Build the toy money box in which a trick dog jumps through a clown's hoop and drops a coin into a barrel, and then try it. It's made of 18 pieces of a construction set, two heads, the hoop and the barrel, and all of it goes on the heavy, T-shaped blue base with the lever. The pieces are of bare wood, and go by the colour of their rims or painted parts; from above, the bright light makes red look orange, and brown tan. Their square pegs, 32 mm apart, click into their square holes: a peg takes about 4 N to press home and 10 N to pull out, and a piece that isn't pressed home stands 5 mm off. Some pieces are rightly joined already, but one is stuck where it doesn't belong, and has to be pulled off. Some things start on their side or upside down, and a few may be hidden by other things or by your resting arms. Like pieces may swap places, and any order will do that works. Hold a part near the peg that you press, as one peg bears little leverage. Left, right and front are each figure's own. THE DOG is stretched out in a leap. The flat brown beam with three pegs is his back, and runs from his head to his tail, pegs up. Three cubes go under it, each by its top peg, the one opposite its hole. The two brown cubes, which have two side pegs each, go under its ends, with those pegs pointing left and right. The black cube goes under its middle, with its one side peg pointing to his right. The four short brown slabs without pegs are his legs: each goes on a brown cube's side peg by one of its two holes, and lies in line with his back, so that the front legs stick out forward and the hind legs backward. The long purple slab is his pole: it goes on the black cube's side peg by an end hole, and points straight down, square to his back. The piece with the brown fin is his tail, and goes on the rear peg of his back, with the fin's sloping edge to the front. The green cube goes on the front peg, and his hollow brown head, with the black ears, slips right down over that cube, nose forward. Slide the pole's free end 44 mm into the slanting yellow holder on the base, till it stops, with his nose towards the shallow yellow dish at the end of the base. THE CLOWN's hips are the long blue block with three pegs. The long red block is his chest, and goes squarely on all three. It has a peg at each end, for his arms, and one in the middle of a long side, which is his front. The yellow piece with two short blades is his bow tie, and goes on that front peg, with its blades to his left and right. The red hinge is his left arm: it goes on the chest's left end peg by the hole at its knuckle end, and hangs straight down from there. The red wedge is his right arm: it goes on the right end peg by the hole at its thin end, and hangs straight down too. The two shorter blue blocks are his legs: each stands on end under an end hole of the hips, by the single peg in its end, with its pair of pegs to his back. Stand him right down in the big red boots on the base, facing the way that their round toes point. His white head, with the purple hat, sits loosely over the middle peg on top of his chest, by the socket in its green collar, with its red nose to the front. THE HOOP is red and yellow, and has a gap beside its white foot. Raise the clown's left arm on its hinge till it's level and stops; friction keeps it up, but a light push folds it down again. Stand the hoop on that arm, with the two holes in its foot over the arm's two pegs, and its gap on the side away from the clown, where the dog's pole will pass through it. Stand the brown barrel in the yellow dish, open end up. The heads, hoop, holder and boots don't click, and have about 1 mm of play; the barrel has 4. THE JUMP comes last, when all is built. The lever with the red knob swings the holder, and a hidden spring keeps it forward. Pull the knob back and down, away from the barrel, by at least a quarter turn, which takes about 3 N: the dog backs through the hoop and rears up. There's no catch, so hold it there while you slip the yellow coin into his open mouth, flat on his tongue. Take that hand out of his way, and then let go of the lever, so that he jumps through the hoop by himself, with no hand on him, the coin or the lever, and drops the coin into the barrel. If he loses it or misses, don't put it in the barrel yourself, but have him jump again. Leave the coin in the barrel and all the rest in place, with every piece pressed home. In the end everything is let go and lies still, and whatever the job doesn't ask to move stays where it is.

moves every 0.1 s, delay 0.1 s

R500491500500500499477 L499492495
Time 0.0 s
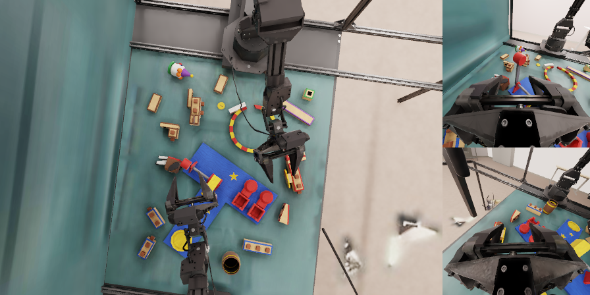C585 R549742247521534408407479470070 L474738249480527594597492523069

R500483500501499499477 L499485490
R501473498502498496486 L500475480498501499500
R502469495504498493500 L502470472497502499500
R502475491505498492500 L507478466493503499500
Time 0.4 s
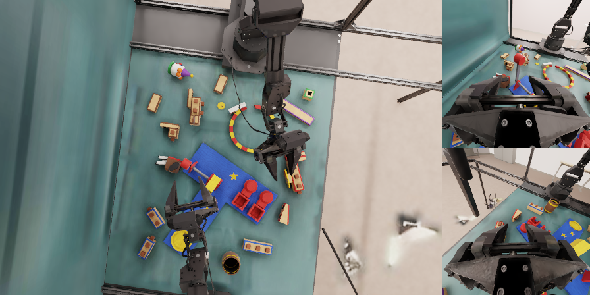C585 R549739248524538411407483468047 L475734244482530594597492522069

R502483490505499493500 L512488463489504499500
R502488490505499495500 L515494464488504499500
R503490489506500496500 L517498464487505499500
R504491487506501496500 L520502464486506499500
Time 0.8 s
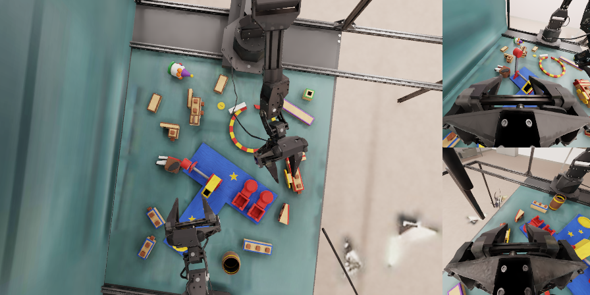C585 R550737246528545415406495466047 L478730231486542590598494519069

R504493488506502497500 L520503466487506500500
R505499486508504499500 L520504466487507500500
R505504484510507499500 L521505465486507500500
R509506485510507500500 L519505467487507500500
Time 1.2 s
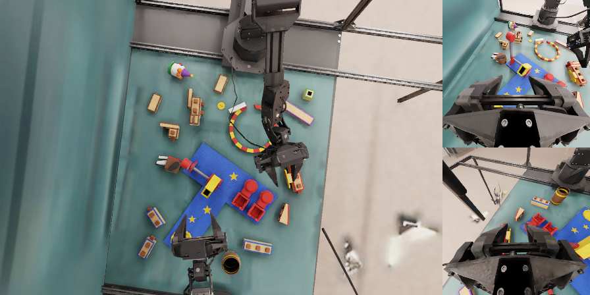C585 R550738243526553419404502471047 L485731218493556582599496512069

R511506484509507500500 L519505467487508500500
R510507482508509500500 L520506465486508500500
R509506483507508500500 L518507468487508500500
R510506483508510500500 L519506468487509501500
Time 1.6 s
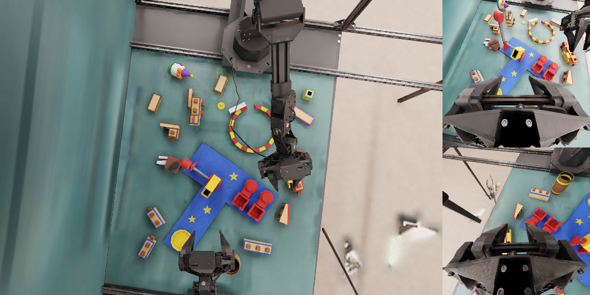C585 R551743239517564425402505483047 L491733206500569572600497503069

R512508482509512500500 L519507466486510502500
R511504484507510499500 L517506473488508501500
R511506484505511500500 L516506472486509502500
R511508481505515502500 L517507468484511502500
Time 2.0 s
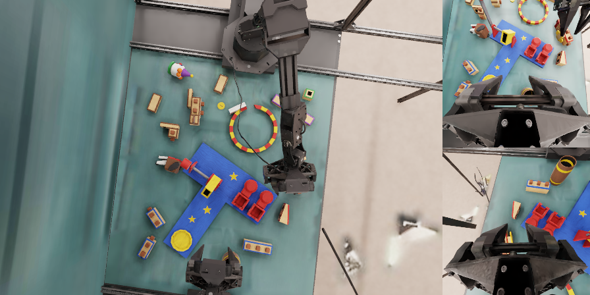C585 R552748234506572431400506497047 L498735195506579561600499492069

R510503485503510502500 L513503479489508502500
R511501485499508504500 L513501481489509502500
R508501484497509504500 L513500481488510503500
R507499486496507504500 L511499485490508502500
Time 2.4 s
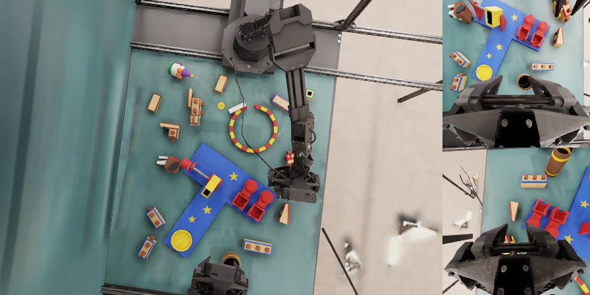C585 R554753230493576435401503514047 L502738185510588546598499481069

R508497487495504504500 L510500487491508503500
R506498486495502503500 L510500489491508503500
R506498486495502502500 L510500489491508503500
R506495488495501502500 L508500493493506502500
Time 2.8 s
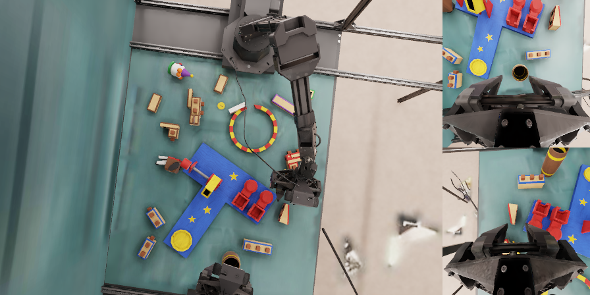C585 R554756228486574434402499520047 L505739179511593536596499473069

R506493491496500501500 L505502497495504502500
R507490494497499500500 L505504500496503501500
R507489495 L505505501497503501500
R507489495497499500500 L505506501497503501500
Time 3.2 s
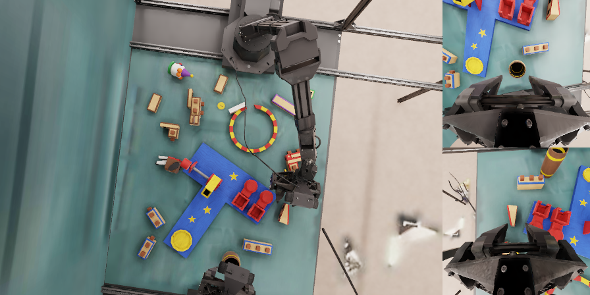C585 R554758226484573434402498521047 L507741176511595528594499467069

R507490495 L505506501496503501500
R506490496 L504507500496502501500
R503493498 L503505500498501501500
R501495498 L502502501
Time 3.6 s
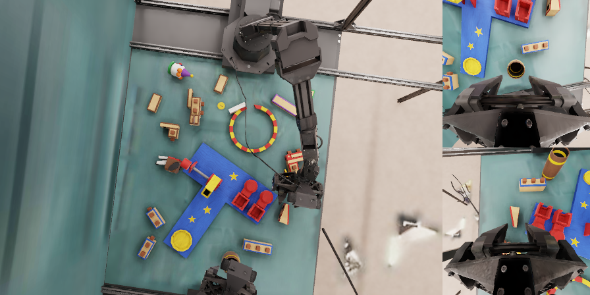C585 R555757225485572432402498520047 L508742176511596525594499465069

R500496499
R500496499
R500496499
R500496499
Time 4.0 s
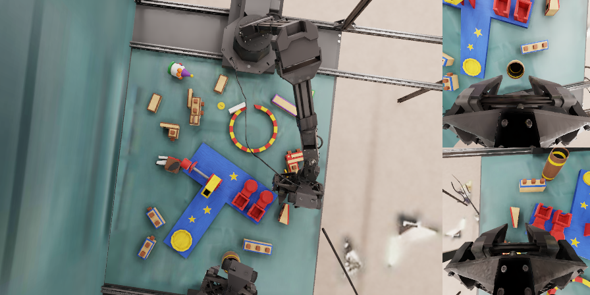C585 R555756225485572432402498520047 L508743176510596525593499464069

R501497499
R501498500
R501498500
hold
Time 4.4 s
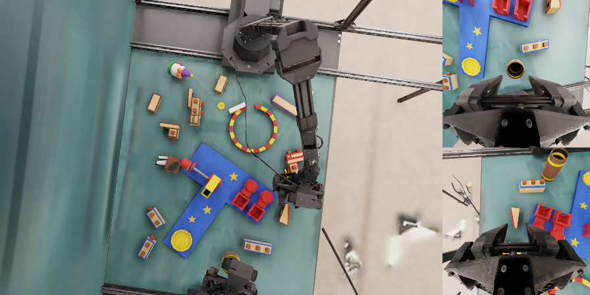C585 R555756225485571432402498521047 L508743176510596524593499464069

hold
L501498501
L501498501
hold
hold
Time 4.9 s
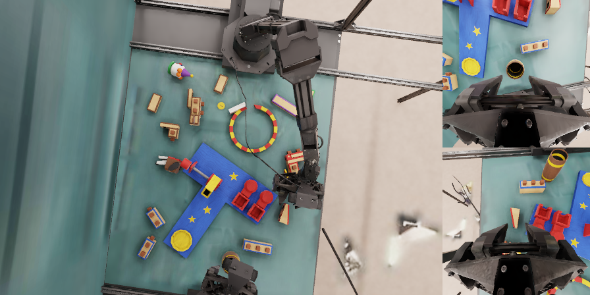C585 R556756224485571431402499520047 L508743176510596524593499464069

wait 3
R499508492 L501511503500501500500
R498514485 L501519505
R497517486 L500520503499502501500
R493520487501500500500 L500520501
R492520488 L500520500
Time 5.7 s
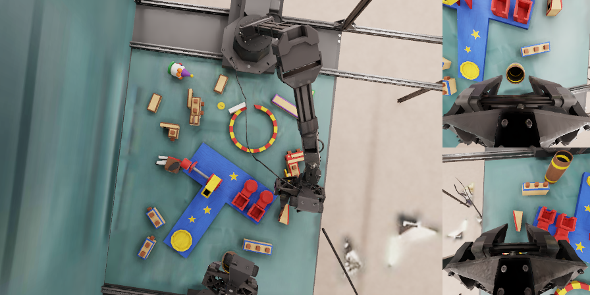C585 R557757221486570430402500520047 L509747179510596525593500463069

R491521488 L499519499
R493518490 L499516498
R493516492 L499514497
R493515492 L499513498
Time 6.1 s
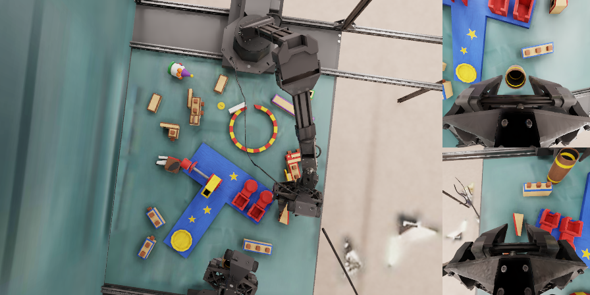C585 R556760217486570430402500519047 L510752180510596525593500463069

R493514492 L499512498
R492516493 L499512498
R492514494 L499511497
R493512496 L499509496
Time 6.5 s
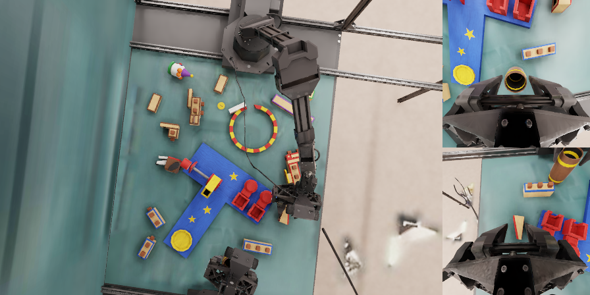C585 R556762215486570430402500520047 L510754181510596525593500464069

R494511498 L498506495
R494510499 L498505495
R494510499 L498504495
R494510499 L498504495
R494509499 L498504495
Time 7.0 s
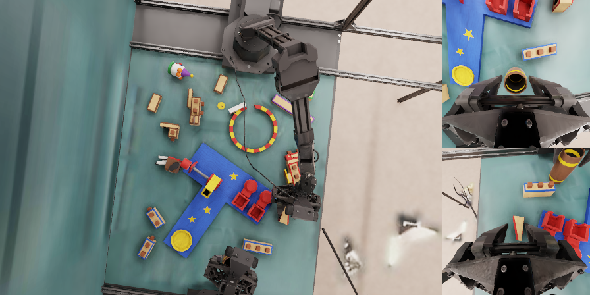C585 R556763215486570430402500520047 L510755181510596525593500463069

R495507499 L499503496
R497503500 L499502498
R499502500
hold
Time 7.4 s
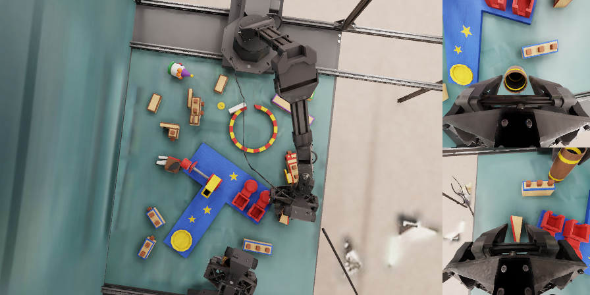C585 R554765214486571431402499520047 L509756180510597524593500463069

hold
hold
R500500500500500500460 L500500500500501500460
R500499500499500500460 L500500500500501500460
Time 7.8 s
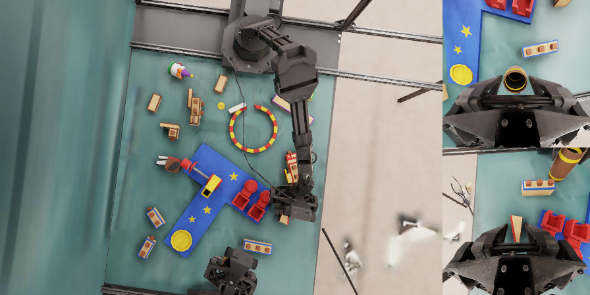C585 R554765214486571431402499520040 L509756180510597524593500463065

R501500500500500500468 L500500501500500500460
R500500500500501499475 L500500500500500500460
R500500500500501499475 L500499500500500500460
R500500500500500500475
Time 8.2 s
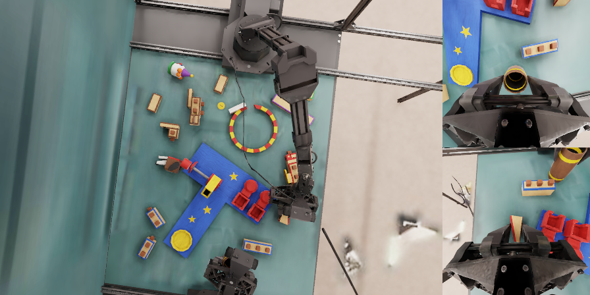C585 R554765214486571431402500520026 L510756179510597524592500462060

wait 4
R500490500 L500495500
R500479500 L501491501
R499466505500502500490 L501487502
R497454509500504499490 L501483504
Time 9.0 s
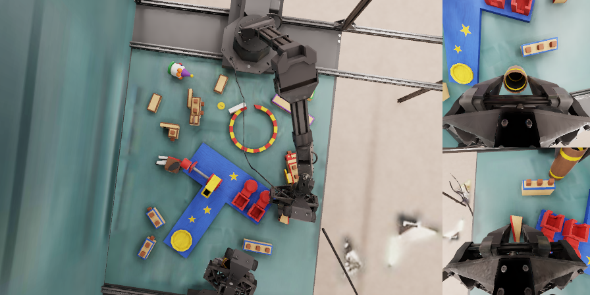C585 R554765215485572432402498519026 L509756179510597523592500462060

R498460508500503498490 L501487503
R494471519504505498490 L499486504
R492477530508507498490 L498486505
R490477535509508498490 L496485506501499500490
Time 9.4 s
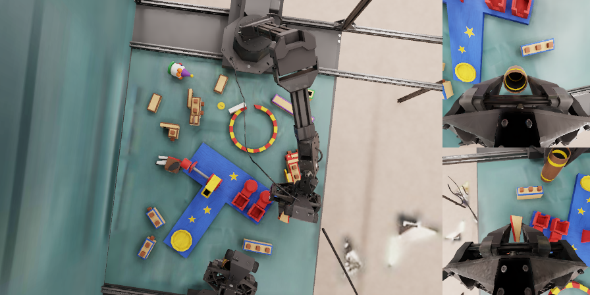C585 R552754219482575436403498525026 L509751179510597523592500461060

R489481539511508496490 L491486508501497500490
R489487542514508495490 L486486509501497500490
R490491536512507496490 L486488509501497500490
R489493536513507495490 L483489510501496500490
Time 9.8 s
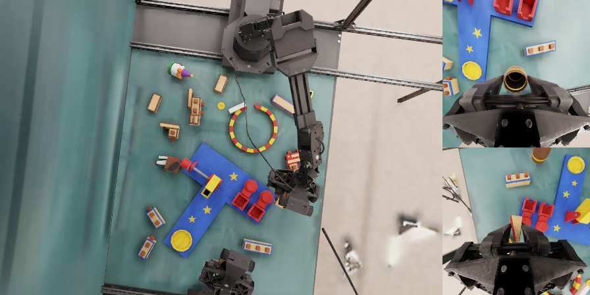C585 R548749231479584449406497534026 L506748180509597523593500464060

R487495539515508494490 L479490511501496500490
R489496531512506495490 L482492510501497500490
R489497533513506493490 L480492511500497500490
R489498538516507491490 L476491513500497500490
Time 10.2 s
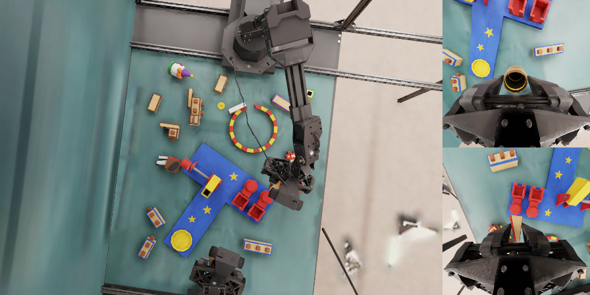C585 R544748241480591464409496541026 L500745182508597523594501467060

R491498528511505494490 L481493511500497500490
R491499529512505492490 L479494511500497500490
R490499534514506490490 L477494513500498500490
R490499540517507487490 L469494515
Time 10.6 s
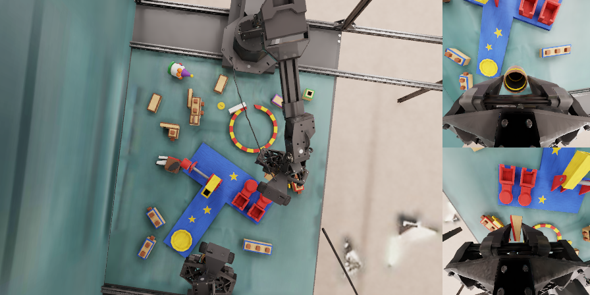C585 R541748252487598482411497546026 L492744185507597522595501469060

R488499540517508486490 L468494515
R489499538517508485490 L468495515
R491500538516508484490 L469495515501500499490
R492501536515508484490 L470496515
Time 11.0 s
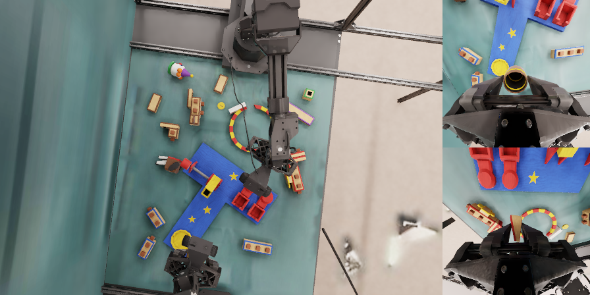C585 R536748265503600503416501554026 L481743189507597522595500470060

R493501534515508483490 L470496515501501499490
R493502533514508482490 L473500513502502500490
R494503532514508482490 L475502512502502500490
R495505530514509482490 L483508510
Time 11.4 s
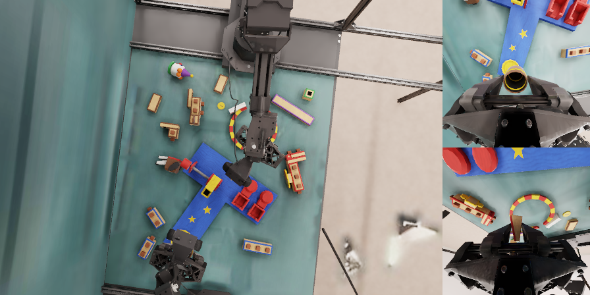C585 R533748275523596518422507563026 L472744193508597522594500467060

R496507529514509482490 L489512507
R497513527515509481490 L495513506
R498515526515510481490 L497513503
R499521524514510481490 L500509501
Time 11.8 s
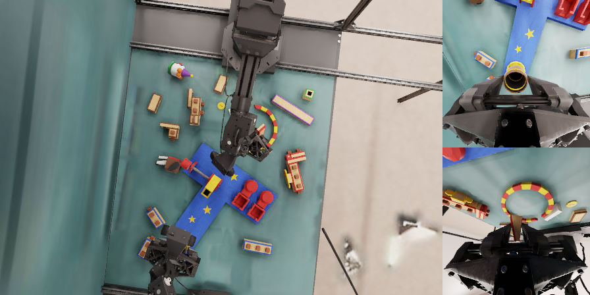C585 R530750283544585528432512572026 L468748195508597523594500467060

R499523522513509483490 L500504500
R501518517510507487490
R503517512506504492490
R505517508504502495490
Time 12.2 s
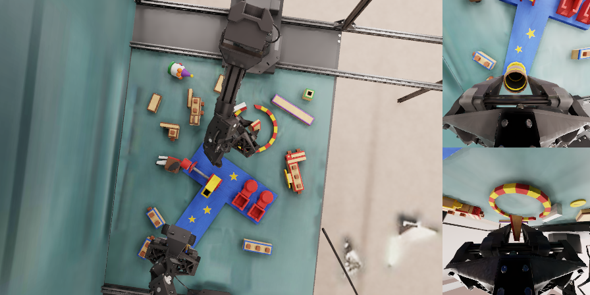C585 R528756289560574532442513580026 L468749195508597523594501467060

R506517507503500497490
R505515506503500497490
R505513507503500497490
R505510507503500498490
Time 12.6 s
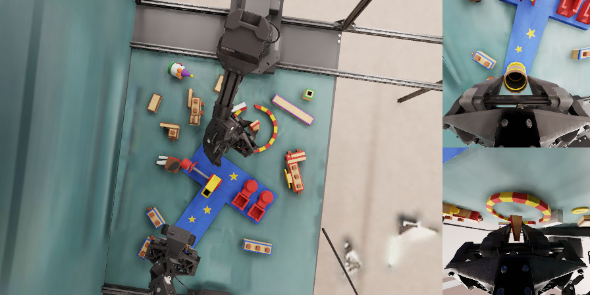C585 R528761289561572532442513581026 L468749195508597523594500467060

R505509506502501498490
R505510506502500498490
R505508507502500497490
R505507507503500497490
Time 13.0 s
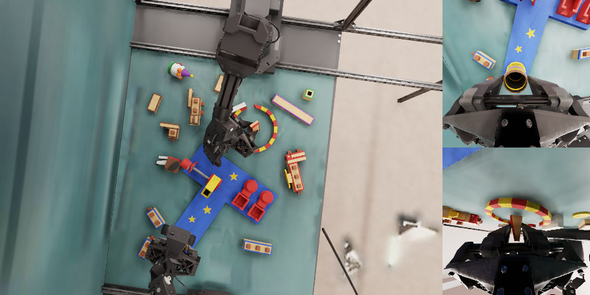C585 R528763289561572532442513581026 L468749195508597523594500467060

R505507507502500498490
R505506507502500498490
R505504506502500498490
R505503507503500498490
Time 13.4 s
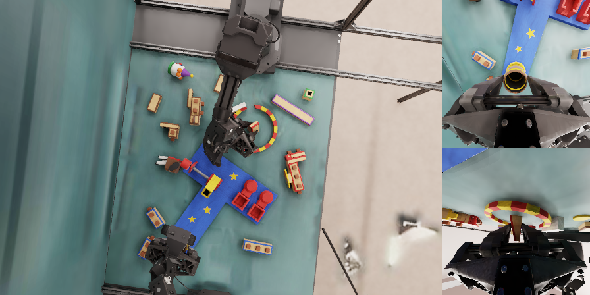C585 R528764289561572532442514581026 L468749195508597523594500467060

R505503507503500498490
R504503506502501498490
R505503507503501498490
R504503506502500498490
R503503505
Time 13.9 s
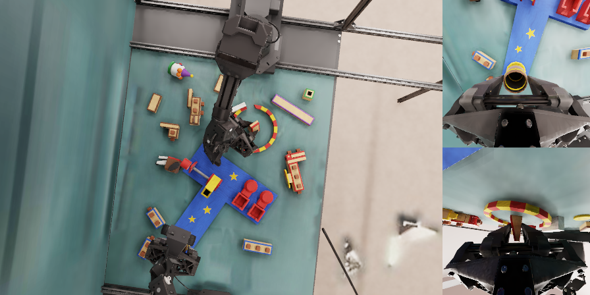C585 R528764289562571531443514581026 L468749195508597523594500467060

R503503504
R504502504
R504502504
R503502505 L500504500
R504502504 L500507499
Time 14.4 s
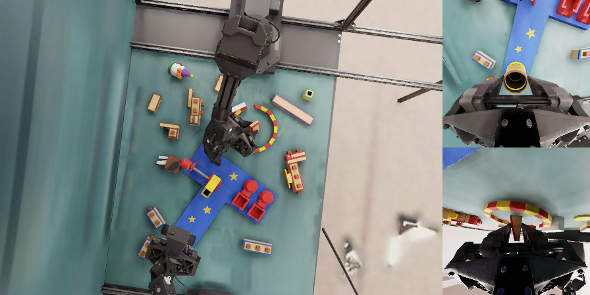C585 R528764289563571531444514581026 L468749195508597523594500467060

R503502503 L501507499
R502502503 L501508499
R502502503 L501509499
R502502503 L501509500
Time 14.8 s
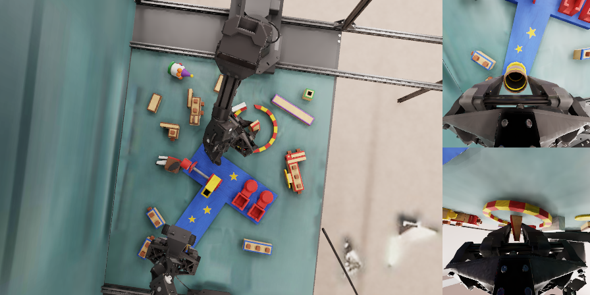C585 R529764290563571532444514582026 L468751195508597524594501467060

R502502503 L501508499
R502502503 L501507499
R502502503 L501505499
R502502503 L501503499
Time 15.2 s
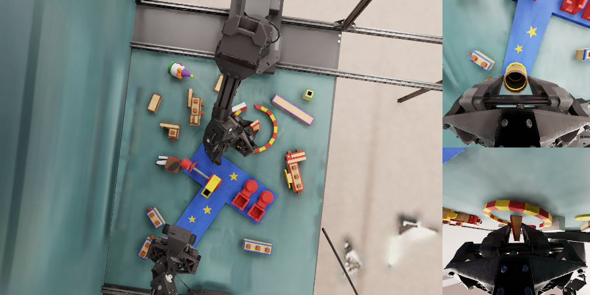C585 R529764290564570532444514582026 L468753195508597524594501467060

R502502502 L501502499
R501502503 L500502498
R502502503 L501502498
R502502503
R502502502
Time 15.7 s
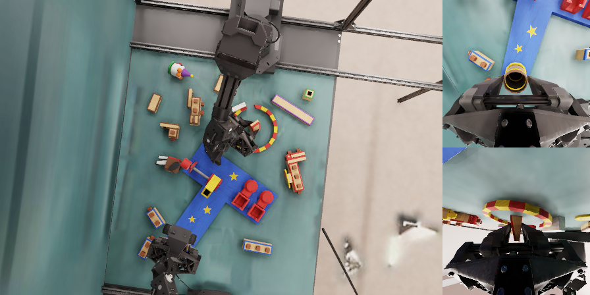C585 R529764290564570532444514582026 L468754195508597524594500467060

R502502503
R502502502500500499523 L500500500500500500514
R503502502500501499523 L500500500500500500510
R503501502500501499519 L500500501500500500508
R501498499
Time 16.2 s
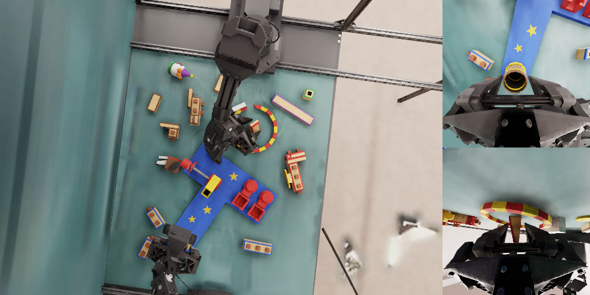C585 R529765291564570532444513582045 L468754195508597523594500467068

R494492495 L500495500
R488485492 L499490499
R480478490494502503500 L499484499
R475474489489505505500 L497479499
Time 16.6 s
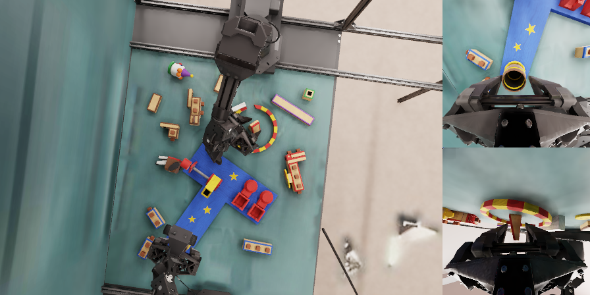C585 R529764291564569533443514581047 L468754194508597522594500466068

R477477492484507509500 L494475500
R483484497481507511500 L492472499501499501500
R489488500480506512500 L485475499497500503500
R491489499480505513500 L480479499494501504500
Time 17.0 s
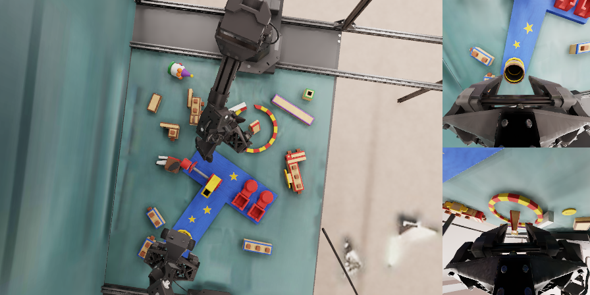C585 R522758289558580516446523581047 L467747192509598520594499465068

R491487494480503513500 L475486500492502505500
R490485489480501514500 L474492501491502506500
R489482483480499514500 L474496502491502506500
R490478479481496514500 L475498502491503506500
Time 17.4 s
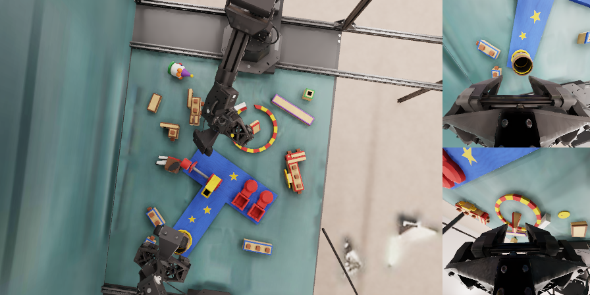C585 R519754287545589496444532576047 L460744190504600509592500462068

R490475474482495515500 L474499502491503506500
R489471469482494515500 L474499502491502506500
R491477476487496510500 L482498503494501504500
R490475473487497509500 L484498503495501504500
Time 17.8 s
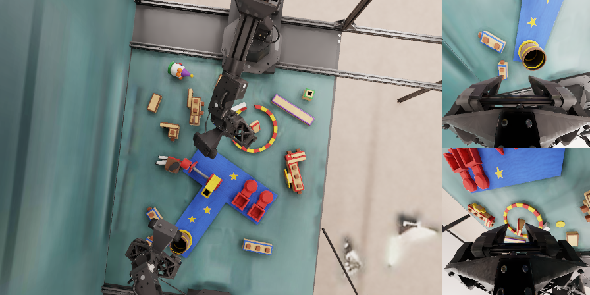C585 R517747280532593481434536566047 L452746189499600496590499457068

R488472468486496510500 L483498504495501504500
R489471467486496511500 L483498504495501504500
R489469465487496511500 L483499503495501504500
R489467463486496511500 L483499502495501505500
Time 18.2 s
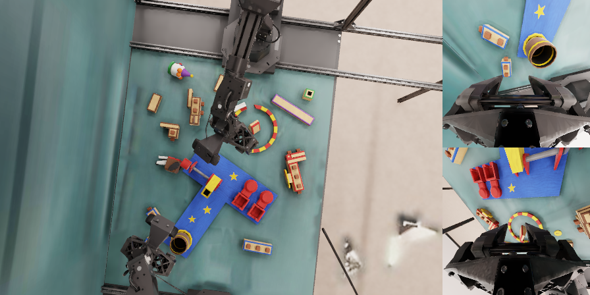C585 R514741272523593472427536558047 L448747189495599488589498455068

R488466462486496511500 L482500502495501505500
R487465462486497511500 L483500503495501505500
R487465462486497511500 L484501502496500504500
R488466461486497510500 L485502502496501504500
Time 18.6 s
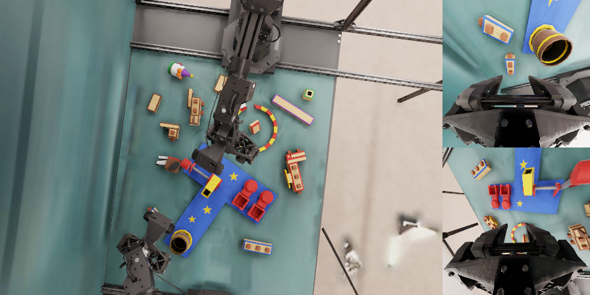C585 R511731261514591460420534549047 L443749188491598480588498453068

R491476472490498507500 L489500503498500503500
R491475471490499507500 L492500503
R489472467489498509500 L494502502
R489467462487498510500 L494504501
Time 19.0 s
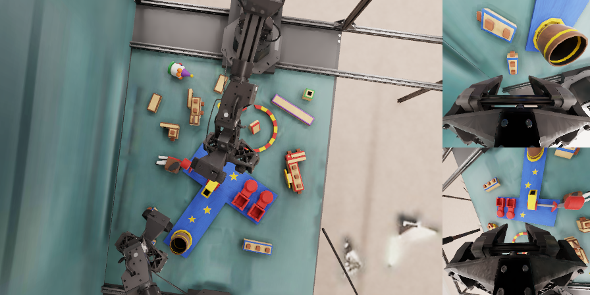C585 R508724252508587451415531543047 L440752188489597476587498451068

R492475472490499507500 L496502501
R494475470489499507500 L498500500
R493473467488499507500 L499498501
R494472466487499507500 L499497501
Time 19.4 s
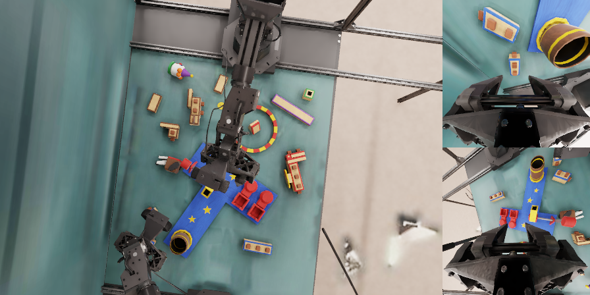C585 R506718243502582443412528537047 L439753188489597477588499452068

R494475472489500506500 L499498500
R497479475489500505500 L500498500
R500483478489500504500 L499498501
R502486480490500503500 L499498501
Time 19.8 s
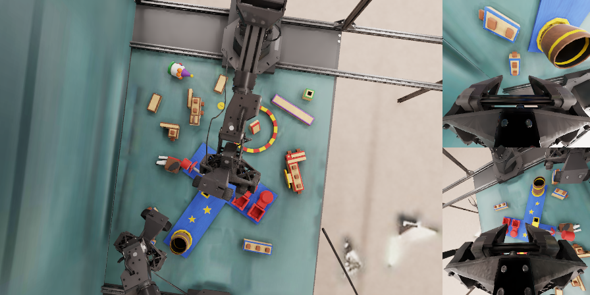C585 R505713235498576435409526533047 L439753188489597477588499452068

R502486482490500503500 L500498500
R501487484491500502500 L500498501
R500487485492501502500
R500489487493501502500
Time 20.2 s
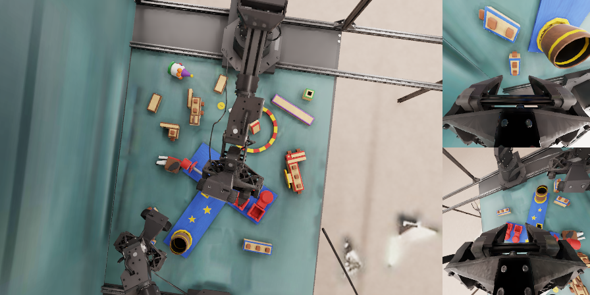C585 R507712231496571429408526531047 L439753188489597477588499452068

R501489487493500501500
R500489489494501501500
R499490491495501501500
R499489493496501501500
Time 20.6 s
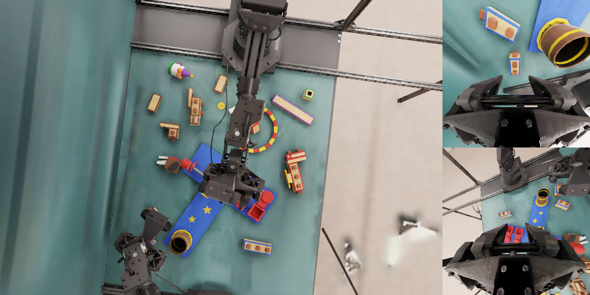C585 R507712228495568427408526530047 L439752188488597477588499452068

R498489494496501500500
R498489495496501500500
R498489495496501500500
R498489495496501500500
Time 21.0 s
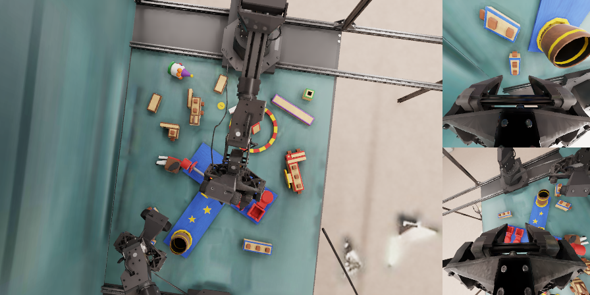C585 R508712228495567426408526530047 L439752188488597477588499452068

R498490496497500500500
R498493497
R498495498
R498497500
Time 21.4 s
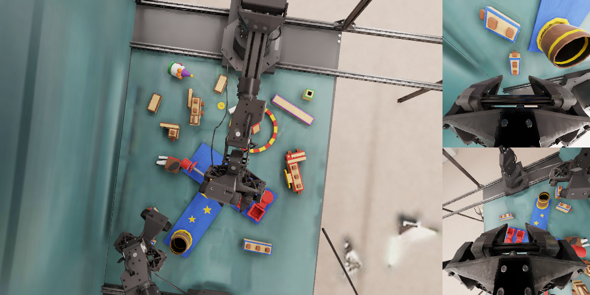C585 R508710227495566425408527529047 L439752188488597477588499452068

R498499500
hold
hold
hold
L497511498500500500485
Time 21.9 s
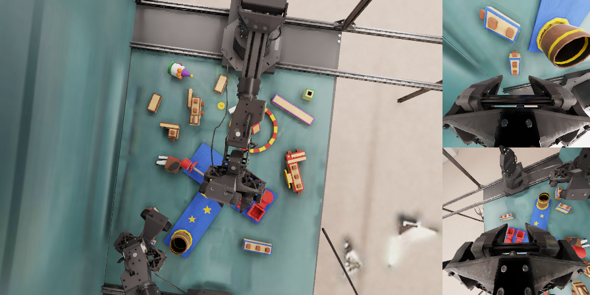C585 R508709226495565424408527529047 L439752188488597477588499452068

L496521496500500501485
L497522494499500500491
L498522493
L498521492
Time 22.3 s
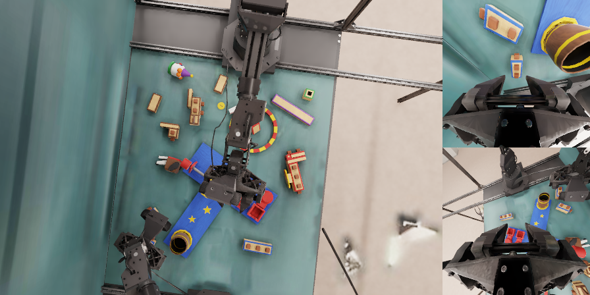C585 R508709226495565424408527529047 L438756188487597479588502452054

L498521492
L499518493
L500515494
L500514494
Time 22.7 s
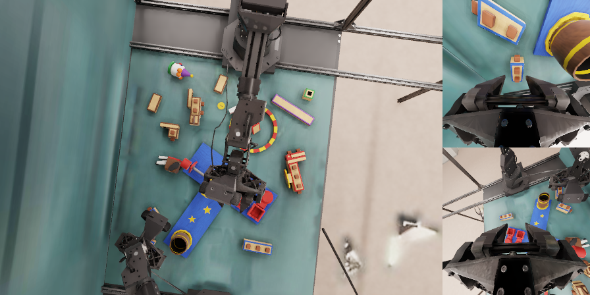C585 R508709226495565424408527529047 L437761187487597479588502452054

L500514494
L500514493
L501514493
L501512494
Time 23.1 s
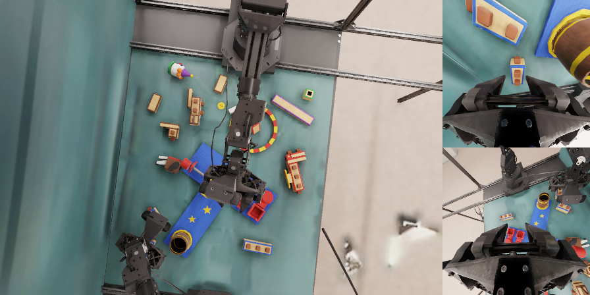C585 R508709226495565424408527529047 L436764186487597479588502452054

L502509495
L502507495
L502506495
L502505495
L502505495
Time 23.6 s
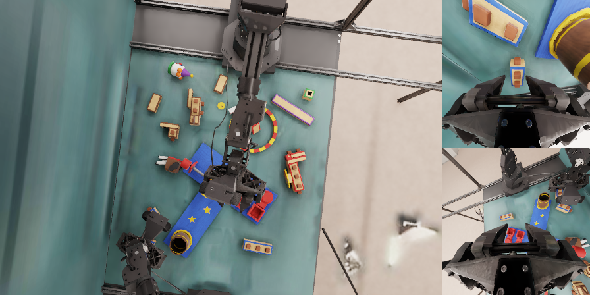C585 R508709226495565424408527529047 L436765186487597479588502452054

L502504496
L500503498
hold
hold
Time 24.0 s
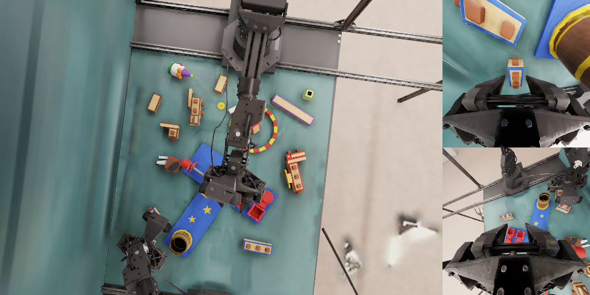C585 R507709226495565424408527529047 L437767185488597477588500452054

hold
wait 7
L500499500500500500460
L500499500500500500460
L500499500500500500460
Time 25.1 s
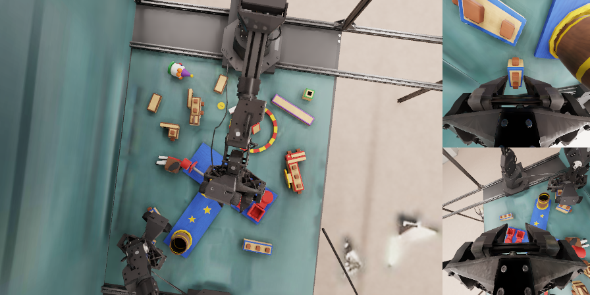C585 R507709226495565424408527529047 L437767185488597477588500452036

L500499500500500500470
L500500500500500500470
L499499501500500500470
hold
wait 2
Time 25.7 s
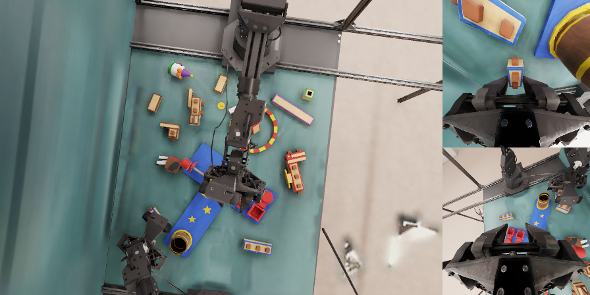C585 R507709226495565424408527529047 L437767184488597477588500453031

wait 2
R500499502500501500506 L500490500
R500498503500501500506 L500481500
R501498504 L501468502503500501490
R500498504 L502459504506499502490
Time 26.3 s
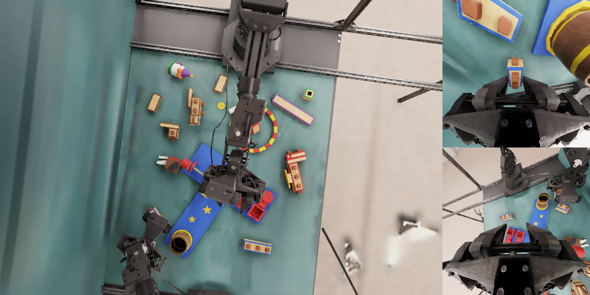C585 R507709227495565424408526529052 L437764184489596476588498453031

R501500503 L502467504506499502490
R501501504 L505467505509499503490
R502500504 L507464506513499504490
R501501504 L509463506514499504490
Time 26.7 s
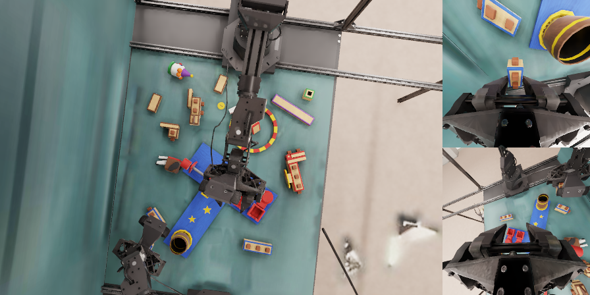C585 R507708227494565424408526529053 L438752185486598484589505454031

R501501505 L512464505515499503490
R501501505 L513463505517500504490
R501501505 L511470504514500503490
R501501505 L515472505516500502490
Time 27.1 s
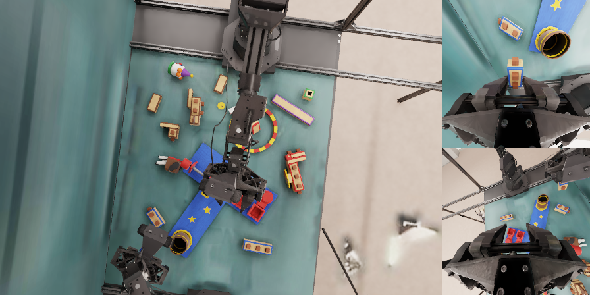C585 R507706227494564424408526529053 L441739187482598502589517458031

R501502505 L520471508519499501490
R502502504501499500500 L525471510522499499490
R501504503 L529475511522499496490
R502504502 L532482513521500494490
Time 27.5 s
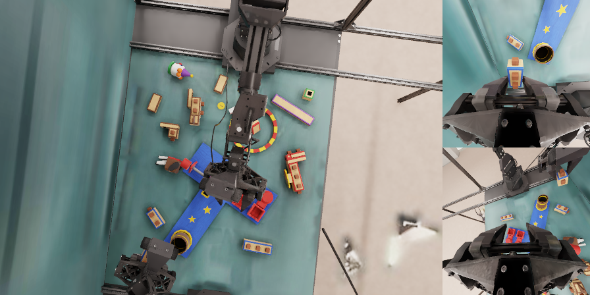C585 R507705228495564424408526528053 L448728190481595524590527465031

R501506501 L534485515521500492490
R502507500 L537491516520500490490
R501507499 L539493517520501489490
R501508498 L542497518519501487490
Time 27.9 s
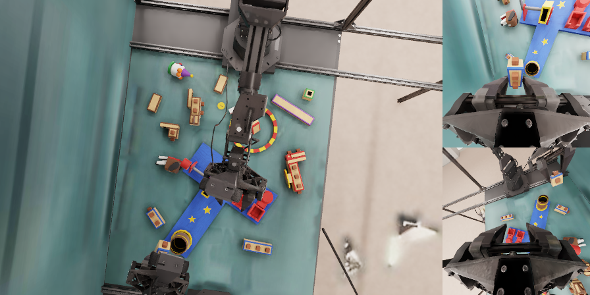C585 R507705228495564423408526528053 L459723194489587547592527473031

R500509498 L542499518518501485490
R500509498 L529500513511501489490
R500510497 L529501512509501489490
R501511497 L534502514511501486490
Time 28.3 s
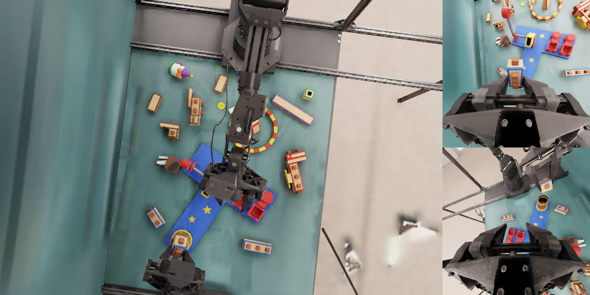C585 R507705228495564423408526528053 L471722199500578563595518476031

R501509497 L529501512509501488490
R501509497 L530502512508501487490
R501508497 L534501514508502485490
R501508497 L531502512507502488490
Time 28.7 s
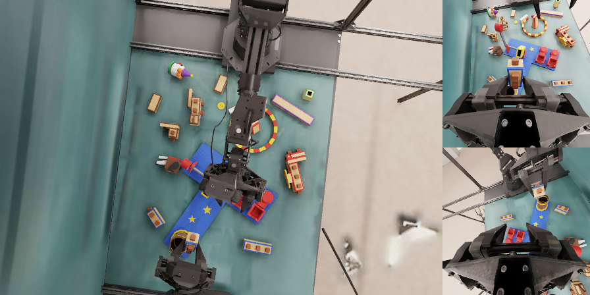C585 R507706227495564424408526528053 L481721203512569571597507477031

R500508497 L533502512505502486490
R501509497 L536502514505502484490
R501508496 L533504512504502486490
R501508497 L531504511502502487490
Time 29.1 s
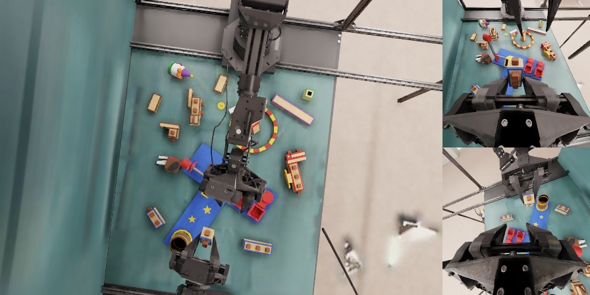C585 R507707227495564424408526528053 L493720207524560576597494475031

R501507498 L529504511501501488490
R501507498 L527504510500501489490
R500507498 L523504508500501491490
R501507498 L515505505499501493490
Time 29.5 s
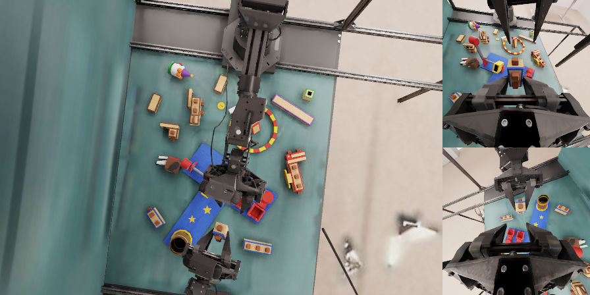C585 R507707227495564424408526528053 L502720211533554578595481473031

R501505499 L511506506499501496490
R501503499 L509507506499501497490
L509507506
L508507506
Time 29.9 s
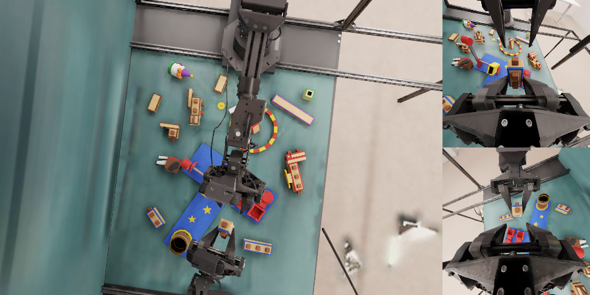C585 R507709226495565424408526529053 L505721213536552577593477473031

L508506506499500498490
L508506507
L508505506
L506503505
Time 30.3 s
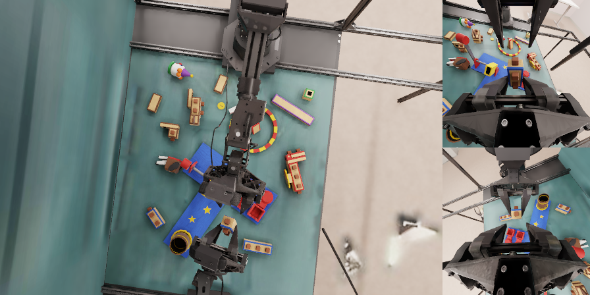C585 R507709226495565424408526529053 L507723215536552577593475473031

L504502503
L502501502
L502501502
L502501502
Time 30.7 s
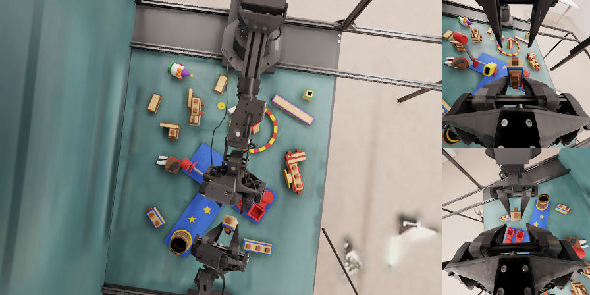C585 R507709226495565424408526529053 L508723215536552577593475473031

L502500502
L502500501
L502499501
L501499502
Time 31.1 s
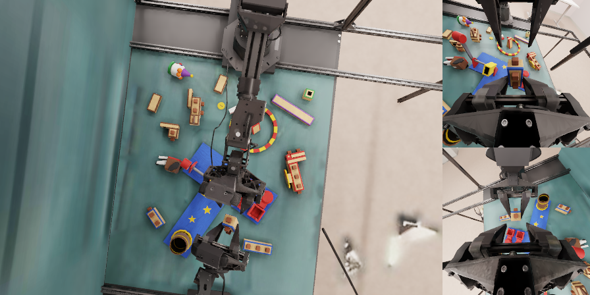C585 R507709226495565424408526529053 L508724215537553577593475473031

hold
hold
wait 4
R500506493
R500511486
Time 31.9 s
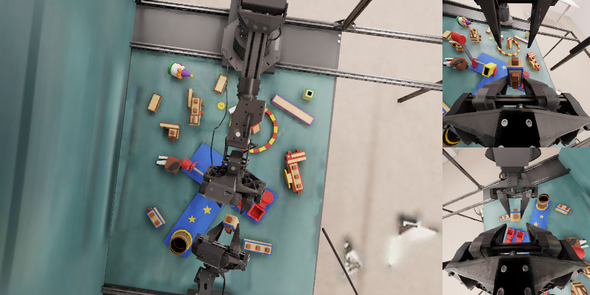C585 R507709226495565424408526529053 L509724215537552577593475473031

R500510486
R500508487499500501500
R500507488
R501507489
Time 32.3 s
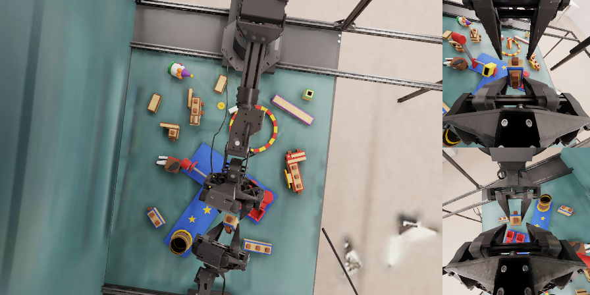C585 R507713221495565424408525528053 L509724216537552577593475473031

R500506491
R499504492
R499504493
R499503493
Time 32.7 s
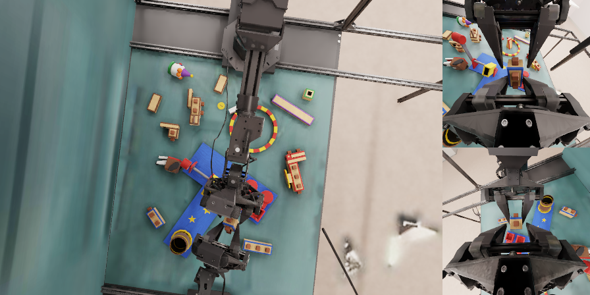C585 R507716218494565424407525528053 L509724216537552577593475473031

R500503493
R500502494
R500501497
R500498498
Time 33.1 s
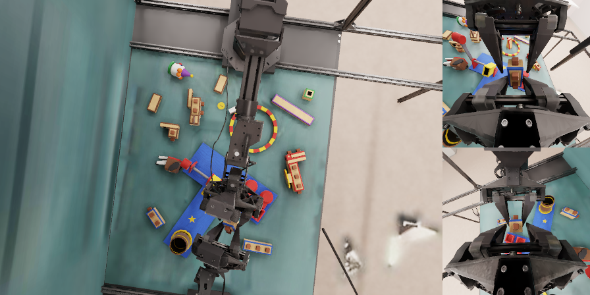C585 R507718216494565424407525528053 L509724216537552577593475473031

R501497499
R500497499
R500497499
R500498500
R501498500
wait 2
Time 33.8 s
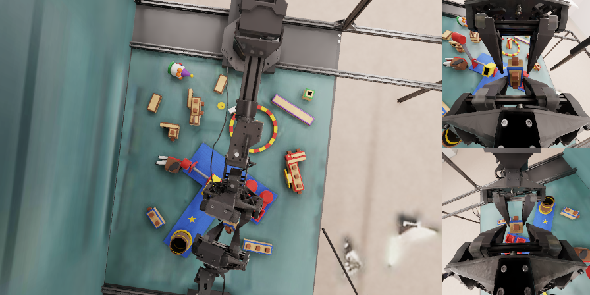C585 R507718216494565424407525528053 L509724216537552577593475473031

hold
R500498500
hold
hold
R500498500
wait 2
R500499500500499501460
R500499500500499500460
R500499500500499500461
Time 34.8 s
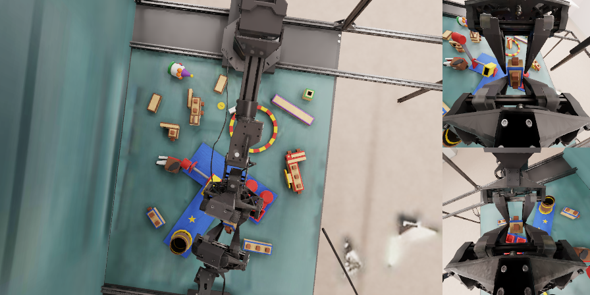C585 R507718216494565424408525528035 L509724216537552577593475473031

R500499501500500500470
R500499500500500500470
R500499500500500500470
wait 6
R500500501 L500500500500500500523
L500500500500500500523
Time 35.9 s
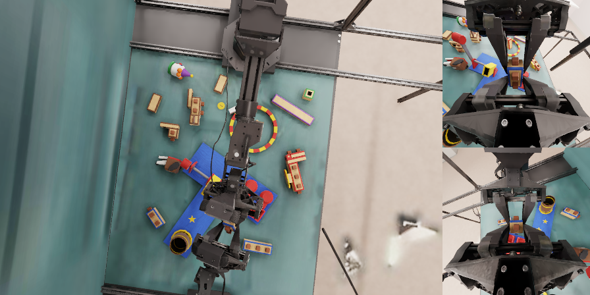C585 R507718216495565424407525528031 L509724216537552577593475473032

L500500500500500500519
hold
L497495493
L494491487500501498500
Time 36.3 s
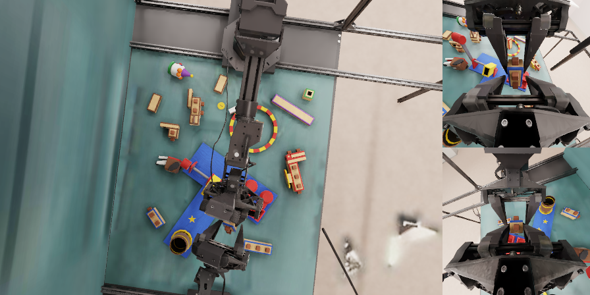C585 R507717216495565424407525528031 L509724215537552577593475472052

L487487479501501501500
L482489474500501504500
R505513507507503499490 L481495479500503510500
R510523511514506498490 L480503485500505515500
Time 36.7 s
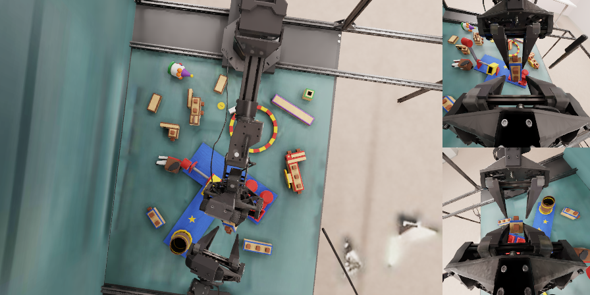C585 R507718216494565424408526529031 L504718209537552577593479469052

R515533514518507500490 L481508490499506518500
R517537514519508502490 L482508494500507518500
R515540513519509504490 L482507497500508518500
R514541512519510506490 L481506499500508518500
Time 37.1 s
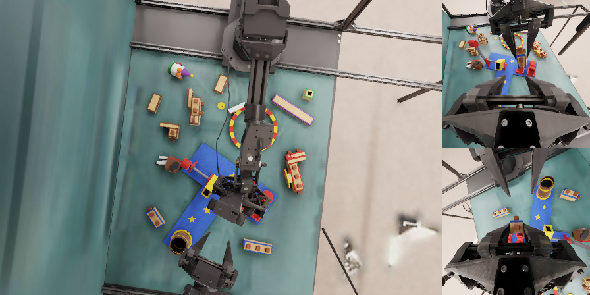C585 R512727222488578439412520543031 L499720205532559574592499461052

R511543511516511509490 L482506500499508518500
R511544511514510511490 L483507500499508517500
R507531506509506508490 L488505501499505511500
R502528502506503505490 L487505501499505511500
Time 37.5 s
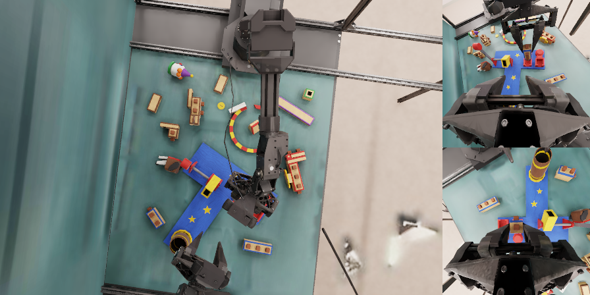C585 R517740226475586456418505557031 L493723205526566571585519451052

R497529500503502503490 L485506501499507513500
R497525499 L483508501498509516500
R498517501 L483509501498510516500
R499513503 L483508502498511516500
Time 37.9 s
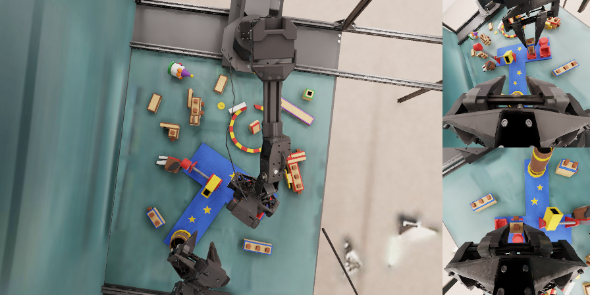C585 R517745226472586458419502558031 L489725205521571567575532442052

R499512503 L483508502497510515500
R499512503 L483508502497510515500
R499511503 L484509502497511515500
R499508502 L483509502496511514500
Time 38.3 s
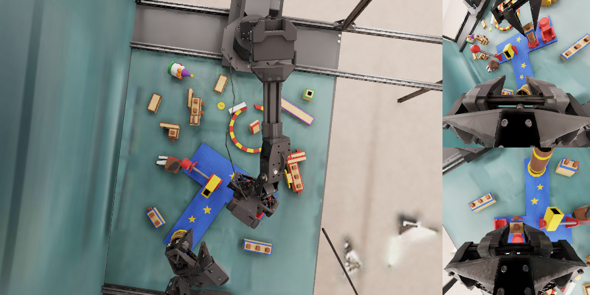C585 R517746226471586458419501558031 L483728205516577562557544430052

R499505502 L483508502496512514500
R500503501 L483508502496512514500
L483508502496512514500
L483509502496512513500
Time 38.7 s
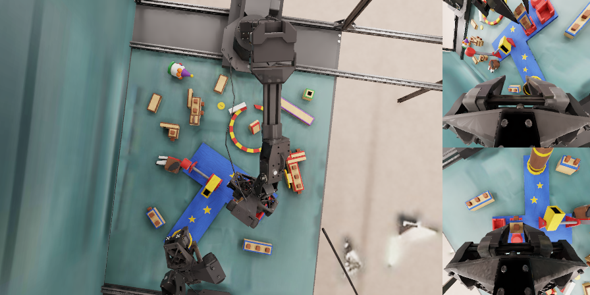C585 R517748227471587460419500559031 L478732205511583555535549420052

L483508502496513513500
L483508501496513513500
L483508501496513513500
L483508502496513512500
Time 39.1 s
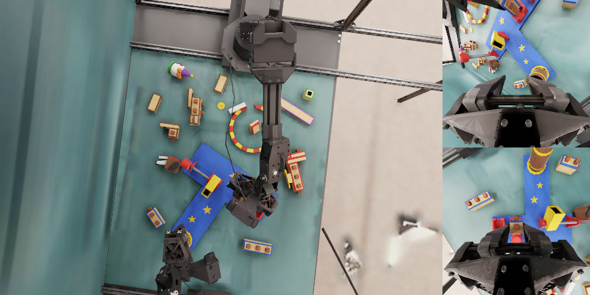C585 R517748227471587460419500559031 L473735206507587549511548413052

L483508502495513512500
L483508501495513511500
L484508501495514511500
L483508500495514511500
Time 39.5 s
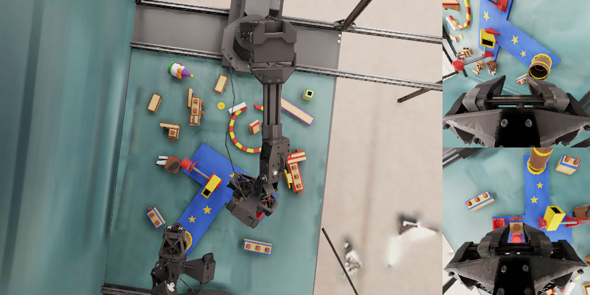C585 R517748227471587460419500559031 L468738206502590543487543411052

L484508501494514511500
L484509501494515511500
L484509501494515511500
L484508501494515510500
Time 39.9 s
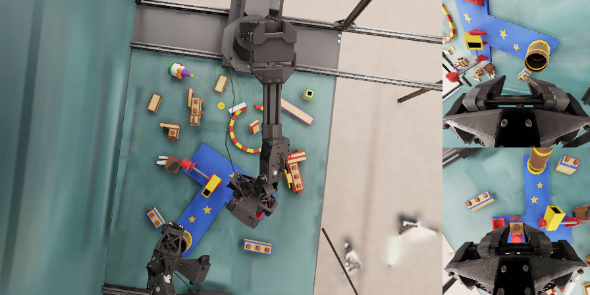C585 R517748227471587460419500559031 L463741206497593536464533413052

L484508501494515510500
L483508500494515510500
L483508500494515510500
L483509501494515509500
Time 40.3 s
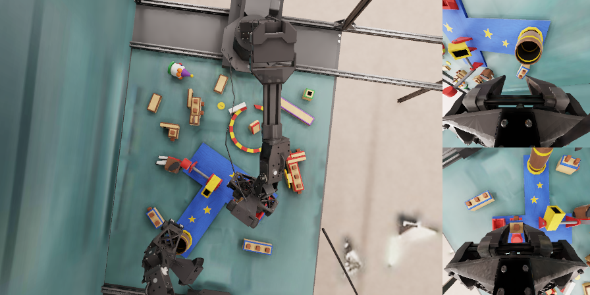C585 R517748227471587460419500559031 L458744207492595530443521421052

L484509501493515509500
L484510501493515509500
L485509501494514508500
L489506501496510506500
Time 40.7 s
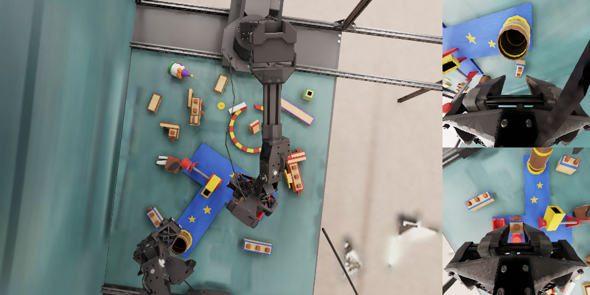C585 R517748227471587460419500559031 L453747207488596525428509431052

L492506500498505503500
L493506500499503502500
L494507500499502502500
L495506501499502502500
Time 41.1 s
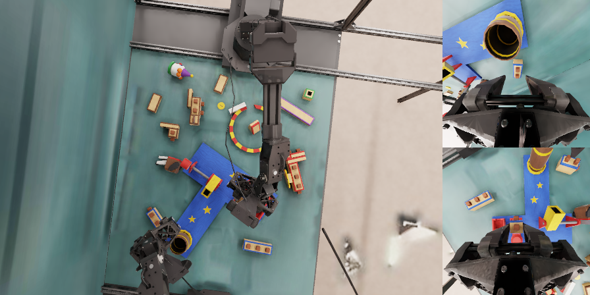C585 R517748227471587460419500559031 L450750208486597522421503439052

L495507501
L496506501499502501500
L497503500
L497500499
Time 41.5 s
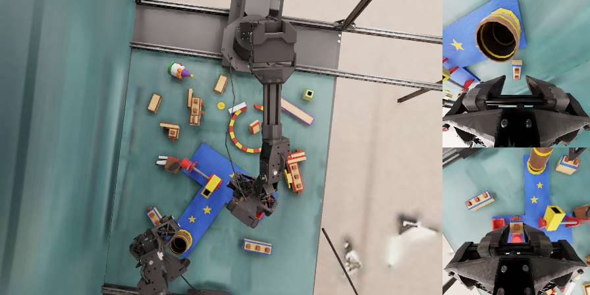C585 R517748227471587460419500559031 L450753208486597521419501441052

L497498499
L498499499
L498499499
L498499499
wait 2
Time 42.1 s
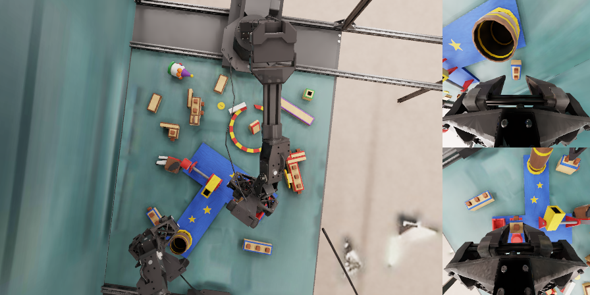C585 R517748227471587460419500559031 L449753208485597521419500441052

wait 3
R500501500
R500502500499499500490
R501504499
R500505500
R500504500
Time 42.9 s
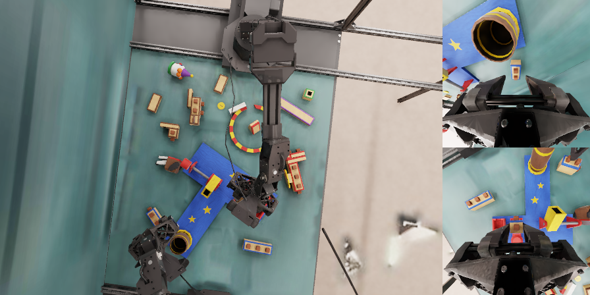C585 R517749226471586459418500558031 L449753208485597521419500441052

R499502500
R499501500
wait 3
R499502500
R499503501
R500503501
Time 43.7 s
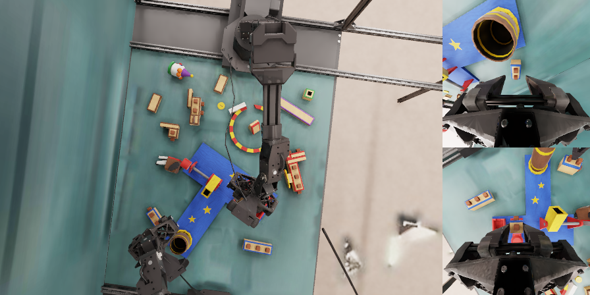C585 R517750226471586459418500558031 L449753208485597521419500441052

R499503501
R500503500
R499504501
R500505501
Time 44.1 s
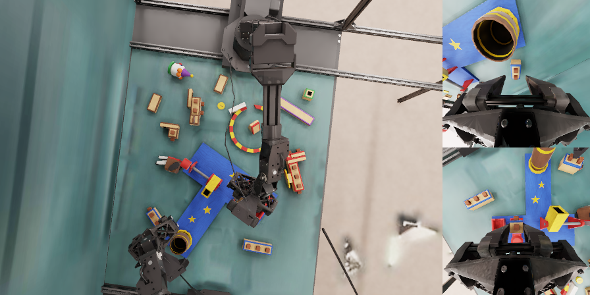C585 R517750226471586459418500558031 L449753208485597521419500441052

R500505501
R499504501
R500503501
R500502501
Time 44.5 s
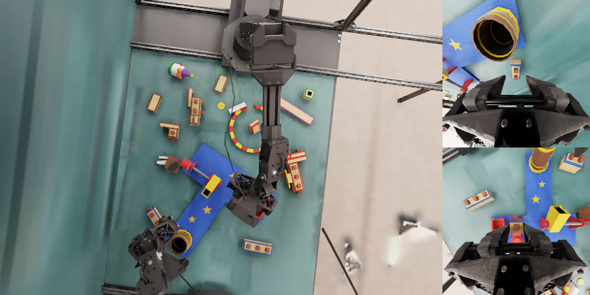C585 R517751226471586458418500557031 L449753208485597521419500441052

R499502501
R499502501
R499502501
hold
hold
R499502501
R500502501
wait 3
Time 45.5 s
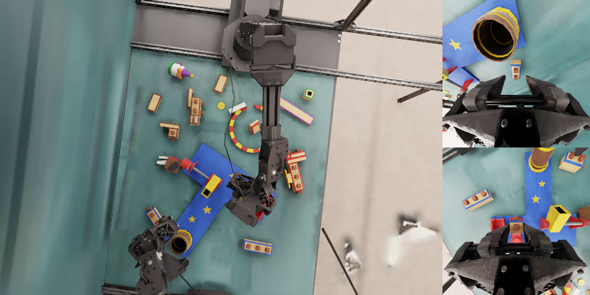C585 R517752226471586459418500558031 L449753208485597521419500441052

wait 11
R500500500
R500500500
hold
hold
R499504501
R499508502
R499510502501500500490
R499509502
R500510501
R500512501
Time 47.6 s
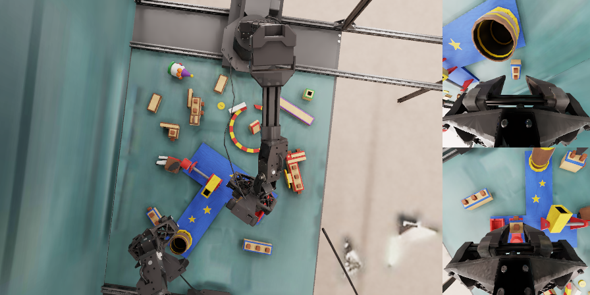C585 R517753226471586458418500557031 L449753208485597521419500441052

R500512501
R500510501
R500509502
R500507502
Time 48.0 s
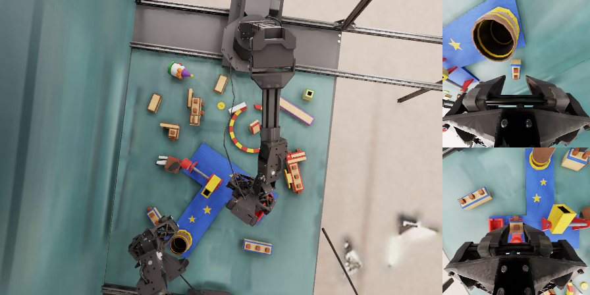C585 R517755226471586458418500557031 L449753208485597521419500441052

R500506502
R500506502
R500506502
R501505501
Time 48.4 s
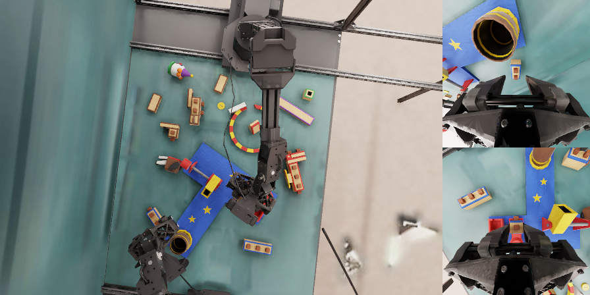C585 R517756226471586458418500557031 L449753208485597521419500441052

R500504501
R500503501
R500502501
R500503501
R500502501
R500502501 L498509502
R500502501 L497516504
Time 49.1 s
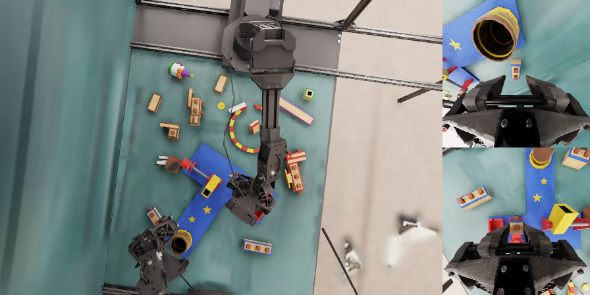C585 R517756226471586458418500558031 L449753208485597521419500441052

R500502501 L498518502
R500502501 L499518501
R500502501 L498517500
L499517500
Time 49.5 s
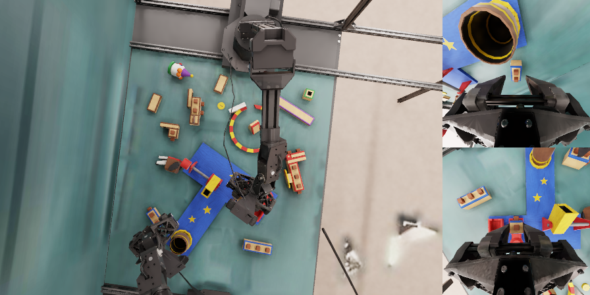C585 R517756226471586458418500558031 L448757210484596522419500441052

R500502501 L499514500
R500502501 L499513500
R500502501 L499513500
R500502501 L499513499
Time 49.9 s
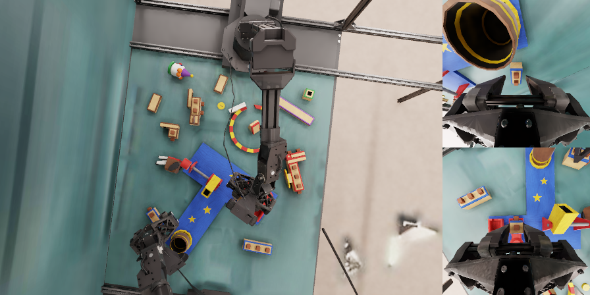C585 R517756226471586459418500558031 L447761211485596522419500442052

L499512500
R500502501 L499510499
L500507498
R500502501 L500505498
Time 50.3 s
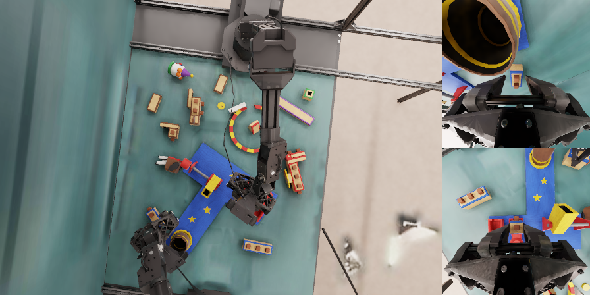C585 R517756226471586459418500558031 L447763211485596522419500442052

R500502501 L499504497
R500502501 L499504497
R500502501 L500504497
R500502501 L500503498
R500502501 L500502498
R500502501
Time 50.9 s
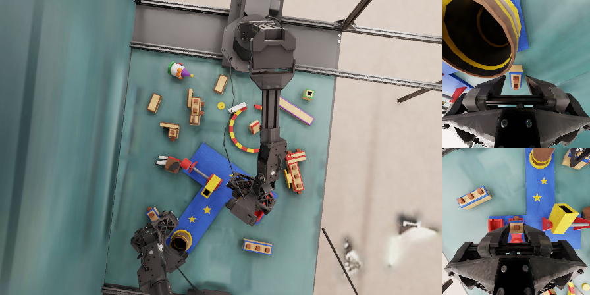C585 R517756226471586459418500558031 L447764211485597521419500441052

R500502501 L500501499500500500460
R499502501 L500500500500500500460
L500500501500500500461
R500502501 L500500500500500500471
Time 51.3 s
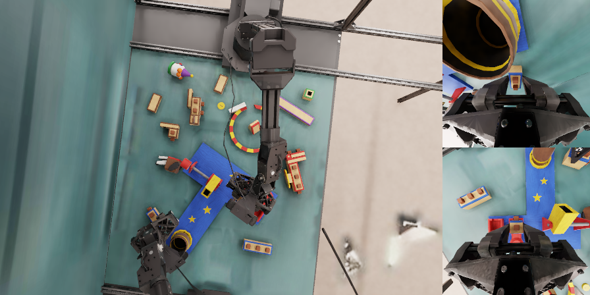C585 R517756226471586459418500558031 L447764211485597521419500441031

R500502501 L500500500500500500471
R500502501 L500500500500500500471
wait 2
R500502501
R500502501
R499502501
R500502501
R500502501
R501502501
hold
R500501500500500500523 L500490500
R499500500500500500523 L500480499
R499500500500500500519 L506468500501502503490
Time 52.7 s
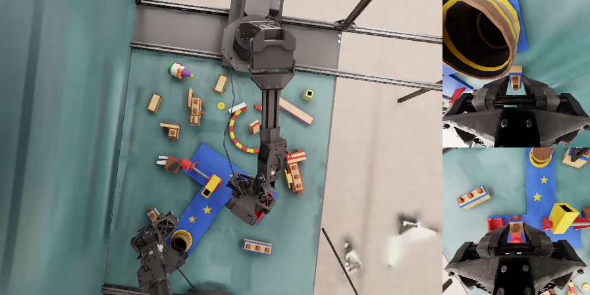C585 R517758227471587460418500558041 L447764210485597520419500441031

R499494496 L511459504503504506490
R499494495 L511467506503504505490
R502488498 L520471505504507506490
R503483501 L526471503505509508490
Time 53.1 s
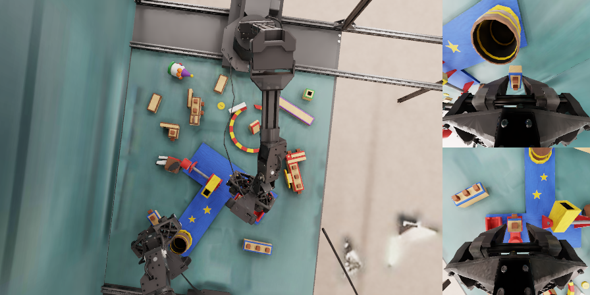C585 R517758228471587461419499558052 L450754209482596521418497443031

R505478503 L531470503506511510490
R509465506496499502500 L538468503508513512490
R512454508494498503500 L542467502510515513490
R514448506491495506500 L540469503511516511490
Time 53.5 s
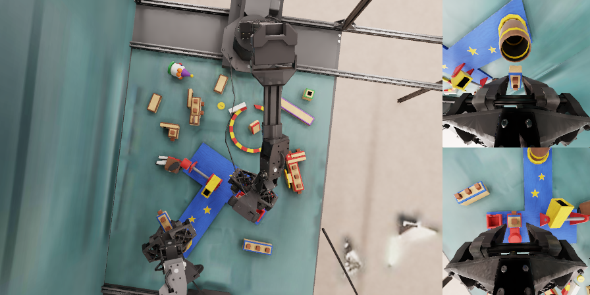C585 R518754230470587461418498558052 L461744210473591531413491452031

R514447503489494508500 L536473502511515509490
R512451502489494508500 L530478501510512507490
R513447501486493510500 L533476502512513507490
R513442500484492511500 L538473502514515508490
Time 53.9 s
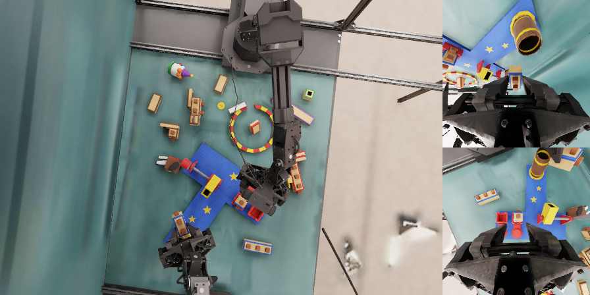C585 R523739232466580450415496553052 L473735210470583546407486465031

R515439499482490512500 L543471503516517507490
R517439499481490512500 L544470503516518506490
R516440499481490511500 L544471502516518504490
R516440499481489511500 L544471501516517503490
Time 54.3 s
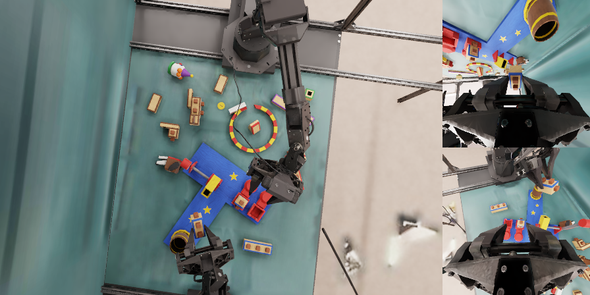C585 R529722232462564433411494544052 L486726210475571566403485479031

R516439499480489510500 L545469501517517502490
R516439499480489510500 L546469501517518501490
R516440498480490509500 L548468501516519500490
R515442498480490509500 L549468501516518499490
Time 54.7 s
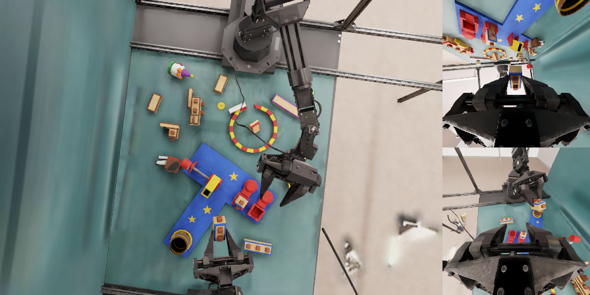C585 R534703232466543416406492534052 L501715210488555582401487495031

R510458494485492506500 L546471501514516499490
R504472489490495504500 L542473500512515499490
R500482487494497503500 L538474501511513499490
R498486489496499502500 L536475502510512498490
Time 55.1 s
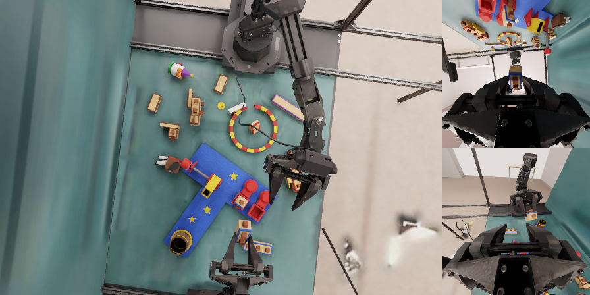C585 R539692230472528408404490526052 L516706210505542591401489510031

R496491493 L532476503509510498490
R495492495 L528478504507509498490
R495492496 L523481504506507499490
R496493496 L519484504505505499490
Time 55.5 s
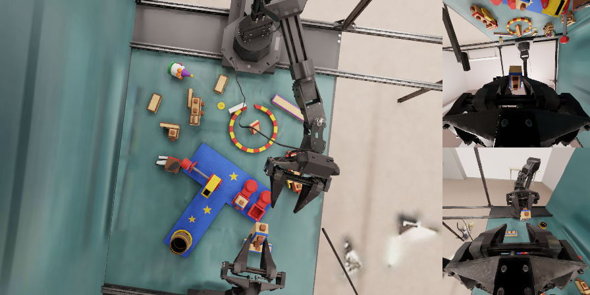C585 R539691229473526407404489525052 L525701210515533593402490520031

R496493496 L517487505504504499490
R497495497 L515489507503504499490
R498497498 L513491508503503500490
R499498499 L512491508503503500490
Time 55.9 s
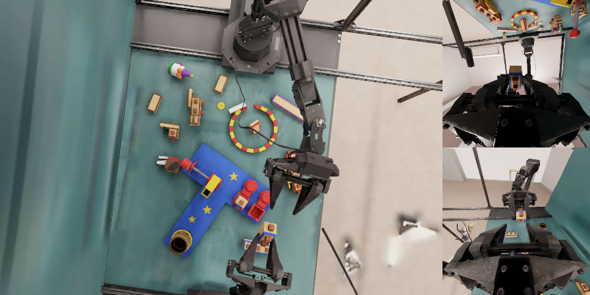C585 R538689228472525407404490526052 L529699211519530593403491523031

L511491508503503500490
L511490508503503499490
L508491507
L506493505
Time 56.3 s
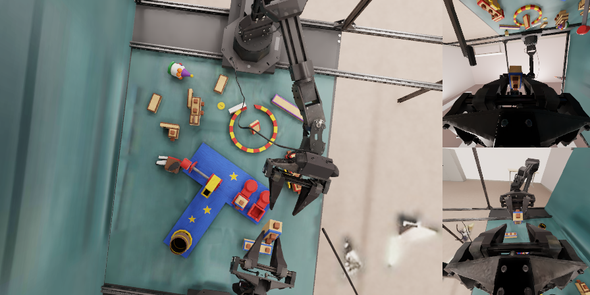C585 R538689227472525407404490526052 L531698212522529593404491526031

L504492504
L504493503
L503492503
L503492503
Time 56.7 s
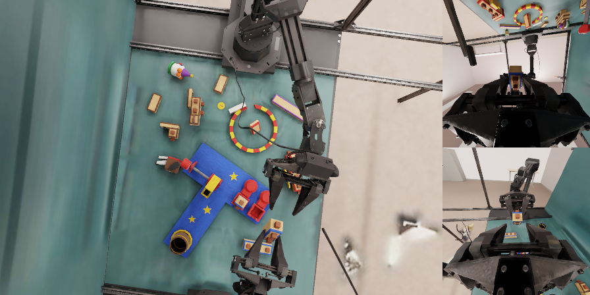C585 R538689227472525407404490526052 L532698213523528593404491526031

L503495502
L502497501
L501498501
hold
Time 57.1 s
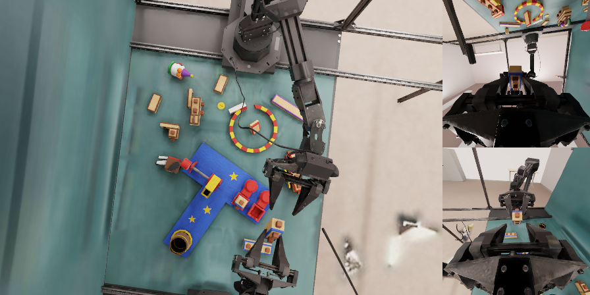C585 R538689227472525407404490526052 L532696214523527593404491526031

hold
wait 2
R497502491
R493503484
R493503485
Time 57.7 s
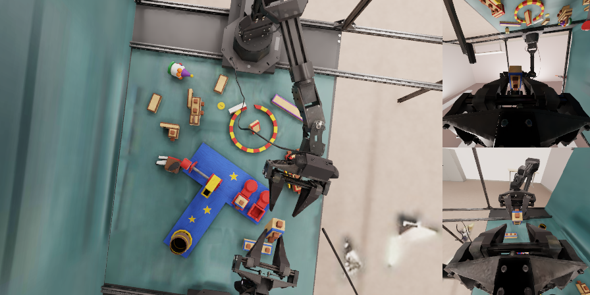C585 R538689226472525407404490526052 L533696214523527593404491526031

R493502487
R495501488500500499500
R497502488
R496502490
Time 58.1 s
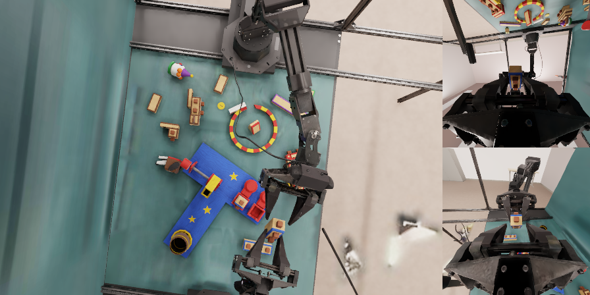C585 R535690221472525407404490526052 L533696214523527593404491526031

R497502492
R497501492
R497501492
R498501492
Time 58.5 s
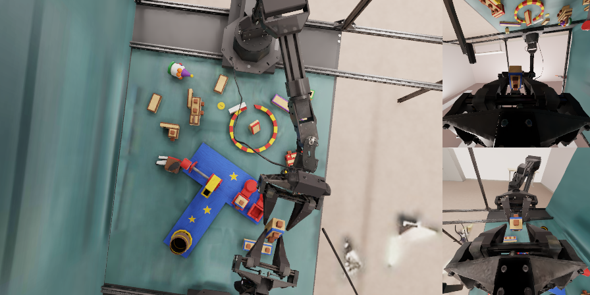C585 R534691218472525407404490526052 L533696214523527593404491526031

R499501495
R499500498
hold
hold
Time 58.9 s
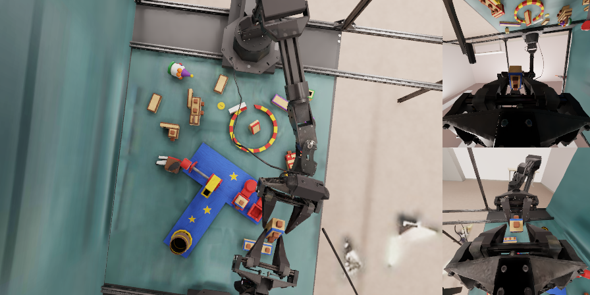C585 R534692216472525407404490526052 L533696214523527593404491526031

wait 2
R500499500500500500460
R501499500500500500460
R501499500500500500461
R500499500500500500470
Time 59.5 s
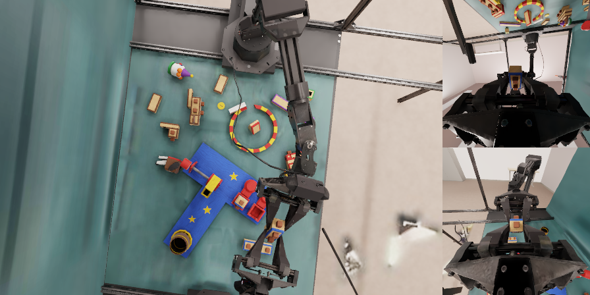C585 R534692216472525407404490526031 L533696214523527593404491526031

R501498500500500500470
R500499500500500500470
hold
hold
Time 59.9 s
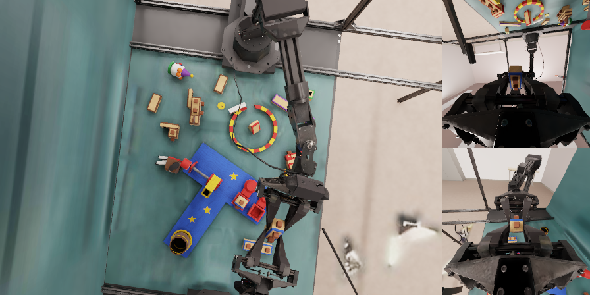C585 R534692216472526407404490526031 L533696214523527593404491526031

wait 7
L500500500500500500523
R500501501 L500500500500500500523
L501500500500500500519
hold
L498498490
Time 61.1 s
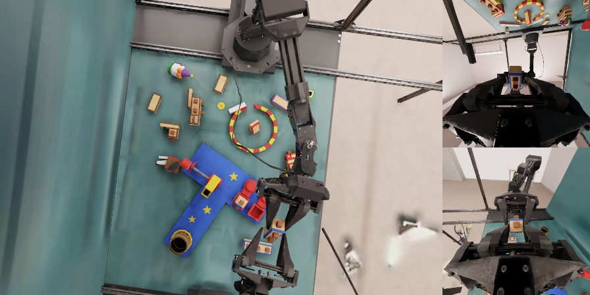C585 R534692216472525407404490526031 L533696214523527593404491526052

L496495481
L496495474498498494500
L496499472494497489500
R499504500501501500490 L499504477491496485500
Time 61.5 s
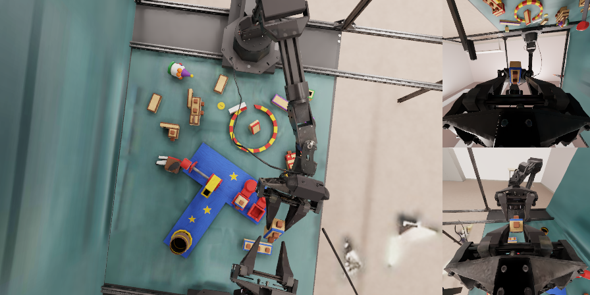C585 R534691216472525407404490526031 L531693208522527594403495524052

R499508500502501499490 L501507484490495483500
R499511500503502498490 L502509488489493482500
R499514500504502498490 L503509490489493481500
R499517500504503498490 L504506491489493481500
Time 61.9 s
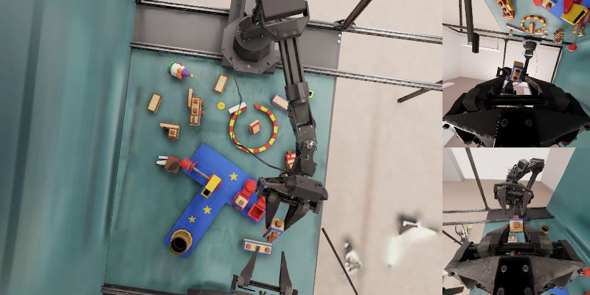C585 R533693216471527408404492528031 L531694202521533592403518516052

R498518499504503498490 L504504493489493481500
R500519499505503498490 L505503493489492481500
R500519499505503498490 L505502493489492480500
R501520499505503498490 L506503494489492481500
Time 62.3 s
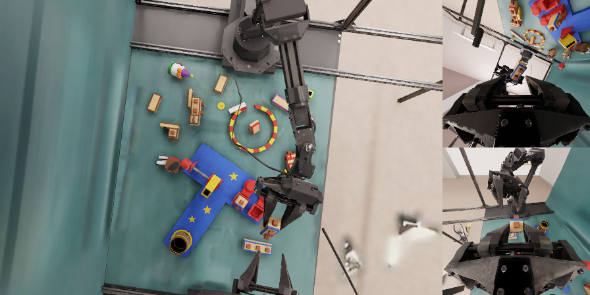C585 R532698217468532411405494531031 L532696200521540589409541503052

R502519499505502498490 L506505495489491482500
R503518499505502498490 L507505495489491482500
R503517498505502498490 L507505495489490482500
R503517498505502498490 L506505495489490483500
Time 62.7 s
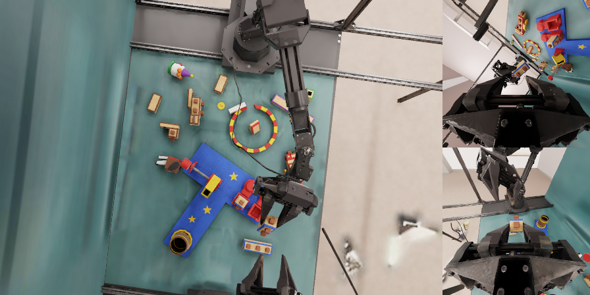C585 R531704217466538414406495535031 L533698198520547586421559486052

R504517498505502497490 L506505495489490483500
R504517499504503497490 L506505495488489483500
R503516499504503497490 L507505495488488483500
R504516499504502497490 L507505495488488483500
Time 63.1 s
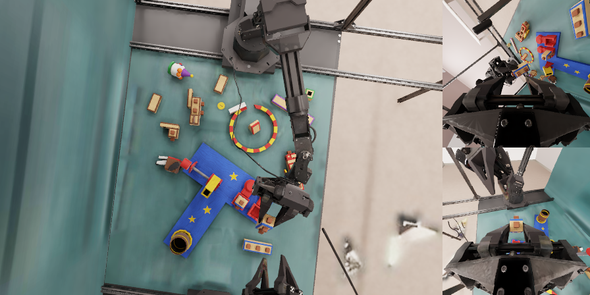C585 R531710217464543418408496538031 L534700197518554582438571467052

R505516498505502497490 L507505494489488484500
R504516498505502498490 L506504495489488484500
R504516499505502498490 L507504495489487484500
R504515499504502498490 L507504495489486485500
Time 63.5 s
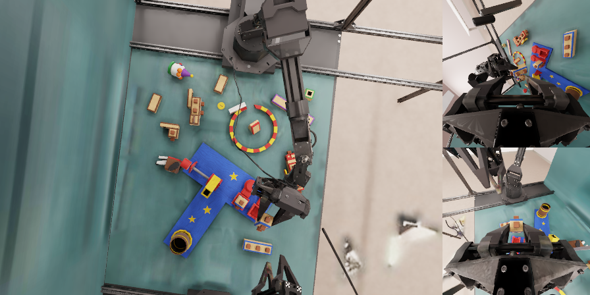C585 R530715217462549422409497542031 L536701195517562577459575449052

R504516498504502498490 L506504494489486485500
R503517498505502497490 L507504494489486485500
R504517499505502497490 L506504495489486485500
R503516499504502497490 L506504495489485486500
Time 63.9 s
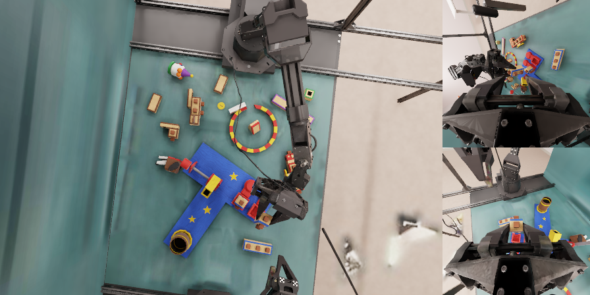C585 R530721217461554426411498545031 L537703193515569571483573433052

R502516499504503498490 L506504495489485487500
R502516498504503498490 L506504495489484487500
R501516499505503498490 L505503495489484487500
R502516498505502498490 L505503496489483487500
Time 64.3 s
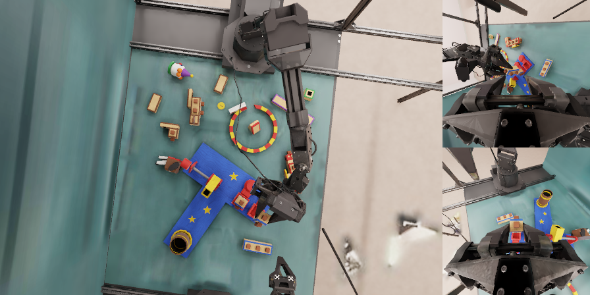C585 R530726217460559430413499549031 L539705191513575565504565424052

R501515498504502497490 L504503496489482488500
R500516499504502497490 L504504496489482488500
R500516499504503497490 L504503496490482488500
R499516499504503498490 L504503497490482489500
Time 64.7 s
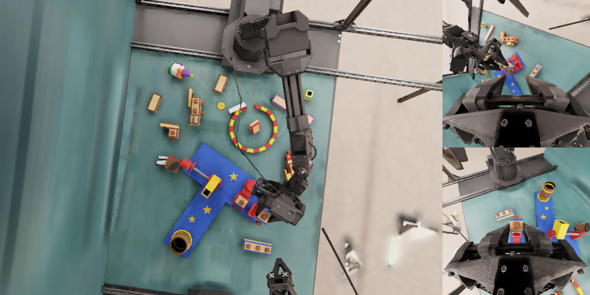C585 R531732217460564435414499552031 L541707189511582556532550420052

R499515498504502498490 L504503497489482490500
R499516498504502498490 L504502496489482490500
R499515498504502498490 L503503496490481490500
R500513498503502498490 L504503496490481491500
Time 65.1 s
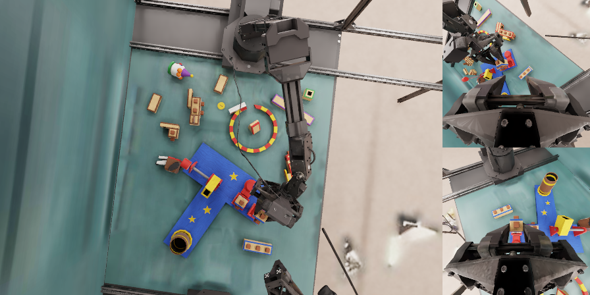C585 R530738218459568439416499555031 L542708188510588547554535424052

R499512499502502498490 L504503496490481491500
R499511499502502498490 L504503496490481491500
R499512498 L504503496490481492500
R499511498 L504502496490481492500
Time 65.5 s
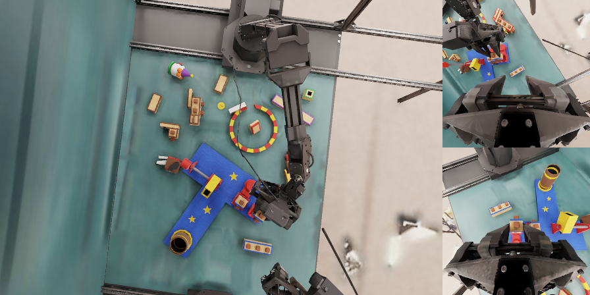C585 R530742218459571443418499557031 L543710186508592537574519436052

R499509498 L504502496489480493500
R499509498 L504502496489480493500
R499508499 L504503496490480494500
R499511500 L504503496490480495500
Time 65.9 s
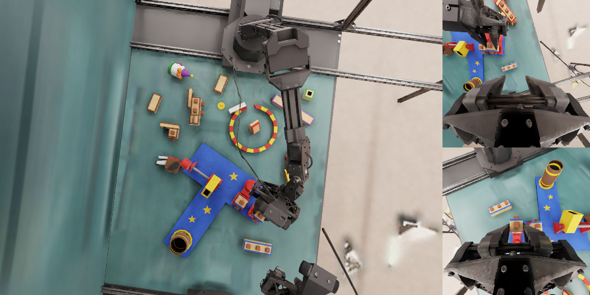C585 R530745217460571443418500557031 L545711185508596527589506454052

R499511501 L504503496489481495500
R499510502 L504502496489481495500
R498507502 L504502496490480495500
R499505502 L504502495490480496500
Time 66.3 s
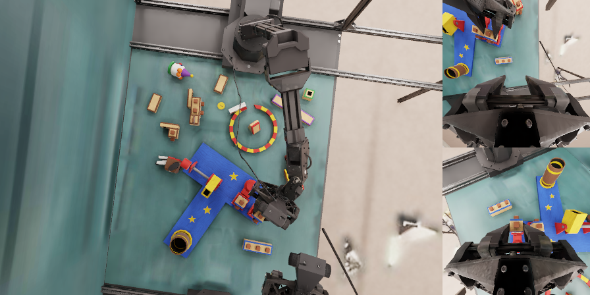C585 R530747217460571442418500557031 L546713183508599515597496477052

R498504501 L504502495489480496500
R499504502 L502501497493487498500
R499505502 L501499499497494499500
R499503501
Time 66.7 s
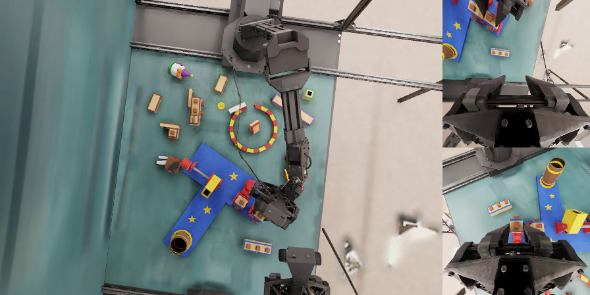C585 R530747217460571442418500557031 L547714182508599506600492497052

R499502501 L501497500
L500497500
L500498500
hold
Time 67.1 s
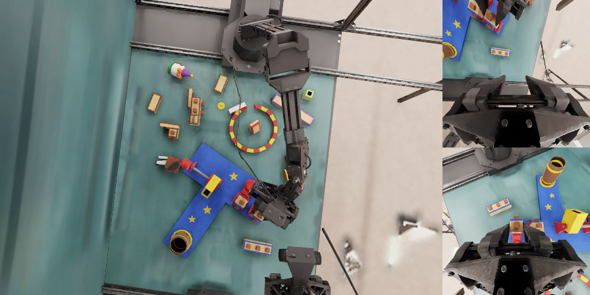C585 R530748217460571443418499557031 L547714182508600506600492497052

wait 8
R500502500
R500504500501500499490
R500504500
R499504500
hold
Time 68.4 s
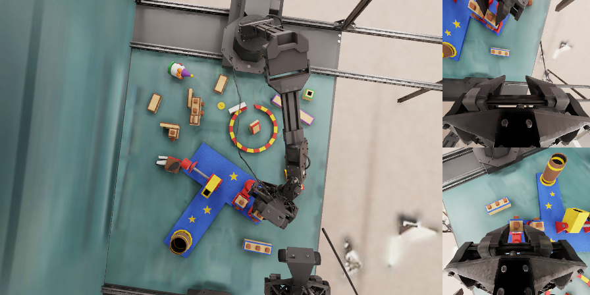C585 R530749217460572444418499557031 L547714182508599506600492498052

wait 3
R500501499
R500502498
R500502498
R501502499
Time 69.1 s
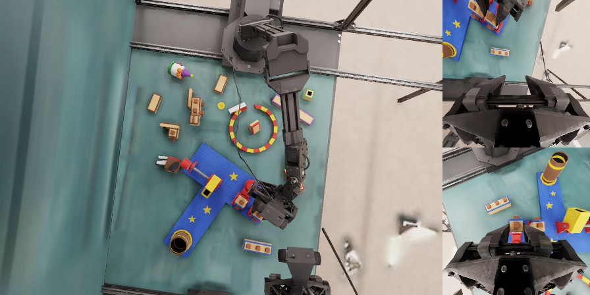C585 R530750217460572444418499557031 L547714182508599506600492498052

R501501499
R501501499
R500502499
R501505499
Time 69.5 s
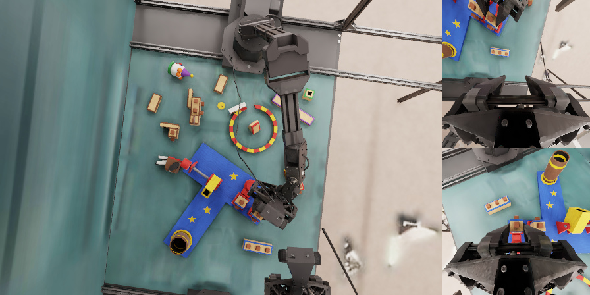C585 R530751217460572444418499557031 L547714182508599506600492498052

R500503499
R500503501
hold
hold
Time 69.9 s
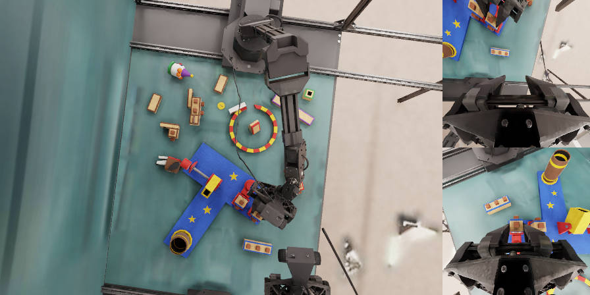C585 R530752217460572443418499557031 L547714182508599506600492498052

hold
R501504500
R499508501
R499509501
R500507501501500500490
R500508502
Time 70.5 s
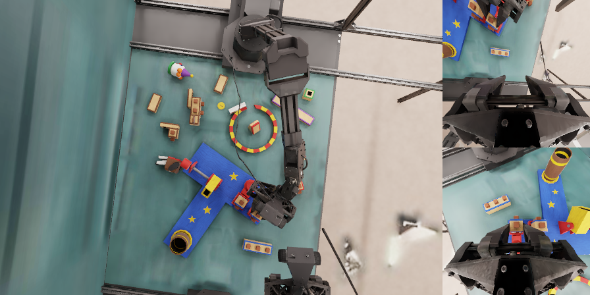C585 R530754217460572443418500557031 L547714182508599506600492498052

R500509501
R501509501
R500508501
R500507501
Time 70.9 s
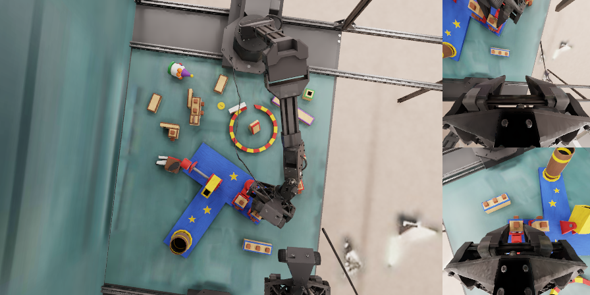C585 R530756217460572443418500557031 L547714182508599506600492498053

R500505501
R499503502
R499503502
R500503502
R500503502
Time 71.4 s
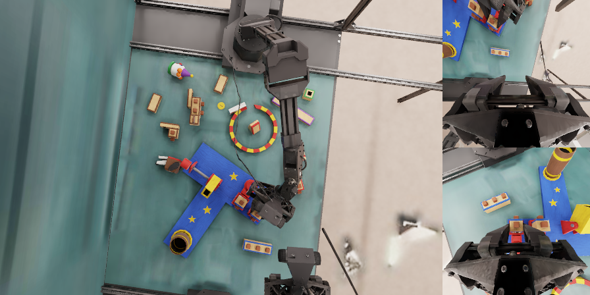C585 R530757217460572444418500557031 L547714182508599506600492498053

R500502501
R500503502
R500503502
R500501500500500500523 L500500500500500500517
R500499500500500500523 L500499500500500500517
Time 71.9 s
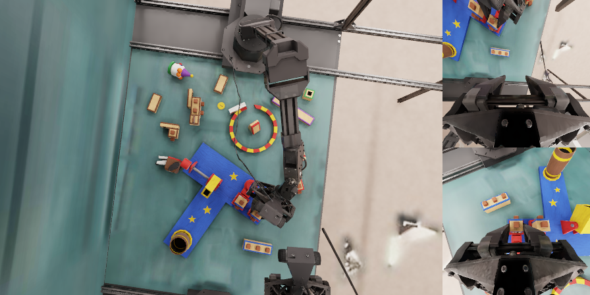C585 R530757217460572443418499557032 L547714182508599506600492498056

R500500499500500500519 L500499500500500500509
hold
R503492504
R507486508
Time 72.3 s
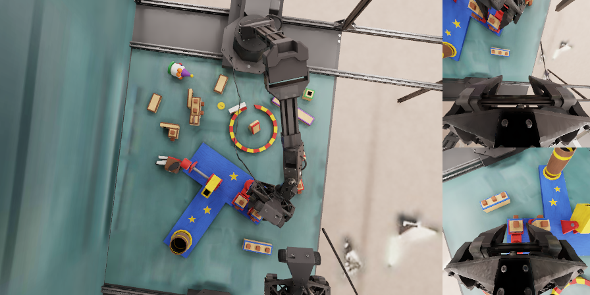C585 R530758218460573444418499557052 L547714182508599506600492498069

R510474515499499501500
R513464520498498502500
R513460525499493505500
R511461528499490507500
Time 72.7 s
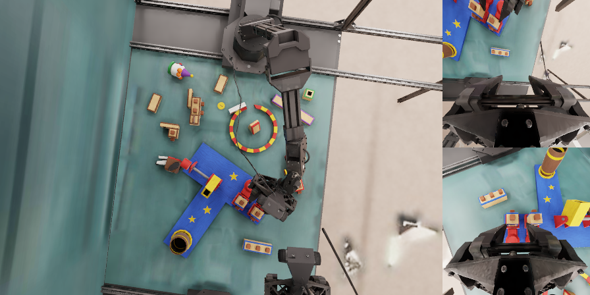C585 R531753224459573445418496556052 L547714182508599506600492498069

R507466523499490507500
R504468525499489508500
R502468529500487510500
R503472523499489508500
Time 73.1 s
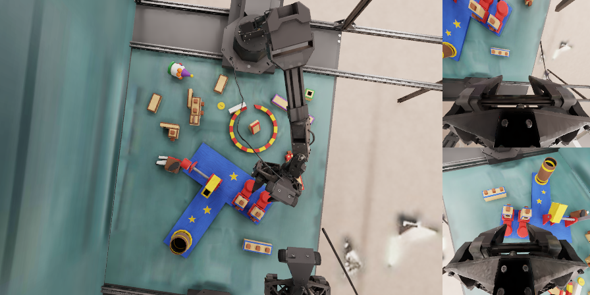C585 R532744234458570442412487547052 L547713182508599506600492498069

R503473523499488509500 L500506511498497501500
R502473528499487510500 L501511524496493501500
R503476522499489508500 L502511522496494501500
R503477520498490507500 L502512526496493501500
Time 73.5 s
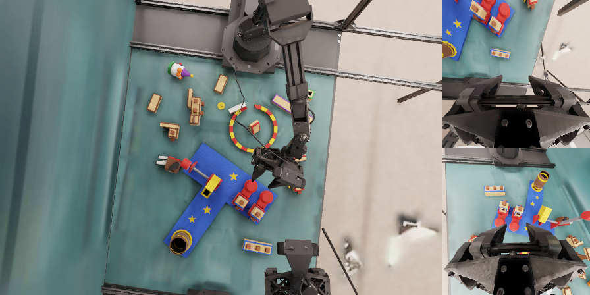C585 R531736243459566437409477534052 L547715186507600504600493503069

R502479521498489508500 L503514531496493501500
R502479523498488509500 L503515535495492501500
R502478524498488509500 L502516536495493500500
R501479525497488509500 L503516536496494500500
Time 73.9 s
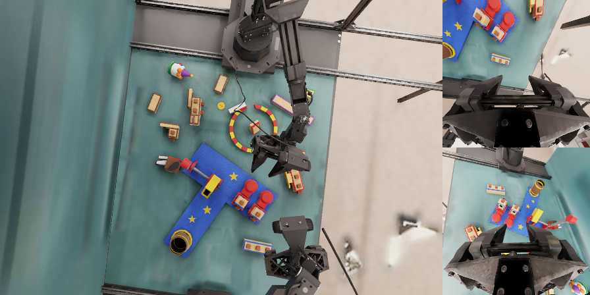C585 R530730251461561431408468524052 L548720197506600499599495513069

R502479524497489509500 L504516536496494499500
R501480524497488509500 L503516537497494499500
R502481525496488509500 L503515537498494498500
R501481525496489508500 L503514536498495498500
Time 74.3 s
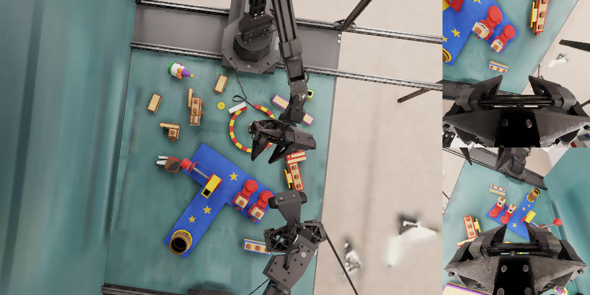C585 R530723260465555424410459513052 L548726210506600495597495522069

R502482525496489509500 L504514537499495497500
R502482524495489509500 L504514537499495497500
R502483523494489508500 L504514536499496497500
R501484524494489508500 L505514536500497497500
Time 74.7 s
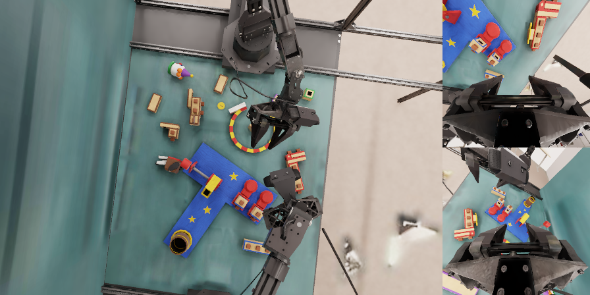C585 R529716270469546417413451505052 L549732224509599494595493529069

R501484524494490508500 L505514536501497497500
R501485523494491508500 L505513536501497497500
R502485522493491508500 L507514535502498497500
R501485522492491508500 L510517534503500499500
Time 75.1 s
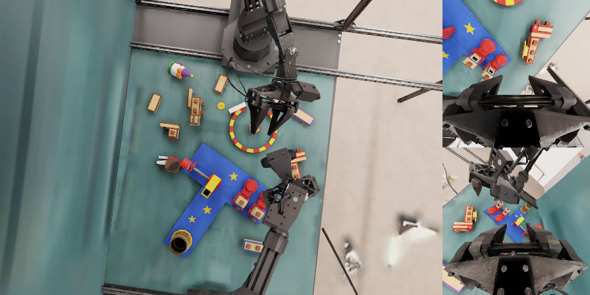C585 R528709278475536410418443500052 L550738237512599494594491534069

R501487521492491507500 L512516531503501499500
R502493512495494505500 L516516521503503502500
R503499504499497503500 L517513513503505504500
R504503499 L519511506503506505500
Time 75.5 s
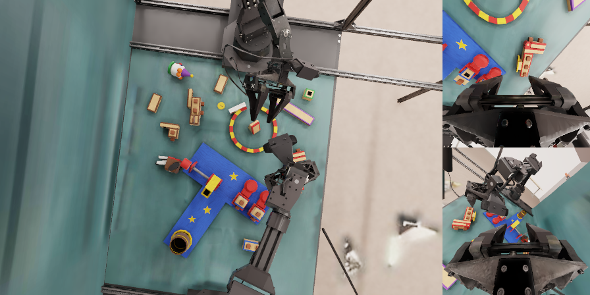C585 R528704285481526405421439499052 L553745247511599496594491534069

R504503498 L520507502503506505500
R504503498 L515502500502504503500
R504503498 L511501499502503502500
R503503498 L509500500502502501500
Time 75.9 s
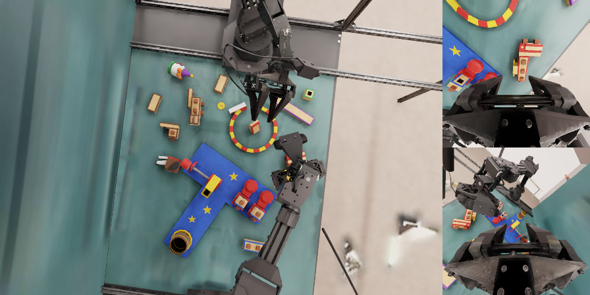C585 R528704285481526405422438498052 L558751249504600497596497528069

R501502498 L510501499502502502500
L511501498502502502500
L512501497502502501500
L511500498502503501500
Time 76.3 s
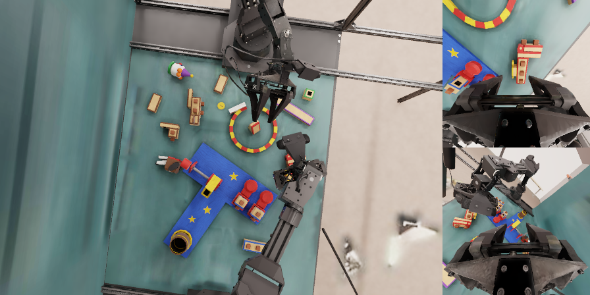C585 R529705285482527405422437497052 L559753249501600498596499527069

R500498499 L509499499502502501500
L507496499
L507495498
R499498500 L507493498
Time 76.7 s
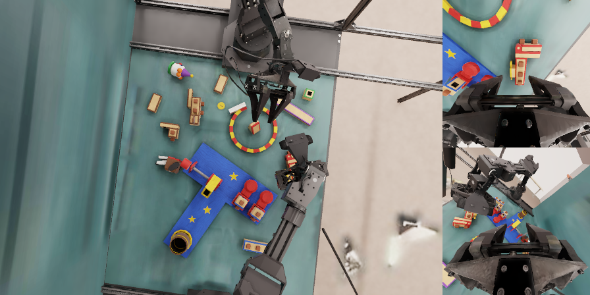C585 R529705285482527406423437497052 L560755249499600499597501525069

L506493499
L506493498
L506493498
L505494498
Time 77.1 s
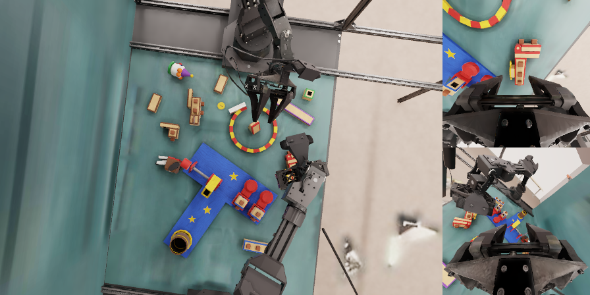C585 R529705285482527405423437497052 L561755249499600499597501525069

L503494499
L500494500
L500494501
L500494501
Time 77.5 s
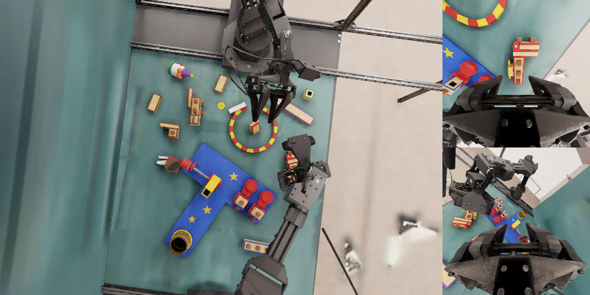C585 R529705285482527405423437497052 L562755248499600499597501524069

L499496501
L500497500
hold
hold
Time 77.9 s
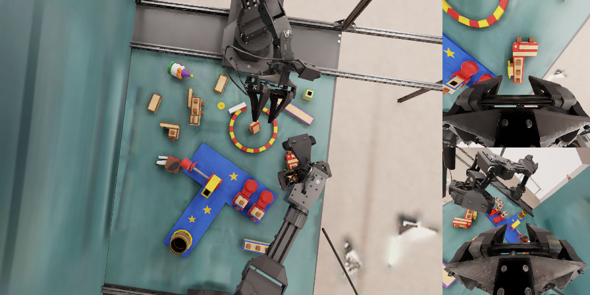C585 R529705285482527405422437497052 L562754249500600500597500525069

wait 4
L500511500
L500519500
L499519499
L499521498
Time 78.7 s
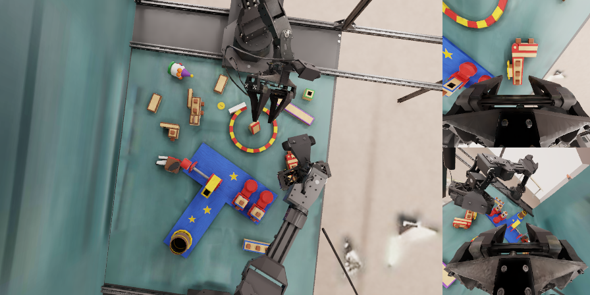C585 R529705285482527405422437497052 L562755249501600501597499525069

L499524498
L499524498
L498524497497500502500
L498523497497501502500
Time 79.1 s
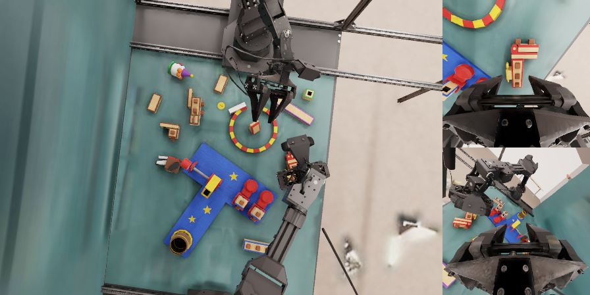C585 R529705285482527405422437497052 L562759249501600502597498525069

L498522497497501502500
L498523497497500502500
L498523497
L498521497
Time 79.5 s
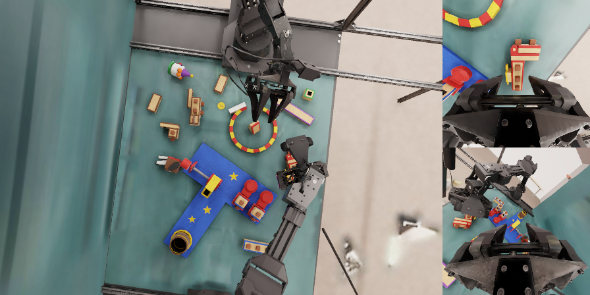C585 R529705285482527405422437497052 L562761249501600502597499525069

L498517497
L497515497
L498514496
L497514497
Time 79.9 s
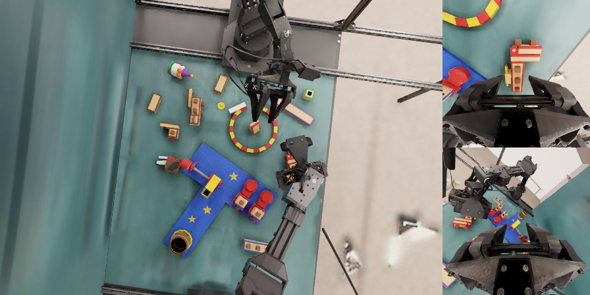C585 R529705285482527405422437497052 L562763249501600502597499525069

L498515496
L498510498
L499506499
L499503500
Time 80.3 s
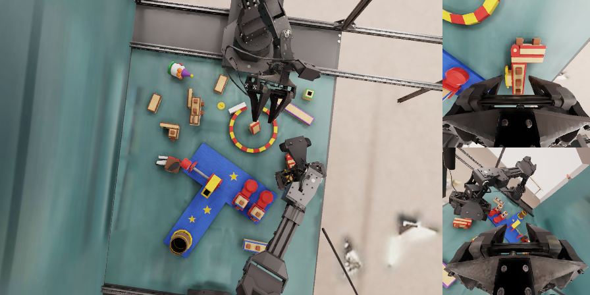C585 R529705285482527405422437497052 L562766249500600500597500525069

hold
hold
hold
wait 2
L500500500500500499460
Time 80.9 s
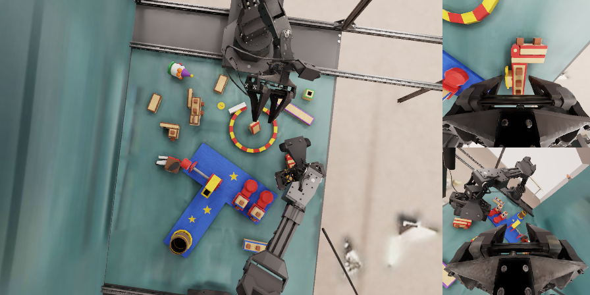C585 R529705285482527405422437497052 L562767248499600499597501525069

L500500499500501500460
L501500499500500500460
L500499500500500500460
L500499500500501500460
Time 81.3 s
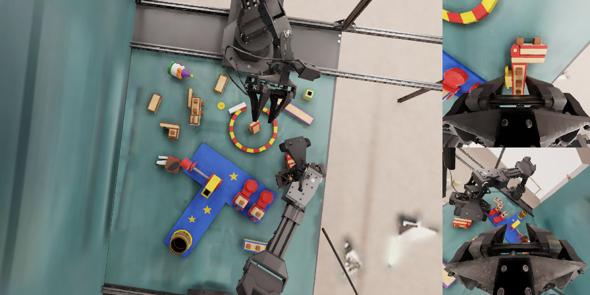C585 R529705285482527405422437497052 L562767248500600499597500525046

L499499500500500500460
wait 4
R501499501 L500490500
R501499503 L499480499
R501498505 L496467499499501498490
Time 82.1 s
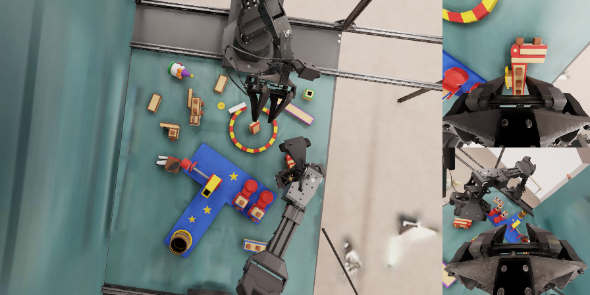C585 R528705285481527406422437498052 L561767248499600498597501525046

R503499505 L494454499499502495490
R503500504 L495458502501502494490
R502502504 L490458502501503492490
R502501504 L485458498499505490490
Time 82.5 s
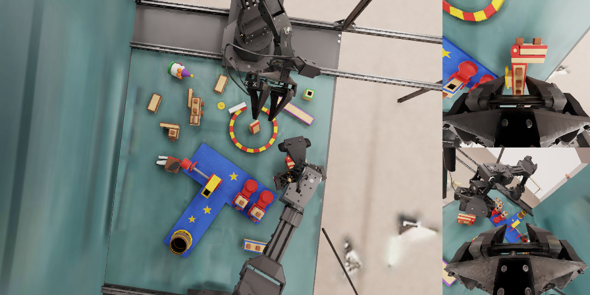C585 R529704286481526405422438498052 L560758246501600495598500522046

R502501505 L482456494498505488490
R502502503 L486467497499503491490
R502503502 L486468495500503490490
R502504502 L484466492500505488490
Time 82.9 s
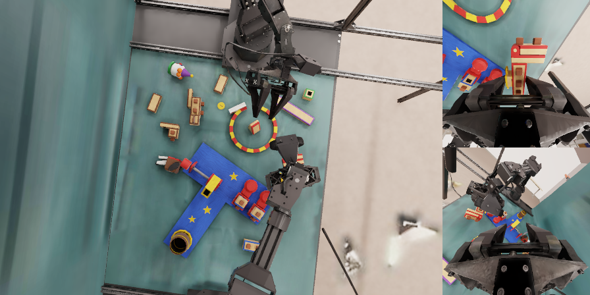C585 R529703287481526405422438499052 L553746244513599491598489516046

R501503502 L482459491500506486490
R501504501 L477458494501506484490
R501504499 L476460495502505483490
R500504498 L479465496503504485490
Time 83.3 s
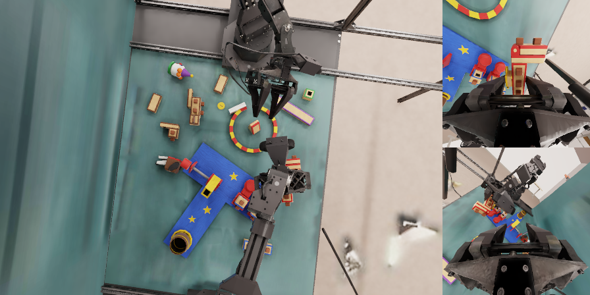C585 R529703288481526405422438498052 L547735241527595488596473508046

R500504497 L479466499504505484490
R498504496 L478466502505506482490
R498503496 L483472503505504485490
R497502496 L480474509506503484490
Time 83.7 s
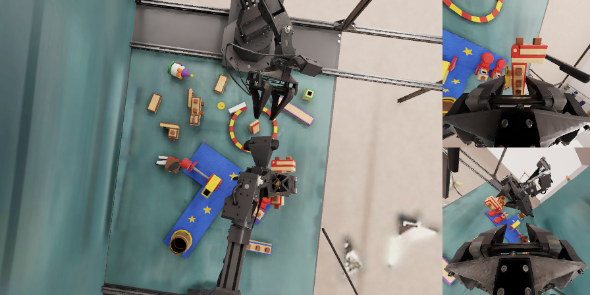C585 R530704287482526405422437497052 L540726240542590489591458501046

R497502497 L478474514508505482490
R497501497 L485479512507504486490
R498501497 L482481520508503487490
R498501497 L484483525510505486490
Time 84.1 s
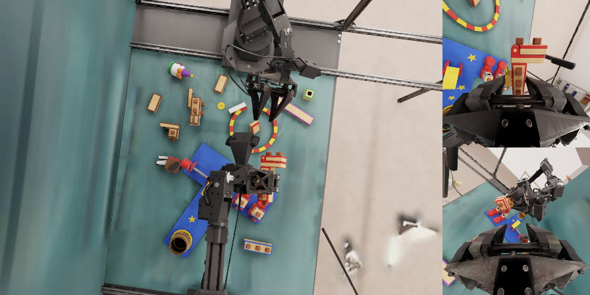C585 R529705286482527405423437497052 L530719244558582493581442493046

R498501497 L486488523509505487490
R498500497 L486492523508503488490
R498498498 L489493521508503489490
R498499499 L492494520507503490490
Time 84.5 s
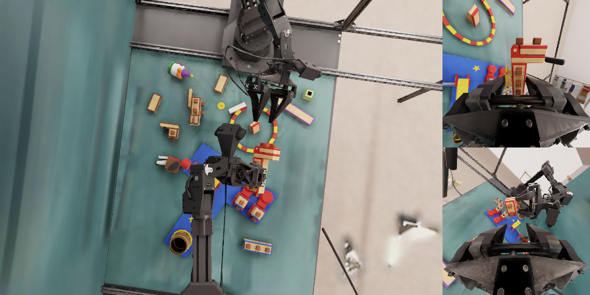C585 R529705285482527405423437496052 L525715250567574497572433482046

R499498499 L493494517507503492490
R499498499 L495494515506503493490
R499498499 L498496511504502495490
R499498499 L500497510504501495490
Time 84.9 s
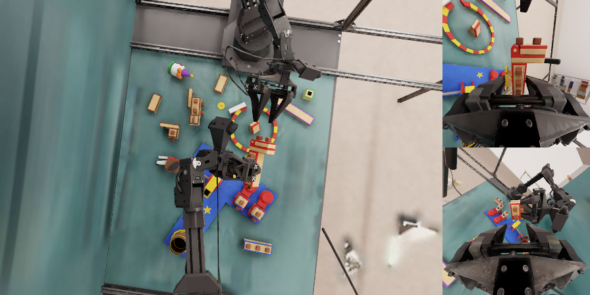C585 R529705285482527405423437496052 L522715255572569499567430476046

R499498499 L502499511505502495490
L502500512506502494490
L501500512506502494490
L501499512505501495490
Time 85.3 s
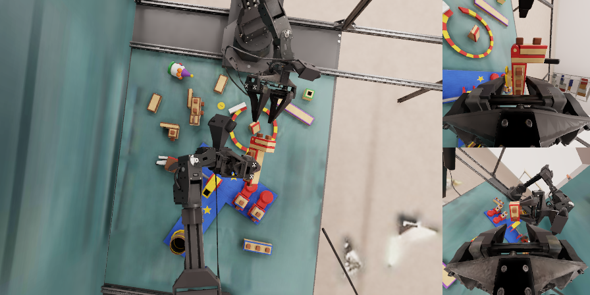C585 R529705285482527405422437497052 L522715257575566500563428472046

L501497510504500496490
L501497507503500497490
L501496505503500497490
L501496505502500497490
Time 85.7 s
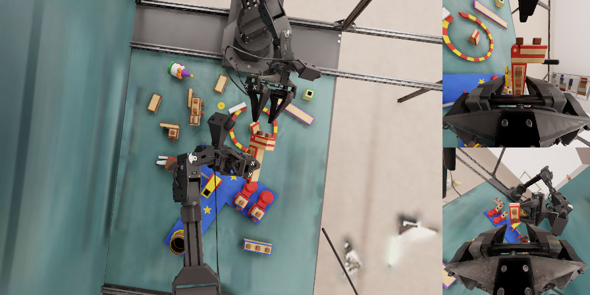C585 R529705285482527405422437497052 L522716258576565501562427470046

L501496505502500498490
L501497504
L501497503
L501498502
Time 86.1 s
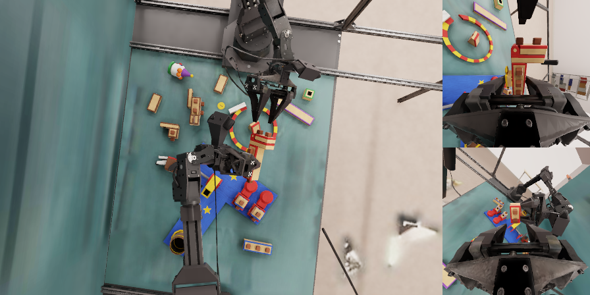C585 R529705285482527405422437497053 L523715259577564502561427469046

L500499502
hold
hold
hold
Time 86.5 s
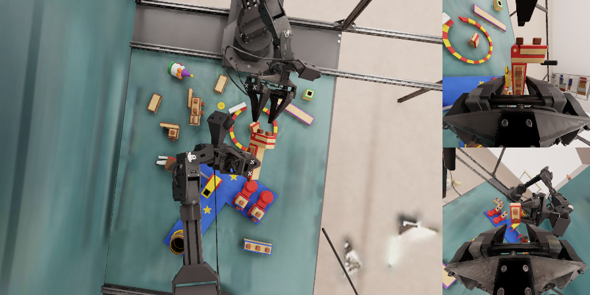C585 R529705285482527405422437497053 L523715260578563502560427469046

hold
R498504489
R496507480499500500500
R496506482
R497505484
R498504485
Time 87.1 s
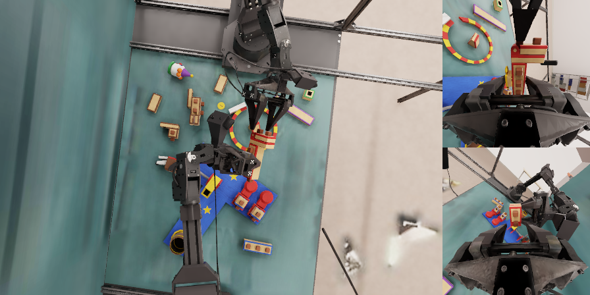C585 R528707279481526405422438498053 L523715260578563502560427469046

R496504485
R497502488499500501500
R498501490
R499501491
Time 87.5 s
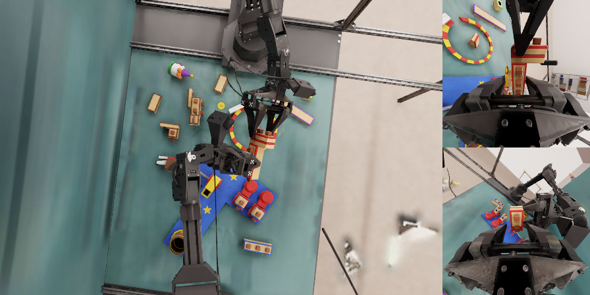C585 R527709275482526405422438498053 L523715260578563502560427469046

R497501492
R497501493
R497501492
R498500495
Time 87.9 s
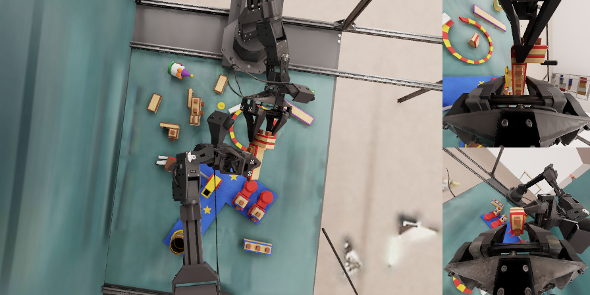C585 R526710272482526405422438497053 L523715260578563502560427469046

R498499498
hold
hold
R498499500
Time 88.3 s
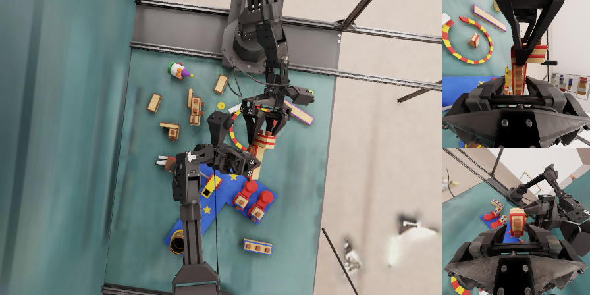C585 R526710271482526405422437497053 L523715260578563502560427469046

R499498500
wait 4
R500500500500501500460
R500499500499500501460
R501499500500500501461
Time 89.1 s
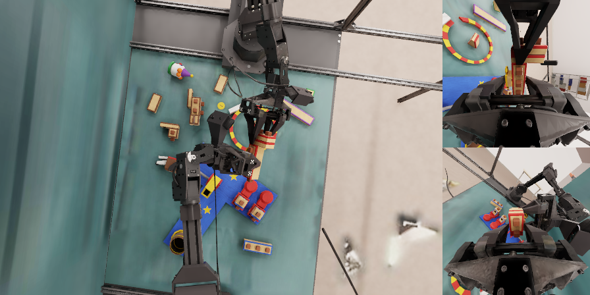C585 R526710271481526405422438499035 L523715260578563502560427469046

R500500500500500501470
R501500500500500501470
R501500500500500500470
hold
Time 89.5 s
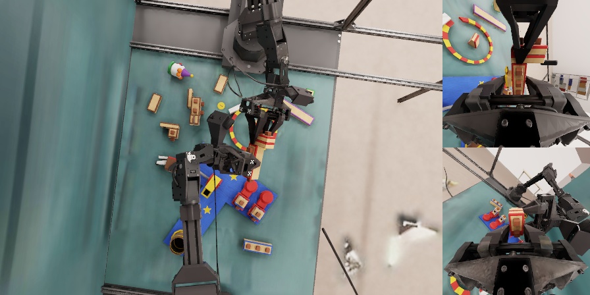C585 R526710271481526405422437499031 L523715260578563502560427469046

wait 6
R502500500 L500501497499501500490
R503499500 L500502494498503500490
R504500501501498499490 L500503491497504501490
R505499501503497499490 L500505489496504501490
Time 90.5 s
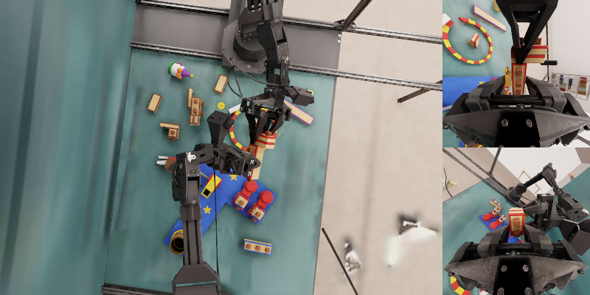C585 R526709271480526405422437499031 L523715260578563502560427468046

R505501502502500500490 L500506488495505501490
R503500503499503501490 L499506488495505501490
R504500503496501501490 L500505488495504500490
R503500503495498501490 L499506494497502500490
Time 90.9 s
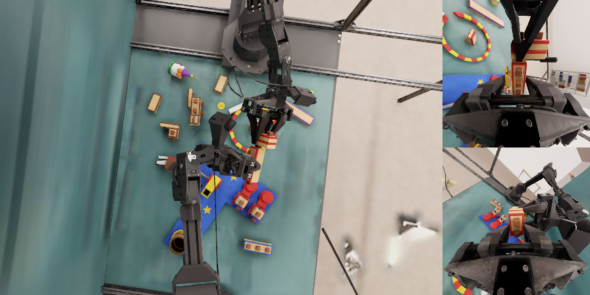C585 R527708271480526406422437500031 L523715257577563497559426468046

R501504504499496500490 L499506496
R499505505502495499490 L500505497
R497505506503498499490 L499504497
R494505506503503500490 L499504498
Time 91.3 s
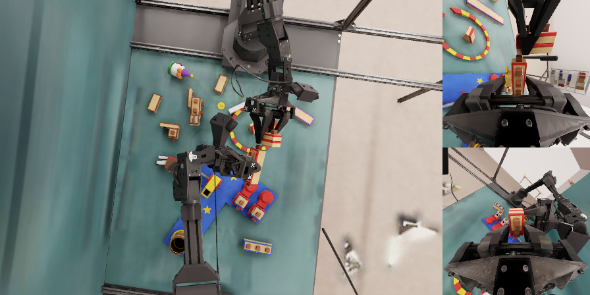C585 R529708271485523404422437497031 L523716256577563496559426468046

R494505504502504500490 L499502499
R498505503
R498504502
R499504502
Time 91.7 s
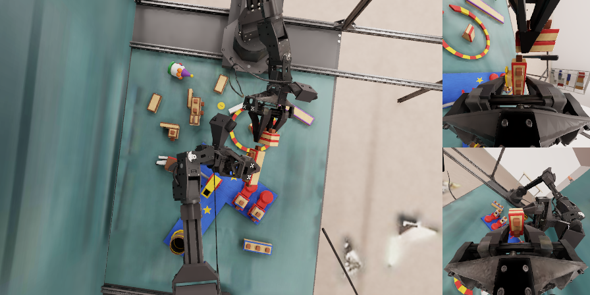C585 R528708272482524405422438498031 L523716256577563495559426469046

R498504502
R499504501
R499503501
R499502501
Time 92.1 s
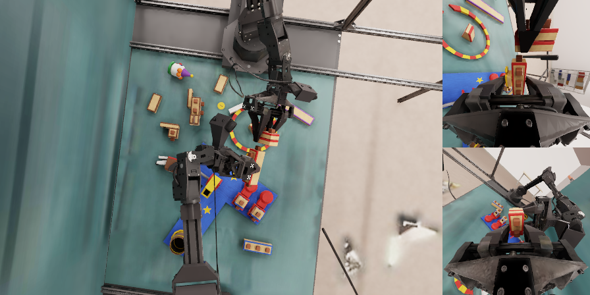C585 R528708272482525405422438498031 L523716256577563495559426469046

R499502501
hold
hold
hold
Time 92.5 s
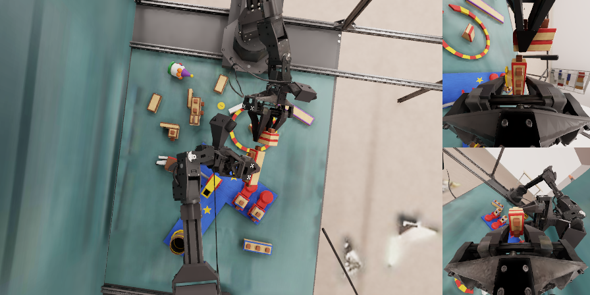C585 R528709272482525405422438498031 L523716256577563495559426469046

hold
R503498508500500501490 L503498498494495498490
R505496515 L505497495487491496490
R508491511502501506490 L506494494483489495490
R509487503504503510490 L507492493483488495490
R508484494507505513490 L507491492483489494490
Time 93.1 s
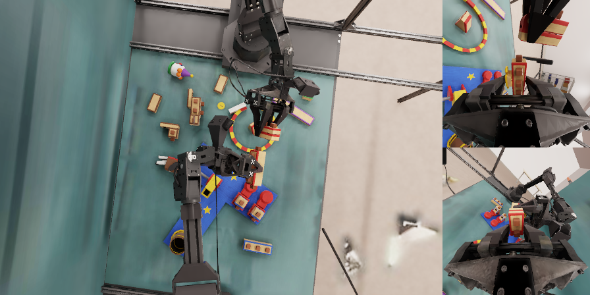C585 R529708276479526406427432497031 L525717255581559493558419487046

R509482489508506513490 L507488492483489495490
R509481486510506512490 L506485493484489495490
R509482485512506512490 L506484493484489495490
R509480484513506510490 L506484492483489495490
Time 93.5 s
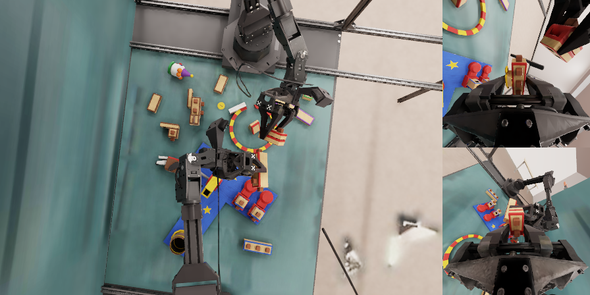C585 R531703273468532411442419492031 L527716252585551491552416515046

R509481484514505509490 L506485492483490495490
R510481484515504507490 L506485492483490495490
R511482484517504506490 L507485492483491495490
R511481484517503504490 L506485492482491495490
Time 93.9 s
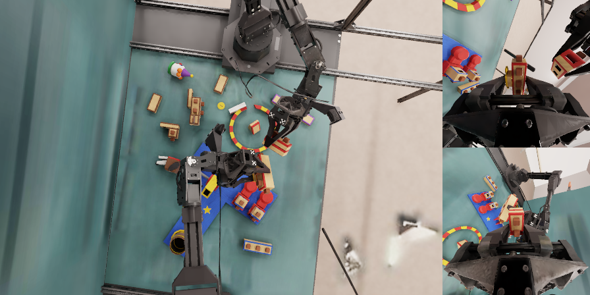C585 R532698268457543421454414478031 L530714250590544491543420541046

R511481484518501503490 L506486492482492495490
R510481485518499501490 L507486492482492495490
R508480485518499499490 L507485491482492495490
R507480485518497497490 L508485491481493496490
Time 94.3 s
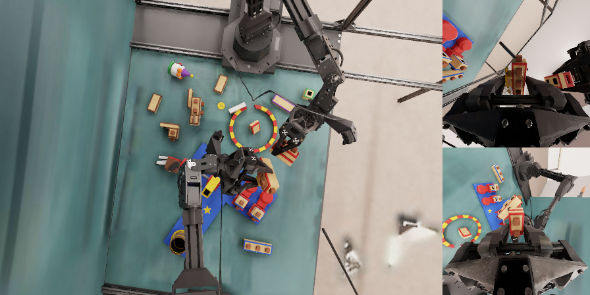C585 R536694263453559434460419457031 L532712248593536491533430563046

R507480485517495496490 L508486491481493496490
R507480485516493494490 L508486492481494495490
R507480485515491493490 L509486491481494495490
R507480486513490493490 L510487490481495495490
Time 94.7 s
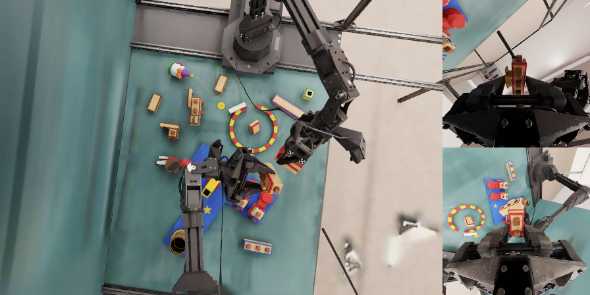C585 R538689258458574448463434435031 L534710246596528492523447582046

R507480487512488492490 L510486490480495496490
R507481487511486492490 L511487490480496496490
R507482487510485492490 L511487490480496495490
R506483487508484492490 L511486490480497495490
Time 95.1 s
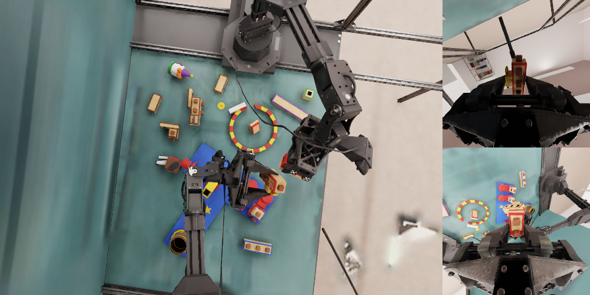C585 R540686254471586458471450418031 L536708244598520492514469594046

R506483487506483492490 L510487491480497496490
R506485487504482492490 L511487490480497496490
R506487487504482492490 L510487490480497495490
R505497487501487494490 L510488490480498495490
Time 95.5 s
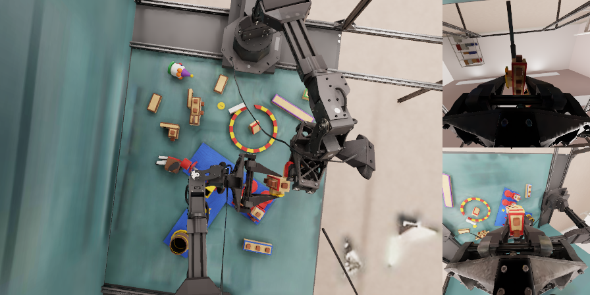C585 R542683250486592464486462408031 L539706242599512493508494599046

R502503489499493495490 L511489490482499496490
R502504491498496497490 L509490492486500497490
R502502495498498498490 L510489491484500497490
R501499498 L510489491482499496490
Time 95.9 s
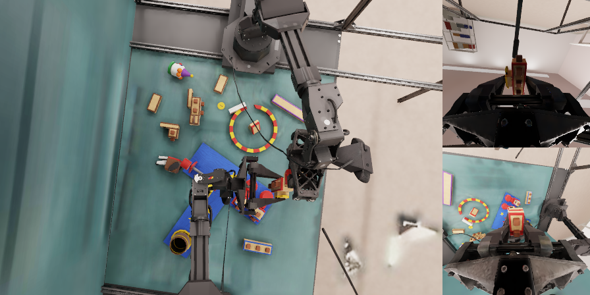C585 R543686246493593465493465407031 L541705240600506494505515599046

R500495499 L508490492487500497490
R500494500 L509492494492500498490
R500495500 L510493494494500499490
R500494500 L511494494494501499490
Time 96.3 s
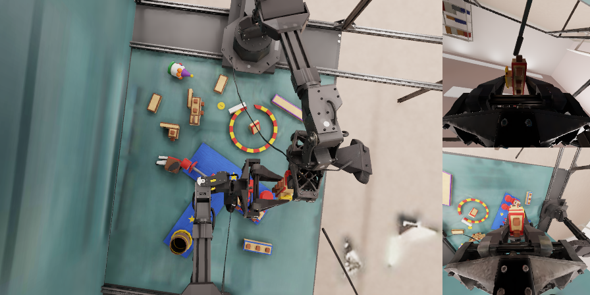C585 R543686246493593465493465407031 L544703239600502495505529596046

R501495500 L511493494494501499490
R501495501 L511493494494501499490
R500495501 L508494495496501499490
R500496501 L505494496
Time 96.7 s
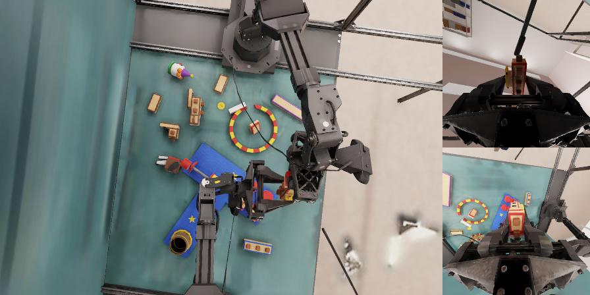C585 R543686245494593464493464407031 L546703238600501494505534594046

R499496501 L503495496
R499496501 L503495496
R500497501 L503495496
L503495496
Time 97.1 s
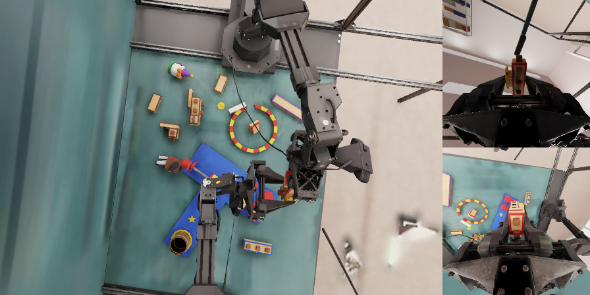C585 R543685245494593464493463407031 L547703238600500494505534594046

L502496497
L501497498
hold
hold
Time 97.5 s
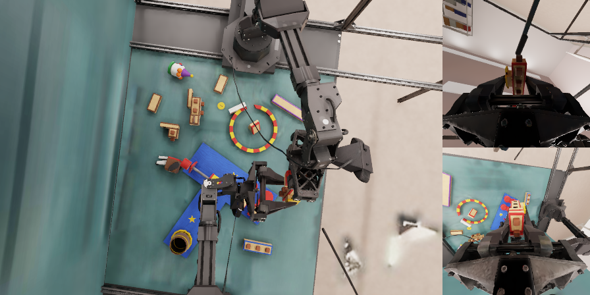C585 R543685246494593463493463407031 L548702237600500494506535593046

hold
R503500500
R505501499
R507502499
R509502499
R512502499
R513502498
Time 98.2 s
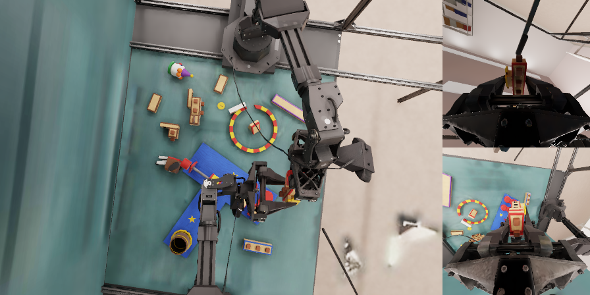C585 R544685246494593463493463407031 L548701237600500494506535593046

R512503497
R512504497501499500490
R509506496
R506508495
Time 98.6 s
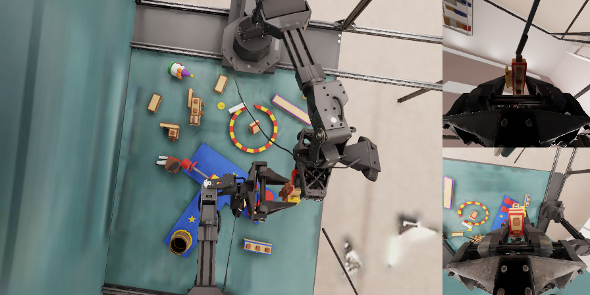C585 R547685246495593463493463407031 L548701237600500494506535593046

R504507496
R504506496
R504507496
R504506497
R504506497
R504506497
R503505497
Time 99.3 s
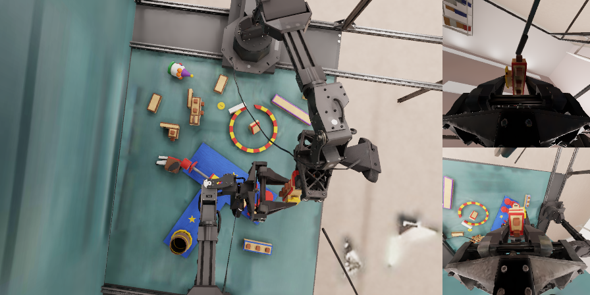C585 R547685245495593463494463407031 L548701237600500494506535593046

R503502498
hold
hold
hold
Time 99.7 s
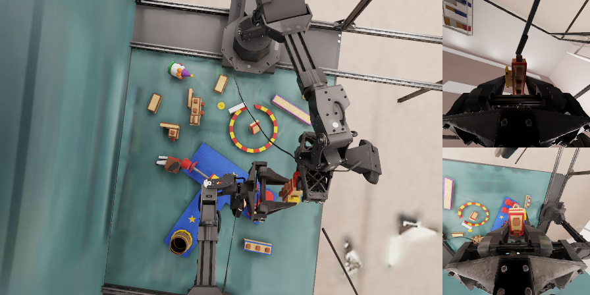C585 R548687245495593464494464407031 L548701237600500493506535593046

hold
hold
R500500499
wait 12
R500500499
R500501499
R500501499
R499503499
R499504498
R500504499
R499504500
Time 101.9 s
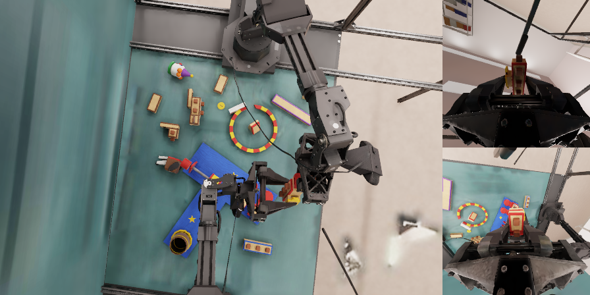C585 R548687244495593463494463407031 L548701237600500493506535593046

R499504500
R499504500
R499504501
R498504501
R498503501
R499503501
R500500500
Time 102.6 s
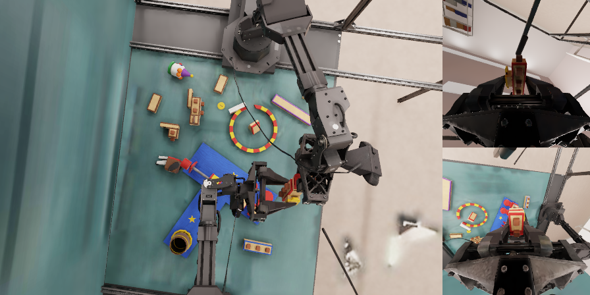C585 R548687244495593463494463407031 L547702237600501493506536593046

R500500500 L501498500
L501498500
hold
hold
hold
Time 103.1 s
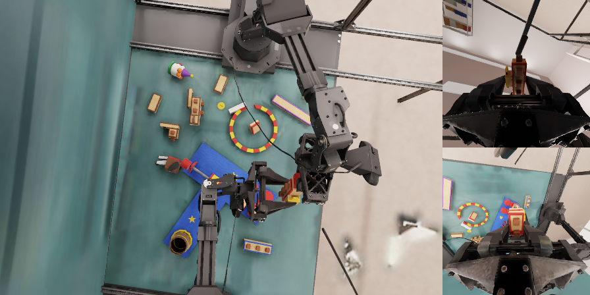C585 R548687244495593464494464407031 L548702237600500494506536593046

R501499498
R500497499 L499502500
R500497499
R500495501498500499490 L499502500
R500492502 L499502500
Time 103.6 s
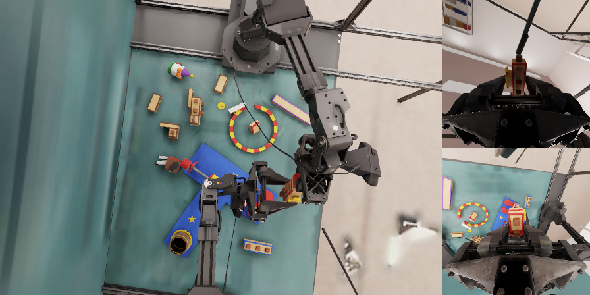C585 R548688244494593464494464407031 L548701237600499493506536593046

R499489504
R500485506
R499483506
R500483506
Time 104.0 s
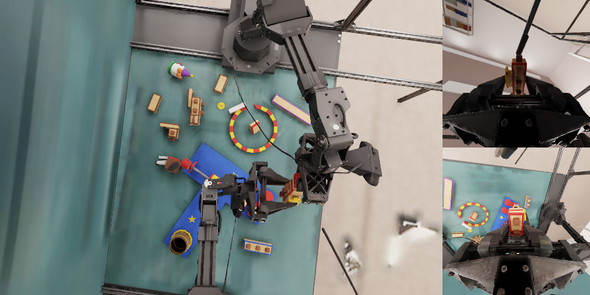C585 R548687244495593465494464407031 L548701237600500493506535593046

R499488504
R500494502
R500497501
R500500500
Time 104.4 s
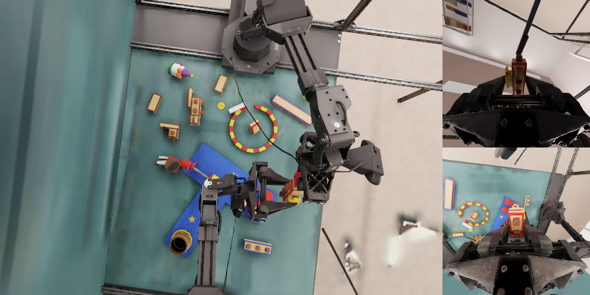C585 R548685244495593464493464407031 L548701237600500493506535593046

hold
R500500503
R499498503
R499498503
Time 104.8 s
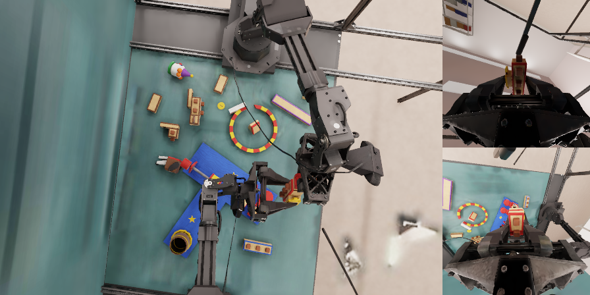C585 R548686244495593463494463407031 L548701237600500493506535593046

R499497503
R499497504
R498497503
R500497502
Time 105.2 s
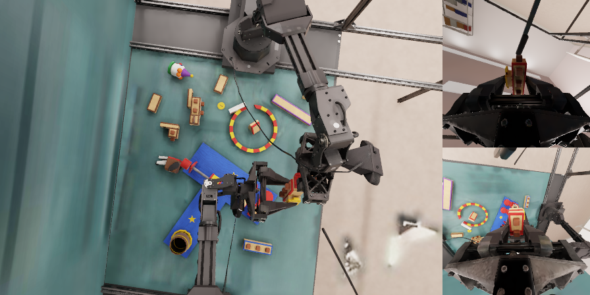C585 R548686244495593463494463407031 L548701237600500493506535593046

hold
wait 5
R500502500
R500504500
R500504499
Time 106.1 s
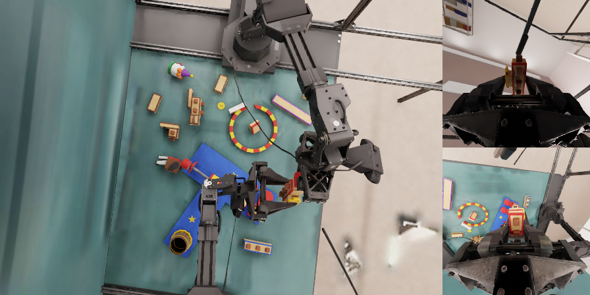C585 R548685245495593463494463407031 L548701237600500493506535593046

R500503499
R500502499
hold
hold
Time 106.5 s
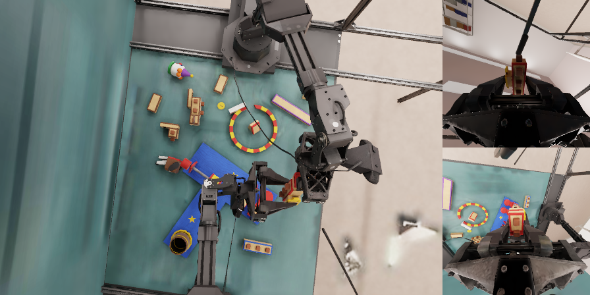C585 R548686245495593463494463407031 L548701237600500493506535593046

hold
R500501499500501499490
R499501498
R499502498
R499503498
R499504498
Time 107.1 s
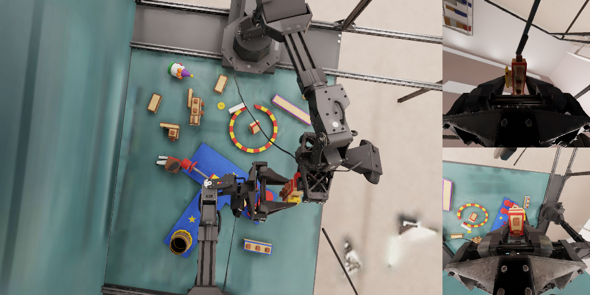C585 R548686244496593463493462408031 L548701237600500493506535593046

R499505498
R499505498
R499503499
R498503499
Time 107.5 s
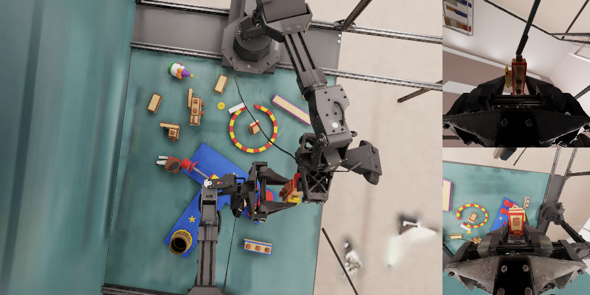C585 R548687244496593462493462408031 L548702237600500493506535593046

R499503499
R499503499
R499503499
R499503499
R499502499
R499502499
R499502499
R499502500
R499502499
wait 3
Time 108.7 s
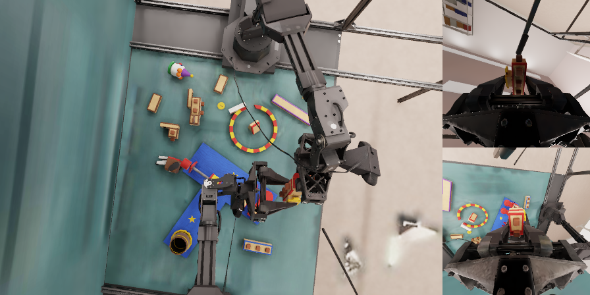C585 R548688244496593463493463407031 L548701237600499493506535593046

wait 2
R500502499 L500499500
R500504498 L500498500
R500507498 L499497501501499499490
R499509498499501501490 L499495501
R499508499 L499493502
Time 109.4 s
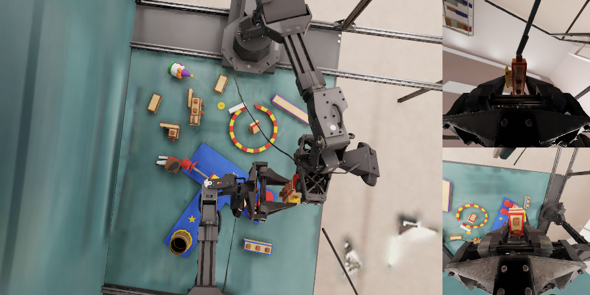C585 R548689243496593463493463408031 L548701237600500493507535593046

R499505500502501502490 L498493502
R499505500504501502490 L498491503502498497490
R499504500504500500490 L498492503502498497490
R499503499504499497490 L498492502
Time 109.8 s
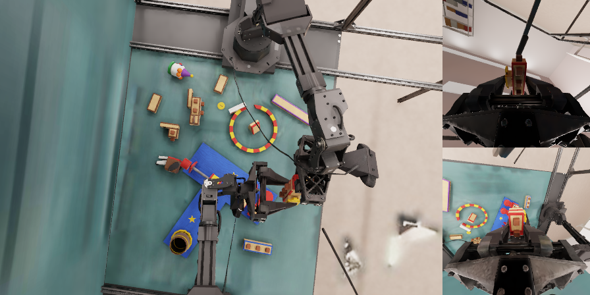C585 R548690243495593463493463407031 L548702237600501493506535593047

R499504499501499497490 L498492502
R499504499498499497490 L498492502
R499505500499500500490 L498493502
R499506499501501502490 L498495502
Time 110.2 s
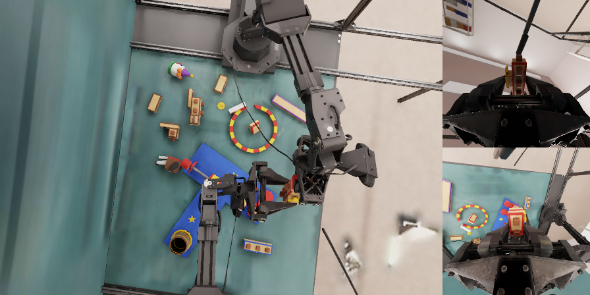C585 R548689243497593463492463407031 L548701237600500493507535594047

R500506499 L498495502
R500506499 L498494501
R500506499 L498495501
R500507499 L498496501
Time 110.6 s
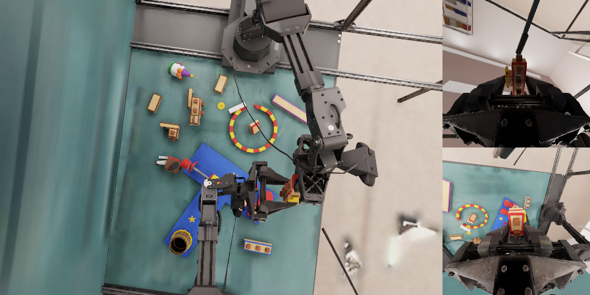C585 R548689243496593463492463407031 L548701237600499494506535594047

R500507498 L498496501
R500507498 L498496501
R501507499 L499496500
R500507498 L498496501
R501507498 L499496501
R501504499501500500490 L500498500500500500490
R500501500500500500490 L500500499
R500498500498500500490 L500502499
R500496500 L501503498499500501490
L501504498
L500505499
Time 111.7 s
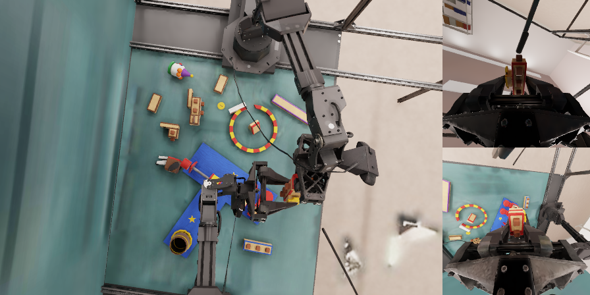C585 R547688243496592462492462408031 L548700237600498494506535594046

L500505499
L501505498
L500506499
L500505499
L501505499
L500505499
L500505499
L501504499
L501504499
L501503499
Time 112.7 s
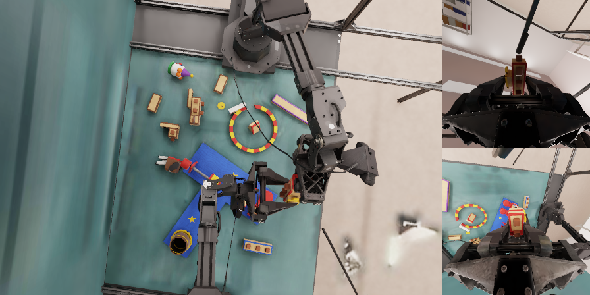C585 R547688243496592462493462408031 L548700237600499494506535594046

L501502499
L501503499
L501503499
L501503499
L501503500
L501503500
L501502499
L501502499
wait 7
R499499500500500500524 L500500500
R500500499499500500524
R500500500499500500519
L500495501
R500496503 L500495501
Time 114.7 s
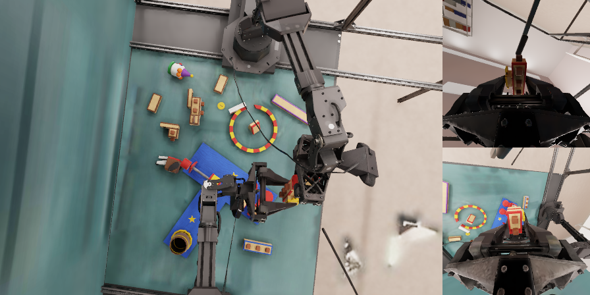C585 R547688243496592461491461409053 L548702237600501494505535593046

R500492505 L500496501
R500486507 L499496501
R501481507 L500497500
R501479511501500500500 L498505492499500508490
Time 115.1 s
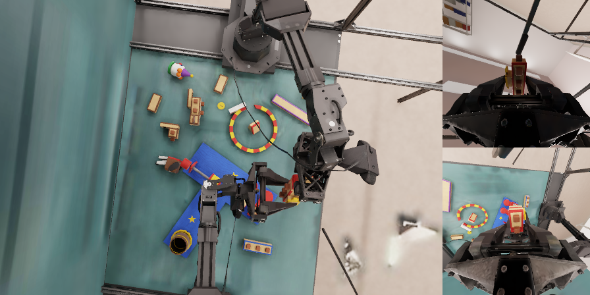C585 R547686245496592462491462408053 L548701237600500494506536593046

R502480514502501500500 L496513483498501516490
R501492516505505500500 L495516476499502522490
R500503517507507500500 L493517474499502524490
R501513516508508500500 L493517474500502524490
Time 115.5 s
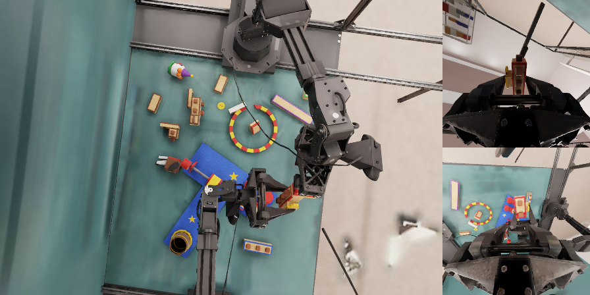C585 R546682249494594466486466407053 L547706232598518492500540592046

R500520516509508501500 L493518473501503524490
R500524515510508502500 L494519474502503524490
R499526515510508502500 L495519473502504524490
R500527514510508502500 L495519473503504524490
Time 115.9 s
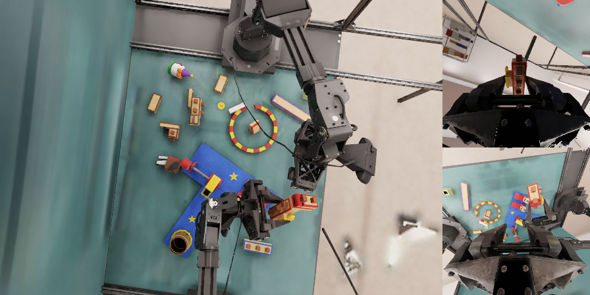C585 R544688254490597477475475406053 L544713223589544489492539592046

R499528514510508502500 L494520473504505524490
R499529514510508503500 L494520473505506524490
R499530513510508503500 L493520474505506524490
R499530513511508504500 L493520474506507524490
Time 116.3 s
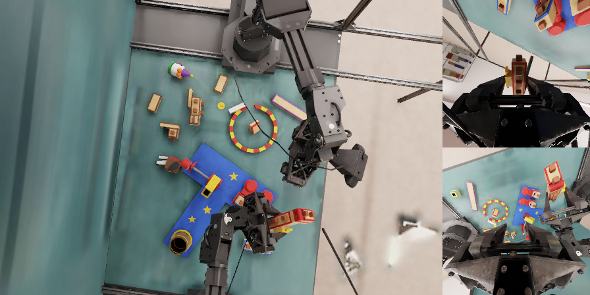C585 R543696259486598489464484408053 L542720214572568486486533593046

R499532513511508504500 L492520474506508524490
R499534512511508504500 L492520475508509523490
R500535512511507505500 L492521476508509522490
R499535512512507505500 L492522477509510521490
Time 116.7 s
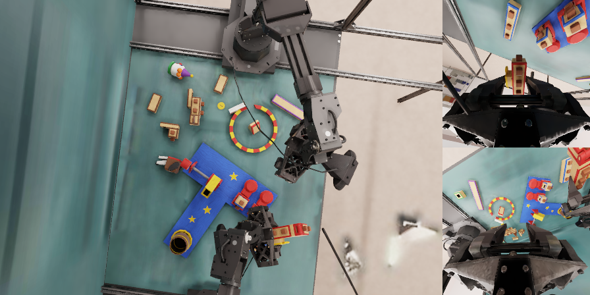C585 R542704263482598499454490412053 L540726206553584485487525596046

R499534513512507505500 L491522478509511521490
R499534513512508506500 L491522478510513520490
R498534513512508506500 L491523478510514520490
R499533513511507506500 L491523479510515519490
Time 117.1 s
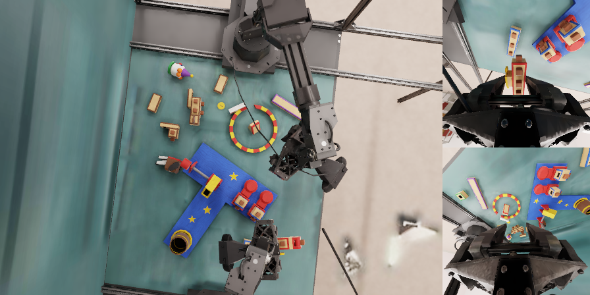C585 R540714267477596513443498418053 L538734196527596489495512599046

R498532513511507507500 L491524480510516518490
R498532514511507507500 L491530482510516516490
R498532514512506507500 L492536484510516515490
R498531514512506507500 L494538491507511510490
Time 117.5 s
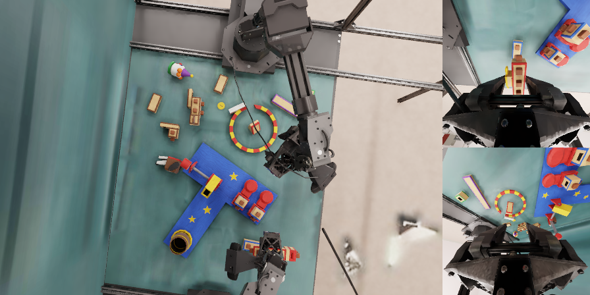C585 R539723271473593526434501425053 L536743189507600497510503599046

R498531514511506508500 L496538497504507505490
R497531515511506509500 L496527501501503503490
R498531514511506509500 L495514502500502503490
R498531515511506508500 L496507501500502502490
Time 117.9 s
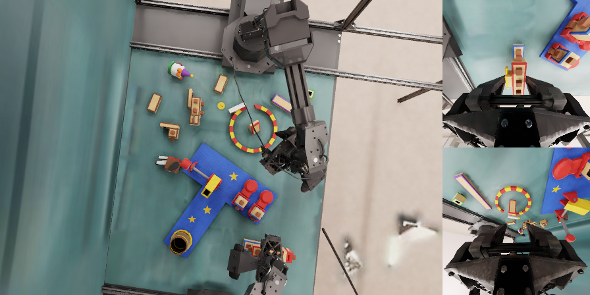C585 R537733275468587538427502432053 L536752187502600501516499599046

R496531515512506508500 L495506501500502502490
R496530516512505509500 L496505501501502502490
R496528516511504509500 L495504501500502503490
R497521513508502506500 L496504500
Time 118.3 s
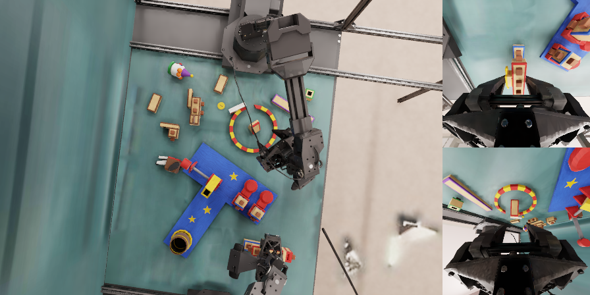C585 R536742279464579549421502439053 L536753187502600501517499599046

R497518511507502505500 L498502501
R497516510506501505500
R498516510506501504500
R498514509505501503500
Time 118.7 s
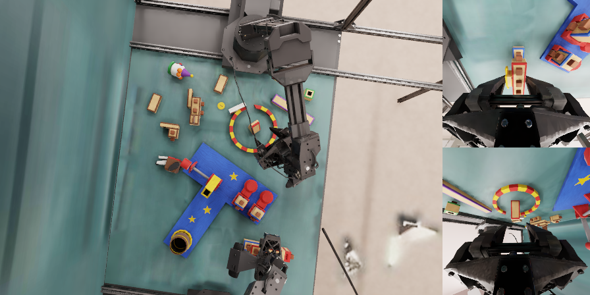C585 R535747281462575554418500442053 L535754187500600501518499598046

R498512509505500502500
R497511509504499502500
R496511509503499501500
R496511510503499501500
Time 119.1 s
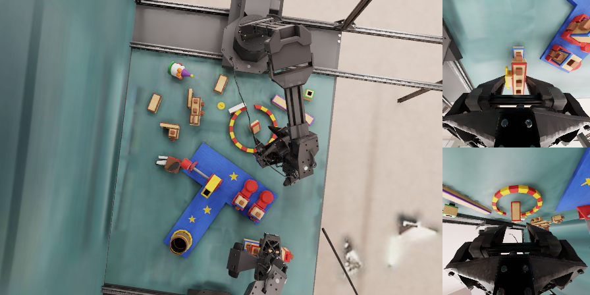C585 R534750283461573556418500443053 L535754187500600500518500598046

R496508508503499501500
R497505506503500501500
R498503505503499501500
R498503505503499501500
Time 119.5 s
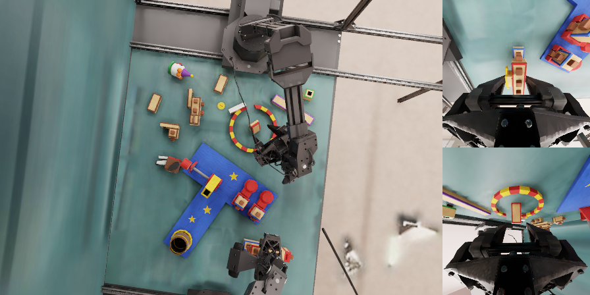C585 R534751284461573556418500443053 L535754187500600500518500598046

R498503505
R499503505
R498502503
R499502502
R500501502
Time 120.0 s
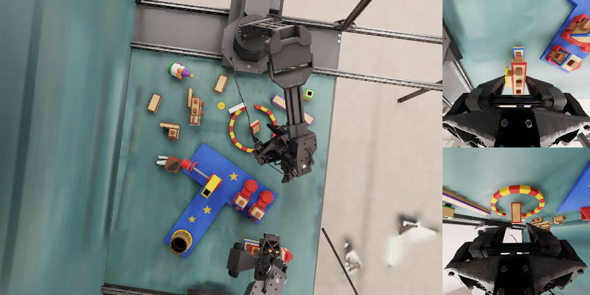C585 R533752285460572557418500443053 L535754187500600500518500598046

R500500501
hold
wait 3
L497501500
L495501500
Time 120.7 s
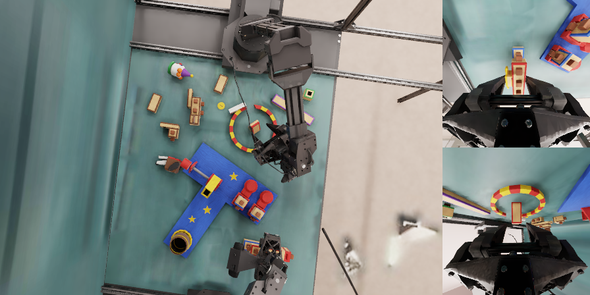C585 R533752285460571558418500442053 L535754187500600501518500598046

L493502500
L492502500
L492502499
L492502499
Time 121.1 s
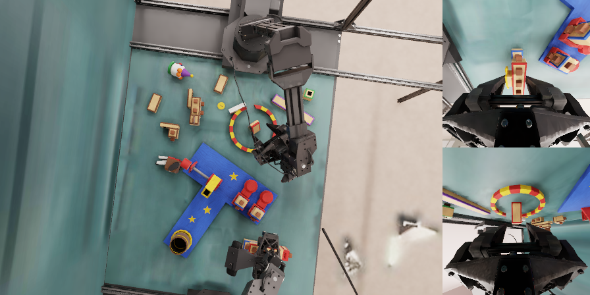C585 R533752285460571558418501442053 L534754188500600501518499598046

L491502498
L491502497
L493503497
L496504497
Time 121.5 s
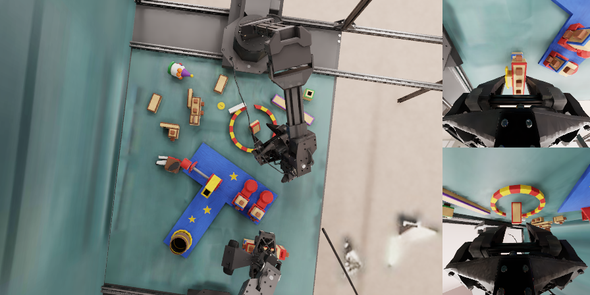C585 R533752285460571558418501442053 L531754189500600501518499598046

L498503497
L497502497
L497503496
L497503496
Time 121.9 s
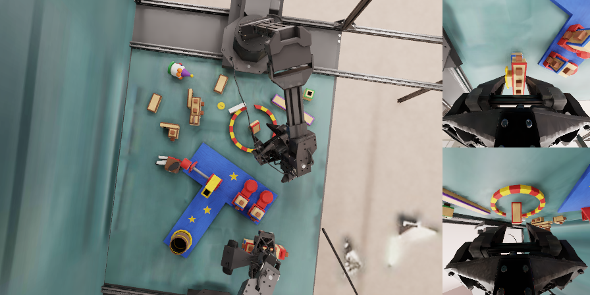C585 R533752285460571558418501442053 L531755189500600501518499598046

L497502496
L499501498
L499500498
hold
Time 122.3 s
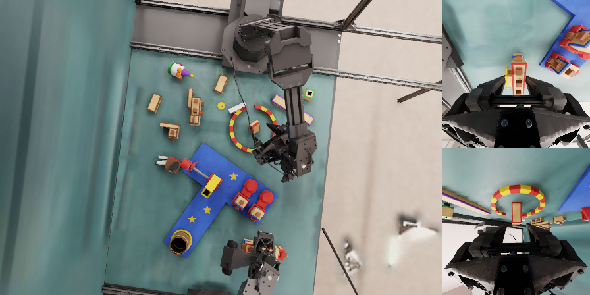C585 R533752285460571558418501442053 L531755188500600500518500598046

hold
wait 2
L500501500
L500502500
L500503500
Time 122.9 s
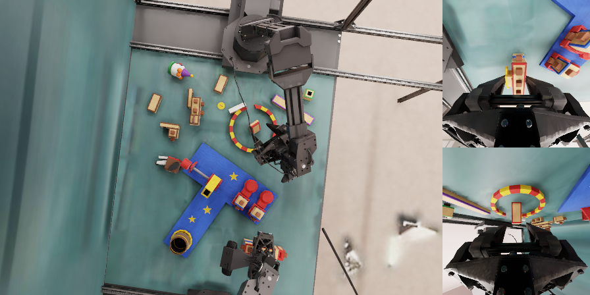C585 R533752285460571558418501442053 L530755188500600501518499598046

L500503501
L500504501
L500505500
L499505499
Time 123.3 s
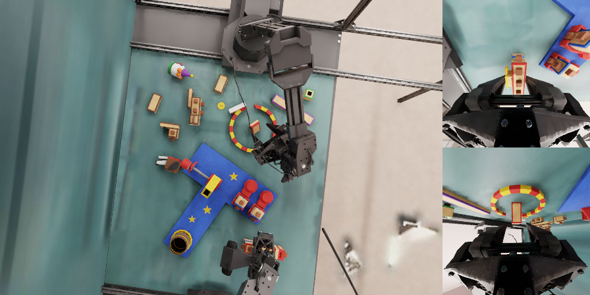C585 R533752285460571558418501442053 L531755188500600501518499598046

L499505499
L499505499
L500504500
L499504499
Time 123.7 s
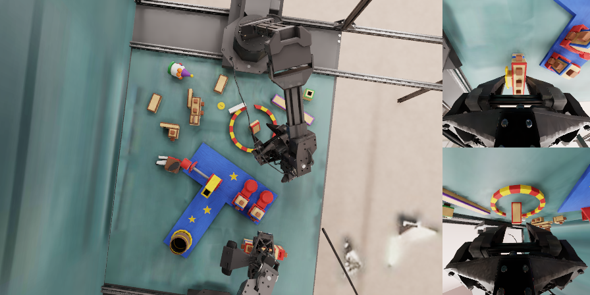C585 R533752285460571558418501442053 L531756188500600501518499598046

L499503499
L499502500
hold
hold
hold
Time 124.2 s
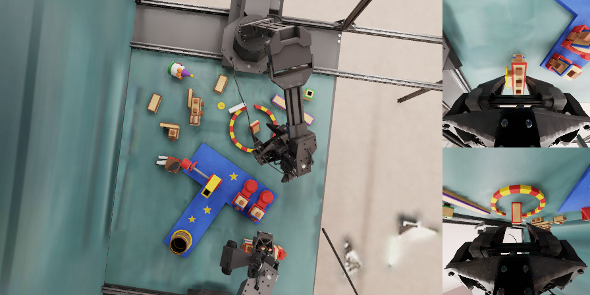C585 R533752285460571558418501442053 L530757188500600501518499598046

hold
L500503499
L499506498
L498508497498500502490
L498509496496500503490
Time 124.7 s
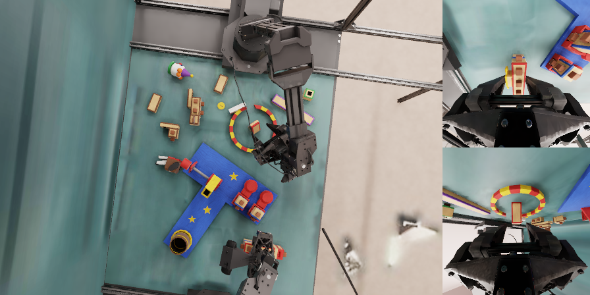C585 R533752285460571558418501442053 L530758188500600501518499598046

L498509495495500503490
L498508495498500503490
L497508493501500503490
L497507493501501500490
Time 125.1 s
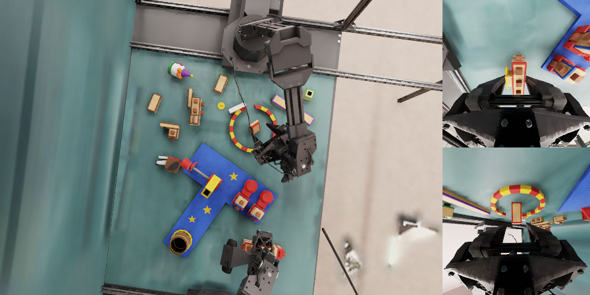C585 R533752285460571558418501442053 L530759188498600500518501598047

L496506494500501498490
L497505496497500498490
L496505496494500499490
L497505496496500501490
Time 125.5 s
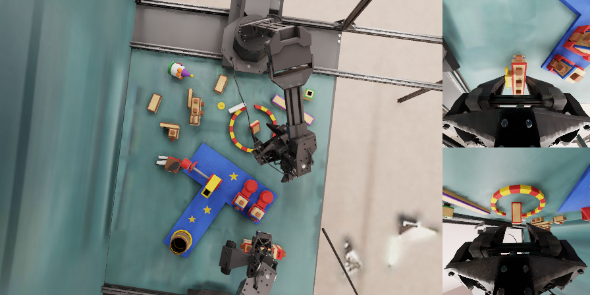C585 R533752285460571558418501442053 L530759188501600501518499598046

L497505495498499503490
L497506494498500504490
L497505495498500503490
L497505495498500502490
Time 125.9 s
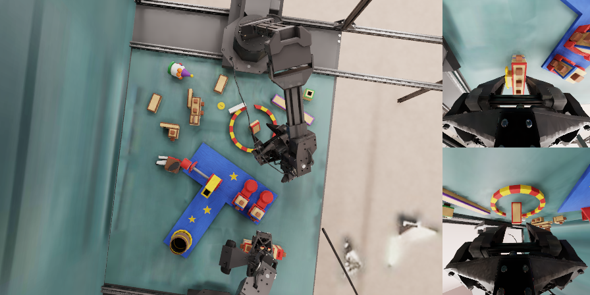C585 R533752285460571558418501442053 L530759188501600500518499598046

L497506495498500502490
L497505495498500502490
L497505495498500502490
L497505495498500502490
L498505496498500502490
L497505495498500502490
L497506495498500502490
L496507494497500503490
L496507493497500503490
L497507494495500504490
L497506495494500505490
L497507493497500505490
L497508491502500504490
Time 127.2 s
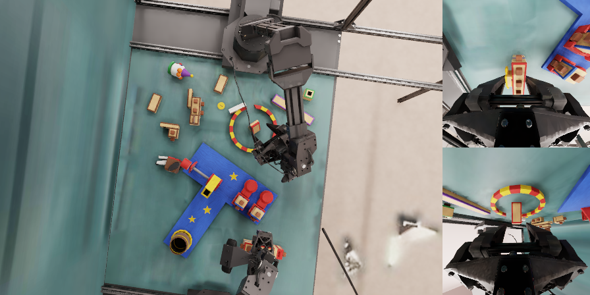C585 R533752285460571558418501442053 L530759188499600499518502598046

L496507492502500500490
L494508493500500497490
L495508494495500497490
L495507495492500498490
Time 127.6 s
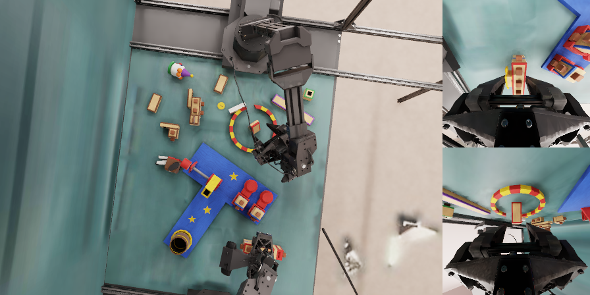C585 R533752285460571558418501442053 L530759187501600502518498598047

L496506495494500502490
L497506494498499505490
L497506494499500505490
L496506494498500504490
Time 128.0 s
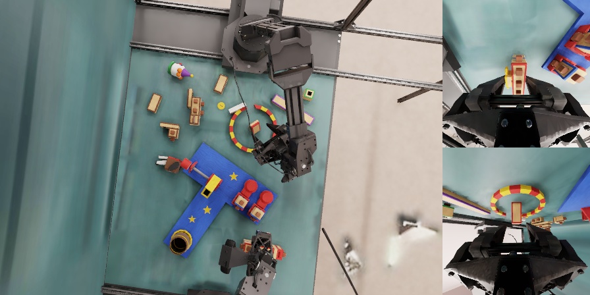C585 R533752285460571558418501442053 L530759187501600500518500598047

L497506494497500502490
L496506494497500502490
L496506494497500502490
L496506494497500502490
L497506494497500502490
L497506494497500502490
L496507494497500502490
L495508493497500503490
L496507494495500504490
L497506495494500505490
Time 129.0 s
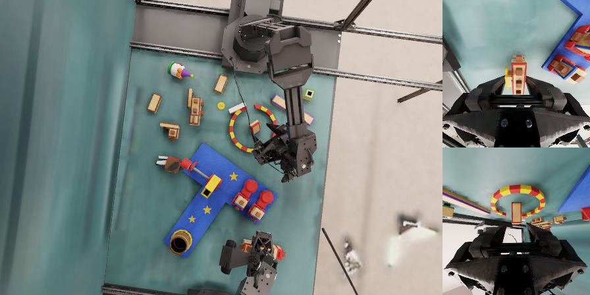C585 R533752285460571558418501442053 L530759187500600500518500598047

L497507493497500505490
L497508491501501505490
L495508491501500501490
L494508491500500497490
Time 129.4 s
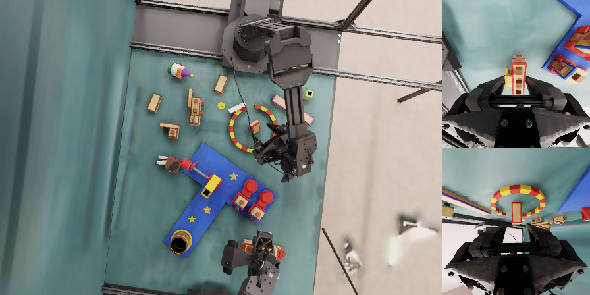C585 R533752285460571558418501442053 L530759187497600500518500598047

L494508493496500496490
L494507495492500498490
L495507494494500502490
L496507493497499505490
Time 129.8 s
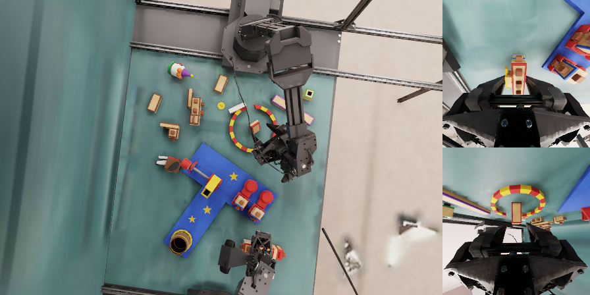C585 R533752285460571558418501442053 L530759187503600500518500598047

L496507493498500505490
L496507493497500504490
L496506494497500503490
L496507492497500503490
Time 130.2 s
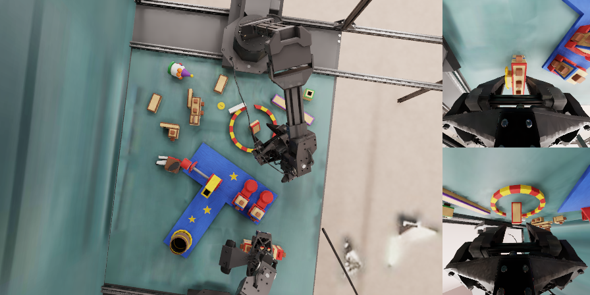C585 R533752285460571558418501442053 L530759187501600500518500598047

L496506493497500503490
L496507493497500503490
L496507493497500503490
L496507493497500502490
R500497500497500498500 L498503497499500501524
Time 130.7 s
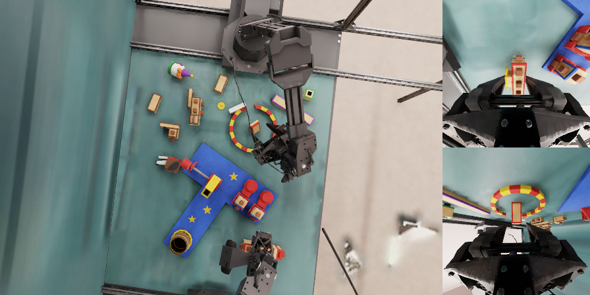C585 R533752285460571558418501442053 L530759187500600500518500598047

R500494499494500495500 L500500500500500500524
R501489499491500493500 L500500499500500500519
R501487499489501493500
R499487500489501493500 L501491500
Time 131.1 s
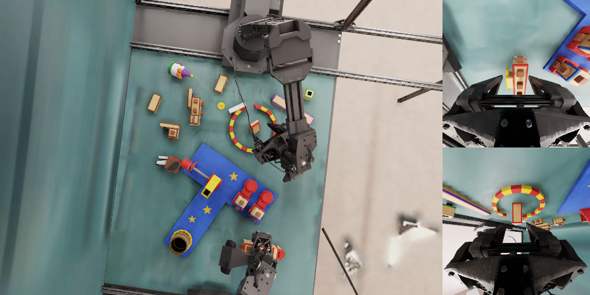C585 R534751285463576553419501442053 L530760187499600499518501598068

R499488500490501493500 L501483500
R498493502491500493500 L502472501
R497498503491501494500 L504464503
R496503504494501496500 L508462502502500504500
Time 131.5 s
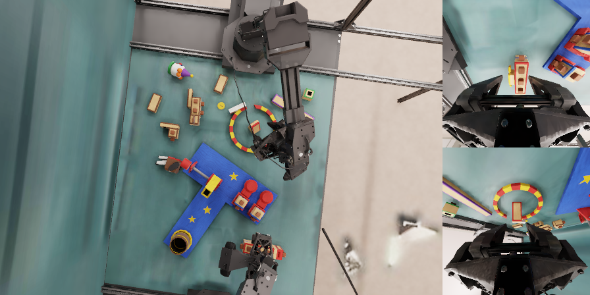C585 R533748285469584544419501442053 L529755186499600498518502598068

R497504504497501498500 L511466501502500507500
R497504503 L513471499502502508500
R498502502 L510480501502502505500
L511485501504501507500
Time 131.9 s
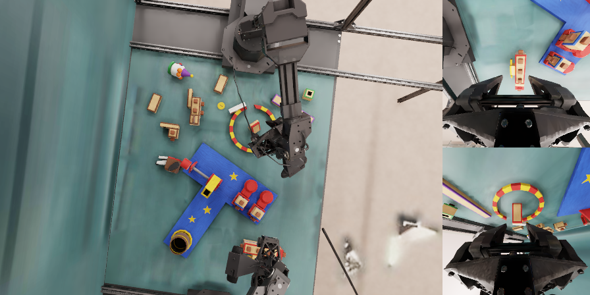C585 R532750287471586542419501442053 L531745186491600498518503598068

R499498500 L513487501505500509500
R499497499 L514489499504501510500
R499497499 L511491499503501507500
R500498499 L506497501503501504500
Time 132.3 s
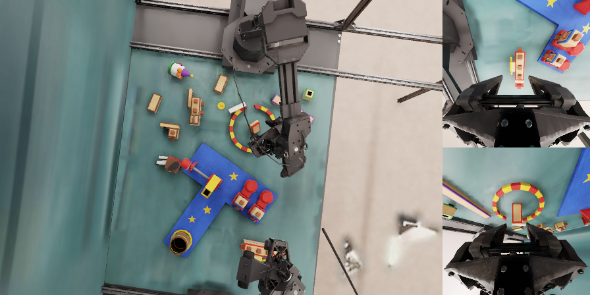C585 R532751287471586542418501442053 L534742185480598502517502598068

L504502502503500502500
L504505502502500502500
L503506501502500502500
L502506500
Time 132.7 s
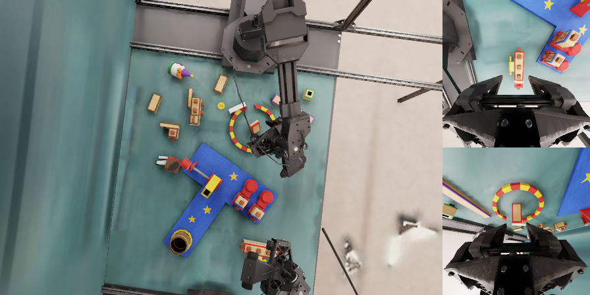C585 R532750287472587541418501443053 L535743186477597504517500599068

L502503499
L501502499
hold
L501501498
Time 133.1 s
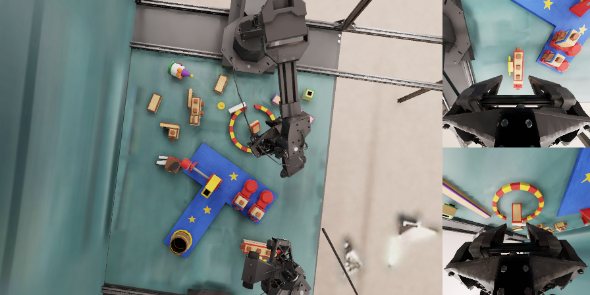C585 R532750287472587541418501443053 L535744186476597504517500599068

L501500498
hold
hold
hold
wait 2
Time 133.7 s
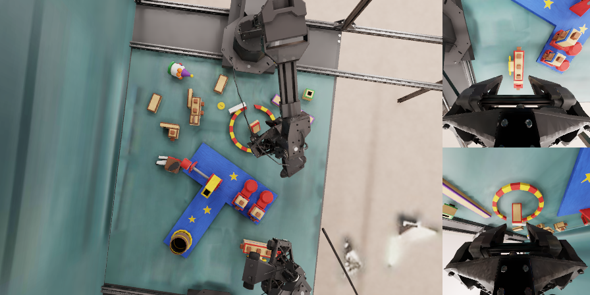C585 R532750287472587541418501443053 L535744186476597505517500598068

hold
R495510505 L498511501
R492519508 L496519503
R493517507 L497518503
R494515507 L495517503500500501500
R495515507 L494516503
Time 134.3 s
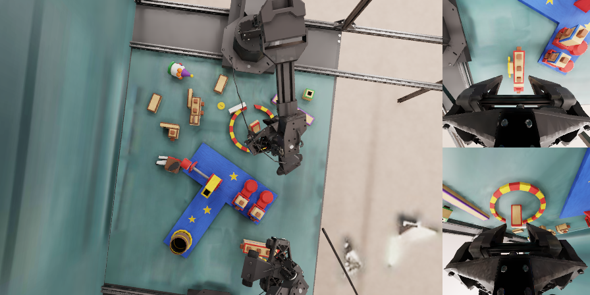C585 R530754289472587541418501443053 L535749186476597505519499598068

R495515506 L494516503
R496513505 L495513503
R497510504 L495511502
R498506503 L496509502
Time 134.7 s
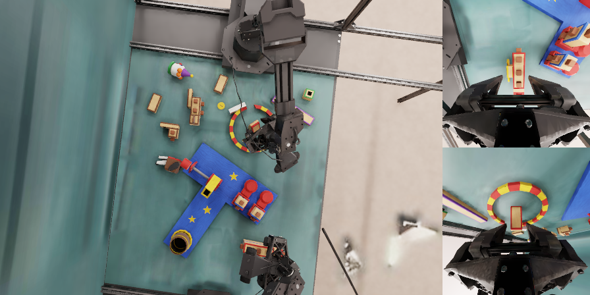C585 R529758290473587540418501443053 L533754187475597505519500598068

R499505502 L496509502
R499505502 L496509502
R499504502 L496509502
R499505502 L496506501
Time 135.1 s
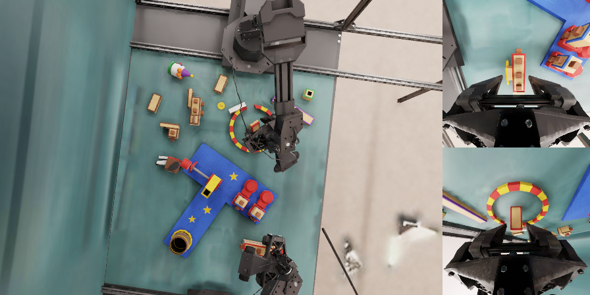C585 R529758290473587540418501443053 L533757187475597505519499598068

R499503501 L497503501
L497501501
L498501501
L498501501
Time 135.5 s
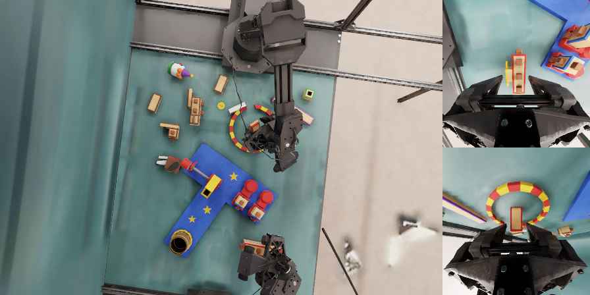C585 R529759291472587541418501442053 L532758187475597505519499598068

L498501501
L498500501
hold
hold
hold
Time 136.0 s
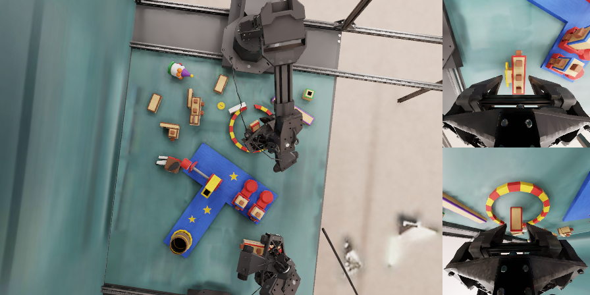C585 R529759291472587541418501442053 L532758187475597505518500598068

R501500500499500500460 L500500500500500500460
R501500500499500500460 L500500500500500500460
R501500500499500500461 L500500500500500500460
R500499500500500500470 L500500500500500500460
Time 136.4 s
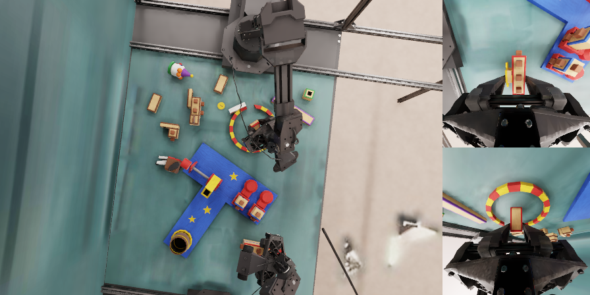C585 R528759291472587541418501442031 L532758187475597505518500598047

R500499500500500500470 L500500500500500500460
R500500500500500500470 L500500500500500500460
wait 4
R500490500 L500490500
R500481500 L500480499
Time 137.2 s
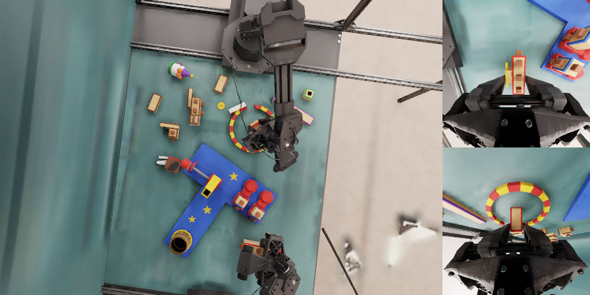C585 R528759291472587541418501443031 L532758187475597505518500598047

R499474499500494501490 L501466503502502499490
R499473495499487501490 L503457509504505497490
R501479494499488501490 L504464509504505497490
R502485494499487501490 L502465514505507497490
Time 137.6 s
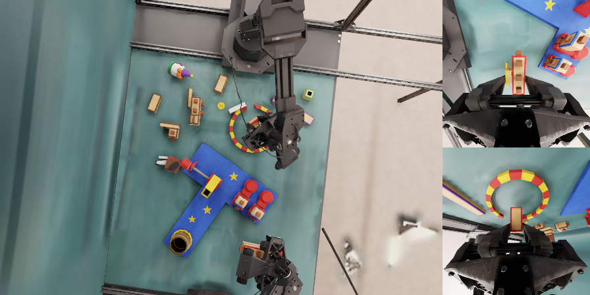C585 R527753292468585541422501437031 L531749187474596506520500598047

R502489494499485501490 L501461518507510497490
R501489494499484502490 L501457521508512496490
R501490495501481503490 L500458525507516499490
R500490497502478504490 L498461530506519503490
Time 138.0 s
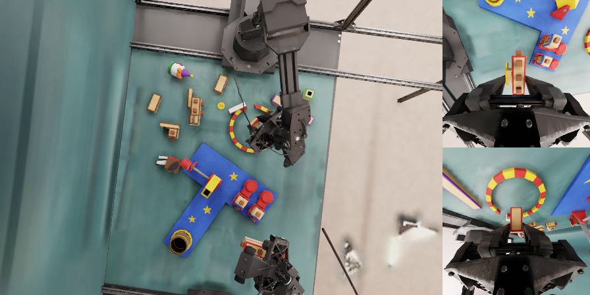C585 R527749291459584536434500425031 L530738192478596514533494594047

R500490498503477504490 L497468533504520507490
R500491498504477505490 L497474533502520508490
R500492498505477505490 L497481532500519510490
R500493497505476505490 L497484532499518511490
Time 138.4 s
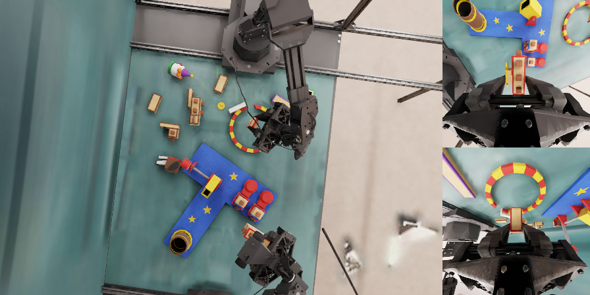C585 R526747291448581528452500412031 L529730200475595521553495584047

R499493497505477506490 L498486531498518512490
R499493497505477506490 L497488531497518512490
R499493497506477506490 L497490531496518512490
R499493497507478507490 L497490532495517512490
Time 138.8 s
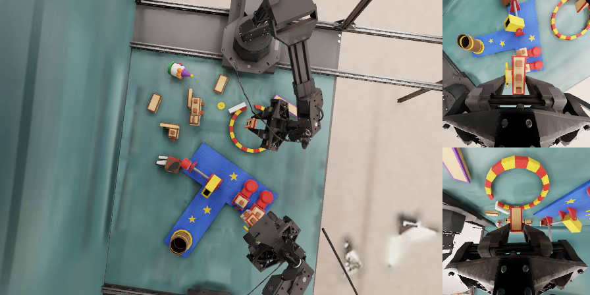C585 R525745290435574517481506402031 L527727211465591523573511567047

R500494497507478507490 L497491532495517512490
R500494498508478508490 L496491531495516513490
R500494497508478508490 L497491531494516512490
R499494497508478508490 L497491531494516512490
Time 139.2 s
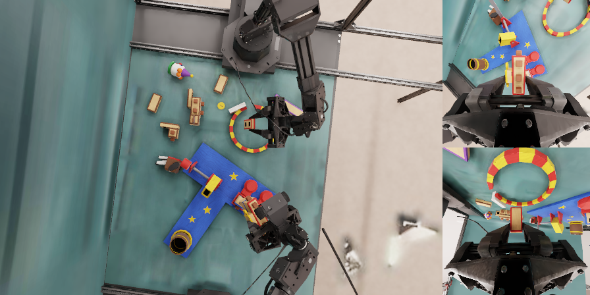C585 R525744289426567506505515401031 L525727220456587522583529548047

R499494496509479508490 L496491531494516512490
R500495497509479509490 L496491532493516512490
R500494497509479510490 L496490532493515512490
R500494496510479510490 L496490532493515513490
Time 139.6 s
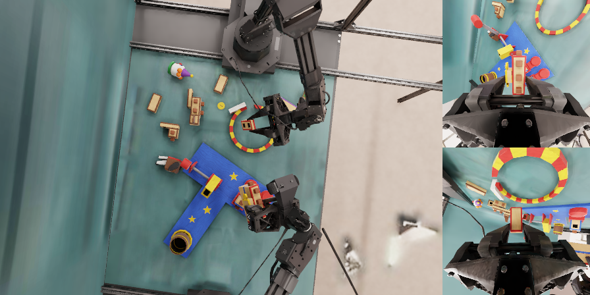C585 R524742289420560494527527407031 L524727230447582521584547525047

R500494496510480510490 L496489532493515512490
R499495497510480510490 L496489532492515512490
R499494497511480511490 L495489533492514512490
R499494496511480511490 L495488534492514512490
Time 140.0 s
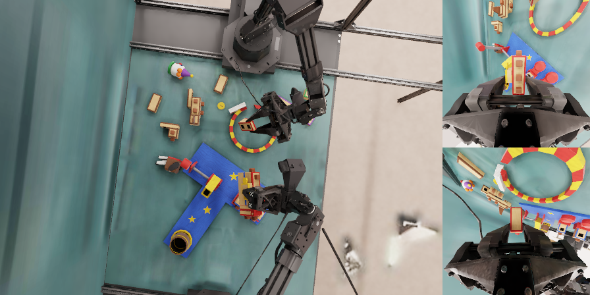C585 R523741288416552482543542420031 L522728239439576521578562501047

R500494495511481512490 L495487534492514512490
R500494495511481512490 L495486534492513512490
R500494495511481512490 L494487535491512512490
R499494495511482513490 L494486535491512512490
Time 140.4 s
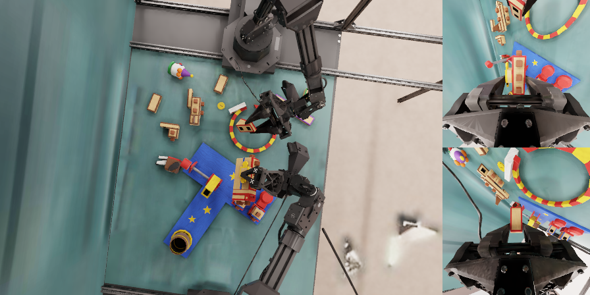C585 R522739287415544470552557437031 L520728250432570521566572477046

R500496496508487509490 L496486525496507507490
R501496495507488508490 L493488519500505504490
R501496495508488509490 L491491516501504503490
R500496495508489509490 L490492516501504503490
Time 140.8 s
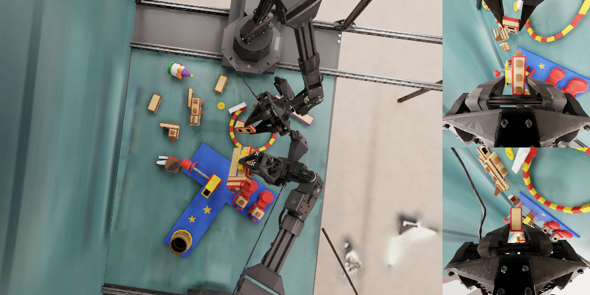C585 R521738285416539461554568451031 L518729258427565521556574463046

R501497496505492507490 L492490513502502501490
R500496494503494504490 L497487509503501500490
R500496492503496503490 L500484506504501499490
R499496491503497503490 L502484504504501499490
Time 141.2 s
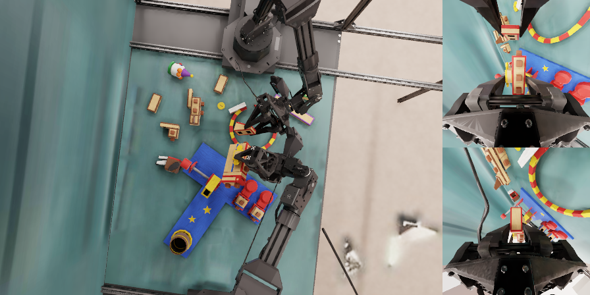C585 R521737284418536456554573459031 L515731260426564521553575460046

R498495490502497503490 L502483504504501499490
R499495489502497503490 L502483504504501499490
R499495488501498503490 L501486503504501499490
R500496490 L500489501503500500490
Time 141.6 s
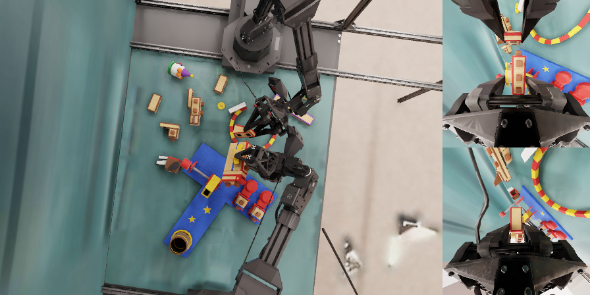C585 R521736281418535455553575462031 L515730261426564522553575460046

R501497493 L500490501
R501499495 L501492500
R501500496 L501494500
R501500496 L501497499
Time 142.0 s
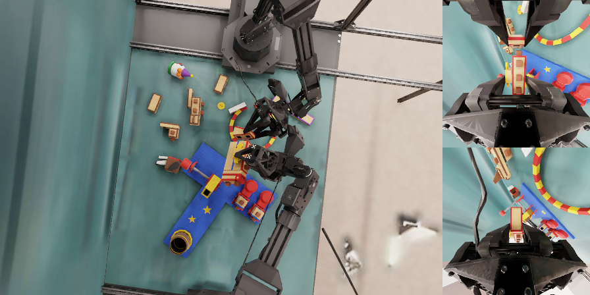C585 R520735280418535454553575461031 L515728262426563523553576461046

R501500497
R500500498
hold
hold
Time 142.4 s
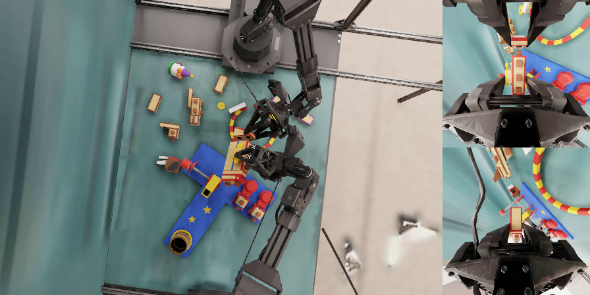C585 R521735279418534454553576463031 L515727262426563523553576462046

hold
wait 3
R498500498500499500490
R496501497
R496501497
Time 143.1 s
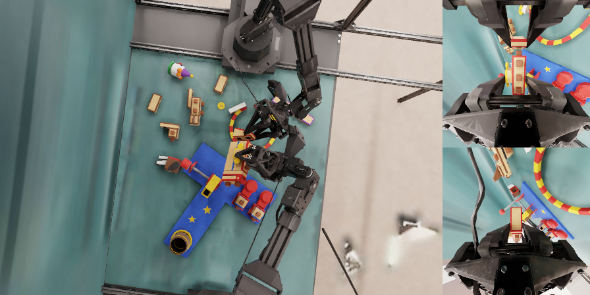C585 R520735279418534454552577463031 L515727262426563523553576462046

R498500497
R500500498
hold
hold
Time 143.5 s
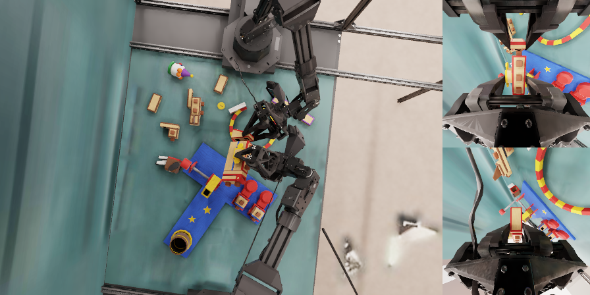C585 R519735278418534454552577463031 L515727262426563523553576462046

hold
R501501499499499500490
hold
hold
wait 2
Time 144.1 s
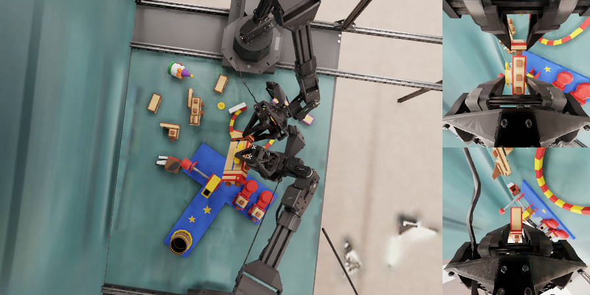C585 R520735278418533453553577463031 L515727262426563523553576462047

hold
R500501500
hold
R500501499
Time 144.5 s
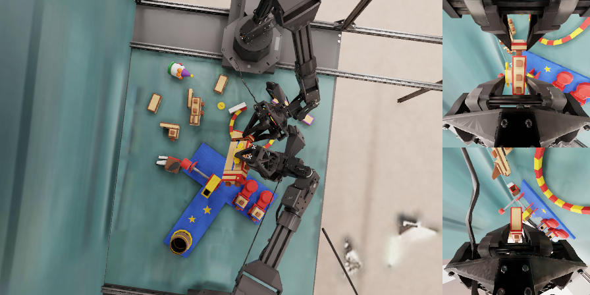C585 R520735278418533453553576463031 L515727262426563523553576462047

R500500499
R500499498
R500498496
R500499497
R500499497
R500499497
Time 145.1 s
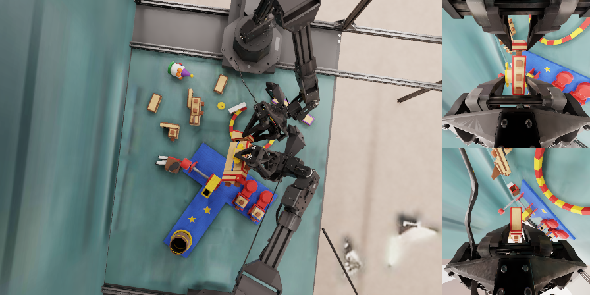C585 R520736277418533453553577463031 L515727262426563523553576462047

R500498497
R500498498
R501498498
R500498497
R500498498
hold
R500500500
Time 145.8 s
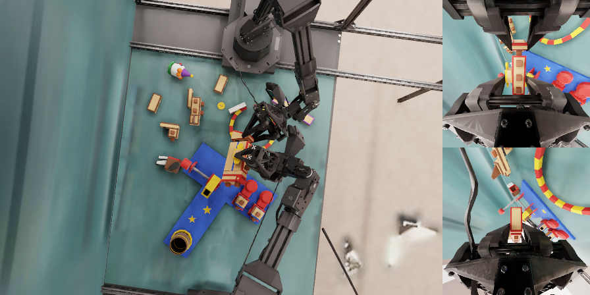C585 R519736277418533453553577463031 L515727261426563523553576462047

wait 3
R500499499498500500490
R500499499497500500490
R500498498499500500490
R499498498501501500490
R499497498502499500490
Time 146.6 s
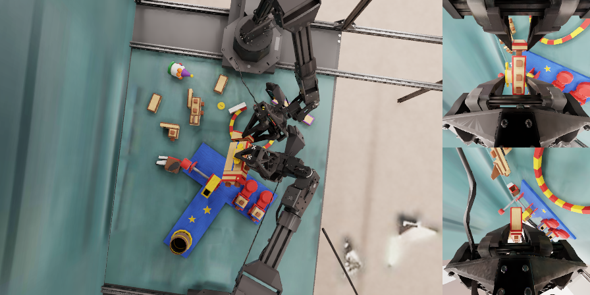C585 R519736277418534453553576462031 L515727261426563523553576462047

R499498498502497501490
R499497497499497501490
R498496497497497501490
R499496498497499501490 L500500502
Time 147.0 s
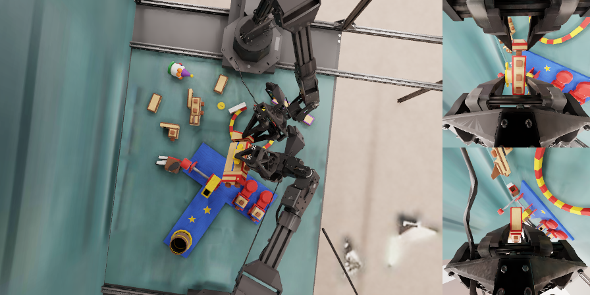C585 R519736277419534453553577464031 L515727261426563522553576462047

R499497498 L500500502
R499496498 L500500502
R499497498 L500500502
R499497498 L500500502
R499497498 L501500502
R499497498 L500500502
R499497498 L500500502
R499497498 L501500502
R499497498 L500500502
R501499502499500500490 L500500502
R503500506 L500500502
R504502510 L500500502
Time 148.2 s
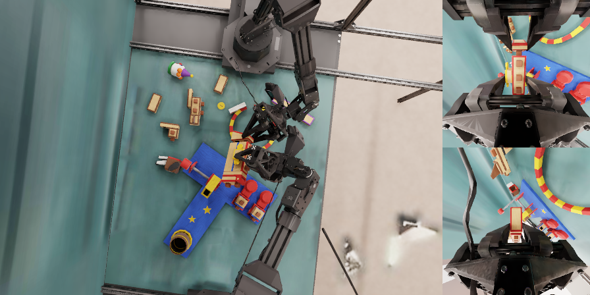C585 R519736277419534453553577463031 L515727261426563522553576462047

R504503513
R502504512
R502504511
R501503511
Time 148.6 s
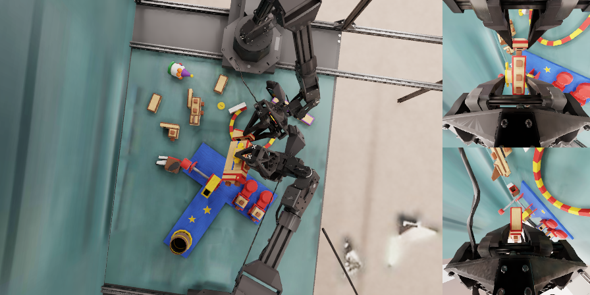C585 R520736279419533452553576463031 L515727262426563524553576462047

R501501508
R500500505
R499499501
R499498499
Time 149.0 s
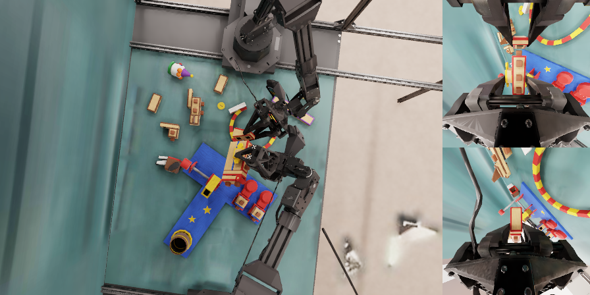C585 R520737280419533452553576463031 L515727262426563523553576462047

R498498499
hold
hold
hold
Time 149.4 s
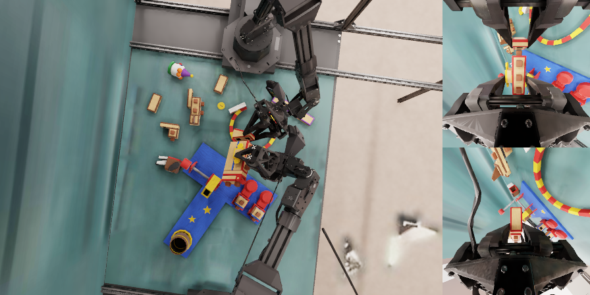C585 R520736279419533452553577463031 L515727262426563523553576462047

hold
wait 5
R499500500
R498499499
R498499498
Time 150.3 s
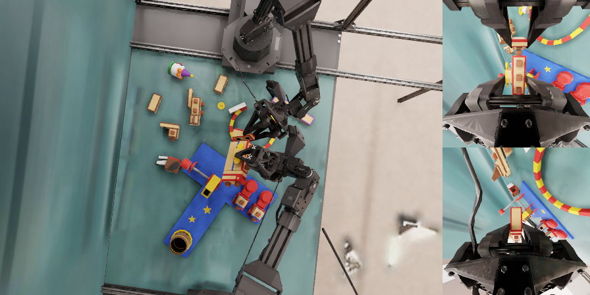C585 R520736279419533452553576463031 L515727262426563523553576462047

R499499497
R500499497
R500499497
R501499497
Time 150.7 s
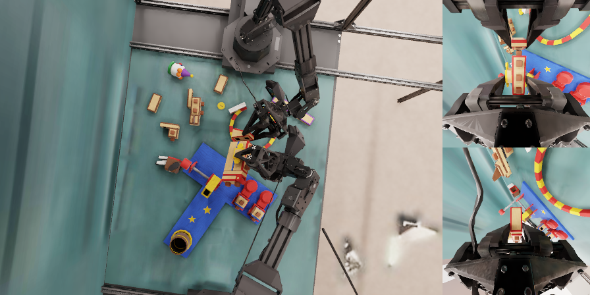C585 R520736279418533453553577463031 L515727262426563523553576462047

R501499497
R501499498
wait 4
R500500499
R499499498500501499490
R499499497
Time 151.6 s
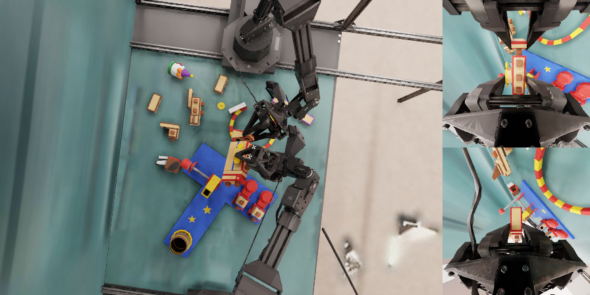C585 R520735278419533452553576463031 L515727262426563523553576462047

R499499498
R500500498
R499500498
hold
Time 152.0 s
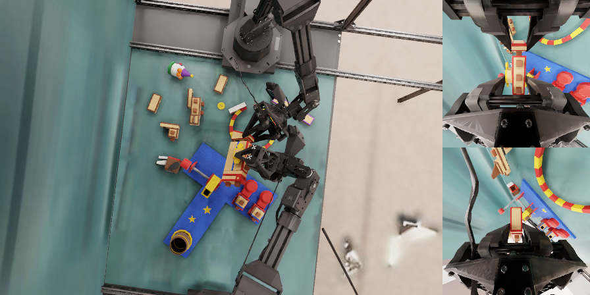C585 R520735277419534453553576462031 L515727262426563523553576462047

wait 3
R499500498 L501500501
R498498495 L503500501
R498498494498501500490 L503502502500502500490
R499498493496501500490 L504503504501502499490
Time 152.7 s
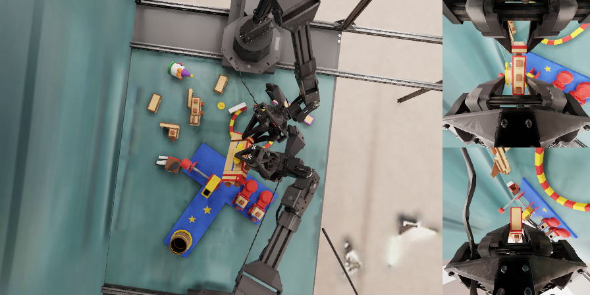C585 R519734276419534453553576462031 L515727261426563523553576462047

R499498494498501499490 L504503505501503499490
R498497495501502499490 L504503505
R498498497502500499490 L503502504
R498497497502497500490 L503502503
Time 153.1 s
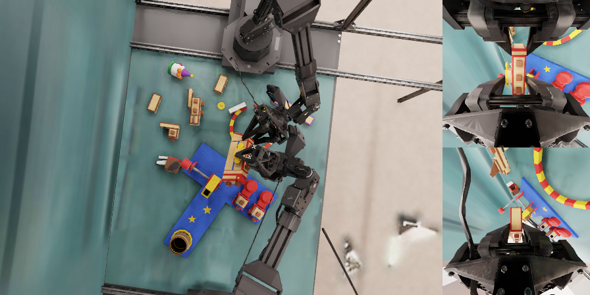C585 R519734275418534454553575461031 L515727262427564523553575462046

R498497497500496501490 L503502504
R497497497496496502490 L503501504
R498497497497498502490 L504502504
R499497497499500501490 L504502503
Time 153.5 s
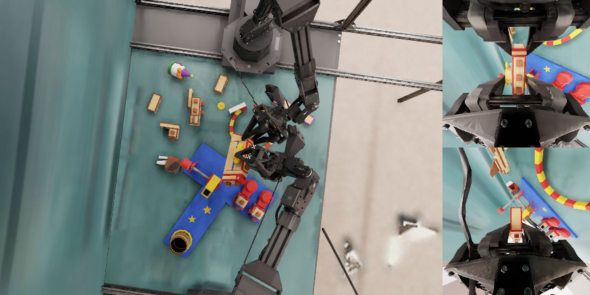C585 R519735275419534453554575462031 L515727262427564523554575462047

R500497497 L504502503
R500497497 L504502504
R500497497 L504502503
R500497497 L504502503
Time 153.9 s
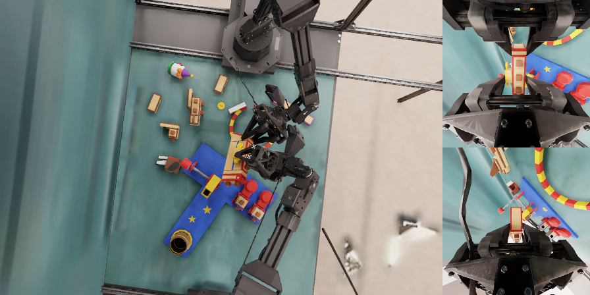C585 R519735275419534453554575462031 L515727262427564523553575462047

R500497497 L504502503
R500497497 L504502503
R500498497 L505502503
R500497497 L504502503
R500499499 L503501501501501500490
R500500500499500500490 L501500499500500500490
R501501502 L499499498
R501501502500500500490
R500501501 L500500498
L500499498
L500500498
L500500498
L500500498
L500499498
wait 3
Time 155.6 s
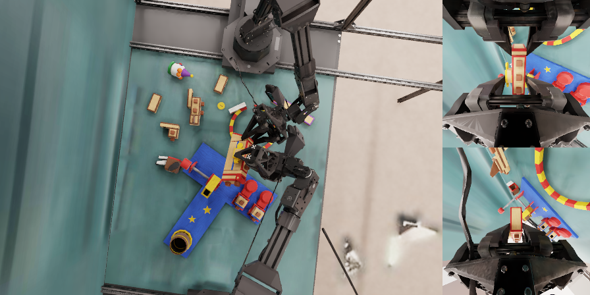C585 R519734275419534453554575462031 L515727262427564524553576462047

hold
R500501501501500500524
R499501500500500500524 L501500500
R499501500500500499519
L500499502
R502499501 L500499502
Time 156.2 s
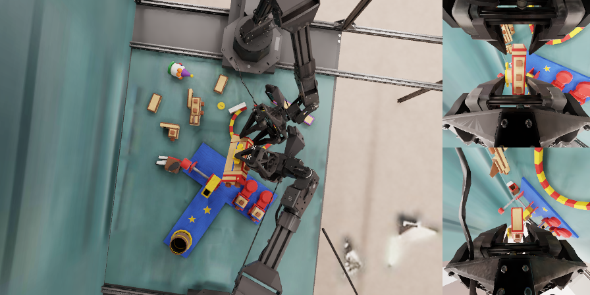C585 R519735275419534453554575461052 L515727261427564523554575461047

R505498503 L500499502
R507497503 L500499502
R510495504
R512494504 L497493495495504496490
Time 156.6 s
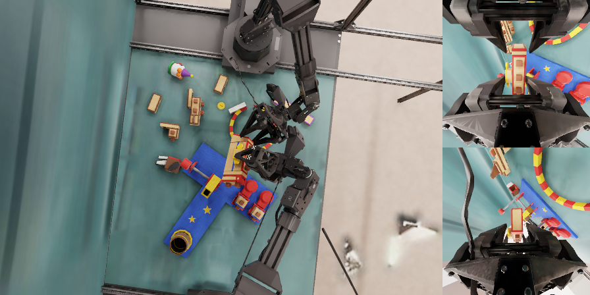C585 R520735276418534454553575461052 L515727261427564523553575461047

R512493504 L494488490489509492490
R514493503500499500500 L490483484487511489490
R515492501500499500500 L486482482487510488490
R518493496501498501500 L486483481487511488490
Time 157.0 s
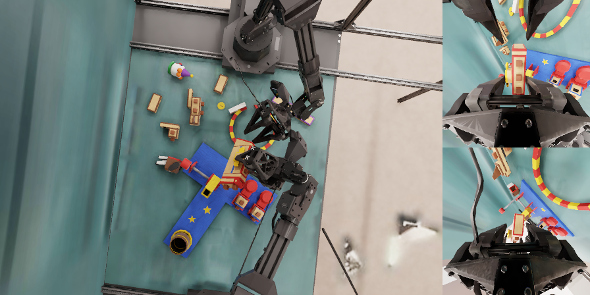C585 R523734278418534454553576462052 L515723258436573523554565447047

R519494493502498501500 L488485481487513487490
R520497489503497501500 L490488483488514488490
R520498487503497501500 L492491485489515488490
R520499485503497502500 L495495489489516490490
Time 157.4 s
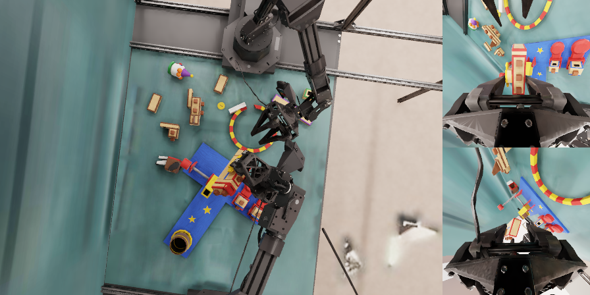C585 R528732277418534454552578465052 L512716252451584521552548429046

R520500483504497502500 L497497492489517491490
R521500482504497502500 L500501496490517492490
R521500481504497502500 L502504499490518493490
R521500481503496502500 L504507501490518494490
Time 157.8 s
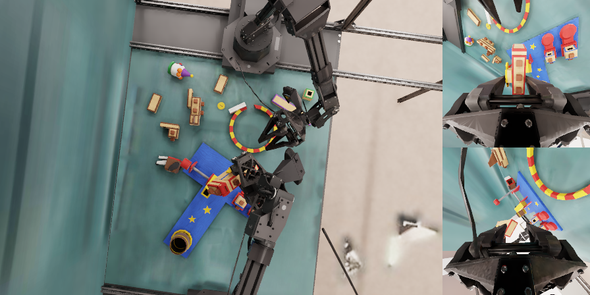C585 R533733272418534453550581471052 L511714250464591520538534414046

R520500481503497501500 L506508502490519494490
R520499480503497501500 L509509502491518492490
R520500480503496502500 L510513500490517491490
R519500480503496502500 L512516497490516489490
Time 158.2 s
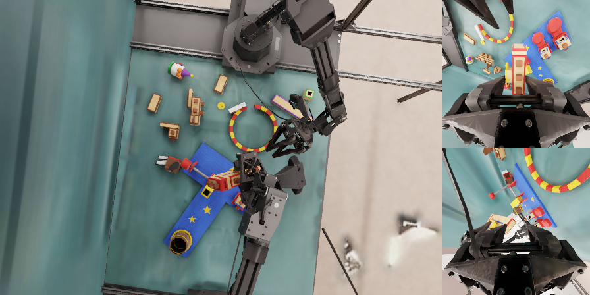C585 R538734266419534453549584476052 L514715249475595517518522404046

R520499479503496501500 L513518494489516488490
R520498478503496501500 L514521491489515486490
R520498479502497501500 L514524487488513485490
R519498480502497501500 L514525484488512484490
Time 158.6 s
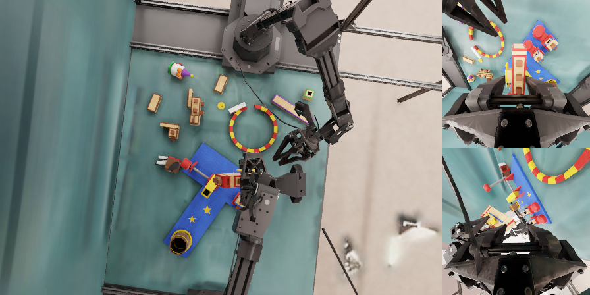C585 R544735259419534452547586482052 L518718247490599511500511401046

R519498480502497501500 L515523482488512483490
R519498480502496501500 L515521480488512482490
R520498479502496501500 L514519479489512482490
R520497479501496501500 L511516476491514483490
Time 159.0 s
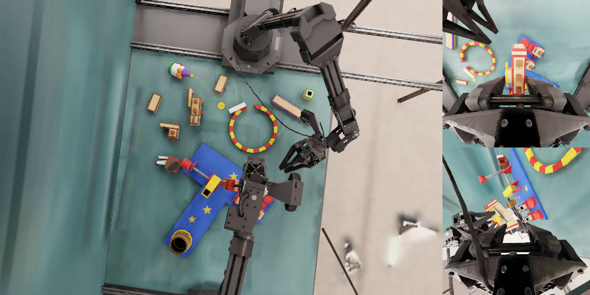C585 R549737253420534451545588487052 L523725241509600498485500401046

R520497479501496501500 L510514474492516485490
R519496480501497501500 L506508474495518489490
R520496479501497500500 L502504474498519493490
R515495486 L498504475500519496490
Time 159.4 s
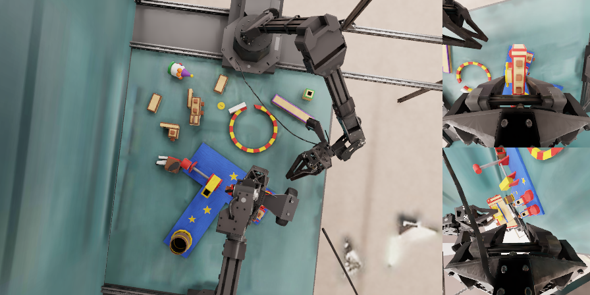C585 R554738247420534450544589491052 L525728233520597489463497407046

R510494492 L496506477500518498490
R506493496 L498507482499513498490
R506493497 L500510489498507498490
R506493497 L501514493498503498490
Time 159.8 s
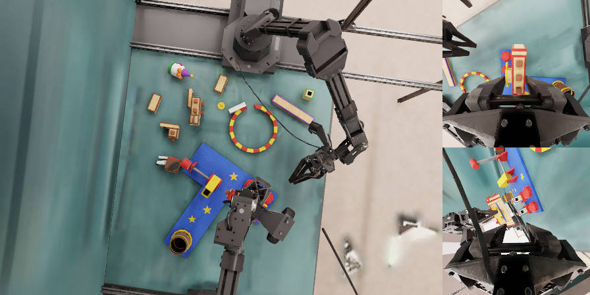C585 R555738245421534449544590492052 L523728227519597488446500416046

R505494498 L502515496498502498490
R503495498 L503515496498501498490
R502496499 L503514496497501498490
R501497499 L503515495497501498490
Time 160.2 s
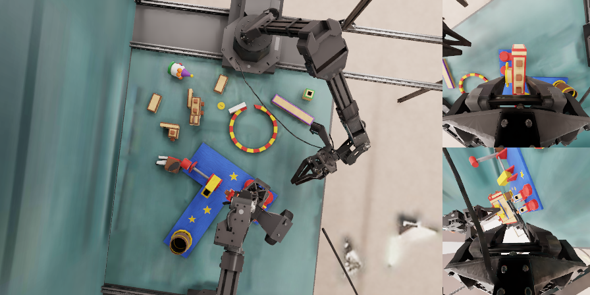C585 R557738244421534449544589492052 L523731226518598488444500417046

R500498499 L503515496497501498490
R500497499 L503513496497501498490
R500498500 L504510496497501498490
R500498500 L503510496496501498490
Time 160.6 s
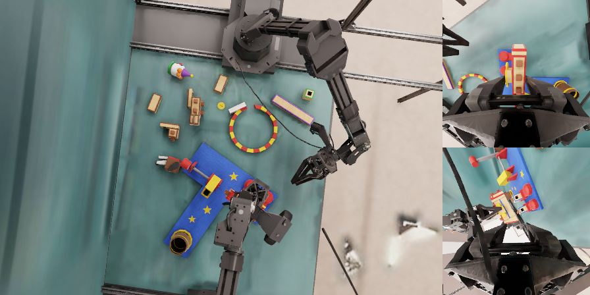C585 R557737244421534448544589492052 L523733226518598488444500417046

L504509495496501498490
L504509496497500497490
L503509496497500497490
L503508497497500498490
L501507499
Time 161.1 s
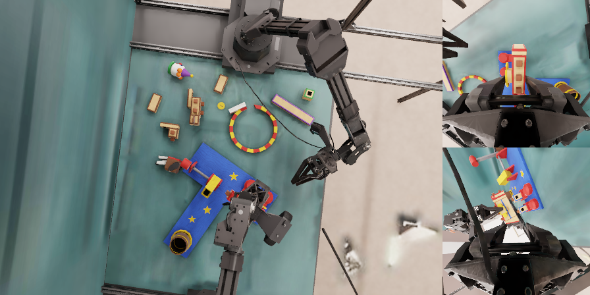C585 R557737244422534448545589492052 L523734226519597487443500418046

L501504499
hold
hold
hold
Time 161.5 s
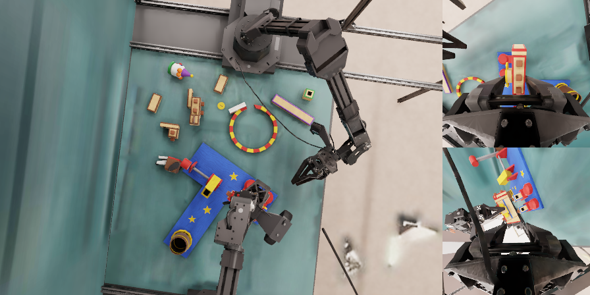C585 R557737244422534448545589492052 L524735225520597486443500418046

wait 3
L499503500500500499490
L499504500500500498490
L498505500
L500504500
L500502500
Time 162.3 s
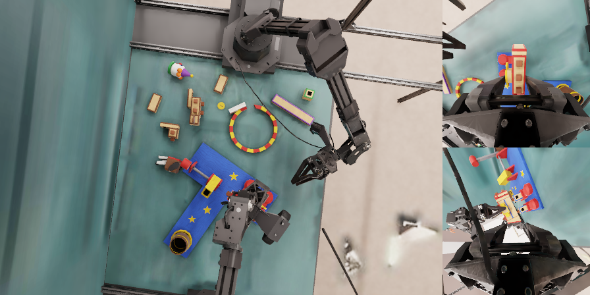C585 R557737244422534448545589492052 L524736225522597486443500418046

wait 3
L500501500
L500501500
L500502500
L500503500
L500503500
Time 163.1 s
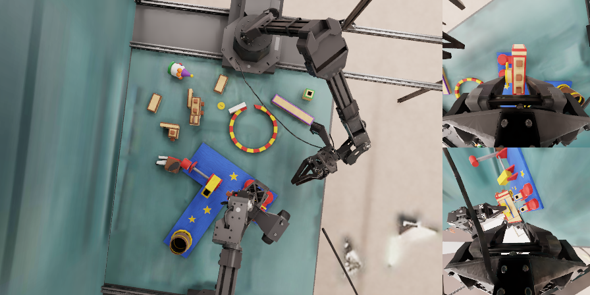C585 R557737244422534448545589492052 L524737225522597486443501418046

L500503500
L500503500
L500502500
hold
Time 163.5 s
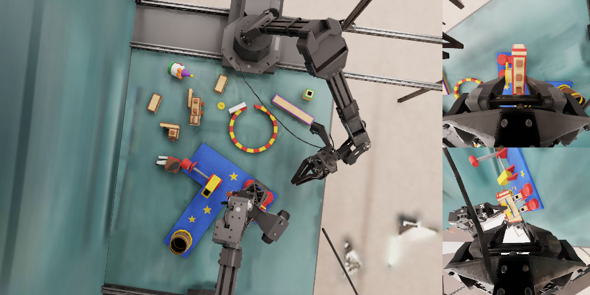C585 R557737244422534448545589492053 L524738225522597486443501418046

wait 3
L499504500
L499508499499500500490
L498511499497500502490
L498514499496500503490
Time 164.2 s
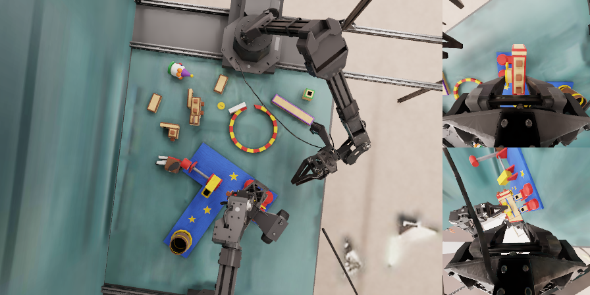C585 R557737244422534448545589492053 L523739225522596485443501418047

L498515499496500504490
L498513498499501504490
L498514496501501504490
L496513497501500501490
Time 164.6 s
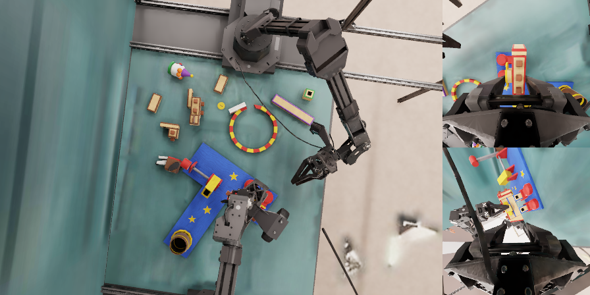C585 R557737244422534448545589492053 L524740225521597485443500418047

L494513497500500499490
L494514499496500499490
L494513500494500499490
L496513499495500502490
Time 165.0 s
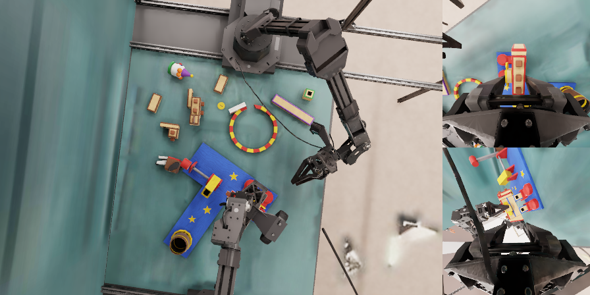C585 R557737244422534448545589492053 L523740225524596486443502418047

L497513498497500504490
L496513498498500504490
L496513498498500504490
L500500500500500500490
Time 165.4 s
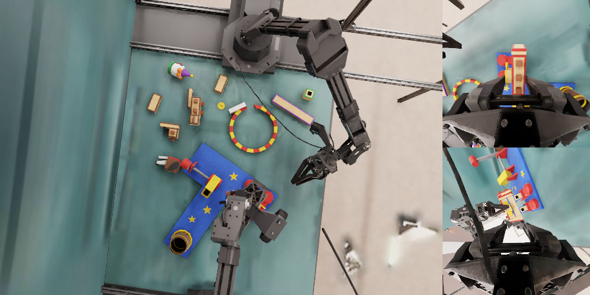C585 R557737244422534448545589492053 L524740225524596485443501418046

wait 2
L500502499
R489502510502502498512 L500502499499500500523
R477502520503504496512 L500502499499500500523
R478502519503505496507 L500502499500500501519
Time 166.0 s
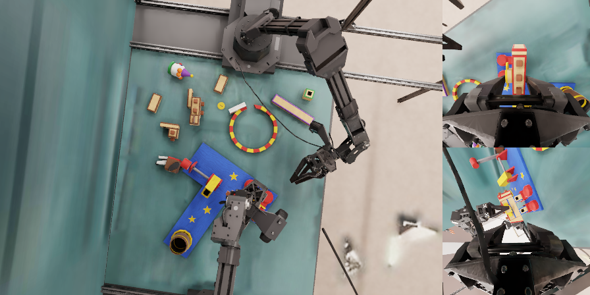C585 R555737246422536449546589492060 L524740225524596485443501418056

R475503520503506496500
R470505524504507495500
R467504528504508494500
R474503521503506496500
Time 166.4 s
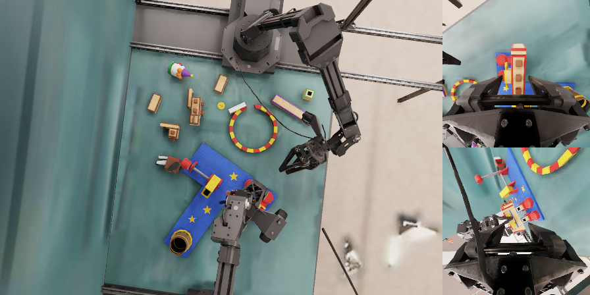C585 R547737254421542455550586492064 L523741225523596485443501418068

R474505522503507496500 L500497501
R472506525503508495500 L499495501
R467507529503510494500 L499493501
R474506522502508495500 L499494502
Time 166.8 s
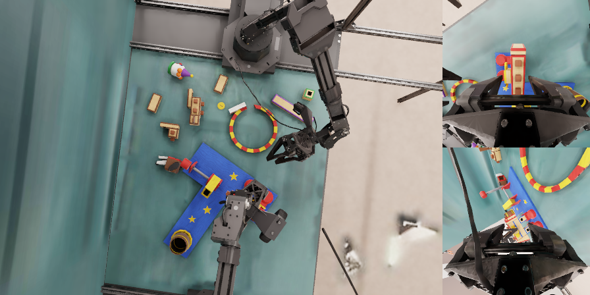C585 R538738262420548463554583490064 L523741225523596484443500418068

R475506523502508495500 L499491503
R472507526502510494500 L499489504
R468507530502512493500 L498488505
R474507522502509495500 L498488505
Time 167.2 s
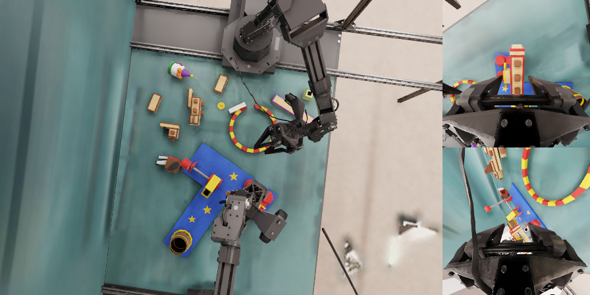C585 R530738270421554471559579484064 L523740224523596483442499418068

R475507523501510495500 L498487505
R473508527501512494500 L497485506
R470508530501514493500 L496484505
R467509531500516493500 L495481506
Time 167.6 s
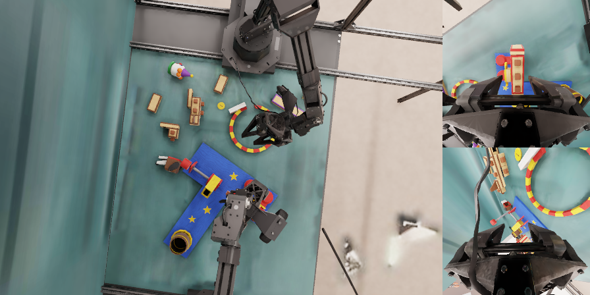C585 R521739278422559481562574476064 L523738225522596483442499419068

R467509532499517493500 L494480506
R473508527500515494500 L495481507502498499500
R474509527499516493500 L492482508500498498500
R472510530499518493500 L489481509499498497500
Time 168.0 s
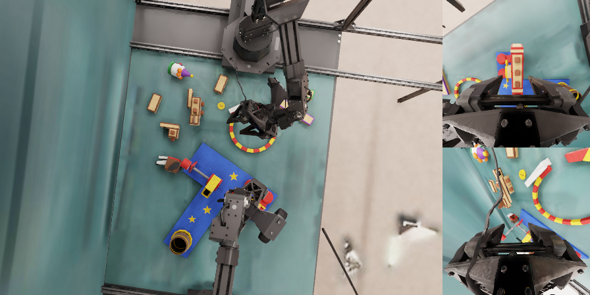C585 R510739288425565493563568462064 L522734225523596482442499419068

R477509524499514494500 L489486508499498498500
R477508525499515494500 L488494510497499497500
R475509527498518494500 L487498510495500495500
R472509530497522493500 L484502512494499494500
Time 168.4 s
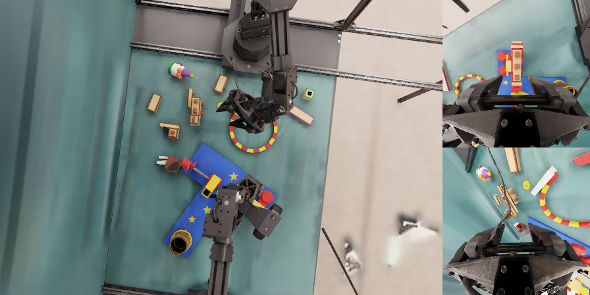C585 R502740296430571503560561448064 L518731227526594479443498418068

R471510531497523493500 L483503511494499493500
R474509529496523494500 L484505511495499493500
R475509529496523494500 L486506510495500493500
R476510528496523494500 L487507511495500492500
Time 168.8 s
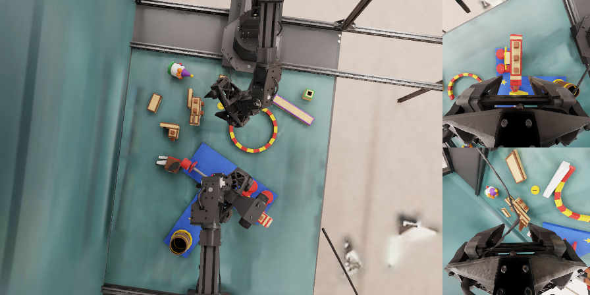C585 R492741305438577515547553429064 L513733230533590472443495418068

R477509527496523494500 L486507510495499492500
R478509525496523495500 L486508510496499492500
R479510525496523495500 L485508510496500492500
R479510525496523495500 L487507510497500492500
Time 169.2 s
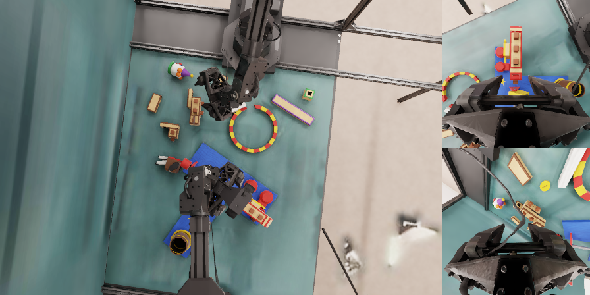C585 R483742313447581525529544415064 L509737233541585466443495418068

R479509524495524496500 L487507509497500492500
R479509524495524496500 L489506508498500492500
R480508522495524496500 L490506507499500493500
R479508521494523497500 L495506504500500495500
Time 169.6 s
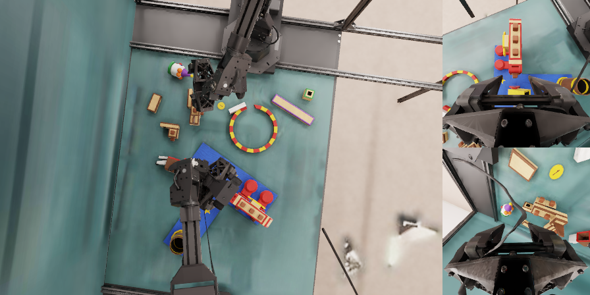C585 R476743322458585532505537407064 L505740235548579462443496418068

R478508519493523497500 L499505502500500497500
R479509518494522498500 L501503501
R482509515495519498500
R486509512496515498500
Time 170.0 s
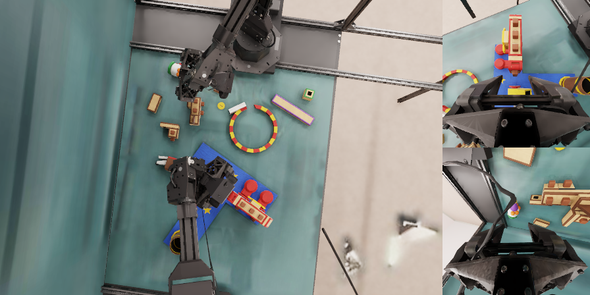C585 R468744330468588534481529406064 L504742236550578462443497418068

R491509507498510497500
R493511505499507497500
R493512504500506498500
R494512504500505498500
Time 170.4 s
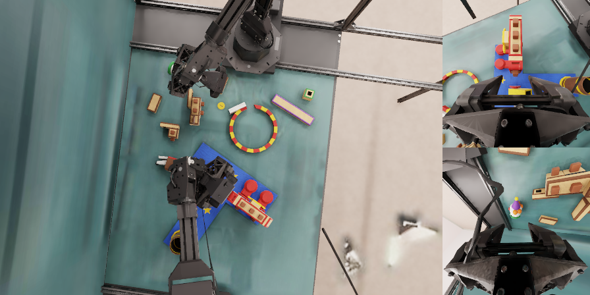C585 R465745333472590534471526408064 L504742236551577462442498418068

R494512504499505498500
R495512504499504498500
R495512504500504498500
R497513504500504498500
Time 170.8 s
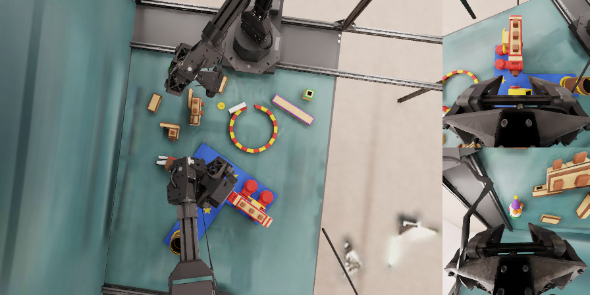C585 R463747334473590534468525409064 L504742236551577462442498418068

R499511504501504498500
R500509502501503498500
R501509502501502497500
R501508501501501497500
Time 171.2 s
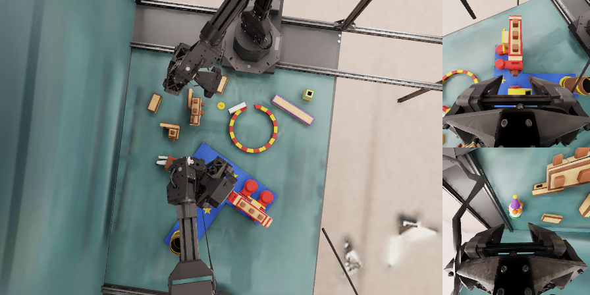C585 R462748335474590534465524409064 L504742236551577462442498418068

R501508501501501497500
R501508501501501498500
R501506501
R500503501
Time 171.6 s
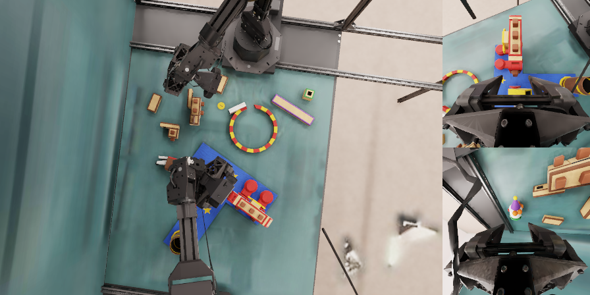C585 R462749335475590535465525410064 L504742236551577462442498418068

R500503501
hold
hold
hold
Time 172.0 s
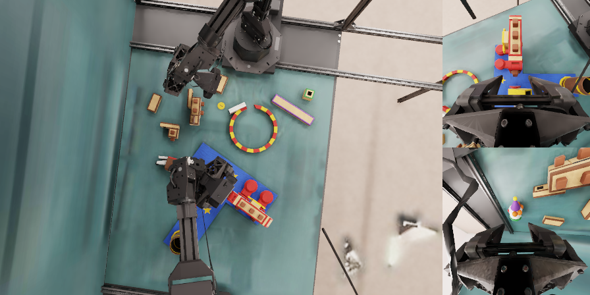C585 R462750335476591535465525410064 L504742236551577462442498418068

hold
L504505498501500499482
L508510496501500499482
L509511495501500499490
L509509495
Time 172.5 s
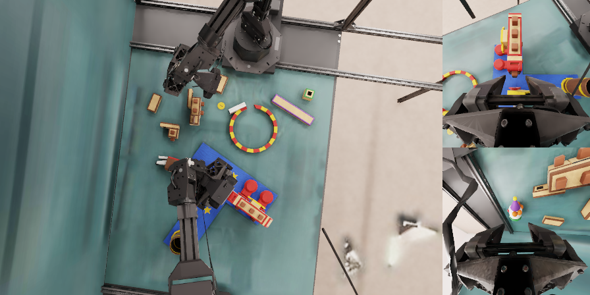C585 R462750335476591535465525410064 L505745235552577462443498418052

L509505496
L509503497
L509501498
L509501498
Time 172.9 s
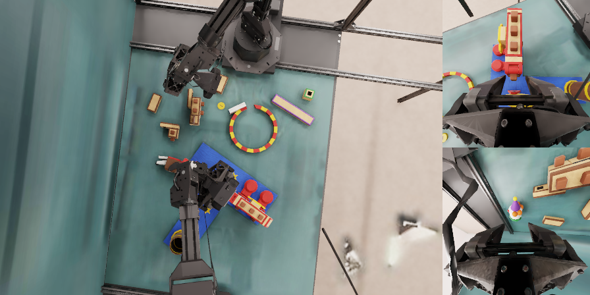C585 R462750335476591535465525410064 L507749233553576462443498418051

L508500498
L506498498
L505496499
L504495500
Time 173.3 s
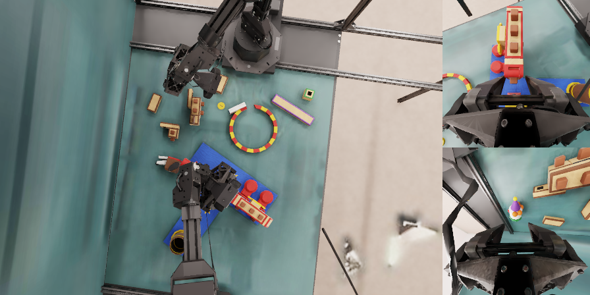C585 R462750335476591535465525410064 L508751232553576462443498418051

L504495501
L504494501
L503494501
L502495501
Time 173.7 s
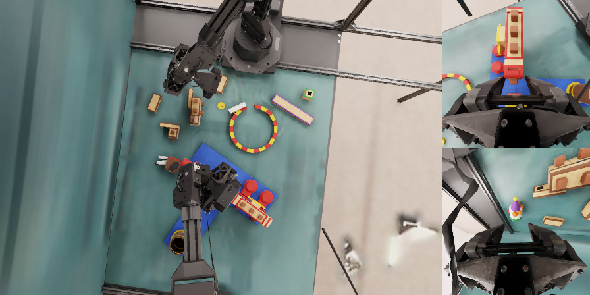C585 R462750335476591535465525410064 L508751232552576462443499418051

L501497500
hold
hold
L500500500500500500476
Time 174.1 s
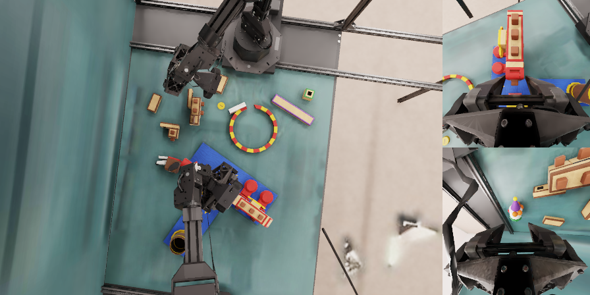C585 R462750335476591535465525410064 L509750232552577463443499418051

L500501500500500500476
L500501500500500500487
hold
hold
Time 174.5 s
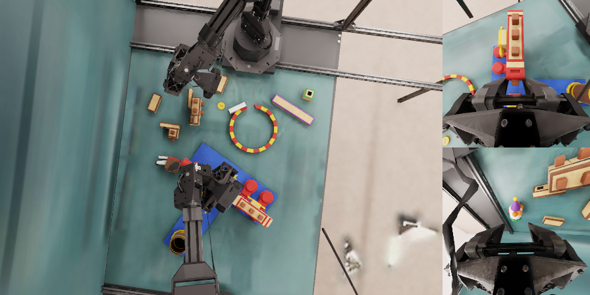C585 R462750335476591535465525410064 L509750232552577463443500418031

hold
L500500500500500500506
hold
L494500503500499500500
L489500505501498501500
L486500506
L485500507
L484499508
L483499509
L484499509
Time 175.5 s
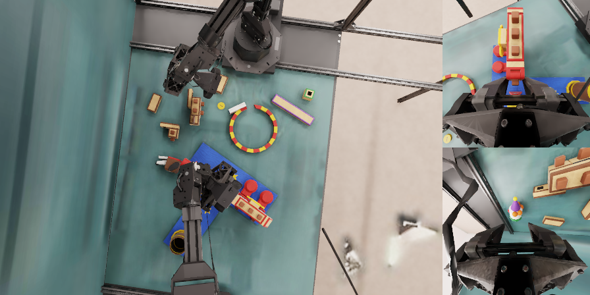C585 R462750335476591535465525410064 L508749233551577463442500418031

L483497510
L483496510
L484497509501497500500
L486499506500497500500
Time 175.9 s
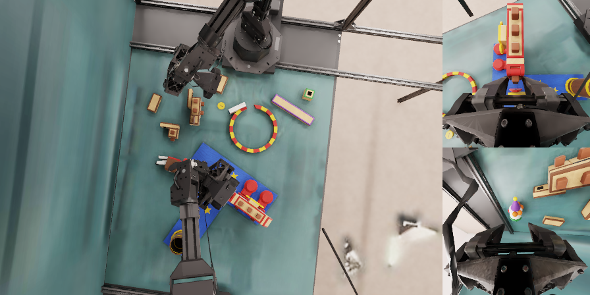C585 R462750335476591535465525410064 L506748235551577463442500419031

L489500505500497500500
L489500505
L490501504
L490501505
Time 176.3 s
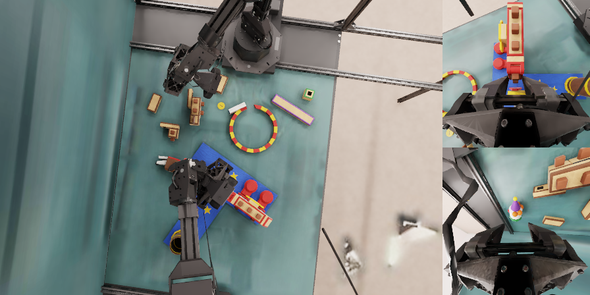C585 R462750335476591535465525410064 L505748235552577463442500418031

L492501504
L494501502
L496501501
L497502500
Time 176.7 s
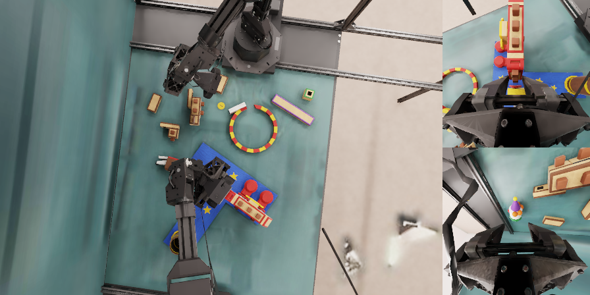C585 R462750335476591535465525410064 L503747236553577465444501417031

L498502500
L499502499
L499502500
L499502500
L499502499
L499501500500500500490
L500501499
L498499501504500507490
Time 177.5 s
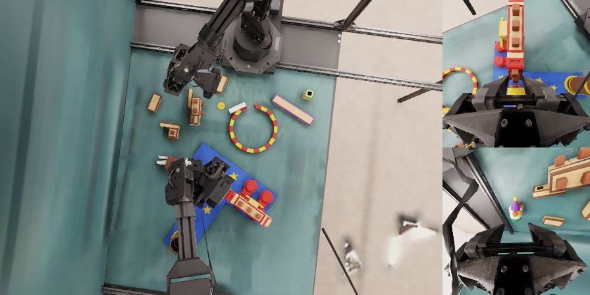C585 R462750335476591535465525410064 L503747236553577465444501417031

L496498502509500514490
L496495503512500518490
L496494503513500519490
L497493502514500520490
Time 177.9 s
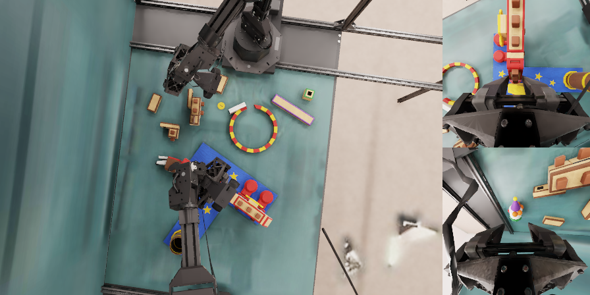C585 R462750335476591535465525410064 L502746238541587473444501417031

L497493502514500520490
L498492502514501519490
L499492502514501519490
L500492501514501519490
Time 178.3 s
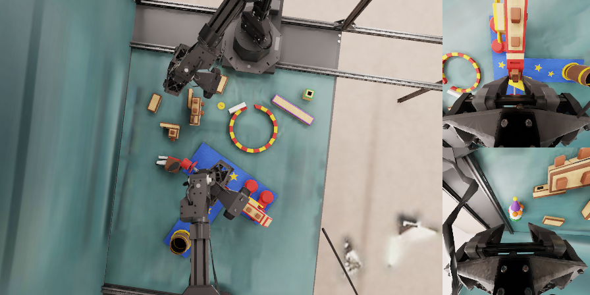C585 R462750335476591535465525410064 L499744239519597488445501417031

L501492500514501519490
L502491500513502519490
L503492500513502519490
L503492499513502519490
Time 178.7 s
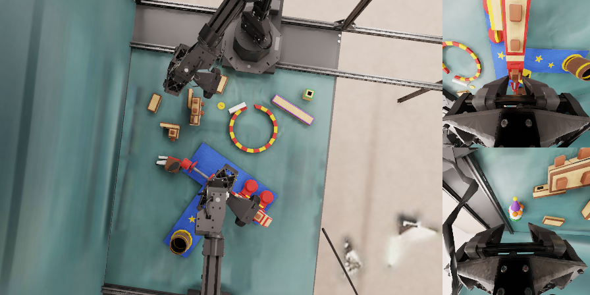C585 R462750335476591535465525410064 L498741240496600504445501416031

L504492499514502519490
L505492499514503519490
L505492499513503519490
L505495498508503513490
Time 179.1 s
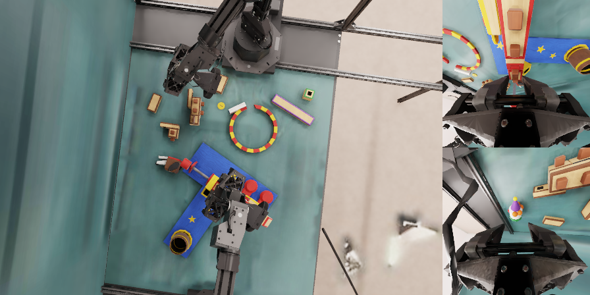C585 R462750335476591535465525410064 L497738240473594520445502416031

L506499498504503506490
L505501497501502502490
L505501498
L505502497
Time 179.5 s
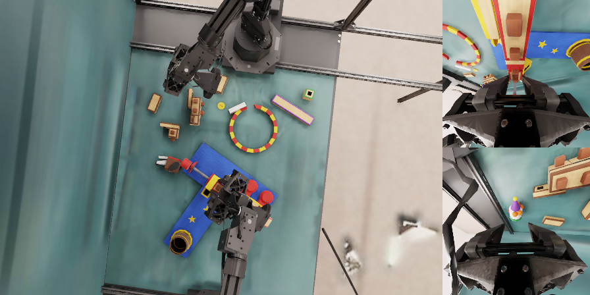C585 R462750335476591535465525410064 L497737240467591525444502417031

L505502497
L505501498
L504502498
L504502498
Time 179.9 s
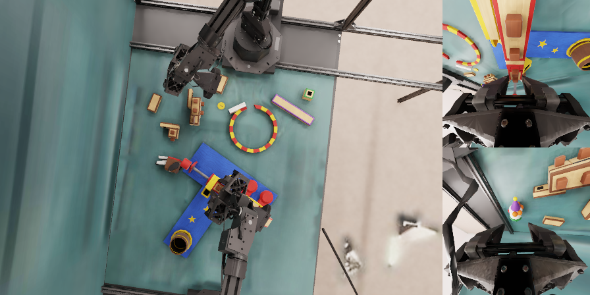C585 R462750335476591535465525410064 L497737240466590526444503417031

L503502498
L503501498
L503501499
L502500499501500503490
L502500500503500505490
L503500500504500507490
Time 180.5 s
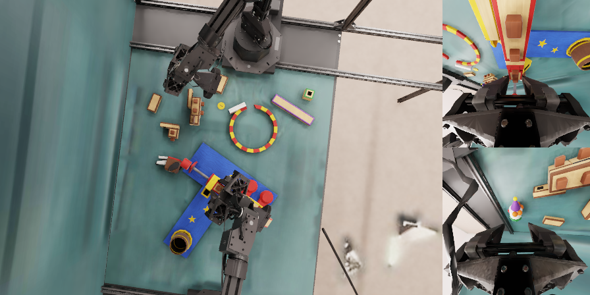C585 R462750335476591535465525410064 L497737240464589527444502417030

L503499500505501507490
L501497501505501508490
L501497502505500507490
L501498501505500507490
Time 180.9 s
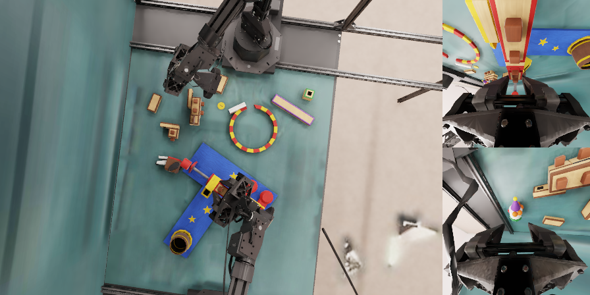C585 R462750335476591535465525410064 L499737239457585531443502418031

L501499501505500508490
L500499502503501505490
L501500502501501503490
L500500502
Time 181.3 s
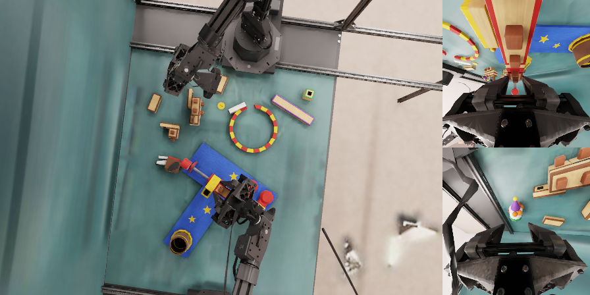C585 R462750335476591535465525410064 L499736239451580535444501417031

L501500502
L501500502
L501501503
L500500503
hold
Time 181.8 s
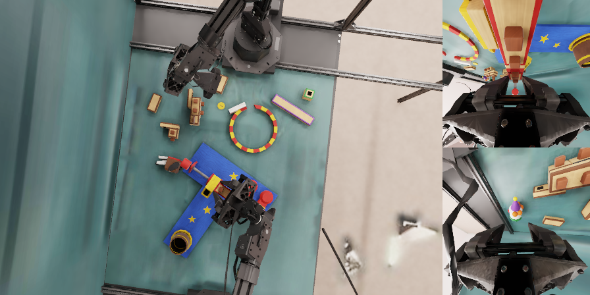C585 R462750335476591535465525410064 L499737239450579535443501418031

L500499502
L500499502
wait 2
R497512505
R495522509501500500500
R495521510
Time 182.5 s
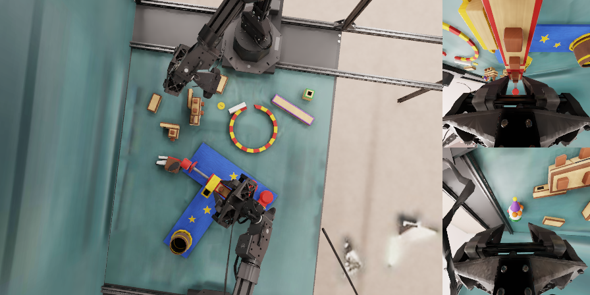C585 R462752336475591535465525410064 L499737240450579535443500418031

R496519509
R497518508
R497517507
R498515507
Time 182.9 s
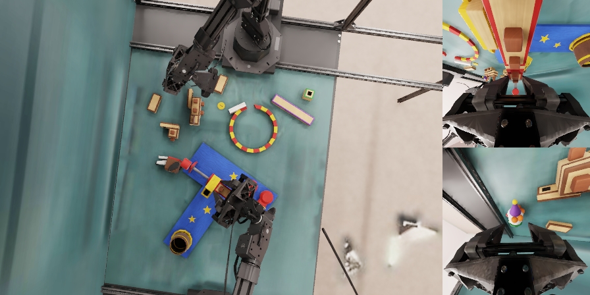C585 R460758338475590535465526410064 L499737240450579535443500418031

R498512506
R499510505501499500500
R499509505
R500510505
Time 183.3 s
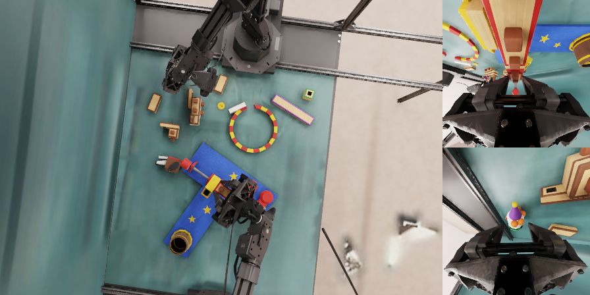C585 R459762340475590535466526410064 L499737240450579535443500418031

R499510505
R500509505
R501505504
R501503503
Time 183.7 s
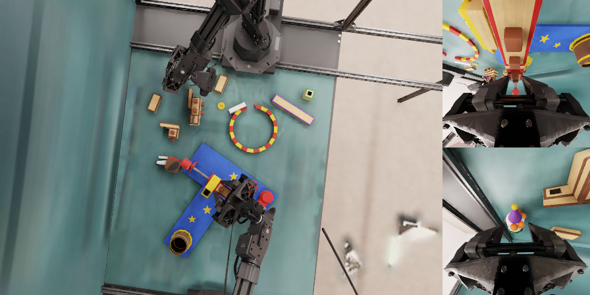C585 R458764341475590535466526410064 L499737240450579535443500418031

R501502503
R501502502
R502502502
R502501502
R502501502
hold
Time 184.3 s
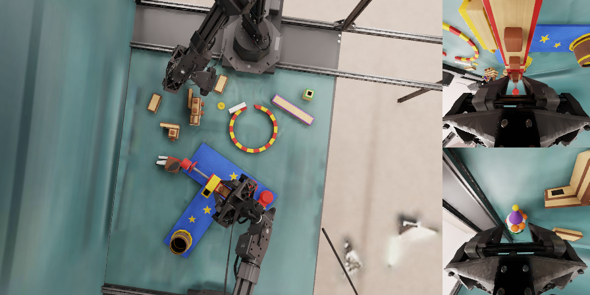C585 R458765341475590536466526410064 L499737240450579535443500418031

hold
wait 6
R500500499500501500460
R500500499500501500460
R500500500500500500460
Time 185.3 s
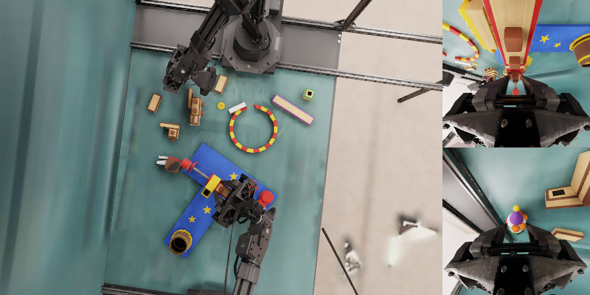C585 R459765341475590536465526410048 L499737240450579535443501418031

R499500499500500500460
R500500499500500500460
R499500499500500500460
hold
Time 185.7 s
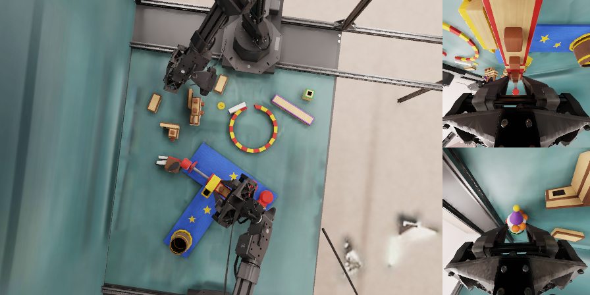C585 R459765342476590536465527410045 L499737240450579535443501418031

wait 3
R500490500 L500500500500500500523
R500480501 L501500500500500500523
R501467497498500502490 L501501499499500500516
R502459492495500504490
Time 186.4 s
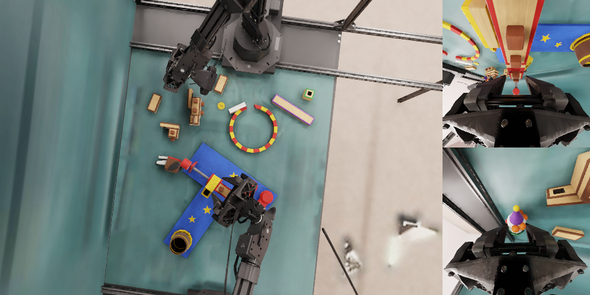C585 R459762342477590537465527410045 L499736240451579536443501418051

R502466492495500504490 L500502498
R504467487492499506490 L503497496
R506464483489499507490 L507491495
R508461479487499508490 L509486493
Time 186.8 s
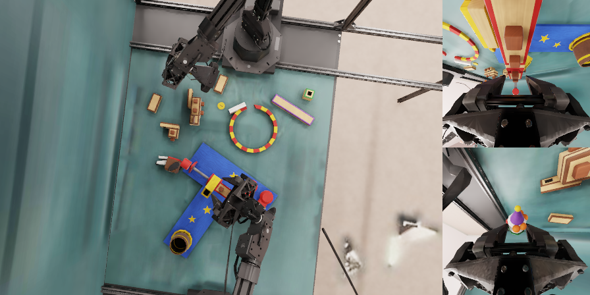C585 R460750339472591531462519409044 L499736239450580534443500418052

R505473486491499505490 L509487496
R507468480488498506490 L515480491502500500500
R510458473483498508490 L521472485502498500500
R513456467482497506490 L523475482506495498500
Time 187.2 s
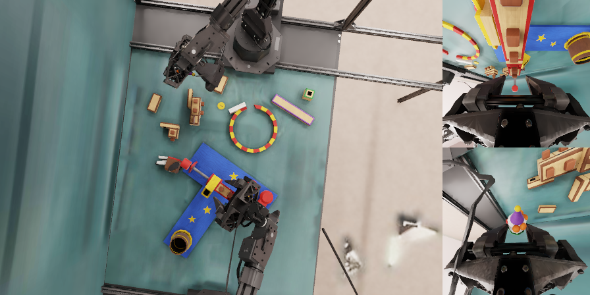C585 R463739334466592518461504408044 L502731237449579534444499417052

R515463466483497503490 L521486483508492496500
R515468467485497501490 L516494484509491496500
R510477476489498500460 L509499487505494498500
R512482473490498497460 L508502488505494498500
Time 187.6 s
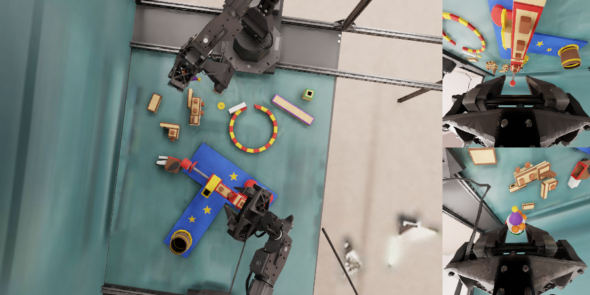C585 R468728324463593500464485408042 L509726232449578536452510413052

R515484468490498494460 L507504487507492498500
R519482461489497493490 L508505485508491497500
R514487470492498495490 L507503489506494498500
R514491469493498492490 L506503489506494498500
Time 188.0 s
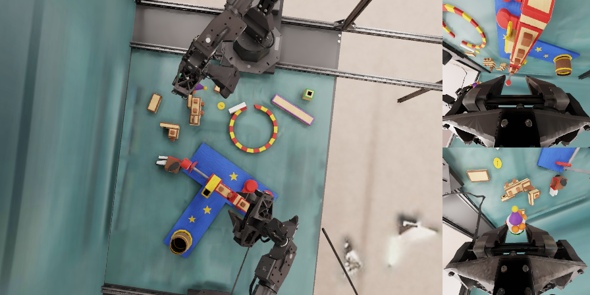C585 R473723314469595490464478409042 L511727229448577538462519409052

R516494466493498489490 L507503487508492497500
R520494459493498487490 L508504485509491497500
R515495470495498491490 L507503489506495498500
R516495469495498491490 L506504488506495498500
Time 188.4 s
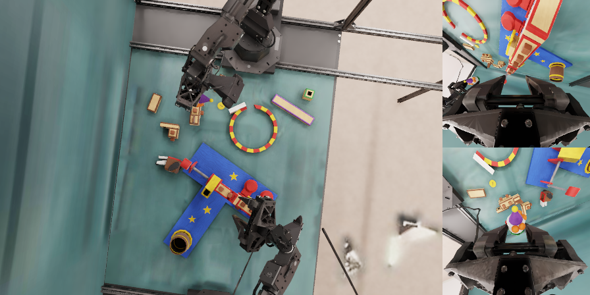C585 R478722305480597484463477410042 L513727226447575540472529408052

R518495465495499488490 L507504487508493496500
R522496459495499486490 L509504486510492496500
R515495471496499490490 L506504489506495498500
R515495471496499490490 L506503489506495498500
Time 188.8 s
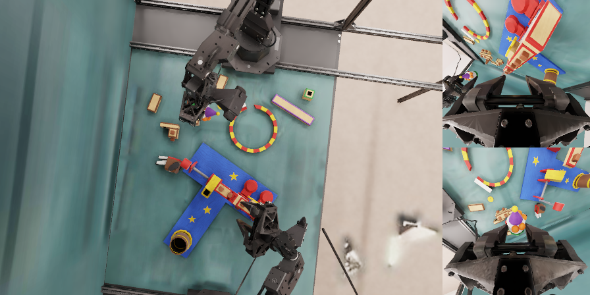C585 R484722293495598480461479410042 L516728223447573543483540410052

R518495466496499488490 L506504488508493496500
R522495460495498486490 L508504485510492495500
R524495458495498485490 L509504485511493495500
R523495458496499484490 L509505485511493495500
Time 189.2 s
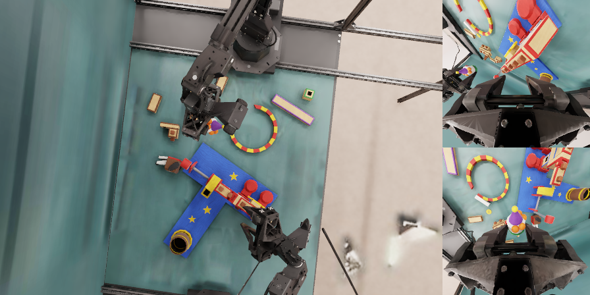C585 R490722283510597477459483410042 L518729219447571545494550414052

R523494459496499484490 L509505485511493495500
R524493459496499484490 L508504485511493495500
R525493458495499484490 L508504485511494495500
R525492459495499484490 L508505485510494494500
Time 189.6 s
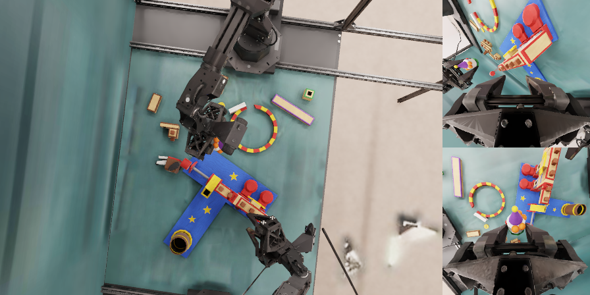C585 R497722270529592475458489410042 L522730215447569550506562422052

R525492459495498484490 L508506484511494494500
R525491459495498484490 L508506484511494494500
R525491459495498485490 L508507485511495494500
R525490459495498485490 L508508485511495494500
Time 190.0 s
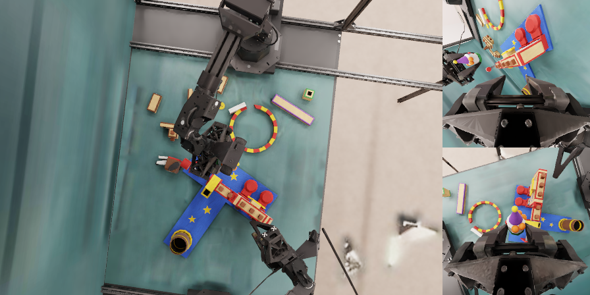C585 R505723256546585473457494410042 L525731210449566555519571433052

R526489459495497484490 L508509484511495494500
R526488459495497484490 L509510484511495494500
R526487459494497484490 L509515484510496495500
R527487460494497484490 L508520484509496496500
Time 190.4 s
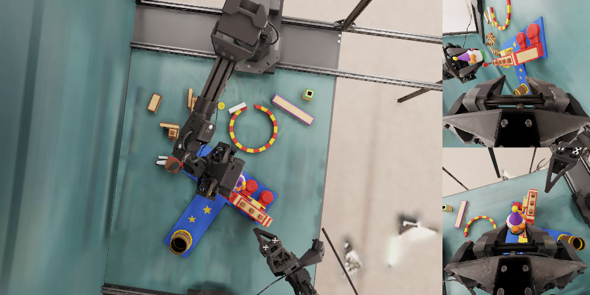C585 R512723243561574472459499409042 L529733206451563561532578446052

R527486460493497484490 L509523483509496497500
R525488463493496486490 L505517488506498500500
R522490468493496488490 L501510493
R519490473493497490490 L497506497
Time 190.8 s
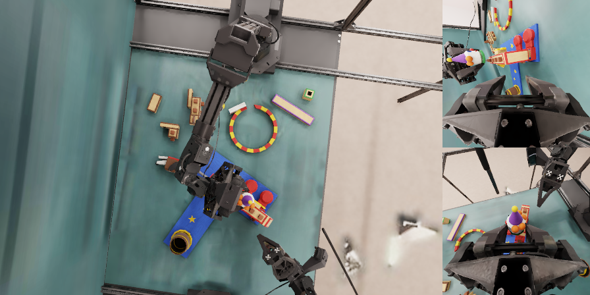C585 R519724230574561471463502407042 L532738202451559564538581455052

R517489478494497492490 L496505498
R513486484494498494490 L495505498
R510489491495498496490 L496504498
R507492494495499498490 L496503498
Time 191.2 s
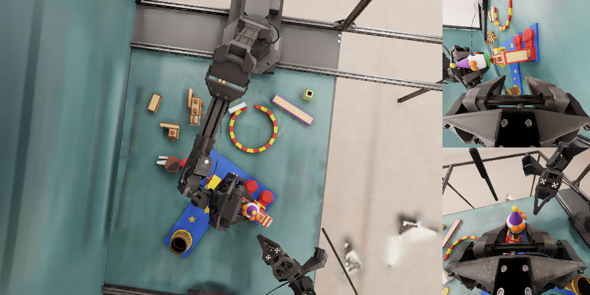C585 R523726224580553472465503406042 L532739201451558565537581455052

R507494496496499499490 L499502498
R506493496496500499490
R506495497496499499490
R507496497497499498490
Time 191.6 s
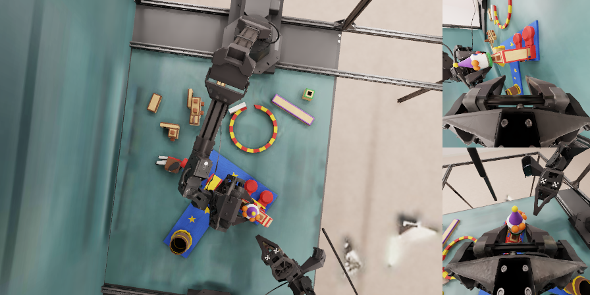C585 R523728223580552471465501406042 L531739201450558564536582455052

R507497498497499498490
R507493498497500499490
R507492499
R506492499
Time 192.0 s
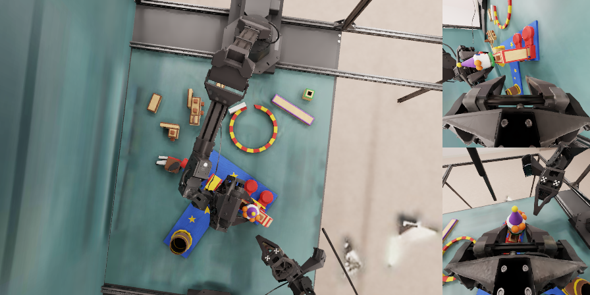C585 R523729222581551471465501406042 L531739201450558564536582455052

R506492500
R506492500
R506492500
R506492500
R506492499
R506492500
R501484501
R496478501497500500490
R498475500497501499490
R501473499496503499490
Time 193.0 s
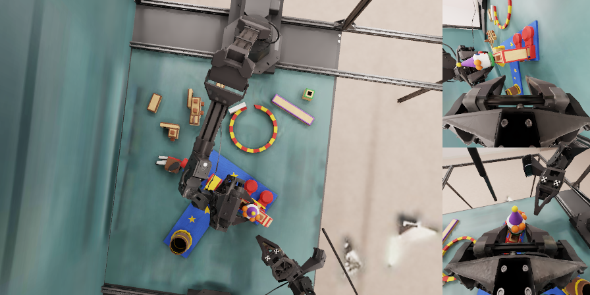C585 R523729223581551471466502406042 L531739201450558565536582455052

R503474498496504499490
R505475498496504499490
R504476499496503499490
R503475499496502499490
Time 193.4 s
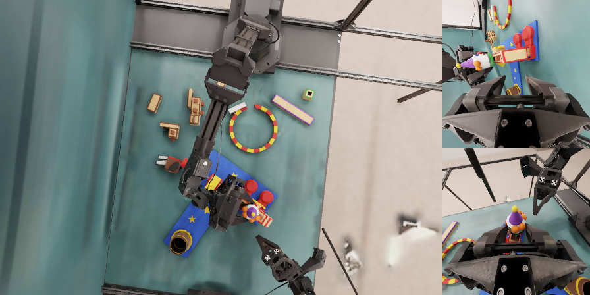C585 R523729222581550469463502407042 L531739201450558565536582455052

R503475499496501500490
R504476500496501500490
R503476500495501500490
R503476500495501500490
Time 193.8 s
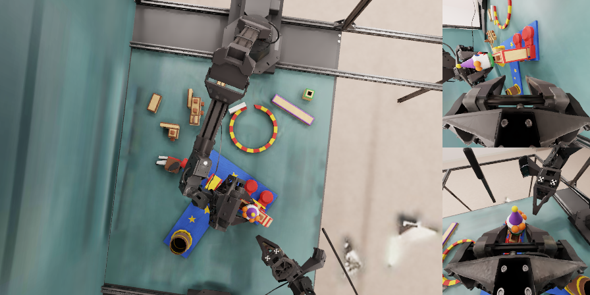C585 R523728222580550468462502408042 L531739201450558565536582455052

R504482500497500500490
R502490500
R502495500
R502496499
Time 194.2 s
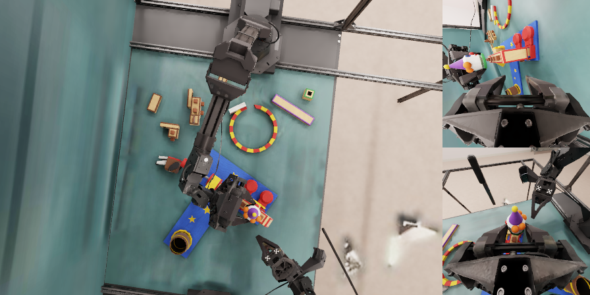C585 R523724222580549466461500408042 L531739201450558565536582455052

R502498499
hold
hold
hold
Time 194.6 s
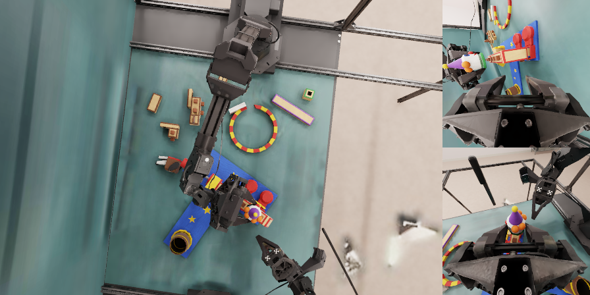C585 R524723222580549466461500408042 L531739201450558565536582455052

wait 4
R500502500
R501505500
R501506499
R502509500
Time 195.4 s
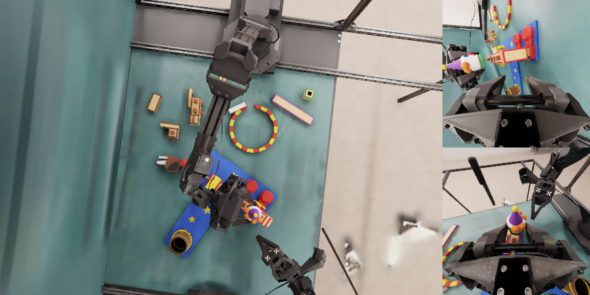C585 R524723222580549466461499408042 L531739201450558565536582455052

R503512500
R503514500502500499490
R503516501
R502518501503500499490
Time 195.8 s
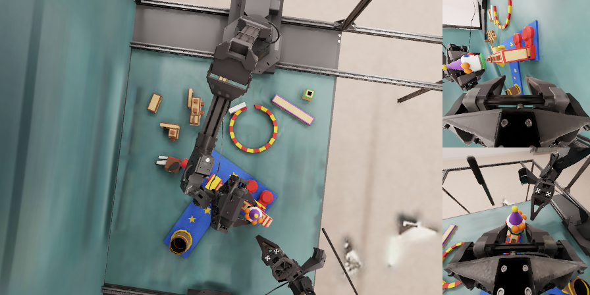C585 R524723221580549465461498408042 L531739201450558565536582455052

R502519501503500499490
R502519501503500499490
R502518502503500499490
R502517502503500499490
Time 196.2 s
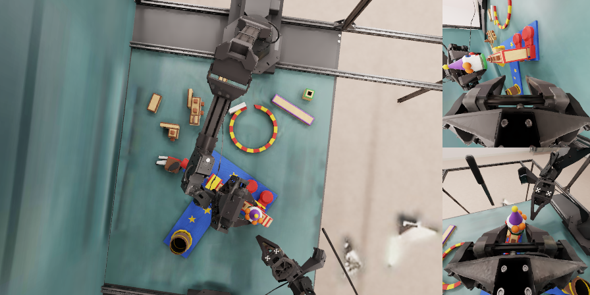C585 R524724221580549465460498408042 L531739201450558565536582455052

R502516502503499499490
R501515502
R502515502
R501511501
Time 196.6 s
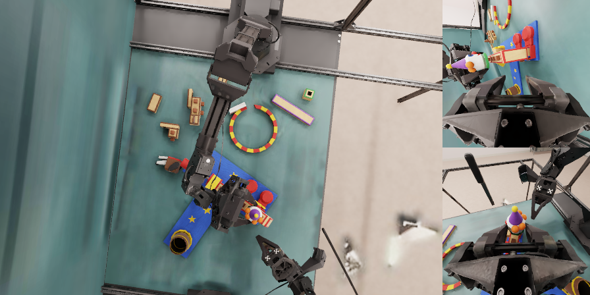C585 R525726221580549465460499408042 L531739201450558565536582455052

R500508501
R500504501
R500502500
hold
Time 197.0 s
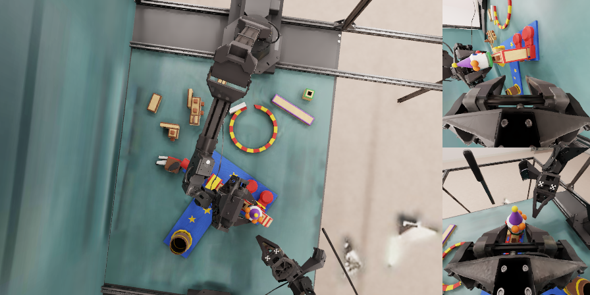C585 R525728221580549466461501408042 L531739201450558565536582455052

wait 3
R499502501
R499503501
R500503501
R500503500
R499502500
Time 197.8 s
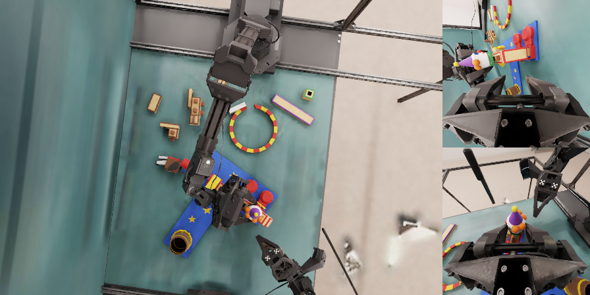C585 R525729222580549467461501408042 L531739201450558565536582455052

R499503500
R498504500
R499503500
R499502499
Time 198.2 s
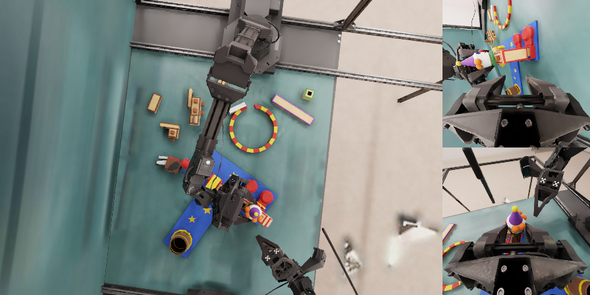C585 R525730222580549467461501408042 L531739201450558565536582455052

R498501499
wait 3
R499501499
R498503500
R499505500
R499507500
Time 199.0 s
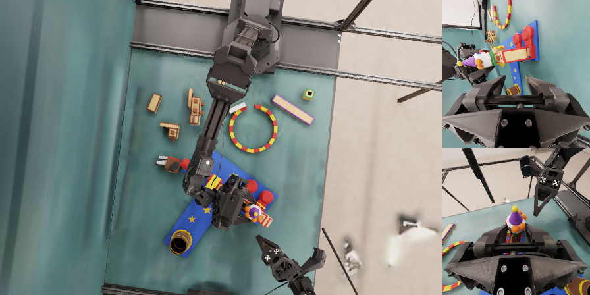C585 R525730222580549467461501408042 L531739201450558565536582455052

R500507500
R500507501
R500507501
R500507501
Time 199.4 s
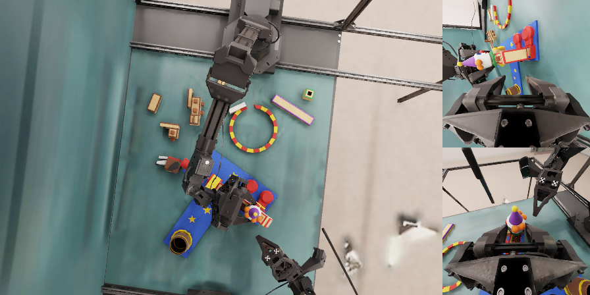C585 R525730222581548466461500408042 L531739201450558564536582455052

R500507501
R500507501
R500507501
R500507501
R500509501502500503490
R501512502503500505490
R501511502501500503490
R501510502499500500490
R501504502500500497490
R500503501502500496490
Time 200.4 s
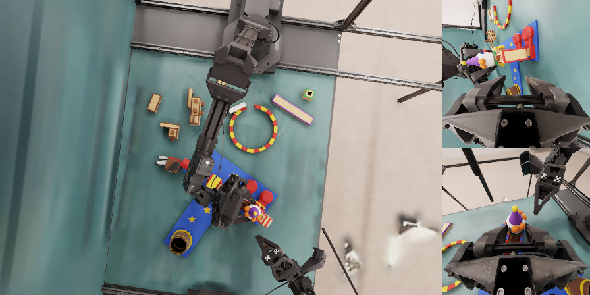C585 R524732222580549465461499408042 L531739201450558564536582455052

R500503501505500499490
R500503500506500502490
R500503500503500503490
R501503501499499502490
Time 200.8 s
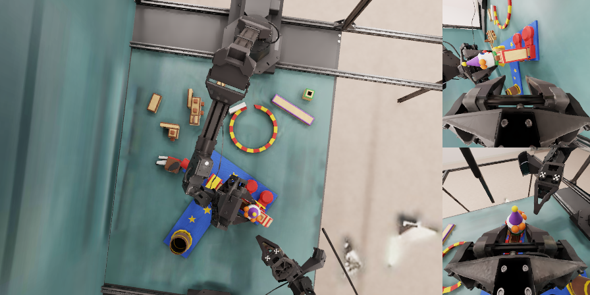C585 R524732222581549467460503408042 L531739201450558564536582455052

R501503501
R501503501
R500502501
R500503501
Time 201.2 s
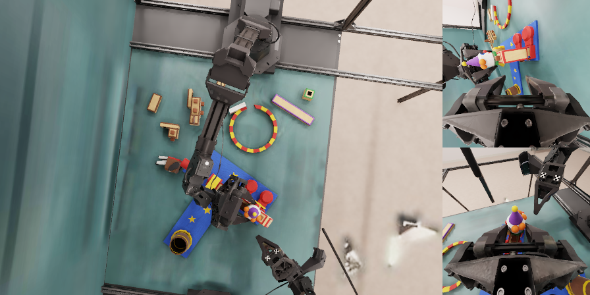C585 R524732222581549467461502408042 L531739201450558564536582455052

R501503502
R500502501
R500503501
R500503501
R500501500500500501523
R500499500499500500523
R500499500499500500519
hold
R492493503
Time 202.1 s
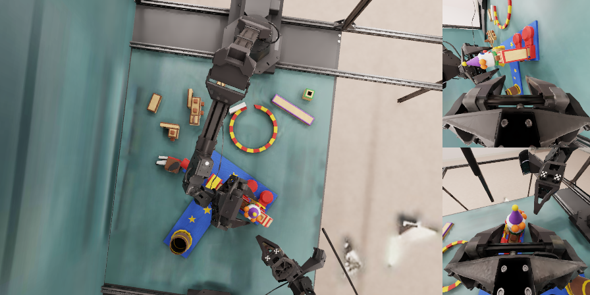C585 R524733222580549466461501408063 L531739201450558565536582455052

R484488507
R474481512501501500500
R464476514
R468473511
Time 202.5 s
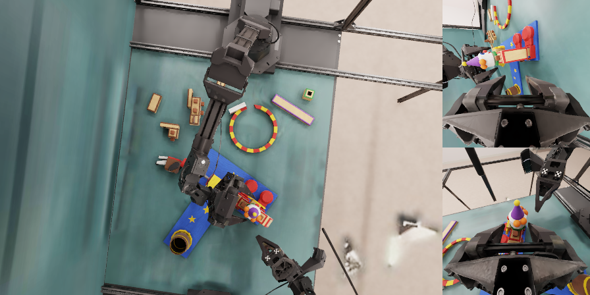C585 R521732225581549468462504408063 L531739201450558565536582455052

R472470516501504504500
R475468521505507506500
R478470523506507507500
R480476527509509508500
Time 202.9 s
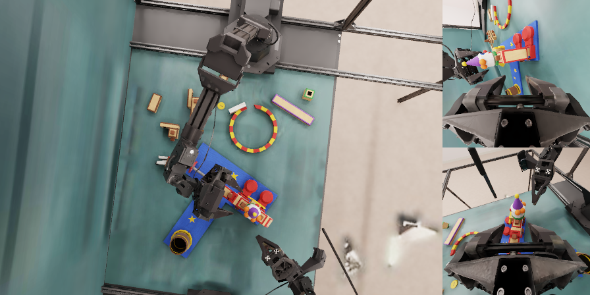C585 R511726230578554467457507410063 L531739201450558565536582455052

R480482532513512509500
R480485535514514510500
R480488535514515511500
R479491536513516511500
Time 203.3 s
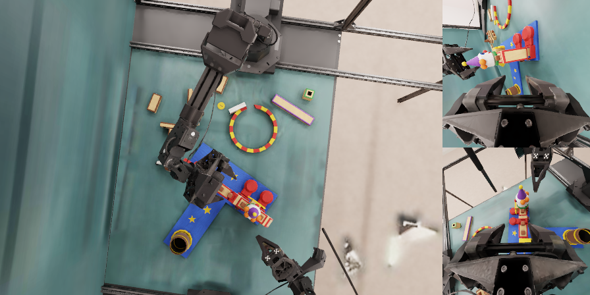C585 R506722239569565467446515417063 L531739201450558565536582455052

R480493536513516511500
R479494536513516511500
R479496536512517511500
R479496537511517512500
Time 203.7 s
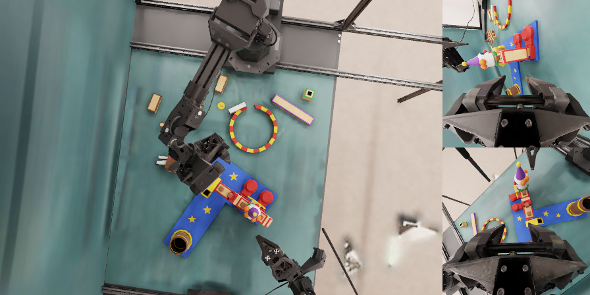C585 R499721253552579469428521434063 L531739201450558565536582455052

R479497538511518512500
R479498538511518512500
R478498538510518512500
R478500538510519512500
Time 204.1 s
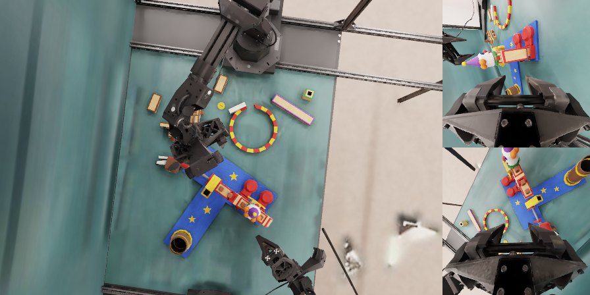C585 R493720266534590472414519453063 L531739201450558565536582455052

R478502538510519512500
R478506538510519512500
R477508538510519512500
R478513537510518510500
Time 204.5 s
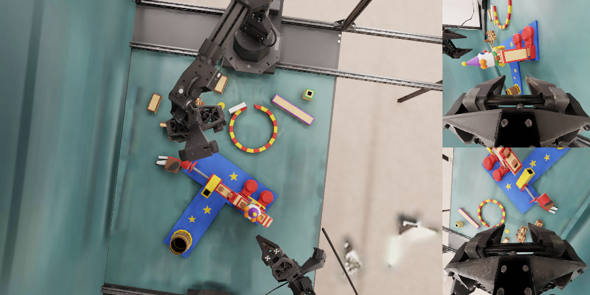C585 R487722279516596478404511476063 L531739201450558565536582455052

R478517537511517509500
R483514526508512507500
R486517520508509505500
R489520517508508503500
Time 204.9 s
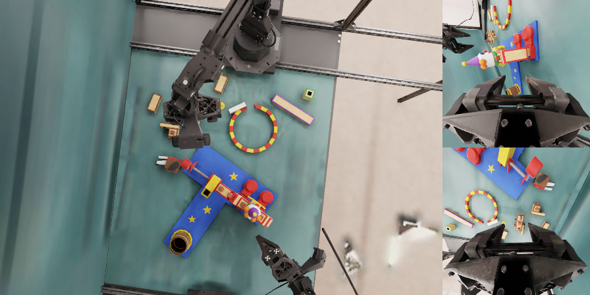C585 R482727289504599487400503493063 L531739201450558565536582455052

R489522516508508502500
R490522514508507502500
R492516510506505501500
R494514506504503501500
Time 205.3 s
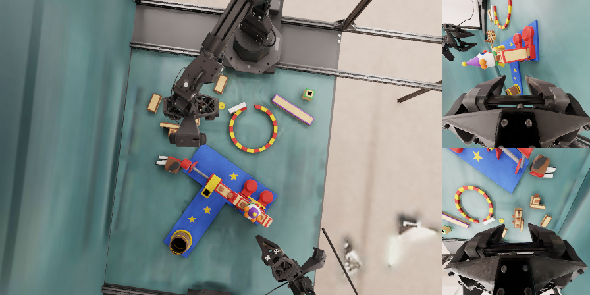C585 R480732294501600495400501501063 L531739201450558565536582455052

R494514505503502501500
R494515505503502501500
R495514504502503500500
R495512504502503500500
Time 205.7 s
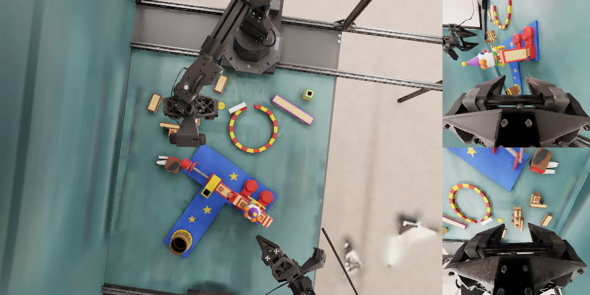C585 R479736295501600497400501502063 L531739201450558565536582455052

R495512504502503500500
R495513504503502501500
R496510503502502501500
R496507503
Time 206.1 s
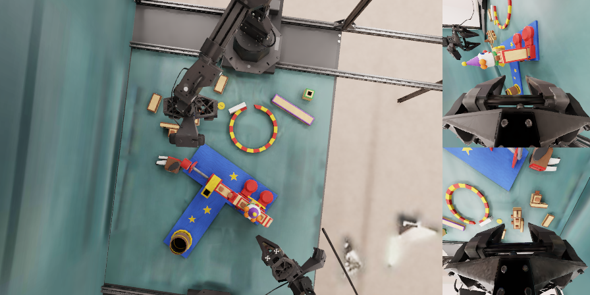C585 R479739295500600498400501503063 L531739201450558565536582455052

R497506503
R497504503
R497504503
R496503502
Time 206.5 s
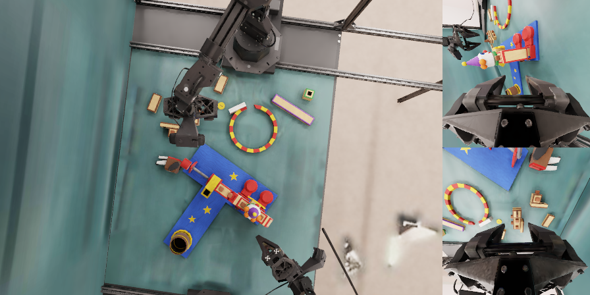C585 R479739296500600498400500504063 L531739201450558565536582455052

R497503501
R498502501
hold
hold
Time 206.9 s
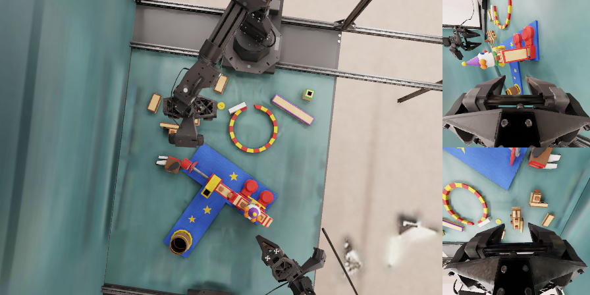C585 R478740296500600499400500504063 L531739201450558565536582455052

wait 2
R500512500500500500490
R499525500500500500490
R500532500501500500494
R500530500
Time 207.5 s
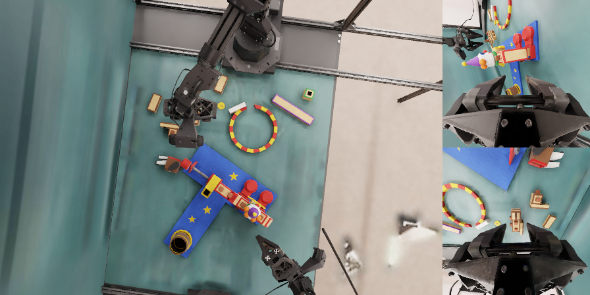C585 R478745296500600499400500505055 L531739201450558565536582455052

R501521501
R501517500
R501516500
R501515500
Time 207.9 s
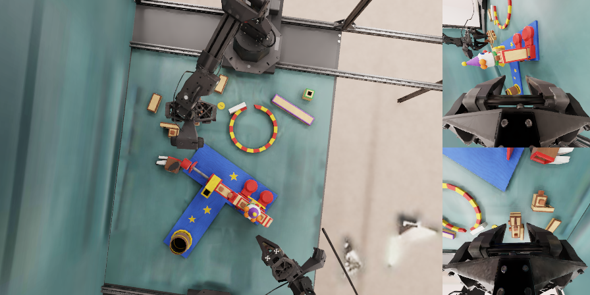C585 R477753296500600500400500505054 L531739201450558565536582455052

R501512501
R501511500
R501509500
R501509501
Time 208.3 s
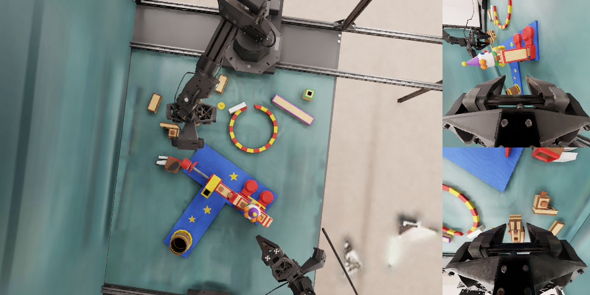C585 R477757296500600500400500505054 L531739201450558565536582455052

R502509500
R502508500
R501505501
R501503501
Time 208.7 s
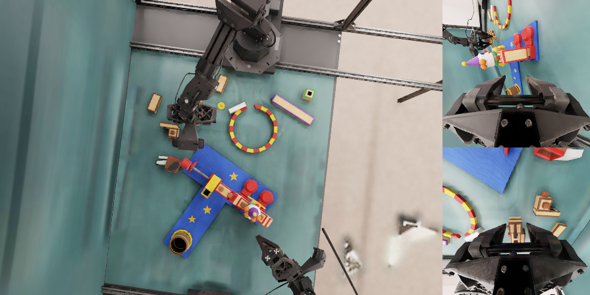C585 R477760296500600500400500505054 L531739201450558565536582455052

R501501501
R502501501
R502501501
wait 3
R501499499500500500460
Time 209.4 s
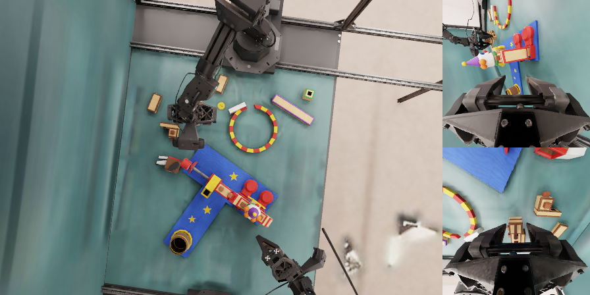C585 R477761296500600500400500505054 L531739201450558565536582455052

R501500500500500500460
R500499500500500500460
R500500500500500500470
R500500500500500500470
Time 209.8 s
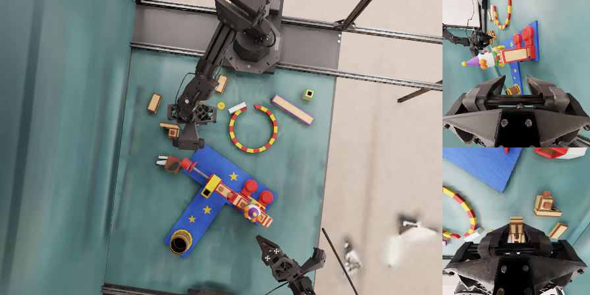C585 R478761296500600500400500505031 L531739201450558565536582455052

R500500500500500500470
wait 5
R500490500
R500481500
R497472497499506500490
R492467492498513502490
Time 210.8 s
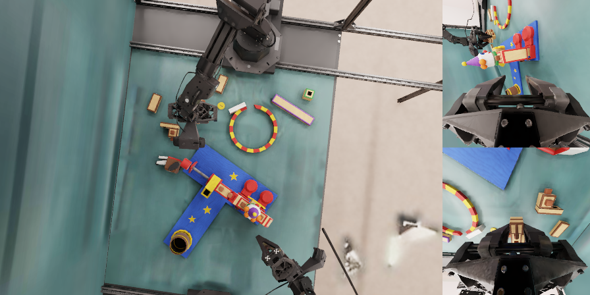C585 R478759298501600502400501506031 L531739201450558565536582455052

R489471490498518502490
R489478490498520502490
R487483490498522502490
R487485490498522502490
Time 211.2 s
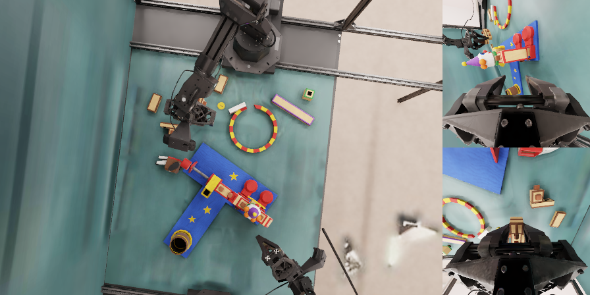C585 R477752296502600502404501528031 L531739201450558565536582455052

R487487490498522502490
R487490491499522501490
R488492490499522501490
R488493490499522501490
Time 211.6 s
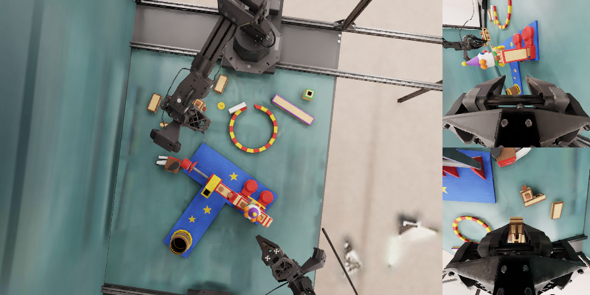C585 R474749294501600501415500553031 L531739201450558565536582455053

R488493490499522501490
R488493490499522501490
R487492491499522502490
R487492490499522502490
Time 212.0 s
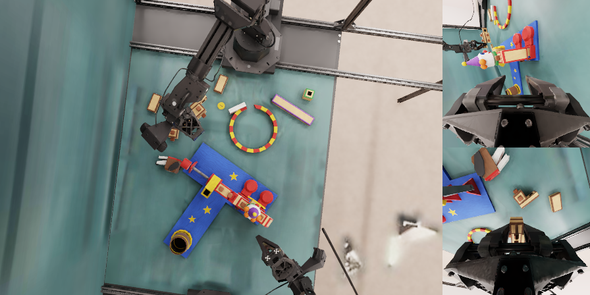C585 R471748291501600501434500575031 L531739201450558565536582455053

R487493490499522501490
R487494491499522501490
R486494491499523501490
R487494491499522502490
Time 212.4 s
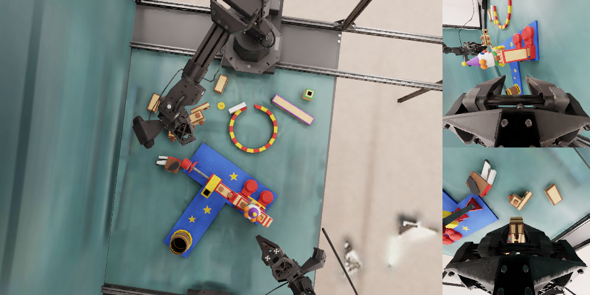C585 R469747290501600502454499589031 L531739201450558565536582455053

R487494490499522502490
R488495491499522502490
R487496490499522501490
R486497491499522501490
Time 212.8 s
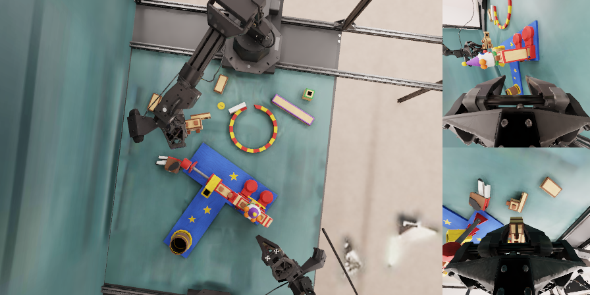C585 R466747287502600502484499599031 L531739201450558565536582455053

R487504491499520502490
R489510492499517502490
R490509493498512502490
R492507494498506502490
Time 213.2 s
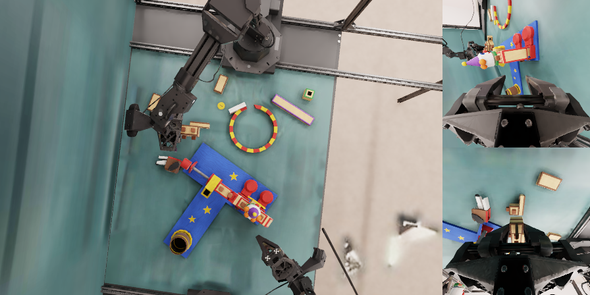C585 R464749286502600502507498600031 L531739201450558565536582455053

R493506496499503502490
R495507497
R496507498
R497506499
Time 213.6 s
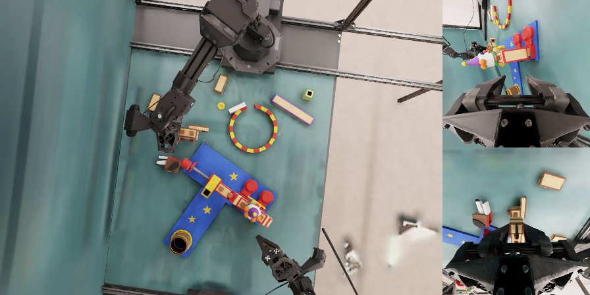C585 R462753284501600501512499599031 L531739201450558565536582455053

R498507500
R498507500
R498504499
R498502500
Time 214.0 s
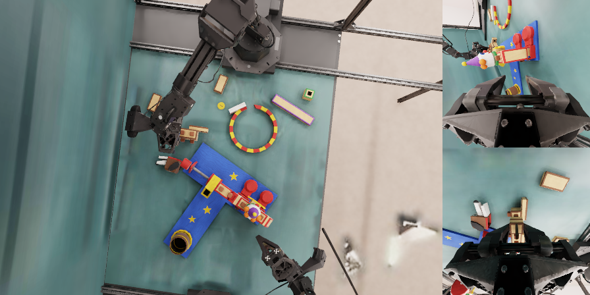C585 R462756284501600501512499599031 L531739201450558565536582455053

R497499500
R497499500
R498499500
R498498500
R498499500
hold
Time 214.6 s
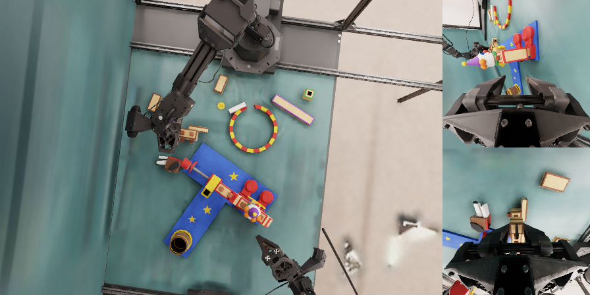C585 R462756284501600501512499599031 L531739201450558565536582455053

R499498499
R499498499
hold
hold
R499498500
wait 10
R497500500
R496502501
R496502500
R497503498
R498503498
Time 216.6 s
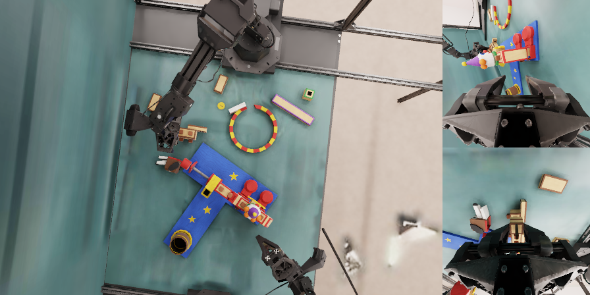C585 R461756285500600501513499599031 L531739201450558565536582455053

R499503498
R499503499
R499503498
R499503498
R500504499
R500503500
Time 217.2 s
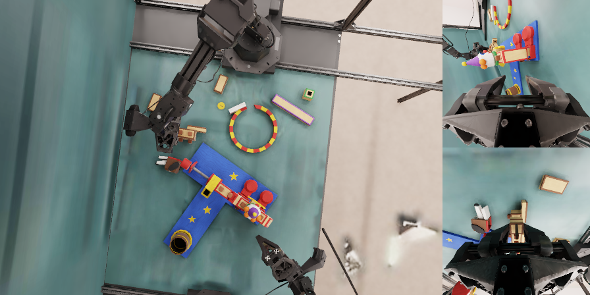C585 R460757284500600500513500599031 L531739201450558565536582455053

R500502500
hold
hold
hold
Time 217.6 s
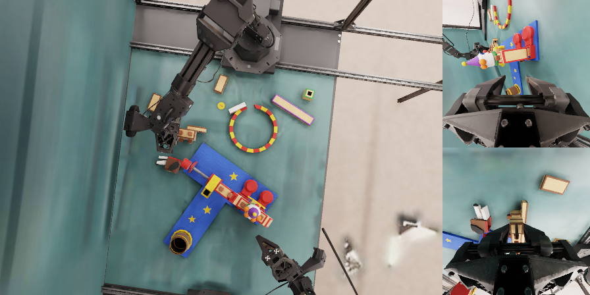C585 R460757284500600501512499599031 L531739201450558565536582455053

hold
R500502500
R500503499
R500503499
R501504500
R501504500
R501504500
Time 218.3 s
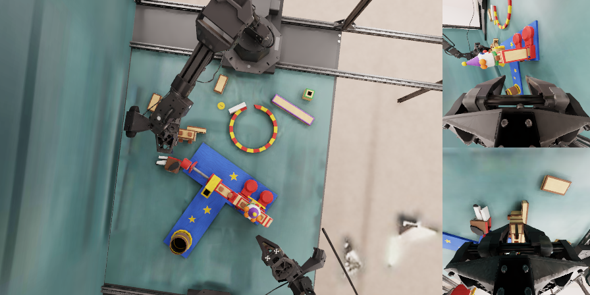C585 R460758284500600501512499599031 L531739201450558565536582455053

R501503500
R501503501
R501503502
R502502501
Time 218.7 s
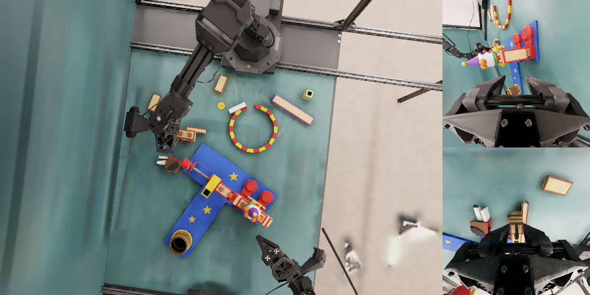C585 R460759284500600500512500599031 L531739201450558565536582455053

R502502502
R502502502
R502501501
R502502502
R502502502
R502502502
R502501501
hold
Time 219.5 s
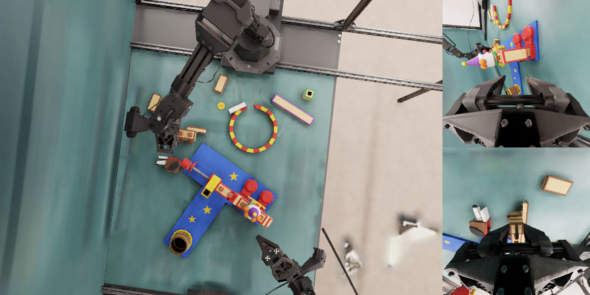C585 R460759284500600500512500599031 L531739201450558565536582455053

hold
R500502501
R500505500
R501507501
R502509502499500500490
R502509503
R503507503502500500490
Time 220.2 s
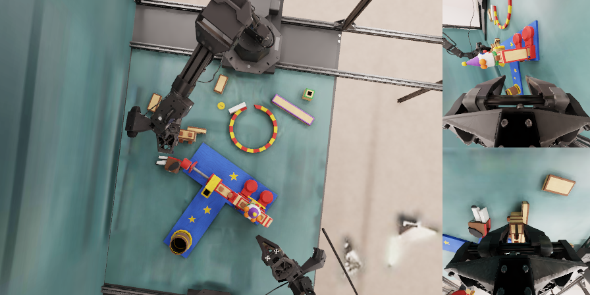C585 R460761284499600499513501599031 L531739201450558565536582455053

R503506501505499500490
R502505502505500498490
R501506503504500495490
R501506503501500495490
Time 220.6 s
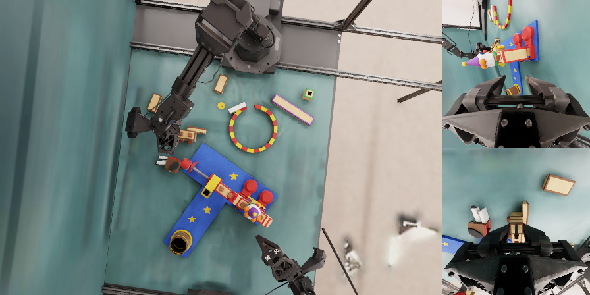C585 R460761284499600501513499599031 L531739201450558565536582455053

R502506504498500496490
R503506503499499499490
R502505502502500501490
R500500500500500500490
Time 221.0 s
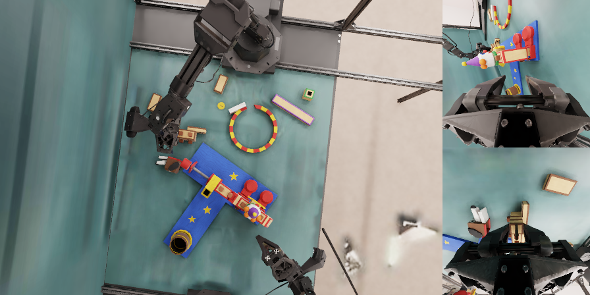C585 R460761284502600499513500599031 L531739201450558565536582455053

R500500500
hold
hold
R514495504500502499490
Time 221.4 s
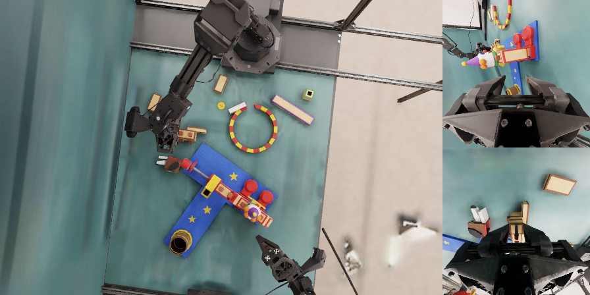C585 R460761284502600500513500599031 L531739201450558565536582455053

R527489508500504498490
R524488507500504498490
R528483503499503499490
R533481504498504499490
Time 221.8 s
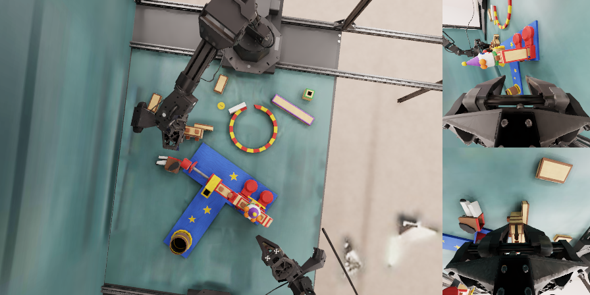C585 R467760287505600501517498598031 L531739201450558565536582455053

R538478506498504499490
R527483503
R528486499499500499490
R533488496500498499490
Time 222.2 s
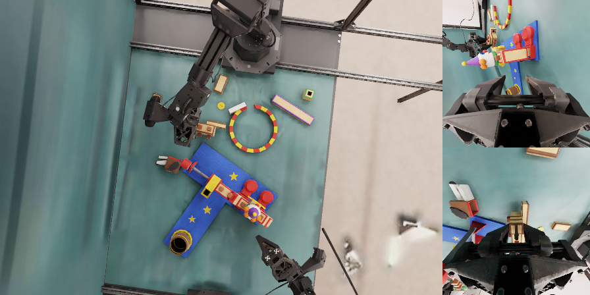C585 R477755289507600500521499598031 L531739201450558565536582455053

R541486494500497499490
R530489495
R529492492500496500490
R532493488500494500490
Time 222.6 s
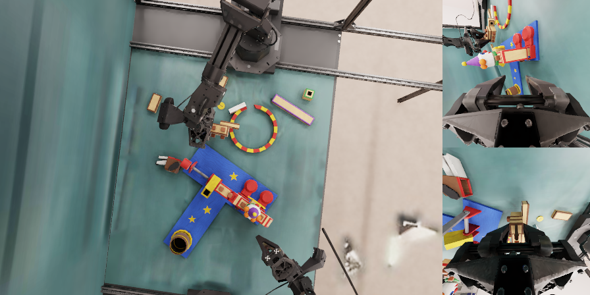C585 R489752288508600501519498598031 L531739201450558565536582455053

R539493485500492500490
R530494488500493501490
R528494486500493501490
R529495483500493501490
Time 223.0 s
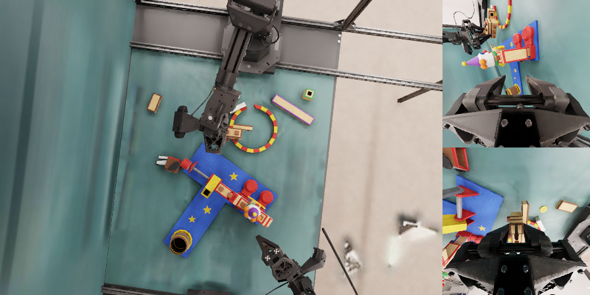C585 R500751284508600503511496599031 L531739201450558565536582455053

R536495477500491502490
R526497482500493501490
R525498482500493501490
R527498480500493502490
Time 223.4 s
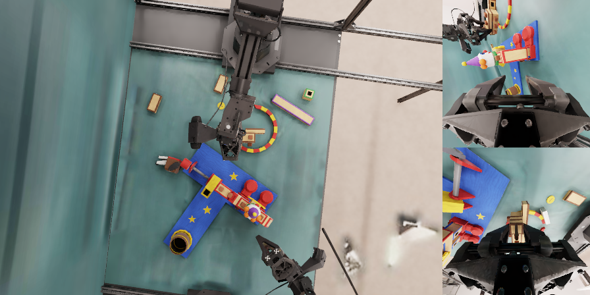C585 R510750279507600504502496600031 L531739201450558565536582455053

R535498476500491502490
R528498481500493501490
R527498481500494501490
R529498479499494502490
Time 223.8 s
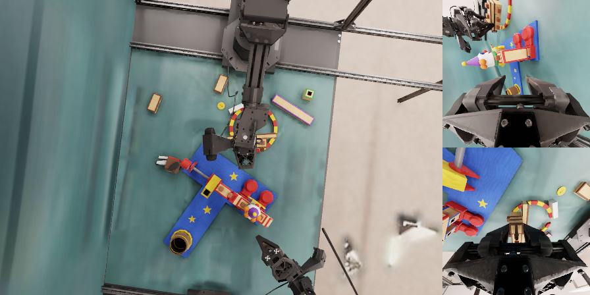C585 R520751273506600506493495600031 L531739201450558565536582455053

R535497476499493502490
R528497481499494502490
R527497481498495501490
R529499479498495502490
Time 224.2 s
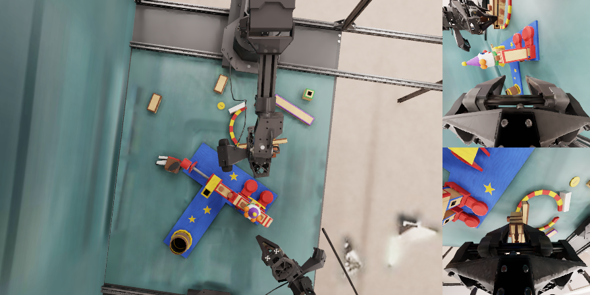C585 R530751267504600506486495599031 L531739201450558565536582455053

R536498475497494502490
R528498482498495501490
R526500483498496501490
R525503482497497501490
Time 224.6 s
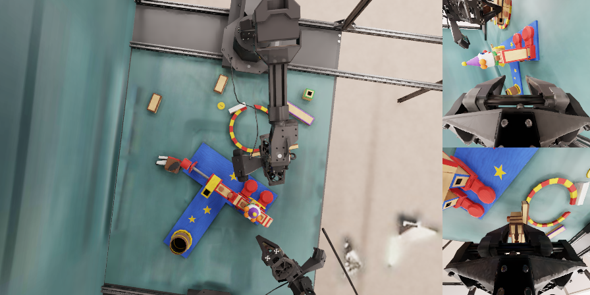C585 R539752262502600505480495598031 L531739201450558565536582455053

R525504481497497501490
R522501485497497501490
R513505489
R507508492
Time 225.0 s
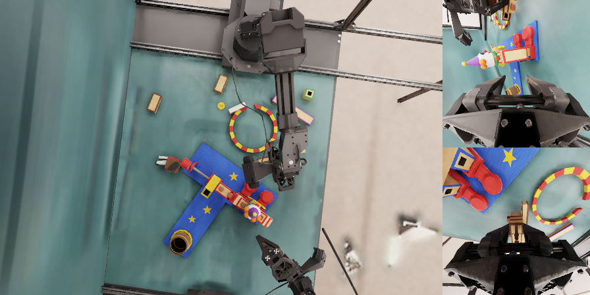C585 R546754258501600504478496597031 L531739201450558565536582455053

R504509493
R504507495
R504506496
R504505498
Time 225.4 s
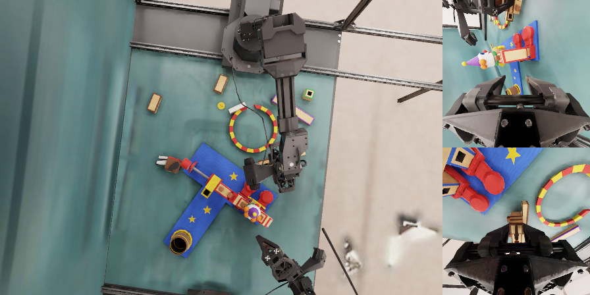C585 R547758256501600503478497597031 L531739201450558565536582455053

R504505498
R504505499
R503506500
R503505500
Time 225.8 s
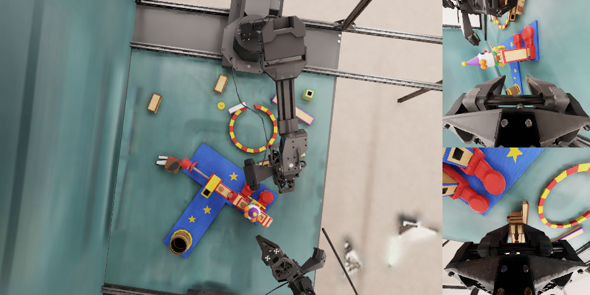C585 R547760256501600502478498597031 L531739201450558565536582455053

R503502501
R503501500
R503502501
R503502500
R502502500
R503501501
R503501500
R503500500
R502501500
R503501501
R502501500
R503501501
R502501500
R503500500
R502500500500500500514 L501485503502501495500
R501501500500500500510 L501471505505502491500
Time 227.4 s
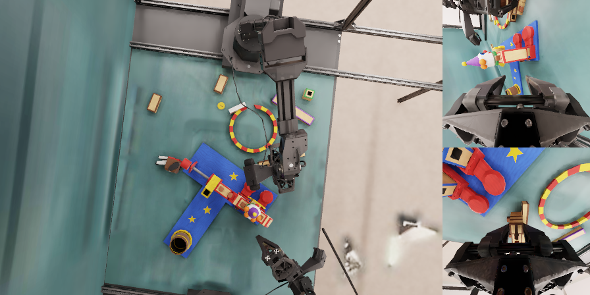C585 R547761256500600502478498597031 L531739201450558565537582455053

R501501500500500500507 L501471505505501491500
L500469506506501490500
R498498500 L501465507507501489500
R498498500 L502458508508501487500
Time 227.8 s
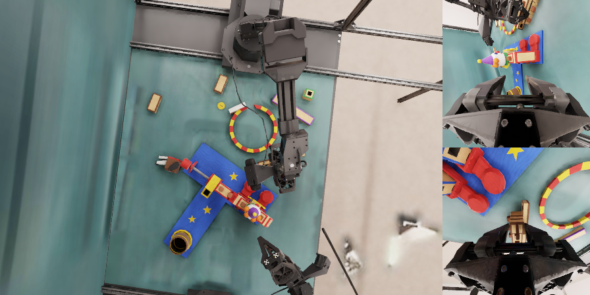C585 R548761256500600502478498597040 L532731202457559569543580458053

R498498500 L501469507506501491500
R498494500 L502467508506501491500
R498489500 L503463509507501490500
R499485499 L503456509508501488500
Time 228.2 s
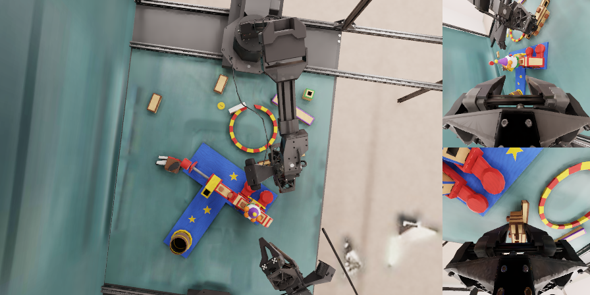C585 R548762256500600503478497597040 L533718204466558574553577465053

R499484496 L502466507506501491500
R499472494 L502456509509502489500
R499462493 L503443512511502486500
R502453500497503499500 L503431514513502485500
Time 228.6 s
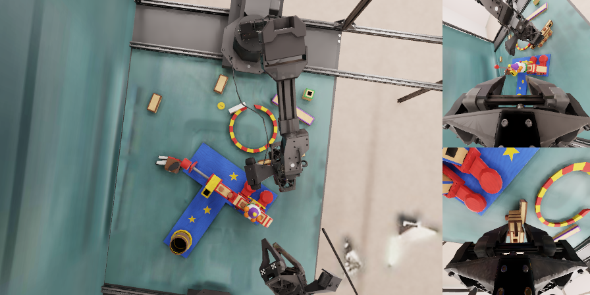C585 R547758257500600505478495597040 L534705206474555580562573470053

R505450508497505499500 L503429515514502486500
R509461517497507498500 L504439517512502492500
R513474524497509497500 L506449520510502498500
R513484529498509497500 L506456522509502501500
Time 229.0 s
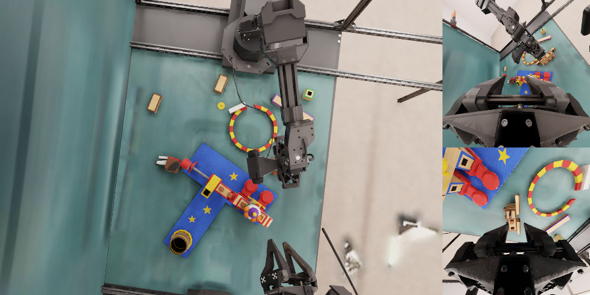C585 R549746261501600504485496599040 L535683211483545588571567479053

R509489520498506498500 L505470517507502501500
R511493524498507498500 L506475522507502507500
R512497531498510497500 L510477529507503512500
R514497531498509497500 L509478531506503513500
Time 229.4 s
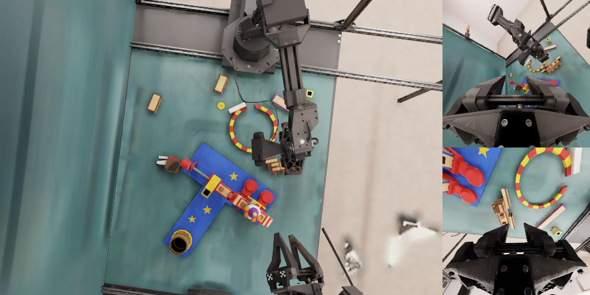C585 R552744271504600503496497600040 L537673217484537591566573482053

R514499532498509496500 L508482530505503514500
R514501535498510496500 L509487530505502515500
R513501532498508497500 L508490527504502514500
R514502532498508497500 L508492527504502514500
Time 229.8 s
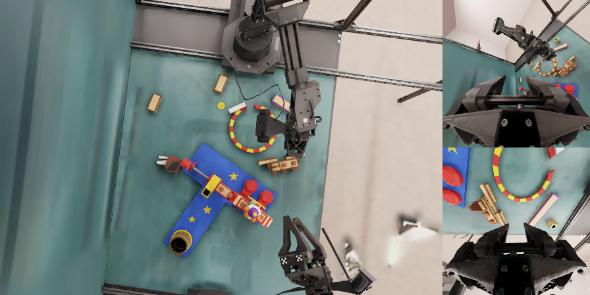C585 R557744283507600500509499600040 L540669227481529594551585484053

R514503535498508496500 L508493529504502516500
R513503532498507496500 L506494526503502514500
R513503532498507496500 L507494526503502514500
R514505535499508495500 L507494528503502516500
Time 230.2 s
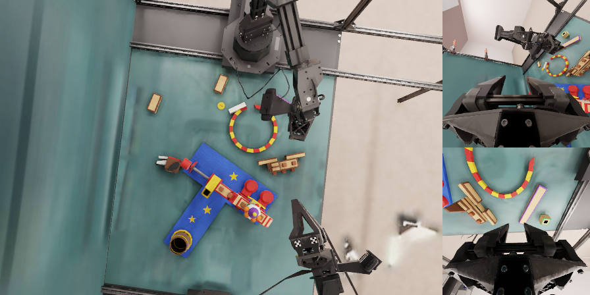C585 R562745294511599497519501598040 L542668235479523595533593485053

R513504532499506495500 L507494525503502514500
R513506534499505495500 L507494526503502514500
R514507536499505495500 L507493528503502516500
R513507531499504495500 L506494525502502514500
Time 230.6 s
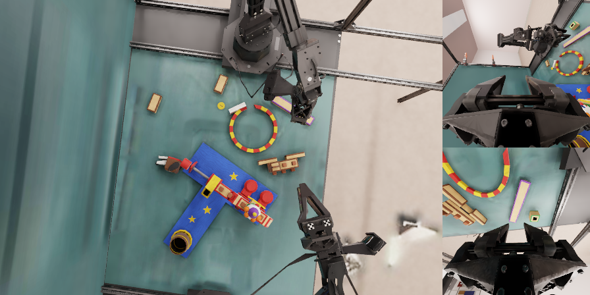C585 R566746306517598494528502596040 L545668244478517596514598486053

R513508531499503495500 L506493529503502515500
R513510532500504494500 L508492533504502518500
R512516525501502496500 L509494537504502521500
R510521516 L509493537504502522500
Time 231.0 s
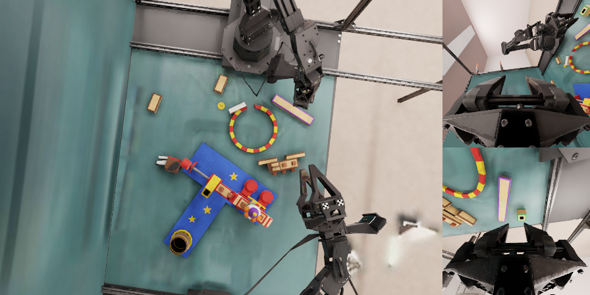C585 R570748316522597491532502595040 L548668253478511597495599488053

R505516507 L508492535504501520500
R502510503 L506491530504501517500
R500506502 L505491525504501514500
R499505502 L501489515503501507500
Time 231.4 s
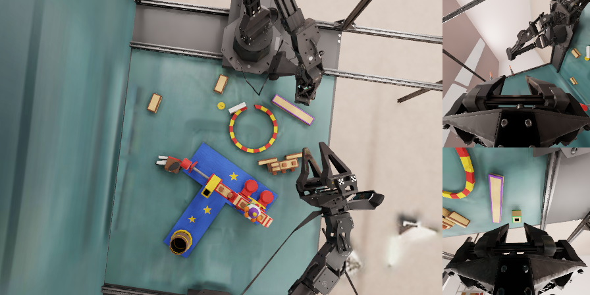C585 R573752319525596490532501595040 L552669266479502598466594491053

R499505502 L500491513502500506500
R499505502 L501491512503500506500
R500503501 L501491512503500506500
R499502501 L500490511503500505500
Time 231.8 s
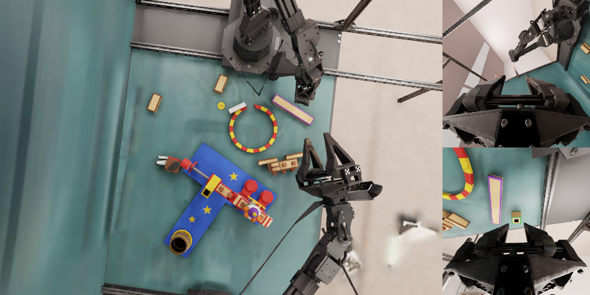C585 R573753320524597491532500595040 L554669270479498598457590493053

L499489509503500504500
L499489509502500504500
L498490509502500504500
L498490508502500503500
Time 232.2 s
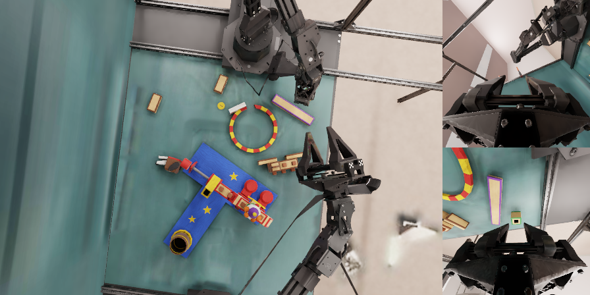C585 R573753320524597492533500595040 L555669273480496598451587494053

L497490505
L496489502
L497489501
L497489501
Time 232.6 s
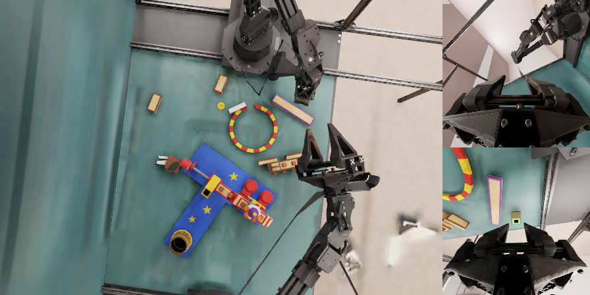C585 R573753320524597492533500595040 L555669275481495598448585494053

L496489500
L496490500
L496491500
L497492499
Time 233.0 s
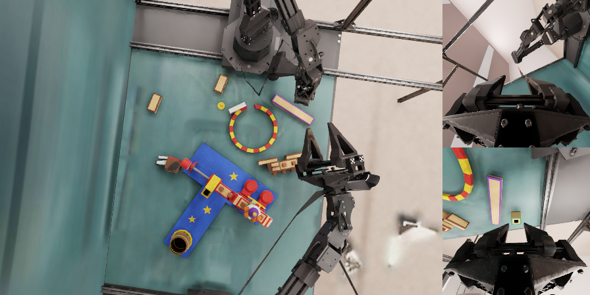C585 R573753320524597492533500595040 L555668275480495598448585494053

L498494499
L499495498
L499495498
L499496499
L499496499
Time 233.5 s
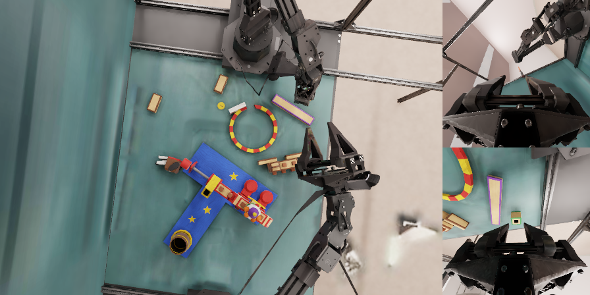C585 R573753320524597492533500595040 L554667275480494598449586495053

L499497499
hold
hold
hold
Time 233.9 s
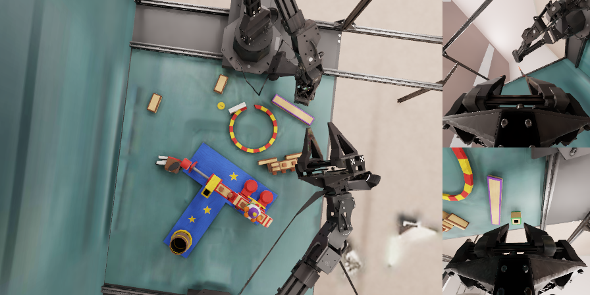C585 R573753320524597492533500595040 L554666275480494598449586495053

hold
hold
R503509499500499499514
R504516498499498499514
R505517497499498499508
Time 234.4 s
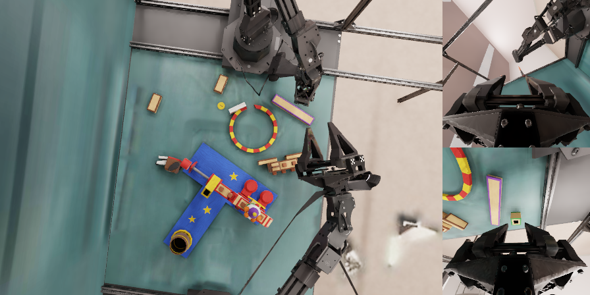C585 R573755320524597492532500595048 L554666275480494598449586495053

R504515498500498500500
R504513499
R503511500
R503509500
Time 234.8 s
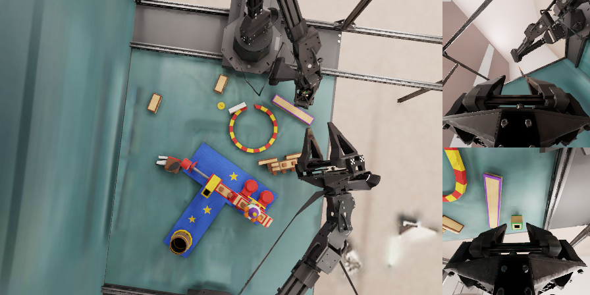C585 R574760319524597492530500595052 L554666275480494598449586495053

R503508501
R504508501
R504508501
R503506502
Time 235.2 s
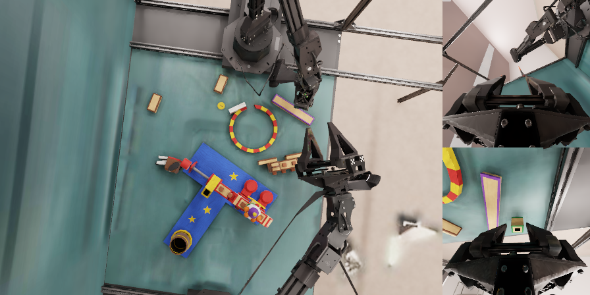C585 R575763318524597492531500595052 L554666275480494598449586495053

R502503502
R501501502
R501500502
hold
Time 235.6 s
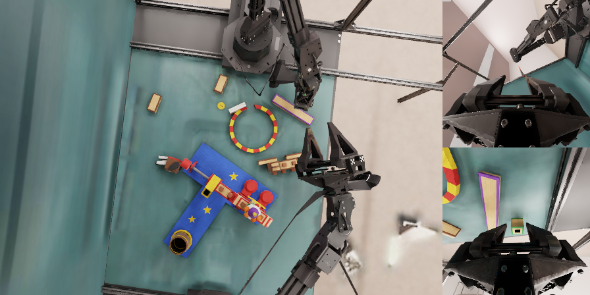C585 R575764318524597492531500595052 L554666275480494598449586495053

hold
hold
hold
hold
hold
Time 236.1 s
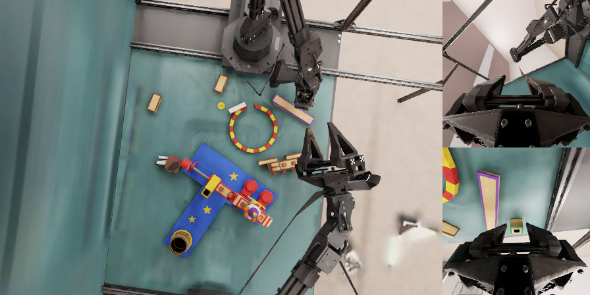C585 R575764319524597492530500595052 L554666275480494598449586495053

R500500500500500500460
R500500500500500500460
R500500500500500500461
R500500500500500500470
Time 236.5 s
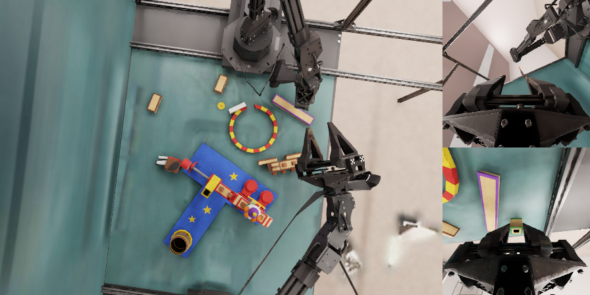C585 R575764319524597492530500595031 L554666275480494598449586495053

R500500500500500500470
R500500500500500500470
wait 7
R500490500 L501501499
R500481500 L501501498
R500468496499502496490 L501500497
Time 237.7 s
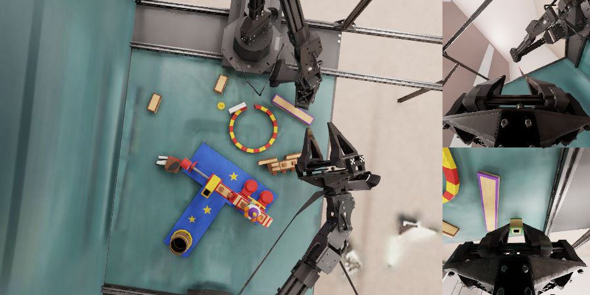C585 R575763319524597493529500596031 L554666275480494598449586495053

R500459492497504493490 L502499495
R499468491497504494490 L502500496
R496468488495506491490 L502500496
R495463485493507487490 L503501496
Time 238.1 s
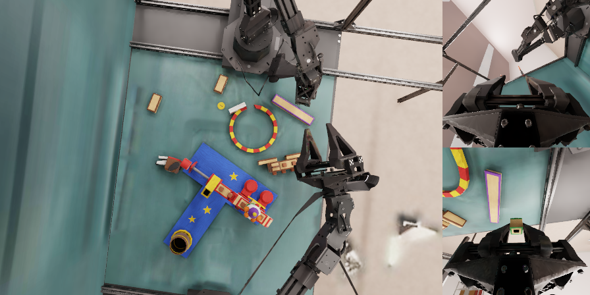C585 R574752319529595491531500595031 L553666275480494598448585494053

R494467486493508488490 L504500496
R491468488493508487490 L505499495
R491465488491508485490 L506500494
R491474489493507489490 L506499494
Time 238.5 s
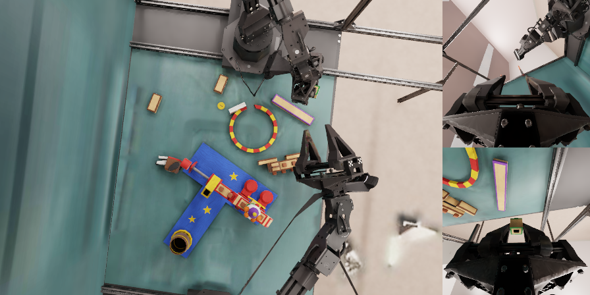C585 R573740315543588479538503593031 L553666274479494598448585494053

R491473488492508489490 L506500494
R491468488489507487490 L506500494
R492475489492506490490 L506500495
R491474488491507491490 L505500497
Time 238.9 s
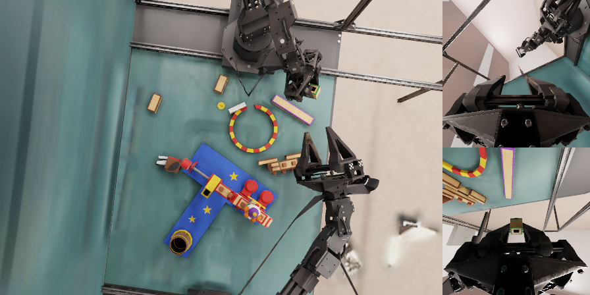C585 R570730312553578466545508589031 L553666273479494598448585494053

R491469487489507490490 L504501499
R492475489491506492490 L504500499
R490473488490507491490 L504501500
R490468487487506490490 L504501501
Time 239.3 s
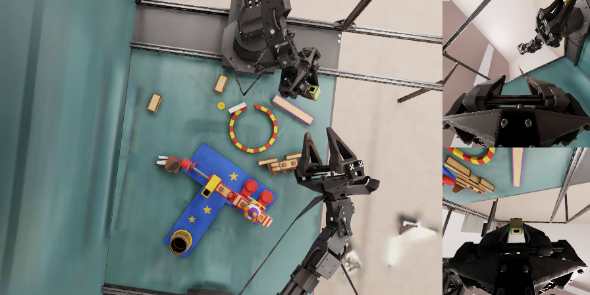C585 R567721309558567454551514585031 L553666272479494598448586494053

R490473487489506492490 L502500502
R489472486490506493490 L503499502
R490467486488506492490 L503500503
R490469487488506493490 L502500504
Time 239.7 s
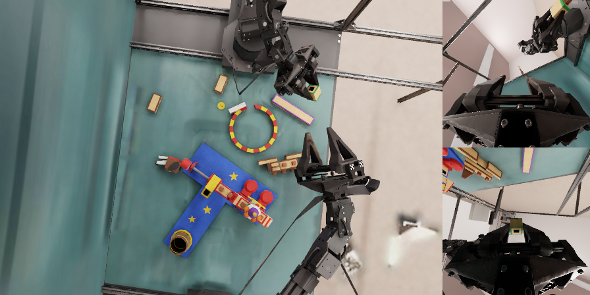C585 R564712305561554442557521580031 L554666272480494598448586495053

R489465486487506494490 L502500505
R488460484486506494490 L502500505
R489462484487506494490 L501503506
R488459484486506494490 L501504506
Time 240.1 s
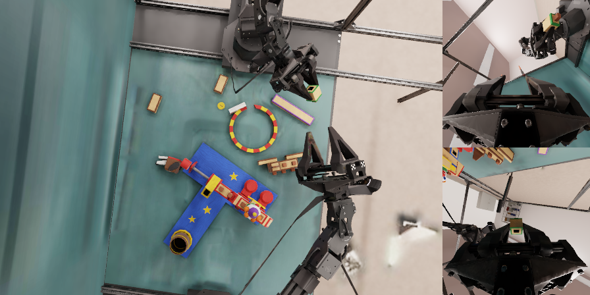C585 R561702302561540432563528572031 L554665273480493598449586496053

R488456483484505494490 L501506507
R487457484485506495490 L502507507
R486456483486506495490 L502505506
R486454483485505495490 L502506506
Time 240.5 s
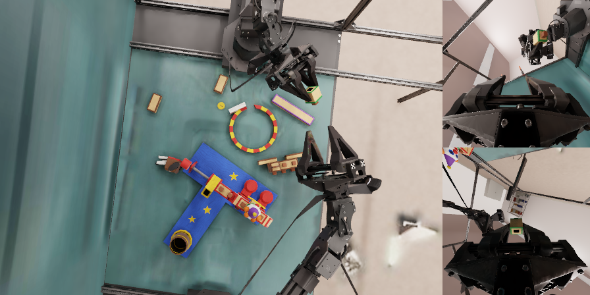C585 R557690298559525423568536564031 L554664273480493598449586496053

R486455484485505496490 L501507507
R487459483487505496490 L501506507
R490463485488504496490 L501504505
R490467486490504497490 L500503503
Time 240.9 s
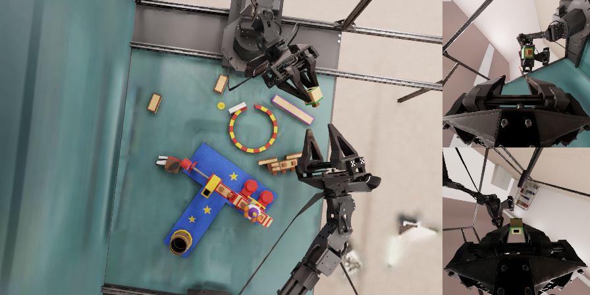C585 R554677294556510418572544554031 L554665274480494598449586495053

R491472488492503497490 L501502501
R492477490494503498490 L501502501
R495482489495502499490
R497484489496502499490
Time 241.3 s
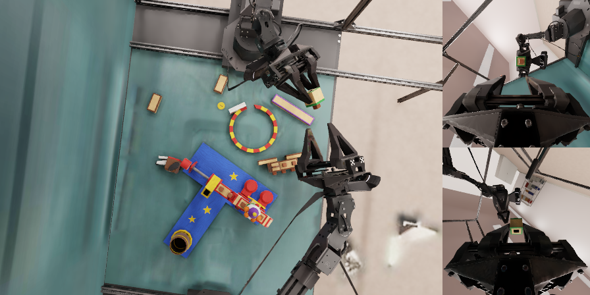C585 R552671291554502416574546549031 L554666275480494598449586495053

R498485489496502499490
R500486490496501499490
R501485490497500499490
R500485491497501499490
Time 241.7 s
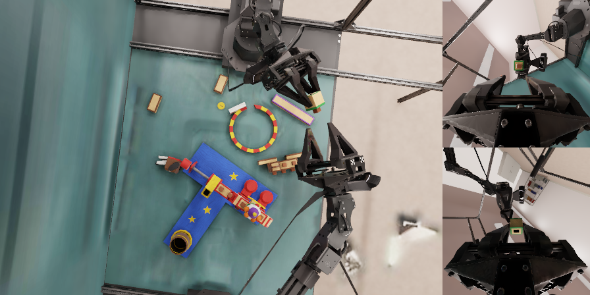C585 R551669288552499415575547546031 L554666275480494598449586495053

R500488492497501499490
R500490495
R500491496
R499491497
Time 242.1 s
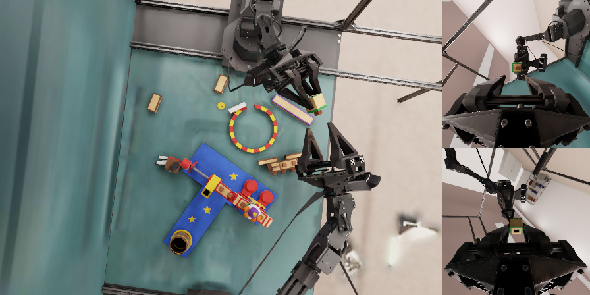C585 R552667287552498415576548545031 L554666275480494598449586495053

R499491497
R499491497
R499494497
R499497498
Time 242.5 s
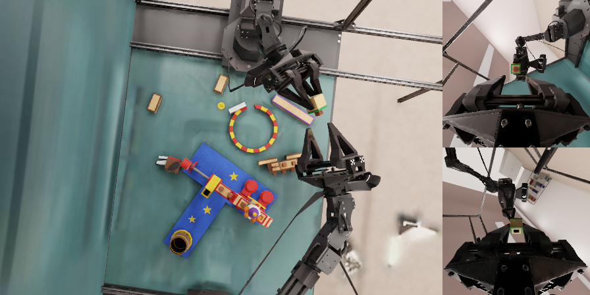C585 R552666286552497414576548544031 L554666275480494598449586495053

hold
hold
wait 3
L499499511
L498498519
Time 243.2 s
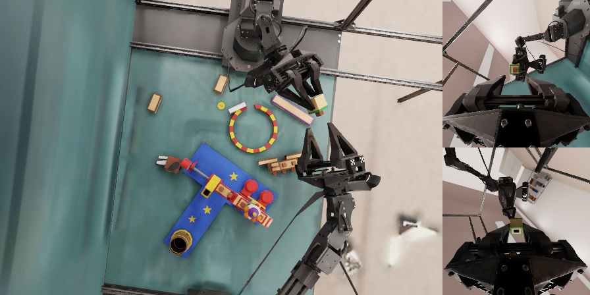C585 R552665286552496415576548544031 L554666275480494598449586495053

L496497518
L495496516
L497497514
L498498513
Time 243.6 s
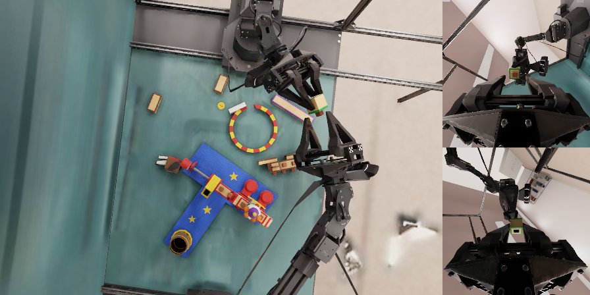C585 R552665286552496415576548544031 L553666281480494598449586495053

L498496511
L497496509
L498497508
L497496508
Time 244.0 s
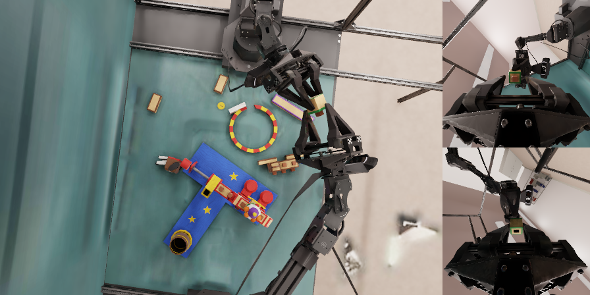C585 R552665286552496415576548544031 L553665285480494598449586495053

L497497509
L498497507
L498498504
L499497501
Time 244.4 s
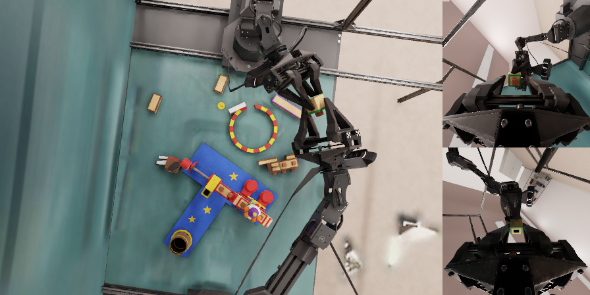C585 R552665286552496415576548544031 L552665288480494598449586495053

L499496500
L500496499
L500497499
L499497500
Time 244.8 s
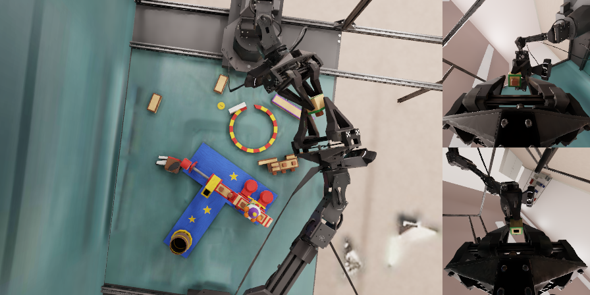C585 R552665286552496415576548544031 L552665288480494598449586495053

L500497499
L500498499
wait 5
L499498500
hold
L500500500500500501460
L500499500500500501460
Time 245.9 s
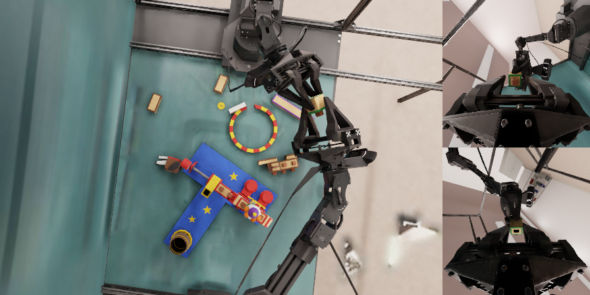C585 R552665286552496415576548544031 L552665288480494598449586495046

L500498499500500501461
L499499500500500500471
L499500500500500500471
L499500500500500500471
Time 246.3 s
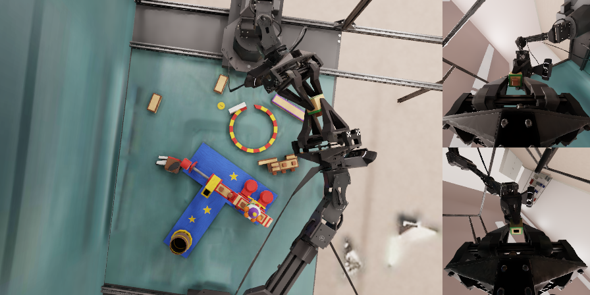C585 R552665286552496415576548544031 L552665288480494598449586495031

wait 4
R500500500500500500524
R500500500500500500524 L499501501
R500500500500500500519
hold
R497501506
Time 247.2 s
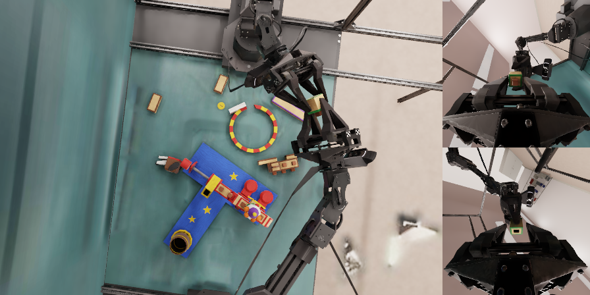C585 R552665286552496415576548544052 L552665289481494598449586495031

R494502511
R491504517501499500500
R489509520
R491521520507500501500 L502501495496499492490
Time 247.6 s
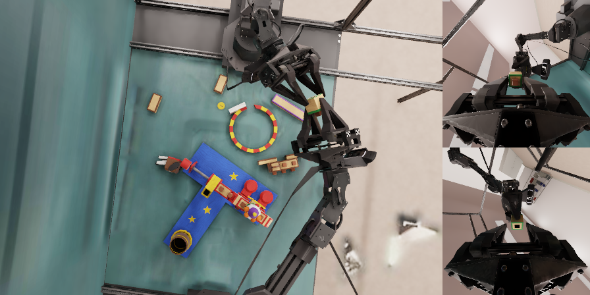C585 R550664289552495415576548544053 L552665289481494598448586495031

R494531518513500502500 L503502490493498485490
R498538515516500502500 L505498486491498480490
R500541512517500502500 L510495483490499479490
R502541510517500502500 L511492482490500478490
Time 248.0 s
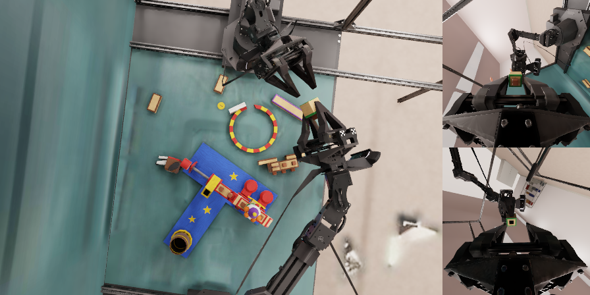C585 R547672296552507415575543550053 L551668286477507597464592485030

R502541508518500502500 L510492482490501478490
R502540507518500502500 L508493483489501478490
R504541507518499502500 L508494483488502479490
R505540507517499503500 L509494482488503479490
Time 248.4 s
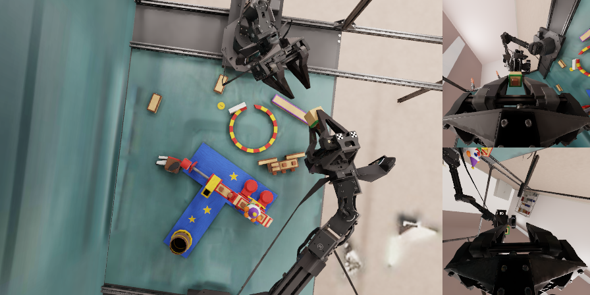C585 R547684299551525418575534557053 L553668281480527594488595471030

R505539507517499503500 L509493482488504479490
R504539507518499503500 L510494483488505480490
R503539507518498503500 L509494484487506480490
R503539506518498504500 L506497485486506481490
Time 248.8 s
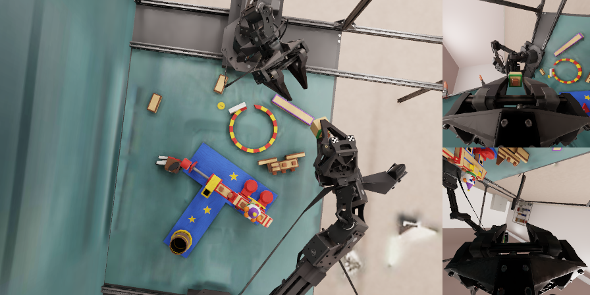C585 R548695301550542424573525563053 L557668275492545589508589455030

R504539507518499504500 L505498485486506482490
R505537507518498504500 L505503485485507483490
R504536507517498505500 L507507485484508484490
R503537507517498505500 L507515485483508486490
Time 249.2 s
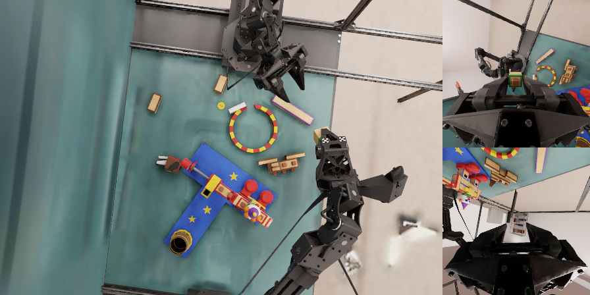C585 R549705303550556434572517568053 L558670271506560580521577440030

R503536508517498506500 L508519485482509487490
R503533507516498506500 L506528487482508491490
R503530507514497507500 L506537489483507494490
R502525506511498506500 L506537492485505496490
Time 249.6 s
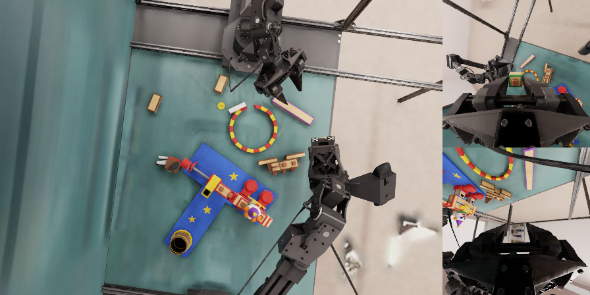C585 R550716305546572448570507571053 L560678265523575562525557422030

R502521506510498505500 L506537494487504498490
R502520505509498505500 L505541496487503499490
R501520505509498506500 L505549498486503501490
R501515504507498505500 L505541500489503501490
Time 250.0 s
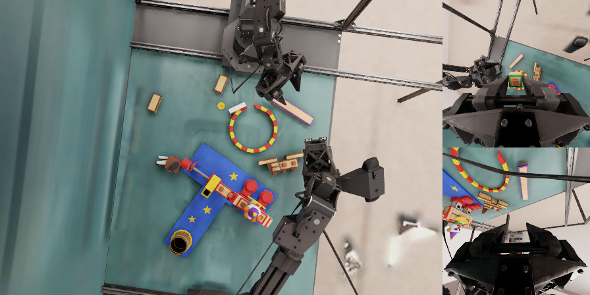C585 R551723307543580458568503573053 L560689263527583550524544414030

R501514504507498505500 L504542500490502501490
R501515503507498505500 L504546499489502501490
R502517504508498506500 L505552498487502502490
R502513503506498505500 L504543499489502501490
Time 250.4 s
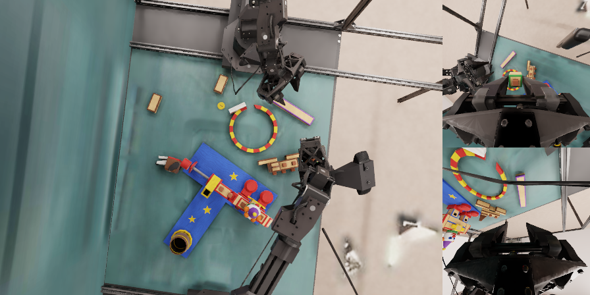C585 R551728308539586466566500575053 L560701262526588540523534409030

R502513503505498505500 L504542498490502501490
R501514503506498506500 L504545498489502500490
R501516504507498507500 L504551498487502501490
R501512503505498506500 L503541499490502500490
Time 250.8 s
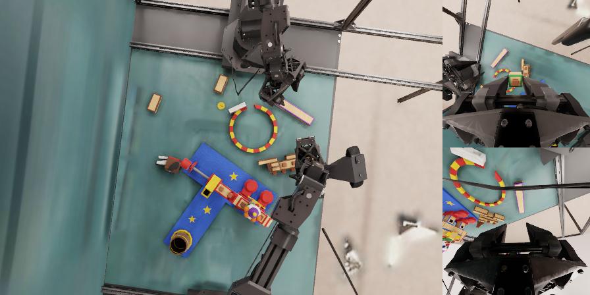C585 R551733309534590473565498576053 L561713261525592529522524405030

R501512504505498506500 L503541498490502500490
R501514503505497507500 L503544498490502500490
R502517504506497508500 L504551497488501500490
R501512503504498506500 L504541497490501500490
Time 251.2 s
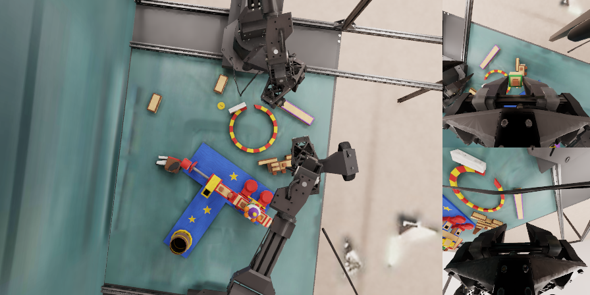C585 R552737310528594481564497577053 L561725261525595519521514403030

R501513503504497507500 L503541497491501500490
R500516504505496508500 L504545496491501499490
R501516504506496509500 L504544497491501499490
R501519505506496510500 L502543498494501499490
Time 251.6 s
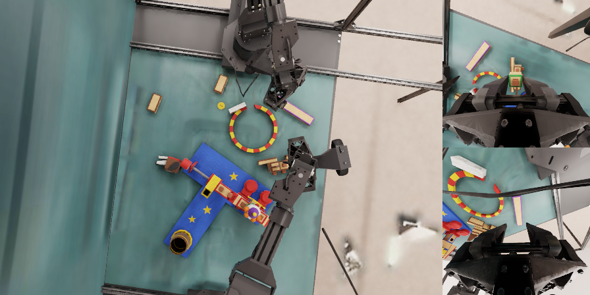C585 R552742311521597488561497579053 L561738260524597510521505402030

R501520505506495511500 L502540498495502499490
R501516504504496509500 L503531498497502499490
R500515503503496509500 L503520498
R500516503503496509500 L503512498
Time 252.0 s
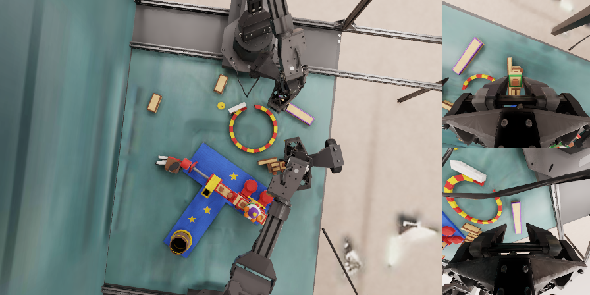C585 R553748312510599496558497581053 L561747260524597507521501402030

R500516504503495508500 L503510498
R500512503502496506500 L503509498
R499509503501498504500 L503510498
R499509502500499503500 L502507498
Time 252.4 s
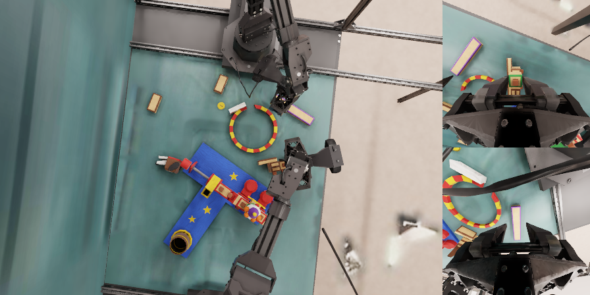C585 R553753312503600500555499583053 L562749260524597506521501402030

R500509502 L501504499
R499510503
R498510505501498502500
R498508506
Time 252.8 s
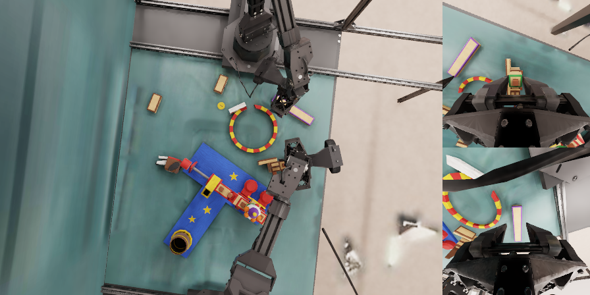C585 R553756311502600499555500583053 L562750259525597505520500402030

R497506507
R497504507
R497503506
R497503506
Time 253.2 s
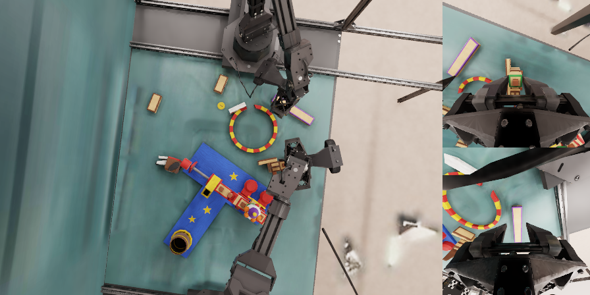C585 R553757311502600499555500583053 L562750259525597505520500402030

R497503507
R498502505
R499501503
hold
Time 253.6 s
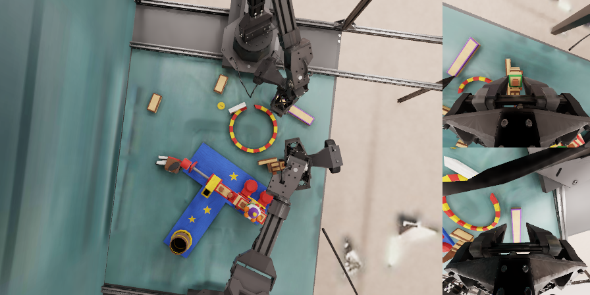C585 R553757313500600500554500584053 L562750259525597505520500402030

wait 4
L500500501
L500501502499500500490
L500502502
L500500502
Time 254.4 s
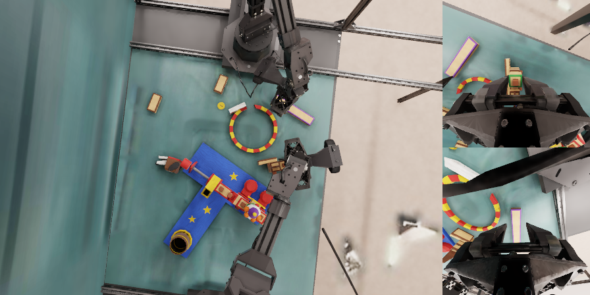C585 R553757313500600500554500584053 L562751259524597503520499402030

L500498503
L501498502
L501499502
L501498502
L501498502
L500499502
L500500501
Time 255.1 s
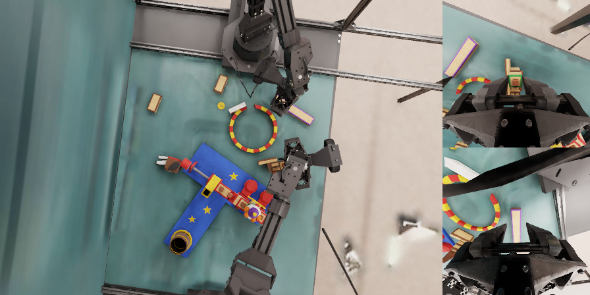C585 R553757313500600500554500584053 L562751259525597503520498402030

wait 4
L500500501
L500501501
L500502500
L500503501
L500504500
L500505500
L500505500
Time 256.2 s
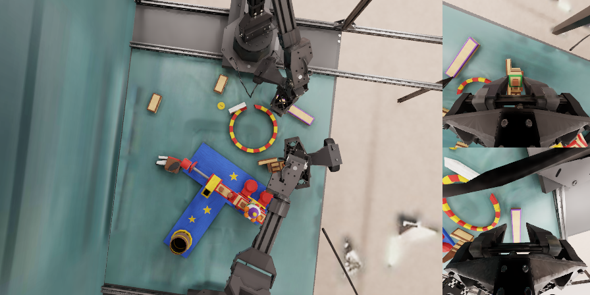C585 R553757313500600500554500584053 L562751260525597504520499402030

L500504499
L499504499
L500500500
hold
hold
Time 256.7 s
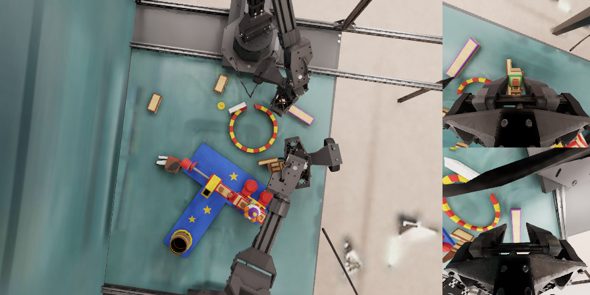C585 R553757313500600500554500584053 L562751260525597504520499402030

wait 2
L499500498
L498498497
L499493497
L499488498
L499487498
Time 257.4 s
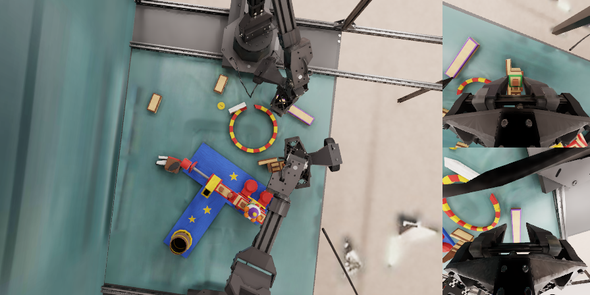C585 R553757313500600500554500584053 L562752260525597503520498402030

L499484500
L500488501
L500491501
L500495501
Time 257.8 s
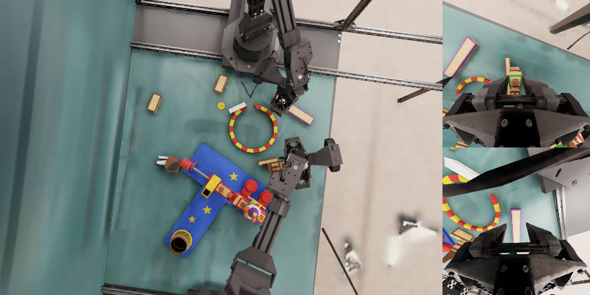C585 R553757313500600500554500584053 L562751259524597502519497402030

L500497501
L500497500
L499497499
L499496499
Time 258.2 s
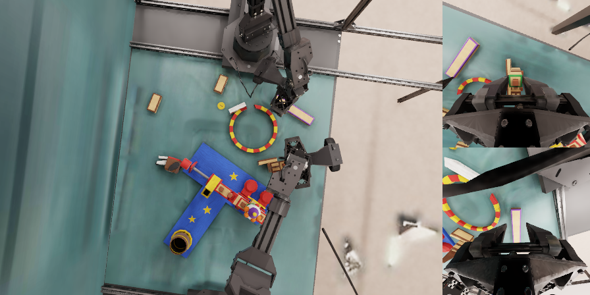C585 R553757313500600500554500584053 L562751260525597503520498402030

L499496498
L499496498
L499496499
L499495499
L500495500
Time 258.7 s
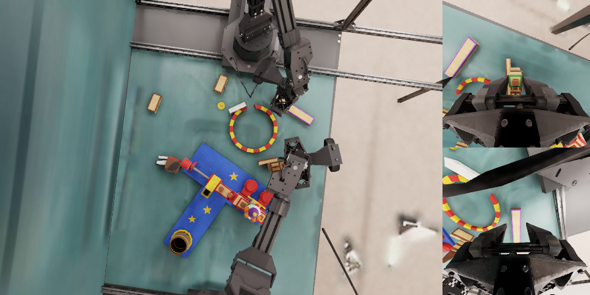C585 R553757313500600500554500584053 L562751260525597503520498402030

L500496500
L500497500
hold
hold
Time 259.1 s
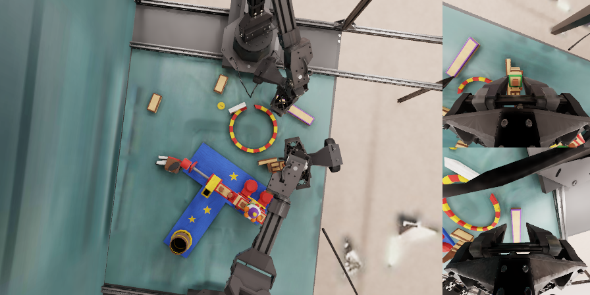C585 R553757313500600500554500584053 L562750260525597504520499402030

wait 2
L500501500
L500503500
L500503500
L500504500
L500503500
hold
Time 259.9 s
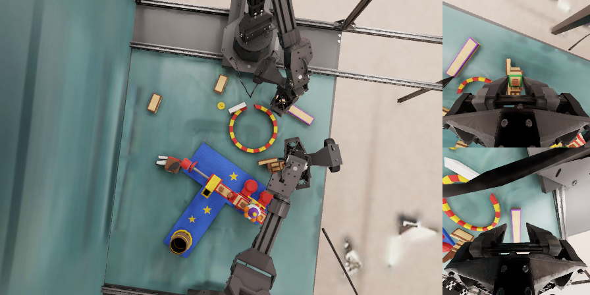C585 R553757313500600500554500584053 L562751260525597504520499402031

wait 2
L501502500
L501504499
L501503500
L501504500
L500505499
L500507499
L501506499
L501506499
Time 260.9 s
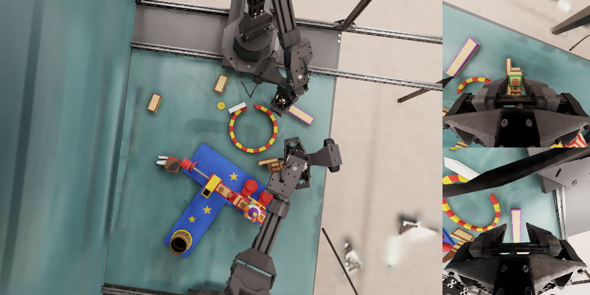C585 R553757313500600500554500584053 L562751260525597504520499402031

L501505500
L500505499
L501505499
L501505499
L501505499
L501505499
L500504500
L500504500
L500504500
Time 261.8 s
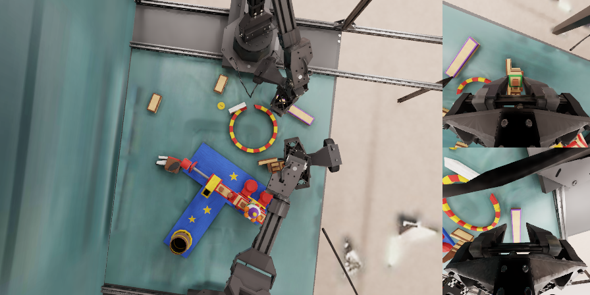C585 R553757313500600500554500584053 L562752260525597504520499402031

L500502500
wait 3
L499502500
L499506499
L500506499
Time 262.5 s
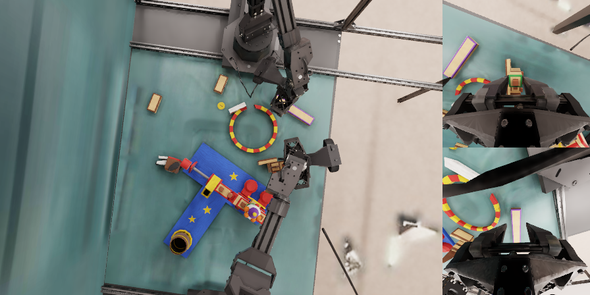C585 R553757313500600500554500584053 L562753260525597504520499402031

L498507498498500501490
L498509497496500502490
L498512497496500503490
L498511498496499503490
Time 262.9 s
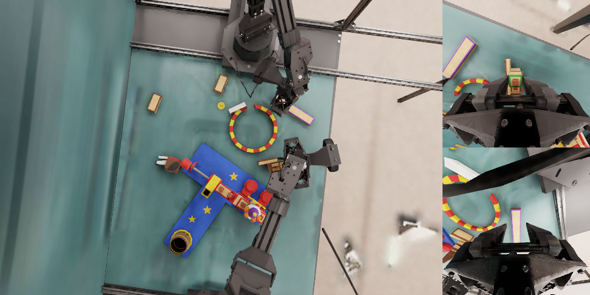C585 R553757313500600500554500584053 L562754260525597503519498402031

L499510496499499502490
L498511496501499502490
L496511496501499500490
L496511497500499498490
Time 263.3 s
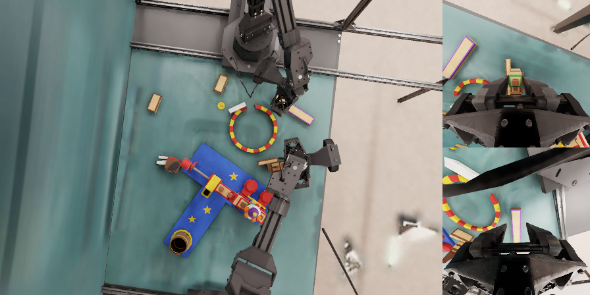C585 R553757313500600500554500584053 L562754260524597503520499402031

L496511497497499498490
L495511498494499500490
L496511497495500502490
L498511497498500503490
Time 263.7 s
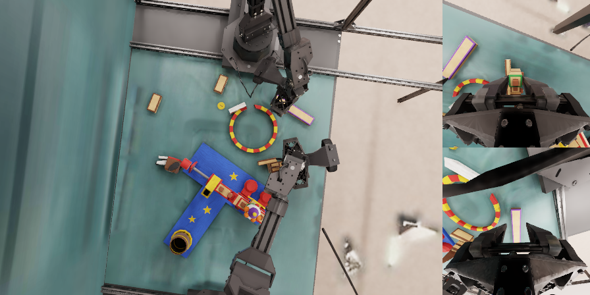C585 R553757313500600500554500584053 L562754260526596503520498402031

L498511497499500503490
L497512496498499503490
L497510497
L497511497
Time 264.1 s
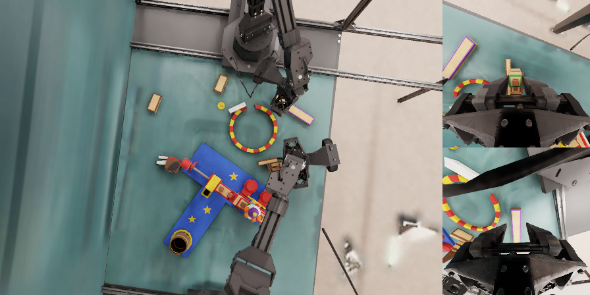C585 R553757313500600500554500584053 L562754260526597503519498402031

L497511496
L496511497
L497511497
L496510497
L497511496
L497511497
L497511497
R500497500 L498506498499500501523
R500494500 L499501500500500500523
R501491500 L500501500500500500519
R501489498
R501493498 L498493499
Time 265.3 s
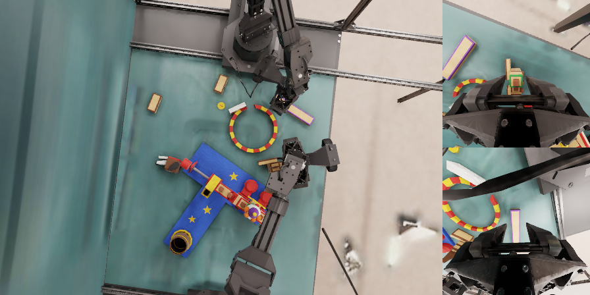C585 R552756314500600501554499584053 L562755260525597503519498402052

R501496497 L496485499
R501501497 L494474499
R501503496 L491463501501499500500
R501504498 L494465503
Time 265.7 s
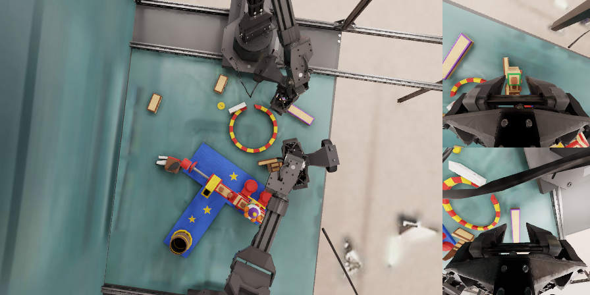C585 R552755313500600500554500584053 L561753258524597500519495402052

R501505499 L491467502502499504500
R500506500 L489468500502499508500
R499506501 L489471499502500509500
R499505502 L491477499502500512500
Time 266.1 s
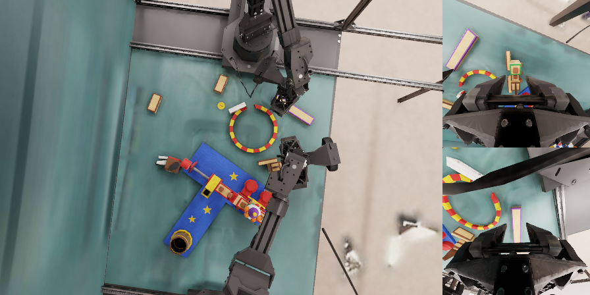C585 R553756313501600499554500584053 L556746259518598499519496402052

R499503502 L492483497501499515500
R499502502 L497491496500499511500
R499502502 L500500497500500506500
R499502502 L501505500500499503500
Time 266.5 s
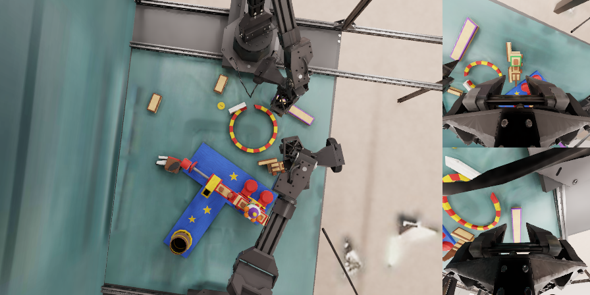C585 R553757313501600499554500584053 L553741258504600500519499402052

R499501502 L499507500500499503500
L500507500
L501507499501499502500
L501508498
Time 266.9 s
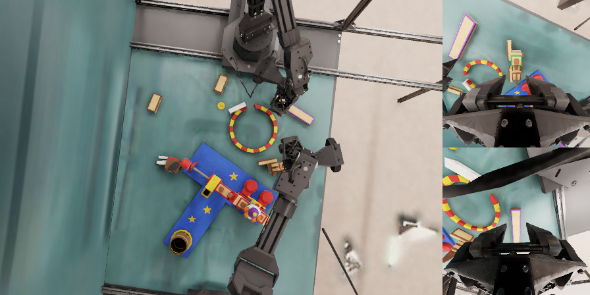C585 R553757313500600500554500584053 L552743258501600500519500402052

L502505498
L503501498
L502500498
L502501498
L502500498
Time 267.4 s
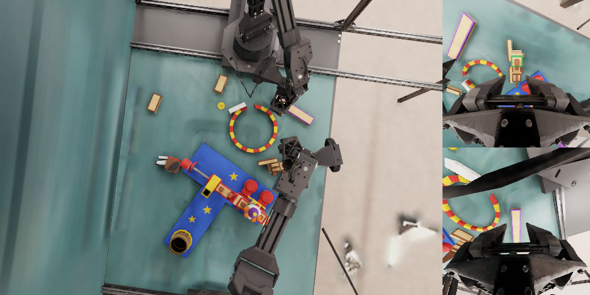C585 R553757313500600500554500584053 L552744258500600500520500402052

L502500498
hold
hold
hold
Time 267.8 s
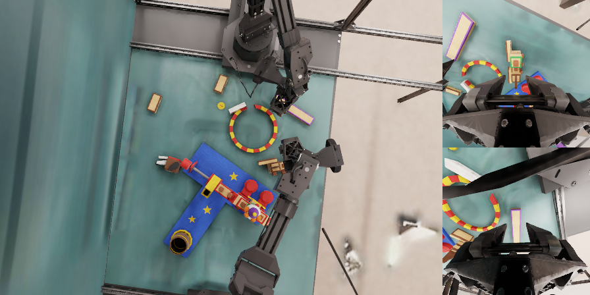C585 R553757313500600500554500584053 L553745258500600500520500402052

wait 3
R501512499 L501512500
R501522498 L501522500
R500521499 L501520500
R500518501 L501519500
R500516501 L500519500
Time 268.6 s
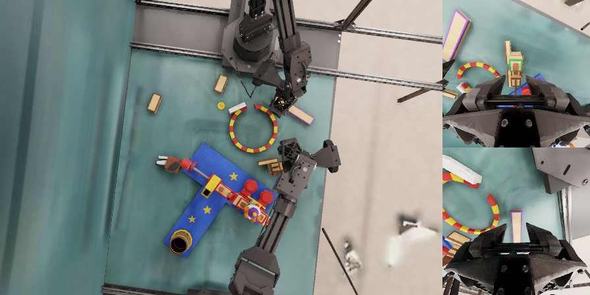C585 R553763312500600499554500584053 L553750258500600500520500402052

R500515501 L501518500
R500513501 L501517499
R500509502 L500517499
R500505502 L500516499
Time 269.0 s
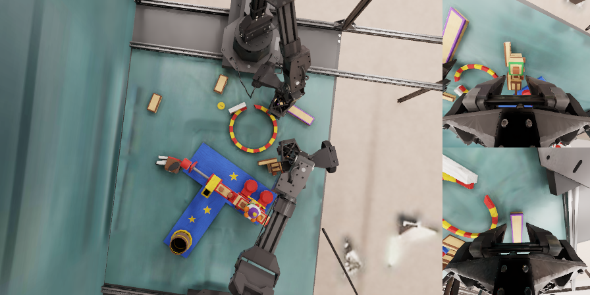C585 R553767312500600499554500584053 L553754258500600501521501402052

R499503502 L500515499
R499502503 L500515499
L500516499
L500514499
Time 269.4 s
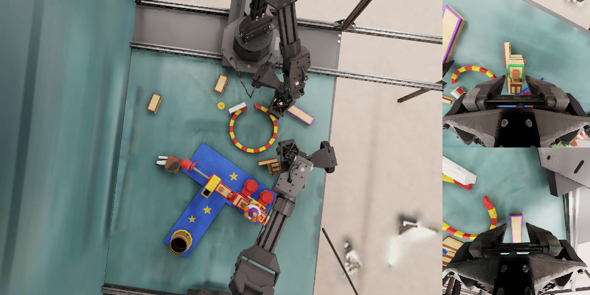C585 R553768313500600500554500584053 L553757258500600501520501402052

L500510498
L500508498
L500507498
L500506499
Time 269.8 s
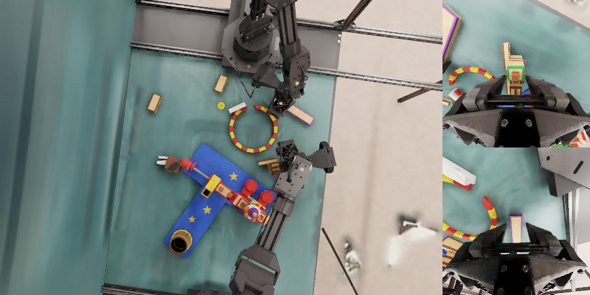C585 R553768313500600500554500584053 L553759258500600501520501402052

L500506499
L500505499
L500502500
hold
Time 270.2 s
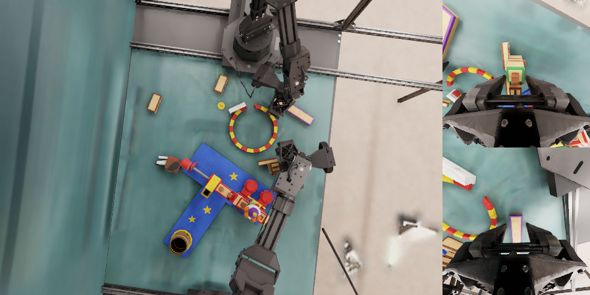C585 R553768313500600500554500584053 L553760258500600500520500402052

R500500500500500500460 L500501500500500500460
R500500500500499500460 L500499500500500500460
R500500499500500500461 L500499501500500500461
R501500500500500500470 L501499500500501500471
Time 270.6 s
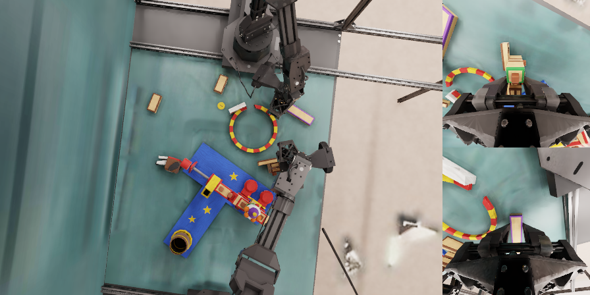C585 R553768313500600500554500584031 L553761258500600500521500402031

R501500500500500500470 L501499501500501500471
R500500499500500500470 L500498501500500500471
hold
hold
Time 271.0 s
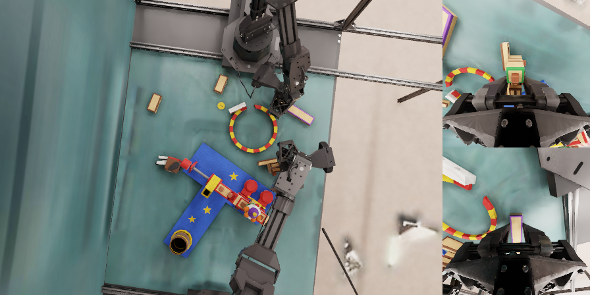C585 R553768313500600500554500584031 L553761258500600500521500402030

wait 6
R500490500 L500491500
R501479500 L500481499
R501464497496500498490 L500470499499495496490
R503454493491499496490 L499463500498491491490
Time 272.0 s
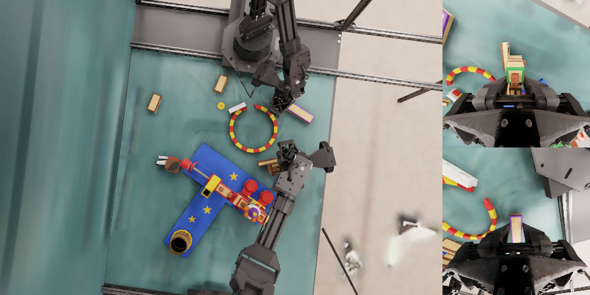C585 R552764314500600502554499584031 L553759257499600498521498402030

R504451491487499494490 L497462502498488488490
R503452491485499493490 L494463504499487488490
R503455491484499492490 L492468504499488488490
R503455491484498492490 L495471503498488488490
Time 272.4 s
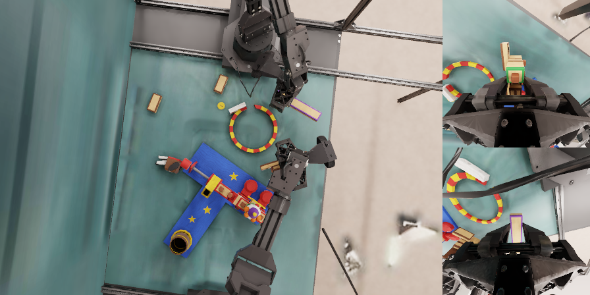C585 R553749313506599488553507584031 L554751256511599494532490406030

R502455491483498493490 L496472501497488488490
R503457490484499493490 L497475500497489489490
R502456490485499493490 L496475500497490489490
R502455490485498494490 L496476500496489489490
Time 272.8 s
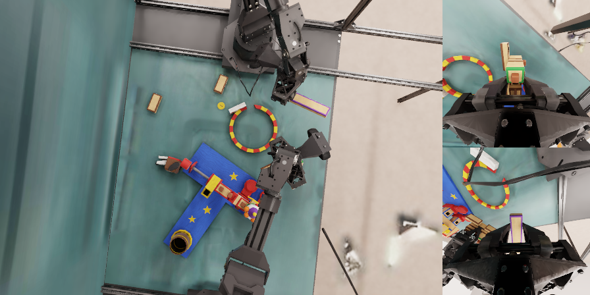C585 R553735311515595472552517584031 L553745257524597492543482411030

R502452489484499493490 L494477499496489489490
R501466490488500495490 L495481499498493492490
R501466491489500496490 L496481500498493492490
R501460491488499496490 L497482499496491491490
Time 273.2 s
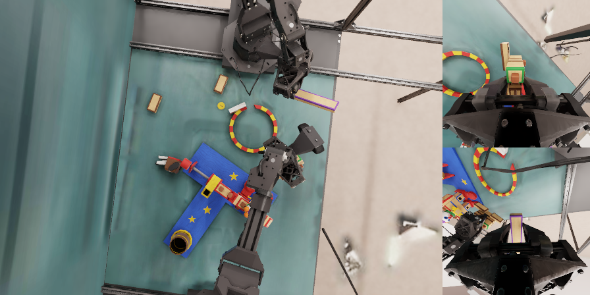C585 R554723309521589459552525581031 L552741257535593490549473417030

R502452490486499495490 L497480498495490489490
R501463491489500496490 L496482499497493492490
R500464488491499499490 L495482499497492492490
R501460485492498501490 L496481499496491491490
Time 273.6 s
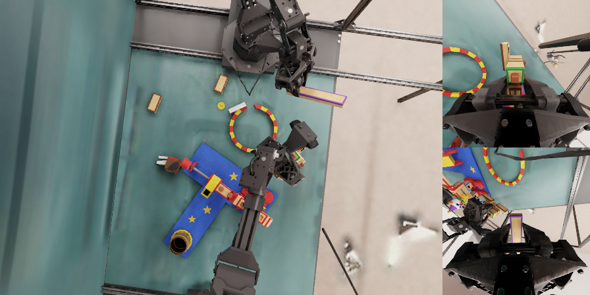C585 R555711308525582449553532579031 L552738257545589488554463424030

R502453482492497501490 L497479498495490489490
R501465486494498501490 L495481500497493492490
R501469480498498505490 L495482499496493491490
R502468473501496509490 L496479498495491490490
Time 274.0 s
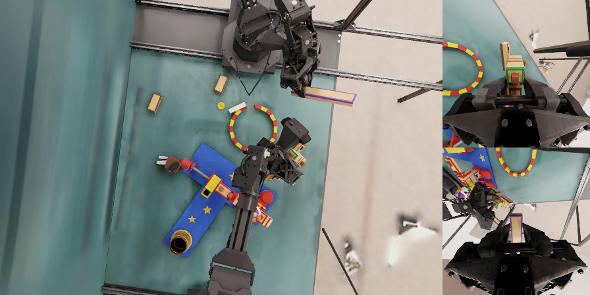C585 R555700304526580445549538578031 L552735257554584488556454432031

R503468470502495510490 L496478498494490489490
R503473466504494513490 L496476499493489487490
R504478463507492515490 L495475499491487485490
R504485460509491516490 L496473498490487484490
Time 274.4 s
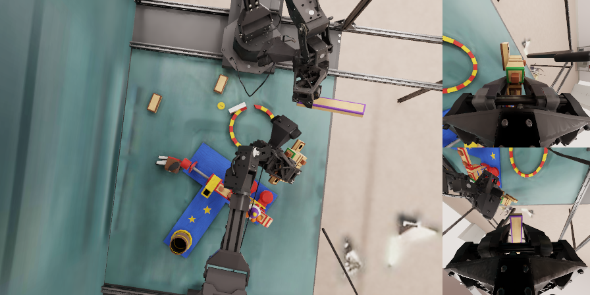C585 R557692294517586453537539585031 L551731257565575487557441443031

R503489459510491516490 L495473499489487484490
R503491458510491515490 L496473499489487483490
R503492457511491515490 L495472498489487483490
R503491457510490514490 L496473498489488484490
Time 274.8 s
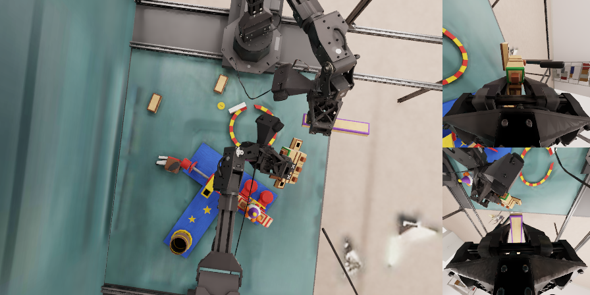C585 R559691280504595469518530594031 L550725256579561489553424462031

R502491457510490513490 L496473498489489484490
R500491468506493508490 L497478498492492488490
R499494468504494507490 L496478499492492488490
R500494466504493507490 L496477499491491487490
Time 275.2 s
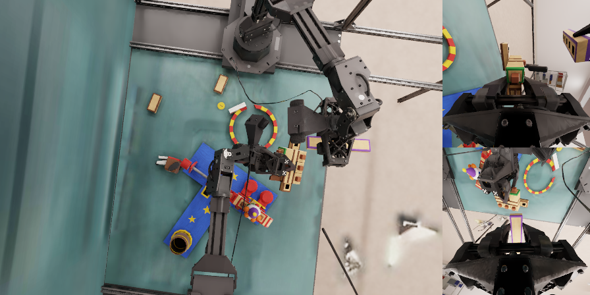C585 R561692268493598483502518598031 L550720256588547491544413479030

R499495472503495505490 L497479499493493489490
R496501482500498502490 L496479499493493489490
R494505489 L496479498492493489490
R493507491496500500490 L496480499492493489490
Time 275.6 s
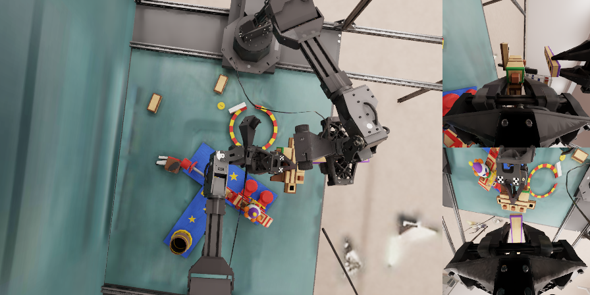C585 R562695259488599488495511599031 L549716256593535494535407492031

R494504495497500500490 L496483499495495492490
R495498497 L496482499494494490490
R495494499 L497480499493494489490
R495493499 L496479499492493488490
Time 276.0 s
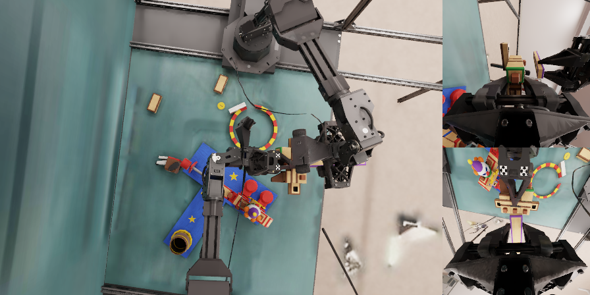C585 R562699258488599488494512599031 L549713256597526497526403503031

R495492499 L499482499494494490490
R495492499 L502484499495496492490
R496493499 L503486499496496493490
R498493500 L505487499497497493490
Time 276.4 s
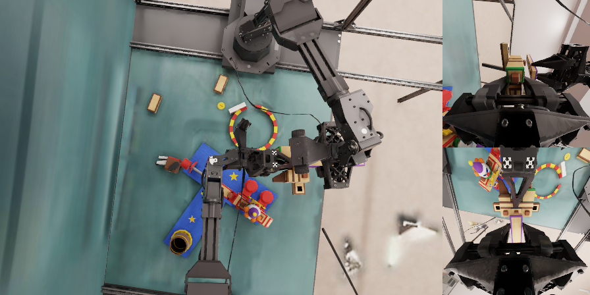C585 R561699258488598487495512599031 L549710257599517501517402512031

R499493501 L504488498498498495490
R499495501 L503489496499499497490
R500496501 L502490496
L500490497
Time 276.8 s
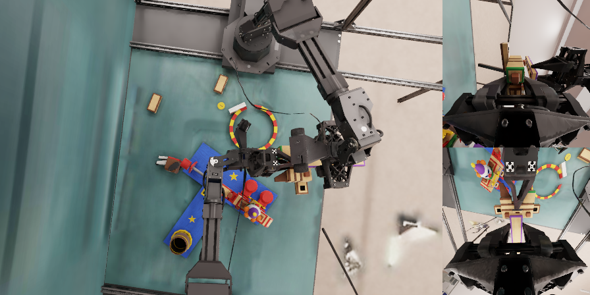C585 R561697258488598486495514599031 L550709257599514503513402516031

L501490497
L501491497
L500493498
L501495498
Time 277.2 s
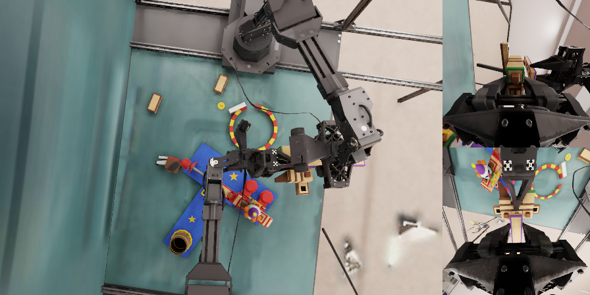C585 R561697258488598486495514599031 L550707257599513504512402515031

L500498499
hold
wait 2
R499502500
R497504500499500499490
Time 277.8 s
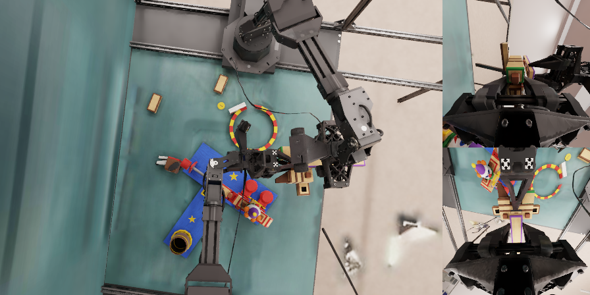C585 R561697258488598486495514599031 L551707257599512504512402515031

R497504500
R497504500
R500503500
hold
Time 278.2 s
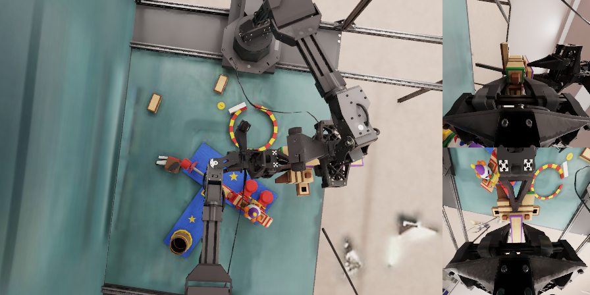C585 R560698258489598484495515599031 L551707256599512504512402515031

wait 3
R500501499
R500501498499500500490
R500501498
R499502499
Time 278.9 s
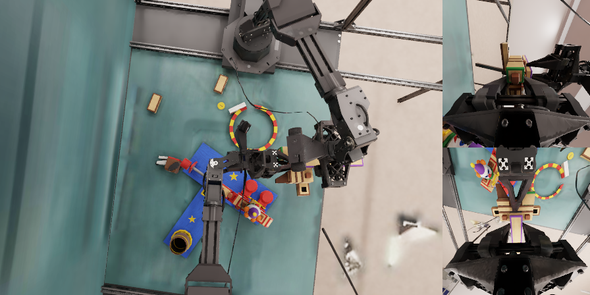C585 R560699257489598484495515599031 L551706256599512504512402515031

R499503500
R498503499
R499502499
hold
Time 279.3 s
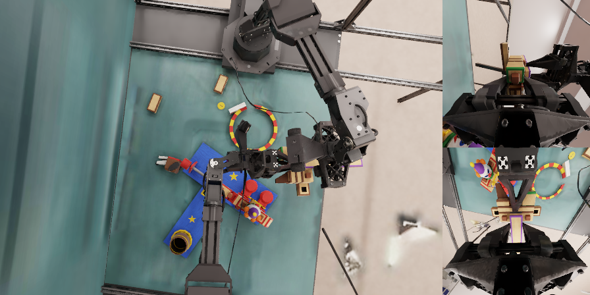C585 R560700257489598484495516599031 L551706256599512504512402515031

hold
hold
R499502499 L500499500
R498505499 L500497499
R498507499 L501495499501500499490
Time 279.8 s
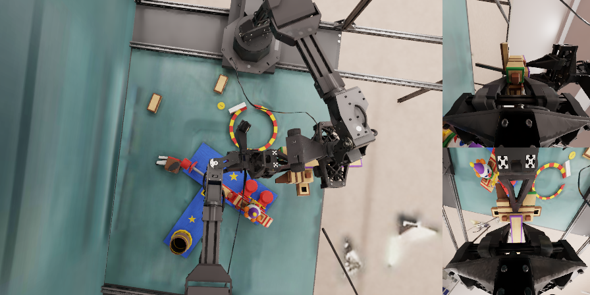C585 R560700257489598484495516599031 L551706256599512504512402515031

R497508499499501502490 L502492499
R498507499 L502492499
R497507499503501503490 L502491499
R498507499506501502490 L502490499
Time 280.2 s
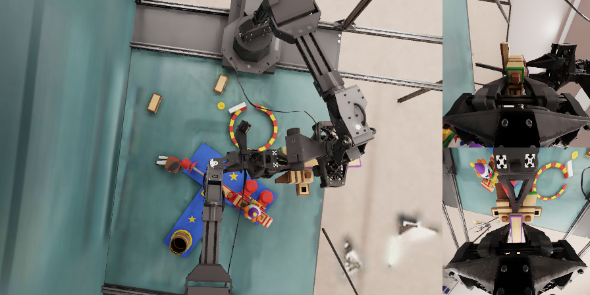C585 R560701257489598482494518598031 L550707256599512504512402515031

R497506497505501500490 L502490499
R498506497504501497490 L503490498
R497507497501500497490 L503489498
R498507497498500498490 L503489498
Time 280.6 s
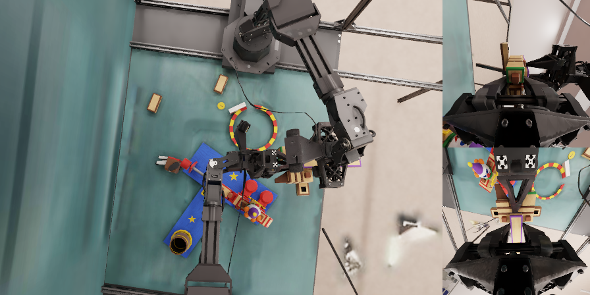C585 R560701257490598485495515599031 L550707257599512504512402515031

R498506498500500501490 L503490498
R498505499502501503490 L503493499
R498507499503501503490 L503494499
R498507499503501502490 L503496499
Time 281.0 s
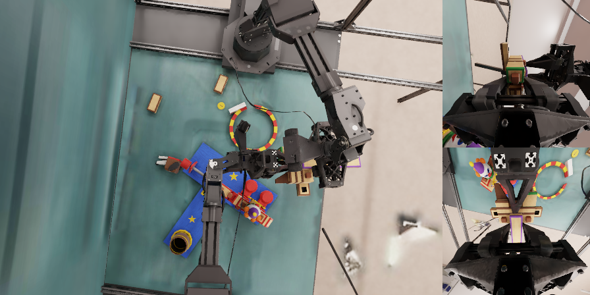C585 R560701257491598483494517598031 L550705256599512505511402516031

R499508498503501502490 L503496499
R499508498503501502490 L502496499
R499509499503501502490 L503497499
R498509499502501502490 L502497499
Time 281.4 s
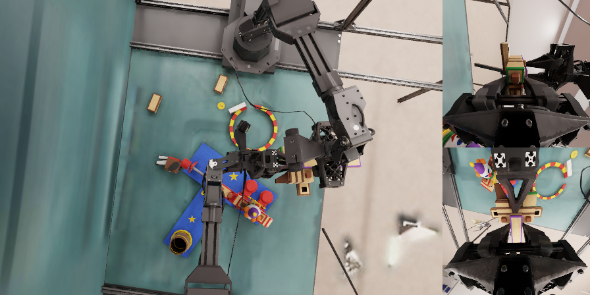C585 R560700257490598483494517598031 L550705256599512505511402515031

R498509498502501502490 L502498499
R498509498503501501490 L503498498
R498509499503501501490 L501498500
R498509499503501502490 L501498500
R499507499502501501490 L501500500
R499504499501501501490 L500501499
R500501500500500501490 L499503500
R500499500499500501490 L499505500499500501490
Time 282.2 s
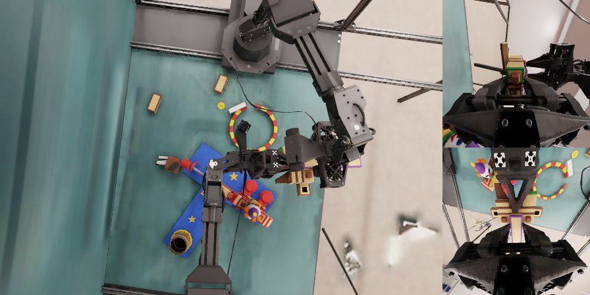C585 R560700257490598482494518598031 L550705256599512504511402515031

L499506500
R499501500501500500490 L499506500
R499502500 L498507500
R499502500 L498508500
R500502500 L499508500
R500503500 L498507500
R500502500 L499507500
R500502500 L499506499
L499506499
L498506500
L498508500
R501501499499500501490 L498508500
R501501500500500501490 L498508500
L498508500
L498509500
L498507500
L498508500
L498508500
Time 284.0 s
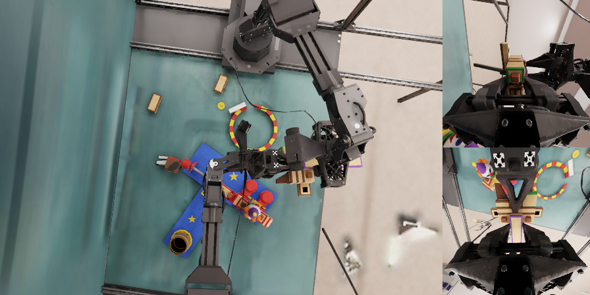C585 R560700257491598481494518598031 L551704256599512504511402515030

L499507500
L499505500
R501498500 L499505500
L500505500
L499504501
L500504500
R500499500500500500523 L500502500
R500500500500500500523 L500500500
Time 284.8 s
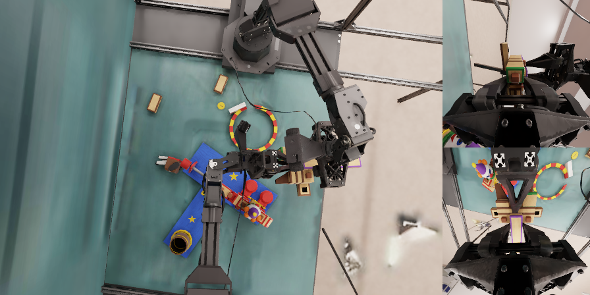C585 R560700257490598482494518598032 L550705256599512504511402515030

R500500500500500500519
L497498503
R503490500 L493498505
R504481502 L493497506500497499490
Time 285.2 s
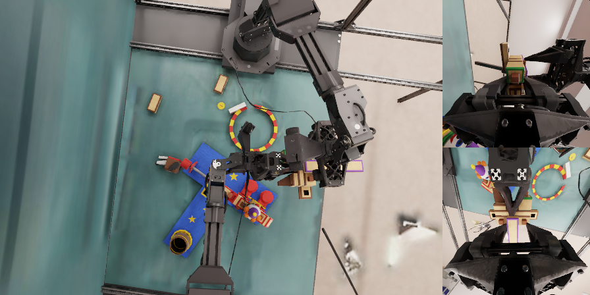C585 R559699257489598483494517598053 L552706254599513501513402515030

R499474510500494500500 L493496506500497498490
R494473516500489501500 L493496506500497498490
R485478523499483501500 L493497506500497499490
R479485526498479501500 L494498505
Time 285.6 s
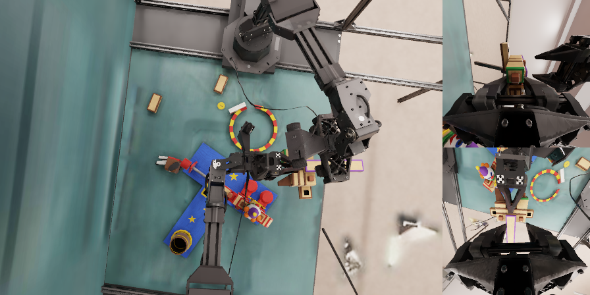C585 R558692261489598483486516598053 L552706255599513502512402515030

R473495528498478501500 L496498503
R470500528497479501500 L498499502
R470503528496479502500 L499493499502500500490
R471503529495479502500 L499487497
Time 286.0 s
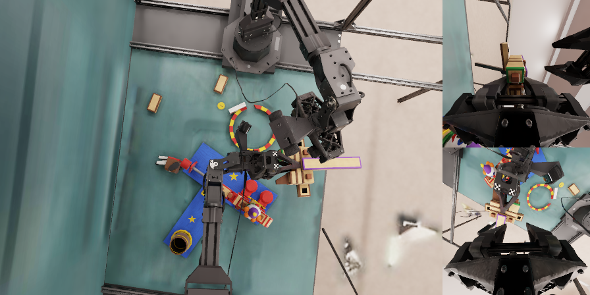C585 R549689271492597477459518589053 L551705256599512504512402515031

R471504528494479503500 L497479495504499500490
R471504528493480503500 L497474493506499500490
R481504518495488502500 L497481495504499500490
R481506518494488503500 L497480494504500500490
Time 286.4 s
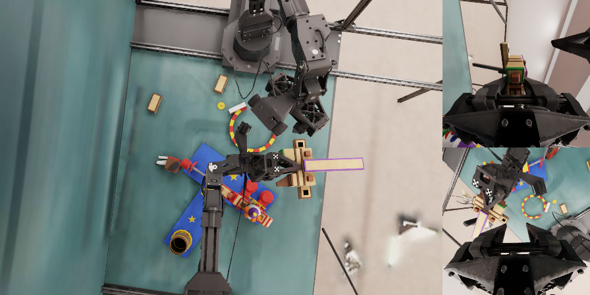C585 R539688282495595468438523575053 L550700254599512505511401511031

R478507521493485505500 L497476493506500500490
R482506516494489503500 L497479494505500500490
R480506516493491504500 L495478492505499500490
R477507520492488507500 L495476490505499500490
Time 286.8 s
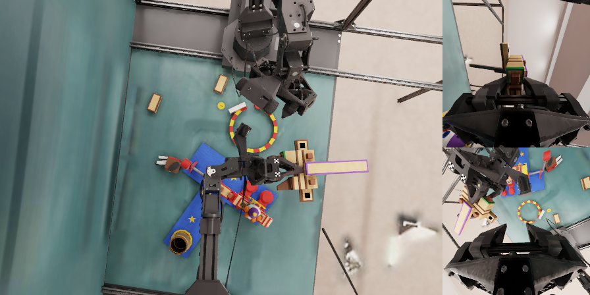C585 R532687289496591459426525562053 L549693253599511506511401506031

R482506515493491505500 L496481491504499500490
R480506516492492507500 L494482488503499500490
R477509519491490509500 L492483484502498500490
R482507514493493507500 L494486487
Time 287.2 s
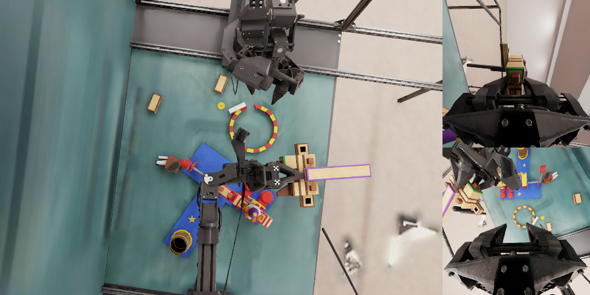C585 R525687297494585448416524549053 L548686249599511507511401502030

R480510515493496508500 L492488485
R479514517492494512500 L491490481500498500490
R481513514494495510500 L491492484
R480519514497498510500 L492494484499497500490
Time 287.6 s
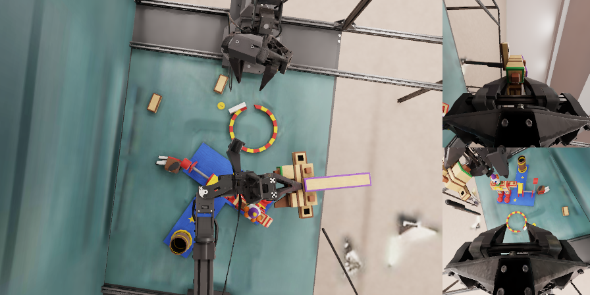C585 R517688305488577437410518540053 L545682243599511510511401502031

R479525515498499511500 L492498483498497500490
R478527516498499512500 L492498482498498500490
R479534513502500510500 L491499483498498500490
R482540510506501507500 L490501483498497500490
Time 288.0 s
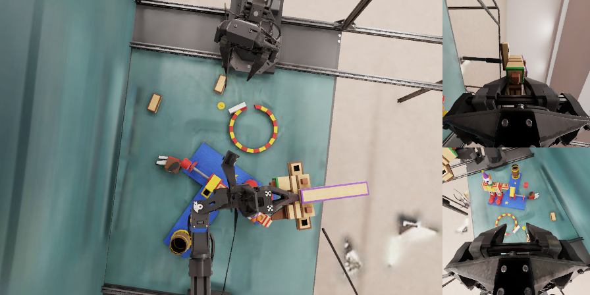C585 R509694313477571433407505537053 L543680236599511512510401504031

R485543509507501505500 L490502483497497500490
R490532505506501502500 L494503489
R492534503508501499500 L494503489498498500490
R494540501511500497500 L493504486498498501490
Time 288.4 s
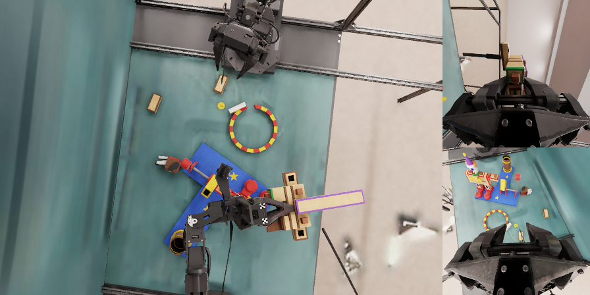C585 R504705317471573438408496539053 L540679231598511515510401506031

R494547502514500496500 L491504484497497500490
R495537501511501496500 L494505489498498500490
R495537501512500495500 L493506489497497500490
R494542502515500494500 L491505486498497500490
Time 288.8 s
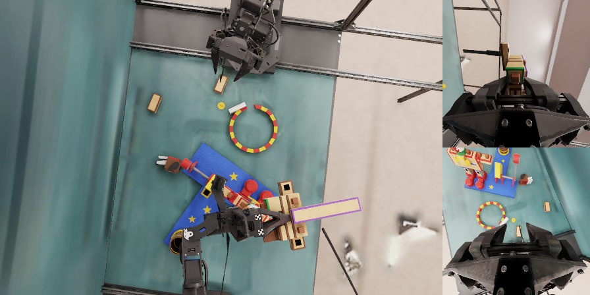C585 R503715319472579446408494538053 L538679226598511517510401507031

R494545503516501493500 L491505485498496500490
R495546504517501492500 L489505482498496500490
R495548506519500490500 L489506480498495500490
R496538505515500492500 L491505485498496500490
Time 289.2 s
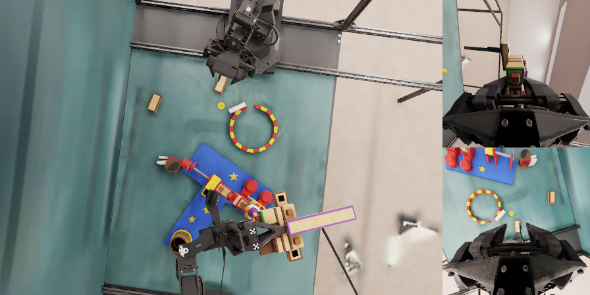C585 R501729320477590462407492537053 L535679218597511522510401509031

R496538505516501491500 L490506484498495500490
R497541505518501489500 L489507481498494500490
R498533505514500491500 L491507487498496500490
R498530505512501491500 L494506496498498500490
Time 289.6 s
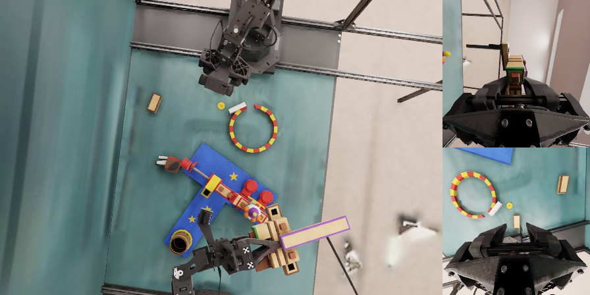C585 R499741322486597480407494536053 L532678211595511528509401509031

R498530504511501491500 L497508502
R499529504511501491500 L498508504
R499522502508501493500 L499508504
R499518500505501495500 L499508504
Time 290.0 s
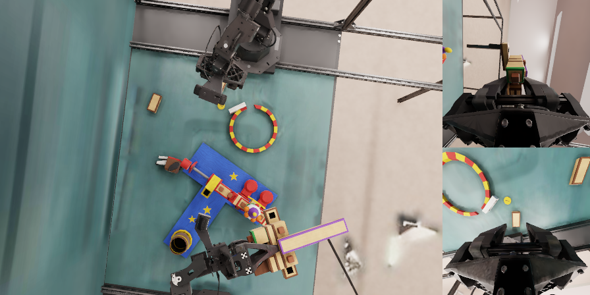C585 R499750324494600493406497535053 L531678209595511529509401508031

R499516499503500496500 L499508504
R499514499502500497500 L499507504
R500513500502501497500 L499505504
R501513500502501497500 L499503502
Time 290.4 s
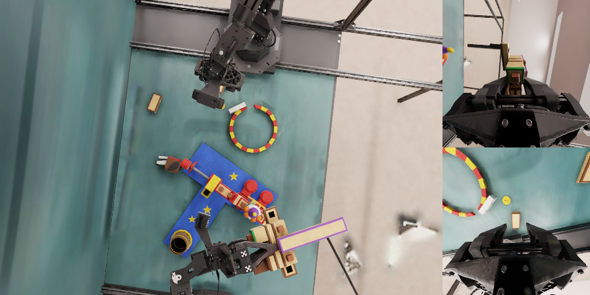C585 R498754324497600497406498535053 L531679210595512529509401510031

R501514501503501497500 L499502501
R501514502503501497500
R502511502502501497500
R502509502
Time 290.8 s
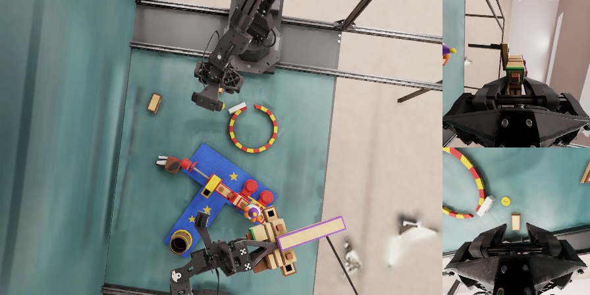C585 R498756324498600499406499535053 L531680210595512529509401511031

R502507502
R502506502
R502506503
R502506502
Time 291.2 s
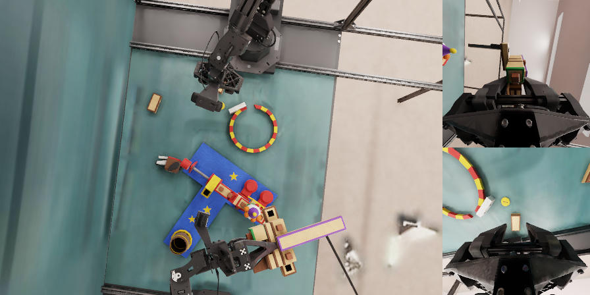C585 R498757324499600499406499535053 L530680210595512529509401511031

R502504502
R502503502
R502502502
R501501502
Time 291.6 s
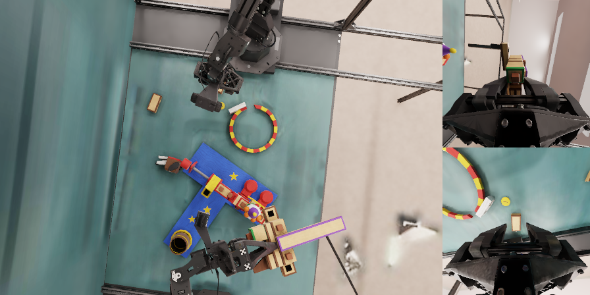C585 R498758324500600500407500536053 L530680210595512529509401511031

hold
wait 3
R500508500
R500515500
R500518500
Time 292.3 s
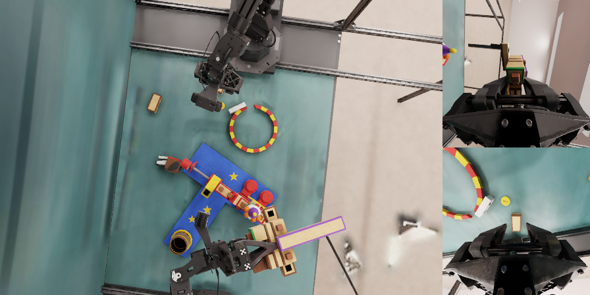C585 R498760325500600500407500536053 L530680210595512529509401511031

R501515500
R500512500
R500510500
R500509500
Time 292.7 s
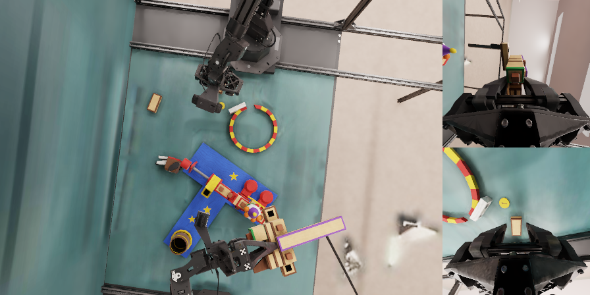C585 R498765325500600500407500536053 L530680210595512529509401511031

R500509500
R500509500
R501509500
R500505500
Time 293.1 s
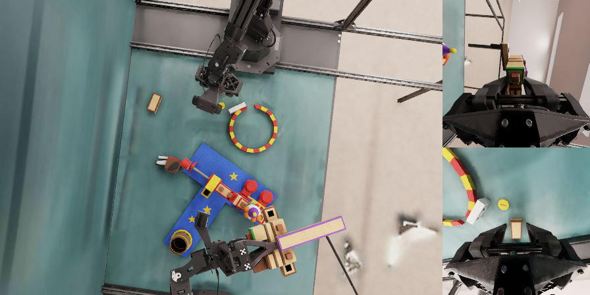C585 R498768325500600500407500536053 L530680210595512529509401511031

R501502500
hold
hold
R500501501500500500460
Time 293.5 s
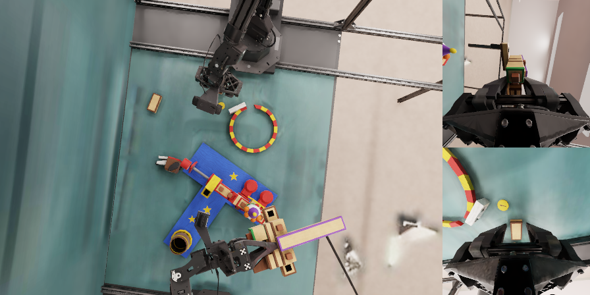C585 R498768325500600500407500536053 L530680210595512529509401511031

R500501500500500500460
R500501500500500500461
R501500500500500500470
R501500500500500500470
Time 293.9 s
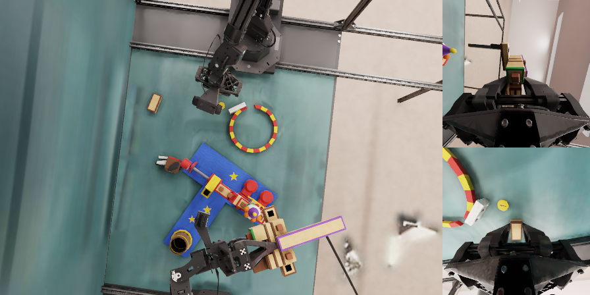C585 R498769325500600500407500536031 L530680210595512529509401511031

R500500500500500500470
R500500500
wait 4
R500490500 L492505509493500499490
R500480500 L484510518487500498490
R499468493495498503490 L478512525483500497490
R497460485491496506490 L476511526483500497490
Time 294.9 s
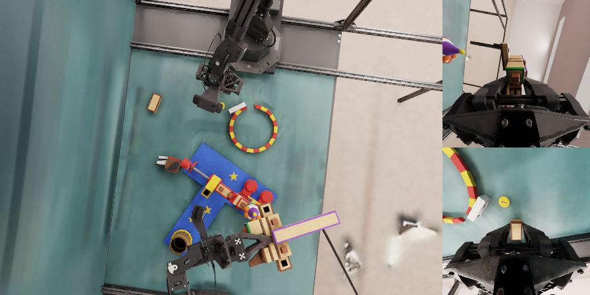C585 R499765326501600500407501536031 L527683214595513527507403522031

R498469485492496505490 L483506518488501498490
R499470480489494506490 L482506519489501498490
R498467474486491508490 L481508522487502498490
R498471476488492507490 L483507518489502498490
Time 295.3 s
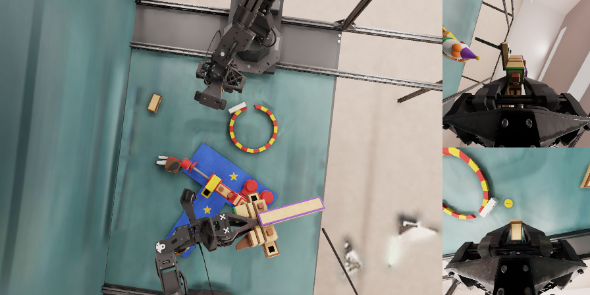C585 R499755322495599490405498531031 L520688222596514524504408539031

R499470474487492507490 L481507520489502499490
R500468471485492508490 L479508522487503499490
R499470472486492507490 L481507520489503499490
R500469471487492507490 L479507521490503500490
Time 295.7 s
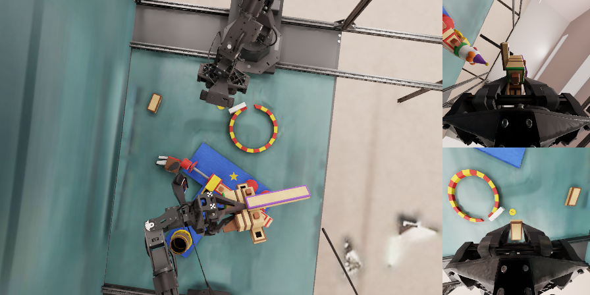C585 R499747314489596475403495523031 L513692229597515519503416554030

R500466469486492507490 L478509524489503500490
R500465468486492507490 L478509524489503500490
R500464467486492507490 L478509523490503502490
R500461465486492507490 L478508523491504503490
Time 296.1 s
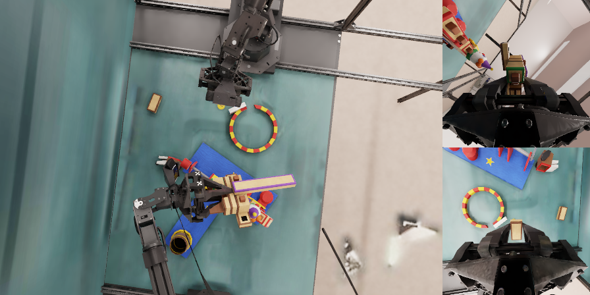C585 R499738306485591462402490515031 L506698238598516513504425566031

R501459464485491507490 L477507524492504503490
R500470474489494504490 L485502515496503502490
R500469474489495504490 L488501513497503503490
R501465470489494505490 L488501515497503504490
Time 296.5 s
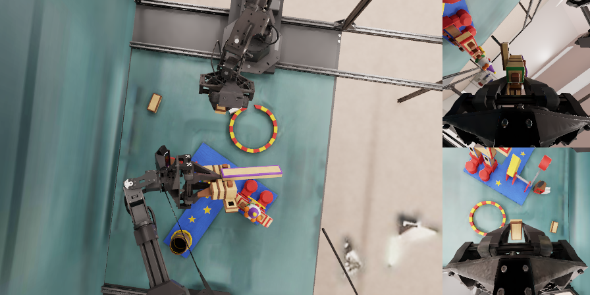C585 R500729297484585449401486509031 L499702245598519507508432573031

R502460466487493506490 L485503517497503505490
R502468473490495504490 L489499512499502504490
R502469473490495504490 L496498508500501503490
R502465469489494504490 L502497506500501503490
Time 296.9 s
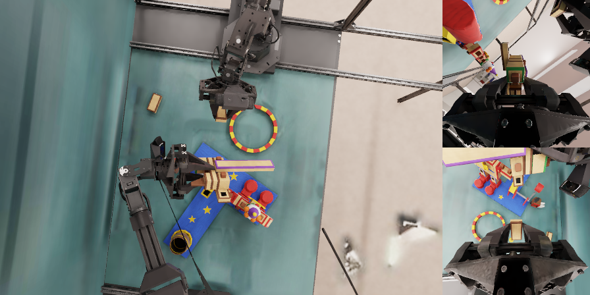C585 R500720289483578440402482504031 L494706251597522503512436576031

R502460464488493505490 L504498507500501504490
R501469473491496504490 L505495505501501503490
R502472473491496503490 L505493502
R501473472491496503490 L506491500
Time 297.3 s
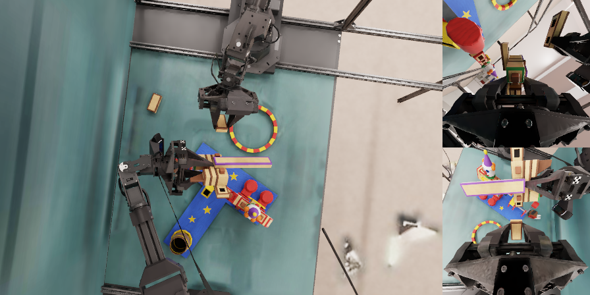C585 R500712281484572432402478500031 L494708253597524503514437576031

R501473472491496503490 L505490500
R501476475492497503490 L505490500
R502480481494498502490 L505490500
R501487484495498502490 L504491499
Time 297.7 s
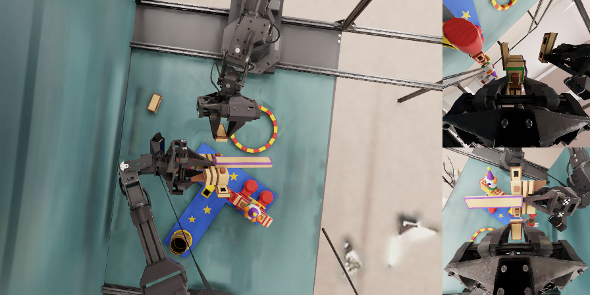C585 R500707274484567427403475498031 L494708253597525502514437576031

R500491485496499501490 L502492499
R499492485496499501490 L501493499
R500492486496499501490 L501493499
R500492486496499501490 L500494498
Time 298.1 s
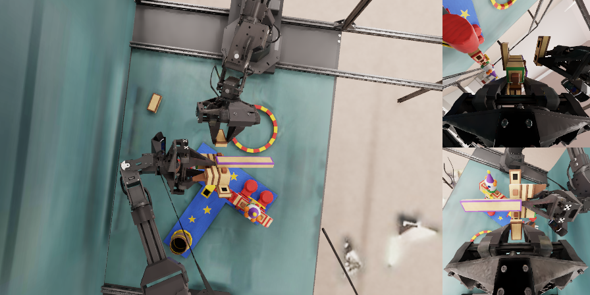C585 R500708270484566426403475498031 L495707253597525502515437576031

R501492487497499501490 L500497499
R501492487496499501490
R501490489496499501490
R501488491496499501490
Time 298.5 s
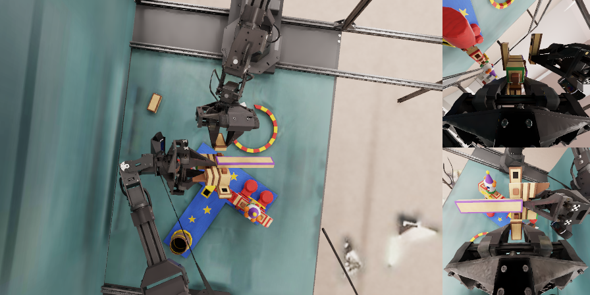C585 R499710268484566426403474498031 L495706253597526502515436575031

R502488493497499501490
R501488494497500500490
R502487494497499501490
R502489494
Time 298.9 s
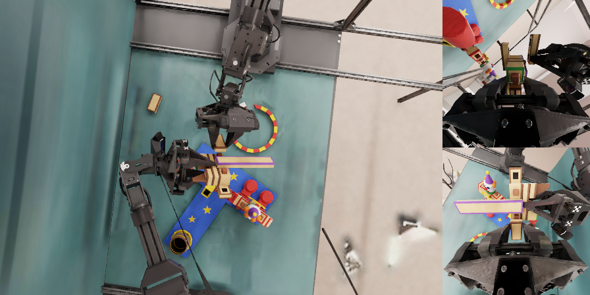C585 R499710267484565426404474497031 L495706253597526502515436575031

R501491496
R501494498
R500496499
R500498499
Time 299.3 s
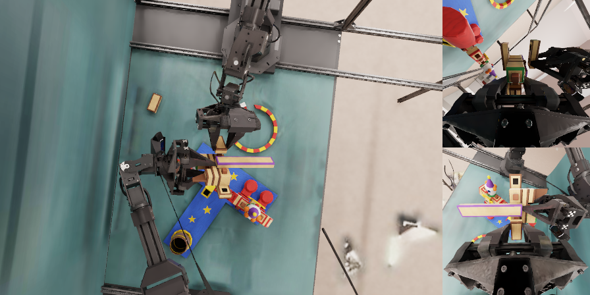C585 R500707266484564425404473497031 L495706253597526502515436575031

hold
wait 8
R500500498
R500500495
R501502494
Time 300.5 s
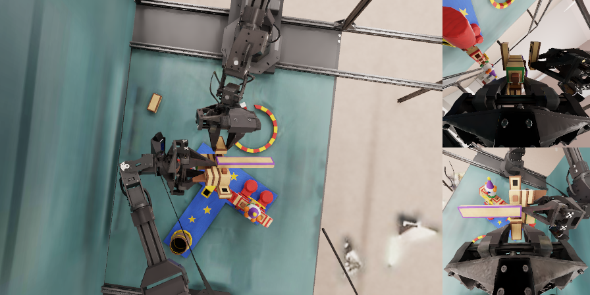C585 R500707266484563424404473497031 L495706253597526502515436576031

R500503495
R500502497
R500502499
hold
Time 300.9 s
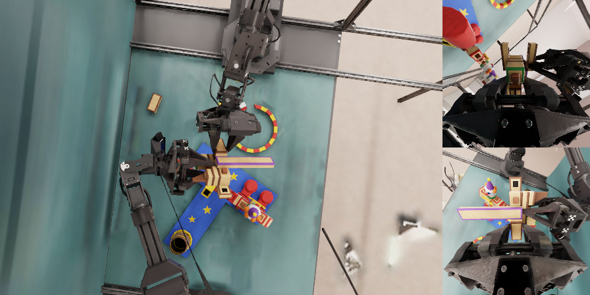C585 R500707264485563424404473497031 L495706253597526502515436576031

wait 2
R499501499
R499502498
R499502498
R499502498
R499502498
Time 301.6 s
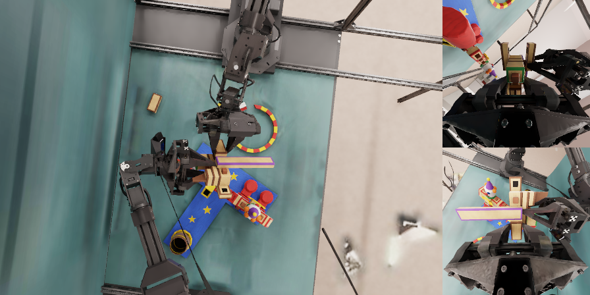C585 R500708264484563424404473498031 L495706253597526502515436576031

R499502498
R499501498
hold
hold
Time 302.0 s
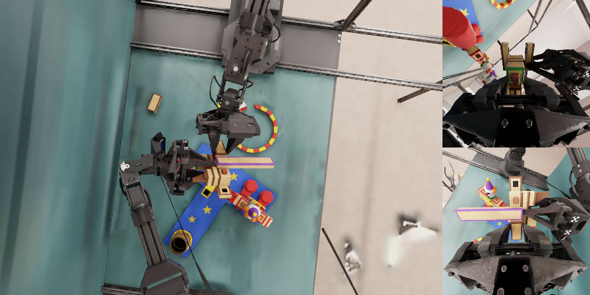C585 R500709263485564424404474498031 L495706253597526502515436576031

hold
hold
R499502498
R499504496 L500499501
R499503497
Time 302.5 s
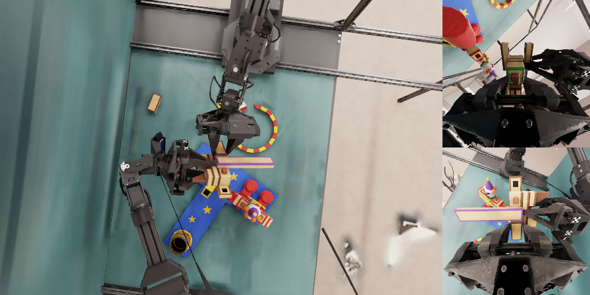C585 R500709263485563424404474497031 L495706253597526502515436576031

R499504497499501500490 L502498502502500500490
R499506497498501501490 L503497503
R500506498500501501490 L503496504503499500490
R500504500503502501490 L503497504
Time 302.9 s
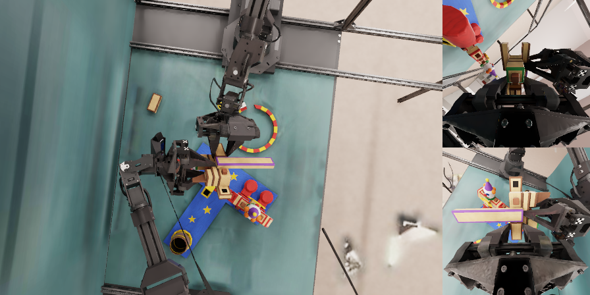C585 R500710261484563424404473498031 L495706253597526502515436575031

R500503500504500499490 L503497504
R500503500504498497490 L504496504
R500503500500497497490 L504496504
R499504500497498498490 L504496504
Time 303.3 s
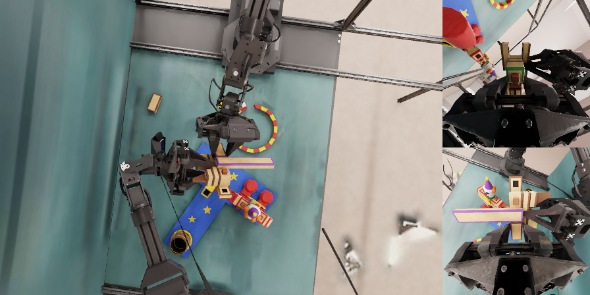C585 R500710261485565425404474497031 L495706253596526502516436575031

R500504500498500499490 L503496504
R500500500500500500490 L500500500500500500490
R500500500500500500490 L500500500
hold
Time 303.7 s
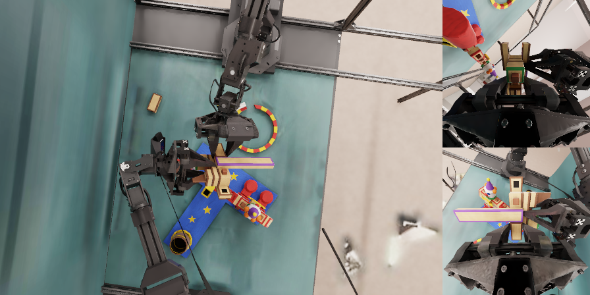C585 R499710261487564424403474496031 L495706253596527502516436575031

hold
L500500500
R500499500498500500490 L499500499
hold
R500500501500500500490
R499501502 L499502501
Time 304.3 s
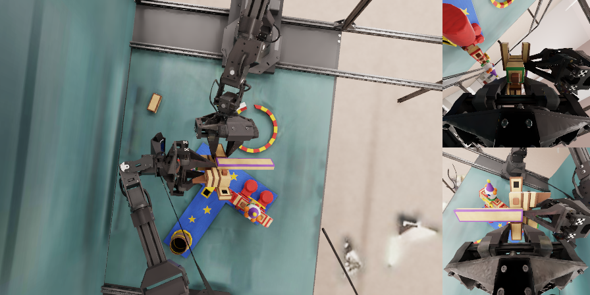C585 R500709261487563423403475496031 L495706252596526501516436575031

R499501502 L499502501
L499503501
hold
hold
L499502501
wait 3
L499502499498500500490
R500499501499501500490 L498503498
L498503499
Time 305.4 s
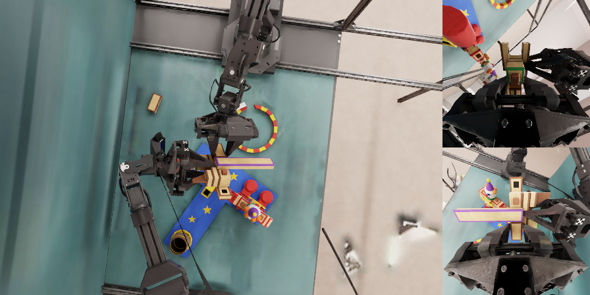C585 R499710261487563423403474496031 L495706252596527502516435575031

R500499501500500500490 L498503498
L499503498
L498503498
L498503498
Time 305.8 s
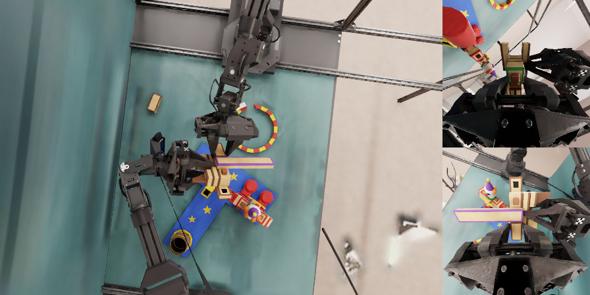C585 R499710261486563423403474496031 L495706253596527502516435575031

L498503498
L499503498
L499503498
L499503498
L499503498
L499503498
L499502498
R499500500500500500524 L499502498
R500500500500500500524 L499503498
R499500500500500500519 L499502498
hold
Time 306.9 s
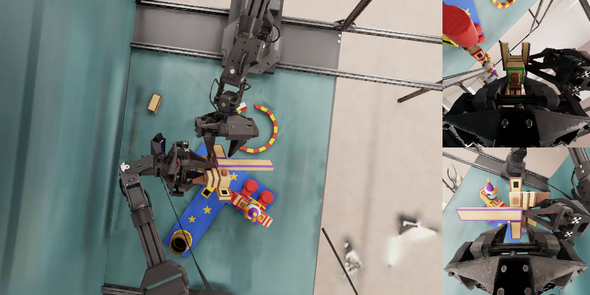C585 R500709261487563423403475496051 L495707252596527501517436575031

R500496507 L499500502
R502489515 L499500502
R493494526503503500500
R485504533507506499500
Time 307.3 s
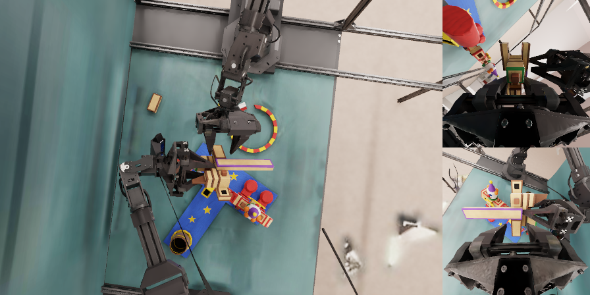C585 R500706264487562423404474495053 L495707252596527501517437576031

R485510525507505499500
R482517521509506499500 L501498501
R478523522511507498500
R473528525513508497500
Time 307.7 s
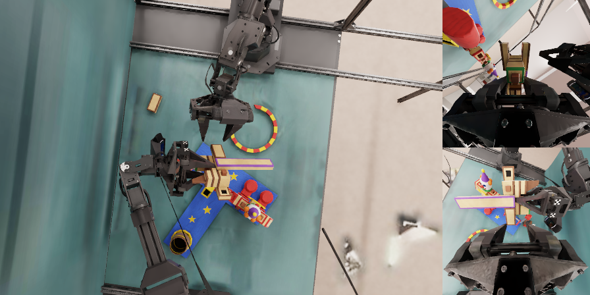C585 R495707273482568429403474499053 L495707252596527501516437576031

R479523518509506498500
R480525517510506498500
R479529518512506497500
R473533522514508496500
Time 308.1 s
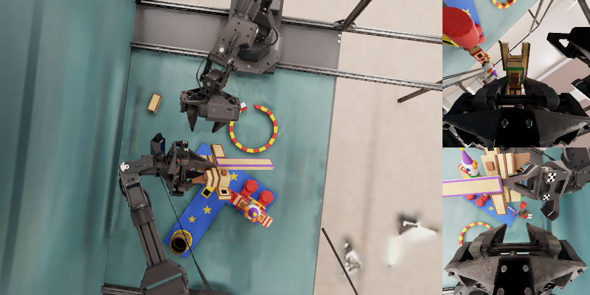C585 R487712280478575438403475504053 L495707252596527501516437576031

R479526517511506496500
R479526517511506496500
R477527517511506495500
R473529520513508494500
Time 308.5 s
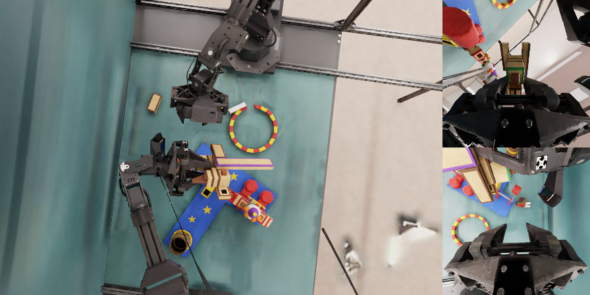C585 R479721286477583450403479509053 L495707252596527501516436575031

R479520514509506496500
R479520514509505496500
R476523516510506495500
R471526521512508494500
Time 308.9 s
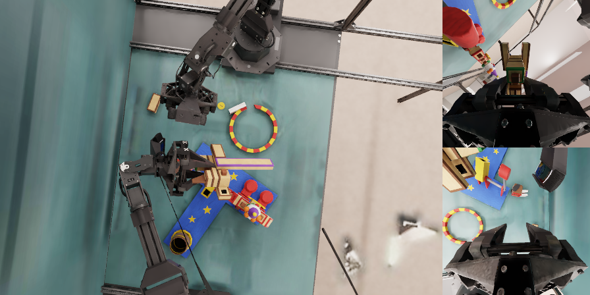C585 R472728292478590461403483514053 L495707252596527501516436575031

R479519515509505495500
R481519515509505495500
R477522516509505494500
R472526520511507492500
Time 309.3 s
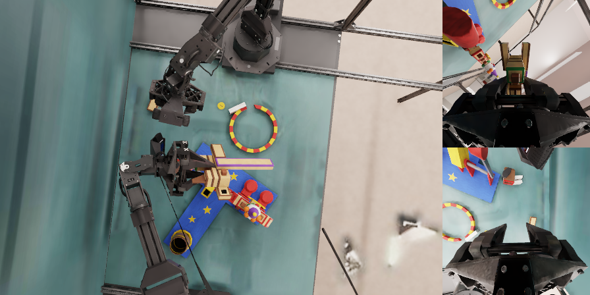C585 R464734298482595473403487519053 L495707252596527501516436575031

R479519516508505494500
R480519515508505494500
R478522517508505493500
R473526521510506492500
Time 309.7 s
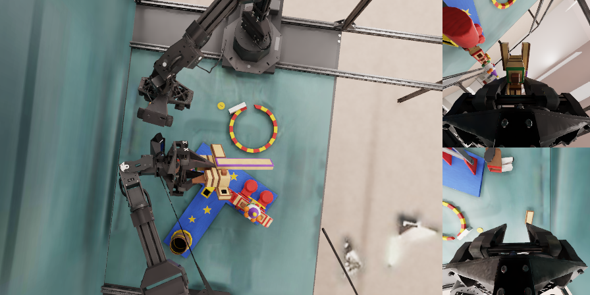C585 R457741304487598484404492525053 L495707252596527501516436575031

R480519517507504494500
R482519515506504495500
R483519514506503495500
R483519514506503495500
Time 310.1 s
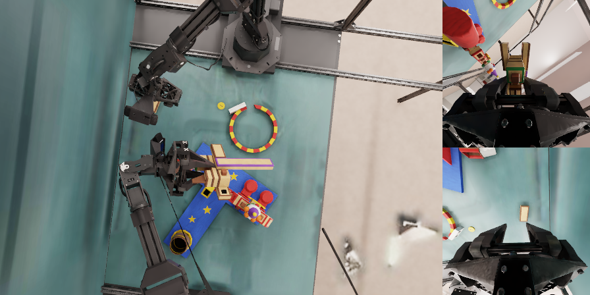C585 R449748310494600492405496530053 L495707252596527501516436575031

R485516513505503495500
R490512509504502497500
R493511506503501498500
R495512504
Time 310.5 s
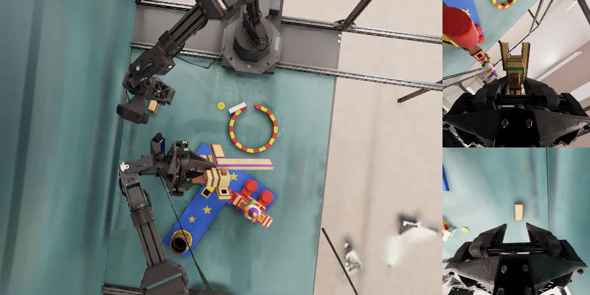C585 R445752313498600498406499534053 L495707252596527501516436575031

R497512504
R496511504501501499500
R497510504
R497510504501500498500
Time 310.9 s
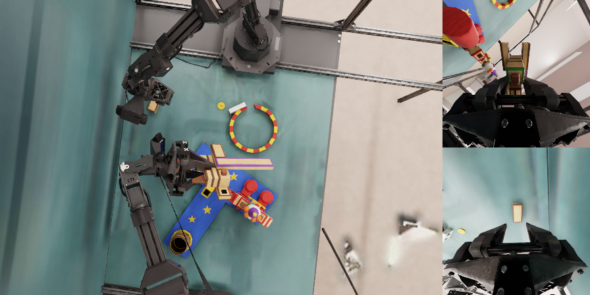C585 R444756314499600499406499534053 L495707252596527501516436575031

R497510504
R497507503
R498505502
R499503501
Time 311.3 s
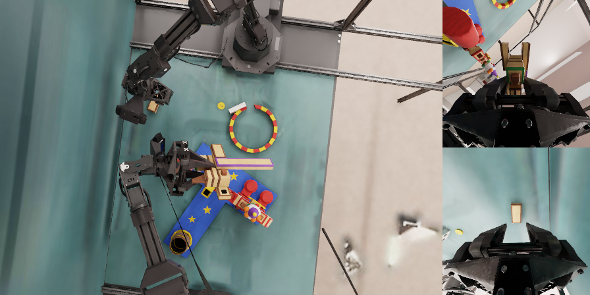C585 R443758315500600499406500534053 L495707252596527501516436575031

R500502501
R500502502
R499502501
hold
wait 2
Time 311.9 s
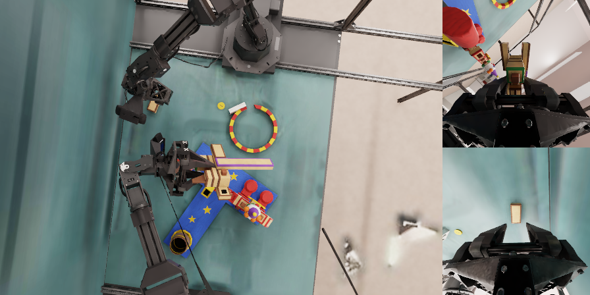C585 R443758315500600499406500534053 L495707252596527501516436575031

hold
R501509501
R501516500
R502518500
R504517501501501499500
R504515502
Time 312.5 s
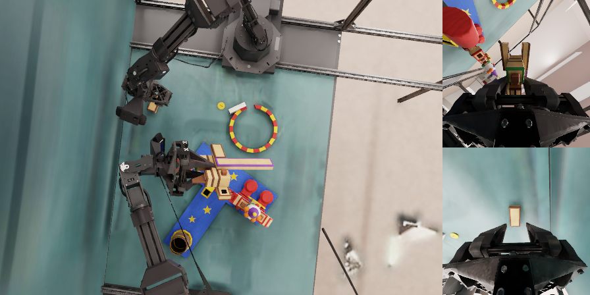C585 R442762314499600499406500534053 L495707252596527501516436575031

R504513502
R505512502
R505512502
R505512502
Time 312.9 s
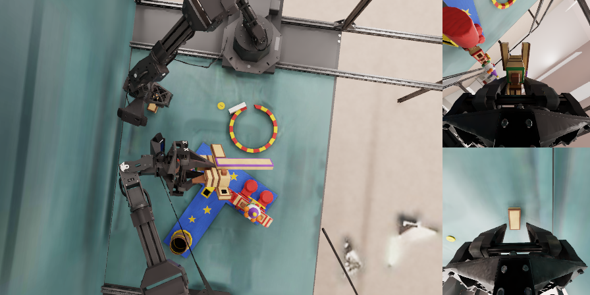C585 R441766314499600499406500534053 L495707252596527501516436575031

R505511502
R506508503
R506505502
R505504502
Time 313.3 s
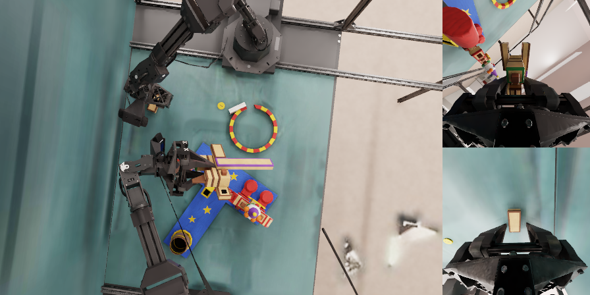C585 R441768314499600499406500534053 L495707252596527501516436575031

R505503502
R505503503
R505503502
R503501501
R502500501
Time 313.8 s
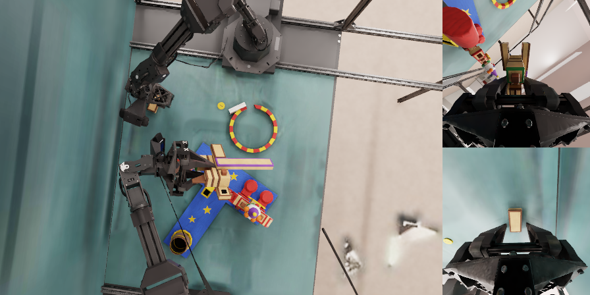C585 R442769315500600500406500535053 L495707252596527501516436575031

hold
hold
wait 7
R500500499500500500460
R500500500500500500460
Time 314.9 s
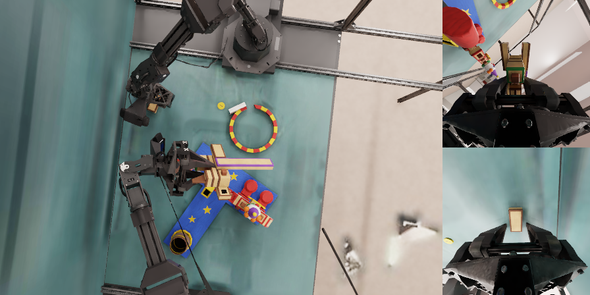C585 R443769315501600500406501535053 L495707252596527501516436575031

R500499499500500501461
R500500499500499501470
R500500499500499500470
R500500499500500500470
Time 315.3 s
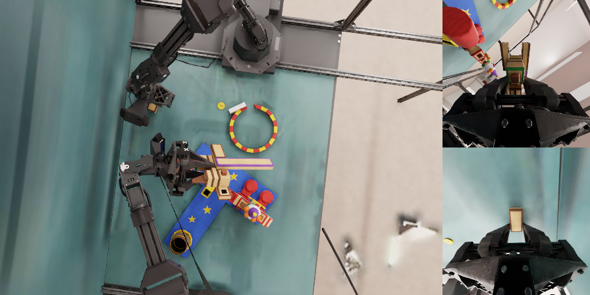C585 R443769315500600500406500535031 L495707252596527501516436575031

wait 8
R500491500 L499500501
R501483501 L500499502
R502469502499500502490 L500500502500499500490
R504460503497500504490 L499499502
R503471502498500504490
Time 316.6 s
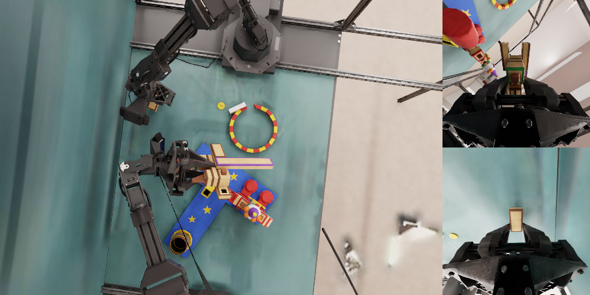C585 R444763315500600500406500535031 L495707253596527502516436576031

R511475506496500506490 L499500502
R519474509495499508490 L499500502500499500490
R521471509494499510490
R523472505492497511490 L499500502
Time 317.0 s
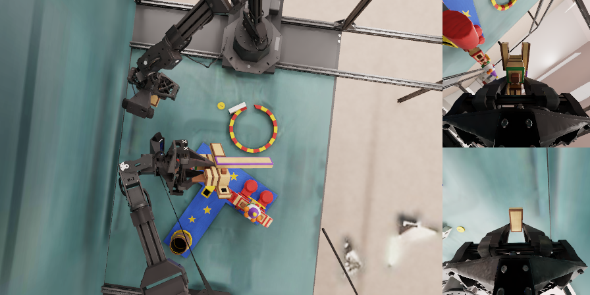C585 R448752317491599495406494534031 L495707253596527502516437576031

R525472502491496512490 L499499502499499499490
R522477501492497511490 L499499502
R522479495492496510490 L498501502
R523478489491494509490 L498500502500498500490
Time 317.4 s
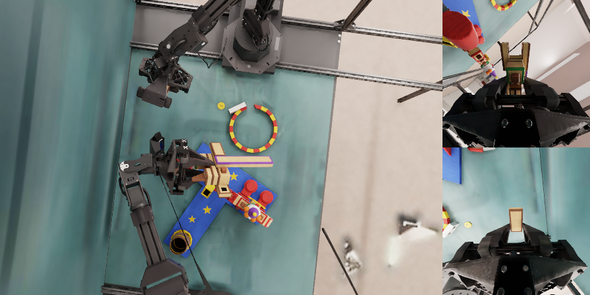C585 R456741317477596484407483532031 L494707253596527503515437576031

R521480487492494508490 L498499502
R521481483492493507490 L498499501
R521481480491492506490 L498499500
R522480478491492506490 L498500501
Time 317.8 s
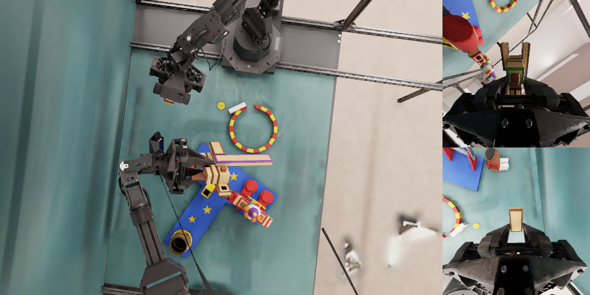C585 R463732312469591472406476526031 L494707254596527504514437576031

R521480476491492504490 L498499502
R522481474492492503490 L498500502500499500490
R520481474492492503490 L498500502
R520480472492492502490 L498500502500498500490
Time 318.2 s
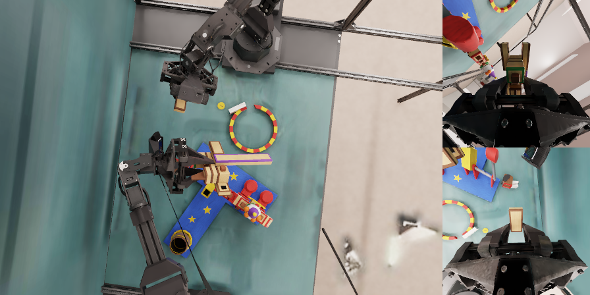C585 R472724303467585458406472518031 L494707254596527504514437577031

R519478471491492502490 L497500502
R518476470491492502490 L498501502
R517475470491493501490
R517474469491493500490 L499500502499499500490
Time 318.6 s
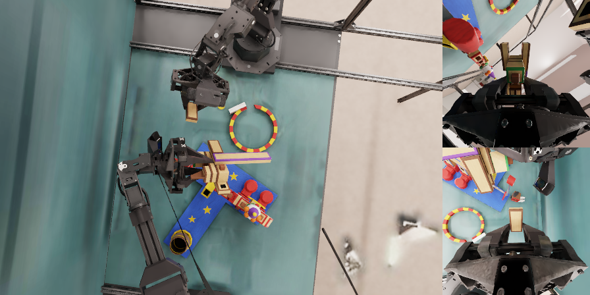C585 R480716294470579447405471510031 L493707255596527506513437577031

R517474470491493500490 L498500502
R518475469491493500490 L498501502
R519475469491493500490 L498501502500499500490
R518475468491493499490 L498500503
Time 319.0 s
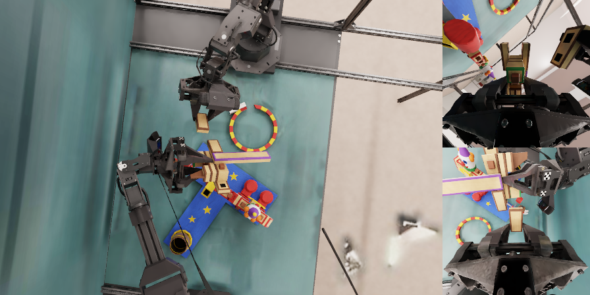C585 R487708285475573436404471503031 L493707255596527506512438578031

R518475468492493498490 L498500503500498500490
R517476467493494498490 L498500503
R517478467493494499490 L498500502
R515483466494494498490
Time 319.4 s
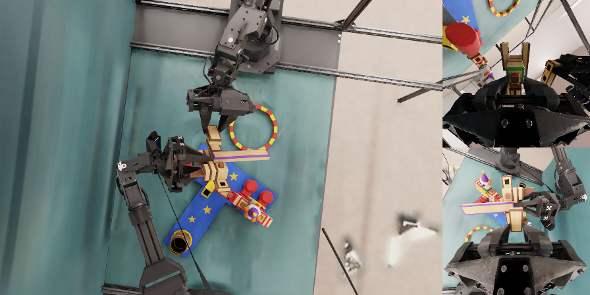C585 R494700276482567428404471498031 L493707256596527508511438578031

R512487469495496498490
R508490473496497499490
R506493477496498499490
R502496483497499499490
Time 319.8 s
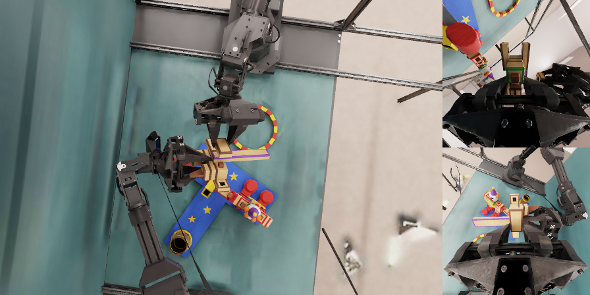C585 R501694266488562423404472493031 L493707256596527508511438578031

R498501485
R496504486
R496505486
R496505486
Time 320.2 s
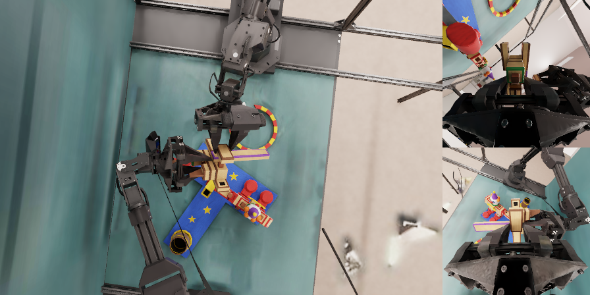C585 R501694263489561422404473492031 L492707256596527508511438578031

R496505487
R496505487
R497505487
R497503490
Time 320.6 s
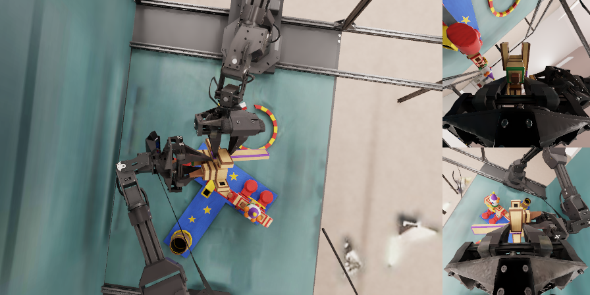C585 R501695261489561422404473492031 L492707256596527508511438578031

R496501492
R496501494
R496501494
R496500494
R496501495
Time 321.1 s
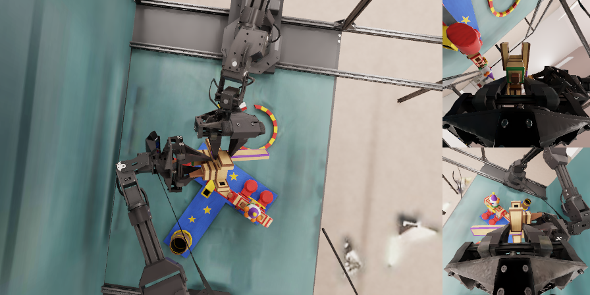C585 R501696259489561422404473492031 L492707256596527508511438578031

R497500496
R498500498
R498500499
hold
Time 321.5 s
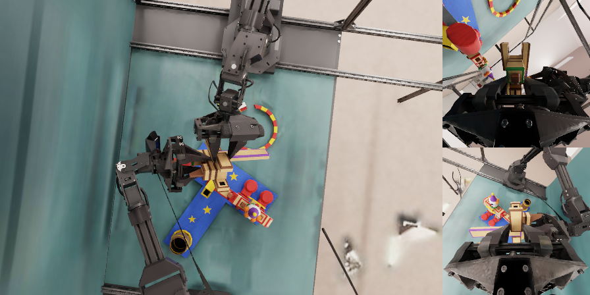C585 R501696258489561422404473492031 L492707256596527508511438578031

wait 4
R500502500
R499504501
R499505500
R499506500
R499507501
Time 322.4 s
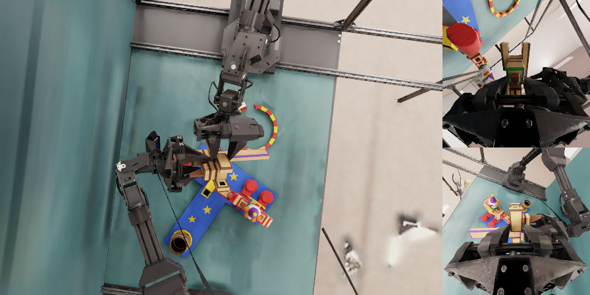C585 R500696258489560421404473493031 L492707256596527508511438578031

R500506501
R500505502
R500506502
R500506502
R500505502
R500503501
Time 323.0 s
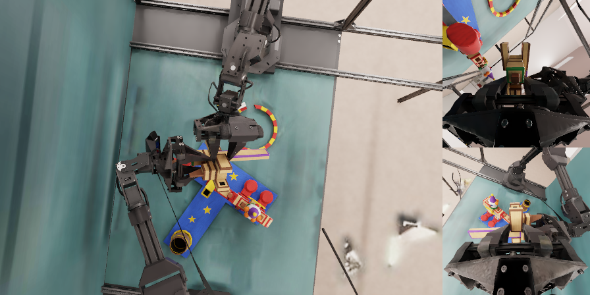C585 R500697258489560421404473493031 L492707256596527508511438578031

R500502501
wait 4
R500501500
R500501500501500501490
hold
hold
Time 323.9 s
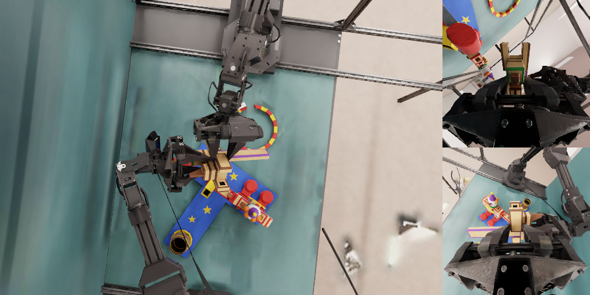C585 R500698258488561422404472492031 L492707256596527508511438578031

hold
hold
R501501499
hold
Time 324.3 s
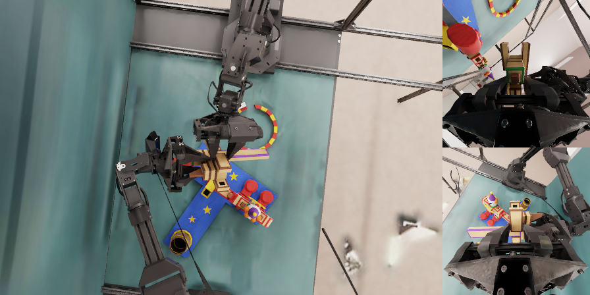C585 R500698258488561422404472493031 L492707256596527508511438578031

R500502498
R500502498
R500502497
R500503496
R501501497
hold
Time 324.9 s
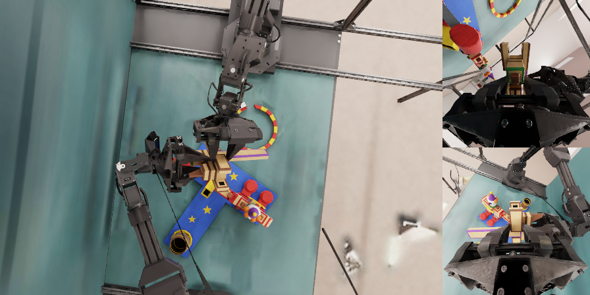C585 R500699257488562422404472493031 L492707256596527508511438578031

R500500500
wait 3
R501500499499500501490
R500501499498500501490
R501502499500500501490
R500502499502501501490
R500502499503500500490
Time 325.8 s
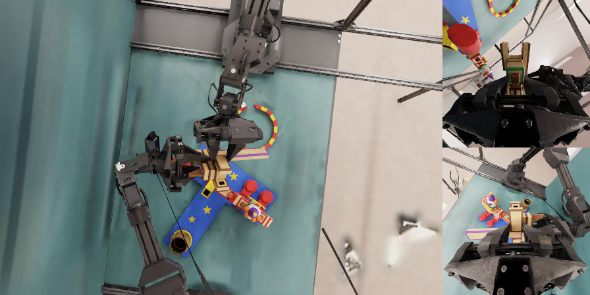C585 R500699257488561422404472493031 L492707257596527509510438578031

R500502499503498499490
R500501499500498498490
R500501499498498498490
R499501500499500499490
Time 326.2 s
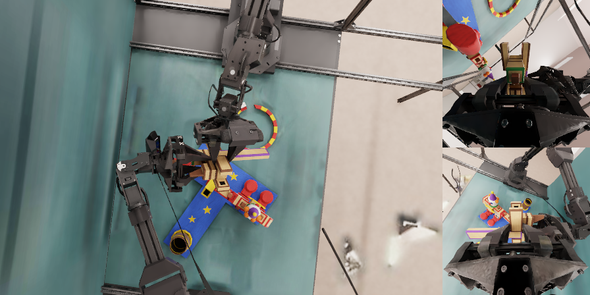C585 R501699256490562422404472490031 L493707257596527508511438578031

R499501501500502501490
hold
hold
hold
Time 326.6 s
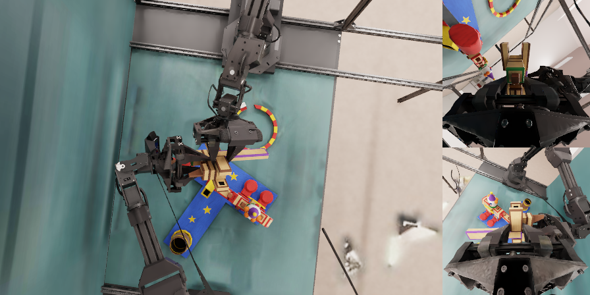C585 R500699256489562422404472492031 L492707256596527509510438578031

hold
hold
hold
R500501499 L500499501
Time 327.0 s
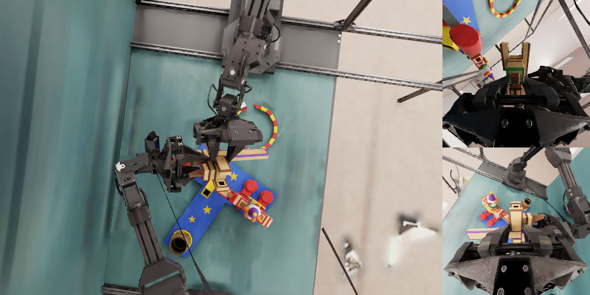C585 R500699256488562422404472492031 L492707256596527509510438578031

R500502497 L500499502500499500490
R500504496499500500490 L501498503
R501506495498500500490 L502497504
R501506495501500501490 L502497504501498499490
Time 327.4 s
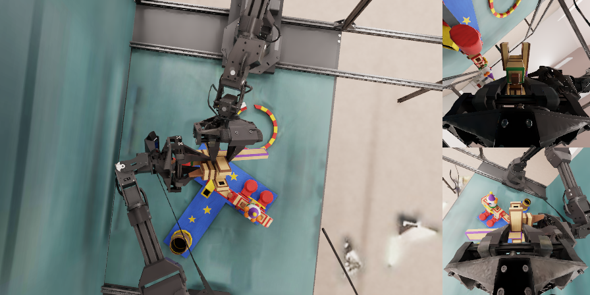C585 R500700256488561422404472493031 L492707257596527509510438578031

R501505496504501501490 L502497504
R502504497505499499490 L502497504
R501502497504497498490 L502497503
R500502497500497497490 L502497502
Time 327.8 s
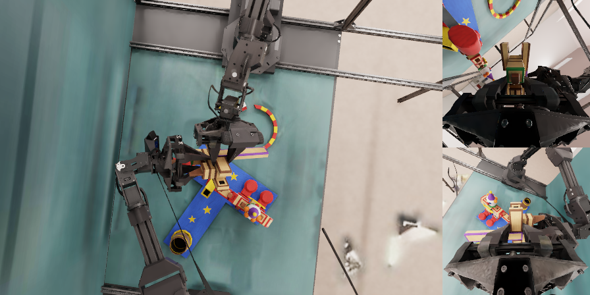C585 R500700256487562423405471493031 L492707257596528510510438578031

R498502497497497498490 L501497502
R499503497498500499490 L500497502
R499504497500502500490 L501498502
R501504497 L502498502
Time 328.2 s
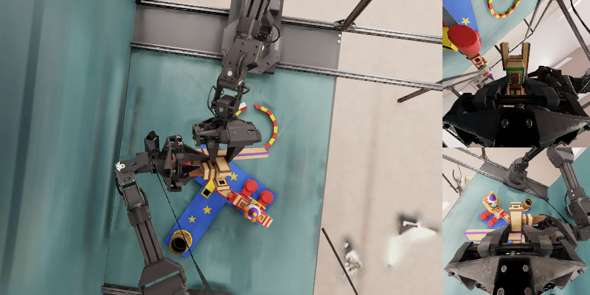C585 R500700256490562422404472490031 L492707257596527510510438578031

R501504497 L502498502
R502504497 L502498502
R502504497 L502498502
R501504497 L502498502
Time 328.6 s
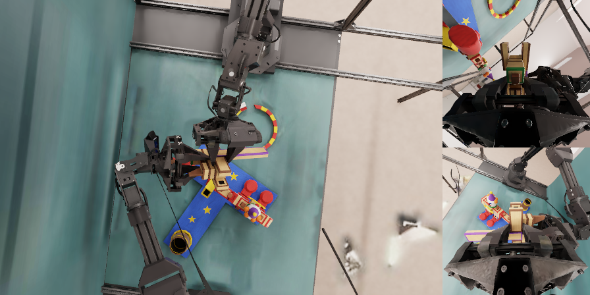C585 R500700256489562422404472491031 L492707257596527510510438578031

R501504497 L502498502
R501504497 L502498502
R501503497 L502499502
R501503498 L502498502
R501501499500500500490 L501499500
R500499500499500501490 L499501499500500500490
R500498501 L498501498
L499501498
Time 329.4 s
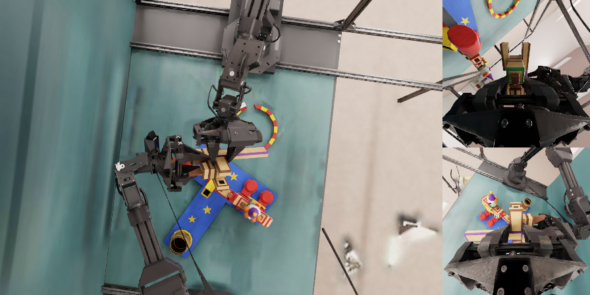C585 R500700256489561422404472492031 L492707257596527510509438578031

R500499500501500500490 L498501498
R500498499 L499501498
L499502498
R499498499 L499501497
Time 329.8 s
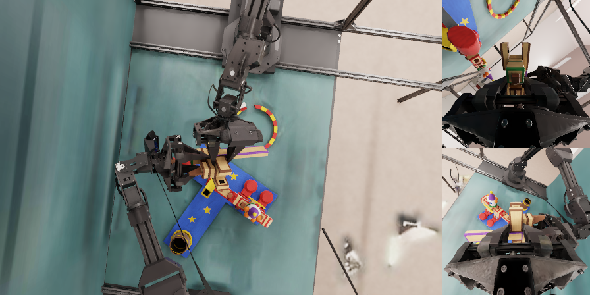C585 R500700256488562422405471492031 L492707258596527511509438578031

R499498499 L499501497
R500498499 L499501497
R499498499 L500500498
R500498499 L500500498
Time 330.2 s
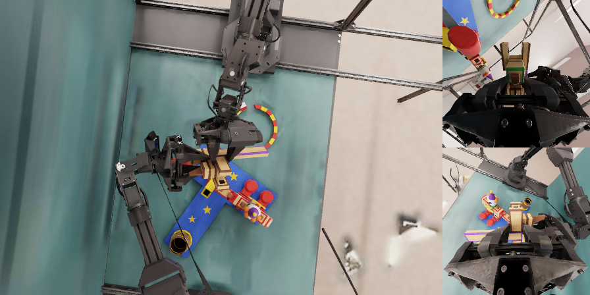C585 R500700256489562423404472491031 L492707257596526510509438578031

R499498499
R500498500
R500498499
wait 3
R500499500500500500514
R500500500500500500510 L500500500
R500500500500500500507
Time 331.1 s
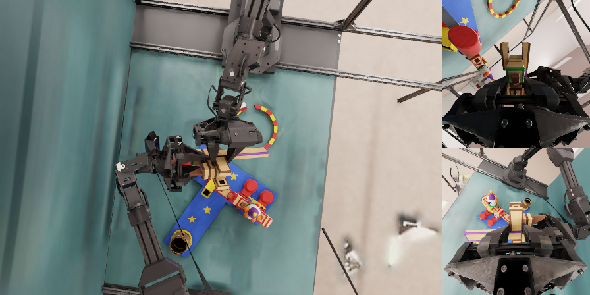C585 R500700256489563423405472491036 L492707257596527509510438578031

L500499503
R501498502 L500499503
R501496505 L500499502
R502493508 L500499502
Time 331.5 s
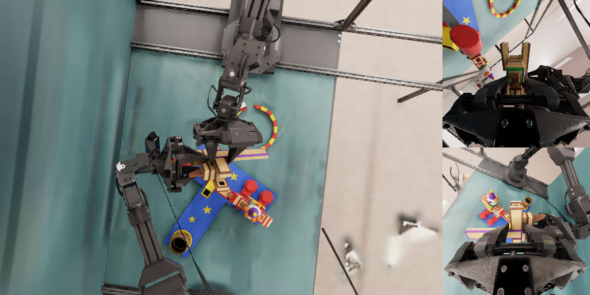C585 R500700256489563423405472491040 L492708257596527509510438578031

R501489510
R501490513 L496490490496494500490
R501492515501500500500 L492482479491489502490
R498503513504501500500 L488482470487485503490
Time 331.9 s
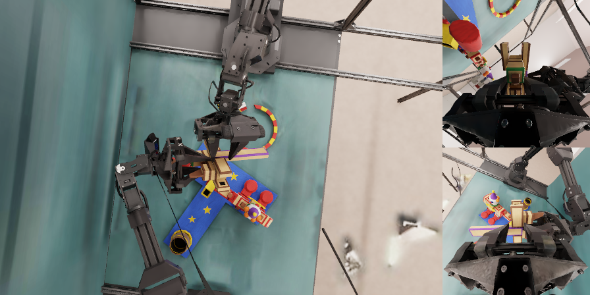C585 R501697259489563423405472490040 L492706255595528512507440580031

R495514509506503501500 L485488467485483503490
R494522504507503501500 L485496465484482502490
R494526501508503501500 L486500465484482502490
R493530500509502500500 L487504464484481502490
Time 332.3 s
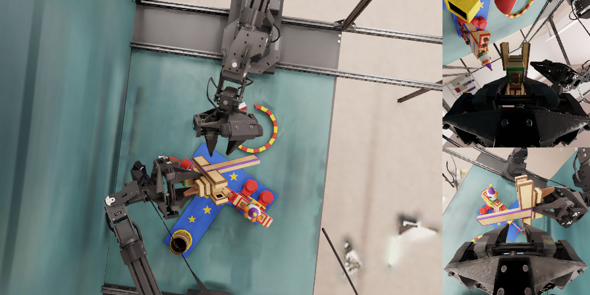C585 R499700262486567427405471492040 L487699244590534526492454588031

R494532498509502500500 L487506464485481503490
R494533497509502501500 L486508464485481503490
R494533497509502501500 L486509465486480502490
R496532496508501501500 L486511465487479502490
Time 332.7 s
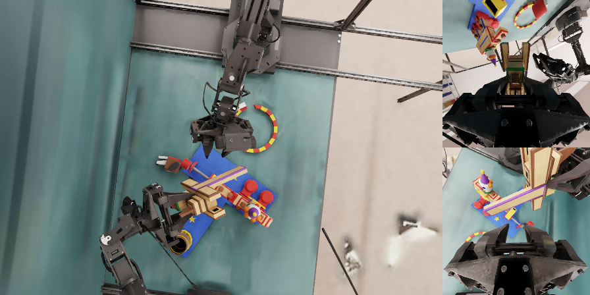C585 R496710261483574435404472492040 L483698231581543540473467590031

R497532496508501501500 L485512465488479502490
R497531495508501501500 L485514465488479501490
R496530495507501502500 L485517465488478501490
R496528495507501502500 L485520466489478500490
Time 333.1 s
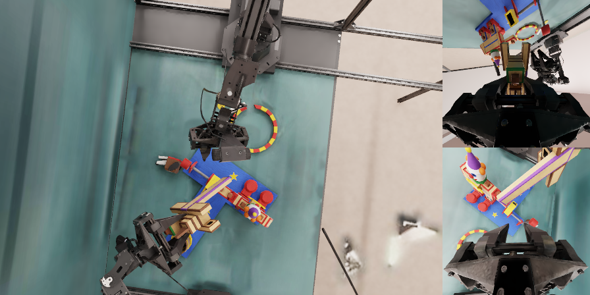C585 R494719260482580442404472492040 L479698220569550553454474585031

R496527494507501502500 L485522468489478500490
R496526493506500502500 L485529469488478498490
R496526493506500503500 L486535470487479496490
R498515494503500502500 L490529481490486495490
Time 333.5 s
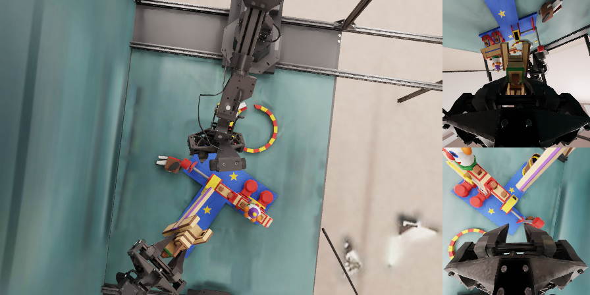C585 R491731259478585452405471492040 L475702207549558565431481570031

R501505496 L493532488491490493490
R502499497 L496535492490492492490
R502498497 L496536492490491491490
R503498497 L496532492491492493490
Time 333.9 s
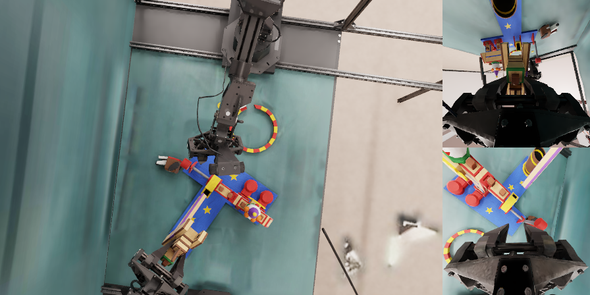C585 R491734258477586454405470491040 L473709202543561567422488561031

R502498497 L499528498493495494490
R502498498 L501524502494497495490
R501498499 L503522504495499495490
L505521505495500495490
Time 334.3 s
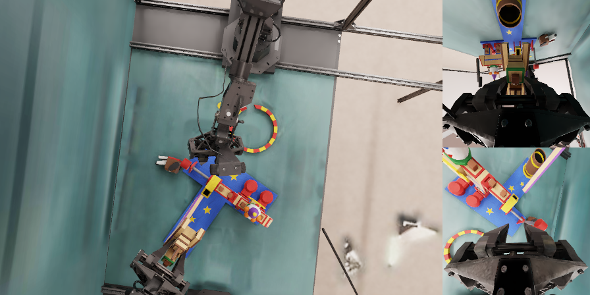C585 R491734257477585453405470491040 L473714202540562567418492557031

L504521504495500495490
L504521504495499495490
L504521504495499495490
L504519503495500495490
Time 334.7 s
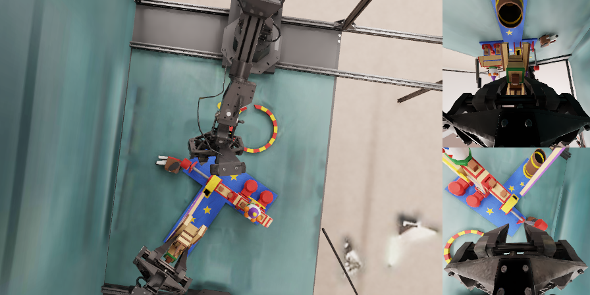C585 R491734257477585453405470491040 L474716203540562567418492556031

L503517501495500495490
L502515500495500495490
L501515499495500495490
L501515499495500495490
L501515499495500495490
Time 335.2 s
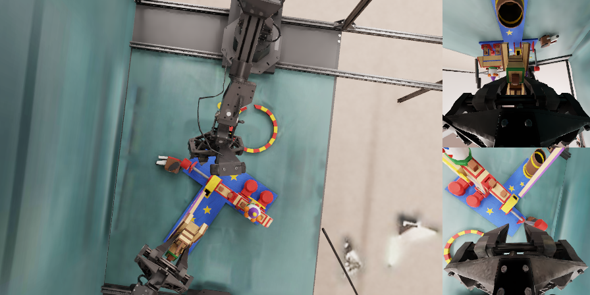C585 R491734257477585453405470491040 L474718204541562567418493556031

L501511499496500497490
L501507499
L501504499
L501502500
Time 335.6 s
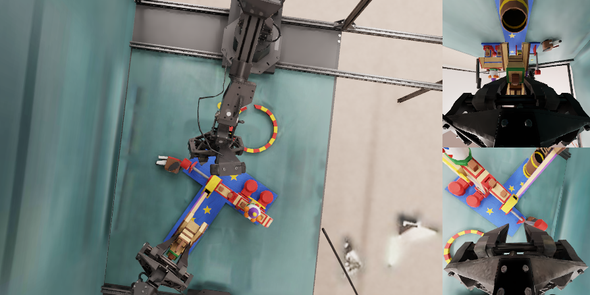C585 R491734257477585453405470491040 L474720204543563565418498557031

hold
hold
hold
hold
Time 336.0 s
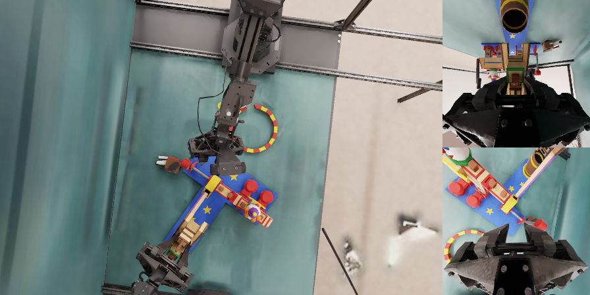C585 R491734257477585453405470491040 L475721204543564564418498557031

L501501501
L502502502501500499490
L502502502
L502502502
L502501502
hold
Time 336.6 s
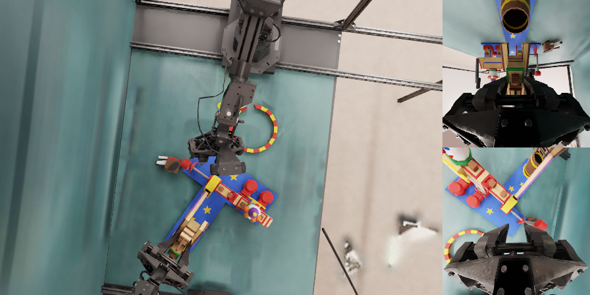C585 R491734257477585453405470491040 L475722205543563565417499556031

hold
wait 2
L501501501
L501502501
L502502501
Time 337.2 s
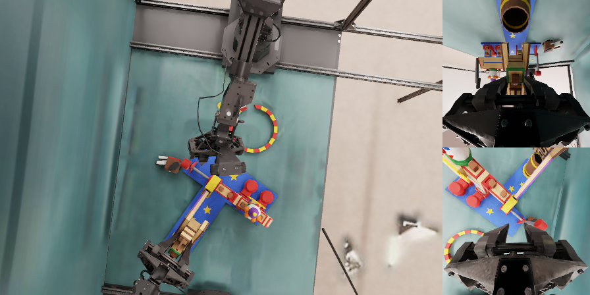C585 R491734257477585453405470491040 L475722205543563565417499556031

L501501502
L501502502
L501502502
L502503502
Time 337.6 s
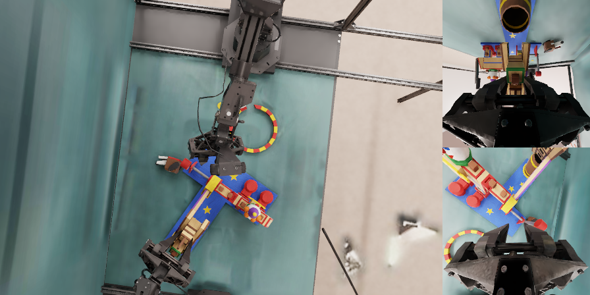C585 R491734257477585453405470491040 L476722206543563565417499556031

L502503503
L502502503
hold
hold
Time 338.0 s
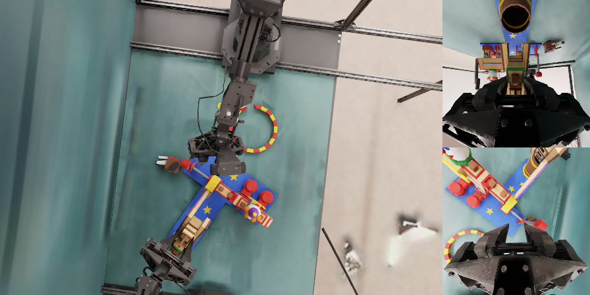C585 R491734257477585453405470491040 L476723207543563565417499556031

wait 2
L503503503
L507506505500501500490
L508507507
L507507507
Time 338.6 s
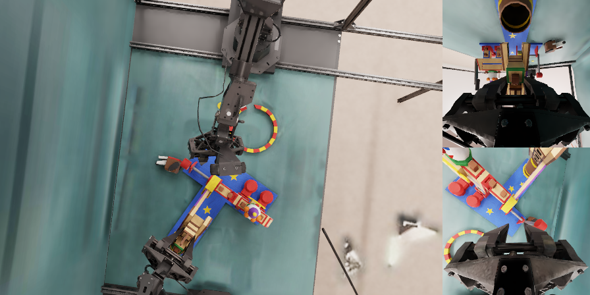C585 R491734257477585453405470491040 L477725208543563565417499556031

L507508507
L507508506
L506506504
L505504504
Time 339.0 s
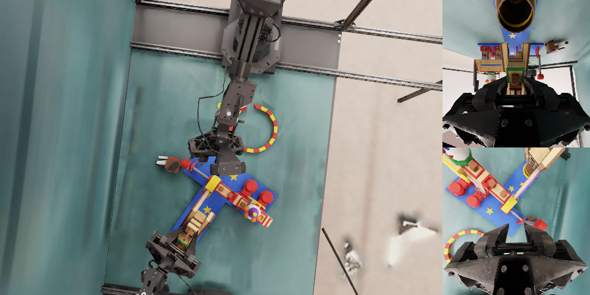C585 R491734257477585453405470491040 L479727210543563565417499556031

L505505504
L505505505
L505504504
L504503503
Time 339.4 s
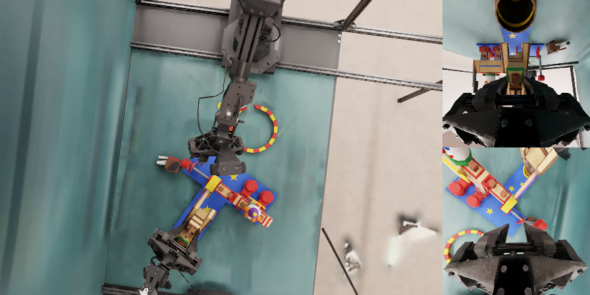C585 R491734257477585453405470491040 L480729212543563565417499556031

L503502501
L503501500
L503501500
L503501500
L503501500
L503501500
L503501500
L503501500
L501501500500501500514
L500500500500500500509
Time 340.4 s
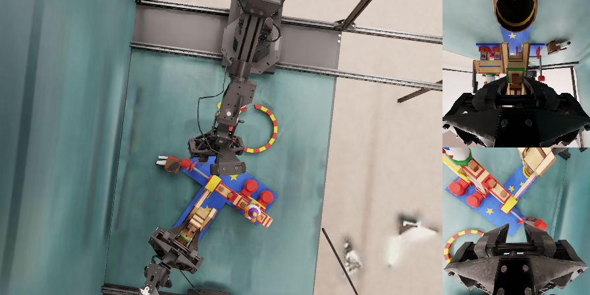C585 R491734257477585453405470491040 L480729212543563565417499556031

L500500500500500500507
hold
L495494493
L491488486
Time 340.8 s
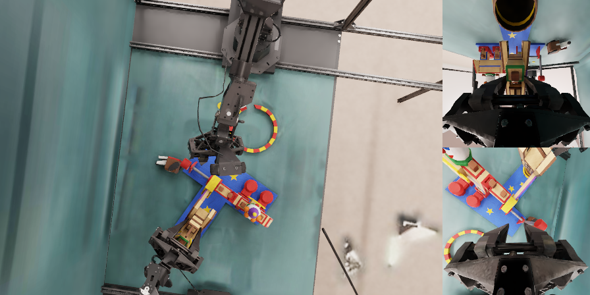C585 R491734257477585453405470491040 L481729212544562565418499557039

L484478477502500503500
L480472472504501505500
L484473474509504510500
L489477478513506514500
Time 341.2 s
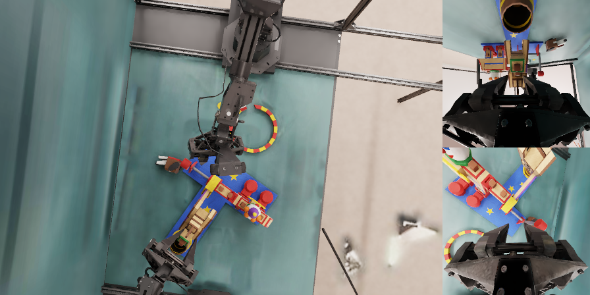C585 R491734257477585453405470491040 L477722205543561566419494558039

L495483482514507517500
L498487484514507516500
L500489486513506516500
L500491487513505517500
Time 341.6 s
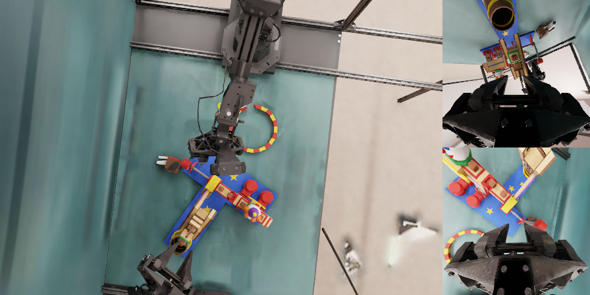C585 R491734257477585453405470491040 L476716199538557573429468563039

L500492488512505518500
L500492489512504518500
L500493490512504518500
L501494490512503518500
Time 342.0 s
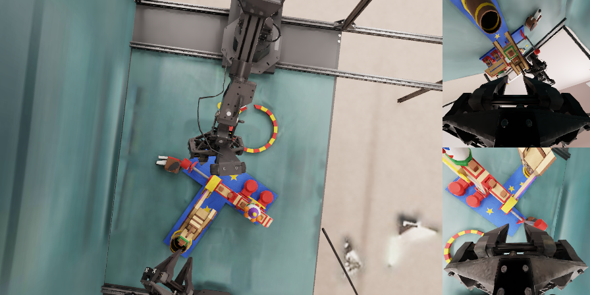C585 R491734257477585453405470491040 L476712195531553579444443560039

L500495491511503519500
L500495493510503519500
L499496495510504519500
L499497496510505519500
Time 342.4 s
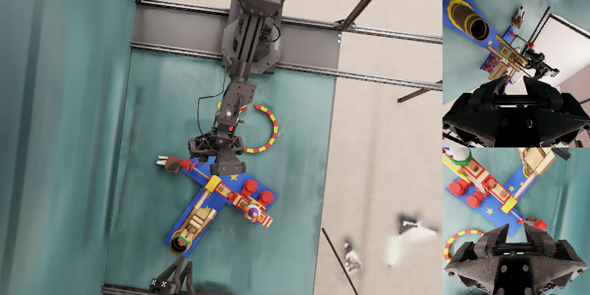C585 R491734257477585453405470491040 L477710192523547585464423553039

L497497500510506519500
L496498503509507518500
L492501511509510516500
L489505519508514513500
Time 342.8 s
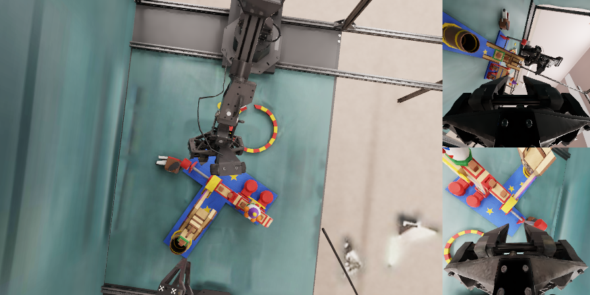C585 R491734257477585453405470491040 L477709192520542588487412545039

L486510528505515507500
L484511534503514503500
L483511536502513501500
L482511537502510501500
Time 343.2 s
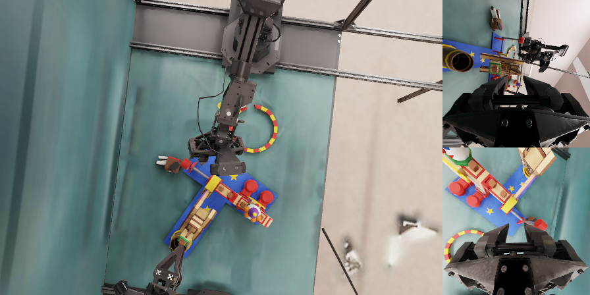C585 R491734257477585453405470491040 L473713202533538586504408539039

L482512537502508503500
L482512538503508503500
L487507527502506503500
L486507527503505505500
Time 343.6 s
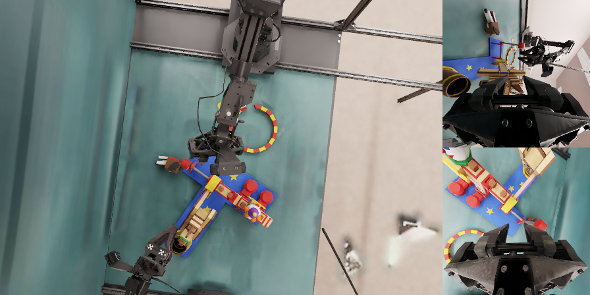C585 R491734257477585453405470491040 L468718213541538583509408537039

L484509531505505507500
L484512536506506508500
L488507527504505506500
L488509527506505510500
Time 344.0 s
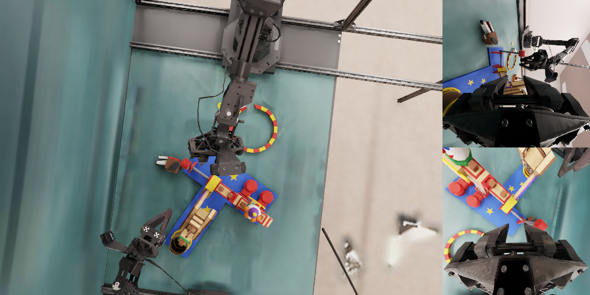C585 R491734257477585453405470491040 L463723224544537582516407533039

L486513529508506515500
L488510525507505513500
L490510522507505515500
L489511521509506519500
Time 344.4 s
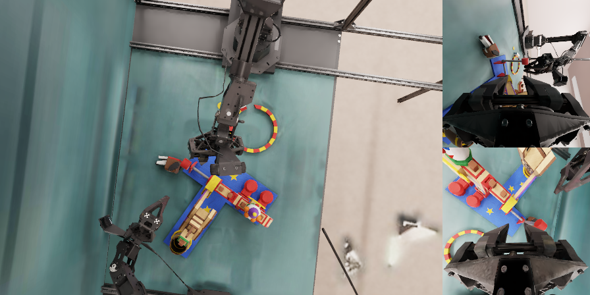C585 R491734257477585453405470491040 L459729233544538581531408525039

L490513519509507522500
L491512517509507523500
L494512513508507523500
L494511511508507523500
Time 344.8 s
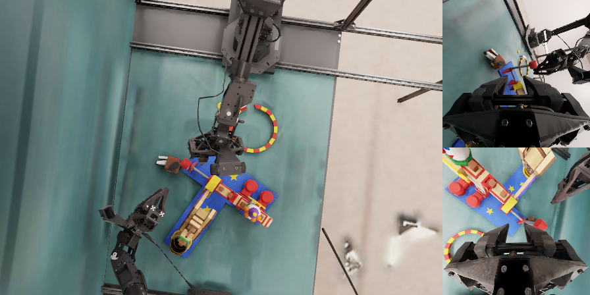C585 R491734257477585453405470491040 L457735238542540581552416515039

L495510509507507522500
L495510507507507522500
L496509506506508523500
L497509505506509523500
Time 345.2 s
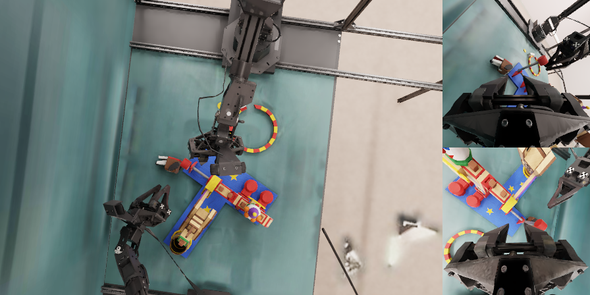C585 R491734257477585453405470491040 L456741240538545581573432504039

L498510504505509522500
L498510503505509522500
L498511503505509522500
L499512503504509522500
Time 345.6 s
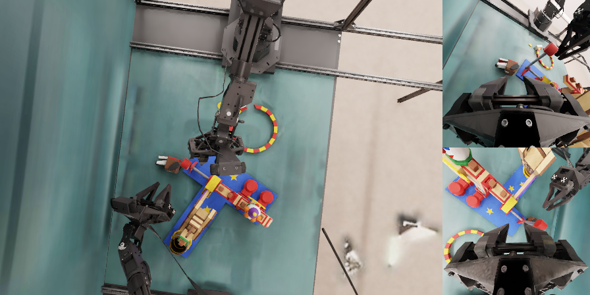C585 R491734257477585453405470491040 L454747242533551580590458490039

L500514503503510521500
L501513504503510519500
L500508503502507513500
L501503504502504508500
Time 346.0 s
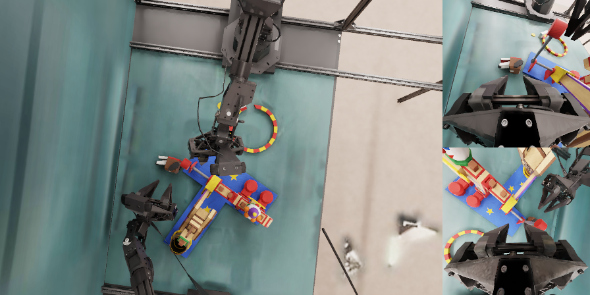C585 R491734257477585453405470491040 L454753243529556578596481478039

L500502506502502506500
L501501507502502505500
L501501507501502504500
L501499508502503504500
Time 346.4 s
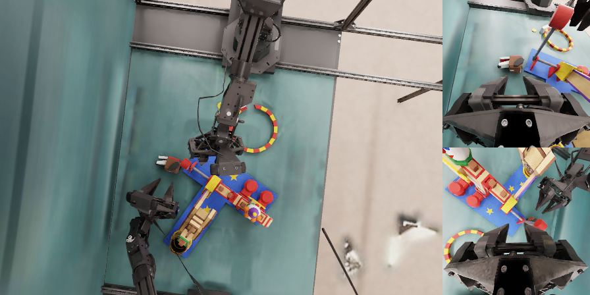C585 R491734257477585453405470491040 L455756244528557577596486476039

L500499508502503505500
L500497507502502504500
L499495505502501503500
L498493504
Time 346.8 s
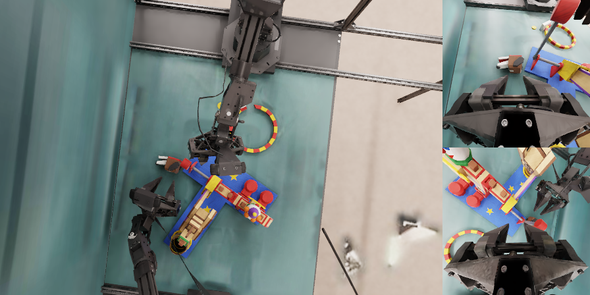C585 R491734257477585453405470491039 L456758245528558577596489474039

L498492504
L498492503
L498492503
L499493503
L499494502
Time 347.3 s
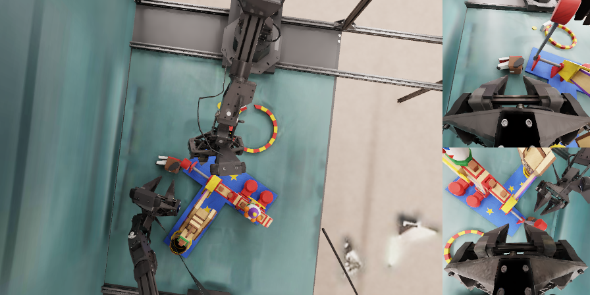C585 R491734257477585453405470491039 L456757246527558577596490473039

L499494501
L500496501
L500496501
L500498500
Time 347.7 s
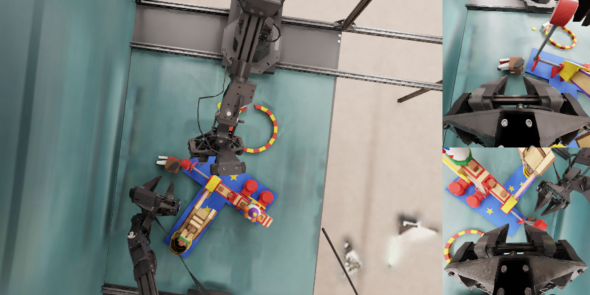C585 R491734257477585453405470491039 L455757246527558577596491473039

hold
hold
hold
L502504507500500500514
L504508513500500500514
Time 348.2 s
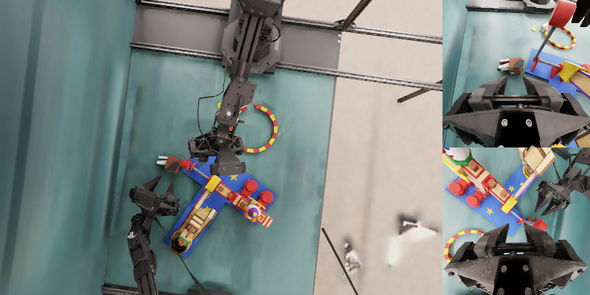C585 R491734257477585453405470491039 L455756247527557578596491473042

L506512514499500499508
L506515511
L504514508
L502514506
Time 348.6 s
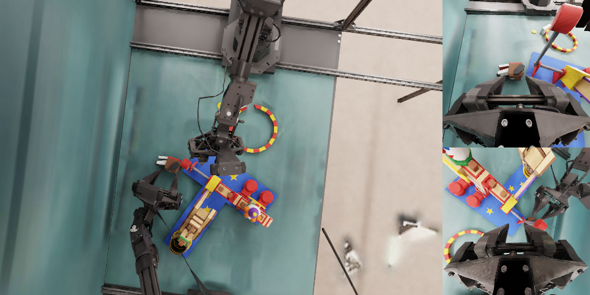C585 R491734257477585453405470491039 L457757251527556578596492472052

L503514505
L503513506
L503513506
L503513505
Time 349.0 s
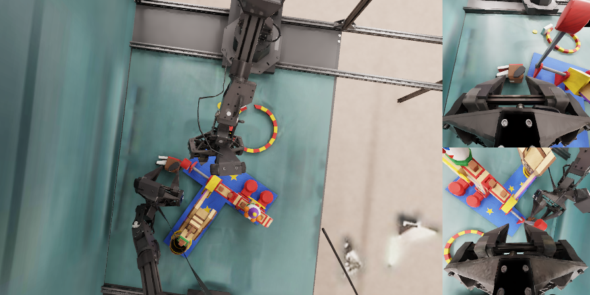C585 R491734257477585453405470491039 L458759254527556578596492472052

L501511502
L500508500
L500508499
L500508499
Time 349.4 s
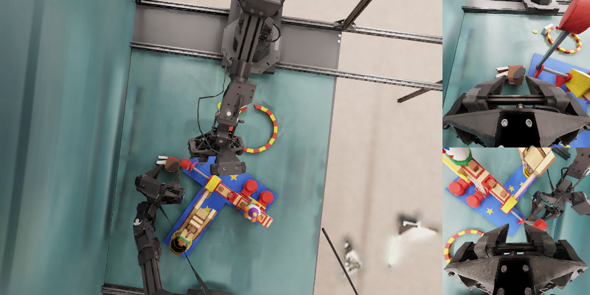C585 R491734257477585453405470491039 L458760255527556578596492472052

L500508499
L500506499
L500503499
hold
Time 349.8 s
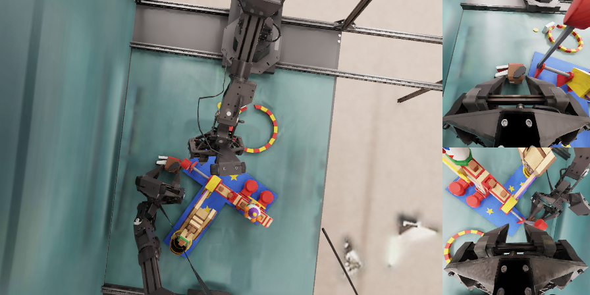C585 R491734257477585453405470491039 L458761255527557577596491473052

L500501500500500500460
L500501500500500500460
L500500500500500500461
L500500500500500500461
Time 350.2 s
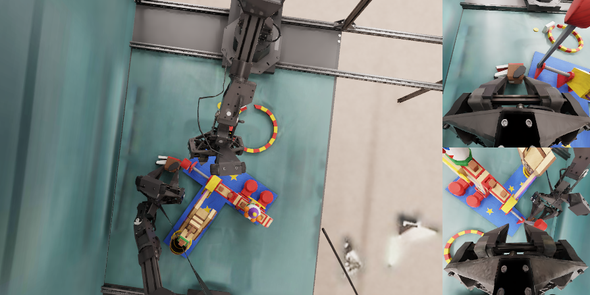C585 R491734257477585453405470491039 L458761255527557577596491473040

L501501499500500500461
hold
hold
hold
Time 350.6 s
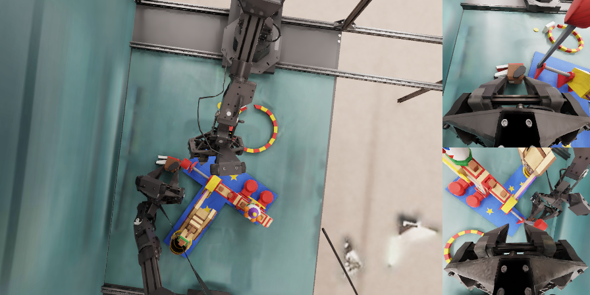C585 R491734257477585453405470491039 L458761255527557578596491473040

hold
R500499499 L500491500
R498497498 L500480500
R498496496 L500466500502500501490
R498494495499500499500 L499453501504500502490
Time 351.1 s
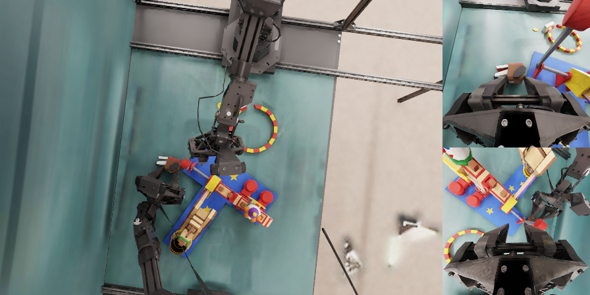C585 R491733257477585453405470491039 L458759254528558577596490473040

R498496495 L499462501504500502490
R497496495 L499462499505500502490
R496497495 L499459498506500502490
R497497495 L499453497507499502490
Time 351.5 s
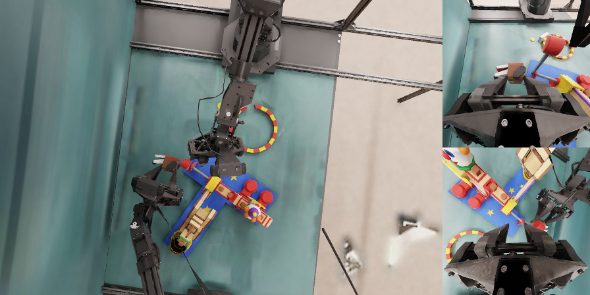C585 R492732256478585452405470490039 L458749255527556579596493472040

R496497496500501499500 L499452496507499503490
R496497495 L498452495508499503490
R495497495500500498500 L499452495508499503490
R495498496 L498467496505499502490
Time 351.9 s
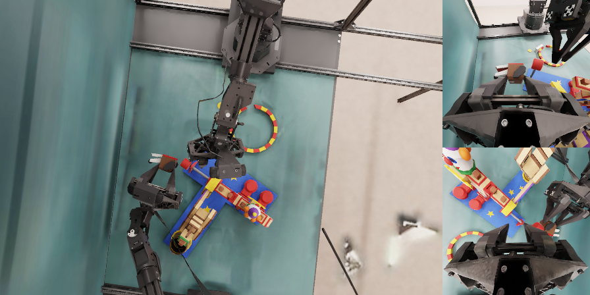C585 R491730255479585452405471490039 L459732254526549583596500471040

R495498496 L496468494505499501490
R495498495 L496463493506498501490
R495497495 L496454491508498501490
R496498496 L496468493505499501490
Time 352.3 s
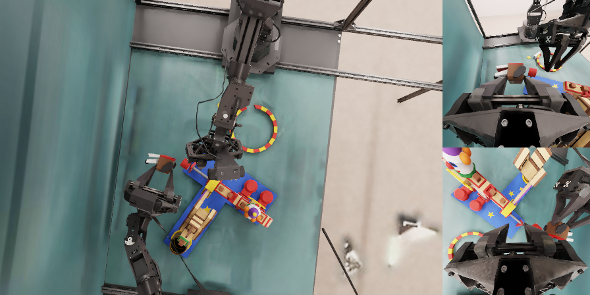C585 R491729254480585451405472489039 L459721253525544587596504471040

R495497496500501499500 L497471487503499497490
R495497495500500498500 L497468480502500494490
R494495494 L496462475502500492490
R495498496 L496474482501499495490
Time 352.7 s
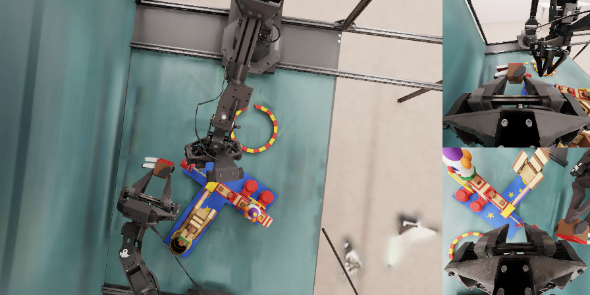C585 R490728253481585451404473489039 L460710249527539588596501470040

R496496494499501499500 L497481477497499492490
R496496493 L499484469493500487490
R495496494499500498500 L497486470494500489490
R494494493 L496490468492499488490
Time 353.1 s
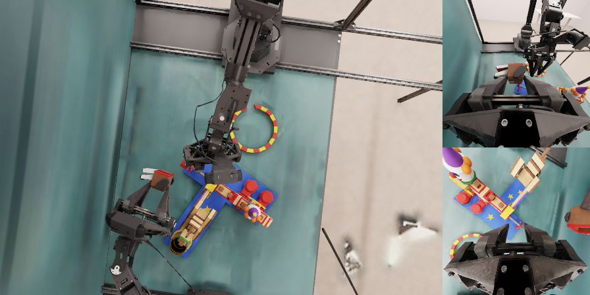C585 R490727251482585451404473489039 L460703242532539586595490470040

R493494493 L499494466489500485490
R493492491499500498500 L499496463486499484490
R494492491 L498499463484499485490
R494492491499500497500 L498500464484498486490
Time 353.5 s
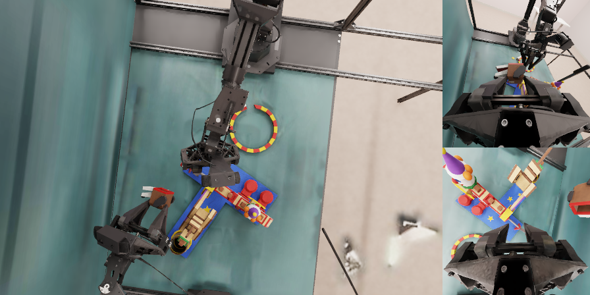C585 R489724249484585450404475488039 L461701229541544580590467473040

R494492491499500497500 L498499466484498486490
R493492492499500497500 L497498467483497487490
R494492492499499497500 L497498468483497488490
R494492492 L496497469483497489490
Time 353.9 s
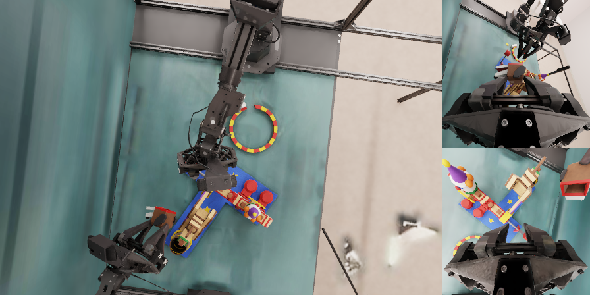C585 R488721246487585449403478487039 L462702217549552570582445484040

R494491491498499498500 L496497471483496489490
R494491491498499498500 L496498473482496489490
R494491491498499497500 L496499473482496490490
R493491491498499497500 L496500474482496490490
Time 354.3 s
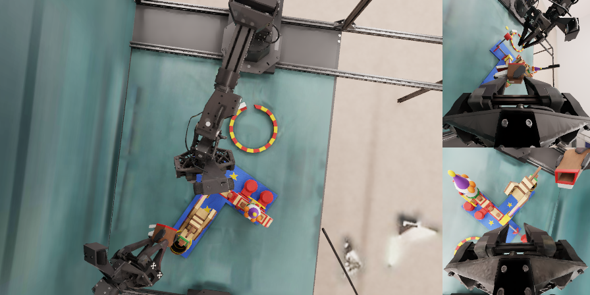C585 R487718244490584447403479485039 L462702207555559559573431501040

R494491491499499497500 L496502475482495490490
R493491491499499498500 L496505477482495489490
R494490491498499498500 L496506478482496489490
R494491491498499498500 L495509480481496489490
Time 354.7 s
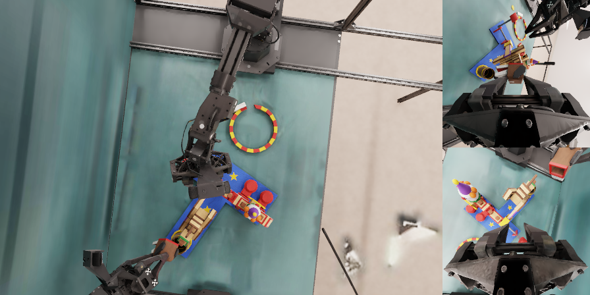C585 R486716241493584446403482484039 L463703199561563549564425518040

R493491491498499497500 L495511481481496488490
R494491491498498497500 L496517485482497487490
R494491492498498498500 L496523488484497485490
R494493494 L498527494486498486490
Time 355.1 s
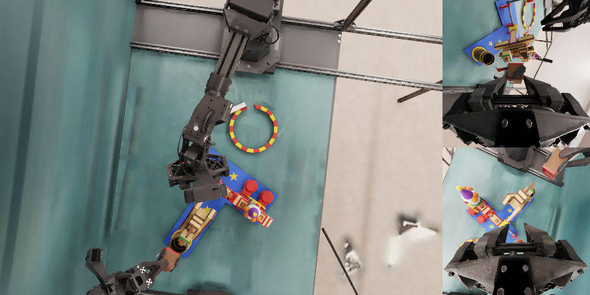C585 R485713238497583444403484481039 L463708191570563535550423539040

R496496496 L500527498488498487490
R497498498 L502524500491498489490
R497498499 L503518500493499492490
R497498499 L504514503496499495490
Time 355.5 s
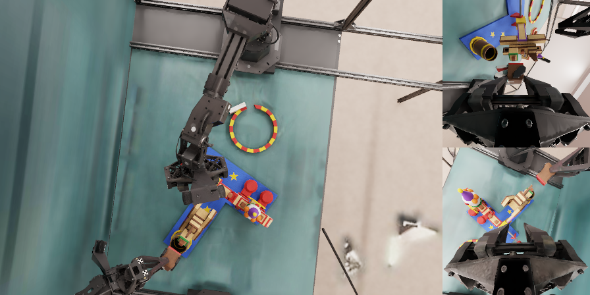C585 R484712237498583444403484480039 L463716191577556528539422549040

R497499499 L505511505497500497490
L505510506
L505509506
L505508506
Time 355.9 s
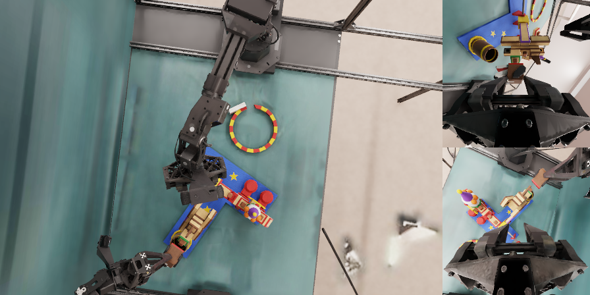C585 R483711237498582443403484481039 L464719192579555527538422550040

L504507506
L504508505
L503506503
L502504501
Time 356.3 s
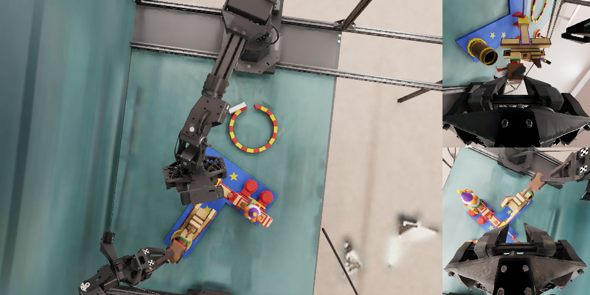C585 R483711237498582443403484481039 L465721194579555527538422551040

L501502501
L500502500
L500502500
L500502500
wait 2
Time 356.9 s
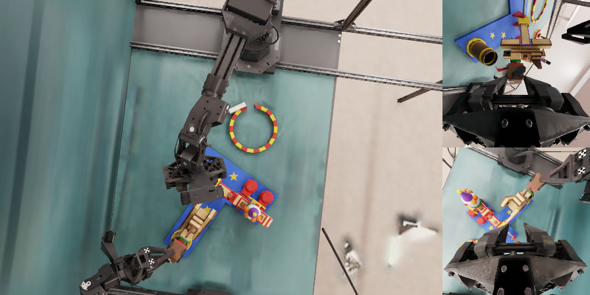C585 R483711237498582443403484481039 L466721194579555527537422551040

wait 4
L501501501
L502502503
L503503504
L504503504
L504503503
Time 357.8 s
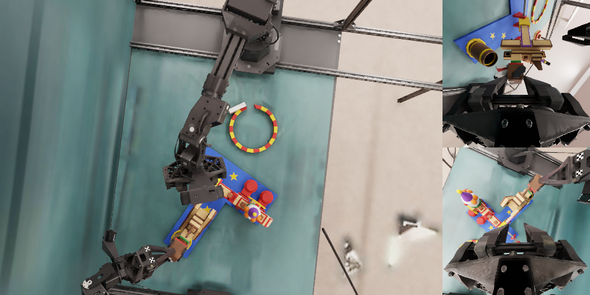C585 R483711237498582443403484481039 L466722195579555527536422552040

L503502503
L502501502
L501500502
hold
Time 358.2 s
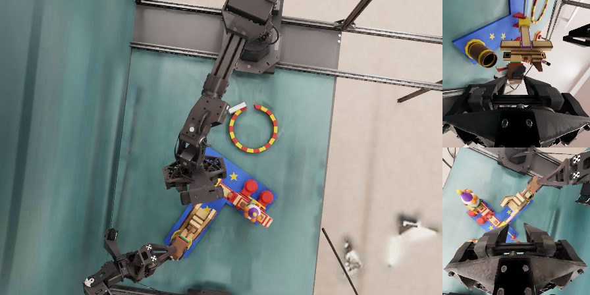C585 R483711237498582443403484481039 L467723196579555527536422552040

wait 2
L502500501
L502501502
L502501502
L502501502
L502502501
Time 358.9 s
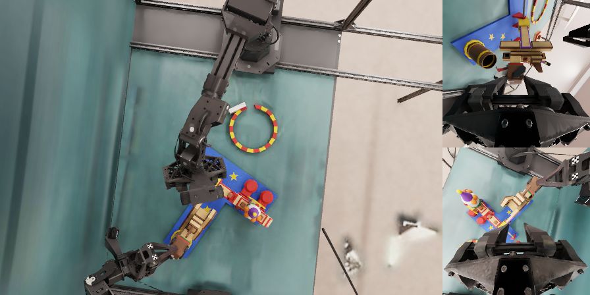C585 R483711237498582443403484481039 L467723196579555527536422552040

L502502501
L503503503
L504504504
L503503504
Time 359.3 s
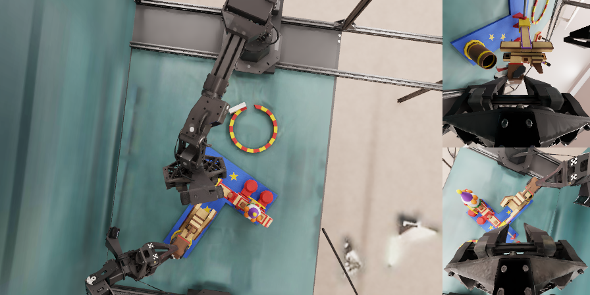C585 R483711237498582443403484481039 L468724197579555527536422552040

L500500500
L500500500
hold
hold
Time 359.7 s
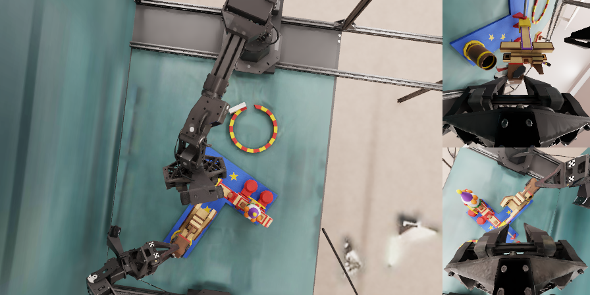C585 R483711237498582443403484481039 L468724197579555527536422552040

hold
L501502502
L503505505
L504506507
L505507508
L504505505
L504505505
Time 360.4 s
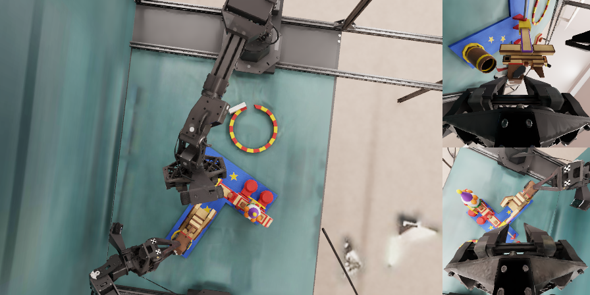C585 R483711237498582443403484481039 L469726199579555527536422552040

L504505505
L504505505
L504504504
L503503504
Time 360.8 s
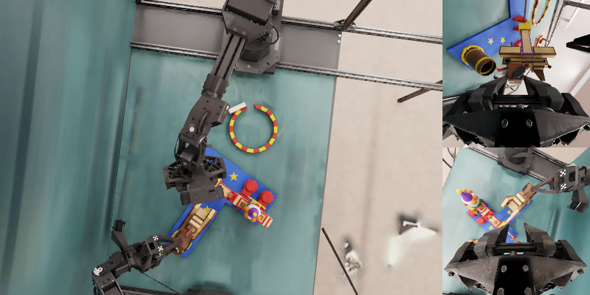C585 R483711237498582443403484481039 L470728201579555527536422552040

L502502502
L502501502
hold
hold
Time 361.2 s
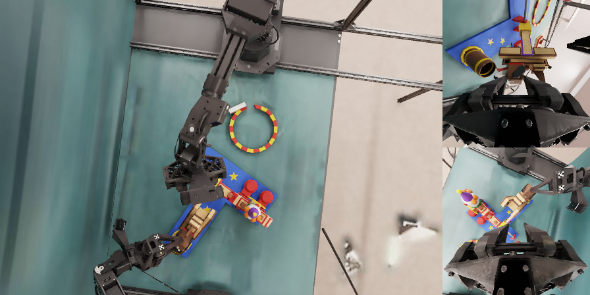C585 R483711237498582443403484481039 L470728201579555527536423552040

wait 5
R502499505497503500468 L500500500500500500514
R504499509494505501468 L498499500500500500510
R506496513491507501481 L498499500500500500507
R507493514490507501500 L498500499
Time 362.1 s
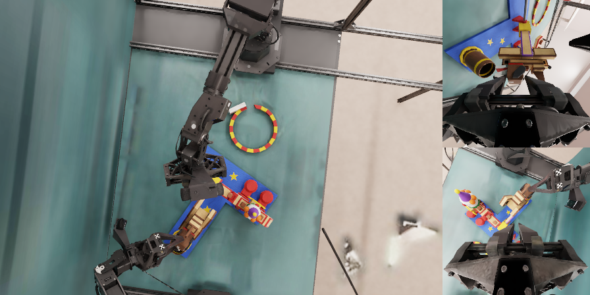C585 R483712239495580440403483485008 L471728201579554527536422552049

R509493514490506500500 L490494496
R510495514490506500500 L482489494
R510496514490506500500 L478477495501500506500
R510495513489506500500 L477469496502501512500
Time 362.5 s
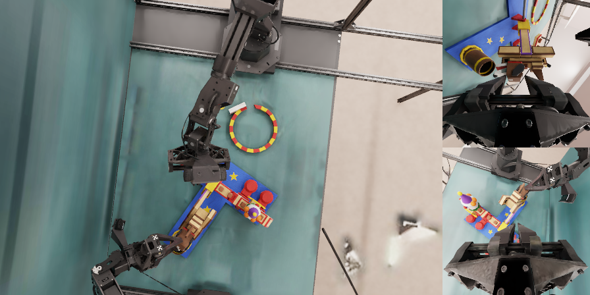C585 R484710243488572432402480496005 L469726201580554526536422551049

R510496513490506500500 L487460500504503518500
R509496513490506500500 L495456504506503522500
R508499509493504500500 L498469504504502516500
R507500509493503500500 L502470506505502516500
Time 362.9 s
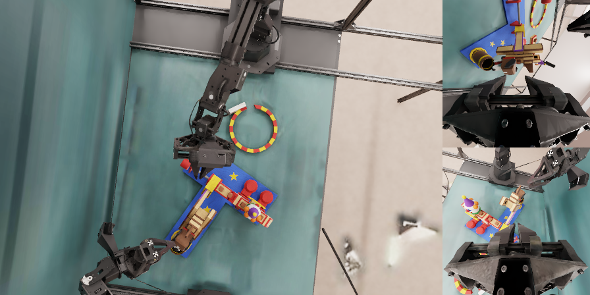C585 R486707247482563424402479506005 L466715201571566526551428546049

R507500511492504500500 L503467508505502518500
R507500509494503500500 L503472507505502515500
R508500509494503500500 L506472510505502516500
R509501510493504500500 L509470513505502519500
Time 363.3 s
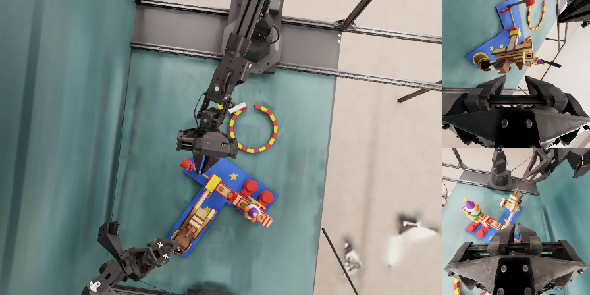C585 R487706250478556420403480512005 L469706203560575526564435540049

R507501508495503500500 L507474511504501516500
R507501508494502501500 L512477515504502516500
R506501510493503501500 L513478519503501518500
R507502509494502500500 L513480518504501516500
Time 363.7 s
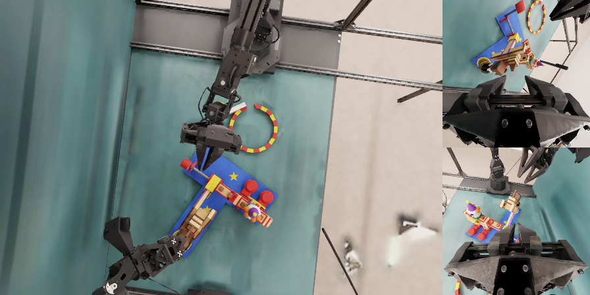C585 R488705253474549417404481519005 L473700208547584527576446536049

R507503508494502500500 L516483521504501516500
R506503509494502500500 L516485524504499516500
R507502509494502500500 L520485526505499517500
R507503509494501500500 L522488528506500516500
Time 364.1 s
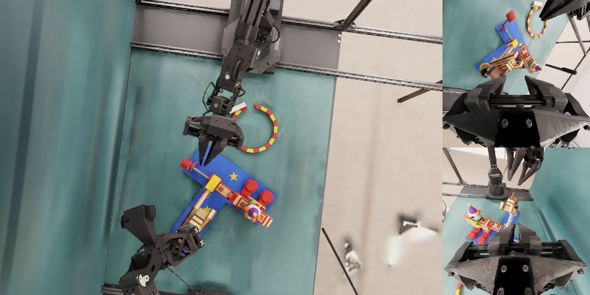C585 R489704256471541414405482524005 L481696215533591527585460533049

R508504509494501500500 L521490530507498515500
R507504509494501500500 L522492532507498515500
R506504506496500501500 L512493523505498511500
R506504506497500501500 L513494523506498510500
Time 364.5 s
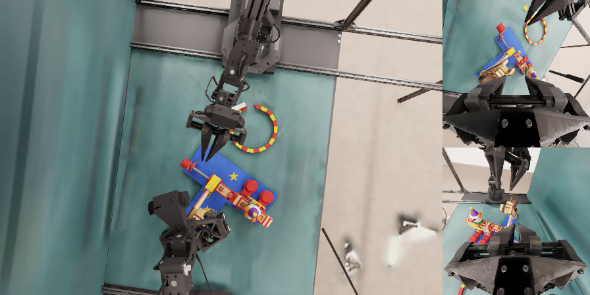C585 R490703259468533411405484528005 L492695224519593531591472530049

R507504507496501500500 L513494527508495510500
R507504509494501500500 L522493532510496512500
R505504506496501500500 L516492524508498509500
R506506506497501500500 L514492524509497508500
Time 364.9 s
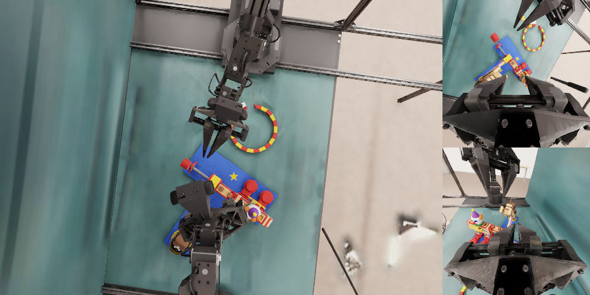C585 R491702261466527410406486531005 L500695232508593536593480530049

R507506507496501500500 L514492529511495508500
R507505509494501500500 L521491533513496509500
R505506506496500500500 L516490524511498507500
R505505506496500500500 L515490525512497506500
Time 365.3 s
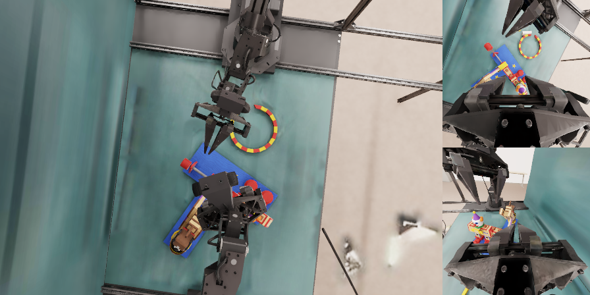C585 R492701263464520409407488535005 L508696240500590544594485531049

R507506508496500500500 L515490530514495506500
R507506509495501500500 L522489534516496507500
R507506506497500500500 L517489525512498505500
R506506506497500500500 L516488525513498504500
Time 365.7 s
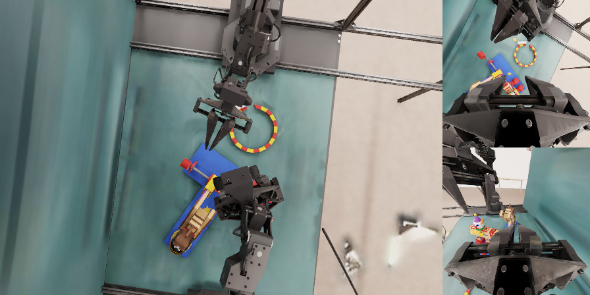C585 R492700266462514409408490537005 L516696248493584554594487532049

R506506508496500500500 L516487529515497504500
R507505509494500500500 L522486534517497504500
R506506506497500500500 L517486525513499503500
R506506506497500500500 L517488525513499502500
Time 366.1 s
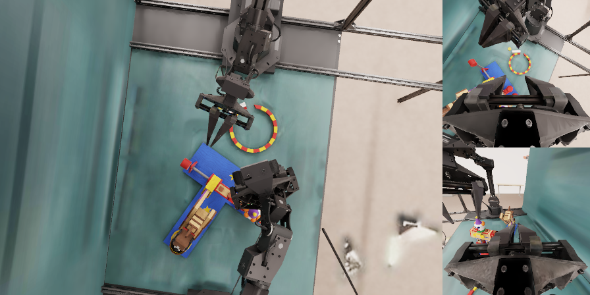C585 R493699269460507408408493539005 L524696256489576564594487532049

R507506507496500500500 L518490529515498502500
R507506509494500500500 L523491533517499502500
R506507506497499499500 L517488524513500502500
R506507507497500500500 L516494522511501502500
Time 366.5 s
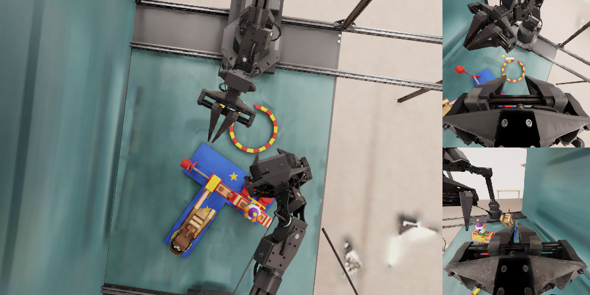C585 R494698271459500409409496541005 L532698264488568572594484531049

R507507508496500500500 L515501525511500502500
R508506509495500500500 L519506528512500503500
R506507506 L514499520510501502500
R507507506497499500500 L511502517507501502500
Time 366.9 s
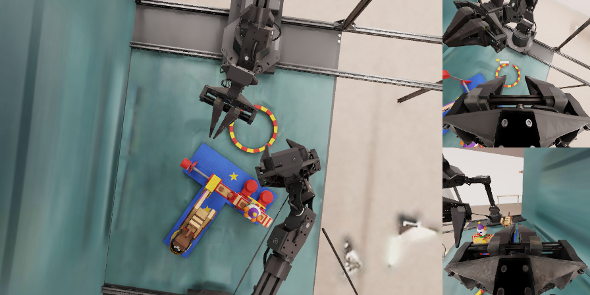C585 R495697274458493410409498542005 L538704271487562577594484529049

R506507508496499500500 L509510517506501503500
R507506510495499500500 L510519518505501503500
R507508507 L507508514505501502500
R508508506497499501500 L504510511503501503500
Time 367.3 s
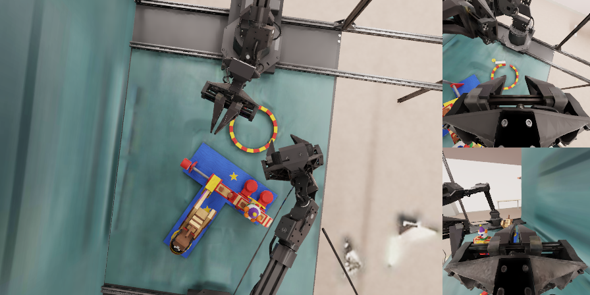C585 R496696277457486411410501543005 L543713275486561578595487527049

R507507508496499500500 L503515511502500503500
R508508509495499500500 L504521511501500503500
R506510506 L502510509
R506509506498499500500 L503509510502501502500
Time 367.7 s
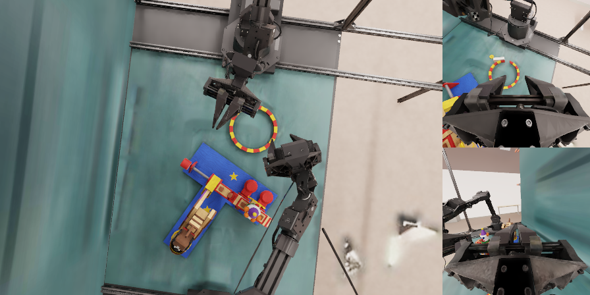C585 R497695280457479412410504543005 L544724277484563576596491527049

R507510507498499500500 L503515511502501503500
R508509509497499500500 L505522512501501503500
R507510506 L503509510
R506510506498498500500 L503509511503500501500
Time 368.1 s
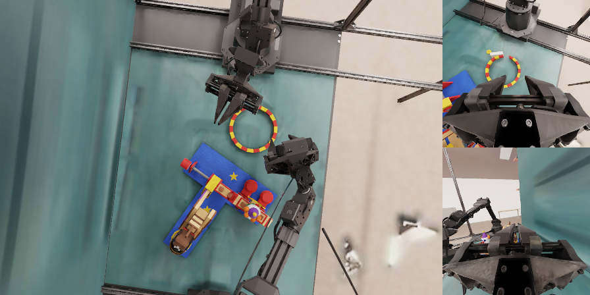C585 R498694283456472414410507544005 L546736278483566573596496526049

R506510508497499501500 L505514512503501501500
R507509509496499501500 L505521513502501502500
R507509506 L504508512503501501500
R506511502 L503506512503501501500
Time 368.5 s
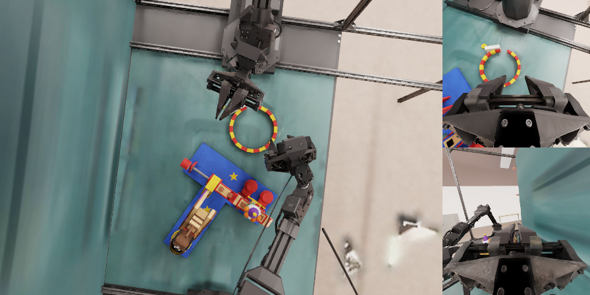C585 R499693286456465417410509543005 L547748279482568571597499526049

R504512500503498500500 L503504513504501501500
R504512499504498500500 L503506513504501501500
R504512499504498500500 L503502513504500500500
R503512499504498500500 L502495512504500500500
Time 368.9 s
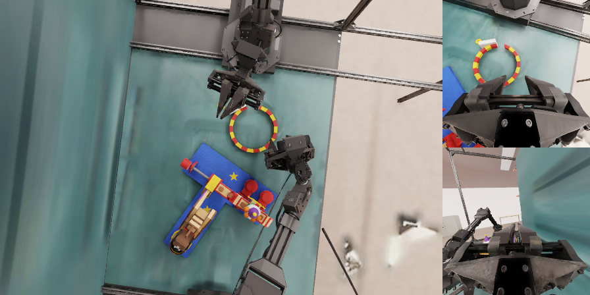C585 R500693286457464417410510543005 L548755280481568570597501525049

R503508499503499500500 L501491513505500500500
R501505500 L500490514505500500500
R501503500 L499489514505500499500
L498489514505500499500
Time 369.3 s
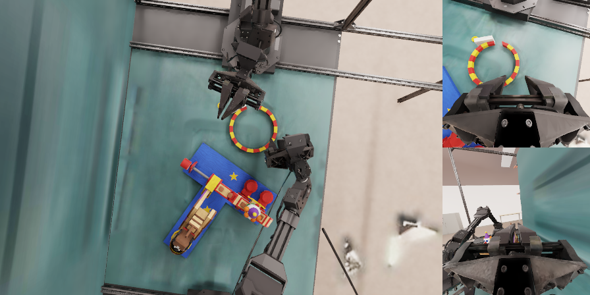C585 R500695286457467416410509542005 L549760282481569570597502525049

L497488515505500499500
L496488515505500499500
L496487515505500500500
L494486513504499500500
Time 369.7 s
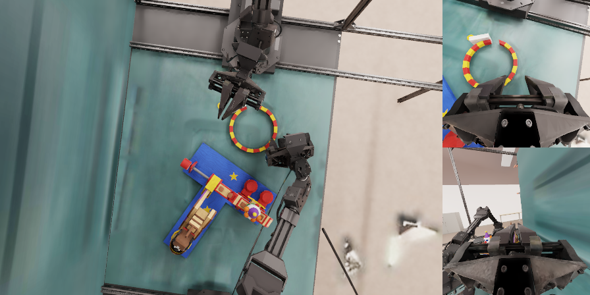C585 R500696286458467416410509542005 L550762283482569570597501524049

L495483513505499500500
L494481512505499500500
L495481511505499500500
L494481511505499499500
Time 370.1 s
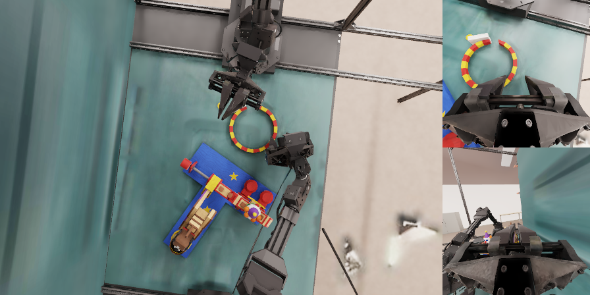C585 R500696286457467416410509542005 L550763284482569570597502524049

L494481511505499499500
L496483509504500499500
L498485506503500499500
L500489503
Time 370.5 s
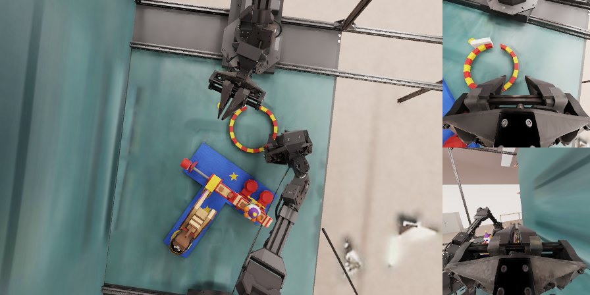C585 R500696286457467416410509542005 L548762286481567571597502524049

L501489502
L501492501
L501496500
hold
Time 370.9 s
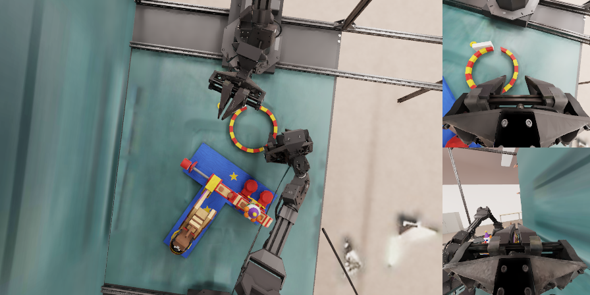C585 R500696286457467416410509542005 L548759286482566573597501524049

hold
hold
hold
L499508507500500500485
L497512513500500500485
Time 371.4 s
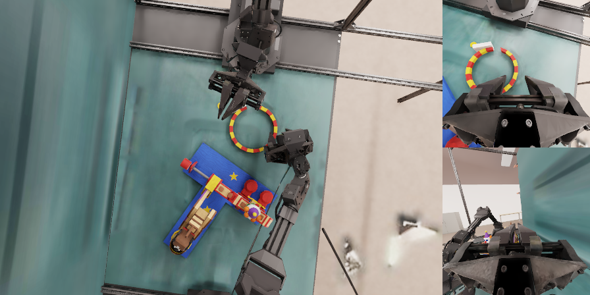C585 R500696286457467416410509542005 L549758287482566573597500524046

L496517512499500501492
L494523510497500502500
L495523509497500501500
L496524508497500501500
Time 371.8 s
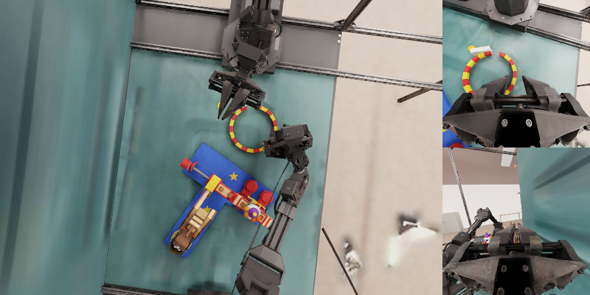C585 R500696286457467416410509542005 L548759291483565574597499524035

L497522506
L497520505
L497519505
L496520505
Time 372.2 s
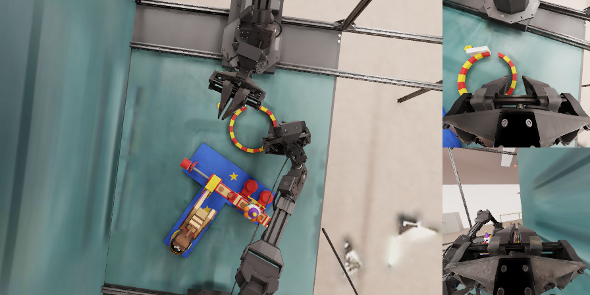C585 R500696286457467416410509542005 L548762294483565574597498524035

L495520505
L496518503
L497516501
L498514499
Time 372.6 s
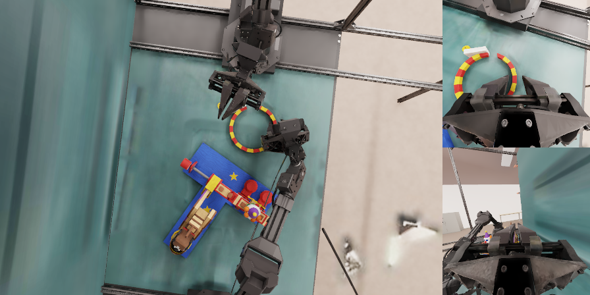C585 R500696286457467416410509542005 L547763296483565574597498524035

L497514499
L499514499
L499511499
L499505500
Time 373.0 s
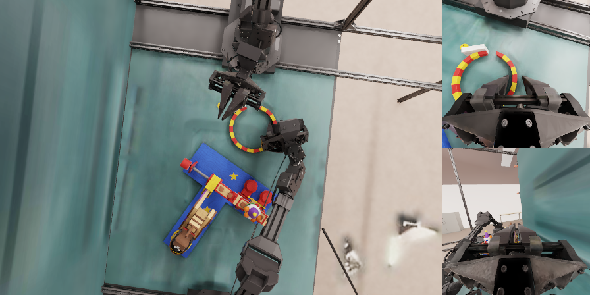C585 R500696286458467416410509542005 L547766296482566573597500524035

L499503500
hold
hold
hold
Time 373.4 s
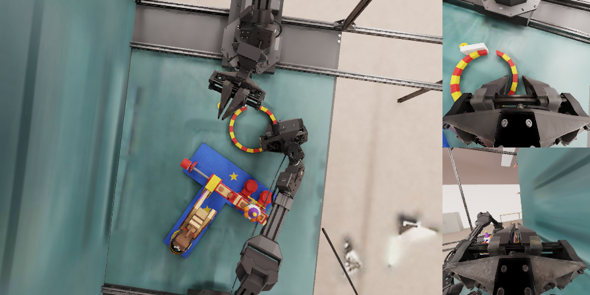C585 R500696286458467416410508542005 L547767296482567572597500524035

L500500500500500500465
L500500500500500501465
L500501499500500501480
L500500499500500500490
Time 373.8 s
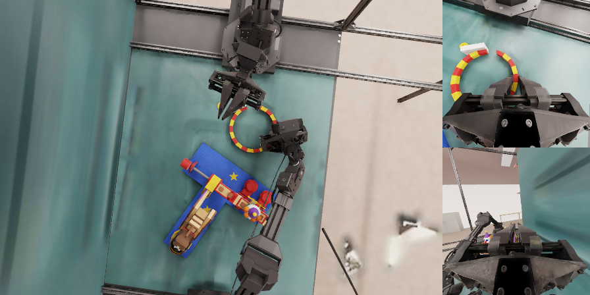C585 R500696286458467416410508542005 L547767296482567572597500524011

L501500499500500500490
L501500500500500500490
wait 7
L500489500
L499480499
L497466497500498498490
L495453497501497496490
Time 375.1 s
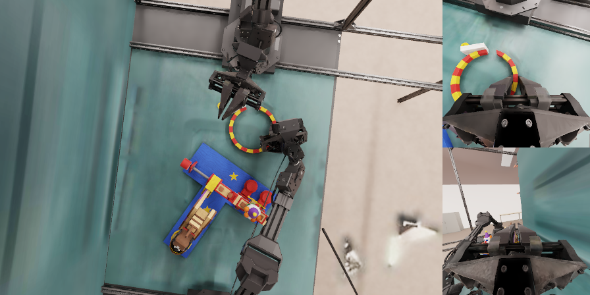C585 R500696286458467416410508542005 L546766295481568571597501525011

L495454498501498496490
L491456494501497493490
L486457490500494491490
L483452489501493489490
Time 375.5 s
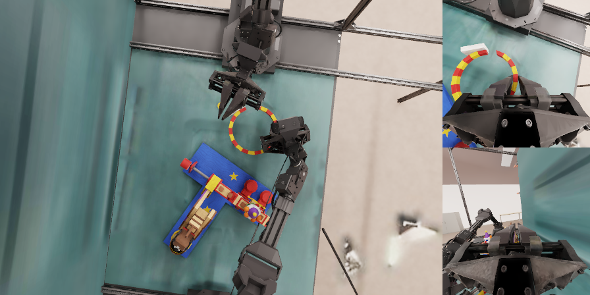C585 R500696286458467416410508542005 L545755293483569570596496528011

L487463492501494491490
L487464490502494490490
L485464487501493488490
L483459486502492487490
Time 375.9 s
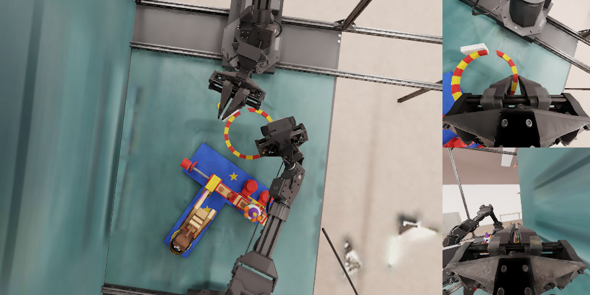C585 R500696286458467416410508542005 L541744290485571569592485536012

L480455486503491486490
L480457485503491485490
L482462486502492486490
L483461485503492486490
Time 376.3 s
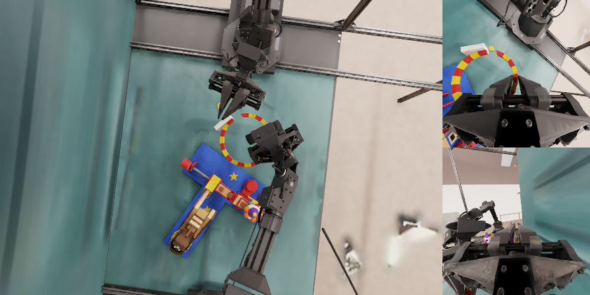C585 R500696286458467416410509542005 L535731285489572569584470545012

L482462484503491486490
L484465485503492487490
L483464485504492486490
L482465484503492485490
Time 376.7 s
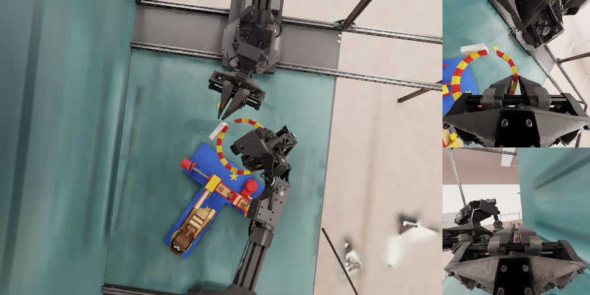C585 R500696286458467416410509542005 L529720281494571570573456552012

L483467486503492487490
L481467486504492487490
L482466484504492486490
L484469485504493487490
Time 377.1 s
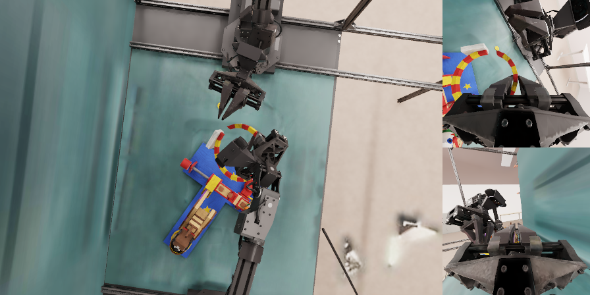C585 R500696286458467416410509542005 L524710277498570572561444556012

L482469485504492486490
L481469485504491484490
L484475488503492487490
L482477487503491486490
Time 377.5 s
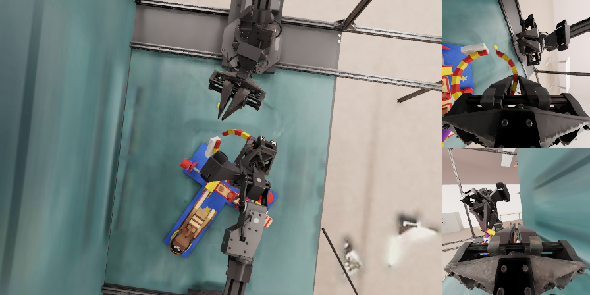C585 R500696286458467416410509542005 L518697271502566575542431559012

L481477484502490483490
L478478483500488481490
L476481484499488480490
L477488485498488480490
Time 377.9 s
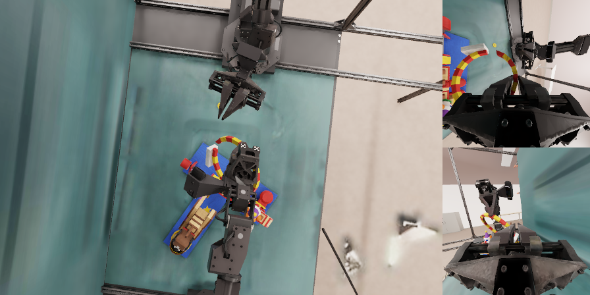C585 R500696286458467416410508542005 L512688266506563577519423561012

L478492485497488480490
R502511492504500498500 L480496487496488480490
R504523483508500497500 L480499487495488480490
R507530476510500497500 L482502489494489482490
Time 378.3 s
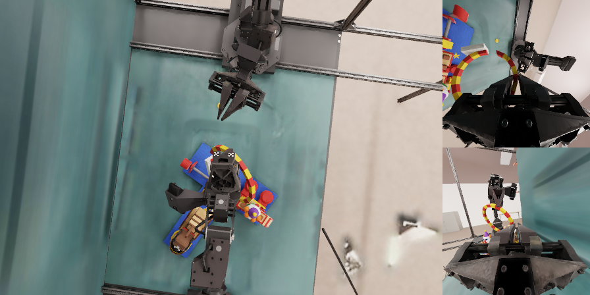C585 R500698285457471415410509543005 L504684262510564577491424564012

R507531473510500497500 L485503491494490484490
R506527475508501498500 L487505492495492486490
R506528475507501498500 L488505493495492486490
R507529474507502499500 L488507493494492486490
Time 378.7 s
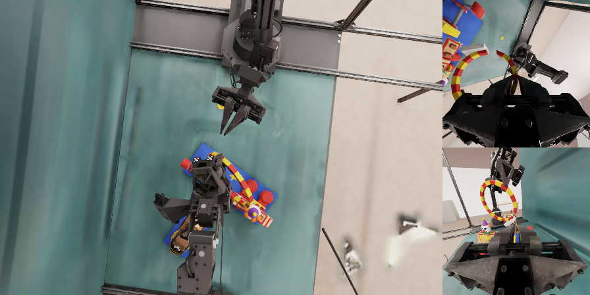C585 R502710276455483412411506545005 L499683259513566574470431566012

R507528475507502499500 L488508493494492486490
R507528475506503499500 L488509493494492486490
R507529475505503499500 L488508493494491486490
R507527476505503499500 L488508493495492486490
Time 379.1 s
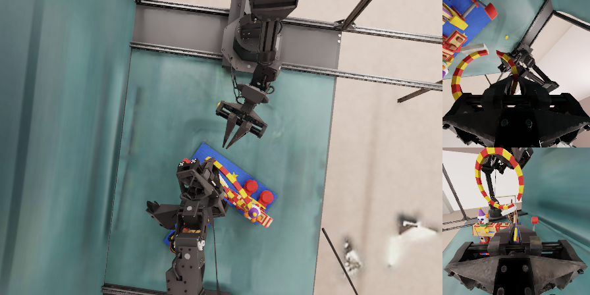C585 R504722268452493413412503548005 L495684256516568572454441566012

R507527475504503500500 L488510493494492486490
R506527474503504500500 L488510493494491485490
R505526476503504500500 L489511494494491485490
R506525475502504500500 L488513493494491484490
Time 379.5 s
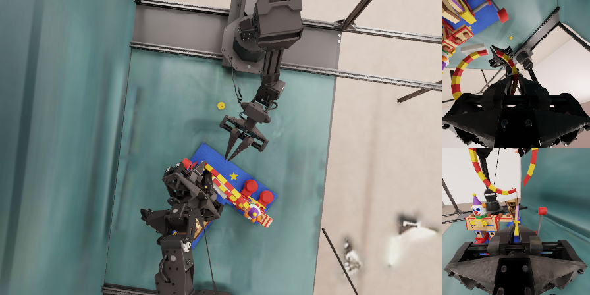C585 R505733260448499415415500552005 L490686254520569569439453564012

R505525474501504500500 L487514492493491483490
R504517479500503500500 L489513494495492486490
R500508482 L490520495495493487490
R498502484498501500500 L493524495496494488490
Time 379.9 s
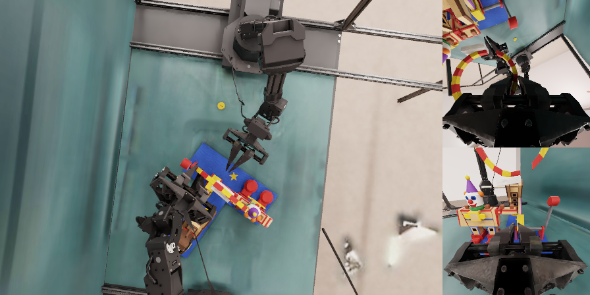C585 R506742252444501417417498556005 L486689252524570568427467560012

R495500485 L494525496496494489490
R495498489 L495519498497495492490
R496496494 L498516499498497494490
R498494496 L500517500499499496490
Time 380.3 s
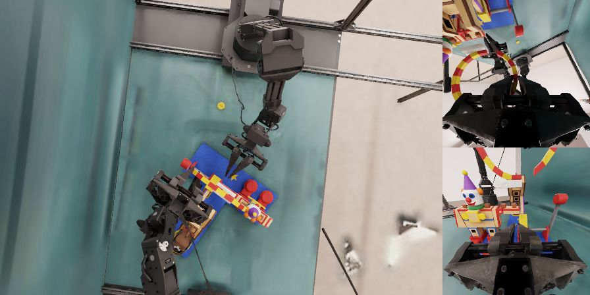C585 R506744248444501417417499556005 L484694250527569567421476557012

R499495498 L500517500499499497490
R499495498 L500516500499499498490
R498494498 L501516500498499498490
R499494498 L501516500498499498490
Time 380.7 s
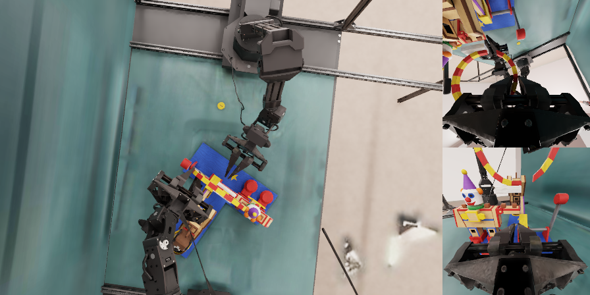C585 R506745248444501417417499556005 L484698250527569567421477556011

R499494499 L501516500498499497490
R499495499 L501515501499499497490
R500495499 L501511501
R500496499 L500510501
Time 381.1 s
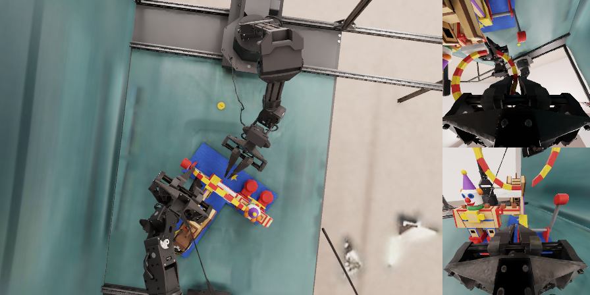C585 R505744247444501417417499556005 L484700250527569567420477556011

R499496500 L501509500498500498490
R500497500 L501508500
L500509500498499498490
L501508500498499498490
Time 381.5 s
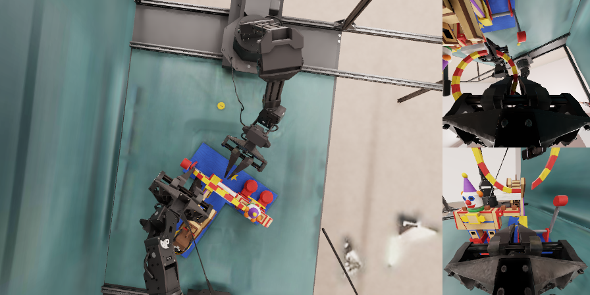C585 R505743247443500418418499557005 L484700250527569567421477556011

L500507500
L500506501
L500505501
L499503500
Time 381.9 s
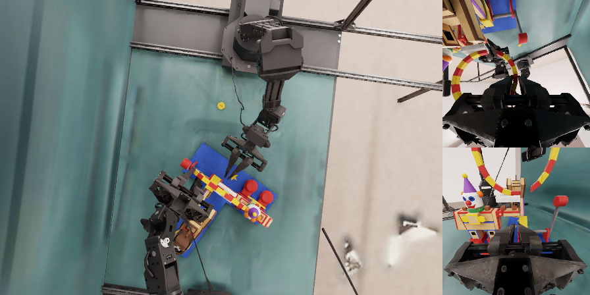C585 R505743247443500418418499557005 L484702250528569567420478556011

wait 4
L500501500
L500502500
L500504500
L501504500
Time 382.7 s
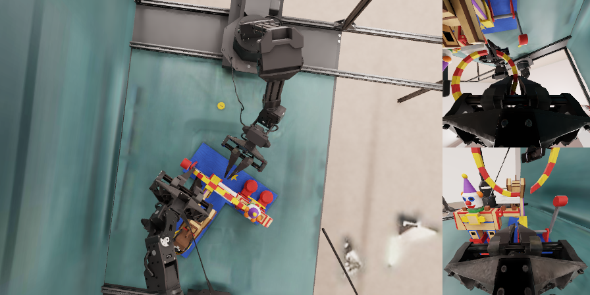C585 R505743247443500418418499557005 L484702250528569567420479556011

L500504500
L500504500
hold
hold
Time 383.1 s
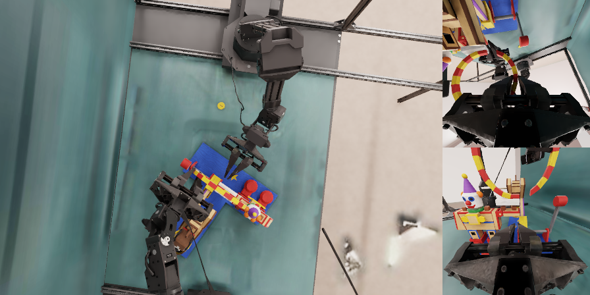C585 R505743247443500418418499557005 L484704250528569567419479555011

hold
hold
hold
hold
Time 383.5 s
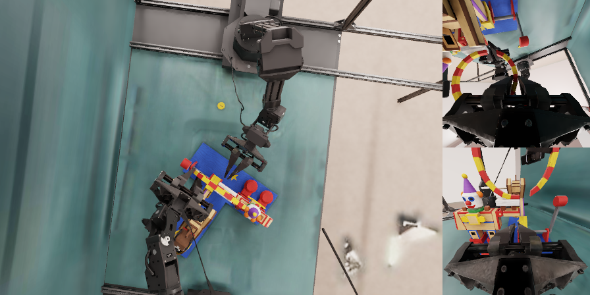C585 R505743247443500418418499557005 L484704250528569566419479555011

hold
L500501500
L500502500501501500490
hold
L500502500
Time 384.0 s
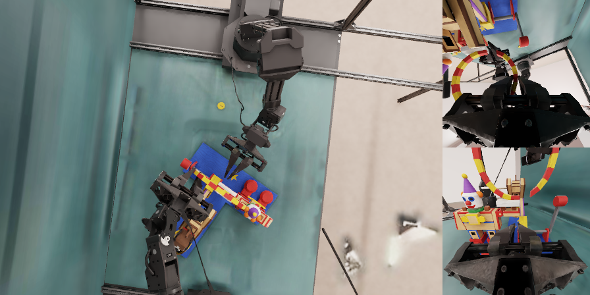C585 R505743247443500418418499557005 L484705250528569567420478556012

L500503500
L500503500
L500503500
L500503500
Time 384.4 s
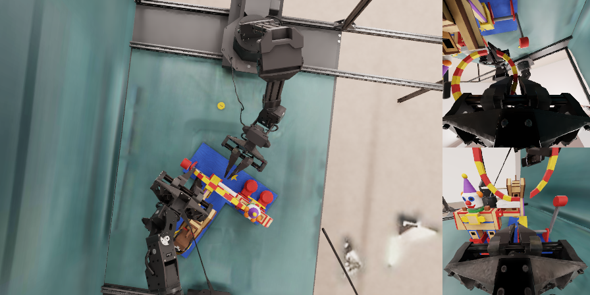C585 R505743247443500418418499557005 L484705250528569567420478556012

L500503500
hold
hold
hold
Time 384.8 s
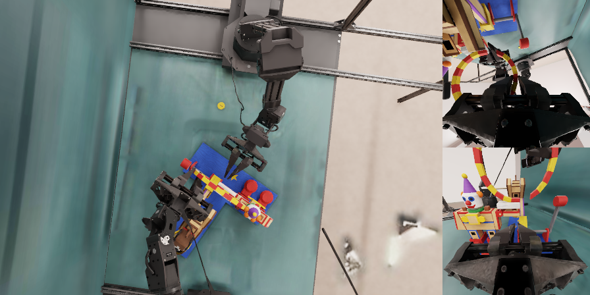C585 R505743247443500418418499557005 L484706250528569567420478556012

L500501500
L500502500
L499502500
L499503500
L500503500
L500503500
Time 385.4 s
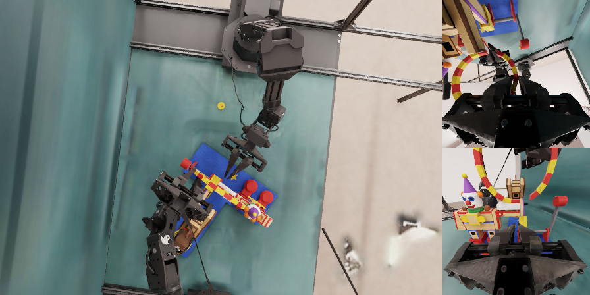C585 R505743247443500418418499557005 L484707250528569567420478556012

L500503500
hold
hold
hold
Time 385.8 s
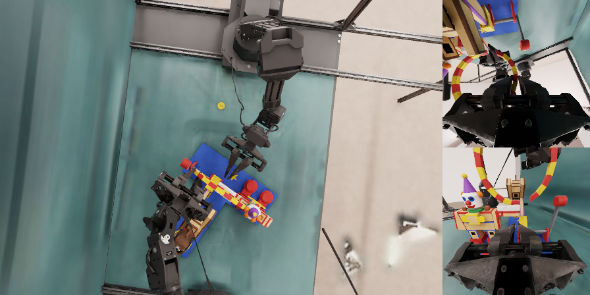C585 R505743247443500418418499557005 L484708250528569567420478556012

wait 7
L500500500500500500523
L500499500500500500523
L500499500500500500518
hold
L497494495
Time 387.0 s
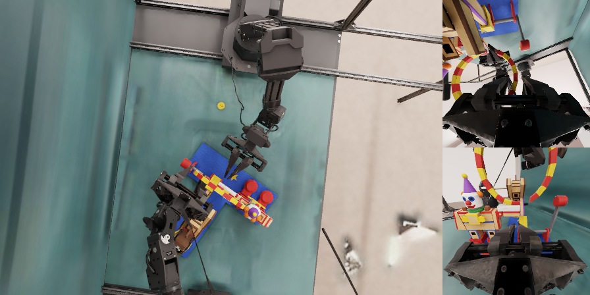C585 R505743247443500418418499557005 L484708250529569567420479556033

L495487489
L492482485
L493478483
L493479482
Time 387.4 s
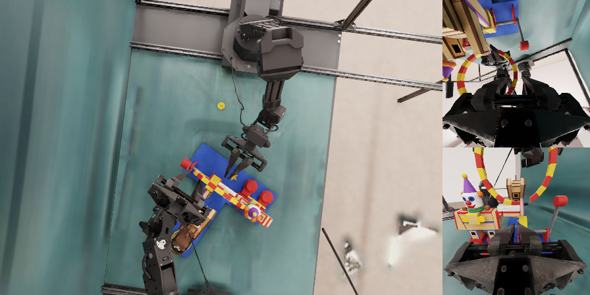C585 R505743247443500418418499557005 L482705247529569566420479557033

L493479482
L496486488
L499492494
L501496498
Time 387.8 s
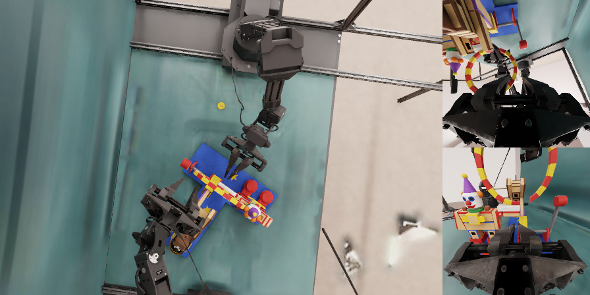C585 R505743247443500418418499557005 L480700242529569566420479556033

L501496499
L502497499
L501496499
L501496499
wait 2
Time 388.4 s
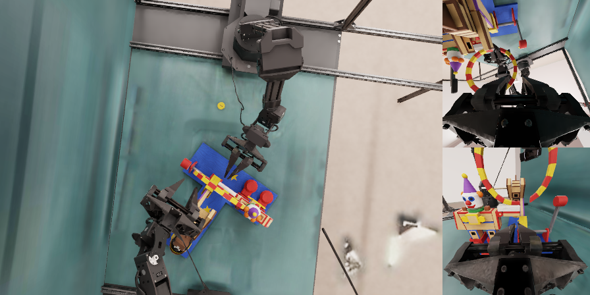C585 R505743247443500418418499557005 L480699242528569567420479556033

hold
hold
R499502508507496497540 L498500501500501500507
R499503516514492495540 L496499502500501500507
R497504523518491493529 L494498503501502501500
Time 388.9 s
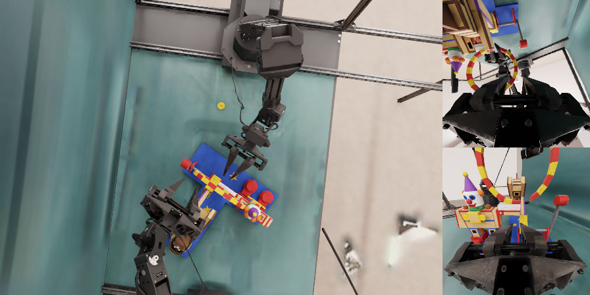C585 R506744249446505416416498554028 L480699242529569566420479557038

R497505527519490493511 L491499505
R497506529520489494500 L489500506
R498507530520489494500 L490500506500502500500
R498508532521489495500 L489500506501502501500
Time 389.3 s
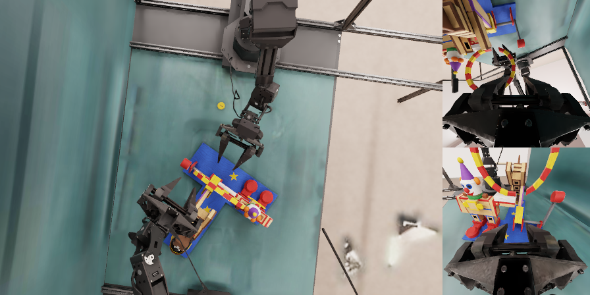C585 R504744258458529414410494543047 L478698242529569566421478558040

R498509533521489496500 L488500506501502501500
R499509535522489497500 L488499507501503501500
R498510535522489499500 L487499507501503501500
R498510534522489500500 L487499507501503501500
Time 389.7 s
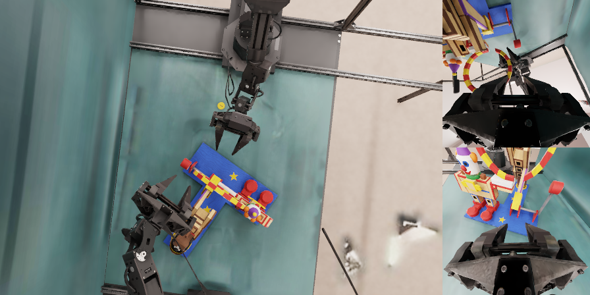C585 R504746269470551419405490528047 L475697244531568566423477560040

R498511534522489501500 L487499508501503501500
R498510534523489501500 L486499508501503501500
R498510533523489502500 L486499508502504501500
R497509532522489501500 L486499507502504501500
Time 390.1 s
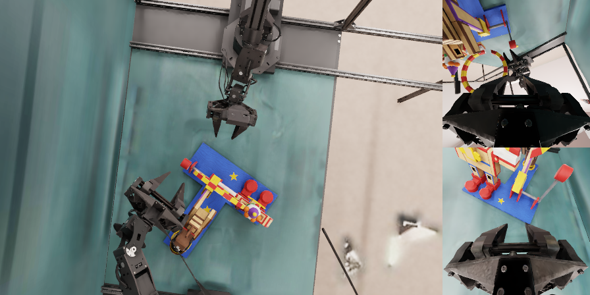C585 R503748281480570432402483512047 L471697246532568566426475562040

R497508530521489499500 L486499507502504501500
R497506527520491496500 L486498508502504501500
R497504525520492495500 L486498508502504501500
R497504523521491496500 L486498507502504501500
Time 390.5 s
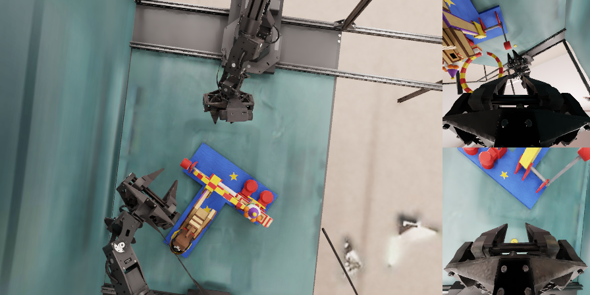C585 R502751293488586450402482493047 L467696248535567565429473565040

R497504523521490497500 L486498507502504501500
R497505522521490498500 L486498507502504501500
R497506521522490498500 L487498507503504502500
R497507518521490497500 L491498505502502501500
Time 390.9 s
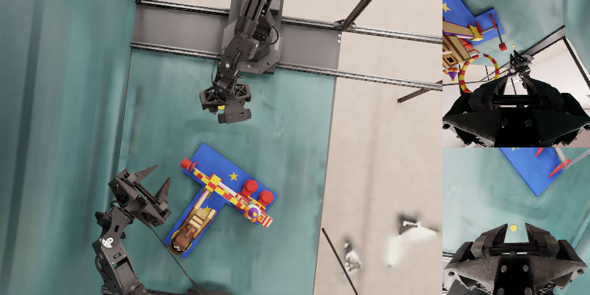C585 R502752302495596472403488477047 L462695250537566565433470568040

R497507516519491497500 L495499503
R497505511515494498500 L497500502
R498507507511496498500 L498500502
R499509504508498499500 L498500502
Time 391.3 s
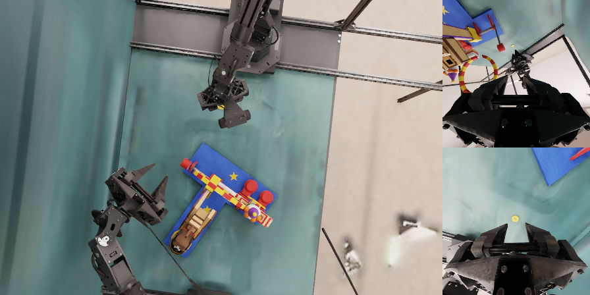C585 R501754308499600491406496466047 L461695250537566565434470568040

R499510502506498499500 L497500501
R499509501505498499500 L498499501
R500509501505499499500
R500508500504499499500
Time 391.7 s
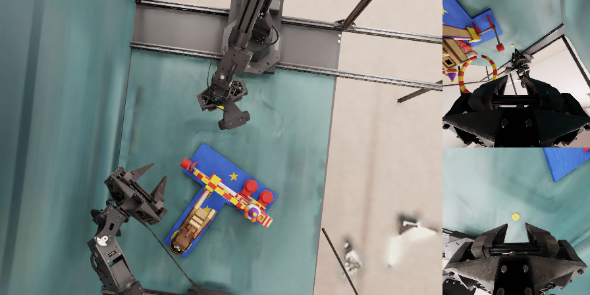C585 R500757309499600497407498464047 L461695251537566566434469568040

R500505498503499499500
R500503497
R501503498
R501502498
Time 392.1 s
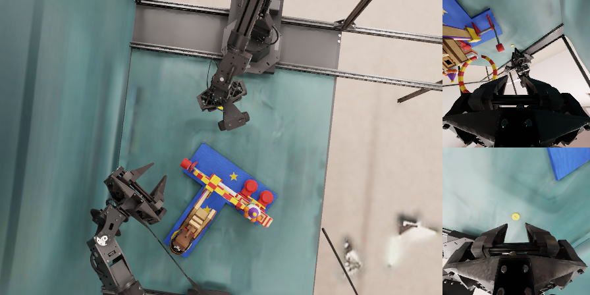C585 R500758310499600499407499463047 L461695251537566566434469568040

R501502498
R501501499
hold
hold
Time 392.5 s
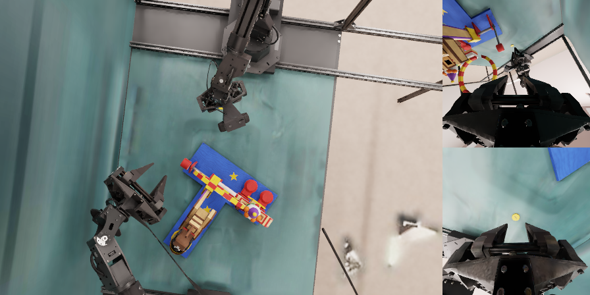C585 R500758309500600500407500463047 L461695251537566566434469568040

hold
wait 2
R500508500
R500516500
R501519500
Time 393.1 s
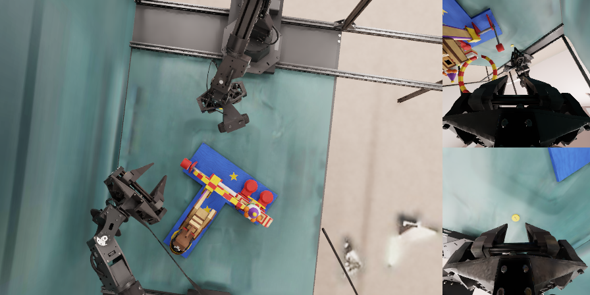C585 R500759309500600500407500463048 L461695251537566566434469568040

R502519502
R503514504
R503512505
R503512505
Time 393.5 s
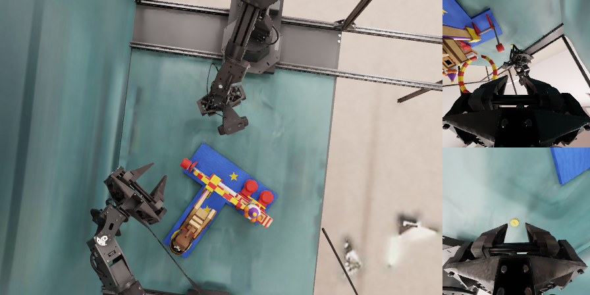C585 R500764308499600499407499463048 L461695251537566566434469568040

R503512505501501499500
R503511505
R502511505
R502509507
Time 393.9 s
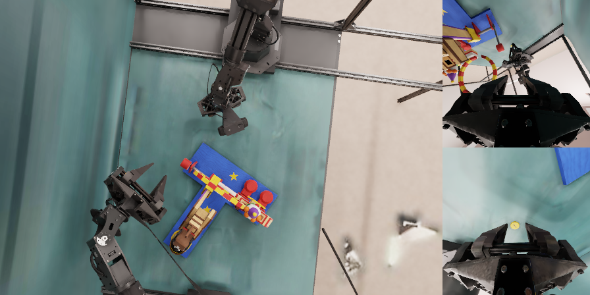C585 R500768307500600499407500463048 L461695251537566566434469568040

R502507506
R502506507
R502505506
R502504506
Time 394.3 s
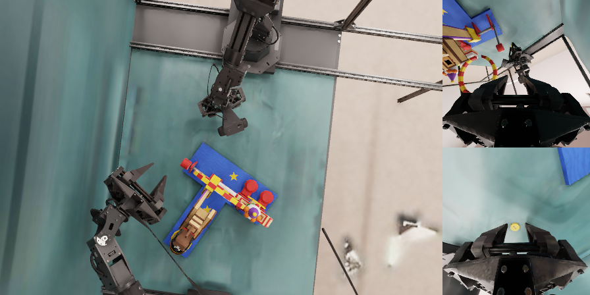C585 R500769307500600499407500463048 L461695251537566566434469568040

R502503506
R502502506
R502502506
R501501504
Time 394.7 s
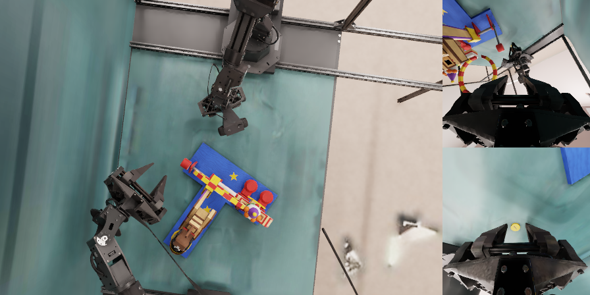C585 R500770308500600500407500463048 L461695251537566566434469568040

R500501503
hold
hold
hold
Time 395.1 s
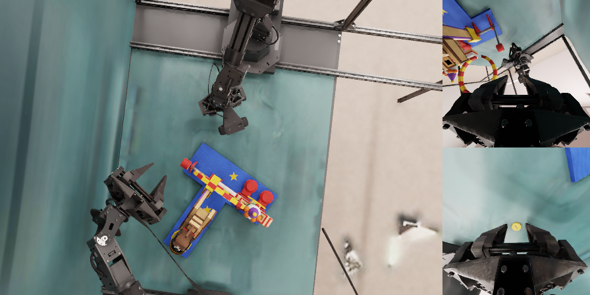C585 R501770309500600500407500463048 L461695251537566566434469568040

hold
R500500501500500500460
R500500500500500500460
R500499500500500500466
R500499500500500500476
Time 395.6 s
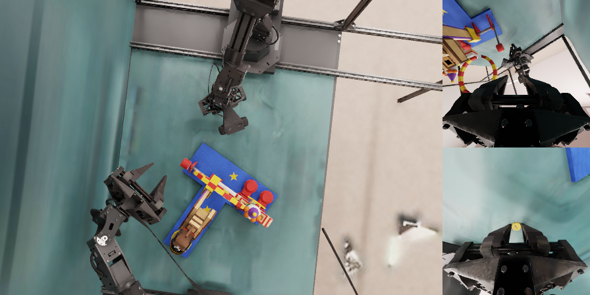C585 R501770309500600500407500463025 L461695251537566566434469568040

R500499500500500500476
R500499500500500500476
hold
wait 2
R499499498
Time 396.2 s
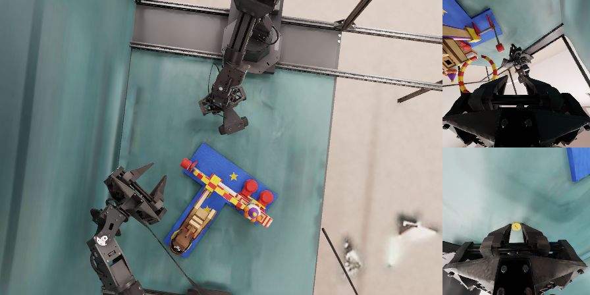C585 R501770309501600500407501463025 L461695251537566566434469568040

hold
R500490500
R500481500
R497470495498498503490
R494464489496495505490
R488460479494492510490
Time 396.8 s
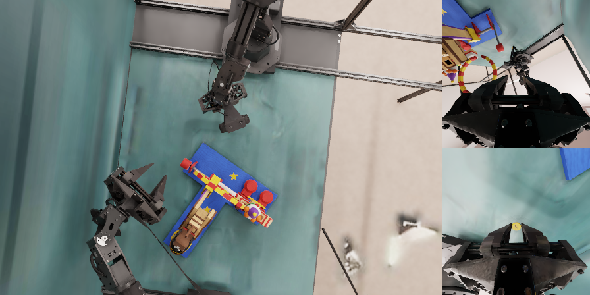C585 R501763310499600500407499462025 L461695251537566566434469568040

R485459473493489513490
R483459468492487515490
R481460467492487516490
R480461465492488517490
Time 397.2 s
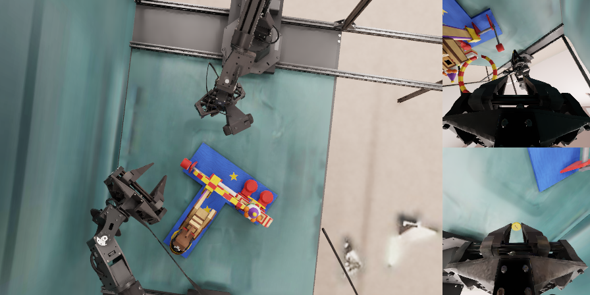C585 R495750302485598492414483451025 L461695251537566566434469568040

R479460464492488518490
R479458462492489519490
R478457461493489519490
R477455458493490519490
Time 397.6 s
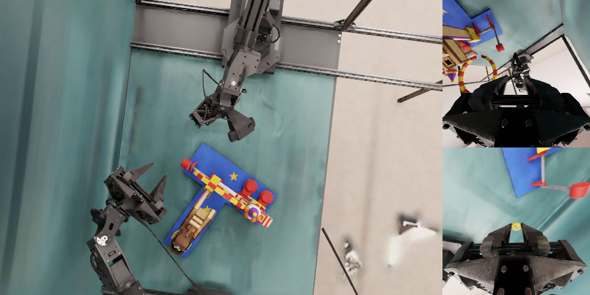C585 R488737291467592481428462442025 L461695251537566566434469568040

R477454458493491519490
R477454457493491520490
R476453457494492520490
R477453455494493520490
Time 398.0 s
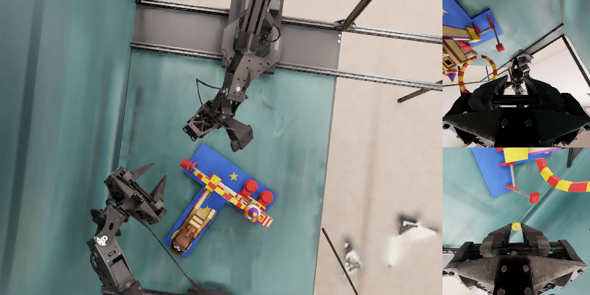C585 R479722278449581470446443438025 L461695251537566566434469568040

R477453455494494520490
R477456458494495519490
R478459460494495518490
R485472470496497512490
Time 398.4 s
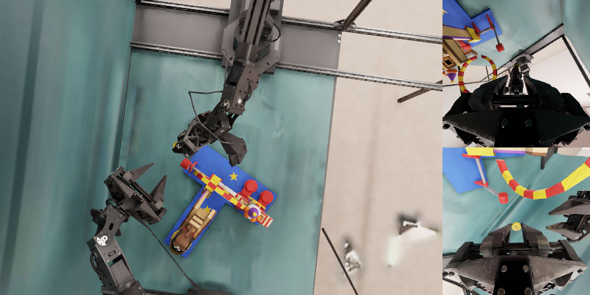C585 R471710267436567463463431438025 L461695251537566566434469568040

R491484480497498507490
R494491486498499503490
R493493488497499503490
R492493488497499503490
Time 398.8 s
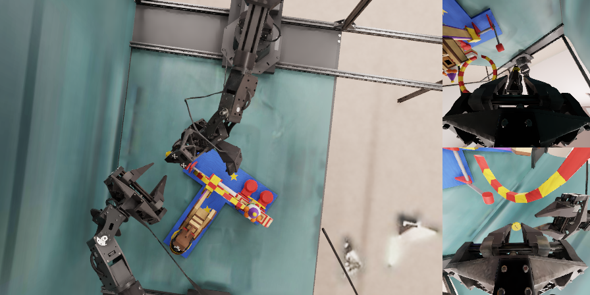C585 R467704259430559460473426438025 L461695251537566566434469568040

R492493489497500503490
R494493492
R496493494
R497494495
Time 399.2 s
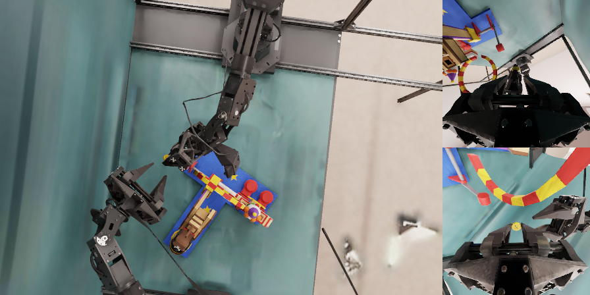C585 R466704258430558459475425438025 L461695251537566566434469568040

R497494495
R497494495
R498494495
R499495497
R499498498
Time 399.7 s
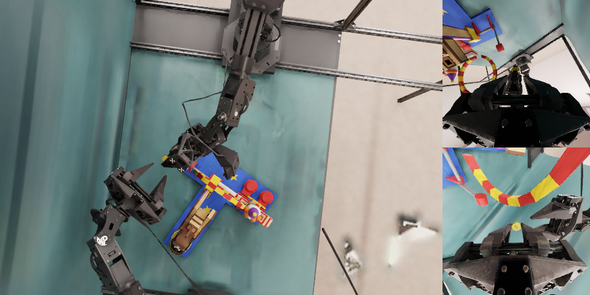C585 R465703257429557458475424440025 L461695251537566566434469568040

R499498499
hold
hold
hold
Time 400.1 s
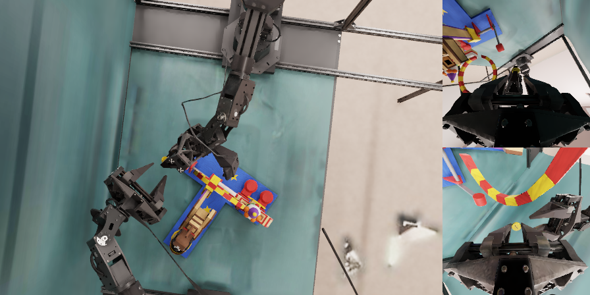C585 R465702256429556458475424440025 L461695251537566566434469568040

hold
L503505505
L506509510
L505509509
L508509509500501501500
L508509509
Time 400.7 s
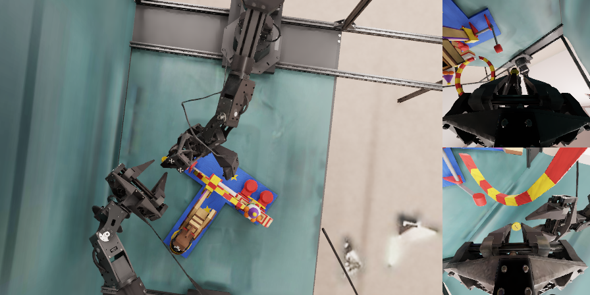C585 R465702256429556458475424440025 L461697253536565566433468568040

L508511509
L508510507
L507511506
L507510505
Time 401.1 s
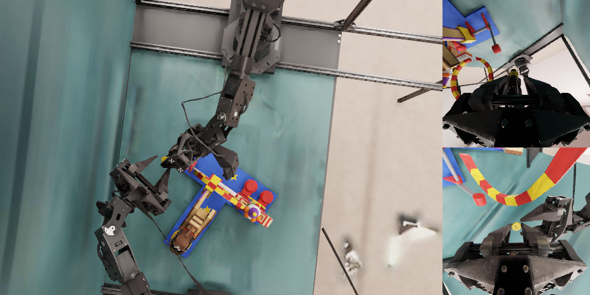C585 R465702256429556458475424440025 L462698256536565567434468567040

L506508504
L506508503
L507508504
L505507502
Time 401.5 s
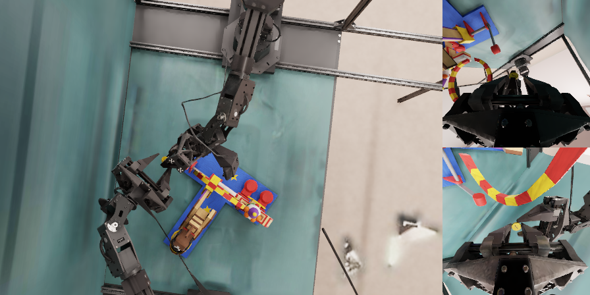C585 R465702256429556458475424440025 L463700257536565567434467567040

L504506501
L504505500
L504505500
L504505500
L505504500
L504504500
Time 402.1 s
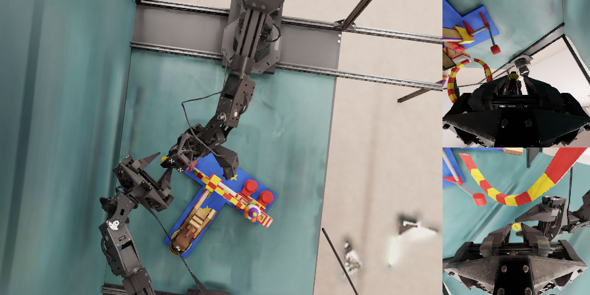C585 R465702256429556458475424440025 L463701258536565567434468567040

L503503500
hold
hold
hold
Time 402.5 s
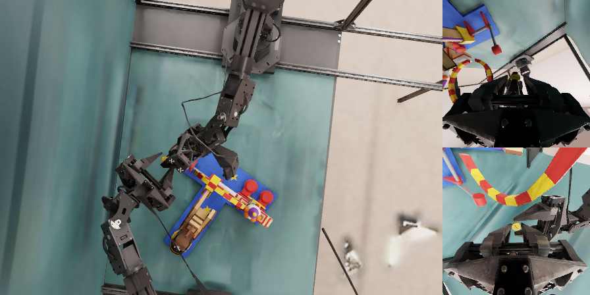C585 R465702256429556458475424440025 L464701258536566566434468568040

L500500500500500500460
L500500500500500500460
L500500500500500500475
L500500500500500500477
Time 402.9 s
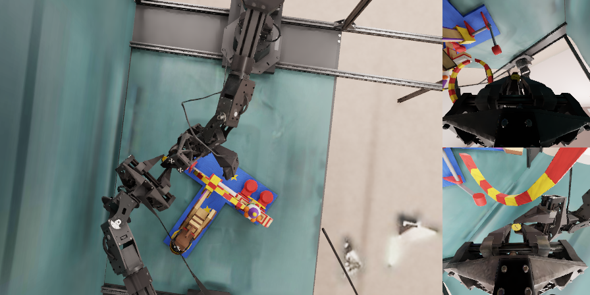C585 R465703256429556458475424440025 L464702258536566566434468568024

L500500500500500500477
L500500500500500500477
R500500500500500500514
R501499500500500500514 L500499500
R500499500500500500512
hold
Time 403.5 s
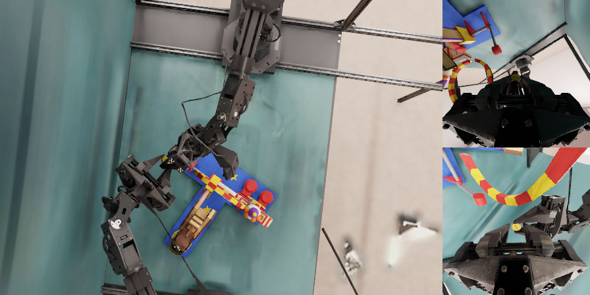C585 R465702256429556458475424440036 L464702258536566566434468568024

R507495504
R514490509
R519486516502500494500
R522490521505499488500
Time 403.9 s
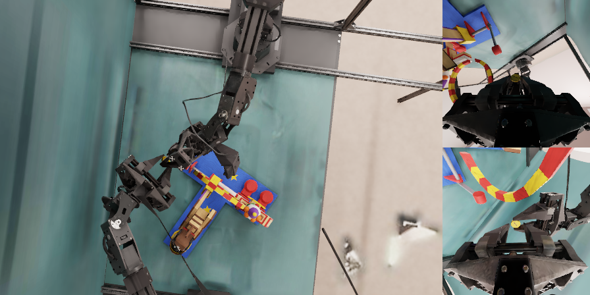C585 R466700258429557459474424440038 L464702258536566566434468568024

R515496522506498483500
R509498520505498480500
R501501520504497478500
R499502520502496477500
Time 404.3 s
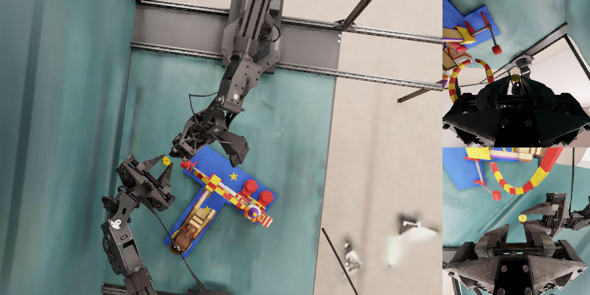C585 R472699265443573462463436432038 L464702258537566566434468568024

R500503517500495477500 L501484500504502504490
R500504515498495477500 L503469500508504508490
R502502509497496485500 L504471499508503507490
R501502507496496486500 L507463498509505509490
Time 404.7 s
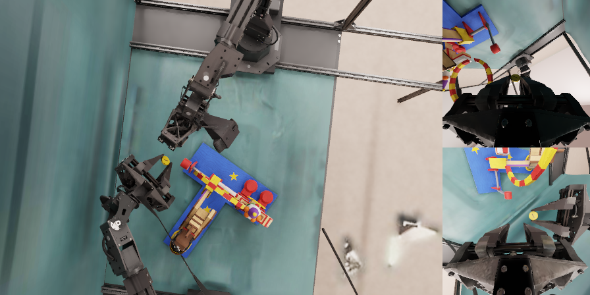C585 R470700272466585461453448428038 L465698258536565567437464569024

R503504506496493484500 L508457497511507512490
R501505506497495486500 L508461497510507511490
R498507506495496485500 L510469496509509513490
R500511503494493482500 L513475496508511516490
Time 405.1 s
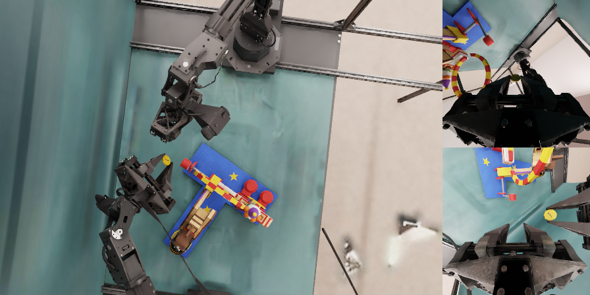C585 R470701275482588456450453427038 L467688258534563570447451569024

R499516501492491479500 L515477495508513517490
R496518500492492478500 L518479495507515518490
R497520496491492478500 L517482494507515518490
R498521492490491478500 L517484494506515518490
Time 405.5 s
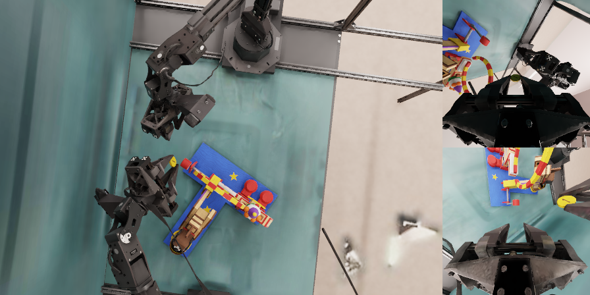C585 R468706276506585448449458425038 L472684257533564569469438572024

R497523488490491479500 L517486494506515517490
R497524485490491479500 L517486494506516517490
R497526483489491479500 L516488494506516517490
R498525482488491480500 L516488494506515517490
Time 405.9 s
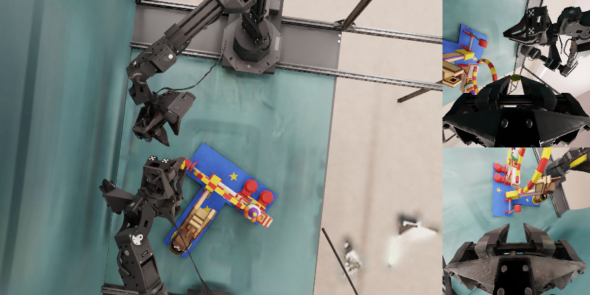C585 R467714272531575441449461423038 L478682255533568566497431572024

R502524481490494484500 L517489494506516517490
R507522480492496488500 L517489494506516517490
R508513485495498492500 L517490494505516517490
R507505491497499495500 L516490494505516517490
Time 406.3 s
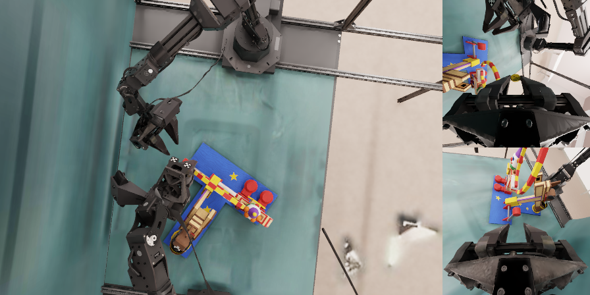C585 R466723267546563437448461424038 L484681254533571562524430567024

R506501495498499497500 L516492495505517517490
R506500496 L517492494506517516490
R506501497 L517491494506517516490
R506501497 L516492494505517516490
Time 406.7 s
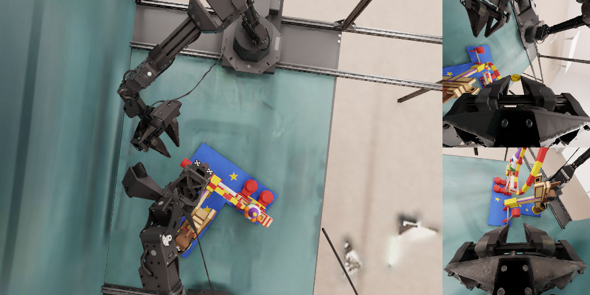C585 R466723266547561436448461424038 L490681253531575559550434557024

R505500498 L516492494505517516490
R504501499 L515493495505517516490
R503501500 L516493495505517515490
R502502500 L516492495505517515490
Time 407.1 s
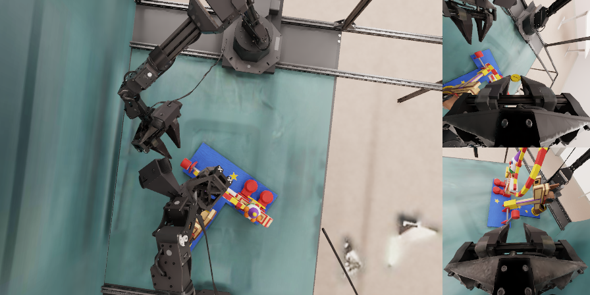C585 R467723265548560436448461424038 L496681251530578555572444541024

L516492495506517515490
L516493495505518515490
L515493495505518515490
L515493495505517514490
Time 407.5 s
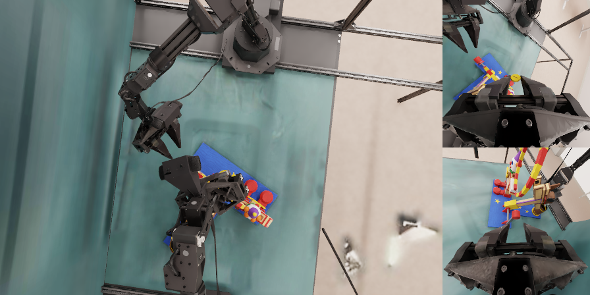C585 R467723265548560436447461424038 L502681250528581552586455524024

L515496496504517514490
L515496495504518514490
L516497496504518514490
L516499497504518514490
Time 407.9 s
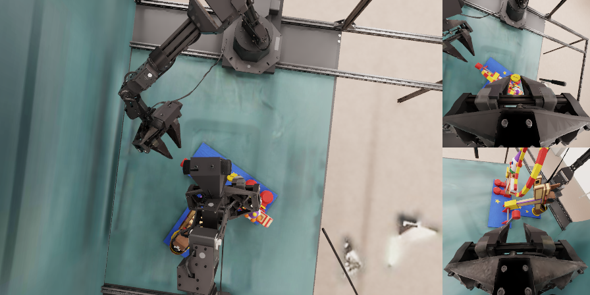C585 R468723265549560436447461424038 L508680248525584549596471500024

L516501497503518514490
L516502497503518514490
L516504498502518514490
L516506499502518514490
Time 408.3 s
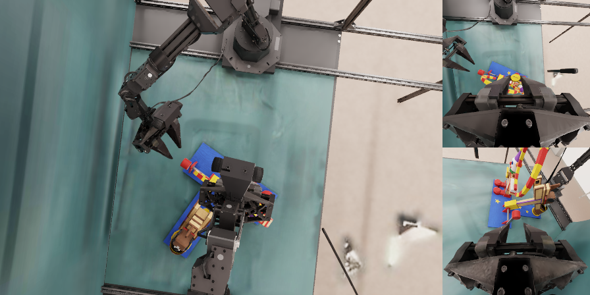C585 R468723265549560436447461424038 L514681246522586546597488477024

L516509498501518513490
L516512498500518513490
L512516499498514511490
L507518499496509508490
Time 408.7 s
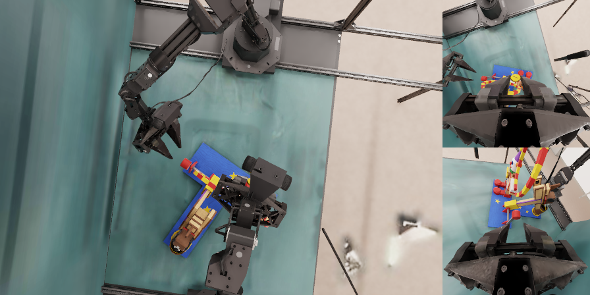C585 R468723265549560436447461424038 L520684245518589542590502456024

L503518500496505505490
L501516500497503504490
L501515500497503503490
L502513500497503503490
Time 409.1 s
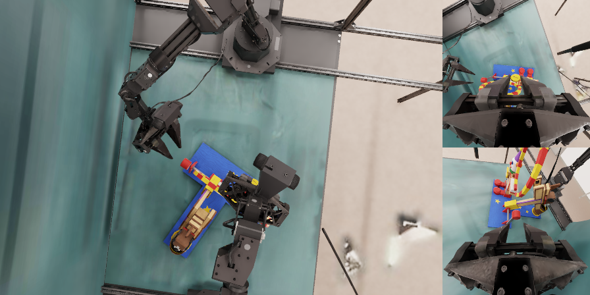C585 R468723265549560436448461424038 L521689245516591537587506450024

L501512500497503503490
L501512499497503503490
L502512500498503503490
L501509500498502503490
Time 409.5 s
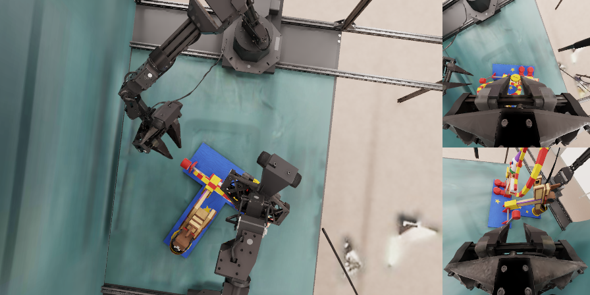C585 R468723265549560436448461424038 L522692245515593534585506447024

L500507500
L499505499
L499503500
L499503500
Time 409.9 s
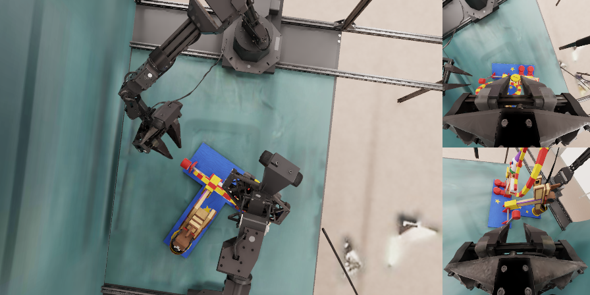C585 R468723265549560436448461424038 L522693245514593533584506446024

L500503500
L500503500
hold
hold
hold
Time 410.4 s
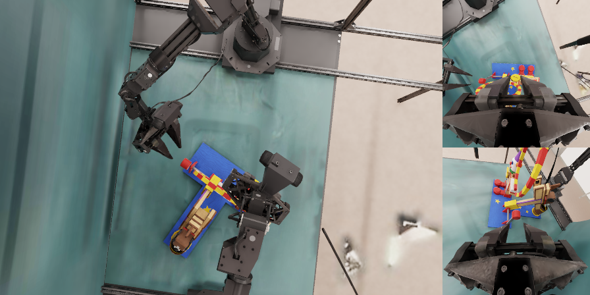C585 R468723265549560436448461424038 L522694245513594532584507446024

hold
hold
R504505495500500500512
R507509490500500500512
R510512488501500499507
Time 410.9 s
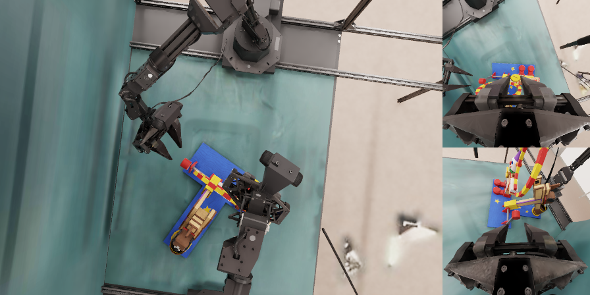C585 R468724264548560436448461424045 L522694245513594532584507446024

R509512489
R507510491
R505509493
R505508494
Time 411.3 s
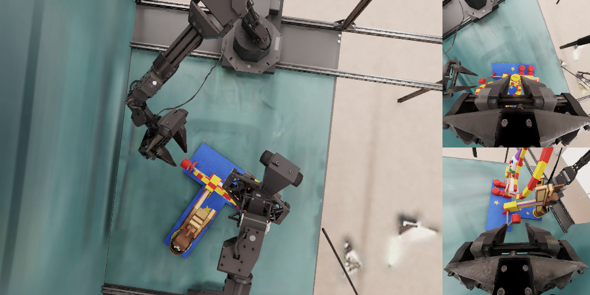C585 R471727261549560436448461424049 L522694245513594532584507446024

R504508495
R505507495
R505508494
R504506496
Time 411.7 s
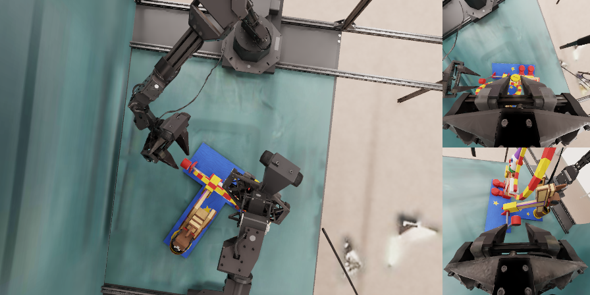C585 R472729259549560436447462424049 L522694245513594532584507446024

R502504498
R500502500
R500503500
R499502500
R500502500
hold
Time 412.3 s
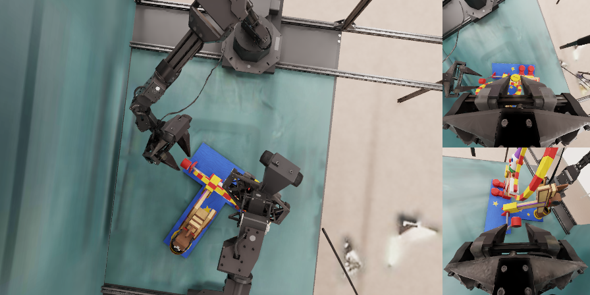C585 R473730258549560436448462424049 L522694245513594532584507446024

hold
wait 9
R500500500500500501460
R500500500500500500460
R500499500500500500464
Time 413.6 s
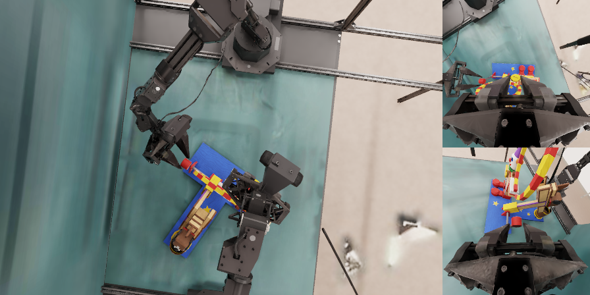C585 R473730258549560436447462424032 L522694245513594532584507446024

R500499500500500500473
R500500500500500500473
R500500500500500500472
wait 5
R503500503501500500490
R505500506502500499490
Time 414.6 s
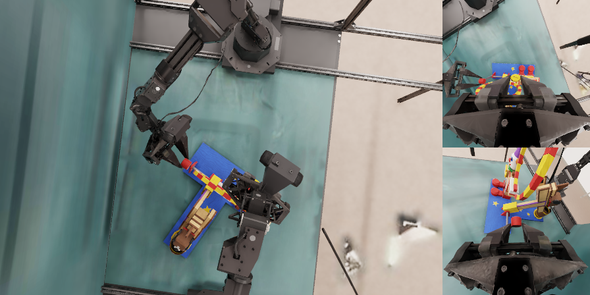C585 R473730258549560436447462424029 L522694245513594532584507446024

R508500510503500498490
R510501514505500497490
R513503518506500496490
R515505521508500495490
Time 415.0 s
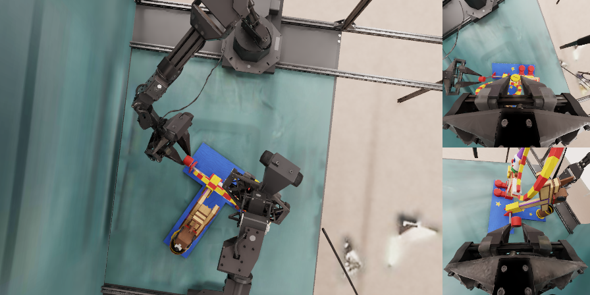C585 R475730261550561438446465423029 L522694245513594532584507446024

R517509524509500494490
R518513526510500493490
R519519527511500492490
R519524527512500492490
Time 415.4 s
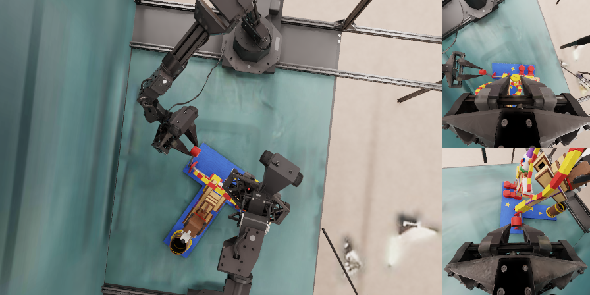C585 R480733268554563444444476420029 L522694245513594532584507446024

R518530525512500491490
R516534522512500491490
R513536518512500492490
R510536515512500492490
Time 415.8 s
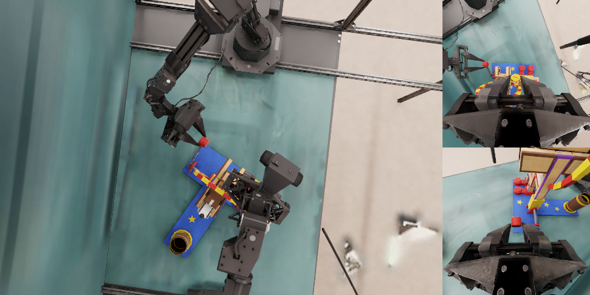C585 R486742276560564452443492418029 L522694245513594532584507446024

R507526509508500495490
R505523505507500496490
R503521504506500496490
R503520504506500496490
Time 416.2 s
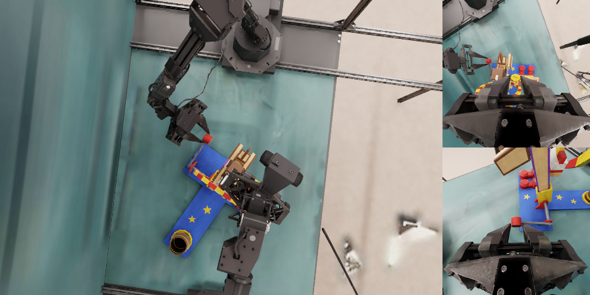C585 R488751279564564458443503418029 L522694245513594532584507446024

R502517502505500497490
R501514501504500498490
R502513501504499498490
R501511501504500498490
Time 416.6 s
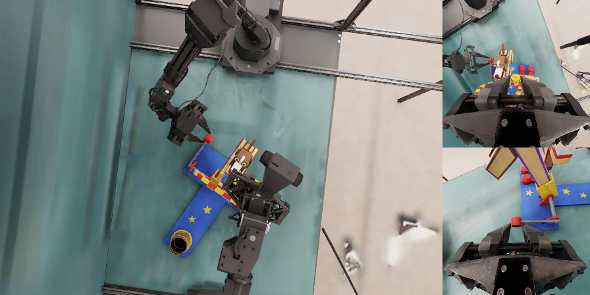C585 R488755280566564460443508418029 L522694245513594532584507446024

R500510500504500498490
R500511500504500498490
R500510500503500498490
R501507500
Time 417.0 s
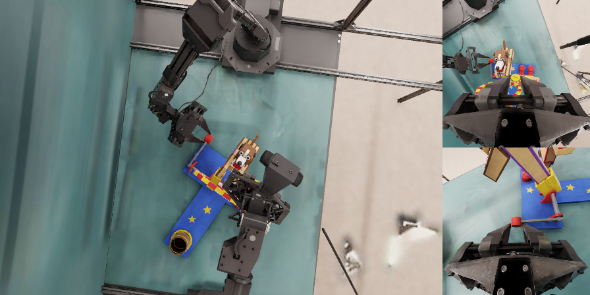C585 R488758280567564462443512419029 L522694245513594532584507446024

R501504500
R500503500
R501503501
R501502500
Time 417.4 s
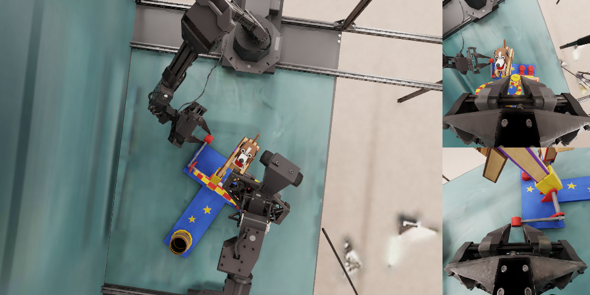C585 R488759280568563462443512419029 L522694245513594532584507446024

R500502500
R501502500
hold
hold
hold
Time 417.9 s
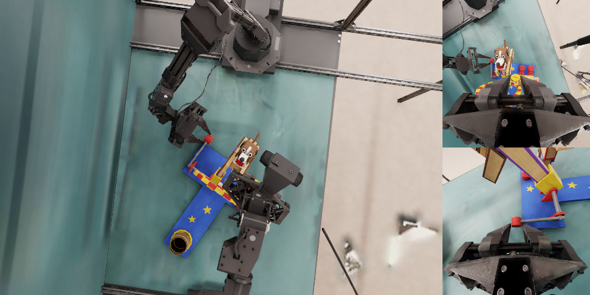C585 R488760280568563463443513419029 L522694245513594532584507446024

L496503504
L491505508
L485509515500501501490
L481510518
L484507515500500501490
L487504513
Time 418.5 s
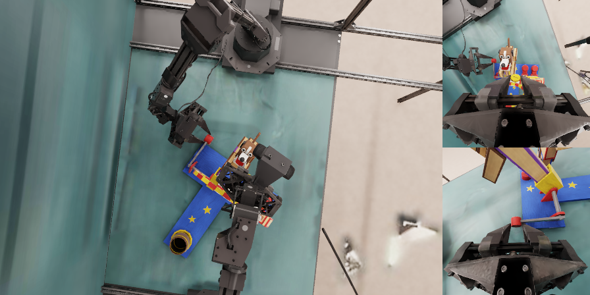C585 R488760280568563463443513419029 L518697249512594531583508445024

L490504511
L491503511
L491502510
L493500508500500500490
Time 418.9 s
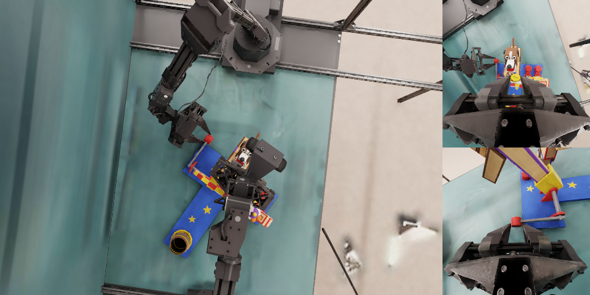C585 R488760280568563463443513419029 L514700252512594531583508445024

L494501507
L493501507
L493501507
L493500506
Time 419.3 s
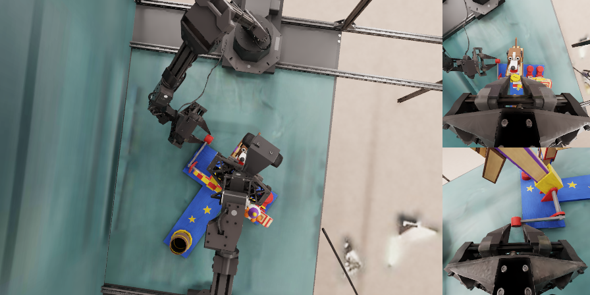C585 R488760280568563463443513419029 L513701254511595530583508445024

L496499504
L498498503
L499497502
L499497502
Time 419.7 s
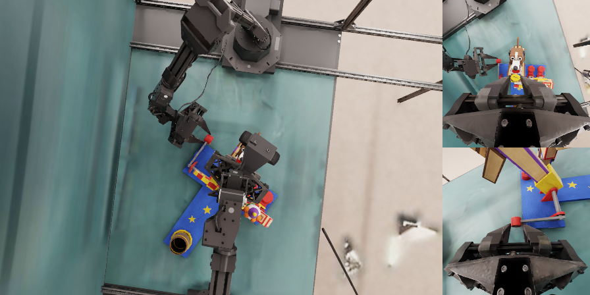C585 R488760280568563463443513419029 L512701255511595530583508445024

L499497502
L499497502
L500498501
hold
hold
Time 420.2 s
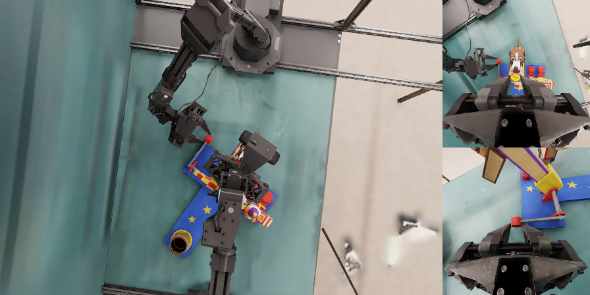C585 R488760280568563463443513419029 L512701255512594531583508445024

hold
L500501501
L501503502
L501503502
L501504502
L502505503
L502507503
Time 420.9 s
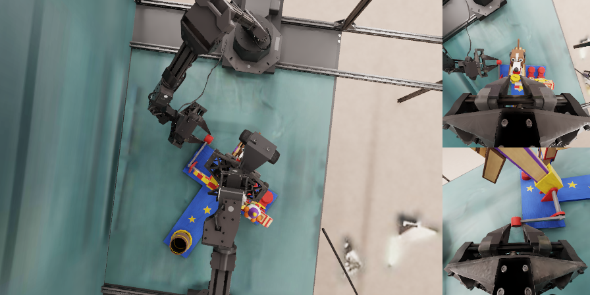C585 R488760280568563463443513419029 L512702256512594531583508445024

L502508502
L503509502
L503509501
L503508500
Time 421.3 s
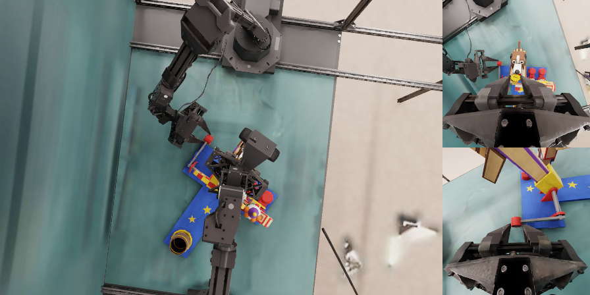C585 R488760280568563463443514419029 L512703257512594532583508445024

L502507499
L502506498
L502505498
L501505498
L502505497
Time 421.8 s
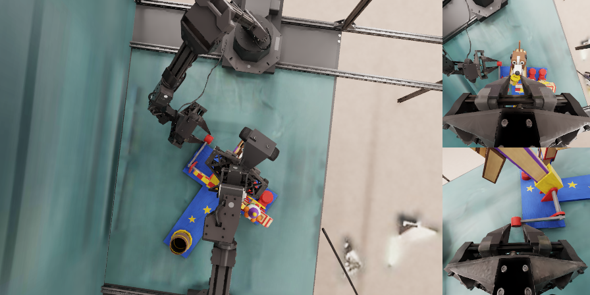C585 R488760280568563463443514419029 L512704258512594532583508445024

L502504498
L502502499
L502500499
hold
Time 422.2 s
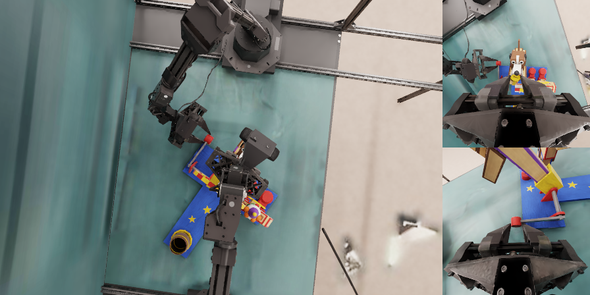C585 R488760280568563463443514419029 L512705257512594531583508445024

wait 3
L501499500
L502500499
L502499499
L501499499
hold
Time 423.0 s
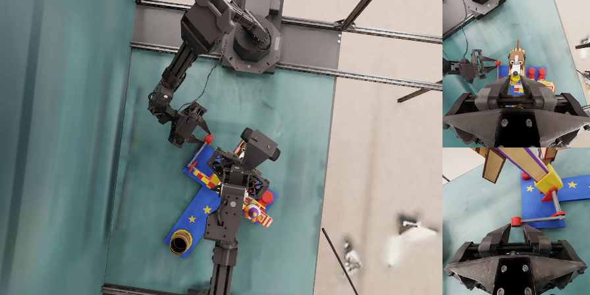C585 R488760280568563463443514419029 L513706257512595530583508445024

L500498500
L500497500
L500497500
L500498500
L499497500
L500497500
L500497500
L500498500
L500498500
L500498500
L500498500
hold
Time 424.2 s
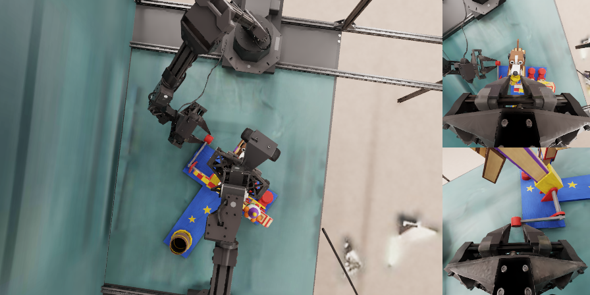C585 R488760280568563463443514419029 L513706257512595531583508445024

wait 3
L500499500500500500519
L500500500500500500519
L499500500500500500515
hold
hold
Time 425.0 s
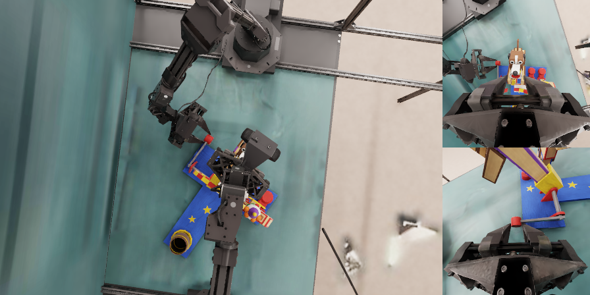C585 R488760280568563463443514419029 L513705257512595531583508445041

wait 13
L499491498
L498481495
L497469492501500500500
L496460490502500499500
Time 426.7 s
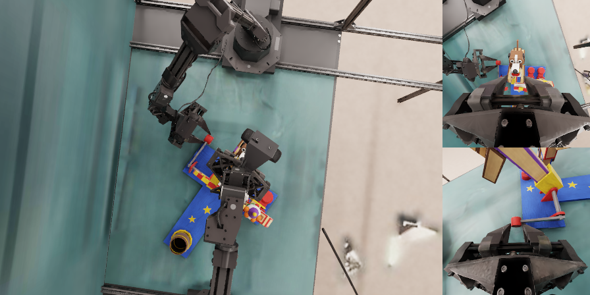C585 R488760280568563463443514419029 L513701256512594531583508445041

L493451485506501498500
L491445481509502497500
L487459474508503497500
L484476469504503496500
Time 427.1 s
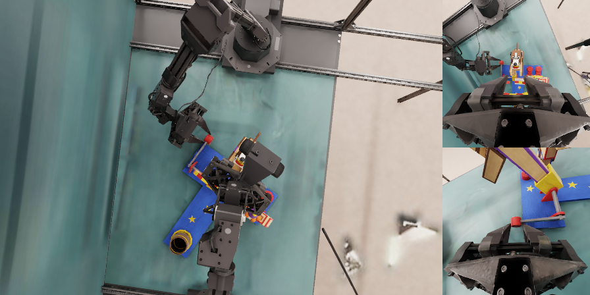C585 R488760280568563463443514419029 L511684250515591538582510444041

L483489466501503496500
L488499478499502497500
L489504477499502497500
L488509472498502497500
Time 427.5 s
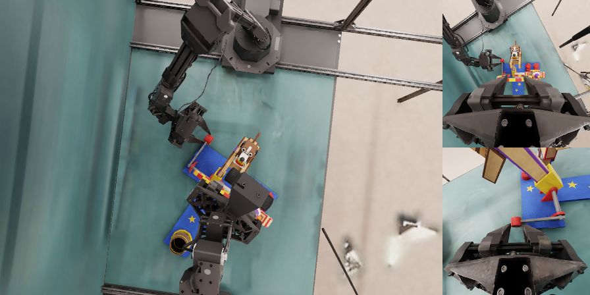C585 R488760280568563463443514419029 L506676240520589542581510442041

L484508466499502496500
L487509477498501497500
L488511477499500497500
L487512473499500496500
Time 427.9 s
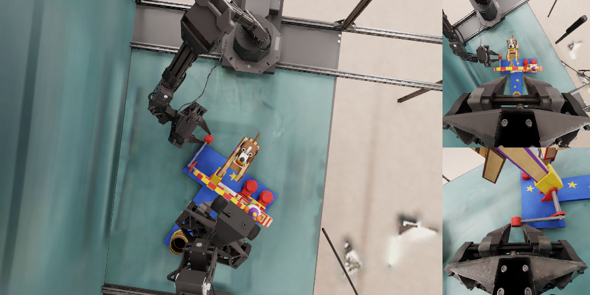C585 R488760280568563463443514419029 L502675228524587543579508440041

L484511467500500495500
L488511478499499496500
L488512478500498497500
L488513474501498496500
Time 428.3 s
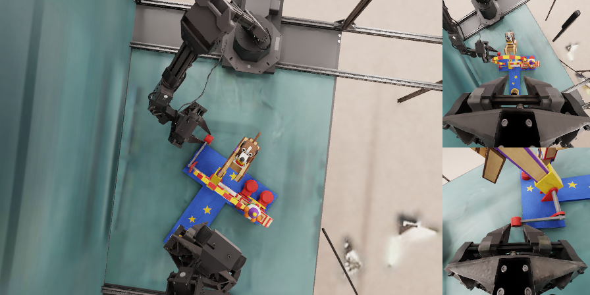C585 R488760280568563463443514419029 L497675217527584547580507440041

L484512469502497496500
L487513480500497496500
L488513480501495497500
L487515476503494497500
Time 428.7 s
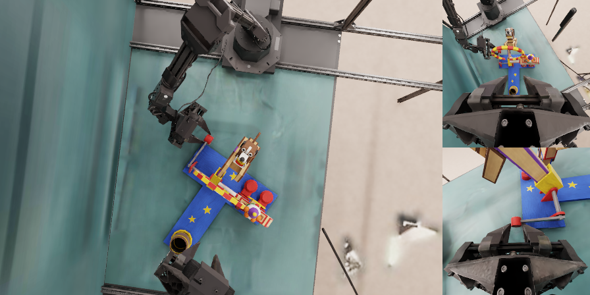C585 R488760280568563463443514419029 L493674207527580553582509444041

L483513470505492497500
L486514481502493497500
L486518482501491497500
L486523479502490497500
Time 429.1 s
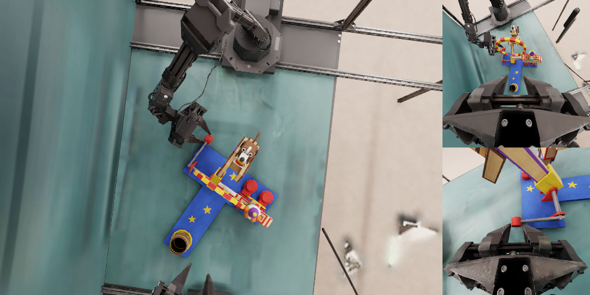C585 R488760280568563463443514419029 L489675196522575562587514452041

L482524477503488497500
L483531479501486495500
L485537481499486494500
L485540483498486494500
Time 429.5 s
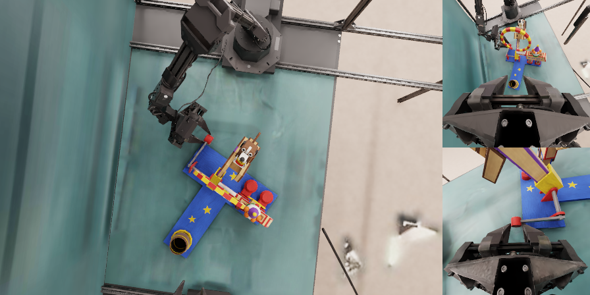C585 R488760280568563463443514419029 L485680186512570570593517466041

L487544489496489491500
L490548494493491488500
L492551496491493486500
L495537499493496489500
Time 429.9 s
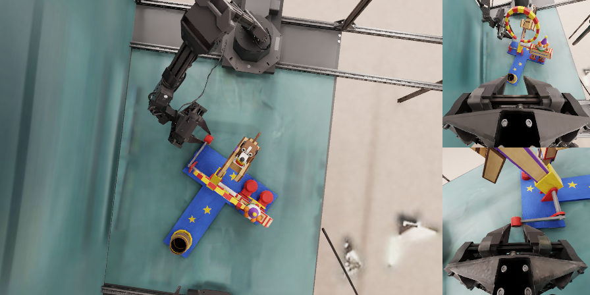C585 R488760280568563463443514419029 L482692180506572570597512479041

L494538500492497487500
L495540500491497485500
L495542500490497484500
L496535501492498486500
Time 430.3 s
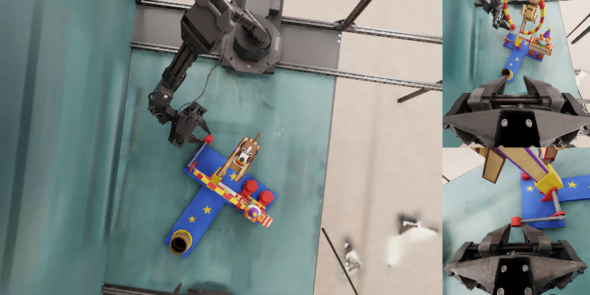C585 R488760280568563463443514419029 L481703179511575565598501483041

L497530501493499487500
L497527501493499488500
L498525501493498488500
L498522501494499489500
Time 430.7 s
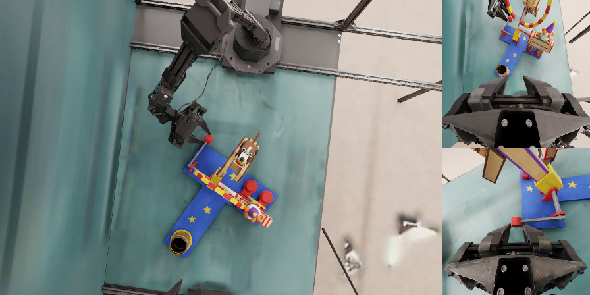C585 R488760280568563463443514419029 L481710179516577561598492485041

L498521501494499489500
L499520500494499490500
L500520500495499490500
L500519500495499490500
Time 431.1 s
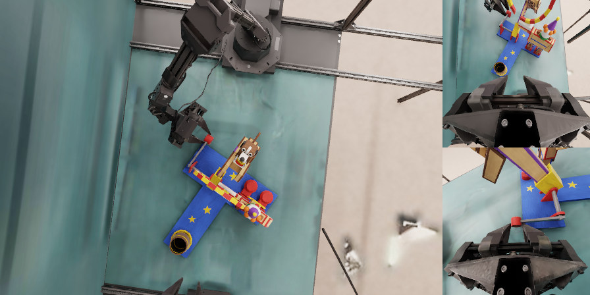C585 R488760280568563463443514419029 L481713178520579559598486486041

L499517501495499491500
L499514501496499492500
L500512501497499493500
L500511501497500493500
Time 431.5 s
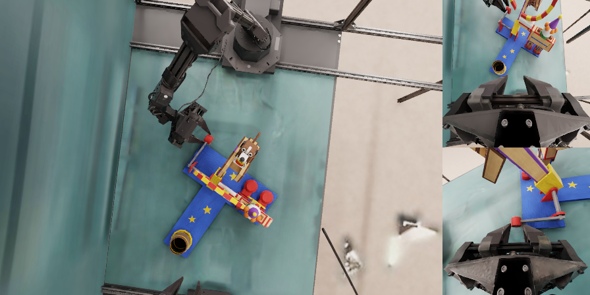C585 R488760280568563463443514419029 L481715178521579557598483487041

L500511501497500493500
L500510501497500494500
L500510501497500494500
L500508501498500496500
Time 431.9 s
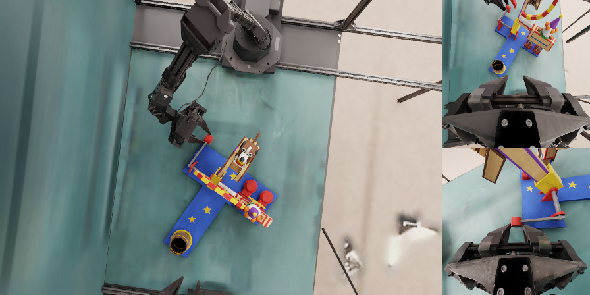C585 R488760280568563463443514419029 L480716178523579556597480487041

L500505500499500497500
L500502500
hold
hold
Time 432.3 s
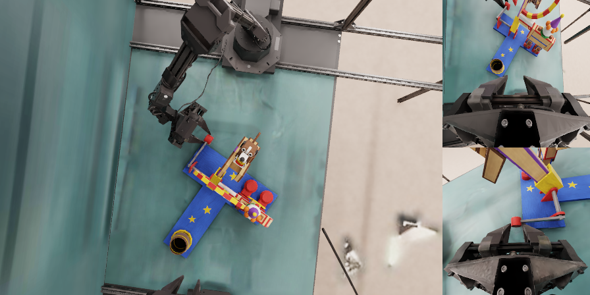C585 R488760280568563463443514419029 L480718178526579556597477488041

hold
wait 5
R500501500500500500540
R500500500500500500540
R500500500500500500535
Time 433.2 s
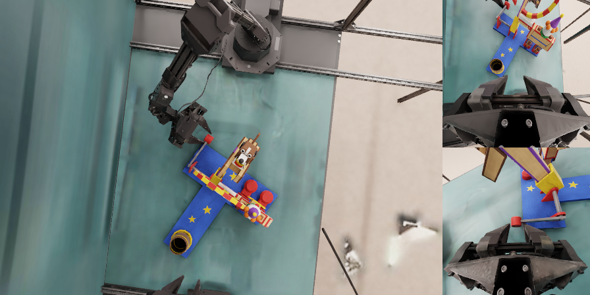C585 R489760280568564464444514418044 L480718178526579556597477488041

R496500501500501500516
R495499501
R495499501
R496499500
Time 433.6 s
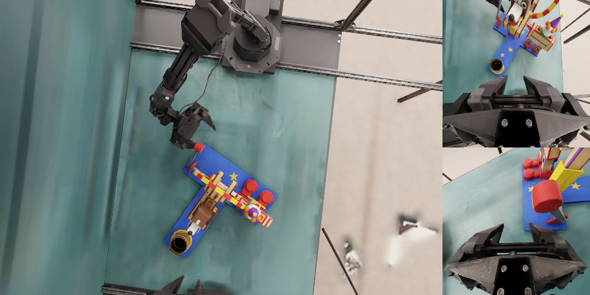C585 R490760280569563465445514418069 L480718178526579556597477488041

R497499501
R498500500
hold
hold
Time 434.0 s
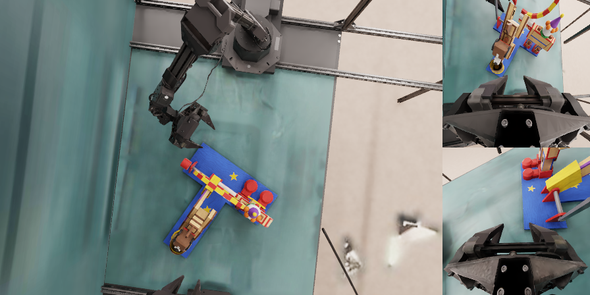C585 R489760280568563464444514418069 L480718178526579556597477488041

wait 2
R494494503
R489489507
R482479507499503499500
R478470505498505499500
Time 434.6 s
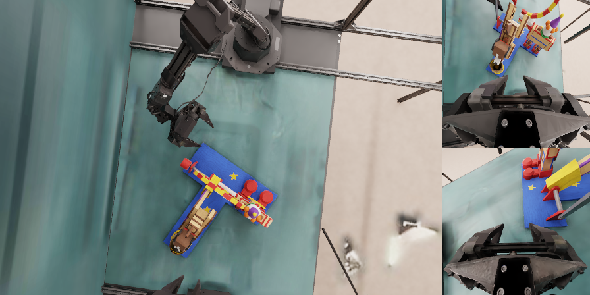C585 R487759282569563464444515419069 L480718178526579556597477488041

R477459498496509498500
R477452493493513496500
R479447487491515495500
R480446485490516494500
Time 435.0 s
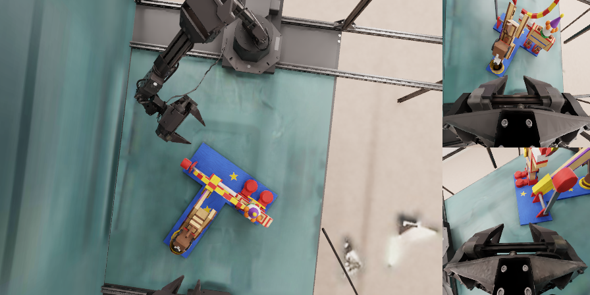C585 R480747281567557453435516426069 L480718178526579556597477488041

R481444484489515493500
R481443483489514492500
R487460488492509495500
R493477493495504499500
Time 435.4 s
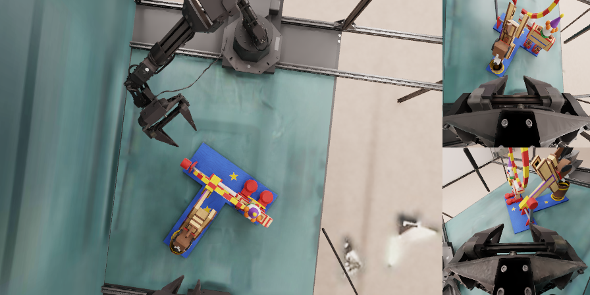C585 R473731276562545436424516437069 L480718178526579556597477488041

R498488497497501501500
R499491498
R499491498
R499491498
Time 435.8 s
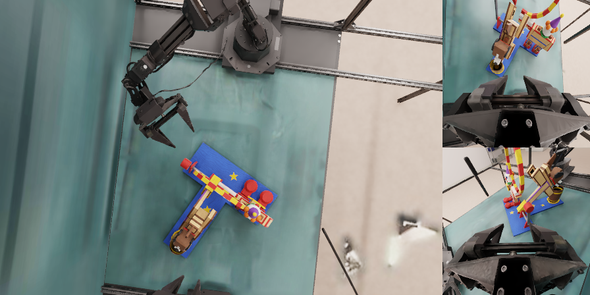C585 R473728275561543433422516439069 L480718178526579556597477488041

R499493498
R500497499
hold
hold
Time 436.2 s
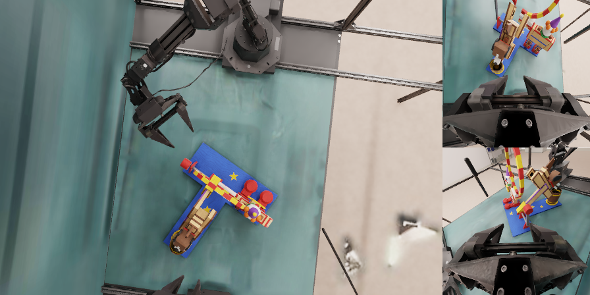C585 R472727275561543433422514439069 L480718178526579556597477488041

hold
hold
hold
hold
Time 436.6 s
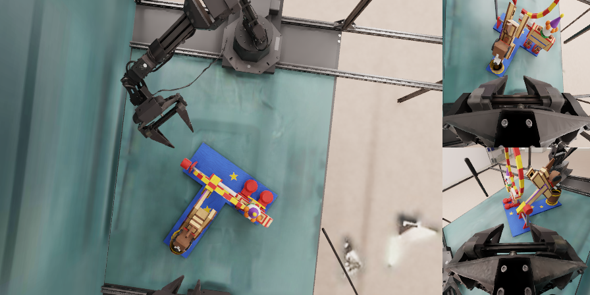C585 R472726275560543433422514439069 L480718178526579556597477488041

hold
hold
hold
hold
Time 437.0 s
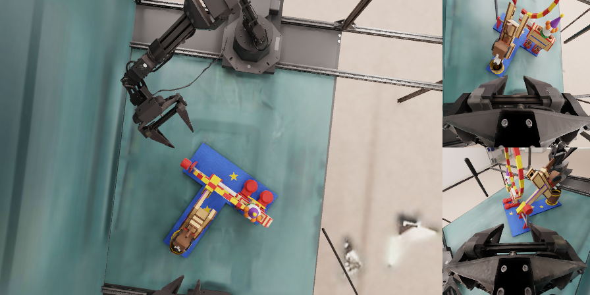C585 R472726275560543433422514439069 L480718178526579556597477488041

hold
hold
hold
hold
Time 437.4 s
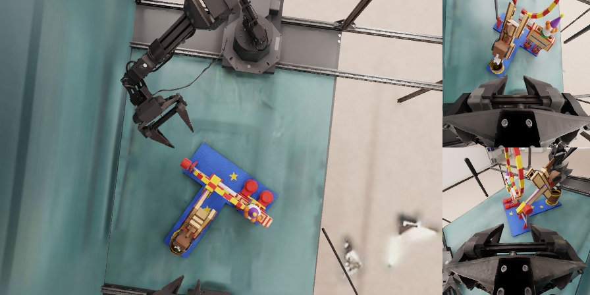C585 R472726275560543433422514439069 L480718178526579556597477488041

done
